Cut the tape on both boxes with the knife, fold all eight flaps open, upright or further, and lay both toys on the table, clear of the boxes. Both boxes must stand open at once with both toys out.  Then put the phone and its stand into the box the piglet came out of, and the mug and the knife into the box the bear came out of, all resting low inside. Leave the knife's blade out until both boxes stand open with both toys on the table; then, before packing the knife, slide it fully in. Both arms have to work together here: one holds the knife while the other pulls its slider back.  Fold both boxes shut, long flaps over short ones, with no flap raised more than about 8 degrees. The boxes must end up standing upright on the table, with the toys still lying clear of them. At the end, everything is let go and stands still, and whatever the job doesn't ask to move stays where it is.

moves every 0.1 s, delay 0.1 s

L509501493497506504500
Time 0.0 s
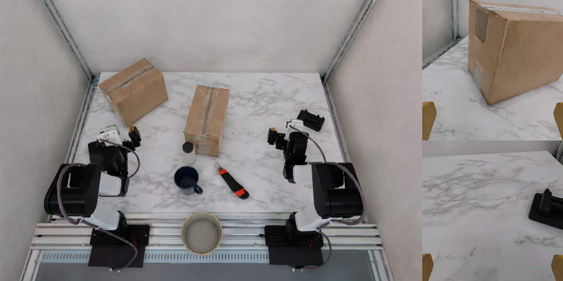C560 R578724395511540591599500488093 L413713389479514597596485523093

L519502486493511507500
L529494479493517511500
L536485477495521513500
L541488476494524514500
L542498476490524516500
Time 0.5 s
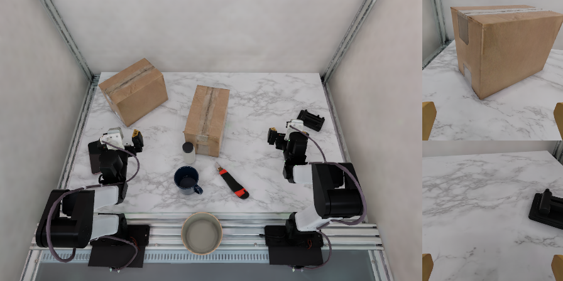C560 R578724395511540591599500488093 L420708383491514599599494510093

L544507476487525517500
L544510477486525518500
L543507479487525517488
L542500481489525517488
L542492483492525516493
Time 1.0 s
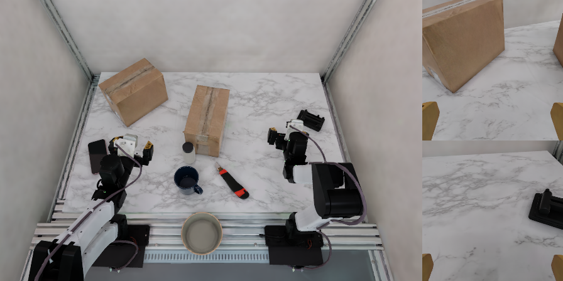C560 R578724395511540591599500488093 L435707374516524596597512481085

L542489482493525515500
L541490482494525515500
L540490482494525515500
L540490481495525514500
L540489481496526514500
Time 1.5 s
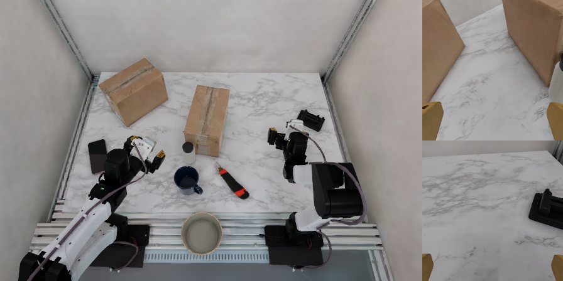C560 R578724395511540591599500488093 L450705368538538584583525451082

L539491481495526514490
L539491481495525514490
L538494481495525514494
L537495479495526514500
L536497479495526514500
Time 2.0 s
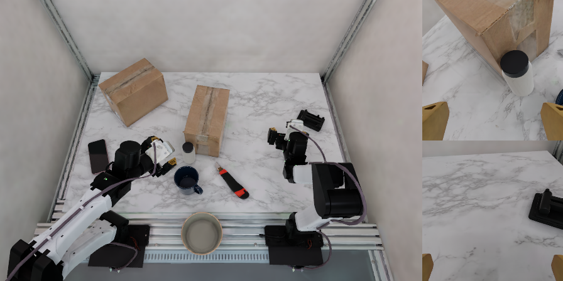C560 R578724395511540591599500488093 L465704361554552566559533426072

L536495479496526513500
L536495479496526513500
L535496479496525513500
L534497479496525512491
L534498479496525512491
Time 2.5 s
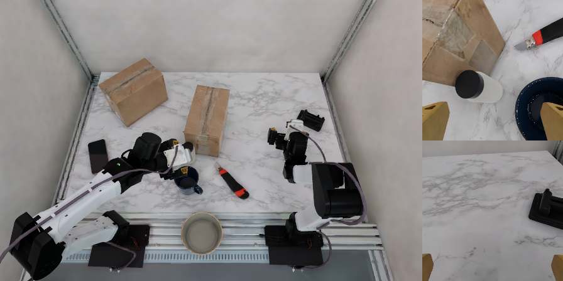C560 R578724395511540591599500488093 L479705354561567544527535410070

L533500479496525512495
L533501479496526513500
L531503479496526513500
L530504480496525513500
L529507480495525513500
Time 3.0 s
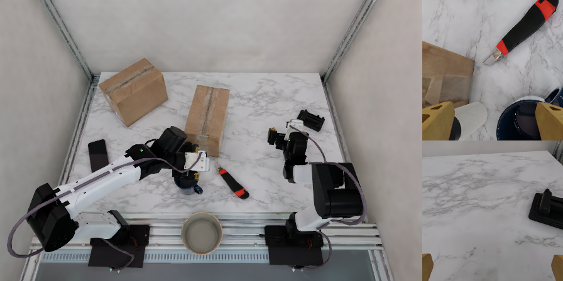C560 R578724395511540591599500488093 L492707349558579522493532405064

L528509480495525513500
L526512482494526514500
L524514482494527514500
L523516485494527515500
L522518487493526515500
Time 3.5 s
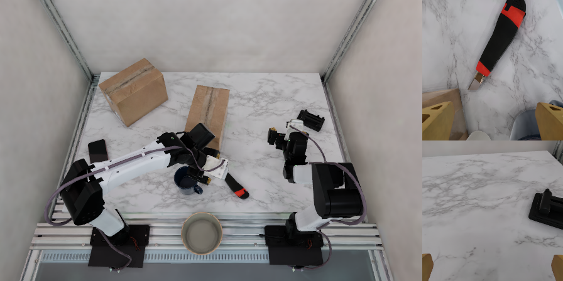C560 R578724395511540591599500488093 L505713345547588503461524411064

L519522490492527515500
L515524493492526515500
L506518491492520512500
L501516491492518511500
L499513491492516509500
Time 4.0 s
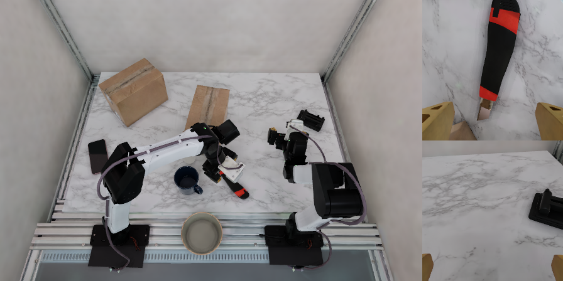C560 R578724395511540591599500488093 L515722348531594490436513424064

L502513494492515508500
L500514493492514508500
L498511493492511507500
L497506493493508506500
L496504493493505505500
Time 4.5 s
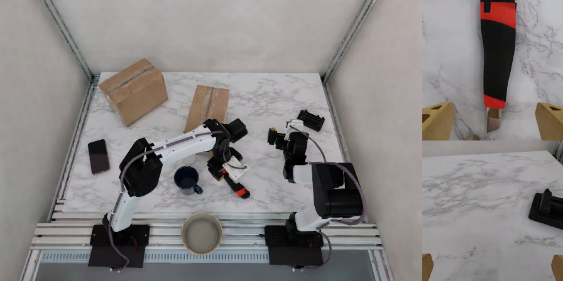C560 R578724395511540591599500488093 L518727350523596484425507434064

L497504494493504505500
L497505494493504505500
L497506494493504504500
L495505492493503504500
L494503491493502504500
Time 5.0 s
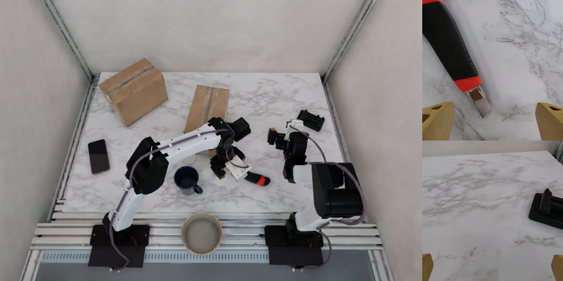C560 R578724395511540591599500488093 L520728352522596483423506437064

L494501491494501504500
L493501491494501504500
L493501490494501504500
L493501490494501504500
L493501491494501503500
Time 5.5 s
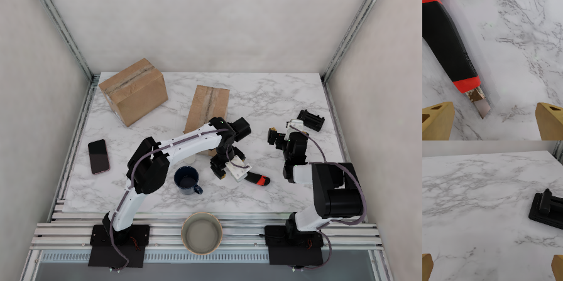C560 R578724395511540591599500488093 L520729351521596482422505437064

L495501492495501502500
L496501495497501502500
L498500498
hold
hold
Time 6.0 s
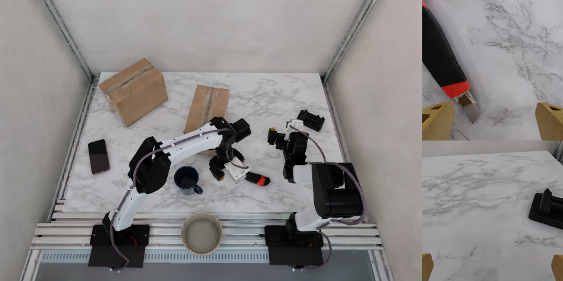C560 R578724395511540591599500488093 L519729349518596477421500438064

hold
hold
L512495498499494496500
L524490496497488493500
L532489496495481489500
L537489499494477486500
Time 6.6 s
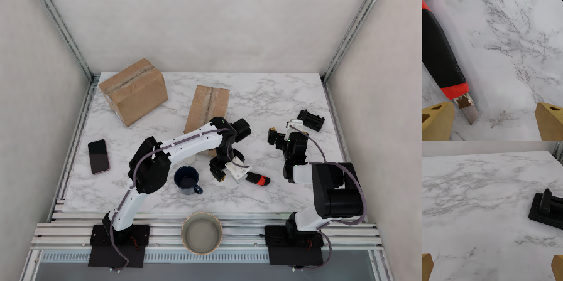C560 R578724395511540591599500488093 L520728348520595475425499434064

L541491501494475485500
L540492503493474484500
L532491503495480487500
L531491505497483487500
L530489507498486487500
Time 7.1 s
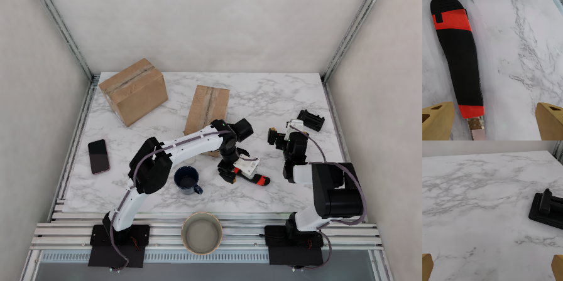C560 R578724395511540591599500488093 L529729348535590474444498417064

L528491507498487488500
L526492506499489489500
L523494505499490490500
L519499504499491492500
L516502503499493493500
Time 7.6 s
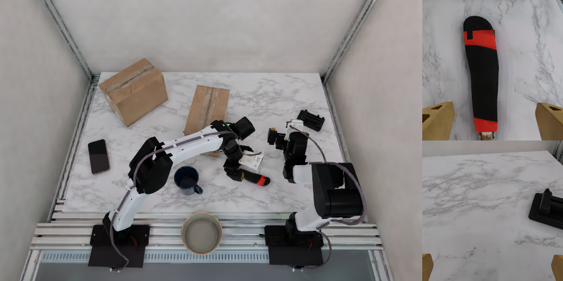C560 R578724395511540591599500488093 L535727351545586476456499410064

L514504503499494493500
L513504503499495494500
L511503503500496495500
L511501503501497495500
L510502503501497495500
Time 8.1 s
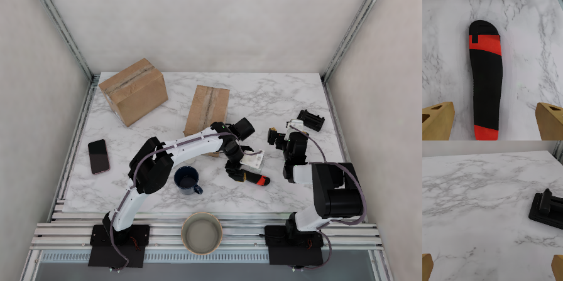C560 R578724395511540591599500488093 L536728351548585477460497408064

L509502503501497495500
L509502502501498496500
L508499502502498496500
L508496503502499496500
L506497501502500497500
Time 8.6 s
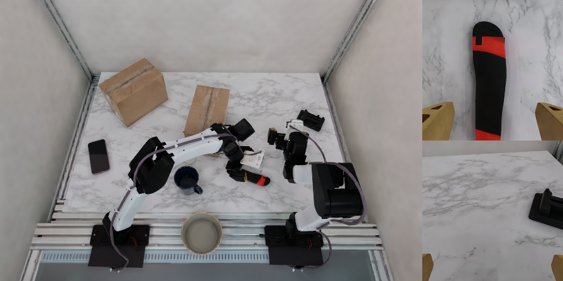C560 R578724395511540591599500488093 L537730351550584478462498407064

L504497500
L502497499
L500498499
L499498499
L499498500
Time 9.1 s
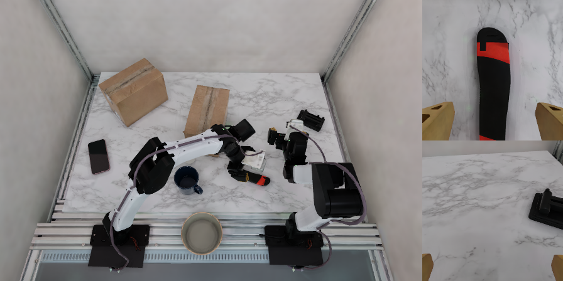C560 R578724395511540591599500488093 L539730351552583479462500407064

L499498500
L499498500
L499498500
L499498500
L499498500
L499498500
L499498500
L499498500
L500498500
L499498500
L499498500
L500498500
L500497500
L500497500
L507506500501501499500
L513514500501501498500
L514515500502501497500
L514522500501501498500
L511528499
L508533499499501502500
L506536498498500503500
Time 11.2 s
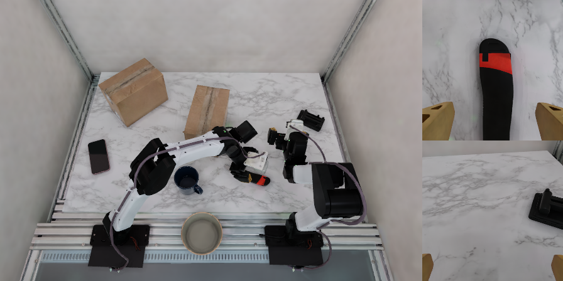C560 R578724395511540591599500488093 L542730351555581480461504408064

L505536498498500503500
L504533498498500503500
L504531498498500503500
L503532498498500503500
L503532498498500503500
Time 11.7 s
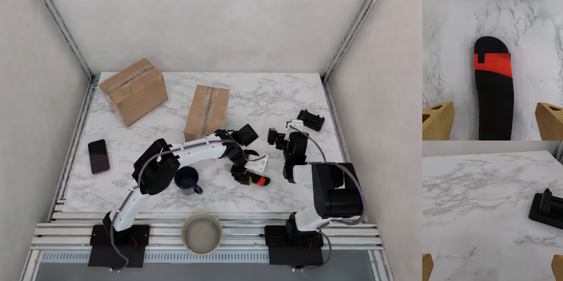C560 R578724395511540591599500488093 L543734350554582479460503408064

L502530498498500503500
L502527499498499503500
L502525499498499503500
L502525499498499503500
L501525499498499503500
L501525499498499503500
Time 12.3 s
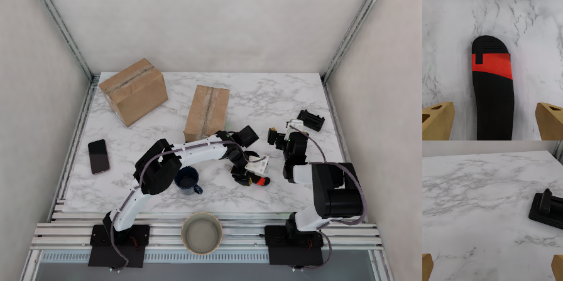C560 R578724395511540591599500488093 L543736350553582478460502409064

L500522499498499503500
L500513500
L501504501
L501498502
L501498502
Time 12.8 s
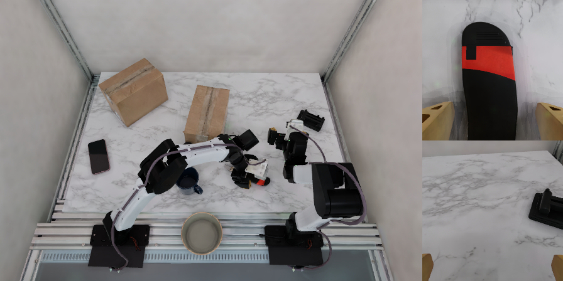C560 R578724395511540591599500488093 L543742349551583477460499408064

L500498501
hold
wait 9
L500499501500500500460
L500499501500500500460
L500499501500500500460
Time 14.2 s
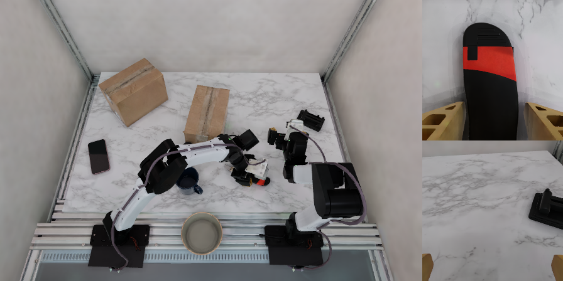C560 R578724395511540591599500488093 L543742349551583477460499408041

L500499500500500500465
L500499500500500500464
L500499500500500500464
L498488500499499501490
L496477499499498502490
L498461503501494501490
L501447508504490498490
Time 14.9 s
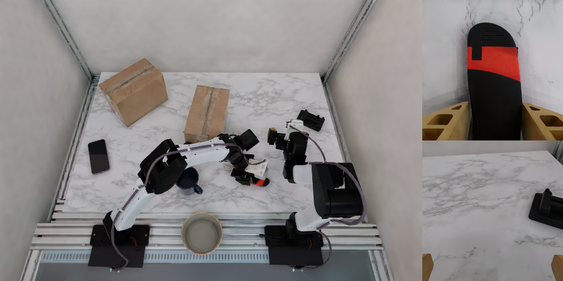C560 R578724395511540591599500488093 L543742349550584477461498408037

L492434504507485496490
L484423498510481494490
L474422493511478493490
L472428494512476491490
L473438503513475489490
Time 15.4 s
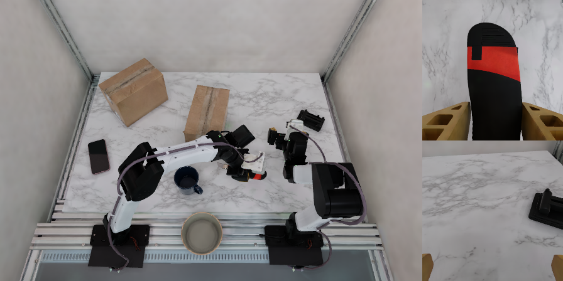C560 R578724395511540591599500488093 L535722347553585493478505402037

L472444510513474488490
L472447517513473486490
L472446521514473485490
L471446525515474484490
L469447530515474483490
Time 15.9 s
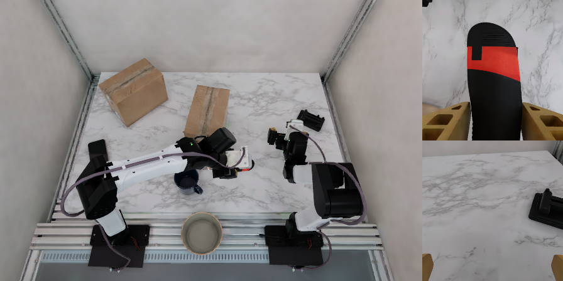C560 R578724395511540591599500488093 L522706348557580519507518402037

L467449534516474483490
L464451539516473483490
L466453541516474484490
L467455540515475484490
L474460535514479486490
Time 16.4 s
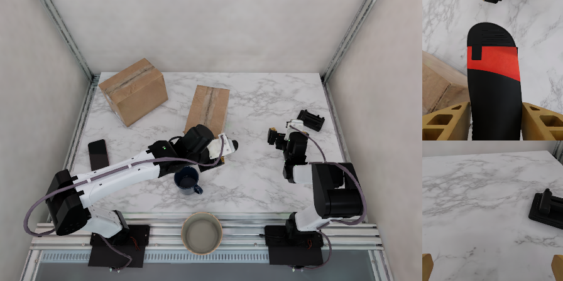C560 R578724395511540591599500488093 L507694358557568547539528412037

L474461535513480487490
L472461535514480487490
L473462534514481487490
L470460534514480487490
L469458536515480487490
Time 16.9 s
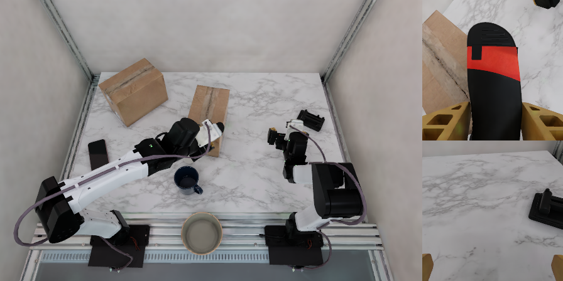C560 R578724395511540591599500488093 L498688367550561562556532423037

L470459535515481487490
L468459536515480488490
L467459535515480488490
L468459534515480488490
L466457536516480488490
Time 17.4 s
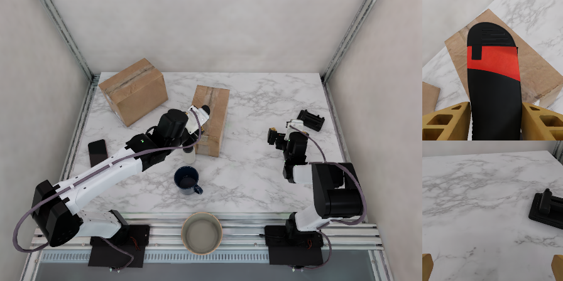C560 R578724395511540591599500488093 L488683379539553575572534439037

L465456536516480488490
L465455536516480488490
L465455537517480488490
L466454538517480488490
L466453540517479489490
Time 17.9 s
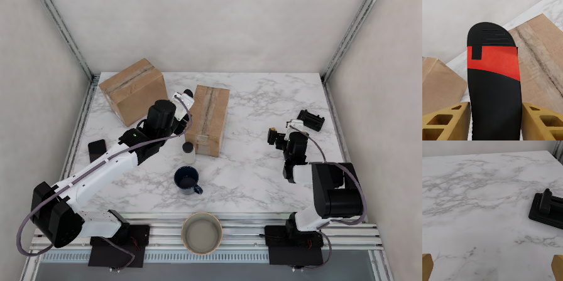C560 R578724395511540591599500488093 L474677391523544587585534460037

L466454541517479489490
L465454541517479489490
L463455540518479489490
L462455539518479490490
L462456538518480490490
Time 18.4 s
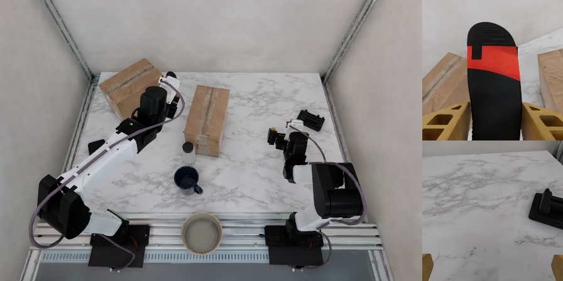C560 R578724395511540591599500488093 L463672403507537593593532481037

L462455538518480490490
L471459528516484491490
L471460527517484491490
L468461528517484491490
L461461534518481491490
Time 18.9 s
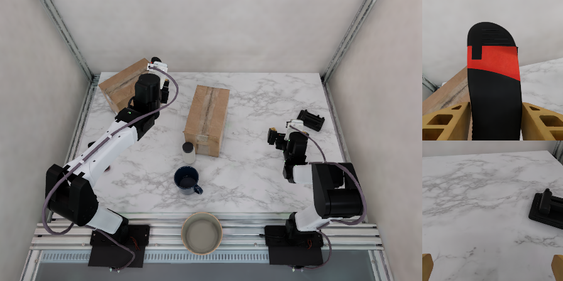C560 R578724395511540591599500488093 L453668415492530595596528500037

L468464526516484492490
L468465525517484492490
L466464525517484492490
L460463531519481492490
L466467523517484493490
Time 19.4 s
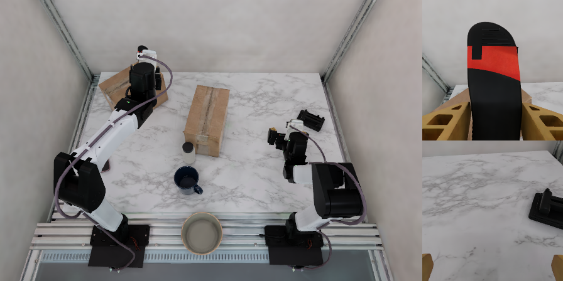C560 R578724395511540591599500488093 L442665425477524594596523517037

L467470522517484493490
L465470523517484492490
L460469529519481492490
L453473530519479492490
L454478528519479492490
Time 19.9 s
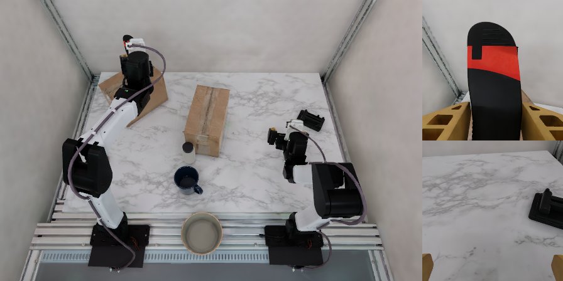C560 R578724395511540591599500488093 L431663436462517591592517535037

L456480526519480492490
L457484525519480493490
L458487524519480493490
L460489522518481494490
L470487513516486495490
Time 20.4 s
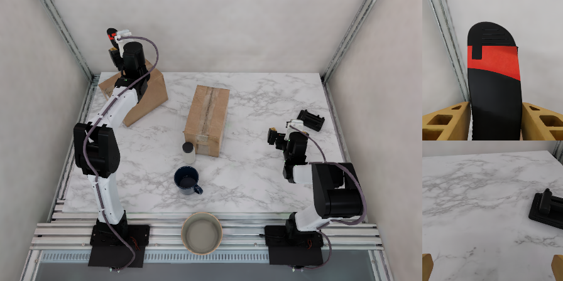C560 R578724395511540591599500488093 L417666449444511582583508555037

L474488510515488496490
L477487508514489497490
L478487510515489497490
L479490509513490497490
L480491506512491497490
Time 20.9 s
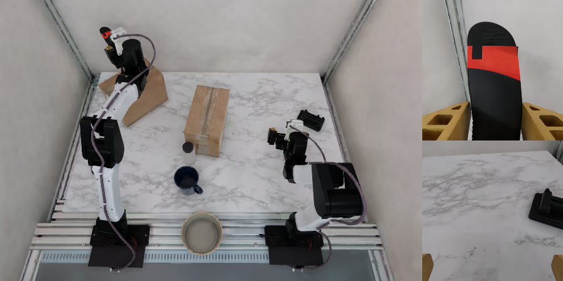C560 R578724395511540591599500488093 L410669455436508577577502564037

L484488503511493498490
L486486502511493498490
L487486502511494498490
L486488503511494498490
L486491503510493498490
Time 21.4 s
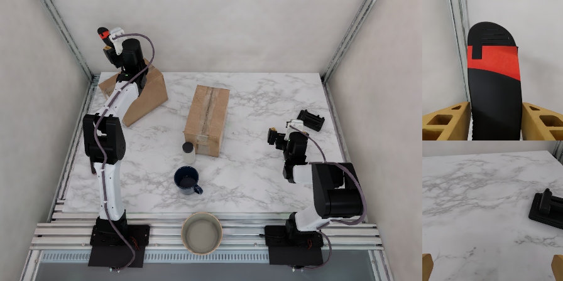C560 R578724395511540591599500488093 L408670457434507574575500567037

L485492504510493498490
L487490503510494498490
L489488500509495499490
L490486499509495499490
L491485498509495499490
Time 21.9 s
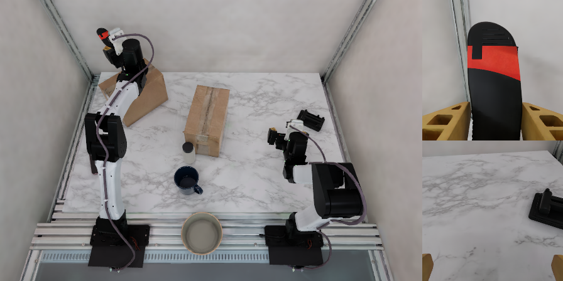C560 R578724395511540591599500488093 L406672459432506573573499568037

L491485498509496499490
L491486498509496499490
L492488499508497499490
L494491499506497499490
L498495500504499499490
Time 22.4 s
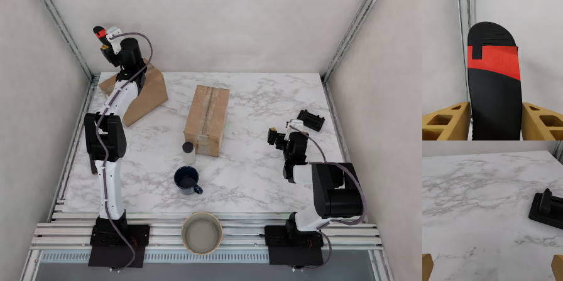C560 R578724395511540591599500488093 L404669458430503571571495570037

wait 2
L501502501
L501502501
L501502501
L501502501
L501502500
L501502501
L501502501
L501502500
L501502500
L501502500
L500502500
L501502500
L501502500
L501502500
L501502500
L505505497500500500490
L509508493501499500490
L509514493
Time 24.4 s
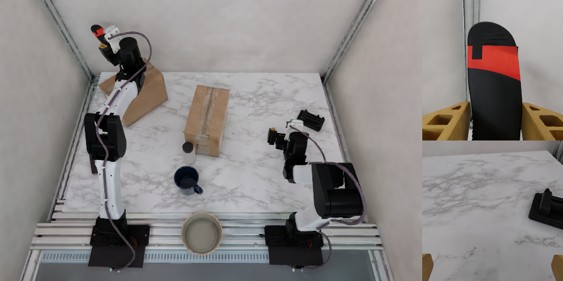C560 R578724395511540591599500488093 L403669458429501570570492571037

L509512493502500500490
L507503493504500500490
L504495493505499500490
L502491494506499500490
L502490494506499500490
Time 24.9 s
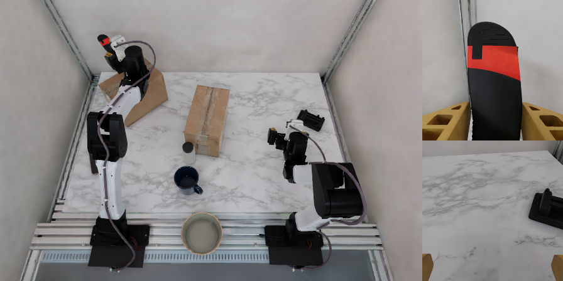C560 R578724395511540591599500488093 L405678458429505571571496571037

L502491494506499500490
L502493494505499500490
L502495495504499500490
L502498495503499500490
L503501495
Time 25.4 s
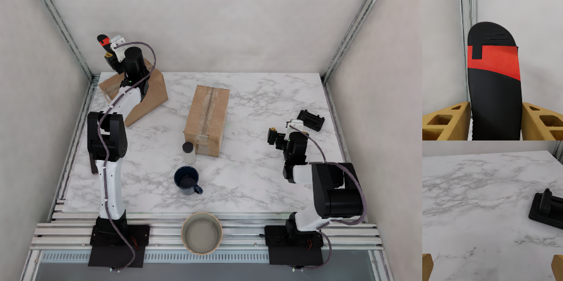C560 R578724395511540591599500488093 L405678457429503571571494571037

L502501495
L503501495
L503502496
L503502496
L503502496
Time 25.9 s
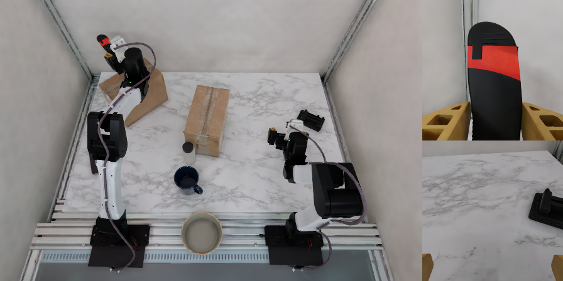C560 R578724395511540591599500488093 L405678457429501571570492571037

L503502496
L503502496
L503503497
L503503498497500501490
L503503499496500501490
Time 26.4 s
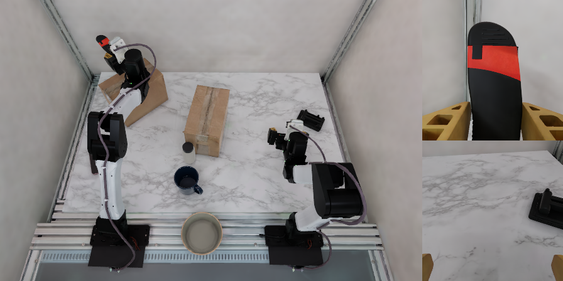C560 R578724395511540591599500488093 L405677456428500570570490571037

L503503499496500501490
L503503499497500501490
L502503500497500501490
L501503500497500500490
L500503500
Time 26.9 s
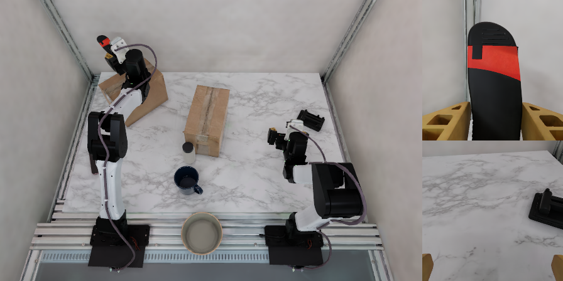C560 R578724395511540591599500488093 L406677456428500570570490571037

L499502500
hold
hold
L495495500
L495494500504499500490
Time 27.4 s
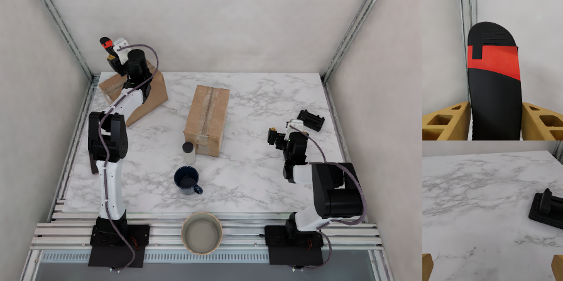C560 R578724395511540591599500488093 L407680456429503571570495571037

L495494500504499500490
L496494500504500500490
L497494500504500499490
L497494500504500499490
L498494500504500500490
L498493500504500500490
L499493499503500500490
L501493498
L502494497
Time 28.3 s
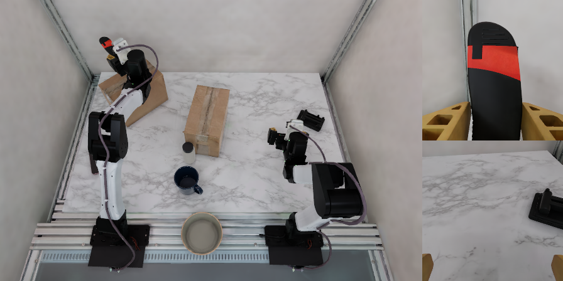C560 R578724395511540591599500488093 L407679456429502570570494571037

L503494496
L504494496
L505494495
L505495495
L505495495
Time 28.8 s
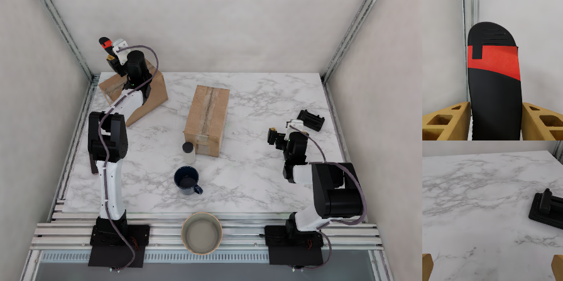C560 R578724395511540591599500488093 L407679456429501570570492571037

L505496495
L504496495
L504496495
L504498495
L505499495499500500490
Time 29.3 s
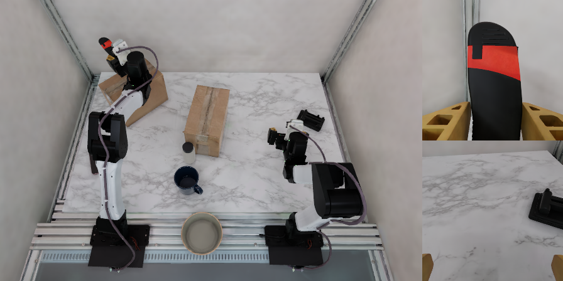C560 R578724395511540591599500488093 L407679455429500570570491571037

L505502495
L505504495
L506508495
L506511496496500500490
L507512496495500501490
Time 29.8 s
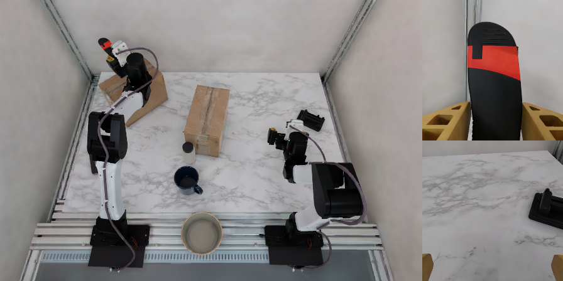C560 R578724395511540591599500488093 L407679454429498570570489570037

L507512497494500501490
L507512498494500501490
L507512498493500501490
L507512498493500501490
L507512498493500501490
L506512498493500501490
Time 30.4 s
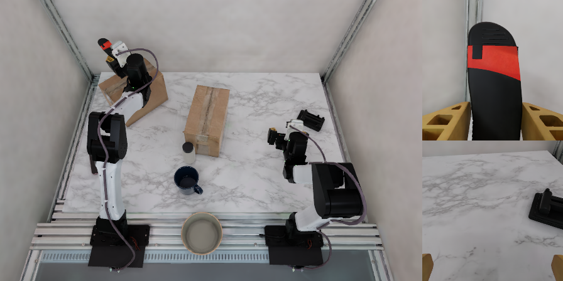C560 R578724395511540591599500488093 L407679454429498570570488571037

L506512499494500501490
L505512500494500501490
L504511501494500501490
L500500500500500500490
hold
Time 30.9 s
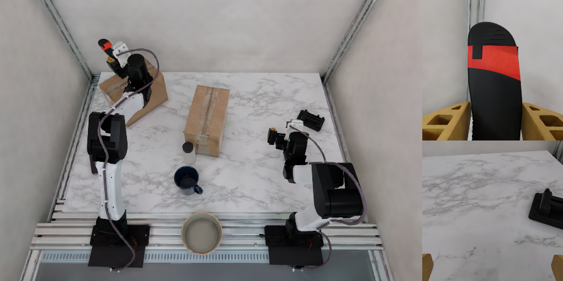C560 R578724395511540591599500488093 L407679453428498569569488571037

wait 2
L498500505496501501490
L495500511492501501490
L493491514494501501490
L490482516499501500490
L490478515506501499490
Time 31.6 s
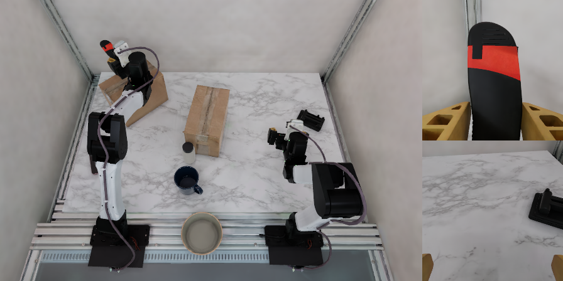C560 R578724395511540591599500488093 L407681454428505569569497572037

L491482512508501499490
L492489510508501499490
L492491509509501499490
L492492509509501499490
L492494509509501499490
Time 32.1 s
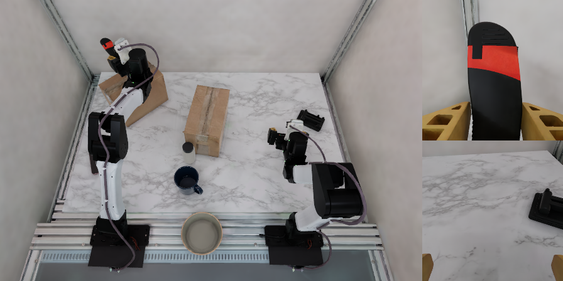C560 R578724395511540591599500488093 L407680455428506569569499572037

L492493509509501499490
L492493509509501499490
L492492508509501499490
L492491508510501499490
L492491508510501499490
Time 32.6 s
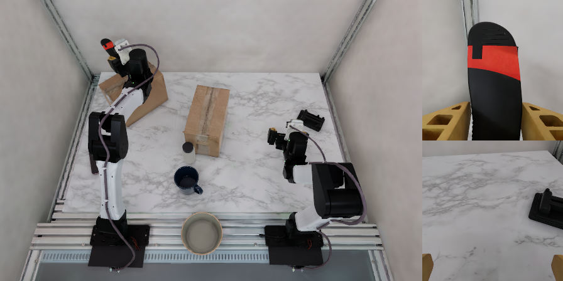C560 R578724395511540591599500488093 L407681455428506569569499572037

L492489507510501499490
L493489506509500499490
L494489505507500499490
L497489503506500499490
L499490501505500499490
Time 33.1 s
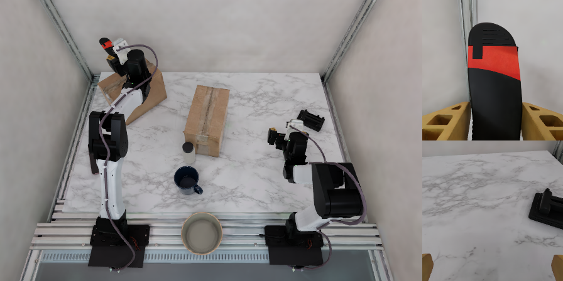C560 R578724395511540591599500488093 L406681457429504570570496571037

L500491500504500499490
L501491499
L501493499
L502494499
L502495499
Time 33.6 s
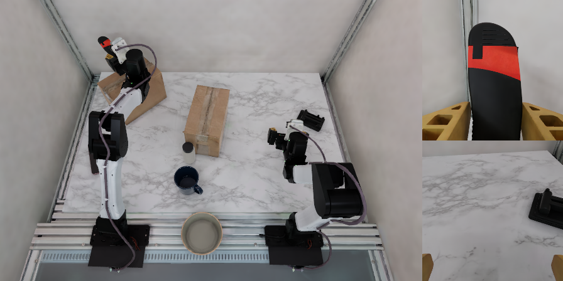C560 R578724395511540591599500488093 L405680458429502570570494571037

L502496499
L502496499
L502497499
L502497499
L501497499
L500497499
L500497499
L500497499
L500498499
L499498499
L499498499
L500497498
L502495497
L502495496
L503495495
L503496495
L504496494
L505496493
L506496493
L506496492
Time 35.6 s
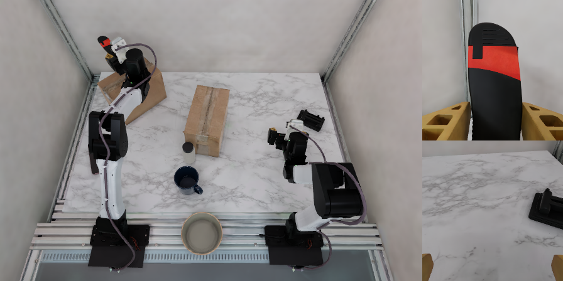C560 R578724395511540591599500488093 L405680458429502570570493571037

L505497492
L504497491
L503495491
L502495491
L503494491
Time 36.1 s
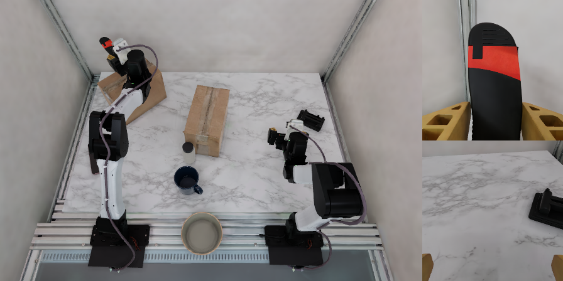C560 R578724395511540591599500488093 L406681457429503571570494571037

L503496491
L504498490
L504500490
L503501490
L502500491
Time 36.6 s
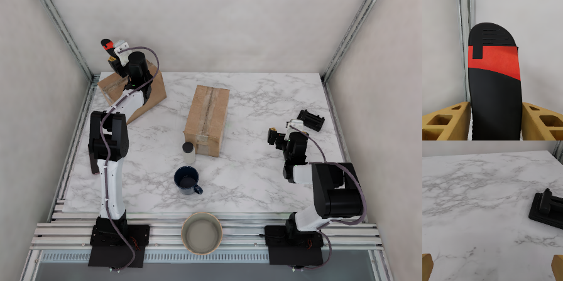C560 R578724395511540591599500488093 L407683457430502571571494570037

L500498491
L500498492
L500498492
L500498492
L500498492
L500498492
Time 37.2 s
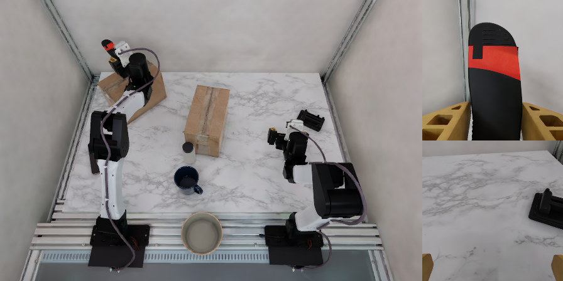C560 R578724395511540591599500488093 L408683457430502571571493570037

L500497493
L500494495
L500493497
L501493499
L501497500
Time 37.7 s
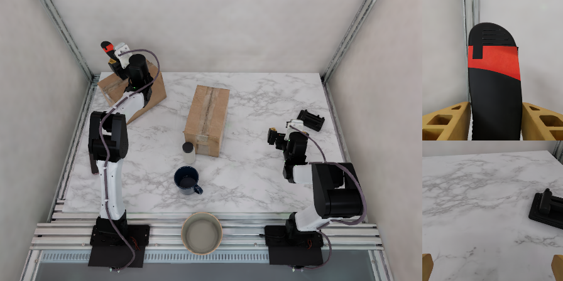C560 R578724395511540591599500488093 L407683455429502570570493571037

hold
hold
hold
L500503501494500498490
L499505501489500495490
L499498500488500494490
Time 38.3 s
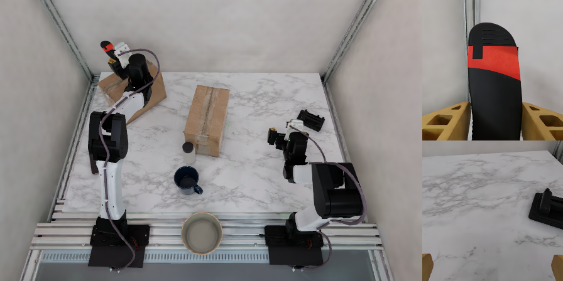C560 R578724395511540591599500488093 L407683455429503570570493571037

L499487500490500494490
L500481498493500494490
L501480497494500495490
L502483495494500496490
L503486495495500497490
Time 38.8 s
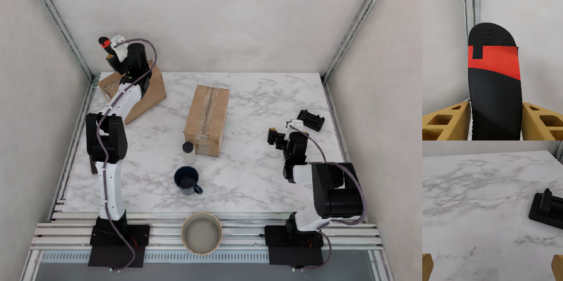C560 R578724395511540591599500488093 L407677455429512569569493572037

L505488494495501498490
L505488493496500499490
L505487492497500499490
L505485492
L506483491
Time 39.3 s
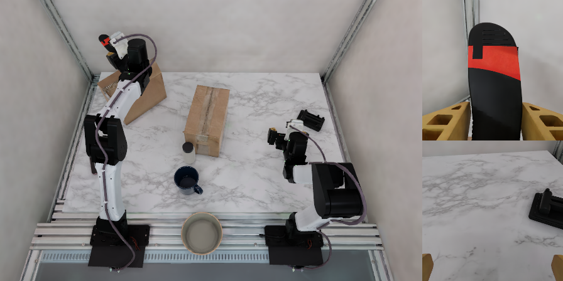C560 R578724395511540591599500488093 L410674453430515569569493572037

L506481491
L503484492
L501488494
L498493496
L497496497
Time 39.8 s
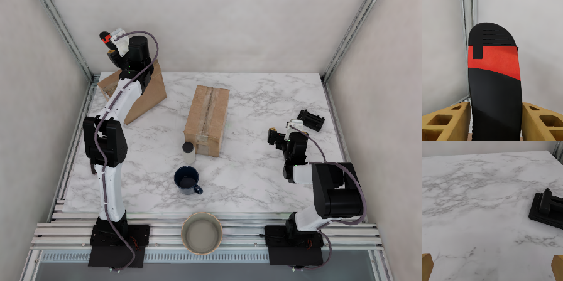C560 R578724395511540591599500488093 L412670451430515570570492571037

L497497497
L497498497
L497498498
L498500498
L498501499
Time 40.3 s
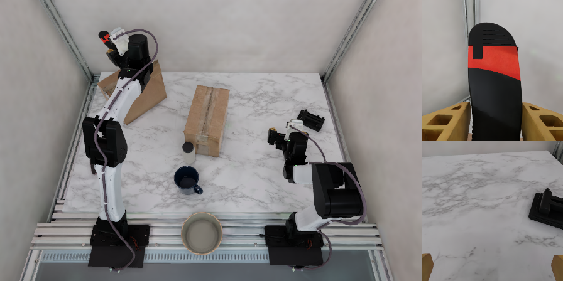C560 R578724395511540591599500488093 L412668451430516569569493572037

L499502500
hold
hold
hold
hold
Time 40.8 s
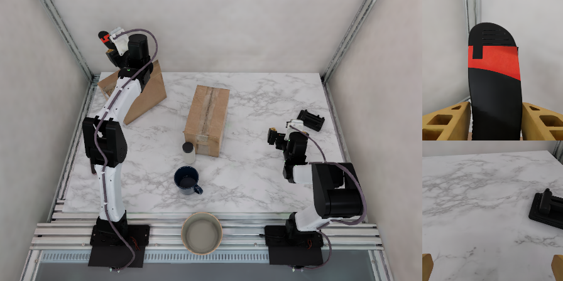C560 R578724395511540591599500488093 L412669450429517569569494572037

L494503506498501501490
L488505511495502501490
L489499518494505500490
L490499524492507500490
L497501528491514499490
L505507529489520499490
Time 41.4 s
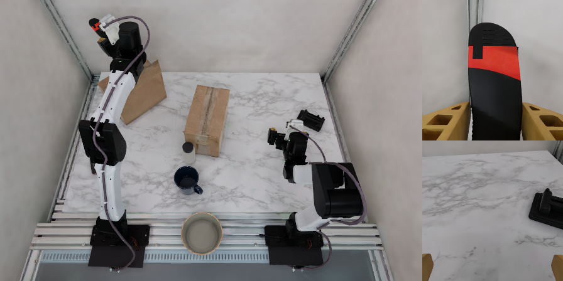C560 R578724395511540591599500488093 L408654452430513570569488571037

L513510527488526499490
L518506524490529498490
L524510520491531498490
L528512517492532498490
L534515511493533498490
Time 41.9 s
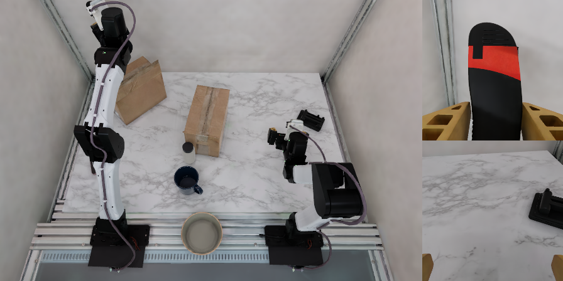C560 R578724395511540591599500488093 L410644456451516585584485552037

L538508502495534497490
L541502494498534497490
L544496490501533496490
L547499488502533496490
L550500490504533495490
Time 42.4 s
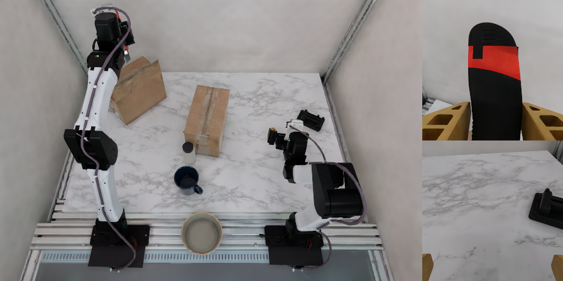C560 R578724395511540591599500488093 L422649453484528595596483522037

L552502490505532495490
L554502490505532495490
L543498493506525497490
L544495492507525497490
L549496489507526497490
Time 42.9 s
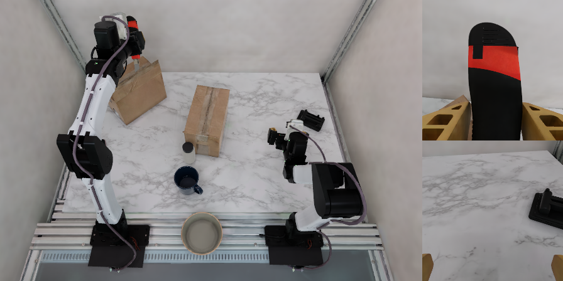C560 R578724395511540591599500488093 L435654447514531594597475494037

L546496489507523497490
L550496487507524497490
L552495486507525496490
L547495487507523497490
L549495486507524496490
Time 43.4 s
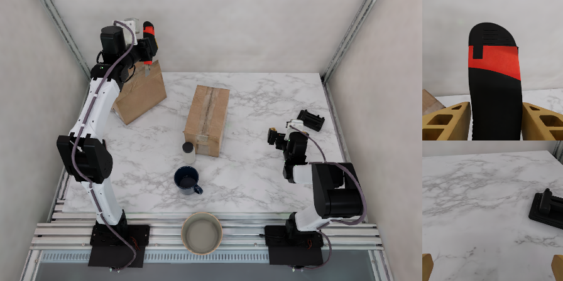C560 R578724395511540591599500488093 L451656442538530587591469472037

L551496484507525496490
L548496485506524496490
L550495483506524496490
L552495483506525495490
L550496484506524495490
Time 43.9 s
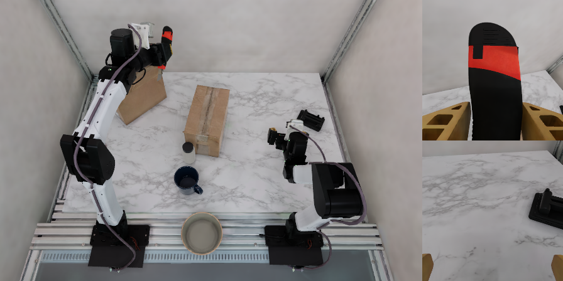C560 R578724395511540591599500488093 L465656437556528578582464455037

L552498484506524495490
L553500486506525495490
L550502488506524495490
L552506490506524494490
L553510492505524494490
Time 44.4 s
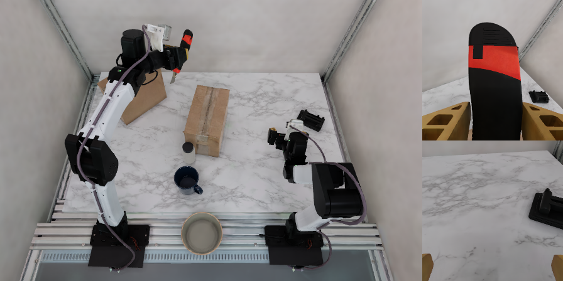C560 R578724395511540591599500488093 L481653430574523564567462436037

L551514493504523494490
L552517492504524494490
L552517490504524493490
L549517491505524493490
L549522490504523493490
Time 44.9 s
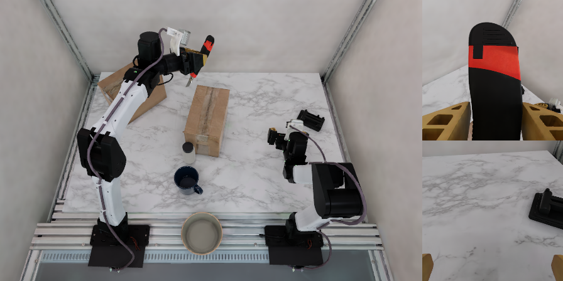C560 R578724395511540591599500488093 L498655425587517546548460422037

L548526489503523494490
L545528489503522494490
L533523492503517495490
L527524493502515496490
L523524495502513496490
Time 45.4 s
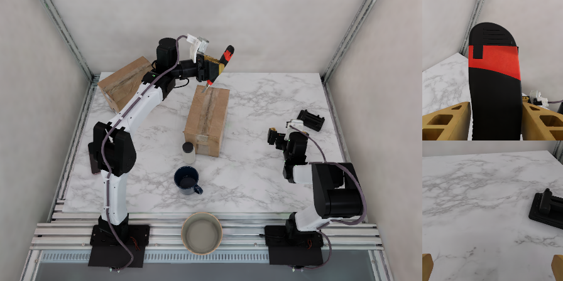C560 R578724395511540591599500488093 L512660420595512528530458414037

L524527496502513497490
L524530496501513498490
L522529496500512498490
L518526497500510498490
L515523498501509498490
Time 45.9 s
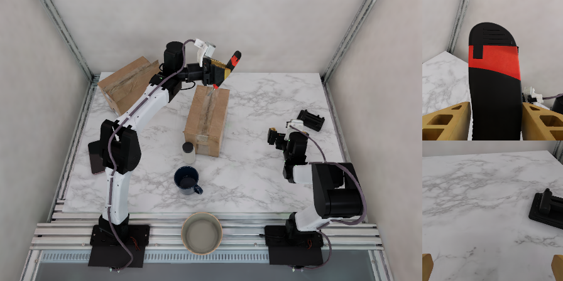C560 R578724395511540591599500488093 L517664419597510520522457412037

L514523498501508498490
L515524498501508498490
L515526498500509499490
L514527499500508499490
L511526500499507499490
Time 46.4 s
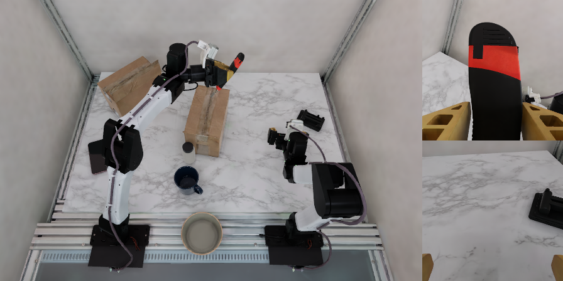C560 R578724395511540591599500488093 L520665418598509517519458411037

L509524500500507499490
L508522499500506499490
L508522499500506499490
L508523500500506500490
L507522500499505500490
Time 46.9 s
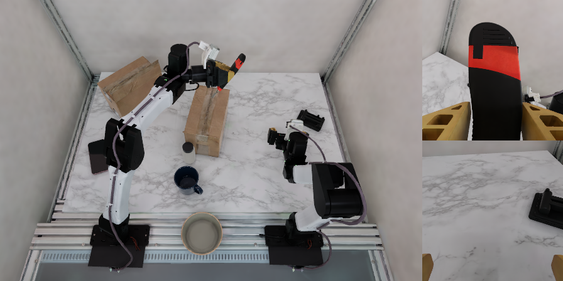C560 R578724395511540591599500488093 L521667418599508515517458411037

L505517500499504500490
L502506499
L500498498
L500496499
L499498499
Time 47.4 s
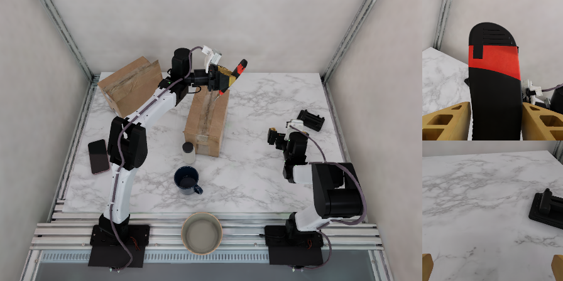C560 R578724395511540591599500488093 L523672418599507510513457411037

hold
hold
L496500492501500500490
L493502485502502500490
L491507485
L491497487504501499490
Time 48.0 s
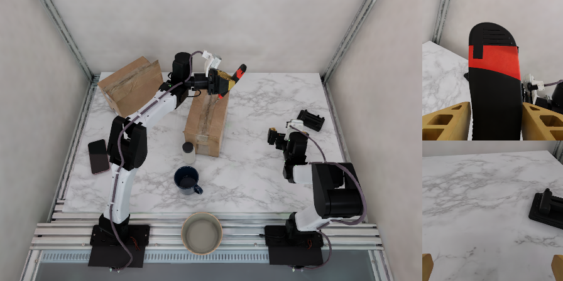C560 R578724395511540591599500488093 L522679417599510509513454412037

L491485491507500498490
L491483493507500498490
L492486495506500498490
L493488496505500499490
L494491496504500499490
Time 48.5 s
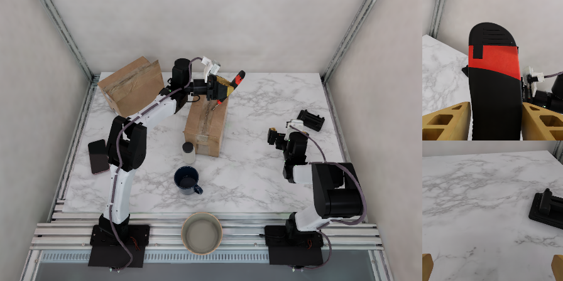C560 R578724395511540591599500488093 L522682414599509508511454412037

L494494497503500499490
L494497497
L494501498501499500490
L494501499
L494501500
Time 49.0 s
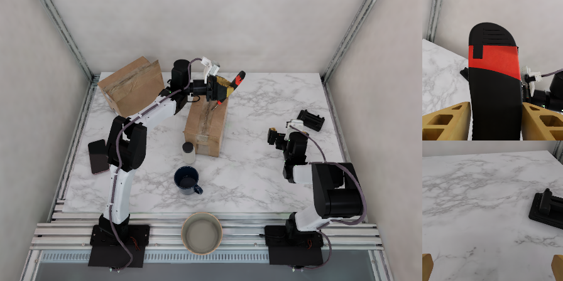C560 R578724395511540591599500488093 L522681413600507507509457410037

L494502500
L494502500499498502490
L494502500499498502490
L494502500499498502490
L494502501499498502490
L495502502499498502490
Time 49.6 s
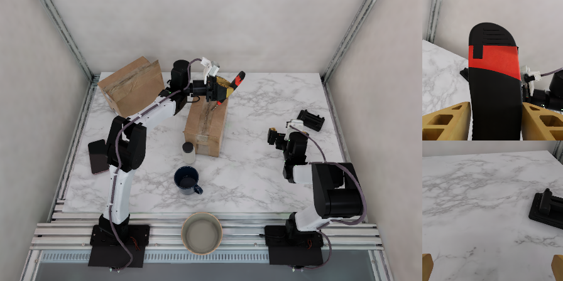C560 R578724395511540591599500488093 L521681413600507507509458410037

L496502503498498502490
L496502502498498501490
L497501502
L498501502
hold
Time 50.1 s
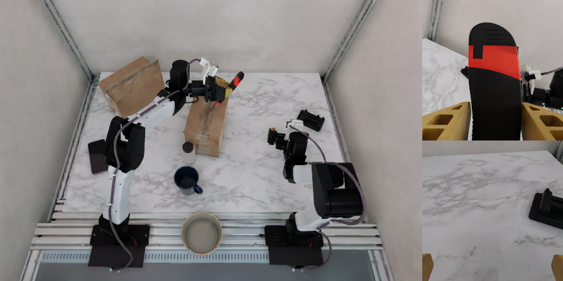C560 R578724395511540591599500488093 L520681413599508507510457410037

hold
L499499501
L498497501
L496497501
L495496501
L496496501
L498492499
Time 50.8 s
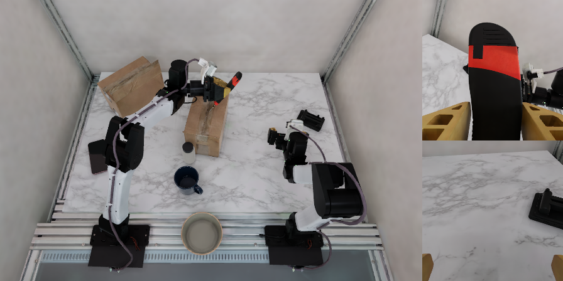C560 R578724395511540591599500488093 L519682414599509509512455412037

L499491498503501499490
L498491499503501499490
L497492499503501499490
L497491499504501498490
L499490498505501498490
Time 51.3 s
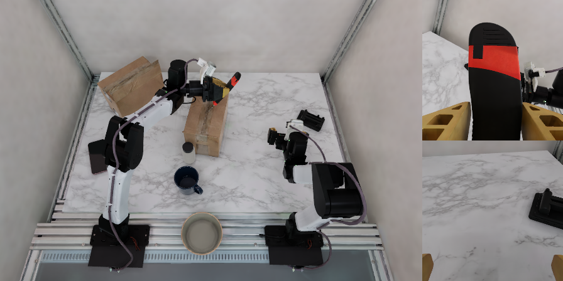C560 R578724395511540591599500488093 L518683414599510509513453413037

L499490498505502498490
L499491498505502498490
L499492498506502498490
L498495498506502498490
L498497498505502498490
L497500498505502498490
L497503499504502498490
L498504499504502498490
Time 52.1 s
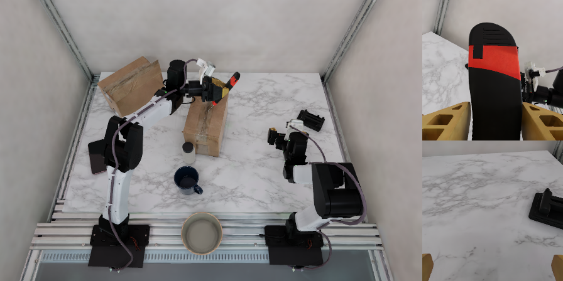C560 R578724395511540591599500488093 L517683414599510510513454412037

L498504499503502498490
L500498499505502498490
L503494498506503497490
L504492498506503497490
L504493498506503497490
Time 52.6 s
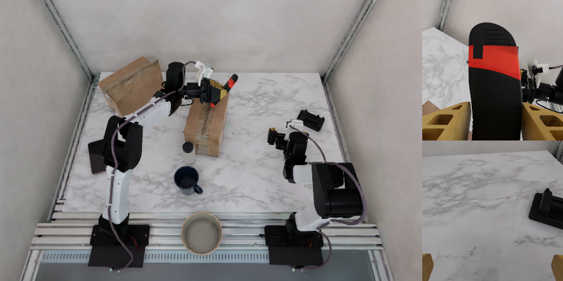C560 R578724395511540591599500488093 L516686415599511510515452413037

L504493498506503497490
L503493498506503497490
L503495499505502498490
L503498499503501499490
L502500500
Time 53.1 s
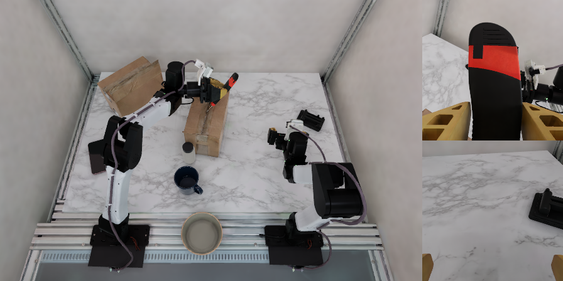C560 R578724395511540591599500488093 L516684414599509509512456411037

L502502500
L501502501
L501503501
L501503501
L501503501
L500503501
L500503501
L500503501
L500502501
L500503501
L500502501
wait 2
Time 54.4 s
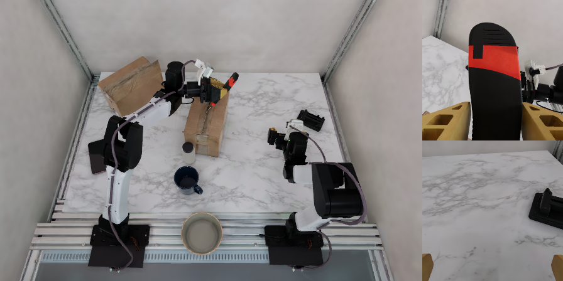C560 R578724395511540591599500488093 L516684414599508509511457410037

L500505499498500506490
L500509498496500513490
L501501498497500515490
L501493497499500514490
L500491495499500512490
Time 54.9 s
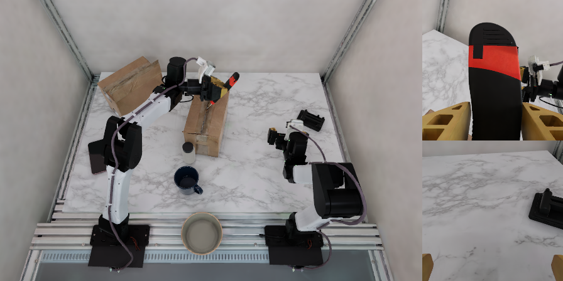C560 R578724395511540591599500488093 L516682415598517509515460409037

L498493495498500511490
L497493495497500508490
L496493496497501506490
L494494496497501505490
L492494497496500504490
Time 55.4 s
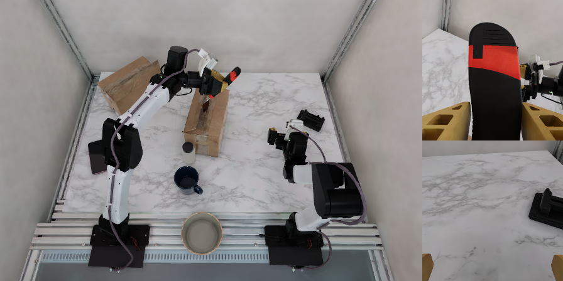C560 R578724395511540591599500488093 L516676415597524509518464408037

L490494497496500503490
L489492498496500502490
L487489501498500501490
L486487502
L489492501
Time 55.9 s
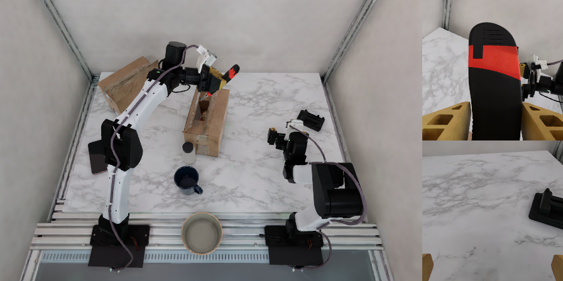C560 R578724395511540591599500488093 L514673415596526509518465408037

L493496498
L496500495497501500490
L497501495497501500490
L497501495497501500490
L497501495497501500490
L497501495497501500490
L497501495497501500490
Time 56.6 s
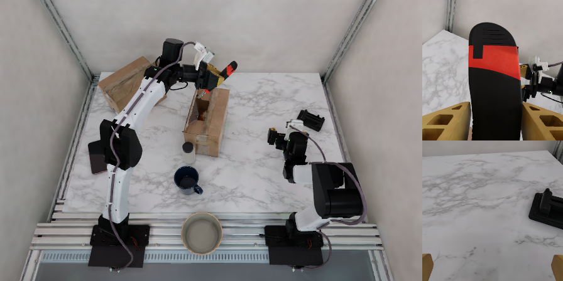C560 R578724395511540591599500488093 L512671416596526510519465408037

L497500496
L498497496
L499494497
L500494497
L500493498
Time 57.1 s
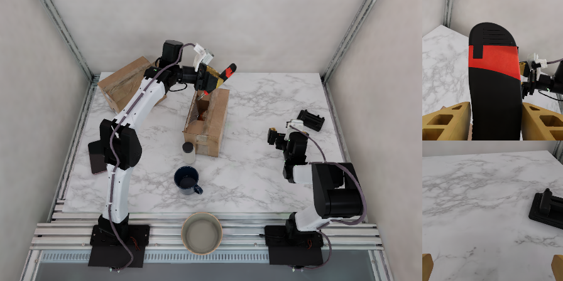C560 R578724395511540591599500488093 L511673416596527509519463409037

L500494498
L500494498
L500494499
L500494499
L500494499
L500494499
L500494499
L500494499
L500495499
L500496499
L500497500
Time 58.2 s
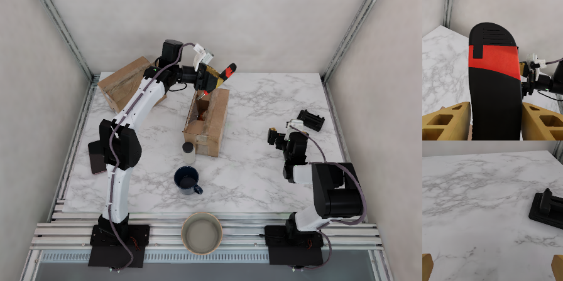C560 R578724395511540591599500488093 L511672415596527509519463409037

hold
hold
hold
L508501500498500501490
L515501499496499501490
L519493501497498502490
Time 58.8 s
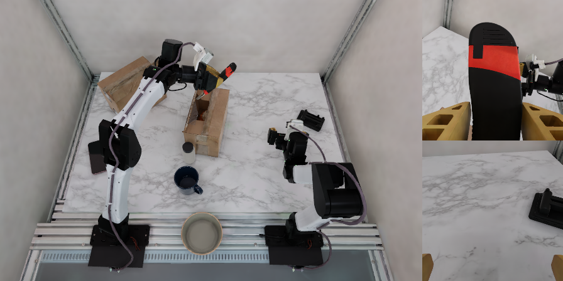C560 R578724395511540591599500488093 L511670415596526509519463409037

L522492503498498502490
L522499504498495505490
L520518508496492509490
L522541500492489516490
L524550490491488521490
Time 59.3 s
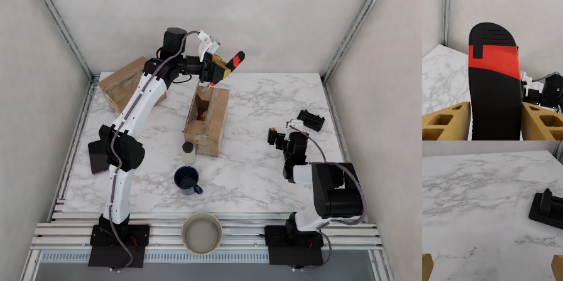C560 R578724395511540591599500488093 L517656411596525512520469407037

L519547491492490518490
L514541482495492519490
L507530476498493518490
L505520468502493519490
L504512476503495515490
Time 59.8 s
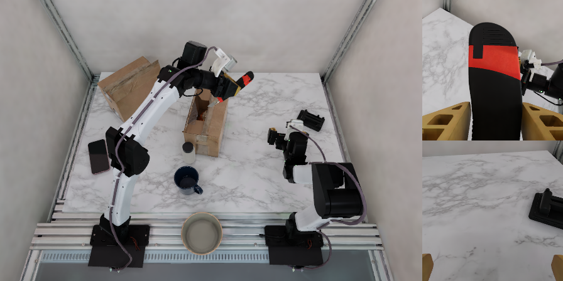C560 R578724395511540591599500488093 L525669402588545515533466412037

L505516473504497515490
L504525474503497517490
L503533469502497520490
L505534466504499521490
L505534464505500520490
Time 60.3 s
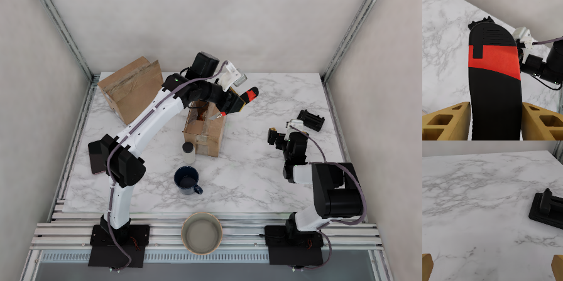C560 R578724395511540591599500488093 L528672388580558517538474411037

L503533466506500520490
L503535469507501519490
L505535472509502518490
L505537472509503517490
L506539474510505516490
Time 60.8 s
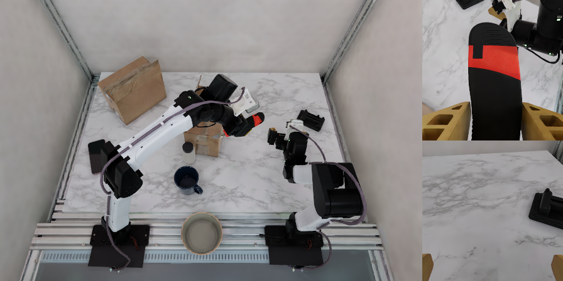C560 R578724395511540591599500488093 L531682371568572515536485408037

L507539476510506514490
L509538479511508512490
L507525490510505507490
L509525494511507504490
L510527494511508502490
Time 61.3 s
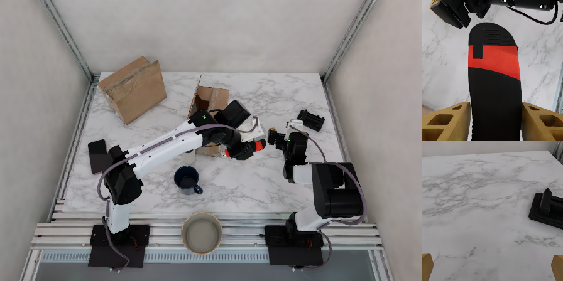C560 R578724395511540591599501488093 L533695358557581511528494404037

L512533490511511503490
L512539489510513502490
L510542493509513500490
L507546497507513500490
L504544500506513498490
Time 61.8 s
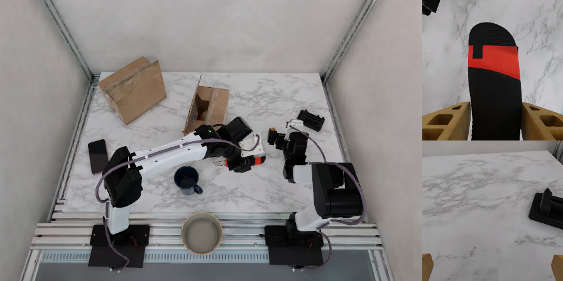C560 R578724395511540591599501488093 L533712351554584507513500401037

L504543504504513495490
L503541505503511495490
L499543509502508497490
L499542510502506497490
L498545509501505499490
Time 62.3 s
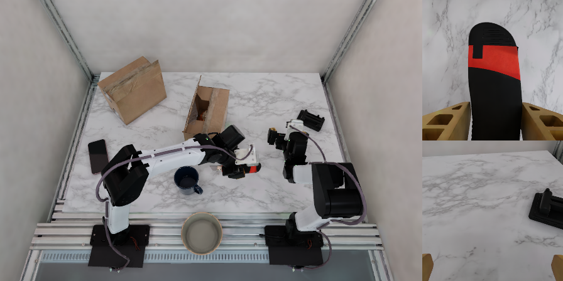C560 R578724395511540591599501488093 L531721351558582502503500400037

L499541506500504501490
L501541505500503502490
L502541502
L500543501499502502490
L499541500499501503490
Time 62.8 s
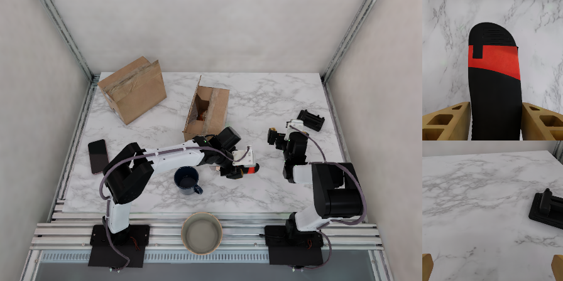C560 R578724395511540591599501488093 L531727353560580501501501400037

L499538500499501504490
L499535501499501504490
L498536501499501504490
L497538500499501504490
L495539499498501505490
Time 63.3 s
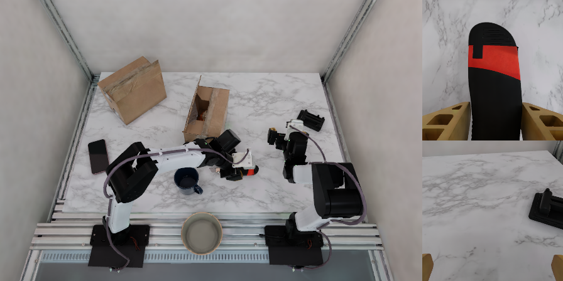C560 R578724395511540591599501488093 L531731352560580501500501400037

L495538498498501505490
L496534499498501505490
L496532499499501504490
L497530500499501504490
L497530500499501504490
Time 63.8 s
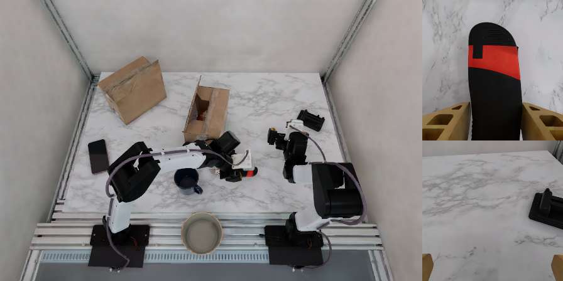C560 R578724395511540591599501488093 L530734352559581500500500400037

L497530499499501504490
L496530500499501504490
L496527499499501504490
L496517499499500503490
L499505501
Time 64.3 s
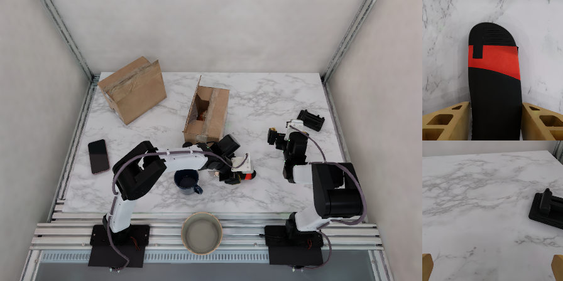C560 R578724395511540591599501488093 L529741352556583498499499400037

L501499503
L501498502
L500499502
hold
hold
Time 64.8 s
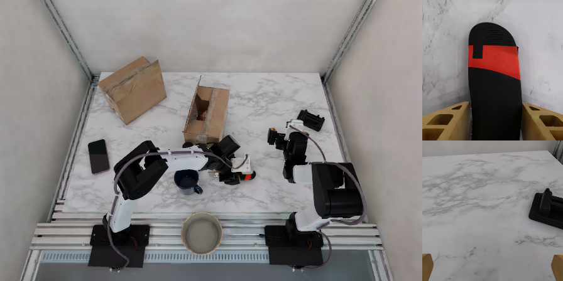C560 R578724395511540591599501488093 L529741352556583499499499400037

L499499501500500500527
L500499501500500500527
L500499500500500500524
hold
hold
hold
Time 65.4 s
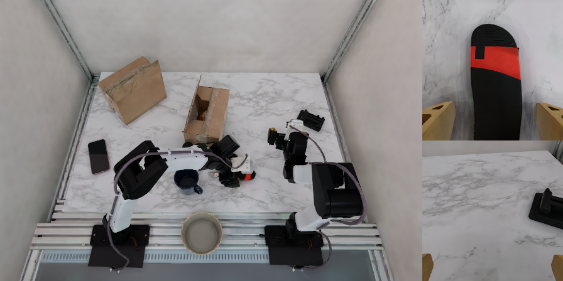C560 R578724395511540591599501488093 L529741352556583499500499400062

L493491497499500503500
L486482494498500504500
L483466498499499503500
L483448503502497501500
L478438498506494499500
L474438489508493498500
L461443478507492499500
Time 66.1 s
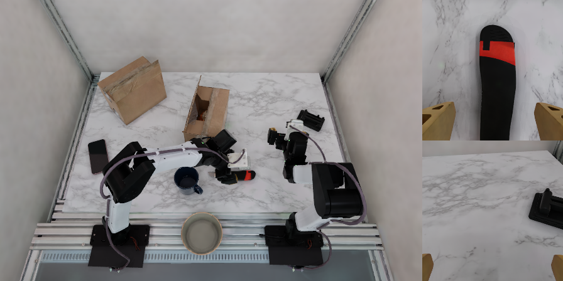C560 R578724395511540591599501488093 L525729353557582503502502400062

L449454471505490501500
L443463473503490501492
L441467479502489500492
L443474491500489500495
L446482500499488500500
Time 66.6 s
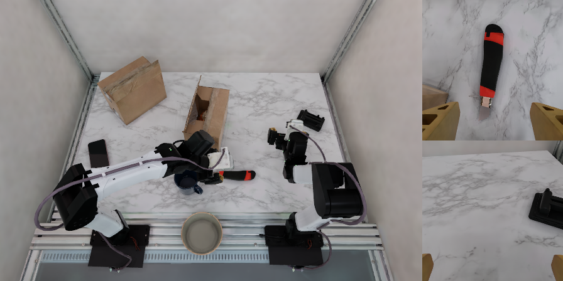C560 R578724395511540591599501488093 L509709346562577516511512401055

L449489505497488501500
L451494506496489502500
L454493508496490501500
L455492508496491500500
L457492508496492500491
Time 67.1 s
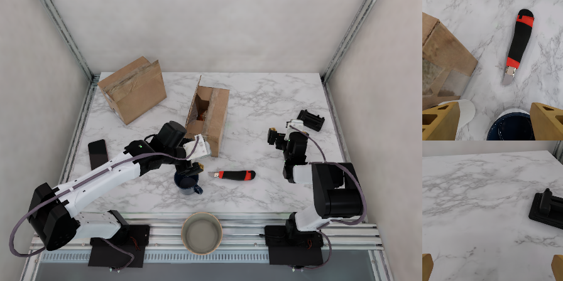C560 R578724395511540591599501488093 L491702354560575528529513405055

L459492508496493500491
L461491508496494499495
L464488510497494499500
L466482512499495498500
L468477514500495497500
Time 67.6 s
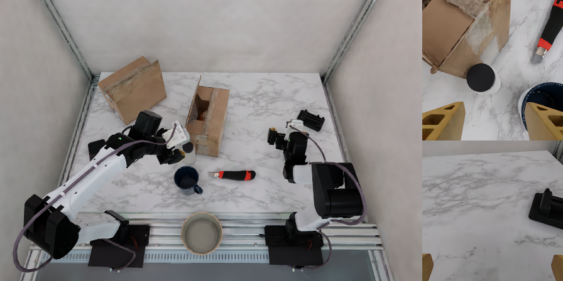C560 R578724395511540591599501488093 L474700363555576535543510410047

L480480507500498497500
L481483506499499498500
L479485508498498498500
L472484514497496498500
L480489509497498498500
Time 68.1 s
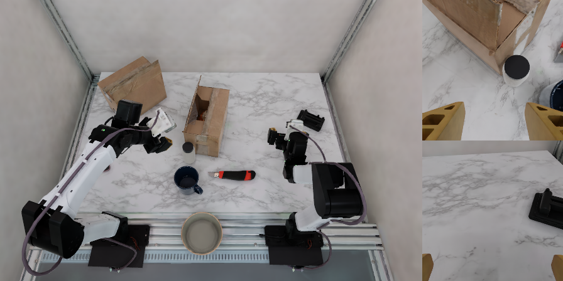C560 R578724395511540591599501488093 L463693372553573543552512415047

L482490507496499498490
L480489508496499498490
L474484515496498497495
L482488509497499498500
L484489506496500497500
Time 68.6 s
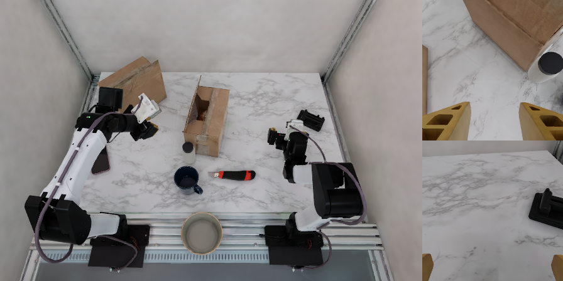C560 R578724395511540591599501488093 L451688381550573548559512420037

L482489506495500497500
L475485513495499496500
L471484516495499496500
L474485513494500495500
L477486511494501495500
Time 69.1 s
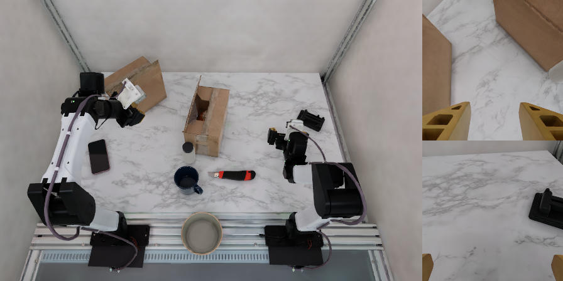C560 R578724395511540591599501488093 L438682392548572550564510424037

L477487510493501494500
L477488510493502493500
L477489510492501493500
L478493511492502492500
L480495512491502491500
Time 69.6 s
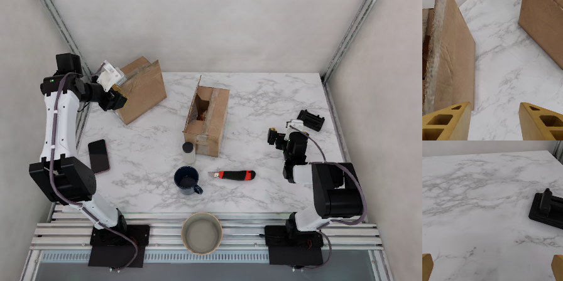C560 R578724395511540591599501488093 L425676402548571551567508426037

L481497513491502490500
L482503514491501489500
L485508512491501488500
L492509506491502489500
L497513503491502489500
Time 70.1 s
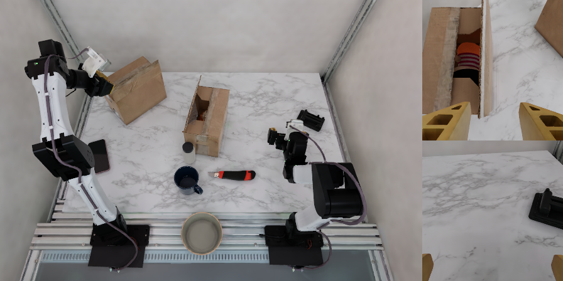C560 R578724395511540591599501488093 L413675414551570551569502428037

L502514500491502490500
L503515498491502490500
L503513499492501491500
L503511497493501491500
L504510495493501492500
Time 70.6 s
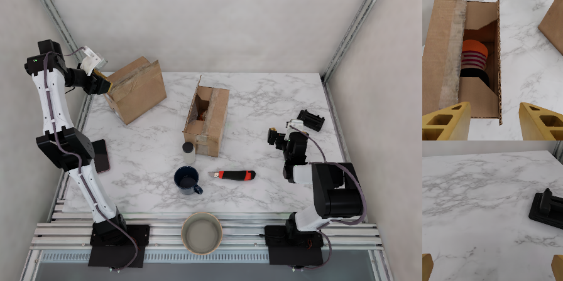C560 R578724395511540591599501488093 L410680418554569548569496428037

L506509495493501492500
L506509495493501492500
L506511495493501492500
L506511495492501492500
L506509494493501493500
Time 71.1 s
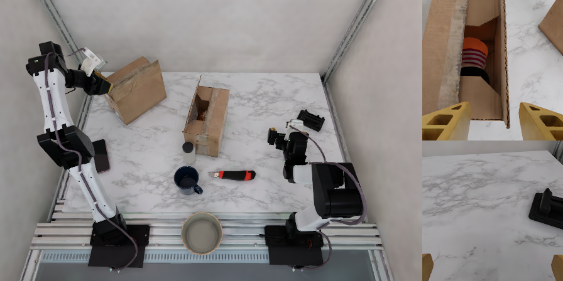C560 R578724395511540591599501488093 L409683420556569546569492428037

L506507493494501493500
L507504491494501493500
L508504491494501494500
L508504491494501494500
L508504491494501494500
L507504492494501494500
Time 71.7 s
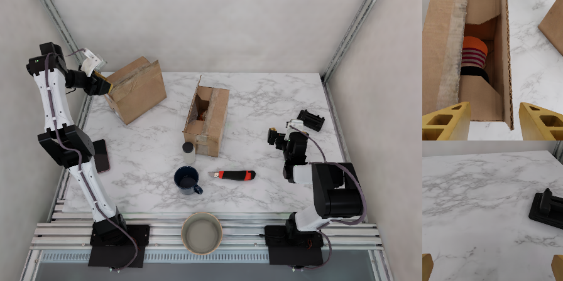C560 R578724395511540591599501488093 L409684420557568546569490428037

L505504494495501496500
L503503496497501497500
L501500498
L500497499
L499497500
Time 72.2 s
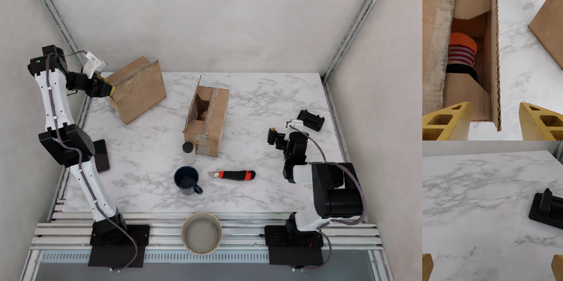C560 R578724395511540591599501488093 L410685418561568541567483428037

L499497501
L499498501
hold
hold
hold
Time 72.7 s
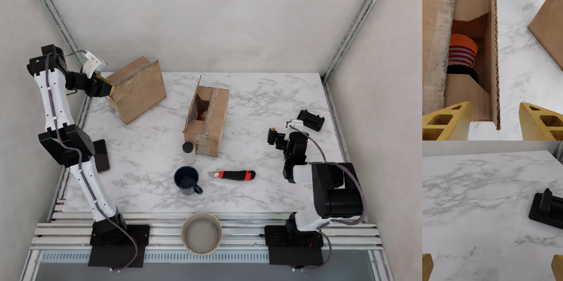C560 R578724395511540591599501488093 L410685418561567541567483428037

L503504507502499501500
L507507513504498502500
L507507513504498502500
L509499512505498503500
L511488511508499504500
L512489508506499504500
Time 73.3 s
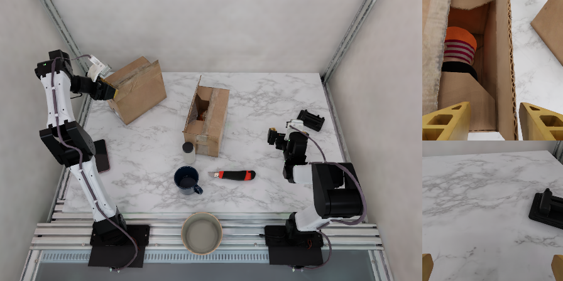C560 R578724395511540591599501488093 L412692420562568540567480429037

L511490506505499503500
L508488505505498503500
L507488504505498503500
L507488503505498504500
L509488503505499504500
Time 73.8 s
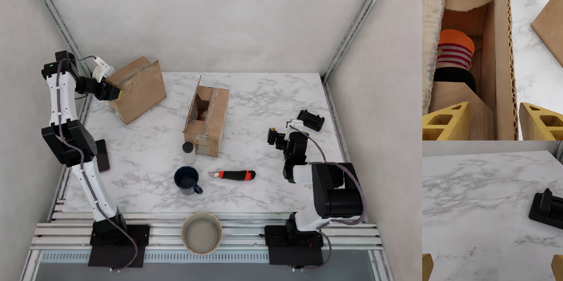C560 R578724395511540591599501488093 L414695421563567539567479429037

L509488502504499504500
L507487502504499504500
L504487502504499504500
L502487501505498504500
L502487501505498504500
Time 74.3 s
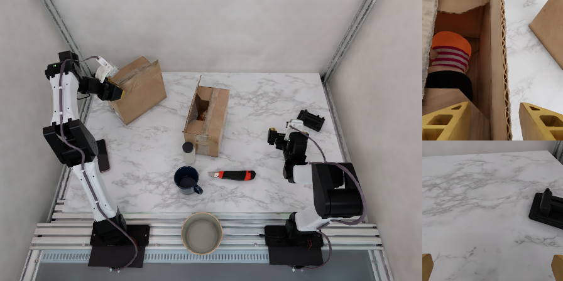C560 R578724395511540591599501488093 L416696422563567538566479428037

L502486501504498504500
L501484502505498504500
L502484502505499504500
L501489501504499503500
L500497501
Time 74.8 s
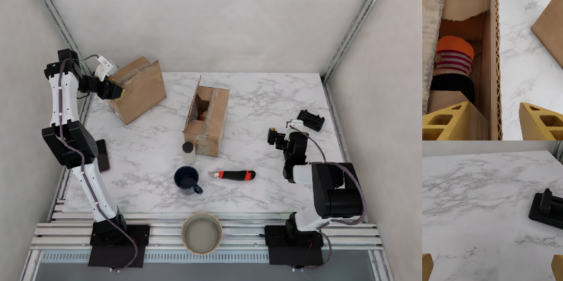C560 R578724395511540591599501488093 L417691422561567543568485428037

L499505501
L499507501
L499506501
L500505500
L500505500
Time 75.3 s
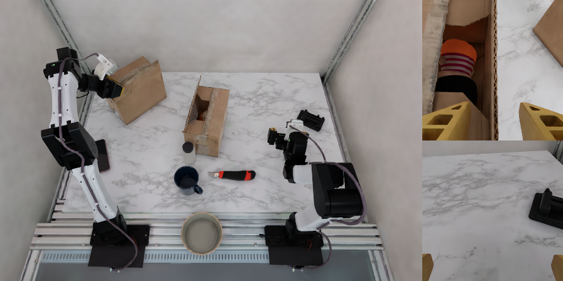C560 R578724395511540591599501488093 L417691422560568543568486428037

L500505500
L500504501
L500503501
L500503501
L500503501
L500503501
L500503501
L500503501
L500503501
L500503501
L500502501
hold
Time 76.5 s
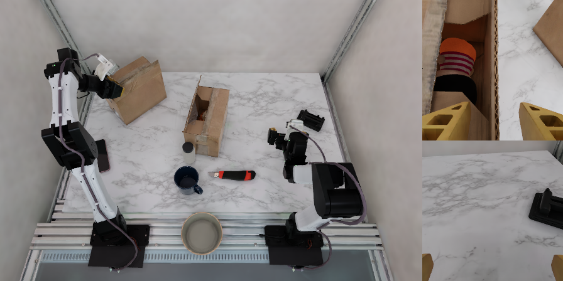C560 R578724395511540591599501488093 L417692422560568543568485429037

L500499500500500500464
L500498500500500500464
L500497500500500500484
L501497499
L501498499
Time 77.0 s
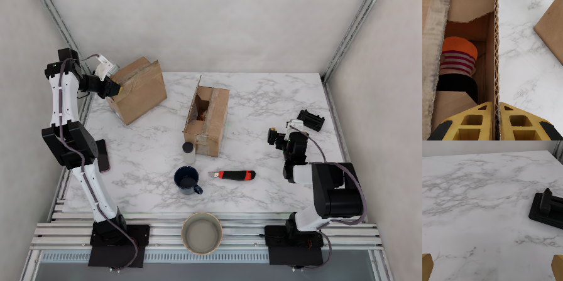C560 R578724395511540591599501488093 L417693422560568542568485429003

L501498499
L501498499
L501498499
L501498499
L501498499
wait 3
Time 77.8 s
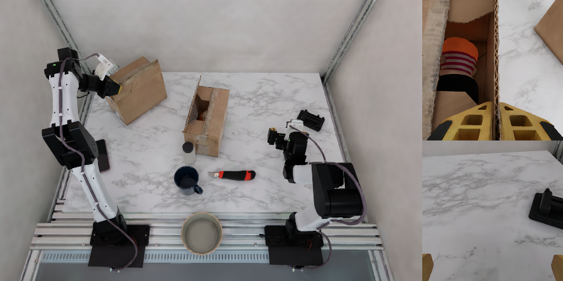C560 R578724395511540591599501488093 L417692422559568543568485429003

L503498490501502500499
L504497481502504500499
L506497470502505500499
L506496462502505501499
L505496459502504502499
L504495460502504502499
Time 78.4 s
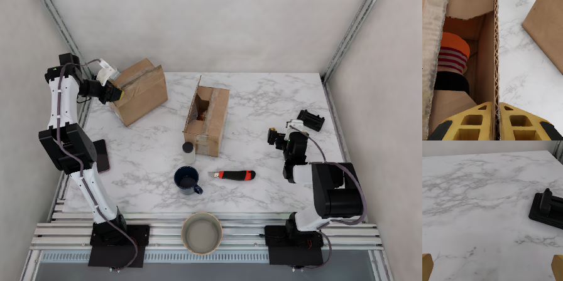C560 R578724395511540591599501488093 L420693413563567538564482426003

L502494461503503502499
L500494461503503503499
L501494460504503503499
L501494462504503503499
L500494470504503502499
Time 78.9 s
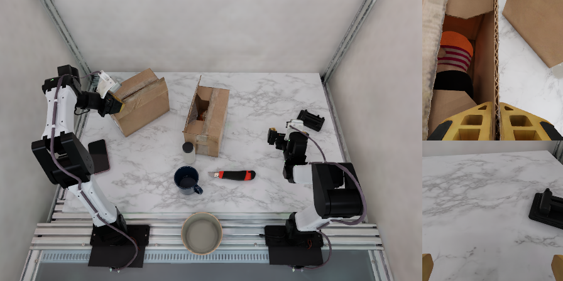C560 R578724395511540591599501488093 L422693401565568535562481424003

L501494474503503502499
L501495475503503501499
L502496473
L502496473
L502496477
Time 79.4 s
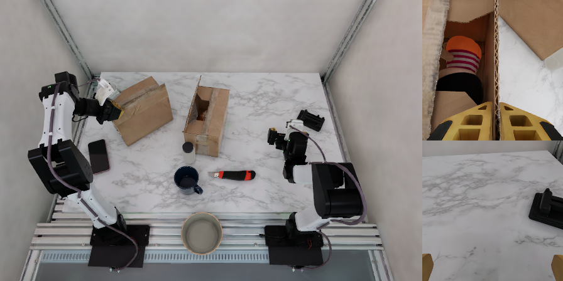C560 R578724395511540591599501488093 L423693394565568535560484421003

L502496480
L501496480
L501496479500501500499
L501496479
L501496480
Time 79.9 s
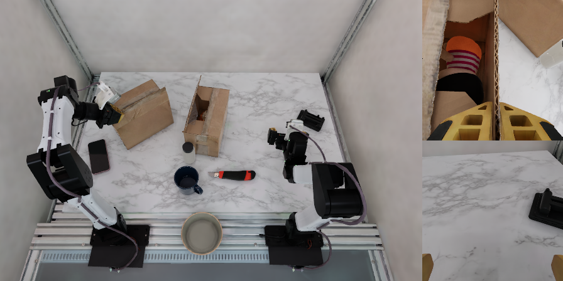C560 R578724395511540591599501488093 L423693391565568535559484421003

L501496482
L501496484
L501496486
L501496486
L501495486
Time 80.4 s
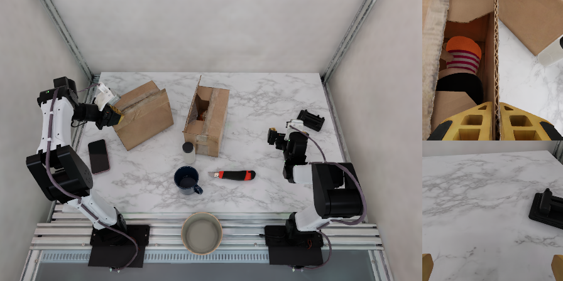C560 R578724395511540591599501488093 L423693389565568534559484421003

L500496489
L500496494
L500499497
L501500500
hold
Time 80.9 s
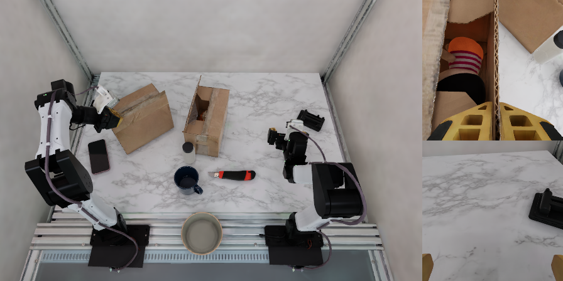C560 R578724395511540591599501488093 L423692386565568534559484421003

hold
L500500501500500500535
L500500501500499500535
L500500501500500500523
hold
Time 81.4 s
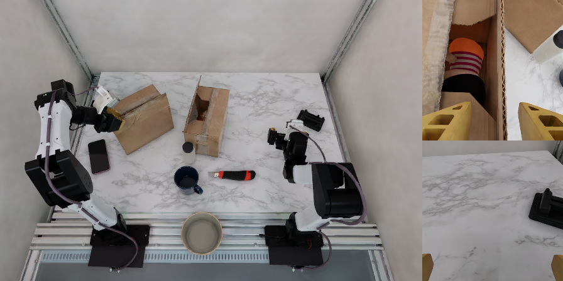C560 R578724395511540591599501488093 L423691386565568534559484421036

hold
hold
L495495494499501500505
L490488486498502499505
L484483486499501499500
L480479491500500500500
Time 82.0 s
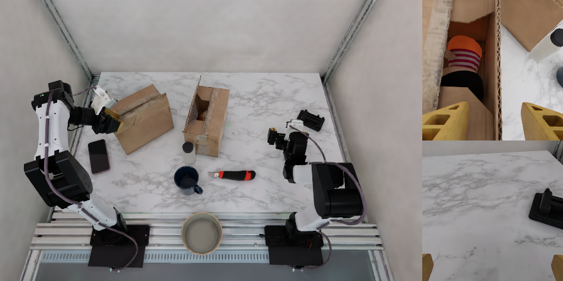C560 R578724395511540591599501488093 L420689383565568535559484421040

L486484496501501500500
L492490500501501500500
L499500500500502500527
L503504499499502500527
L506502499501502501540
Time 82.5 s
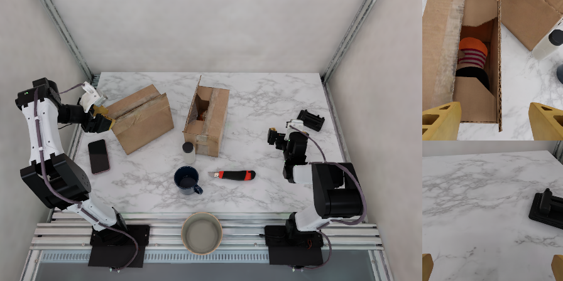C560 R578724395511540591599501488093 L417683382564567538560488421060

L509501499502502502527
L508500499502502502514
L508498500503502502500
L507499500503502502500
L508500500503502502500
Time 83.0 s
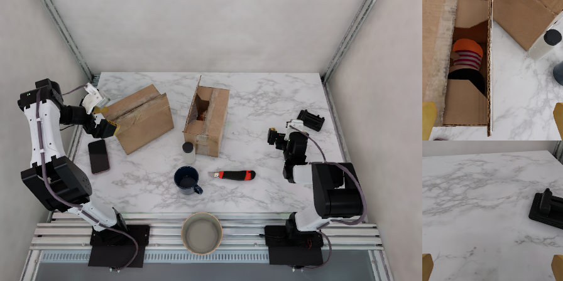C560 R578724395511540591599501488093 L420683380565567536558488419093

L508500500503502502500
L508499500503502503500
L505499502503501502500
L502500503502500502500
L500502504
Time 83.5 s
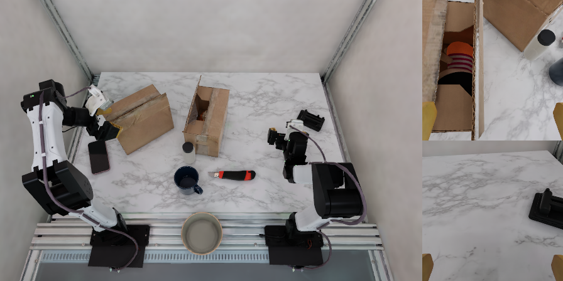C560 R578724395511540591599501488093 L423682379565567535556489418093

L499502505
L499502504
L499502504
L500502504
L500501503
hold
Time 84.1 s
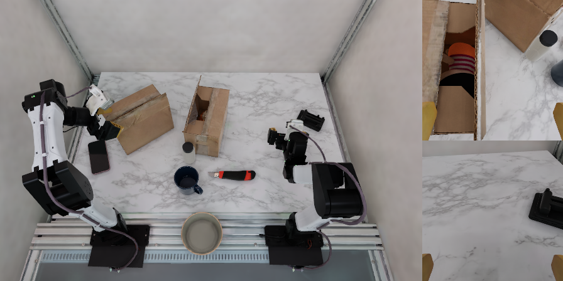C560 R578724395511540591599501488093 L423683379565567536556490418093

hold
hold
hold
hold
L506505504501499501500
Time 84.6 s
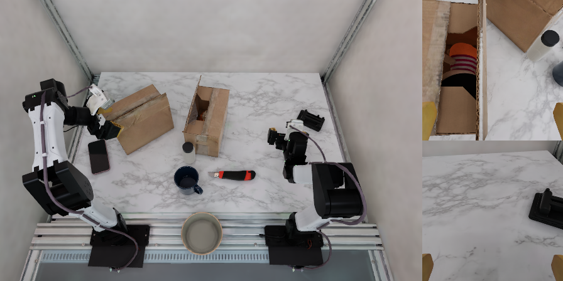C560 R578724395511540591599501488093 L423683380564567537557491418093

L512509509503498501500
L522514507502499500500
L526516505501500500500
L519511503
L512506502500500500500
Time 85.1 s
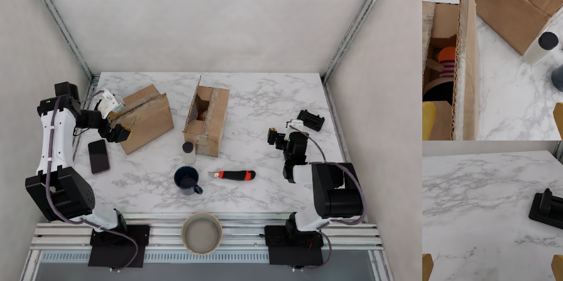C560 R578724395511540591599501488093 L431688379565568535555491417093

L504501502
L502501501
L502501499
L502501498
L503501495
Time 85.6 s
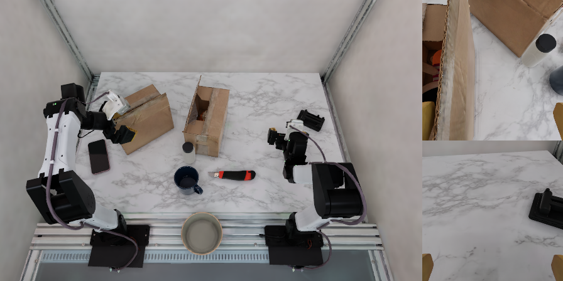C560 R578724395511540591599501488093 L433688379564568536556491417093

L504502492500500502500
L506504486
L507505483500501504500
L504505487499501503500
L503507490
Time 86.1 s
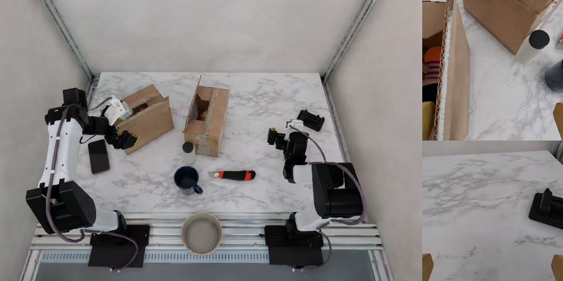C560 R578724395511540591599501488093 L435689374563569536555493417093

L503509491
L504511490497501501500
L504508492
L503507494
L503508494499501501500
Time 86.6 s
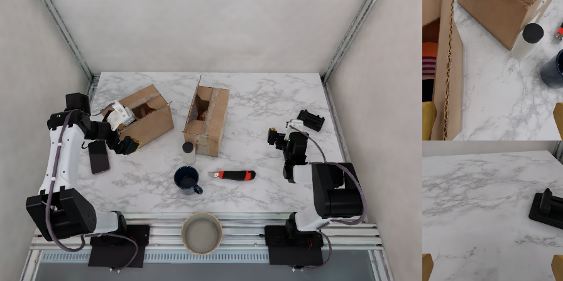C560 R578724395511540591599501488093 L437691370562570534554493416093

L502507495
L502506497
L502506497499501501500
L501505498
L501504499
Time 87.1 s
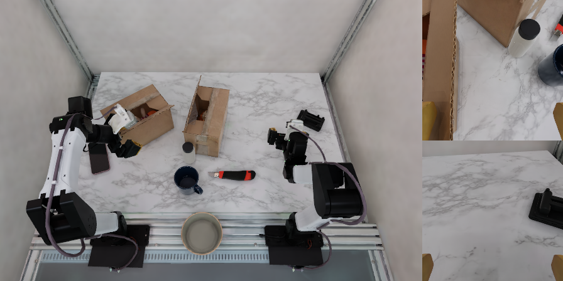C560 R578724395511540591599501488093 L438692368562571534554493416093

L500503500
L500503500
L500503500
L500503500
L500503500
L500503500
L500503500
L500502500
hold
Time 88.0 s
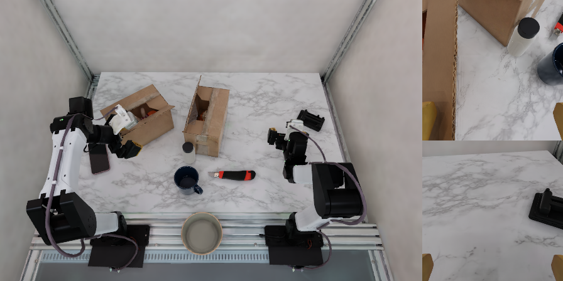C560 R578724395511540591599501488093 L438693368562571533554492416093

hold
hold
L494496503497499501500
L488490504494499502500
L482480513494497506500
L479472517494496510500
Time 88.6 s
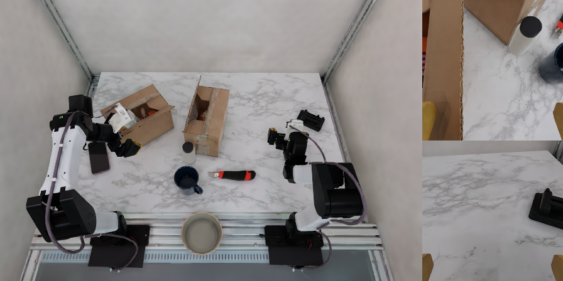C560 R578724395511540591599501488093 L437692370560573532554492416093

L478466525497495515500
L478465530499495518500
L479475533499494519500
L479486532498493519500
L481496523496492515500
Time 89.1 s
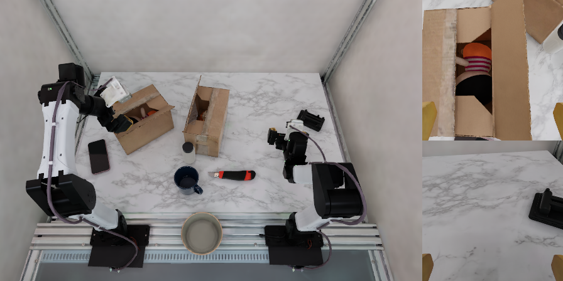C560 R578724395511540591599501488093 L429677385543581540557510418093

L481502526496492515500
L481504531498492516500
L483504533499492516500
L484509536501491518500
L484510540504490520500
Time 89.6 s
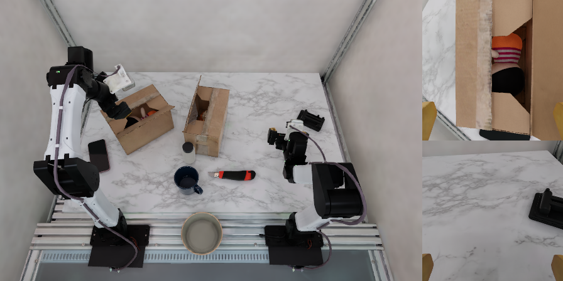C560 R578724395511540591599501488093 L425678397524588541558521421093

L486507536505492517500
L487512538507492517500
L488515536508491518500
L490513530508492514500
L493520522505494512500
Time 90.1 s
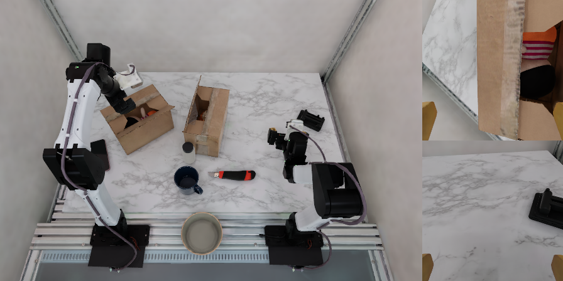C560 R578724395511540591599501488093 L424684406504589545555535425093

L492522517503494510500
L493522514503494509500
L495516513503495507500
L495509512504496505500
L494505511504496504500
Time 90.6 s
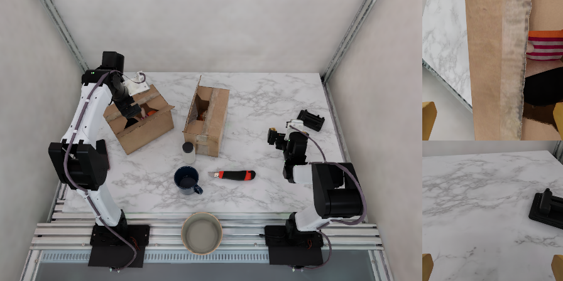C560 R578724395511540591599501488093 L424693408494590544553540425093

L495506509503496503500
L496507506503497503500
L497507505502497503500
L497506505502497503500
L497501506503497503500
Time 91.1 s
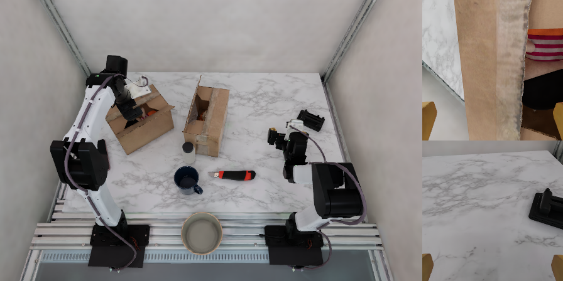C560 R578724395511540591599501488093 L424697408491590543552541425093

L497499506504497502500
L496498506503497502500
L496496506504497501500
L496494506504497501500
L496494506504497501500
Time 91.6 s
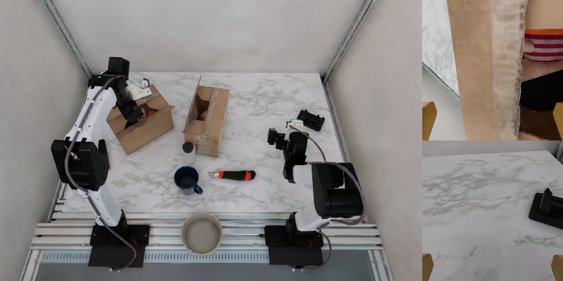C560 R578724395511540591599501488093 L424699408490590542551541425093

L496495506504497501500
L497495505503497501500
L497496504502498501500
L498497502
L500497502
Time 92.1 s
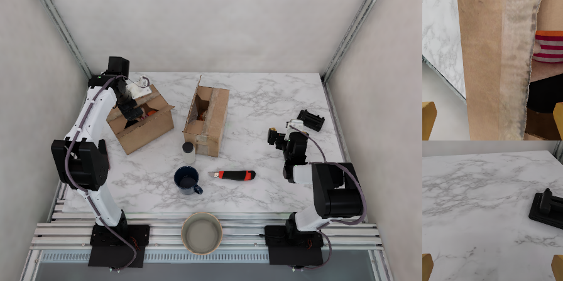C560 R578724395511540591599501488093 L423698409488589544553543427093

L500497502
L500498501
L501498501
L501498501
L501497501
L500498501
L500498501
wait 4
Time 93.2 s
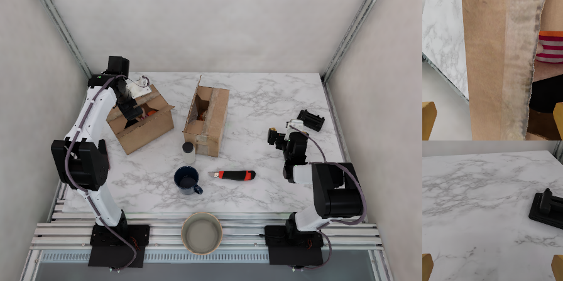C560 R578724395511540591599501488093 L423697410488589545553544427093

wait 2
L501508508502500499500
L501515517503501499500
L501525517501501499500
L500538514497501500500
L499538508494501500500
L498533504494501500500
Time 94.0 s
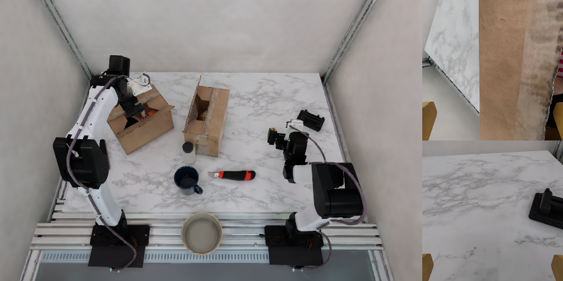C560 R578724395511540591599501488093 L423698415488586550553548430093

L497531501492501500500
L497529500492501500500
L498528500491501500500
L497526499491501500500
L496521500492501500500
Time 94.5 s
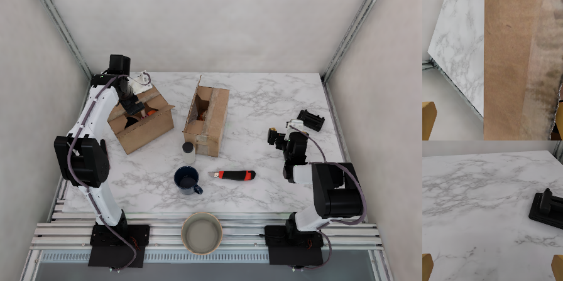C560 R578724395511540591599501488093 L424698417488585551553549431093

L495516499492502500500
L495505499495502500500
L494494498498502500500
L492483499501502500500
L490475501503502500500
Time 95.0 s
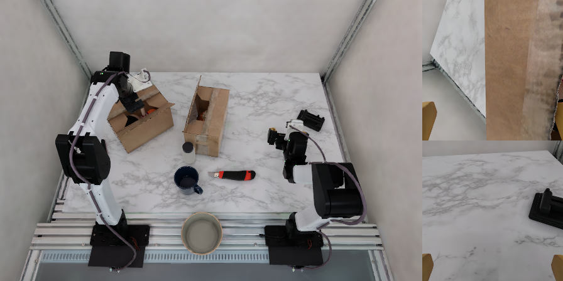C560 R578724395511540591599501488093 L423696419488585551553549431093

L487471504505501501500
L485470506507501501500
L484472510508500501500
L483474513509500501500
L483478519512500501500
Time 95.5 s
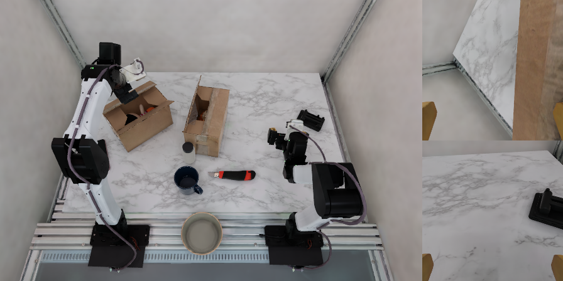C560 R578724395511540591599501488093 L419685422487579560553557437093

L483485523512500502500
L486492522510500501500
L488502517507501501500
L490510513505501501500
L490517510
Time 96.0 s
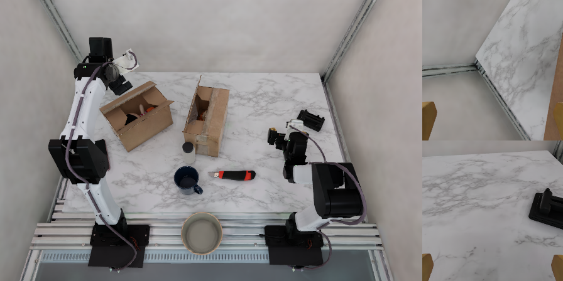C560 R578724395511540591599501488093 L414678428485571569553565446093

L492521507
L492516506501501501500
L495512506
L495512505
L495511505501501500500
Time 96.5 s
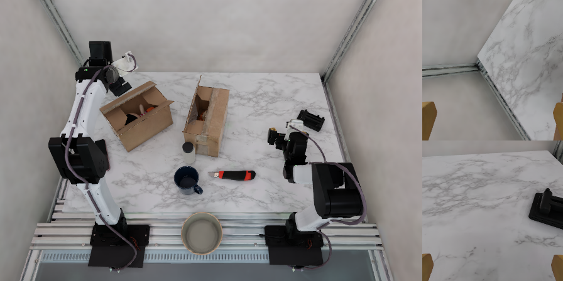C560 R578724395511540591599501488093 L412681430484569570553566447093

L494515504
L494518502
L495516502
L496511501
L497508502
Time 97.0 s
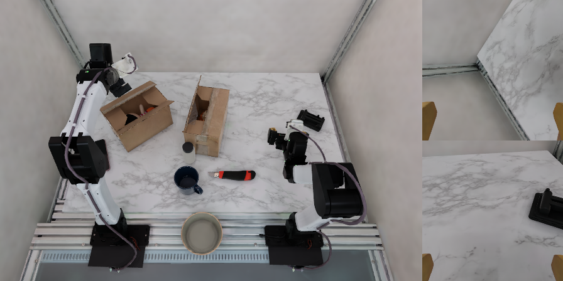C560 R578724395511540591599501488093 L411684431483569571553567448093

L497508501
L497509501
L498509500
L498508500
L500504500
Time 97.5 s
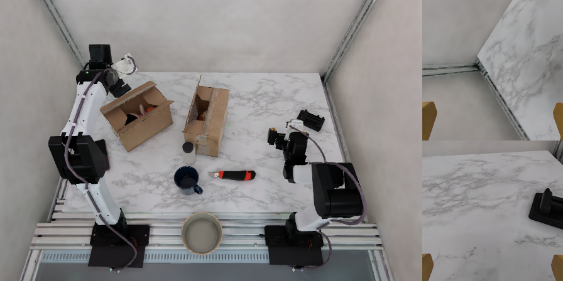C560 R578724395511540591599501488093 L410685431483569571553567447093

hold
hold
hold
hold
hold
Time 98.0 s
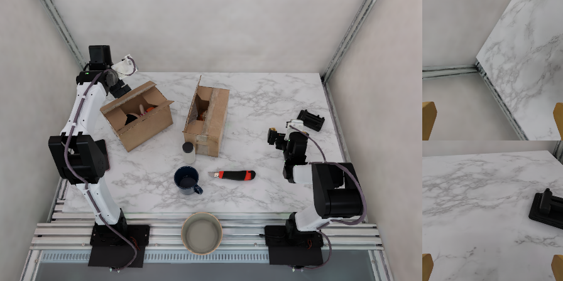C560 R578724395511540591599501488093 L410686431484569571552567447093

L505493494498499499500
L511487489496499498500
L514479483496500494500
L515472479496500491500
L515470467497500485500
L513466456497500481500
L510469446498499479500
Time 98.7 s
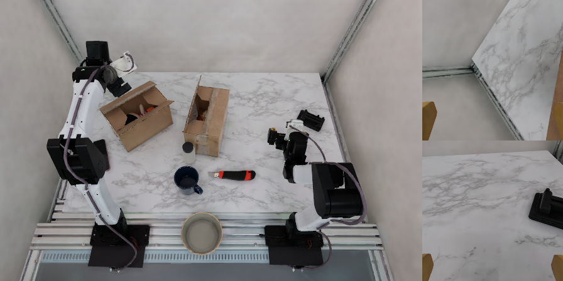C560 R578724395511540591599501488093 L413681427490571569556561445093

L506476442497499479500
L505490441495498479500
L506500444493499480500
L507506447492498481500
L508505450493498482500
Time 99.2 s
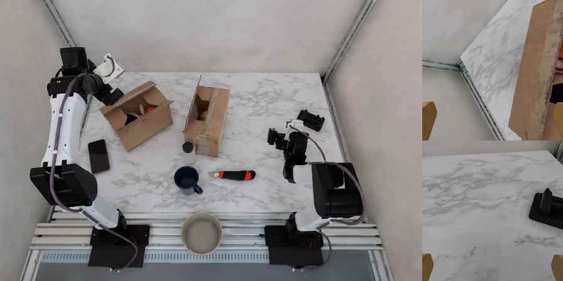C560 R578724395511540591599501488093 L413671409504571571569549447093

L508503461494499486500
L508500466495499488500
L507501471495498489500
L506504471494498490500
L506503472495498491500
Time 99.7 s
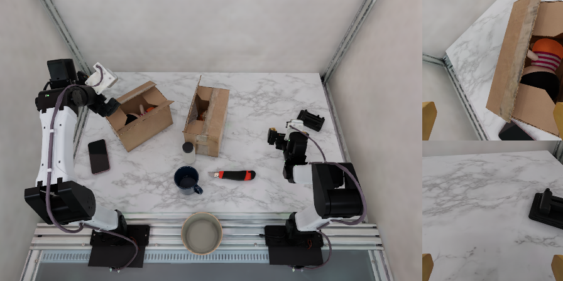C560 R578724395511540591599501488093 L412671398512571570576539447093

L506502475495498492500
L506503480495498493500
L506503482495498493500
L506505481495498494500
L505505479495498494500
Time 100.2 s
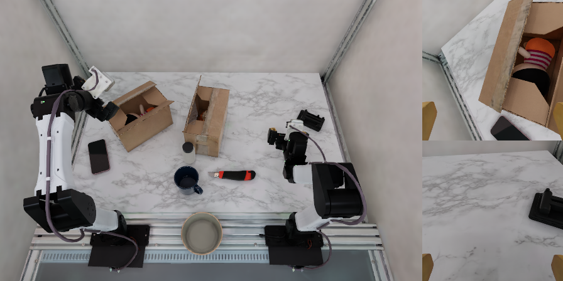C560 R578724395511540591599501488093 L413670394514570570578535449093

L505503478495498494500
L505502481496498494500
L505504484495499495500
L506505487495499495500
L505505489495499496500
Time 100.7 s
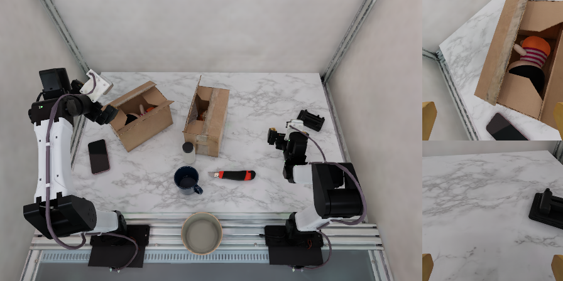C560 R578724395511540591599501488093 L412670390515570570579534450093

L505505489495499496500
L505505489495499496500
L504504490496499497500
L503502492497500498500
L502501495
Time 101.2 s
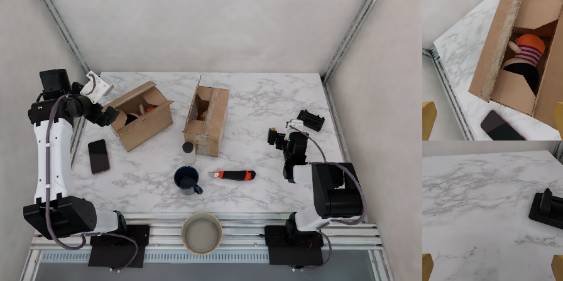C560 R578724395511540591599501488093 L413671388516572568581530449093

L501501498
hold
hold
L499499502
L499499502
L499499502
hold
L500499502
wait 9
L493502515503497507500
L487506528506494513500
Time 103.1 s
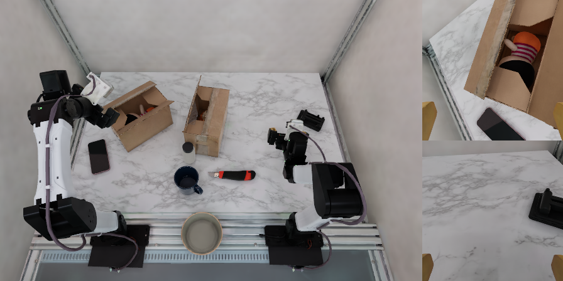C560 R578724395511540591599501488093 L414671387517573567581529449093

L486506528505494513500
L490516535504494514500
L492523539503494515500
L496525540504494516500
L497527535503495515500
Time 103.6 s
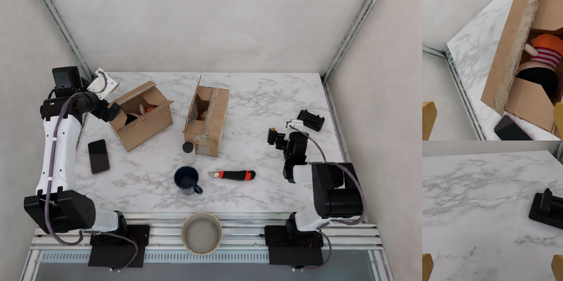C560 R578724395511540591599501488093 L413674397505570571577542452093

L496525528503495513500
L496522523503496511500
L496520519502497510500
L496516515501497508500
L496515512501498507500
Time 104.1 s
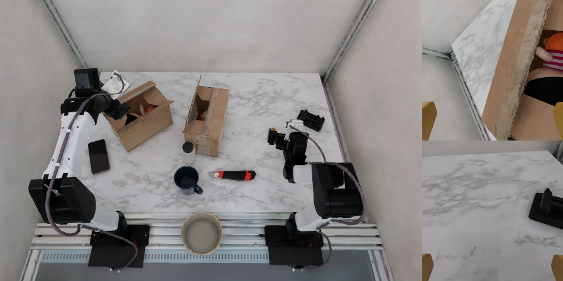C560 R578724395511540591599501488093 L415682404497570572573550454093

L497515509500498506500
L498517507499499506500
L499518506499499505500
L499518506499499505500
L498519506498499505500
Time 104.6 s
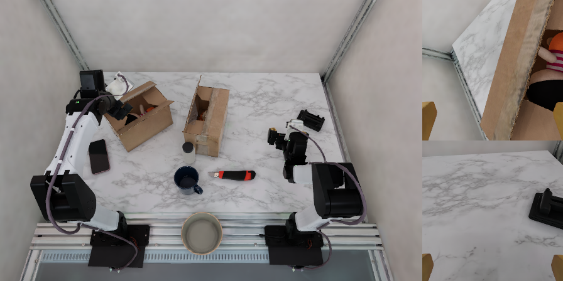C560 R578724395511540591599501488093 L416685406495569572572553454093

L498515506499499505500
L497513506499499505500
L497511505499499504500
L497510505499499504500
L497510504499499504500
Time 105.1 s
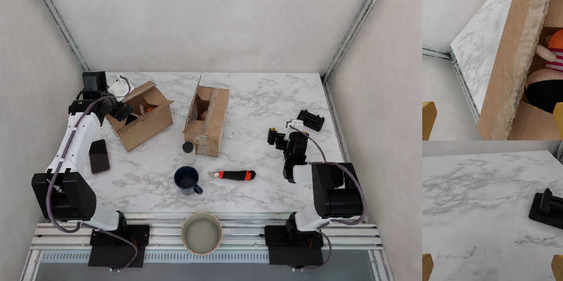C560 R578724395511540591599501488093 L416687406494570571571553454093

L497510504499499504500
L497509503499499503500
L498506502
L499502501
hold
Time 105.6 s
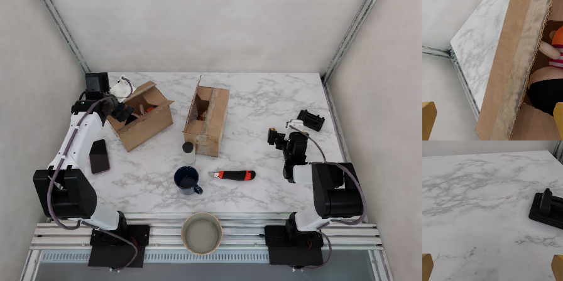C560 R578724395511540591599501488093 L415690407491570571570555454093

hold
hold
hold
L501505509501500500500
L503510519503500500500
L504518523501500500500
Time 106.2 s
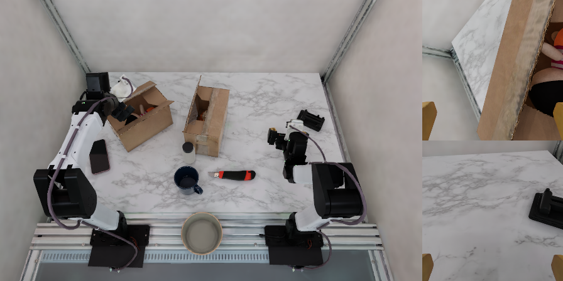C560 R578724395511540591599501488093 L416690408491569571569556454093

L505522522499500499500
L503514517
L500503513
L499492510
L498486509504499499500
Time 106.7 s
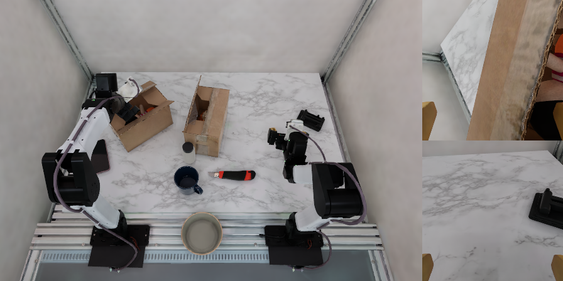C560 R578724395511540591599501488093 L417700414492572569569554451093

L498484508503500499500
L497484507
L496483506501500499500
L496484504499500499500
L494477508
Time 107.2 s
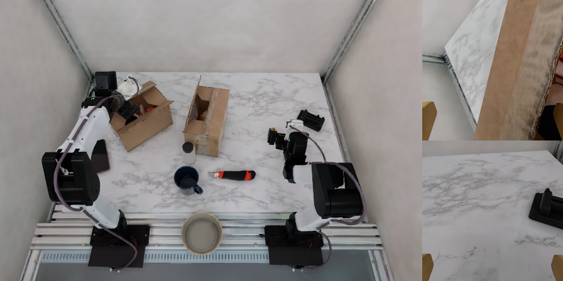C560 R578724395511540591599501488093 L417696416492570571569556453093

L491472508
L489472509498501499500
L488474509
L489480510497501498500
L489482513498501498500
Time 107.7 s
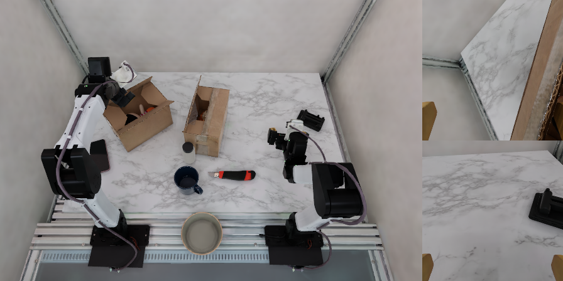C560 R578724395511540591599501488093 L414686422490568572568558455093

L488488516
L487493516499501498500
L490496512
L491501508498501498500
L492502507498501498500
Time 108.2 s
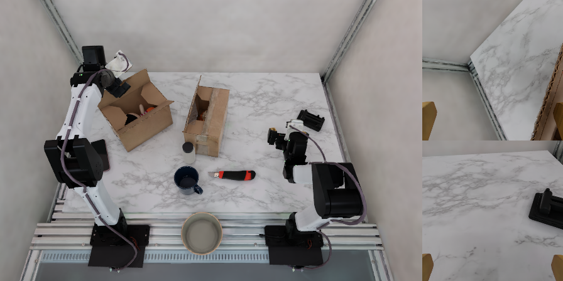C560 R578724395511540591599501488093 L410684430490568573568558455093

L492502507498501498500
L492503506498501497500
L492503504498501497500
L493502503
L494501503
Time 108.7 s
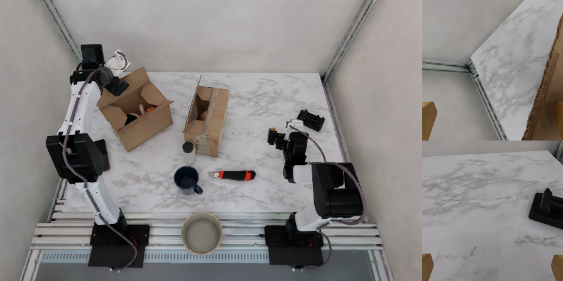C560 R578724395511540591599501488093 L407686433490569572568557455093

L495501503
L495502503
L496500502
L496498502
L496497501
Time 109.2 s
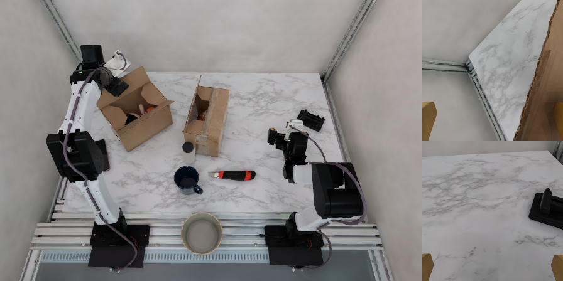C560 R578724395511540591599501488093 L407688434490570571569557454093

L497496501
L497496501
L497496501
L497497501
L499499499
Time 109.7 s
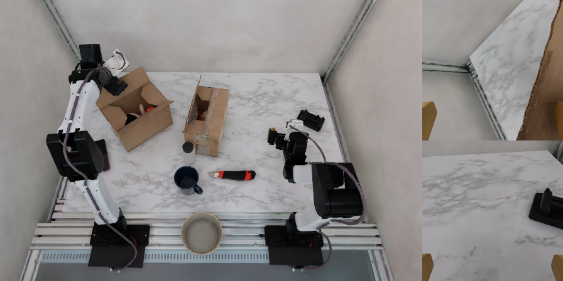C560 R578724395511540591599501488093 L405686434491569572569557455093

L501501498
L502503497
L502502498
L501501499
hold
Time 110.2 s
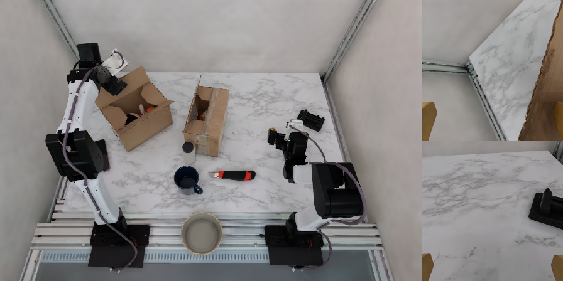C560 R578724395511540591599501488093 L406687434492570571569555454093

hold
hold
L502496489498498499500
L504492478496497498500
L510486473495494493500
L515477470496491489500
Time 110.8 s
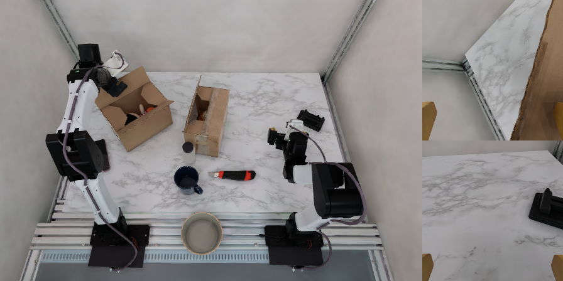C560 R578724395511540591599501488093 L406689432492573568570553452093

L525467473498489484500
L535459476501488480500
L539464477501487477500
L539474476499487475500
L535483476496486474500
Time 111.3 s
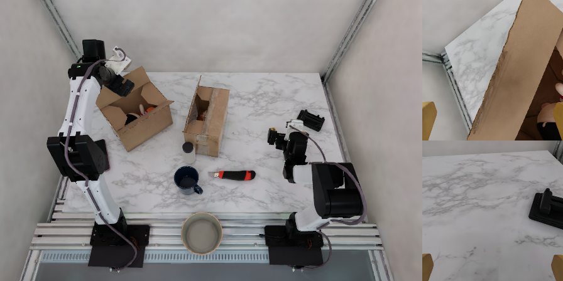C560 R578724395511540591599501488093 L415684426499578563583536457093

L533487477495486474500
L531487479495486474500
L530488480495486473500
L528487482495485473500
L526486483494485474500
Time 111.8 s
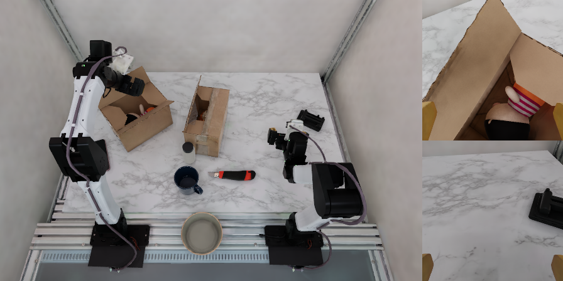C560 R578724395511540591599501488093 L425686421513582556595506470093

L525485484494485474500
L524484486494486474500
L522483490494486474500
L521482492494485475500
L519482496495485474500
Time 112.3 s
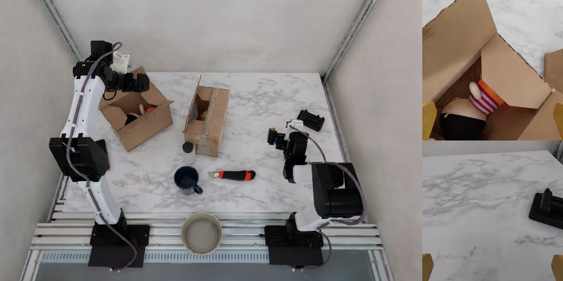C560 R578724395511540591599501488093 L432685419527581552596476487093

L517487498495485474500
L516492500496486474500
L516495502497487473500
L515503502498487473500
L514504501500488474500
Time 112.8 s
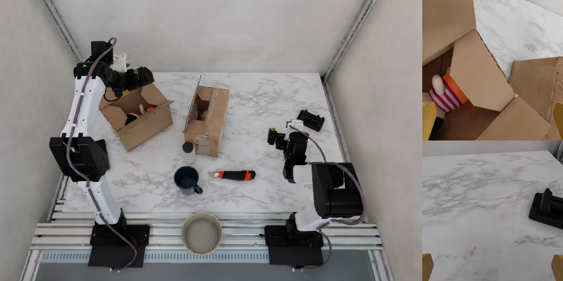C560 R578724395511540591599501488093 L439687418543576549584447509093

L512501499502490478500
L511494498504492482500
L508490499506494485500
L506488499506495489500
L504488498506496491500
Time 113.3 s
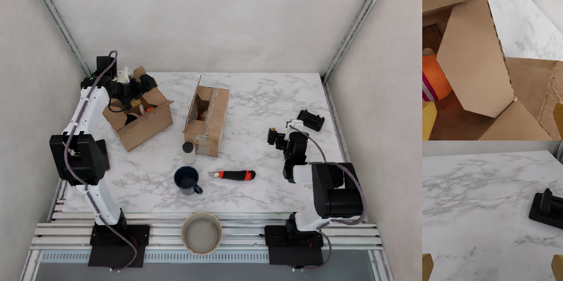C560 R578724395511540591599501488093 L442696417552571548572434521093

L503488497506497494500
L503488496505498495500
L502488496505498496500
L502488496505498496500
L501491494504498496500
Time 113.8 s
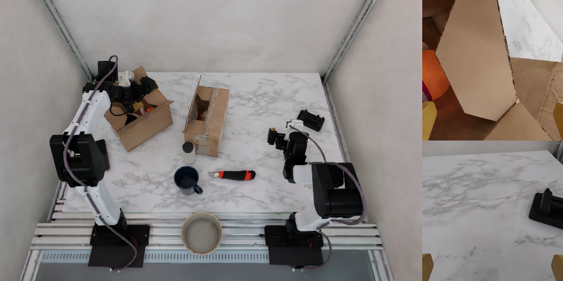C560 R578724395511540591599501488093 L443699416554569548567430524093

L501489494504498497500
L501486496505499497500
L500483497506499498500
L500482497506499498500
L500483497506499498500
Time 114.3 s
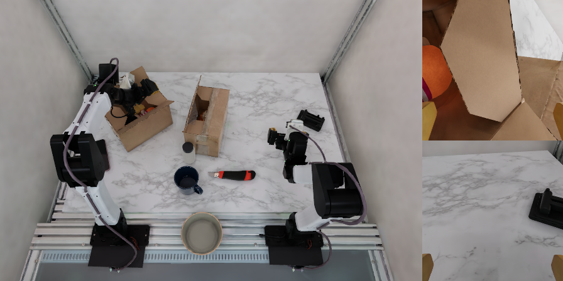C560 R578724395511540591599501488093 L444701416555569547566430525093

L500483497506499498500
L500484498506499499500
L500489500504500499500
L500496500
L500503500
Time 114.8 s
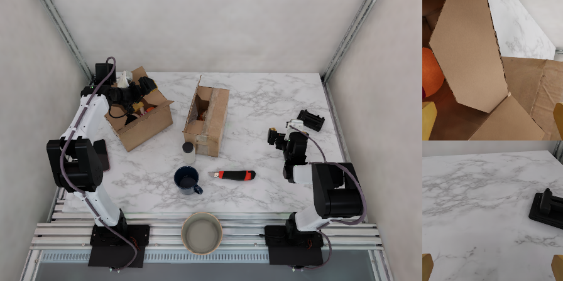C560 R578724395511540591599501488093 L444695415556565552565427521093

L500504500
L500504500
L500504500
L500504500
L500504500
L500504500
L500504500
L500504500
L500504500
L500504500
L500504500
L500504500
L500503500
L500503500
L500503500
L500503500
L500503500
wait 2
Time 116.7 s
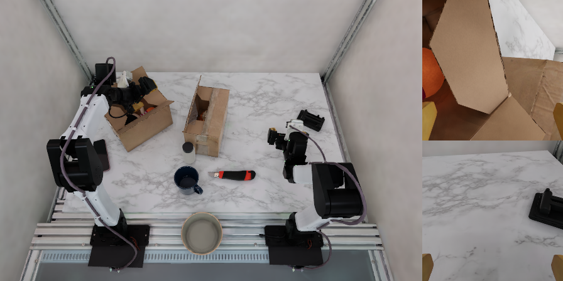C560 R578724395511540591599501488093 L444696415556565551565427522093

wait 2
L505507506501499500500
L509513513502498500500
L514521515501498501500
L517524516500499501500
L515515513
L510505511502499502500
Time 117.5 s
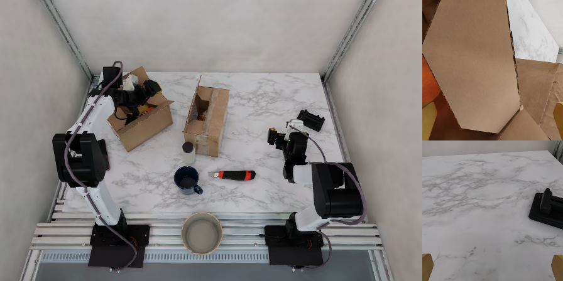C560 R578724395511540591599501488093 L447703417557566549564427525093

L504496508503498502500
L502492507503498502500
L502489507503498502500
L502485506502498502500
L503474507503498502500
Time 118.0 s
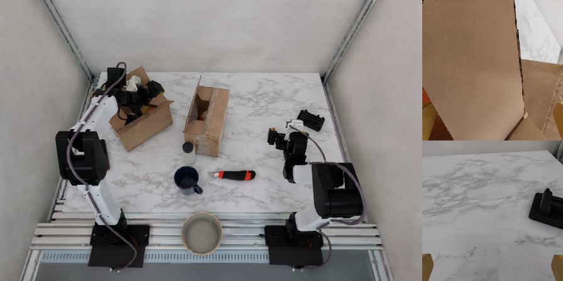C560 R578724395511540591599501488093 L449705418557567548563427526093

L503463507503498502500
L506459508503498502500
L508459507
L512461511503500501500
L513464516504500501500
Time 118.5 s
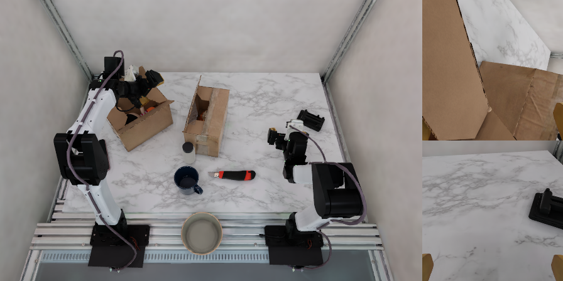C560 R578724395511540591599501488093 L450692421556564552563426523093

L515473518504501501500
L515481518503501501500
L514485516503500501500
L510488511
L510492508502500501500
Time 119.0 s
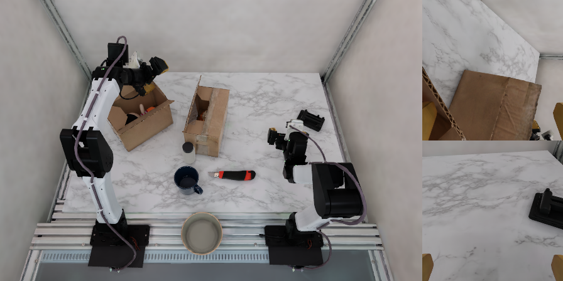C560 R578724395511540591599501488093 L455684428558561554562424518093

L510495508
L511496508
L511496508502500501500
L510496508
L507494507503500501500
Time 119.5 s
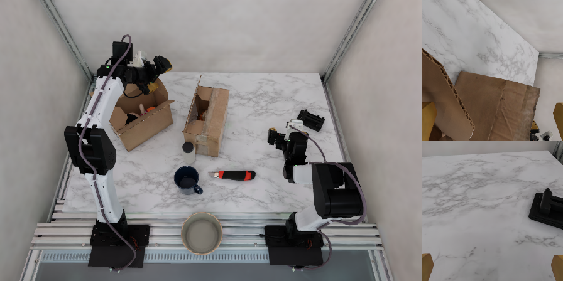C560 R578724395511540591599501488093 L458686430559561552562424518093

L506492508504499501500
L506491508504499501500
L507491508505500501500
L508492509505500501500
L507491509505500501500
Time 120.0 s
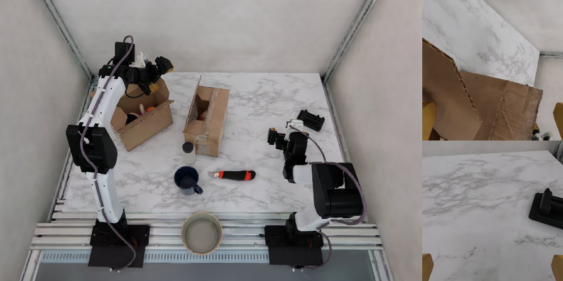C560 R578724395511540591599501488093 L459687431560562552562424519093

L506490509505499501500
L505488508506499501500
L504487508506499501500
L504487508506499501500
L504487508506499501500
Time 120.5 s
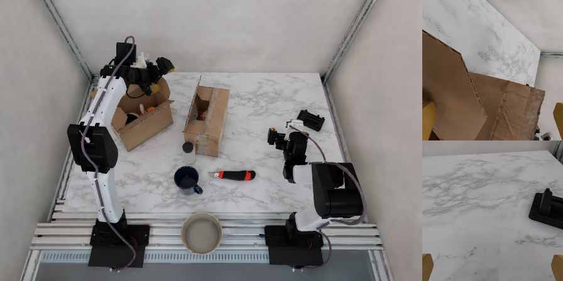C560 R578724395511540591599501488093 L460688431560562551562424520093

L504487507506499501500
L502490506505500501500
L500494504503500501500
L499497502
hold
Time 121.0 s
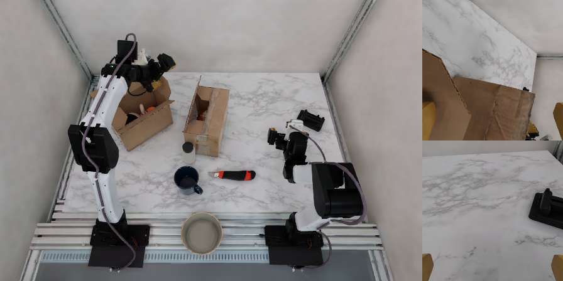C560 R578724395511540591599501488093 L461684433559559554562423516093

L499503500
L499504499
L499503499
L499502499
L499503499
L499502499
L499502499
L499502499
L499502499
L500502499
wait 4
L491499491497499502500
L483497482494499503500
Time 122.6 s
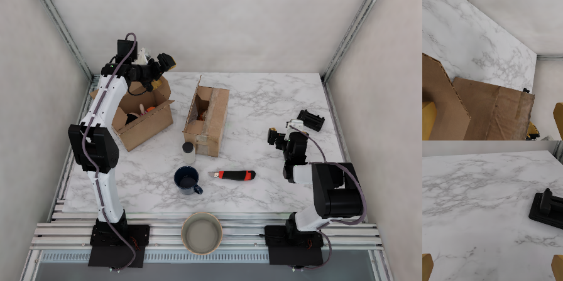C560 R578724395511540591599501488093 L461684433559559555563424515093

L476497478492496508500
L470494477492494513500
L468489478493492518500
L468487477494492522500
L465493474492491524500
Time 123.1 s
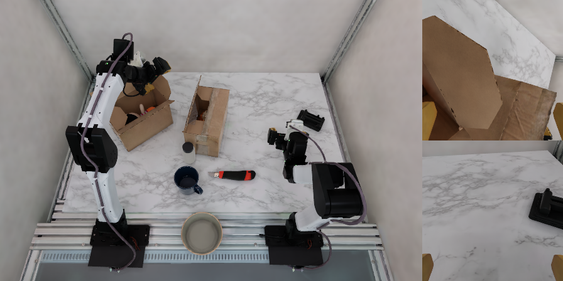C560 R578724395511540591599501488093 L453686429546572552572435525093

L462501470490491526500
L460506466488490526500
L460506464488490527500
L460502463488490527500
L461497463489491527500
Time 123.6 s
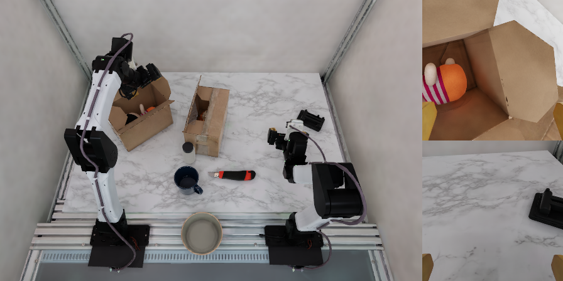C560 R578724395511540591599501488093 L439691421517588544584464540093

L463493464490491527500
L463491465490491528500
L465490467490490528500
L465490469490490528500
L467494472489489527500
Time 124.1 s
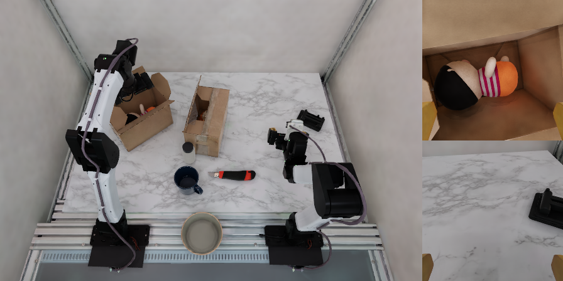C560 R578724395511540591599501488093 L429691413486593535587494549093

L467501474488487527500
L469509476488486527500
L471512476489486527500
L474512475489488524500
L478514474489490521500
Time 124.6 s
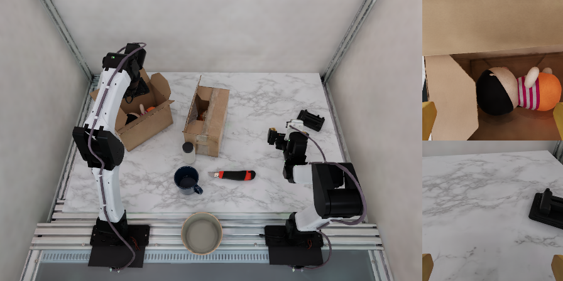C560 R578724395511540591599501488093 L421693410458587525579521558093

L481516475489491518500
L484514477490493515500
L488508481492494512500
L489506481493495510500
L490506481493496509500
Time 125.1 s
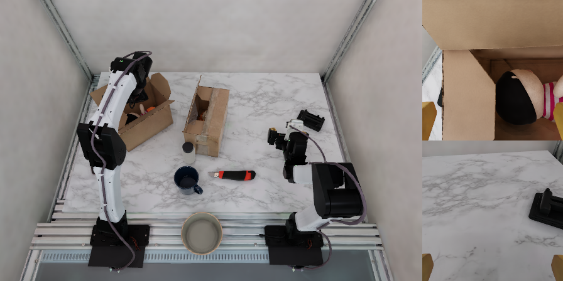C560 R578724395511540591599501488093 L418697407448583517573533560093

L491508480492497509500
L492506481493497508500
L492504482494497508500
L493501483495497508500
L493499485496497507500
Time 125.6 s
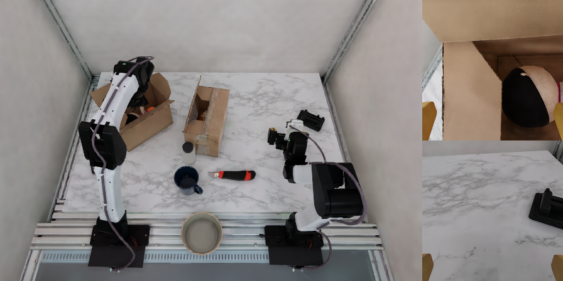C560 R578724395511540591599501488093 L416702404444582512571539559093

L494496487497497506500
L494496487497497506500
L493496487497497506500
L494496487497498506500
L495497488497498505500
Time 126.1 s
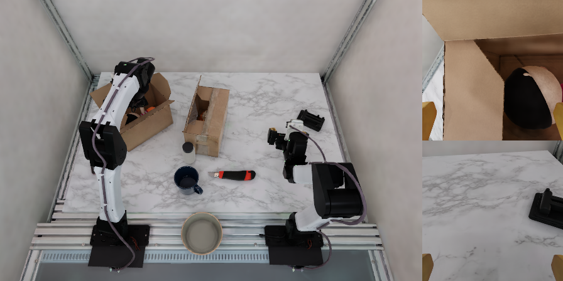C560 R578724395511540591599501488093 L416702403442581511569541559093

L496496490497499504500
L497494493
L498495496
L499496498
L500497499
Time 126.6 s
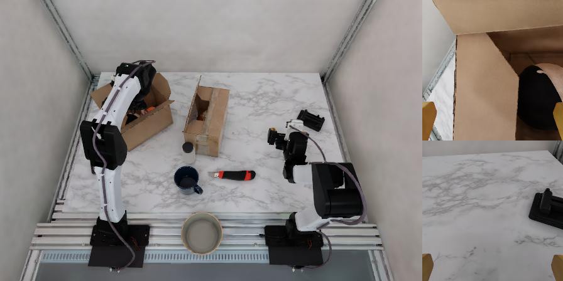C560 R578724395511540591599501488093 L415702401439579507566546559093

L500497500
L501497500
L501497500
L501497500
L501497500
L501497500
L500498500
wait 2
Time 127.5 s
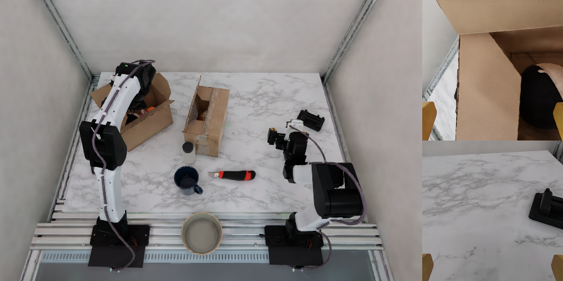C560 R578724395511540591599501488093 L415701400439579508566546559093

hold
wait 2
L494508503502501499500
L487515505504502498500
L481519500503501499500
L477518499503500499500
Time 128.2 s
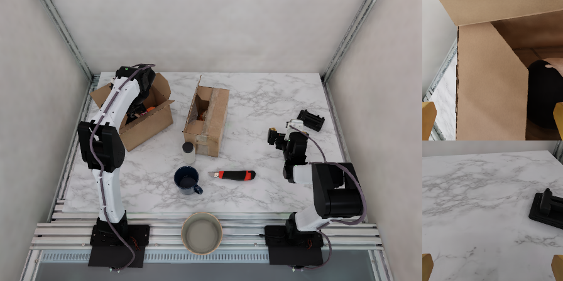C560 R578724395511540591599501488093 L413704398438579507567548557093

L481509501504499499500
L487502504504500499500
L494497505503501499500
L496495504502501498500
L497491501500501496500
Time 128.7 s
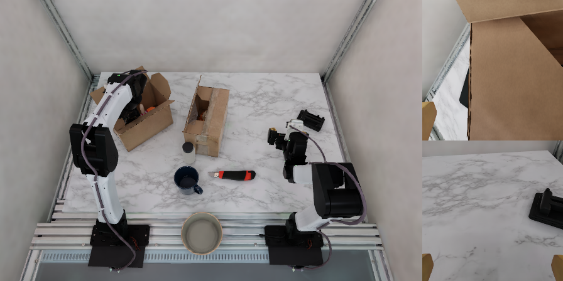C560 R578724395511540591599501488093 L408707395439579506567548557093

L498488498499501494500
L497478497500500491500
L496467497502499488500
L493462495504498486500
L490463490504497485500
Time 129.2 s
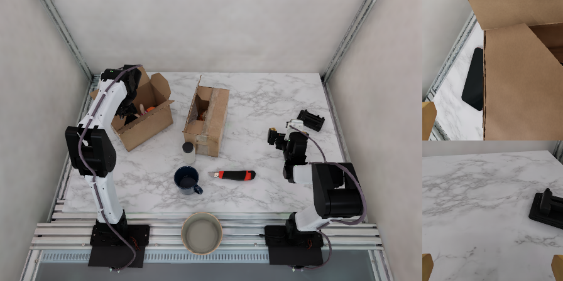C560 R578724395511540591599501488093 L407701395444583507570542558093

L488470486505496485500
L487475485505496485500
L486484484506496485500
L485490485507495485500
L491496491505497488500
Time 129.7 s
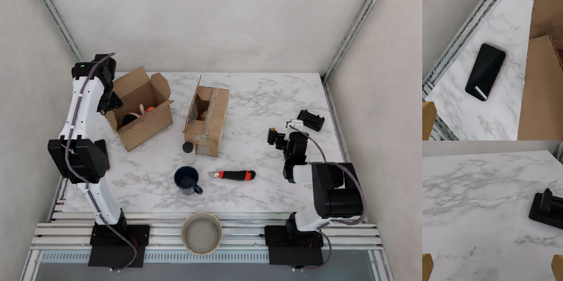C560 R578724395511540591599501488093 L400690389457590509570527566093

L494503494504498490500
L496508498503499492500
L495509497503499493500
L492505501504498494500
L493503504505498495500
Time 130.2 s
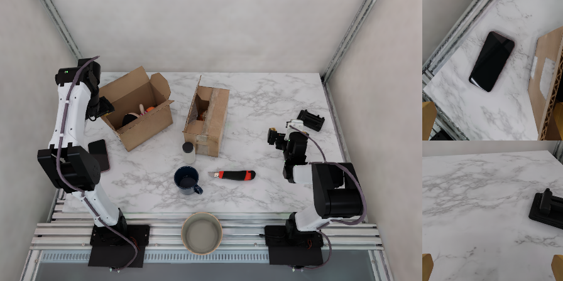C560 R578724395511540591599501488093 L396691382465593507569521570093

L495503506506499495500
L496504506506500495500
L496504506506500496500
L495504506506499496500
L496503507505499497500
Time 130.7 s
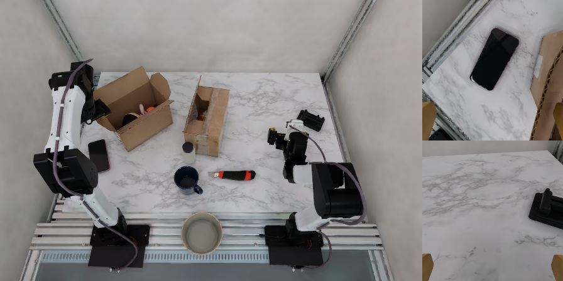C560 R578724395511540591599501488093 L394692380468594507567518572093

L497502509505500497500
L498501511505501498500
L499501511505501498500
L499500511505501498500
L499500511505500498500
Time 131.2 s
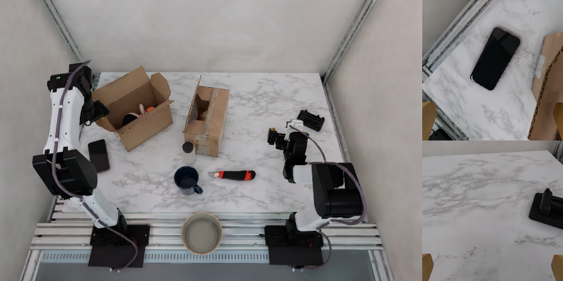C560 R578724395511540591599501488093 L393693379469595507567517572093

L499500509504500498500
L499500507503500499500
L500500505
L500500503
hold
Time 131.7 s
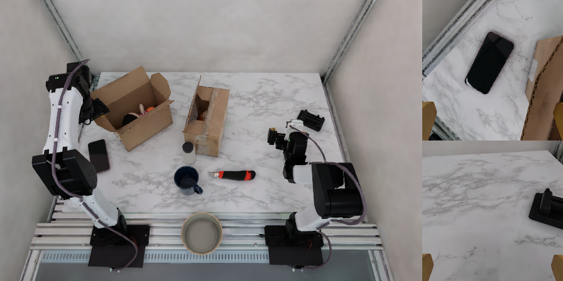C560 R578724395511540591599501488093 L393693382470595511567513573093

hold
hold
L505492501498502499500
L511483502497503499500
L516476508498509499500
L520481510496515499500
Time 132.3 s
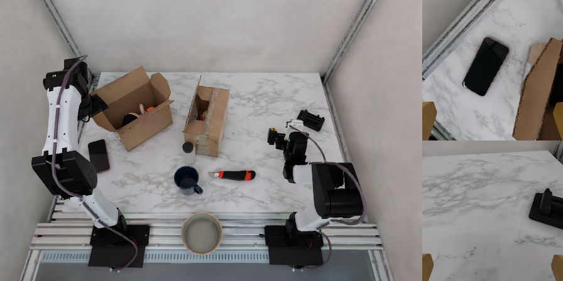C560 R578724395511540591599501488093 L393687384470594516568509573093

L522491509494521498500
L522496508493524498500
L520499507494527498500
L519500507495528498500
L517502506495529498500
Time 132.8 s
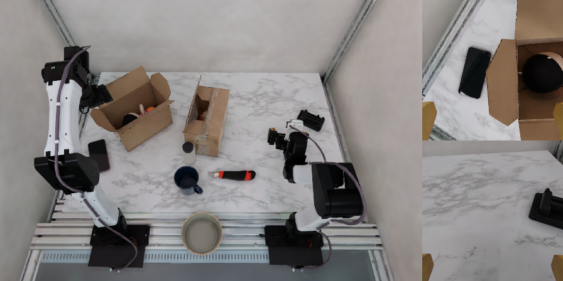C560 R578724395511540591599501488093 L400680389475593526584507554093

L516501505496530498500
L514500505498530498485
L511499505500529498485
L510499504501529498492
L507499503502529498500
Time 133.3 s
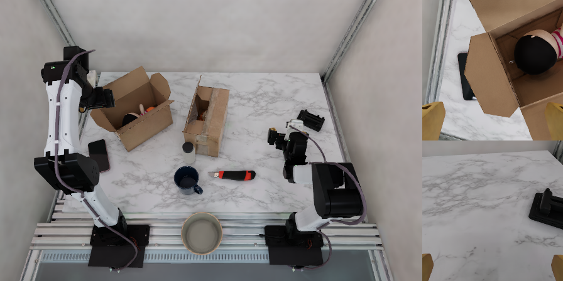C560 R578724395511540591599501488093 L404680390486595528597507522079

L507498502502529498500
L508497502503529498500
L510497503503529498490
L511497504504528497490
L512498505504528497494
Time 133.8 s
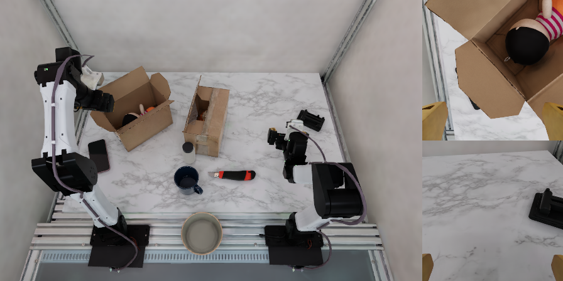C560 R578724395511540591599501488093 L405681390498595531599505490072

L513499507504528497500
L515502511504528497500
L517504514504528497500
L518509519504528496500
L520513524503528496500
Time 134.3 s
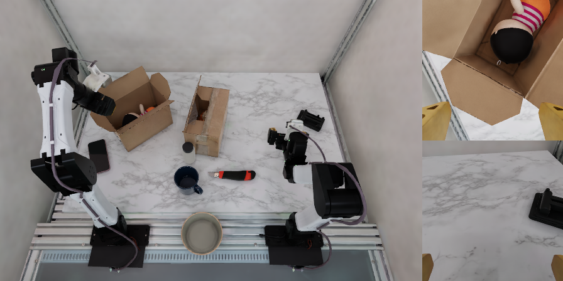C560 R578724395511540591599501488093 L409680391510594533591504459069

L523520528503528496500
L524522529503526496500
L521517523503521496500
L521517520502517495500
L518515518501514496500
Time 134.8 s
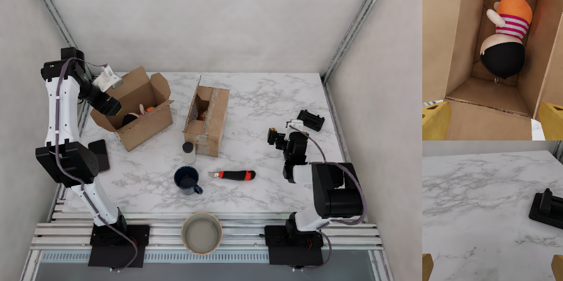C560 R578724395511540591599501488093 L413686398521593530577503436069

L518516517500512496500
L517516516500510496500
L515514514500508496500
L514512512500507496500
L513514511499506496500
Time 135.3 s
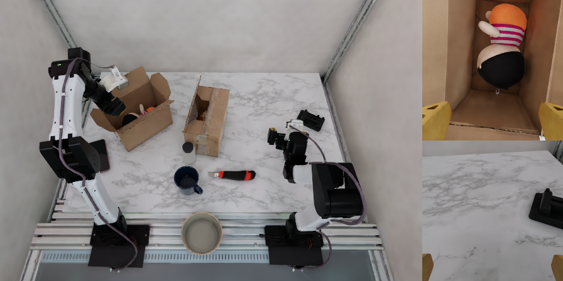C560 R578724395511540591599501488093 L416690401525593528569503428069

L514515511498506496500
L514516511498506496500
L513514509498505496500
L511510508499504496500
L510508507499503496500
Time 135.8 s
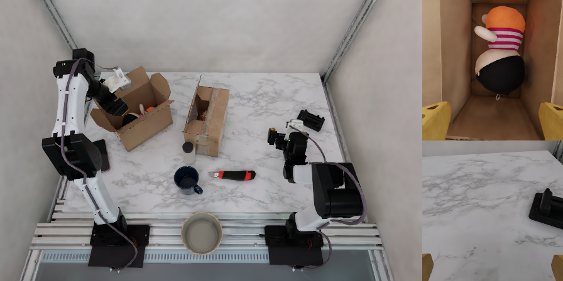C560 R578724395511540591599501488093 L418693403526593526566503425069

L509508506499502496500
L509508506498502496500
L509508506498502496500
L508507505498502497500
L506504502
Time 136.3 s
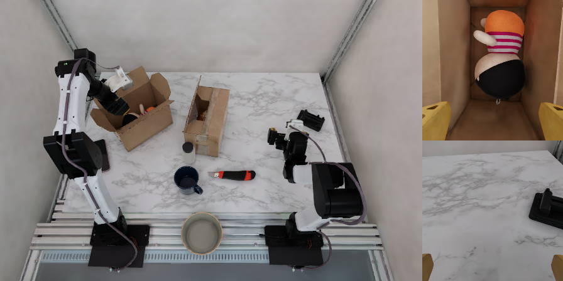C560 R578724395511540591599501488093 L419694404529592525565501424069

L503499500
L501497500
L500499499
L499501498
L500502497
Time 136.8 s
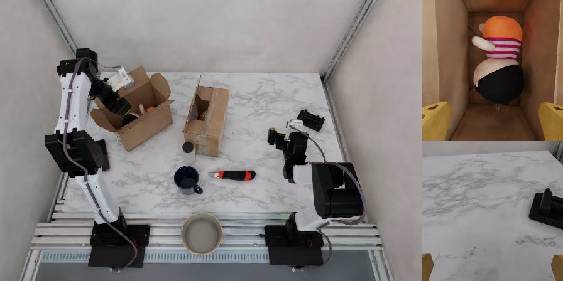C560 R578724395511540591599501488093 L421694405530592526564500423069

L500502497
L500502497
L499502497
L500502498
L500502498
L499502499
L499501499
L499501499
L499501499
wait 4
L505508505499498502500
L510515511498497503500
L519522519497498505500
L524527525497498505500
L519527529500498505500
L513522531504497505500
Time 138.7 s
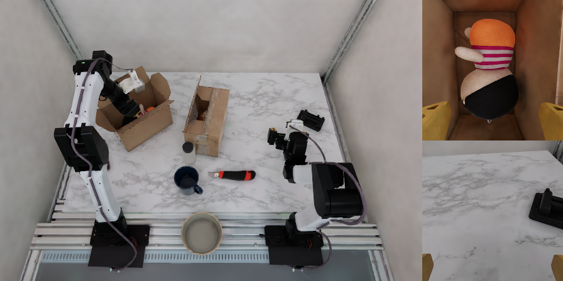C560 R578724395511540591599501488093 L429704408528595515561494421069

L504523525506496505500
L501529520504496505500
L499539513501497504500
L499540510500498504500
L498538508501498504500
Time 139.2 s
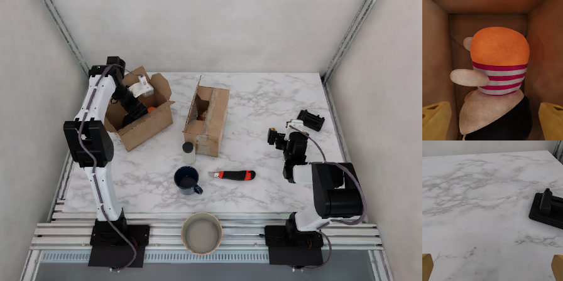C560 R578724395511540591599501488093 L431714411525596516562497422069

L498535506501498504500
L500530506501498503500
L501526508502498503500
L503525509502498502500
L503524509501498502500
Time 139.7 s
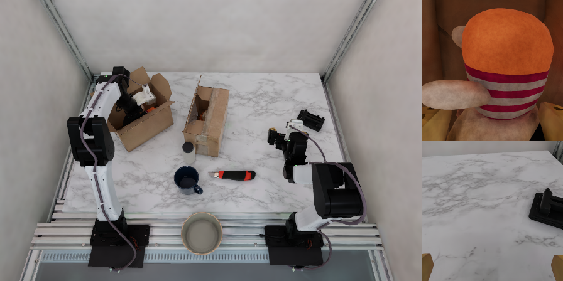C560 R578724395511540591599501488093 L430726411523597513562496422069

L502518509502498502500
L502517509502498502500
L502518509502498502500
L502520509501498502500
L502518508501498502500
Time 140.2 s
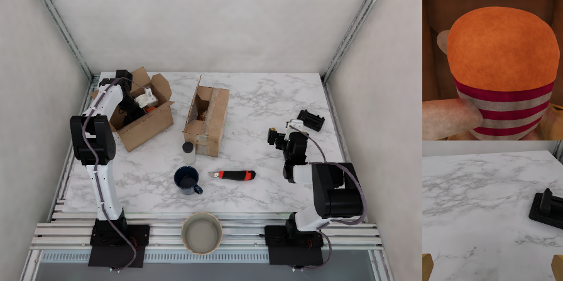C560 R578724395511540591599501488093 L431731411523597512562496422069

L501517507501498502500
L501517506501498502500
L501520505500498502500
L501522504500498503500
L501522504499498503500
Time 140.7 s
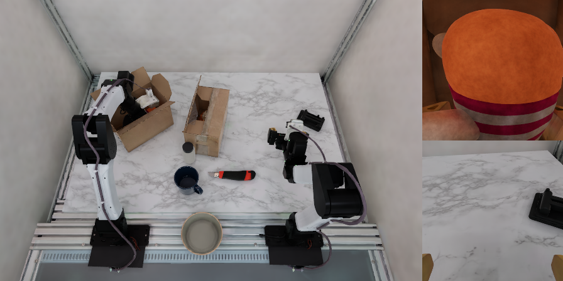C560 R578724395511540591599501488093 L432732412523597513562496422069

L501521504499498503500
L501521503499498503500
L501520503499498502500
L501520503
L500520503
L501520503
L501520503
L501520503
L501520503500498502460
L501520503500498502460
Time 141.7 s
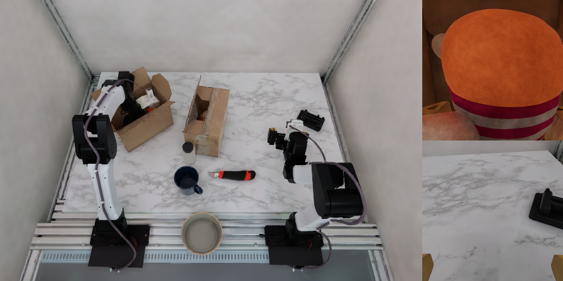C560 R578724395511540591599501488093 L432733412522597513562496422067

L500519503500499502460
L500519503500499503460
L500519504500499503460
L500519504500499503460
L499519504
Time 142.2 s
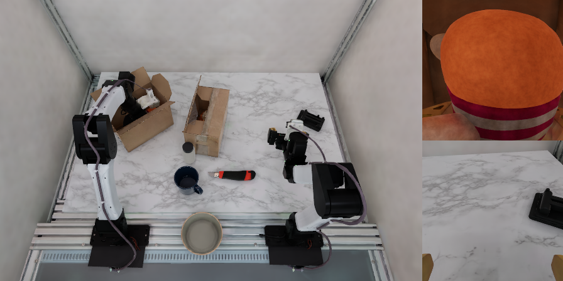C560 R578724395511540591599501488093 L432733412523597512563495422061

L499519504
L499519504
L499519504
L499508499498499503490
L499497494497498503490
L499481494498498503490
L498465496499498503490
L498451497501498503490
L497441500504497502490
L497438498505497501490
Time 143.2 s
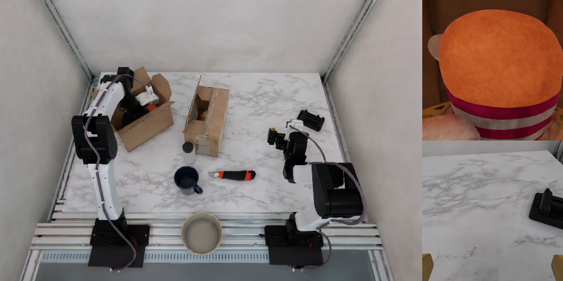C560 R578724395511540591599501488093 L432726412522597512562495422060

L497434496506496501490
L496429496508495501490
L496426496509495500490
L495422497512494499490
L494421498514493499490
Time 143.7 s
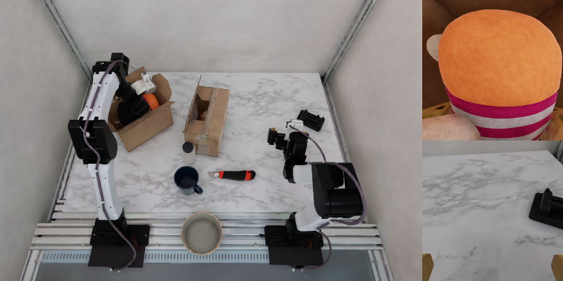C560 R578724395511540591599501488093 L432710414521596517563499423059

L494419501518493497490
L492417506522492496490
L491421501523491495490
L490427496523491495490
L493442483516491496490
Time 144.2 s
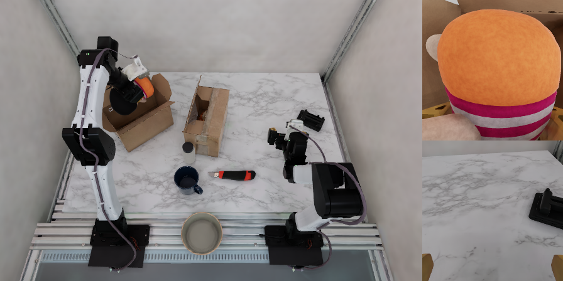C560 R578724395511540591599501488093 L430690416522592532568510427058

L495455478511491498490
L500459474508492501490
L504457471506493503490
L509451461506494505490
L516447451507496506490
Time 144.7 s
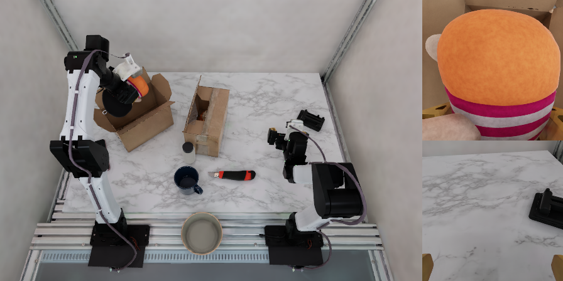C560 R578724395511540591599501488093 L429680406520591537572512432058

L517450447508497505490
L514458446508497503490
L510472450505497502490
L508486455503496501490
L508495458502496501490
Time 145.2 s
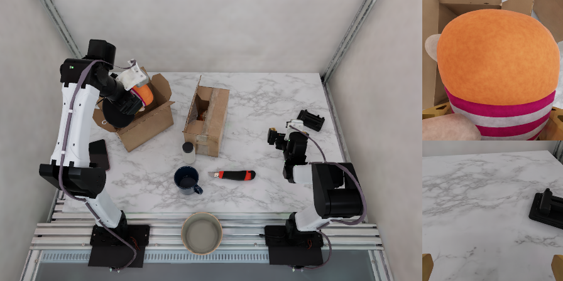C560 R578724395511540591599501488093 L438669387517591538569516430057

L508498457502496501490
L504491472505496500490
L503493475506495500490
L502500473505495500490
L504508466503495500490
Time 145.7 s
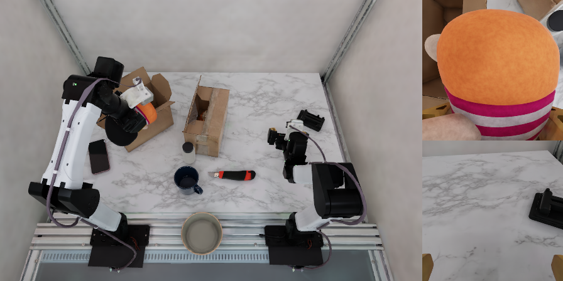C560 R578724395511540591599501488093 L441673372516594531569511428057

L502498479506495500490
L501499485508495499490
L500507486507495500490
L500516480505495500490
L499519483505496500490
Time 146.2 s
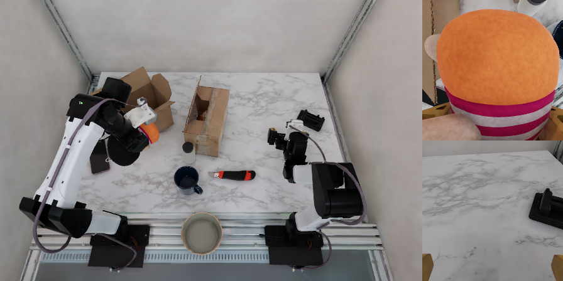C560 R578724395511540591599501488093 L443683357514597521568506427057

L497521489507495499490
L497523494507495499490
L496527499507496498490
L495528505508496497490
L493529508509495496490
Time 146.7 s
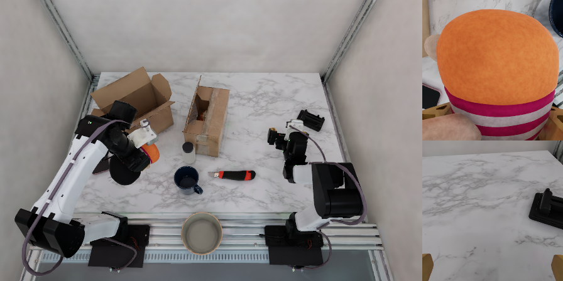C560 R578724395511540591599501488093 L442696349513598515569502428057

L491529512510495495490
L491528514510495494490
L491529516510496494490
L496517517511498495490
L496518516511498495490
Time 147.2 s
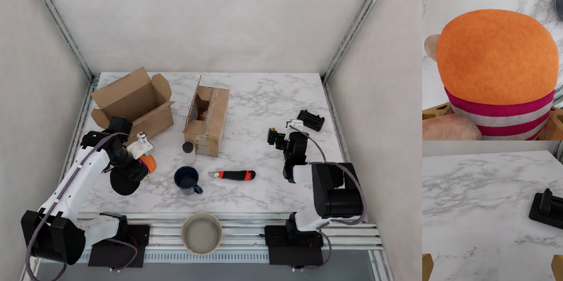C560 R578724395511540591599501488093 L436714346513598511574498433057

L495519515511497495490
L492523513509496496490
L495514513509497497490
L499509515510499497490
L501509515510500498490
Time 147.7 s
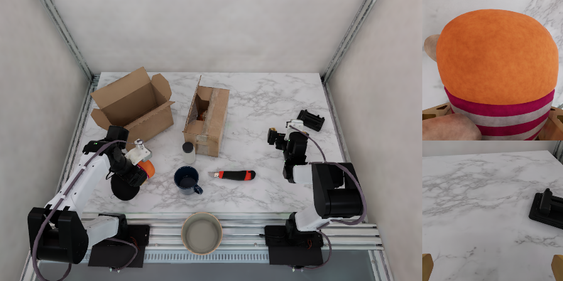C560 R578724395511540591599501488093 L433724346515598511577495436057

L501512512508500498490
L501509511507499498490
L501507511507499498490
L501506510506499499490
L501506508505499499490
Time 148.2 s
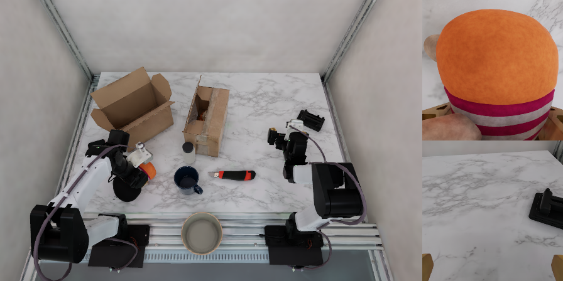C560 R578724395511540591599501488093 L433729346516598513577495436056

L501505507505499499490
L501506507505499499490
L500505507504499499490
L500502508505499499490
L501500509505499499490
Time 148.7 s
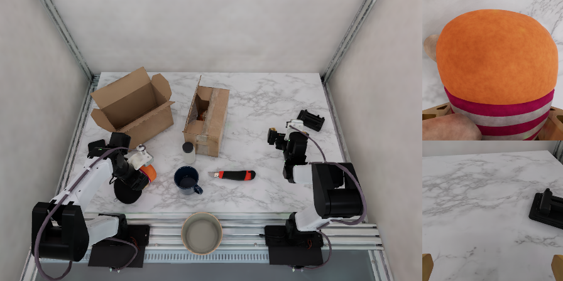C560 R578724395511540591599501488093 L433732345516598511577494436056

L501499509506499499490
L500499509506499499490
L500499508506499499490
L501498508505499499490
L500498508505499499490
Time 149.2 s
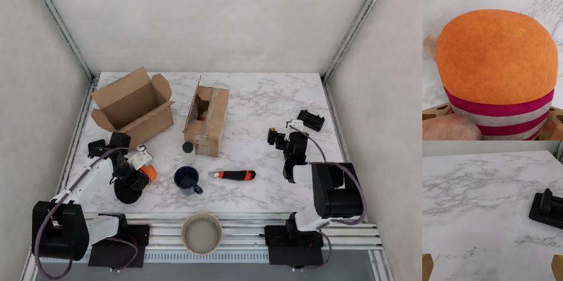C560 R578724395511540591599501488093 L434733345517598511577494436056

L500497507505499499490
L499498505504499500490
L499498504
L499498502
L499498501
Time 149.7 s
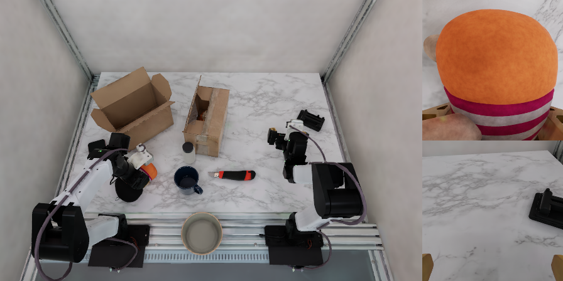C560 R578724395511540591599501488093 L434733347518597516577496436056

hold
hold
L499499500500500501533
L499499500499500501533
L499499499499500501528
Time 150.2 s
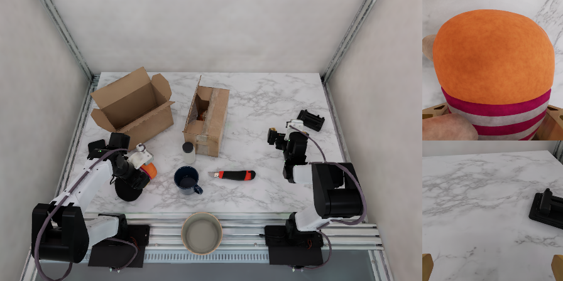C560 R578724395511540591599501488093 L434732347518597516577497436073

hold
hold
hold
hold
L499488492496500500500
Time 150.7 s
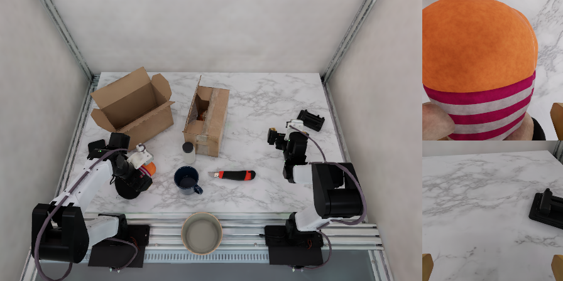C560 R578724395511540591599501488093 L434733347517597516577497436088

L499476485493500500500
L500461489495500500500
L500453493497500500500
L500459495499500500500
L500469495499500500500
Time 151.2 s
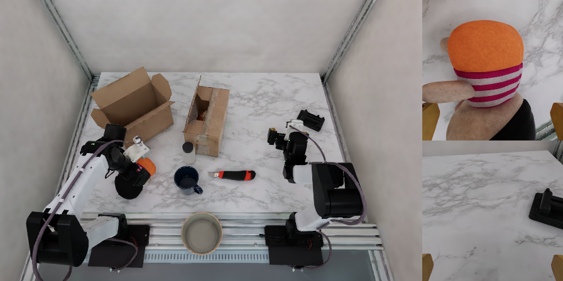C560 R578724395511540591599501488093 L434719350517597518577498436088

L500485491496500500500
L500495490495500500500
L500500491496500500500
L500502492496500500500
L500501494497500500500
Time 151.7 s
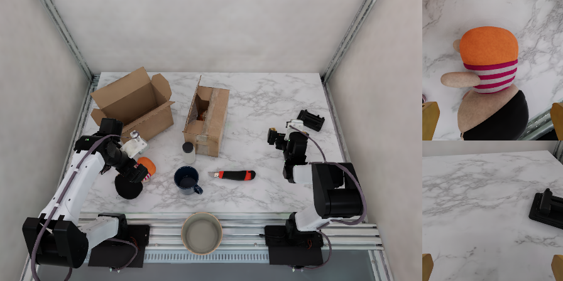C560 R578724395511540591599501488093 L433713349517597519577499436088

L500501494
L500501495
L500500497
hold
hold
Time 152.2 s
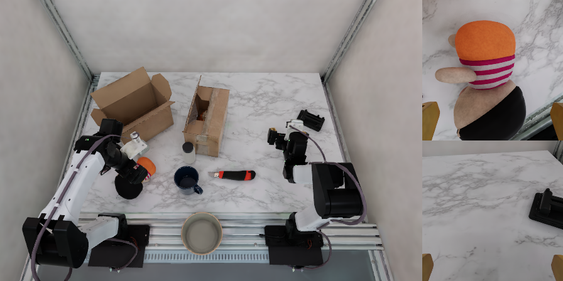C560 R578724395511540591599501488093 L433714348517597516577497436088

hold
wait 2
R498503488496503500494 L498491498503500496506
R496505476493506500494 L496482495506500493506
R485494465494507501500 L490468497512497490500
R475485458497508501500 L487458501517495488500
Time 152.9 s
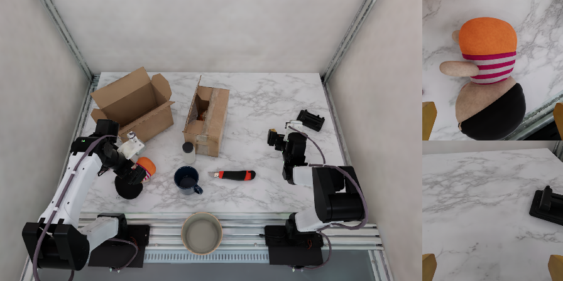C560 R576723393511542590599500488088 L431711347519596520579497439093

R472483462498508501500 L488458505517495489500
R476489467498508501500 L491462508516497490500
R482497471497510501500 L495466510514499490500
R493502479496510500500 L498476508510501492500
R490497482498508500490 L498474511511500493500
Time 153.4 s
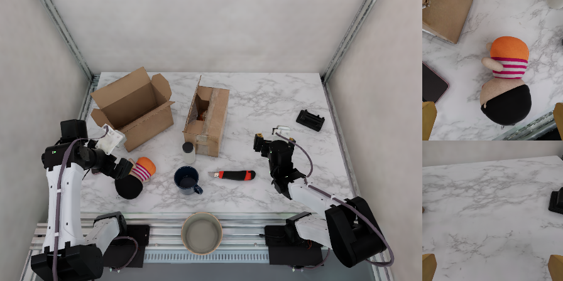C560 R559714382509539592599504489088 L424696349524588540587499450093

R485491484500507500490 L497472514512499493500
R474484483503505501495 L492467518514497492500
R479482488504505501500 L494472516512498493500
R482482489504506501484 L494474517511498494500
R481484487504506500484 L494474518511498494500
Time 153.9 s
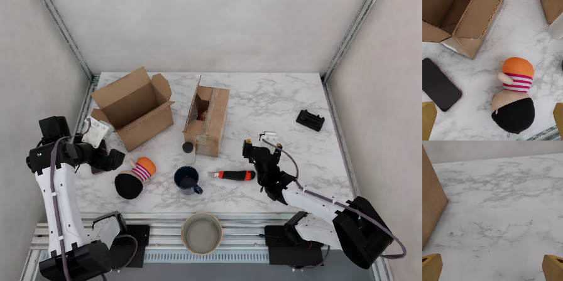C560 R548712376507538592599505490075 L420685353526581553590500457093

R472483485504503500491 L491471521513496494500
R480487488503504500500 L492475519512497495500
R482490488502505499500 L493476519511497495500
R480490486502504498500 L491474520512497495500
R472488483503502498500 L489471522513497496500
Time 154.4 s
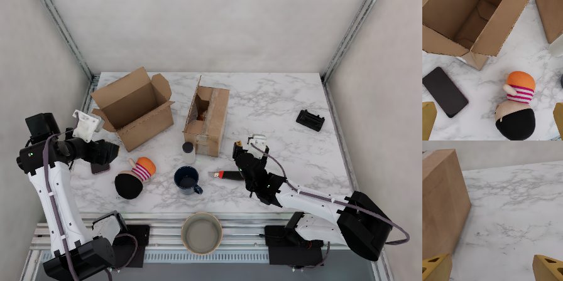C560 R535706370503534594599508494063 L417678356526575561593499462093

R484491488502503498500 L492477519512498497500
R485491488503504497486 L494481518511499498500
R482490486503503497486 L494483517510499498500
R475488484503501497492 L492482517510499498500
R473486483504501498500 L493484516509500499500
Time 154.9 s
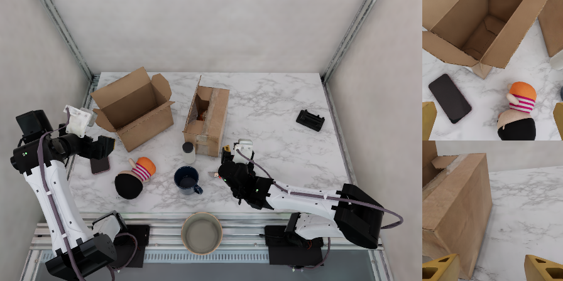C560 R520702364496531595600510501049 L415672358525570567594497467093

R475486484504502497500 L495487515508501500500
R473486483504502497500 L497490514507501500500
R483490488503503496500 L497491513507501500500
R483489489503503497487 L497491513507501500500
R480489489504503496487 L497491513507502500500
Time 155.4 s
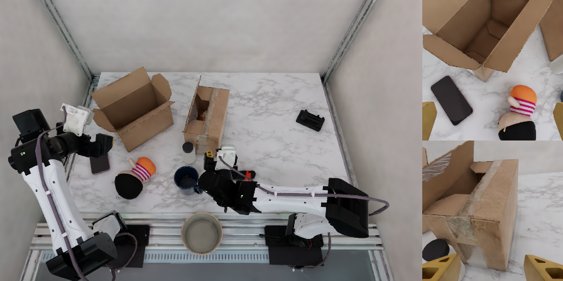C560 R507697358491528596599512505046 L414671359525569568595497468093

R472486486504502497493 L497492512506502501500
R480489489504502497500 L497494509505501501500
R481488493503503497500 L497495505504500501500
R478487496503504497500 L498497502
R472486496503504498500
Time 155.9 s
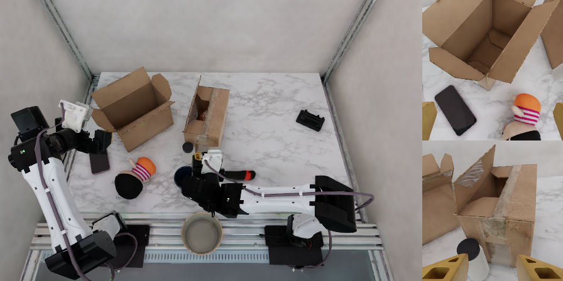C560 R495692354488525596599514508037 L413669362526565572594499466093

R472488501503506499500
R475490508504508499500 L501501498
R479493521504511500500 L501501498
R484496530503514500500 L501501498
R494500539503516500500 L501502498
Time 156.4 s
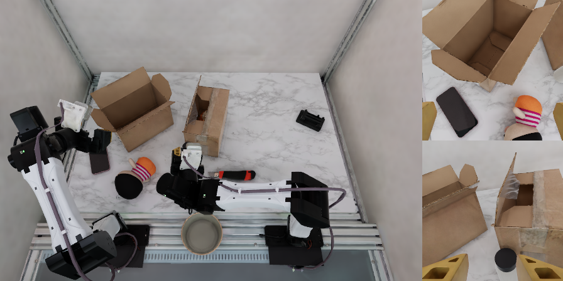C560 R480686356490523597598521506037 L413669363526564572594499466093

R502503544503517500500 L501501498
R507506540503516498500 L501501498
R506505525502511497500 L501502498
R506504520502510497500 L501502499
R507504517502509497500 L500502499
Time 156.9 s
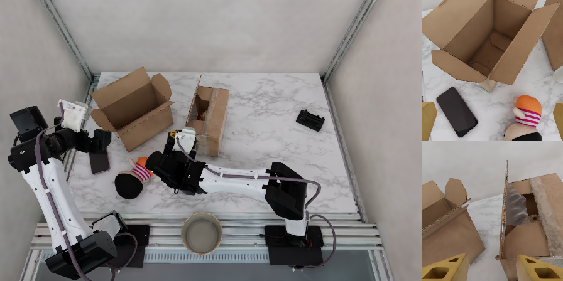C560 R477687371503521598596526492037 L413668363526564573594500467093

R508505520502509497500 L500503499
R510508520501509496500 L500503500
R508507516501508496500 L500503500
R506504513502507497500 L500503500
R506504511502507496500 L499503500
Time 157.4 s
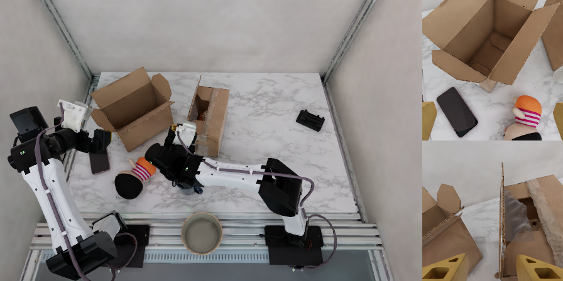C560 R478688377508521597595527487037 L413668362526564573594500467093

R507505511502507496500 L500503500
R506505512502507497500 L500502500
R507504512502507497500
R506503509502506497500
R505502507502506497500
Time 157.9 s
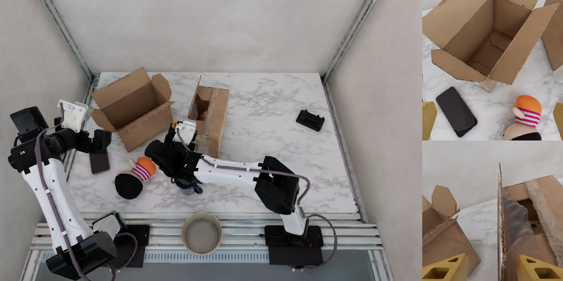C560 R478689380511521597595526484037 L413669362526564572594499467093

R505501504502505497500
R505501504502505497500
R506502503501505497500
R506502503501505497500
R505503503501504497500
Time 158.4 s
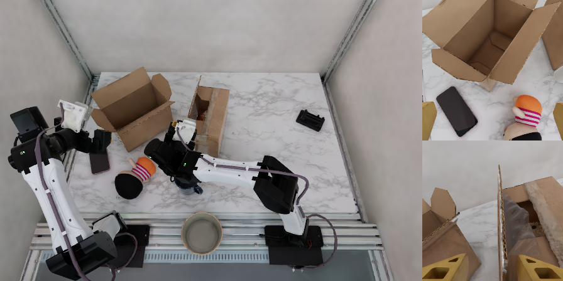C560 R478689381512520597595527483037 L413669362526564572594500467093

R506504502500503496500
R504504501500502496500
R502503500
hold
hold
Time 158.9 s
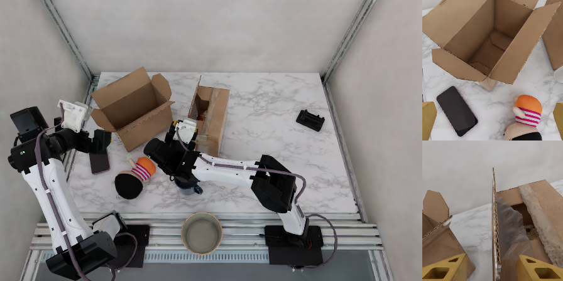C560 R480689382516519597595524479037 L413669362525564572594500467093

hold
hold
R498499508500498501500
R497498515500497502500
R496498515500497502500
R496502516500497502500
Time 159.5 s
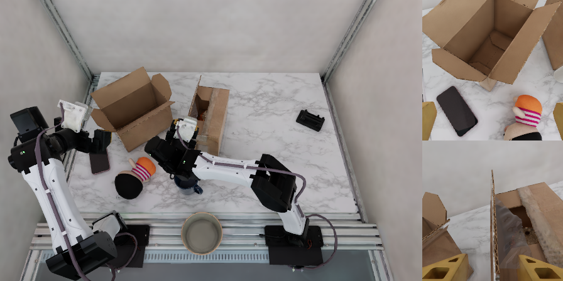C560 R481689384518518597595524478037 L413669362525564572594500467093

R494505513499496502500
R494506512499496502500
R495506512499496502500
R494504509499496502500
R494505508499496502500
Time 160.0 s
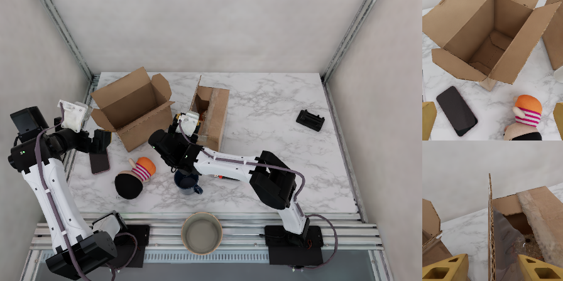C560 R482689389519518597594524477037 L413669363526564572594499467093

R494506508499496501500
R495506509499496502500
R496505509499496502500
R495504506499496502500
R493504503499496502500
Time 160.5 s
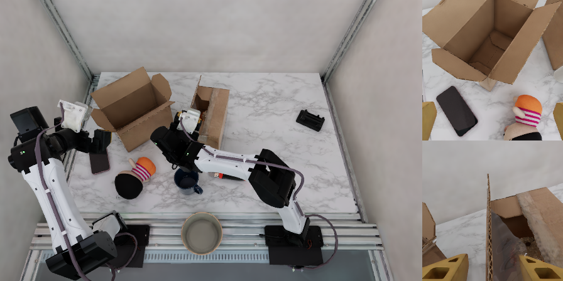C560 R483690391519518596594523477037 L413669363526564572594499467093

R492504501499496502500
R492504501499496502500
R492503501500496502500
R494502501500496502500
R496502500
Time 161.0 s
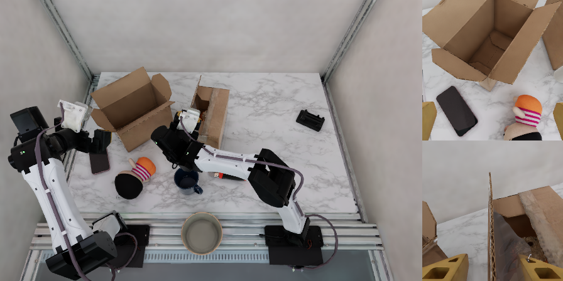C560 R482690392518519597594524478037 L413669363526564572594499467093

R498504500
R500504499
R501503499
R502502499
hold
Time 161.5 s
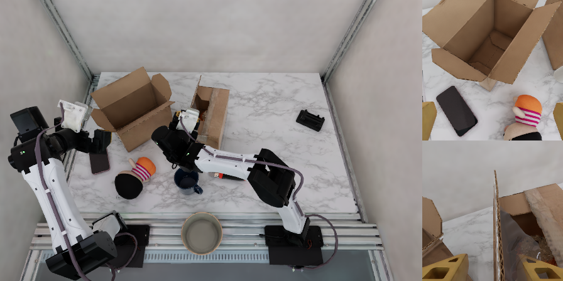C560 R481691392515519597595525480037 L413669362526564572594499467093

hold
R501498500
R501498500
R501498500
R501498500
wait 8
R500498500500501500463
R500498500500501500463
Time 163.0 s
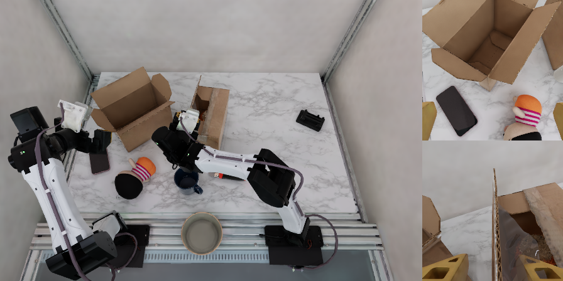C560 R481692392515519597595525480026 L413669362526564572594499467093

R500498500500501500486
hold
hold
hold
hold
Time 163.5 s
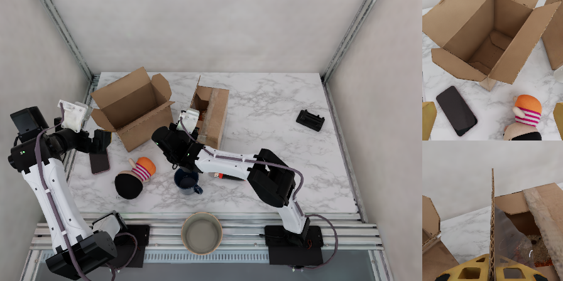C560 R481692392515519597595524480001 L413669362526564572594499467093

hold
R500495503501492502500
R500493506502484503500
R507493507502480503500
R512493508502478502500
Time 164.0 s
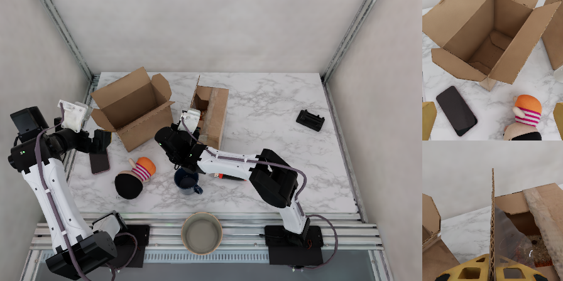C560 R483692392511519598596524485001 L413669362526564572594499467093

R512493508502477501500
R511494506502476501500
R510494504502476500500
R510494502502476500500
R510494500502476500500
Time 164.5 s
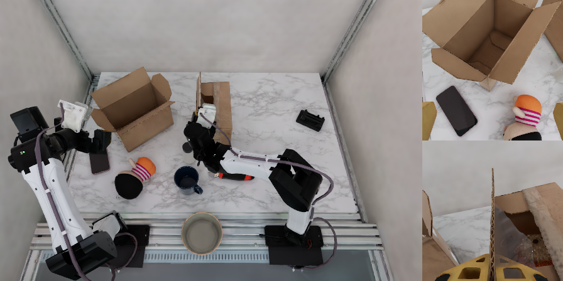C560 R492691396491520598597525504001 L413669362526564572594499467093

R511495497503475500500
R511496495503475500500
R510497492503474500500
R509497490503474500500
R509497489503474500500
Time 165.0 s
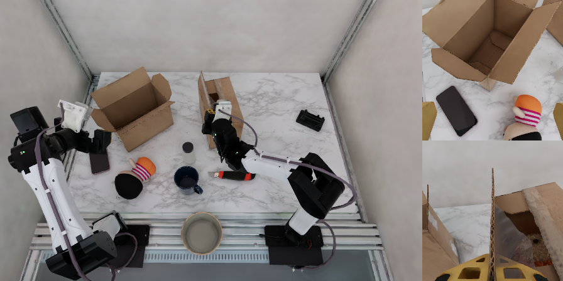C560 R501691397472521594594525522001 L413669362526564572594499467093

R509498487503473499500
R509498486503473499500
R510499484503473499500
R510499481503473499500
R510499479503473499500
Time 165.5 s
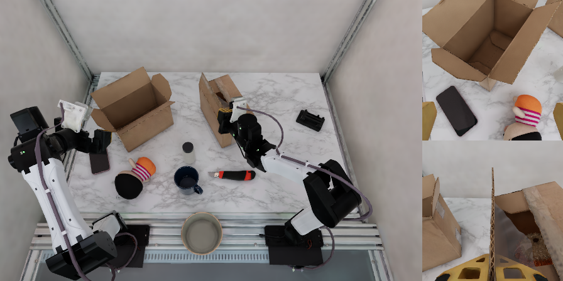C560 R512691398451521585586526543001 L413669362526564572594499467093

R510499477503473499500
R510500475503473499500
R510500474503472499500
R510500473503472500500
R511500472503472500500
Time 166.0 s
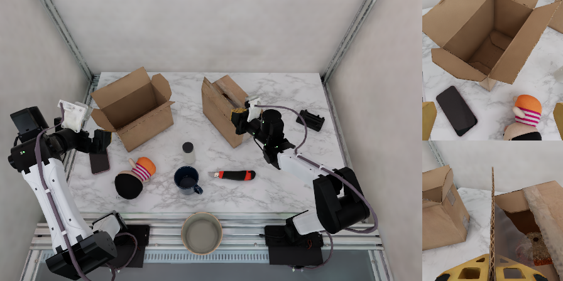C560 R521691396437521575577526558001 L413669362526564572594499467093

R511501469503472500500
R511501467503472499500
R510501465502472500500
R510502464502472500500
R510503463501472500500
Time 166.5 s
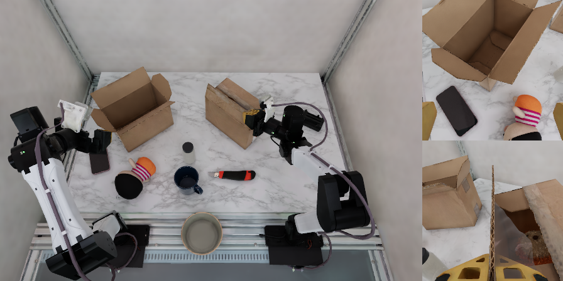C560 R531692392423521560563526573001 L413669362526564572594499467093

R514504465501473500500
R515504468500476500500
R513504471500479501500
R509504474500481502500
R504502479500484503500
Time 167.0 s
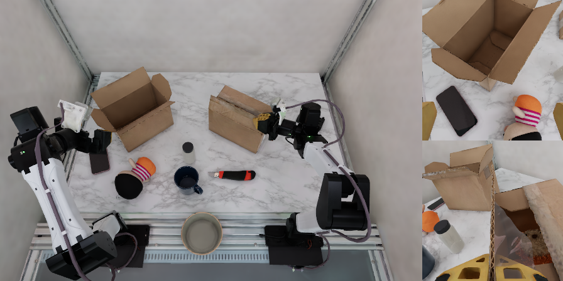C560 R539692386413523544548525584001 L413669362526564572594499467093

R502500484501487504500
R502499488501489504500
R502497491501491504500
R503496493502492504500
R504495495503493504500
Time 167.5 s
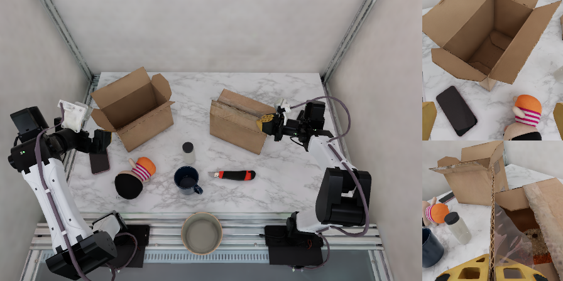C560 R542692384410523536541526587001 L413669362526564572594499467093

R503494495503494504500
R501494495503494504500
R499494494504494504500
R498494494503494504500
R498494494503495504500
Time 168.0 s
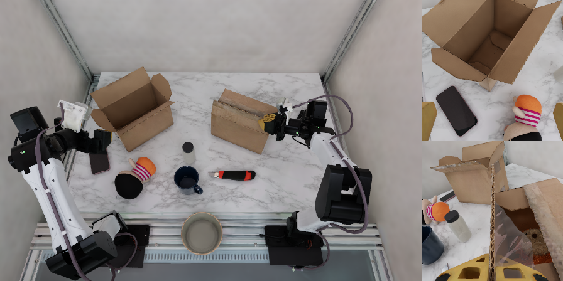C560 R543692385409523535541526588001 L413669362526564572594499467093

R498494494503495504500
R497494494503495504500
R497495494502495504500
R496495495502496504500
R497496496502496503500
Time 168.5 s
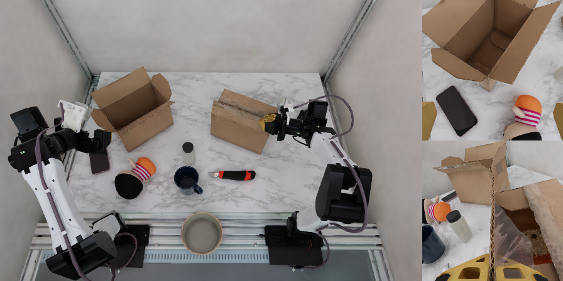C560 R543692384408521534538525589001 L413669362526564572594499467093

R498496497501498502500
R499498498
hold
hold
hold
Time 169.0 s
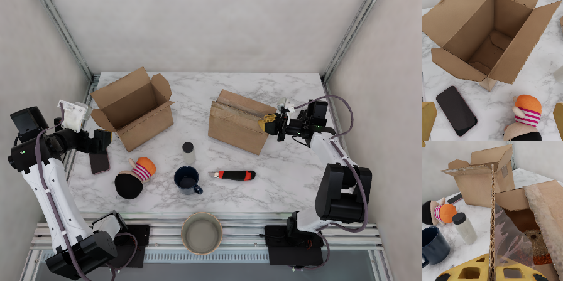C560 R543691383407519531535526590001 L413669362526564572594499467093

R500500500501500500536
R500500501501500500536
R500501501500501499522
R501504501
R501504501
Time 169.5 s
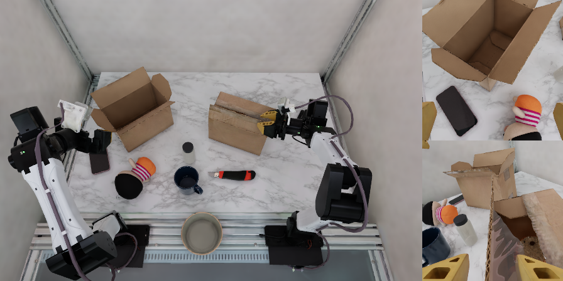C560 R542689383406517530534524591036 L413669362526564572594499467093

R501504501
R501504501
R501504501
R501504501
R500503500
R500503499
R500502499
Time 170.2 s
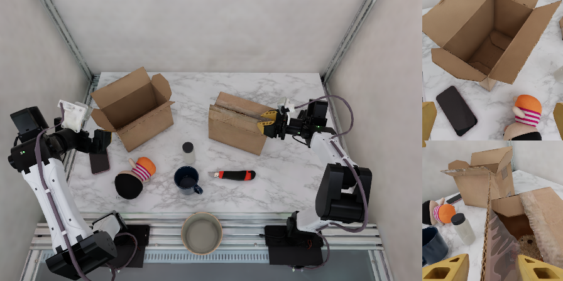C560 R543690384407518532536524590036 L413669362526564572594499467093

hold
hold
hold
hold
R508502487498498501507
R517503475497496501507
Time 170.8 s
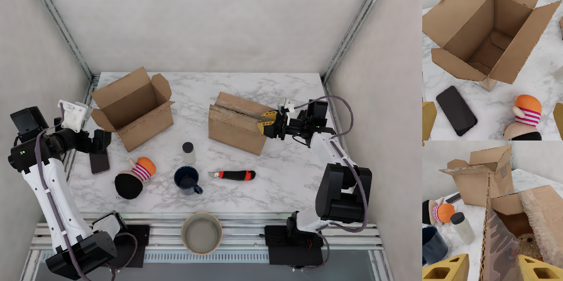C560 R543691383407519532536525590037 L413669362526564572594499467093

R527498480499498500500
R531489489502499500500
R523489495503498500500
R515493496502497500500
R500493496500494500522
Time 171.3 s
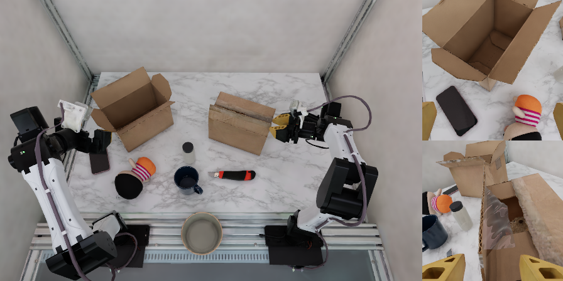C560 R554691380409524534539523589042 L413669362526564572594499467093

R492491498499492499522
R484485502500490497540
R477480504501488494530
R474482502502487494516
R477487501501489495500
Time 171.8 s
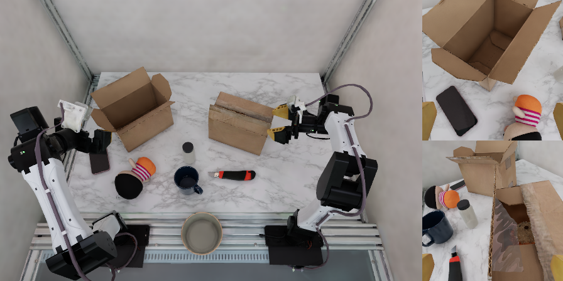C560 R550685380407528525531518593092 L413669362526564572594499467093

R483496499499492497500
R486499500498493498500
R490499502499495498500
R490499503500495499500
R490500502500495499500
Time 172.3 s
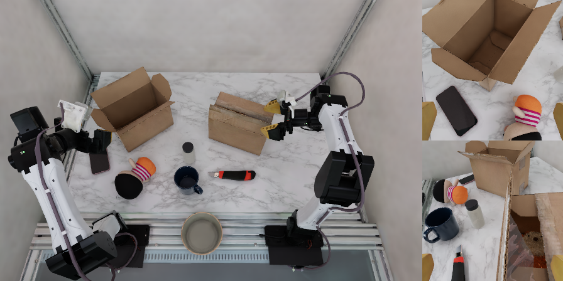C560 R544682380407533517523515596092 L413669362526564572594499467093

R489500502500495500500
R489500503500495500500
R490500503500496500500
R493499504500497500500
R496499504
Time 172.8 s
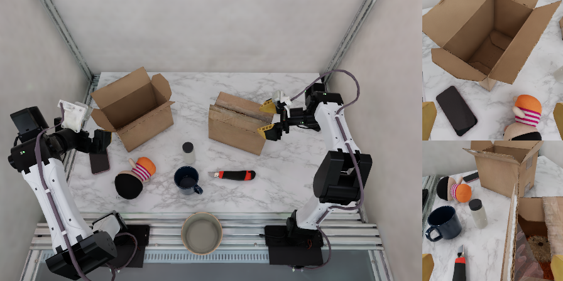C560 R540682379407534513518514597092 L413669362526564572594499467093

R498499505
R498499504
R498500504
R498500504
R498500503
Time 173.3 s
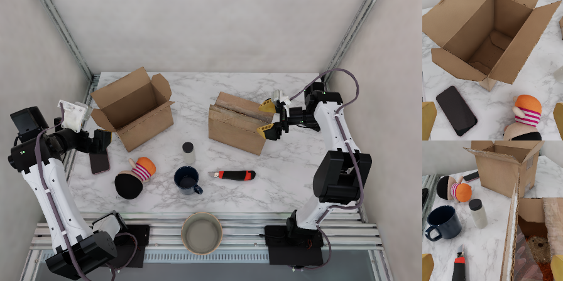C560 R540682380407534513518513597092 L413669362526564572594499467093

R498500501
R498499500
R499498500
hold
hold
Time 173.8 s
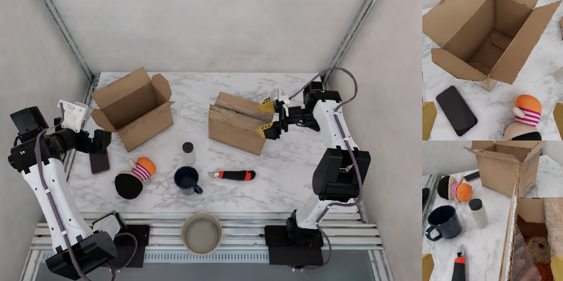C560 R540682380407535511517514598092 L413669362526564572594499467093

hold
hold
R503497500
R506495501500502500500
R508493501501503500500
R509492501502504500500
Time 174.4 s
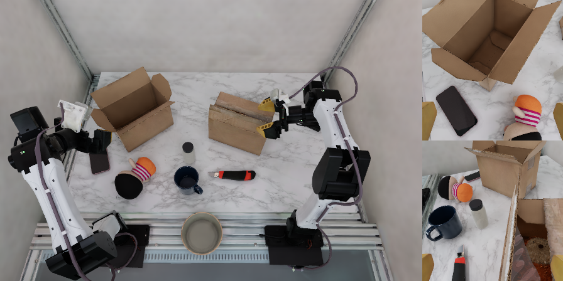C560 R540682380407535511517514598092 L413669362526564572594499467093

R508493500502504500500
R507493500502503500500
R505493499
R504493499
R504493499
R504493499
R503493499
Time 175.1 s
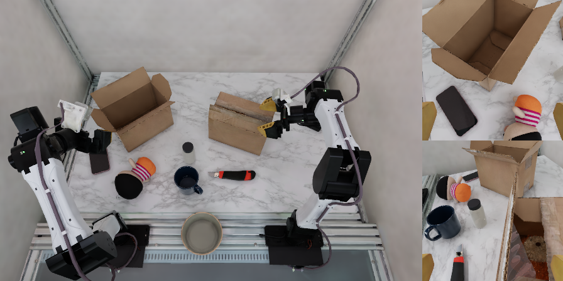C560 R541681381407535512518514597092 L413669362526564572594499467093

R502494498
R501495499
R501499500
hold
hold
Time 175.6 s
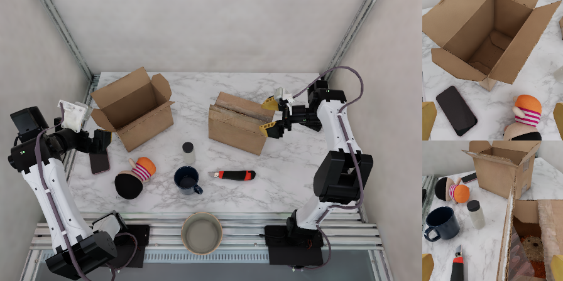C560 R542679380407534515520511597092 L413669362526564572594499467093

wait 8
R497509499501501500500
R494517497503501500500
R491523488501501500500
R489520483501500500500
R489510484
R490503488
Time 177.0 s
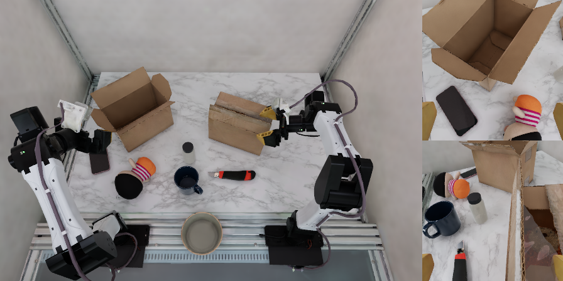C560 R540689375407534515522515596092 L413669362526564572594499467093

R492498493503499500500
R494498494
R494498494
R494497493
R492497490501498499500
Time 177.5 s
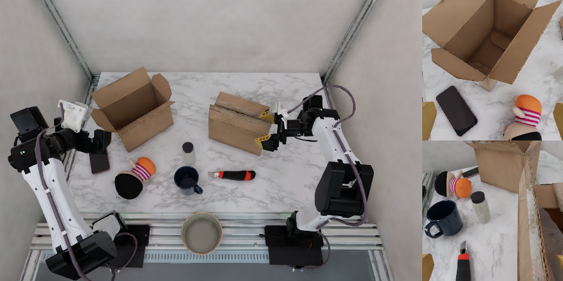C560 R540689374407534516522514597092 L413669362526564572594499467093

R491497487501497499500
R488500482501496498500
R487502479501495498500
R488502481502495498500
R490504484501496498500
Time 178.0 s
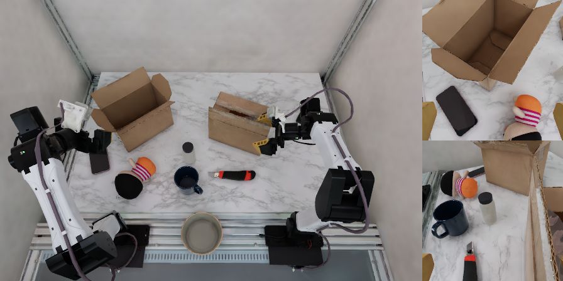C560 R537689369407534514519513597092 L413669362526564572594499467093

R492506487501496498500
R493508488500496497500
R493507489500496497500
R494507489501496497500
R494508489501497497500
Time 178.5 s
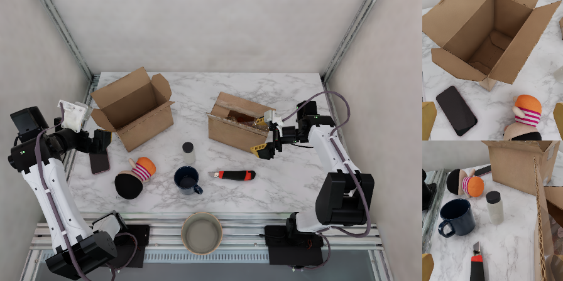C560 R535690366407534511516514598092 L413669362526564572594499467093

R495507489501497497500
R495507491501497497500
R496506492501497497500
R496506493501497497500
R496505494501497497500
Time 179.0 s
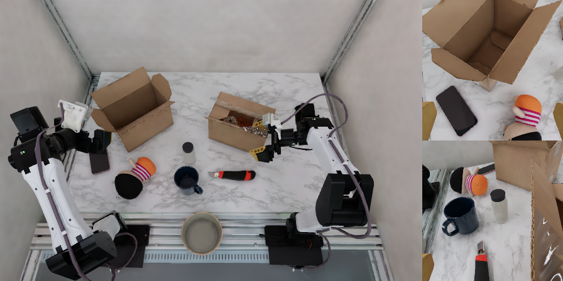C560 R534691364406534509515515598092 L413669362526564572594499467093

R497504494501498497500
R497504494501498497500
R497504495501498497500
R497504495501498497500
R498503496501498497500
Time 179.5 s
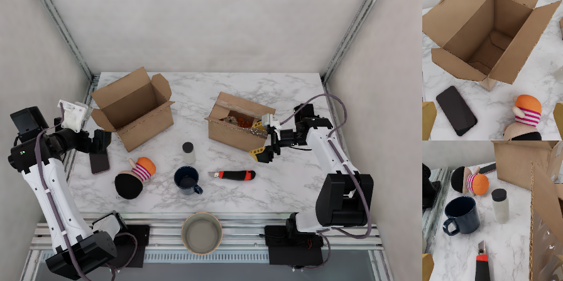C560 R533692363407535508514514598092 L413669362526564572594499467093

R499503497
R500502498
R500501498
hold
hold
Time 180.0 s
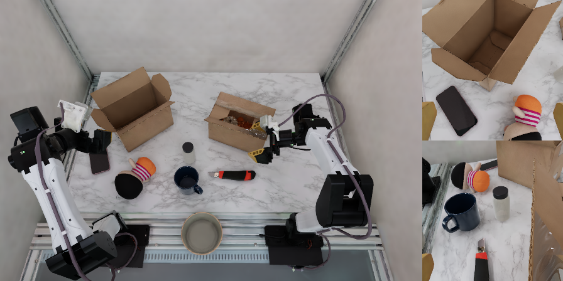C560 R533692363407536507513512598092 L413669362526564572594499467093

hold
hold
hold
hold
hold
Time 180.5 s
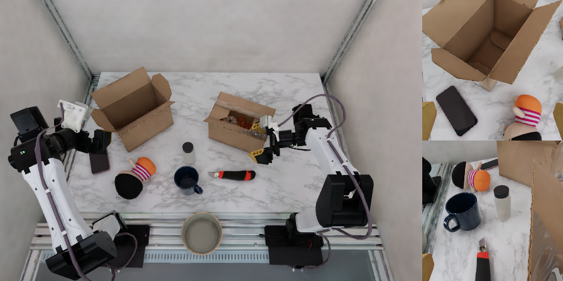C560 R533693362407537507513513598092 L413669362526564572594499467093

hold
R501493505497501498500
R502487510495502496500
R504476524498504492500
R505471536500505488500
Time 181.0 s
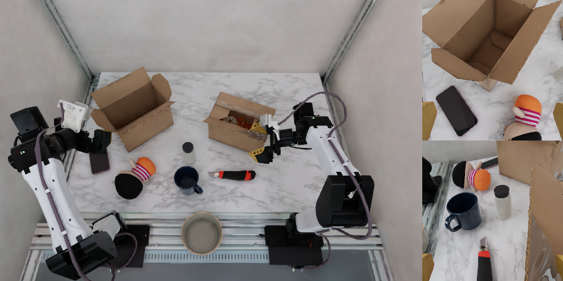C560 R533690363408539507514513598092 L413669362526564572594499467093

R506475543502506485500
R506482544502508484500
R507489540501508484500
R506494543502509483500
R505496548505510483500
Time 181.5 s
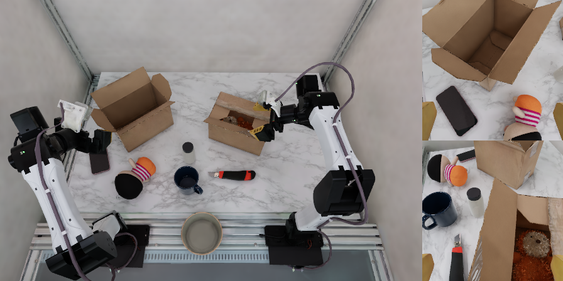C560 R535678377417553516520502598092 L413669362526564572594499467093

R504500540504509486500
R505508543505511484500
R507513549507513482500
R506512544507511486500
R505513545509511485500
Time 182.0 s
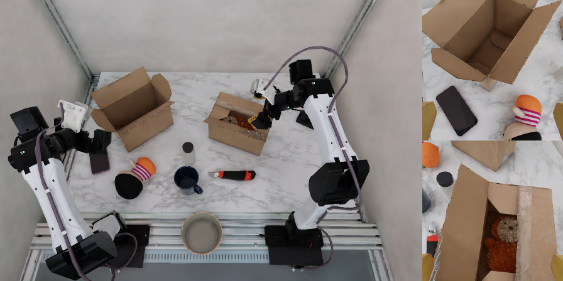C560 R535679388431568524527493596092 L413669362526564572594499467093

R504514546511511483500
R500510547514512480500
R500508548515513478500
R501507548517515478500
R502508550519516478500
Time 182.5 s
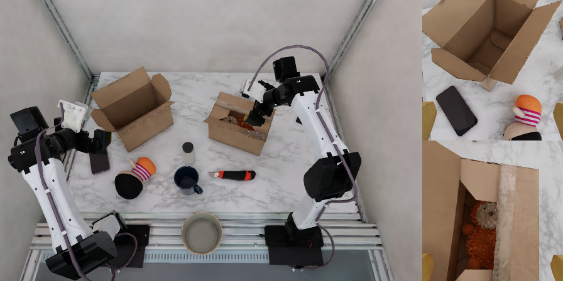C560 R534685396451581533530480593092 L413669362526564572594499467093

R502514545517514481500
R502518539514512485500
R502522533510511489500
R501521530508510492500
R500514528508508495500
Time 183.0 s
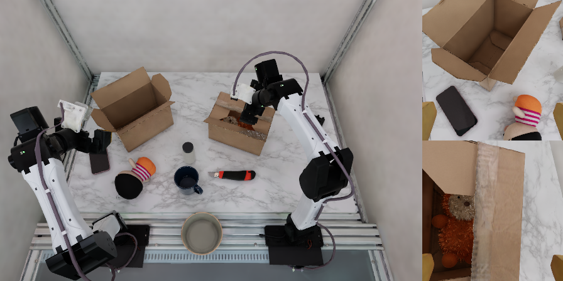C560 R533691401473585545531463588092 L413669362526564572594499467093

R499511525507506497500
R498510523507505499500
R497511522506505499500
R496513520505504499500
R495511520505504499500
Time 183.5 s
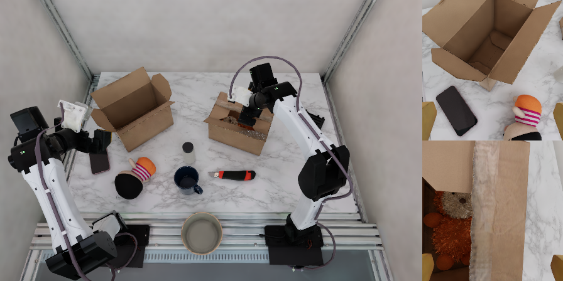C560 R533695402477585547531461587092 L413669362526564572594499467093

R496511520505504499500
R497510520505504500500
R497508520505505500500
R498505520505505501500
R497504520505504501500
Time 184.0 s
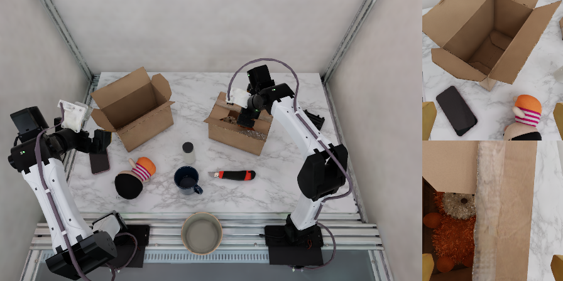C560 R533697402479586547530460587092 L413669362526564572594499467093

R498504520505504501500
R498504520505504501500
R498503518505503501500
R498499514505503501500
R499496510504502501500
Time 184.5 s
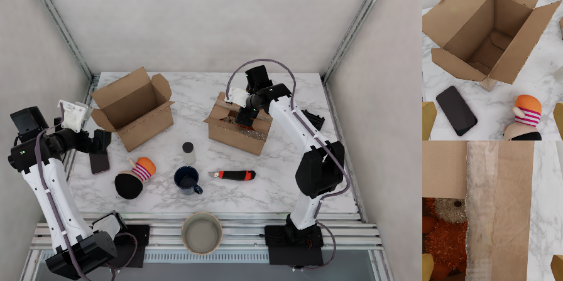C560 R532699406480585549532458585092 L413669362526564572594499467093

R499496506503501501500
R499498502
hold
hold
hold
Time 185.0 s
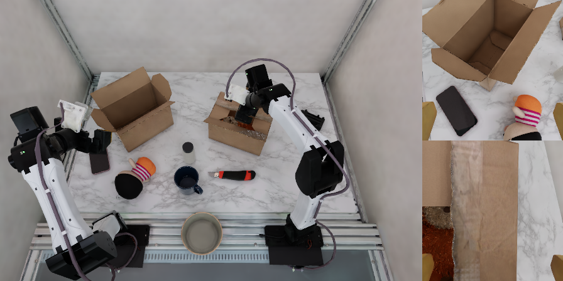C560 R532698408480583552534456583092 L413669362526564572594499467093

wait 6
R498508506501499500500
R496516514502499501500
R496525516501499500500
R497530516499499499500
R500521513
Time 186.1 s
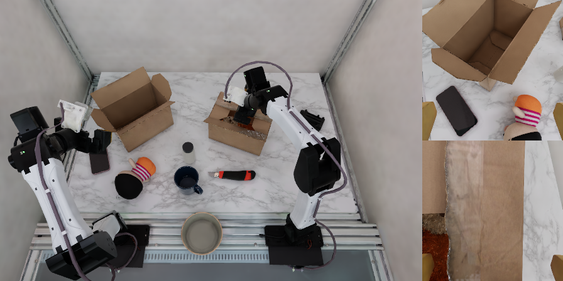C560 R531703410481584551534457584092 L413669362526564572594499467093

R501510511
R501499509
R502495508
R502494507501499500500
R503493507
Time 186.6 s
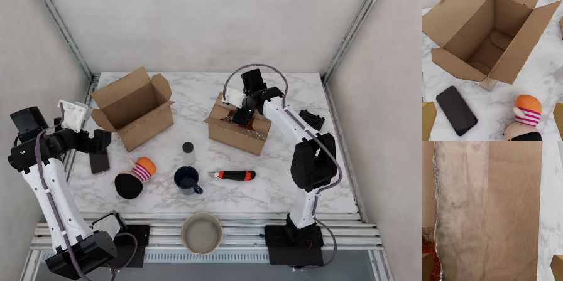C560 R531707411481585550533458584092 L413669362526564572594499467093

R503488507500499500500
R504483507
R505474506501497500500
R506469503501496500500
R507465505502496500500
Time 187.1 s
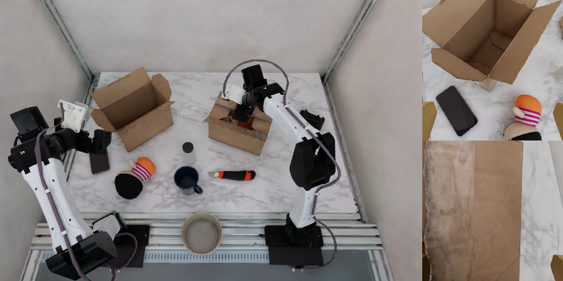C560 R531703413481584551533456584092 L413669362526564572594499467093

R508462508503497501500
R510463512503497501500
R511467515503498502500
R512472518504498502500
R512476519505498502500
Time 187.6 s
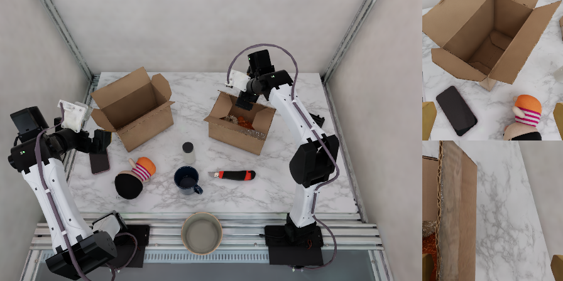C560 R533689419479579557533451580092 L413669362526564572594499467093

R511482522506498501500
R511487524506498501500
R508490521505498501500
R508495519505498502500
R507497516504498502500
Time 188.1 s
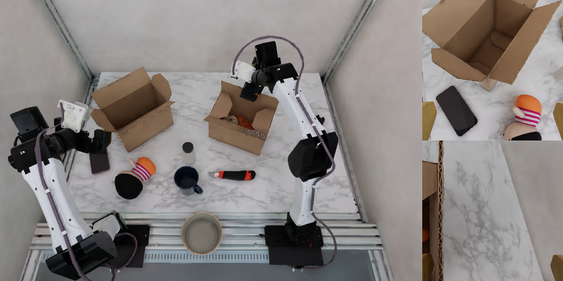C560 R537685426480577561534447578092 L413669362526564572594499467093

R506497515505498502500
R506500515504498501500
R505502514504498501500
R505503513503498501500
R504504512503498501500
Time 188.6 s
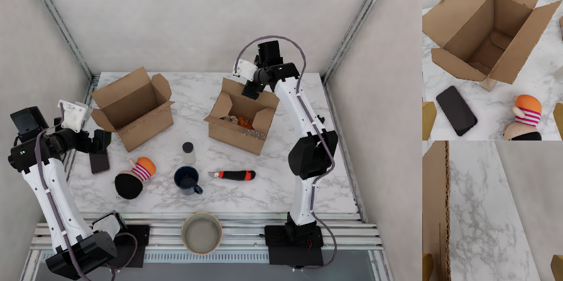C560 R539686429480575563535445576092 L413669362526564572594499467093

R504506511502498501500
R504507510
R503506508
R503505507
R502504506
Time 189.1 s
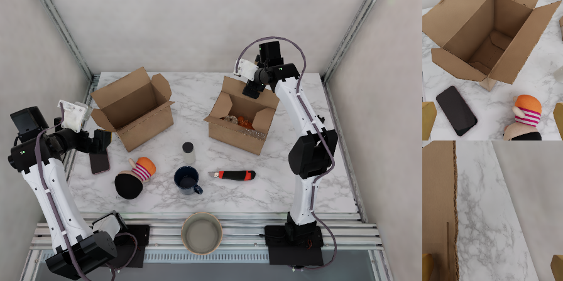C560 R540687430480574564535445575092 L413669362526564572594499467093

R502504506
R502504506
R502504506
R502503504
R501502502
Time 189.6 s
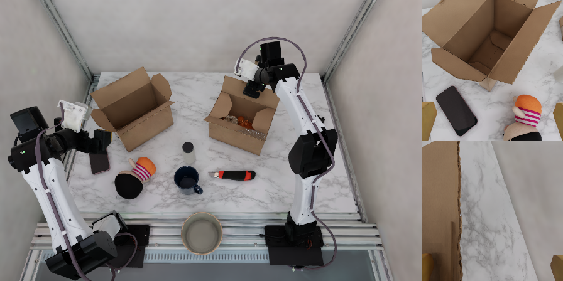C560 R540687431479574564535445576092 L413669362526564572594499467093

hold
hold
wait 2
R495491493499499499500
R491484487499498499500
R484474484502493498500
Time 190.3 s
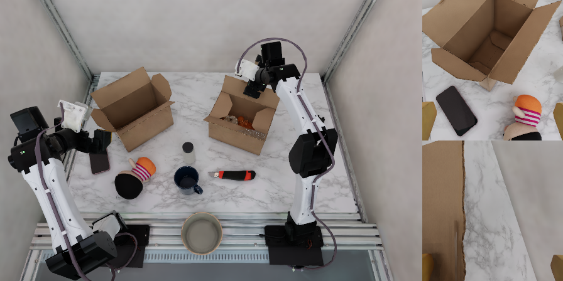C560 R540688432478574564534444576092 L413669362526564572594499467093

R480466483505488498500
R474468476508482497500
R473472469509477496500
R477480463509474495500
R479483464509473495500
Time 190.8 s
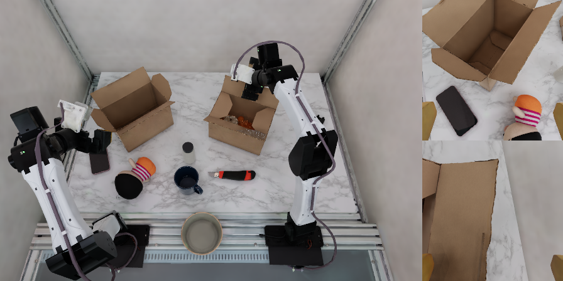C560 R535688427471574560519443580092 L413669362526564572594499467093

R482483469509472495500
R483484472508472495500
R485479478509472495500
R487473481509473495500
R487469485511473496500
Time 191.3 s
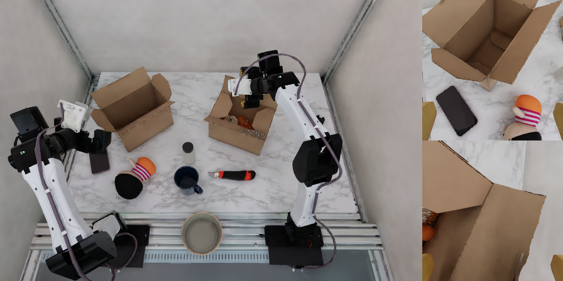C560 R529690419457574551486438577092 L413669362526564572594499467093

R485467488513473496500
R483480491514473498500
R482496492514474498500
R484511490510479499500
R487518490507484500500
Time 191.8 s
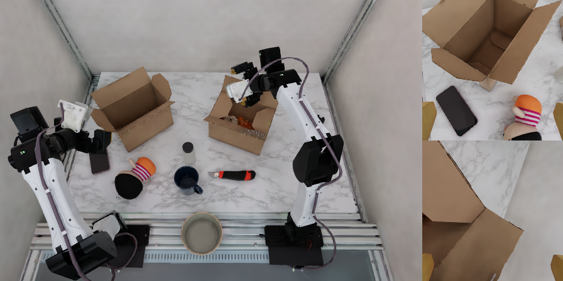C560 R524686417445569548464429561092 L413669362526564572594499467093

R490513490506488501500
R491502492507491502500
R492493493507494503500
R494489493506495503500
R494486492505496503500
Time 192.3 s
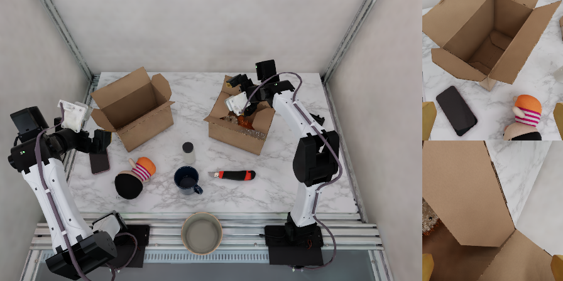C560 R522698415441569542456429555092 L413669362526564572594499467093

R495485491504497502500
R496486490503497502500
R496487490503497502500
R496487490503497502500
R496486490503498502500
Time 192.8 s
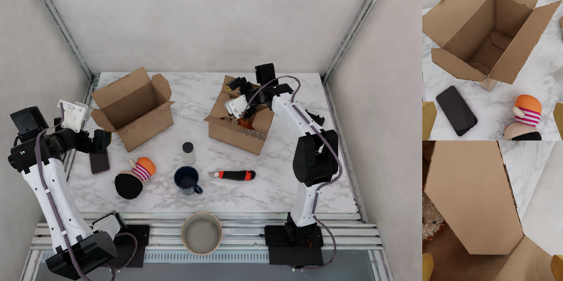C560 R521701414439568541456429554092 L413669362526564572594499467093

R496482491503498502500
R496479492503498502500
R496477492503498502500
R496477492503499502500
R496477492503499502500
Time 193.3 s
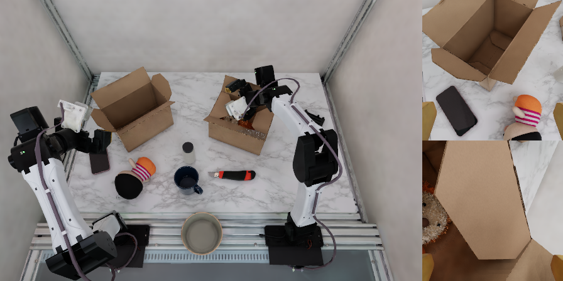C560 R521703414439569540455429554092 L413669362526564572594499467093

R498479493503499502500
R498486494
R498495496
R499503498
R499505498
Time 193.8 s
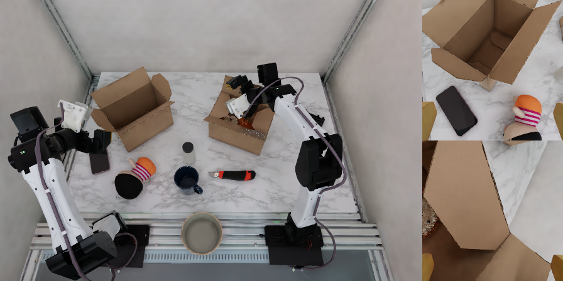C560 R521696413438565543456425550092 L413669362526564572594499467093

R499505498
R499504499
R499504499
R500503500
R500503501
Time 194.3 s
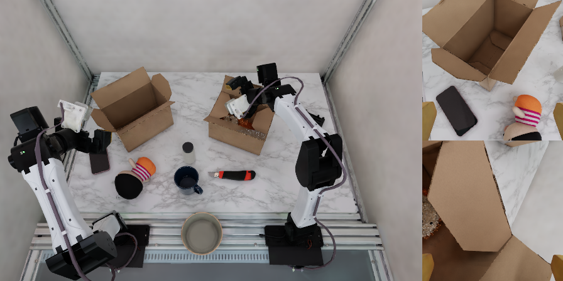C560 R521697412438566542456426551092 L413669362526564572594499467093

R500502501
R500502501
R500502501
R500502501
R500502501
R500502501
R500502501
R500502501
R500502501
R500502501
R494508507501501500500
R488514514502501501500
R483521516501501500500
R483524516500501500500
R488514514
R493502513504502500500
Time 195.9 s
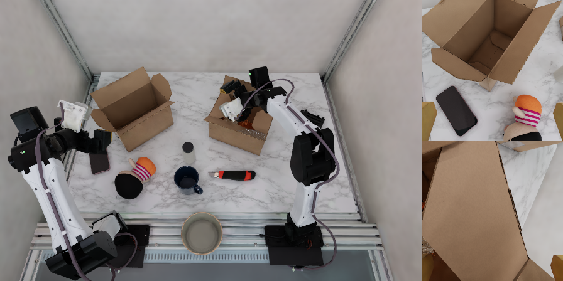C560 R516705413437568537455429554092 L413669362526564572594499467093

R498491513505503500500
R500487512505503499500
R500484511504503499500
R500484508503503499500
R500480505502503499500
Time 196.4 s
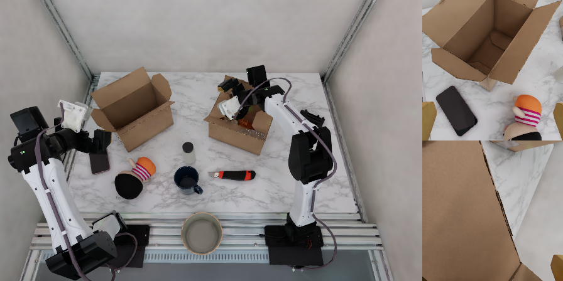C560 R514703416436566539456427552092 L413669362526564572594499467093

R500475502502503499500
R497469503503502500500
R493463503505502501500
R486461502506500502500
R482463501507500503500
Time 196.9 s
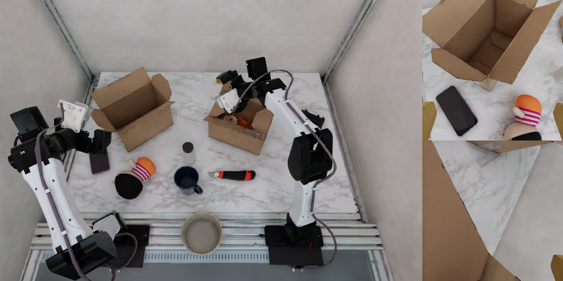C560 R511692417435563542458424549092 L413669362526564572594499467093

R478468503507499503500
R475474506508499504500
R478484508506499503500
R483496509504500502500
R488501511504500502500
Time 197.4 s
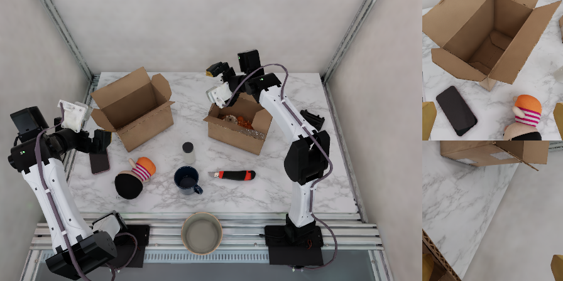C560 R502683416430558543459419542092 L413669362526564572594499467093

R491500511504501502500
R491497511505501502500
R492495510505501502500
R493495509505501502500
R494495510505501502500
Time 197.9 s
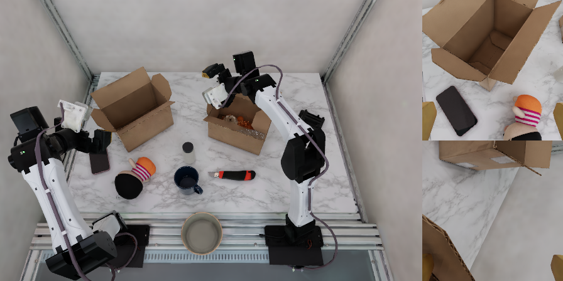C560 R499685417429558541459419542092 L413669362526564572594499467093

R494495510505501502500
R493497510505501502500
R494496509505501502500
R496495509505501501500
R497495508504501501500
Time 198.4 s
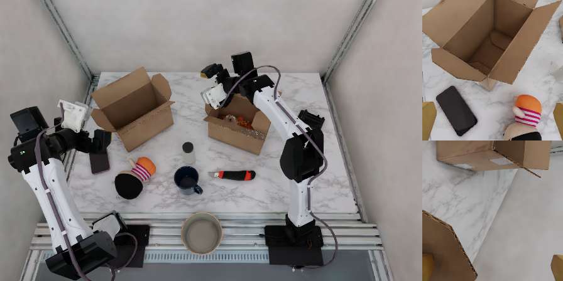C560 R497685417429557542459419541092 L413669362526564572594499467093

R498496508504501501500
R498496508504501501500
R498495508504501501500
R498495507504501501500
R499495506503501501500
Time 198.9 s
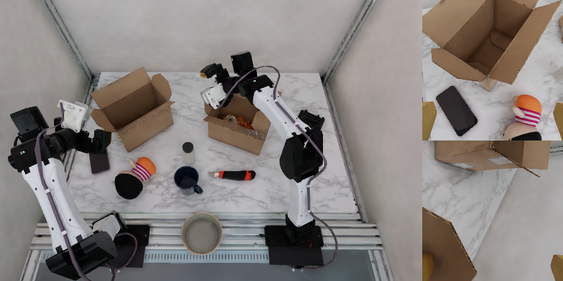C560 R497686418429556542460418541092 L413669362526564572594499467093

R500496504503501500500
R501497503
hold
hold
hold
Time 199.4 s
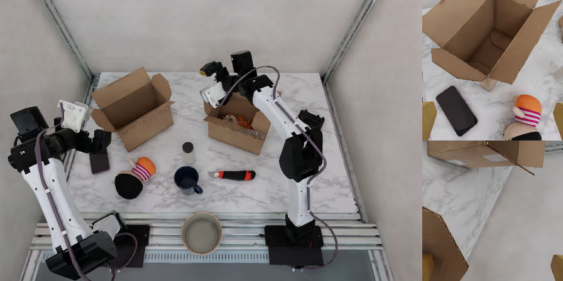C560 R497684420428554544460417538092 L413669362526564572594499467093

hold
hold
R507491498499501501500 L507496509504504503500
R514482497499501502500 L514493518509507506500
R521478494498504504500 L526493523512512508500
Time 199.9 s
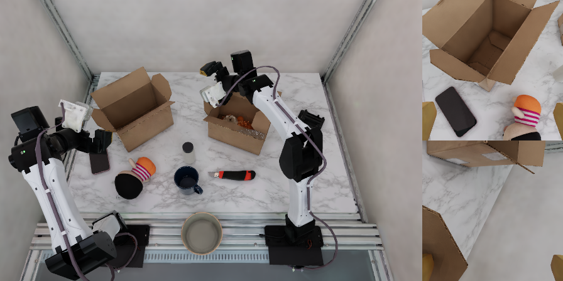C560 R497684420429554545461416538092 L415669363527564572593500464093

R525478489495507507500 L531497524514513508500
R526479487495507507500 L524497519512509507500
R532480477493510509500 L523495519514509507500
R535481471492512511500 L524493522516509507500
R533485471492511510500 L523495520515508506500
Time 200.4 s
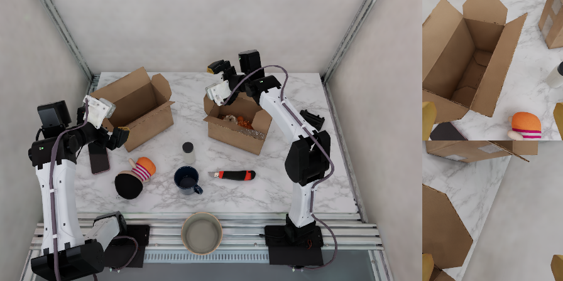C560 R504682417430554548468417546092 L429669369538558572584511446093

R536482473493513511500 L524496520516509506500
R537483474493514512500 L525494520517509506500
R536489473492513511500 L525494518516509506500
R538487473492514511500 L527492519518510506500
R538487472491514511500 L528493521519511506500
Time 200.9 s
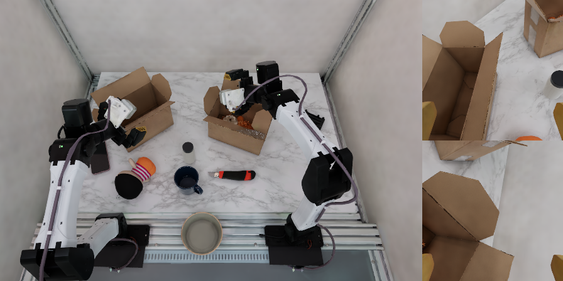C560 R516680407433552553485421560092 L442671374549551571573522435093

R536490473491513510500 L526495521517510506500
R537490472491514511500 L529495523518511506500
R538493469490514511500 L533495524518512507500
R534497471490513510500 L530496522517511506500
R533496470489513510500 L531494523517511506500
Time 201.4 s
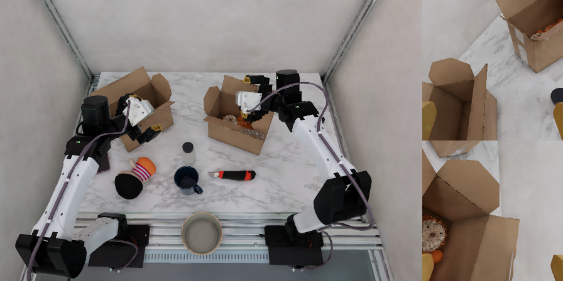C560 R530676399438550561506426567092 L456671379560542568558536427093

R533499468488513511500 L533493523518511506500
R532503468487512510500 L533493522517511506500
R531504467486512510500 L535491522517511506500
R529504467486512511500 L535486523518511505500
R527507467486511511500 L536481523519511504500
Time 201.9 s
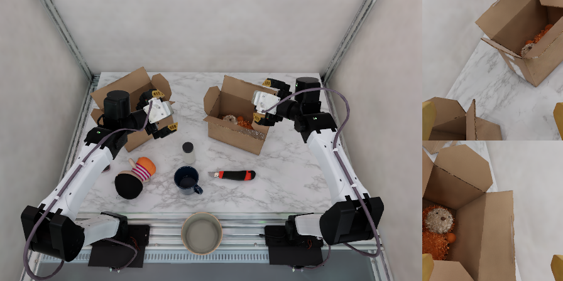C560 R542672393445549568526433569092 L470674384569540560541547422093

R526508466486511511500 L537478524519511504500
R524507466486511511500 L539478523519512504500
R523508467486511511500 L540479523519512504500
R522508467486511512500 L542481522518513503500
R521510467486511512500 L543482521517514503500
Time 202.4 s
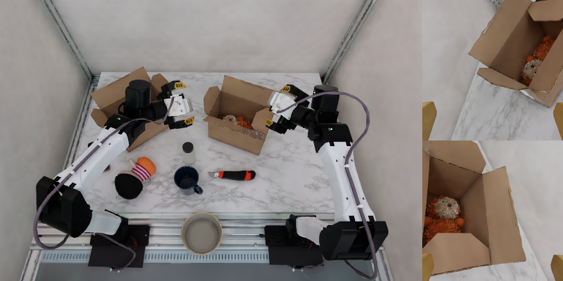C560 R553670385452550572545443569092 L486672391577536553525560424093

R520511468486511512500 L543482521517514503500
R519511468486511512500 L544484519517515503500
R518510468486512513500 L545487518517515503500
R516511469486511513500 L544489517517515503500
R515510469487511513500 L544493516517515503500
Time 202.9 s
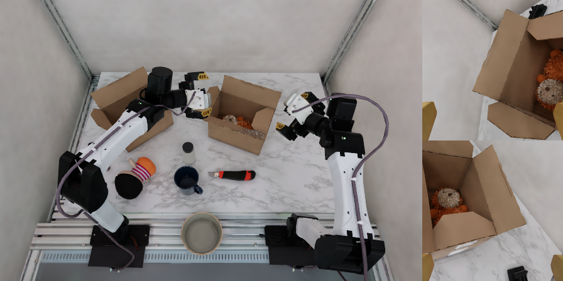C560 R563670379460553575562456565092 L503670398584534544508571430093

R514510469487512513500 L544496516517516504500
R512509470488511513500 L541499514515515504500
R511507470488512514500 L541506512514516504500
R512506471487512514500 L540514509513517505500
R510505473489511513500 L535517507511515505500
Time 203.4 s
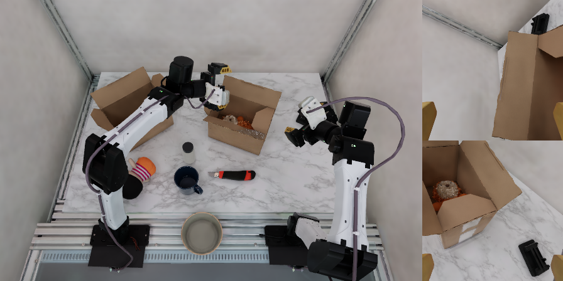C560 R572671372467557575578471556092 L519668404590529533493583445093

R509502473489511513500 L535524505511516506500
R509499472490512513500 L535528504511517506500
R506497474492510512500 L531526503510515505500
R507497475492511512500 L530534501509515505500
R507497476492511512500 L527538499508515505500
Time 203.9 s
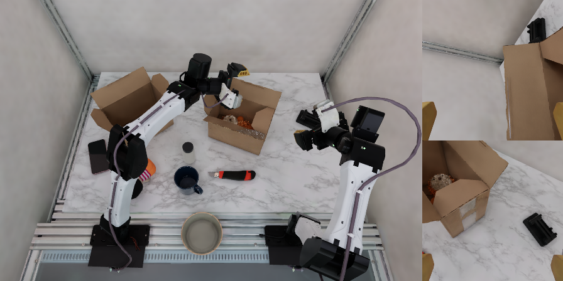C560 R579672367474562574589486543092 L533675408593530521480590460093

R507496478493510511500 L525536499508514505500
R504496481495508510500 L521536498506512504500
R501498484495505509500 L516533496504510504500
R499499487496504508500 L513528496503508503500
R498499489497503507500 L511524497503507502500
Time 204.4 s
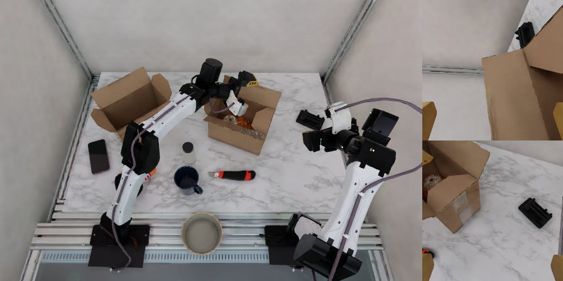C560 R585669363480564574595494531092 L541685408594532511472592472093

R497500489497502507500 L509522498502506502500
R495500490498501506500 L508521498501505502500
R494500491498500506500 L508520499500504502500
R492501491499499505500 L508520498499504502500
R492501492499499505500 L508520498499504502500
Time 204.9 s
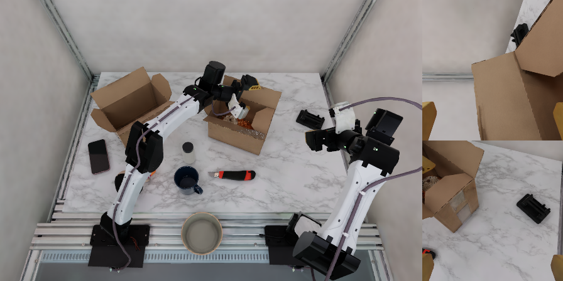C560 R587669362482565574596496527092 L543690408594532508470593477093

R492501492499499505500 L507521498499504502500
R492501492499499505500 L505519498498503502500
R493501492499499504500 L504516498498503502500
R494500494 L504514498498502502500
R496500495 L503513498498502502500
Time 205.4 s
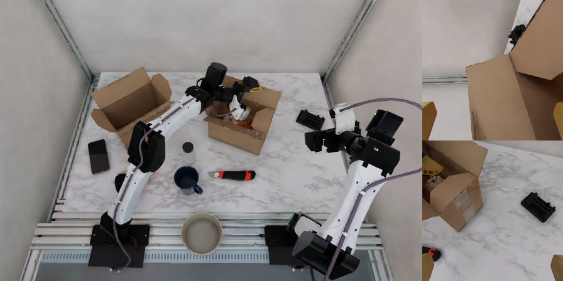C560 R585669361479565573596501528092 L544691408594533506469593479093

R497499497 L503514498497502502500
L503514498497502502500
L503513498497502501500
L501510498
L501504498
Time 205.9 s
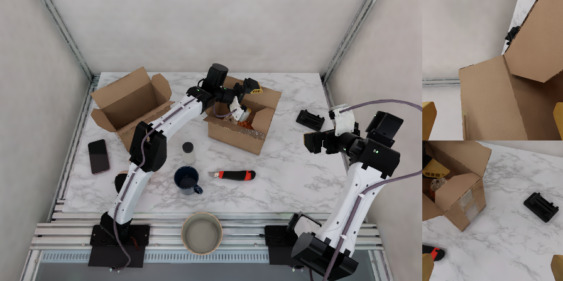C560 R585669360478565573596501528092 L545694408594534504468592477093

hold
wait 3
L508506499501499500500
L516511498501498500500
L522518495
L525523495500498501500
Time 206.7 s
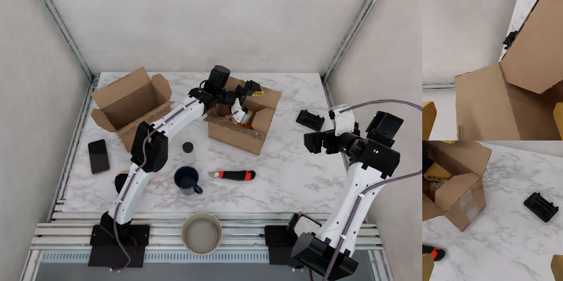C560 R585669360478565573596501528092 L547696405594534502467592477093

L518516500500497500500
L510508505500496500500
L504495510502495499500
L501486512503495498500
L501478511504495497500
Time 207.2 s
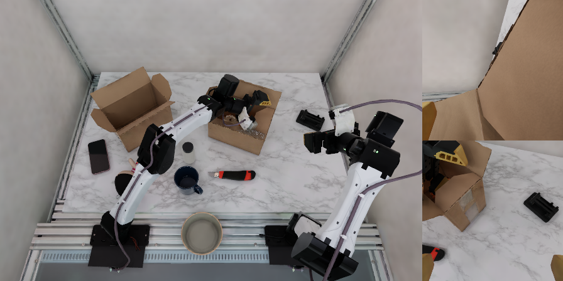C560 R585669360478565573596501528092 L553703401593536499464590476093

L501474510504496496500
L501467506505497495500
L501457503507498493500
L500454495508500492500
L500447487508502491500
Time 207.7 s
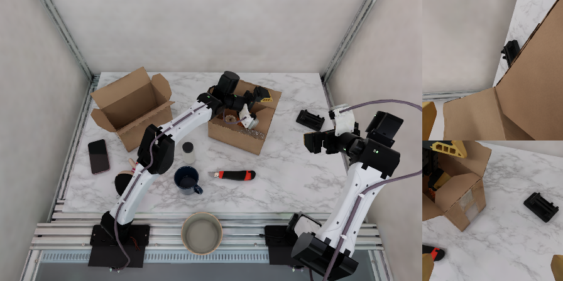C560 R585669360478565573596501528092 L554699402594534500467592478093

L503439481511504489500
L507430477513506486500
L512430478515508484500
L515437480516508484500
L513446484514507486500
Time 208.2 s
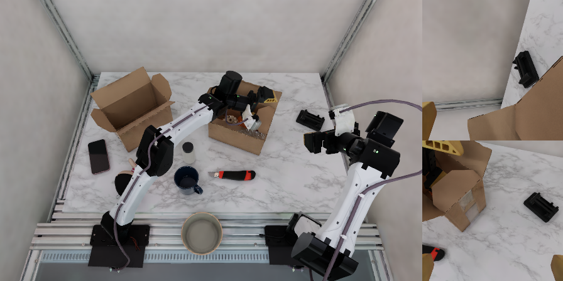C560 R585669360478565573596501528092 L557692396596528495471595485093

L511453488513506487500
L510458491512505488500
L509466494511504489500
L509473495510503490500
L509479496509502491500
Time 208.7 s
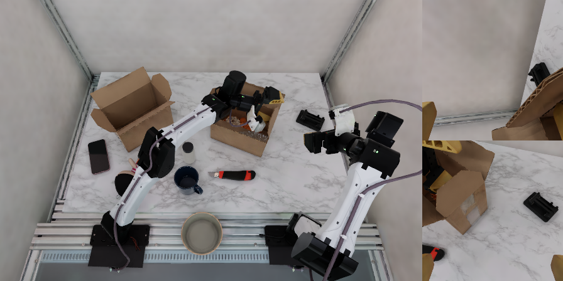C560 R585669360478565573596501528092 L561685391597521490478597492093

L508483498508502492500
L508487499507502493500
L507491500506501494500
L507493501506501495500
L505492502505500495500
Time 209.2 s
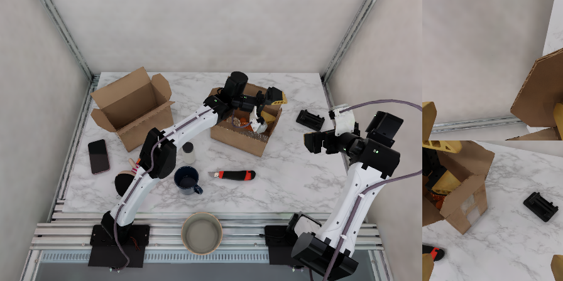C560 R585669360478565573596501528092 L563684390598518488482598496093

L504491502505500496500
L503490503505500496500
L502490503505499496500
L502491502504499496500
L502491503504499496500
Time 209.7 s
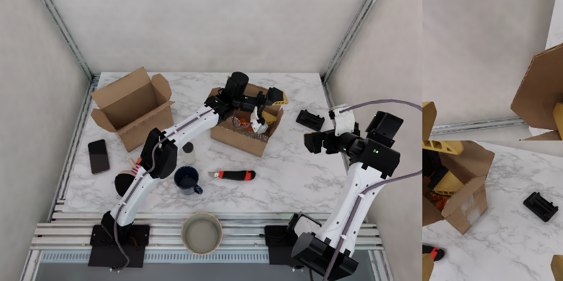C560 R585669360478565573596501528092 L564684390598517487483598497093

L502493502504499497500
L501495502502499498500
L501497502
L500498502
hold
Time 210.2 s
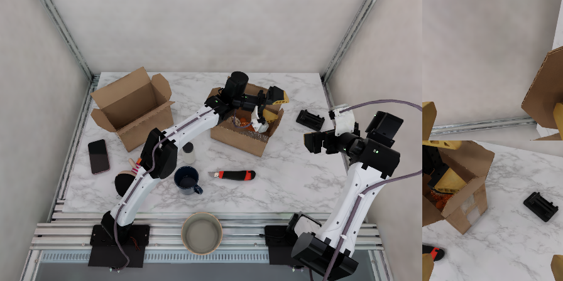C560 R585669360478565573596501528092 L564682390598514488486599501093

L500501502
hold
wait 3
L501499498
L503498496499500501500
L504497493
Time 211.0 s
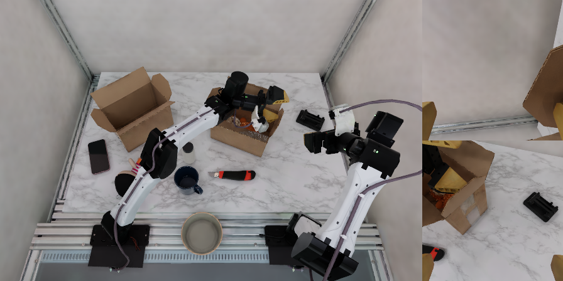C560 R585669360478565573596501528092 L564682390598514489486599501093

L503497493
L503498494499501501500
L503499495
L503500496499502500500
L503502496
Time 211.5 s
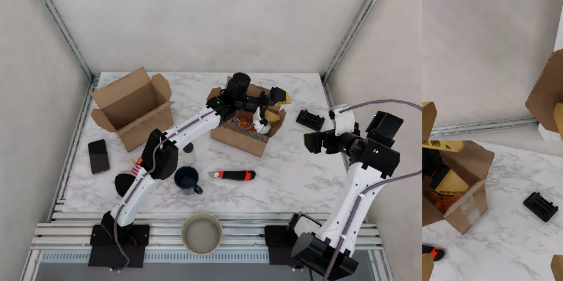C560 R585669360478565573596501528092 L566681388598514488486599501093

L503503497
L502503497
L501502497
L501501497
L501501497
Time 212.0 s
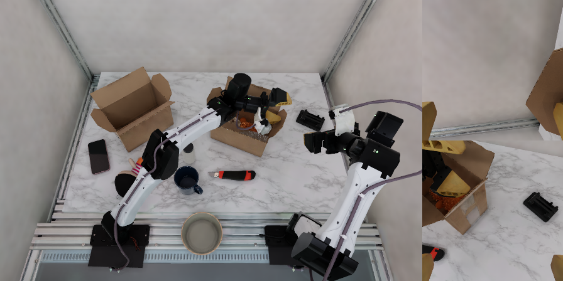C560 R585669360478565573596501528092 L567682388598514488486599501093

L501501497
L501501497
L500501498
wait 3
R496503506498498497500 L492490502
R492505513497495494500 L483480506499499499500
R481507520495490492500 L472472507495495498500
R475507523495487491500 L463466507492491498500
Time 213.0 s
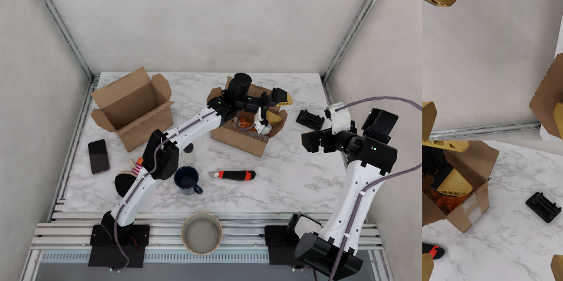C560 R582671362476568570595500532092 L566682387598514486486599500093

R479502520497489492500 L462459506493491497500
R480497519498490492486 L458441504496488493500
R480495520499489492486 L455435501497486492500
R476497521498488492492 L453442498495485493500
R476500520497487492500 L451446500494484493500
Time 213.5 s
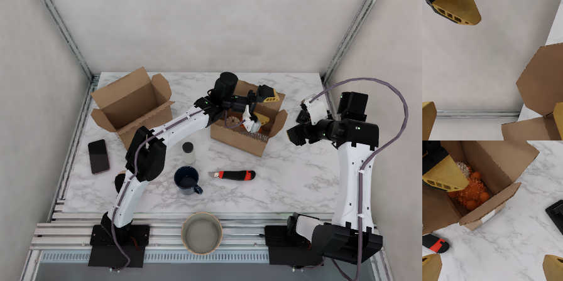C560 R571676370469576557586497550079 L554678387599515493484597482093

R475500520497486492500 L449453501493483493500
R477499518497486493500 L451460502493483493500
R476500516496485493489 L449463501492483493500
R476502514495484493489 L448464500492483493500
R477502511495484493494 L449466499493484493500
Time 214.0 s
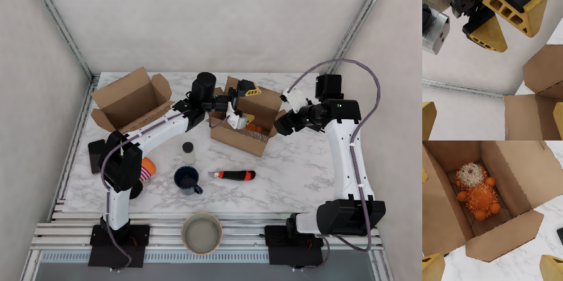C560 R561679380465581547576496565072 L538670386599513506490593465093

R478506510494483493500 L448467498493483493500
R479508509494483493500 L447470496493483493500
R481508508494484493500 L449474496493484493500
R481513508493483493500 L448477496492483493500
R481516509493483493500 L447479495492483493500
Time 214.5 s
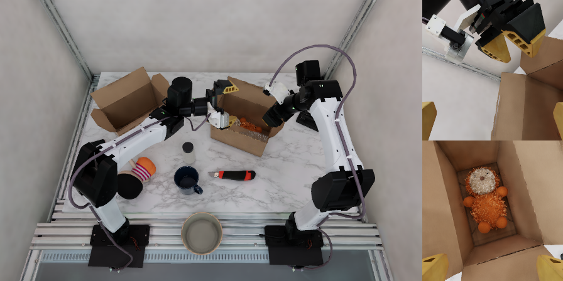C560 R552683388462586535562496578069 L521666384597512520499587450093

R483517508493484493500 L450482495492483494500
R484519506493486494500 L449483494492483494500
R486519504493487494500 L448487493491483495500
R489516502494489495500 L450492493491484496500
R491513501494490495500 L449496492489484496500
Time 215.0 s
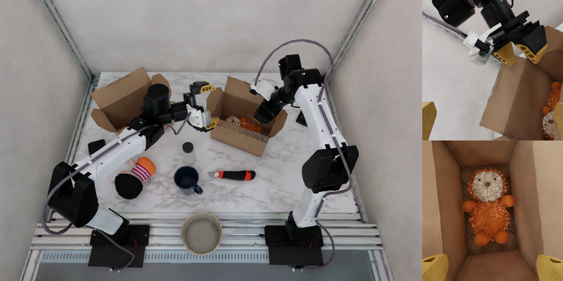C560 R544692396462590523548498588069 L503663382593511536514578439093

R492511499495492496500 L449501490487483496500
R494507498495493497500 L453505490487484497500
R496505494496494497500 L452506489486484498500
R498501493496496498500 L450507489485483498500
R499500491497496498500 L456509490486484498500
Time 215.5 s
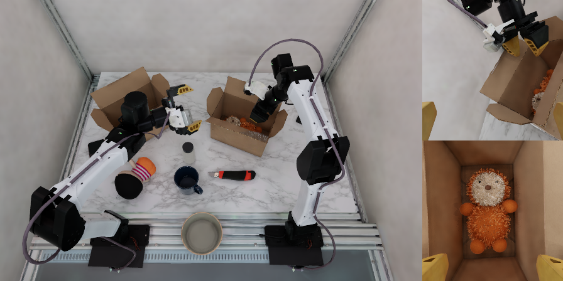C560 R542695398463591519543499590069 L489663379587513547526569432093

R499499491497497498500 L455511488485483498500
R499499491497497498500 L453514487483483498500
R499500491497497498500 L458514489486485499500
R499499493497497499500 L457514487485484499500
R500500495498498499500 L456516485483483498500
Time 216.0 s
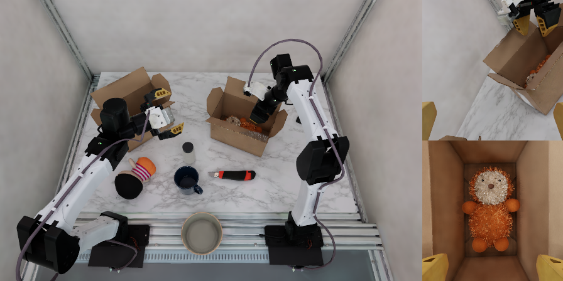C560 R542695397464592517542499591069 L474663377579519558540556428093

R500501497 L463516486486485499500
R500502498 L460516485485484499500
R500502499 L459518483483483498500
L451518482481480498500
L451515480481480498500
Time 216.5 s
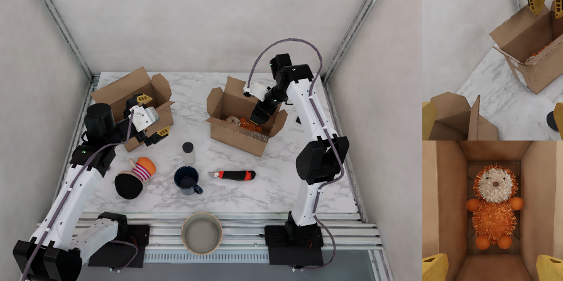C560 R542695396464592515540500591069 L460666374569528567555542427093

L454512479481480498500
L455508479481481498500
L457504478482481497500
L457504477482481497500
L460505475482482497500
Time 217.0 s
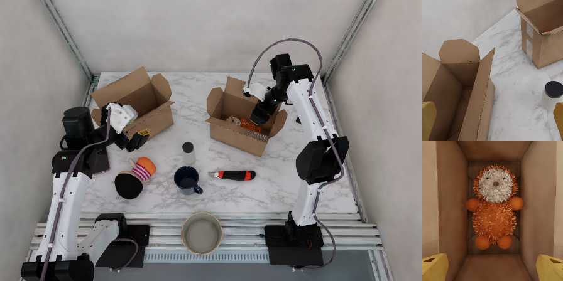C560 R542695396464592515540500591069 L443669371552542574573523436093

L462505474482483497500
L462505475482484497500
L465507477482485496500
L477508480486490497500
L483507482489493498500
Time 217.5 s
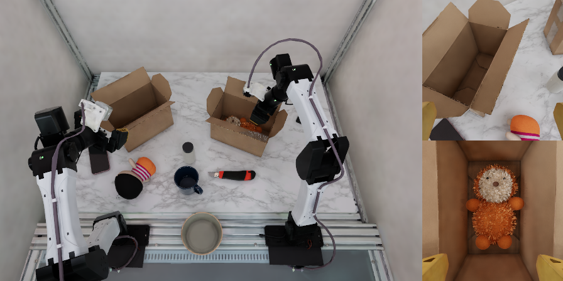C560 R542695396464592515540500591069 L425668367535556575588508454093

L486504483492495499500
L483499486494495500500
L486499487496496500500
L492500488497498500500
L495500488498499501500
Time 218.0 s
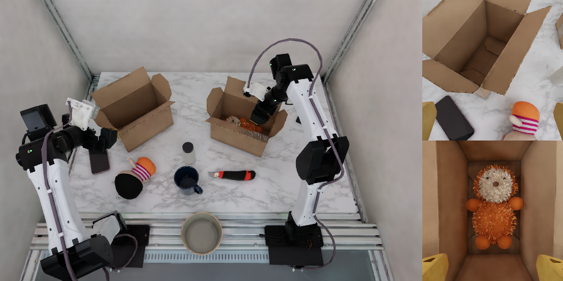C560 R542695396464592515540500591069 L417669365529563573593500463093

L496498490499500501500
L495497491499499501500
L495497491
L495497491499499501500
L498498490
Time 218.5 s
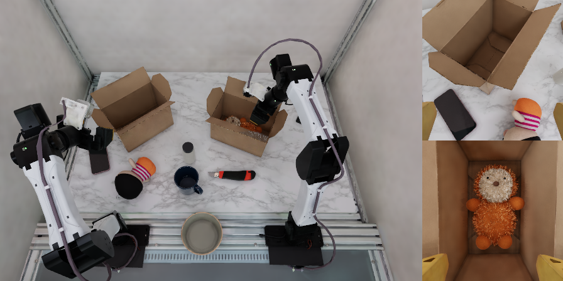C560 R542695395464592515540501591069 L414669365527564572594498467093

L501498491
L503499490
L503499491
L503498491
L502498491
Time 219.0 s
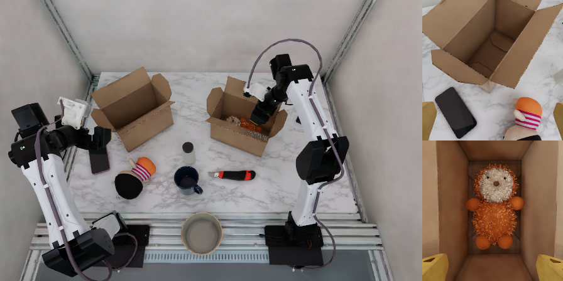C560 R542695395464592515540501591069 L413669365526565571595497468093

L503498492
L503497493
L504496495
L502497497
hold
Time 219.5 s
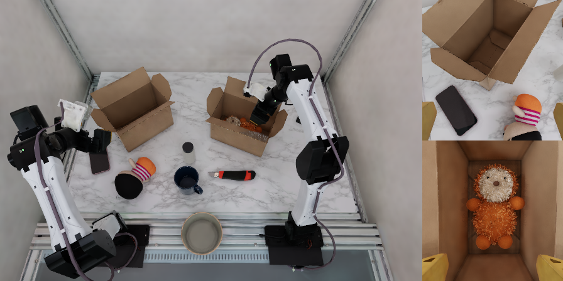C560 R542695395464592515540501591069 L413669363526565571594499466093

hold
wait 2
R503506502499502492500
R506512503498503484500
R500514508500503482500
R494510513503502484500
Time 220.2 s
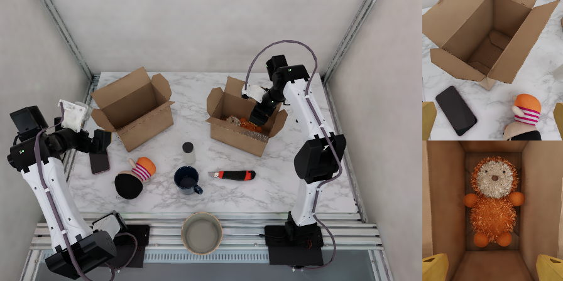C560 R542700396474596513540499592069 L413669362526565572594499466093

R496513513504503488500
R499519512503503491500
R503529510502504494500
R503538509501504496500
R501539509501503497500
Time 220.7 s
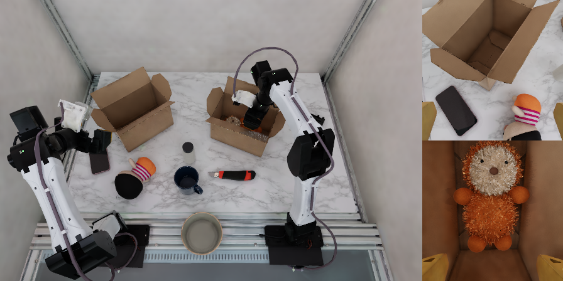C560 R541708396485598511539496592069 L413669362526565572594499466093

R498534511503502499500
R496531510504502500500
R496530508503501500500
R496527508503501500500
R496525508503501500500
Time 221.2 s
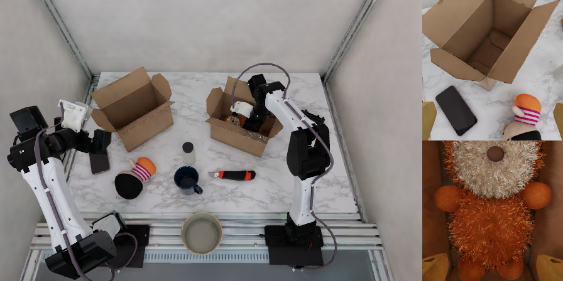C560 R541723396488599509541497591069 L413669362526565572594499466093

R497523507503501500500
R497521507503501501500
R497519507
R497517507
R497516505
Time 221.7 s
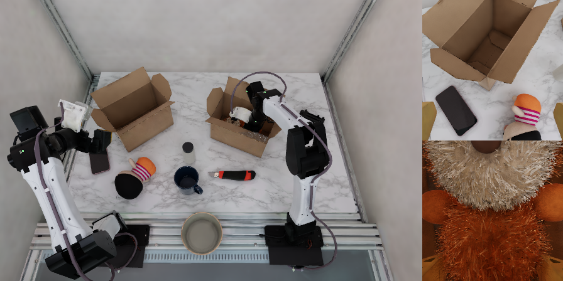C560 R541732396488599510541496591069 L413669362526565572594499466093

R497513505
R497514504501500500500
R498515503
R498517502500500500500
R498519501499500499500
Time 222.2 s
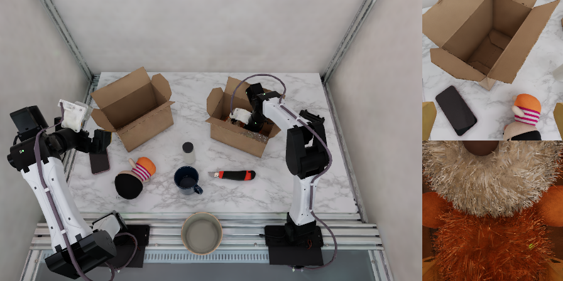C560 R541733396488599511541495591069 L413669362526565571594499466093

R499520500
R499519500
R499519500
R499518500
R499518500
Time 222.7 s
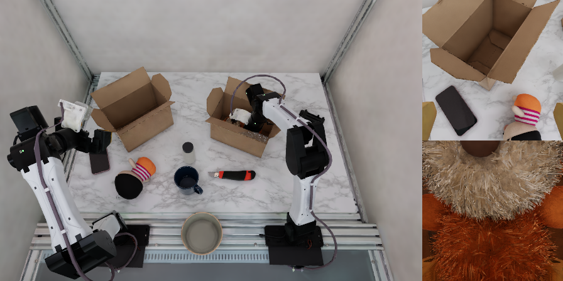C560 R541734397488599511541495591069 L413669362526565571594499466093

R499518500
R499518500
R499518500
R499517500
R499518500498500499460
R499518500498500499460
R499517500498500499460
R499517500498500499460
R499517500498500499460
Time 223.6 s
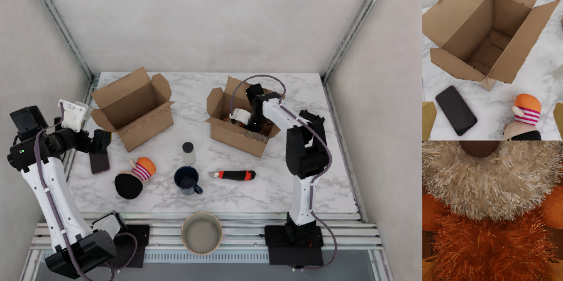C560 R541734397488599511541495591067 L413669362526565571594499466093

R499517500
R499517500
R499517500
R499517500
R499517500
R501506493495500499490
R503494486492500498490
R503477487493500499490
R502461488493500500490
R501448492496500501490
R500440495499500503490
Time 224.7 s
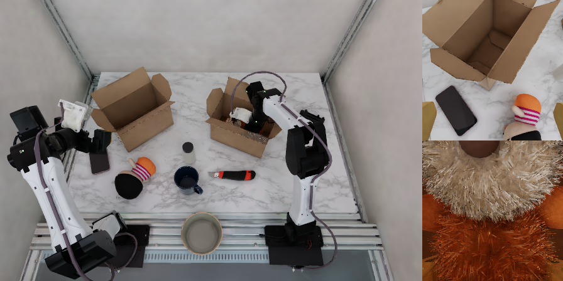C560 R541727395489599507541498591067 L413669362526565571594499466093

R500438495501501505490
R500436494502501506490
R498432495505501508490
R498427496508502509490
R498425496510502510490
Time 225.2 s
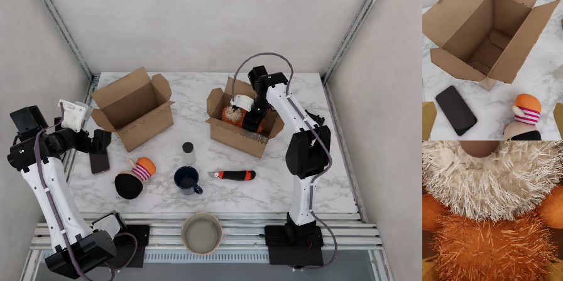C560 R540709397486599509541497591067 L413669362526565571594499466093

R499422497513503511490
R499420498516503511490
R499420497517503511490
R496424496518502510490
R494429495517501510490
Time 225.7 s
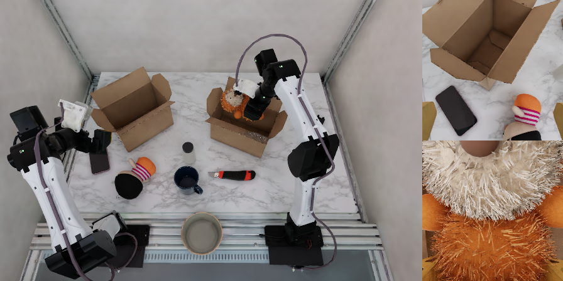C560 R539688399479595525542486590067 L413669362526565571594499466093

R499439490515501510490
R505445487512501510490
R517449481511503510490
R527452477511504510490
R532456478510505509490
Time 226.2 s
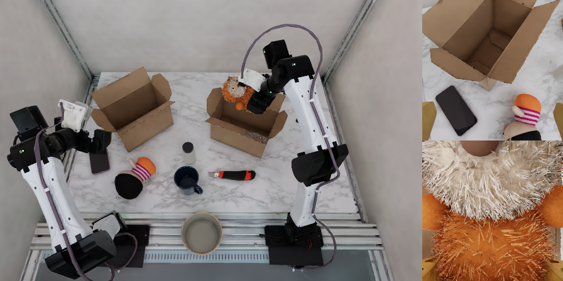C560 R540677397475591533544481587067 L413669362526565571594499466093

R534461478510504508490
R533467479510503508490
R535474477509503507490
R525474482510502506490
R524475484511502505490
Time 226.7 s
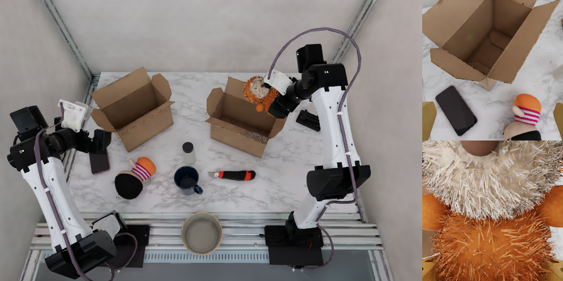C560 R558671388474589539556481581067 L413669362526565571594499466093

R526478483511502505490
R533481482511503505490
R528479487512503504490
R525481487513502503490
R525485487512502502490
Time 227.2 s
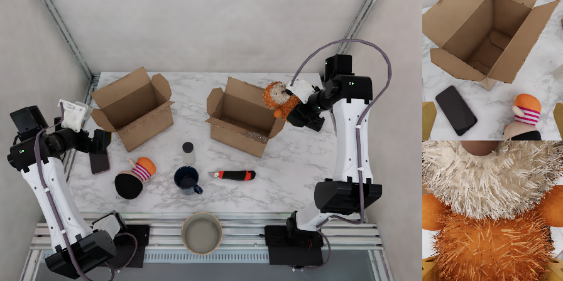C560 R570671381475588541562482576066 L413669362526565571594499466093

R530490484512503502490
R526487489512502501490
R523490489512501501490
R523492489511501500490
R529498485509503500490
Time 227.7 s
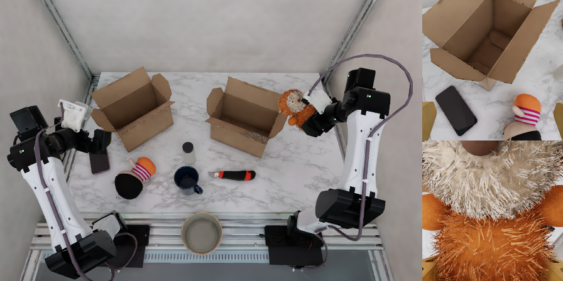C560 R582674374478587543568482571066 L413669362526565571594499466093

R523494489510502499490
R521497490509501499490
R520501490508501498490
R526506487506502498490
R521501490506501498490
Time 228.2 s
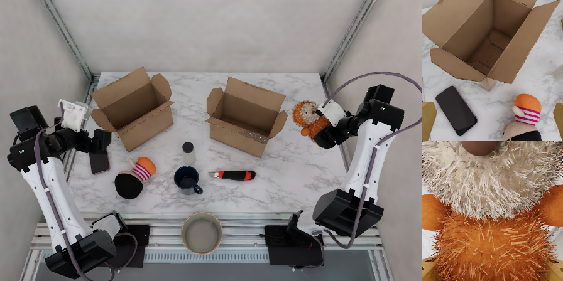C560 R594682366481589542574485566066 L413669362526565572594499466093

R518504491505500497490
R517510491503500497490
R520518489500501497490
R518511492502501496490
R519515495501500493490
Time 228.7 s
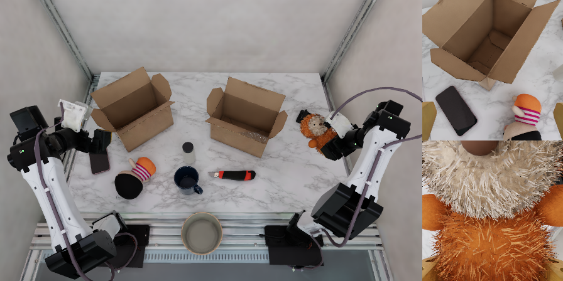C560 R601691360482591536577490563066 L413669362526565572594499466093

R520521495498499491490
R523528494496499490490
R522521496497500490490
R521525499497499490490
R520530500496498490490
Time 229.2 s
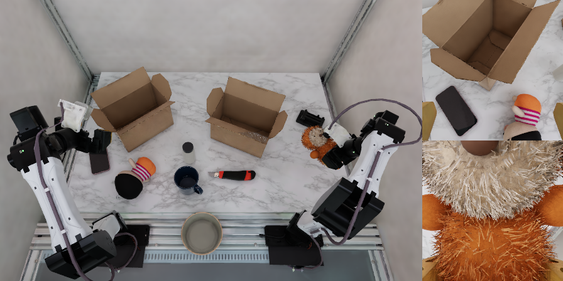C560 R606702356486595528576492564066 L413669362526565572594499466093

R519537499494498490490
R516527502496498491490
R513526503498498492490
R508526505499496493490
R504530504498496495490
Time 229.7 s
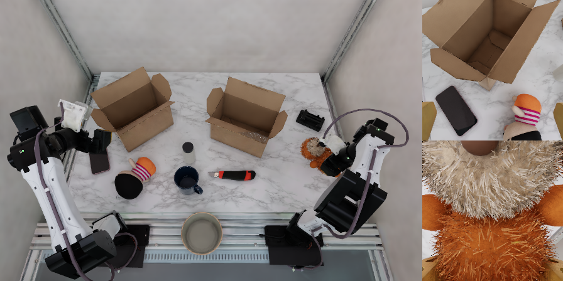C560 R610716354492598518575494566066 L413669362526565572594499466093

R504521505499496496490
R506515506502498496490
R506512506503498496490
R504514504503499497490
R504512504502499497490
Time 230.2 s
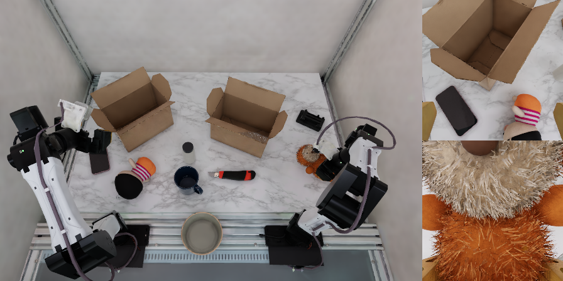C560 R609727353493599513573496568066 L413669362526565572594499466093

R503509504502499498490
R503506504502499498490
R502505503
R501505502501499499490
R501505502
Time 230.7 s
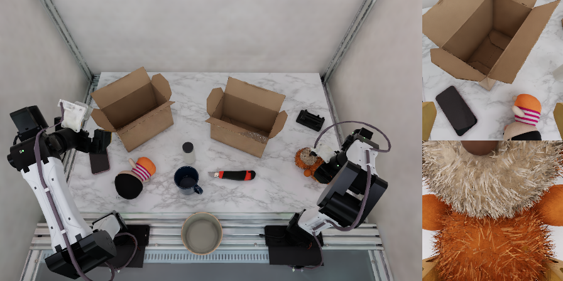C560 R609731352493599513573497568066 L413669362526565572594499466093

R501505502
R501503502
R502500503
R503498504
R502498504
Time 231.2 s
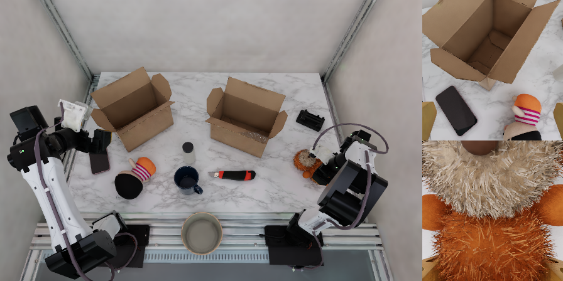C560 R609733352492599512573497568066 L413669362526565572594499466093

R502498503
R502498503
R502498502
R501498502
R501498501
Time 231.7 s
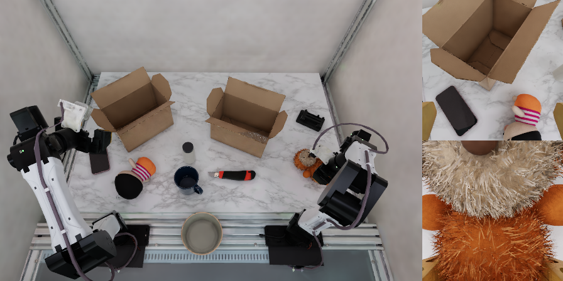C560 R609733352493599513573496569066 L413669362526565572594499466093

R501498501
R500498500
R500498500
R500498500
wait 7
R500500500499500501523
R500500500499500501523
R500500500499500501520
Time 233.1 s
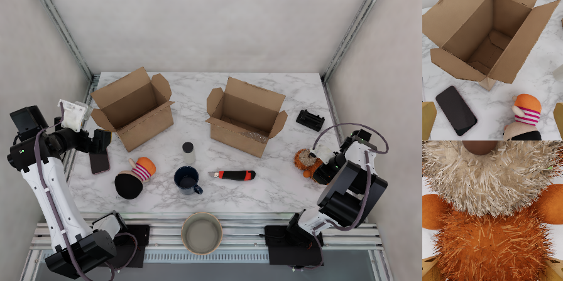C560 R609733352493599514572495569077 L413669362526565572594499466093

hold
hold
hold
R495488493496500503495
R490477486493500505495
R494461491496500503500
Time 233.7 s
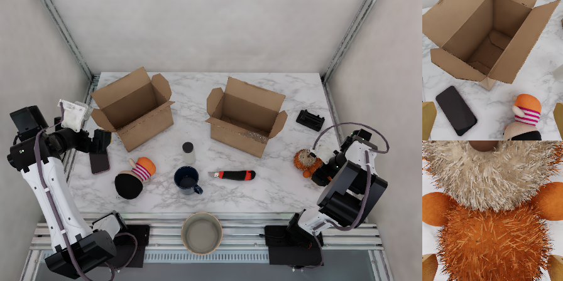C560 R609732352493599512572497569084 L413669362526565572594499466093

R497450496499501501500
R497450500502501498500
R495455500503502497500
R479463495505501495500
R468466494507500493500
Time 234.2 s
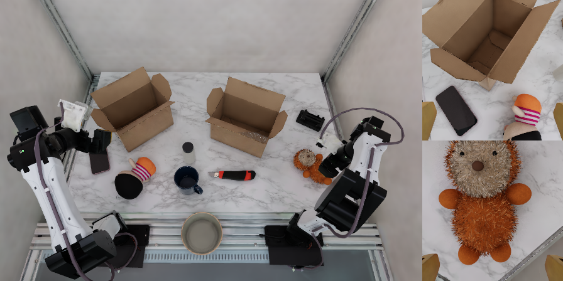C560 R608714354496599516571492570083 L413669362526565572594499466093

R461468492510498493500
R460475489510498494500
R462484487508499496500
R462492486506499498500
R462495485506498499500
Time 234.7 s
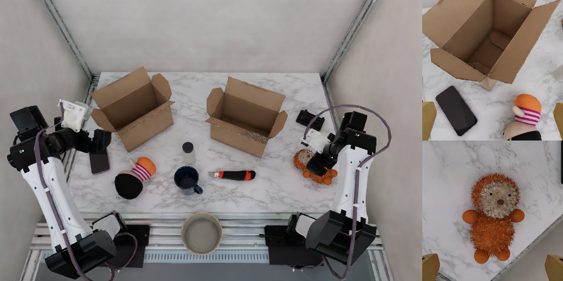C560 R593701354502595532562474574083 L413669362526565572594499466093

R465498485506498499500
R465503484504497500490
R465507485503496501490
R464511485502496501495
R478509490
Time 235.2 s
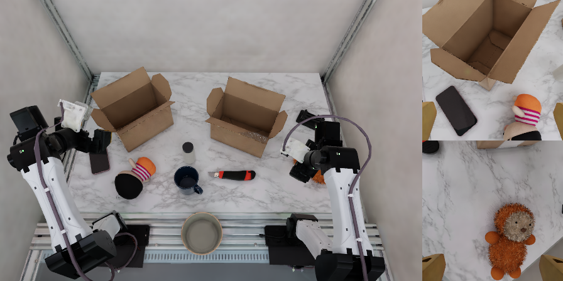C560 R575700348498592539550468580074 L413669362526565572594499466093

R479511491500499501500
R476513492499498501500
R466517490498493501500
R476513494500496501500
R477513497500498501489
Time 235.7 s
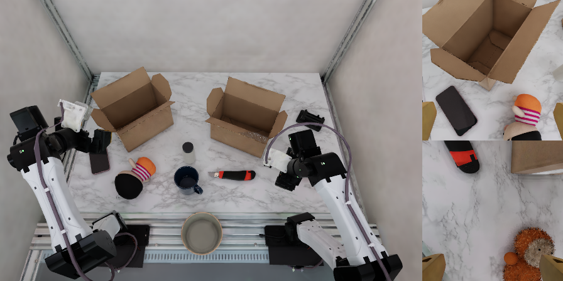C560 R560705341491594534535471589074 L413669362526565572594499466093

R474515498499497500488
R464518498499493500493
R474514502
R475517505499499499500
R471519505498499498500
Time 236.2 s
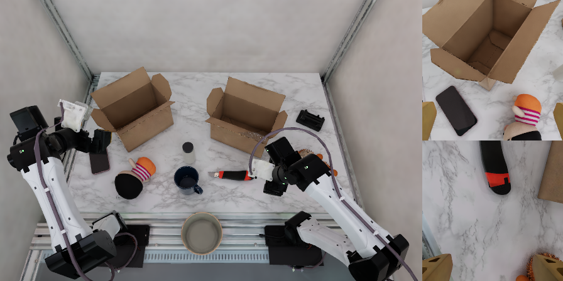C560 R550710338489596527524476594062 L413669362526565572594499466093

R463523503496495497500
R472518504498498498500
R473519508498499496500
R469520509497498495500
R465522510496496493500
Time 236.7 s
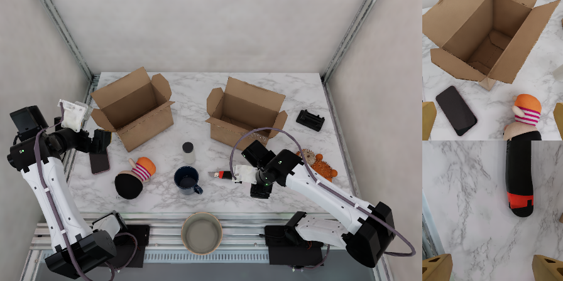C560 R540717335494598517512484598062 L413669362526565572594499466093

R462520519495496493500
R464516525495497495500
R472511524497498497500
R480510523497498498500
R487507522498498499500
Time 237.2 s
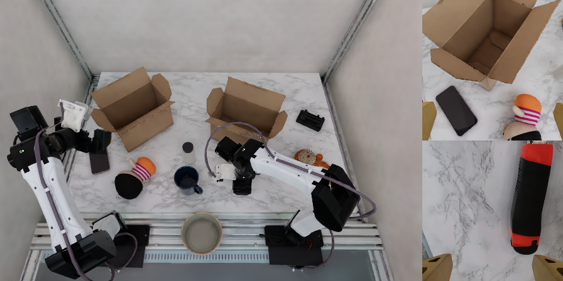C560 R528726341506600505503495600062 L413669362526565572594499466093

R488507523497498499500
R492507520497499499500
R494506515497499500500
R496505512497499500500
R497504511497500501500
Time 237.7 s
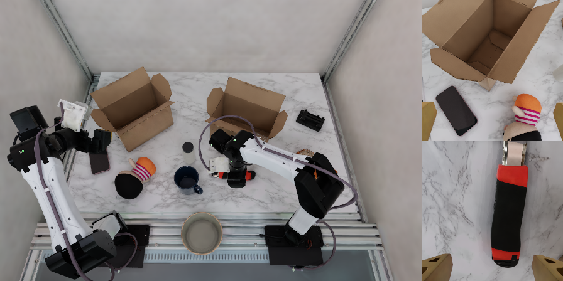C560 R525728348507600504501496600062 L413669362526565572594499466093

R498505511497501501500
R499505509496501500500
R498505509496501500500
R498504507497501500500
R500504503497501500500
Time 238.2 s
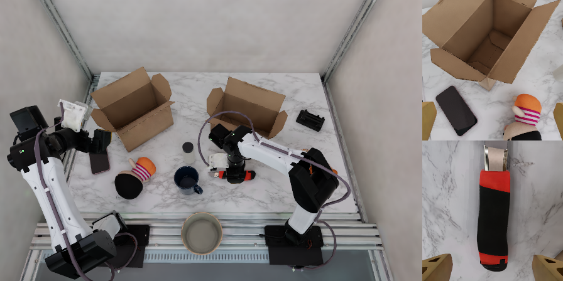C560 R524729352507600503501497600062 L413669362526565572594499466093

R501504501497501500500
R501504500497501500500
R501503500497501500500
R500503500497501500500
R500504500497501500500
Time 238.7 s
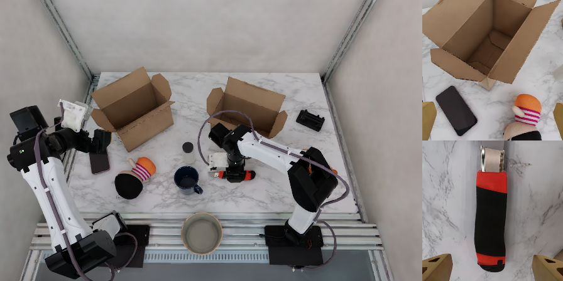C560 R524729352507600503500497600062 L413669362526565572594499466093

R501503500497501500500
R501502499
hold
hold
hold
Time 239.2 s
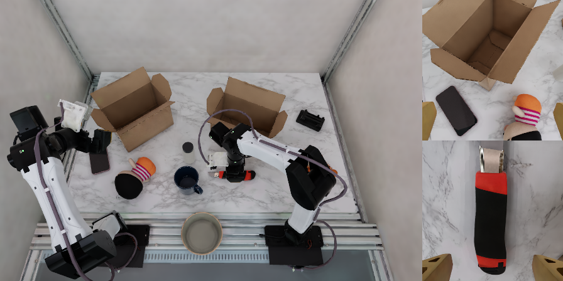C560 R524729353506600500501500600062 L413669362526565572594499466093

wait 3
R498511502502502501500
R496520504503503503500
R496521504504503503500
R498524501503503502500
R499522501502503501500
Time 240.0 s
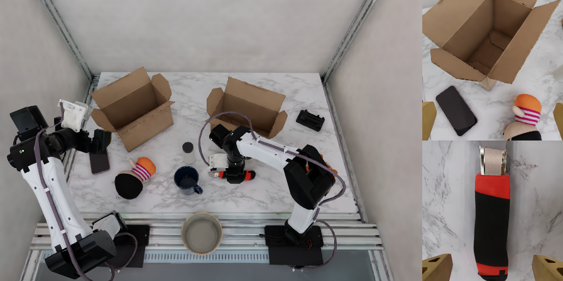C560 R524733352506600500502500600062 L413669362526565572594499466093

R499521501502503501500
R500520500
R500518500501503501500
R500516499
R500515499501502500500
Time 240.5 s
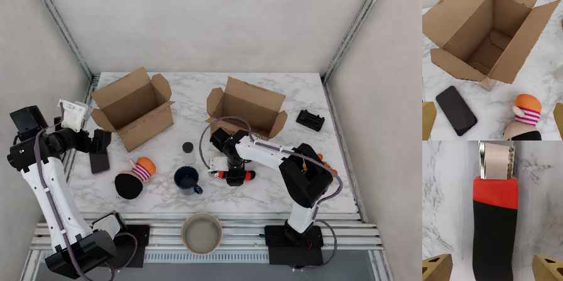C560 R525738352507600500502500600062 L413669362526565572594499466093

R502515498
R502514498
R502512498
R501509499
R500508500
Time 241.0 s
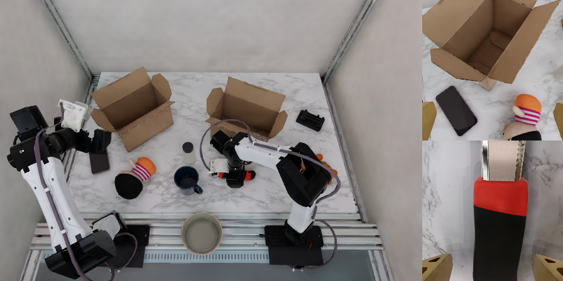C560 R525741351507600499502501600062 L413669362526565572594499466093

R500507500
R500507500
R501507499
R500506500
R500503501
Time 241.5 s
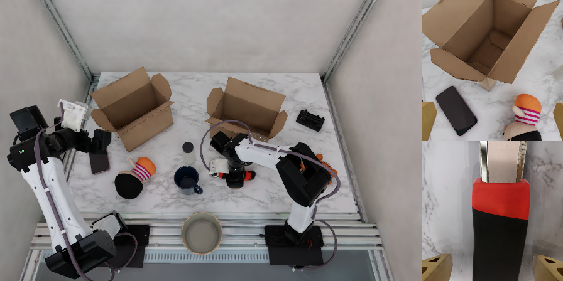C560 R526742351507600499503500600062 L413669362526565572594499466093

R499501502
hold
hold
hold
hold
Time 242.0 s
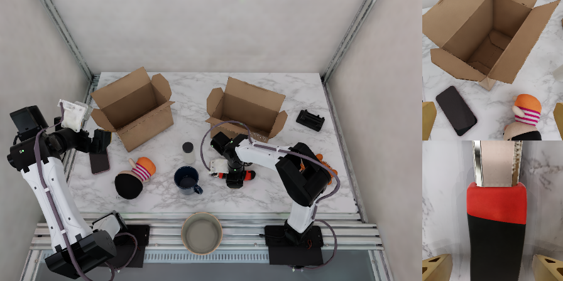C560 R525743351506600500504499600062 L413669362526565572594499466093

R501500499499500499460
R501500499499500499460
R501500499499500499460
R501500499499500499465
R501500499499500499465
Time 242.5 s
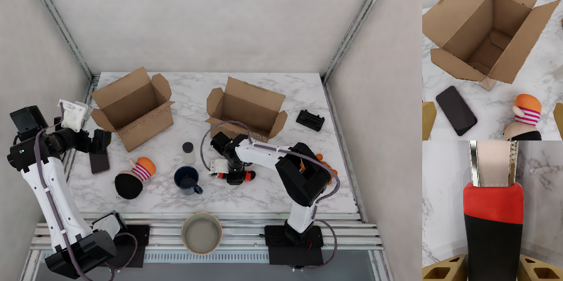C560 R525743351506600500504499600036 L413669362526565572594499466093

R501500499499500499465
R504488495497500498490 L513493500501504494500
R508476491496500497490 L526485501501507487500
R504464490496501500490 L540472503503512482500
R497454492498502505490 L551464503503515479500
R498447484498503511490 L556461501502517477488
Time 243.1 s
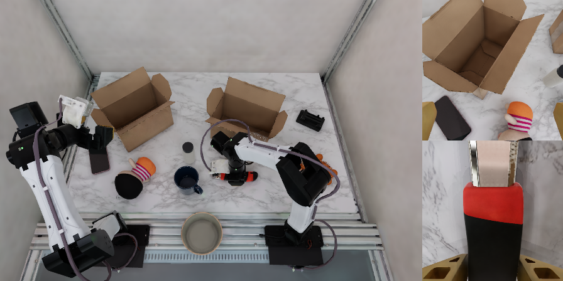C560 R527740349510599496505504600036 L419663364535560572592495460093

R501442473497505517490 L557461498501518476488
R502436464495505521490 L555462497501518475481
R502436460493506524490 L553463496500518475488
R496437461490505525490 L550462497502519476482
R489438464489503527490 L546458499504519477488
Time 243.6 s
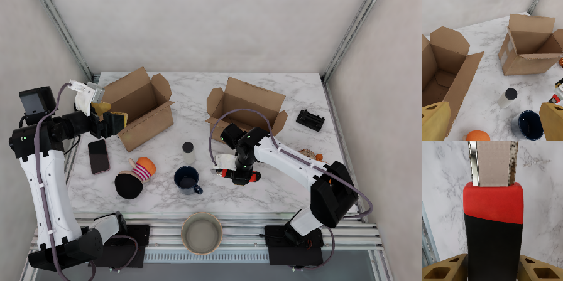C560 R526719342489599495509506599036 L438649365563544564577476440068

R481440474489502526490 L540461500506518479481
R475439483492501527490 L534463500506517480487
R474443489494500525490 L529468500506515483493
R473445492494500524490 L526473500505515484486
R472444494495500525490 L525478501503515485486
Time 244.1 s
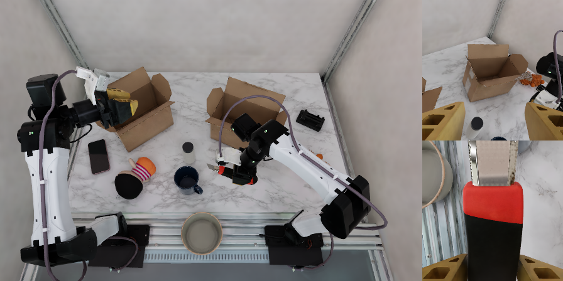C560 R520702337465593486509519598036 L451635365582523552557467425043

R471445497495500524490 L523481501503515485492
R470447501494500524490 L521485500502515486500
R469449504493500523490 L520488500501515487500
R469449506493500523490 L519489498501514489500
R469448507493500524490 L517495498500513491500
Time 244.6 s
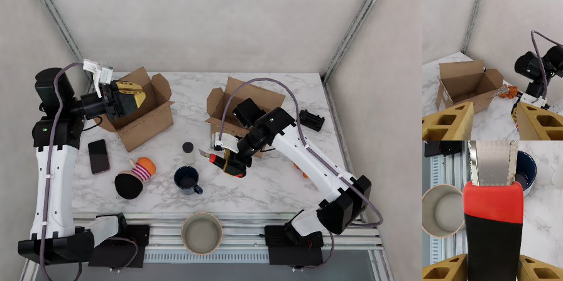C560 R511687339445582482506525597036 L459630366592507539538462416033

R470447508494500524490 L514502500498511493500
R470446510494501525490 L512508501496509494500
R471445512494501525490 L509507502496506496500
R471444514494500525490 L506506501496504497500
R471442516495500526490 L503503501498503498500
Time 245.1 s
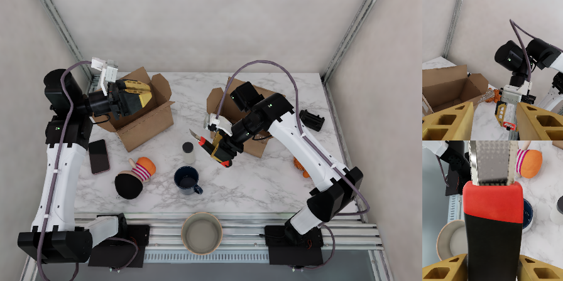C560 R501674345430568478504534594036 L463629366596500529526459413033

R479453510498499521490 L503505501497502499500
R480452511498500522490 L503507501497502499500
R479447514499500523490 L502508502496501499500
R475440520499500526490 L502508502497501500500
R480449516501499522490 L501504501
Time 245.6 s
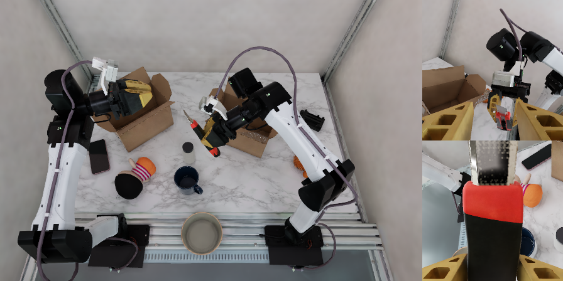C560 R493662353418552477501543590036 L464630366596499527524457413033

R482448515501498522490 L501502500
R482444515502498523490
R480437519502498526490
R484444514503498523490
R484443513503497523490
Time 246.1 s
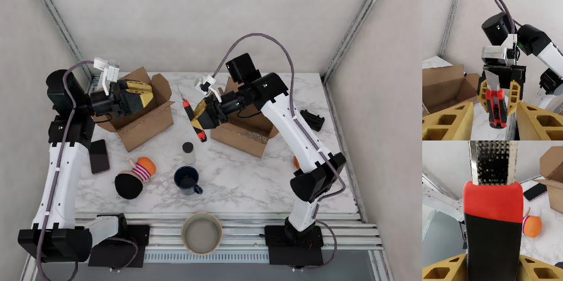C560 R486652360410538477498547588036 L464630366596499527524457413033

R484442512504496522490
R484441512505495522490
R488446508506495520490
R490452503506495518490
R490456500507494517490
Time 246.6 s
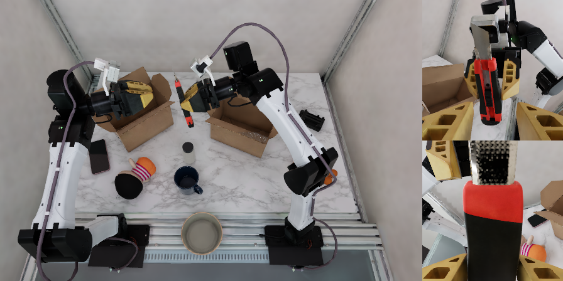C560 R480642367405522477491550586036 L464631366596500527524456413033

R491458498508494516490
R492462497508494515490
R493463495508494514490
R495466492509494512490
R494472491508494511490
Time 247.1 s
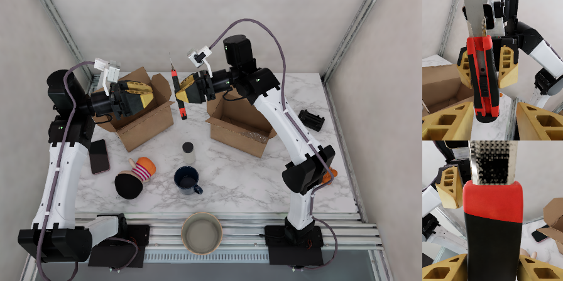C560 R477636370404514477487551585036 L464631366596500527524456413033

R493475490508494510490
R492475490508494510490
R493478490508494509490
R495481491508494508490
R498481491508495508490
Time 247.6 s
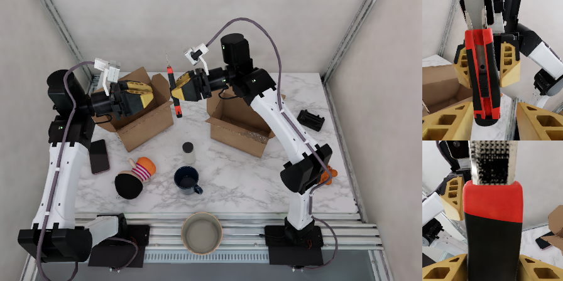C560 R474635370404511475484551584036 L464631366596500527524456413033

R500479490509495508490
R501477489509496508490
R502478488509496507490
R502480489508496507490
R503483491507497506490
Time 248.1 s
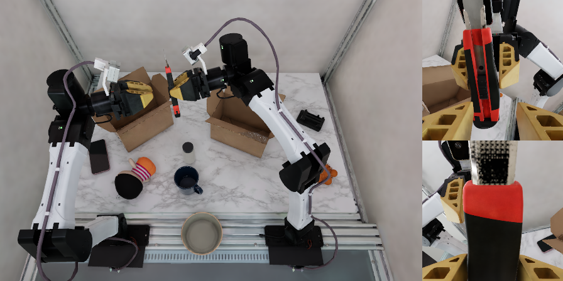C560 R473634370404509473481550585036 L464631366596500527524457413033

R503485494506499504490
R503489495504500503490
R503492496
R503492496
R503495496
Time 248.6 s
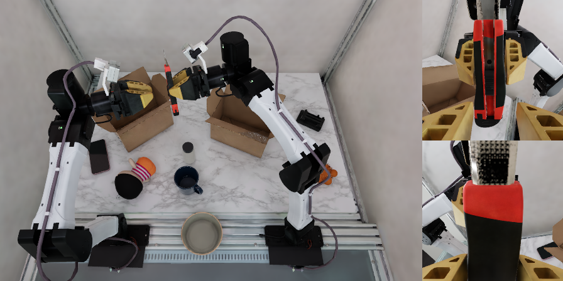C560 R473631369404506472477544587036 L464630366596500527524457413033

R502499498
R500503500
R499505502
R498505503
R499504502
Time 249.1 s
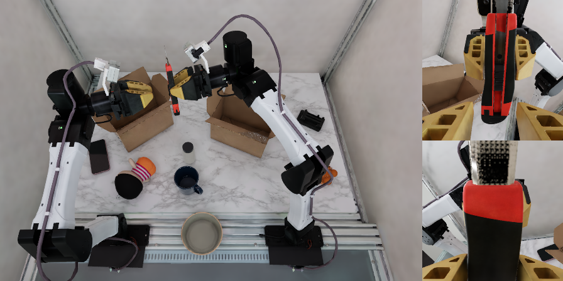C560 R474629368404506472477543587036 L464630366596500527524457413033

R499503502
R499503502
R499502502
R499502502
R499502502
R499502502
R499502502
R499502502
R499502502 L507499503500498500500
R499502502 L514499506500497500500
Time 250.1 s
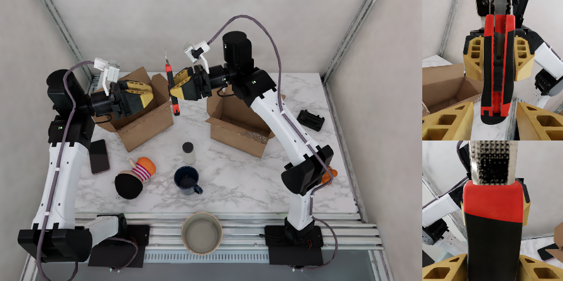C560 R474630368404506472477543587036 L464630366596500526524457413033

R499502502 L518499506
R499501502 L516500508500496500500
R499501501 L510500509500496500500
R499501501 L507500510500496500500
R499501501 L505500512500496499500
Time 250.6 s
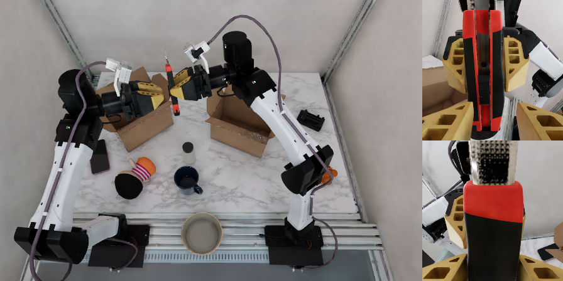C560 R474630368404506472477543587036 L471630364597500524522457412033

R499501501 L506502512500496499500
R499501501 L506502512500496499500
R499501501 L507502511500497500500
L507502511
L505502511
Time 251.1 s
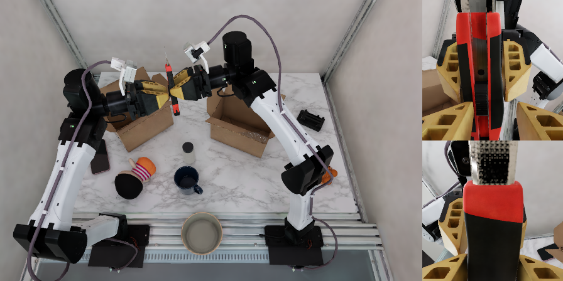C560 R474630368404506472477543587036 L474630365597500524522457412033

L502501509500497500500
L501501508
L501501508
L501501508
L501501508
L501501507
L501502506
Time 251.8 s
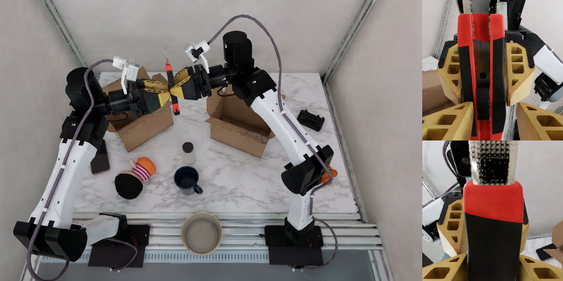C560 R474630368404506473478543588036 L475630366597500525523457413033

L501501504
R499500498 L500501503
R499500497 L500501502
R499500497
R499499497 L500500501501500499468
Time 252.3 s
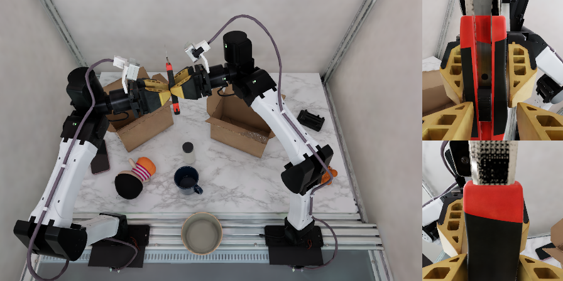C560 R474630369404506474479544587036 L475630367596500527524457413033

R499500497 L500500501501500499468
R499500496 L500501501501500500474
R499501497 L500502501500500500474
R499501497 L500502501500500500474
R499501497
R499501497
R499501497 L500502501
R499501497
R499501497 L500502501
R499501497 L499502500
R499501497 L498502500
R499501497 L497502500500500500514
R499501497 L496502499500500500508
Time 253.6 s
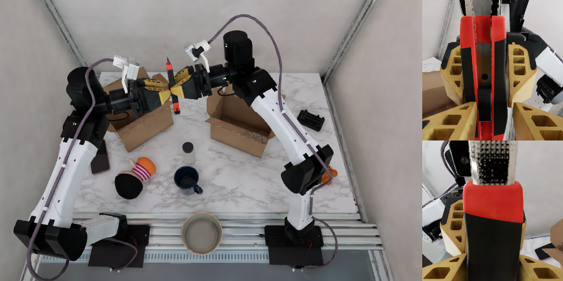C560 R474630369404506474479543588036 L475630367596500527524457413027

R499500497 L496502500500500500507
R499500497 L496502499
R500500497 L497502499
R500500497 L497502499
R500500497 L497502499
R500500497 L497502499
R500500497 L498502498
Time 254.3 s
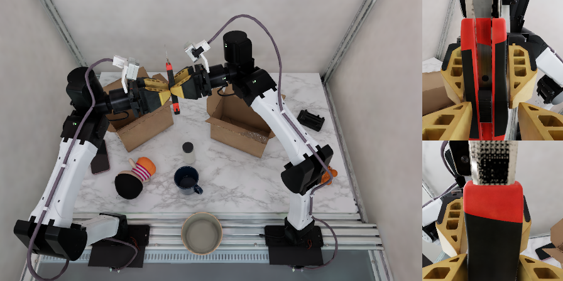C560 R474630369404506473479544587036 L475630367596500527524457413035

L499502498
L500502497
L500502498
L500502498
L500502499
L500502499
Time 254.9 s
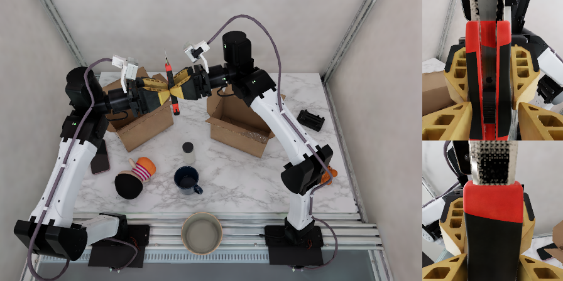C560 R474630368404506473478544587036 L474630367596500527524458413035

L500502499
L500502499
L500502499
hold
hold
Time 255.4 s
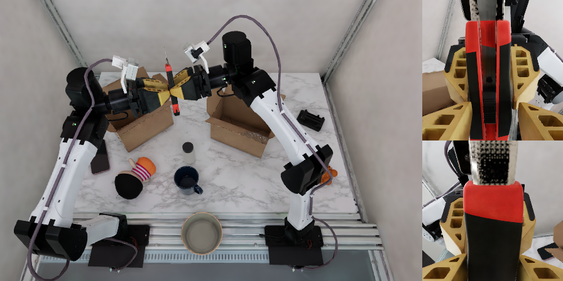C560 R474630368404506472477544587036 L474630367596500527524458413035

L500501499499500500465
L500501499499500500465
L500501502499499500475
L500501502499499500475
L500501502499499500475
L499501502
L499501502
L500501502
hold
hold
L499501502
L499501502
L500501502
hold
hold
L499501502
L499501502
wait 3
L500501499499501500514
L500501497499502500505
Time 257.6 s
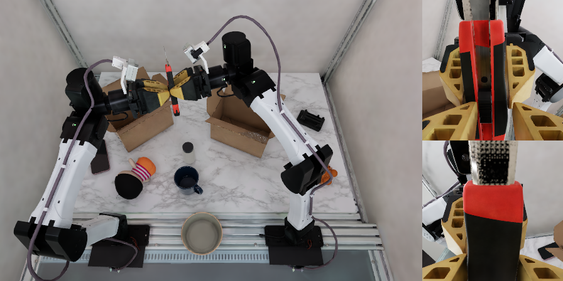C560 R474630368404506472477544587036 L474630366597500526523458412027

L496501497499501500495
L494500494501503500487
L492500495501502500494
L489500496501502500495
R502499500 L489500496501501500495
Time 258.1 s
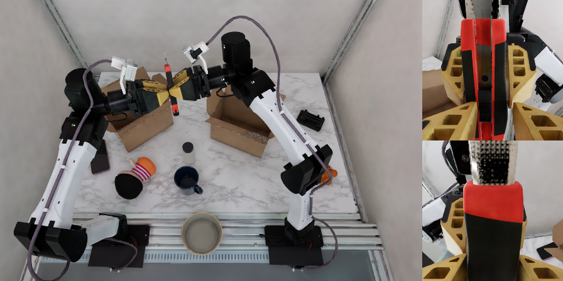C560 R473630368404506473478544587036 L473630367596500527524456413025

R502499501 L492498493502502500500
R501499501 L498495488503505500500
R501499502 L498493487504505500500
L499492486505505500500
L500492486505506500500
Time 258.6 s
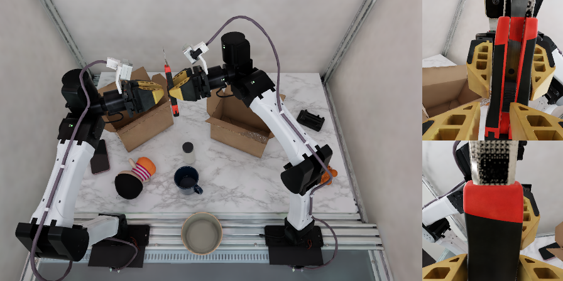C560 R473630367404506471477544587036 L470632369595501531528454416022

L501491485505506500500
L501491485505506500500
L501491485505506500500
L501491485505506500500
L502492487505506500500
L502493490504504500500
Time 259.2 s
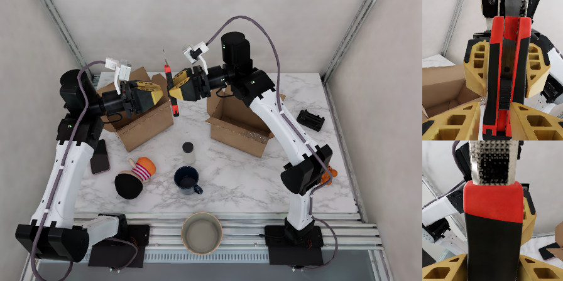C560 R473630367404506471477544587036 L470632368596501530526454415022

L501495495503502500500
L500496498
L500496499
L500497500
L500497501
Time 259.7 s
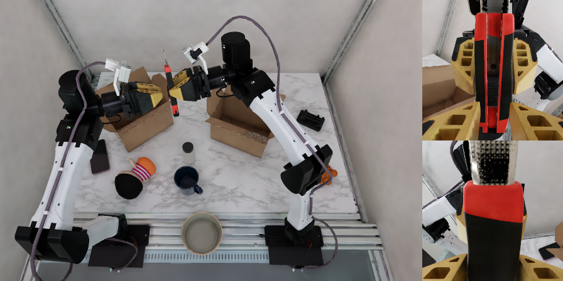C560 R473630367404506471477544587036 L470631366596500526524455414022

L500497501
L500497501
L500497501
L500497501
L500497501
L500498501
L500498500
hold
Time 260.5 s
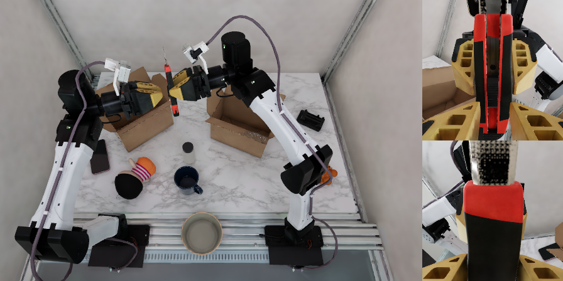C560 R474630367404506471477544587036 L470631366596500526524456413022

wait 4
L503501504
L505501506
L504501507
L507503508
L508505510
L508506510
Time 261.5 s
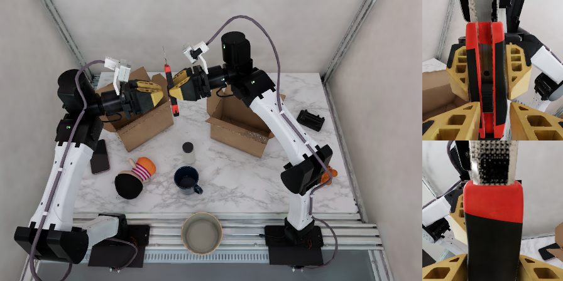C560 R474630367404506471477544587036 L471629365597499526523458412022

L508506511
L509507511497499500500
L509507511497500500500
L506507511497499500500
L504507511497499500500
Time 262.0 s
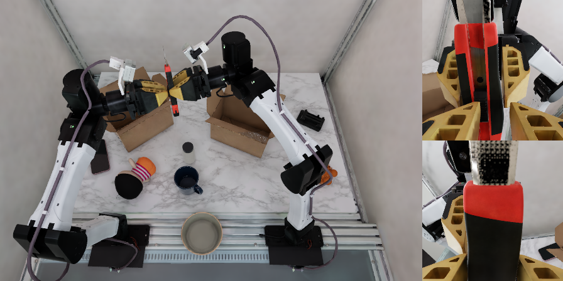C560 R474630368404506472477544587036 L474629365597499525523459412022

L503508511497499500500
L503508510497499500500
L503508510496499500500
L503508510496499500500
L503508509496500500500
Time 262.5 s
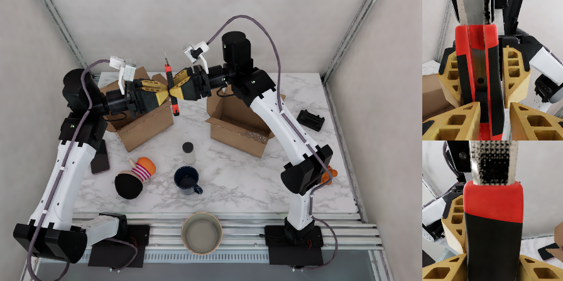C560 R474630368404506472477544587036 L474629366597498526523459412022

L502507507496500500500
R499501498 L502505504
R498501497 L501504501
R498501497 L501503501
R498500497 L501503501
R498501497 L501503501
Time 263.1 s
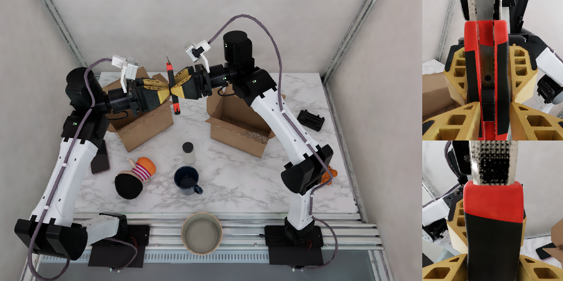C560 R474630369404506473478544587036 L474630368596499527524458412022

R498500497 L501503500
R499501498 L500502500
R499500498 L500502500
R499500498 L500502500499500501479
R499500498 L500502500499500501479
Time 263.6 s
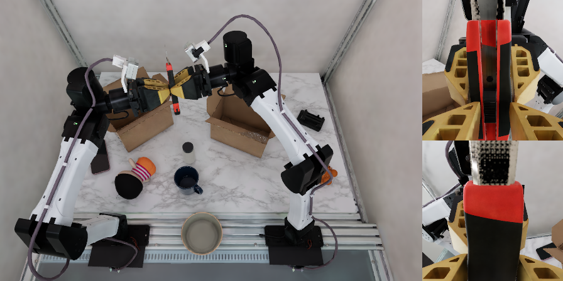C560 R474630369404506473478544587036 L474630368596499527524457413016

R499501499 L500501498500501501492
R499501499 L500501497499501500492
R499501499 L501501497499501500492
L500501497
L500501497
L500501497
L500501497
L500501497
L500501498
L500501498
R500495500503501501490 L500507495496503501492
R501489502506502503490 L500513492493505501492
R502484502508503504490 L500517491490506501492
R504478501510504506490 L500521490488507501492
R506475501512504507490 L501525489487508501492
R507471502513504508490 L503528489485508502492
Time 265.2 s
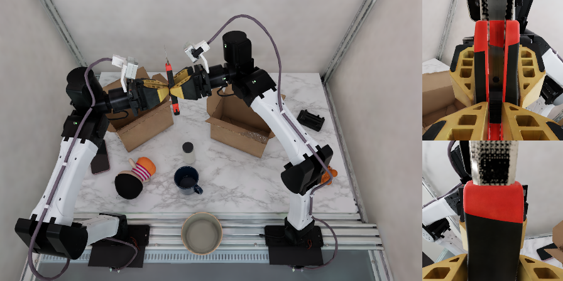C560 R474630368404506473478543587036 L474630368596499527524457413009

R509468502514505509490 L504533487484509502492
R510465502516505510490 L505538485483509502492
R510463502517506510490 L506544483481510502492
R512460502518506511490 L507547482480511502492
R513458504519507512490 L508551482479512502492
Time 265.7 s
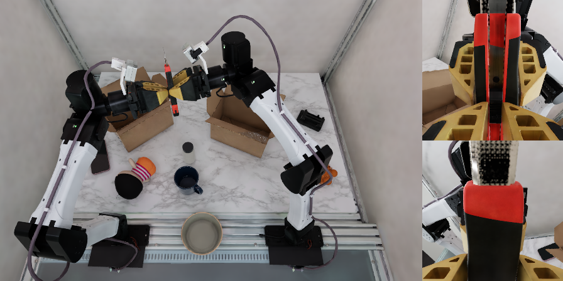C560 R473630367404506472477544587036 L473631367596499528525457413009

R514456506519507513490 L509553481478513502492
R514455506520508513490 L510552482478513502492
R515452507521508514490 L511552482477514503492
R516450506522508514490 L511552482476514503492
R517448507522509515490 L511554482475515503492
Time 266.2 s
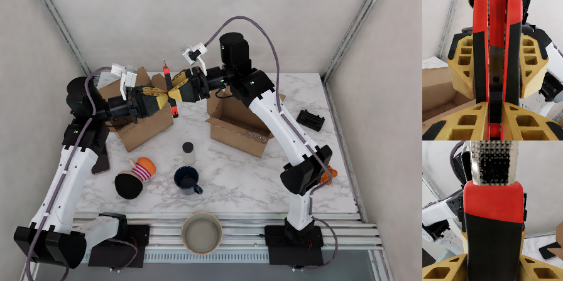C560 R473630367404507471477544587036 L473634365596499528525456414009

R517446506523509515490 L512556481474515503492
R517446506523509515490 L512554482474515503492
R517444505524509516490 L512553482473515503492
R518441505525509516490 L512554482472516503492
R518442505525509516490 L512555483472516503492
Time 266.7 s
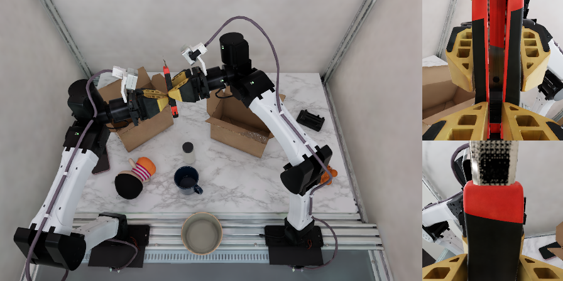C560 R473630367404507471477544587036 L473635365596499528525456414009

R518442504525509516490 L512554483472515503492
R518442504524509516490 L512553483472515503492
R518443504524509516490 L511552483472515503492
R518443504525508516490 L511552484472515503492
R518443504525508516490 L511551484473515503492
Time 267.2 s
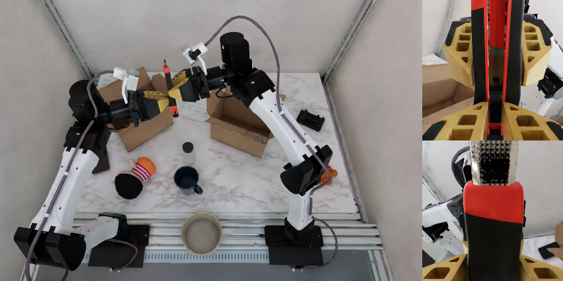C560 R473630367404507472478544587036 L474636365596499527524456413010

R518443503525508516490 L511550484473514503492
R518443503525508516490 L511550484473514503492
R518443503525508516490 L511550484472514503492
R518444503525508516490 L511550484473514503492
R516451502521507514490 L509543487477512503492
R514458501518505512490 L508537490481510502492
R513464502515504510490 L507532492483508502492
R512470503513504509490 L505527494486507502492
R511476503510503507490 L504522495490505501492
R509481503507502505490 L503517497493504501492
R508487503505501504490 L502512498495502501492
R506493503503501502490 L501507500498501501492
R505497504501500501490 L500504501500500501492
R503501504500500500490 L500501501501500500492
R503500504 L500502501501499500514
R503500504 L500502501500500500508
R503500504 L500502501501500500506
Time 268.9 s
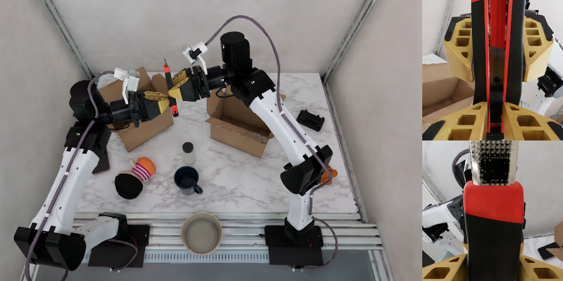C560 R473630367404507472478544587036 L474637364596499527524456413015

R503501506
R503501506
R503501505
R503501505
R502502505 L500501500501500500515
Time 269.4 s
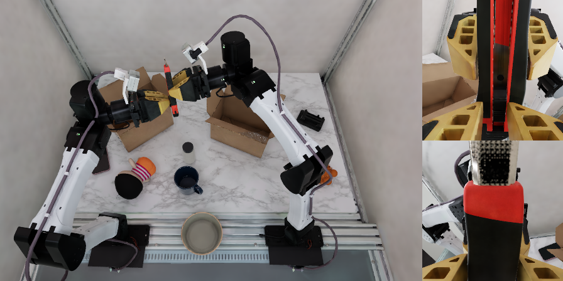C560 R473629367404506472477544587036 L474637364596499527524456414018

R502502505 L499501500501500500515
R501503504 L499501498501501500509
R500505504 L499500496500503500500
R500504503 L493496494500503500500
R500503502 L486492494500503500500
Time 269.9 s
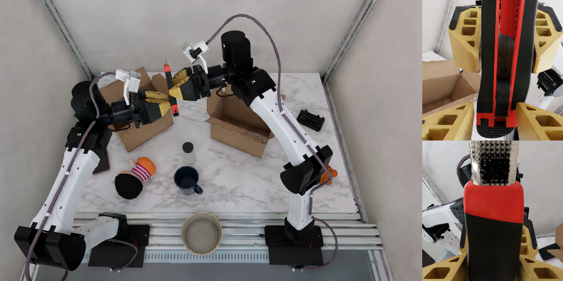C560 R473629367404506472477543587036 L474638364597500526523455414032

R500502502 L482488496
R501502501 L480485498501501500500
L483482498
L486483498501500501500
L489486498
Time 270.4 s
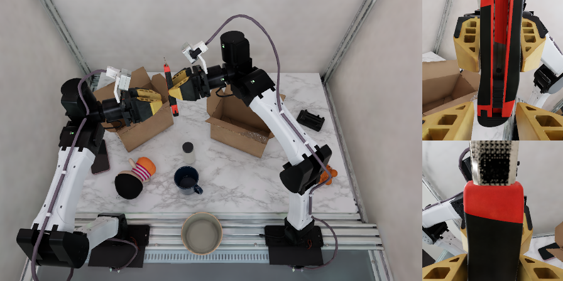C560 R473630367404507472477544587036 L468635364597500524522456413032

L490488498
L489490499500499500500
L489490501
L489489501501498500500
L491489501
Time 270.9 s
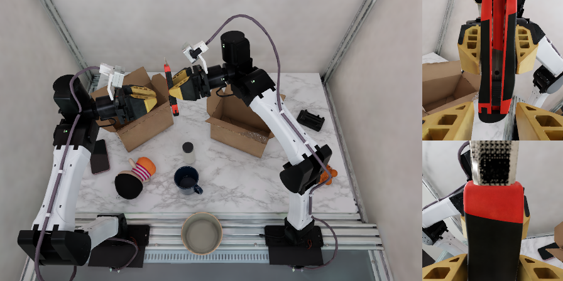C560 R473630368404507472477544587036 L465634365597500525523456413032

L493489499
L495490499
R501498499 L496491499
R501497499 L495491499
R501497499 L495491499
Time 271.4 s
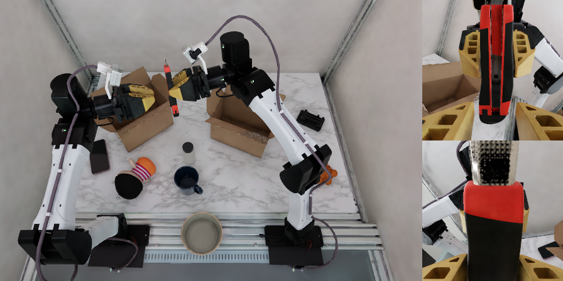C560 R473631368404507472478544587036 L464633365597500526523456413032

R500497499 L496493499
R500498499 L499497499
R501497499
R500498499
R500498499
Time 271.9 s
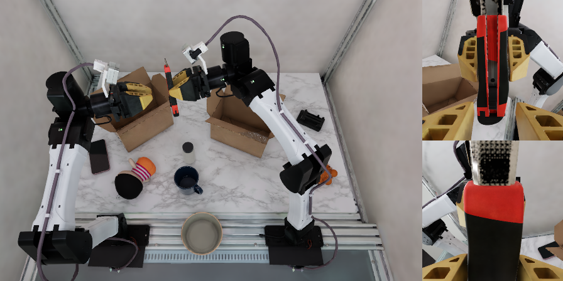C560 R473631368404507472478544587036 L464631365597500526523457413032

R501498499
R500498499
R500498499
R501498499
R500498499
R500498499
R501498499
R500498499
R500498499
R500498499
R500498499
R500498499
R501498499
R501498499
R500498499
R500498499 L505504501501498500489
R501498499 L511509503502497499489
R500498499 L516515502501498499494
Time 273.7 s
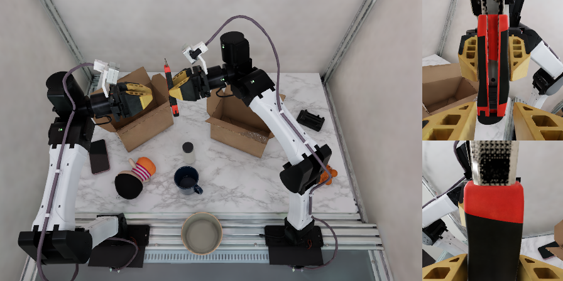C560 R473631368404507472478544587036 L464631365597500526523456413025

L517519500
L514515498500498499500
L512508497
L512502497
L509500497
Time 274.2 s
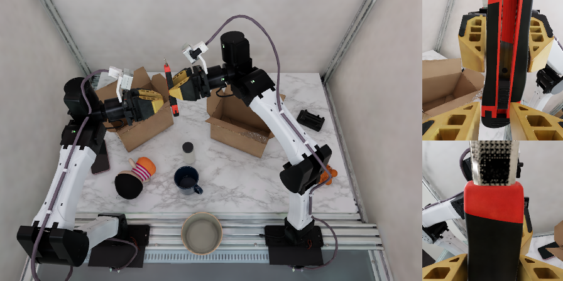C560 R473630368404507472477544587036 L470638366597500525523455414022

L508500499
L507500500
L506500499
L507501499500499499500
L508501499
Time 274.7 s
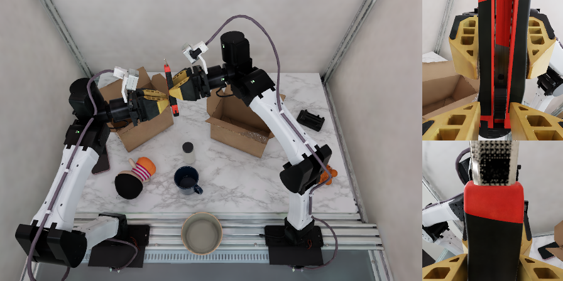C560 R473630368404507472477544587036 L473637365597500526523456413022

L508501499500500499500
L506501500
L504501500
L504501500
L504501500
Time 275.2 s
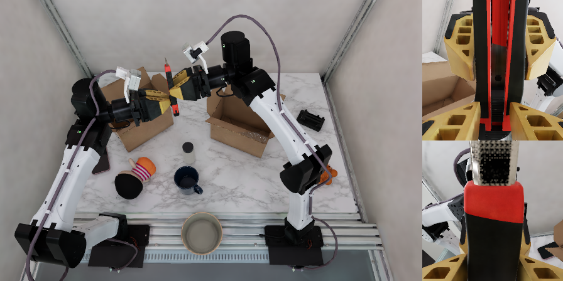C560 R474630368404507472478544587036 L474637365597500526523456413022

L504501500
L503501500
L502502499
R498502500 L501503499
R498502500 L501503499
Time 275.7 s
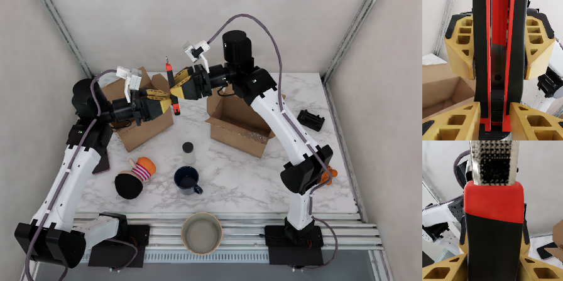C560 R474630368404507473478544587036 L475637365597499526523456413022

R498502500 L501502499
R498502500 L500502499
R498501500 L500502499
R498501500 L500502499499500500479
R498501500 L500502499499500500479
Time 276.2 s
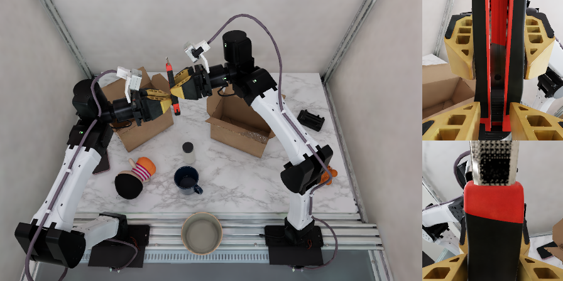C560 R474630368404507473478544587036 L475637365597499526523456413016

R498501499 L500502500499500500492
R498501500 L500502500499500500492
R498501500 L500502500499500500492
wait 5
R500495501503501502490 L500507498496503501492
R501489503506502504490 L499513494493505501492
R502484503509503506490 L500517493490506501492
R504478503511503507490 L500522492488507502492
R505475504513504508490 L501526492486508502492
R507471504514505509490 L502529491484509502492
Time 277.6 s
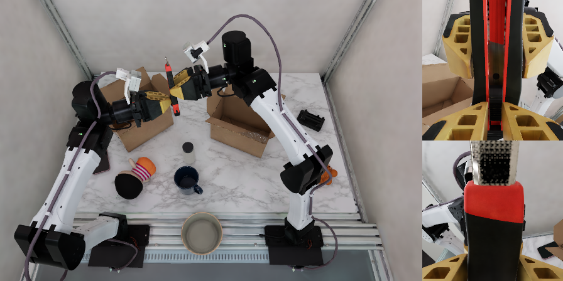C560 R474630368404507472478544587036 L475637365596499526523456413009

R508468504515505510490 L503531490483510502492
R509465504517505511490 L503532490482510502492
R510462504518506512490 L504534489480511502492
R511459504519506512490 L505536489479512502492
R511458504520507513490 L505537488478512502492
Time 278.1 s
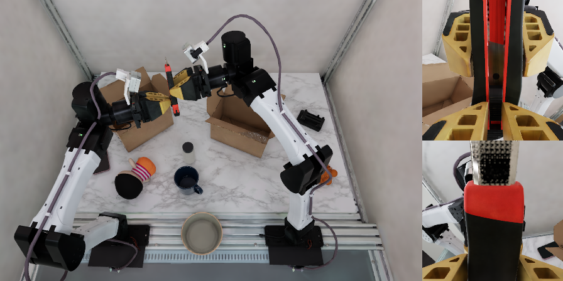C560 R474630368404507472478544587036 L475638364596499526523456413009

R511456505520507514490 L505539487477513503492
R513452505522508515490 L506542485475514503492
R514449504524508516490 L506544484474515503492
R514447504525509516490 L507546483472515503492
R515446504525509516490 L507547482472516503492
R516443504526509517490 L507549482471516503492
R517441504527509518490 L508550481470517503492
R518438503528510518490 L508551480469517503492
R517438502528510518490 L508551480469517503492
R517438502528509518490 L508551480469517503492
R517438502528509518490 L508551481469517503492
R517438502528509518490 L509551481469517503492
R517437502528510518490 L509551481469517503492
R517437502528510518490 L509551481469517503492
R517438502528509518490 L508551481469517503492
R517438502528509518490 L509551481469517503492
R517437502528509518490 L509551481469517503492
R515445501524508516490 L507545484473515503492
R514453500520506514490 L506538488478512502492
R512460500517505512490 L504533490481511502492
R511467501515504510490 L503527492485509502492
R509474501512503508490 L502523494487507502492
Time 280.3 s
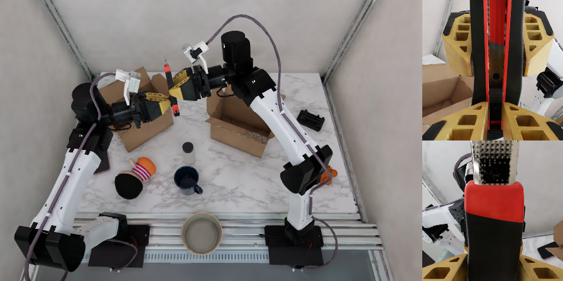C560 R474630368404507472478544587036 L474638364596498527523456413010

R508480501509502506490 L501518496490505502492
R506487501506501504490 L499513498494504502492
R504493501503500503490 L498508500497502502492
R503497502501500502490 L497504501498501502492
R501501503500500501490 L497501502500500501492
R501501502 L497501502500500501514
R501501503 L497502502499501501508
R502501503 L497502502499501501506
R502503503 L497501501
R502504503 L497501501
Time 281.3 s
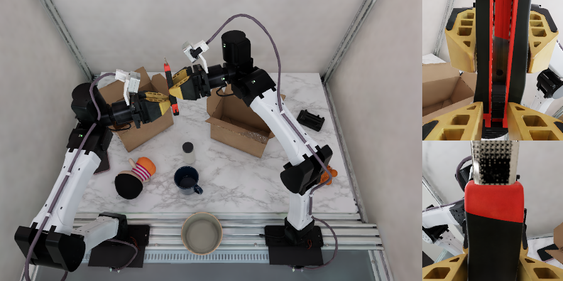C560 R473629368404506472477543588036 L474638364596498527523455414018

R502504503 L497501501
R502505502 L498501501
R502504502 L499499500501501501515
R503502501 L500497499502501501515
R503499500 L500495496502502500509
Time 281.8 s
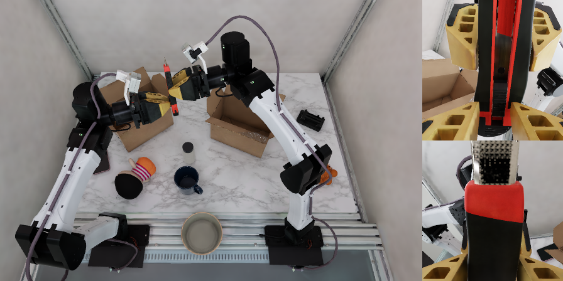C560 R473630368404506472477543587036 L474640365597500526523453415027

R503499500 L499494494502503500500
R503498500 L493491494
R503498500 L487488493501503500500
R502498499 L482484497
R502498499 L482483498502500500500
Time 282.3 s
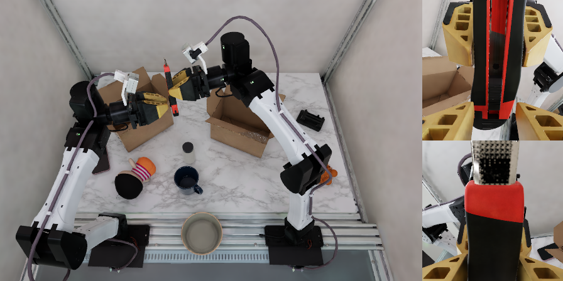C560 R473631368404506472477544587036 L471638364597500523521453414032

R502498498 L486486499
R502498498 L488489499
R501498498 L491492500501499500500
L492492501
L493492501
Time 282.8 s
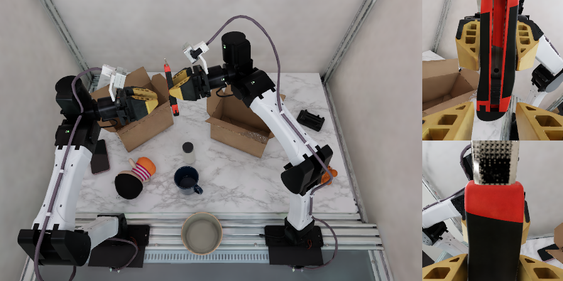C560 R473630367404506472477543587036 L466635364597500523521454414032

L492491502501498500500
L491491502
L493492502501498500500
L495494501
L497495501
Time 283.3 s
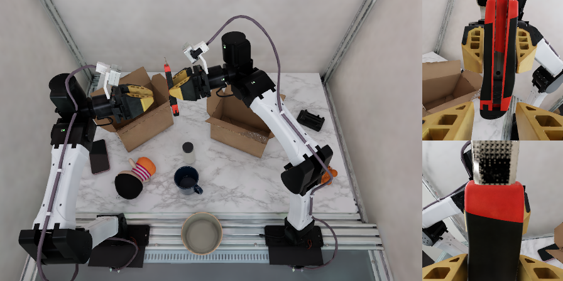C560 R473630367404506472477543587036 L464633365597500524522455414032

L498496500
L498496501
L498496501
L498496501
L499496501
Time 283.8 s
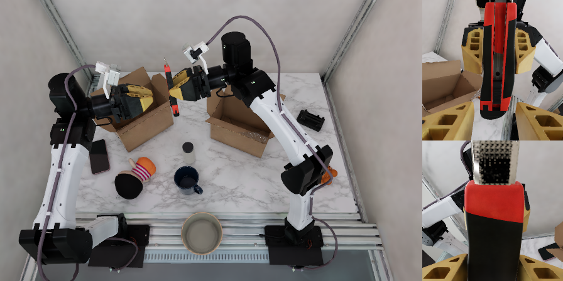C560 R473630367404506472477544587036 L464633365597500524522455414032

L499497501
hold
hold
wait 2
R504512503502503493490 L493510500498493505500
R508524505505507487490 L487519500496487511500
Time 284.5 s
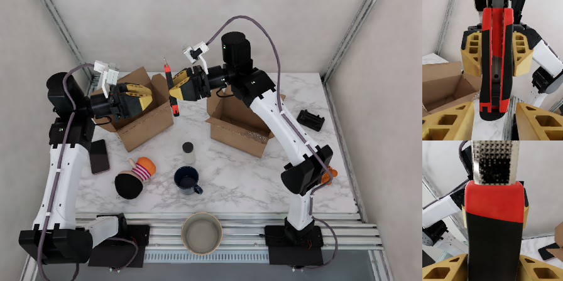C560 R474630367404506472477544587036 L463632365597500525522455413032

R514536510508510482490 L478527499496483517516
R517553519508512477490 L473533496495482521516
R522563525507513473490 L468539495494482523522
R526566527508513472490 L466543495493483523514
R520554520505509478490 L476536495494489517508
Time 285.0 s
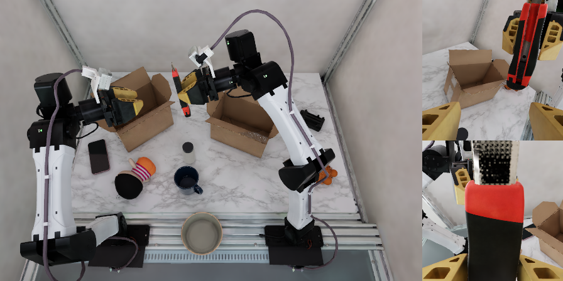C560 R481637369405529487497534594036 L452639365585521548553462424060

R524548517506508478490 L475534495494490517513
R528543517509507477490 L471531495495489518512
R533541519510508476490 L463529496496486520518
R536542521510508475490 L461530496497486520512
R527538517506506480490 L472524495497490515507
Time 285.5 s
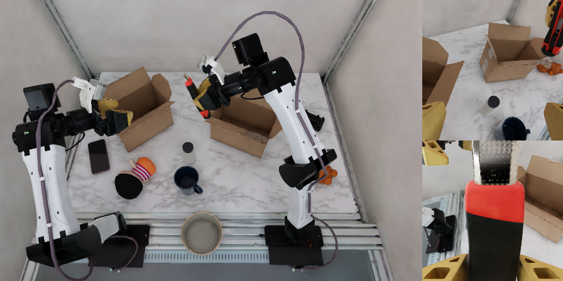C560 R491647373413550500513523596036 L440649365570540559571470436081

R527534516506506480490 L472523494498490515510
R529532517507506479490 L470524493498489516509
R525527514505505482490 L475520493498491514505
R529528517506506481490 L474524492497490514500
R532530519507506479490 L471526493497489515500
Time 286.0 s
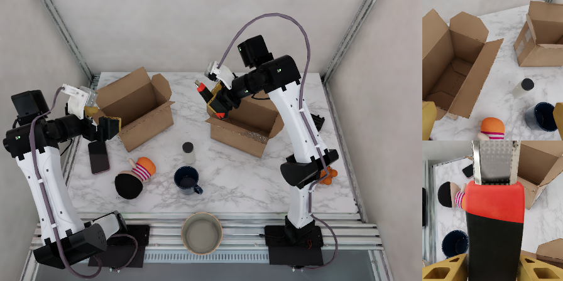C560 R501655378427567511525511596036 L427656365551553568584484449092

R528529517505505481490 L475524493498490512500
R531532519505506479490 L476523494498491511500
R533535521505507477490 L477523495499491511500
R529532518503506480490 L481518497500493510500
R531532520503506479490 L485514499501495508500
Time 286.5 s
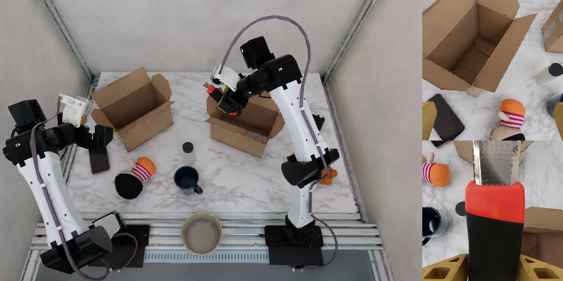C560 R510663384444580522533497594036 L417665363534563569592491462093

R532534523504506478490 L488510501503496507500
R527533520502505481490 L491508502503497506500
R527539522500504480490 L494504502504498505500
R524537525501504481490 L496499503505500504500
R522538526500504481490 L498499503505500503500
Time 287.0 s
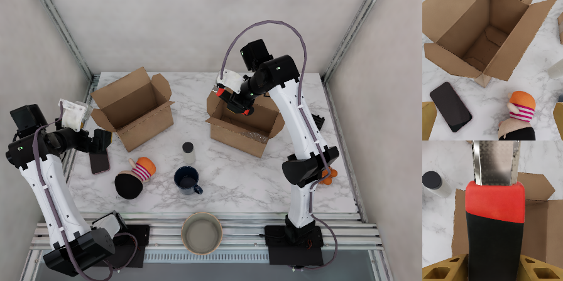C560 R519670389462588529537486592036 L414669362528567569594495467093

R518542525498503482490 L499499503505501503500
R515540524498502485490 L500499503505501503500
R514534521498502487490 L500498503504501502500
R512529518499502489490 L500497502503500502500
R510526517499501491490 L500498502
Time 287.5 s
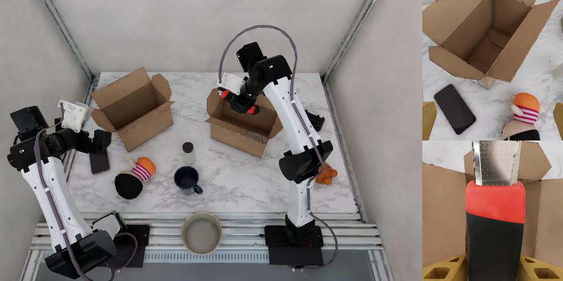C560 R524679394476593529537481591036 L413669362526565571594498467093

R507523515499501492490
R506523514498501493490
R506525514498501493490
R506523515498501493490
R506522515499501493490
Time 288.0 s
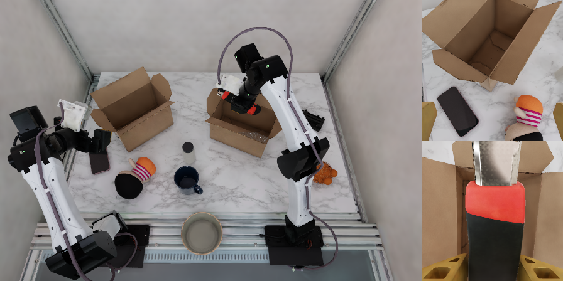C560 R525682396481594528537480591036 L413669363525564572594500467093

R506520514499500494490
R505517512499500495490
R505514510500500496490
R504513510500500496490
R504513510500500496490
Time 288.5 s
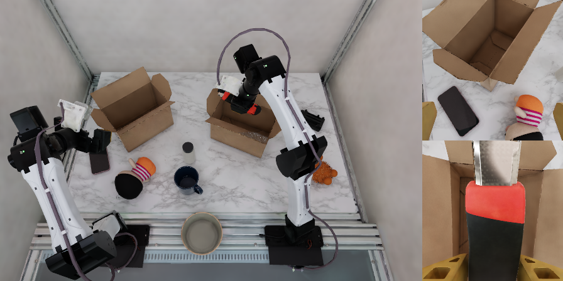C560 R526684397483595528536480591036 L413669363525564572594500467093

R504514509499500496490
R504513508499501497490
R503510505
R501505502
R500502500
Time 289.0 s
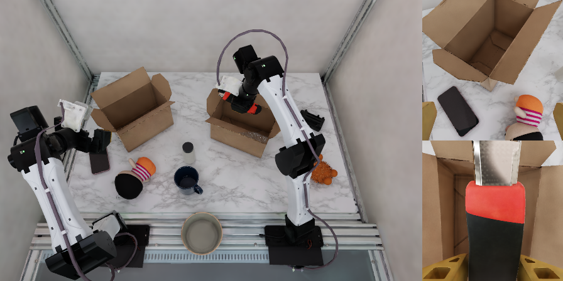C560 R527687400486595528536479591036 L413669363525564572594500467093

hold
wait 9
R501510502
R503519506501501500490
R507530506499502498490
R510526507501503499490
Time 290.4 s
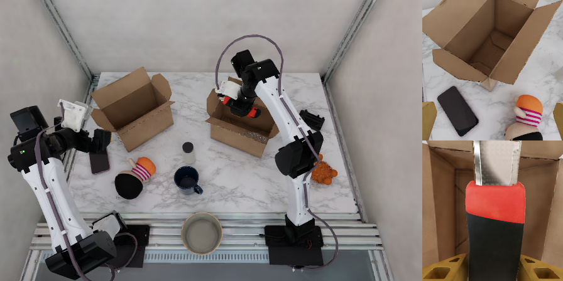C560 R527696399489597522536484592036 L413669363525564572594500467093

R513518509504504499490
R514518509504504499490
R515516508505504499490
R514515508505504499490
R513516506504504498490
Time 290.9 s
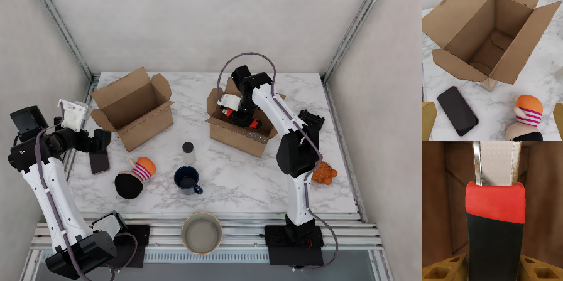C560 R532715399495599514538489592036 L413669363525564572594500467093

R513516505504504498490
R511515504504503498490
R511516503503503498490
R509513505504503498490
R508513505503503498490
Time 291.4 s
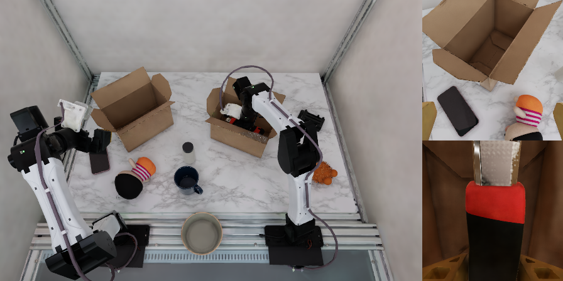C560 R536727399499599512540490591036 L413669363525564572594500467093

R507515504503503498490
R507518503502503498490
R507514502501503499490
R506514501501503498490
R506514501500503498490
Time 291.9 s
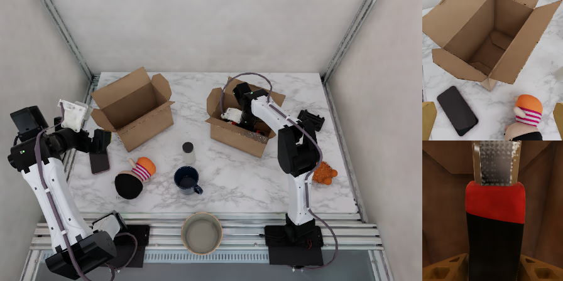C560 R537733399501599513540487591036 L413669363525565572594500467093

R507516499500502498490
R506514499
R506511498499502498490
R505509499
R506509497499502498490
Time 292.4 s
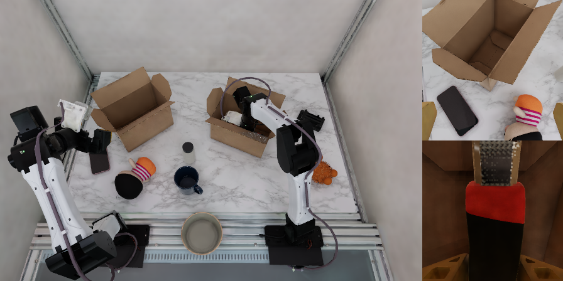C560 R538738398502599513540488591036 L413669363525565572594500467093

R506511496498502498490
R506511495498502498490
R506509496498502498490
R506506497499502498490
R505504498
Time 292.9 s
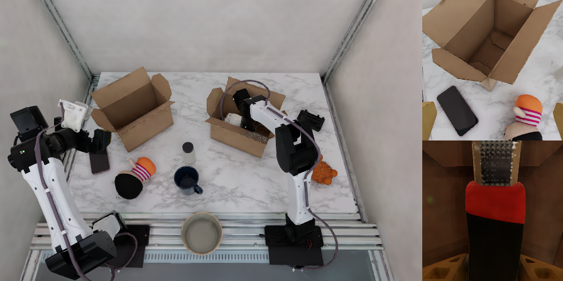C560 R538740397503599511540488591036 L413669363525565572594500467093

R505503498
R505503498
R505503498
R505503498
R505503498
R504503498
R504503498499501499518
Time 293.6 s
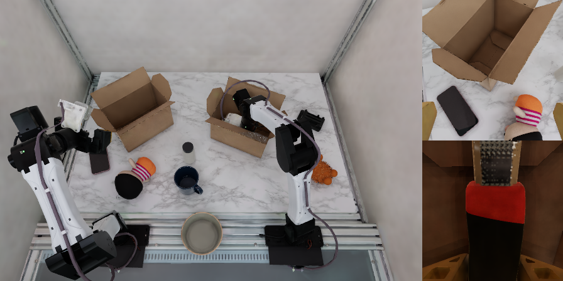C560 R539740397503599511541488590036 L413669363525565572594500467093

R504503498499501499518
R504503498499501499516
hold
hold
hold
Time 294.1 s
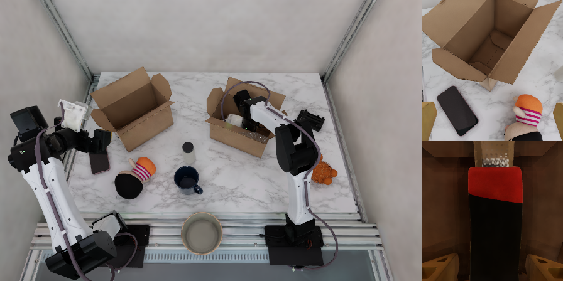C560 R540741397505599511542488590052 L413669363525565572594500467093

R501488490494500501500
R503476481489499501500
R502459482488499503500
R499446486490499505500
R495440487492498508500
R494439485493498508500
R493438485496497509500
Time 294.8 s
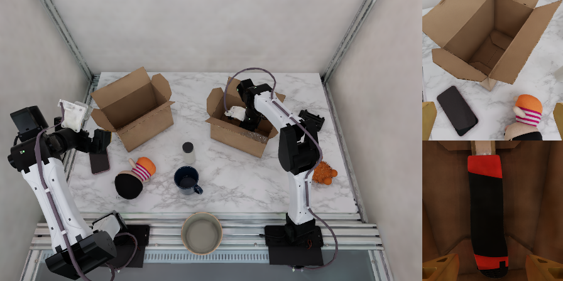C560 R541728397503600505544494590052 L413669363525565572594500467093

R493437486498497510500
R493435488502497510500
R493431491506497511500
R492427493510498511500
R491423495514498512500
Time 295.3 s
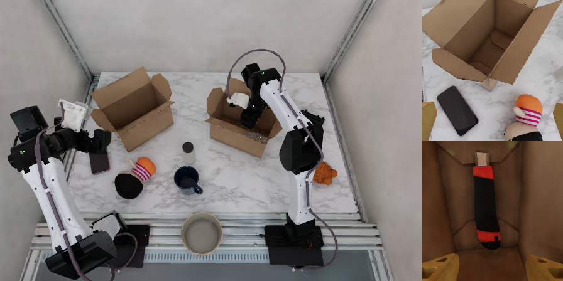C560 R540710399496600508546494589052 L413669363525565572594500467093

R493426492515500511500
R495432488515501511500
R491444479510504509500
R487453474507507509500
R477460467504508508500
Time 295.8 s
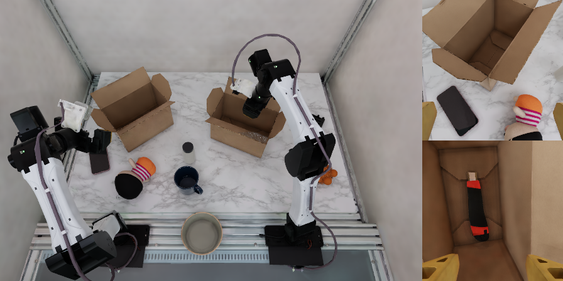C560 R540691399490596525551484585052 L413669363525565572594500467093

R469463461504507507500
R468467459503506506500
R470470459503507506492
R473473460504508505492
R471476460504508505495
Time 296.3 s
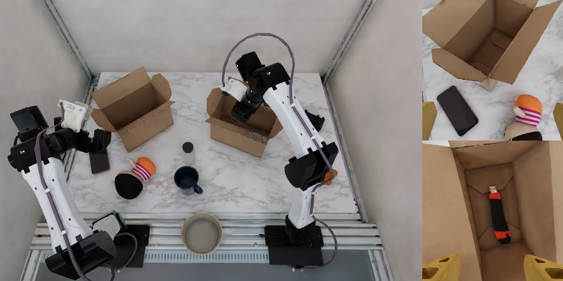C560 R527684387487595527558485580045 L413669363525565572594500467093

R479478468504506505500
R479481470504505506500
R478485470504505506500
R471486466505505507500
R471483472507503508500
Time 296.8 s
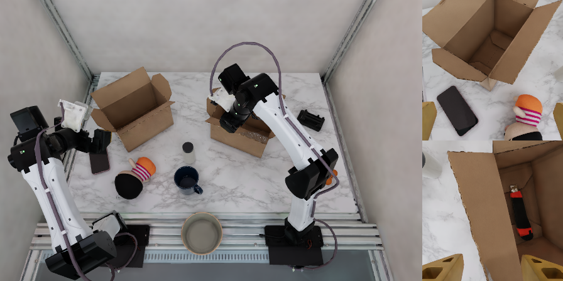C560 R518684377488596527562486577044 L413669363525565572594500467093

R472486475507504509490
R473491477507506510490
R470496474507506511494
R472493478507505511500
R471494482507506513500
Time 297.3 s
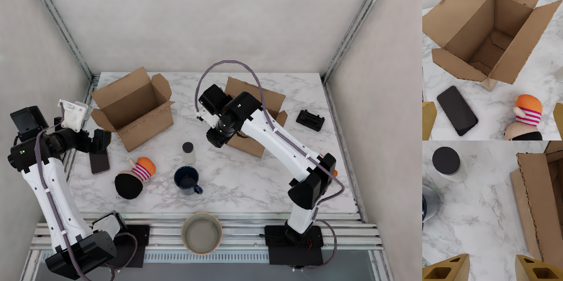C560 R507689365487595527565488575035 L413669363525565572594500467093

R471498485506508515500
R468504482506508515500
R471498486506506514500
R473500488505506514500
R475503488505507514500
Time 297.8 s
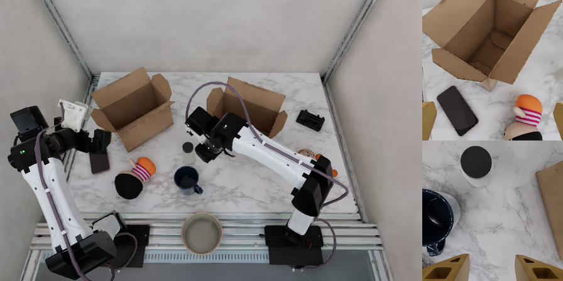C560 R498698358483594528571492570034 L413669363525565572594500467093

R476510484503506513500
R478503486504504512500
R479499490504504512500
R481497493504504511500
R484498493504503510500
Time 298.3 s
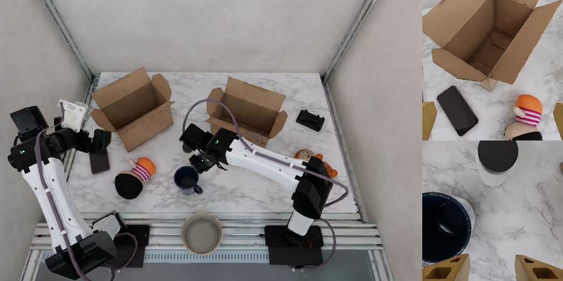C560 R493709352481594528576496565034 L413669363525565572594500467093

R485498493504502509500
R486496494504502508500
R487493495504501508500
R488492495503500507500
R490493495503500506500
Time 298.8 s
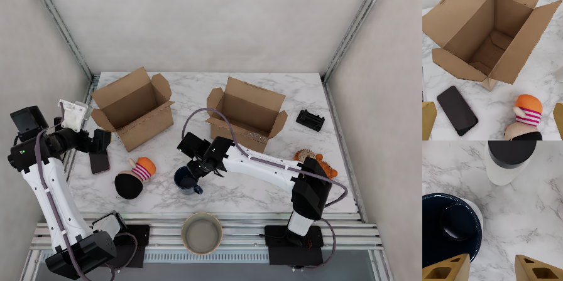C560 R491714350480594528579498562034 L413669363525565572594500467093

R491494495503500505500
R491495494503499504500
R492495495502499504500
R492493496503499504500
R493493497503499504500
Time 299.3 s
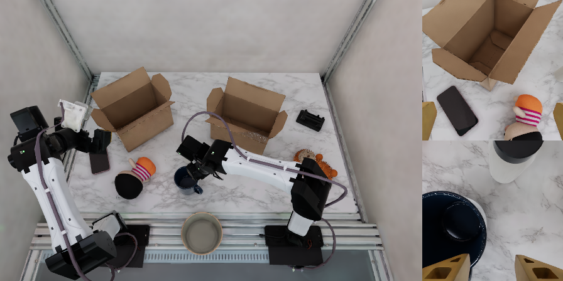C560 R491715349480594529579499561034 L413669363525565572594500467093

R493492497503498504500
R493491498503498504500
R492490498503498504500
R492490498503498504500
R494491498502499504500
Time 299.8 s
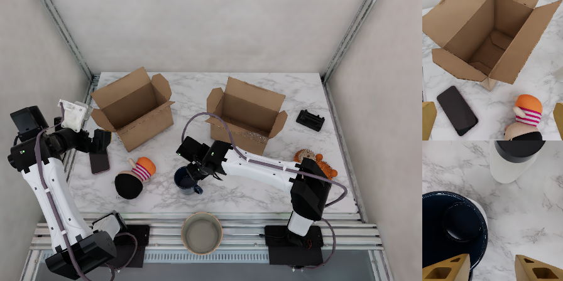C560 R490716348479593529579499561034 L413669363525565572594500467093

R496491499502499503500
R498492500
R499493500
R500494500
R500496500
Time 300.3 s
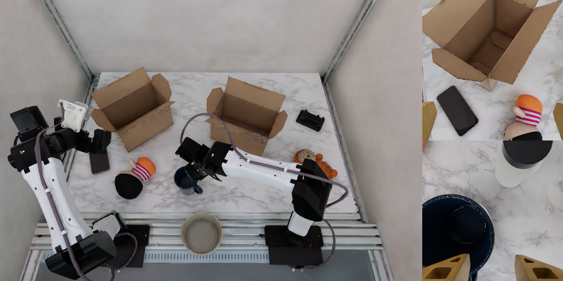C560 R489714348477592530579500562034 L413669363525565572594500467093

hold
hold
hold
R494509504501499502500
R488516507502498503500
R488518507501497503500
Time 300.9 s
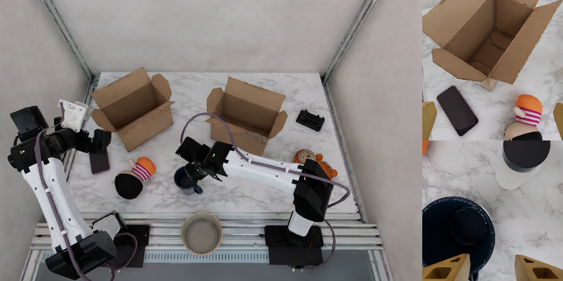C560 R488714348475592531579501562034 L413669363525565572594500467093

R491521507
R494524505499498499500
R497528503498498497500
R497528502498498497500
R499528502497498496500
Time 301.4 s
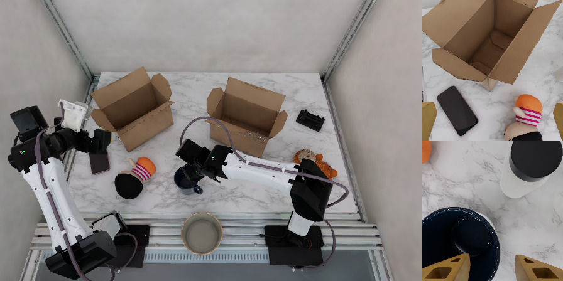C560 R486717350471590533578502563034 L413669363525565572594500467093

R500526502497499496500
R500525502497499496500
R501526501497499496500
R502526501497499495500
R502523501497499496500
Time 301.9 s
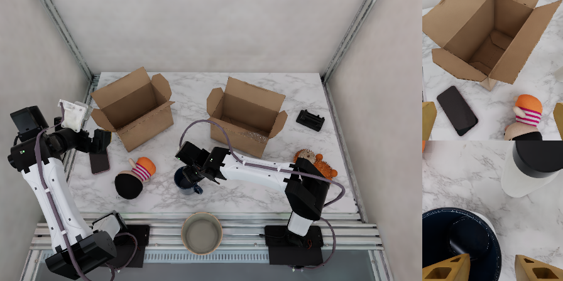C560 R486721350472590533578501563034 L413669363525565572594500467093

R501520501497499496500
R501518501497499496500
R501517501497499496500
R501517501497499497500
R501516501497499497500
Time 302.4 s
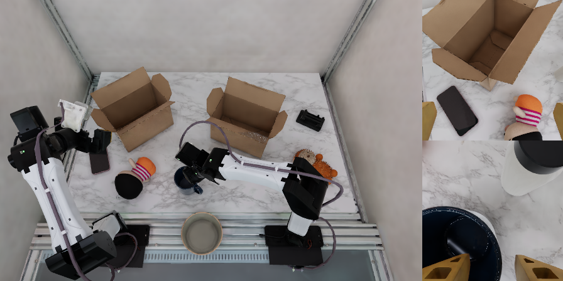C560 R486723350473591532578501563034 L413669363525565572594500467093

R501514501498499497500
R502509500
R501504499
hold
hold
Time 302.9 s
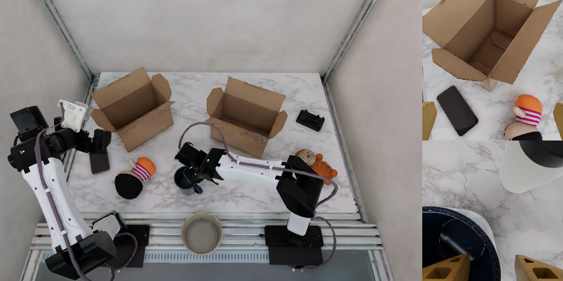C560 R486726350476592531577499563034 L413669363525565572594500467093

hold
R500500499499500500466
R500500500499500500466
R500500500500500500487
R501500500500500500493
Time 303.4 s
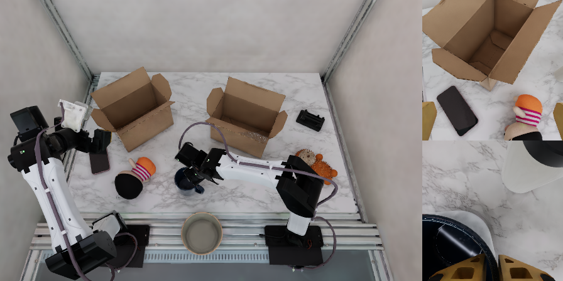C560 R486727350475592530577500564008 L413669363525565572594500467093

R501500500500500500493
R501500500500500500493
R506491496498500497493
R512481493496500495493
R514466490495499495493
R512450489495499498493
R511436489495498502493
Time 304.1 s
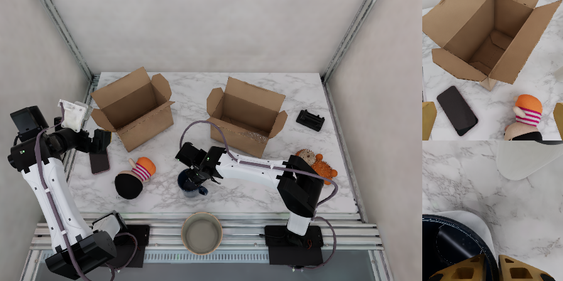C560 R489725348481595526577497564008 L413669363525565572594500467093

R514425487494498505493
R519414487494498508493
R516429489496498508493
R518429488496498508493
R521427491497498509493
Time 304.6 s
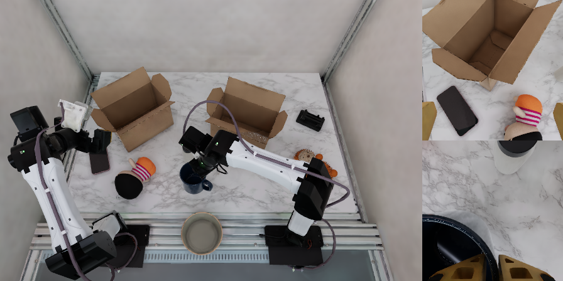C560 R494705346479596519576504565008 L413669363525565572594500467093

R524417496497499511493
R519429497500499511493
R521427502502500513493
R522428505503500513493
R525422518506502516493
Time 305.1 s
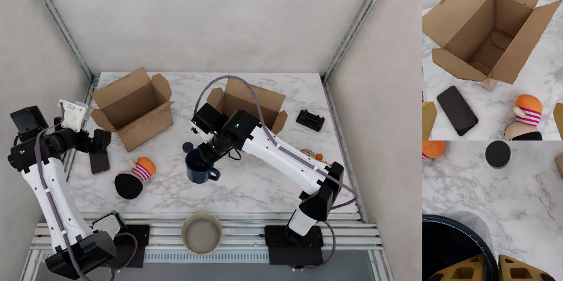C560 R500687350472594518577511563008 L413669363525565572594500467093

R527419529509504517493
R529429534511505515493
R528437536512505513493
R523454533511504510493
R519465531510504507493
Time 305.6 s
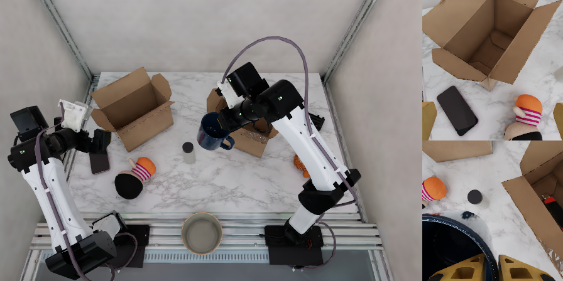C560 R512662367461585534582516555008 L413669363525565572594500467093

R516468528510503506493
R509470519509501506493
R511471521510502505493
R514474524510503504493
R516475528511504503493
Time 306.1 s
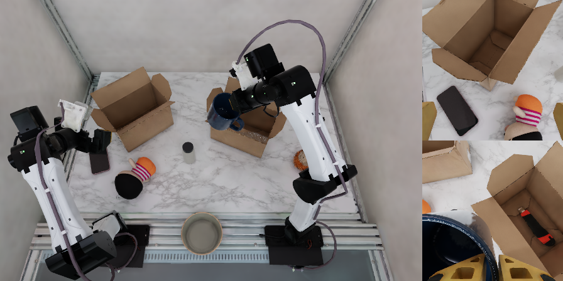C560 R521656380464582543586512549008 L413669363525565572594500467093

R518481532511504500493
R518487533512504497493
R516488530511503496493
R516495530510503494493
R515500532509502492493
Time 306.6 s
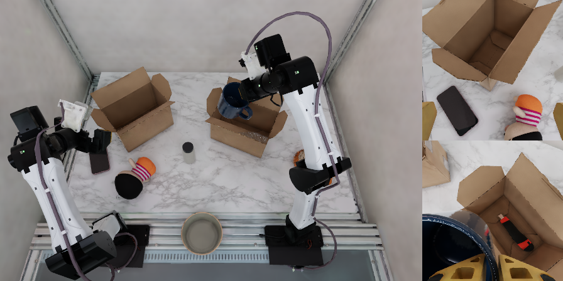C560 R528659390471583547589506545008 L413669363525565572594500467093

R514504530509502492493
R509497524509501495493
R506497521509501496493
R503496520508501496493
R502498520508501496493
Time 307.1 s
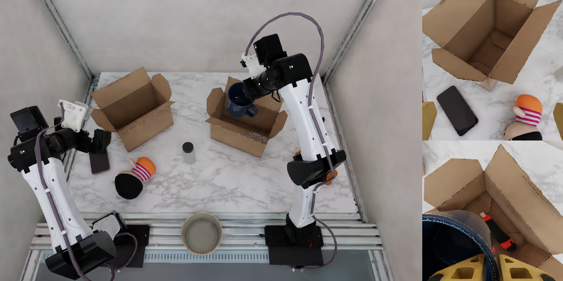C560 R533666397480587546590497544008 L413669363525565572594500467093

R502499519507501497493
R503496517507501498493
R502491514508501499493
R501490514508501499493
R500491513507501499493
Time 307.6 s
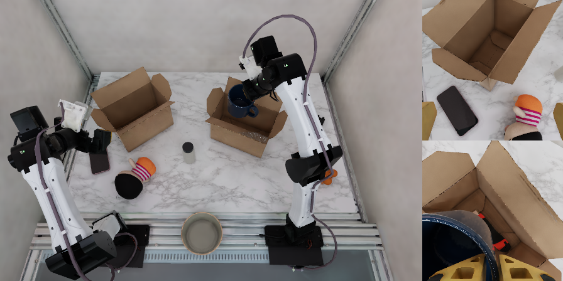C560 R535671400485588544589493545008 L413669363525565572594500467093

R500493513507501499493
R500494513506501500493
R500492512507501500493
R500490512507501500493
R500489511507501501493
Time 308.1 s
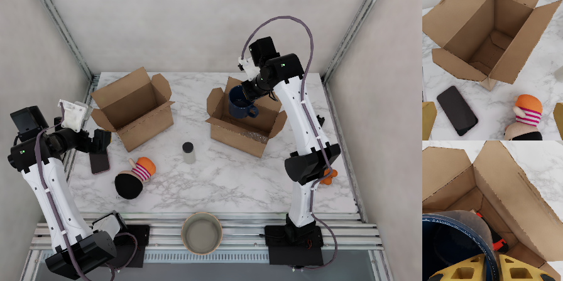C560 R535674401487589543589491545008 L413669363525565572594500467093

R500487510507501501493
R500485509508501501493
R499485509508501501493
R499485509508501501493
R499486508507501502493
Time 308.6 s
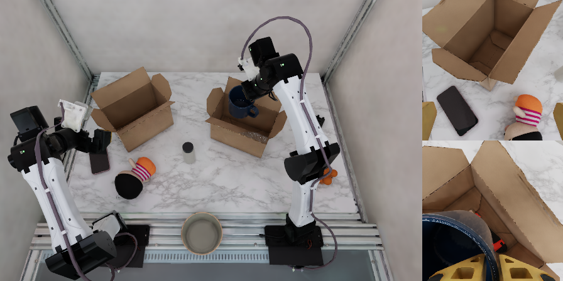C560 R535674402488589544589490545008 L413669363525565572594500467093

R499487505506501502493
R499489503505501501493
R500490501503501501493
R500491499
R499492498
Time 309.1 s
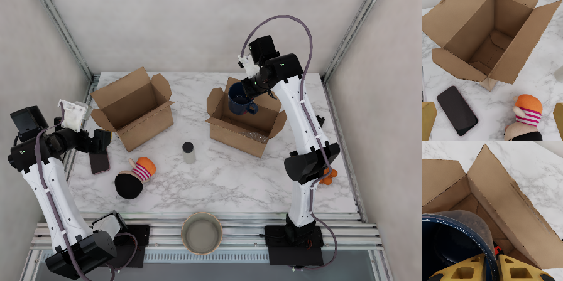C560 R535672404488587548589488544008 L413669363525565572594500467093

R500498497
R500502496
R500503496
R500502496
R501502497
R502502497
R501502498
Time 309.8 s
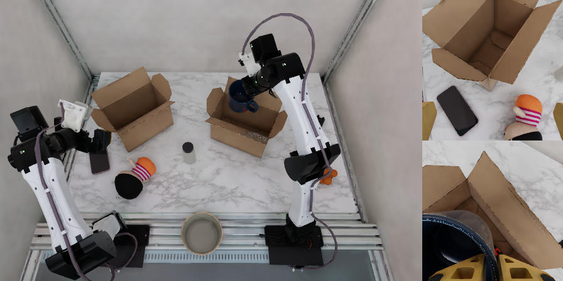C560 R535671404487586549589488544008 L413669363525565572594500467093

hold
hold
hold
hold
R496507506502498501493
R493515512504497501493
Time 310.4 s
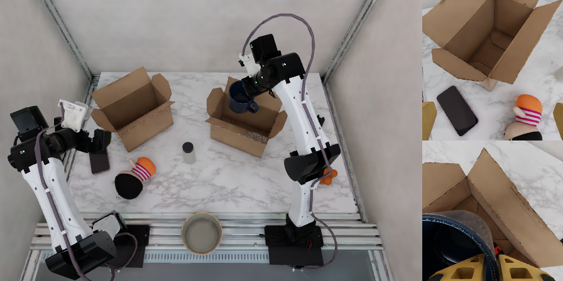C560 R535671404487586549589489544008 L413669363525565572594500467093

R491527514503496500493
R491528514504496501493
R491524514505495501493
R491521513506495501493
R491520512507495501493
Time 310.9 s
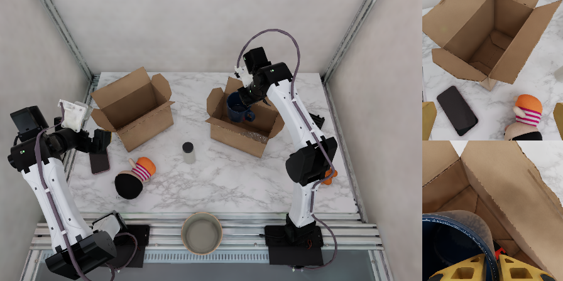C560 R534690407490591541589489545008 L413669363525565572594500467093

R491523511506494501493
R490524508505494501493
R489523507504493501493
R487520507504493501493
R486519506503493501493
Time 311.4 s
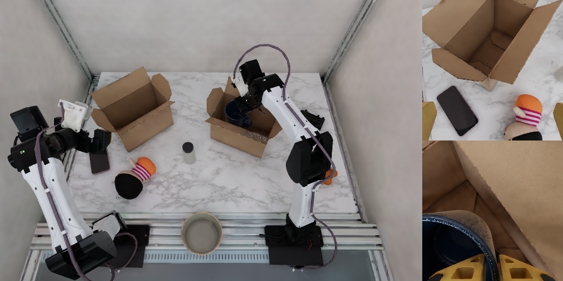C560 R534703408491591540587488547008 L413669363525565572594500467093

R485520505502493501493
R485524503501492501493
R487522502500493501493
R487523501499493500493
R487523501499493500493
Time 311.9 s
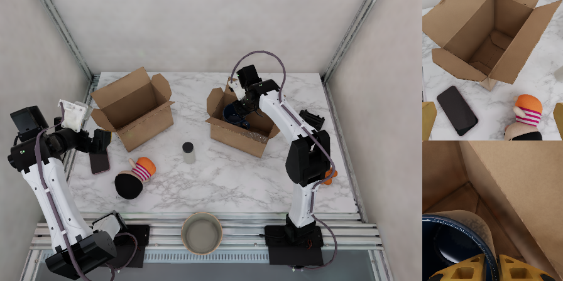C560 R532708409490591541586487549008 L413669363525565572594500467093

R486526500498493500493
R488527499497493500493
R489526498496494500493
R489524498496494500493
R489524497497494500493
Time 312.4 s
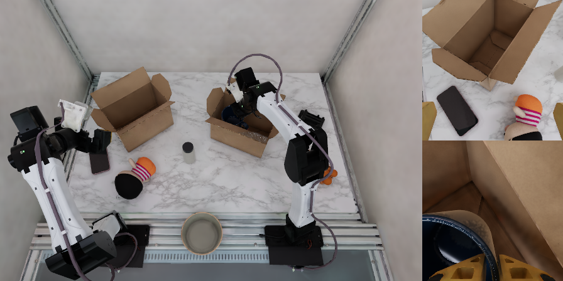C560 R531711409490591540585486551008 L413669363525565572594500467093

R489525497496494500493
R489524496496494500493
R490521497497494501493
R491518497497494501493
R491516497497494501493
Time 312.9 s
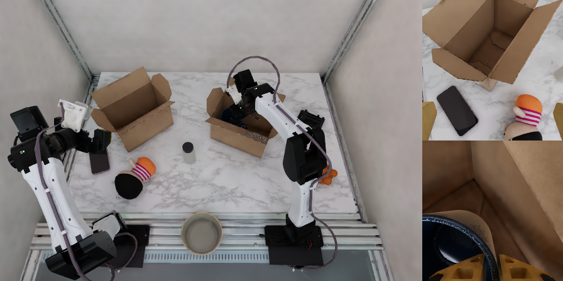C560 R530714409490592539584487552008 L413669363525565572594500467093

R491515497498495501493
R492515497498495501493
R493514497498496500493
R495510498498497500493
R497505499
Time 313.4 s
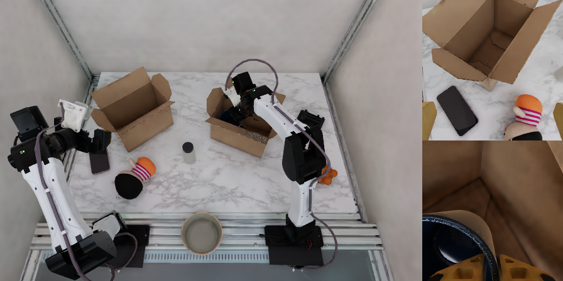C560 R528718408488592537582488556008 L413669363525565572594500467093

hold
hold
hold
R501498499
R501498499
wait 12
R501499500500500500514
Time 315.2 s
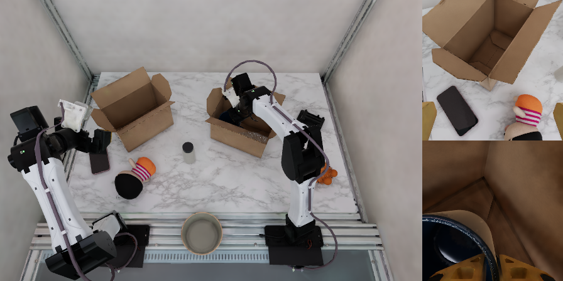C560 R528719408488592537582489557008 L413669363525565572594500467093

R501499500500500500514
R500499500500500500511
hold
hold
hold
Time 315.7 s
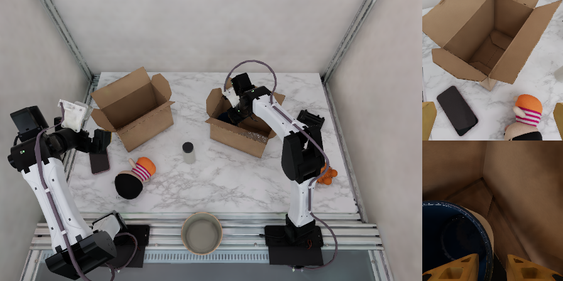C560 R528718408487592537582489557020 L413669363525565572594500467093

R505491490497500499500
R509482480494499497500
R511468475495499498500
R512456474496499498500
R510453476498498499500
R509455478498497499500
R515467479496496497500
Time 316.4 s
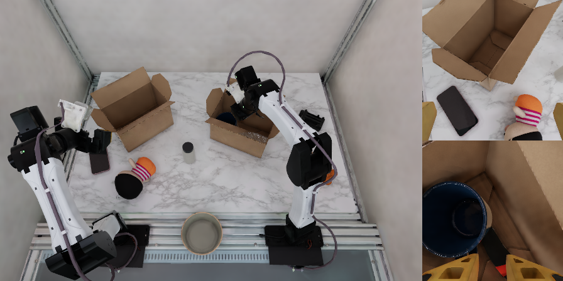C560 R530704403487592536581489557020 L413669363525565572594500467093

R521476481494495496500
R534477488494495496500
R545472495495496497500
R555467503497496499500
R557467506498495500500
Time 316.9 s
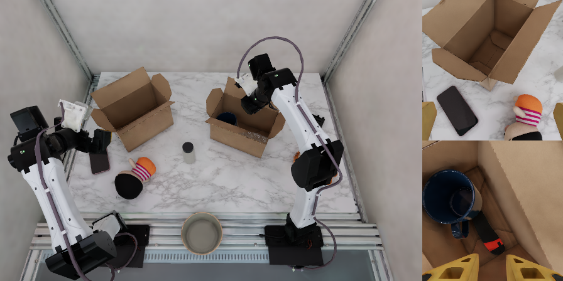C560 R539689401487592536579488560020 L413669363525565572594500467093

R550479505497493501510
R542493506496492501510
R535507509494491501506
R521516507492492501500
R522516511494492501512
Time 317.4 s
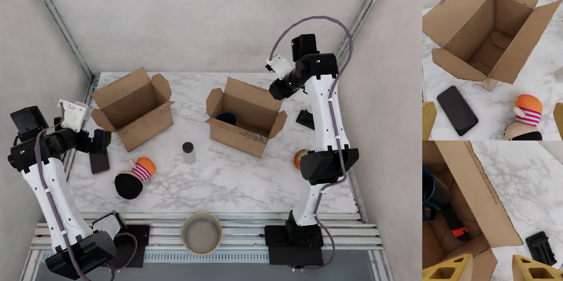C560 R560674405484589544578484560030 L413669363525565572594500467093

R526515512497492502512
R534512517499492503506
R530514515498494502500
R528519517499493502513
R527526516498492503513
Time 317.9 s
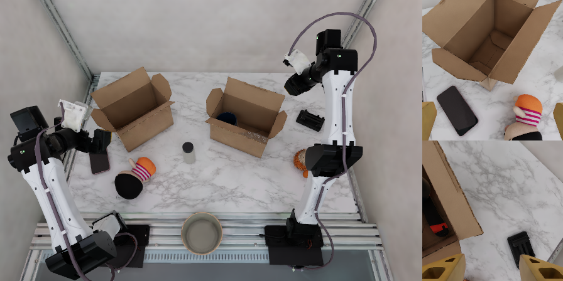C560 R573672410481586547576482563044 L413669363525565572594500467093

R533529518498492503507
R528528518498494503500
R526533519498493502513
R524535518498492502513
R528539520498492503507
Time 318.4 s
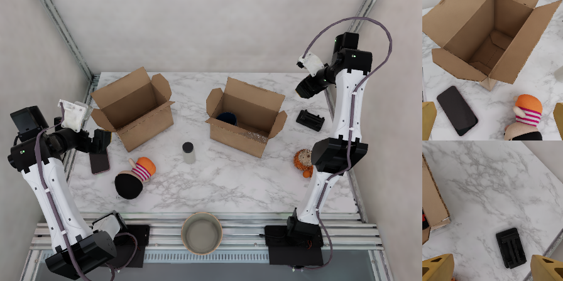C560 R585677412478586546572483567063 L413669363525565572594500467093

R524537518497494503500
R524542517497494503510
R521543516497493503510
R523547515497492503505
R519547513495494503500
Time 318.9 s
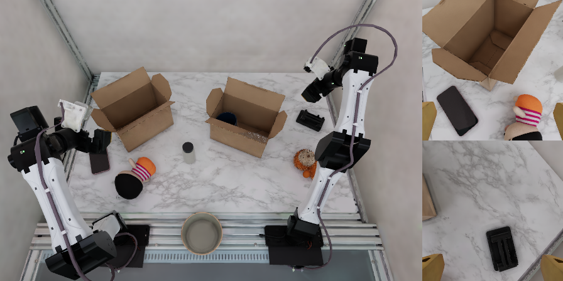C560 R594685416475586544568483571076 L413669363525565572594500467093

R518554511493494504500
R516557510493493505500
R517563509492492505500
R515556507493494505500
R514558505492494506500
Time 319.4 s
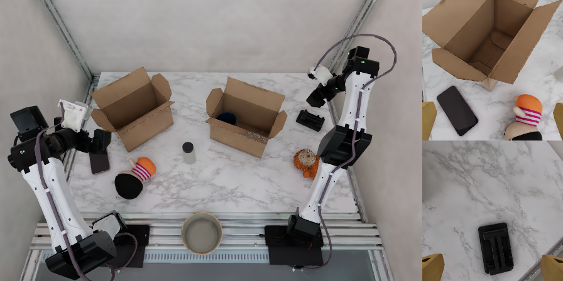C560 R601697418472588539564487576076 L413669363525565572594500467093

R512556505493494506500
R512558505493494506500
R509548504494496506500
R508543503495496506500
R506538502496496506500
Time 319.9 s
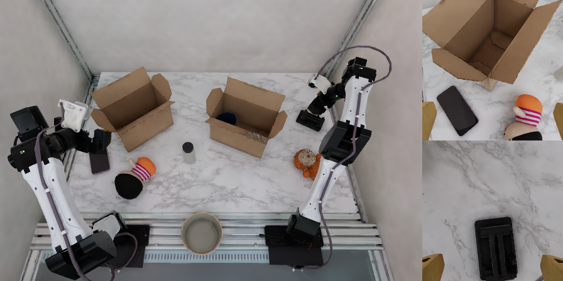C560 R605711419468589533560493580076 L413669363525565572594500467093

R506538503496496505500
R506538503495497505500
R505534502496498505500
R504530501496498505500
R504529499496499506500
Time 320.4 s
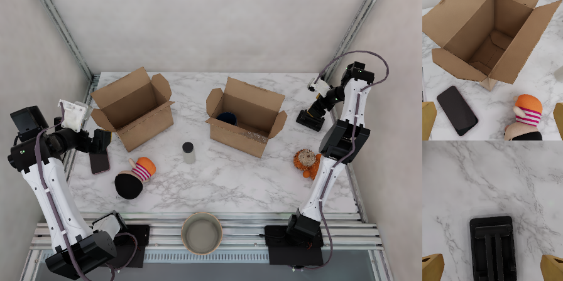C560 R607717421466589531558494582076 L413669363525565572594500467093

R504531499495499506500
R504532499495499506500
R504532499495499505500
R502529499495499505500
R501525499496500505500
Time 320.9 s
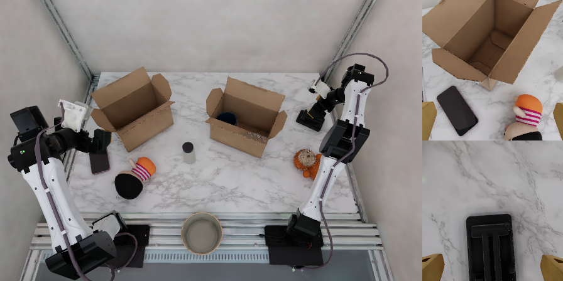C560 R609720421465589530557495582076 L413669363525565572594500467093

R501523499496500505500
R500523497496500505500
R500523497496500505500
R500523496495500505500
R500523496495500505500
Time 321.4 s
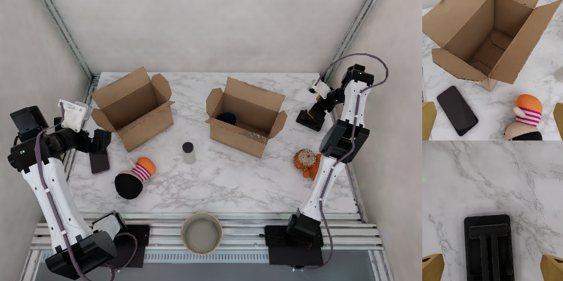C560 R609721422464588530557495582076 L413669363525565572594500467093

R499519496495500504500
R499509497498500502500
R498498498
R498495499
R500491501
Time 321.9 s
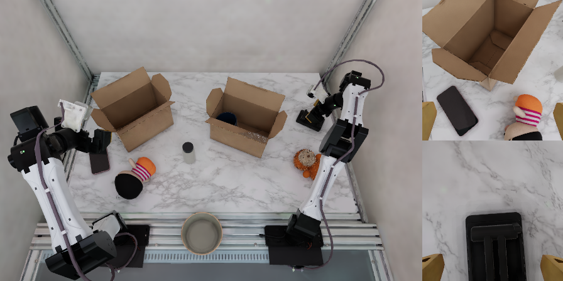C560 R609729420460588525557502582076 L413669363525565572594500467093

R500491501
R500491501
R500491501
R500491501
R500491501
R500492501
R500495500
R500498500
hold
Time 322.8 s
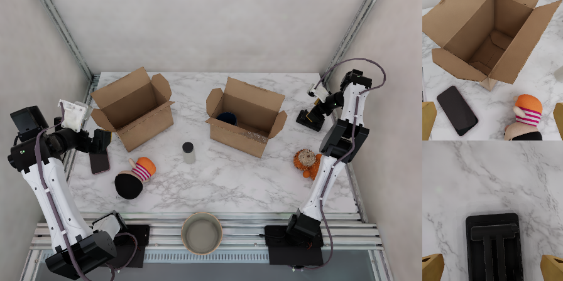C560 R609726421461588527557500582076 L413669363525565572594500467093

hold
R500502500
R500502500
R500502500
hold
R499512506501499499500
R498520511503499499500
R498521511503499499500
R497521508
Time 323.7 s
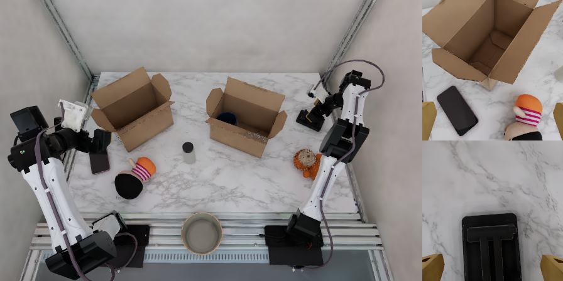C560 R609731421461588527557500582076 L413669363525565572594500467093

R495516507502499499500
R493515505
R493509506501499500500
R493507505
R494506503
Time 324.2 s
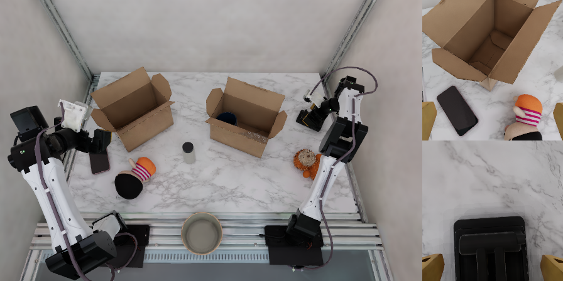C560 R608736422461588527556499583076 L413669363525565572594500467093

R493509501499500501500
R493509500
R493506502
R494505501
R495501502
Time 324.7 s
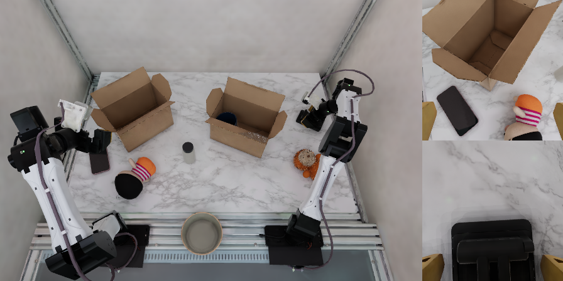C560 R607740421461588526556500583076 L413669363525565572594500467093

R496498503
R496498502
R495498502
R495498501
R496497501
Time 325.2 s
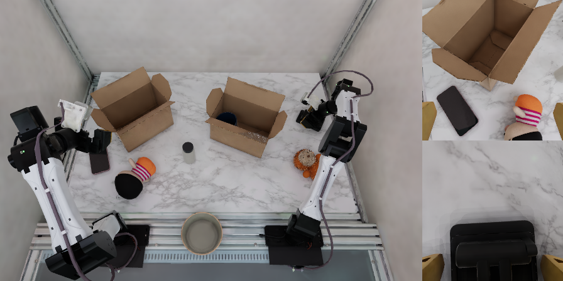C560 R607741422461588527556500583076 L413669363525565572594500467093

R497497501
R499497501
R500498501
hold
hold
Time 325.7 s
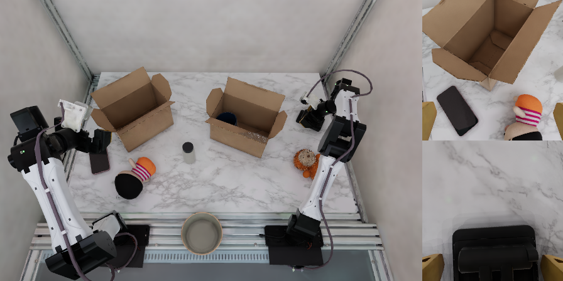C560 R606740422461588527556500583076 L413669363525565572594500467093

R500499500500500500460
R500499500499500500460
R500500500499500500460
R500500500499500500460
R500500500499500500460
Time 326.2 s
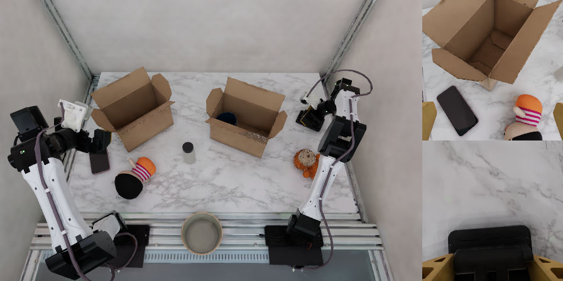C560 R606740422461588527556500583055 L413669363525565572594500467093

R500500499499500500460
R500502499
R499503498
R499503498
R500504498
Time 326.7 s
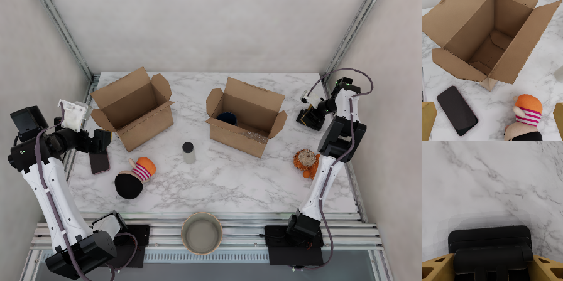C560 R606739422461588527556499583055 L413669363525565572594500467093

R500505499
R500504499
R500504499
R501504499
R500504499
R500504499
R500504499
R500504499
R500504499
R500504499
R500504499
R500504499
R500504499
R500503499
R501503499
R500503499
R500503499
R499492495497500501490
R498480492496500501490
R501464496500499498490
R505450501505499495490
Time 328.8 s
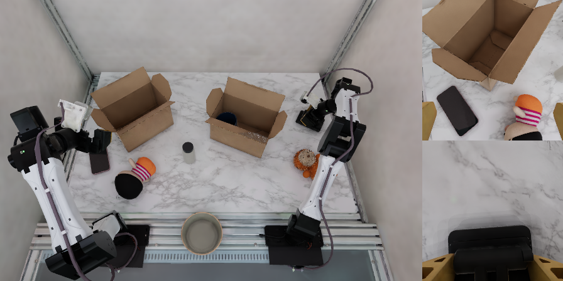C560 R606737421460588525556503583055 L413669363525565572594500467093

R503442490506498492490
R500434476507498491490
R497422462508497488490
R499428474510496489490
R501427475512495487490
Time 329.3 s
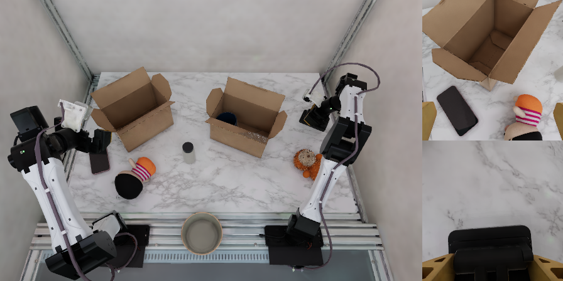C560 R605725413465590524556500583055 L413669363525565572594500467093

R499435468511494486490
R495438454508493484490
R493432450511492481490
R491428448513491479490
R489441450511491481490
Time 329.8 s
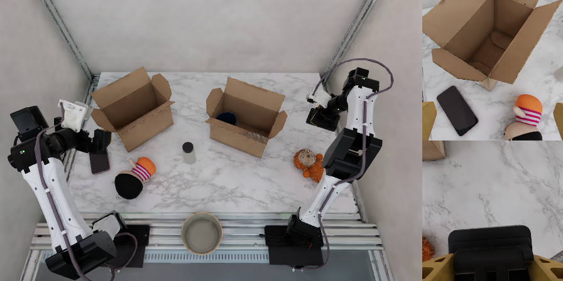C560 R602705399476593529550486585055 L413669363525565572594500467093

R490454455509492483490
R491466458506492485490
R495477470504494488490
R492479468504495489490
R489480465505495490490
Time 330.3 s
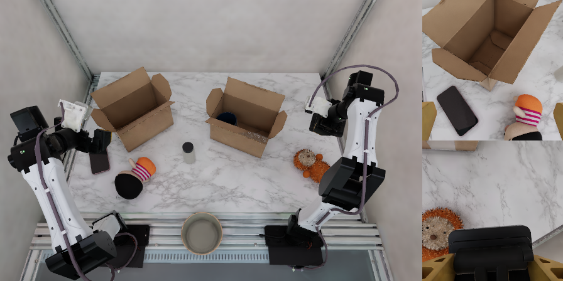C560 R596692383488593533540474588055 L413669363525565572594500467093

R485479458505494489490
R490477468507495490490
R488481468506495491490
R486489466504495493490
R481493461503495493490
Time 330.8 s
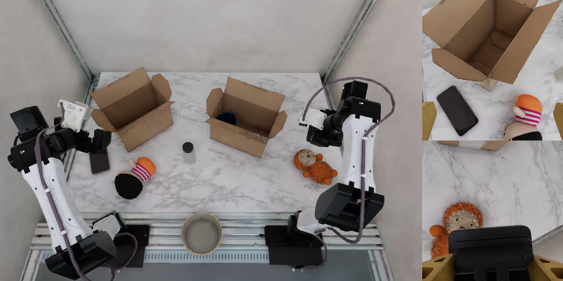C560 R590690371492594534533471590055 L413669363525565572594500467093

R486490470505496494490
R485491471505496495490
R482495470504496497490
R477500466503496498490
R483496474504497498490
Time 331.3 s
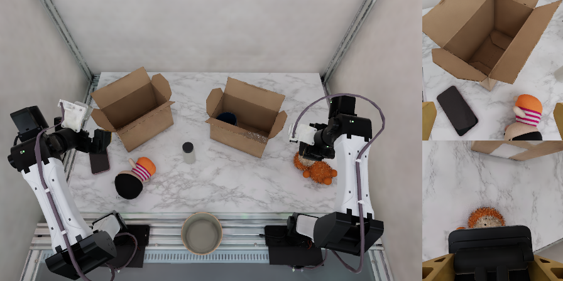C560 R580691359491594533525470592055 L413669363525565572594500467093

R482497476504497499490
R479500477503496500490
R474504475502494501490
R471504476503492503490
R469505479503491504490
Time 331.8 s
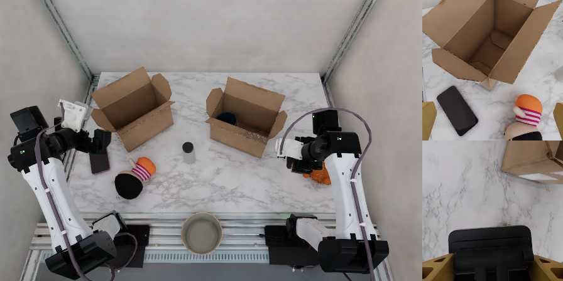C560 R569695349486594530516472595055 L413669363525565572594500467093

R466507480502490505490
R463507484501488507490
R461506489502488508490
R460505493503488509490
R457506497503488511490
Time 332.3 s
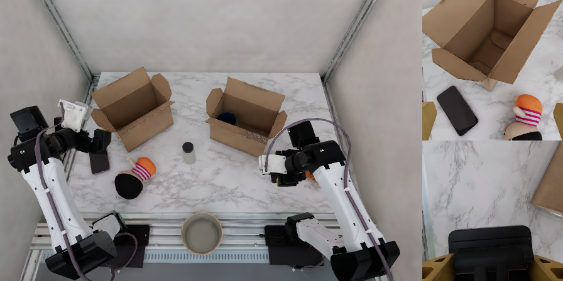C560 R555702339478596519498480598055 L413669363525565572594500467093

R456506501502488511490
R454507503501488512490
R465502506502492510490
R465504506501492510490
R462506506500492510490
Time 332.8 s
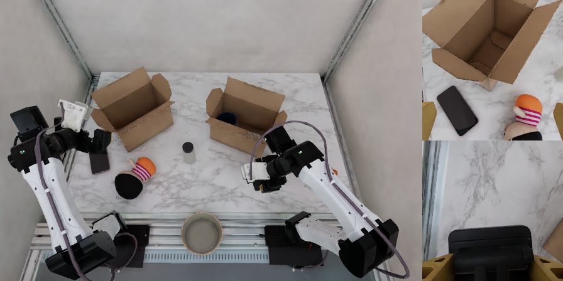C560 R541708336469595509483486597055 L413669363525565572594500467093

R455512504498489510490
R464507504500492509490
R463506507500492510490
R461506508499492511490
R460508507498492510490
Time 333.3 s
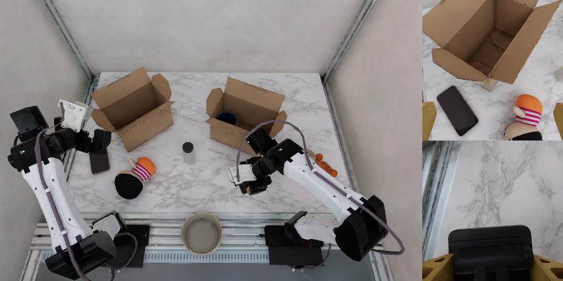C560 R530715336466594497471492596055 L413669363525565572594500467093

R457510508497491510490
R455509510498491511490
R460504511499493511490
R457501516501493512490
R453499519502493514490
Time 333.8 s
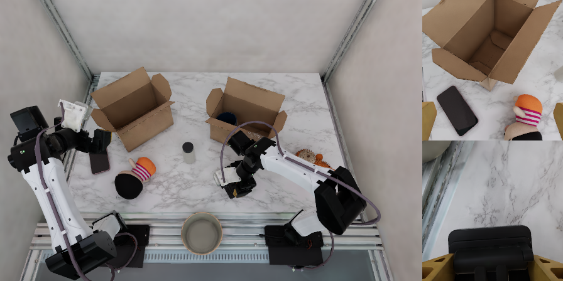C560 R519726335466592483463503593055 L413669363525565572594500467093

R459495518502494513490
R464500517502495512490
R469500516503495511490
R472498514504495511490
R477499512505496510490
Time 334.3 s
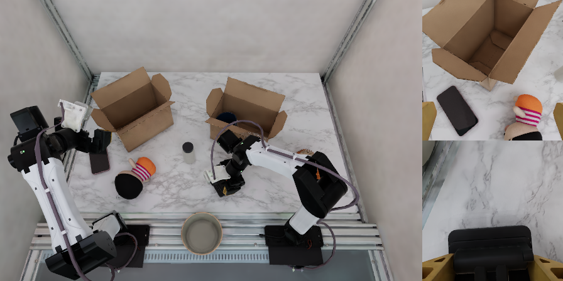C560 R510733339463590478459505591055 L413669363525565572594500467093

R481497510505497510490
R484500508504497509490
R488501505503497507490
R491502502502497506490
R493501501501497505490
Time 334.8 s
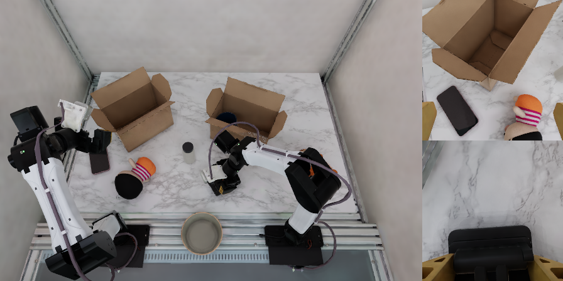C560 R507736341460589479458503591055 L413669363525565572594500467093

R493501500501497505490
R494502499501497505490
R495502499501497505490
R494500499501497505490
R492498501501497505490
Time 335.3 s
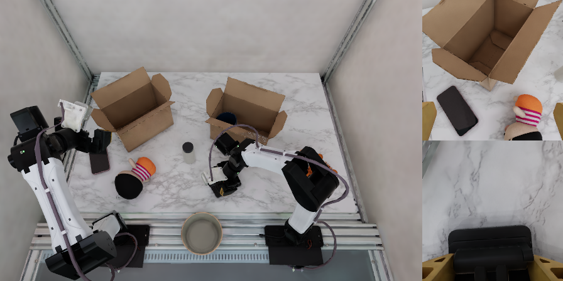C560 R508739340461590478458504591055 L413669363525565572594500467093

R493497501501497505490
R493496501501497505490
R494496501501497504490
R494496501501498504490
R494496501502498504490
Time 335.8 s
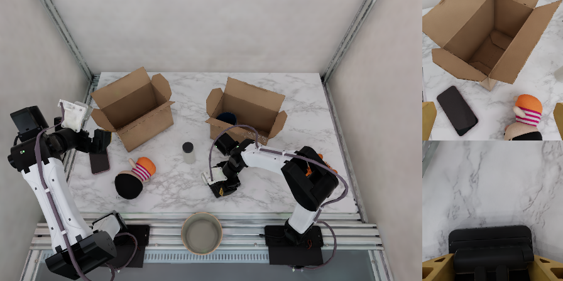C560 R508739340460589478458504590055 L413669363525565572594500467093

R494496501502498504490
R495496501501498504490
R497497500
R499498500
hold
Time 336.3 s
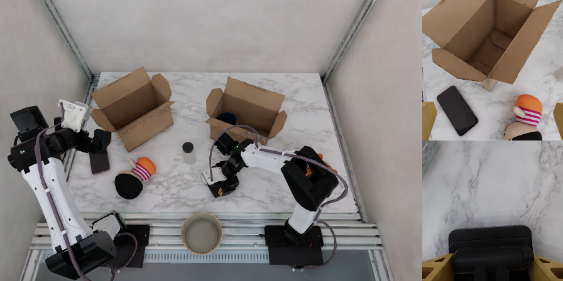C560 R506739340458588478455501590055 L413669363525565572594500467093

hold
hold
hold
R500498501
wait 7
R500498501
hold
hold
R499499501501500500522
R499499501501500500522
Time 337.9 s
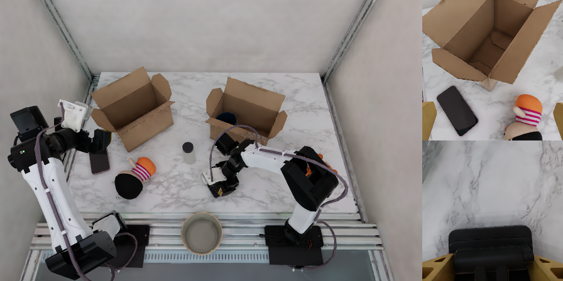C560 R506739340458588477455501589055 L413669363525565572594500467093

R499499501501500500519
hold
hold
hold
R508490497498500497508 L507506498498499502494
R515479493495500495508 L513512495496498504494
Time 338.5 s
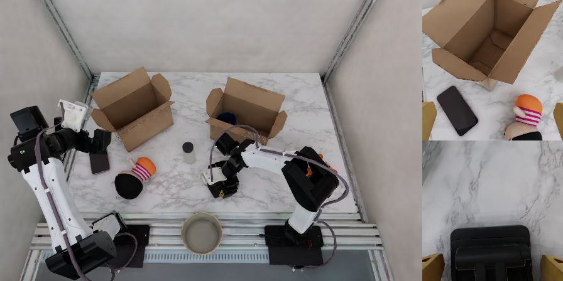C560 R506738340457588478455501589077 L413669363525565572594500467092

R514470497496502496505 L524518492495501505500
R512466501497503497500 L528519491496502505500
R511468503498505498500 L529519492497503505500
R510478500497504497500 L520515496498501505500
R513479495496507497500 L518515497498499505500
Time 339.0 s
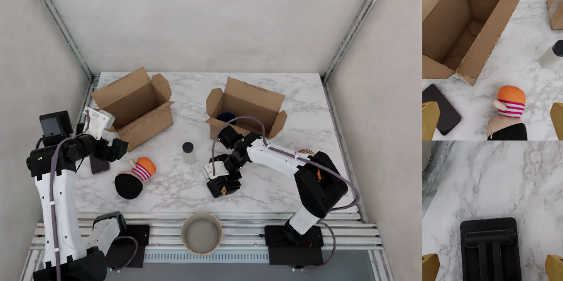C560 R508727341456587480457500590083 L427676358530571564590501456088

R515478491496510498500 L521517498498499505500
R518474490496513498500 L527520496498501505500
R516480491496511498500 L518515499499498504500
R519484489495513497500 L516514501500497504500
R521485488495514497500 L520515501501497504500
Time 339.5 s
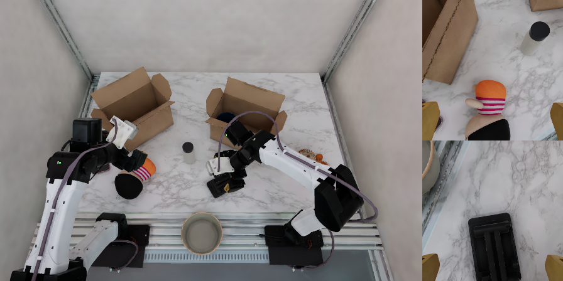C560 R510716340451586486466496594083 L440683353533576556585503447088

R524481487496516498500 L528518499500499504500
R521486489496514498500 L520513501501497503500
R522489491496515497500 L518511504502496503489
R523491492495515497500 L521513504502496503489
R525488493496517497500 L530518501501498503494
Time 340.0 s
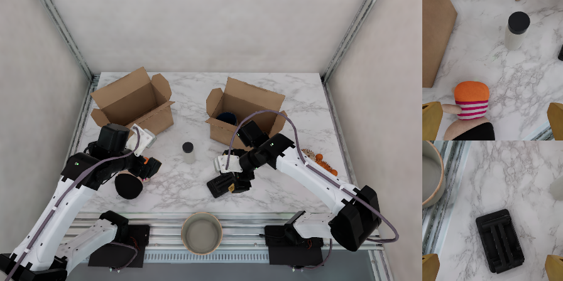C560 R515706338445583494481494598083 L452689349534579551580504440080

R522491495496514497500 L523515503501497502500
R522492496496514497500 L523515505501496502500
R522493498496515497500 L526516505501497502500
R523489500497517498500 L534519502501499503500
R520490500498514498500 L527514503502498502500
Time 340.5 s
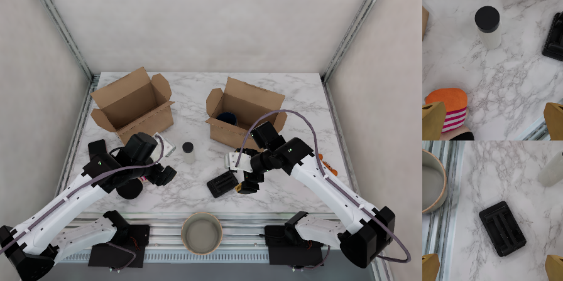C560 R522698336442581504498494600083 L466697344534583544574505433077

R520490502498515499500 L527514504501498502500
R520490504499515499500 L529515504501498502500
R522486505500517500500 L536518502499501502500
R518488505500514500500 L530514503
R518487506500514500500 L531512505500501501500
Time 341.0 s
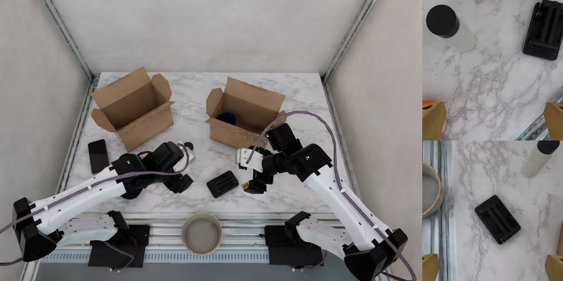C560 R528693336440579513513493599083 L477704341532587538570505428077

R519487508500515500500 L534511505500503501500
R521485509500516501500 L540515504499505502500
R518487508500514500500 L535508504500504500500
R518487509500514501510 L537509504499505499500
R520487510500515501510 L539511504497507499500
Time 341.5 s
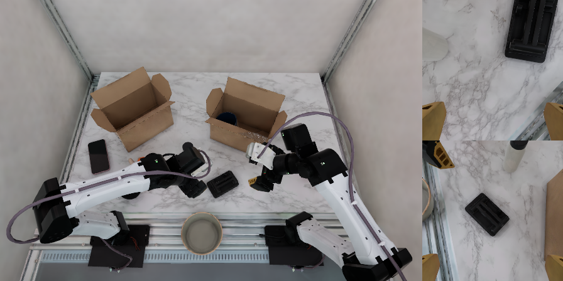C560 R534687337440577524529492595085 L487713339529591531563506423077

R523485511500517502505 L544517504495510500500
R516488508500512501500 L534513503497508500500
R519487509500514502500 L532515503497509500500
R525486513500518503500 L533517504496510501500
R521487511500516503500 L529514505497508501500
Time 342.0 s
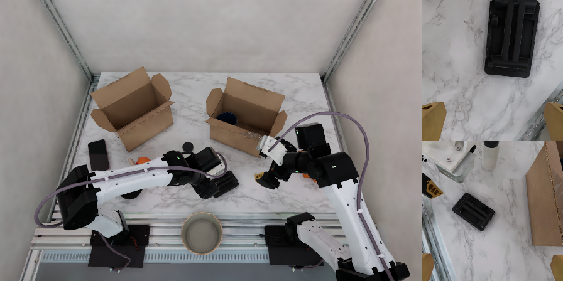C560 R542683341444575536546492588092 L498720339528594521557502418077

R522485512501516505500 L524514505498507501500
R524485513500517506500 L518511504499506500500
R533484519500522506500 L516507505500505500500
R536482521501522507500 L512505504501504499500
R523487514501514505500 L509501504
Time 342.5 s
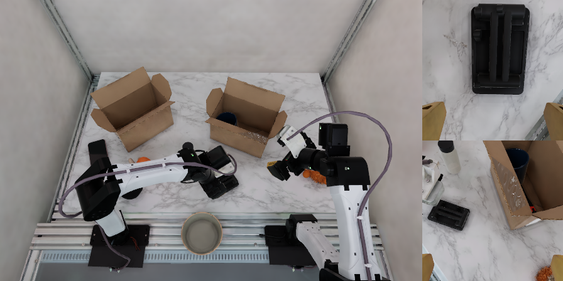C560 R554678347453571552569492572092 L504725340527595515551499414077

R523489514500514506500 L507500504
R526489516500514506500 L506500503
R526489516500515505500 L506500503
R530489518500515505500 L505501503
R530490518500515505500 L504501502
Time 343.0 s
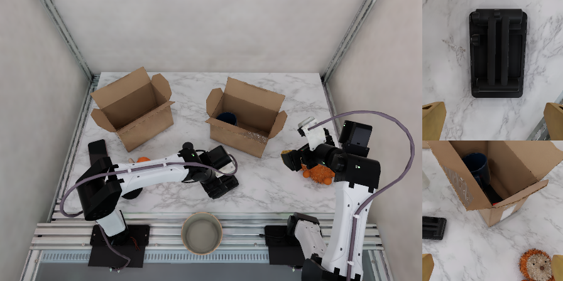C560 R566674352463567564584494555092 L506725340528595516550499413077

R533489519501516505500 L503500502
R530490517501513504500
R525490516501510504500
R522489515502509503500
R518490514502507502500
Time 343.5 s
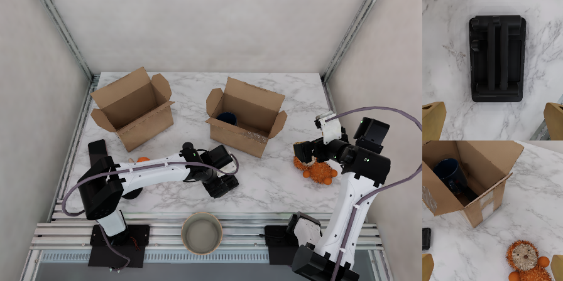C560 R578672356473567570593499537092 L507725341529595516549500413077

R515491512502506502500
R512491511502505501500
R512491511503504501500
R513492511503504500500
R514491512503505500500
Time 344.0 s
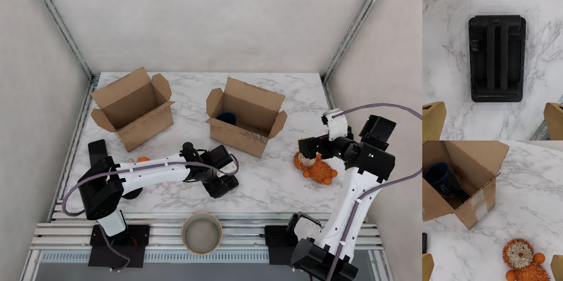C560 R581671357475567570595501533092 L507725341529595516549500413077

R514491512503505500500
R513491512503504500500
R512493511502503500500
R510493510502502500500
R508494510
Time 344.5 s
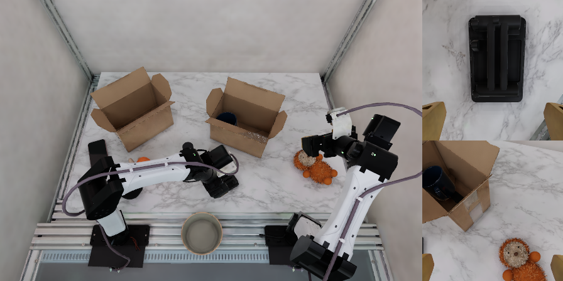C560 R583670358477566571596502529092 L507725341529595516549500413077

R506494509
R506494509
R506494509
R505495507
R504497505
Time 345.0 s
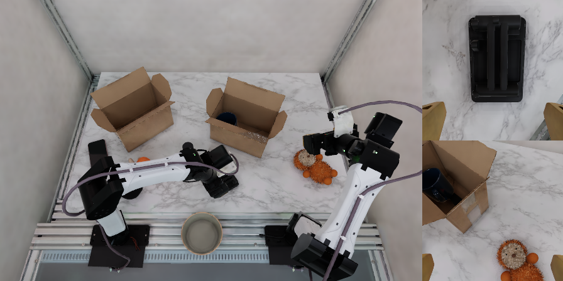C560 R584670359478566572596501528092 L507725341529595516549500413077

R502498502
R501499501
hold
hold
hold
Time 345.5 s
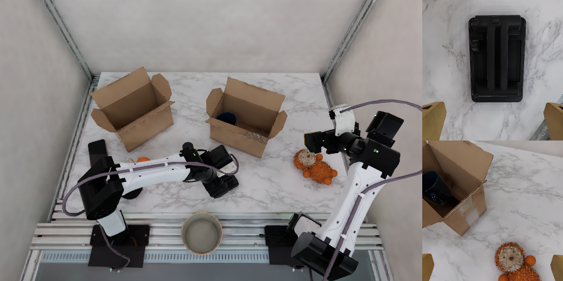C560 R585669360478565573596501528092 L507726341528595516549500413077

L504510500500500499500
L509519500501500497500
L509519500502500497500
L504522499
L500522499500499500500
L498522500
L497522499
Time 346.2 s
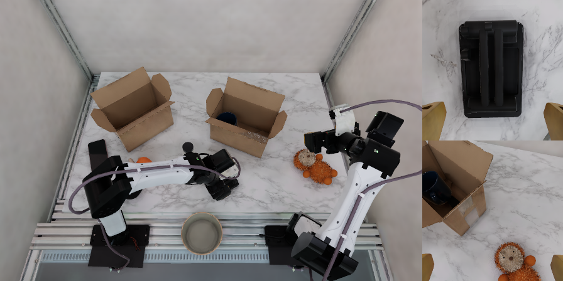C560 R585669360478565573596501528092 L510731341530594516548500412077

L496519498
L496517498499499501500
L496516498
L495516498499499502500
L493517497
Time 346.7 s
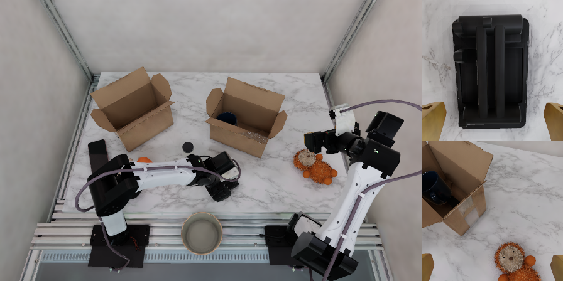C560 R585669360478565573596501528092 L510736341530594516548500412077

L493514497
L494512497
L495509498
L495508498
L495508498
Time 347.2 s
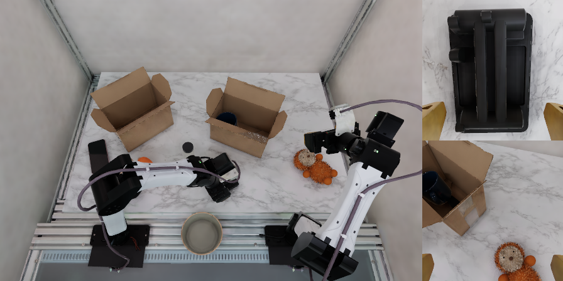C560 R585669360478565573596501528092 L509737340529594516548500412077

L494508498
L495507498
L497505499
L499502500
hold
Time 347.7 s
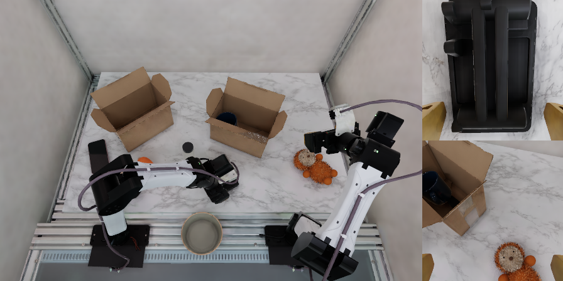C560 R585669360478565573596501528092 L508739340528595515548500412077

hold
L499500500500500501460
L499500500500500501460
L499500500500500501460
L499500500499500500460
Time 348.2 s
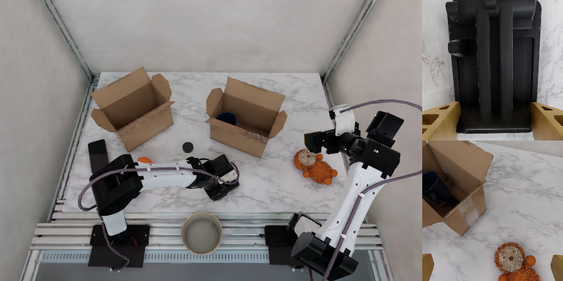C560 R585669360478565573596501528092 L508739340528595516549500413053

L499500500499500500460
L499500500499500500460
L494491497498500503490
L488482494497500506490
L487466494497501506490
L487452495498502504490
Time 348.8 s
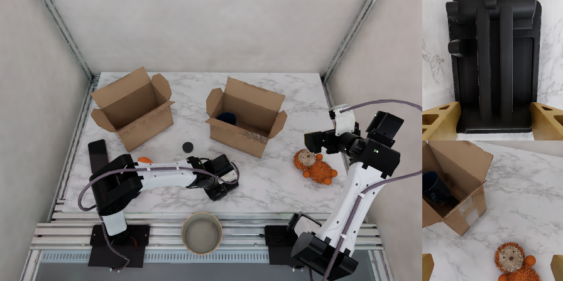C560 R585669360478565573596501528092 L507739339526596514549500413053

L485438498
L482427500501503499490
L478421502502503497490
L473421504502503498490
L467423505502503498490
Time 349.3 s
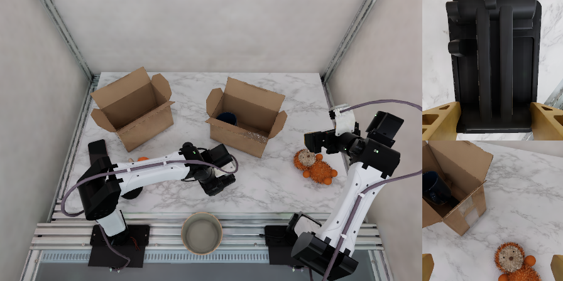C560 R585669360478565573596501528092 L503721340523596514549501413053

L465424505502504498490
L461425507502503497490
L459426509502503496490
L456430513503502495490
L454434515504502495490
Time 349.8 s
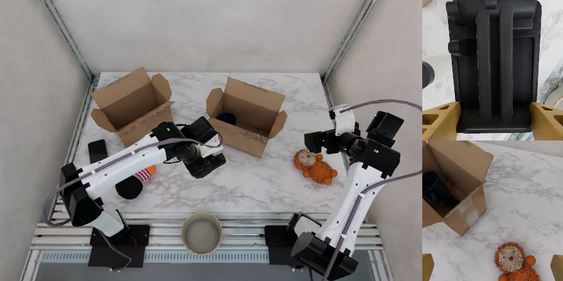C560 R585669360478565573596501528092 L492697347525595518551502414053

L452440518505501494490
L451444520506500494490
L455452519506500494490
L461458516507501494490
L467463514507502495490
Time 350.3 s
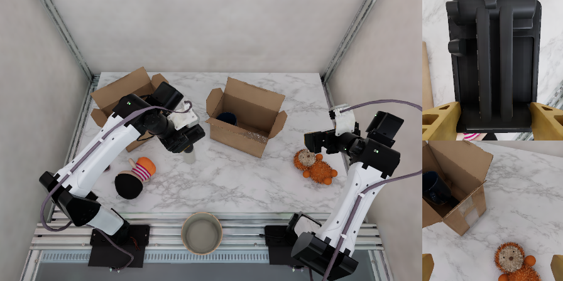C560 R585669360478565573596501528092 L474680361528593525559504419053

L479471505505504495490
L480472508505504496490
L478475512505504496490
L472475520506502496490
L480481514505503497490
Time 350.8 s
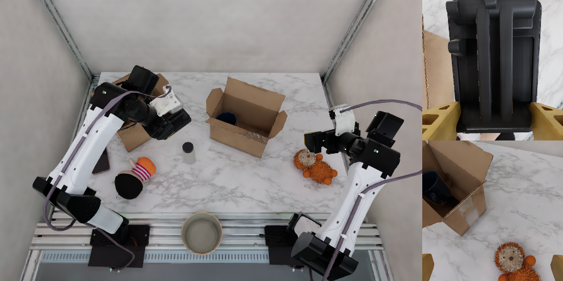C560 R585669360478565573596501528092 L463672369529591531561507421053

L483483514504504498490
L482483516504505498490
L476481523505504497490
L471483526505503497490
L473486525505504498490
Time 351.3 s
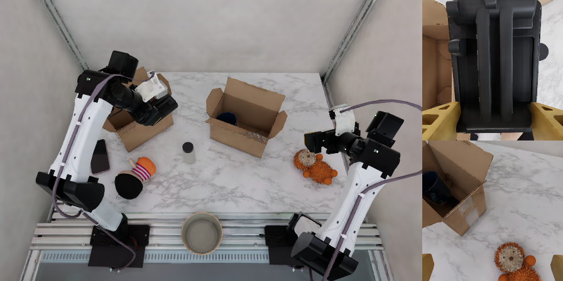C560 R585669360478565573596501528092 L452670380528590535564510424053

L475487525504505498490
L485489515504506498490
L486492515503506497490
L484496516503506497490
L480497524503505497490
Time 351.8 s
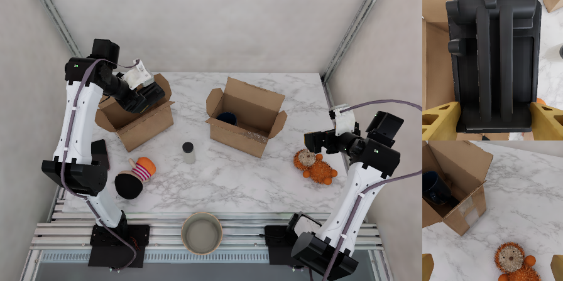C560 R585669360478565573596501528092 L442670391527589536565511425053

L484497518503504497490
L486502515502504497490
L486506514501504496490
L484508517501504496490
L487505516502503496490
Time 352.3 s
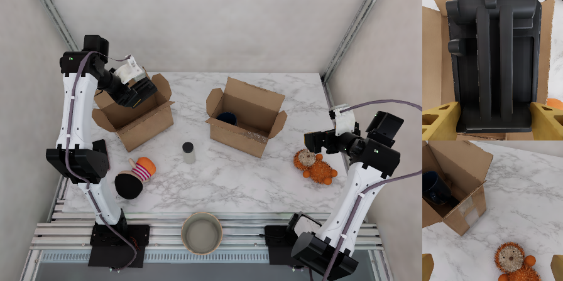C560 R585669360478565573596501528092 L433675400527590534565509425053

L491504513502503496490
L496499510503504496490
L496498510504504496490
L495499510504503496490
L496498509504503496490
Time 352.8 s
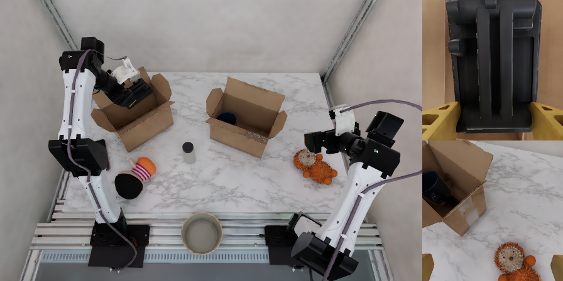C560 R585669360478565573596501528092 L428682404527591530566505425053

L499495508504503496490
L501496508504503496490
L501496507504503496490
L499495507505503496490
L499495507505502496490
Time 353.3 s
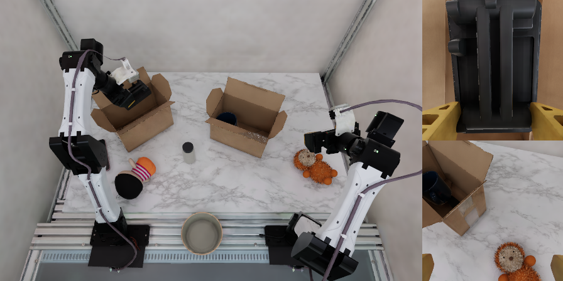C560 R585669360478565573596501528092 L426685405528592528566503425053

L499498507504502496490
L501498506503503496490
L502498505503503496490
L502497504503503496490
L503494504504503497490
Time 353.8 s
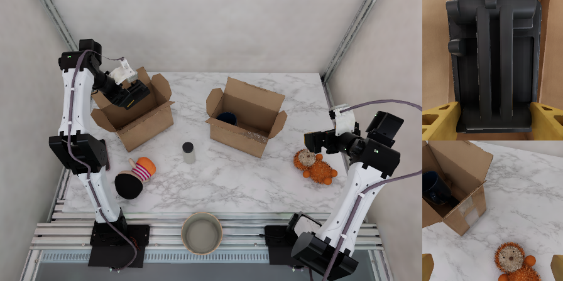C560 R585669360478565573596501528092 L425686406528592528567502426053

L503493503504503497490
L503493503504503497490
L502493503503502497490
L502494502503501498490
L501495502
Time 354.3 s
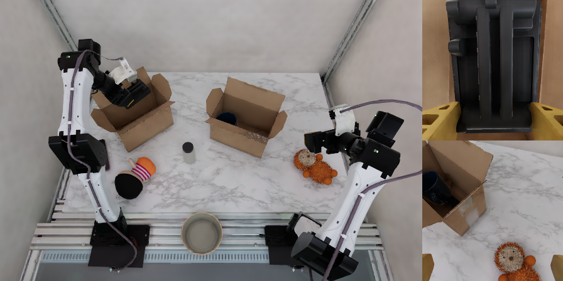C560 R585669360478565573596501528092 L425686407531591529566502425053

L501496502
L501496500
L500497499
L500497499
L500497499
L500497499
L500497499
L500497499
L500497499
L500497499
L500497499
L500497499
L500498499
L500498499
L500498499
L500498499
L500507506502500501490
L499516514505499502490
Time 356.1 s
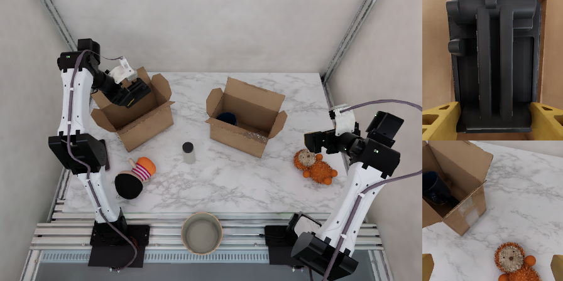C560 R585669360478565573596501528092 L426685407532590530565503424053

L501530514503499503490
L502539513501499503490
L504542513501499504490
L506542513501499504490
L506540512502499504490
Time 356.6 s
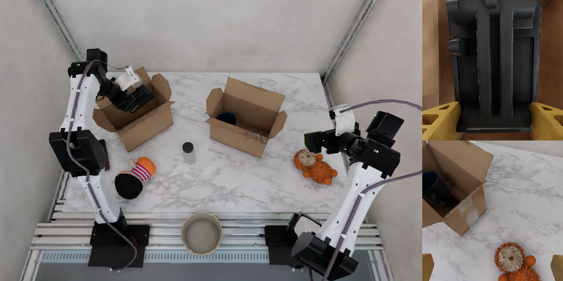C560 R585669360478565573596501528092 L427699410530591529565503424053

L505538513502499503490
L505539511502499503490
L505541509501499503490
L505541508500499503490
L505538507499499503490
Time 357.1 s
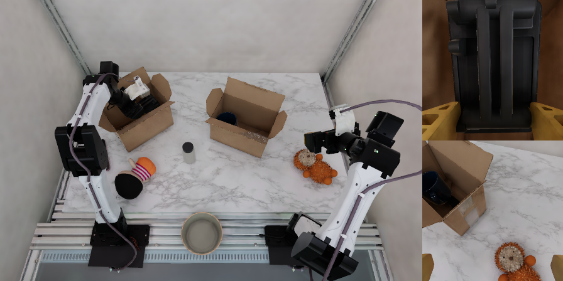C560 R585669360478565573596501528092 L429713412529591529563504423053

L504537509499498503490
L503540508498498502490
L503545505497498502490
L503550504496498502490
L502544502495498502490
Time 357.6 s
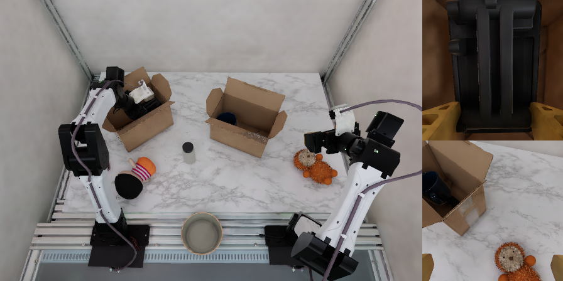C560 R585669360478565573596501528092 L431720414528590533563509423053

L503543502494498502490
L502540501495498502490
L502540500494498502490
L502539497493498502490
L501538496493498502490
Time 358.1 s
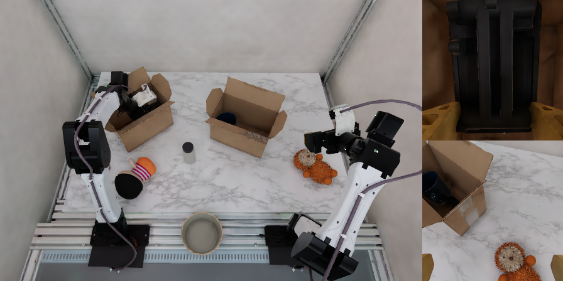C560 R585669360478565573596501528092 L432726416527590533563509423053

L501537495493498501490
L502537494493498501490
L502538493492498501490
L502538492492498501490
L502535493492498501490
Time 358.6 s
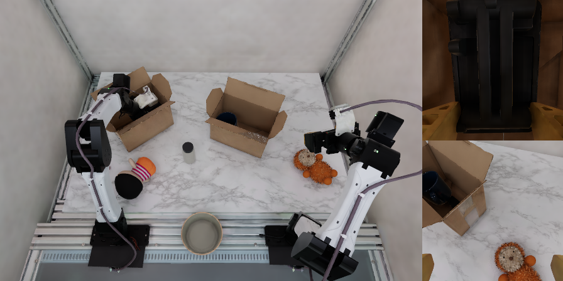C560 R585669360478565573596501528092 L433729416527591533563509423053

L501532493493498502490
L501530494493499502490
L501529494493499502490
L501529494493499501490
L501528494493499501490
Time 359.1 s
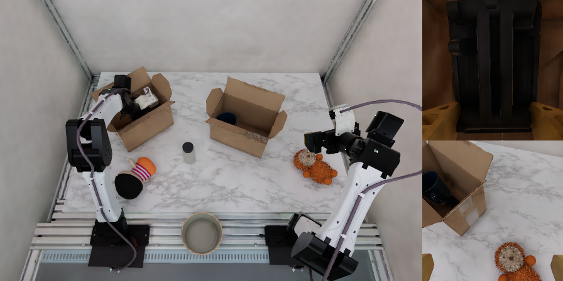C560 R585669360478565573596501528092 L433731415527591532564508423053

L500524494494499501490
L499515495496499501490
L499505497
L499502499
L499502499
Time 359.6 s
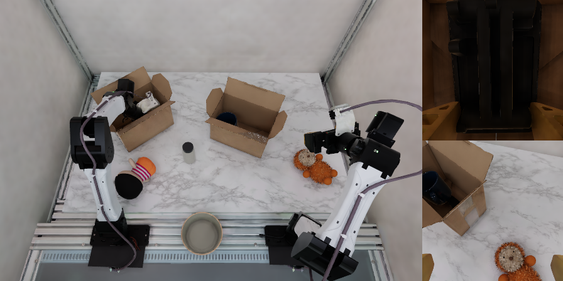C560 R585669360478565573596501528092 L433737414526593527564505423053

L499502499
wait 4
L500501499500500500514
L500501499500500500509
L500501499500500501508
hold
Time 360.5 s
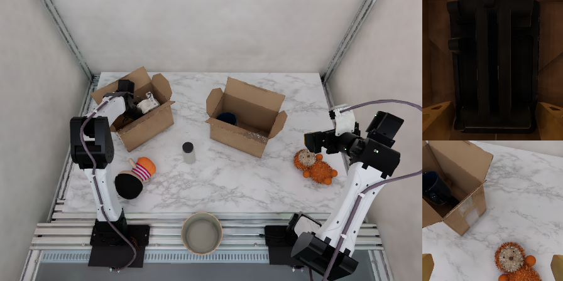C560 R585669360478565573596501528092 L433738414525593527564505424063

L500497500
L501497500
L500497500
L500497500
L500497500
L501497500
L500497500
L500497500
L500497500
L500498500
L500498500
L500498500
L500498500
L500498501
hold
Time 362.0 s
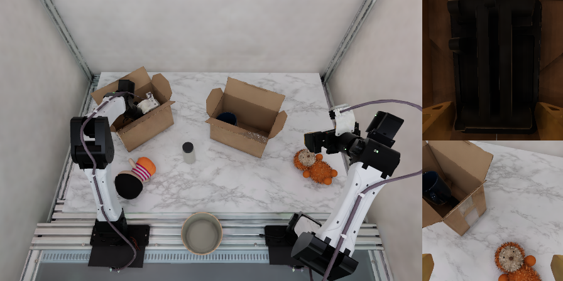C560 R585669360478565573596501528092 L433738414525593528564506424062

hold
hold
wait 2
L500490491496500499500
L500479484492501499500
L499464484492501499500
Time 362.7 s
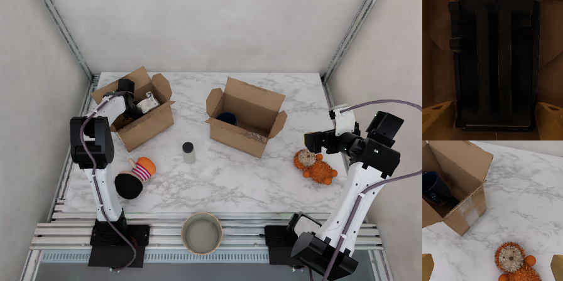C560 R585669360478565573596501528092 L433737413525593526564504423062

L499452486494501499500
L498446485496501499500
L497442484497501498500
L496439483
L496439484
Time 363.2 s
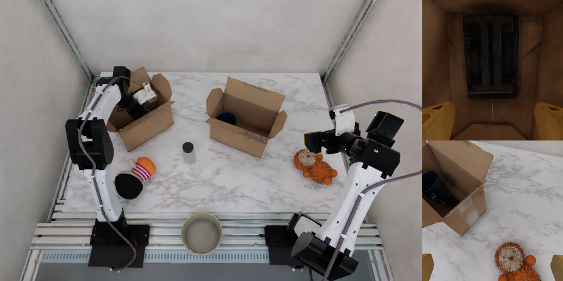C560 R585669360478565573596501528092 L433721412525595521564501423062

L495440484499500498500
L495441484500500497500
L494442487504500496500
L494443490506500495500
L493450489507499496500
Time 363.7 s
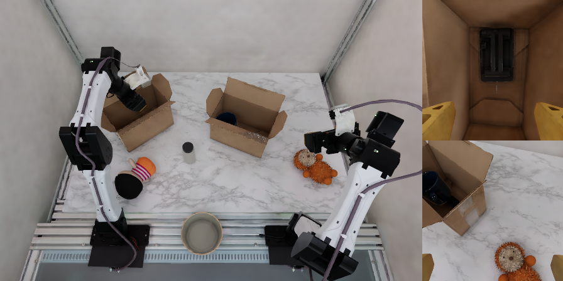C560 R585669360478565573596501528092 L431698412525593526565504424062

L492455489508499496500
L490468482504497496500
L487475479502495497500
L479476474501491496500
L474478468500488495500
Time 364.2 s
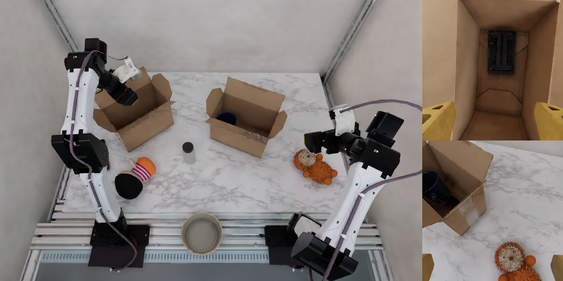C560 R585669360478565573596501528092 L426686409526591533568507427062

L476483469499488494500
L475486469499488493510
L475487470500488493510
L472488468500487492506
L480489475500490494500
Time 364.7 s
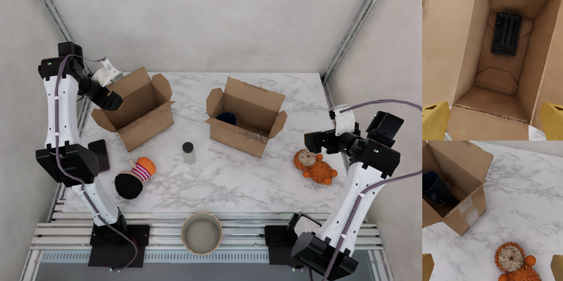C560 R585669360478565573596501528092 L413679398524590537580503440071

L481491474501490494500
L481495472501490495500
L476497467501488494500
L478494474503489496500
L479497475503489497511
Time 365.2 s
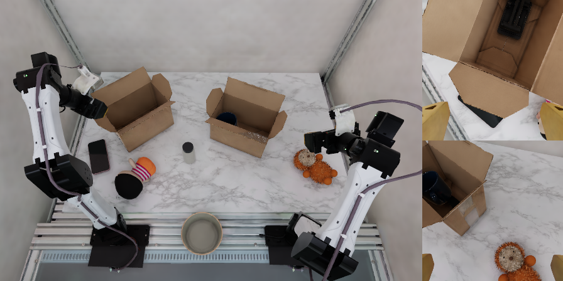C560 R585669360478565573596501528092 L403678388522589539588500452071

L479502475503488498511
L474506472503487498506
L475503480504488499500
L475506484505488502500
L474511485504488503500
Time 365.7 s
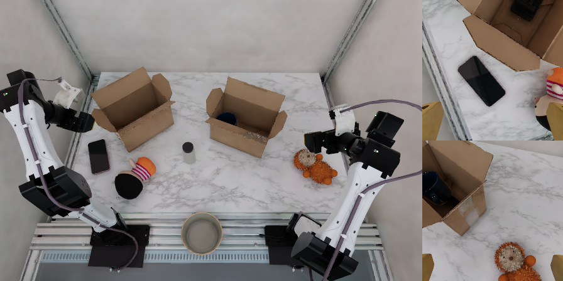C560 R585669360478565573596501528092 L394679376517590540594497467082

L470517480503486504500
L471511485503487505500
L471516488501487506510
L471521489500486507510
L468529486498484507505
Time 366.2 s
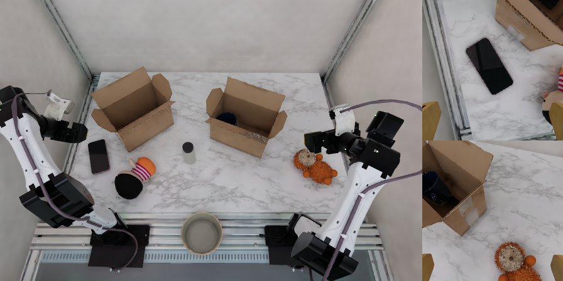C560 R585669360478565573596501528092 L386686368510591540598498481088

L468535488496482507500
L471536493495482507500
L475534497496484506500
L479536503495484505500
L482540509493483503500
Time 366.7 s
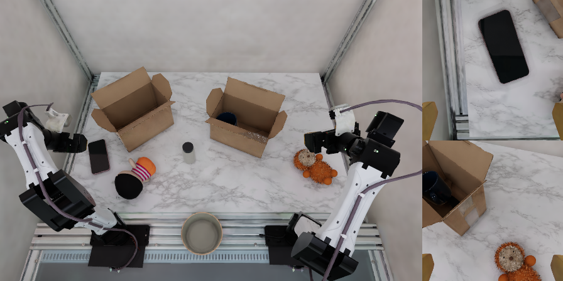C560 R585669360478565573596501528092 L379700363501595531600499499091

L485541511492484502500
L491545518490485500500
L496546521489485499500
L499544523490485498500
L500539527490485499500
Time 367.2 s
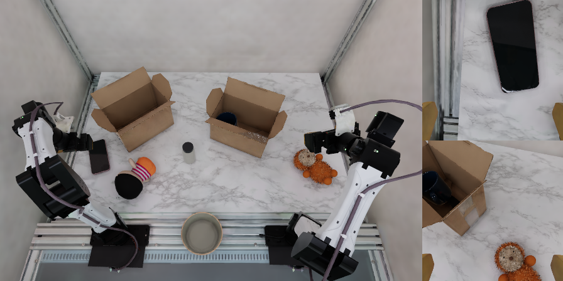C560 R585669360478565573596501528092 L378714367499598518599498514091

L500532532492485500500
L498524533494487502500
L498520530495488502500
L498517524496489502500
L498515521496491502500
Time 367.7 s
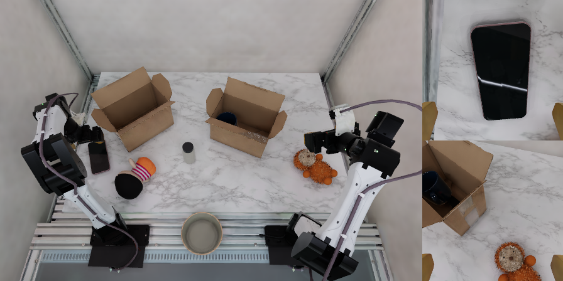C560 R585669360478565573596501528092 L381725378501600507596497526091

L499513516496492501500
L498512510496494501500
L499511506496495501500
L499511503496496501500
L500511504496497501500
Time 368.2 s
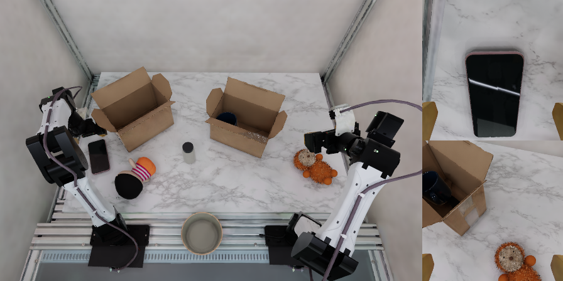C560 R585669360478565573596501528092 L382727386500600507595498532091

L500511504495498501500
L500511504495498500500
L500511502495498500500
L500511498495498500500
L500510495495499500500
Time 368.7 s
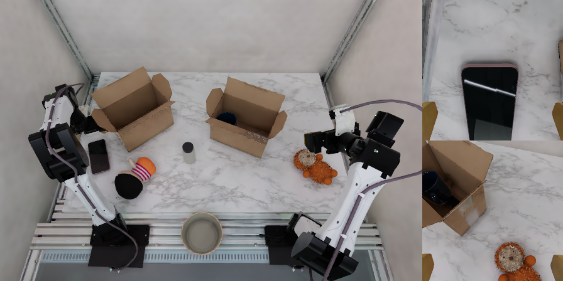C560 R585669360478565573596501528092 L382728389500600507594498534091

L500509494495499500500
L500509495495499500500
L500509495495499500500
L500509495496499501500
L500508495496499501500
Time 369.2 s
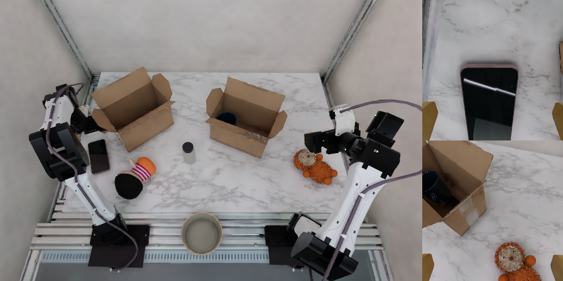C560 R585669360478565573596501528092 L382729389500600505594498534091

L500505495
L500505496
L500504496
L501503497
L501502497
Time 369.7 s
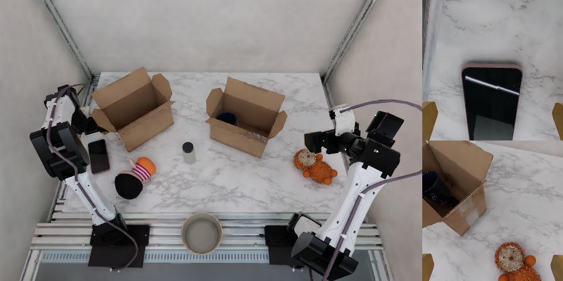C560 R585669360478565573596501528092 L382730389499600503594500535091

L501502497
L501502498
L501502498
hold
hold
hold
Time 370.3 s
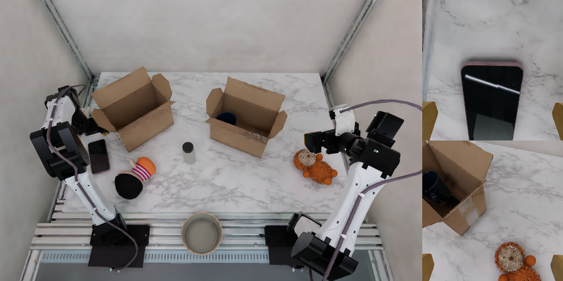C560 R585669360478565573596501528092 L382730388499600502594500535091

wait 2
L497510504502500500500
L494519506504501501500
L493520508505501501500
L493520510505501502500
L492516512506501502500
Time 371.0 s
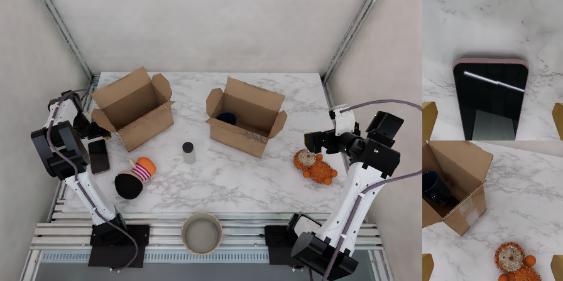C560 R585669360478565573596501528092 L383735386500600499594500535091

L493515511505501502500
L493514510505501501500
L493512510505501501500
L494510509504501501500
L494508508504501501500
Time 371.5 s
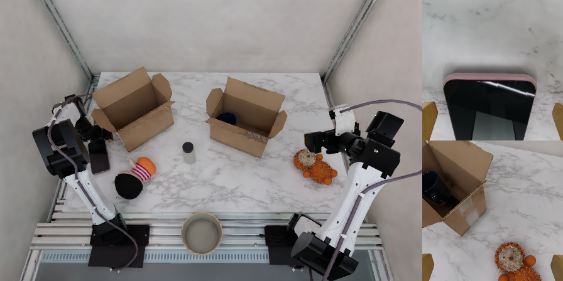C560 R585669360478565573596501528092 L383741386500600499594500535091

L494509507504501501500
L495509506503501501500
L494507507504501501500
L494504509504501501500
L494503508504501501500
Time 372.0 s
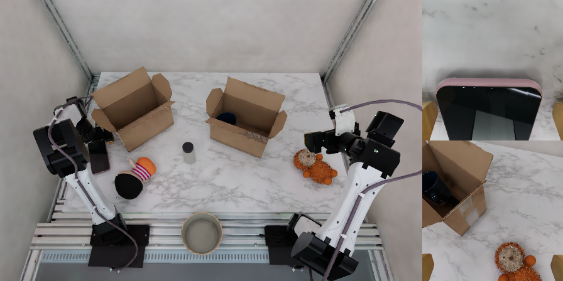C560 R585669360478565573596501528092 L383743385501600499594500535091

L494503508504501501500
L494503508504501501500
L494503508504501501500
L494503508504501501500
L494503508504501501500
L494503508504501501460
L494503508504501501460
L494503507503501501460
L494503507503501501460
L494503507503501501460
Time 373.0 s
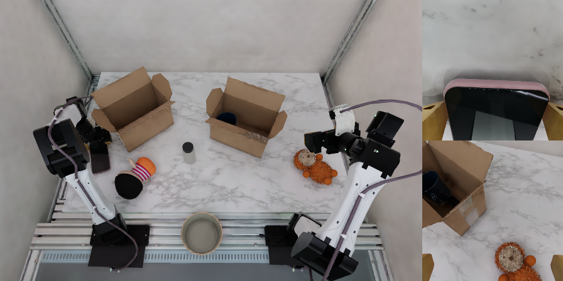C560 R585669360478565573596501528092 L383743385501600499594500535073

L494503507503501501490
L494503507503501501490
L494503507503500501490
L495503507503500501490
L495503507503500501490
L496495503501500500490
L498486499500500500490
L497476501
L496466504502500501490
L495462505
L497462504503501501490
L500468500
L501473497
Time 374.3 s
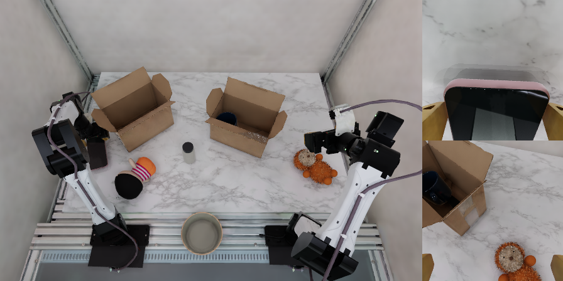C560 R585669360478565573596501528092 L381739388500600502594500535073

L501474497
L501474498
L501474499
L501474499
L500475499
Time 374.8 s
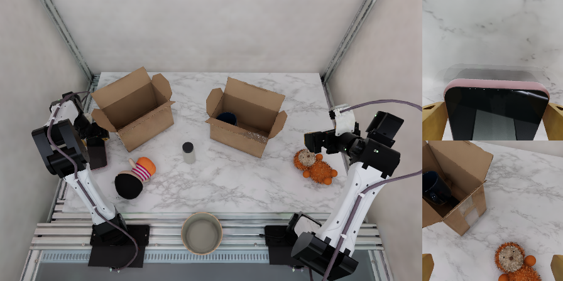C560 R585669360478565573596501528092 L382738388500600501594500534073

L501479499
L501486499
L501495499
L501502499
L500503500
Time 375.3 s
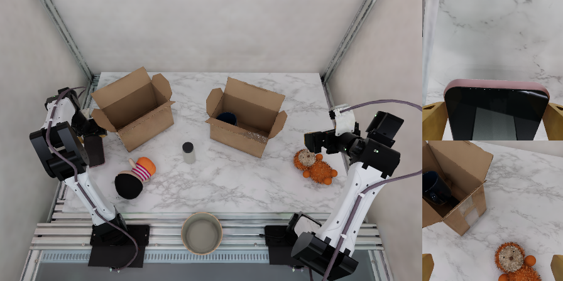C560 R585669360478565573596501528092 L381732388499600503594500534073

L500503500
L500503500
L500503500
L500503500
L500503500
L500503500
L500503500
L500503500
L500503500
L500503500
L500503500
L500503500
L500503500
L495493495502502500490
L491484490505505501490
L485468482510506503490
L483452478514505505490
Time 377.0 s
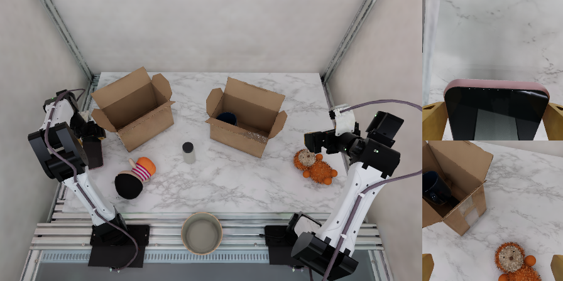C560 R585669360478565573596501528092 L380732384500600502595500532073

L483439479518504507490
L485437480519503508490
L492439479518501507490
L497441479517499507490
L506437483518496506490
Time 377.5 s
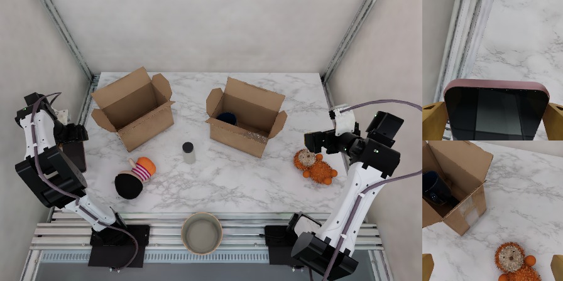C560 R585669360478565573596501528092 L372711373490597521594502533073

L514434486518494505490
L523433492517493503490
L527432498517491502490
L530429508517490501490
L532425514517490501490
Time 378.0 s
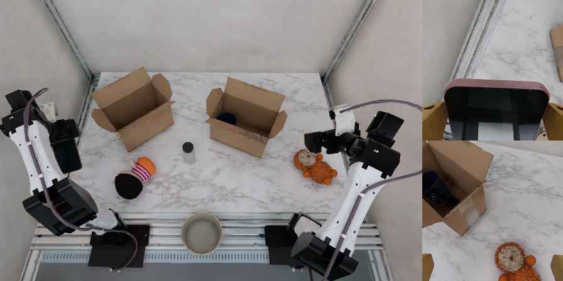C560 R585669360478565573596501528092 L377688368481591538592502539073

L531426516516488501490
L529429516514487500490
L528434520513486500490
L526440526511486501490
L524453536510487502490
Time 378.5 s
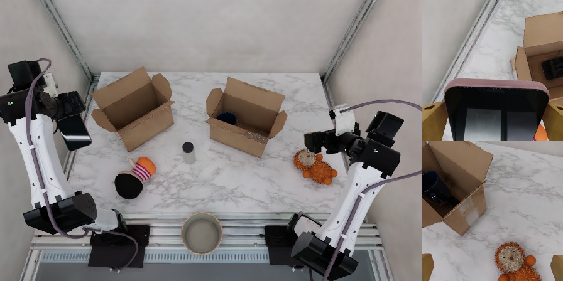C560 R585669360478565573596501528092 L392659375477581554589496545073

L522460541509487503490
L517471541510486504490
L512478541511486505490
L506486531509487505490
L505493533509488507490
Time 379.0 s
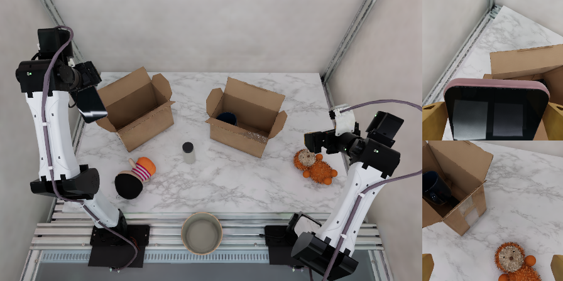C560 R585669360478565573596501528092 L403648391470575559586495550073

L507499537510488508490
L508500537510490508490
L508509541509491507490
L507517541508491508490
L507523540506492508490
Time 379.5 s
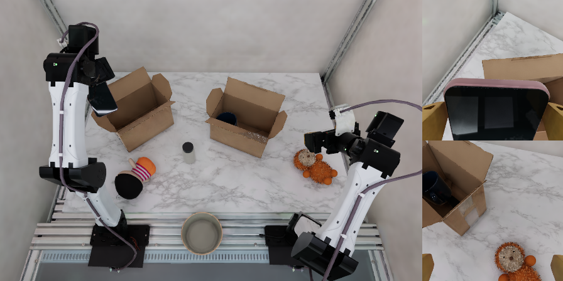C560 R585669360478565573596501528092 L408653399461572557584502555073

L506514535508493507490
L504509532509493506490
L503507528509494505490
L503509525508494505490
L504510524507495505490
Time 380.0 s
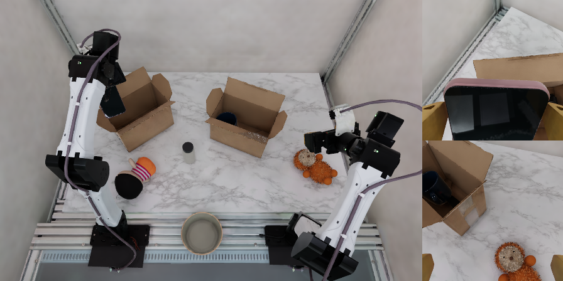C560 R585669360478565573596501528092 L411663405455572553582510557073

L503508523507495505490
L502504522507496504490
L502502520507496504490
L502502519507496503490
L502504518506496503490
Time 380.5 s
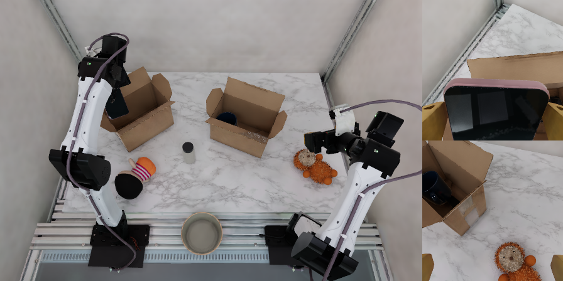C560 R585669360478565573596501528092 L413668407452572551581513557073

L503505518506496503490
L502504517506496503490
L502501516506496503490
L501498515507496503490
L501496515507496503490
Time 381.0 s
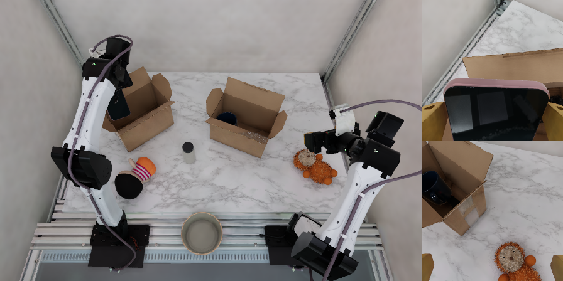C560 R585669360478565573596501528092 L413671408452572550581515557073

L501495514508497503490
L501495514508497503490
L500495514507497503490
L500494512507497502490
L500495510505498501490
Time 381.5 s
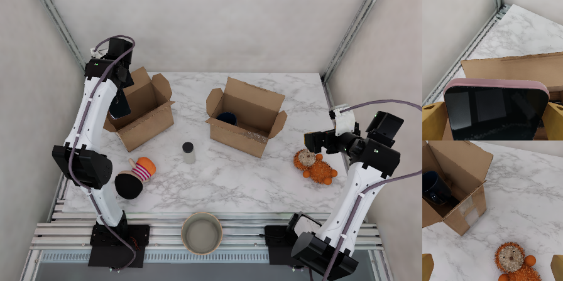C560 R585669360478565573596501528092 L414671410450570551580515558073

L499495506504498500490
L500495503
L500495501
L501496501
L501497500
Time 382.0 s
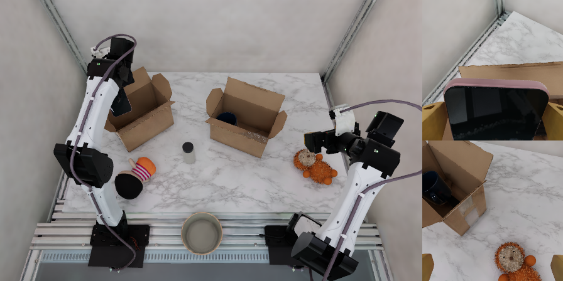C560 R585669360478565573596501528092 L413670412448568552578513561073

hold
hold
hold
L501504505507499502490
L501508510514497504490
L502522507515497506490
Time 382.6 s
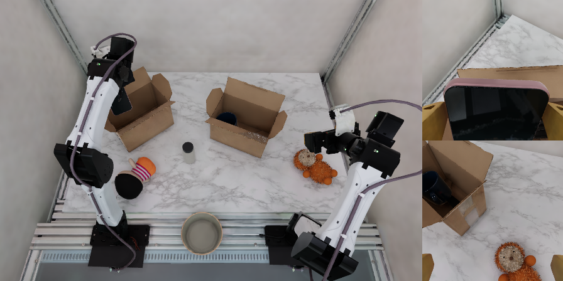C560 R585669360478565573596501528092 L414672413447566554578513561073

L502521502516497506490
L501515498516498504490
L500511498516499503490
L499501498514499501490
L499506497510500501490
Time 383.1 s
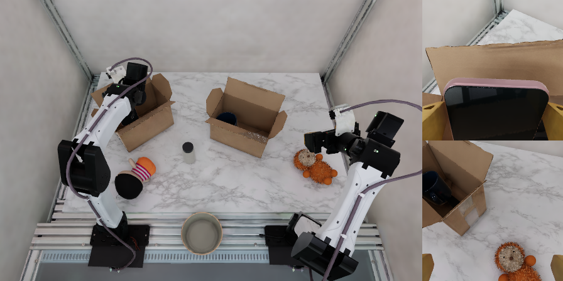C560 R585669360478565573596501528092 L416690413443559557576514563073

L500512496506501500490
L500510494504502500490
L500515494501502499490
L500518495500503498490
L500522495498503496490
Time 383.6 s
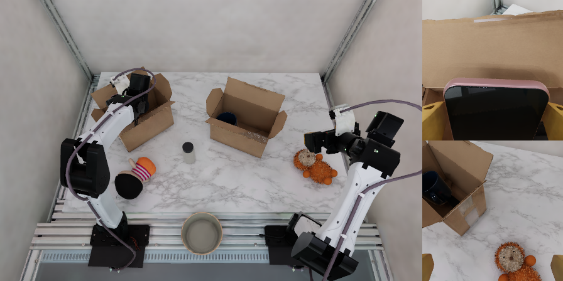C560 R585669360478565573596501528092 L416699413442557558576512564073

L501527495496503495490
L501528497494503494490
L500531498493503493490
L499531497493502494490
L497530496493501494490
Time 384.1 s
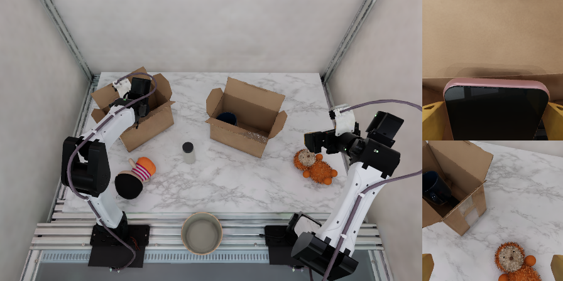C560 R585669360478565573596501528092 L417705413446561558578511561073

L498527496493501494490
L497526495493501494490
L497525495493500495490
L497520495494500496490
L497518495494500496490
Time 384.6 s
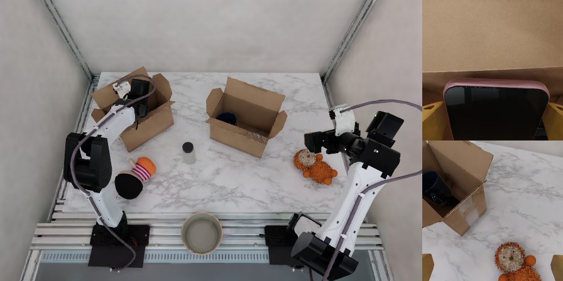C560 R585669360478565573596501528092 L416711414449566555579511561073

L496517496494500496490
L495517496494500496490
L495515496494500496490
L496511496495500496490
L497508496496500497490
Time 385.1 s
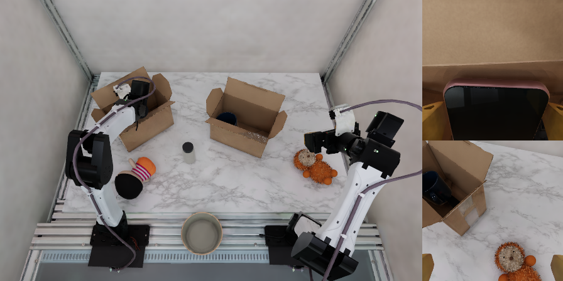C560 R585669360478565573596501528092 L416715414450569552579511561073

L497506496496500497490
L497507495496500497490
L497507495496500498490
L497507494496500498490
L498506495496500498490
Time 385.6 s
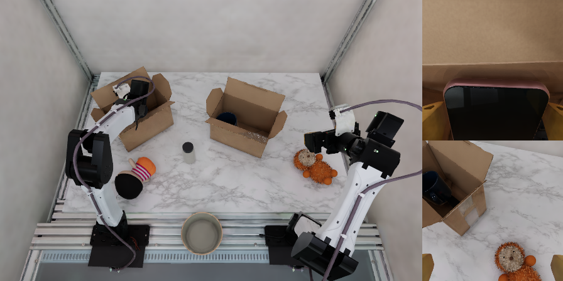C560 R585669360478565573596501528092 L416716414451569552579510561073

L499505495497501499490
L500503497
L501502498
L501502498
L500501498
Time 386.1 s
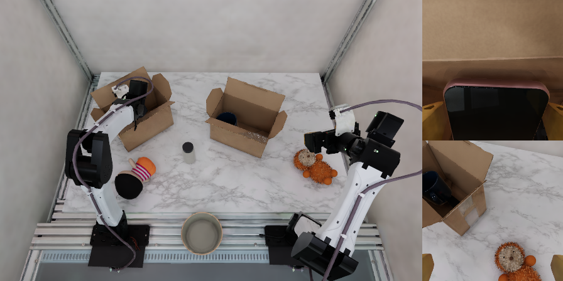C560 R585669360478565573596501528092 L415717413452571551579510561073

L500501498
hold
L500501498
L500501498
L500501498
L500501498
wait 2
L500498500
L500498501
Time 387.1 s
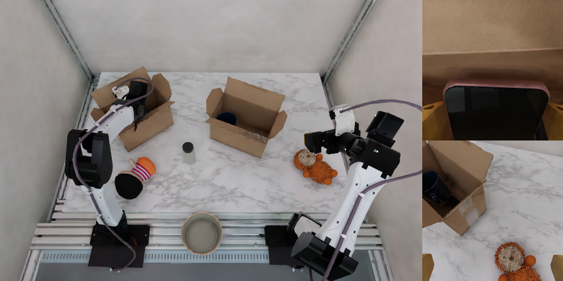C560 R585669360478565573596501528092 L415718413452572550579511560073

L500498501
L500497501
L500497501
L500498501501499500514
L500498501501499500512
L500498501500499500511
L499498501
L499498501
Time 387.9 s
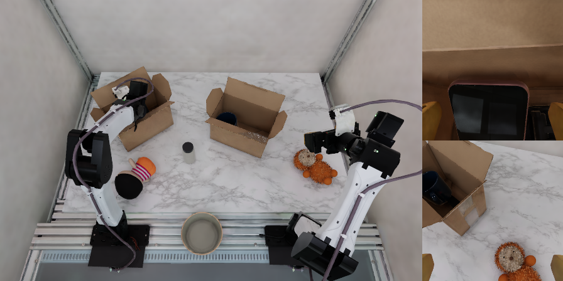C560 R585669360478565573596501528092 L415718413452572550579511560084

L500498501
L500498501
L499498501
hold
L500502498
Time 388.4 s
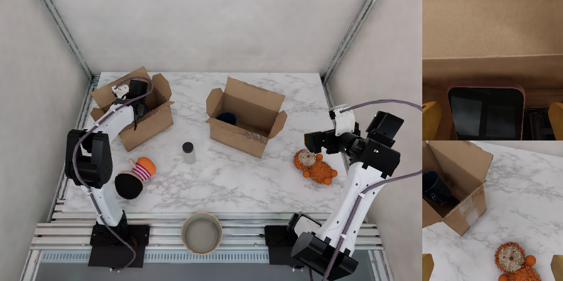C560 R585669360478565573596501528092 L415716414452571551579511560084

L500503498
L500503498
L500503499
L500502500
hold
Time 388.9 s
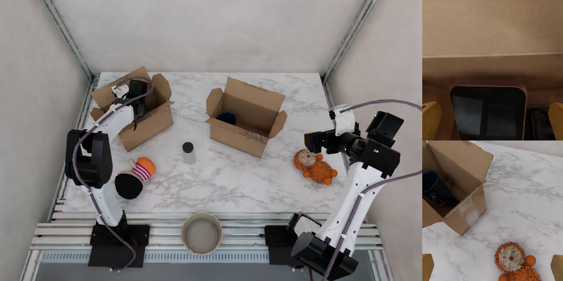C560 R585669360478565573596501528092 L415717413451572550579511561084

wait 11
L504495494497502500500
L508487487495503501500
L512474485495504501500
L518461484497506500500
L519450485499506499500
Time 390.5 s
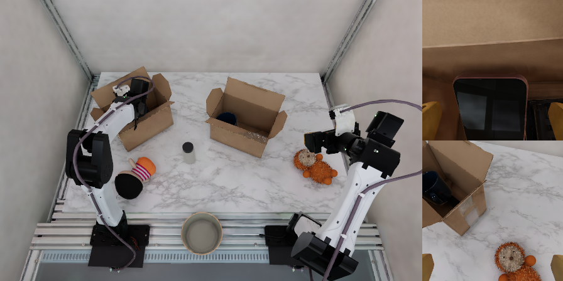C560 R585669360478565573596501528092 L417715411451574547580515559084

L517443483500506498500
L512446477496506494500
L507455470492506491500
L497454467491505487509
L490450466492503483509
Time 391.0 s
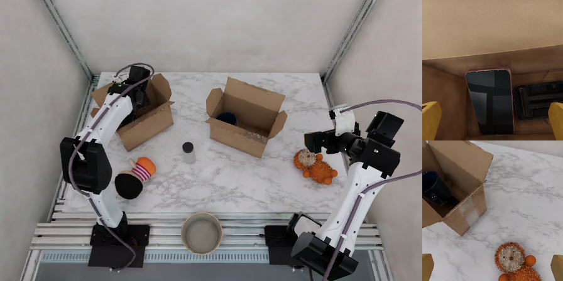C560 R585669360478565573596501528092 L421698408457577547583514554086

L483450469495502483505
L483453470497502483500
L488470469498505484500
L491482471499506484500
L492495472499506486500
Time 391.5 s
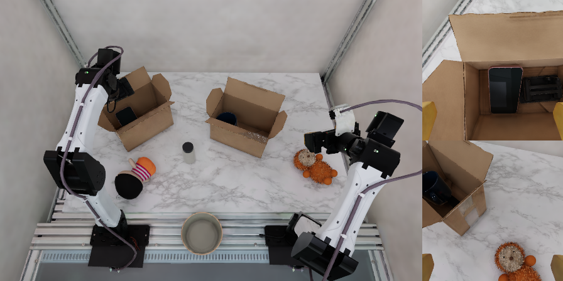C560 R585669360478565573596501528092 L412683402469584544582501557093

L494502474499505488500
L497507477499505490500
L499506482500505491500
L503501488502505493500
L503498490503505495500
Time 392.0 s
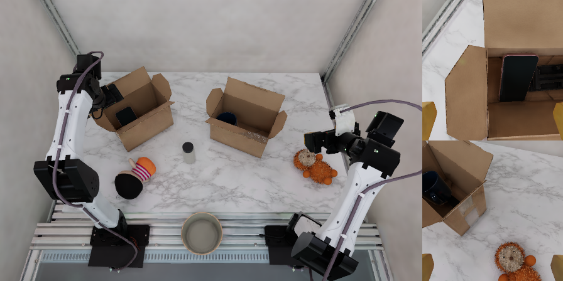C560 R585669360478565573596501528092 L406685395478589540581494559093

L504497492504505496500
L502497492504504496500
L501497493505503496500
L501496494505503496500
L502496495505503496500
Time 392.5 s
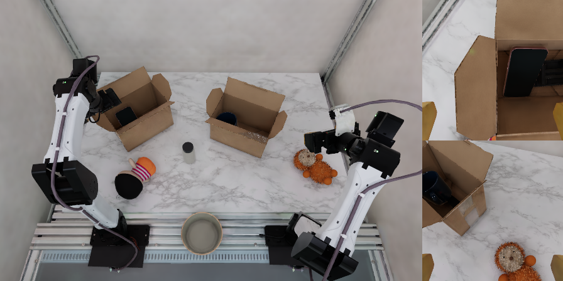C560 R585669360478565573596501528092 L404688392480591537580494559093

L503493498506504497500
L504493499506504497500
L505492500506504498500
L506491500506504498500
L506491500506504498500
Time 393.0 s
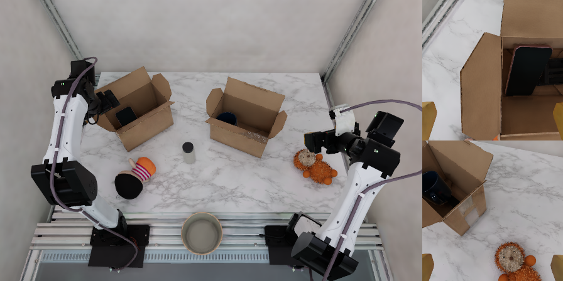C560 R585669360478565573596501528092 L403689391481591536580493560093

L506491500506504498500
L505492500506503498500
L503494501504502499500
L501499502
L500501502
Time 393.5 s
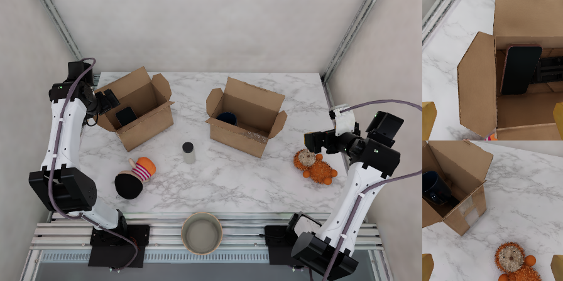C560 R585669360478565573596501528092 L405686390483589542581489557093

L500502501
L499503500
L499503500
L499503500
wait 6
L497509507501500500500
L494517514503499500500
L495527509501499500500
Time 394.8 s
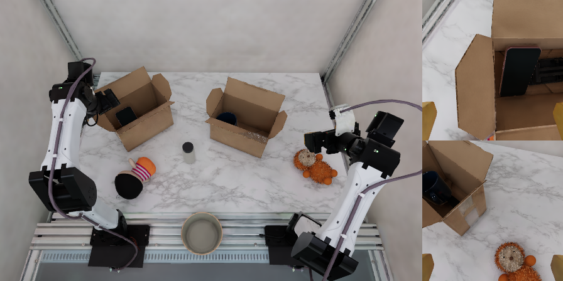C560 R585669360478565573596501528092 L404687391483589543581488557093

L498531504500500500500
L502523502
L504511504501500500500
L505497506
L506493506502500500500
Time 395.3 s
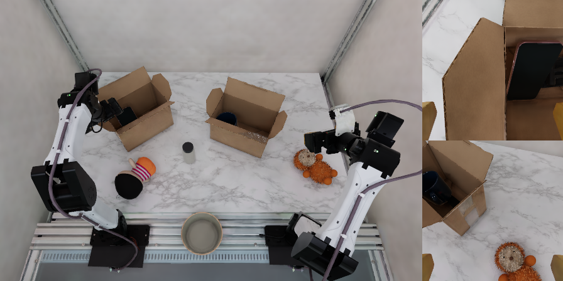C560 R585669360478565573596501528092 L404698391483591539581490558093

L509492505500499499500
L513490505499499499500
L520484511498499498500
L525483513497500497500
L529486516496500496500
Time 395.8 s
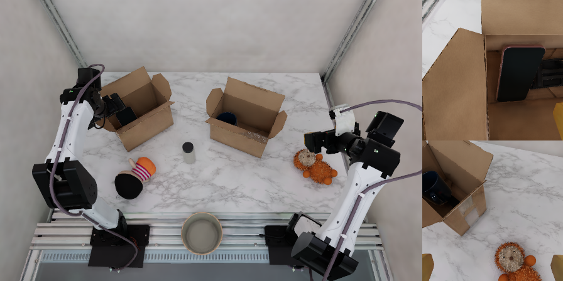C560 R585669360478565573596501528092 L408695395485590542582487556093

L530492516496500496500
L530501516495499496500
L528507516495499496500
L520508510495498496500
L515511507495497497500
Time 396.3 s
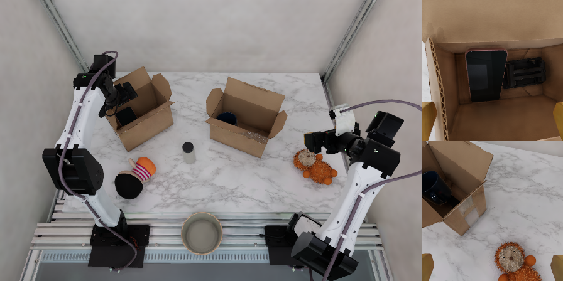C560 R585669360478565573596501528092 L418693404489590542583485554093

L512511504496497497500
L513512504496497497500
L512512504496497498500
L510512503497497498500
L508510502497498498500
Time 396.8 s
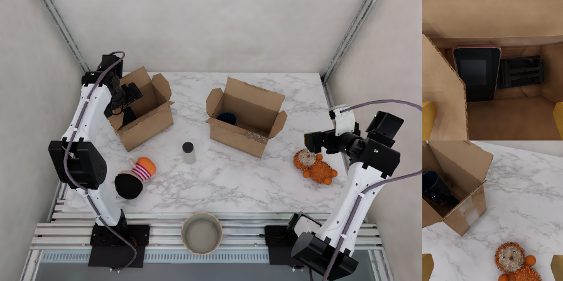C560 R585669360478565573596501528092 L421697406490592538581485557093

L507509501497498499500
L507512501497498499500
L507514501496498499500
L506513501497498499500
L506511501497499499500
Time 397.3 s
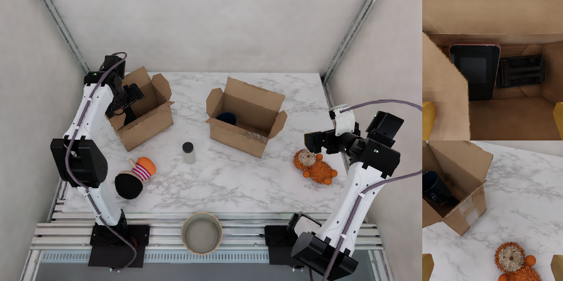C560 R585669360478565573596501528092 L422699406490593537580486558093

L506509500
L506508500
L506508500
L506508500
L505507500
L503504500
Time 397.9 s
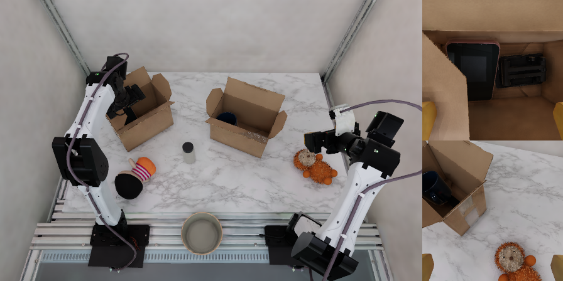C560 R585669360478565573596501528092 L422701407491593535580486558093

L501502499
hold
hold
hold
L502490496499499500500
L504479492497498500500
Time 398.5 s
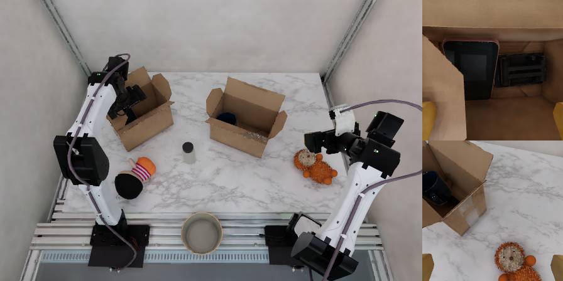C560 R585669360478565573596501528092 L423702407491593534580486559093

L508467499501496499500
L510459505506494498500
L516456511512493498500
L521455515516491499500
L528460514516493502500
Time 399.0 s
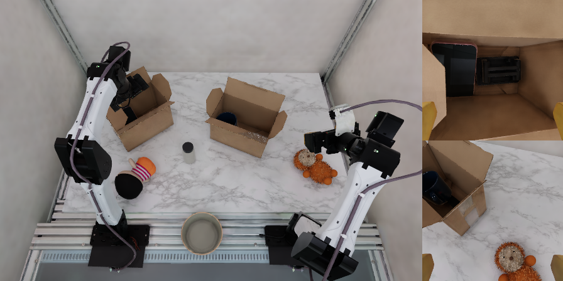C560 R585669360478565573596501528092 L430688411493589544576476561093

L530464513516493504500
L526469513515494505500
L526472516516494506500
L527474520516494506500
L522479520514495506500
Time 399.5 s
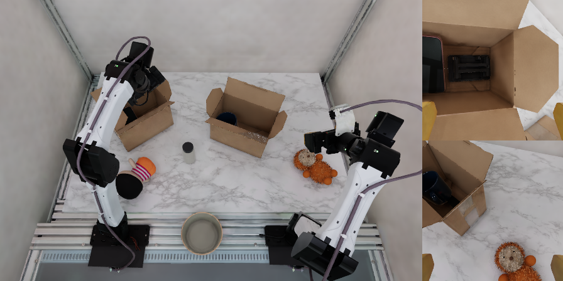C560 R585669360478565573596501528092 L445681413490583554576472558093

L520485521511494506500
L516490521509493507500
L513499520507492508500
L510509514503492510500
L500508507501493509500
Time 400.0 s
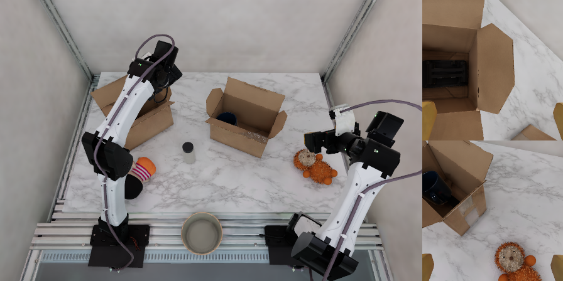C560 R585669360478565573596501528092 L457682420484578561577471557093

L493508505500493508500
L489506501499494508500
L490506501498494508500
L492508500498495508500
L493507499498496507500
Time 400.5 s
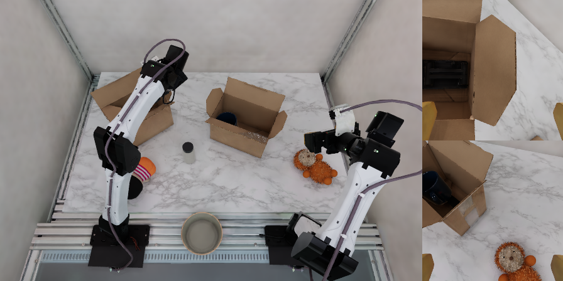C560 R585669360478565573596501528092 L459688422477578558575477562093

L492505497498497506500
L490505497498497506500
L490507498497497507500
L490510497496497507500
L491511497496498507500
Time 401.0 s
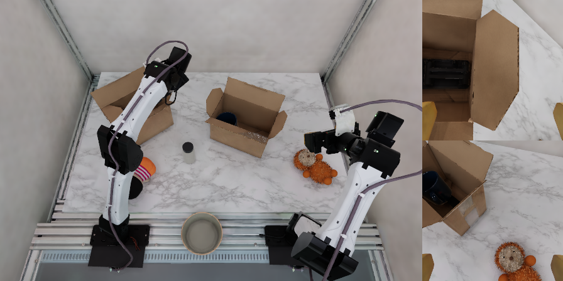C560 R585669360478565573596501528092 L459692422474579556575480563093

L491504497498498506500
L491499497499498505500
L491499497499498505500
L491499497499498505500
L491499497499498505500
L491499497499498505500
L493499497499498505500
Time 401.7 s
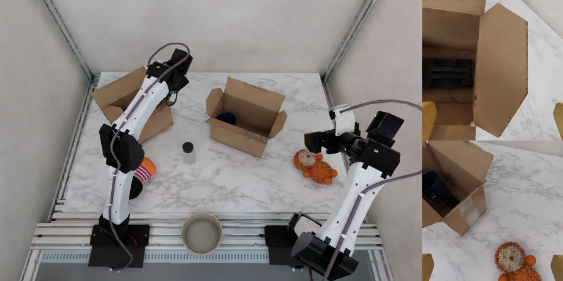C560 R585669360478565573596501528092 L459693422472579555575482564093

L495499498499499503500
L497499499
L499497500
L500496501
L500496501
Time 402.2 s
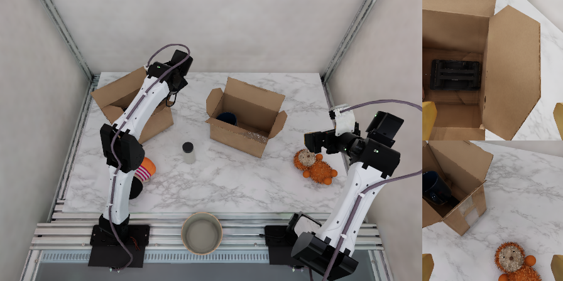C560 R585669360478565573596501528092 L457694421468579553575486565093

L500498501
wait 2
L497504509501501500500
L493509519501502500500
L488514524
L483516529
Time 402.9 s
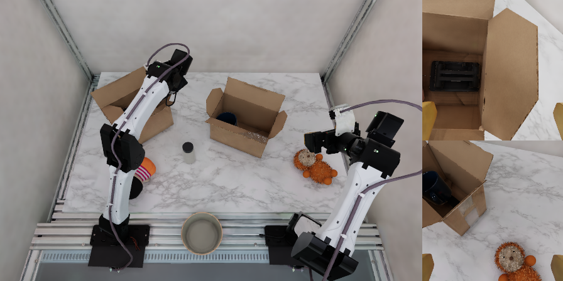C560 R585669360478565573596501528092 L456694423468579553575487565093

L485510523502501498500
L490506517503502498500
L498503510502503497500
L501502506502503497500
L498500498500503498500
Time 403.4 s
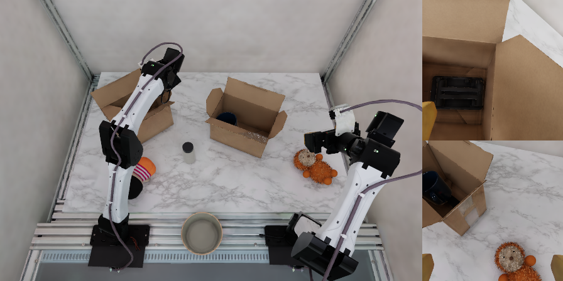C560 R585669360478565573596501528092 L450698428466578552574488566093

L493498493498503498500
L487489487498502498500
L482476484499501497500
L478472477498500497500
L475473470496500497500
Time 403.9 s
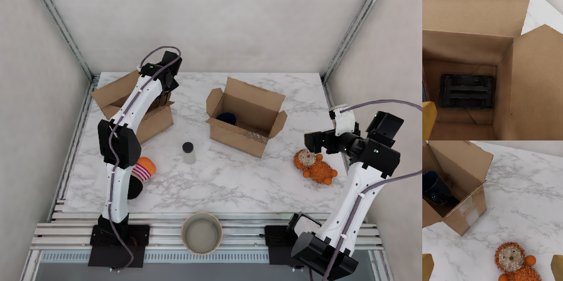C560 R585669360478565573596501528092 L446701425465580548574493567093

L474482468493499498500
L476491470491499498500
L484494478493500498500
L487500480493501498500
L489502481493501498500
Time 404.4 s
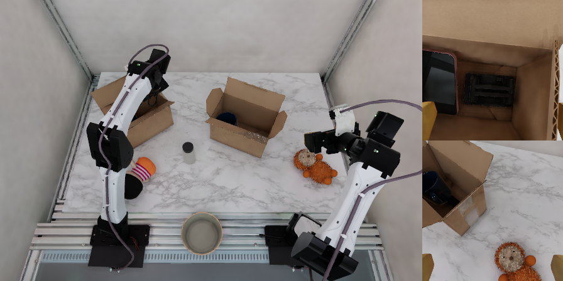C560 R585669360478565573596501528092 L438698419463583542572497570093

L489503482493501498500
L490501484494501498500
L492501485495501498500
L494501485496501498500
L495502486496502498500
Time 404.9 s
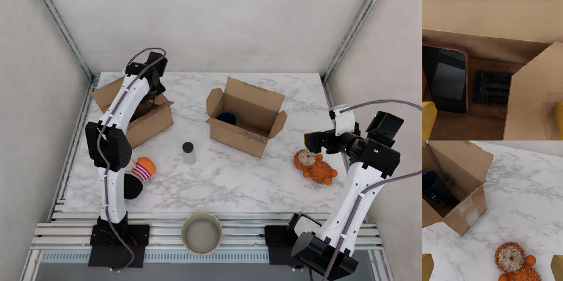C560 R585669360478565573596501528092 L435702417462585536571502571093

L496500488496502498500
L497497490498502497500
L497494491499501497500
L498494492499501497500
L499492493500502497500
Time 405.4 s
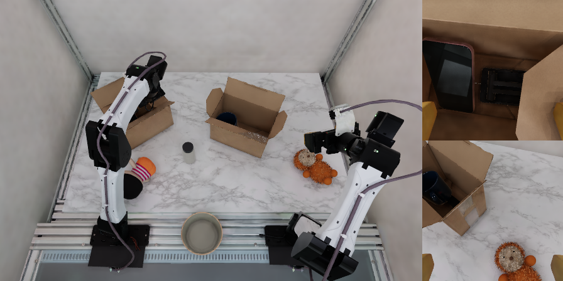C560 R585669360478565573596501528092 L434705415461586532571506570093

L499491493500502497500
L499491493500502497500
L499491493500501497500
L499491494501501497500
L500492495
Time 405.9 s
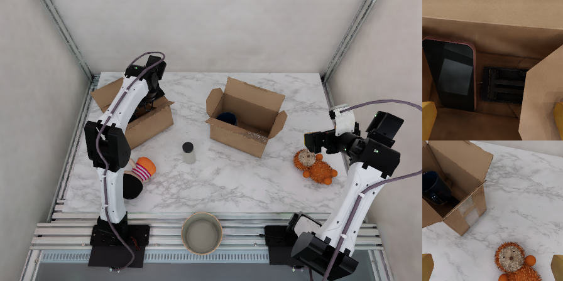C560 R585669360478565573596501528092 L433705414462587532571505570093

L500495497
hold
L501502501
L500503501
L500503501
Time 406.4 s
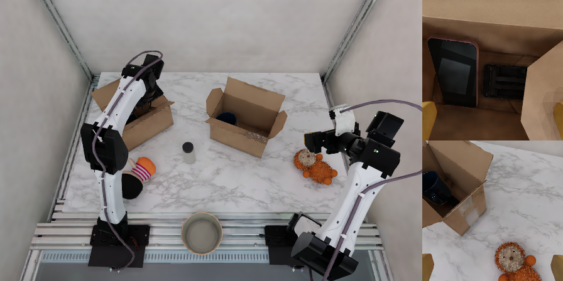C560 R585669360478565573596501528092 L433702413464587533572503569093

L500503501
L500502501
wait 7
L505492497
L510482494499500502500
L512468491503501503500
L514461488506502504500
L512460473506502507488
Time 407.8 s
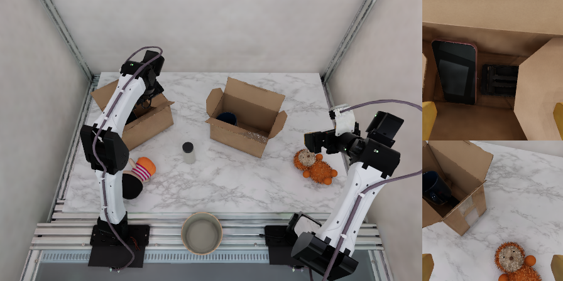C560 R585669360478565573596501528092 L435697413465587535573502568093

L509448461509502508488
L507442455511499509464
L506445455511497510470
L509459462511496510460
L512471466509496510470
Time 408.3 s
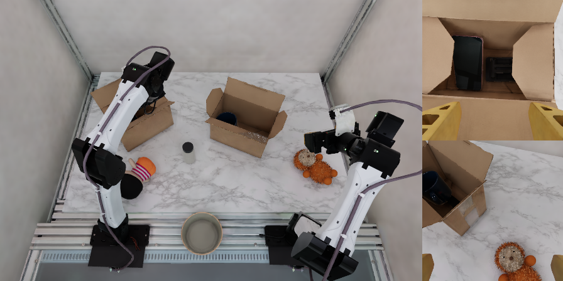C560 R585669360478565573596501528092 L442681401461580546576500565047

L514481470510497509460
L513485472512498508475
L509497475512499507492
L508505480512499506500
L505512488511499504500
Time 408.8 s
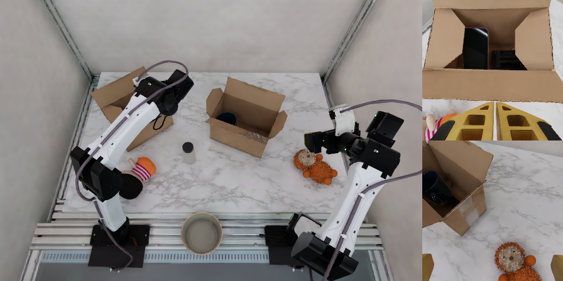C560 R585669360478565573596501528092 L450679388454572552578505563000

L504512496510499503500
L502510499510499501500
L501505501510499501500
L502500500509499500500
L502497501508499500500
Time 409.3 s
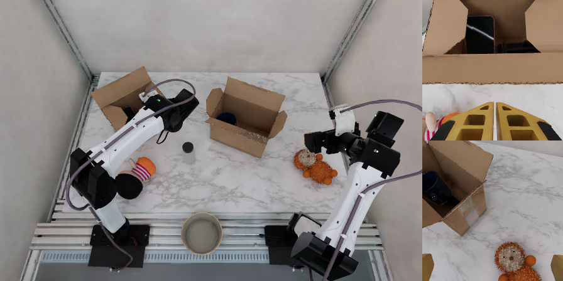C560 R585669360478565573596501528092 L450689384450569553578509562000

L501497501508499500500
L500498499507499500500
L500498499506499500500
L500496499506499500500
L500495499506499500500
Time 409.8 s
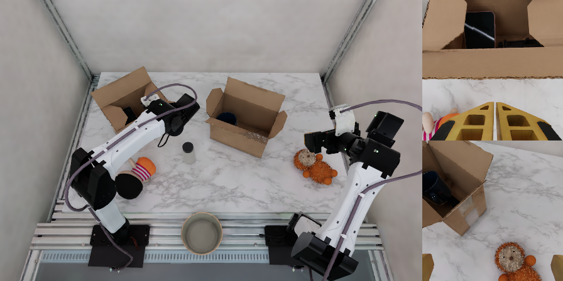C560 R585669360478565573596501528092 L450693384450568553578510562000

L500494500506499500500
L500492500507499500500
L501490501507499500500
L501490501507499500500
L501490501506499500500
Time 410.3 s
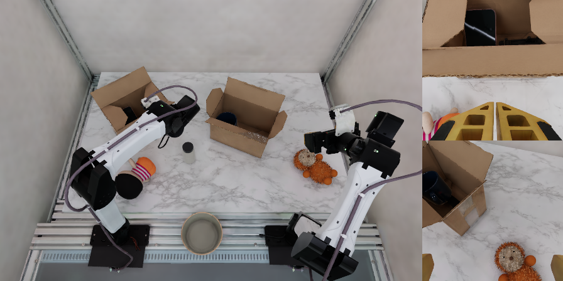C560 R585669360478565573596501528092 L450694383449568553578510562000

L500490501506499500500
L500491501505500500500
L500493500504500499500
L500496500
hold
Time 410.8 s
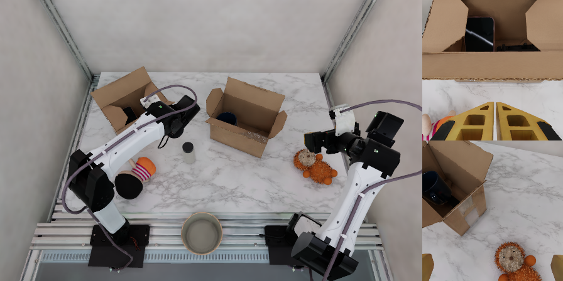C560 R585669360478565573596501528092 L450691383449565556578506563000

L500503500
L500503500
L500502500
hold
hold
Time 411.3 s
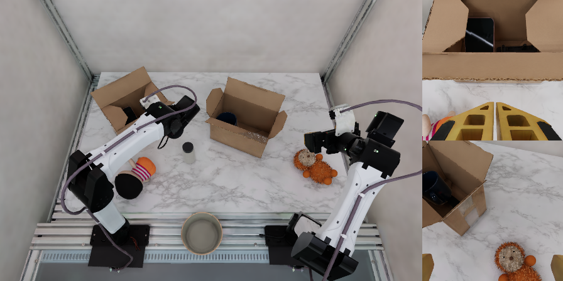C560 R585669360478565573596501528092 L450691383449565557578506563000

L499510506501501499500
L499520511503501498500
L493528509501501500500
L488527507499501501500
L488515507
L490504507
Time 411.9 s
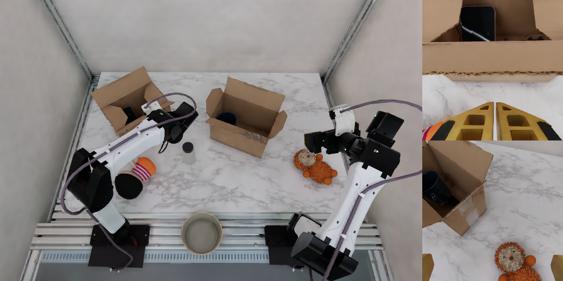C560 R585669360478565573596501528092 L447702384448565555578509563000

L494495507500501499500
L495493505
L494489506498502500500
L493483509
L491475517499501498500
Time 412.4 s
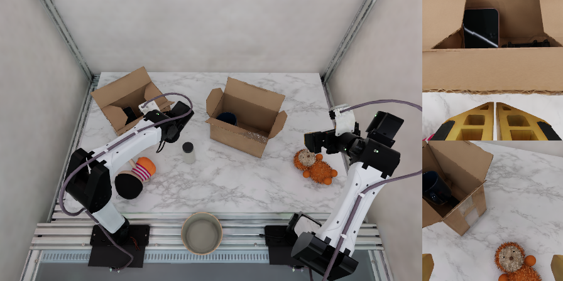C560 R585669360478565573596501528092 L445701386448564556578509562000

L490468524501500496500
L487474530501499496500
L484485532499499498500
L484502535498501499500
L486513537498502500500
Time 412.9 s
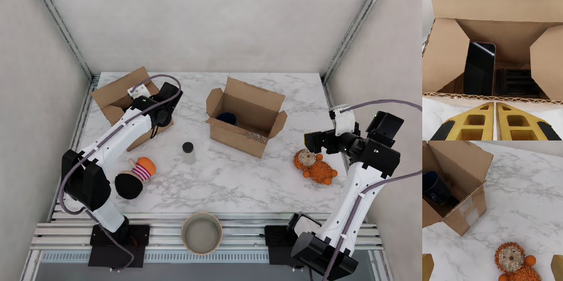C560 R585669360478565573596501528092 L439690395448563558575502566000

L494514530498503499500
L497517525499504499500
L498519521499505499500
L496523519499505499500
L496523515498504499500
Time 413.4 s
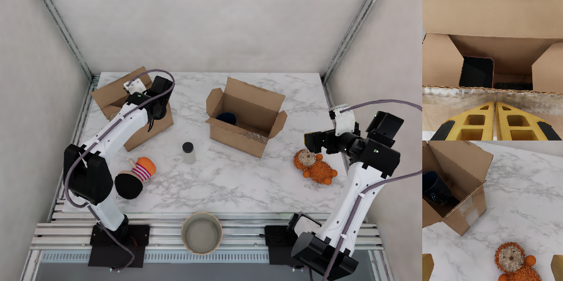C560 R585669360478565573596501528092 L433694403447562558575502566000

L498521511497504499500
L500519508497504499500
L500520506497503499500
L500520504496503499500
L500518504496503498500
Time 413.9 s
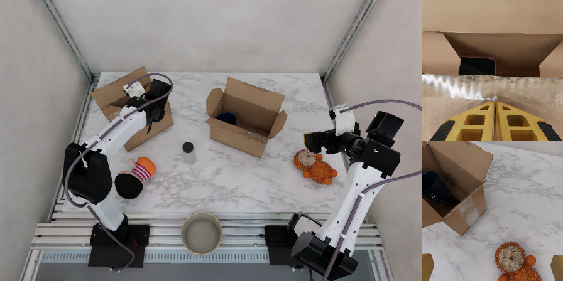C560 R585669360478565573596501528092 L432698404447562558576504565000

L499517503496503498500
L499517503496503499500
L500514503497503499500
L501511504498502498500
L501508504498502498500
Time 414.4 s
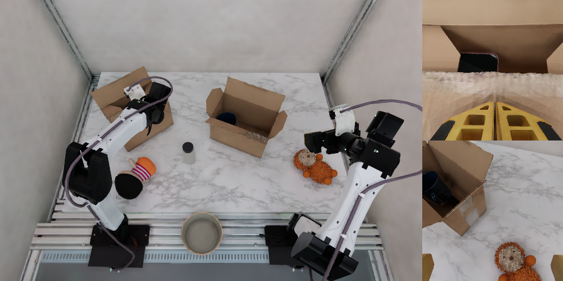C560 R585669360478565573596501528092 L431701403447562557577506564000

L502508504498502498500
L501507504498502498500
L501508504498502498500
L502507504498502498500
L502507503
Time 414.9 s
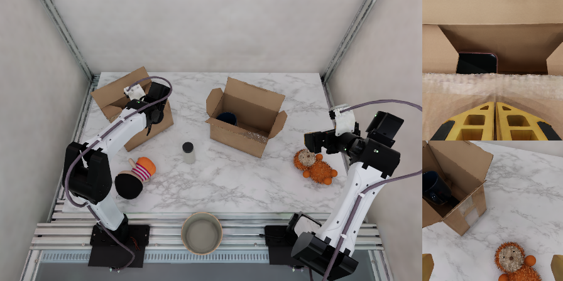C560 R585669360478565573596501528092 L431701404448563558577505564000

L502506502
L502506501
L501506501
L501506500
L501505500
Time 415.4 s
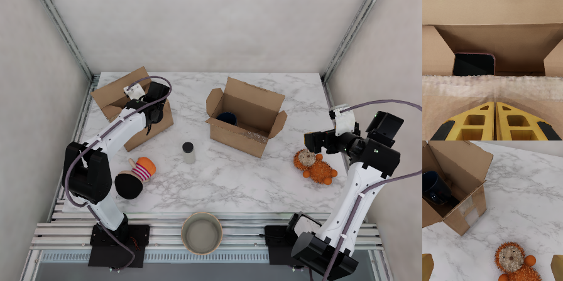C560 R585669360478565573596501528092 L431701404449564558578504563000

L500505499
L500505499
L500505499
L503496495496501500500
L506488491495502500500
L513481493494506498500
L519474496494509495500
L528467500496515492500
L534464502498518490500
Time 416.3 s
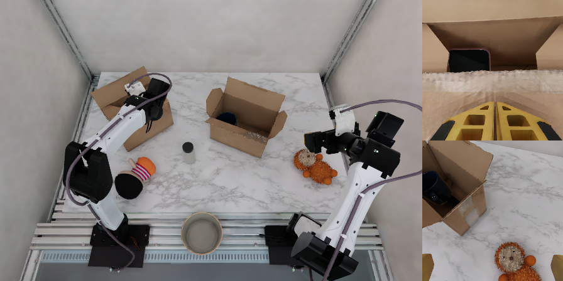C560 R585669360478565573596501528092 L435699405455569557581504559000

L538468500497521489514
L541468498498523488510
L544469496498524488523
L546470495498524487514
L548470494499524487526
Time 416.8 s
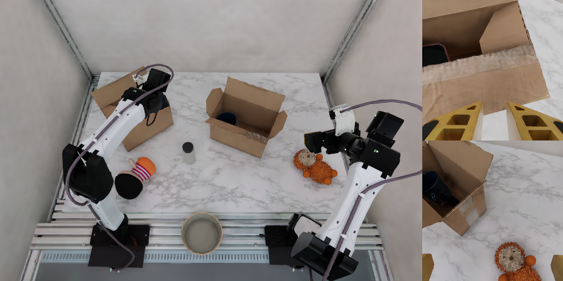C560 R585669360478565573596501528092 L450693407484577561594492534025

L549470493499524486519
L551473493498524486529
L553474494498525486519
L539479495499518490510
L539479495499518490519
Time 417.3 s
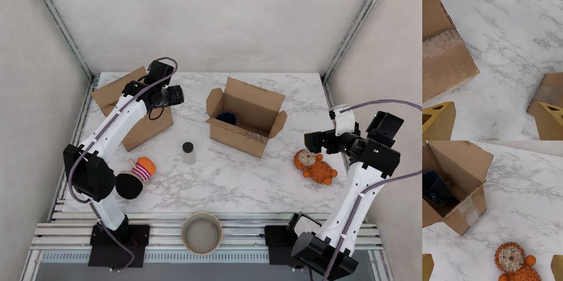C560 R585669360478565573596501528092 L465688407511580560597478511062

L542477496500519489519
L535476497501516491510
L539476497502518490513
L543476498502520489513
L536476498502516490508
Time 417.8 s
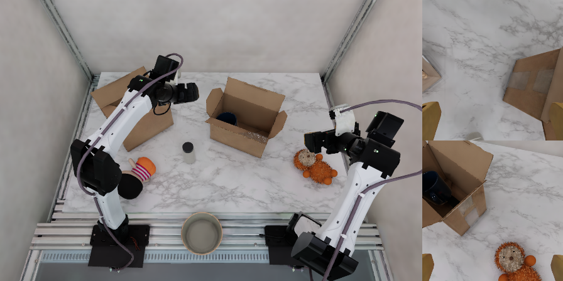C560 R585669360478565573596501528092 L478686408531579553594467494089

L539480498502517490500
L537482498502517490500
L535481499502516491500
L532484499502514492500
L528485497502512493500
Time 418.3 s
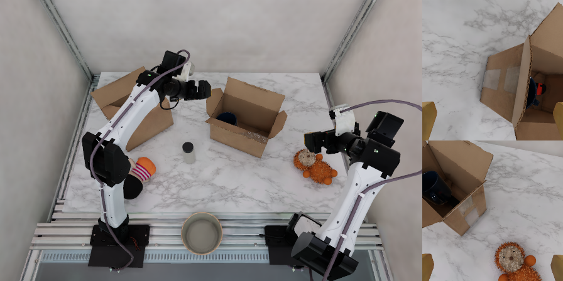C560 R585669360478565573596501528092 L490687411547576545588458479093

L525486496502511493500
L522485496503509494500
L519483497503508495500
L517482498504507495500
L516482499505506495500
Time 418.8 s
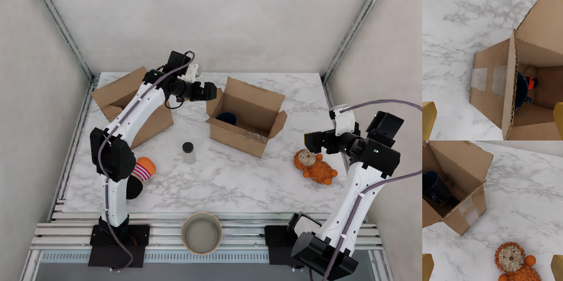C560 R585669360478565573596501528092 L496690411554575538584453473093

L515484498504505496500
L515485499504505496500
L514485500504505496500
L512481500505504496500
L510477500506503496500
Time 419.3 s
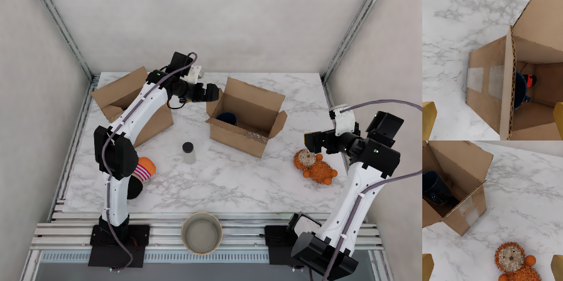C560 R585669360478565573596501528092 L498693411556576534583452471093

L509475500506503496500
L509475500506502496500
L509475500506502496500
L508479499505502497500
L505484499504502498500
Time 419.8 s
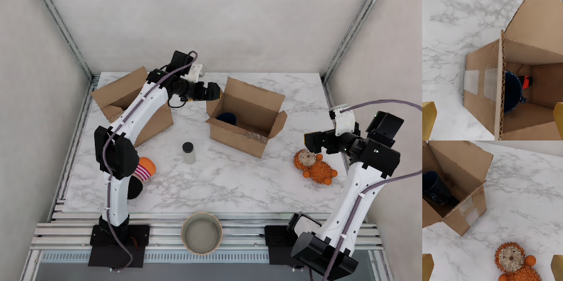C560 R585669360478565573596501528092 L500690411558573535581451468093

L502488500503501498500
L500493500
L499495500
L499495500
L499495500
L499495500
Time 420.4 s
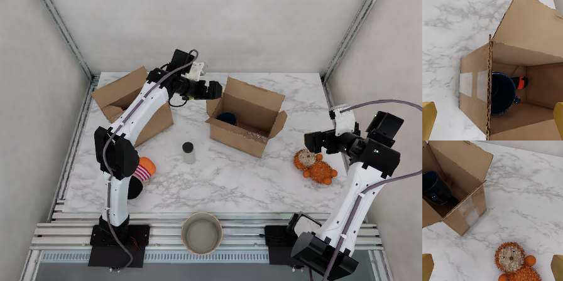C560 R585669360478565573596501528092 L501688411560572535580450467093

L499496499
L499496499
L498496499
L498497499
L498498499
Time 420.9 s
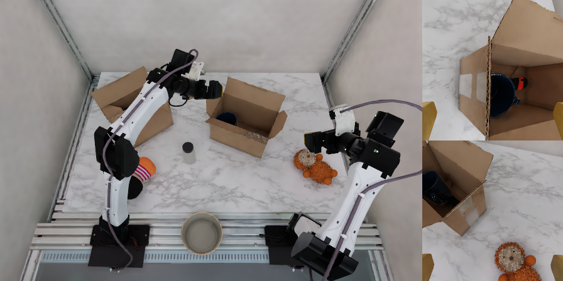C560 R585669360478565573596501528092 L501688411560572536580450466093

L499499499
hold
L499503499
L499503499
L499503500
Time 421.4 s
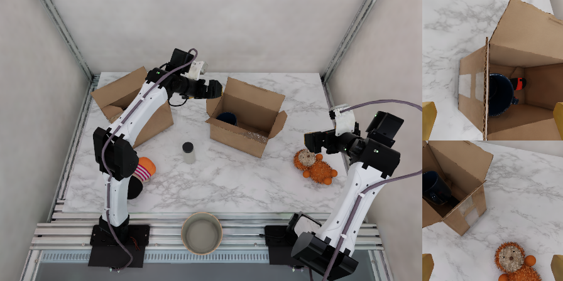C560 R585669360478565573596501528092 L501687411560571536580450466093

L500501500
hold
L509505504500499501500
L517509509499498501500
L526513512
L532519515
L526527512496498503500
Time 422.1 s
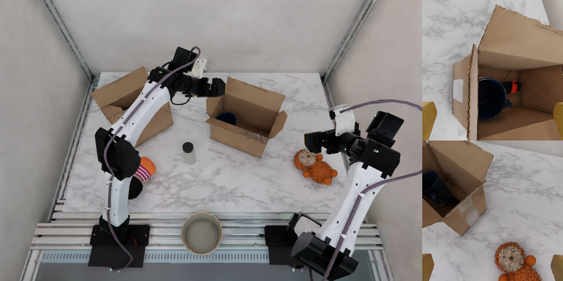C560 R585669360478565573596501528092 L505684411562569538578450463093

L518528509495497504500
L509523506495496504500
L505518504495495504500
L508515498495496504500
L513514493495497504500
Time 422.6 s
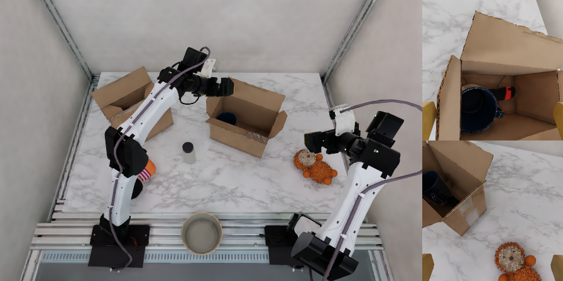C560 R585669360478565573596501528092 L511684412563568538578449463093

L521514488495499504500
L527512485496499504500
L530518487496499503500
L530527490495498503500
L519531498495497504500
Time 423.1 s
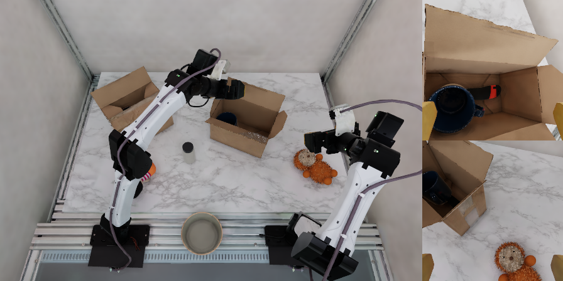C560 R585669360478565573596501528092 L521680405565566537575448459093

L514538504495496505500
L512543508495495505500
L512546508495495505500
L513547506495496505500
L512545507495496505500
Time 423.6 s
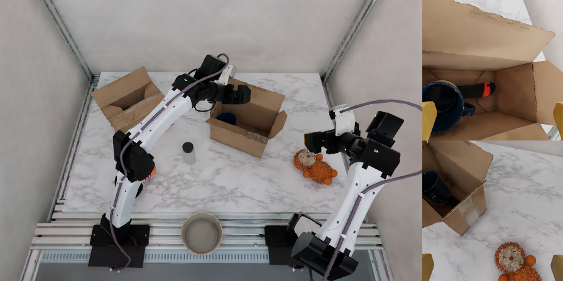C560 R585669360478565573596501528092 L526684402565568535576448460093

L509541509496496505500
L507540510496496505500
L506541509496496505500
L506542509495496505500
L506542508495496505500
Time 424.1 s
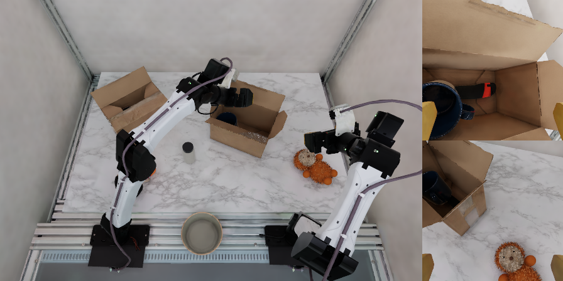C560 R585669360478565573596501528092 L527687403564568535576448461093

L505538508496497505500
L505535507496497505500
L504534507496497505500
L504534507496497505500
L504533507496497505500
L504533507496497505500
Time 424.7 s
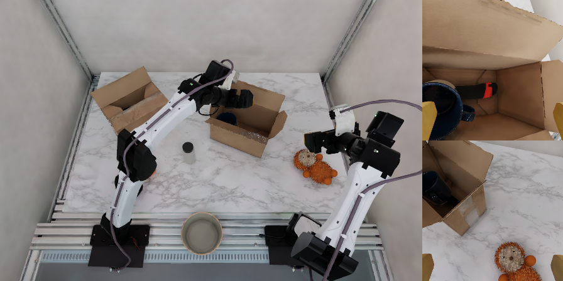C560 R585669360478565573596501528092 L528689403564568535576448462093

L503529506496497505500
L502517504498498503500
L500502502
L499492501
L499491500
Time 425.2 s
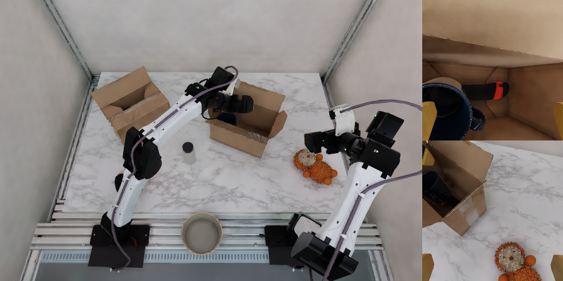C560 R585669360478565573596501528092 L529699404559573533580451466093

L500491500
L500491500
L500492500
L500494499
L499496499
L499496499
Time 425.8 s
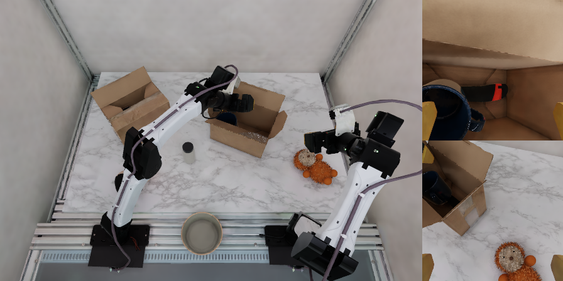C560 R585669360478565573596501528092 L529698405560573534580450466093

L499496499
L499496499
L499497499
L499497499
L499497499
L499497499
L499497499
L499497499
L493489497500501501500
L486481495499501502500
L479473495501502503500
L473469495503503504500
L463473494504505507500
L458479492505506509500
L456483490504507509500
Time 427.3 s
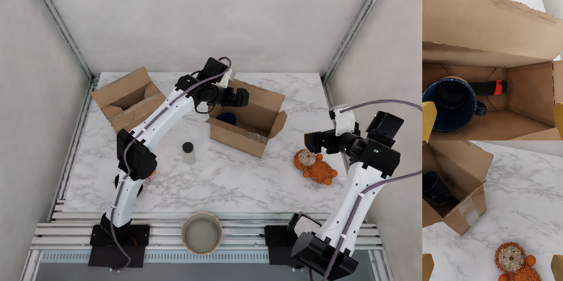C560 R585669360478565573596501528092 L520685404559572537580454462093

L455487487504507509500
L457493487502508509500
L455494484502508508500
L453491481502509506500
L457496475500509504500
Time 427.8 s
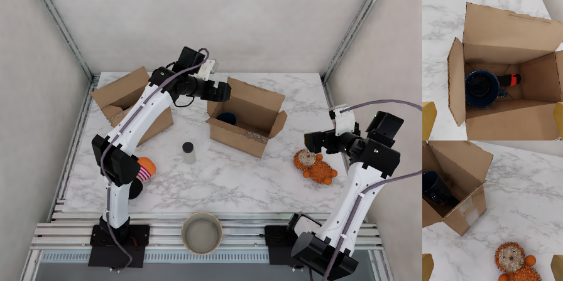C560 R585669360478565573596501528092 L502674402556572541581463454093

L467498475500509501500
L478504476498509500500
L486511480497508500500
L491513485497507501500
L492514487497506501500
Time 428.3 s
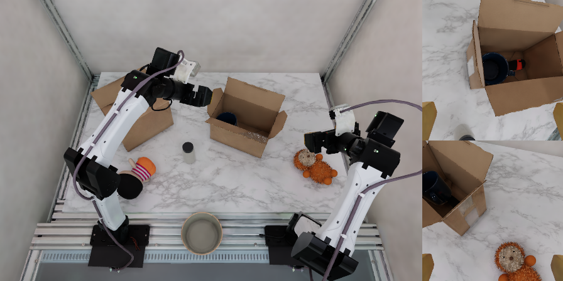C560 R585669360478565573596501528092 L491670394558571540579465449093

L494510489498505500500
L496510492498504500500
L496508494499503500500
L496508495499503500500
L495508495499503500500
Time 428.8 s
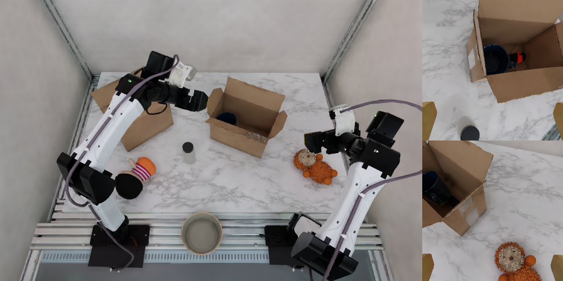C560 R585669360478565573596501528092 L488670391558571539578465448093

L494506495499503499500
L497507496499503499500
L500508497498503499500
L502509499498503500500
L502510500498503500500
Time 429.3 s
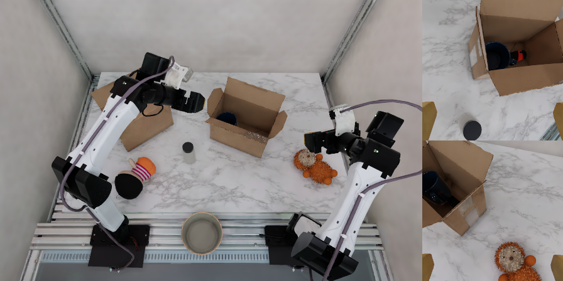C560 R585669360478565573596501528092 L486669389558571540578465447093

L502510500498503500500
L502510500498503500500
L502510500498502500500
L502508501
L502505502
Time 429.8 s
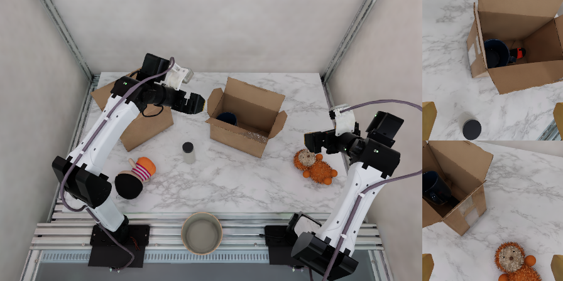C560 R585669360478565573596501528092 L486671389559571538577465446093

L502502503
L501502503
L501503503
L501503503
L501503502
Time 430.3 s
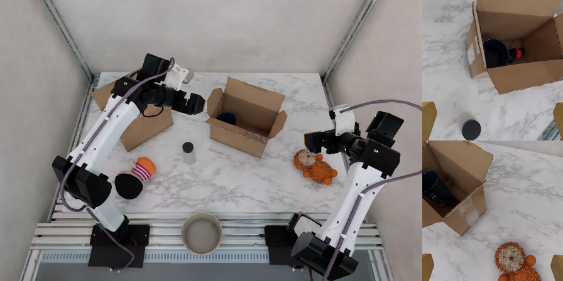C560 R585669360478565573596501528092 L486671389560571537576464446093

L500504502
L500504501
L500504501
L500504501
L500503501
L500502501
hold
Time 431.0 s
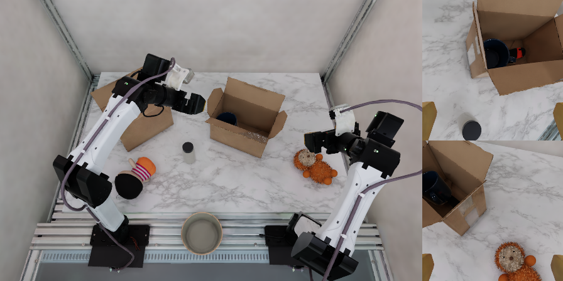C560 R585669360478565573596501528092 L487672389560571537576464446093

hold
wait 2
L507503505498502497500
L515506510496504494500
L522513517494504493500
L525512520494504492500
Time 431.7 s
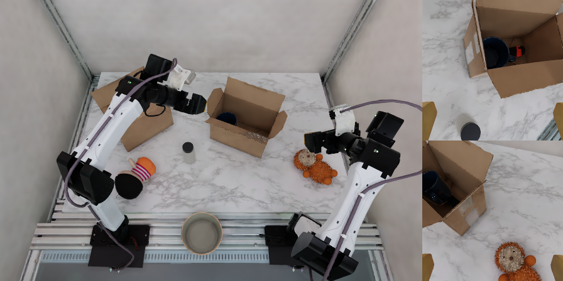C560 R585669360478565573596501528092 L488676391561572533575461446093

L523505519496504492500
L520498516497503492500
L517494513498502493500
L515493510498501493500
L513495508498501494500
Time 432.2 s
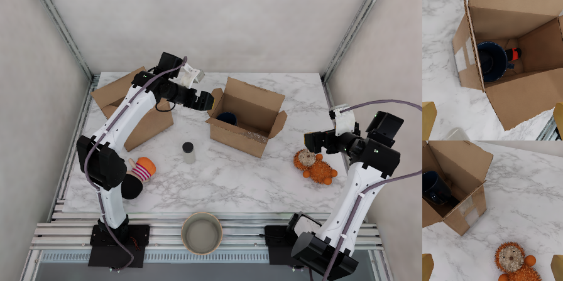C560 R585669360478565573596501528092 L495683398565571525571454446093

L511495506498501495500
L510494506499500495500
L509494506499500496500
L509494506499500496500
L510495506499500496500
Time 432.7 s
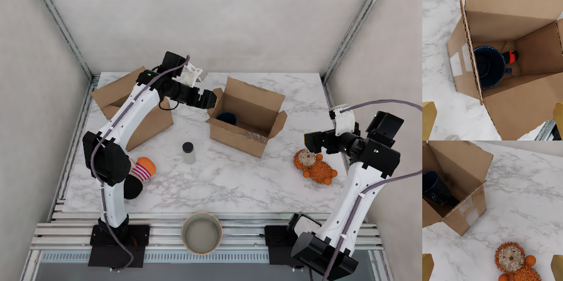C560 R585669360478565573596501528092 L498685400568570522569451447093

L508494504499500497500
L507492502500500497500
L506490501500500497500
L505490499500500497500
L505490500
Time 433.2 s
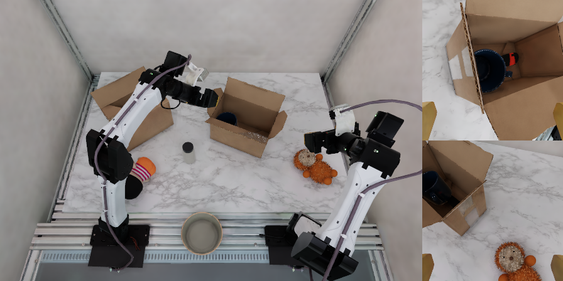C560 R585669360478565573596501528092 L499686402568570522569449448093

L505491500
L504492500
L503496499
hold
hold
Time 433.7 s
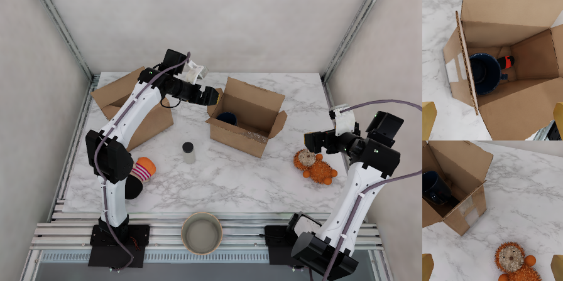C560 R585669360478565573596501528092 L500684402570568522568448448093

hold
L507506506
L514511512
L520516515
L523519514
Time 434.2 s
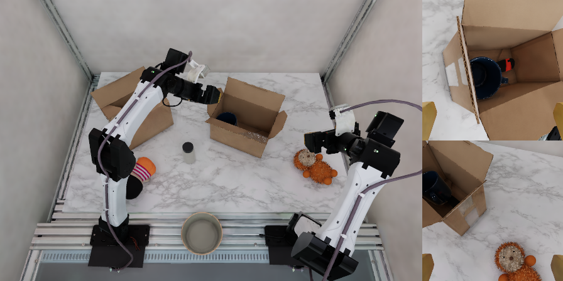C560 R585669360478565573596501528092 L502685404570568522567447448093

L520512508
L515503505
L509496502
L506494501502498501500
L508496498501498502500
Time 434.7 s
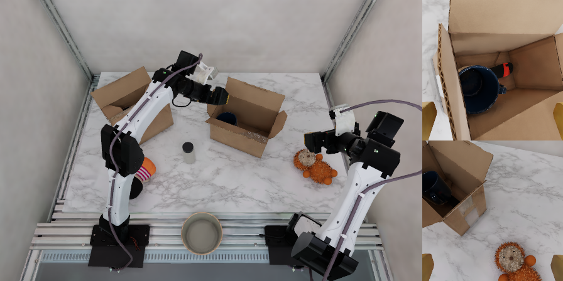C560 R585669360478565573596501528092 L509689406571568520566446448093

L511497496500498503500
L521496496501499503500
L528497496502500503500
L530504494501501503500
L528512491500500503500
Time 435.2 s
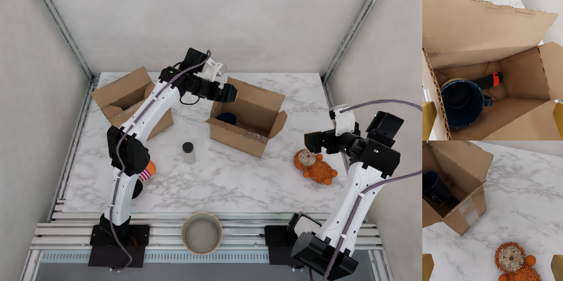C560 R585669360478565573596501528092 L518684406573565522564447444093

L516515493499499504500
L510519496499498504500
L506523500499497504500
L506527501499497504500
L506525499499497504500
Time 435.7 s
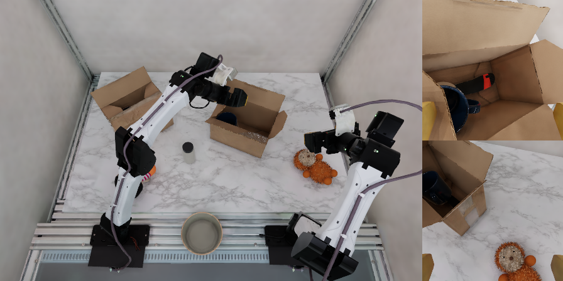C560 R585669360478565573596501528092 L525687403573565520563446444093

L505521500500497503500
L503518501500497503500
L501517502500497503500
L500515502501498503500
L500517502500498504500
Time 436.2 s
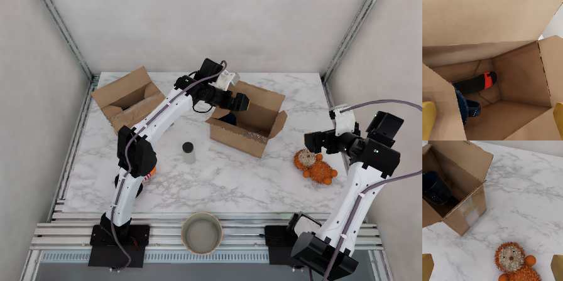C560 R585669360478565573596501528092 L527692402572566519564446446093

L500517501500498504500
L500515501500498504500
L500514500500498504500
L499515500500498504500
L499515501500498504500
L499515501500498504500
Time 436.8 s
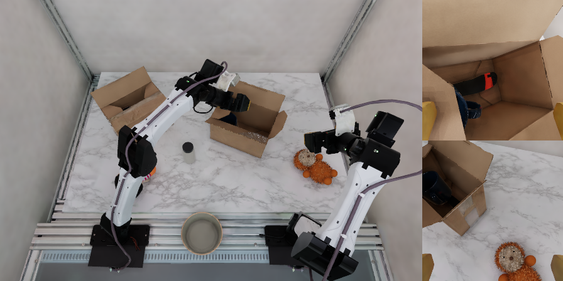C560 R585669360478565573596501528092 L527693402572567519564446446093

L499511501500498503500
L499507501
L498504501
hold
hold
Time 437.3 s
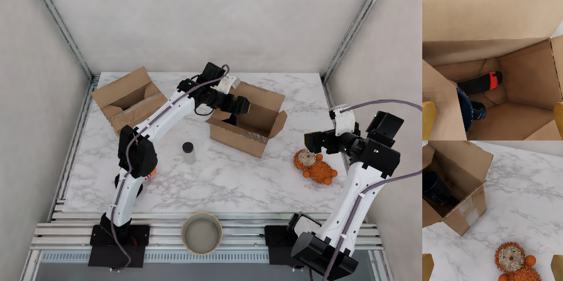C560 R585669360478565573596501528092 L527696402570568521567448447093

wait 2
L493492495500501502500
L488484491500501503500
L479477492503502505500
L471470493507503507500
L459465494510504509500
L448460498514504510500
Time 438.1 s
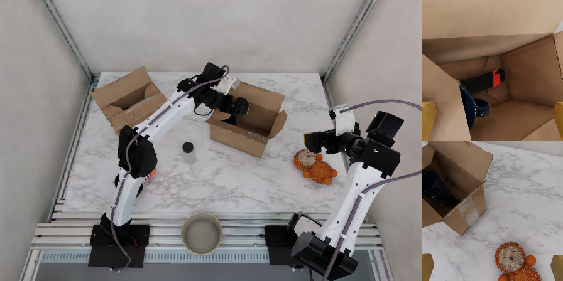C560 R585669360478565573596501528092 L525697402568571521568451445093

L448457500515504508500
L448460498516505509500
L450465497515507509500
L448471496515508511500
L460475495511507508500
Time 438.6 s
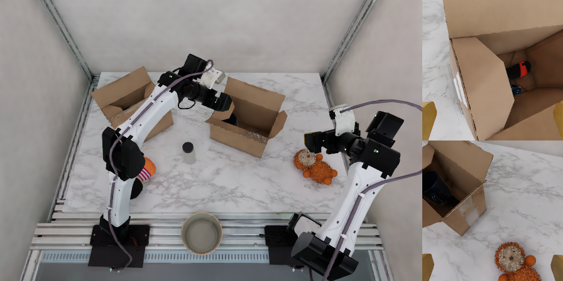C560 R585669360478565573596501528092 L508690405560574530571468437093

L459477494511508508500
L458478493511509509500
L451480493511510510500
L461477493509507507500
L460478493509507507500
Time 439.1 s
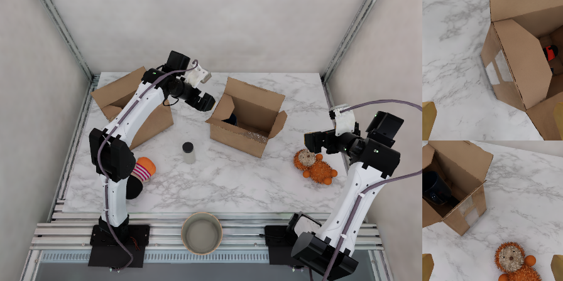C560 R585669360478565573596501528092 L493690408554577534569482430093

L459480491509509507500
L453483491509510509500
L462481491507508506500
L463479491507508506500
L462480490507508505500
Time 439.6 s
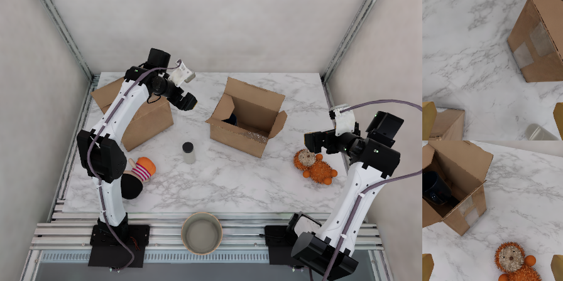C560 R585669360478565573596501528092 L477690411548579537567494426093

L456480489506508506500
L464479489505507504500
L465477490505507503500
L466476489505508503500
L462474490506508503500
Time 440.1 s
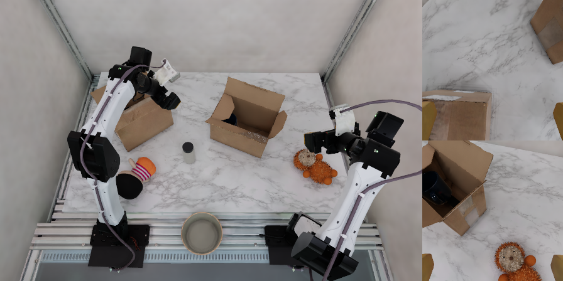C560 R585669360478565573596501528092 L462691414543581539565502424093

L470473489505507501500
L470470491506507501500
L471467492507507501500
L466466494507507501500
L474470493506506500500
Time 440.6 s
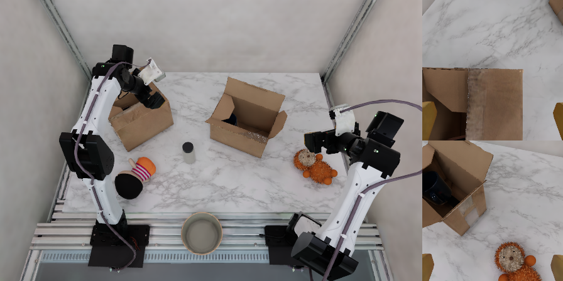C560 R585669360478565573596501528092 L448690415539582541562509422093

L473475494504506500500
L472480495503507499500
L467481499503507499500
L474488498501506499500
L475497498499505499500
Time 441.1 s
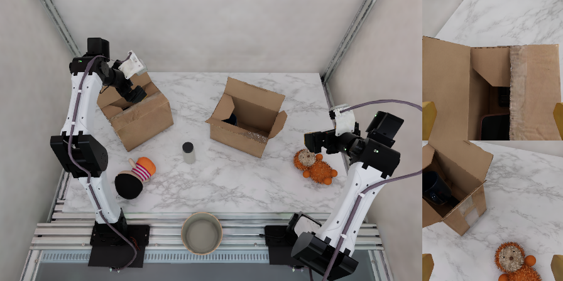C560 R585669360478565573596501528092 L432683419537580548562517423093

L476500498499506498500
L474498501500506497500
L479496499500505497500
L484499497499504496500
L492501495498505496500
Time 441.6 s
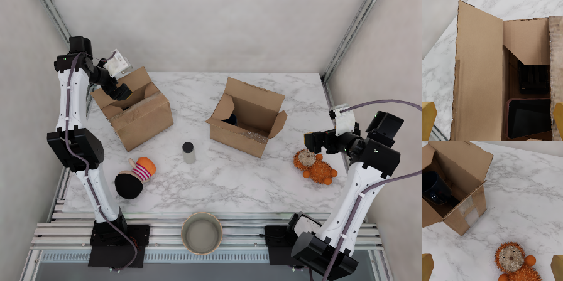C560 R585669360478565573596501528092 L419686423535581548562519424093

L493502495498505495500
L493502496498505495500
L493500494498504495500
L496498494499504495500
L500498493499504495500
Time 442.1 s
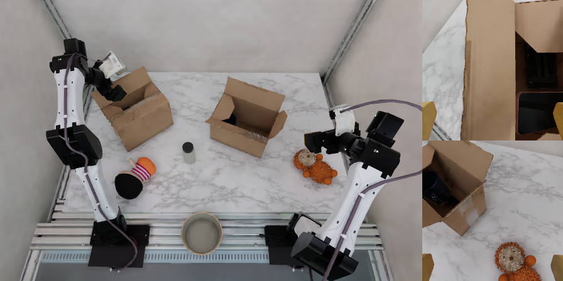C560 R585669360478565573596501528092 L414690424535581547561517423093

L502498493498504495500
L501501493498503495500
L500502493497503495500
L501500493498503495500
L502500493498503495500
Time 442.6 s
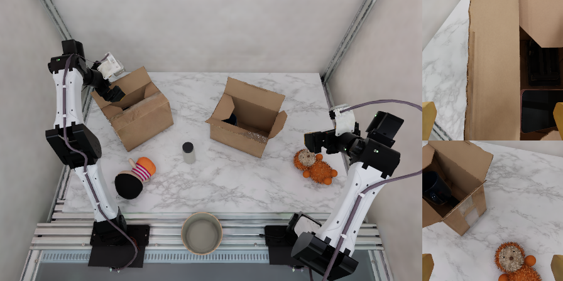C560 R585669360478565573596501528092 L412691425536581546561517423093

L504498493498503495500
L505497492498503495500
L505497492498503495500
L505497492498503495500
L505497492498503495500
L505497493499503496500
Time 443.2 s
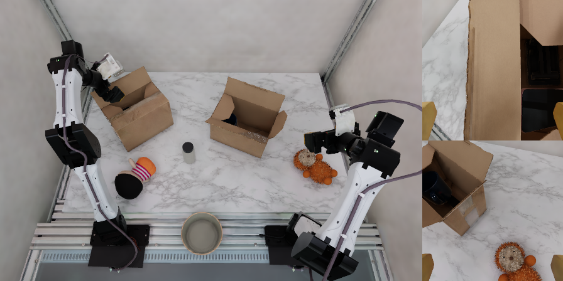C560 R585669360478565573596501528092 L412692424537581545561516422093

L504496495499502497500
L503495497
L501496499
hold
hold
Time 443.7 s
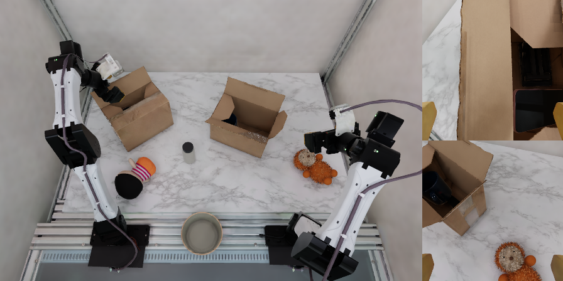C560 R585669360478565573596501528092 L413691423541580544560513421093

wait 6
L504506508502499501500
L509513516503499501500
L514521517
L518524516501499501500
L517517511
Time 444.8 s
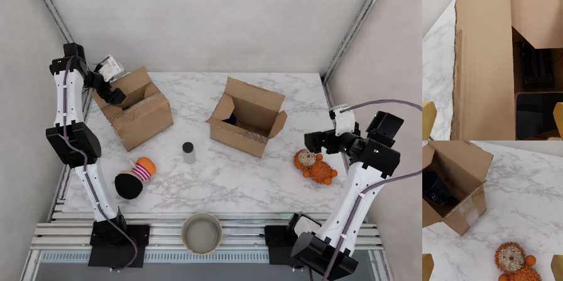C560 R585669360478565573596501528092 L415697424542581542559510420093

L512505508503499502500
L507499504502498502500
L505494500502497501500
L508489494501497500500
L512486488499497500500
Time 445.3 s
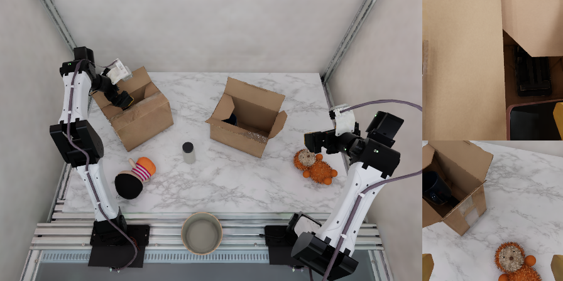C560 R585669360478565573596501528092 L418702424543581539559507420093

L518475484500498499500
L522465479500498498500
L524465471498498497500
L526469464496499496500
L525480461493498494500
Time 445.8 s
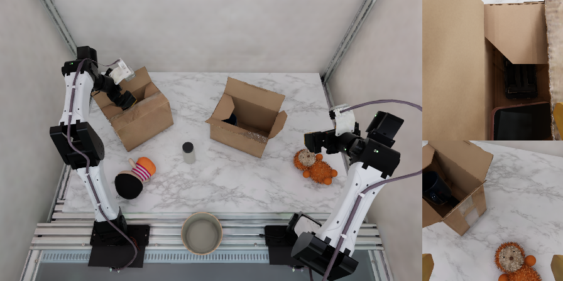C560 R585669360478565573596501528092 L423697421544581538560505420093

L523488461491498493500
L517491470493498494500
L515496475493498494500
L516500477493498494500
L516502477493498494500
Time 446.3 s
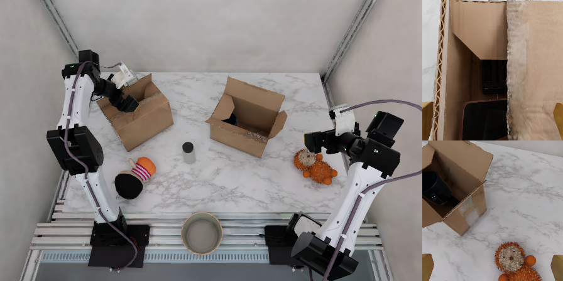C560 R585669360478565573596501528092 L427697413547582532562495421093

L516500479494498495500
L514499483495498496500
L513497486497499497500
L512497487497499497500
L513500487497499497500
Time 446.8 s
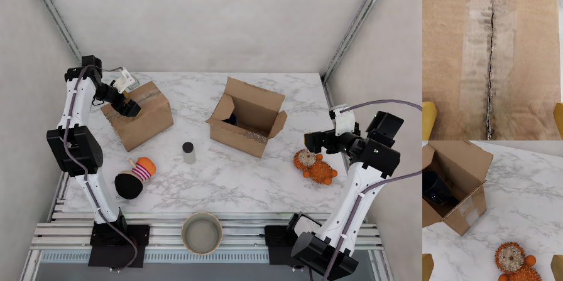C560 R585669360478565573596501528092 L429700409550582528563488423093

L513503487496499497500
L513503487495499497500
L512503487495499497500
L512503487495500497500
L512503487495500498500
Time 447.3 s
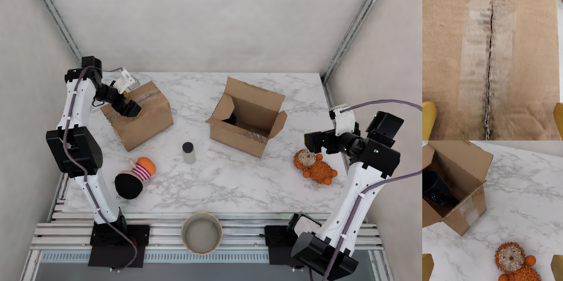C560 R585669360478565573596501528092 L429700409550582529563488423093

L512503487495500498500
L512503487495500498500
L511503488495500498500
L508503490495500498500
L506503491495500498500
L505504492496500499500
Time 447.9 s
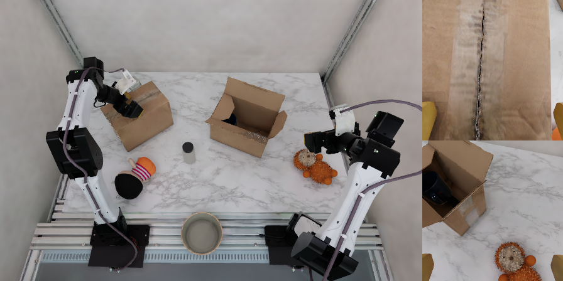C560 R585669360478565573596501528092 L431700408551581528563487423093

L504503493496500499500
L503504493496500499500
L501504495497500500500
L501504495497500500500
R497505509501497502500 L499493493496500500500
R493510518501494504500 L496483491495499499500
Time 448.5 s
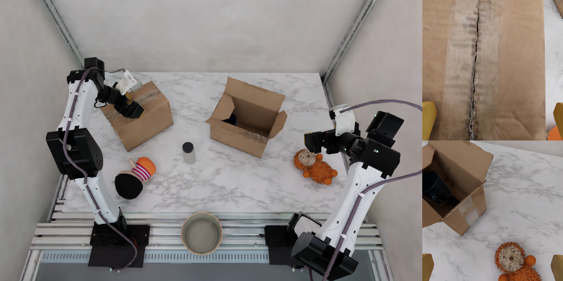C560 R585669360478565573596501528092 L432700407552581528563486424093

R490519524500491506474 L493474494499497500500
R487523526499489508474 L487466506507494501500
R487523524499490508460 L482463502513490501500
R488520523499491508471 L479457493517487501500
R489510516501493505484 L479456492519489502500
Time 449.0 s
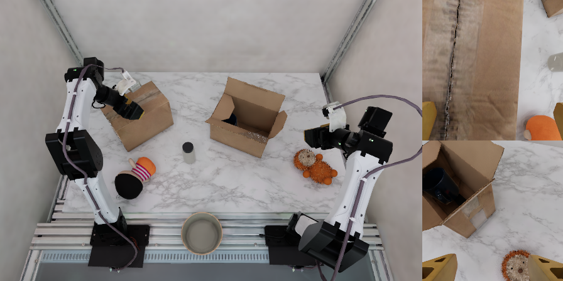C560 R582678367467566567593509536047 L432697400553582521566476429093

R490508515502493505471 L477454492522488503500
R490509514501493505472 L477459493523488504500
R489512515501493506485 L476465487521487503500
R491510512500494505500 L478467498521490504500
R491512512500494505488 L476465498522489504500
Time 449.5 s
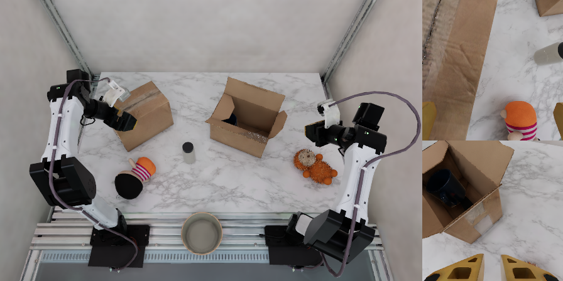C560 R580682372459565564589514542012 L428688384549580533576479439093

R490513513499493506488 L475466495521489504500
R488517515498492507500 L473467486521487504500
R490514512499494506500 L477465495521490505500
R490513509499494505500 L477462495521489506500
R490510508500495504500 L475462495521489506500
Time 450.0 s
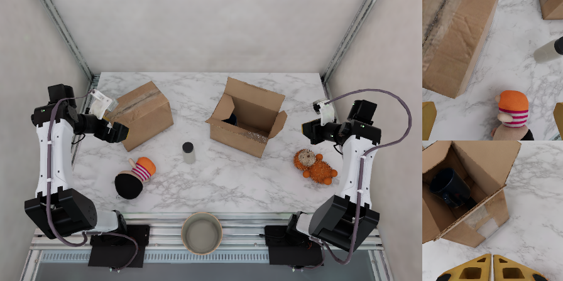C560 R578686376453565560587520546000 L424684374545578544583482447093

R490511508499494504500 L472464491520487505500
R492510506499495504500 L477466497519490506500
R493508504499496503500 L481467499518492506500
R494504502500497502500 L482470500516493506500
R494503501501497502500 L481472500516492507500
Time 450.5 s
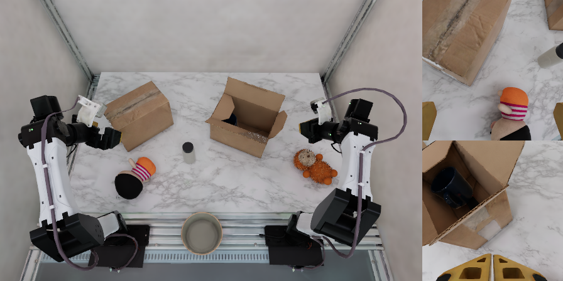C560 R577689378450564558585523547000 L419678366538573556589487457093

R494503501501497502500 L483472500515493507500
R494503501501497502500 L485473501515495507500
R495503501500497502500 L485475505513496507500
R497502501 L486477504512496507500
R499502500 L487478503512496507500
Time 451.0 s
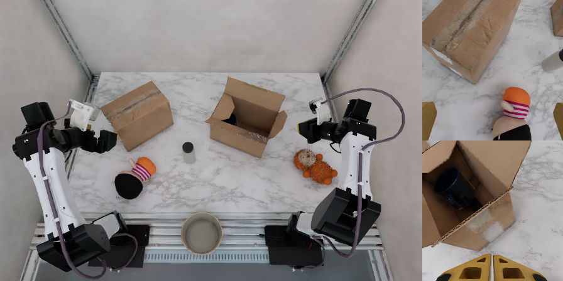C560 R576689378448563557584524549000 L417675363534571562592489462093

R499500500 L486476501513495507500
L486476500513495508500
L487477502513496508500
L488479505512497507500
L488480507511498507500
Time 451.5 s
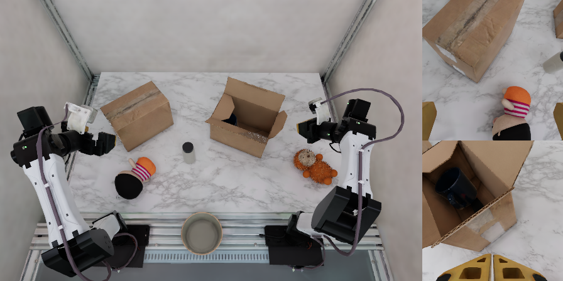C560 R576690379447563557583524550000 L416674361531569565593491465093

L488480508511498507500
L488481508511498507500
L488481508511498507500
L490481509510499507500
L492483510509500507500
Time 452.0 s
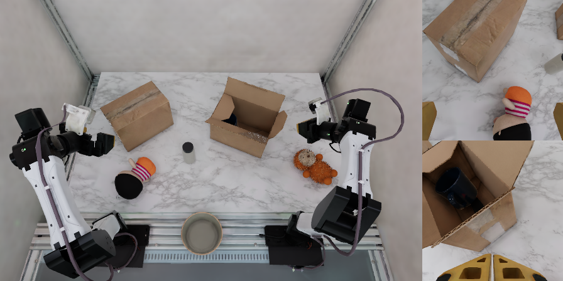C560 R576690379447563557583524550000 L415673360530569566594492467093

L493484510508500506500
L493486509507500505500
L495489507506500504500
L496494504503500503500
L498498501
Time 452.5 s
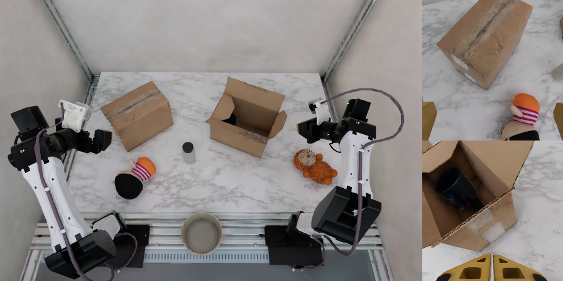C560 R576690379447563557583524550000 L414669363527565571594498467093

hold
hold
hold
hold
R500506509502501499500
R499512519504502498500
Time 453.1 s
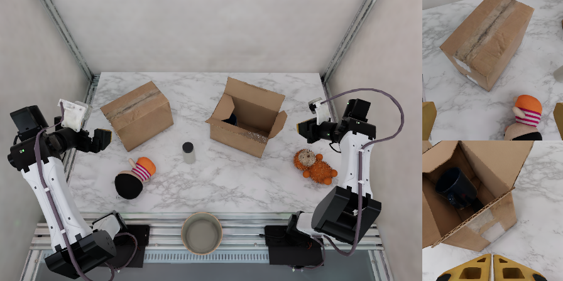C560 R576690379447563557583524550000 L413669363526564572594500466093

R497522521502502499500
R497531519499503500500
R499525515498504500500
R499515512499504499500
R500505511500504498500
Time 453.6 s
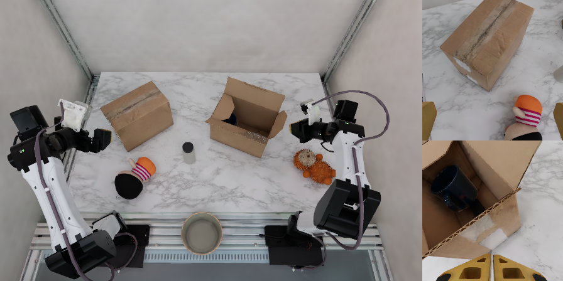C560 R572697383445562556581526552000 L413669363526564572594500466093

R501502509500504498500
R498501507499504498500
R496498507498504498500
R488492510500503498500
R484485512501502498500
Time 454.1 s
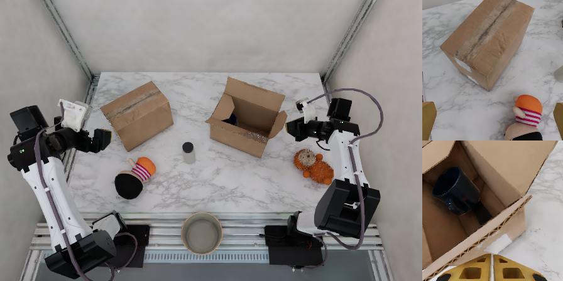C560 R568697384444563554581527551000 L413669363526564572594500466093

R479482517503501497500
R477482520505500497500
R478491524505501498500
R481498527504503499500
R490499524504504499500
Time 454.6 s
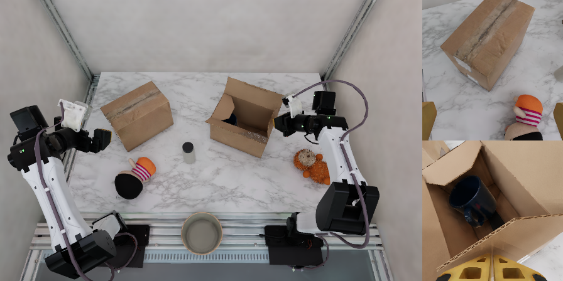C560 R556694387441563550578527557000 L413669363526565572594500466093

R494503520504505499500
R496505516504506499500
R495509514503505499500
R497513511502505499500
R500513508501505498500
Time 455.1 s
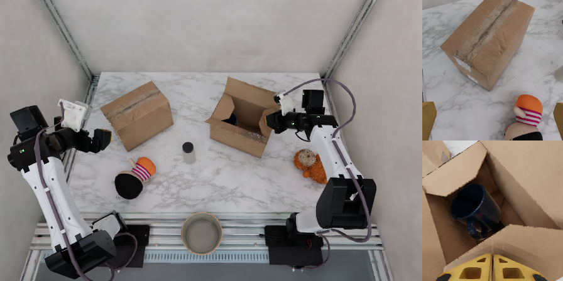C560 R550696390441562551578527557000 L413669363526565572594500466093

R502513506501505498500
R503513505500505498500
R503513504500505498500
R503512503500504498500
R503512503500504498500
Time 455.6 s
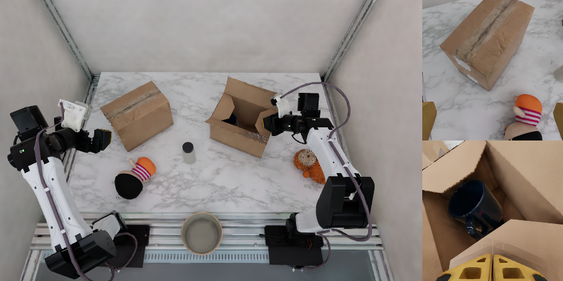C560 R548700390441563551578528556000 L413669363526565572594499466093

R504509503501504498500
R505507504501504498500
R505505505502504498500
R505503505502504498500
R505503505502504498500
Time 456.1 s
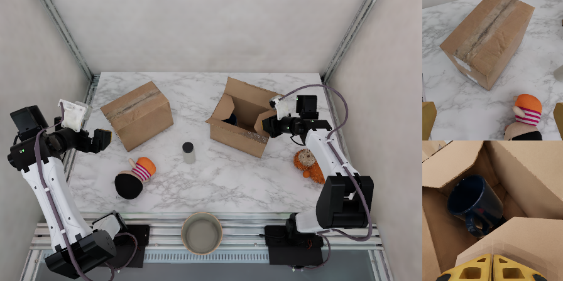C560 R548702389441564550578529555000 L413669363526565572594499466093

R505503505502504498500
R504502505502503498500
R503500504502502499500
R503500502
hold
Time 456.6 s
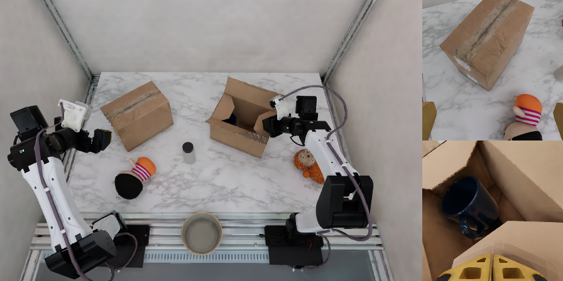C560 R549703391443564553580527554000 L413669363526565572594499466093

hold
hold
hold
R503494492496501499514
R505488485493501498509
R506479479493501495506
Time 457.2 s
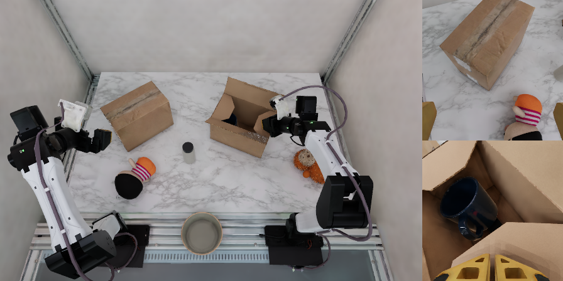C560 R549702390444564553580527553007 L413669363526565572594499466093

R507471477493502492500
R499454477499500488500
R492442477503497485500
R483445476505495485527
R483453476505495485527
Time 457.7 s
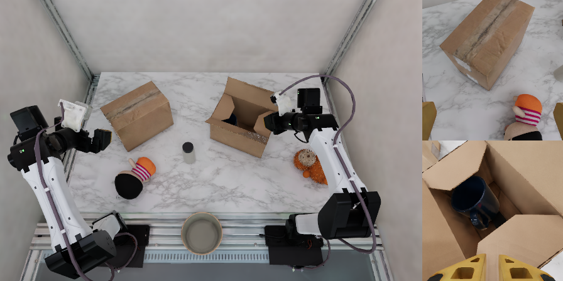C560 R547685384453570553583516553020 L413669363526565572594499466093

R486470475504497486540
R489478476504498487528
R491486477505498488540
R493487479507498489532
R494495484509499489519
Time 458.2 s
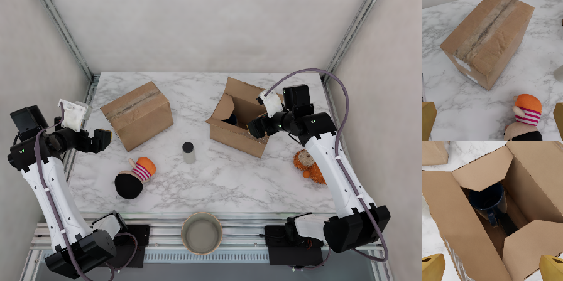C560 R539678376460573555581500559089 L413669363526565572594499466093

R496507487509500489500
R499518493507500489500
R500518500506501491500
R499511505507501493500
R498506505507500495500
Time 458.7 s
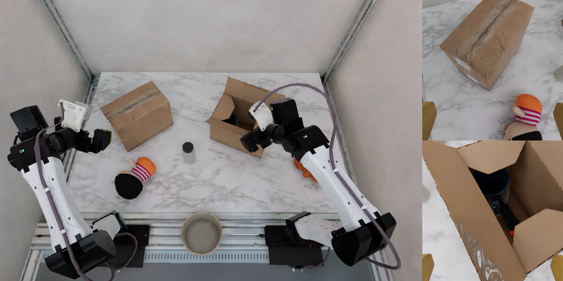C560 R538686371468576556579489560092 L413669363526565572594499466093

R498499505507500497500
R498497505506500498500
R498497504505499498500
R498499503504499498500
R498501502504499498500
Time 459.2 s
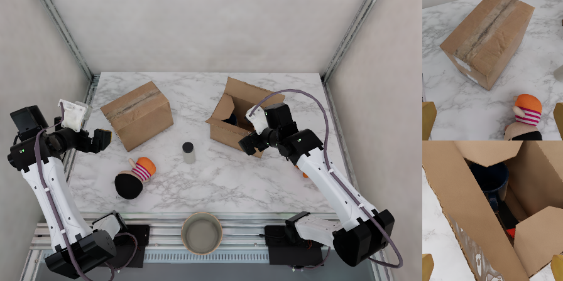C560 R538690371472576558579484559092 L413669363526565572594499466093

R497501502503499498500
R497500502503498499500
R498496502504499499500
R498495503504499500500
R498494502503499500500
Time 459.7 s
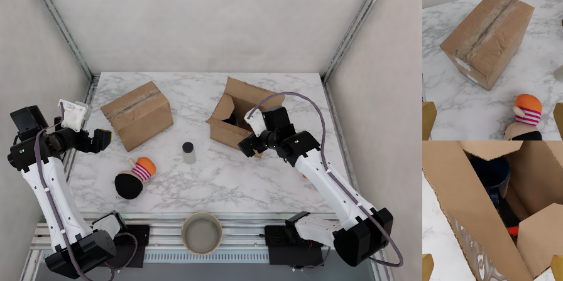C560 R538693371473577558579483559092 L413669363526565572594499466093

R498492503504499500500
R498492502503498500500
R498493502503499500500
R498494502
R499494501
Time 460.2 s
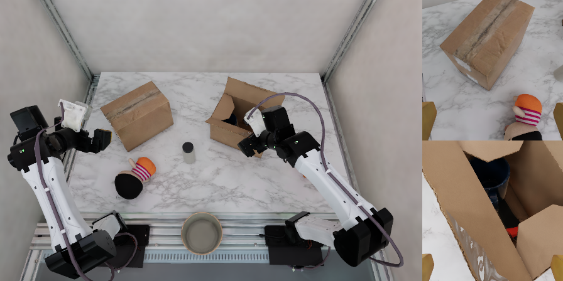C560 R537692371473576559578482560092 L413669363526565572594499466093

R499495501
R500496501
R500497501
R500497501
R500497501
R499497501
R500497501
R500498501
hold
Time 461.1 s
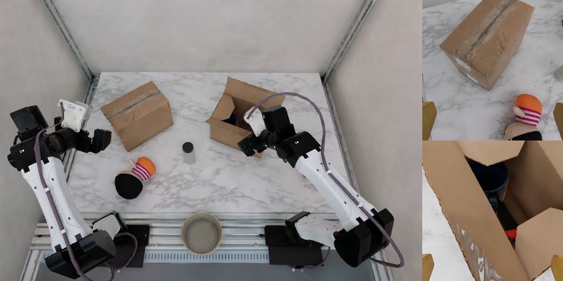C560 R537691371473575560578481560092 L413669363526565572594499466093

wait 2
R493504509502500501500
R486509518503501502500
R482519518501500501500
R481531515497499499500
R488529511495500498500
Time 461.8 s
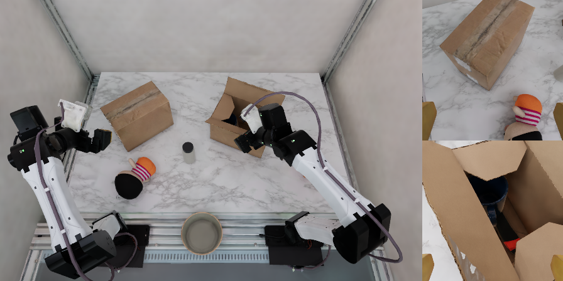C560 R533691375471572563577479560092 L413669363526565572594499466093

R494524508495501498500
R500518504495501498500
R501514502495501498500
R504506506496501499500
R505501511496500499500
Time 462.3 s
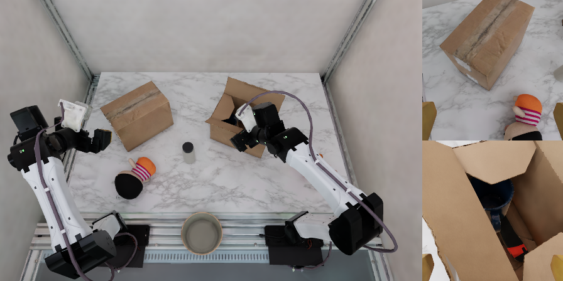C560 R531694378471573561577480561092 L413669363526565572594499466093

R508493519497501499500
R511491524497501499500
R512497529497501500500
R511502531497501500500
R508513531497499500500
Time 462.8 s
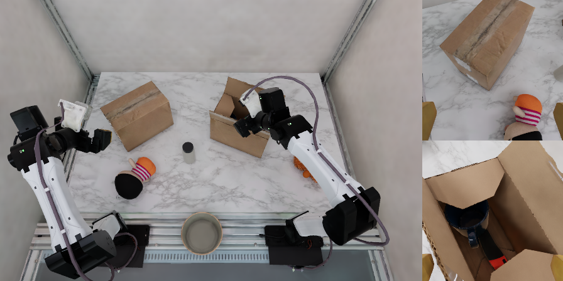C560 R535686389473570567579477556092 L413669363526565572594499466093

R504519531497497501500
R500519522498497501500
R499521519498496501500
R498522515499496501500
R500525515498496501500
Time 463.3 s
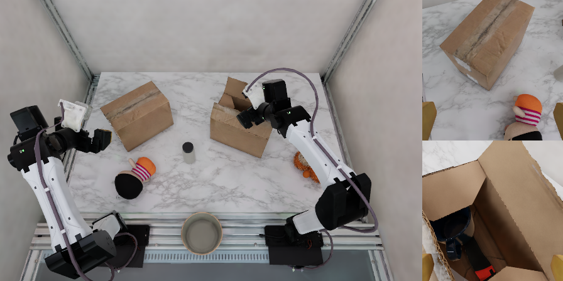C560 R538688397474570567579476556092 L413669363526565572594499466093

R500526512497497501500
R500530507496497501500
R499531503495497501500
R499534500494497500500
R500534499493497500500
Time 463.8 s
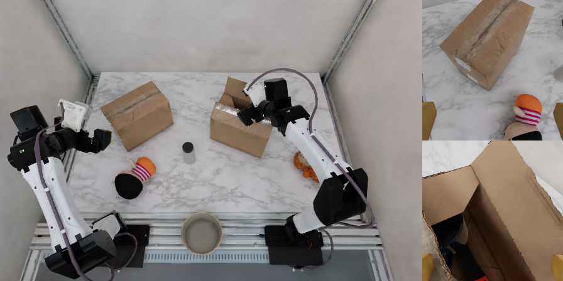C560 R538690401473568568579475556092 L413669363526565572594499466093

R500536498492497500500
R501536497492498500500
R500535497492498500500
R500532497492498500500
R500529497492498500500
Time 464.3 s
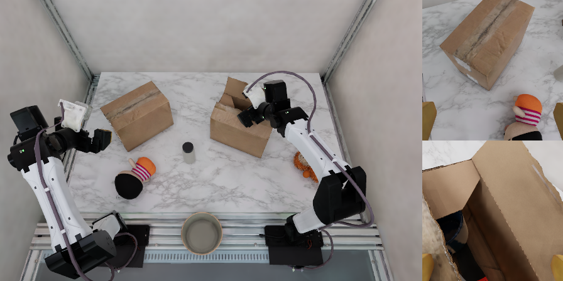C560 R539693402472568568578475557092 L413669363526565572594499466093

R500528497493498500500
R500527496493498500500
R500527496493498500500
R500524496493499500500
R500516497495499500500
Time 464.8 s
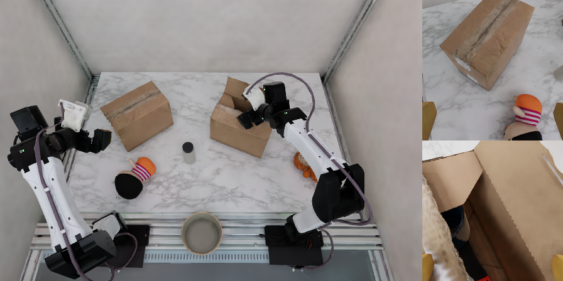C560 R539697401472571565578477559092 L413669363526565572594499466093

R500507498
R500504498
R500504498
R500503498
R500503498
R500503498
R500503498
R500503498
R500503498
R500503498
R500503498
R500503498
R500503498
R500503498
R500503498
R500503498
R501503499
R501503499
R498497490496498499500
R496491481492496497500
R496478479490492497500
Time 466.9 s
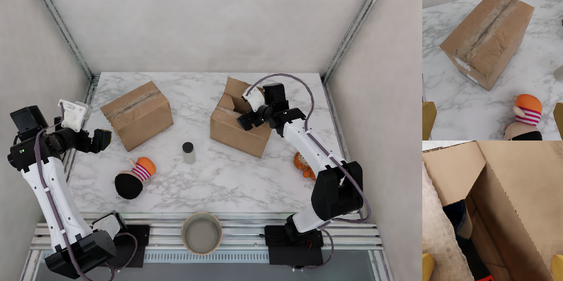C560 R539699401471572563577479560092 L413669363526565572594499466093

R496466478490487496500
R498451493494483497500
R503440506497481499500
R511443519499482500500
R518453523498483500500
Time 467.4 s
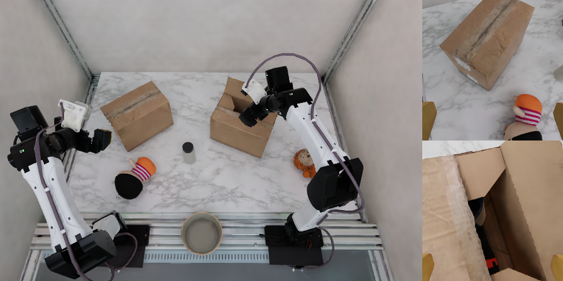C560 R538688399466581548566485574092 L413669363526565572594499466093

R519469523498484500500
R519479523499484501500
R515491518499485502500
R511497515500485503500
R504504506499487503500
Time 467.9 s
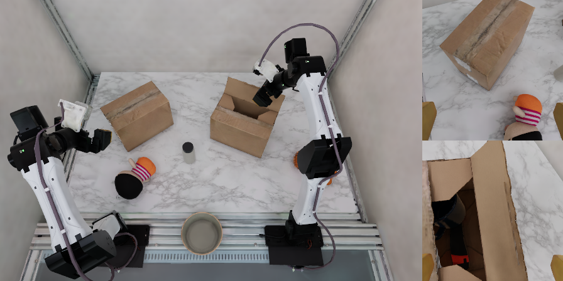C560 R547683413459583537553489584092 L413669363526565572594499466093

R499504501499489503500
R497501499500492503500
R498496501502494503500
R499492503503496503500
R500492504503497503500
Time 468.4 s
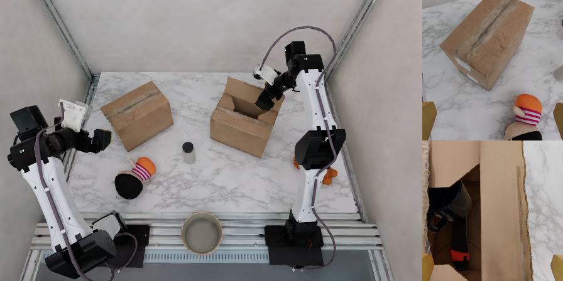C560 R548691413454585526544496590092 L413669363526565572594499466093

R500493503503498502500
R499492503503498502500
R499492503503499502500
R499495502502499502500
R499495502502499502500
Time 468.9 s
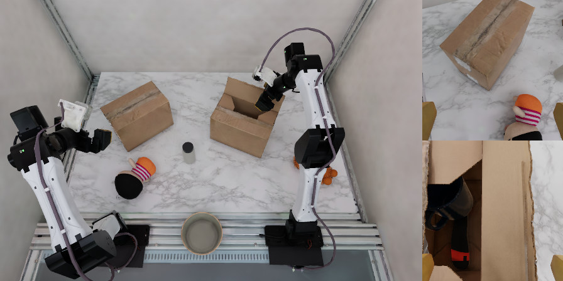C560 R548693413453585524542498591092 L413669363526565572594499466093

R500494502
R500493502502500502500
R500493502502500502500
R500492502502500502500
R500492502502500502500
R500493502
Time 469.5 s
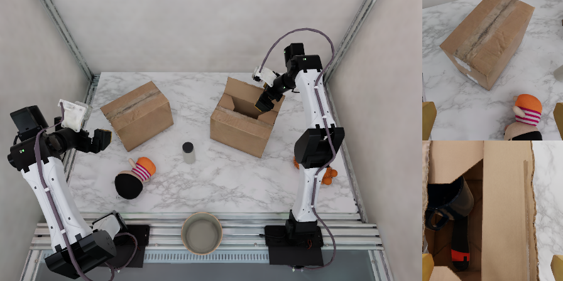C560 R548693413453585523541498591092 L413669363526565572594499466093

R500493502
R500493502
R500493502
R500495502
R500498501
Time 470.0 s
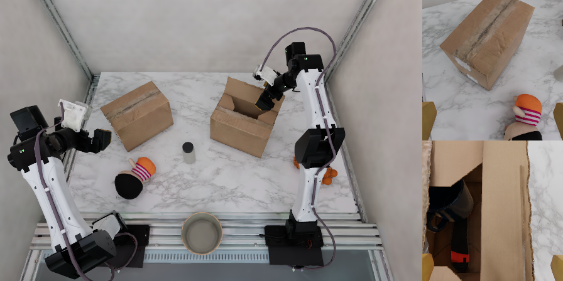C560 R548692413451584525541497591092 L413669363526565572594499466093

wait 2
R491504506501501500500
R483508511502502500500
R475513511501501500500
R469517511
R473516506499501500500
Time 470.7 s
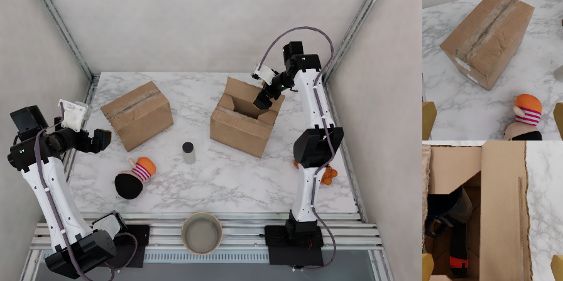C560 R544692415451583525541497591092 L413669363526565572594499466093

R481513503
R491507502500503499500
R495504501500503499500
R493498496500503499500
R491494491500504500500
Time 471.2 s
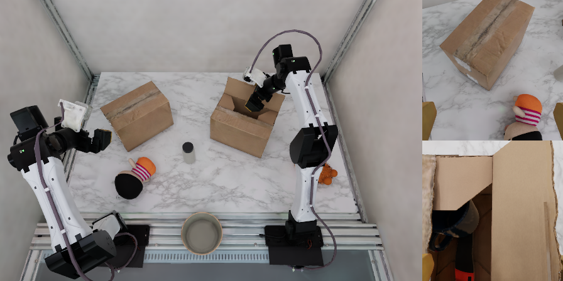C560 R539696414450583522541500591092 L413669363526565572594499466093

R486488485499504501500
R482479480501505502500
R482470476503505503500
R482469471502504504500
R485478471501505505500
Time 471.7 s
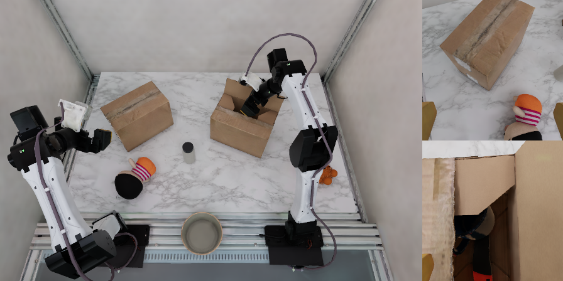C560 R534696408449584518544507590092 L413669363526565572594499466093

R488488472499507507500
R489498476498507506500
R489500481498506506500
R489501486499505505500
R490500489499504504500
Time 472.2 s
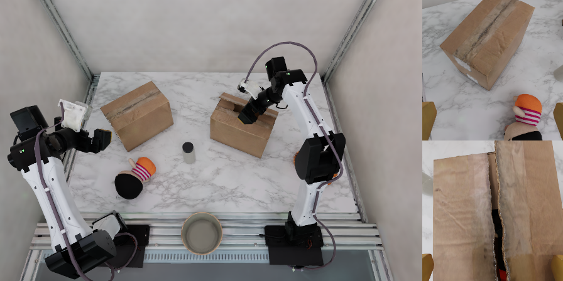C560 R532698399447583516548515586092 L413669363526565572594499466093

R490498491500503503500
R491495493501502503500
R491497492501502503500
R491500490
R491502489499501502500
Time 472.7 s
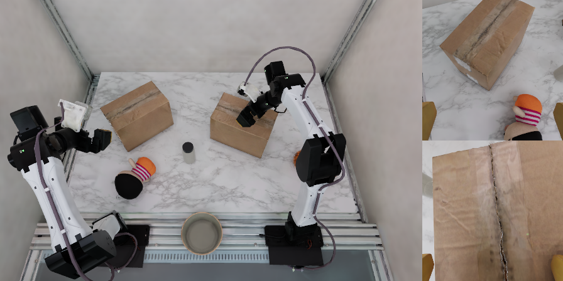C560 R531700397446582516551517584092 L413669363526565572594499466093

R491503489
R491503489
R492503489
R492503489
R492503489
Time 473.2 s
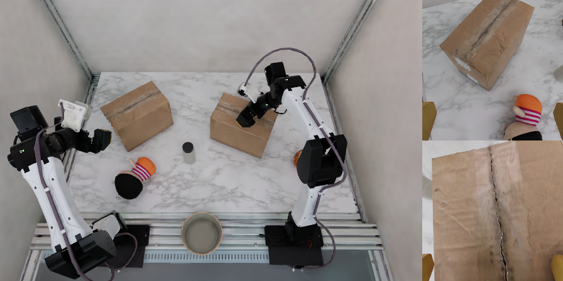C560 R531700397445582517551517584092 L413669363526565572594499466093

R492503489
R492503490
R494503491
R494503491
R495503492497500500500
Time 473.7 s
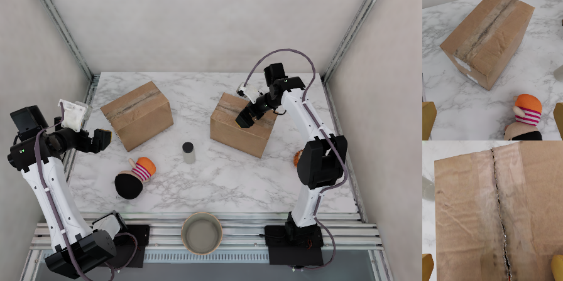C560 R530700397444581518551517584092 L413669363526565572594499466093

R497503493
R499503494
R500503495
R500503495
R500503495
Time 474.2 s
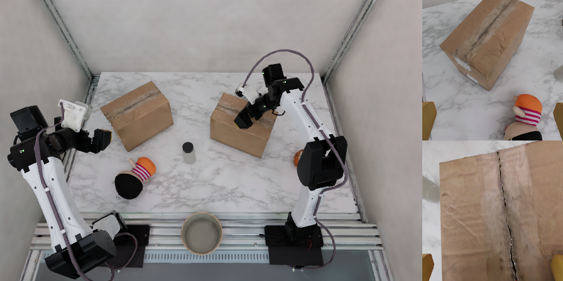C560 R529700396444581518551517584092 L413669363526565572594499466093

R500503495
R501503496
R501503497
R501503497
R501503497
R498494498497501499500
R494486499496501499500
R494478503499502499500
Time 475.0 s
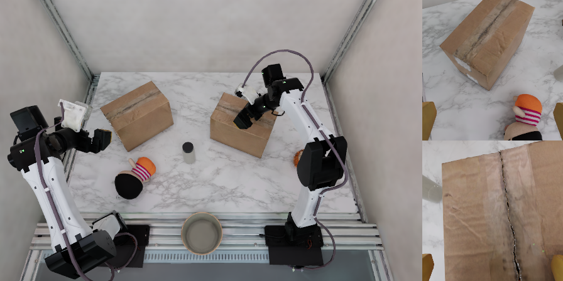C560 R528699395444581516551519584092 L413669363526565572594499466093

R496472514505504500500
R512469516511508500500
R524468514515511500500
R535465505517514499500
R543459500520515499500
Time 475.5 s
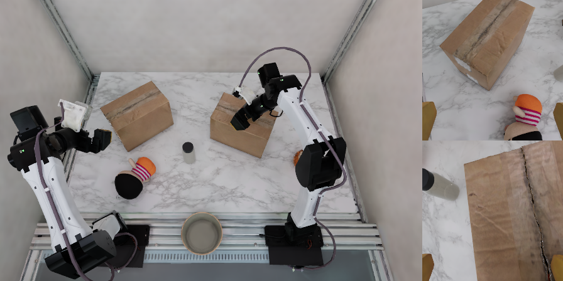C560 R527697389445583511555526580092 L413669363526565572594499466093

R545455504524516499500
R545459505524516499500
R545465505522516498500
R545468504521515498500
R535471512520512498500
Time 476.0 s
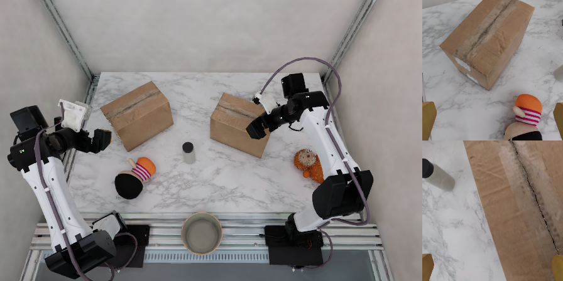C560 R541689378449582526568520571092 L413669363526565572594499466093

R535470510520512498500
R538470507520513498500
R545469501520515498500
R535469507520511497500
R534467506519511497500
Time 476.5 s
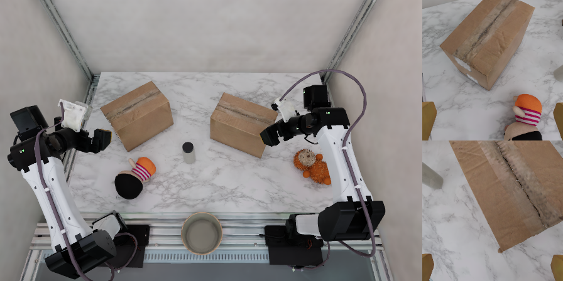C560 R553686371453580539578516561092 L413669363526565572594499466093

R536469503518511498500
R544469497517514498500
R545465493518514498500
R542464491518513497500
R539467492517511496500
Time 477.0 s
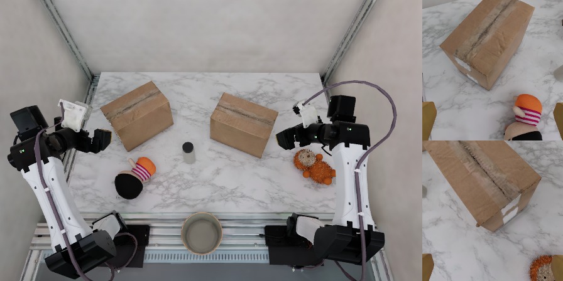C560 R566680366461575553588512547092 L413669363526565572594499466093

R528473497515506496500
R525475499514505495500
R523476500514504494500
R525476500514505493500
R523475501514504493500
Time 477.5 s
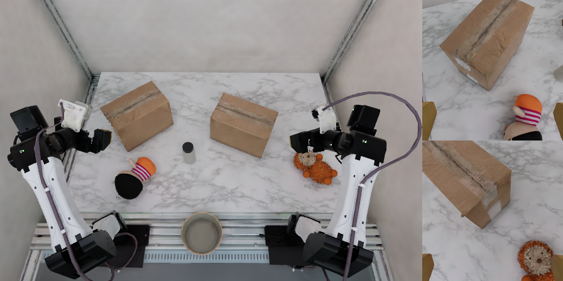C560 R576676362468572562593512535092 L413669363526565572594499466093

R520476502513503493500
R518478503512503492500
R517477504512502492500
R517476503513503491500
R519476503513503491500
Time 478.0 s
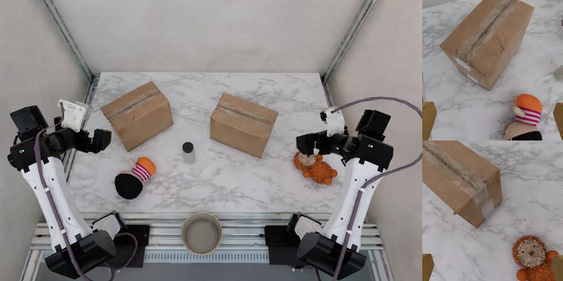C560 R580675360471571565595512530092 L413669363526565572594499466093

R519476504513503491500
R516477505512502491500
R513478506511501491500
R511479506511500491500
R511478507511500491500
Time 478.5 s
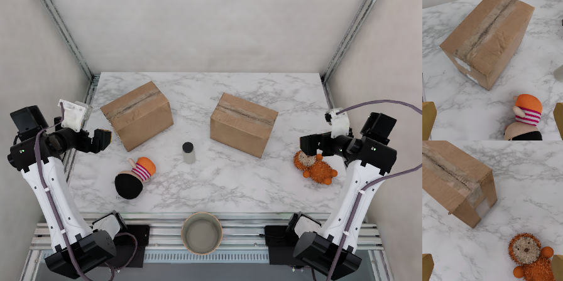C560 R582674359473570567596511527092 L413669363526565572594499466093

R511478507512500491500
R511478507512500491500
R510479507511500491500
R508481508510499492500
R507485508508499494500
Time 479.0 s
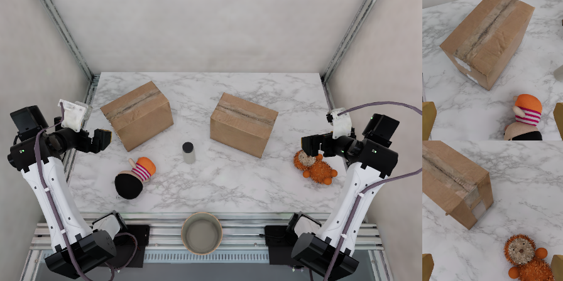C560 R583672358476568569596506527092 L413669363526565572594499466093

R505490506505500496500
R503495504
R501498502
hold
hold
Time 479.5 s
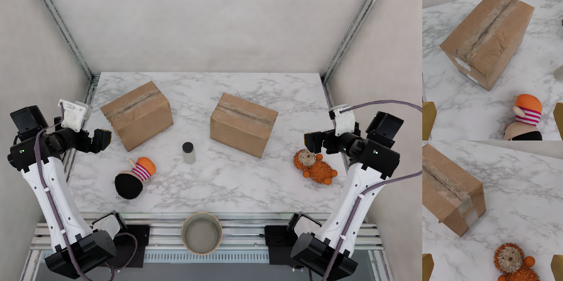C560 R585669360479564574596500528092 L413669363526565572594499466093

hold
hold
hold
hold
hold
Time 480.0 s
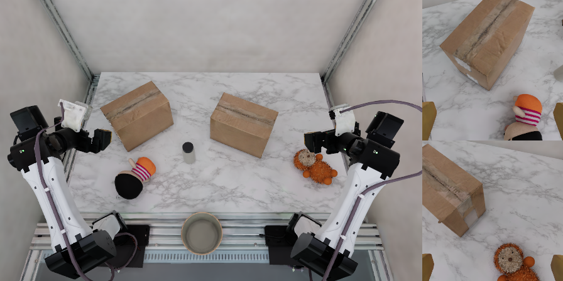C560 R585669360479564574596500528092 L413669363526565572594499466093

hold
hold
hold
hold
hold
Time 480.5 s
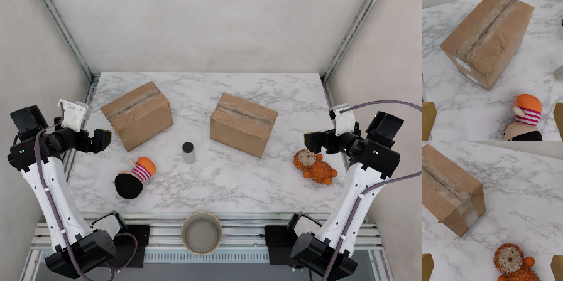C560 R585669360479564574596500528092 L413669363526565572594499466093

hold
hold
hold
hold
hold
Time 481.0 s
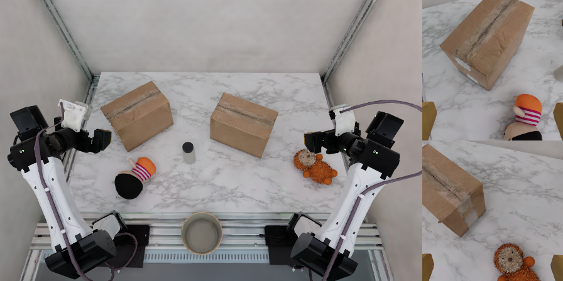C560 R585669360479564574596500528092 L413669363526565572594499466093

done
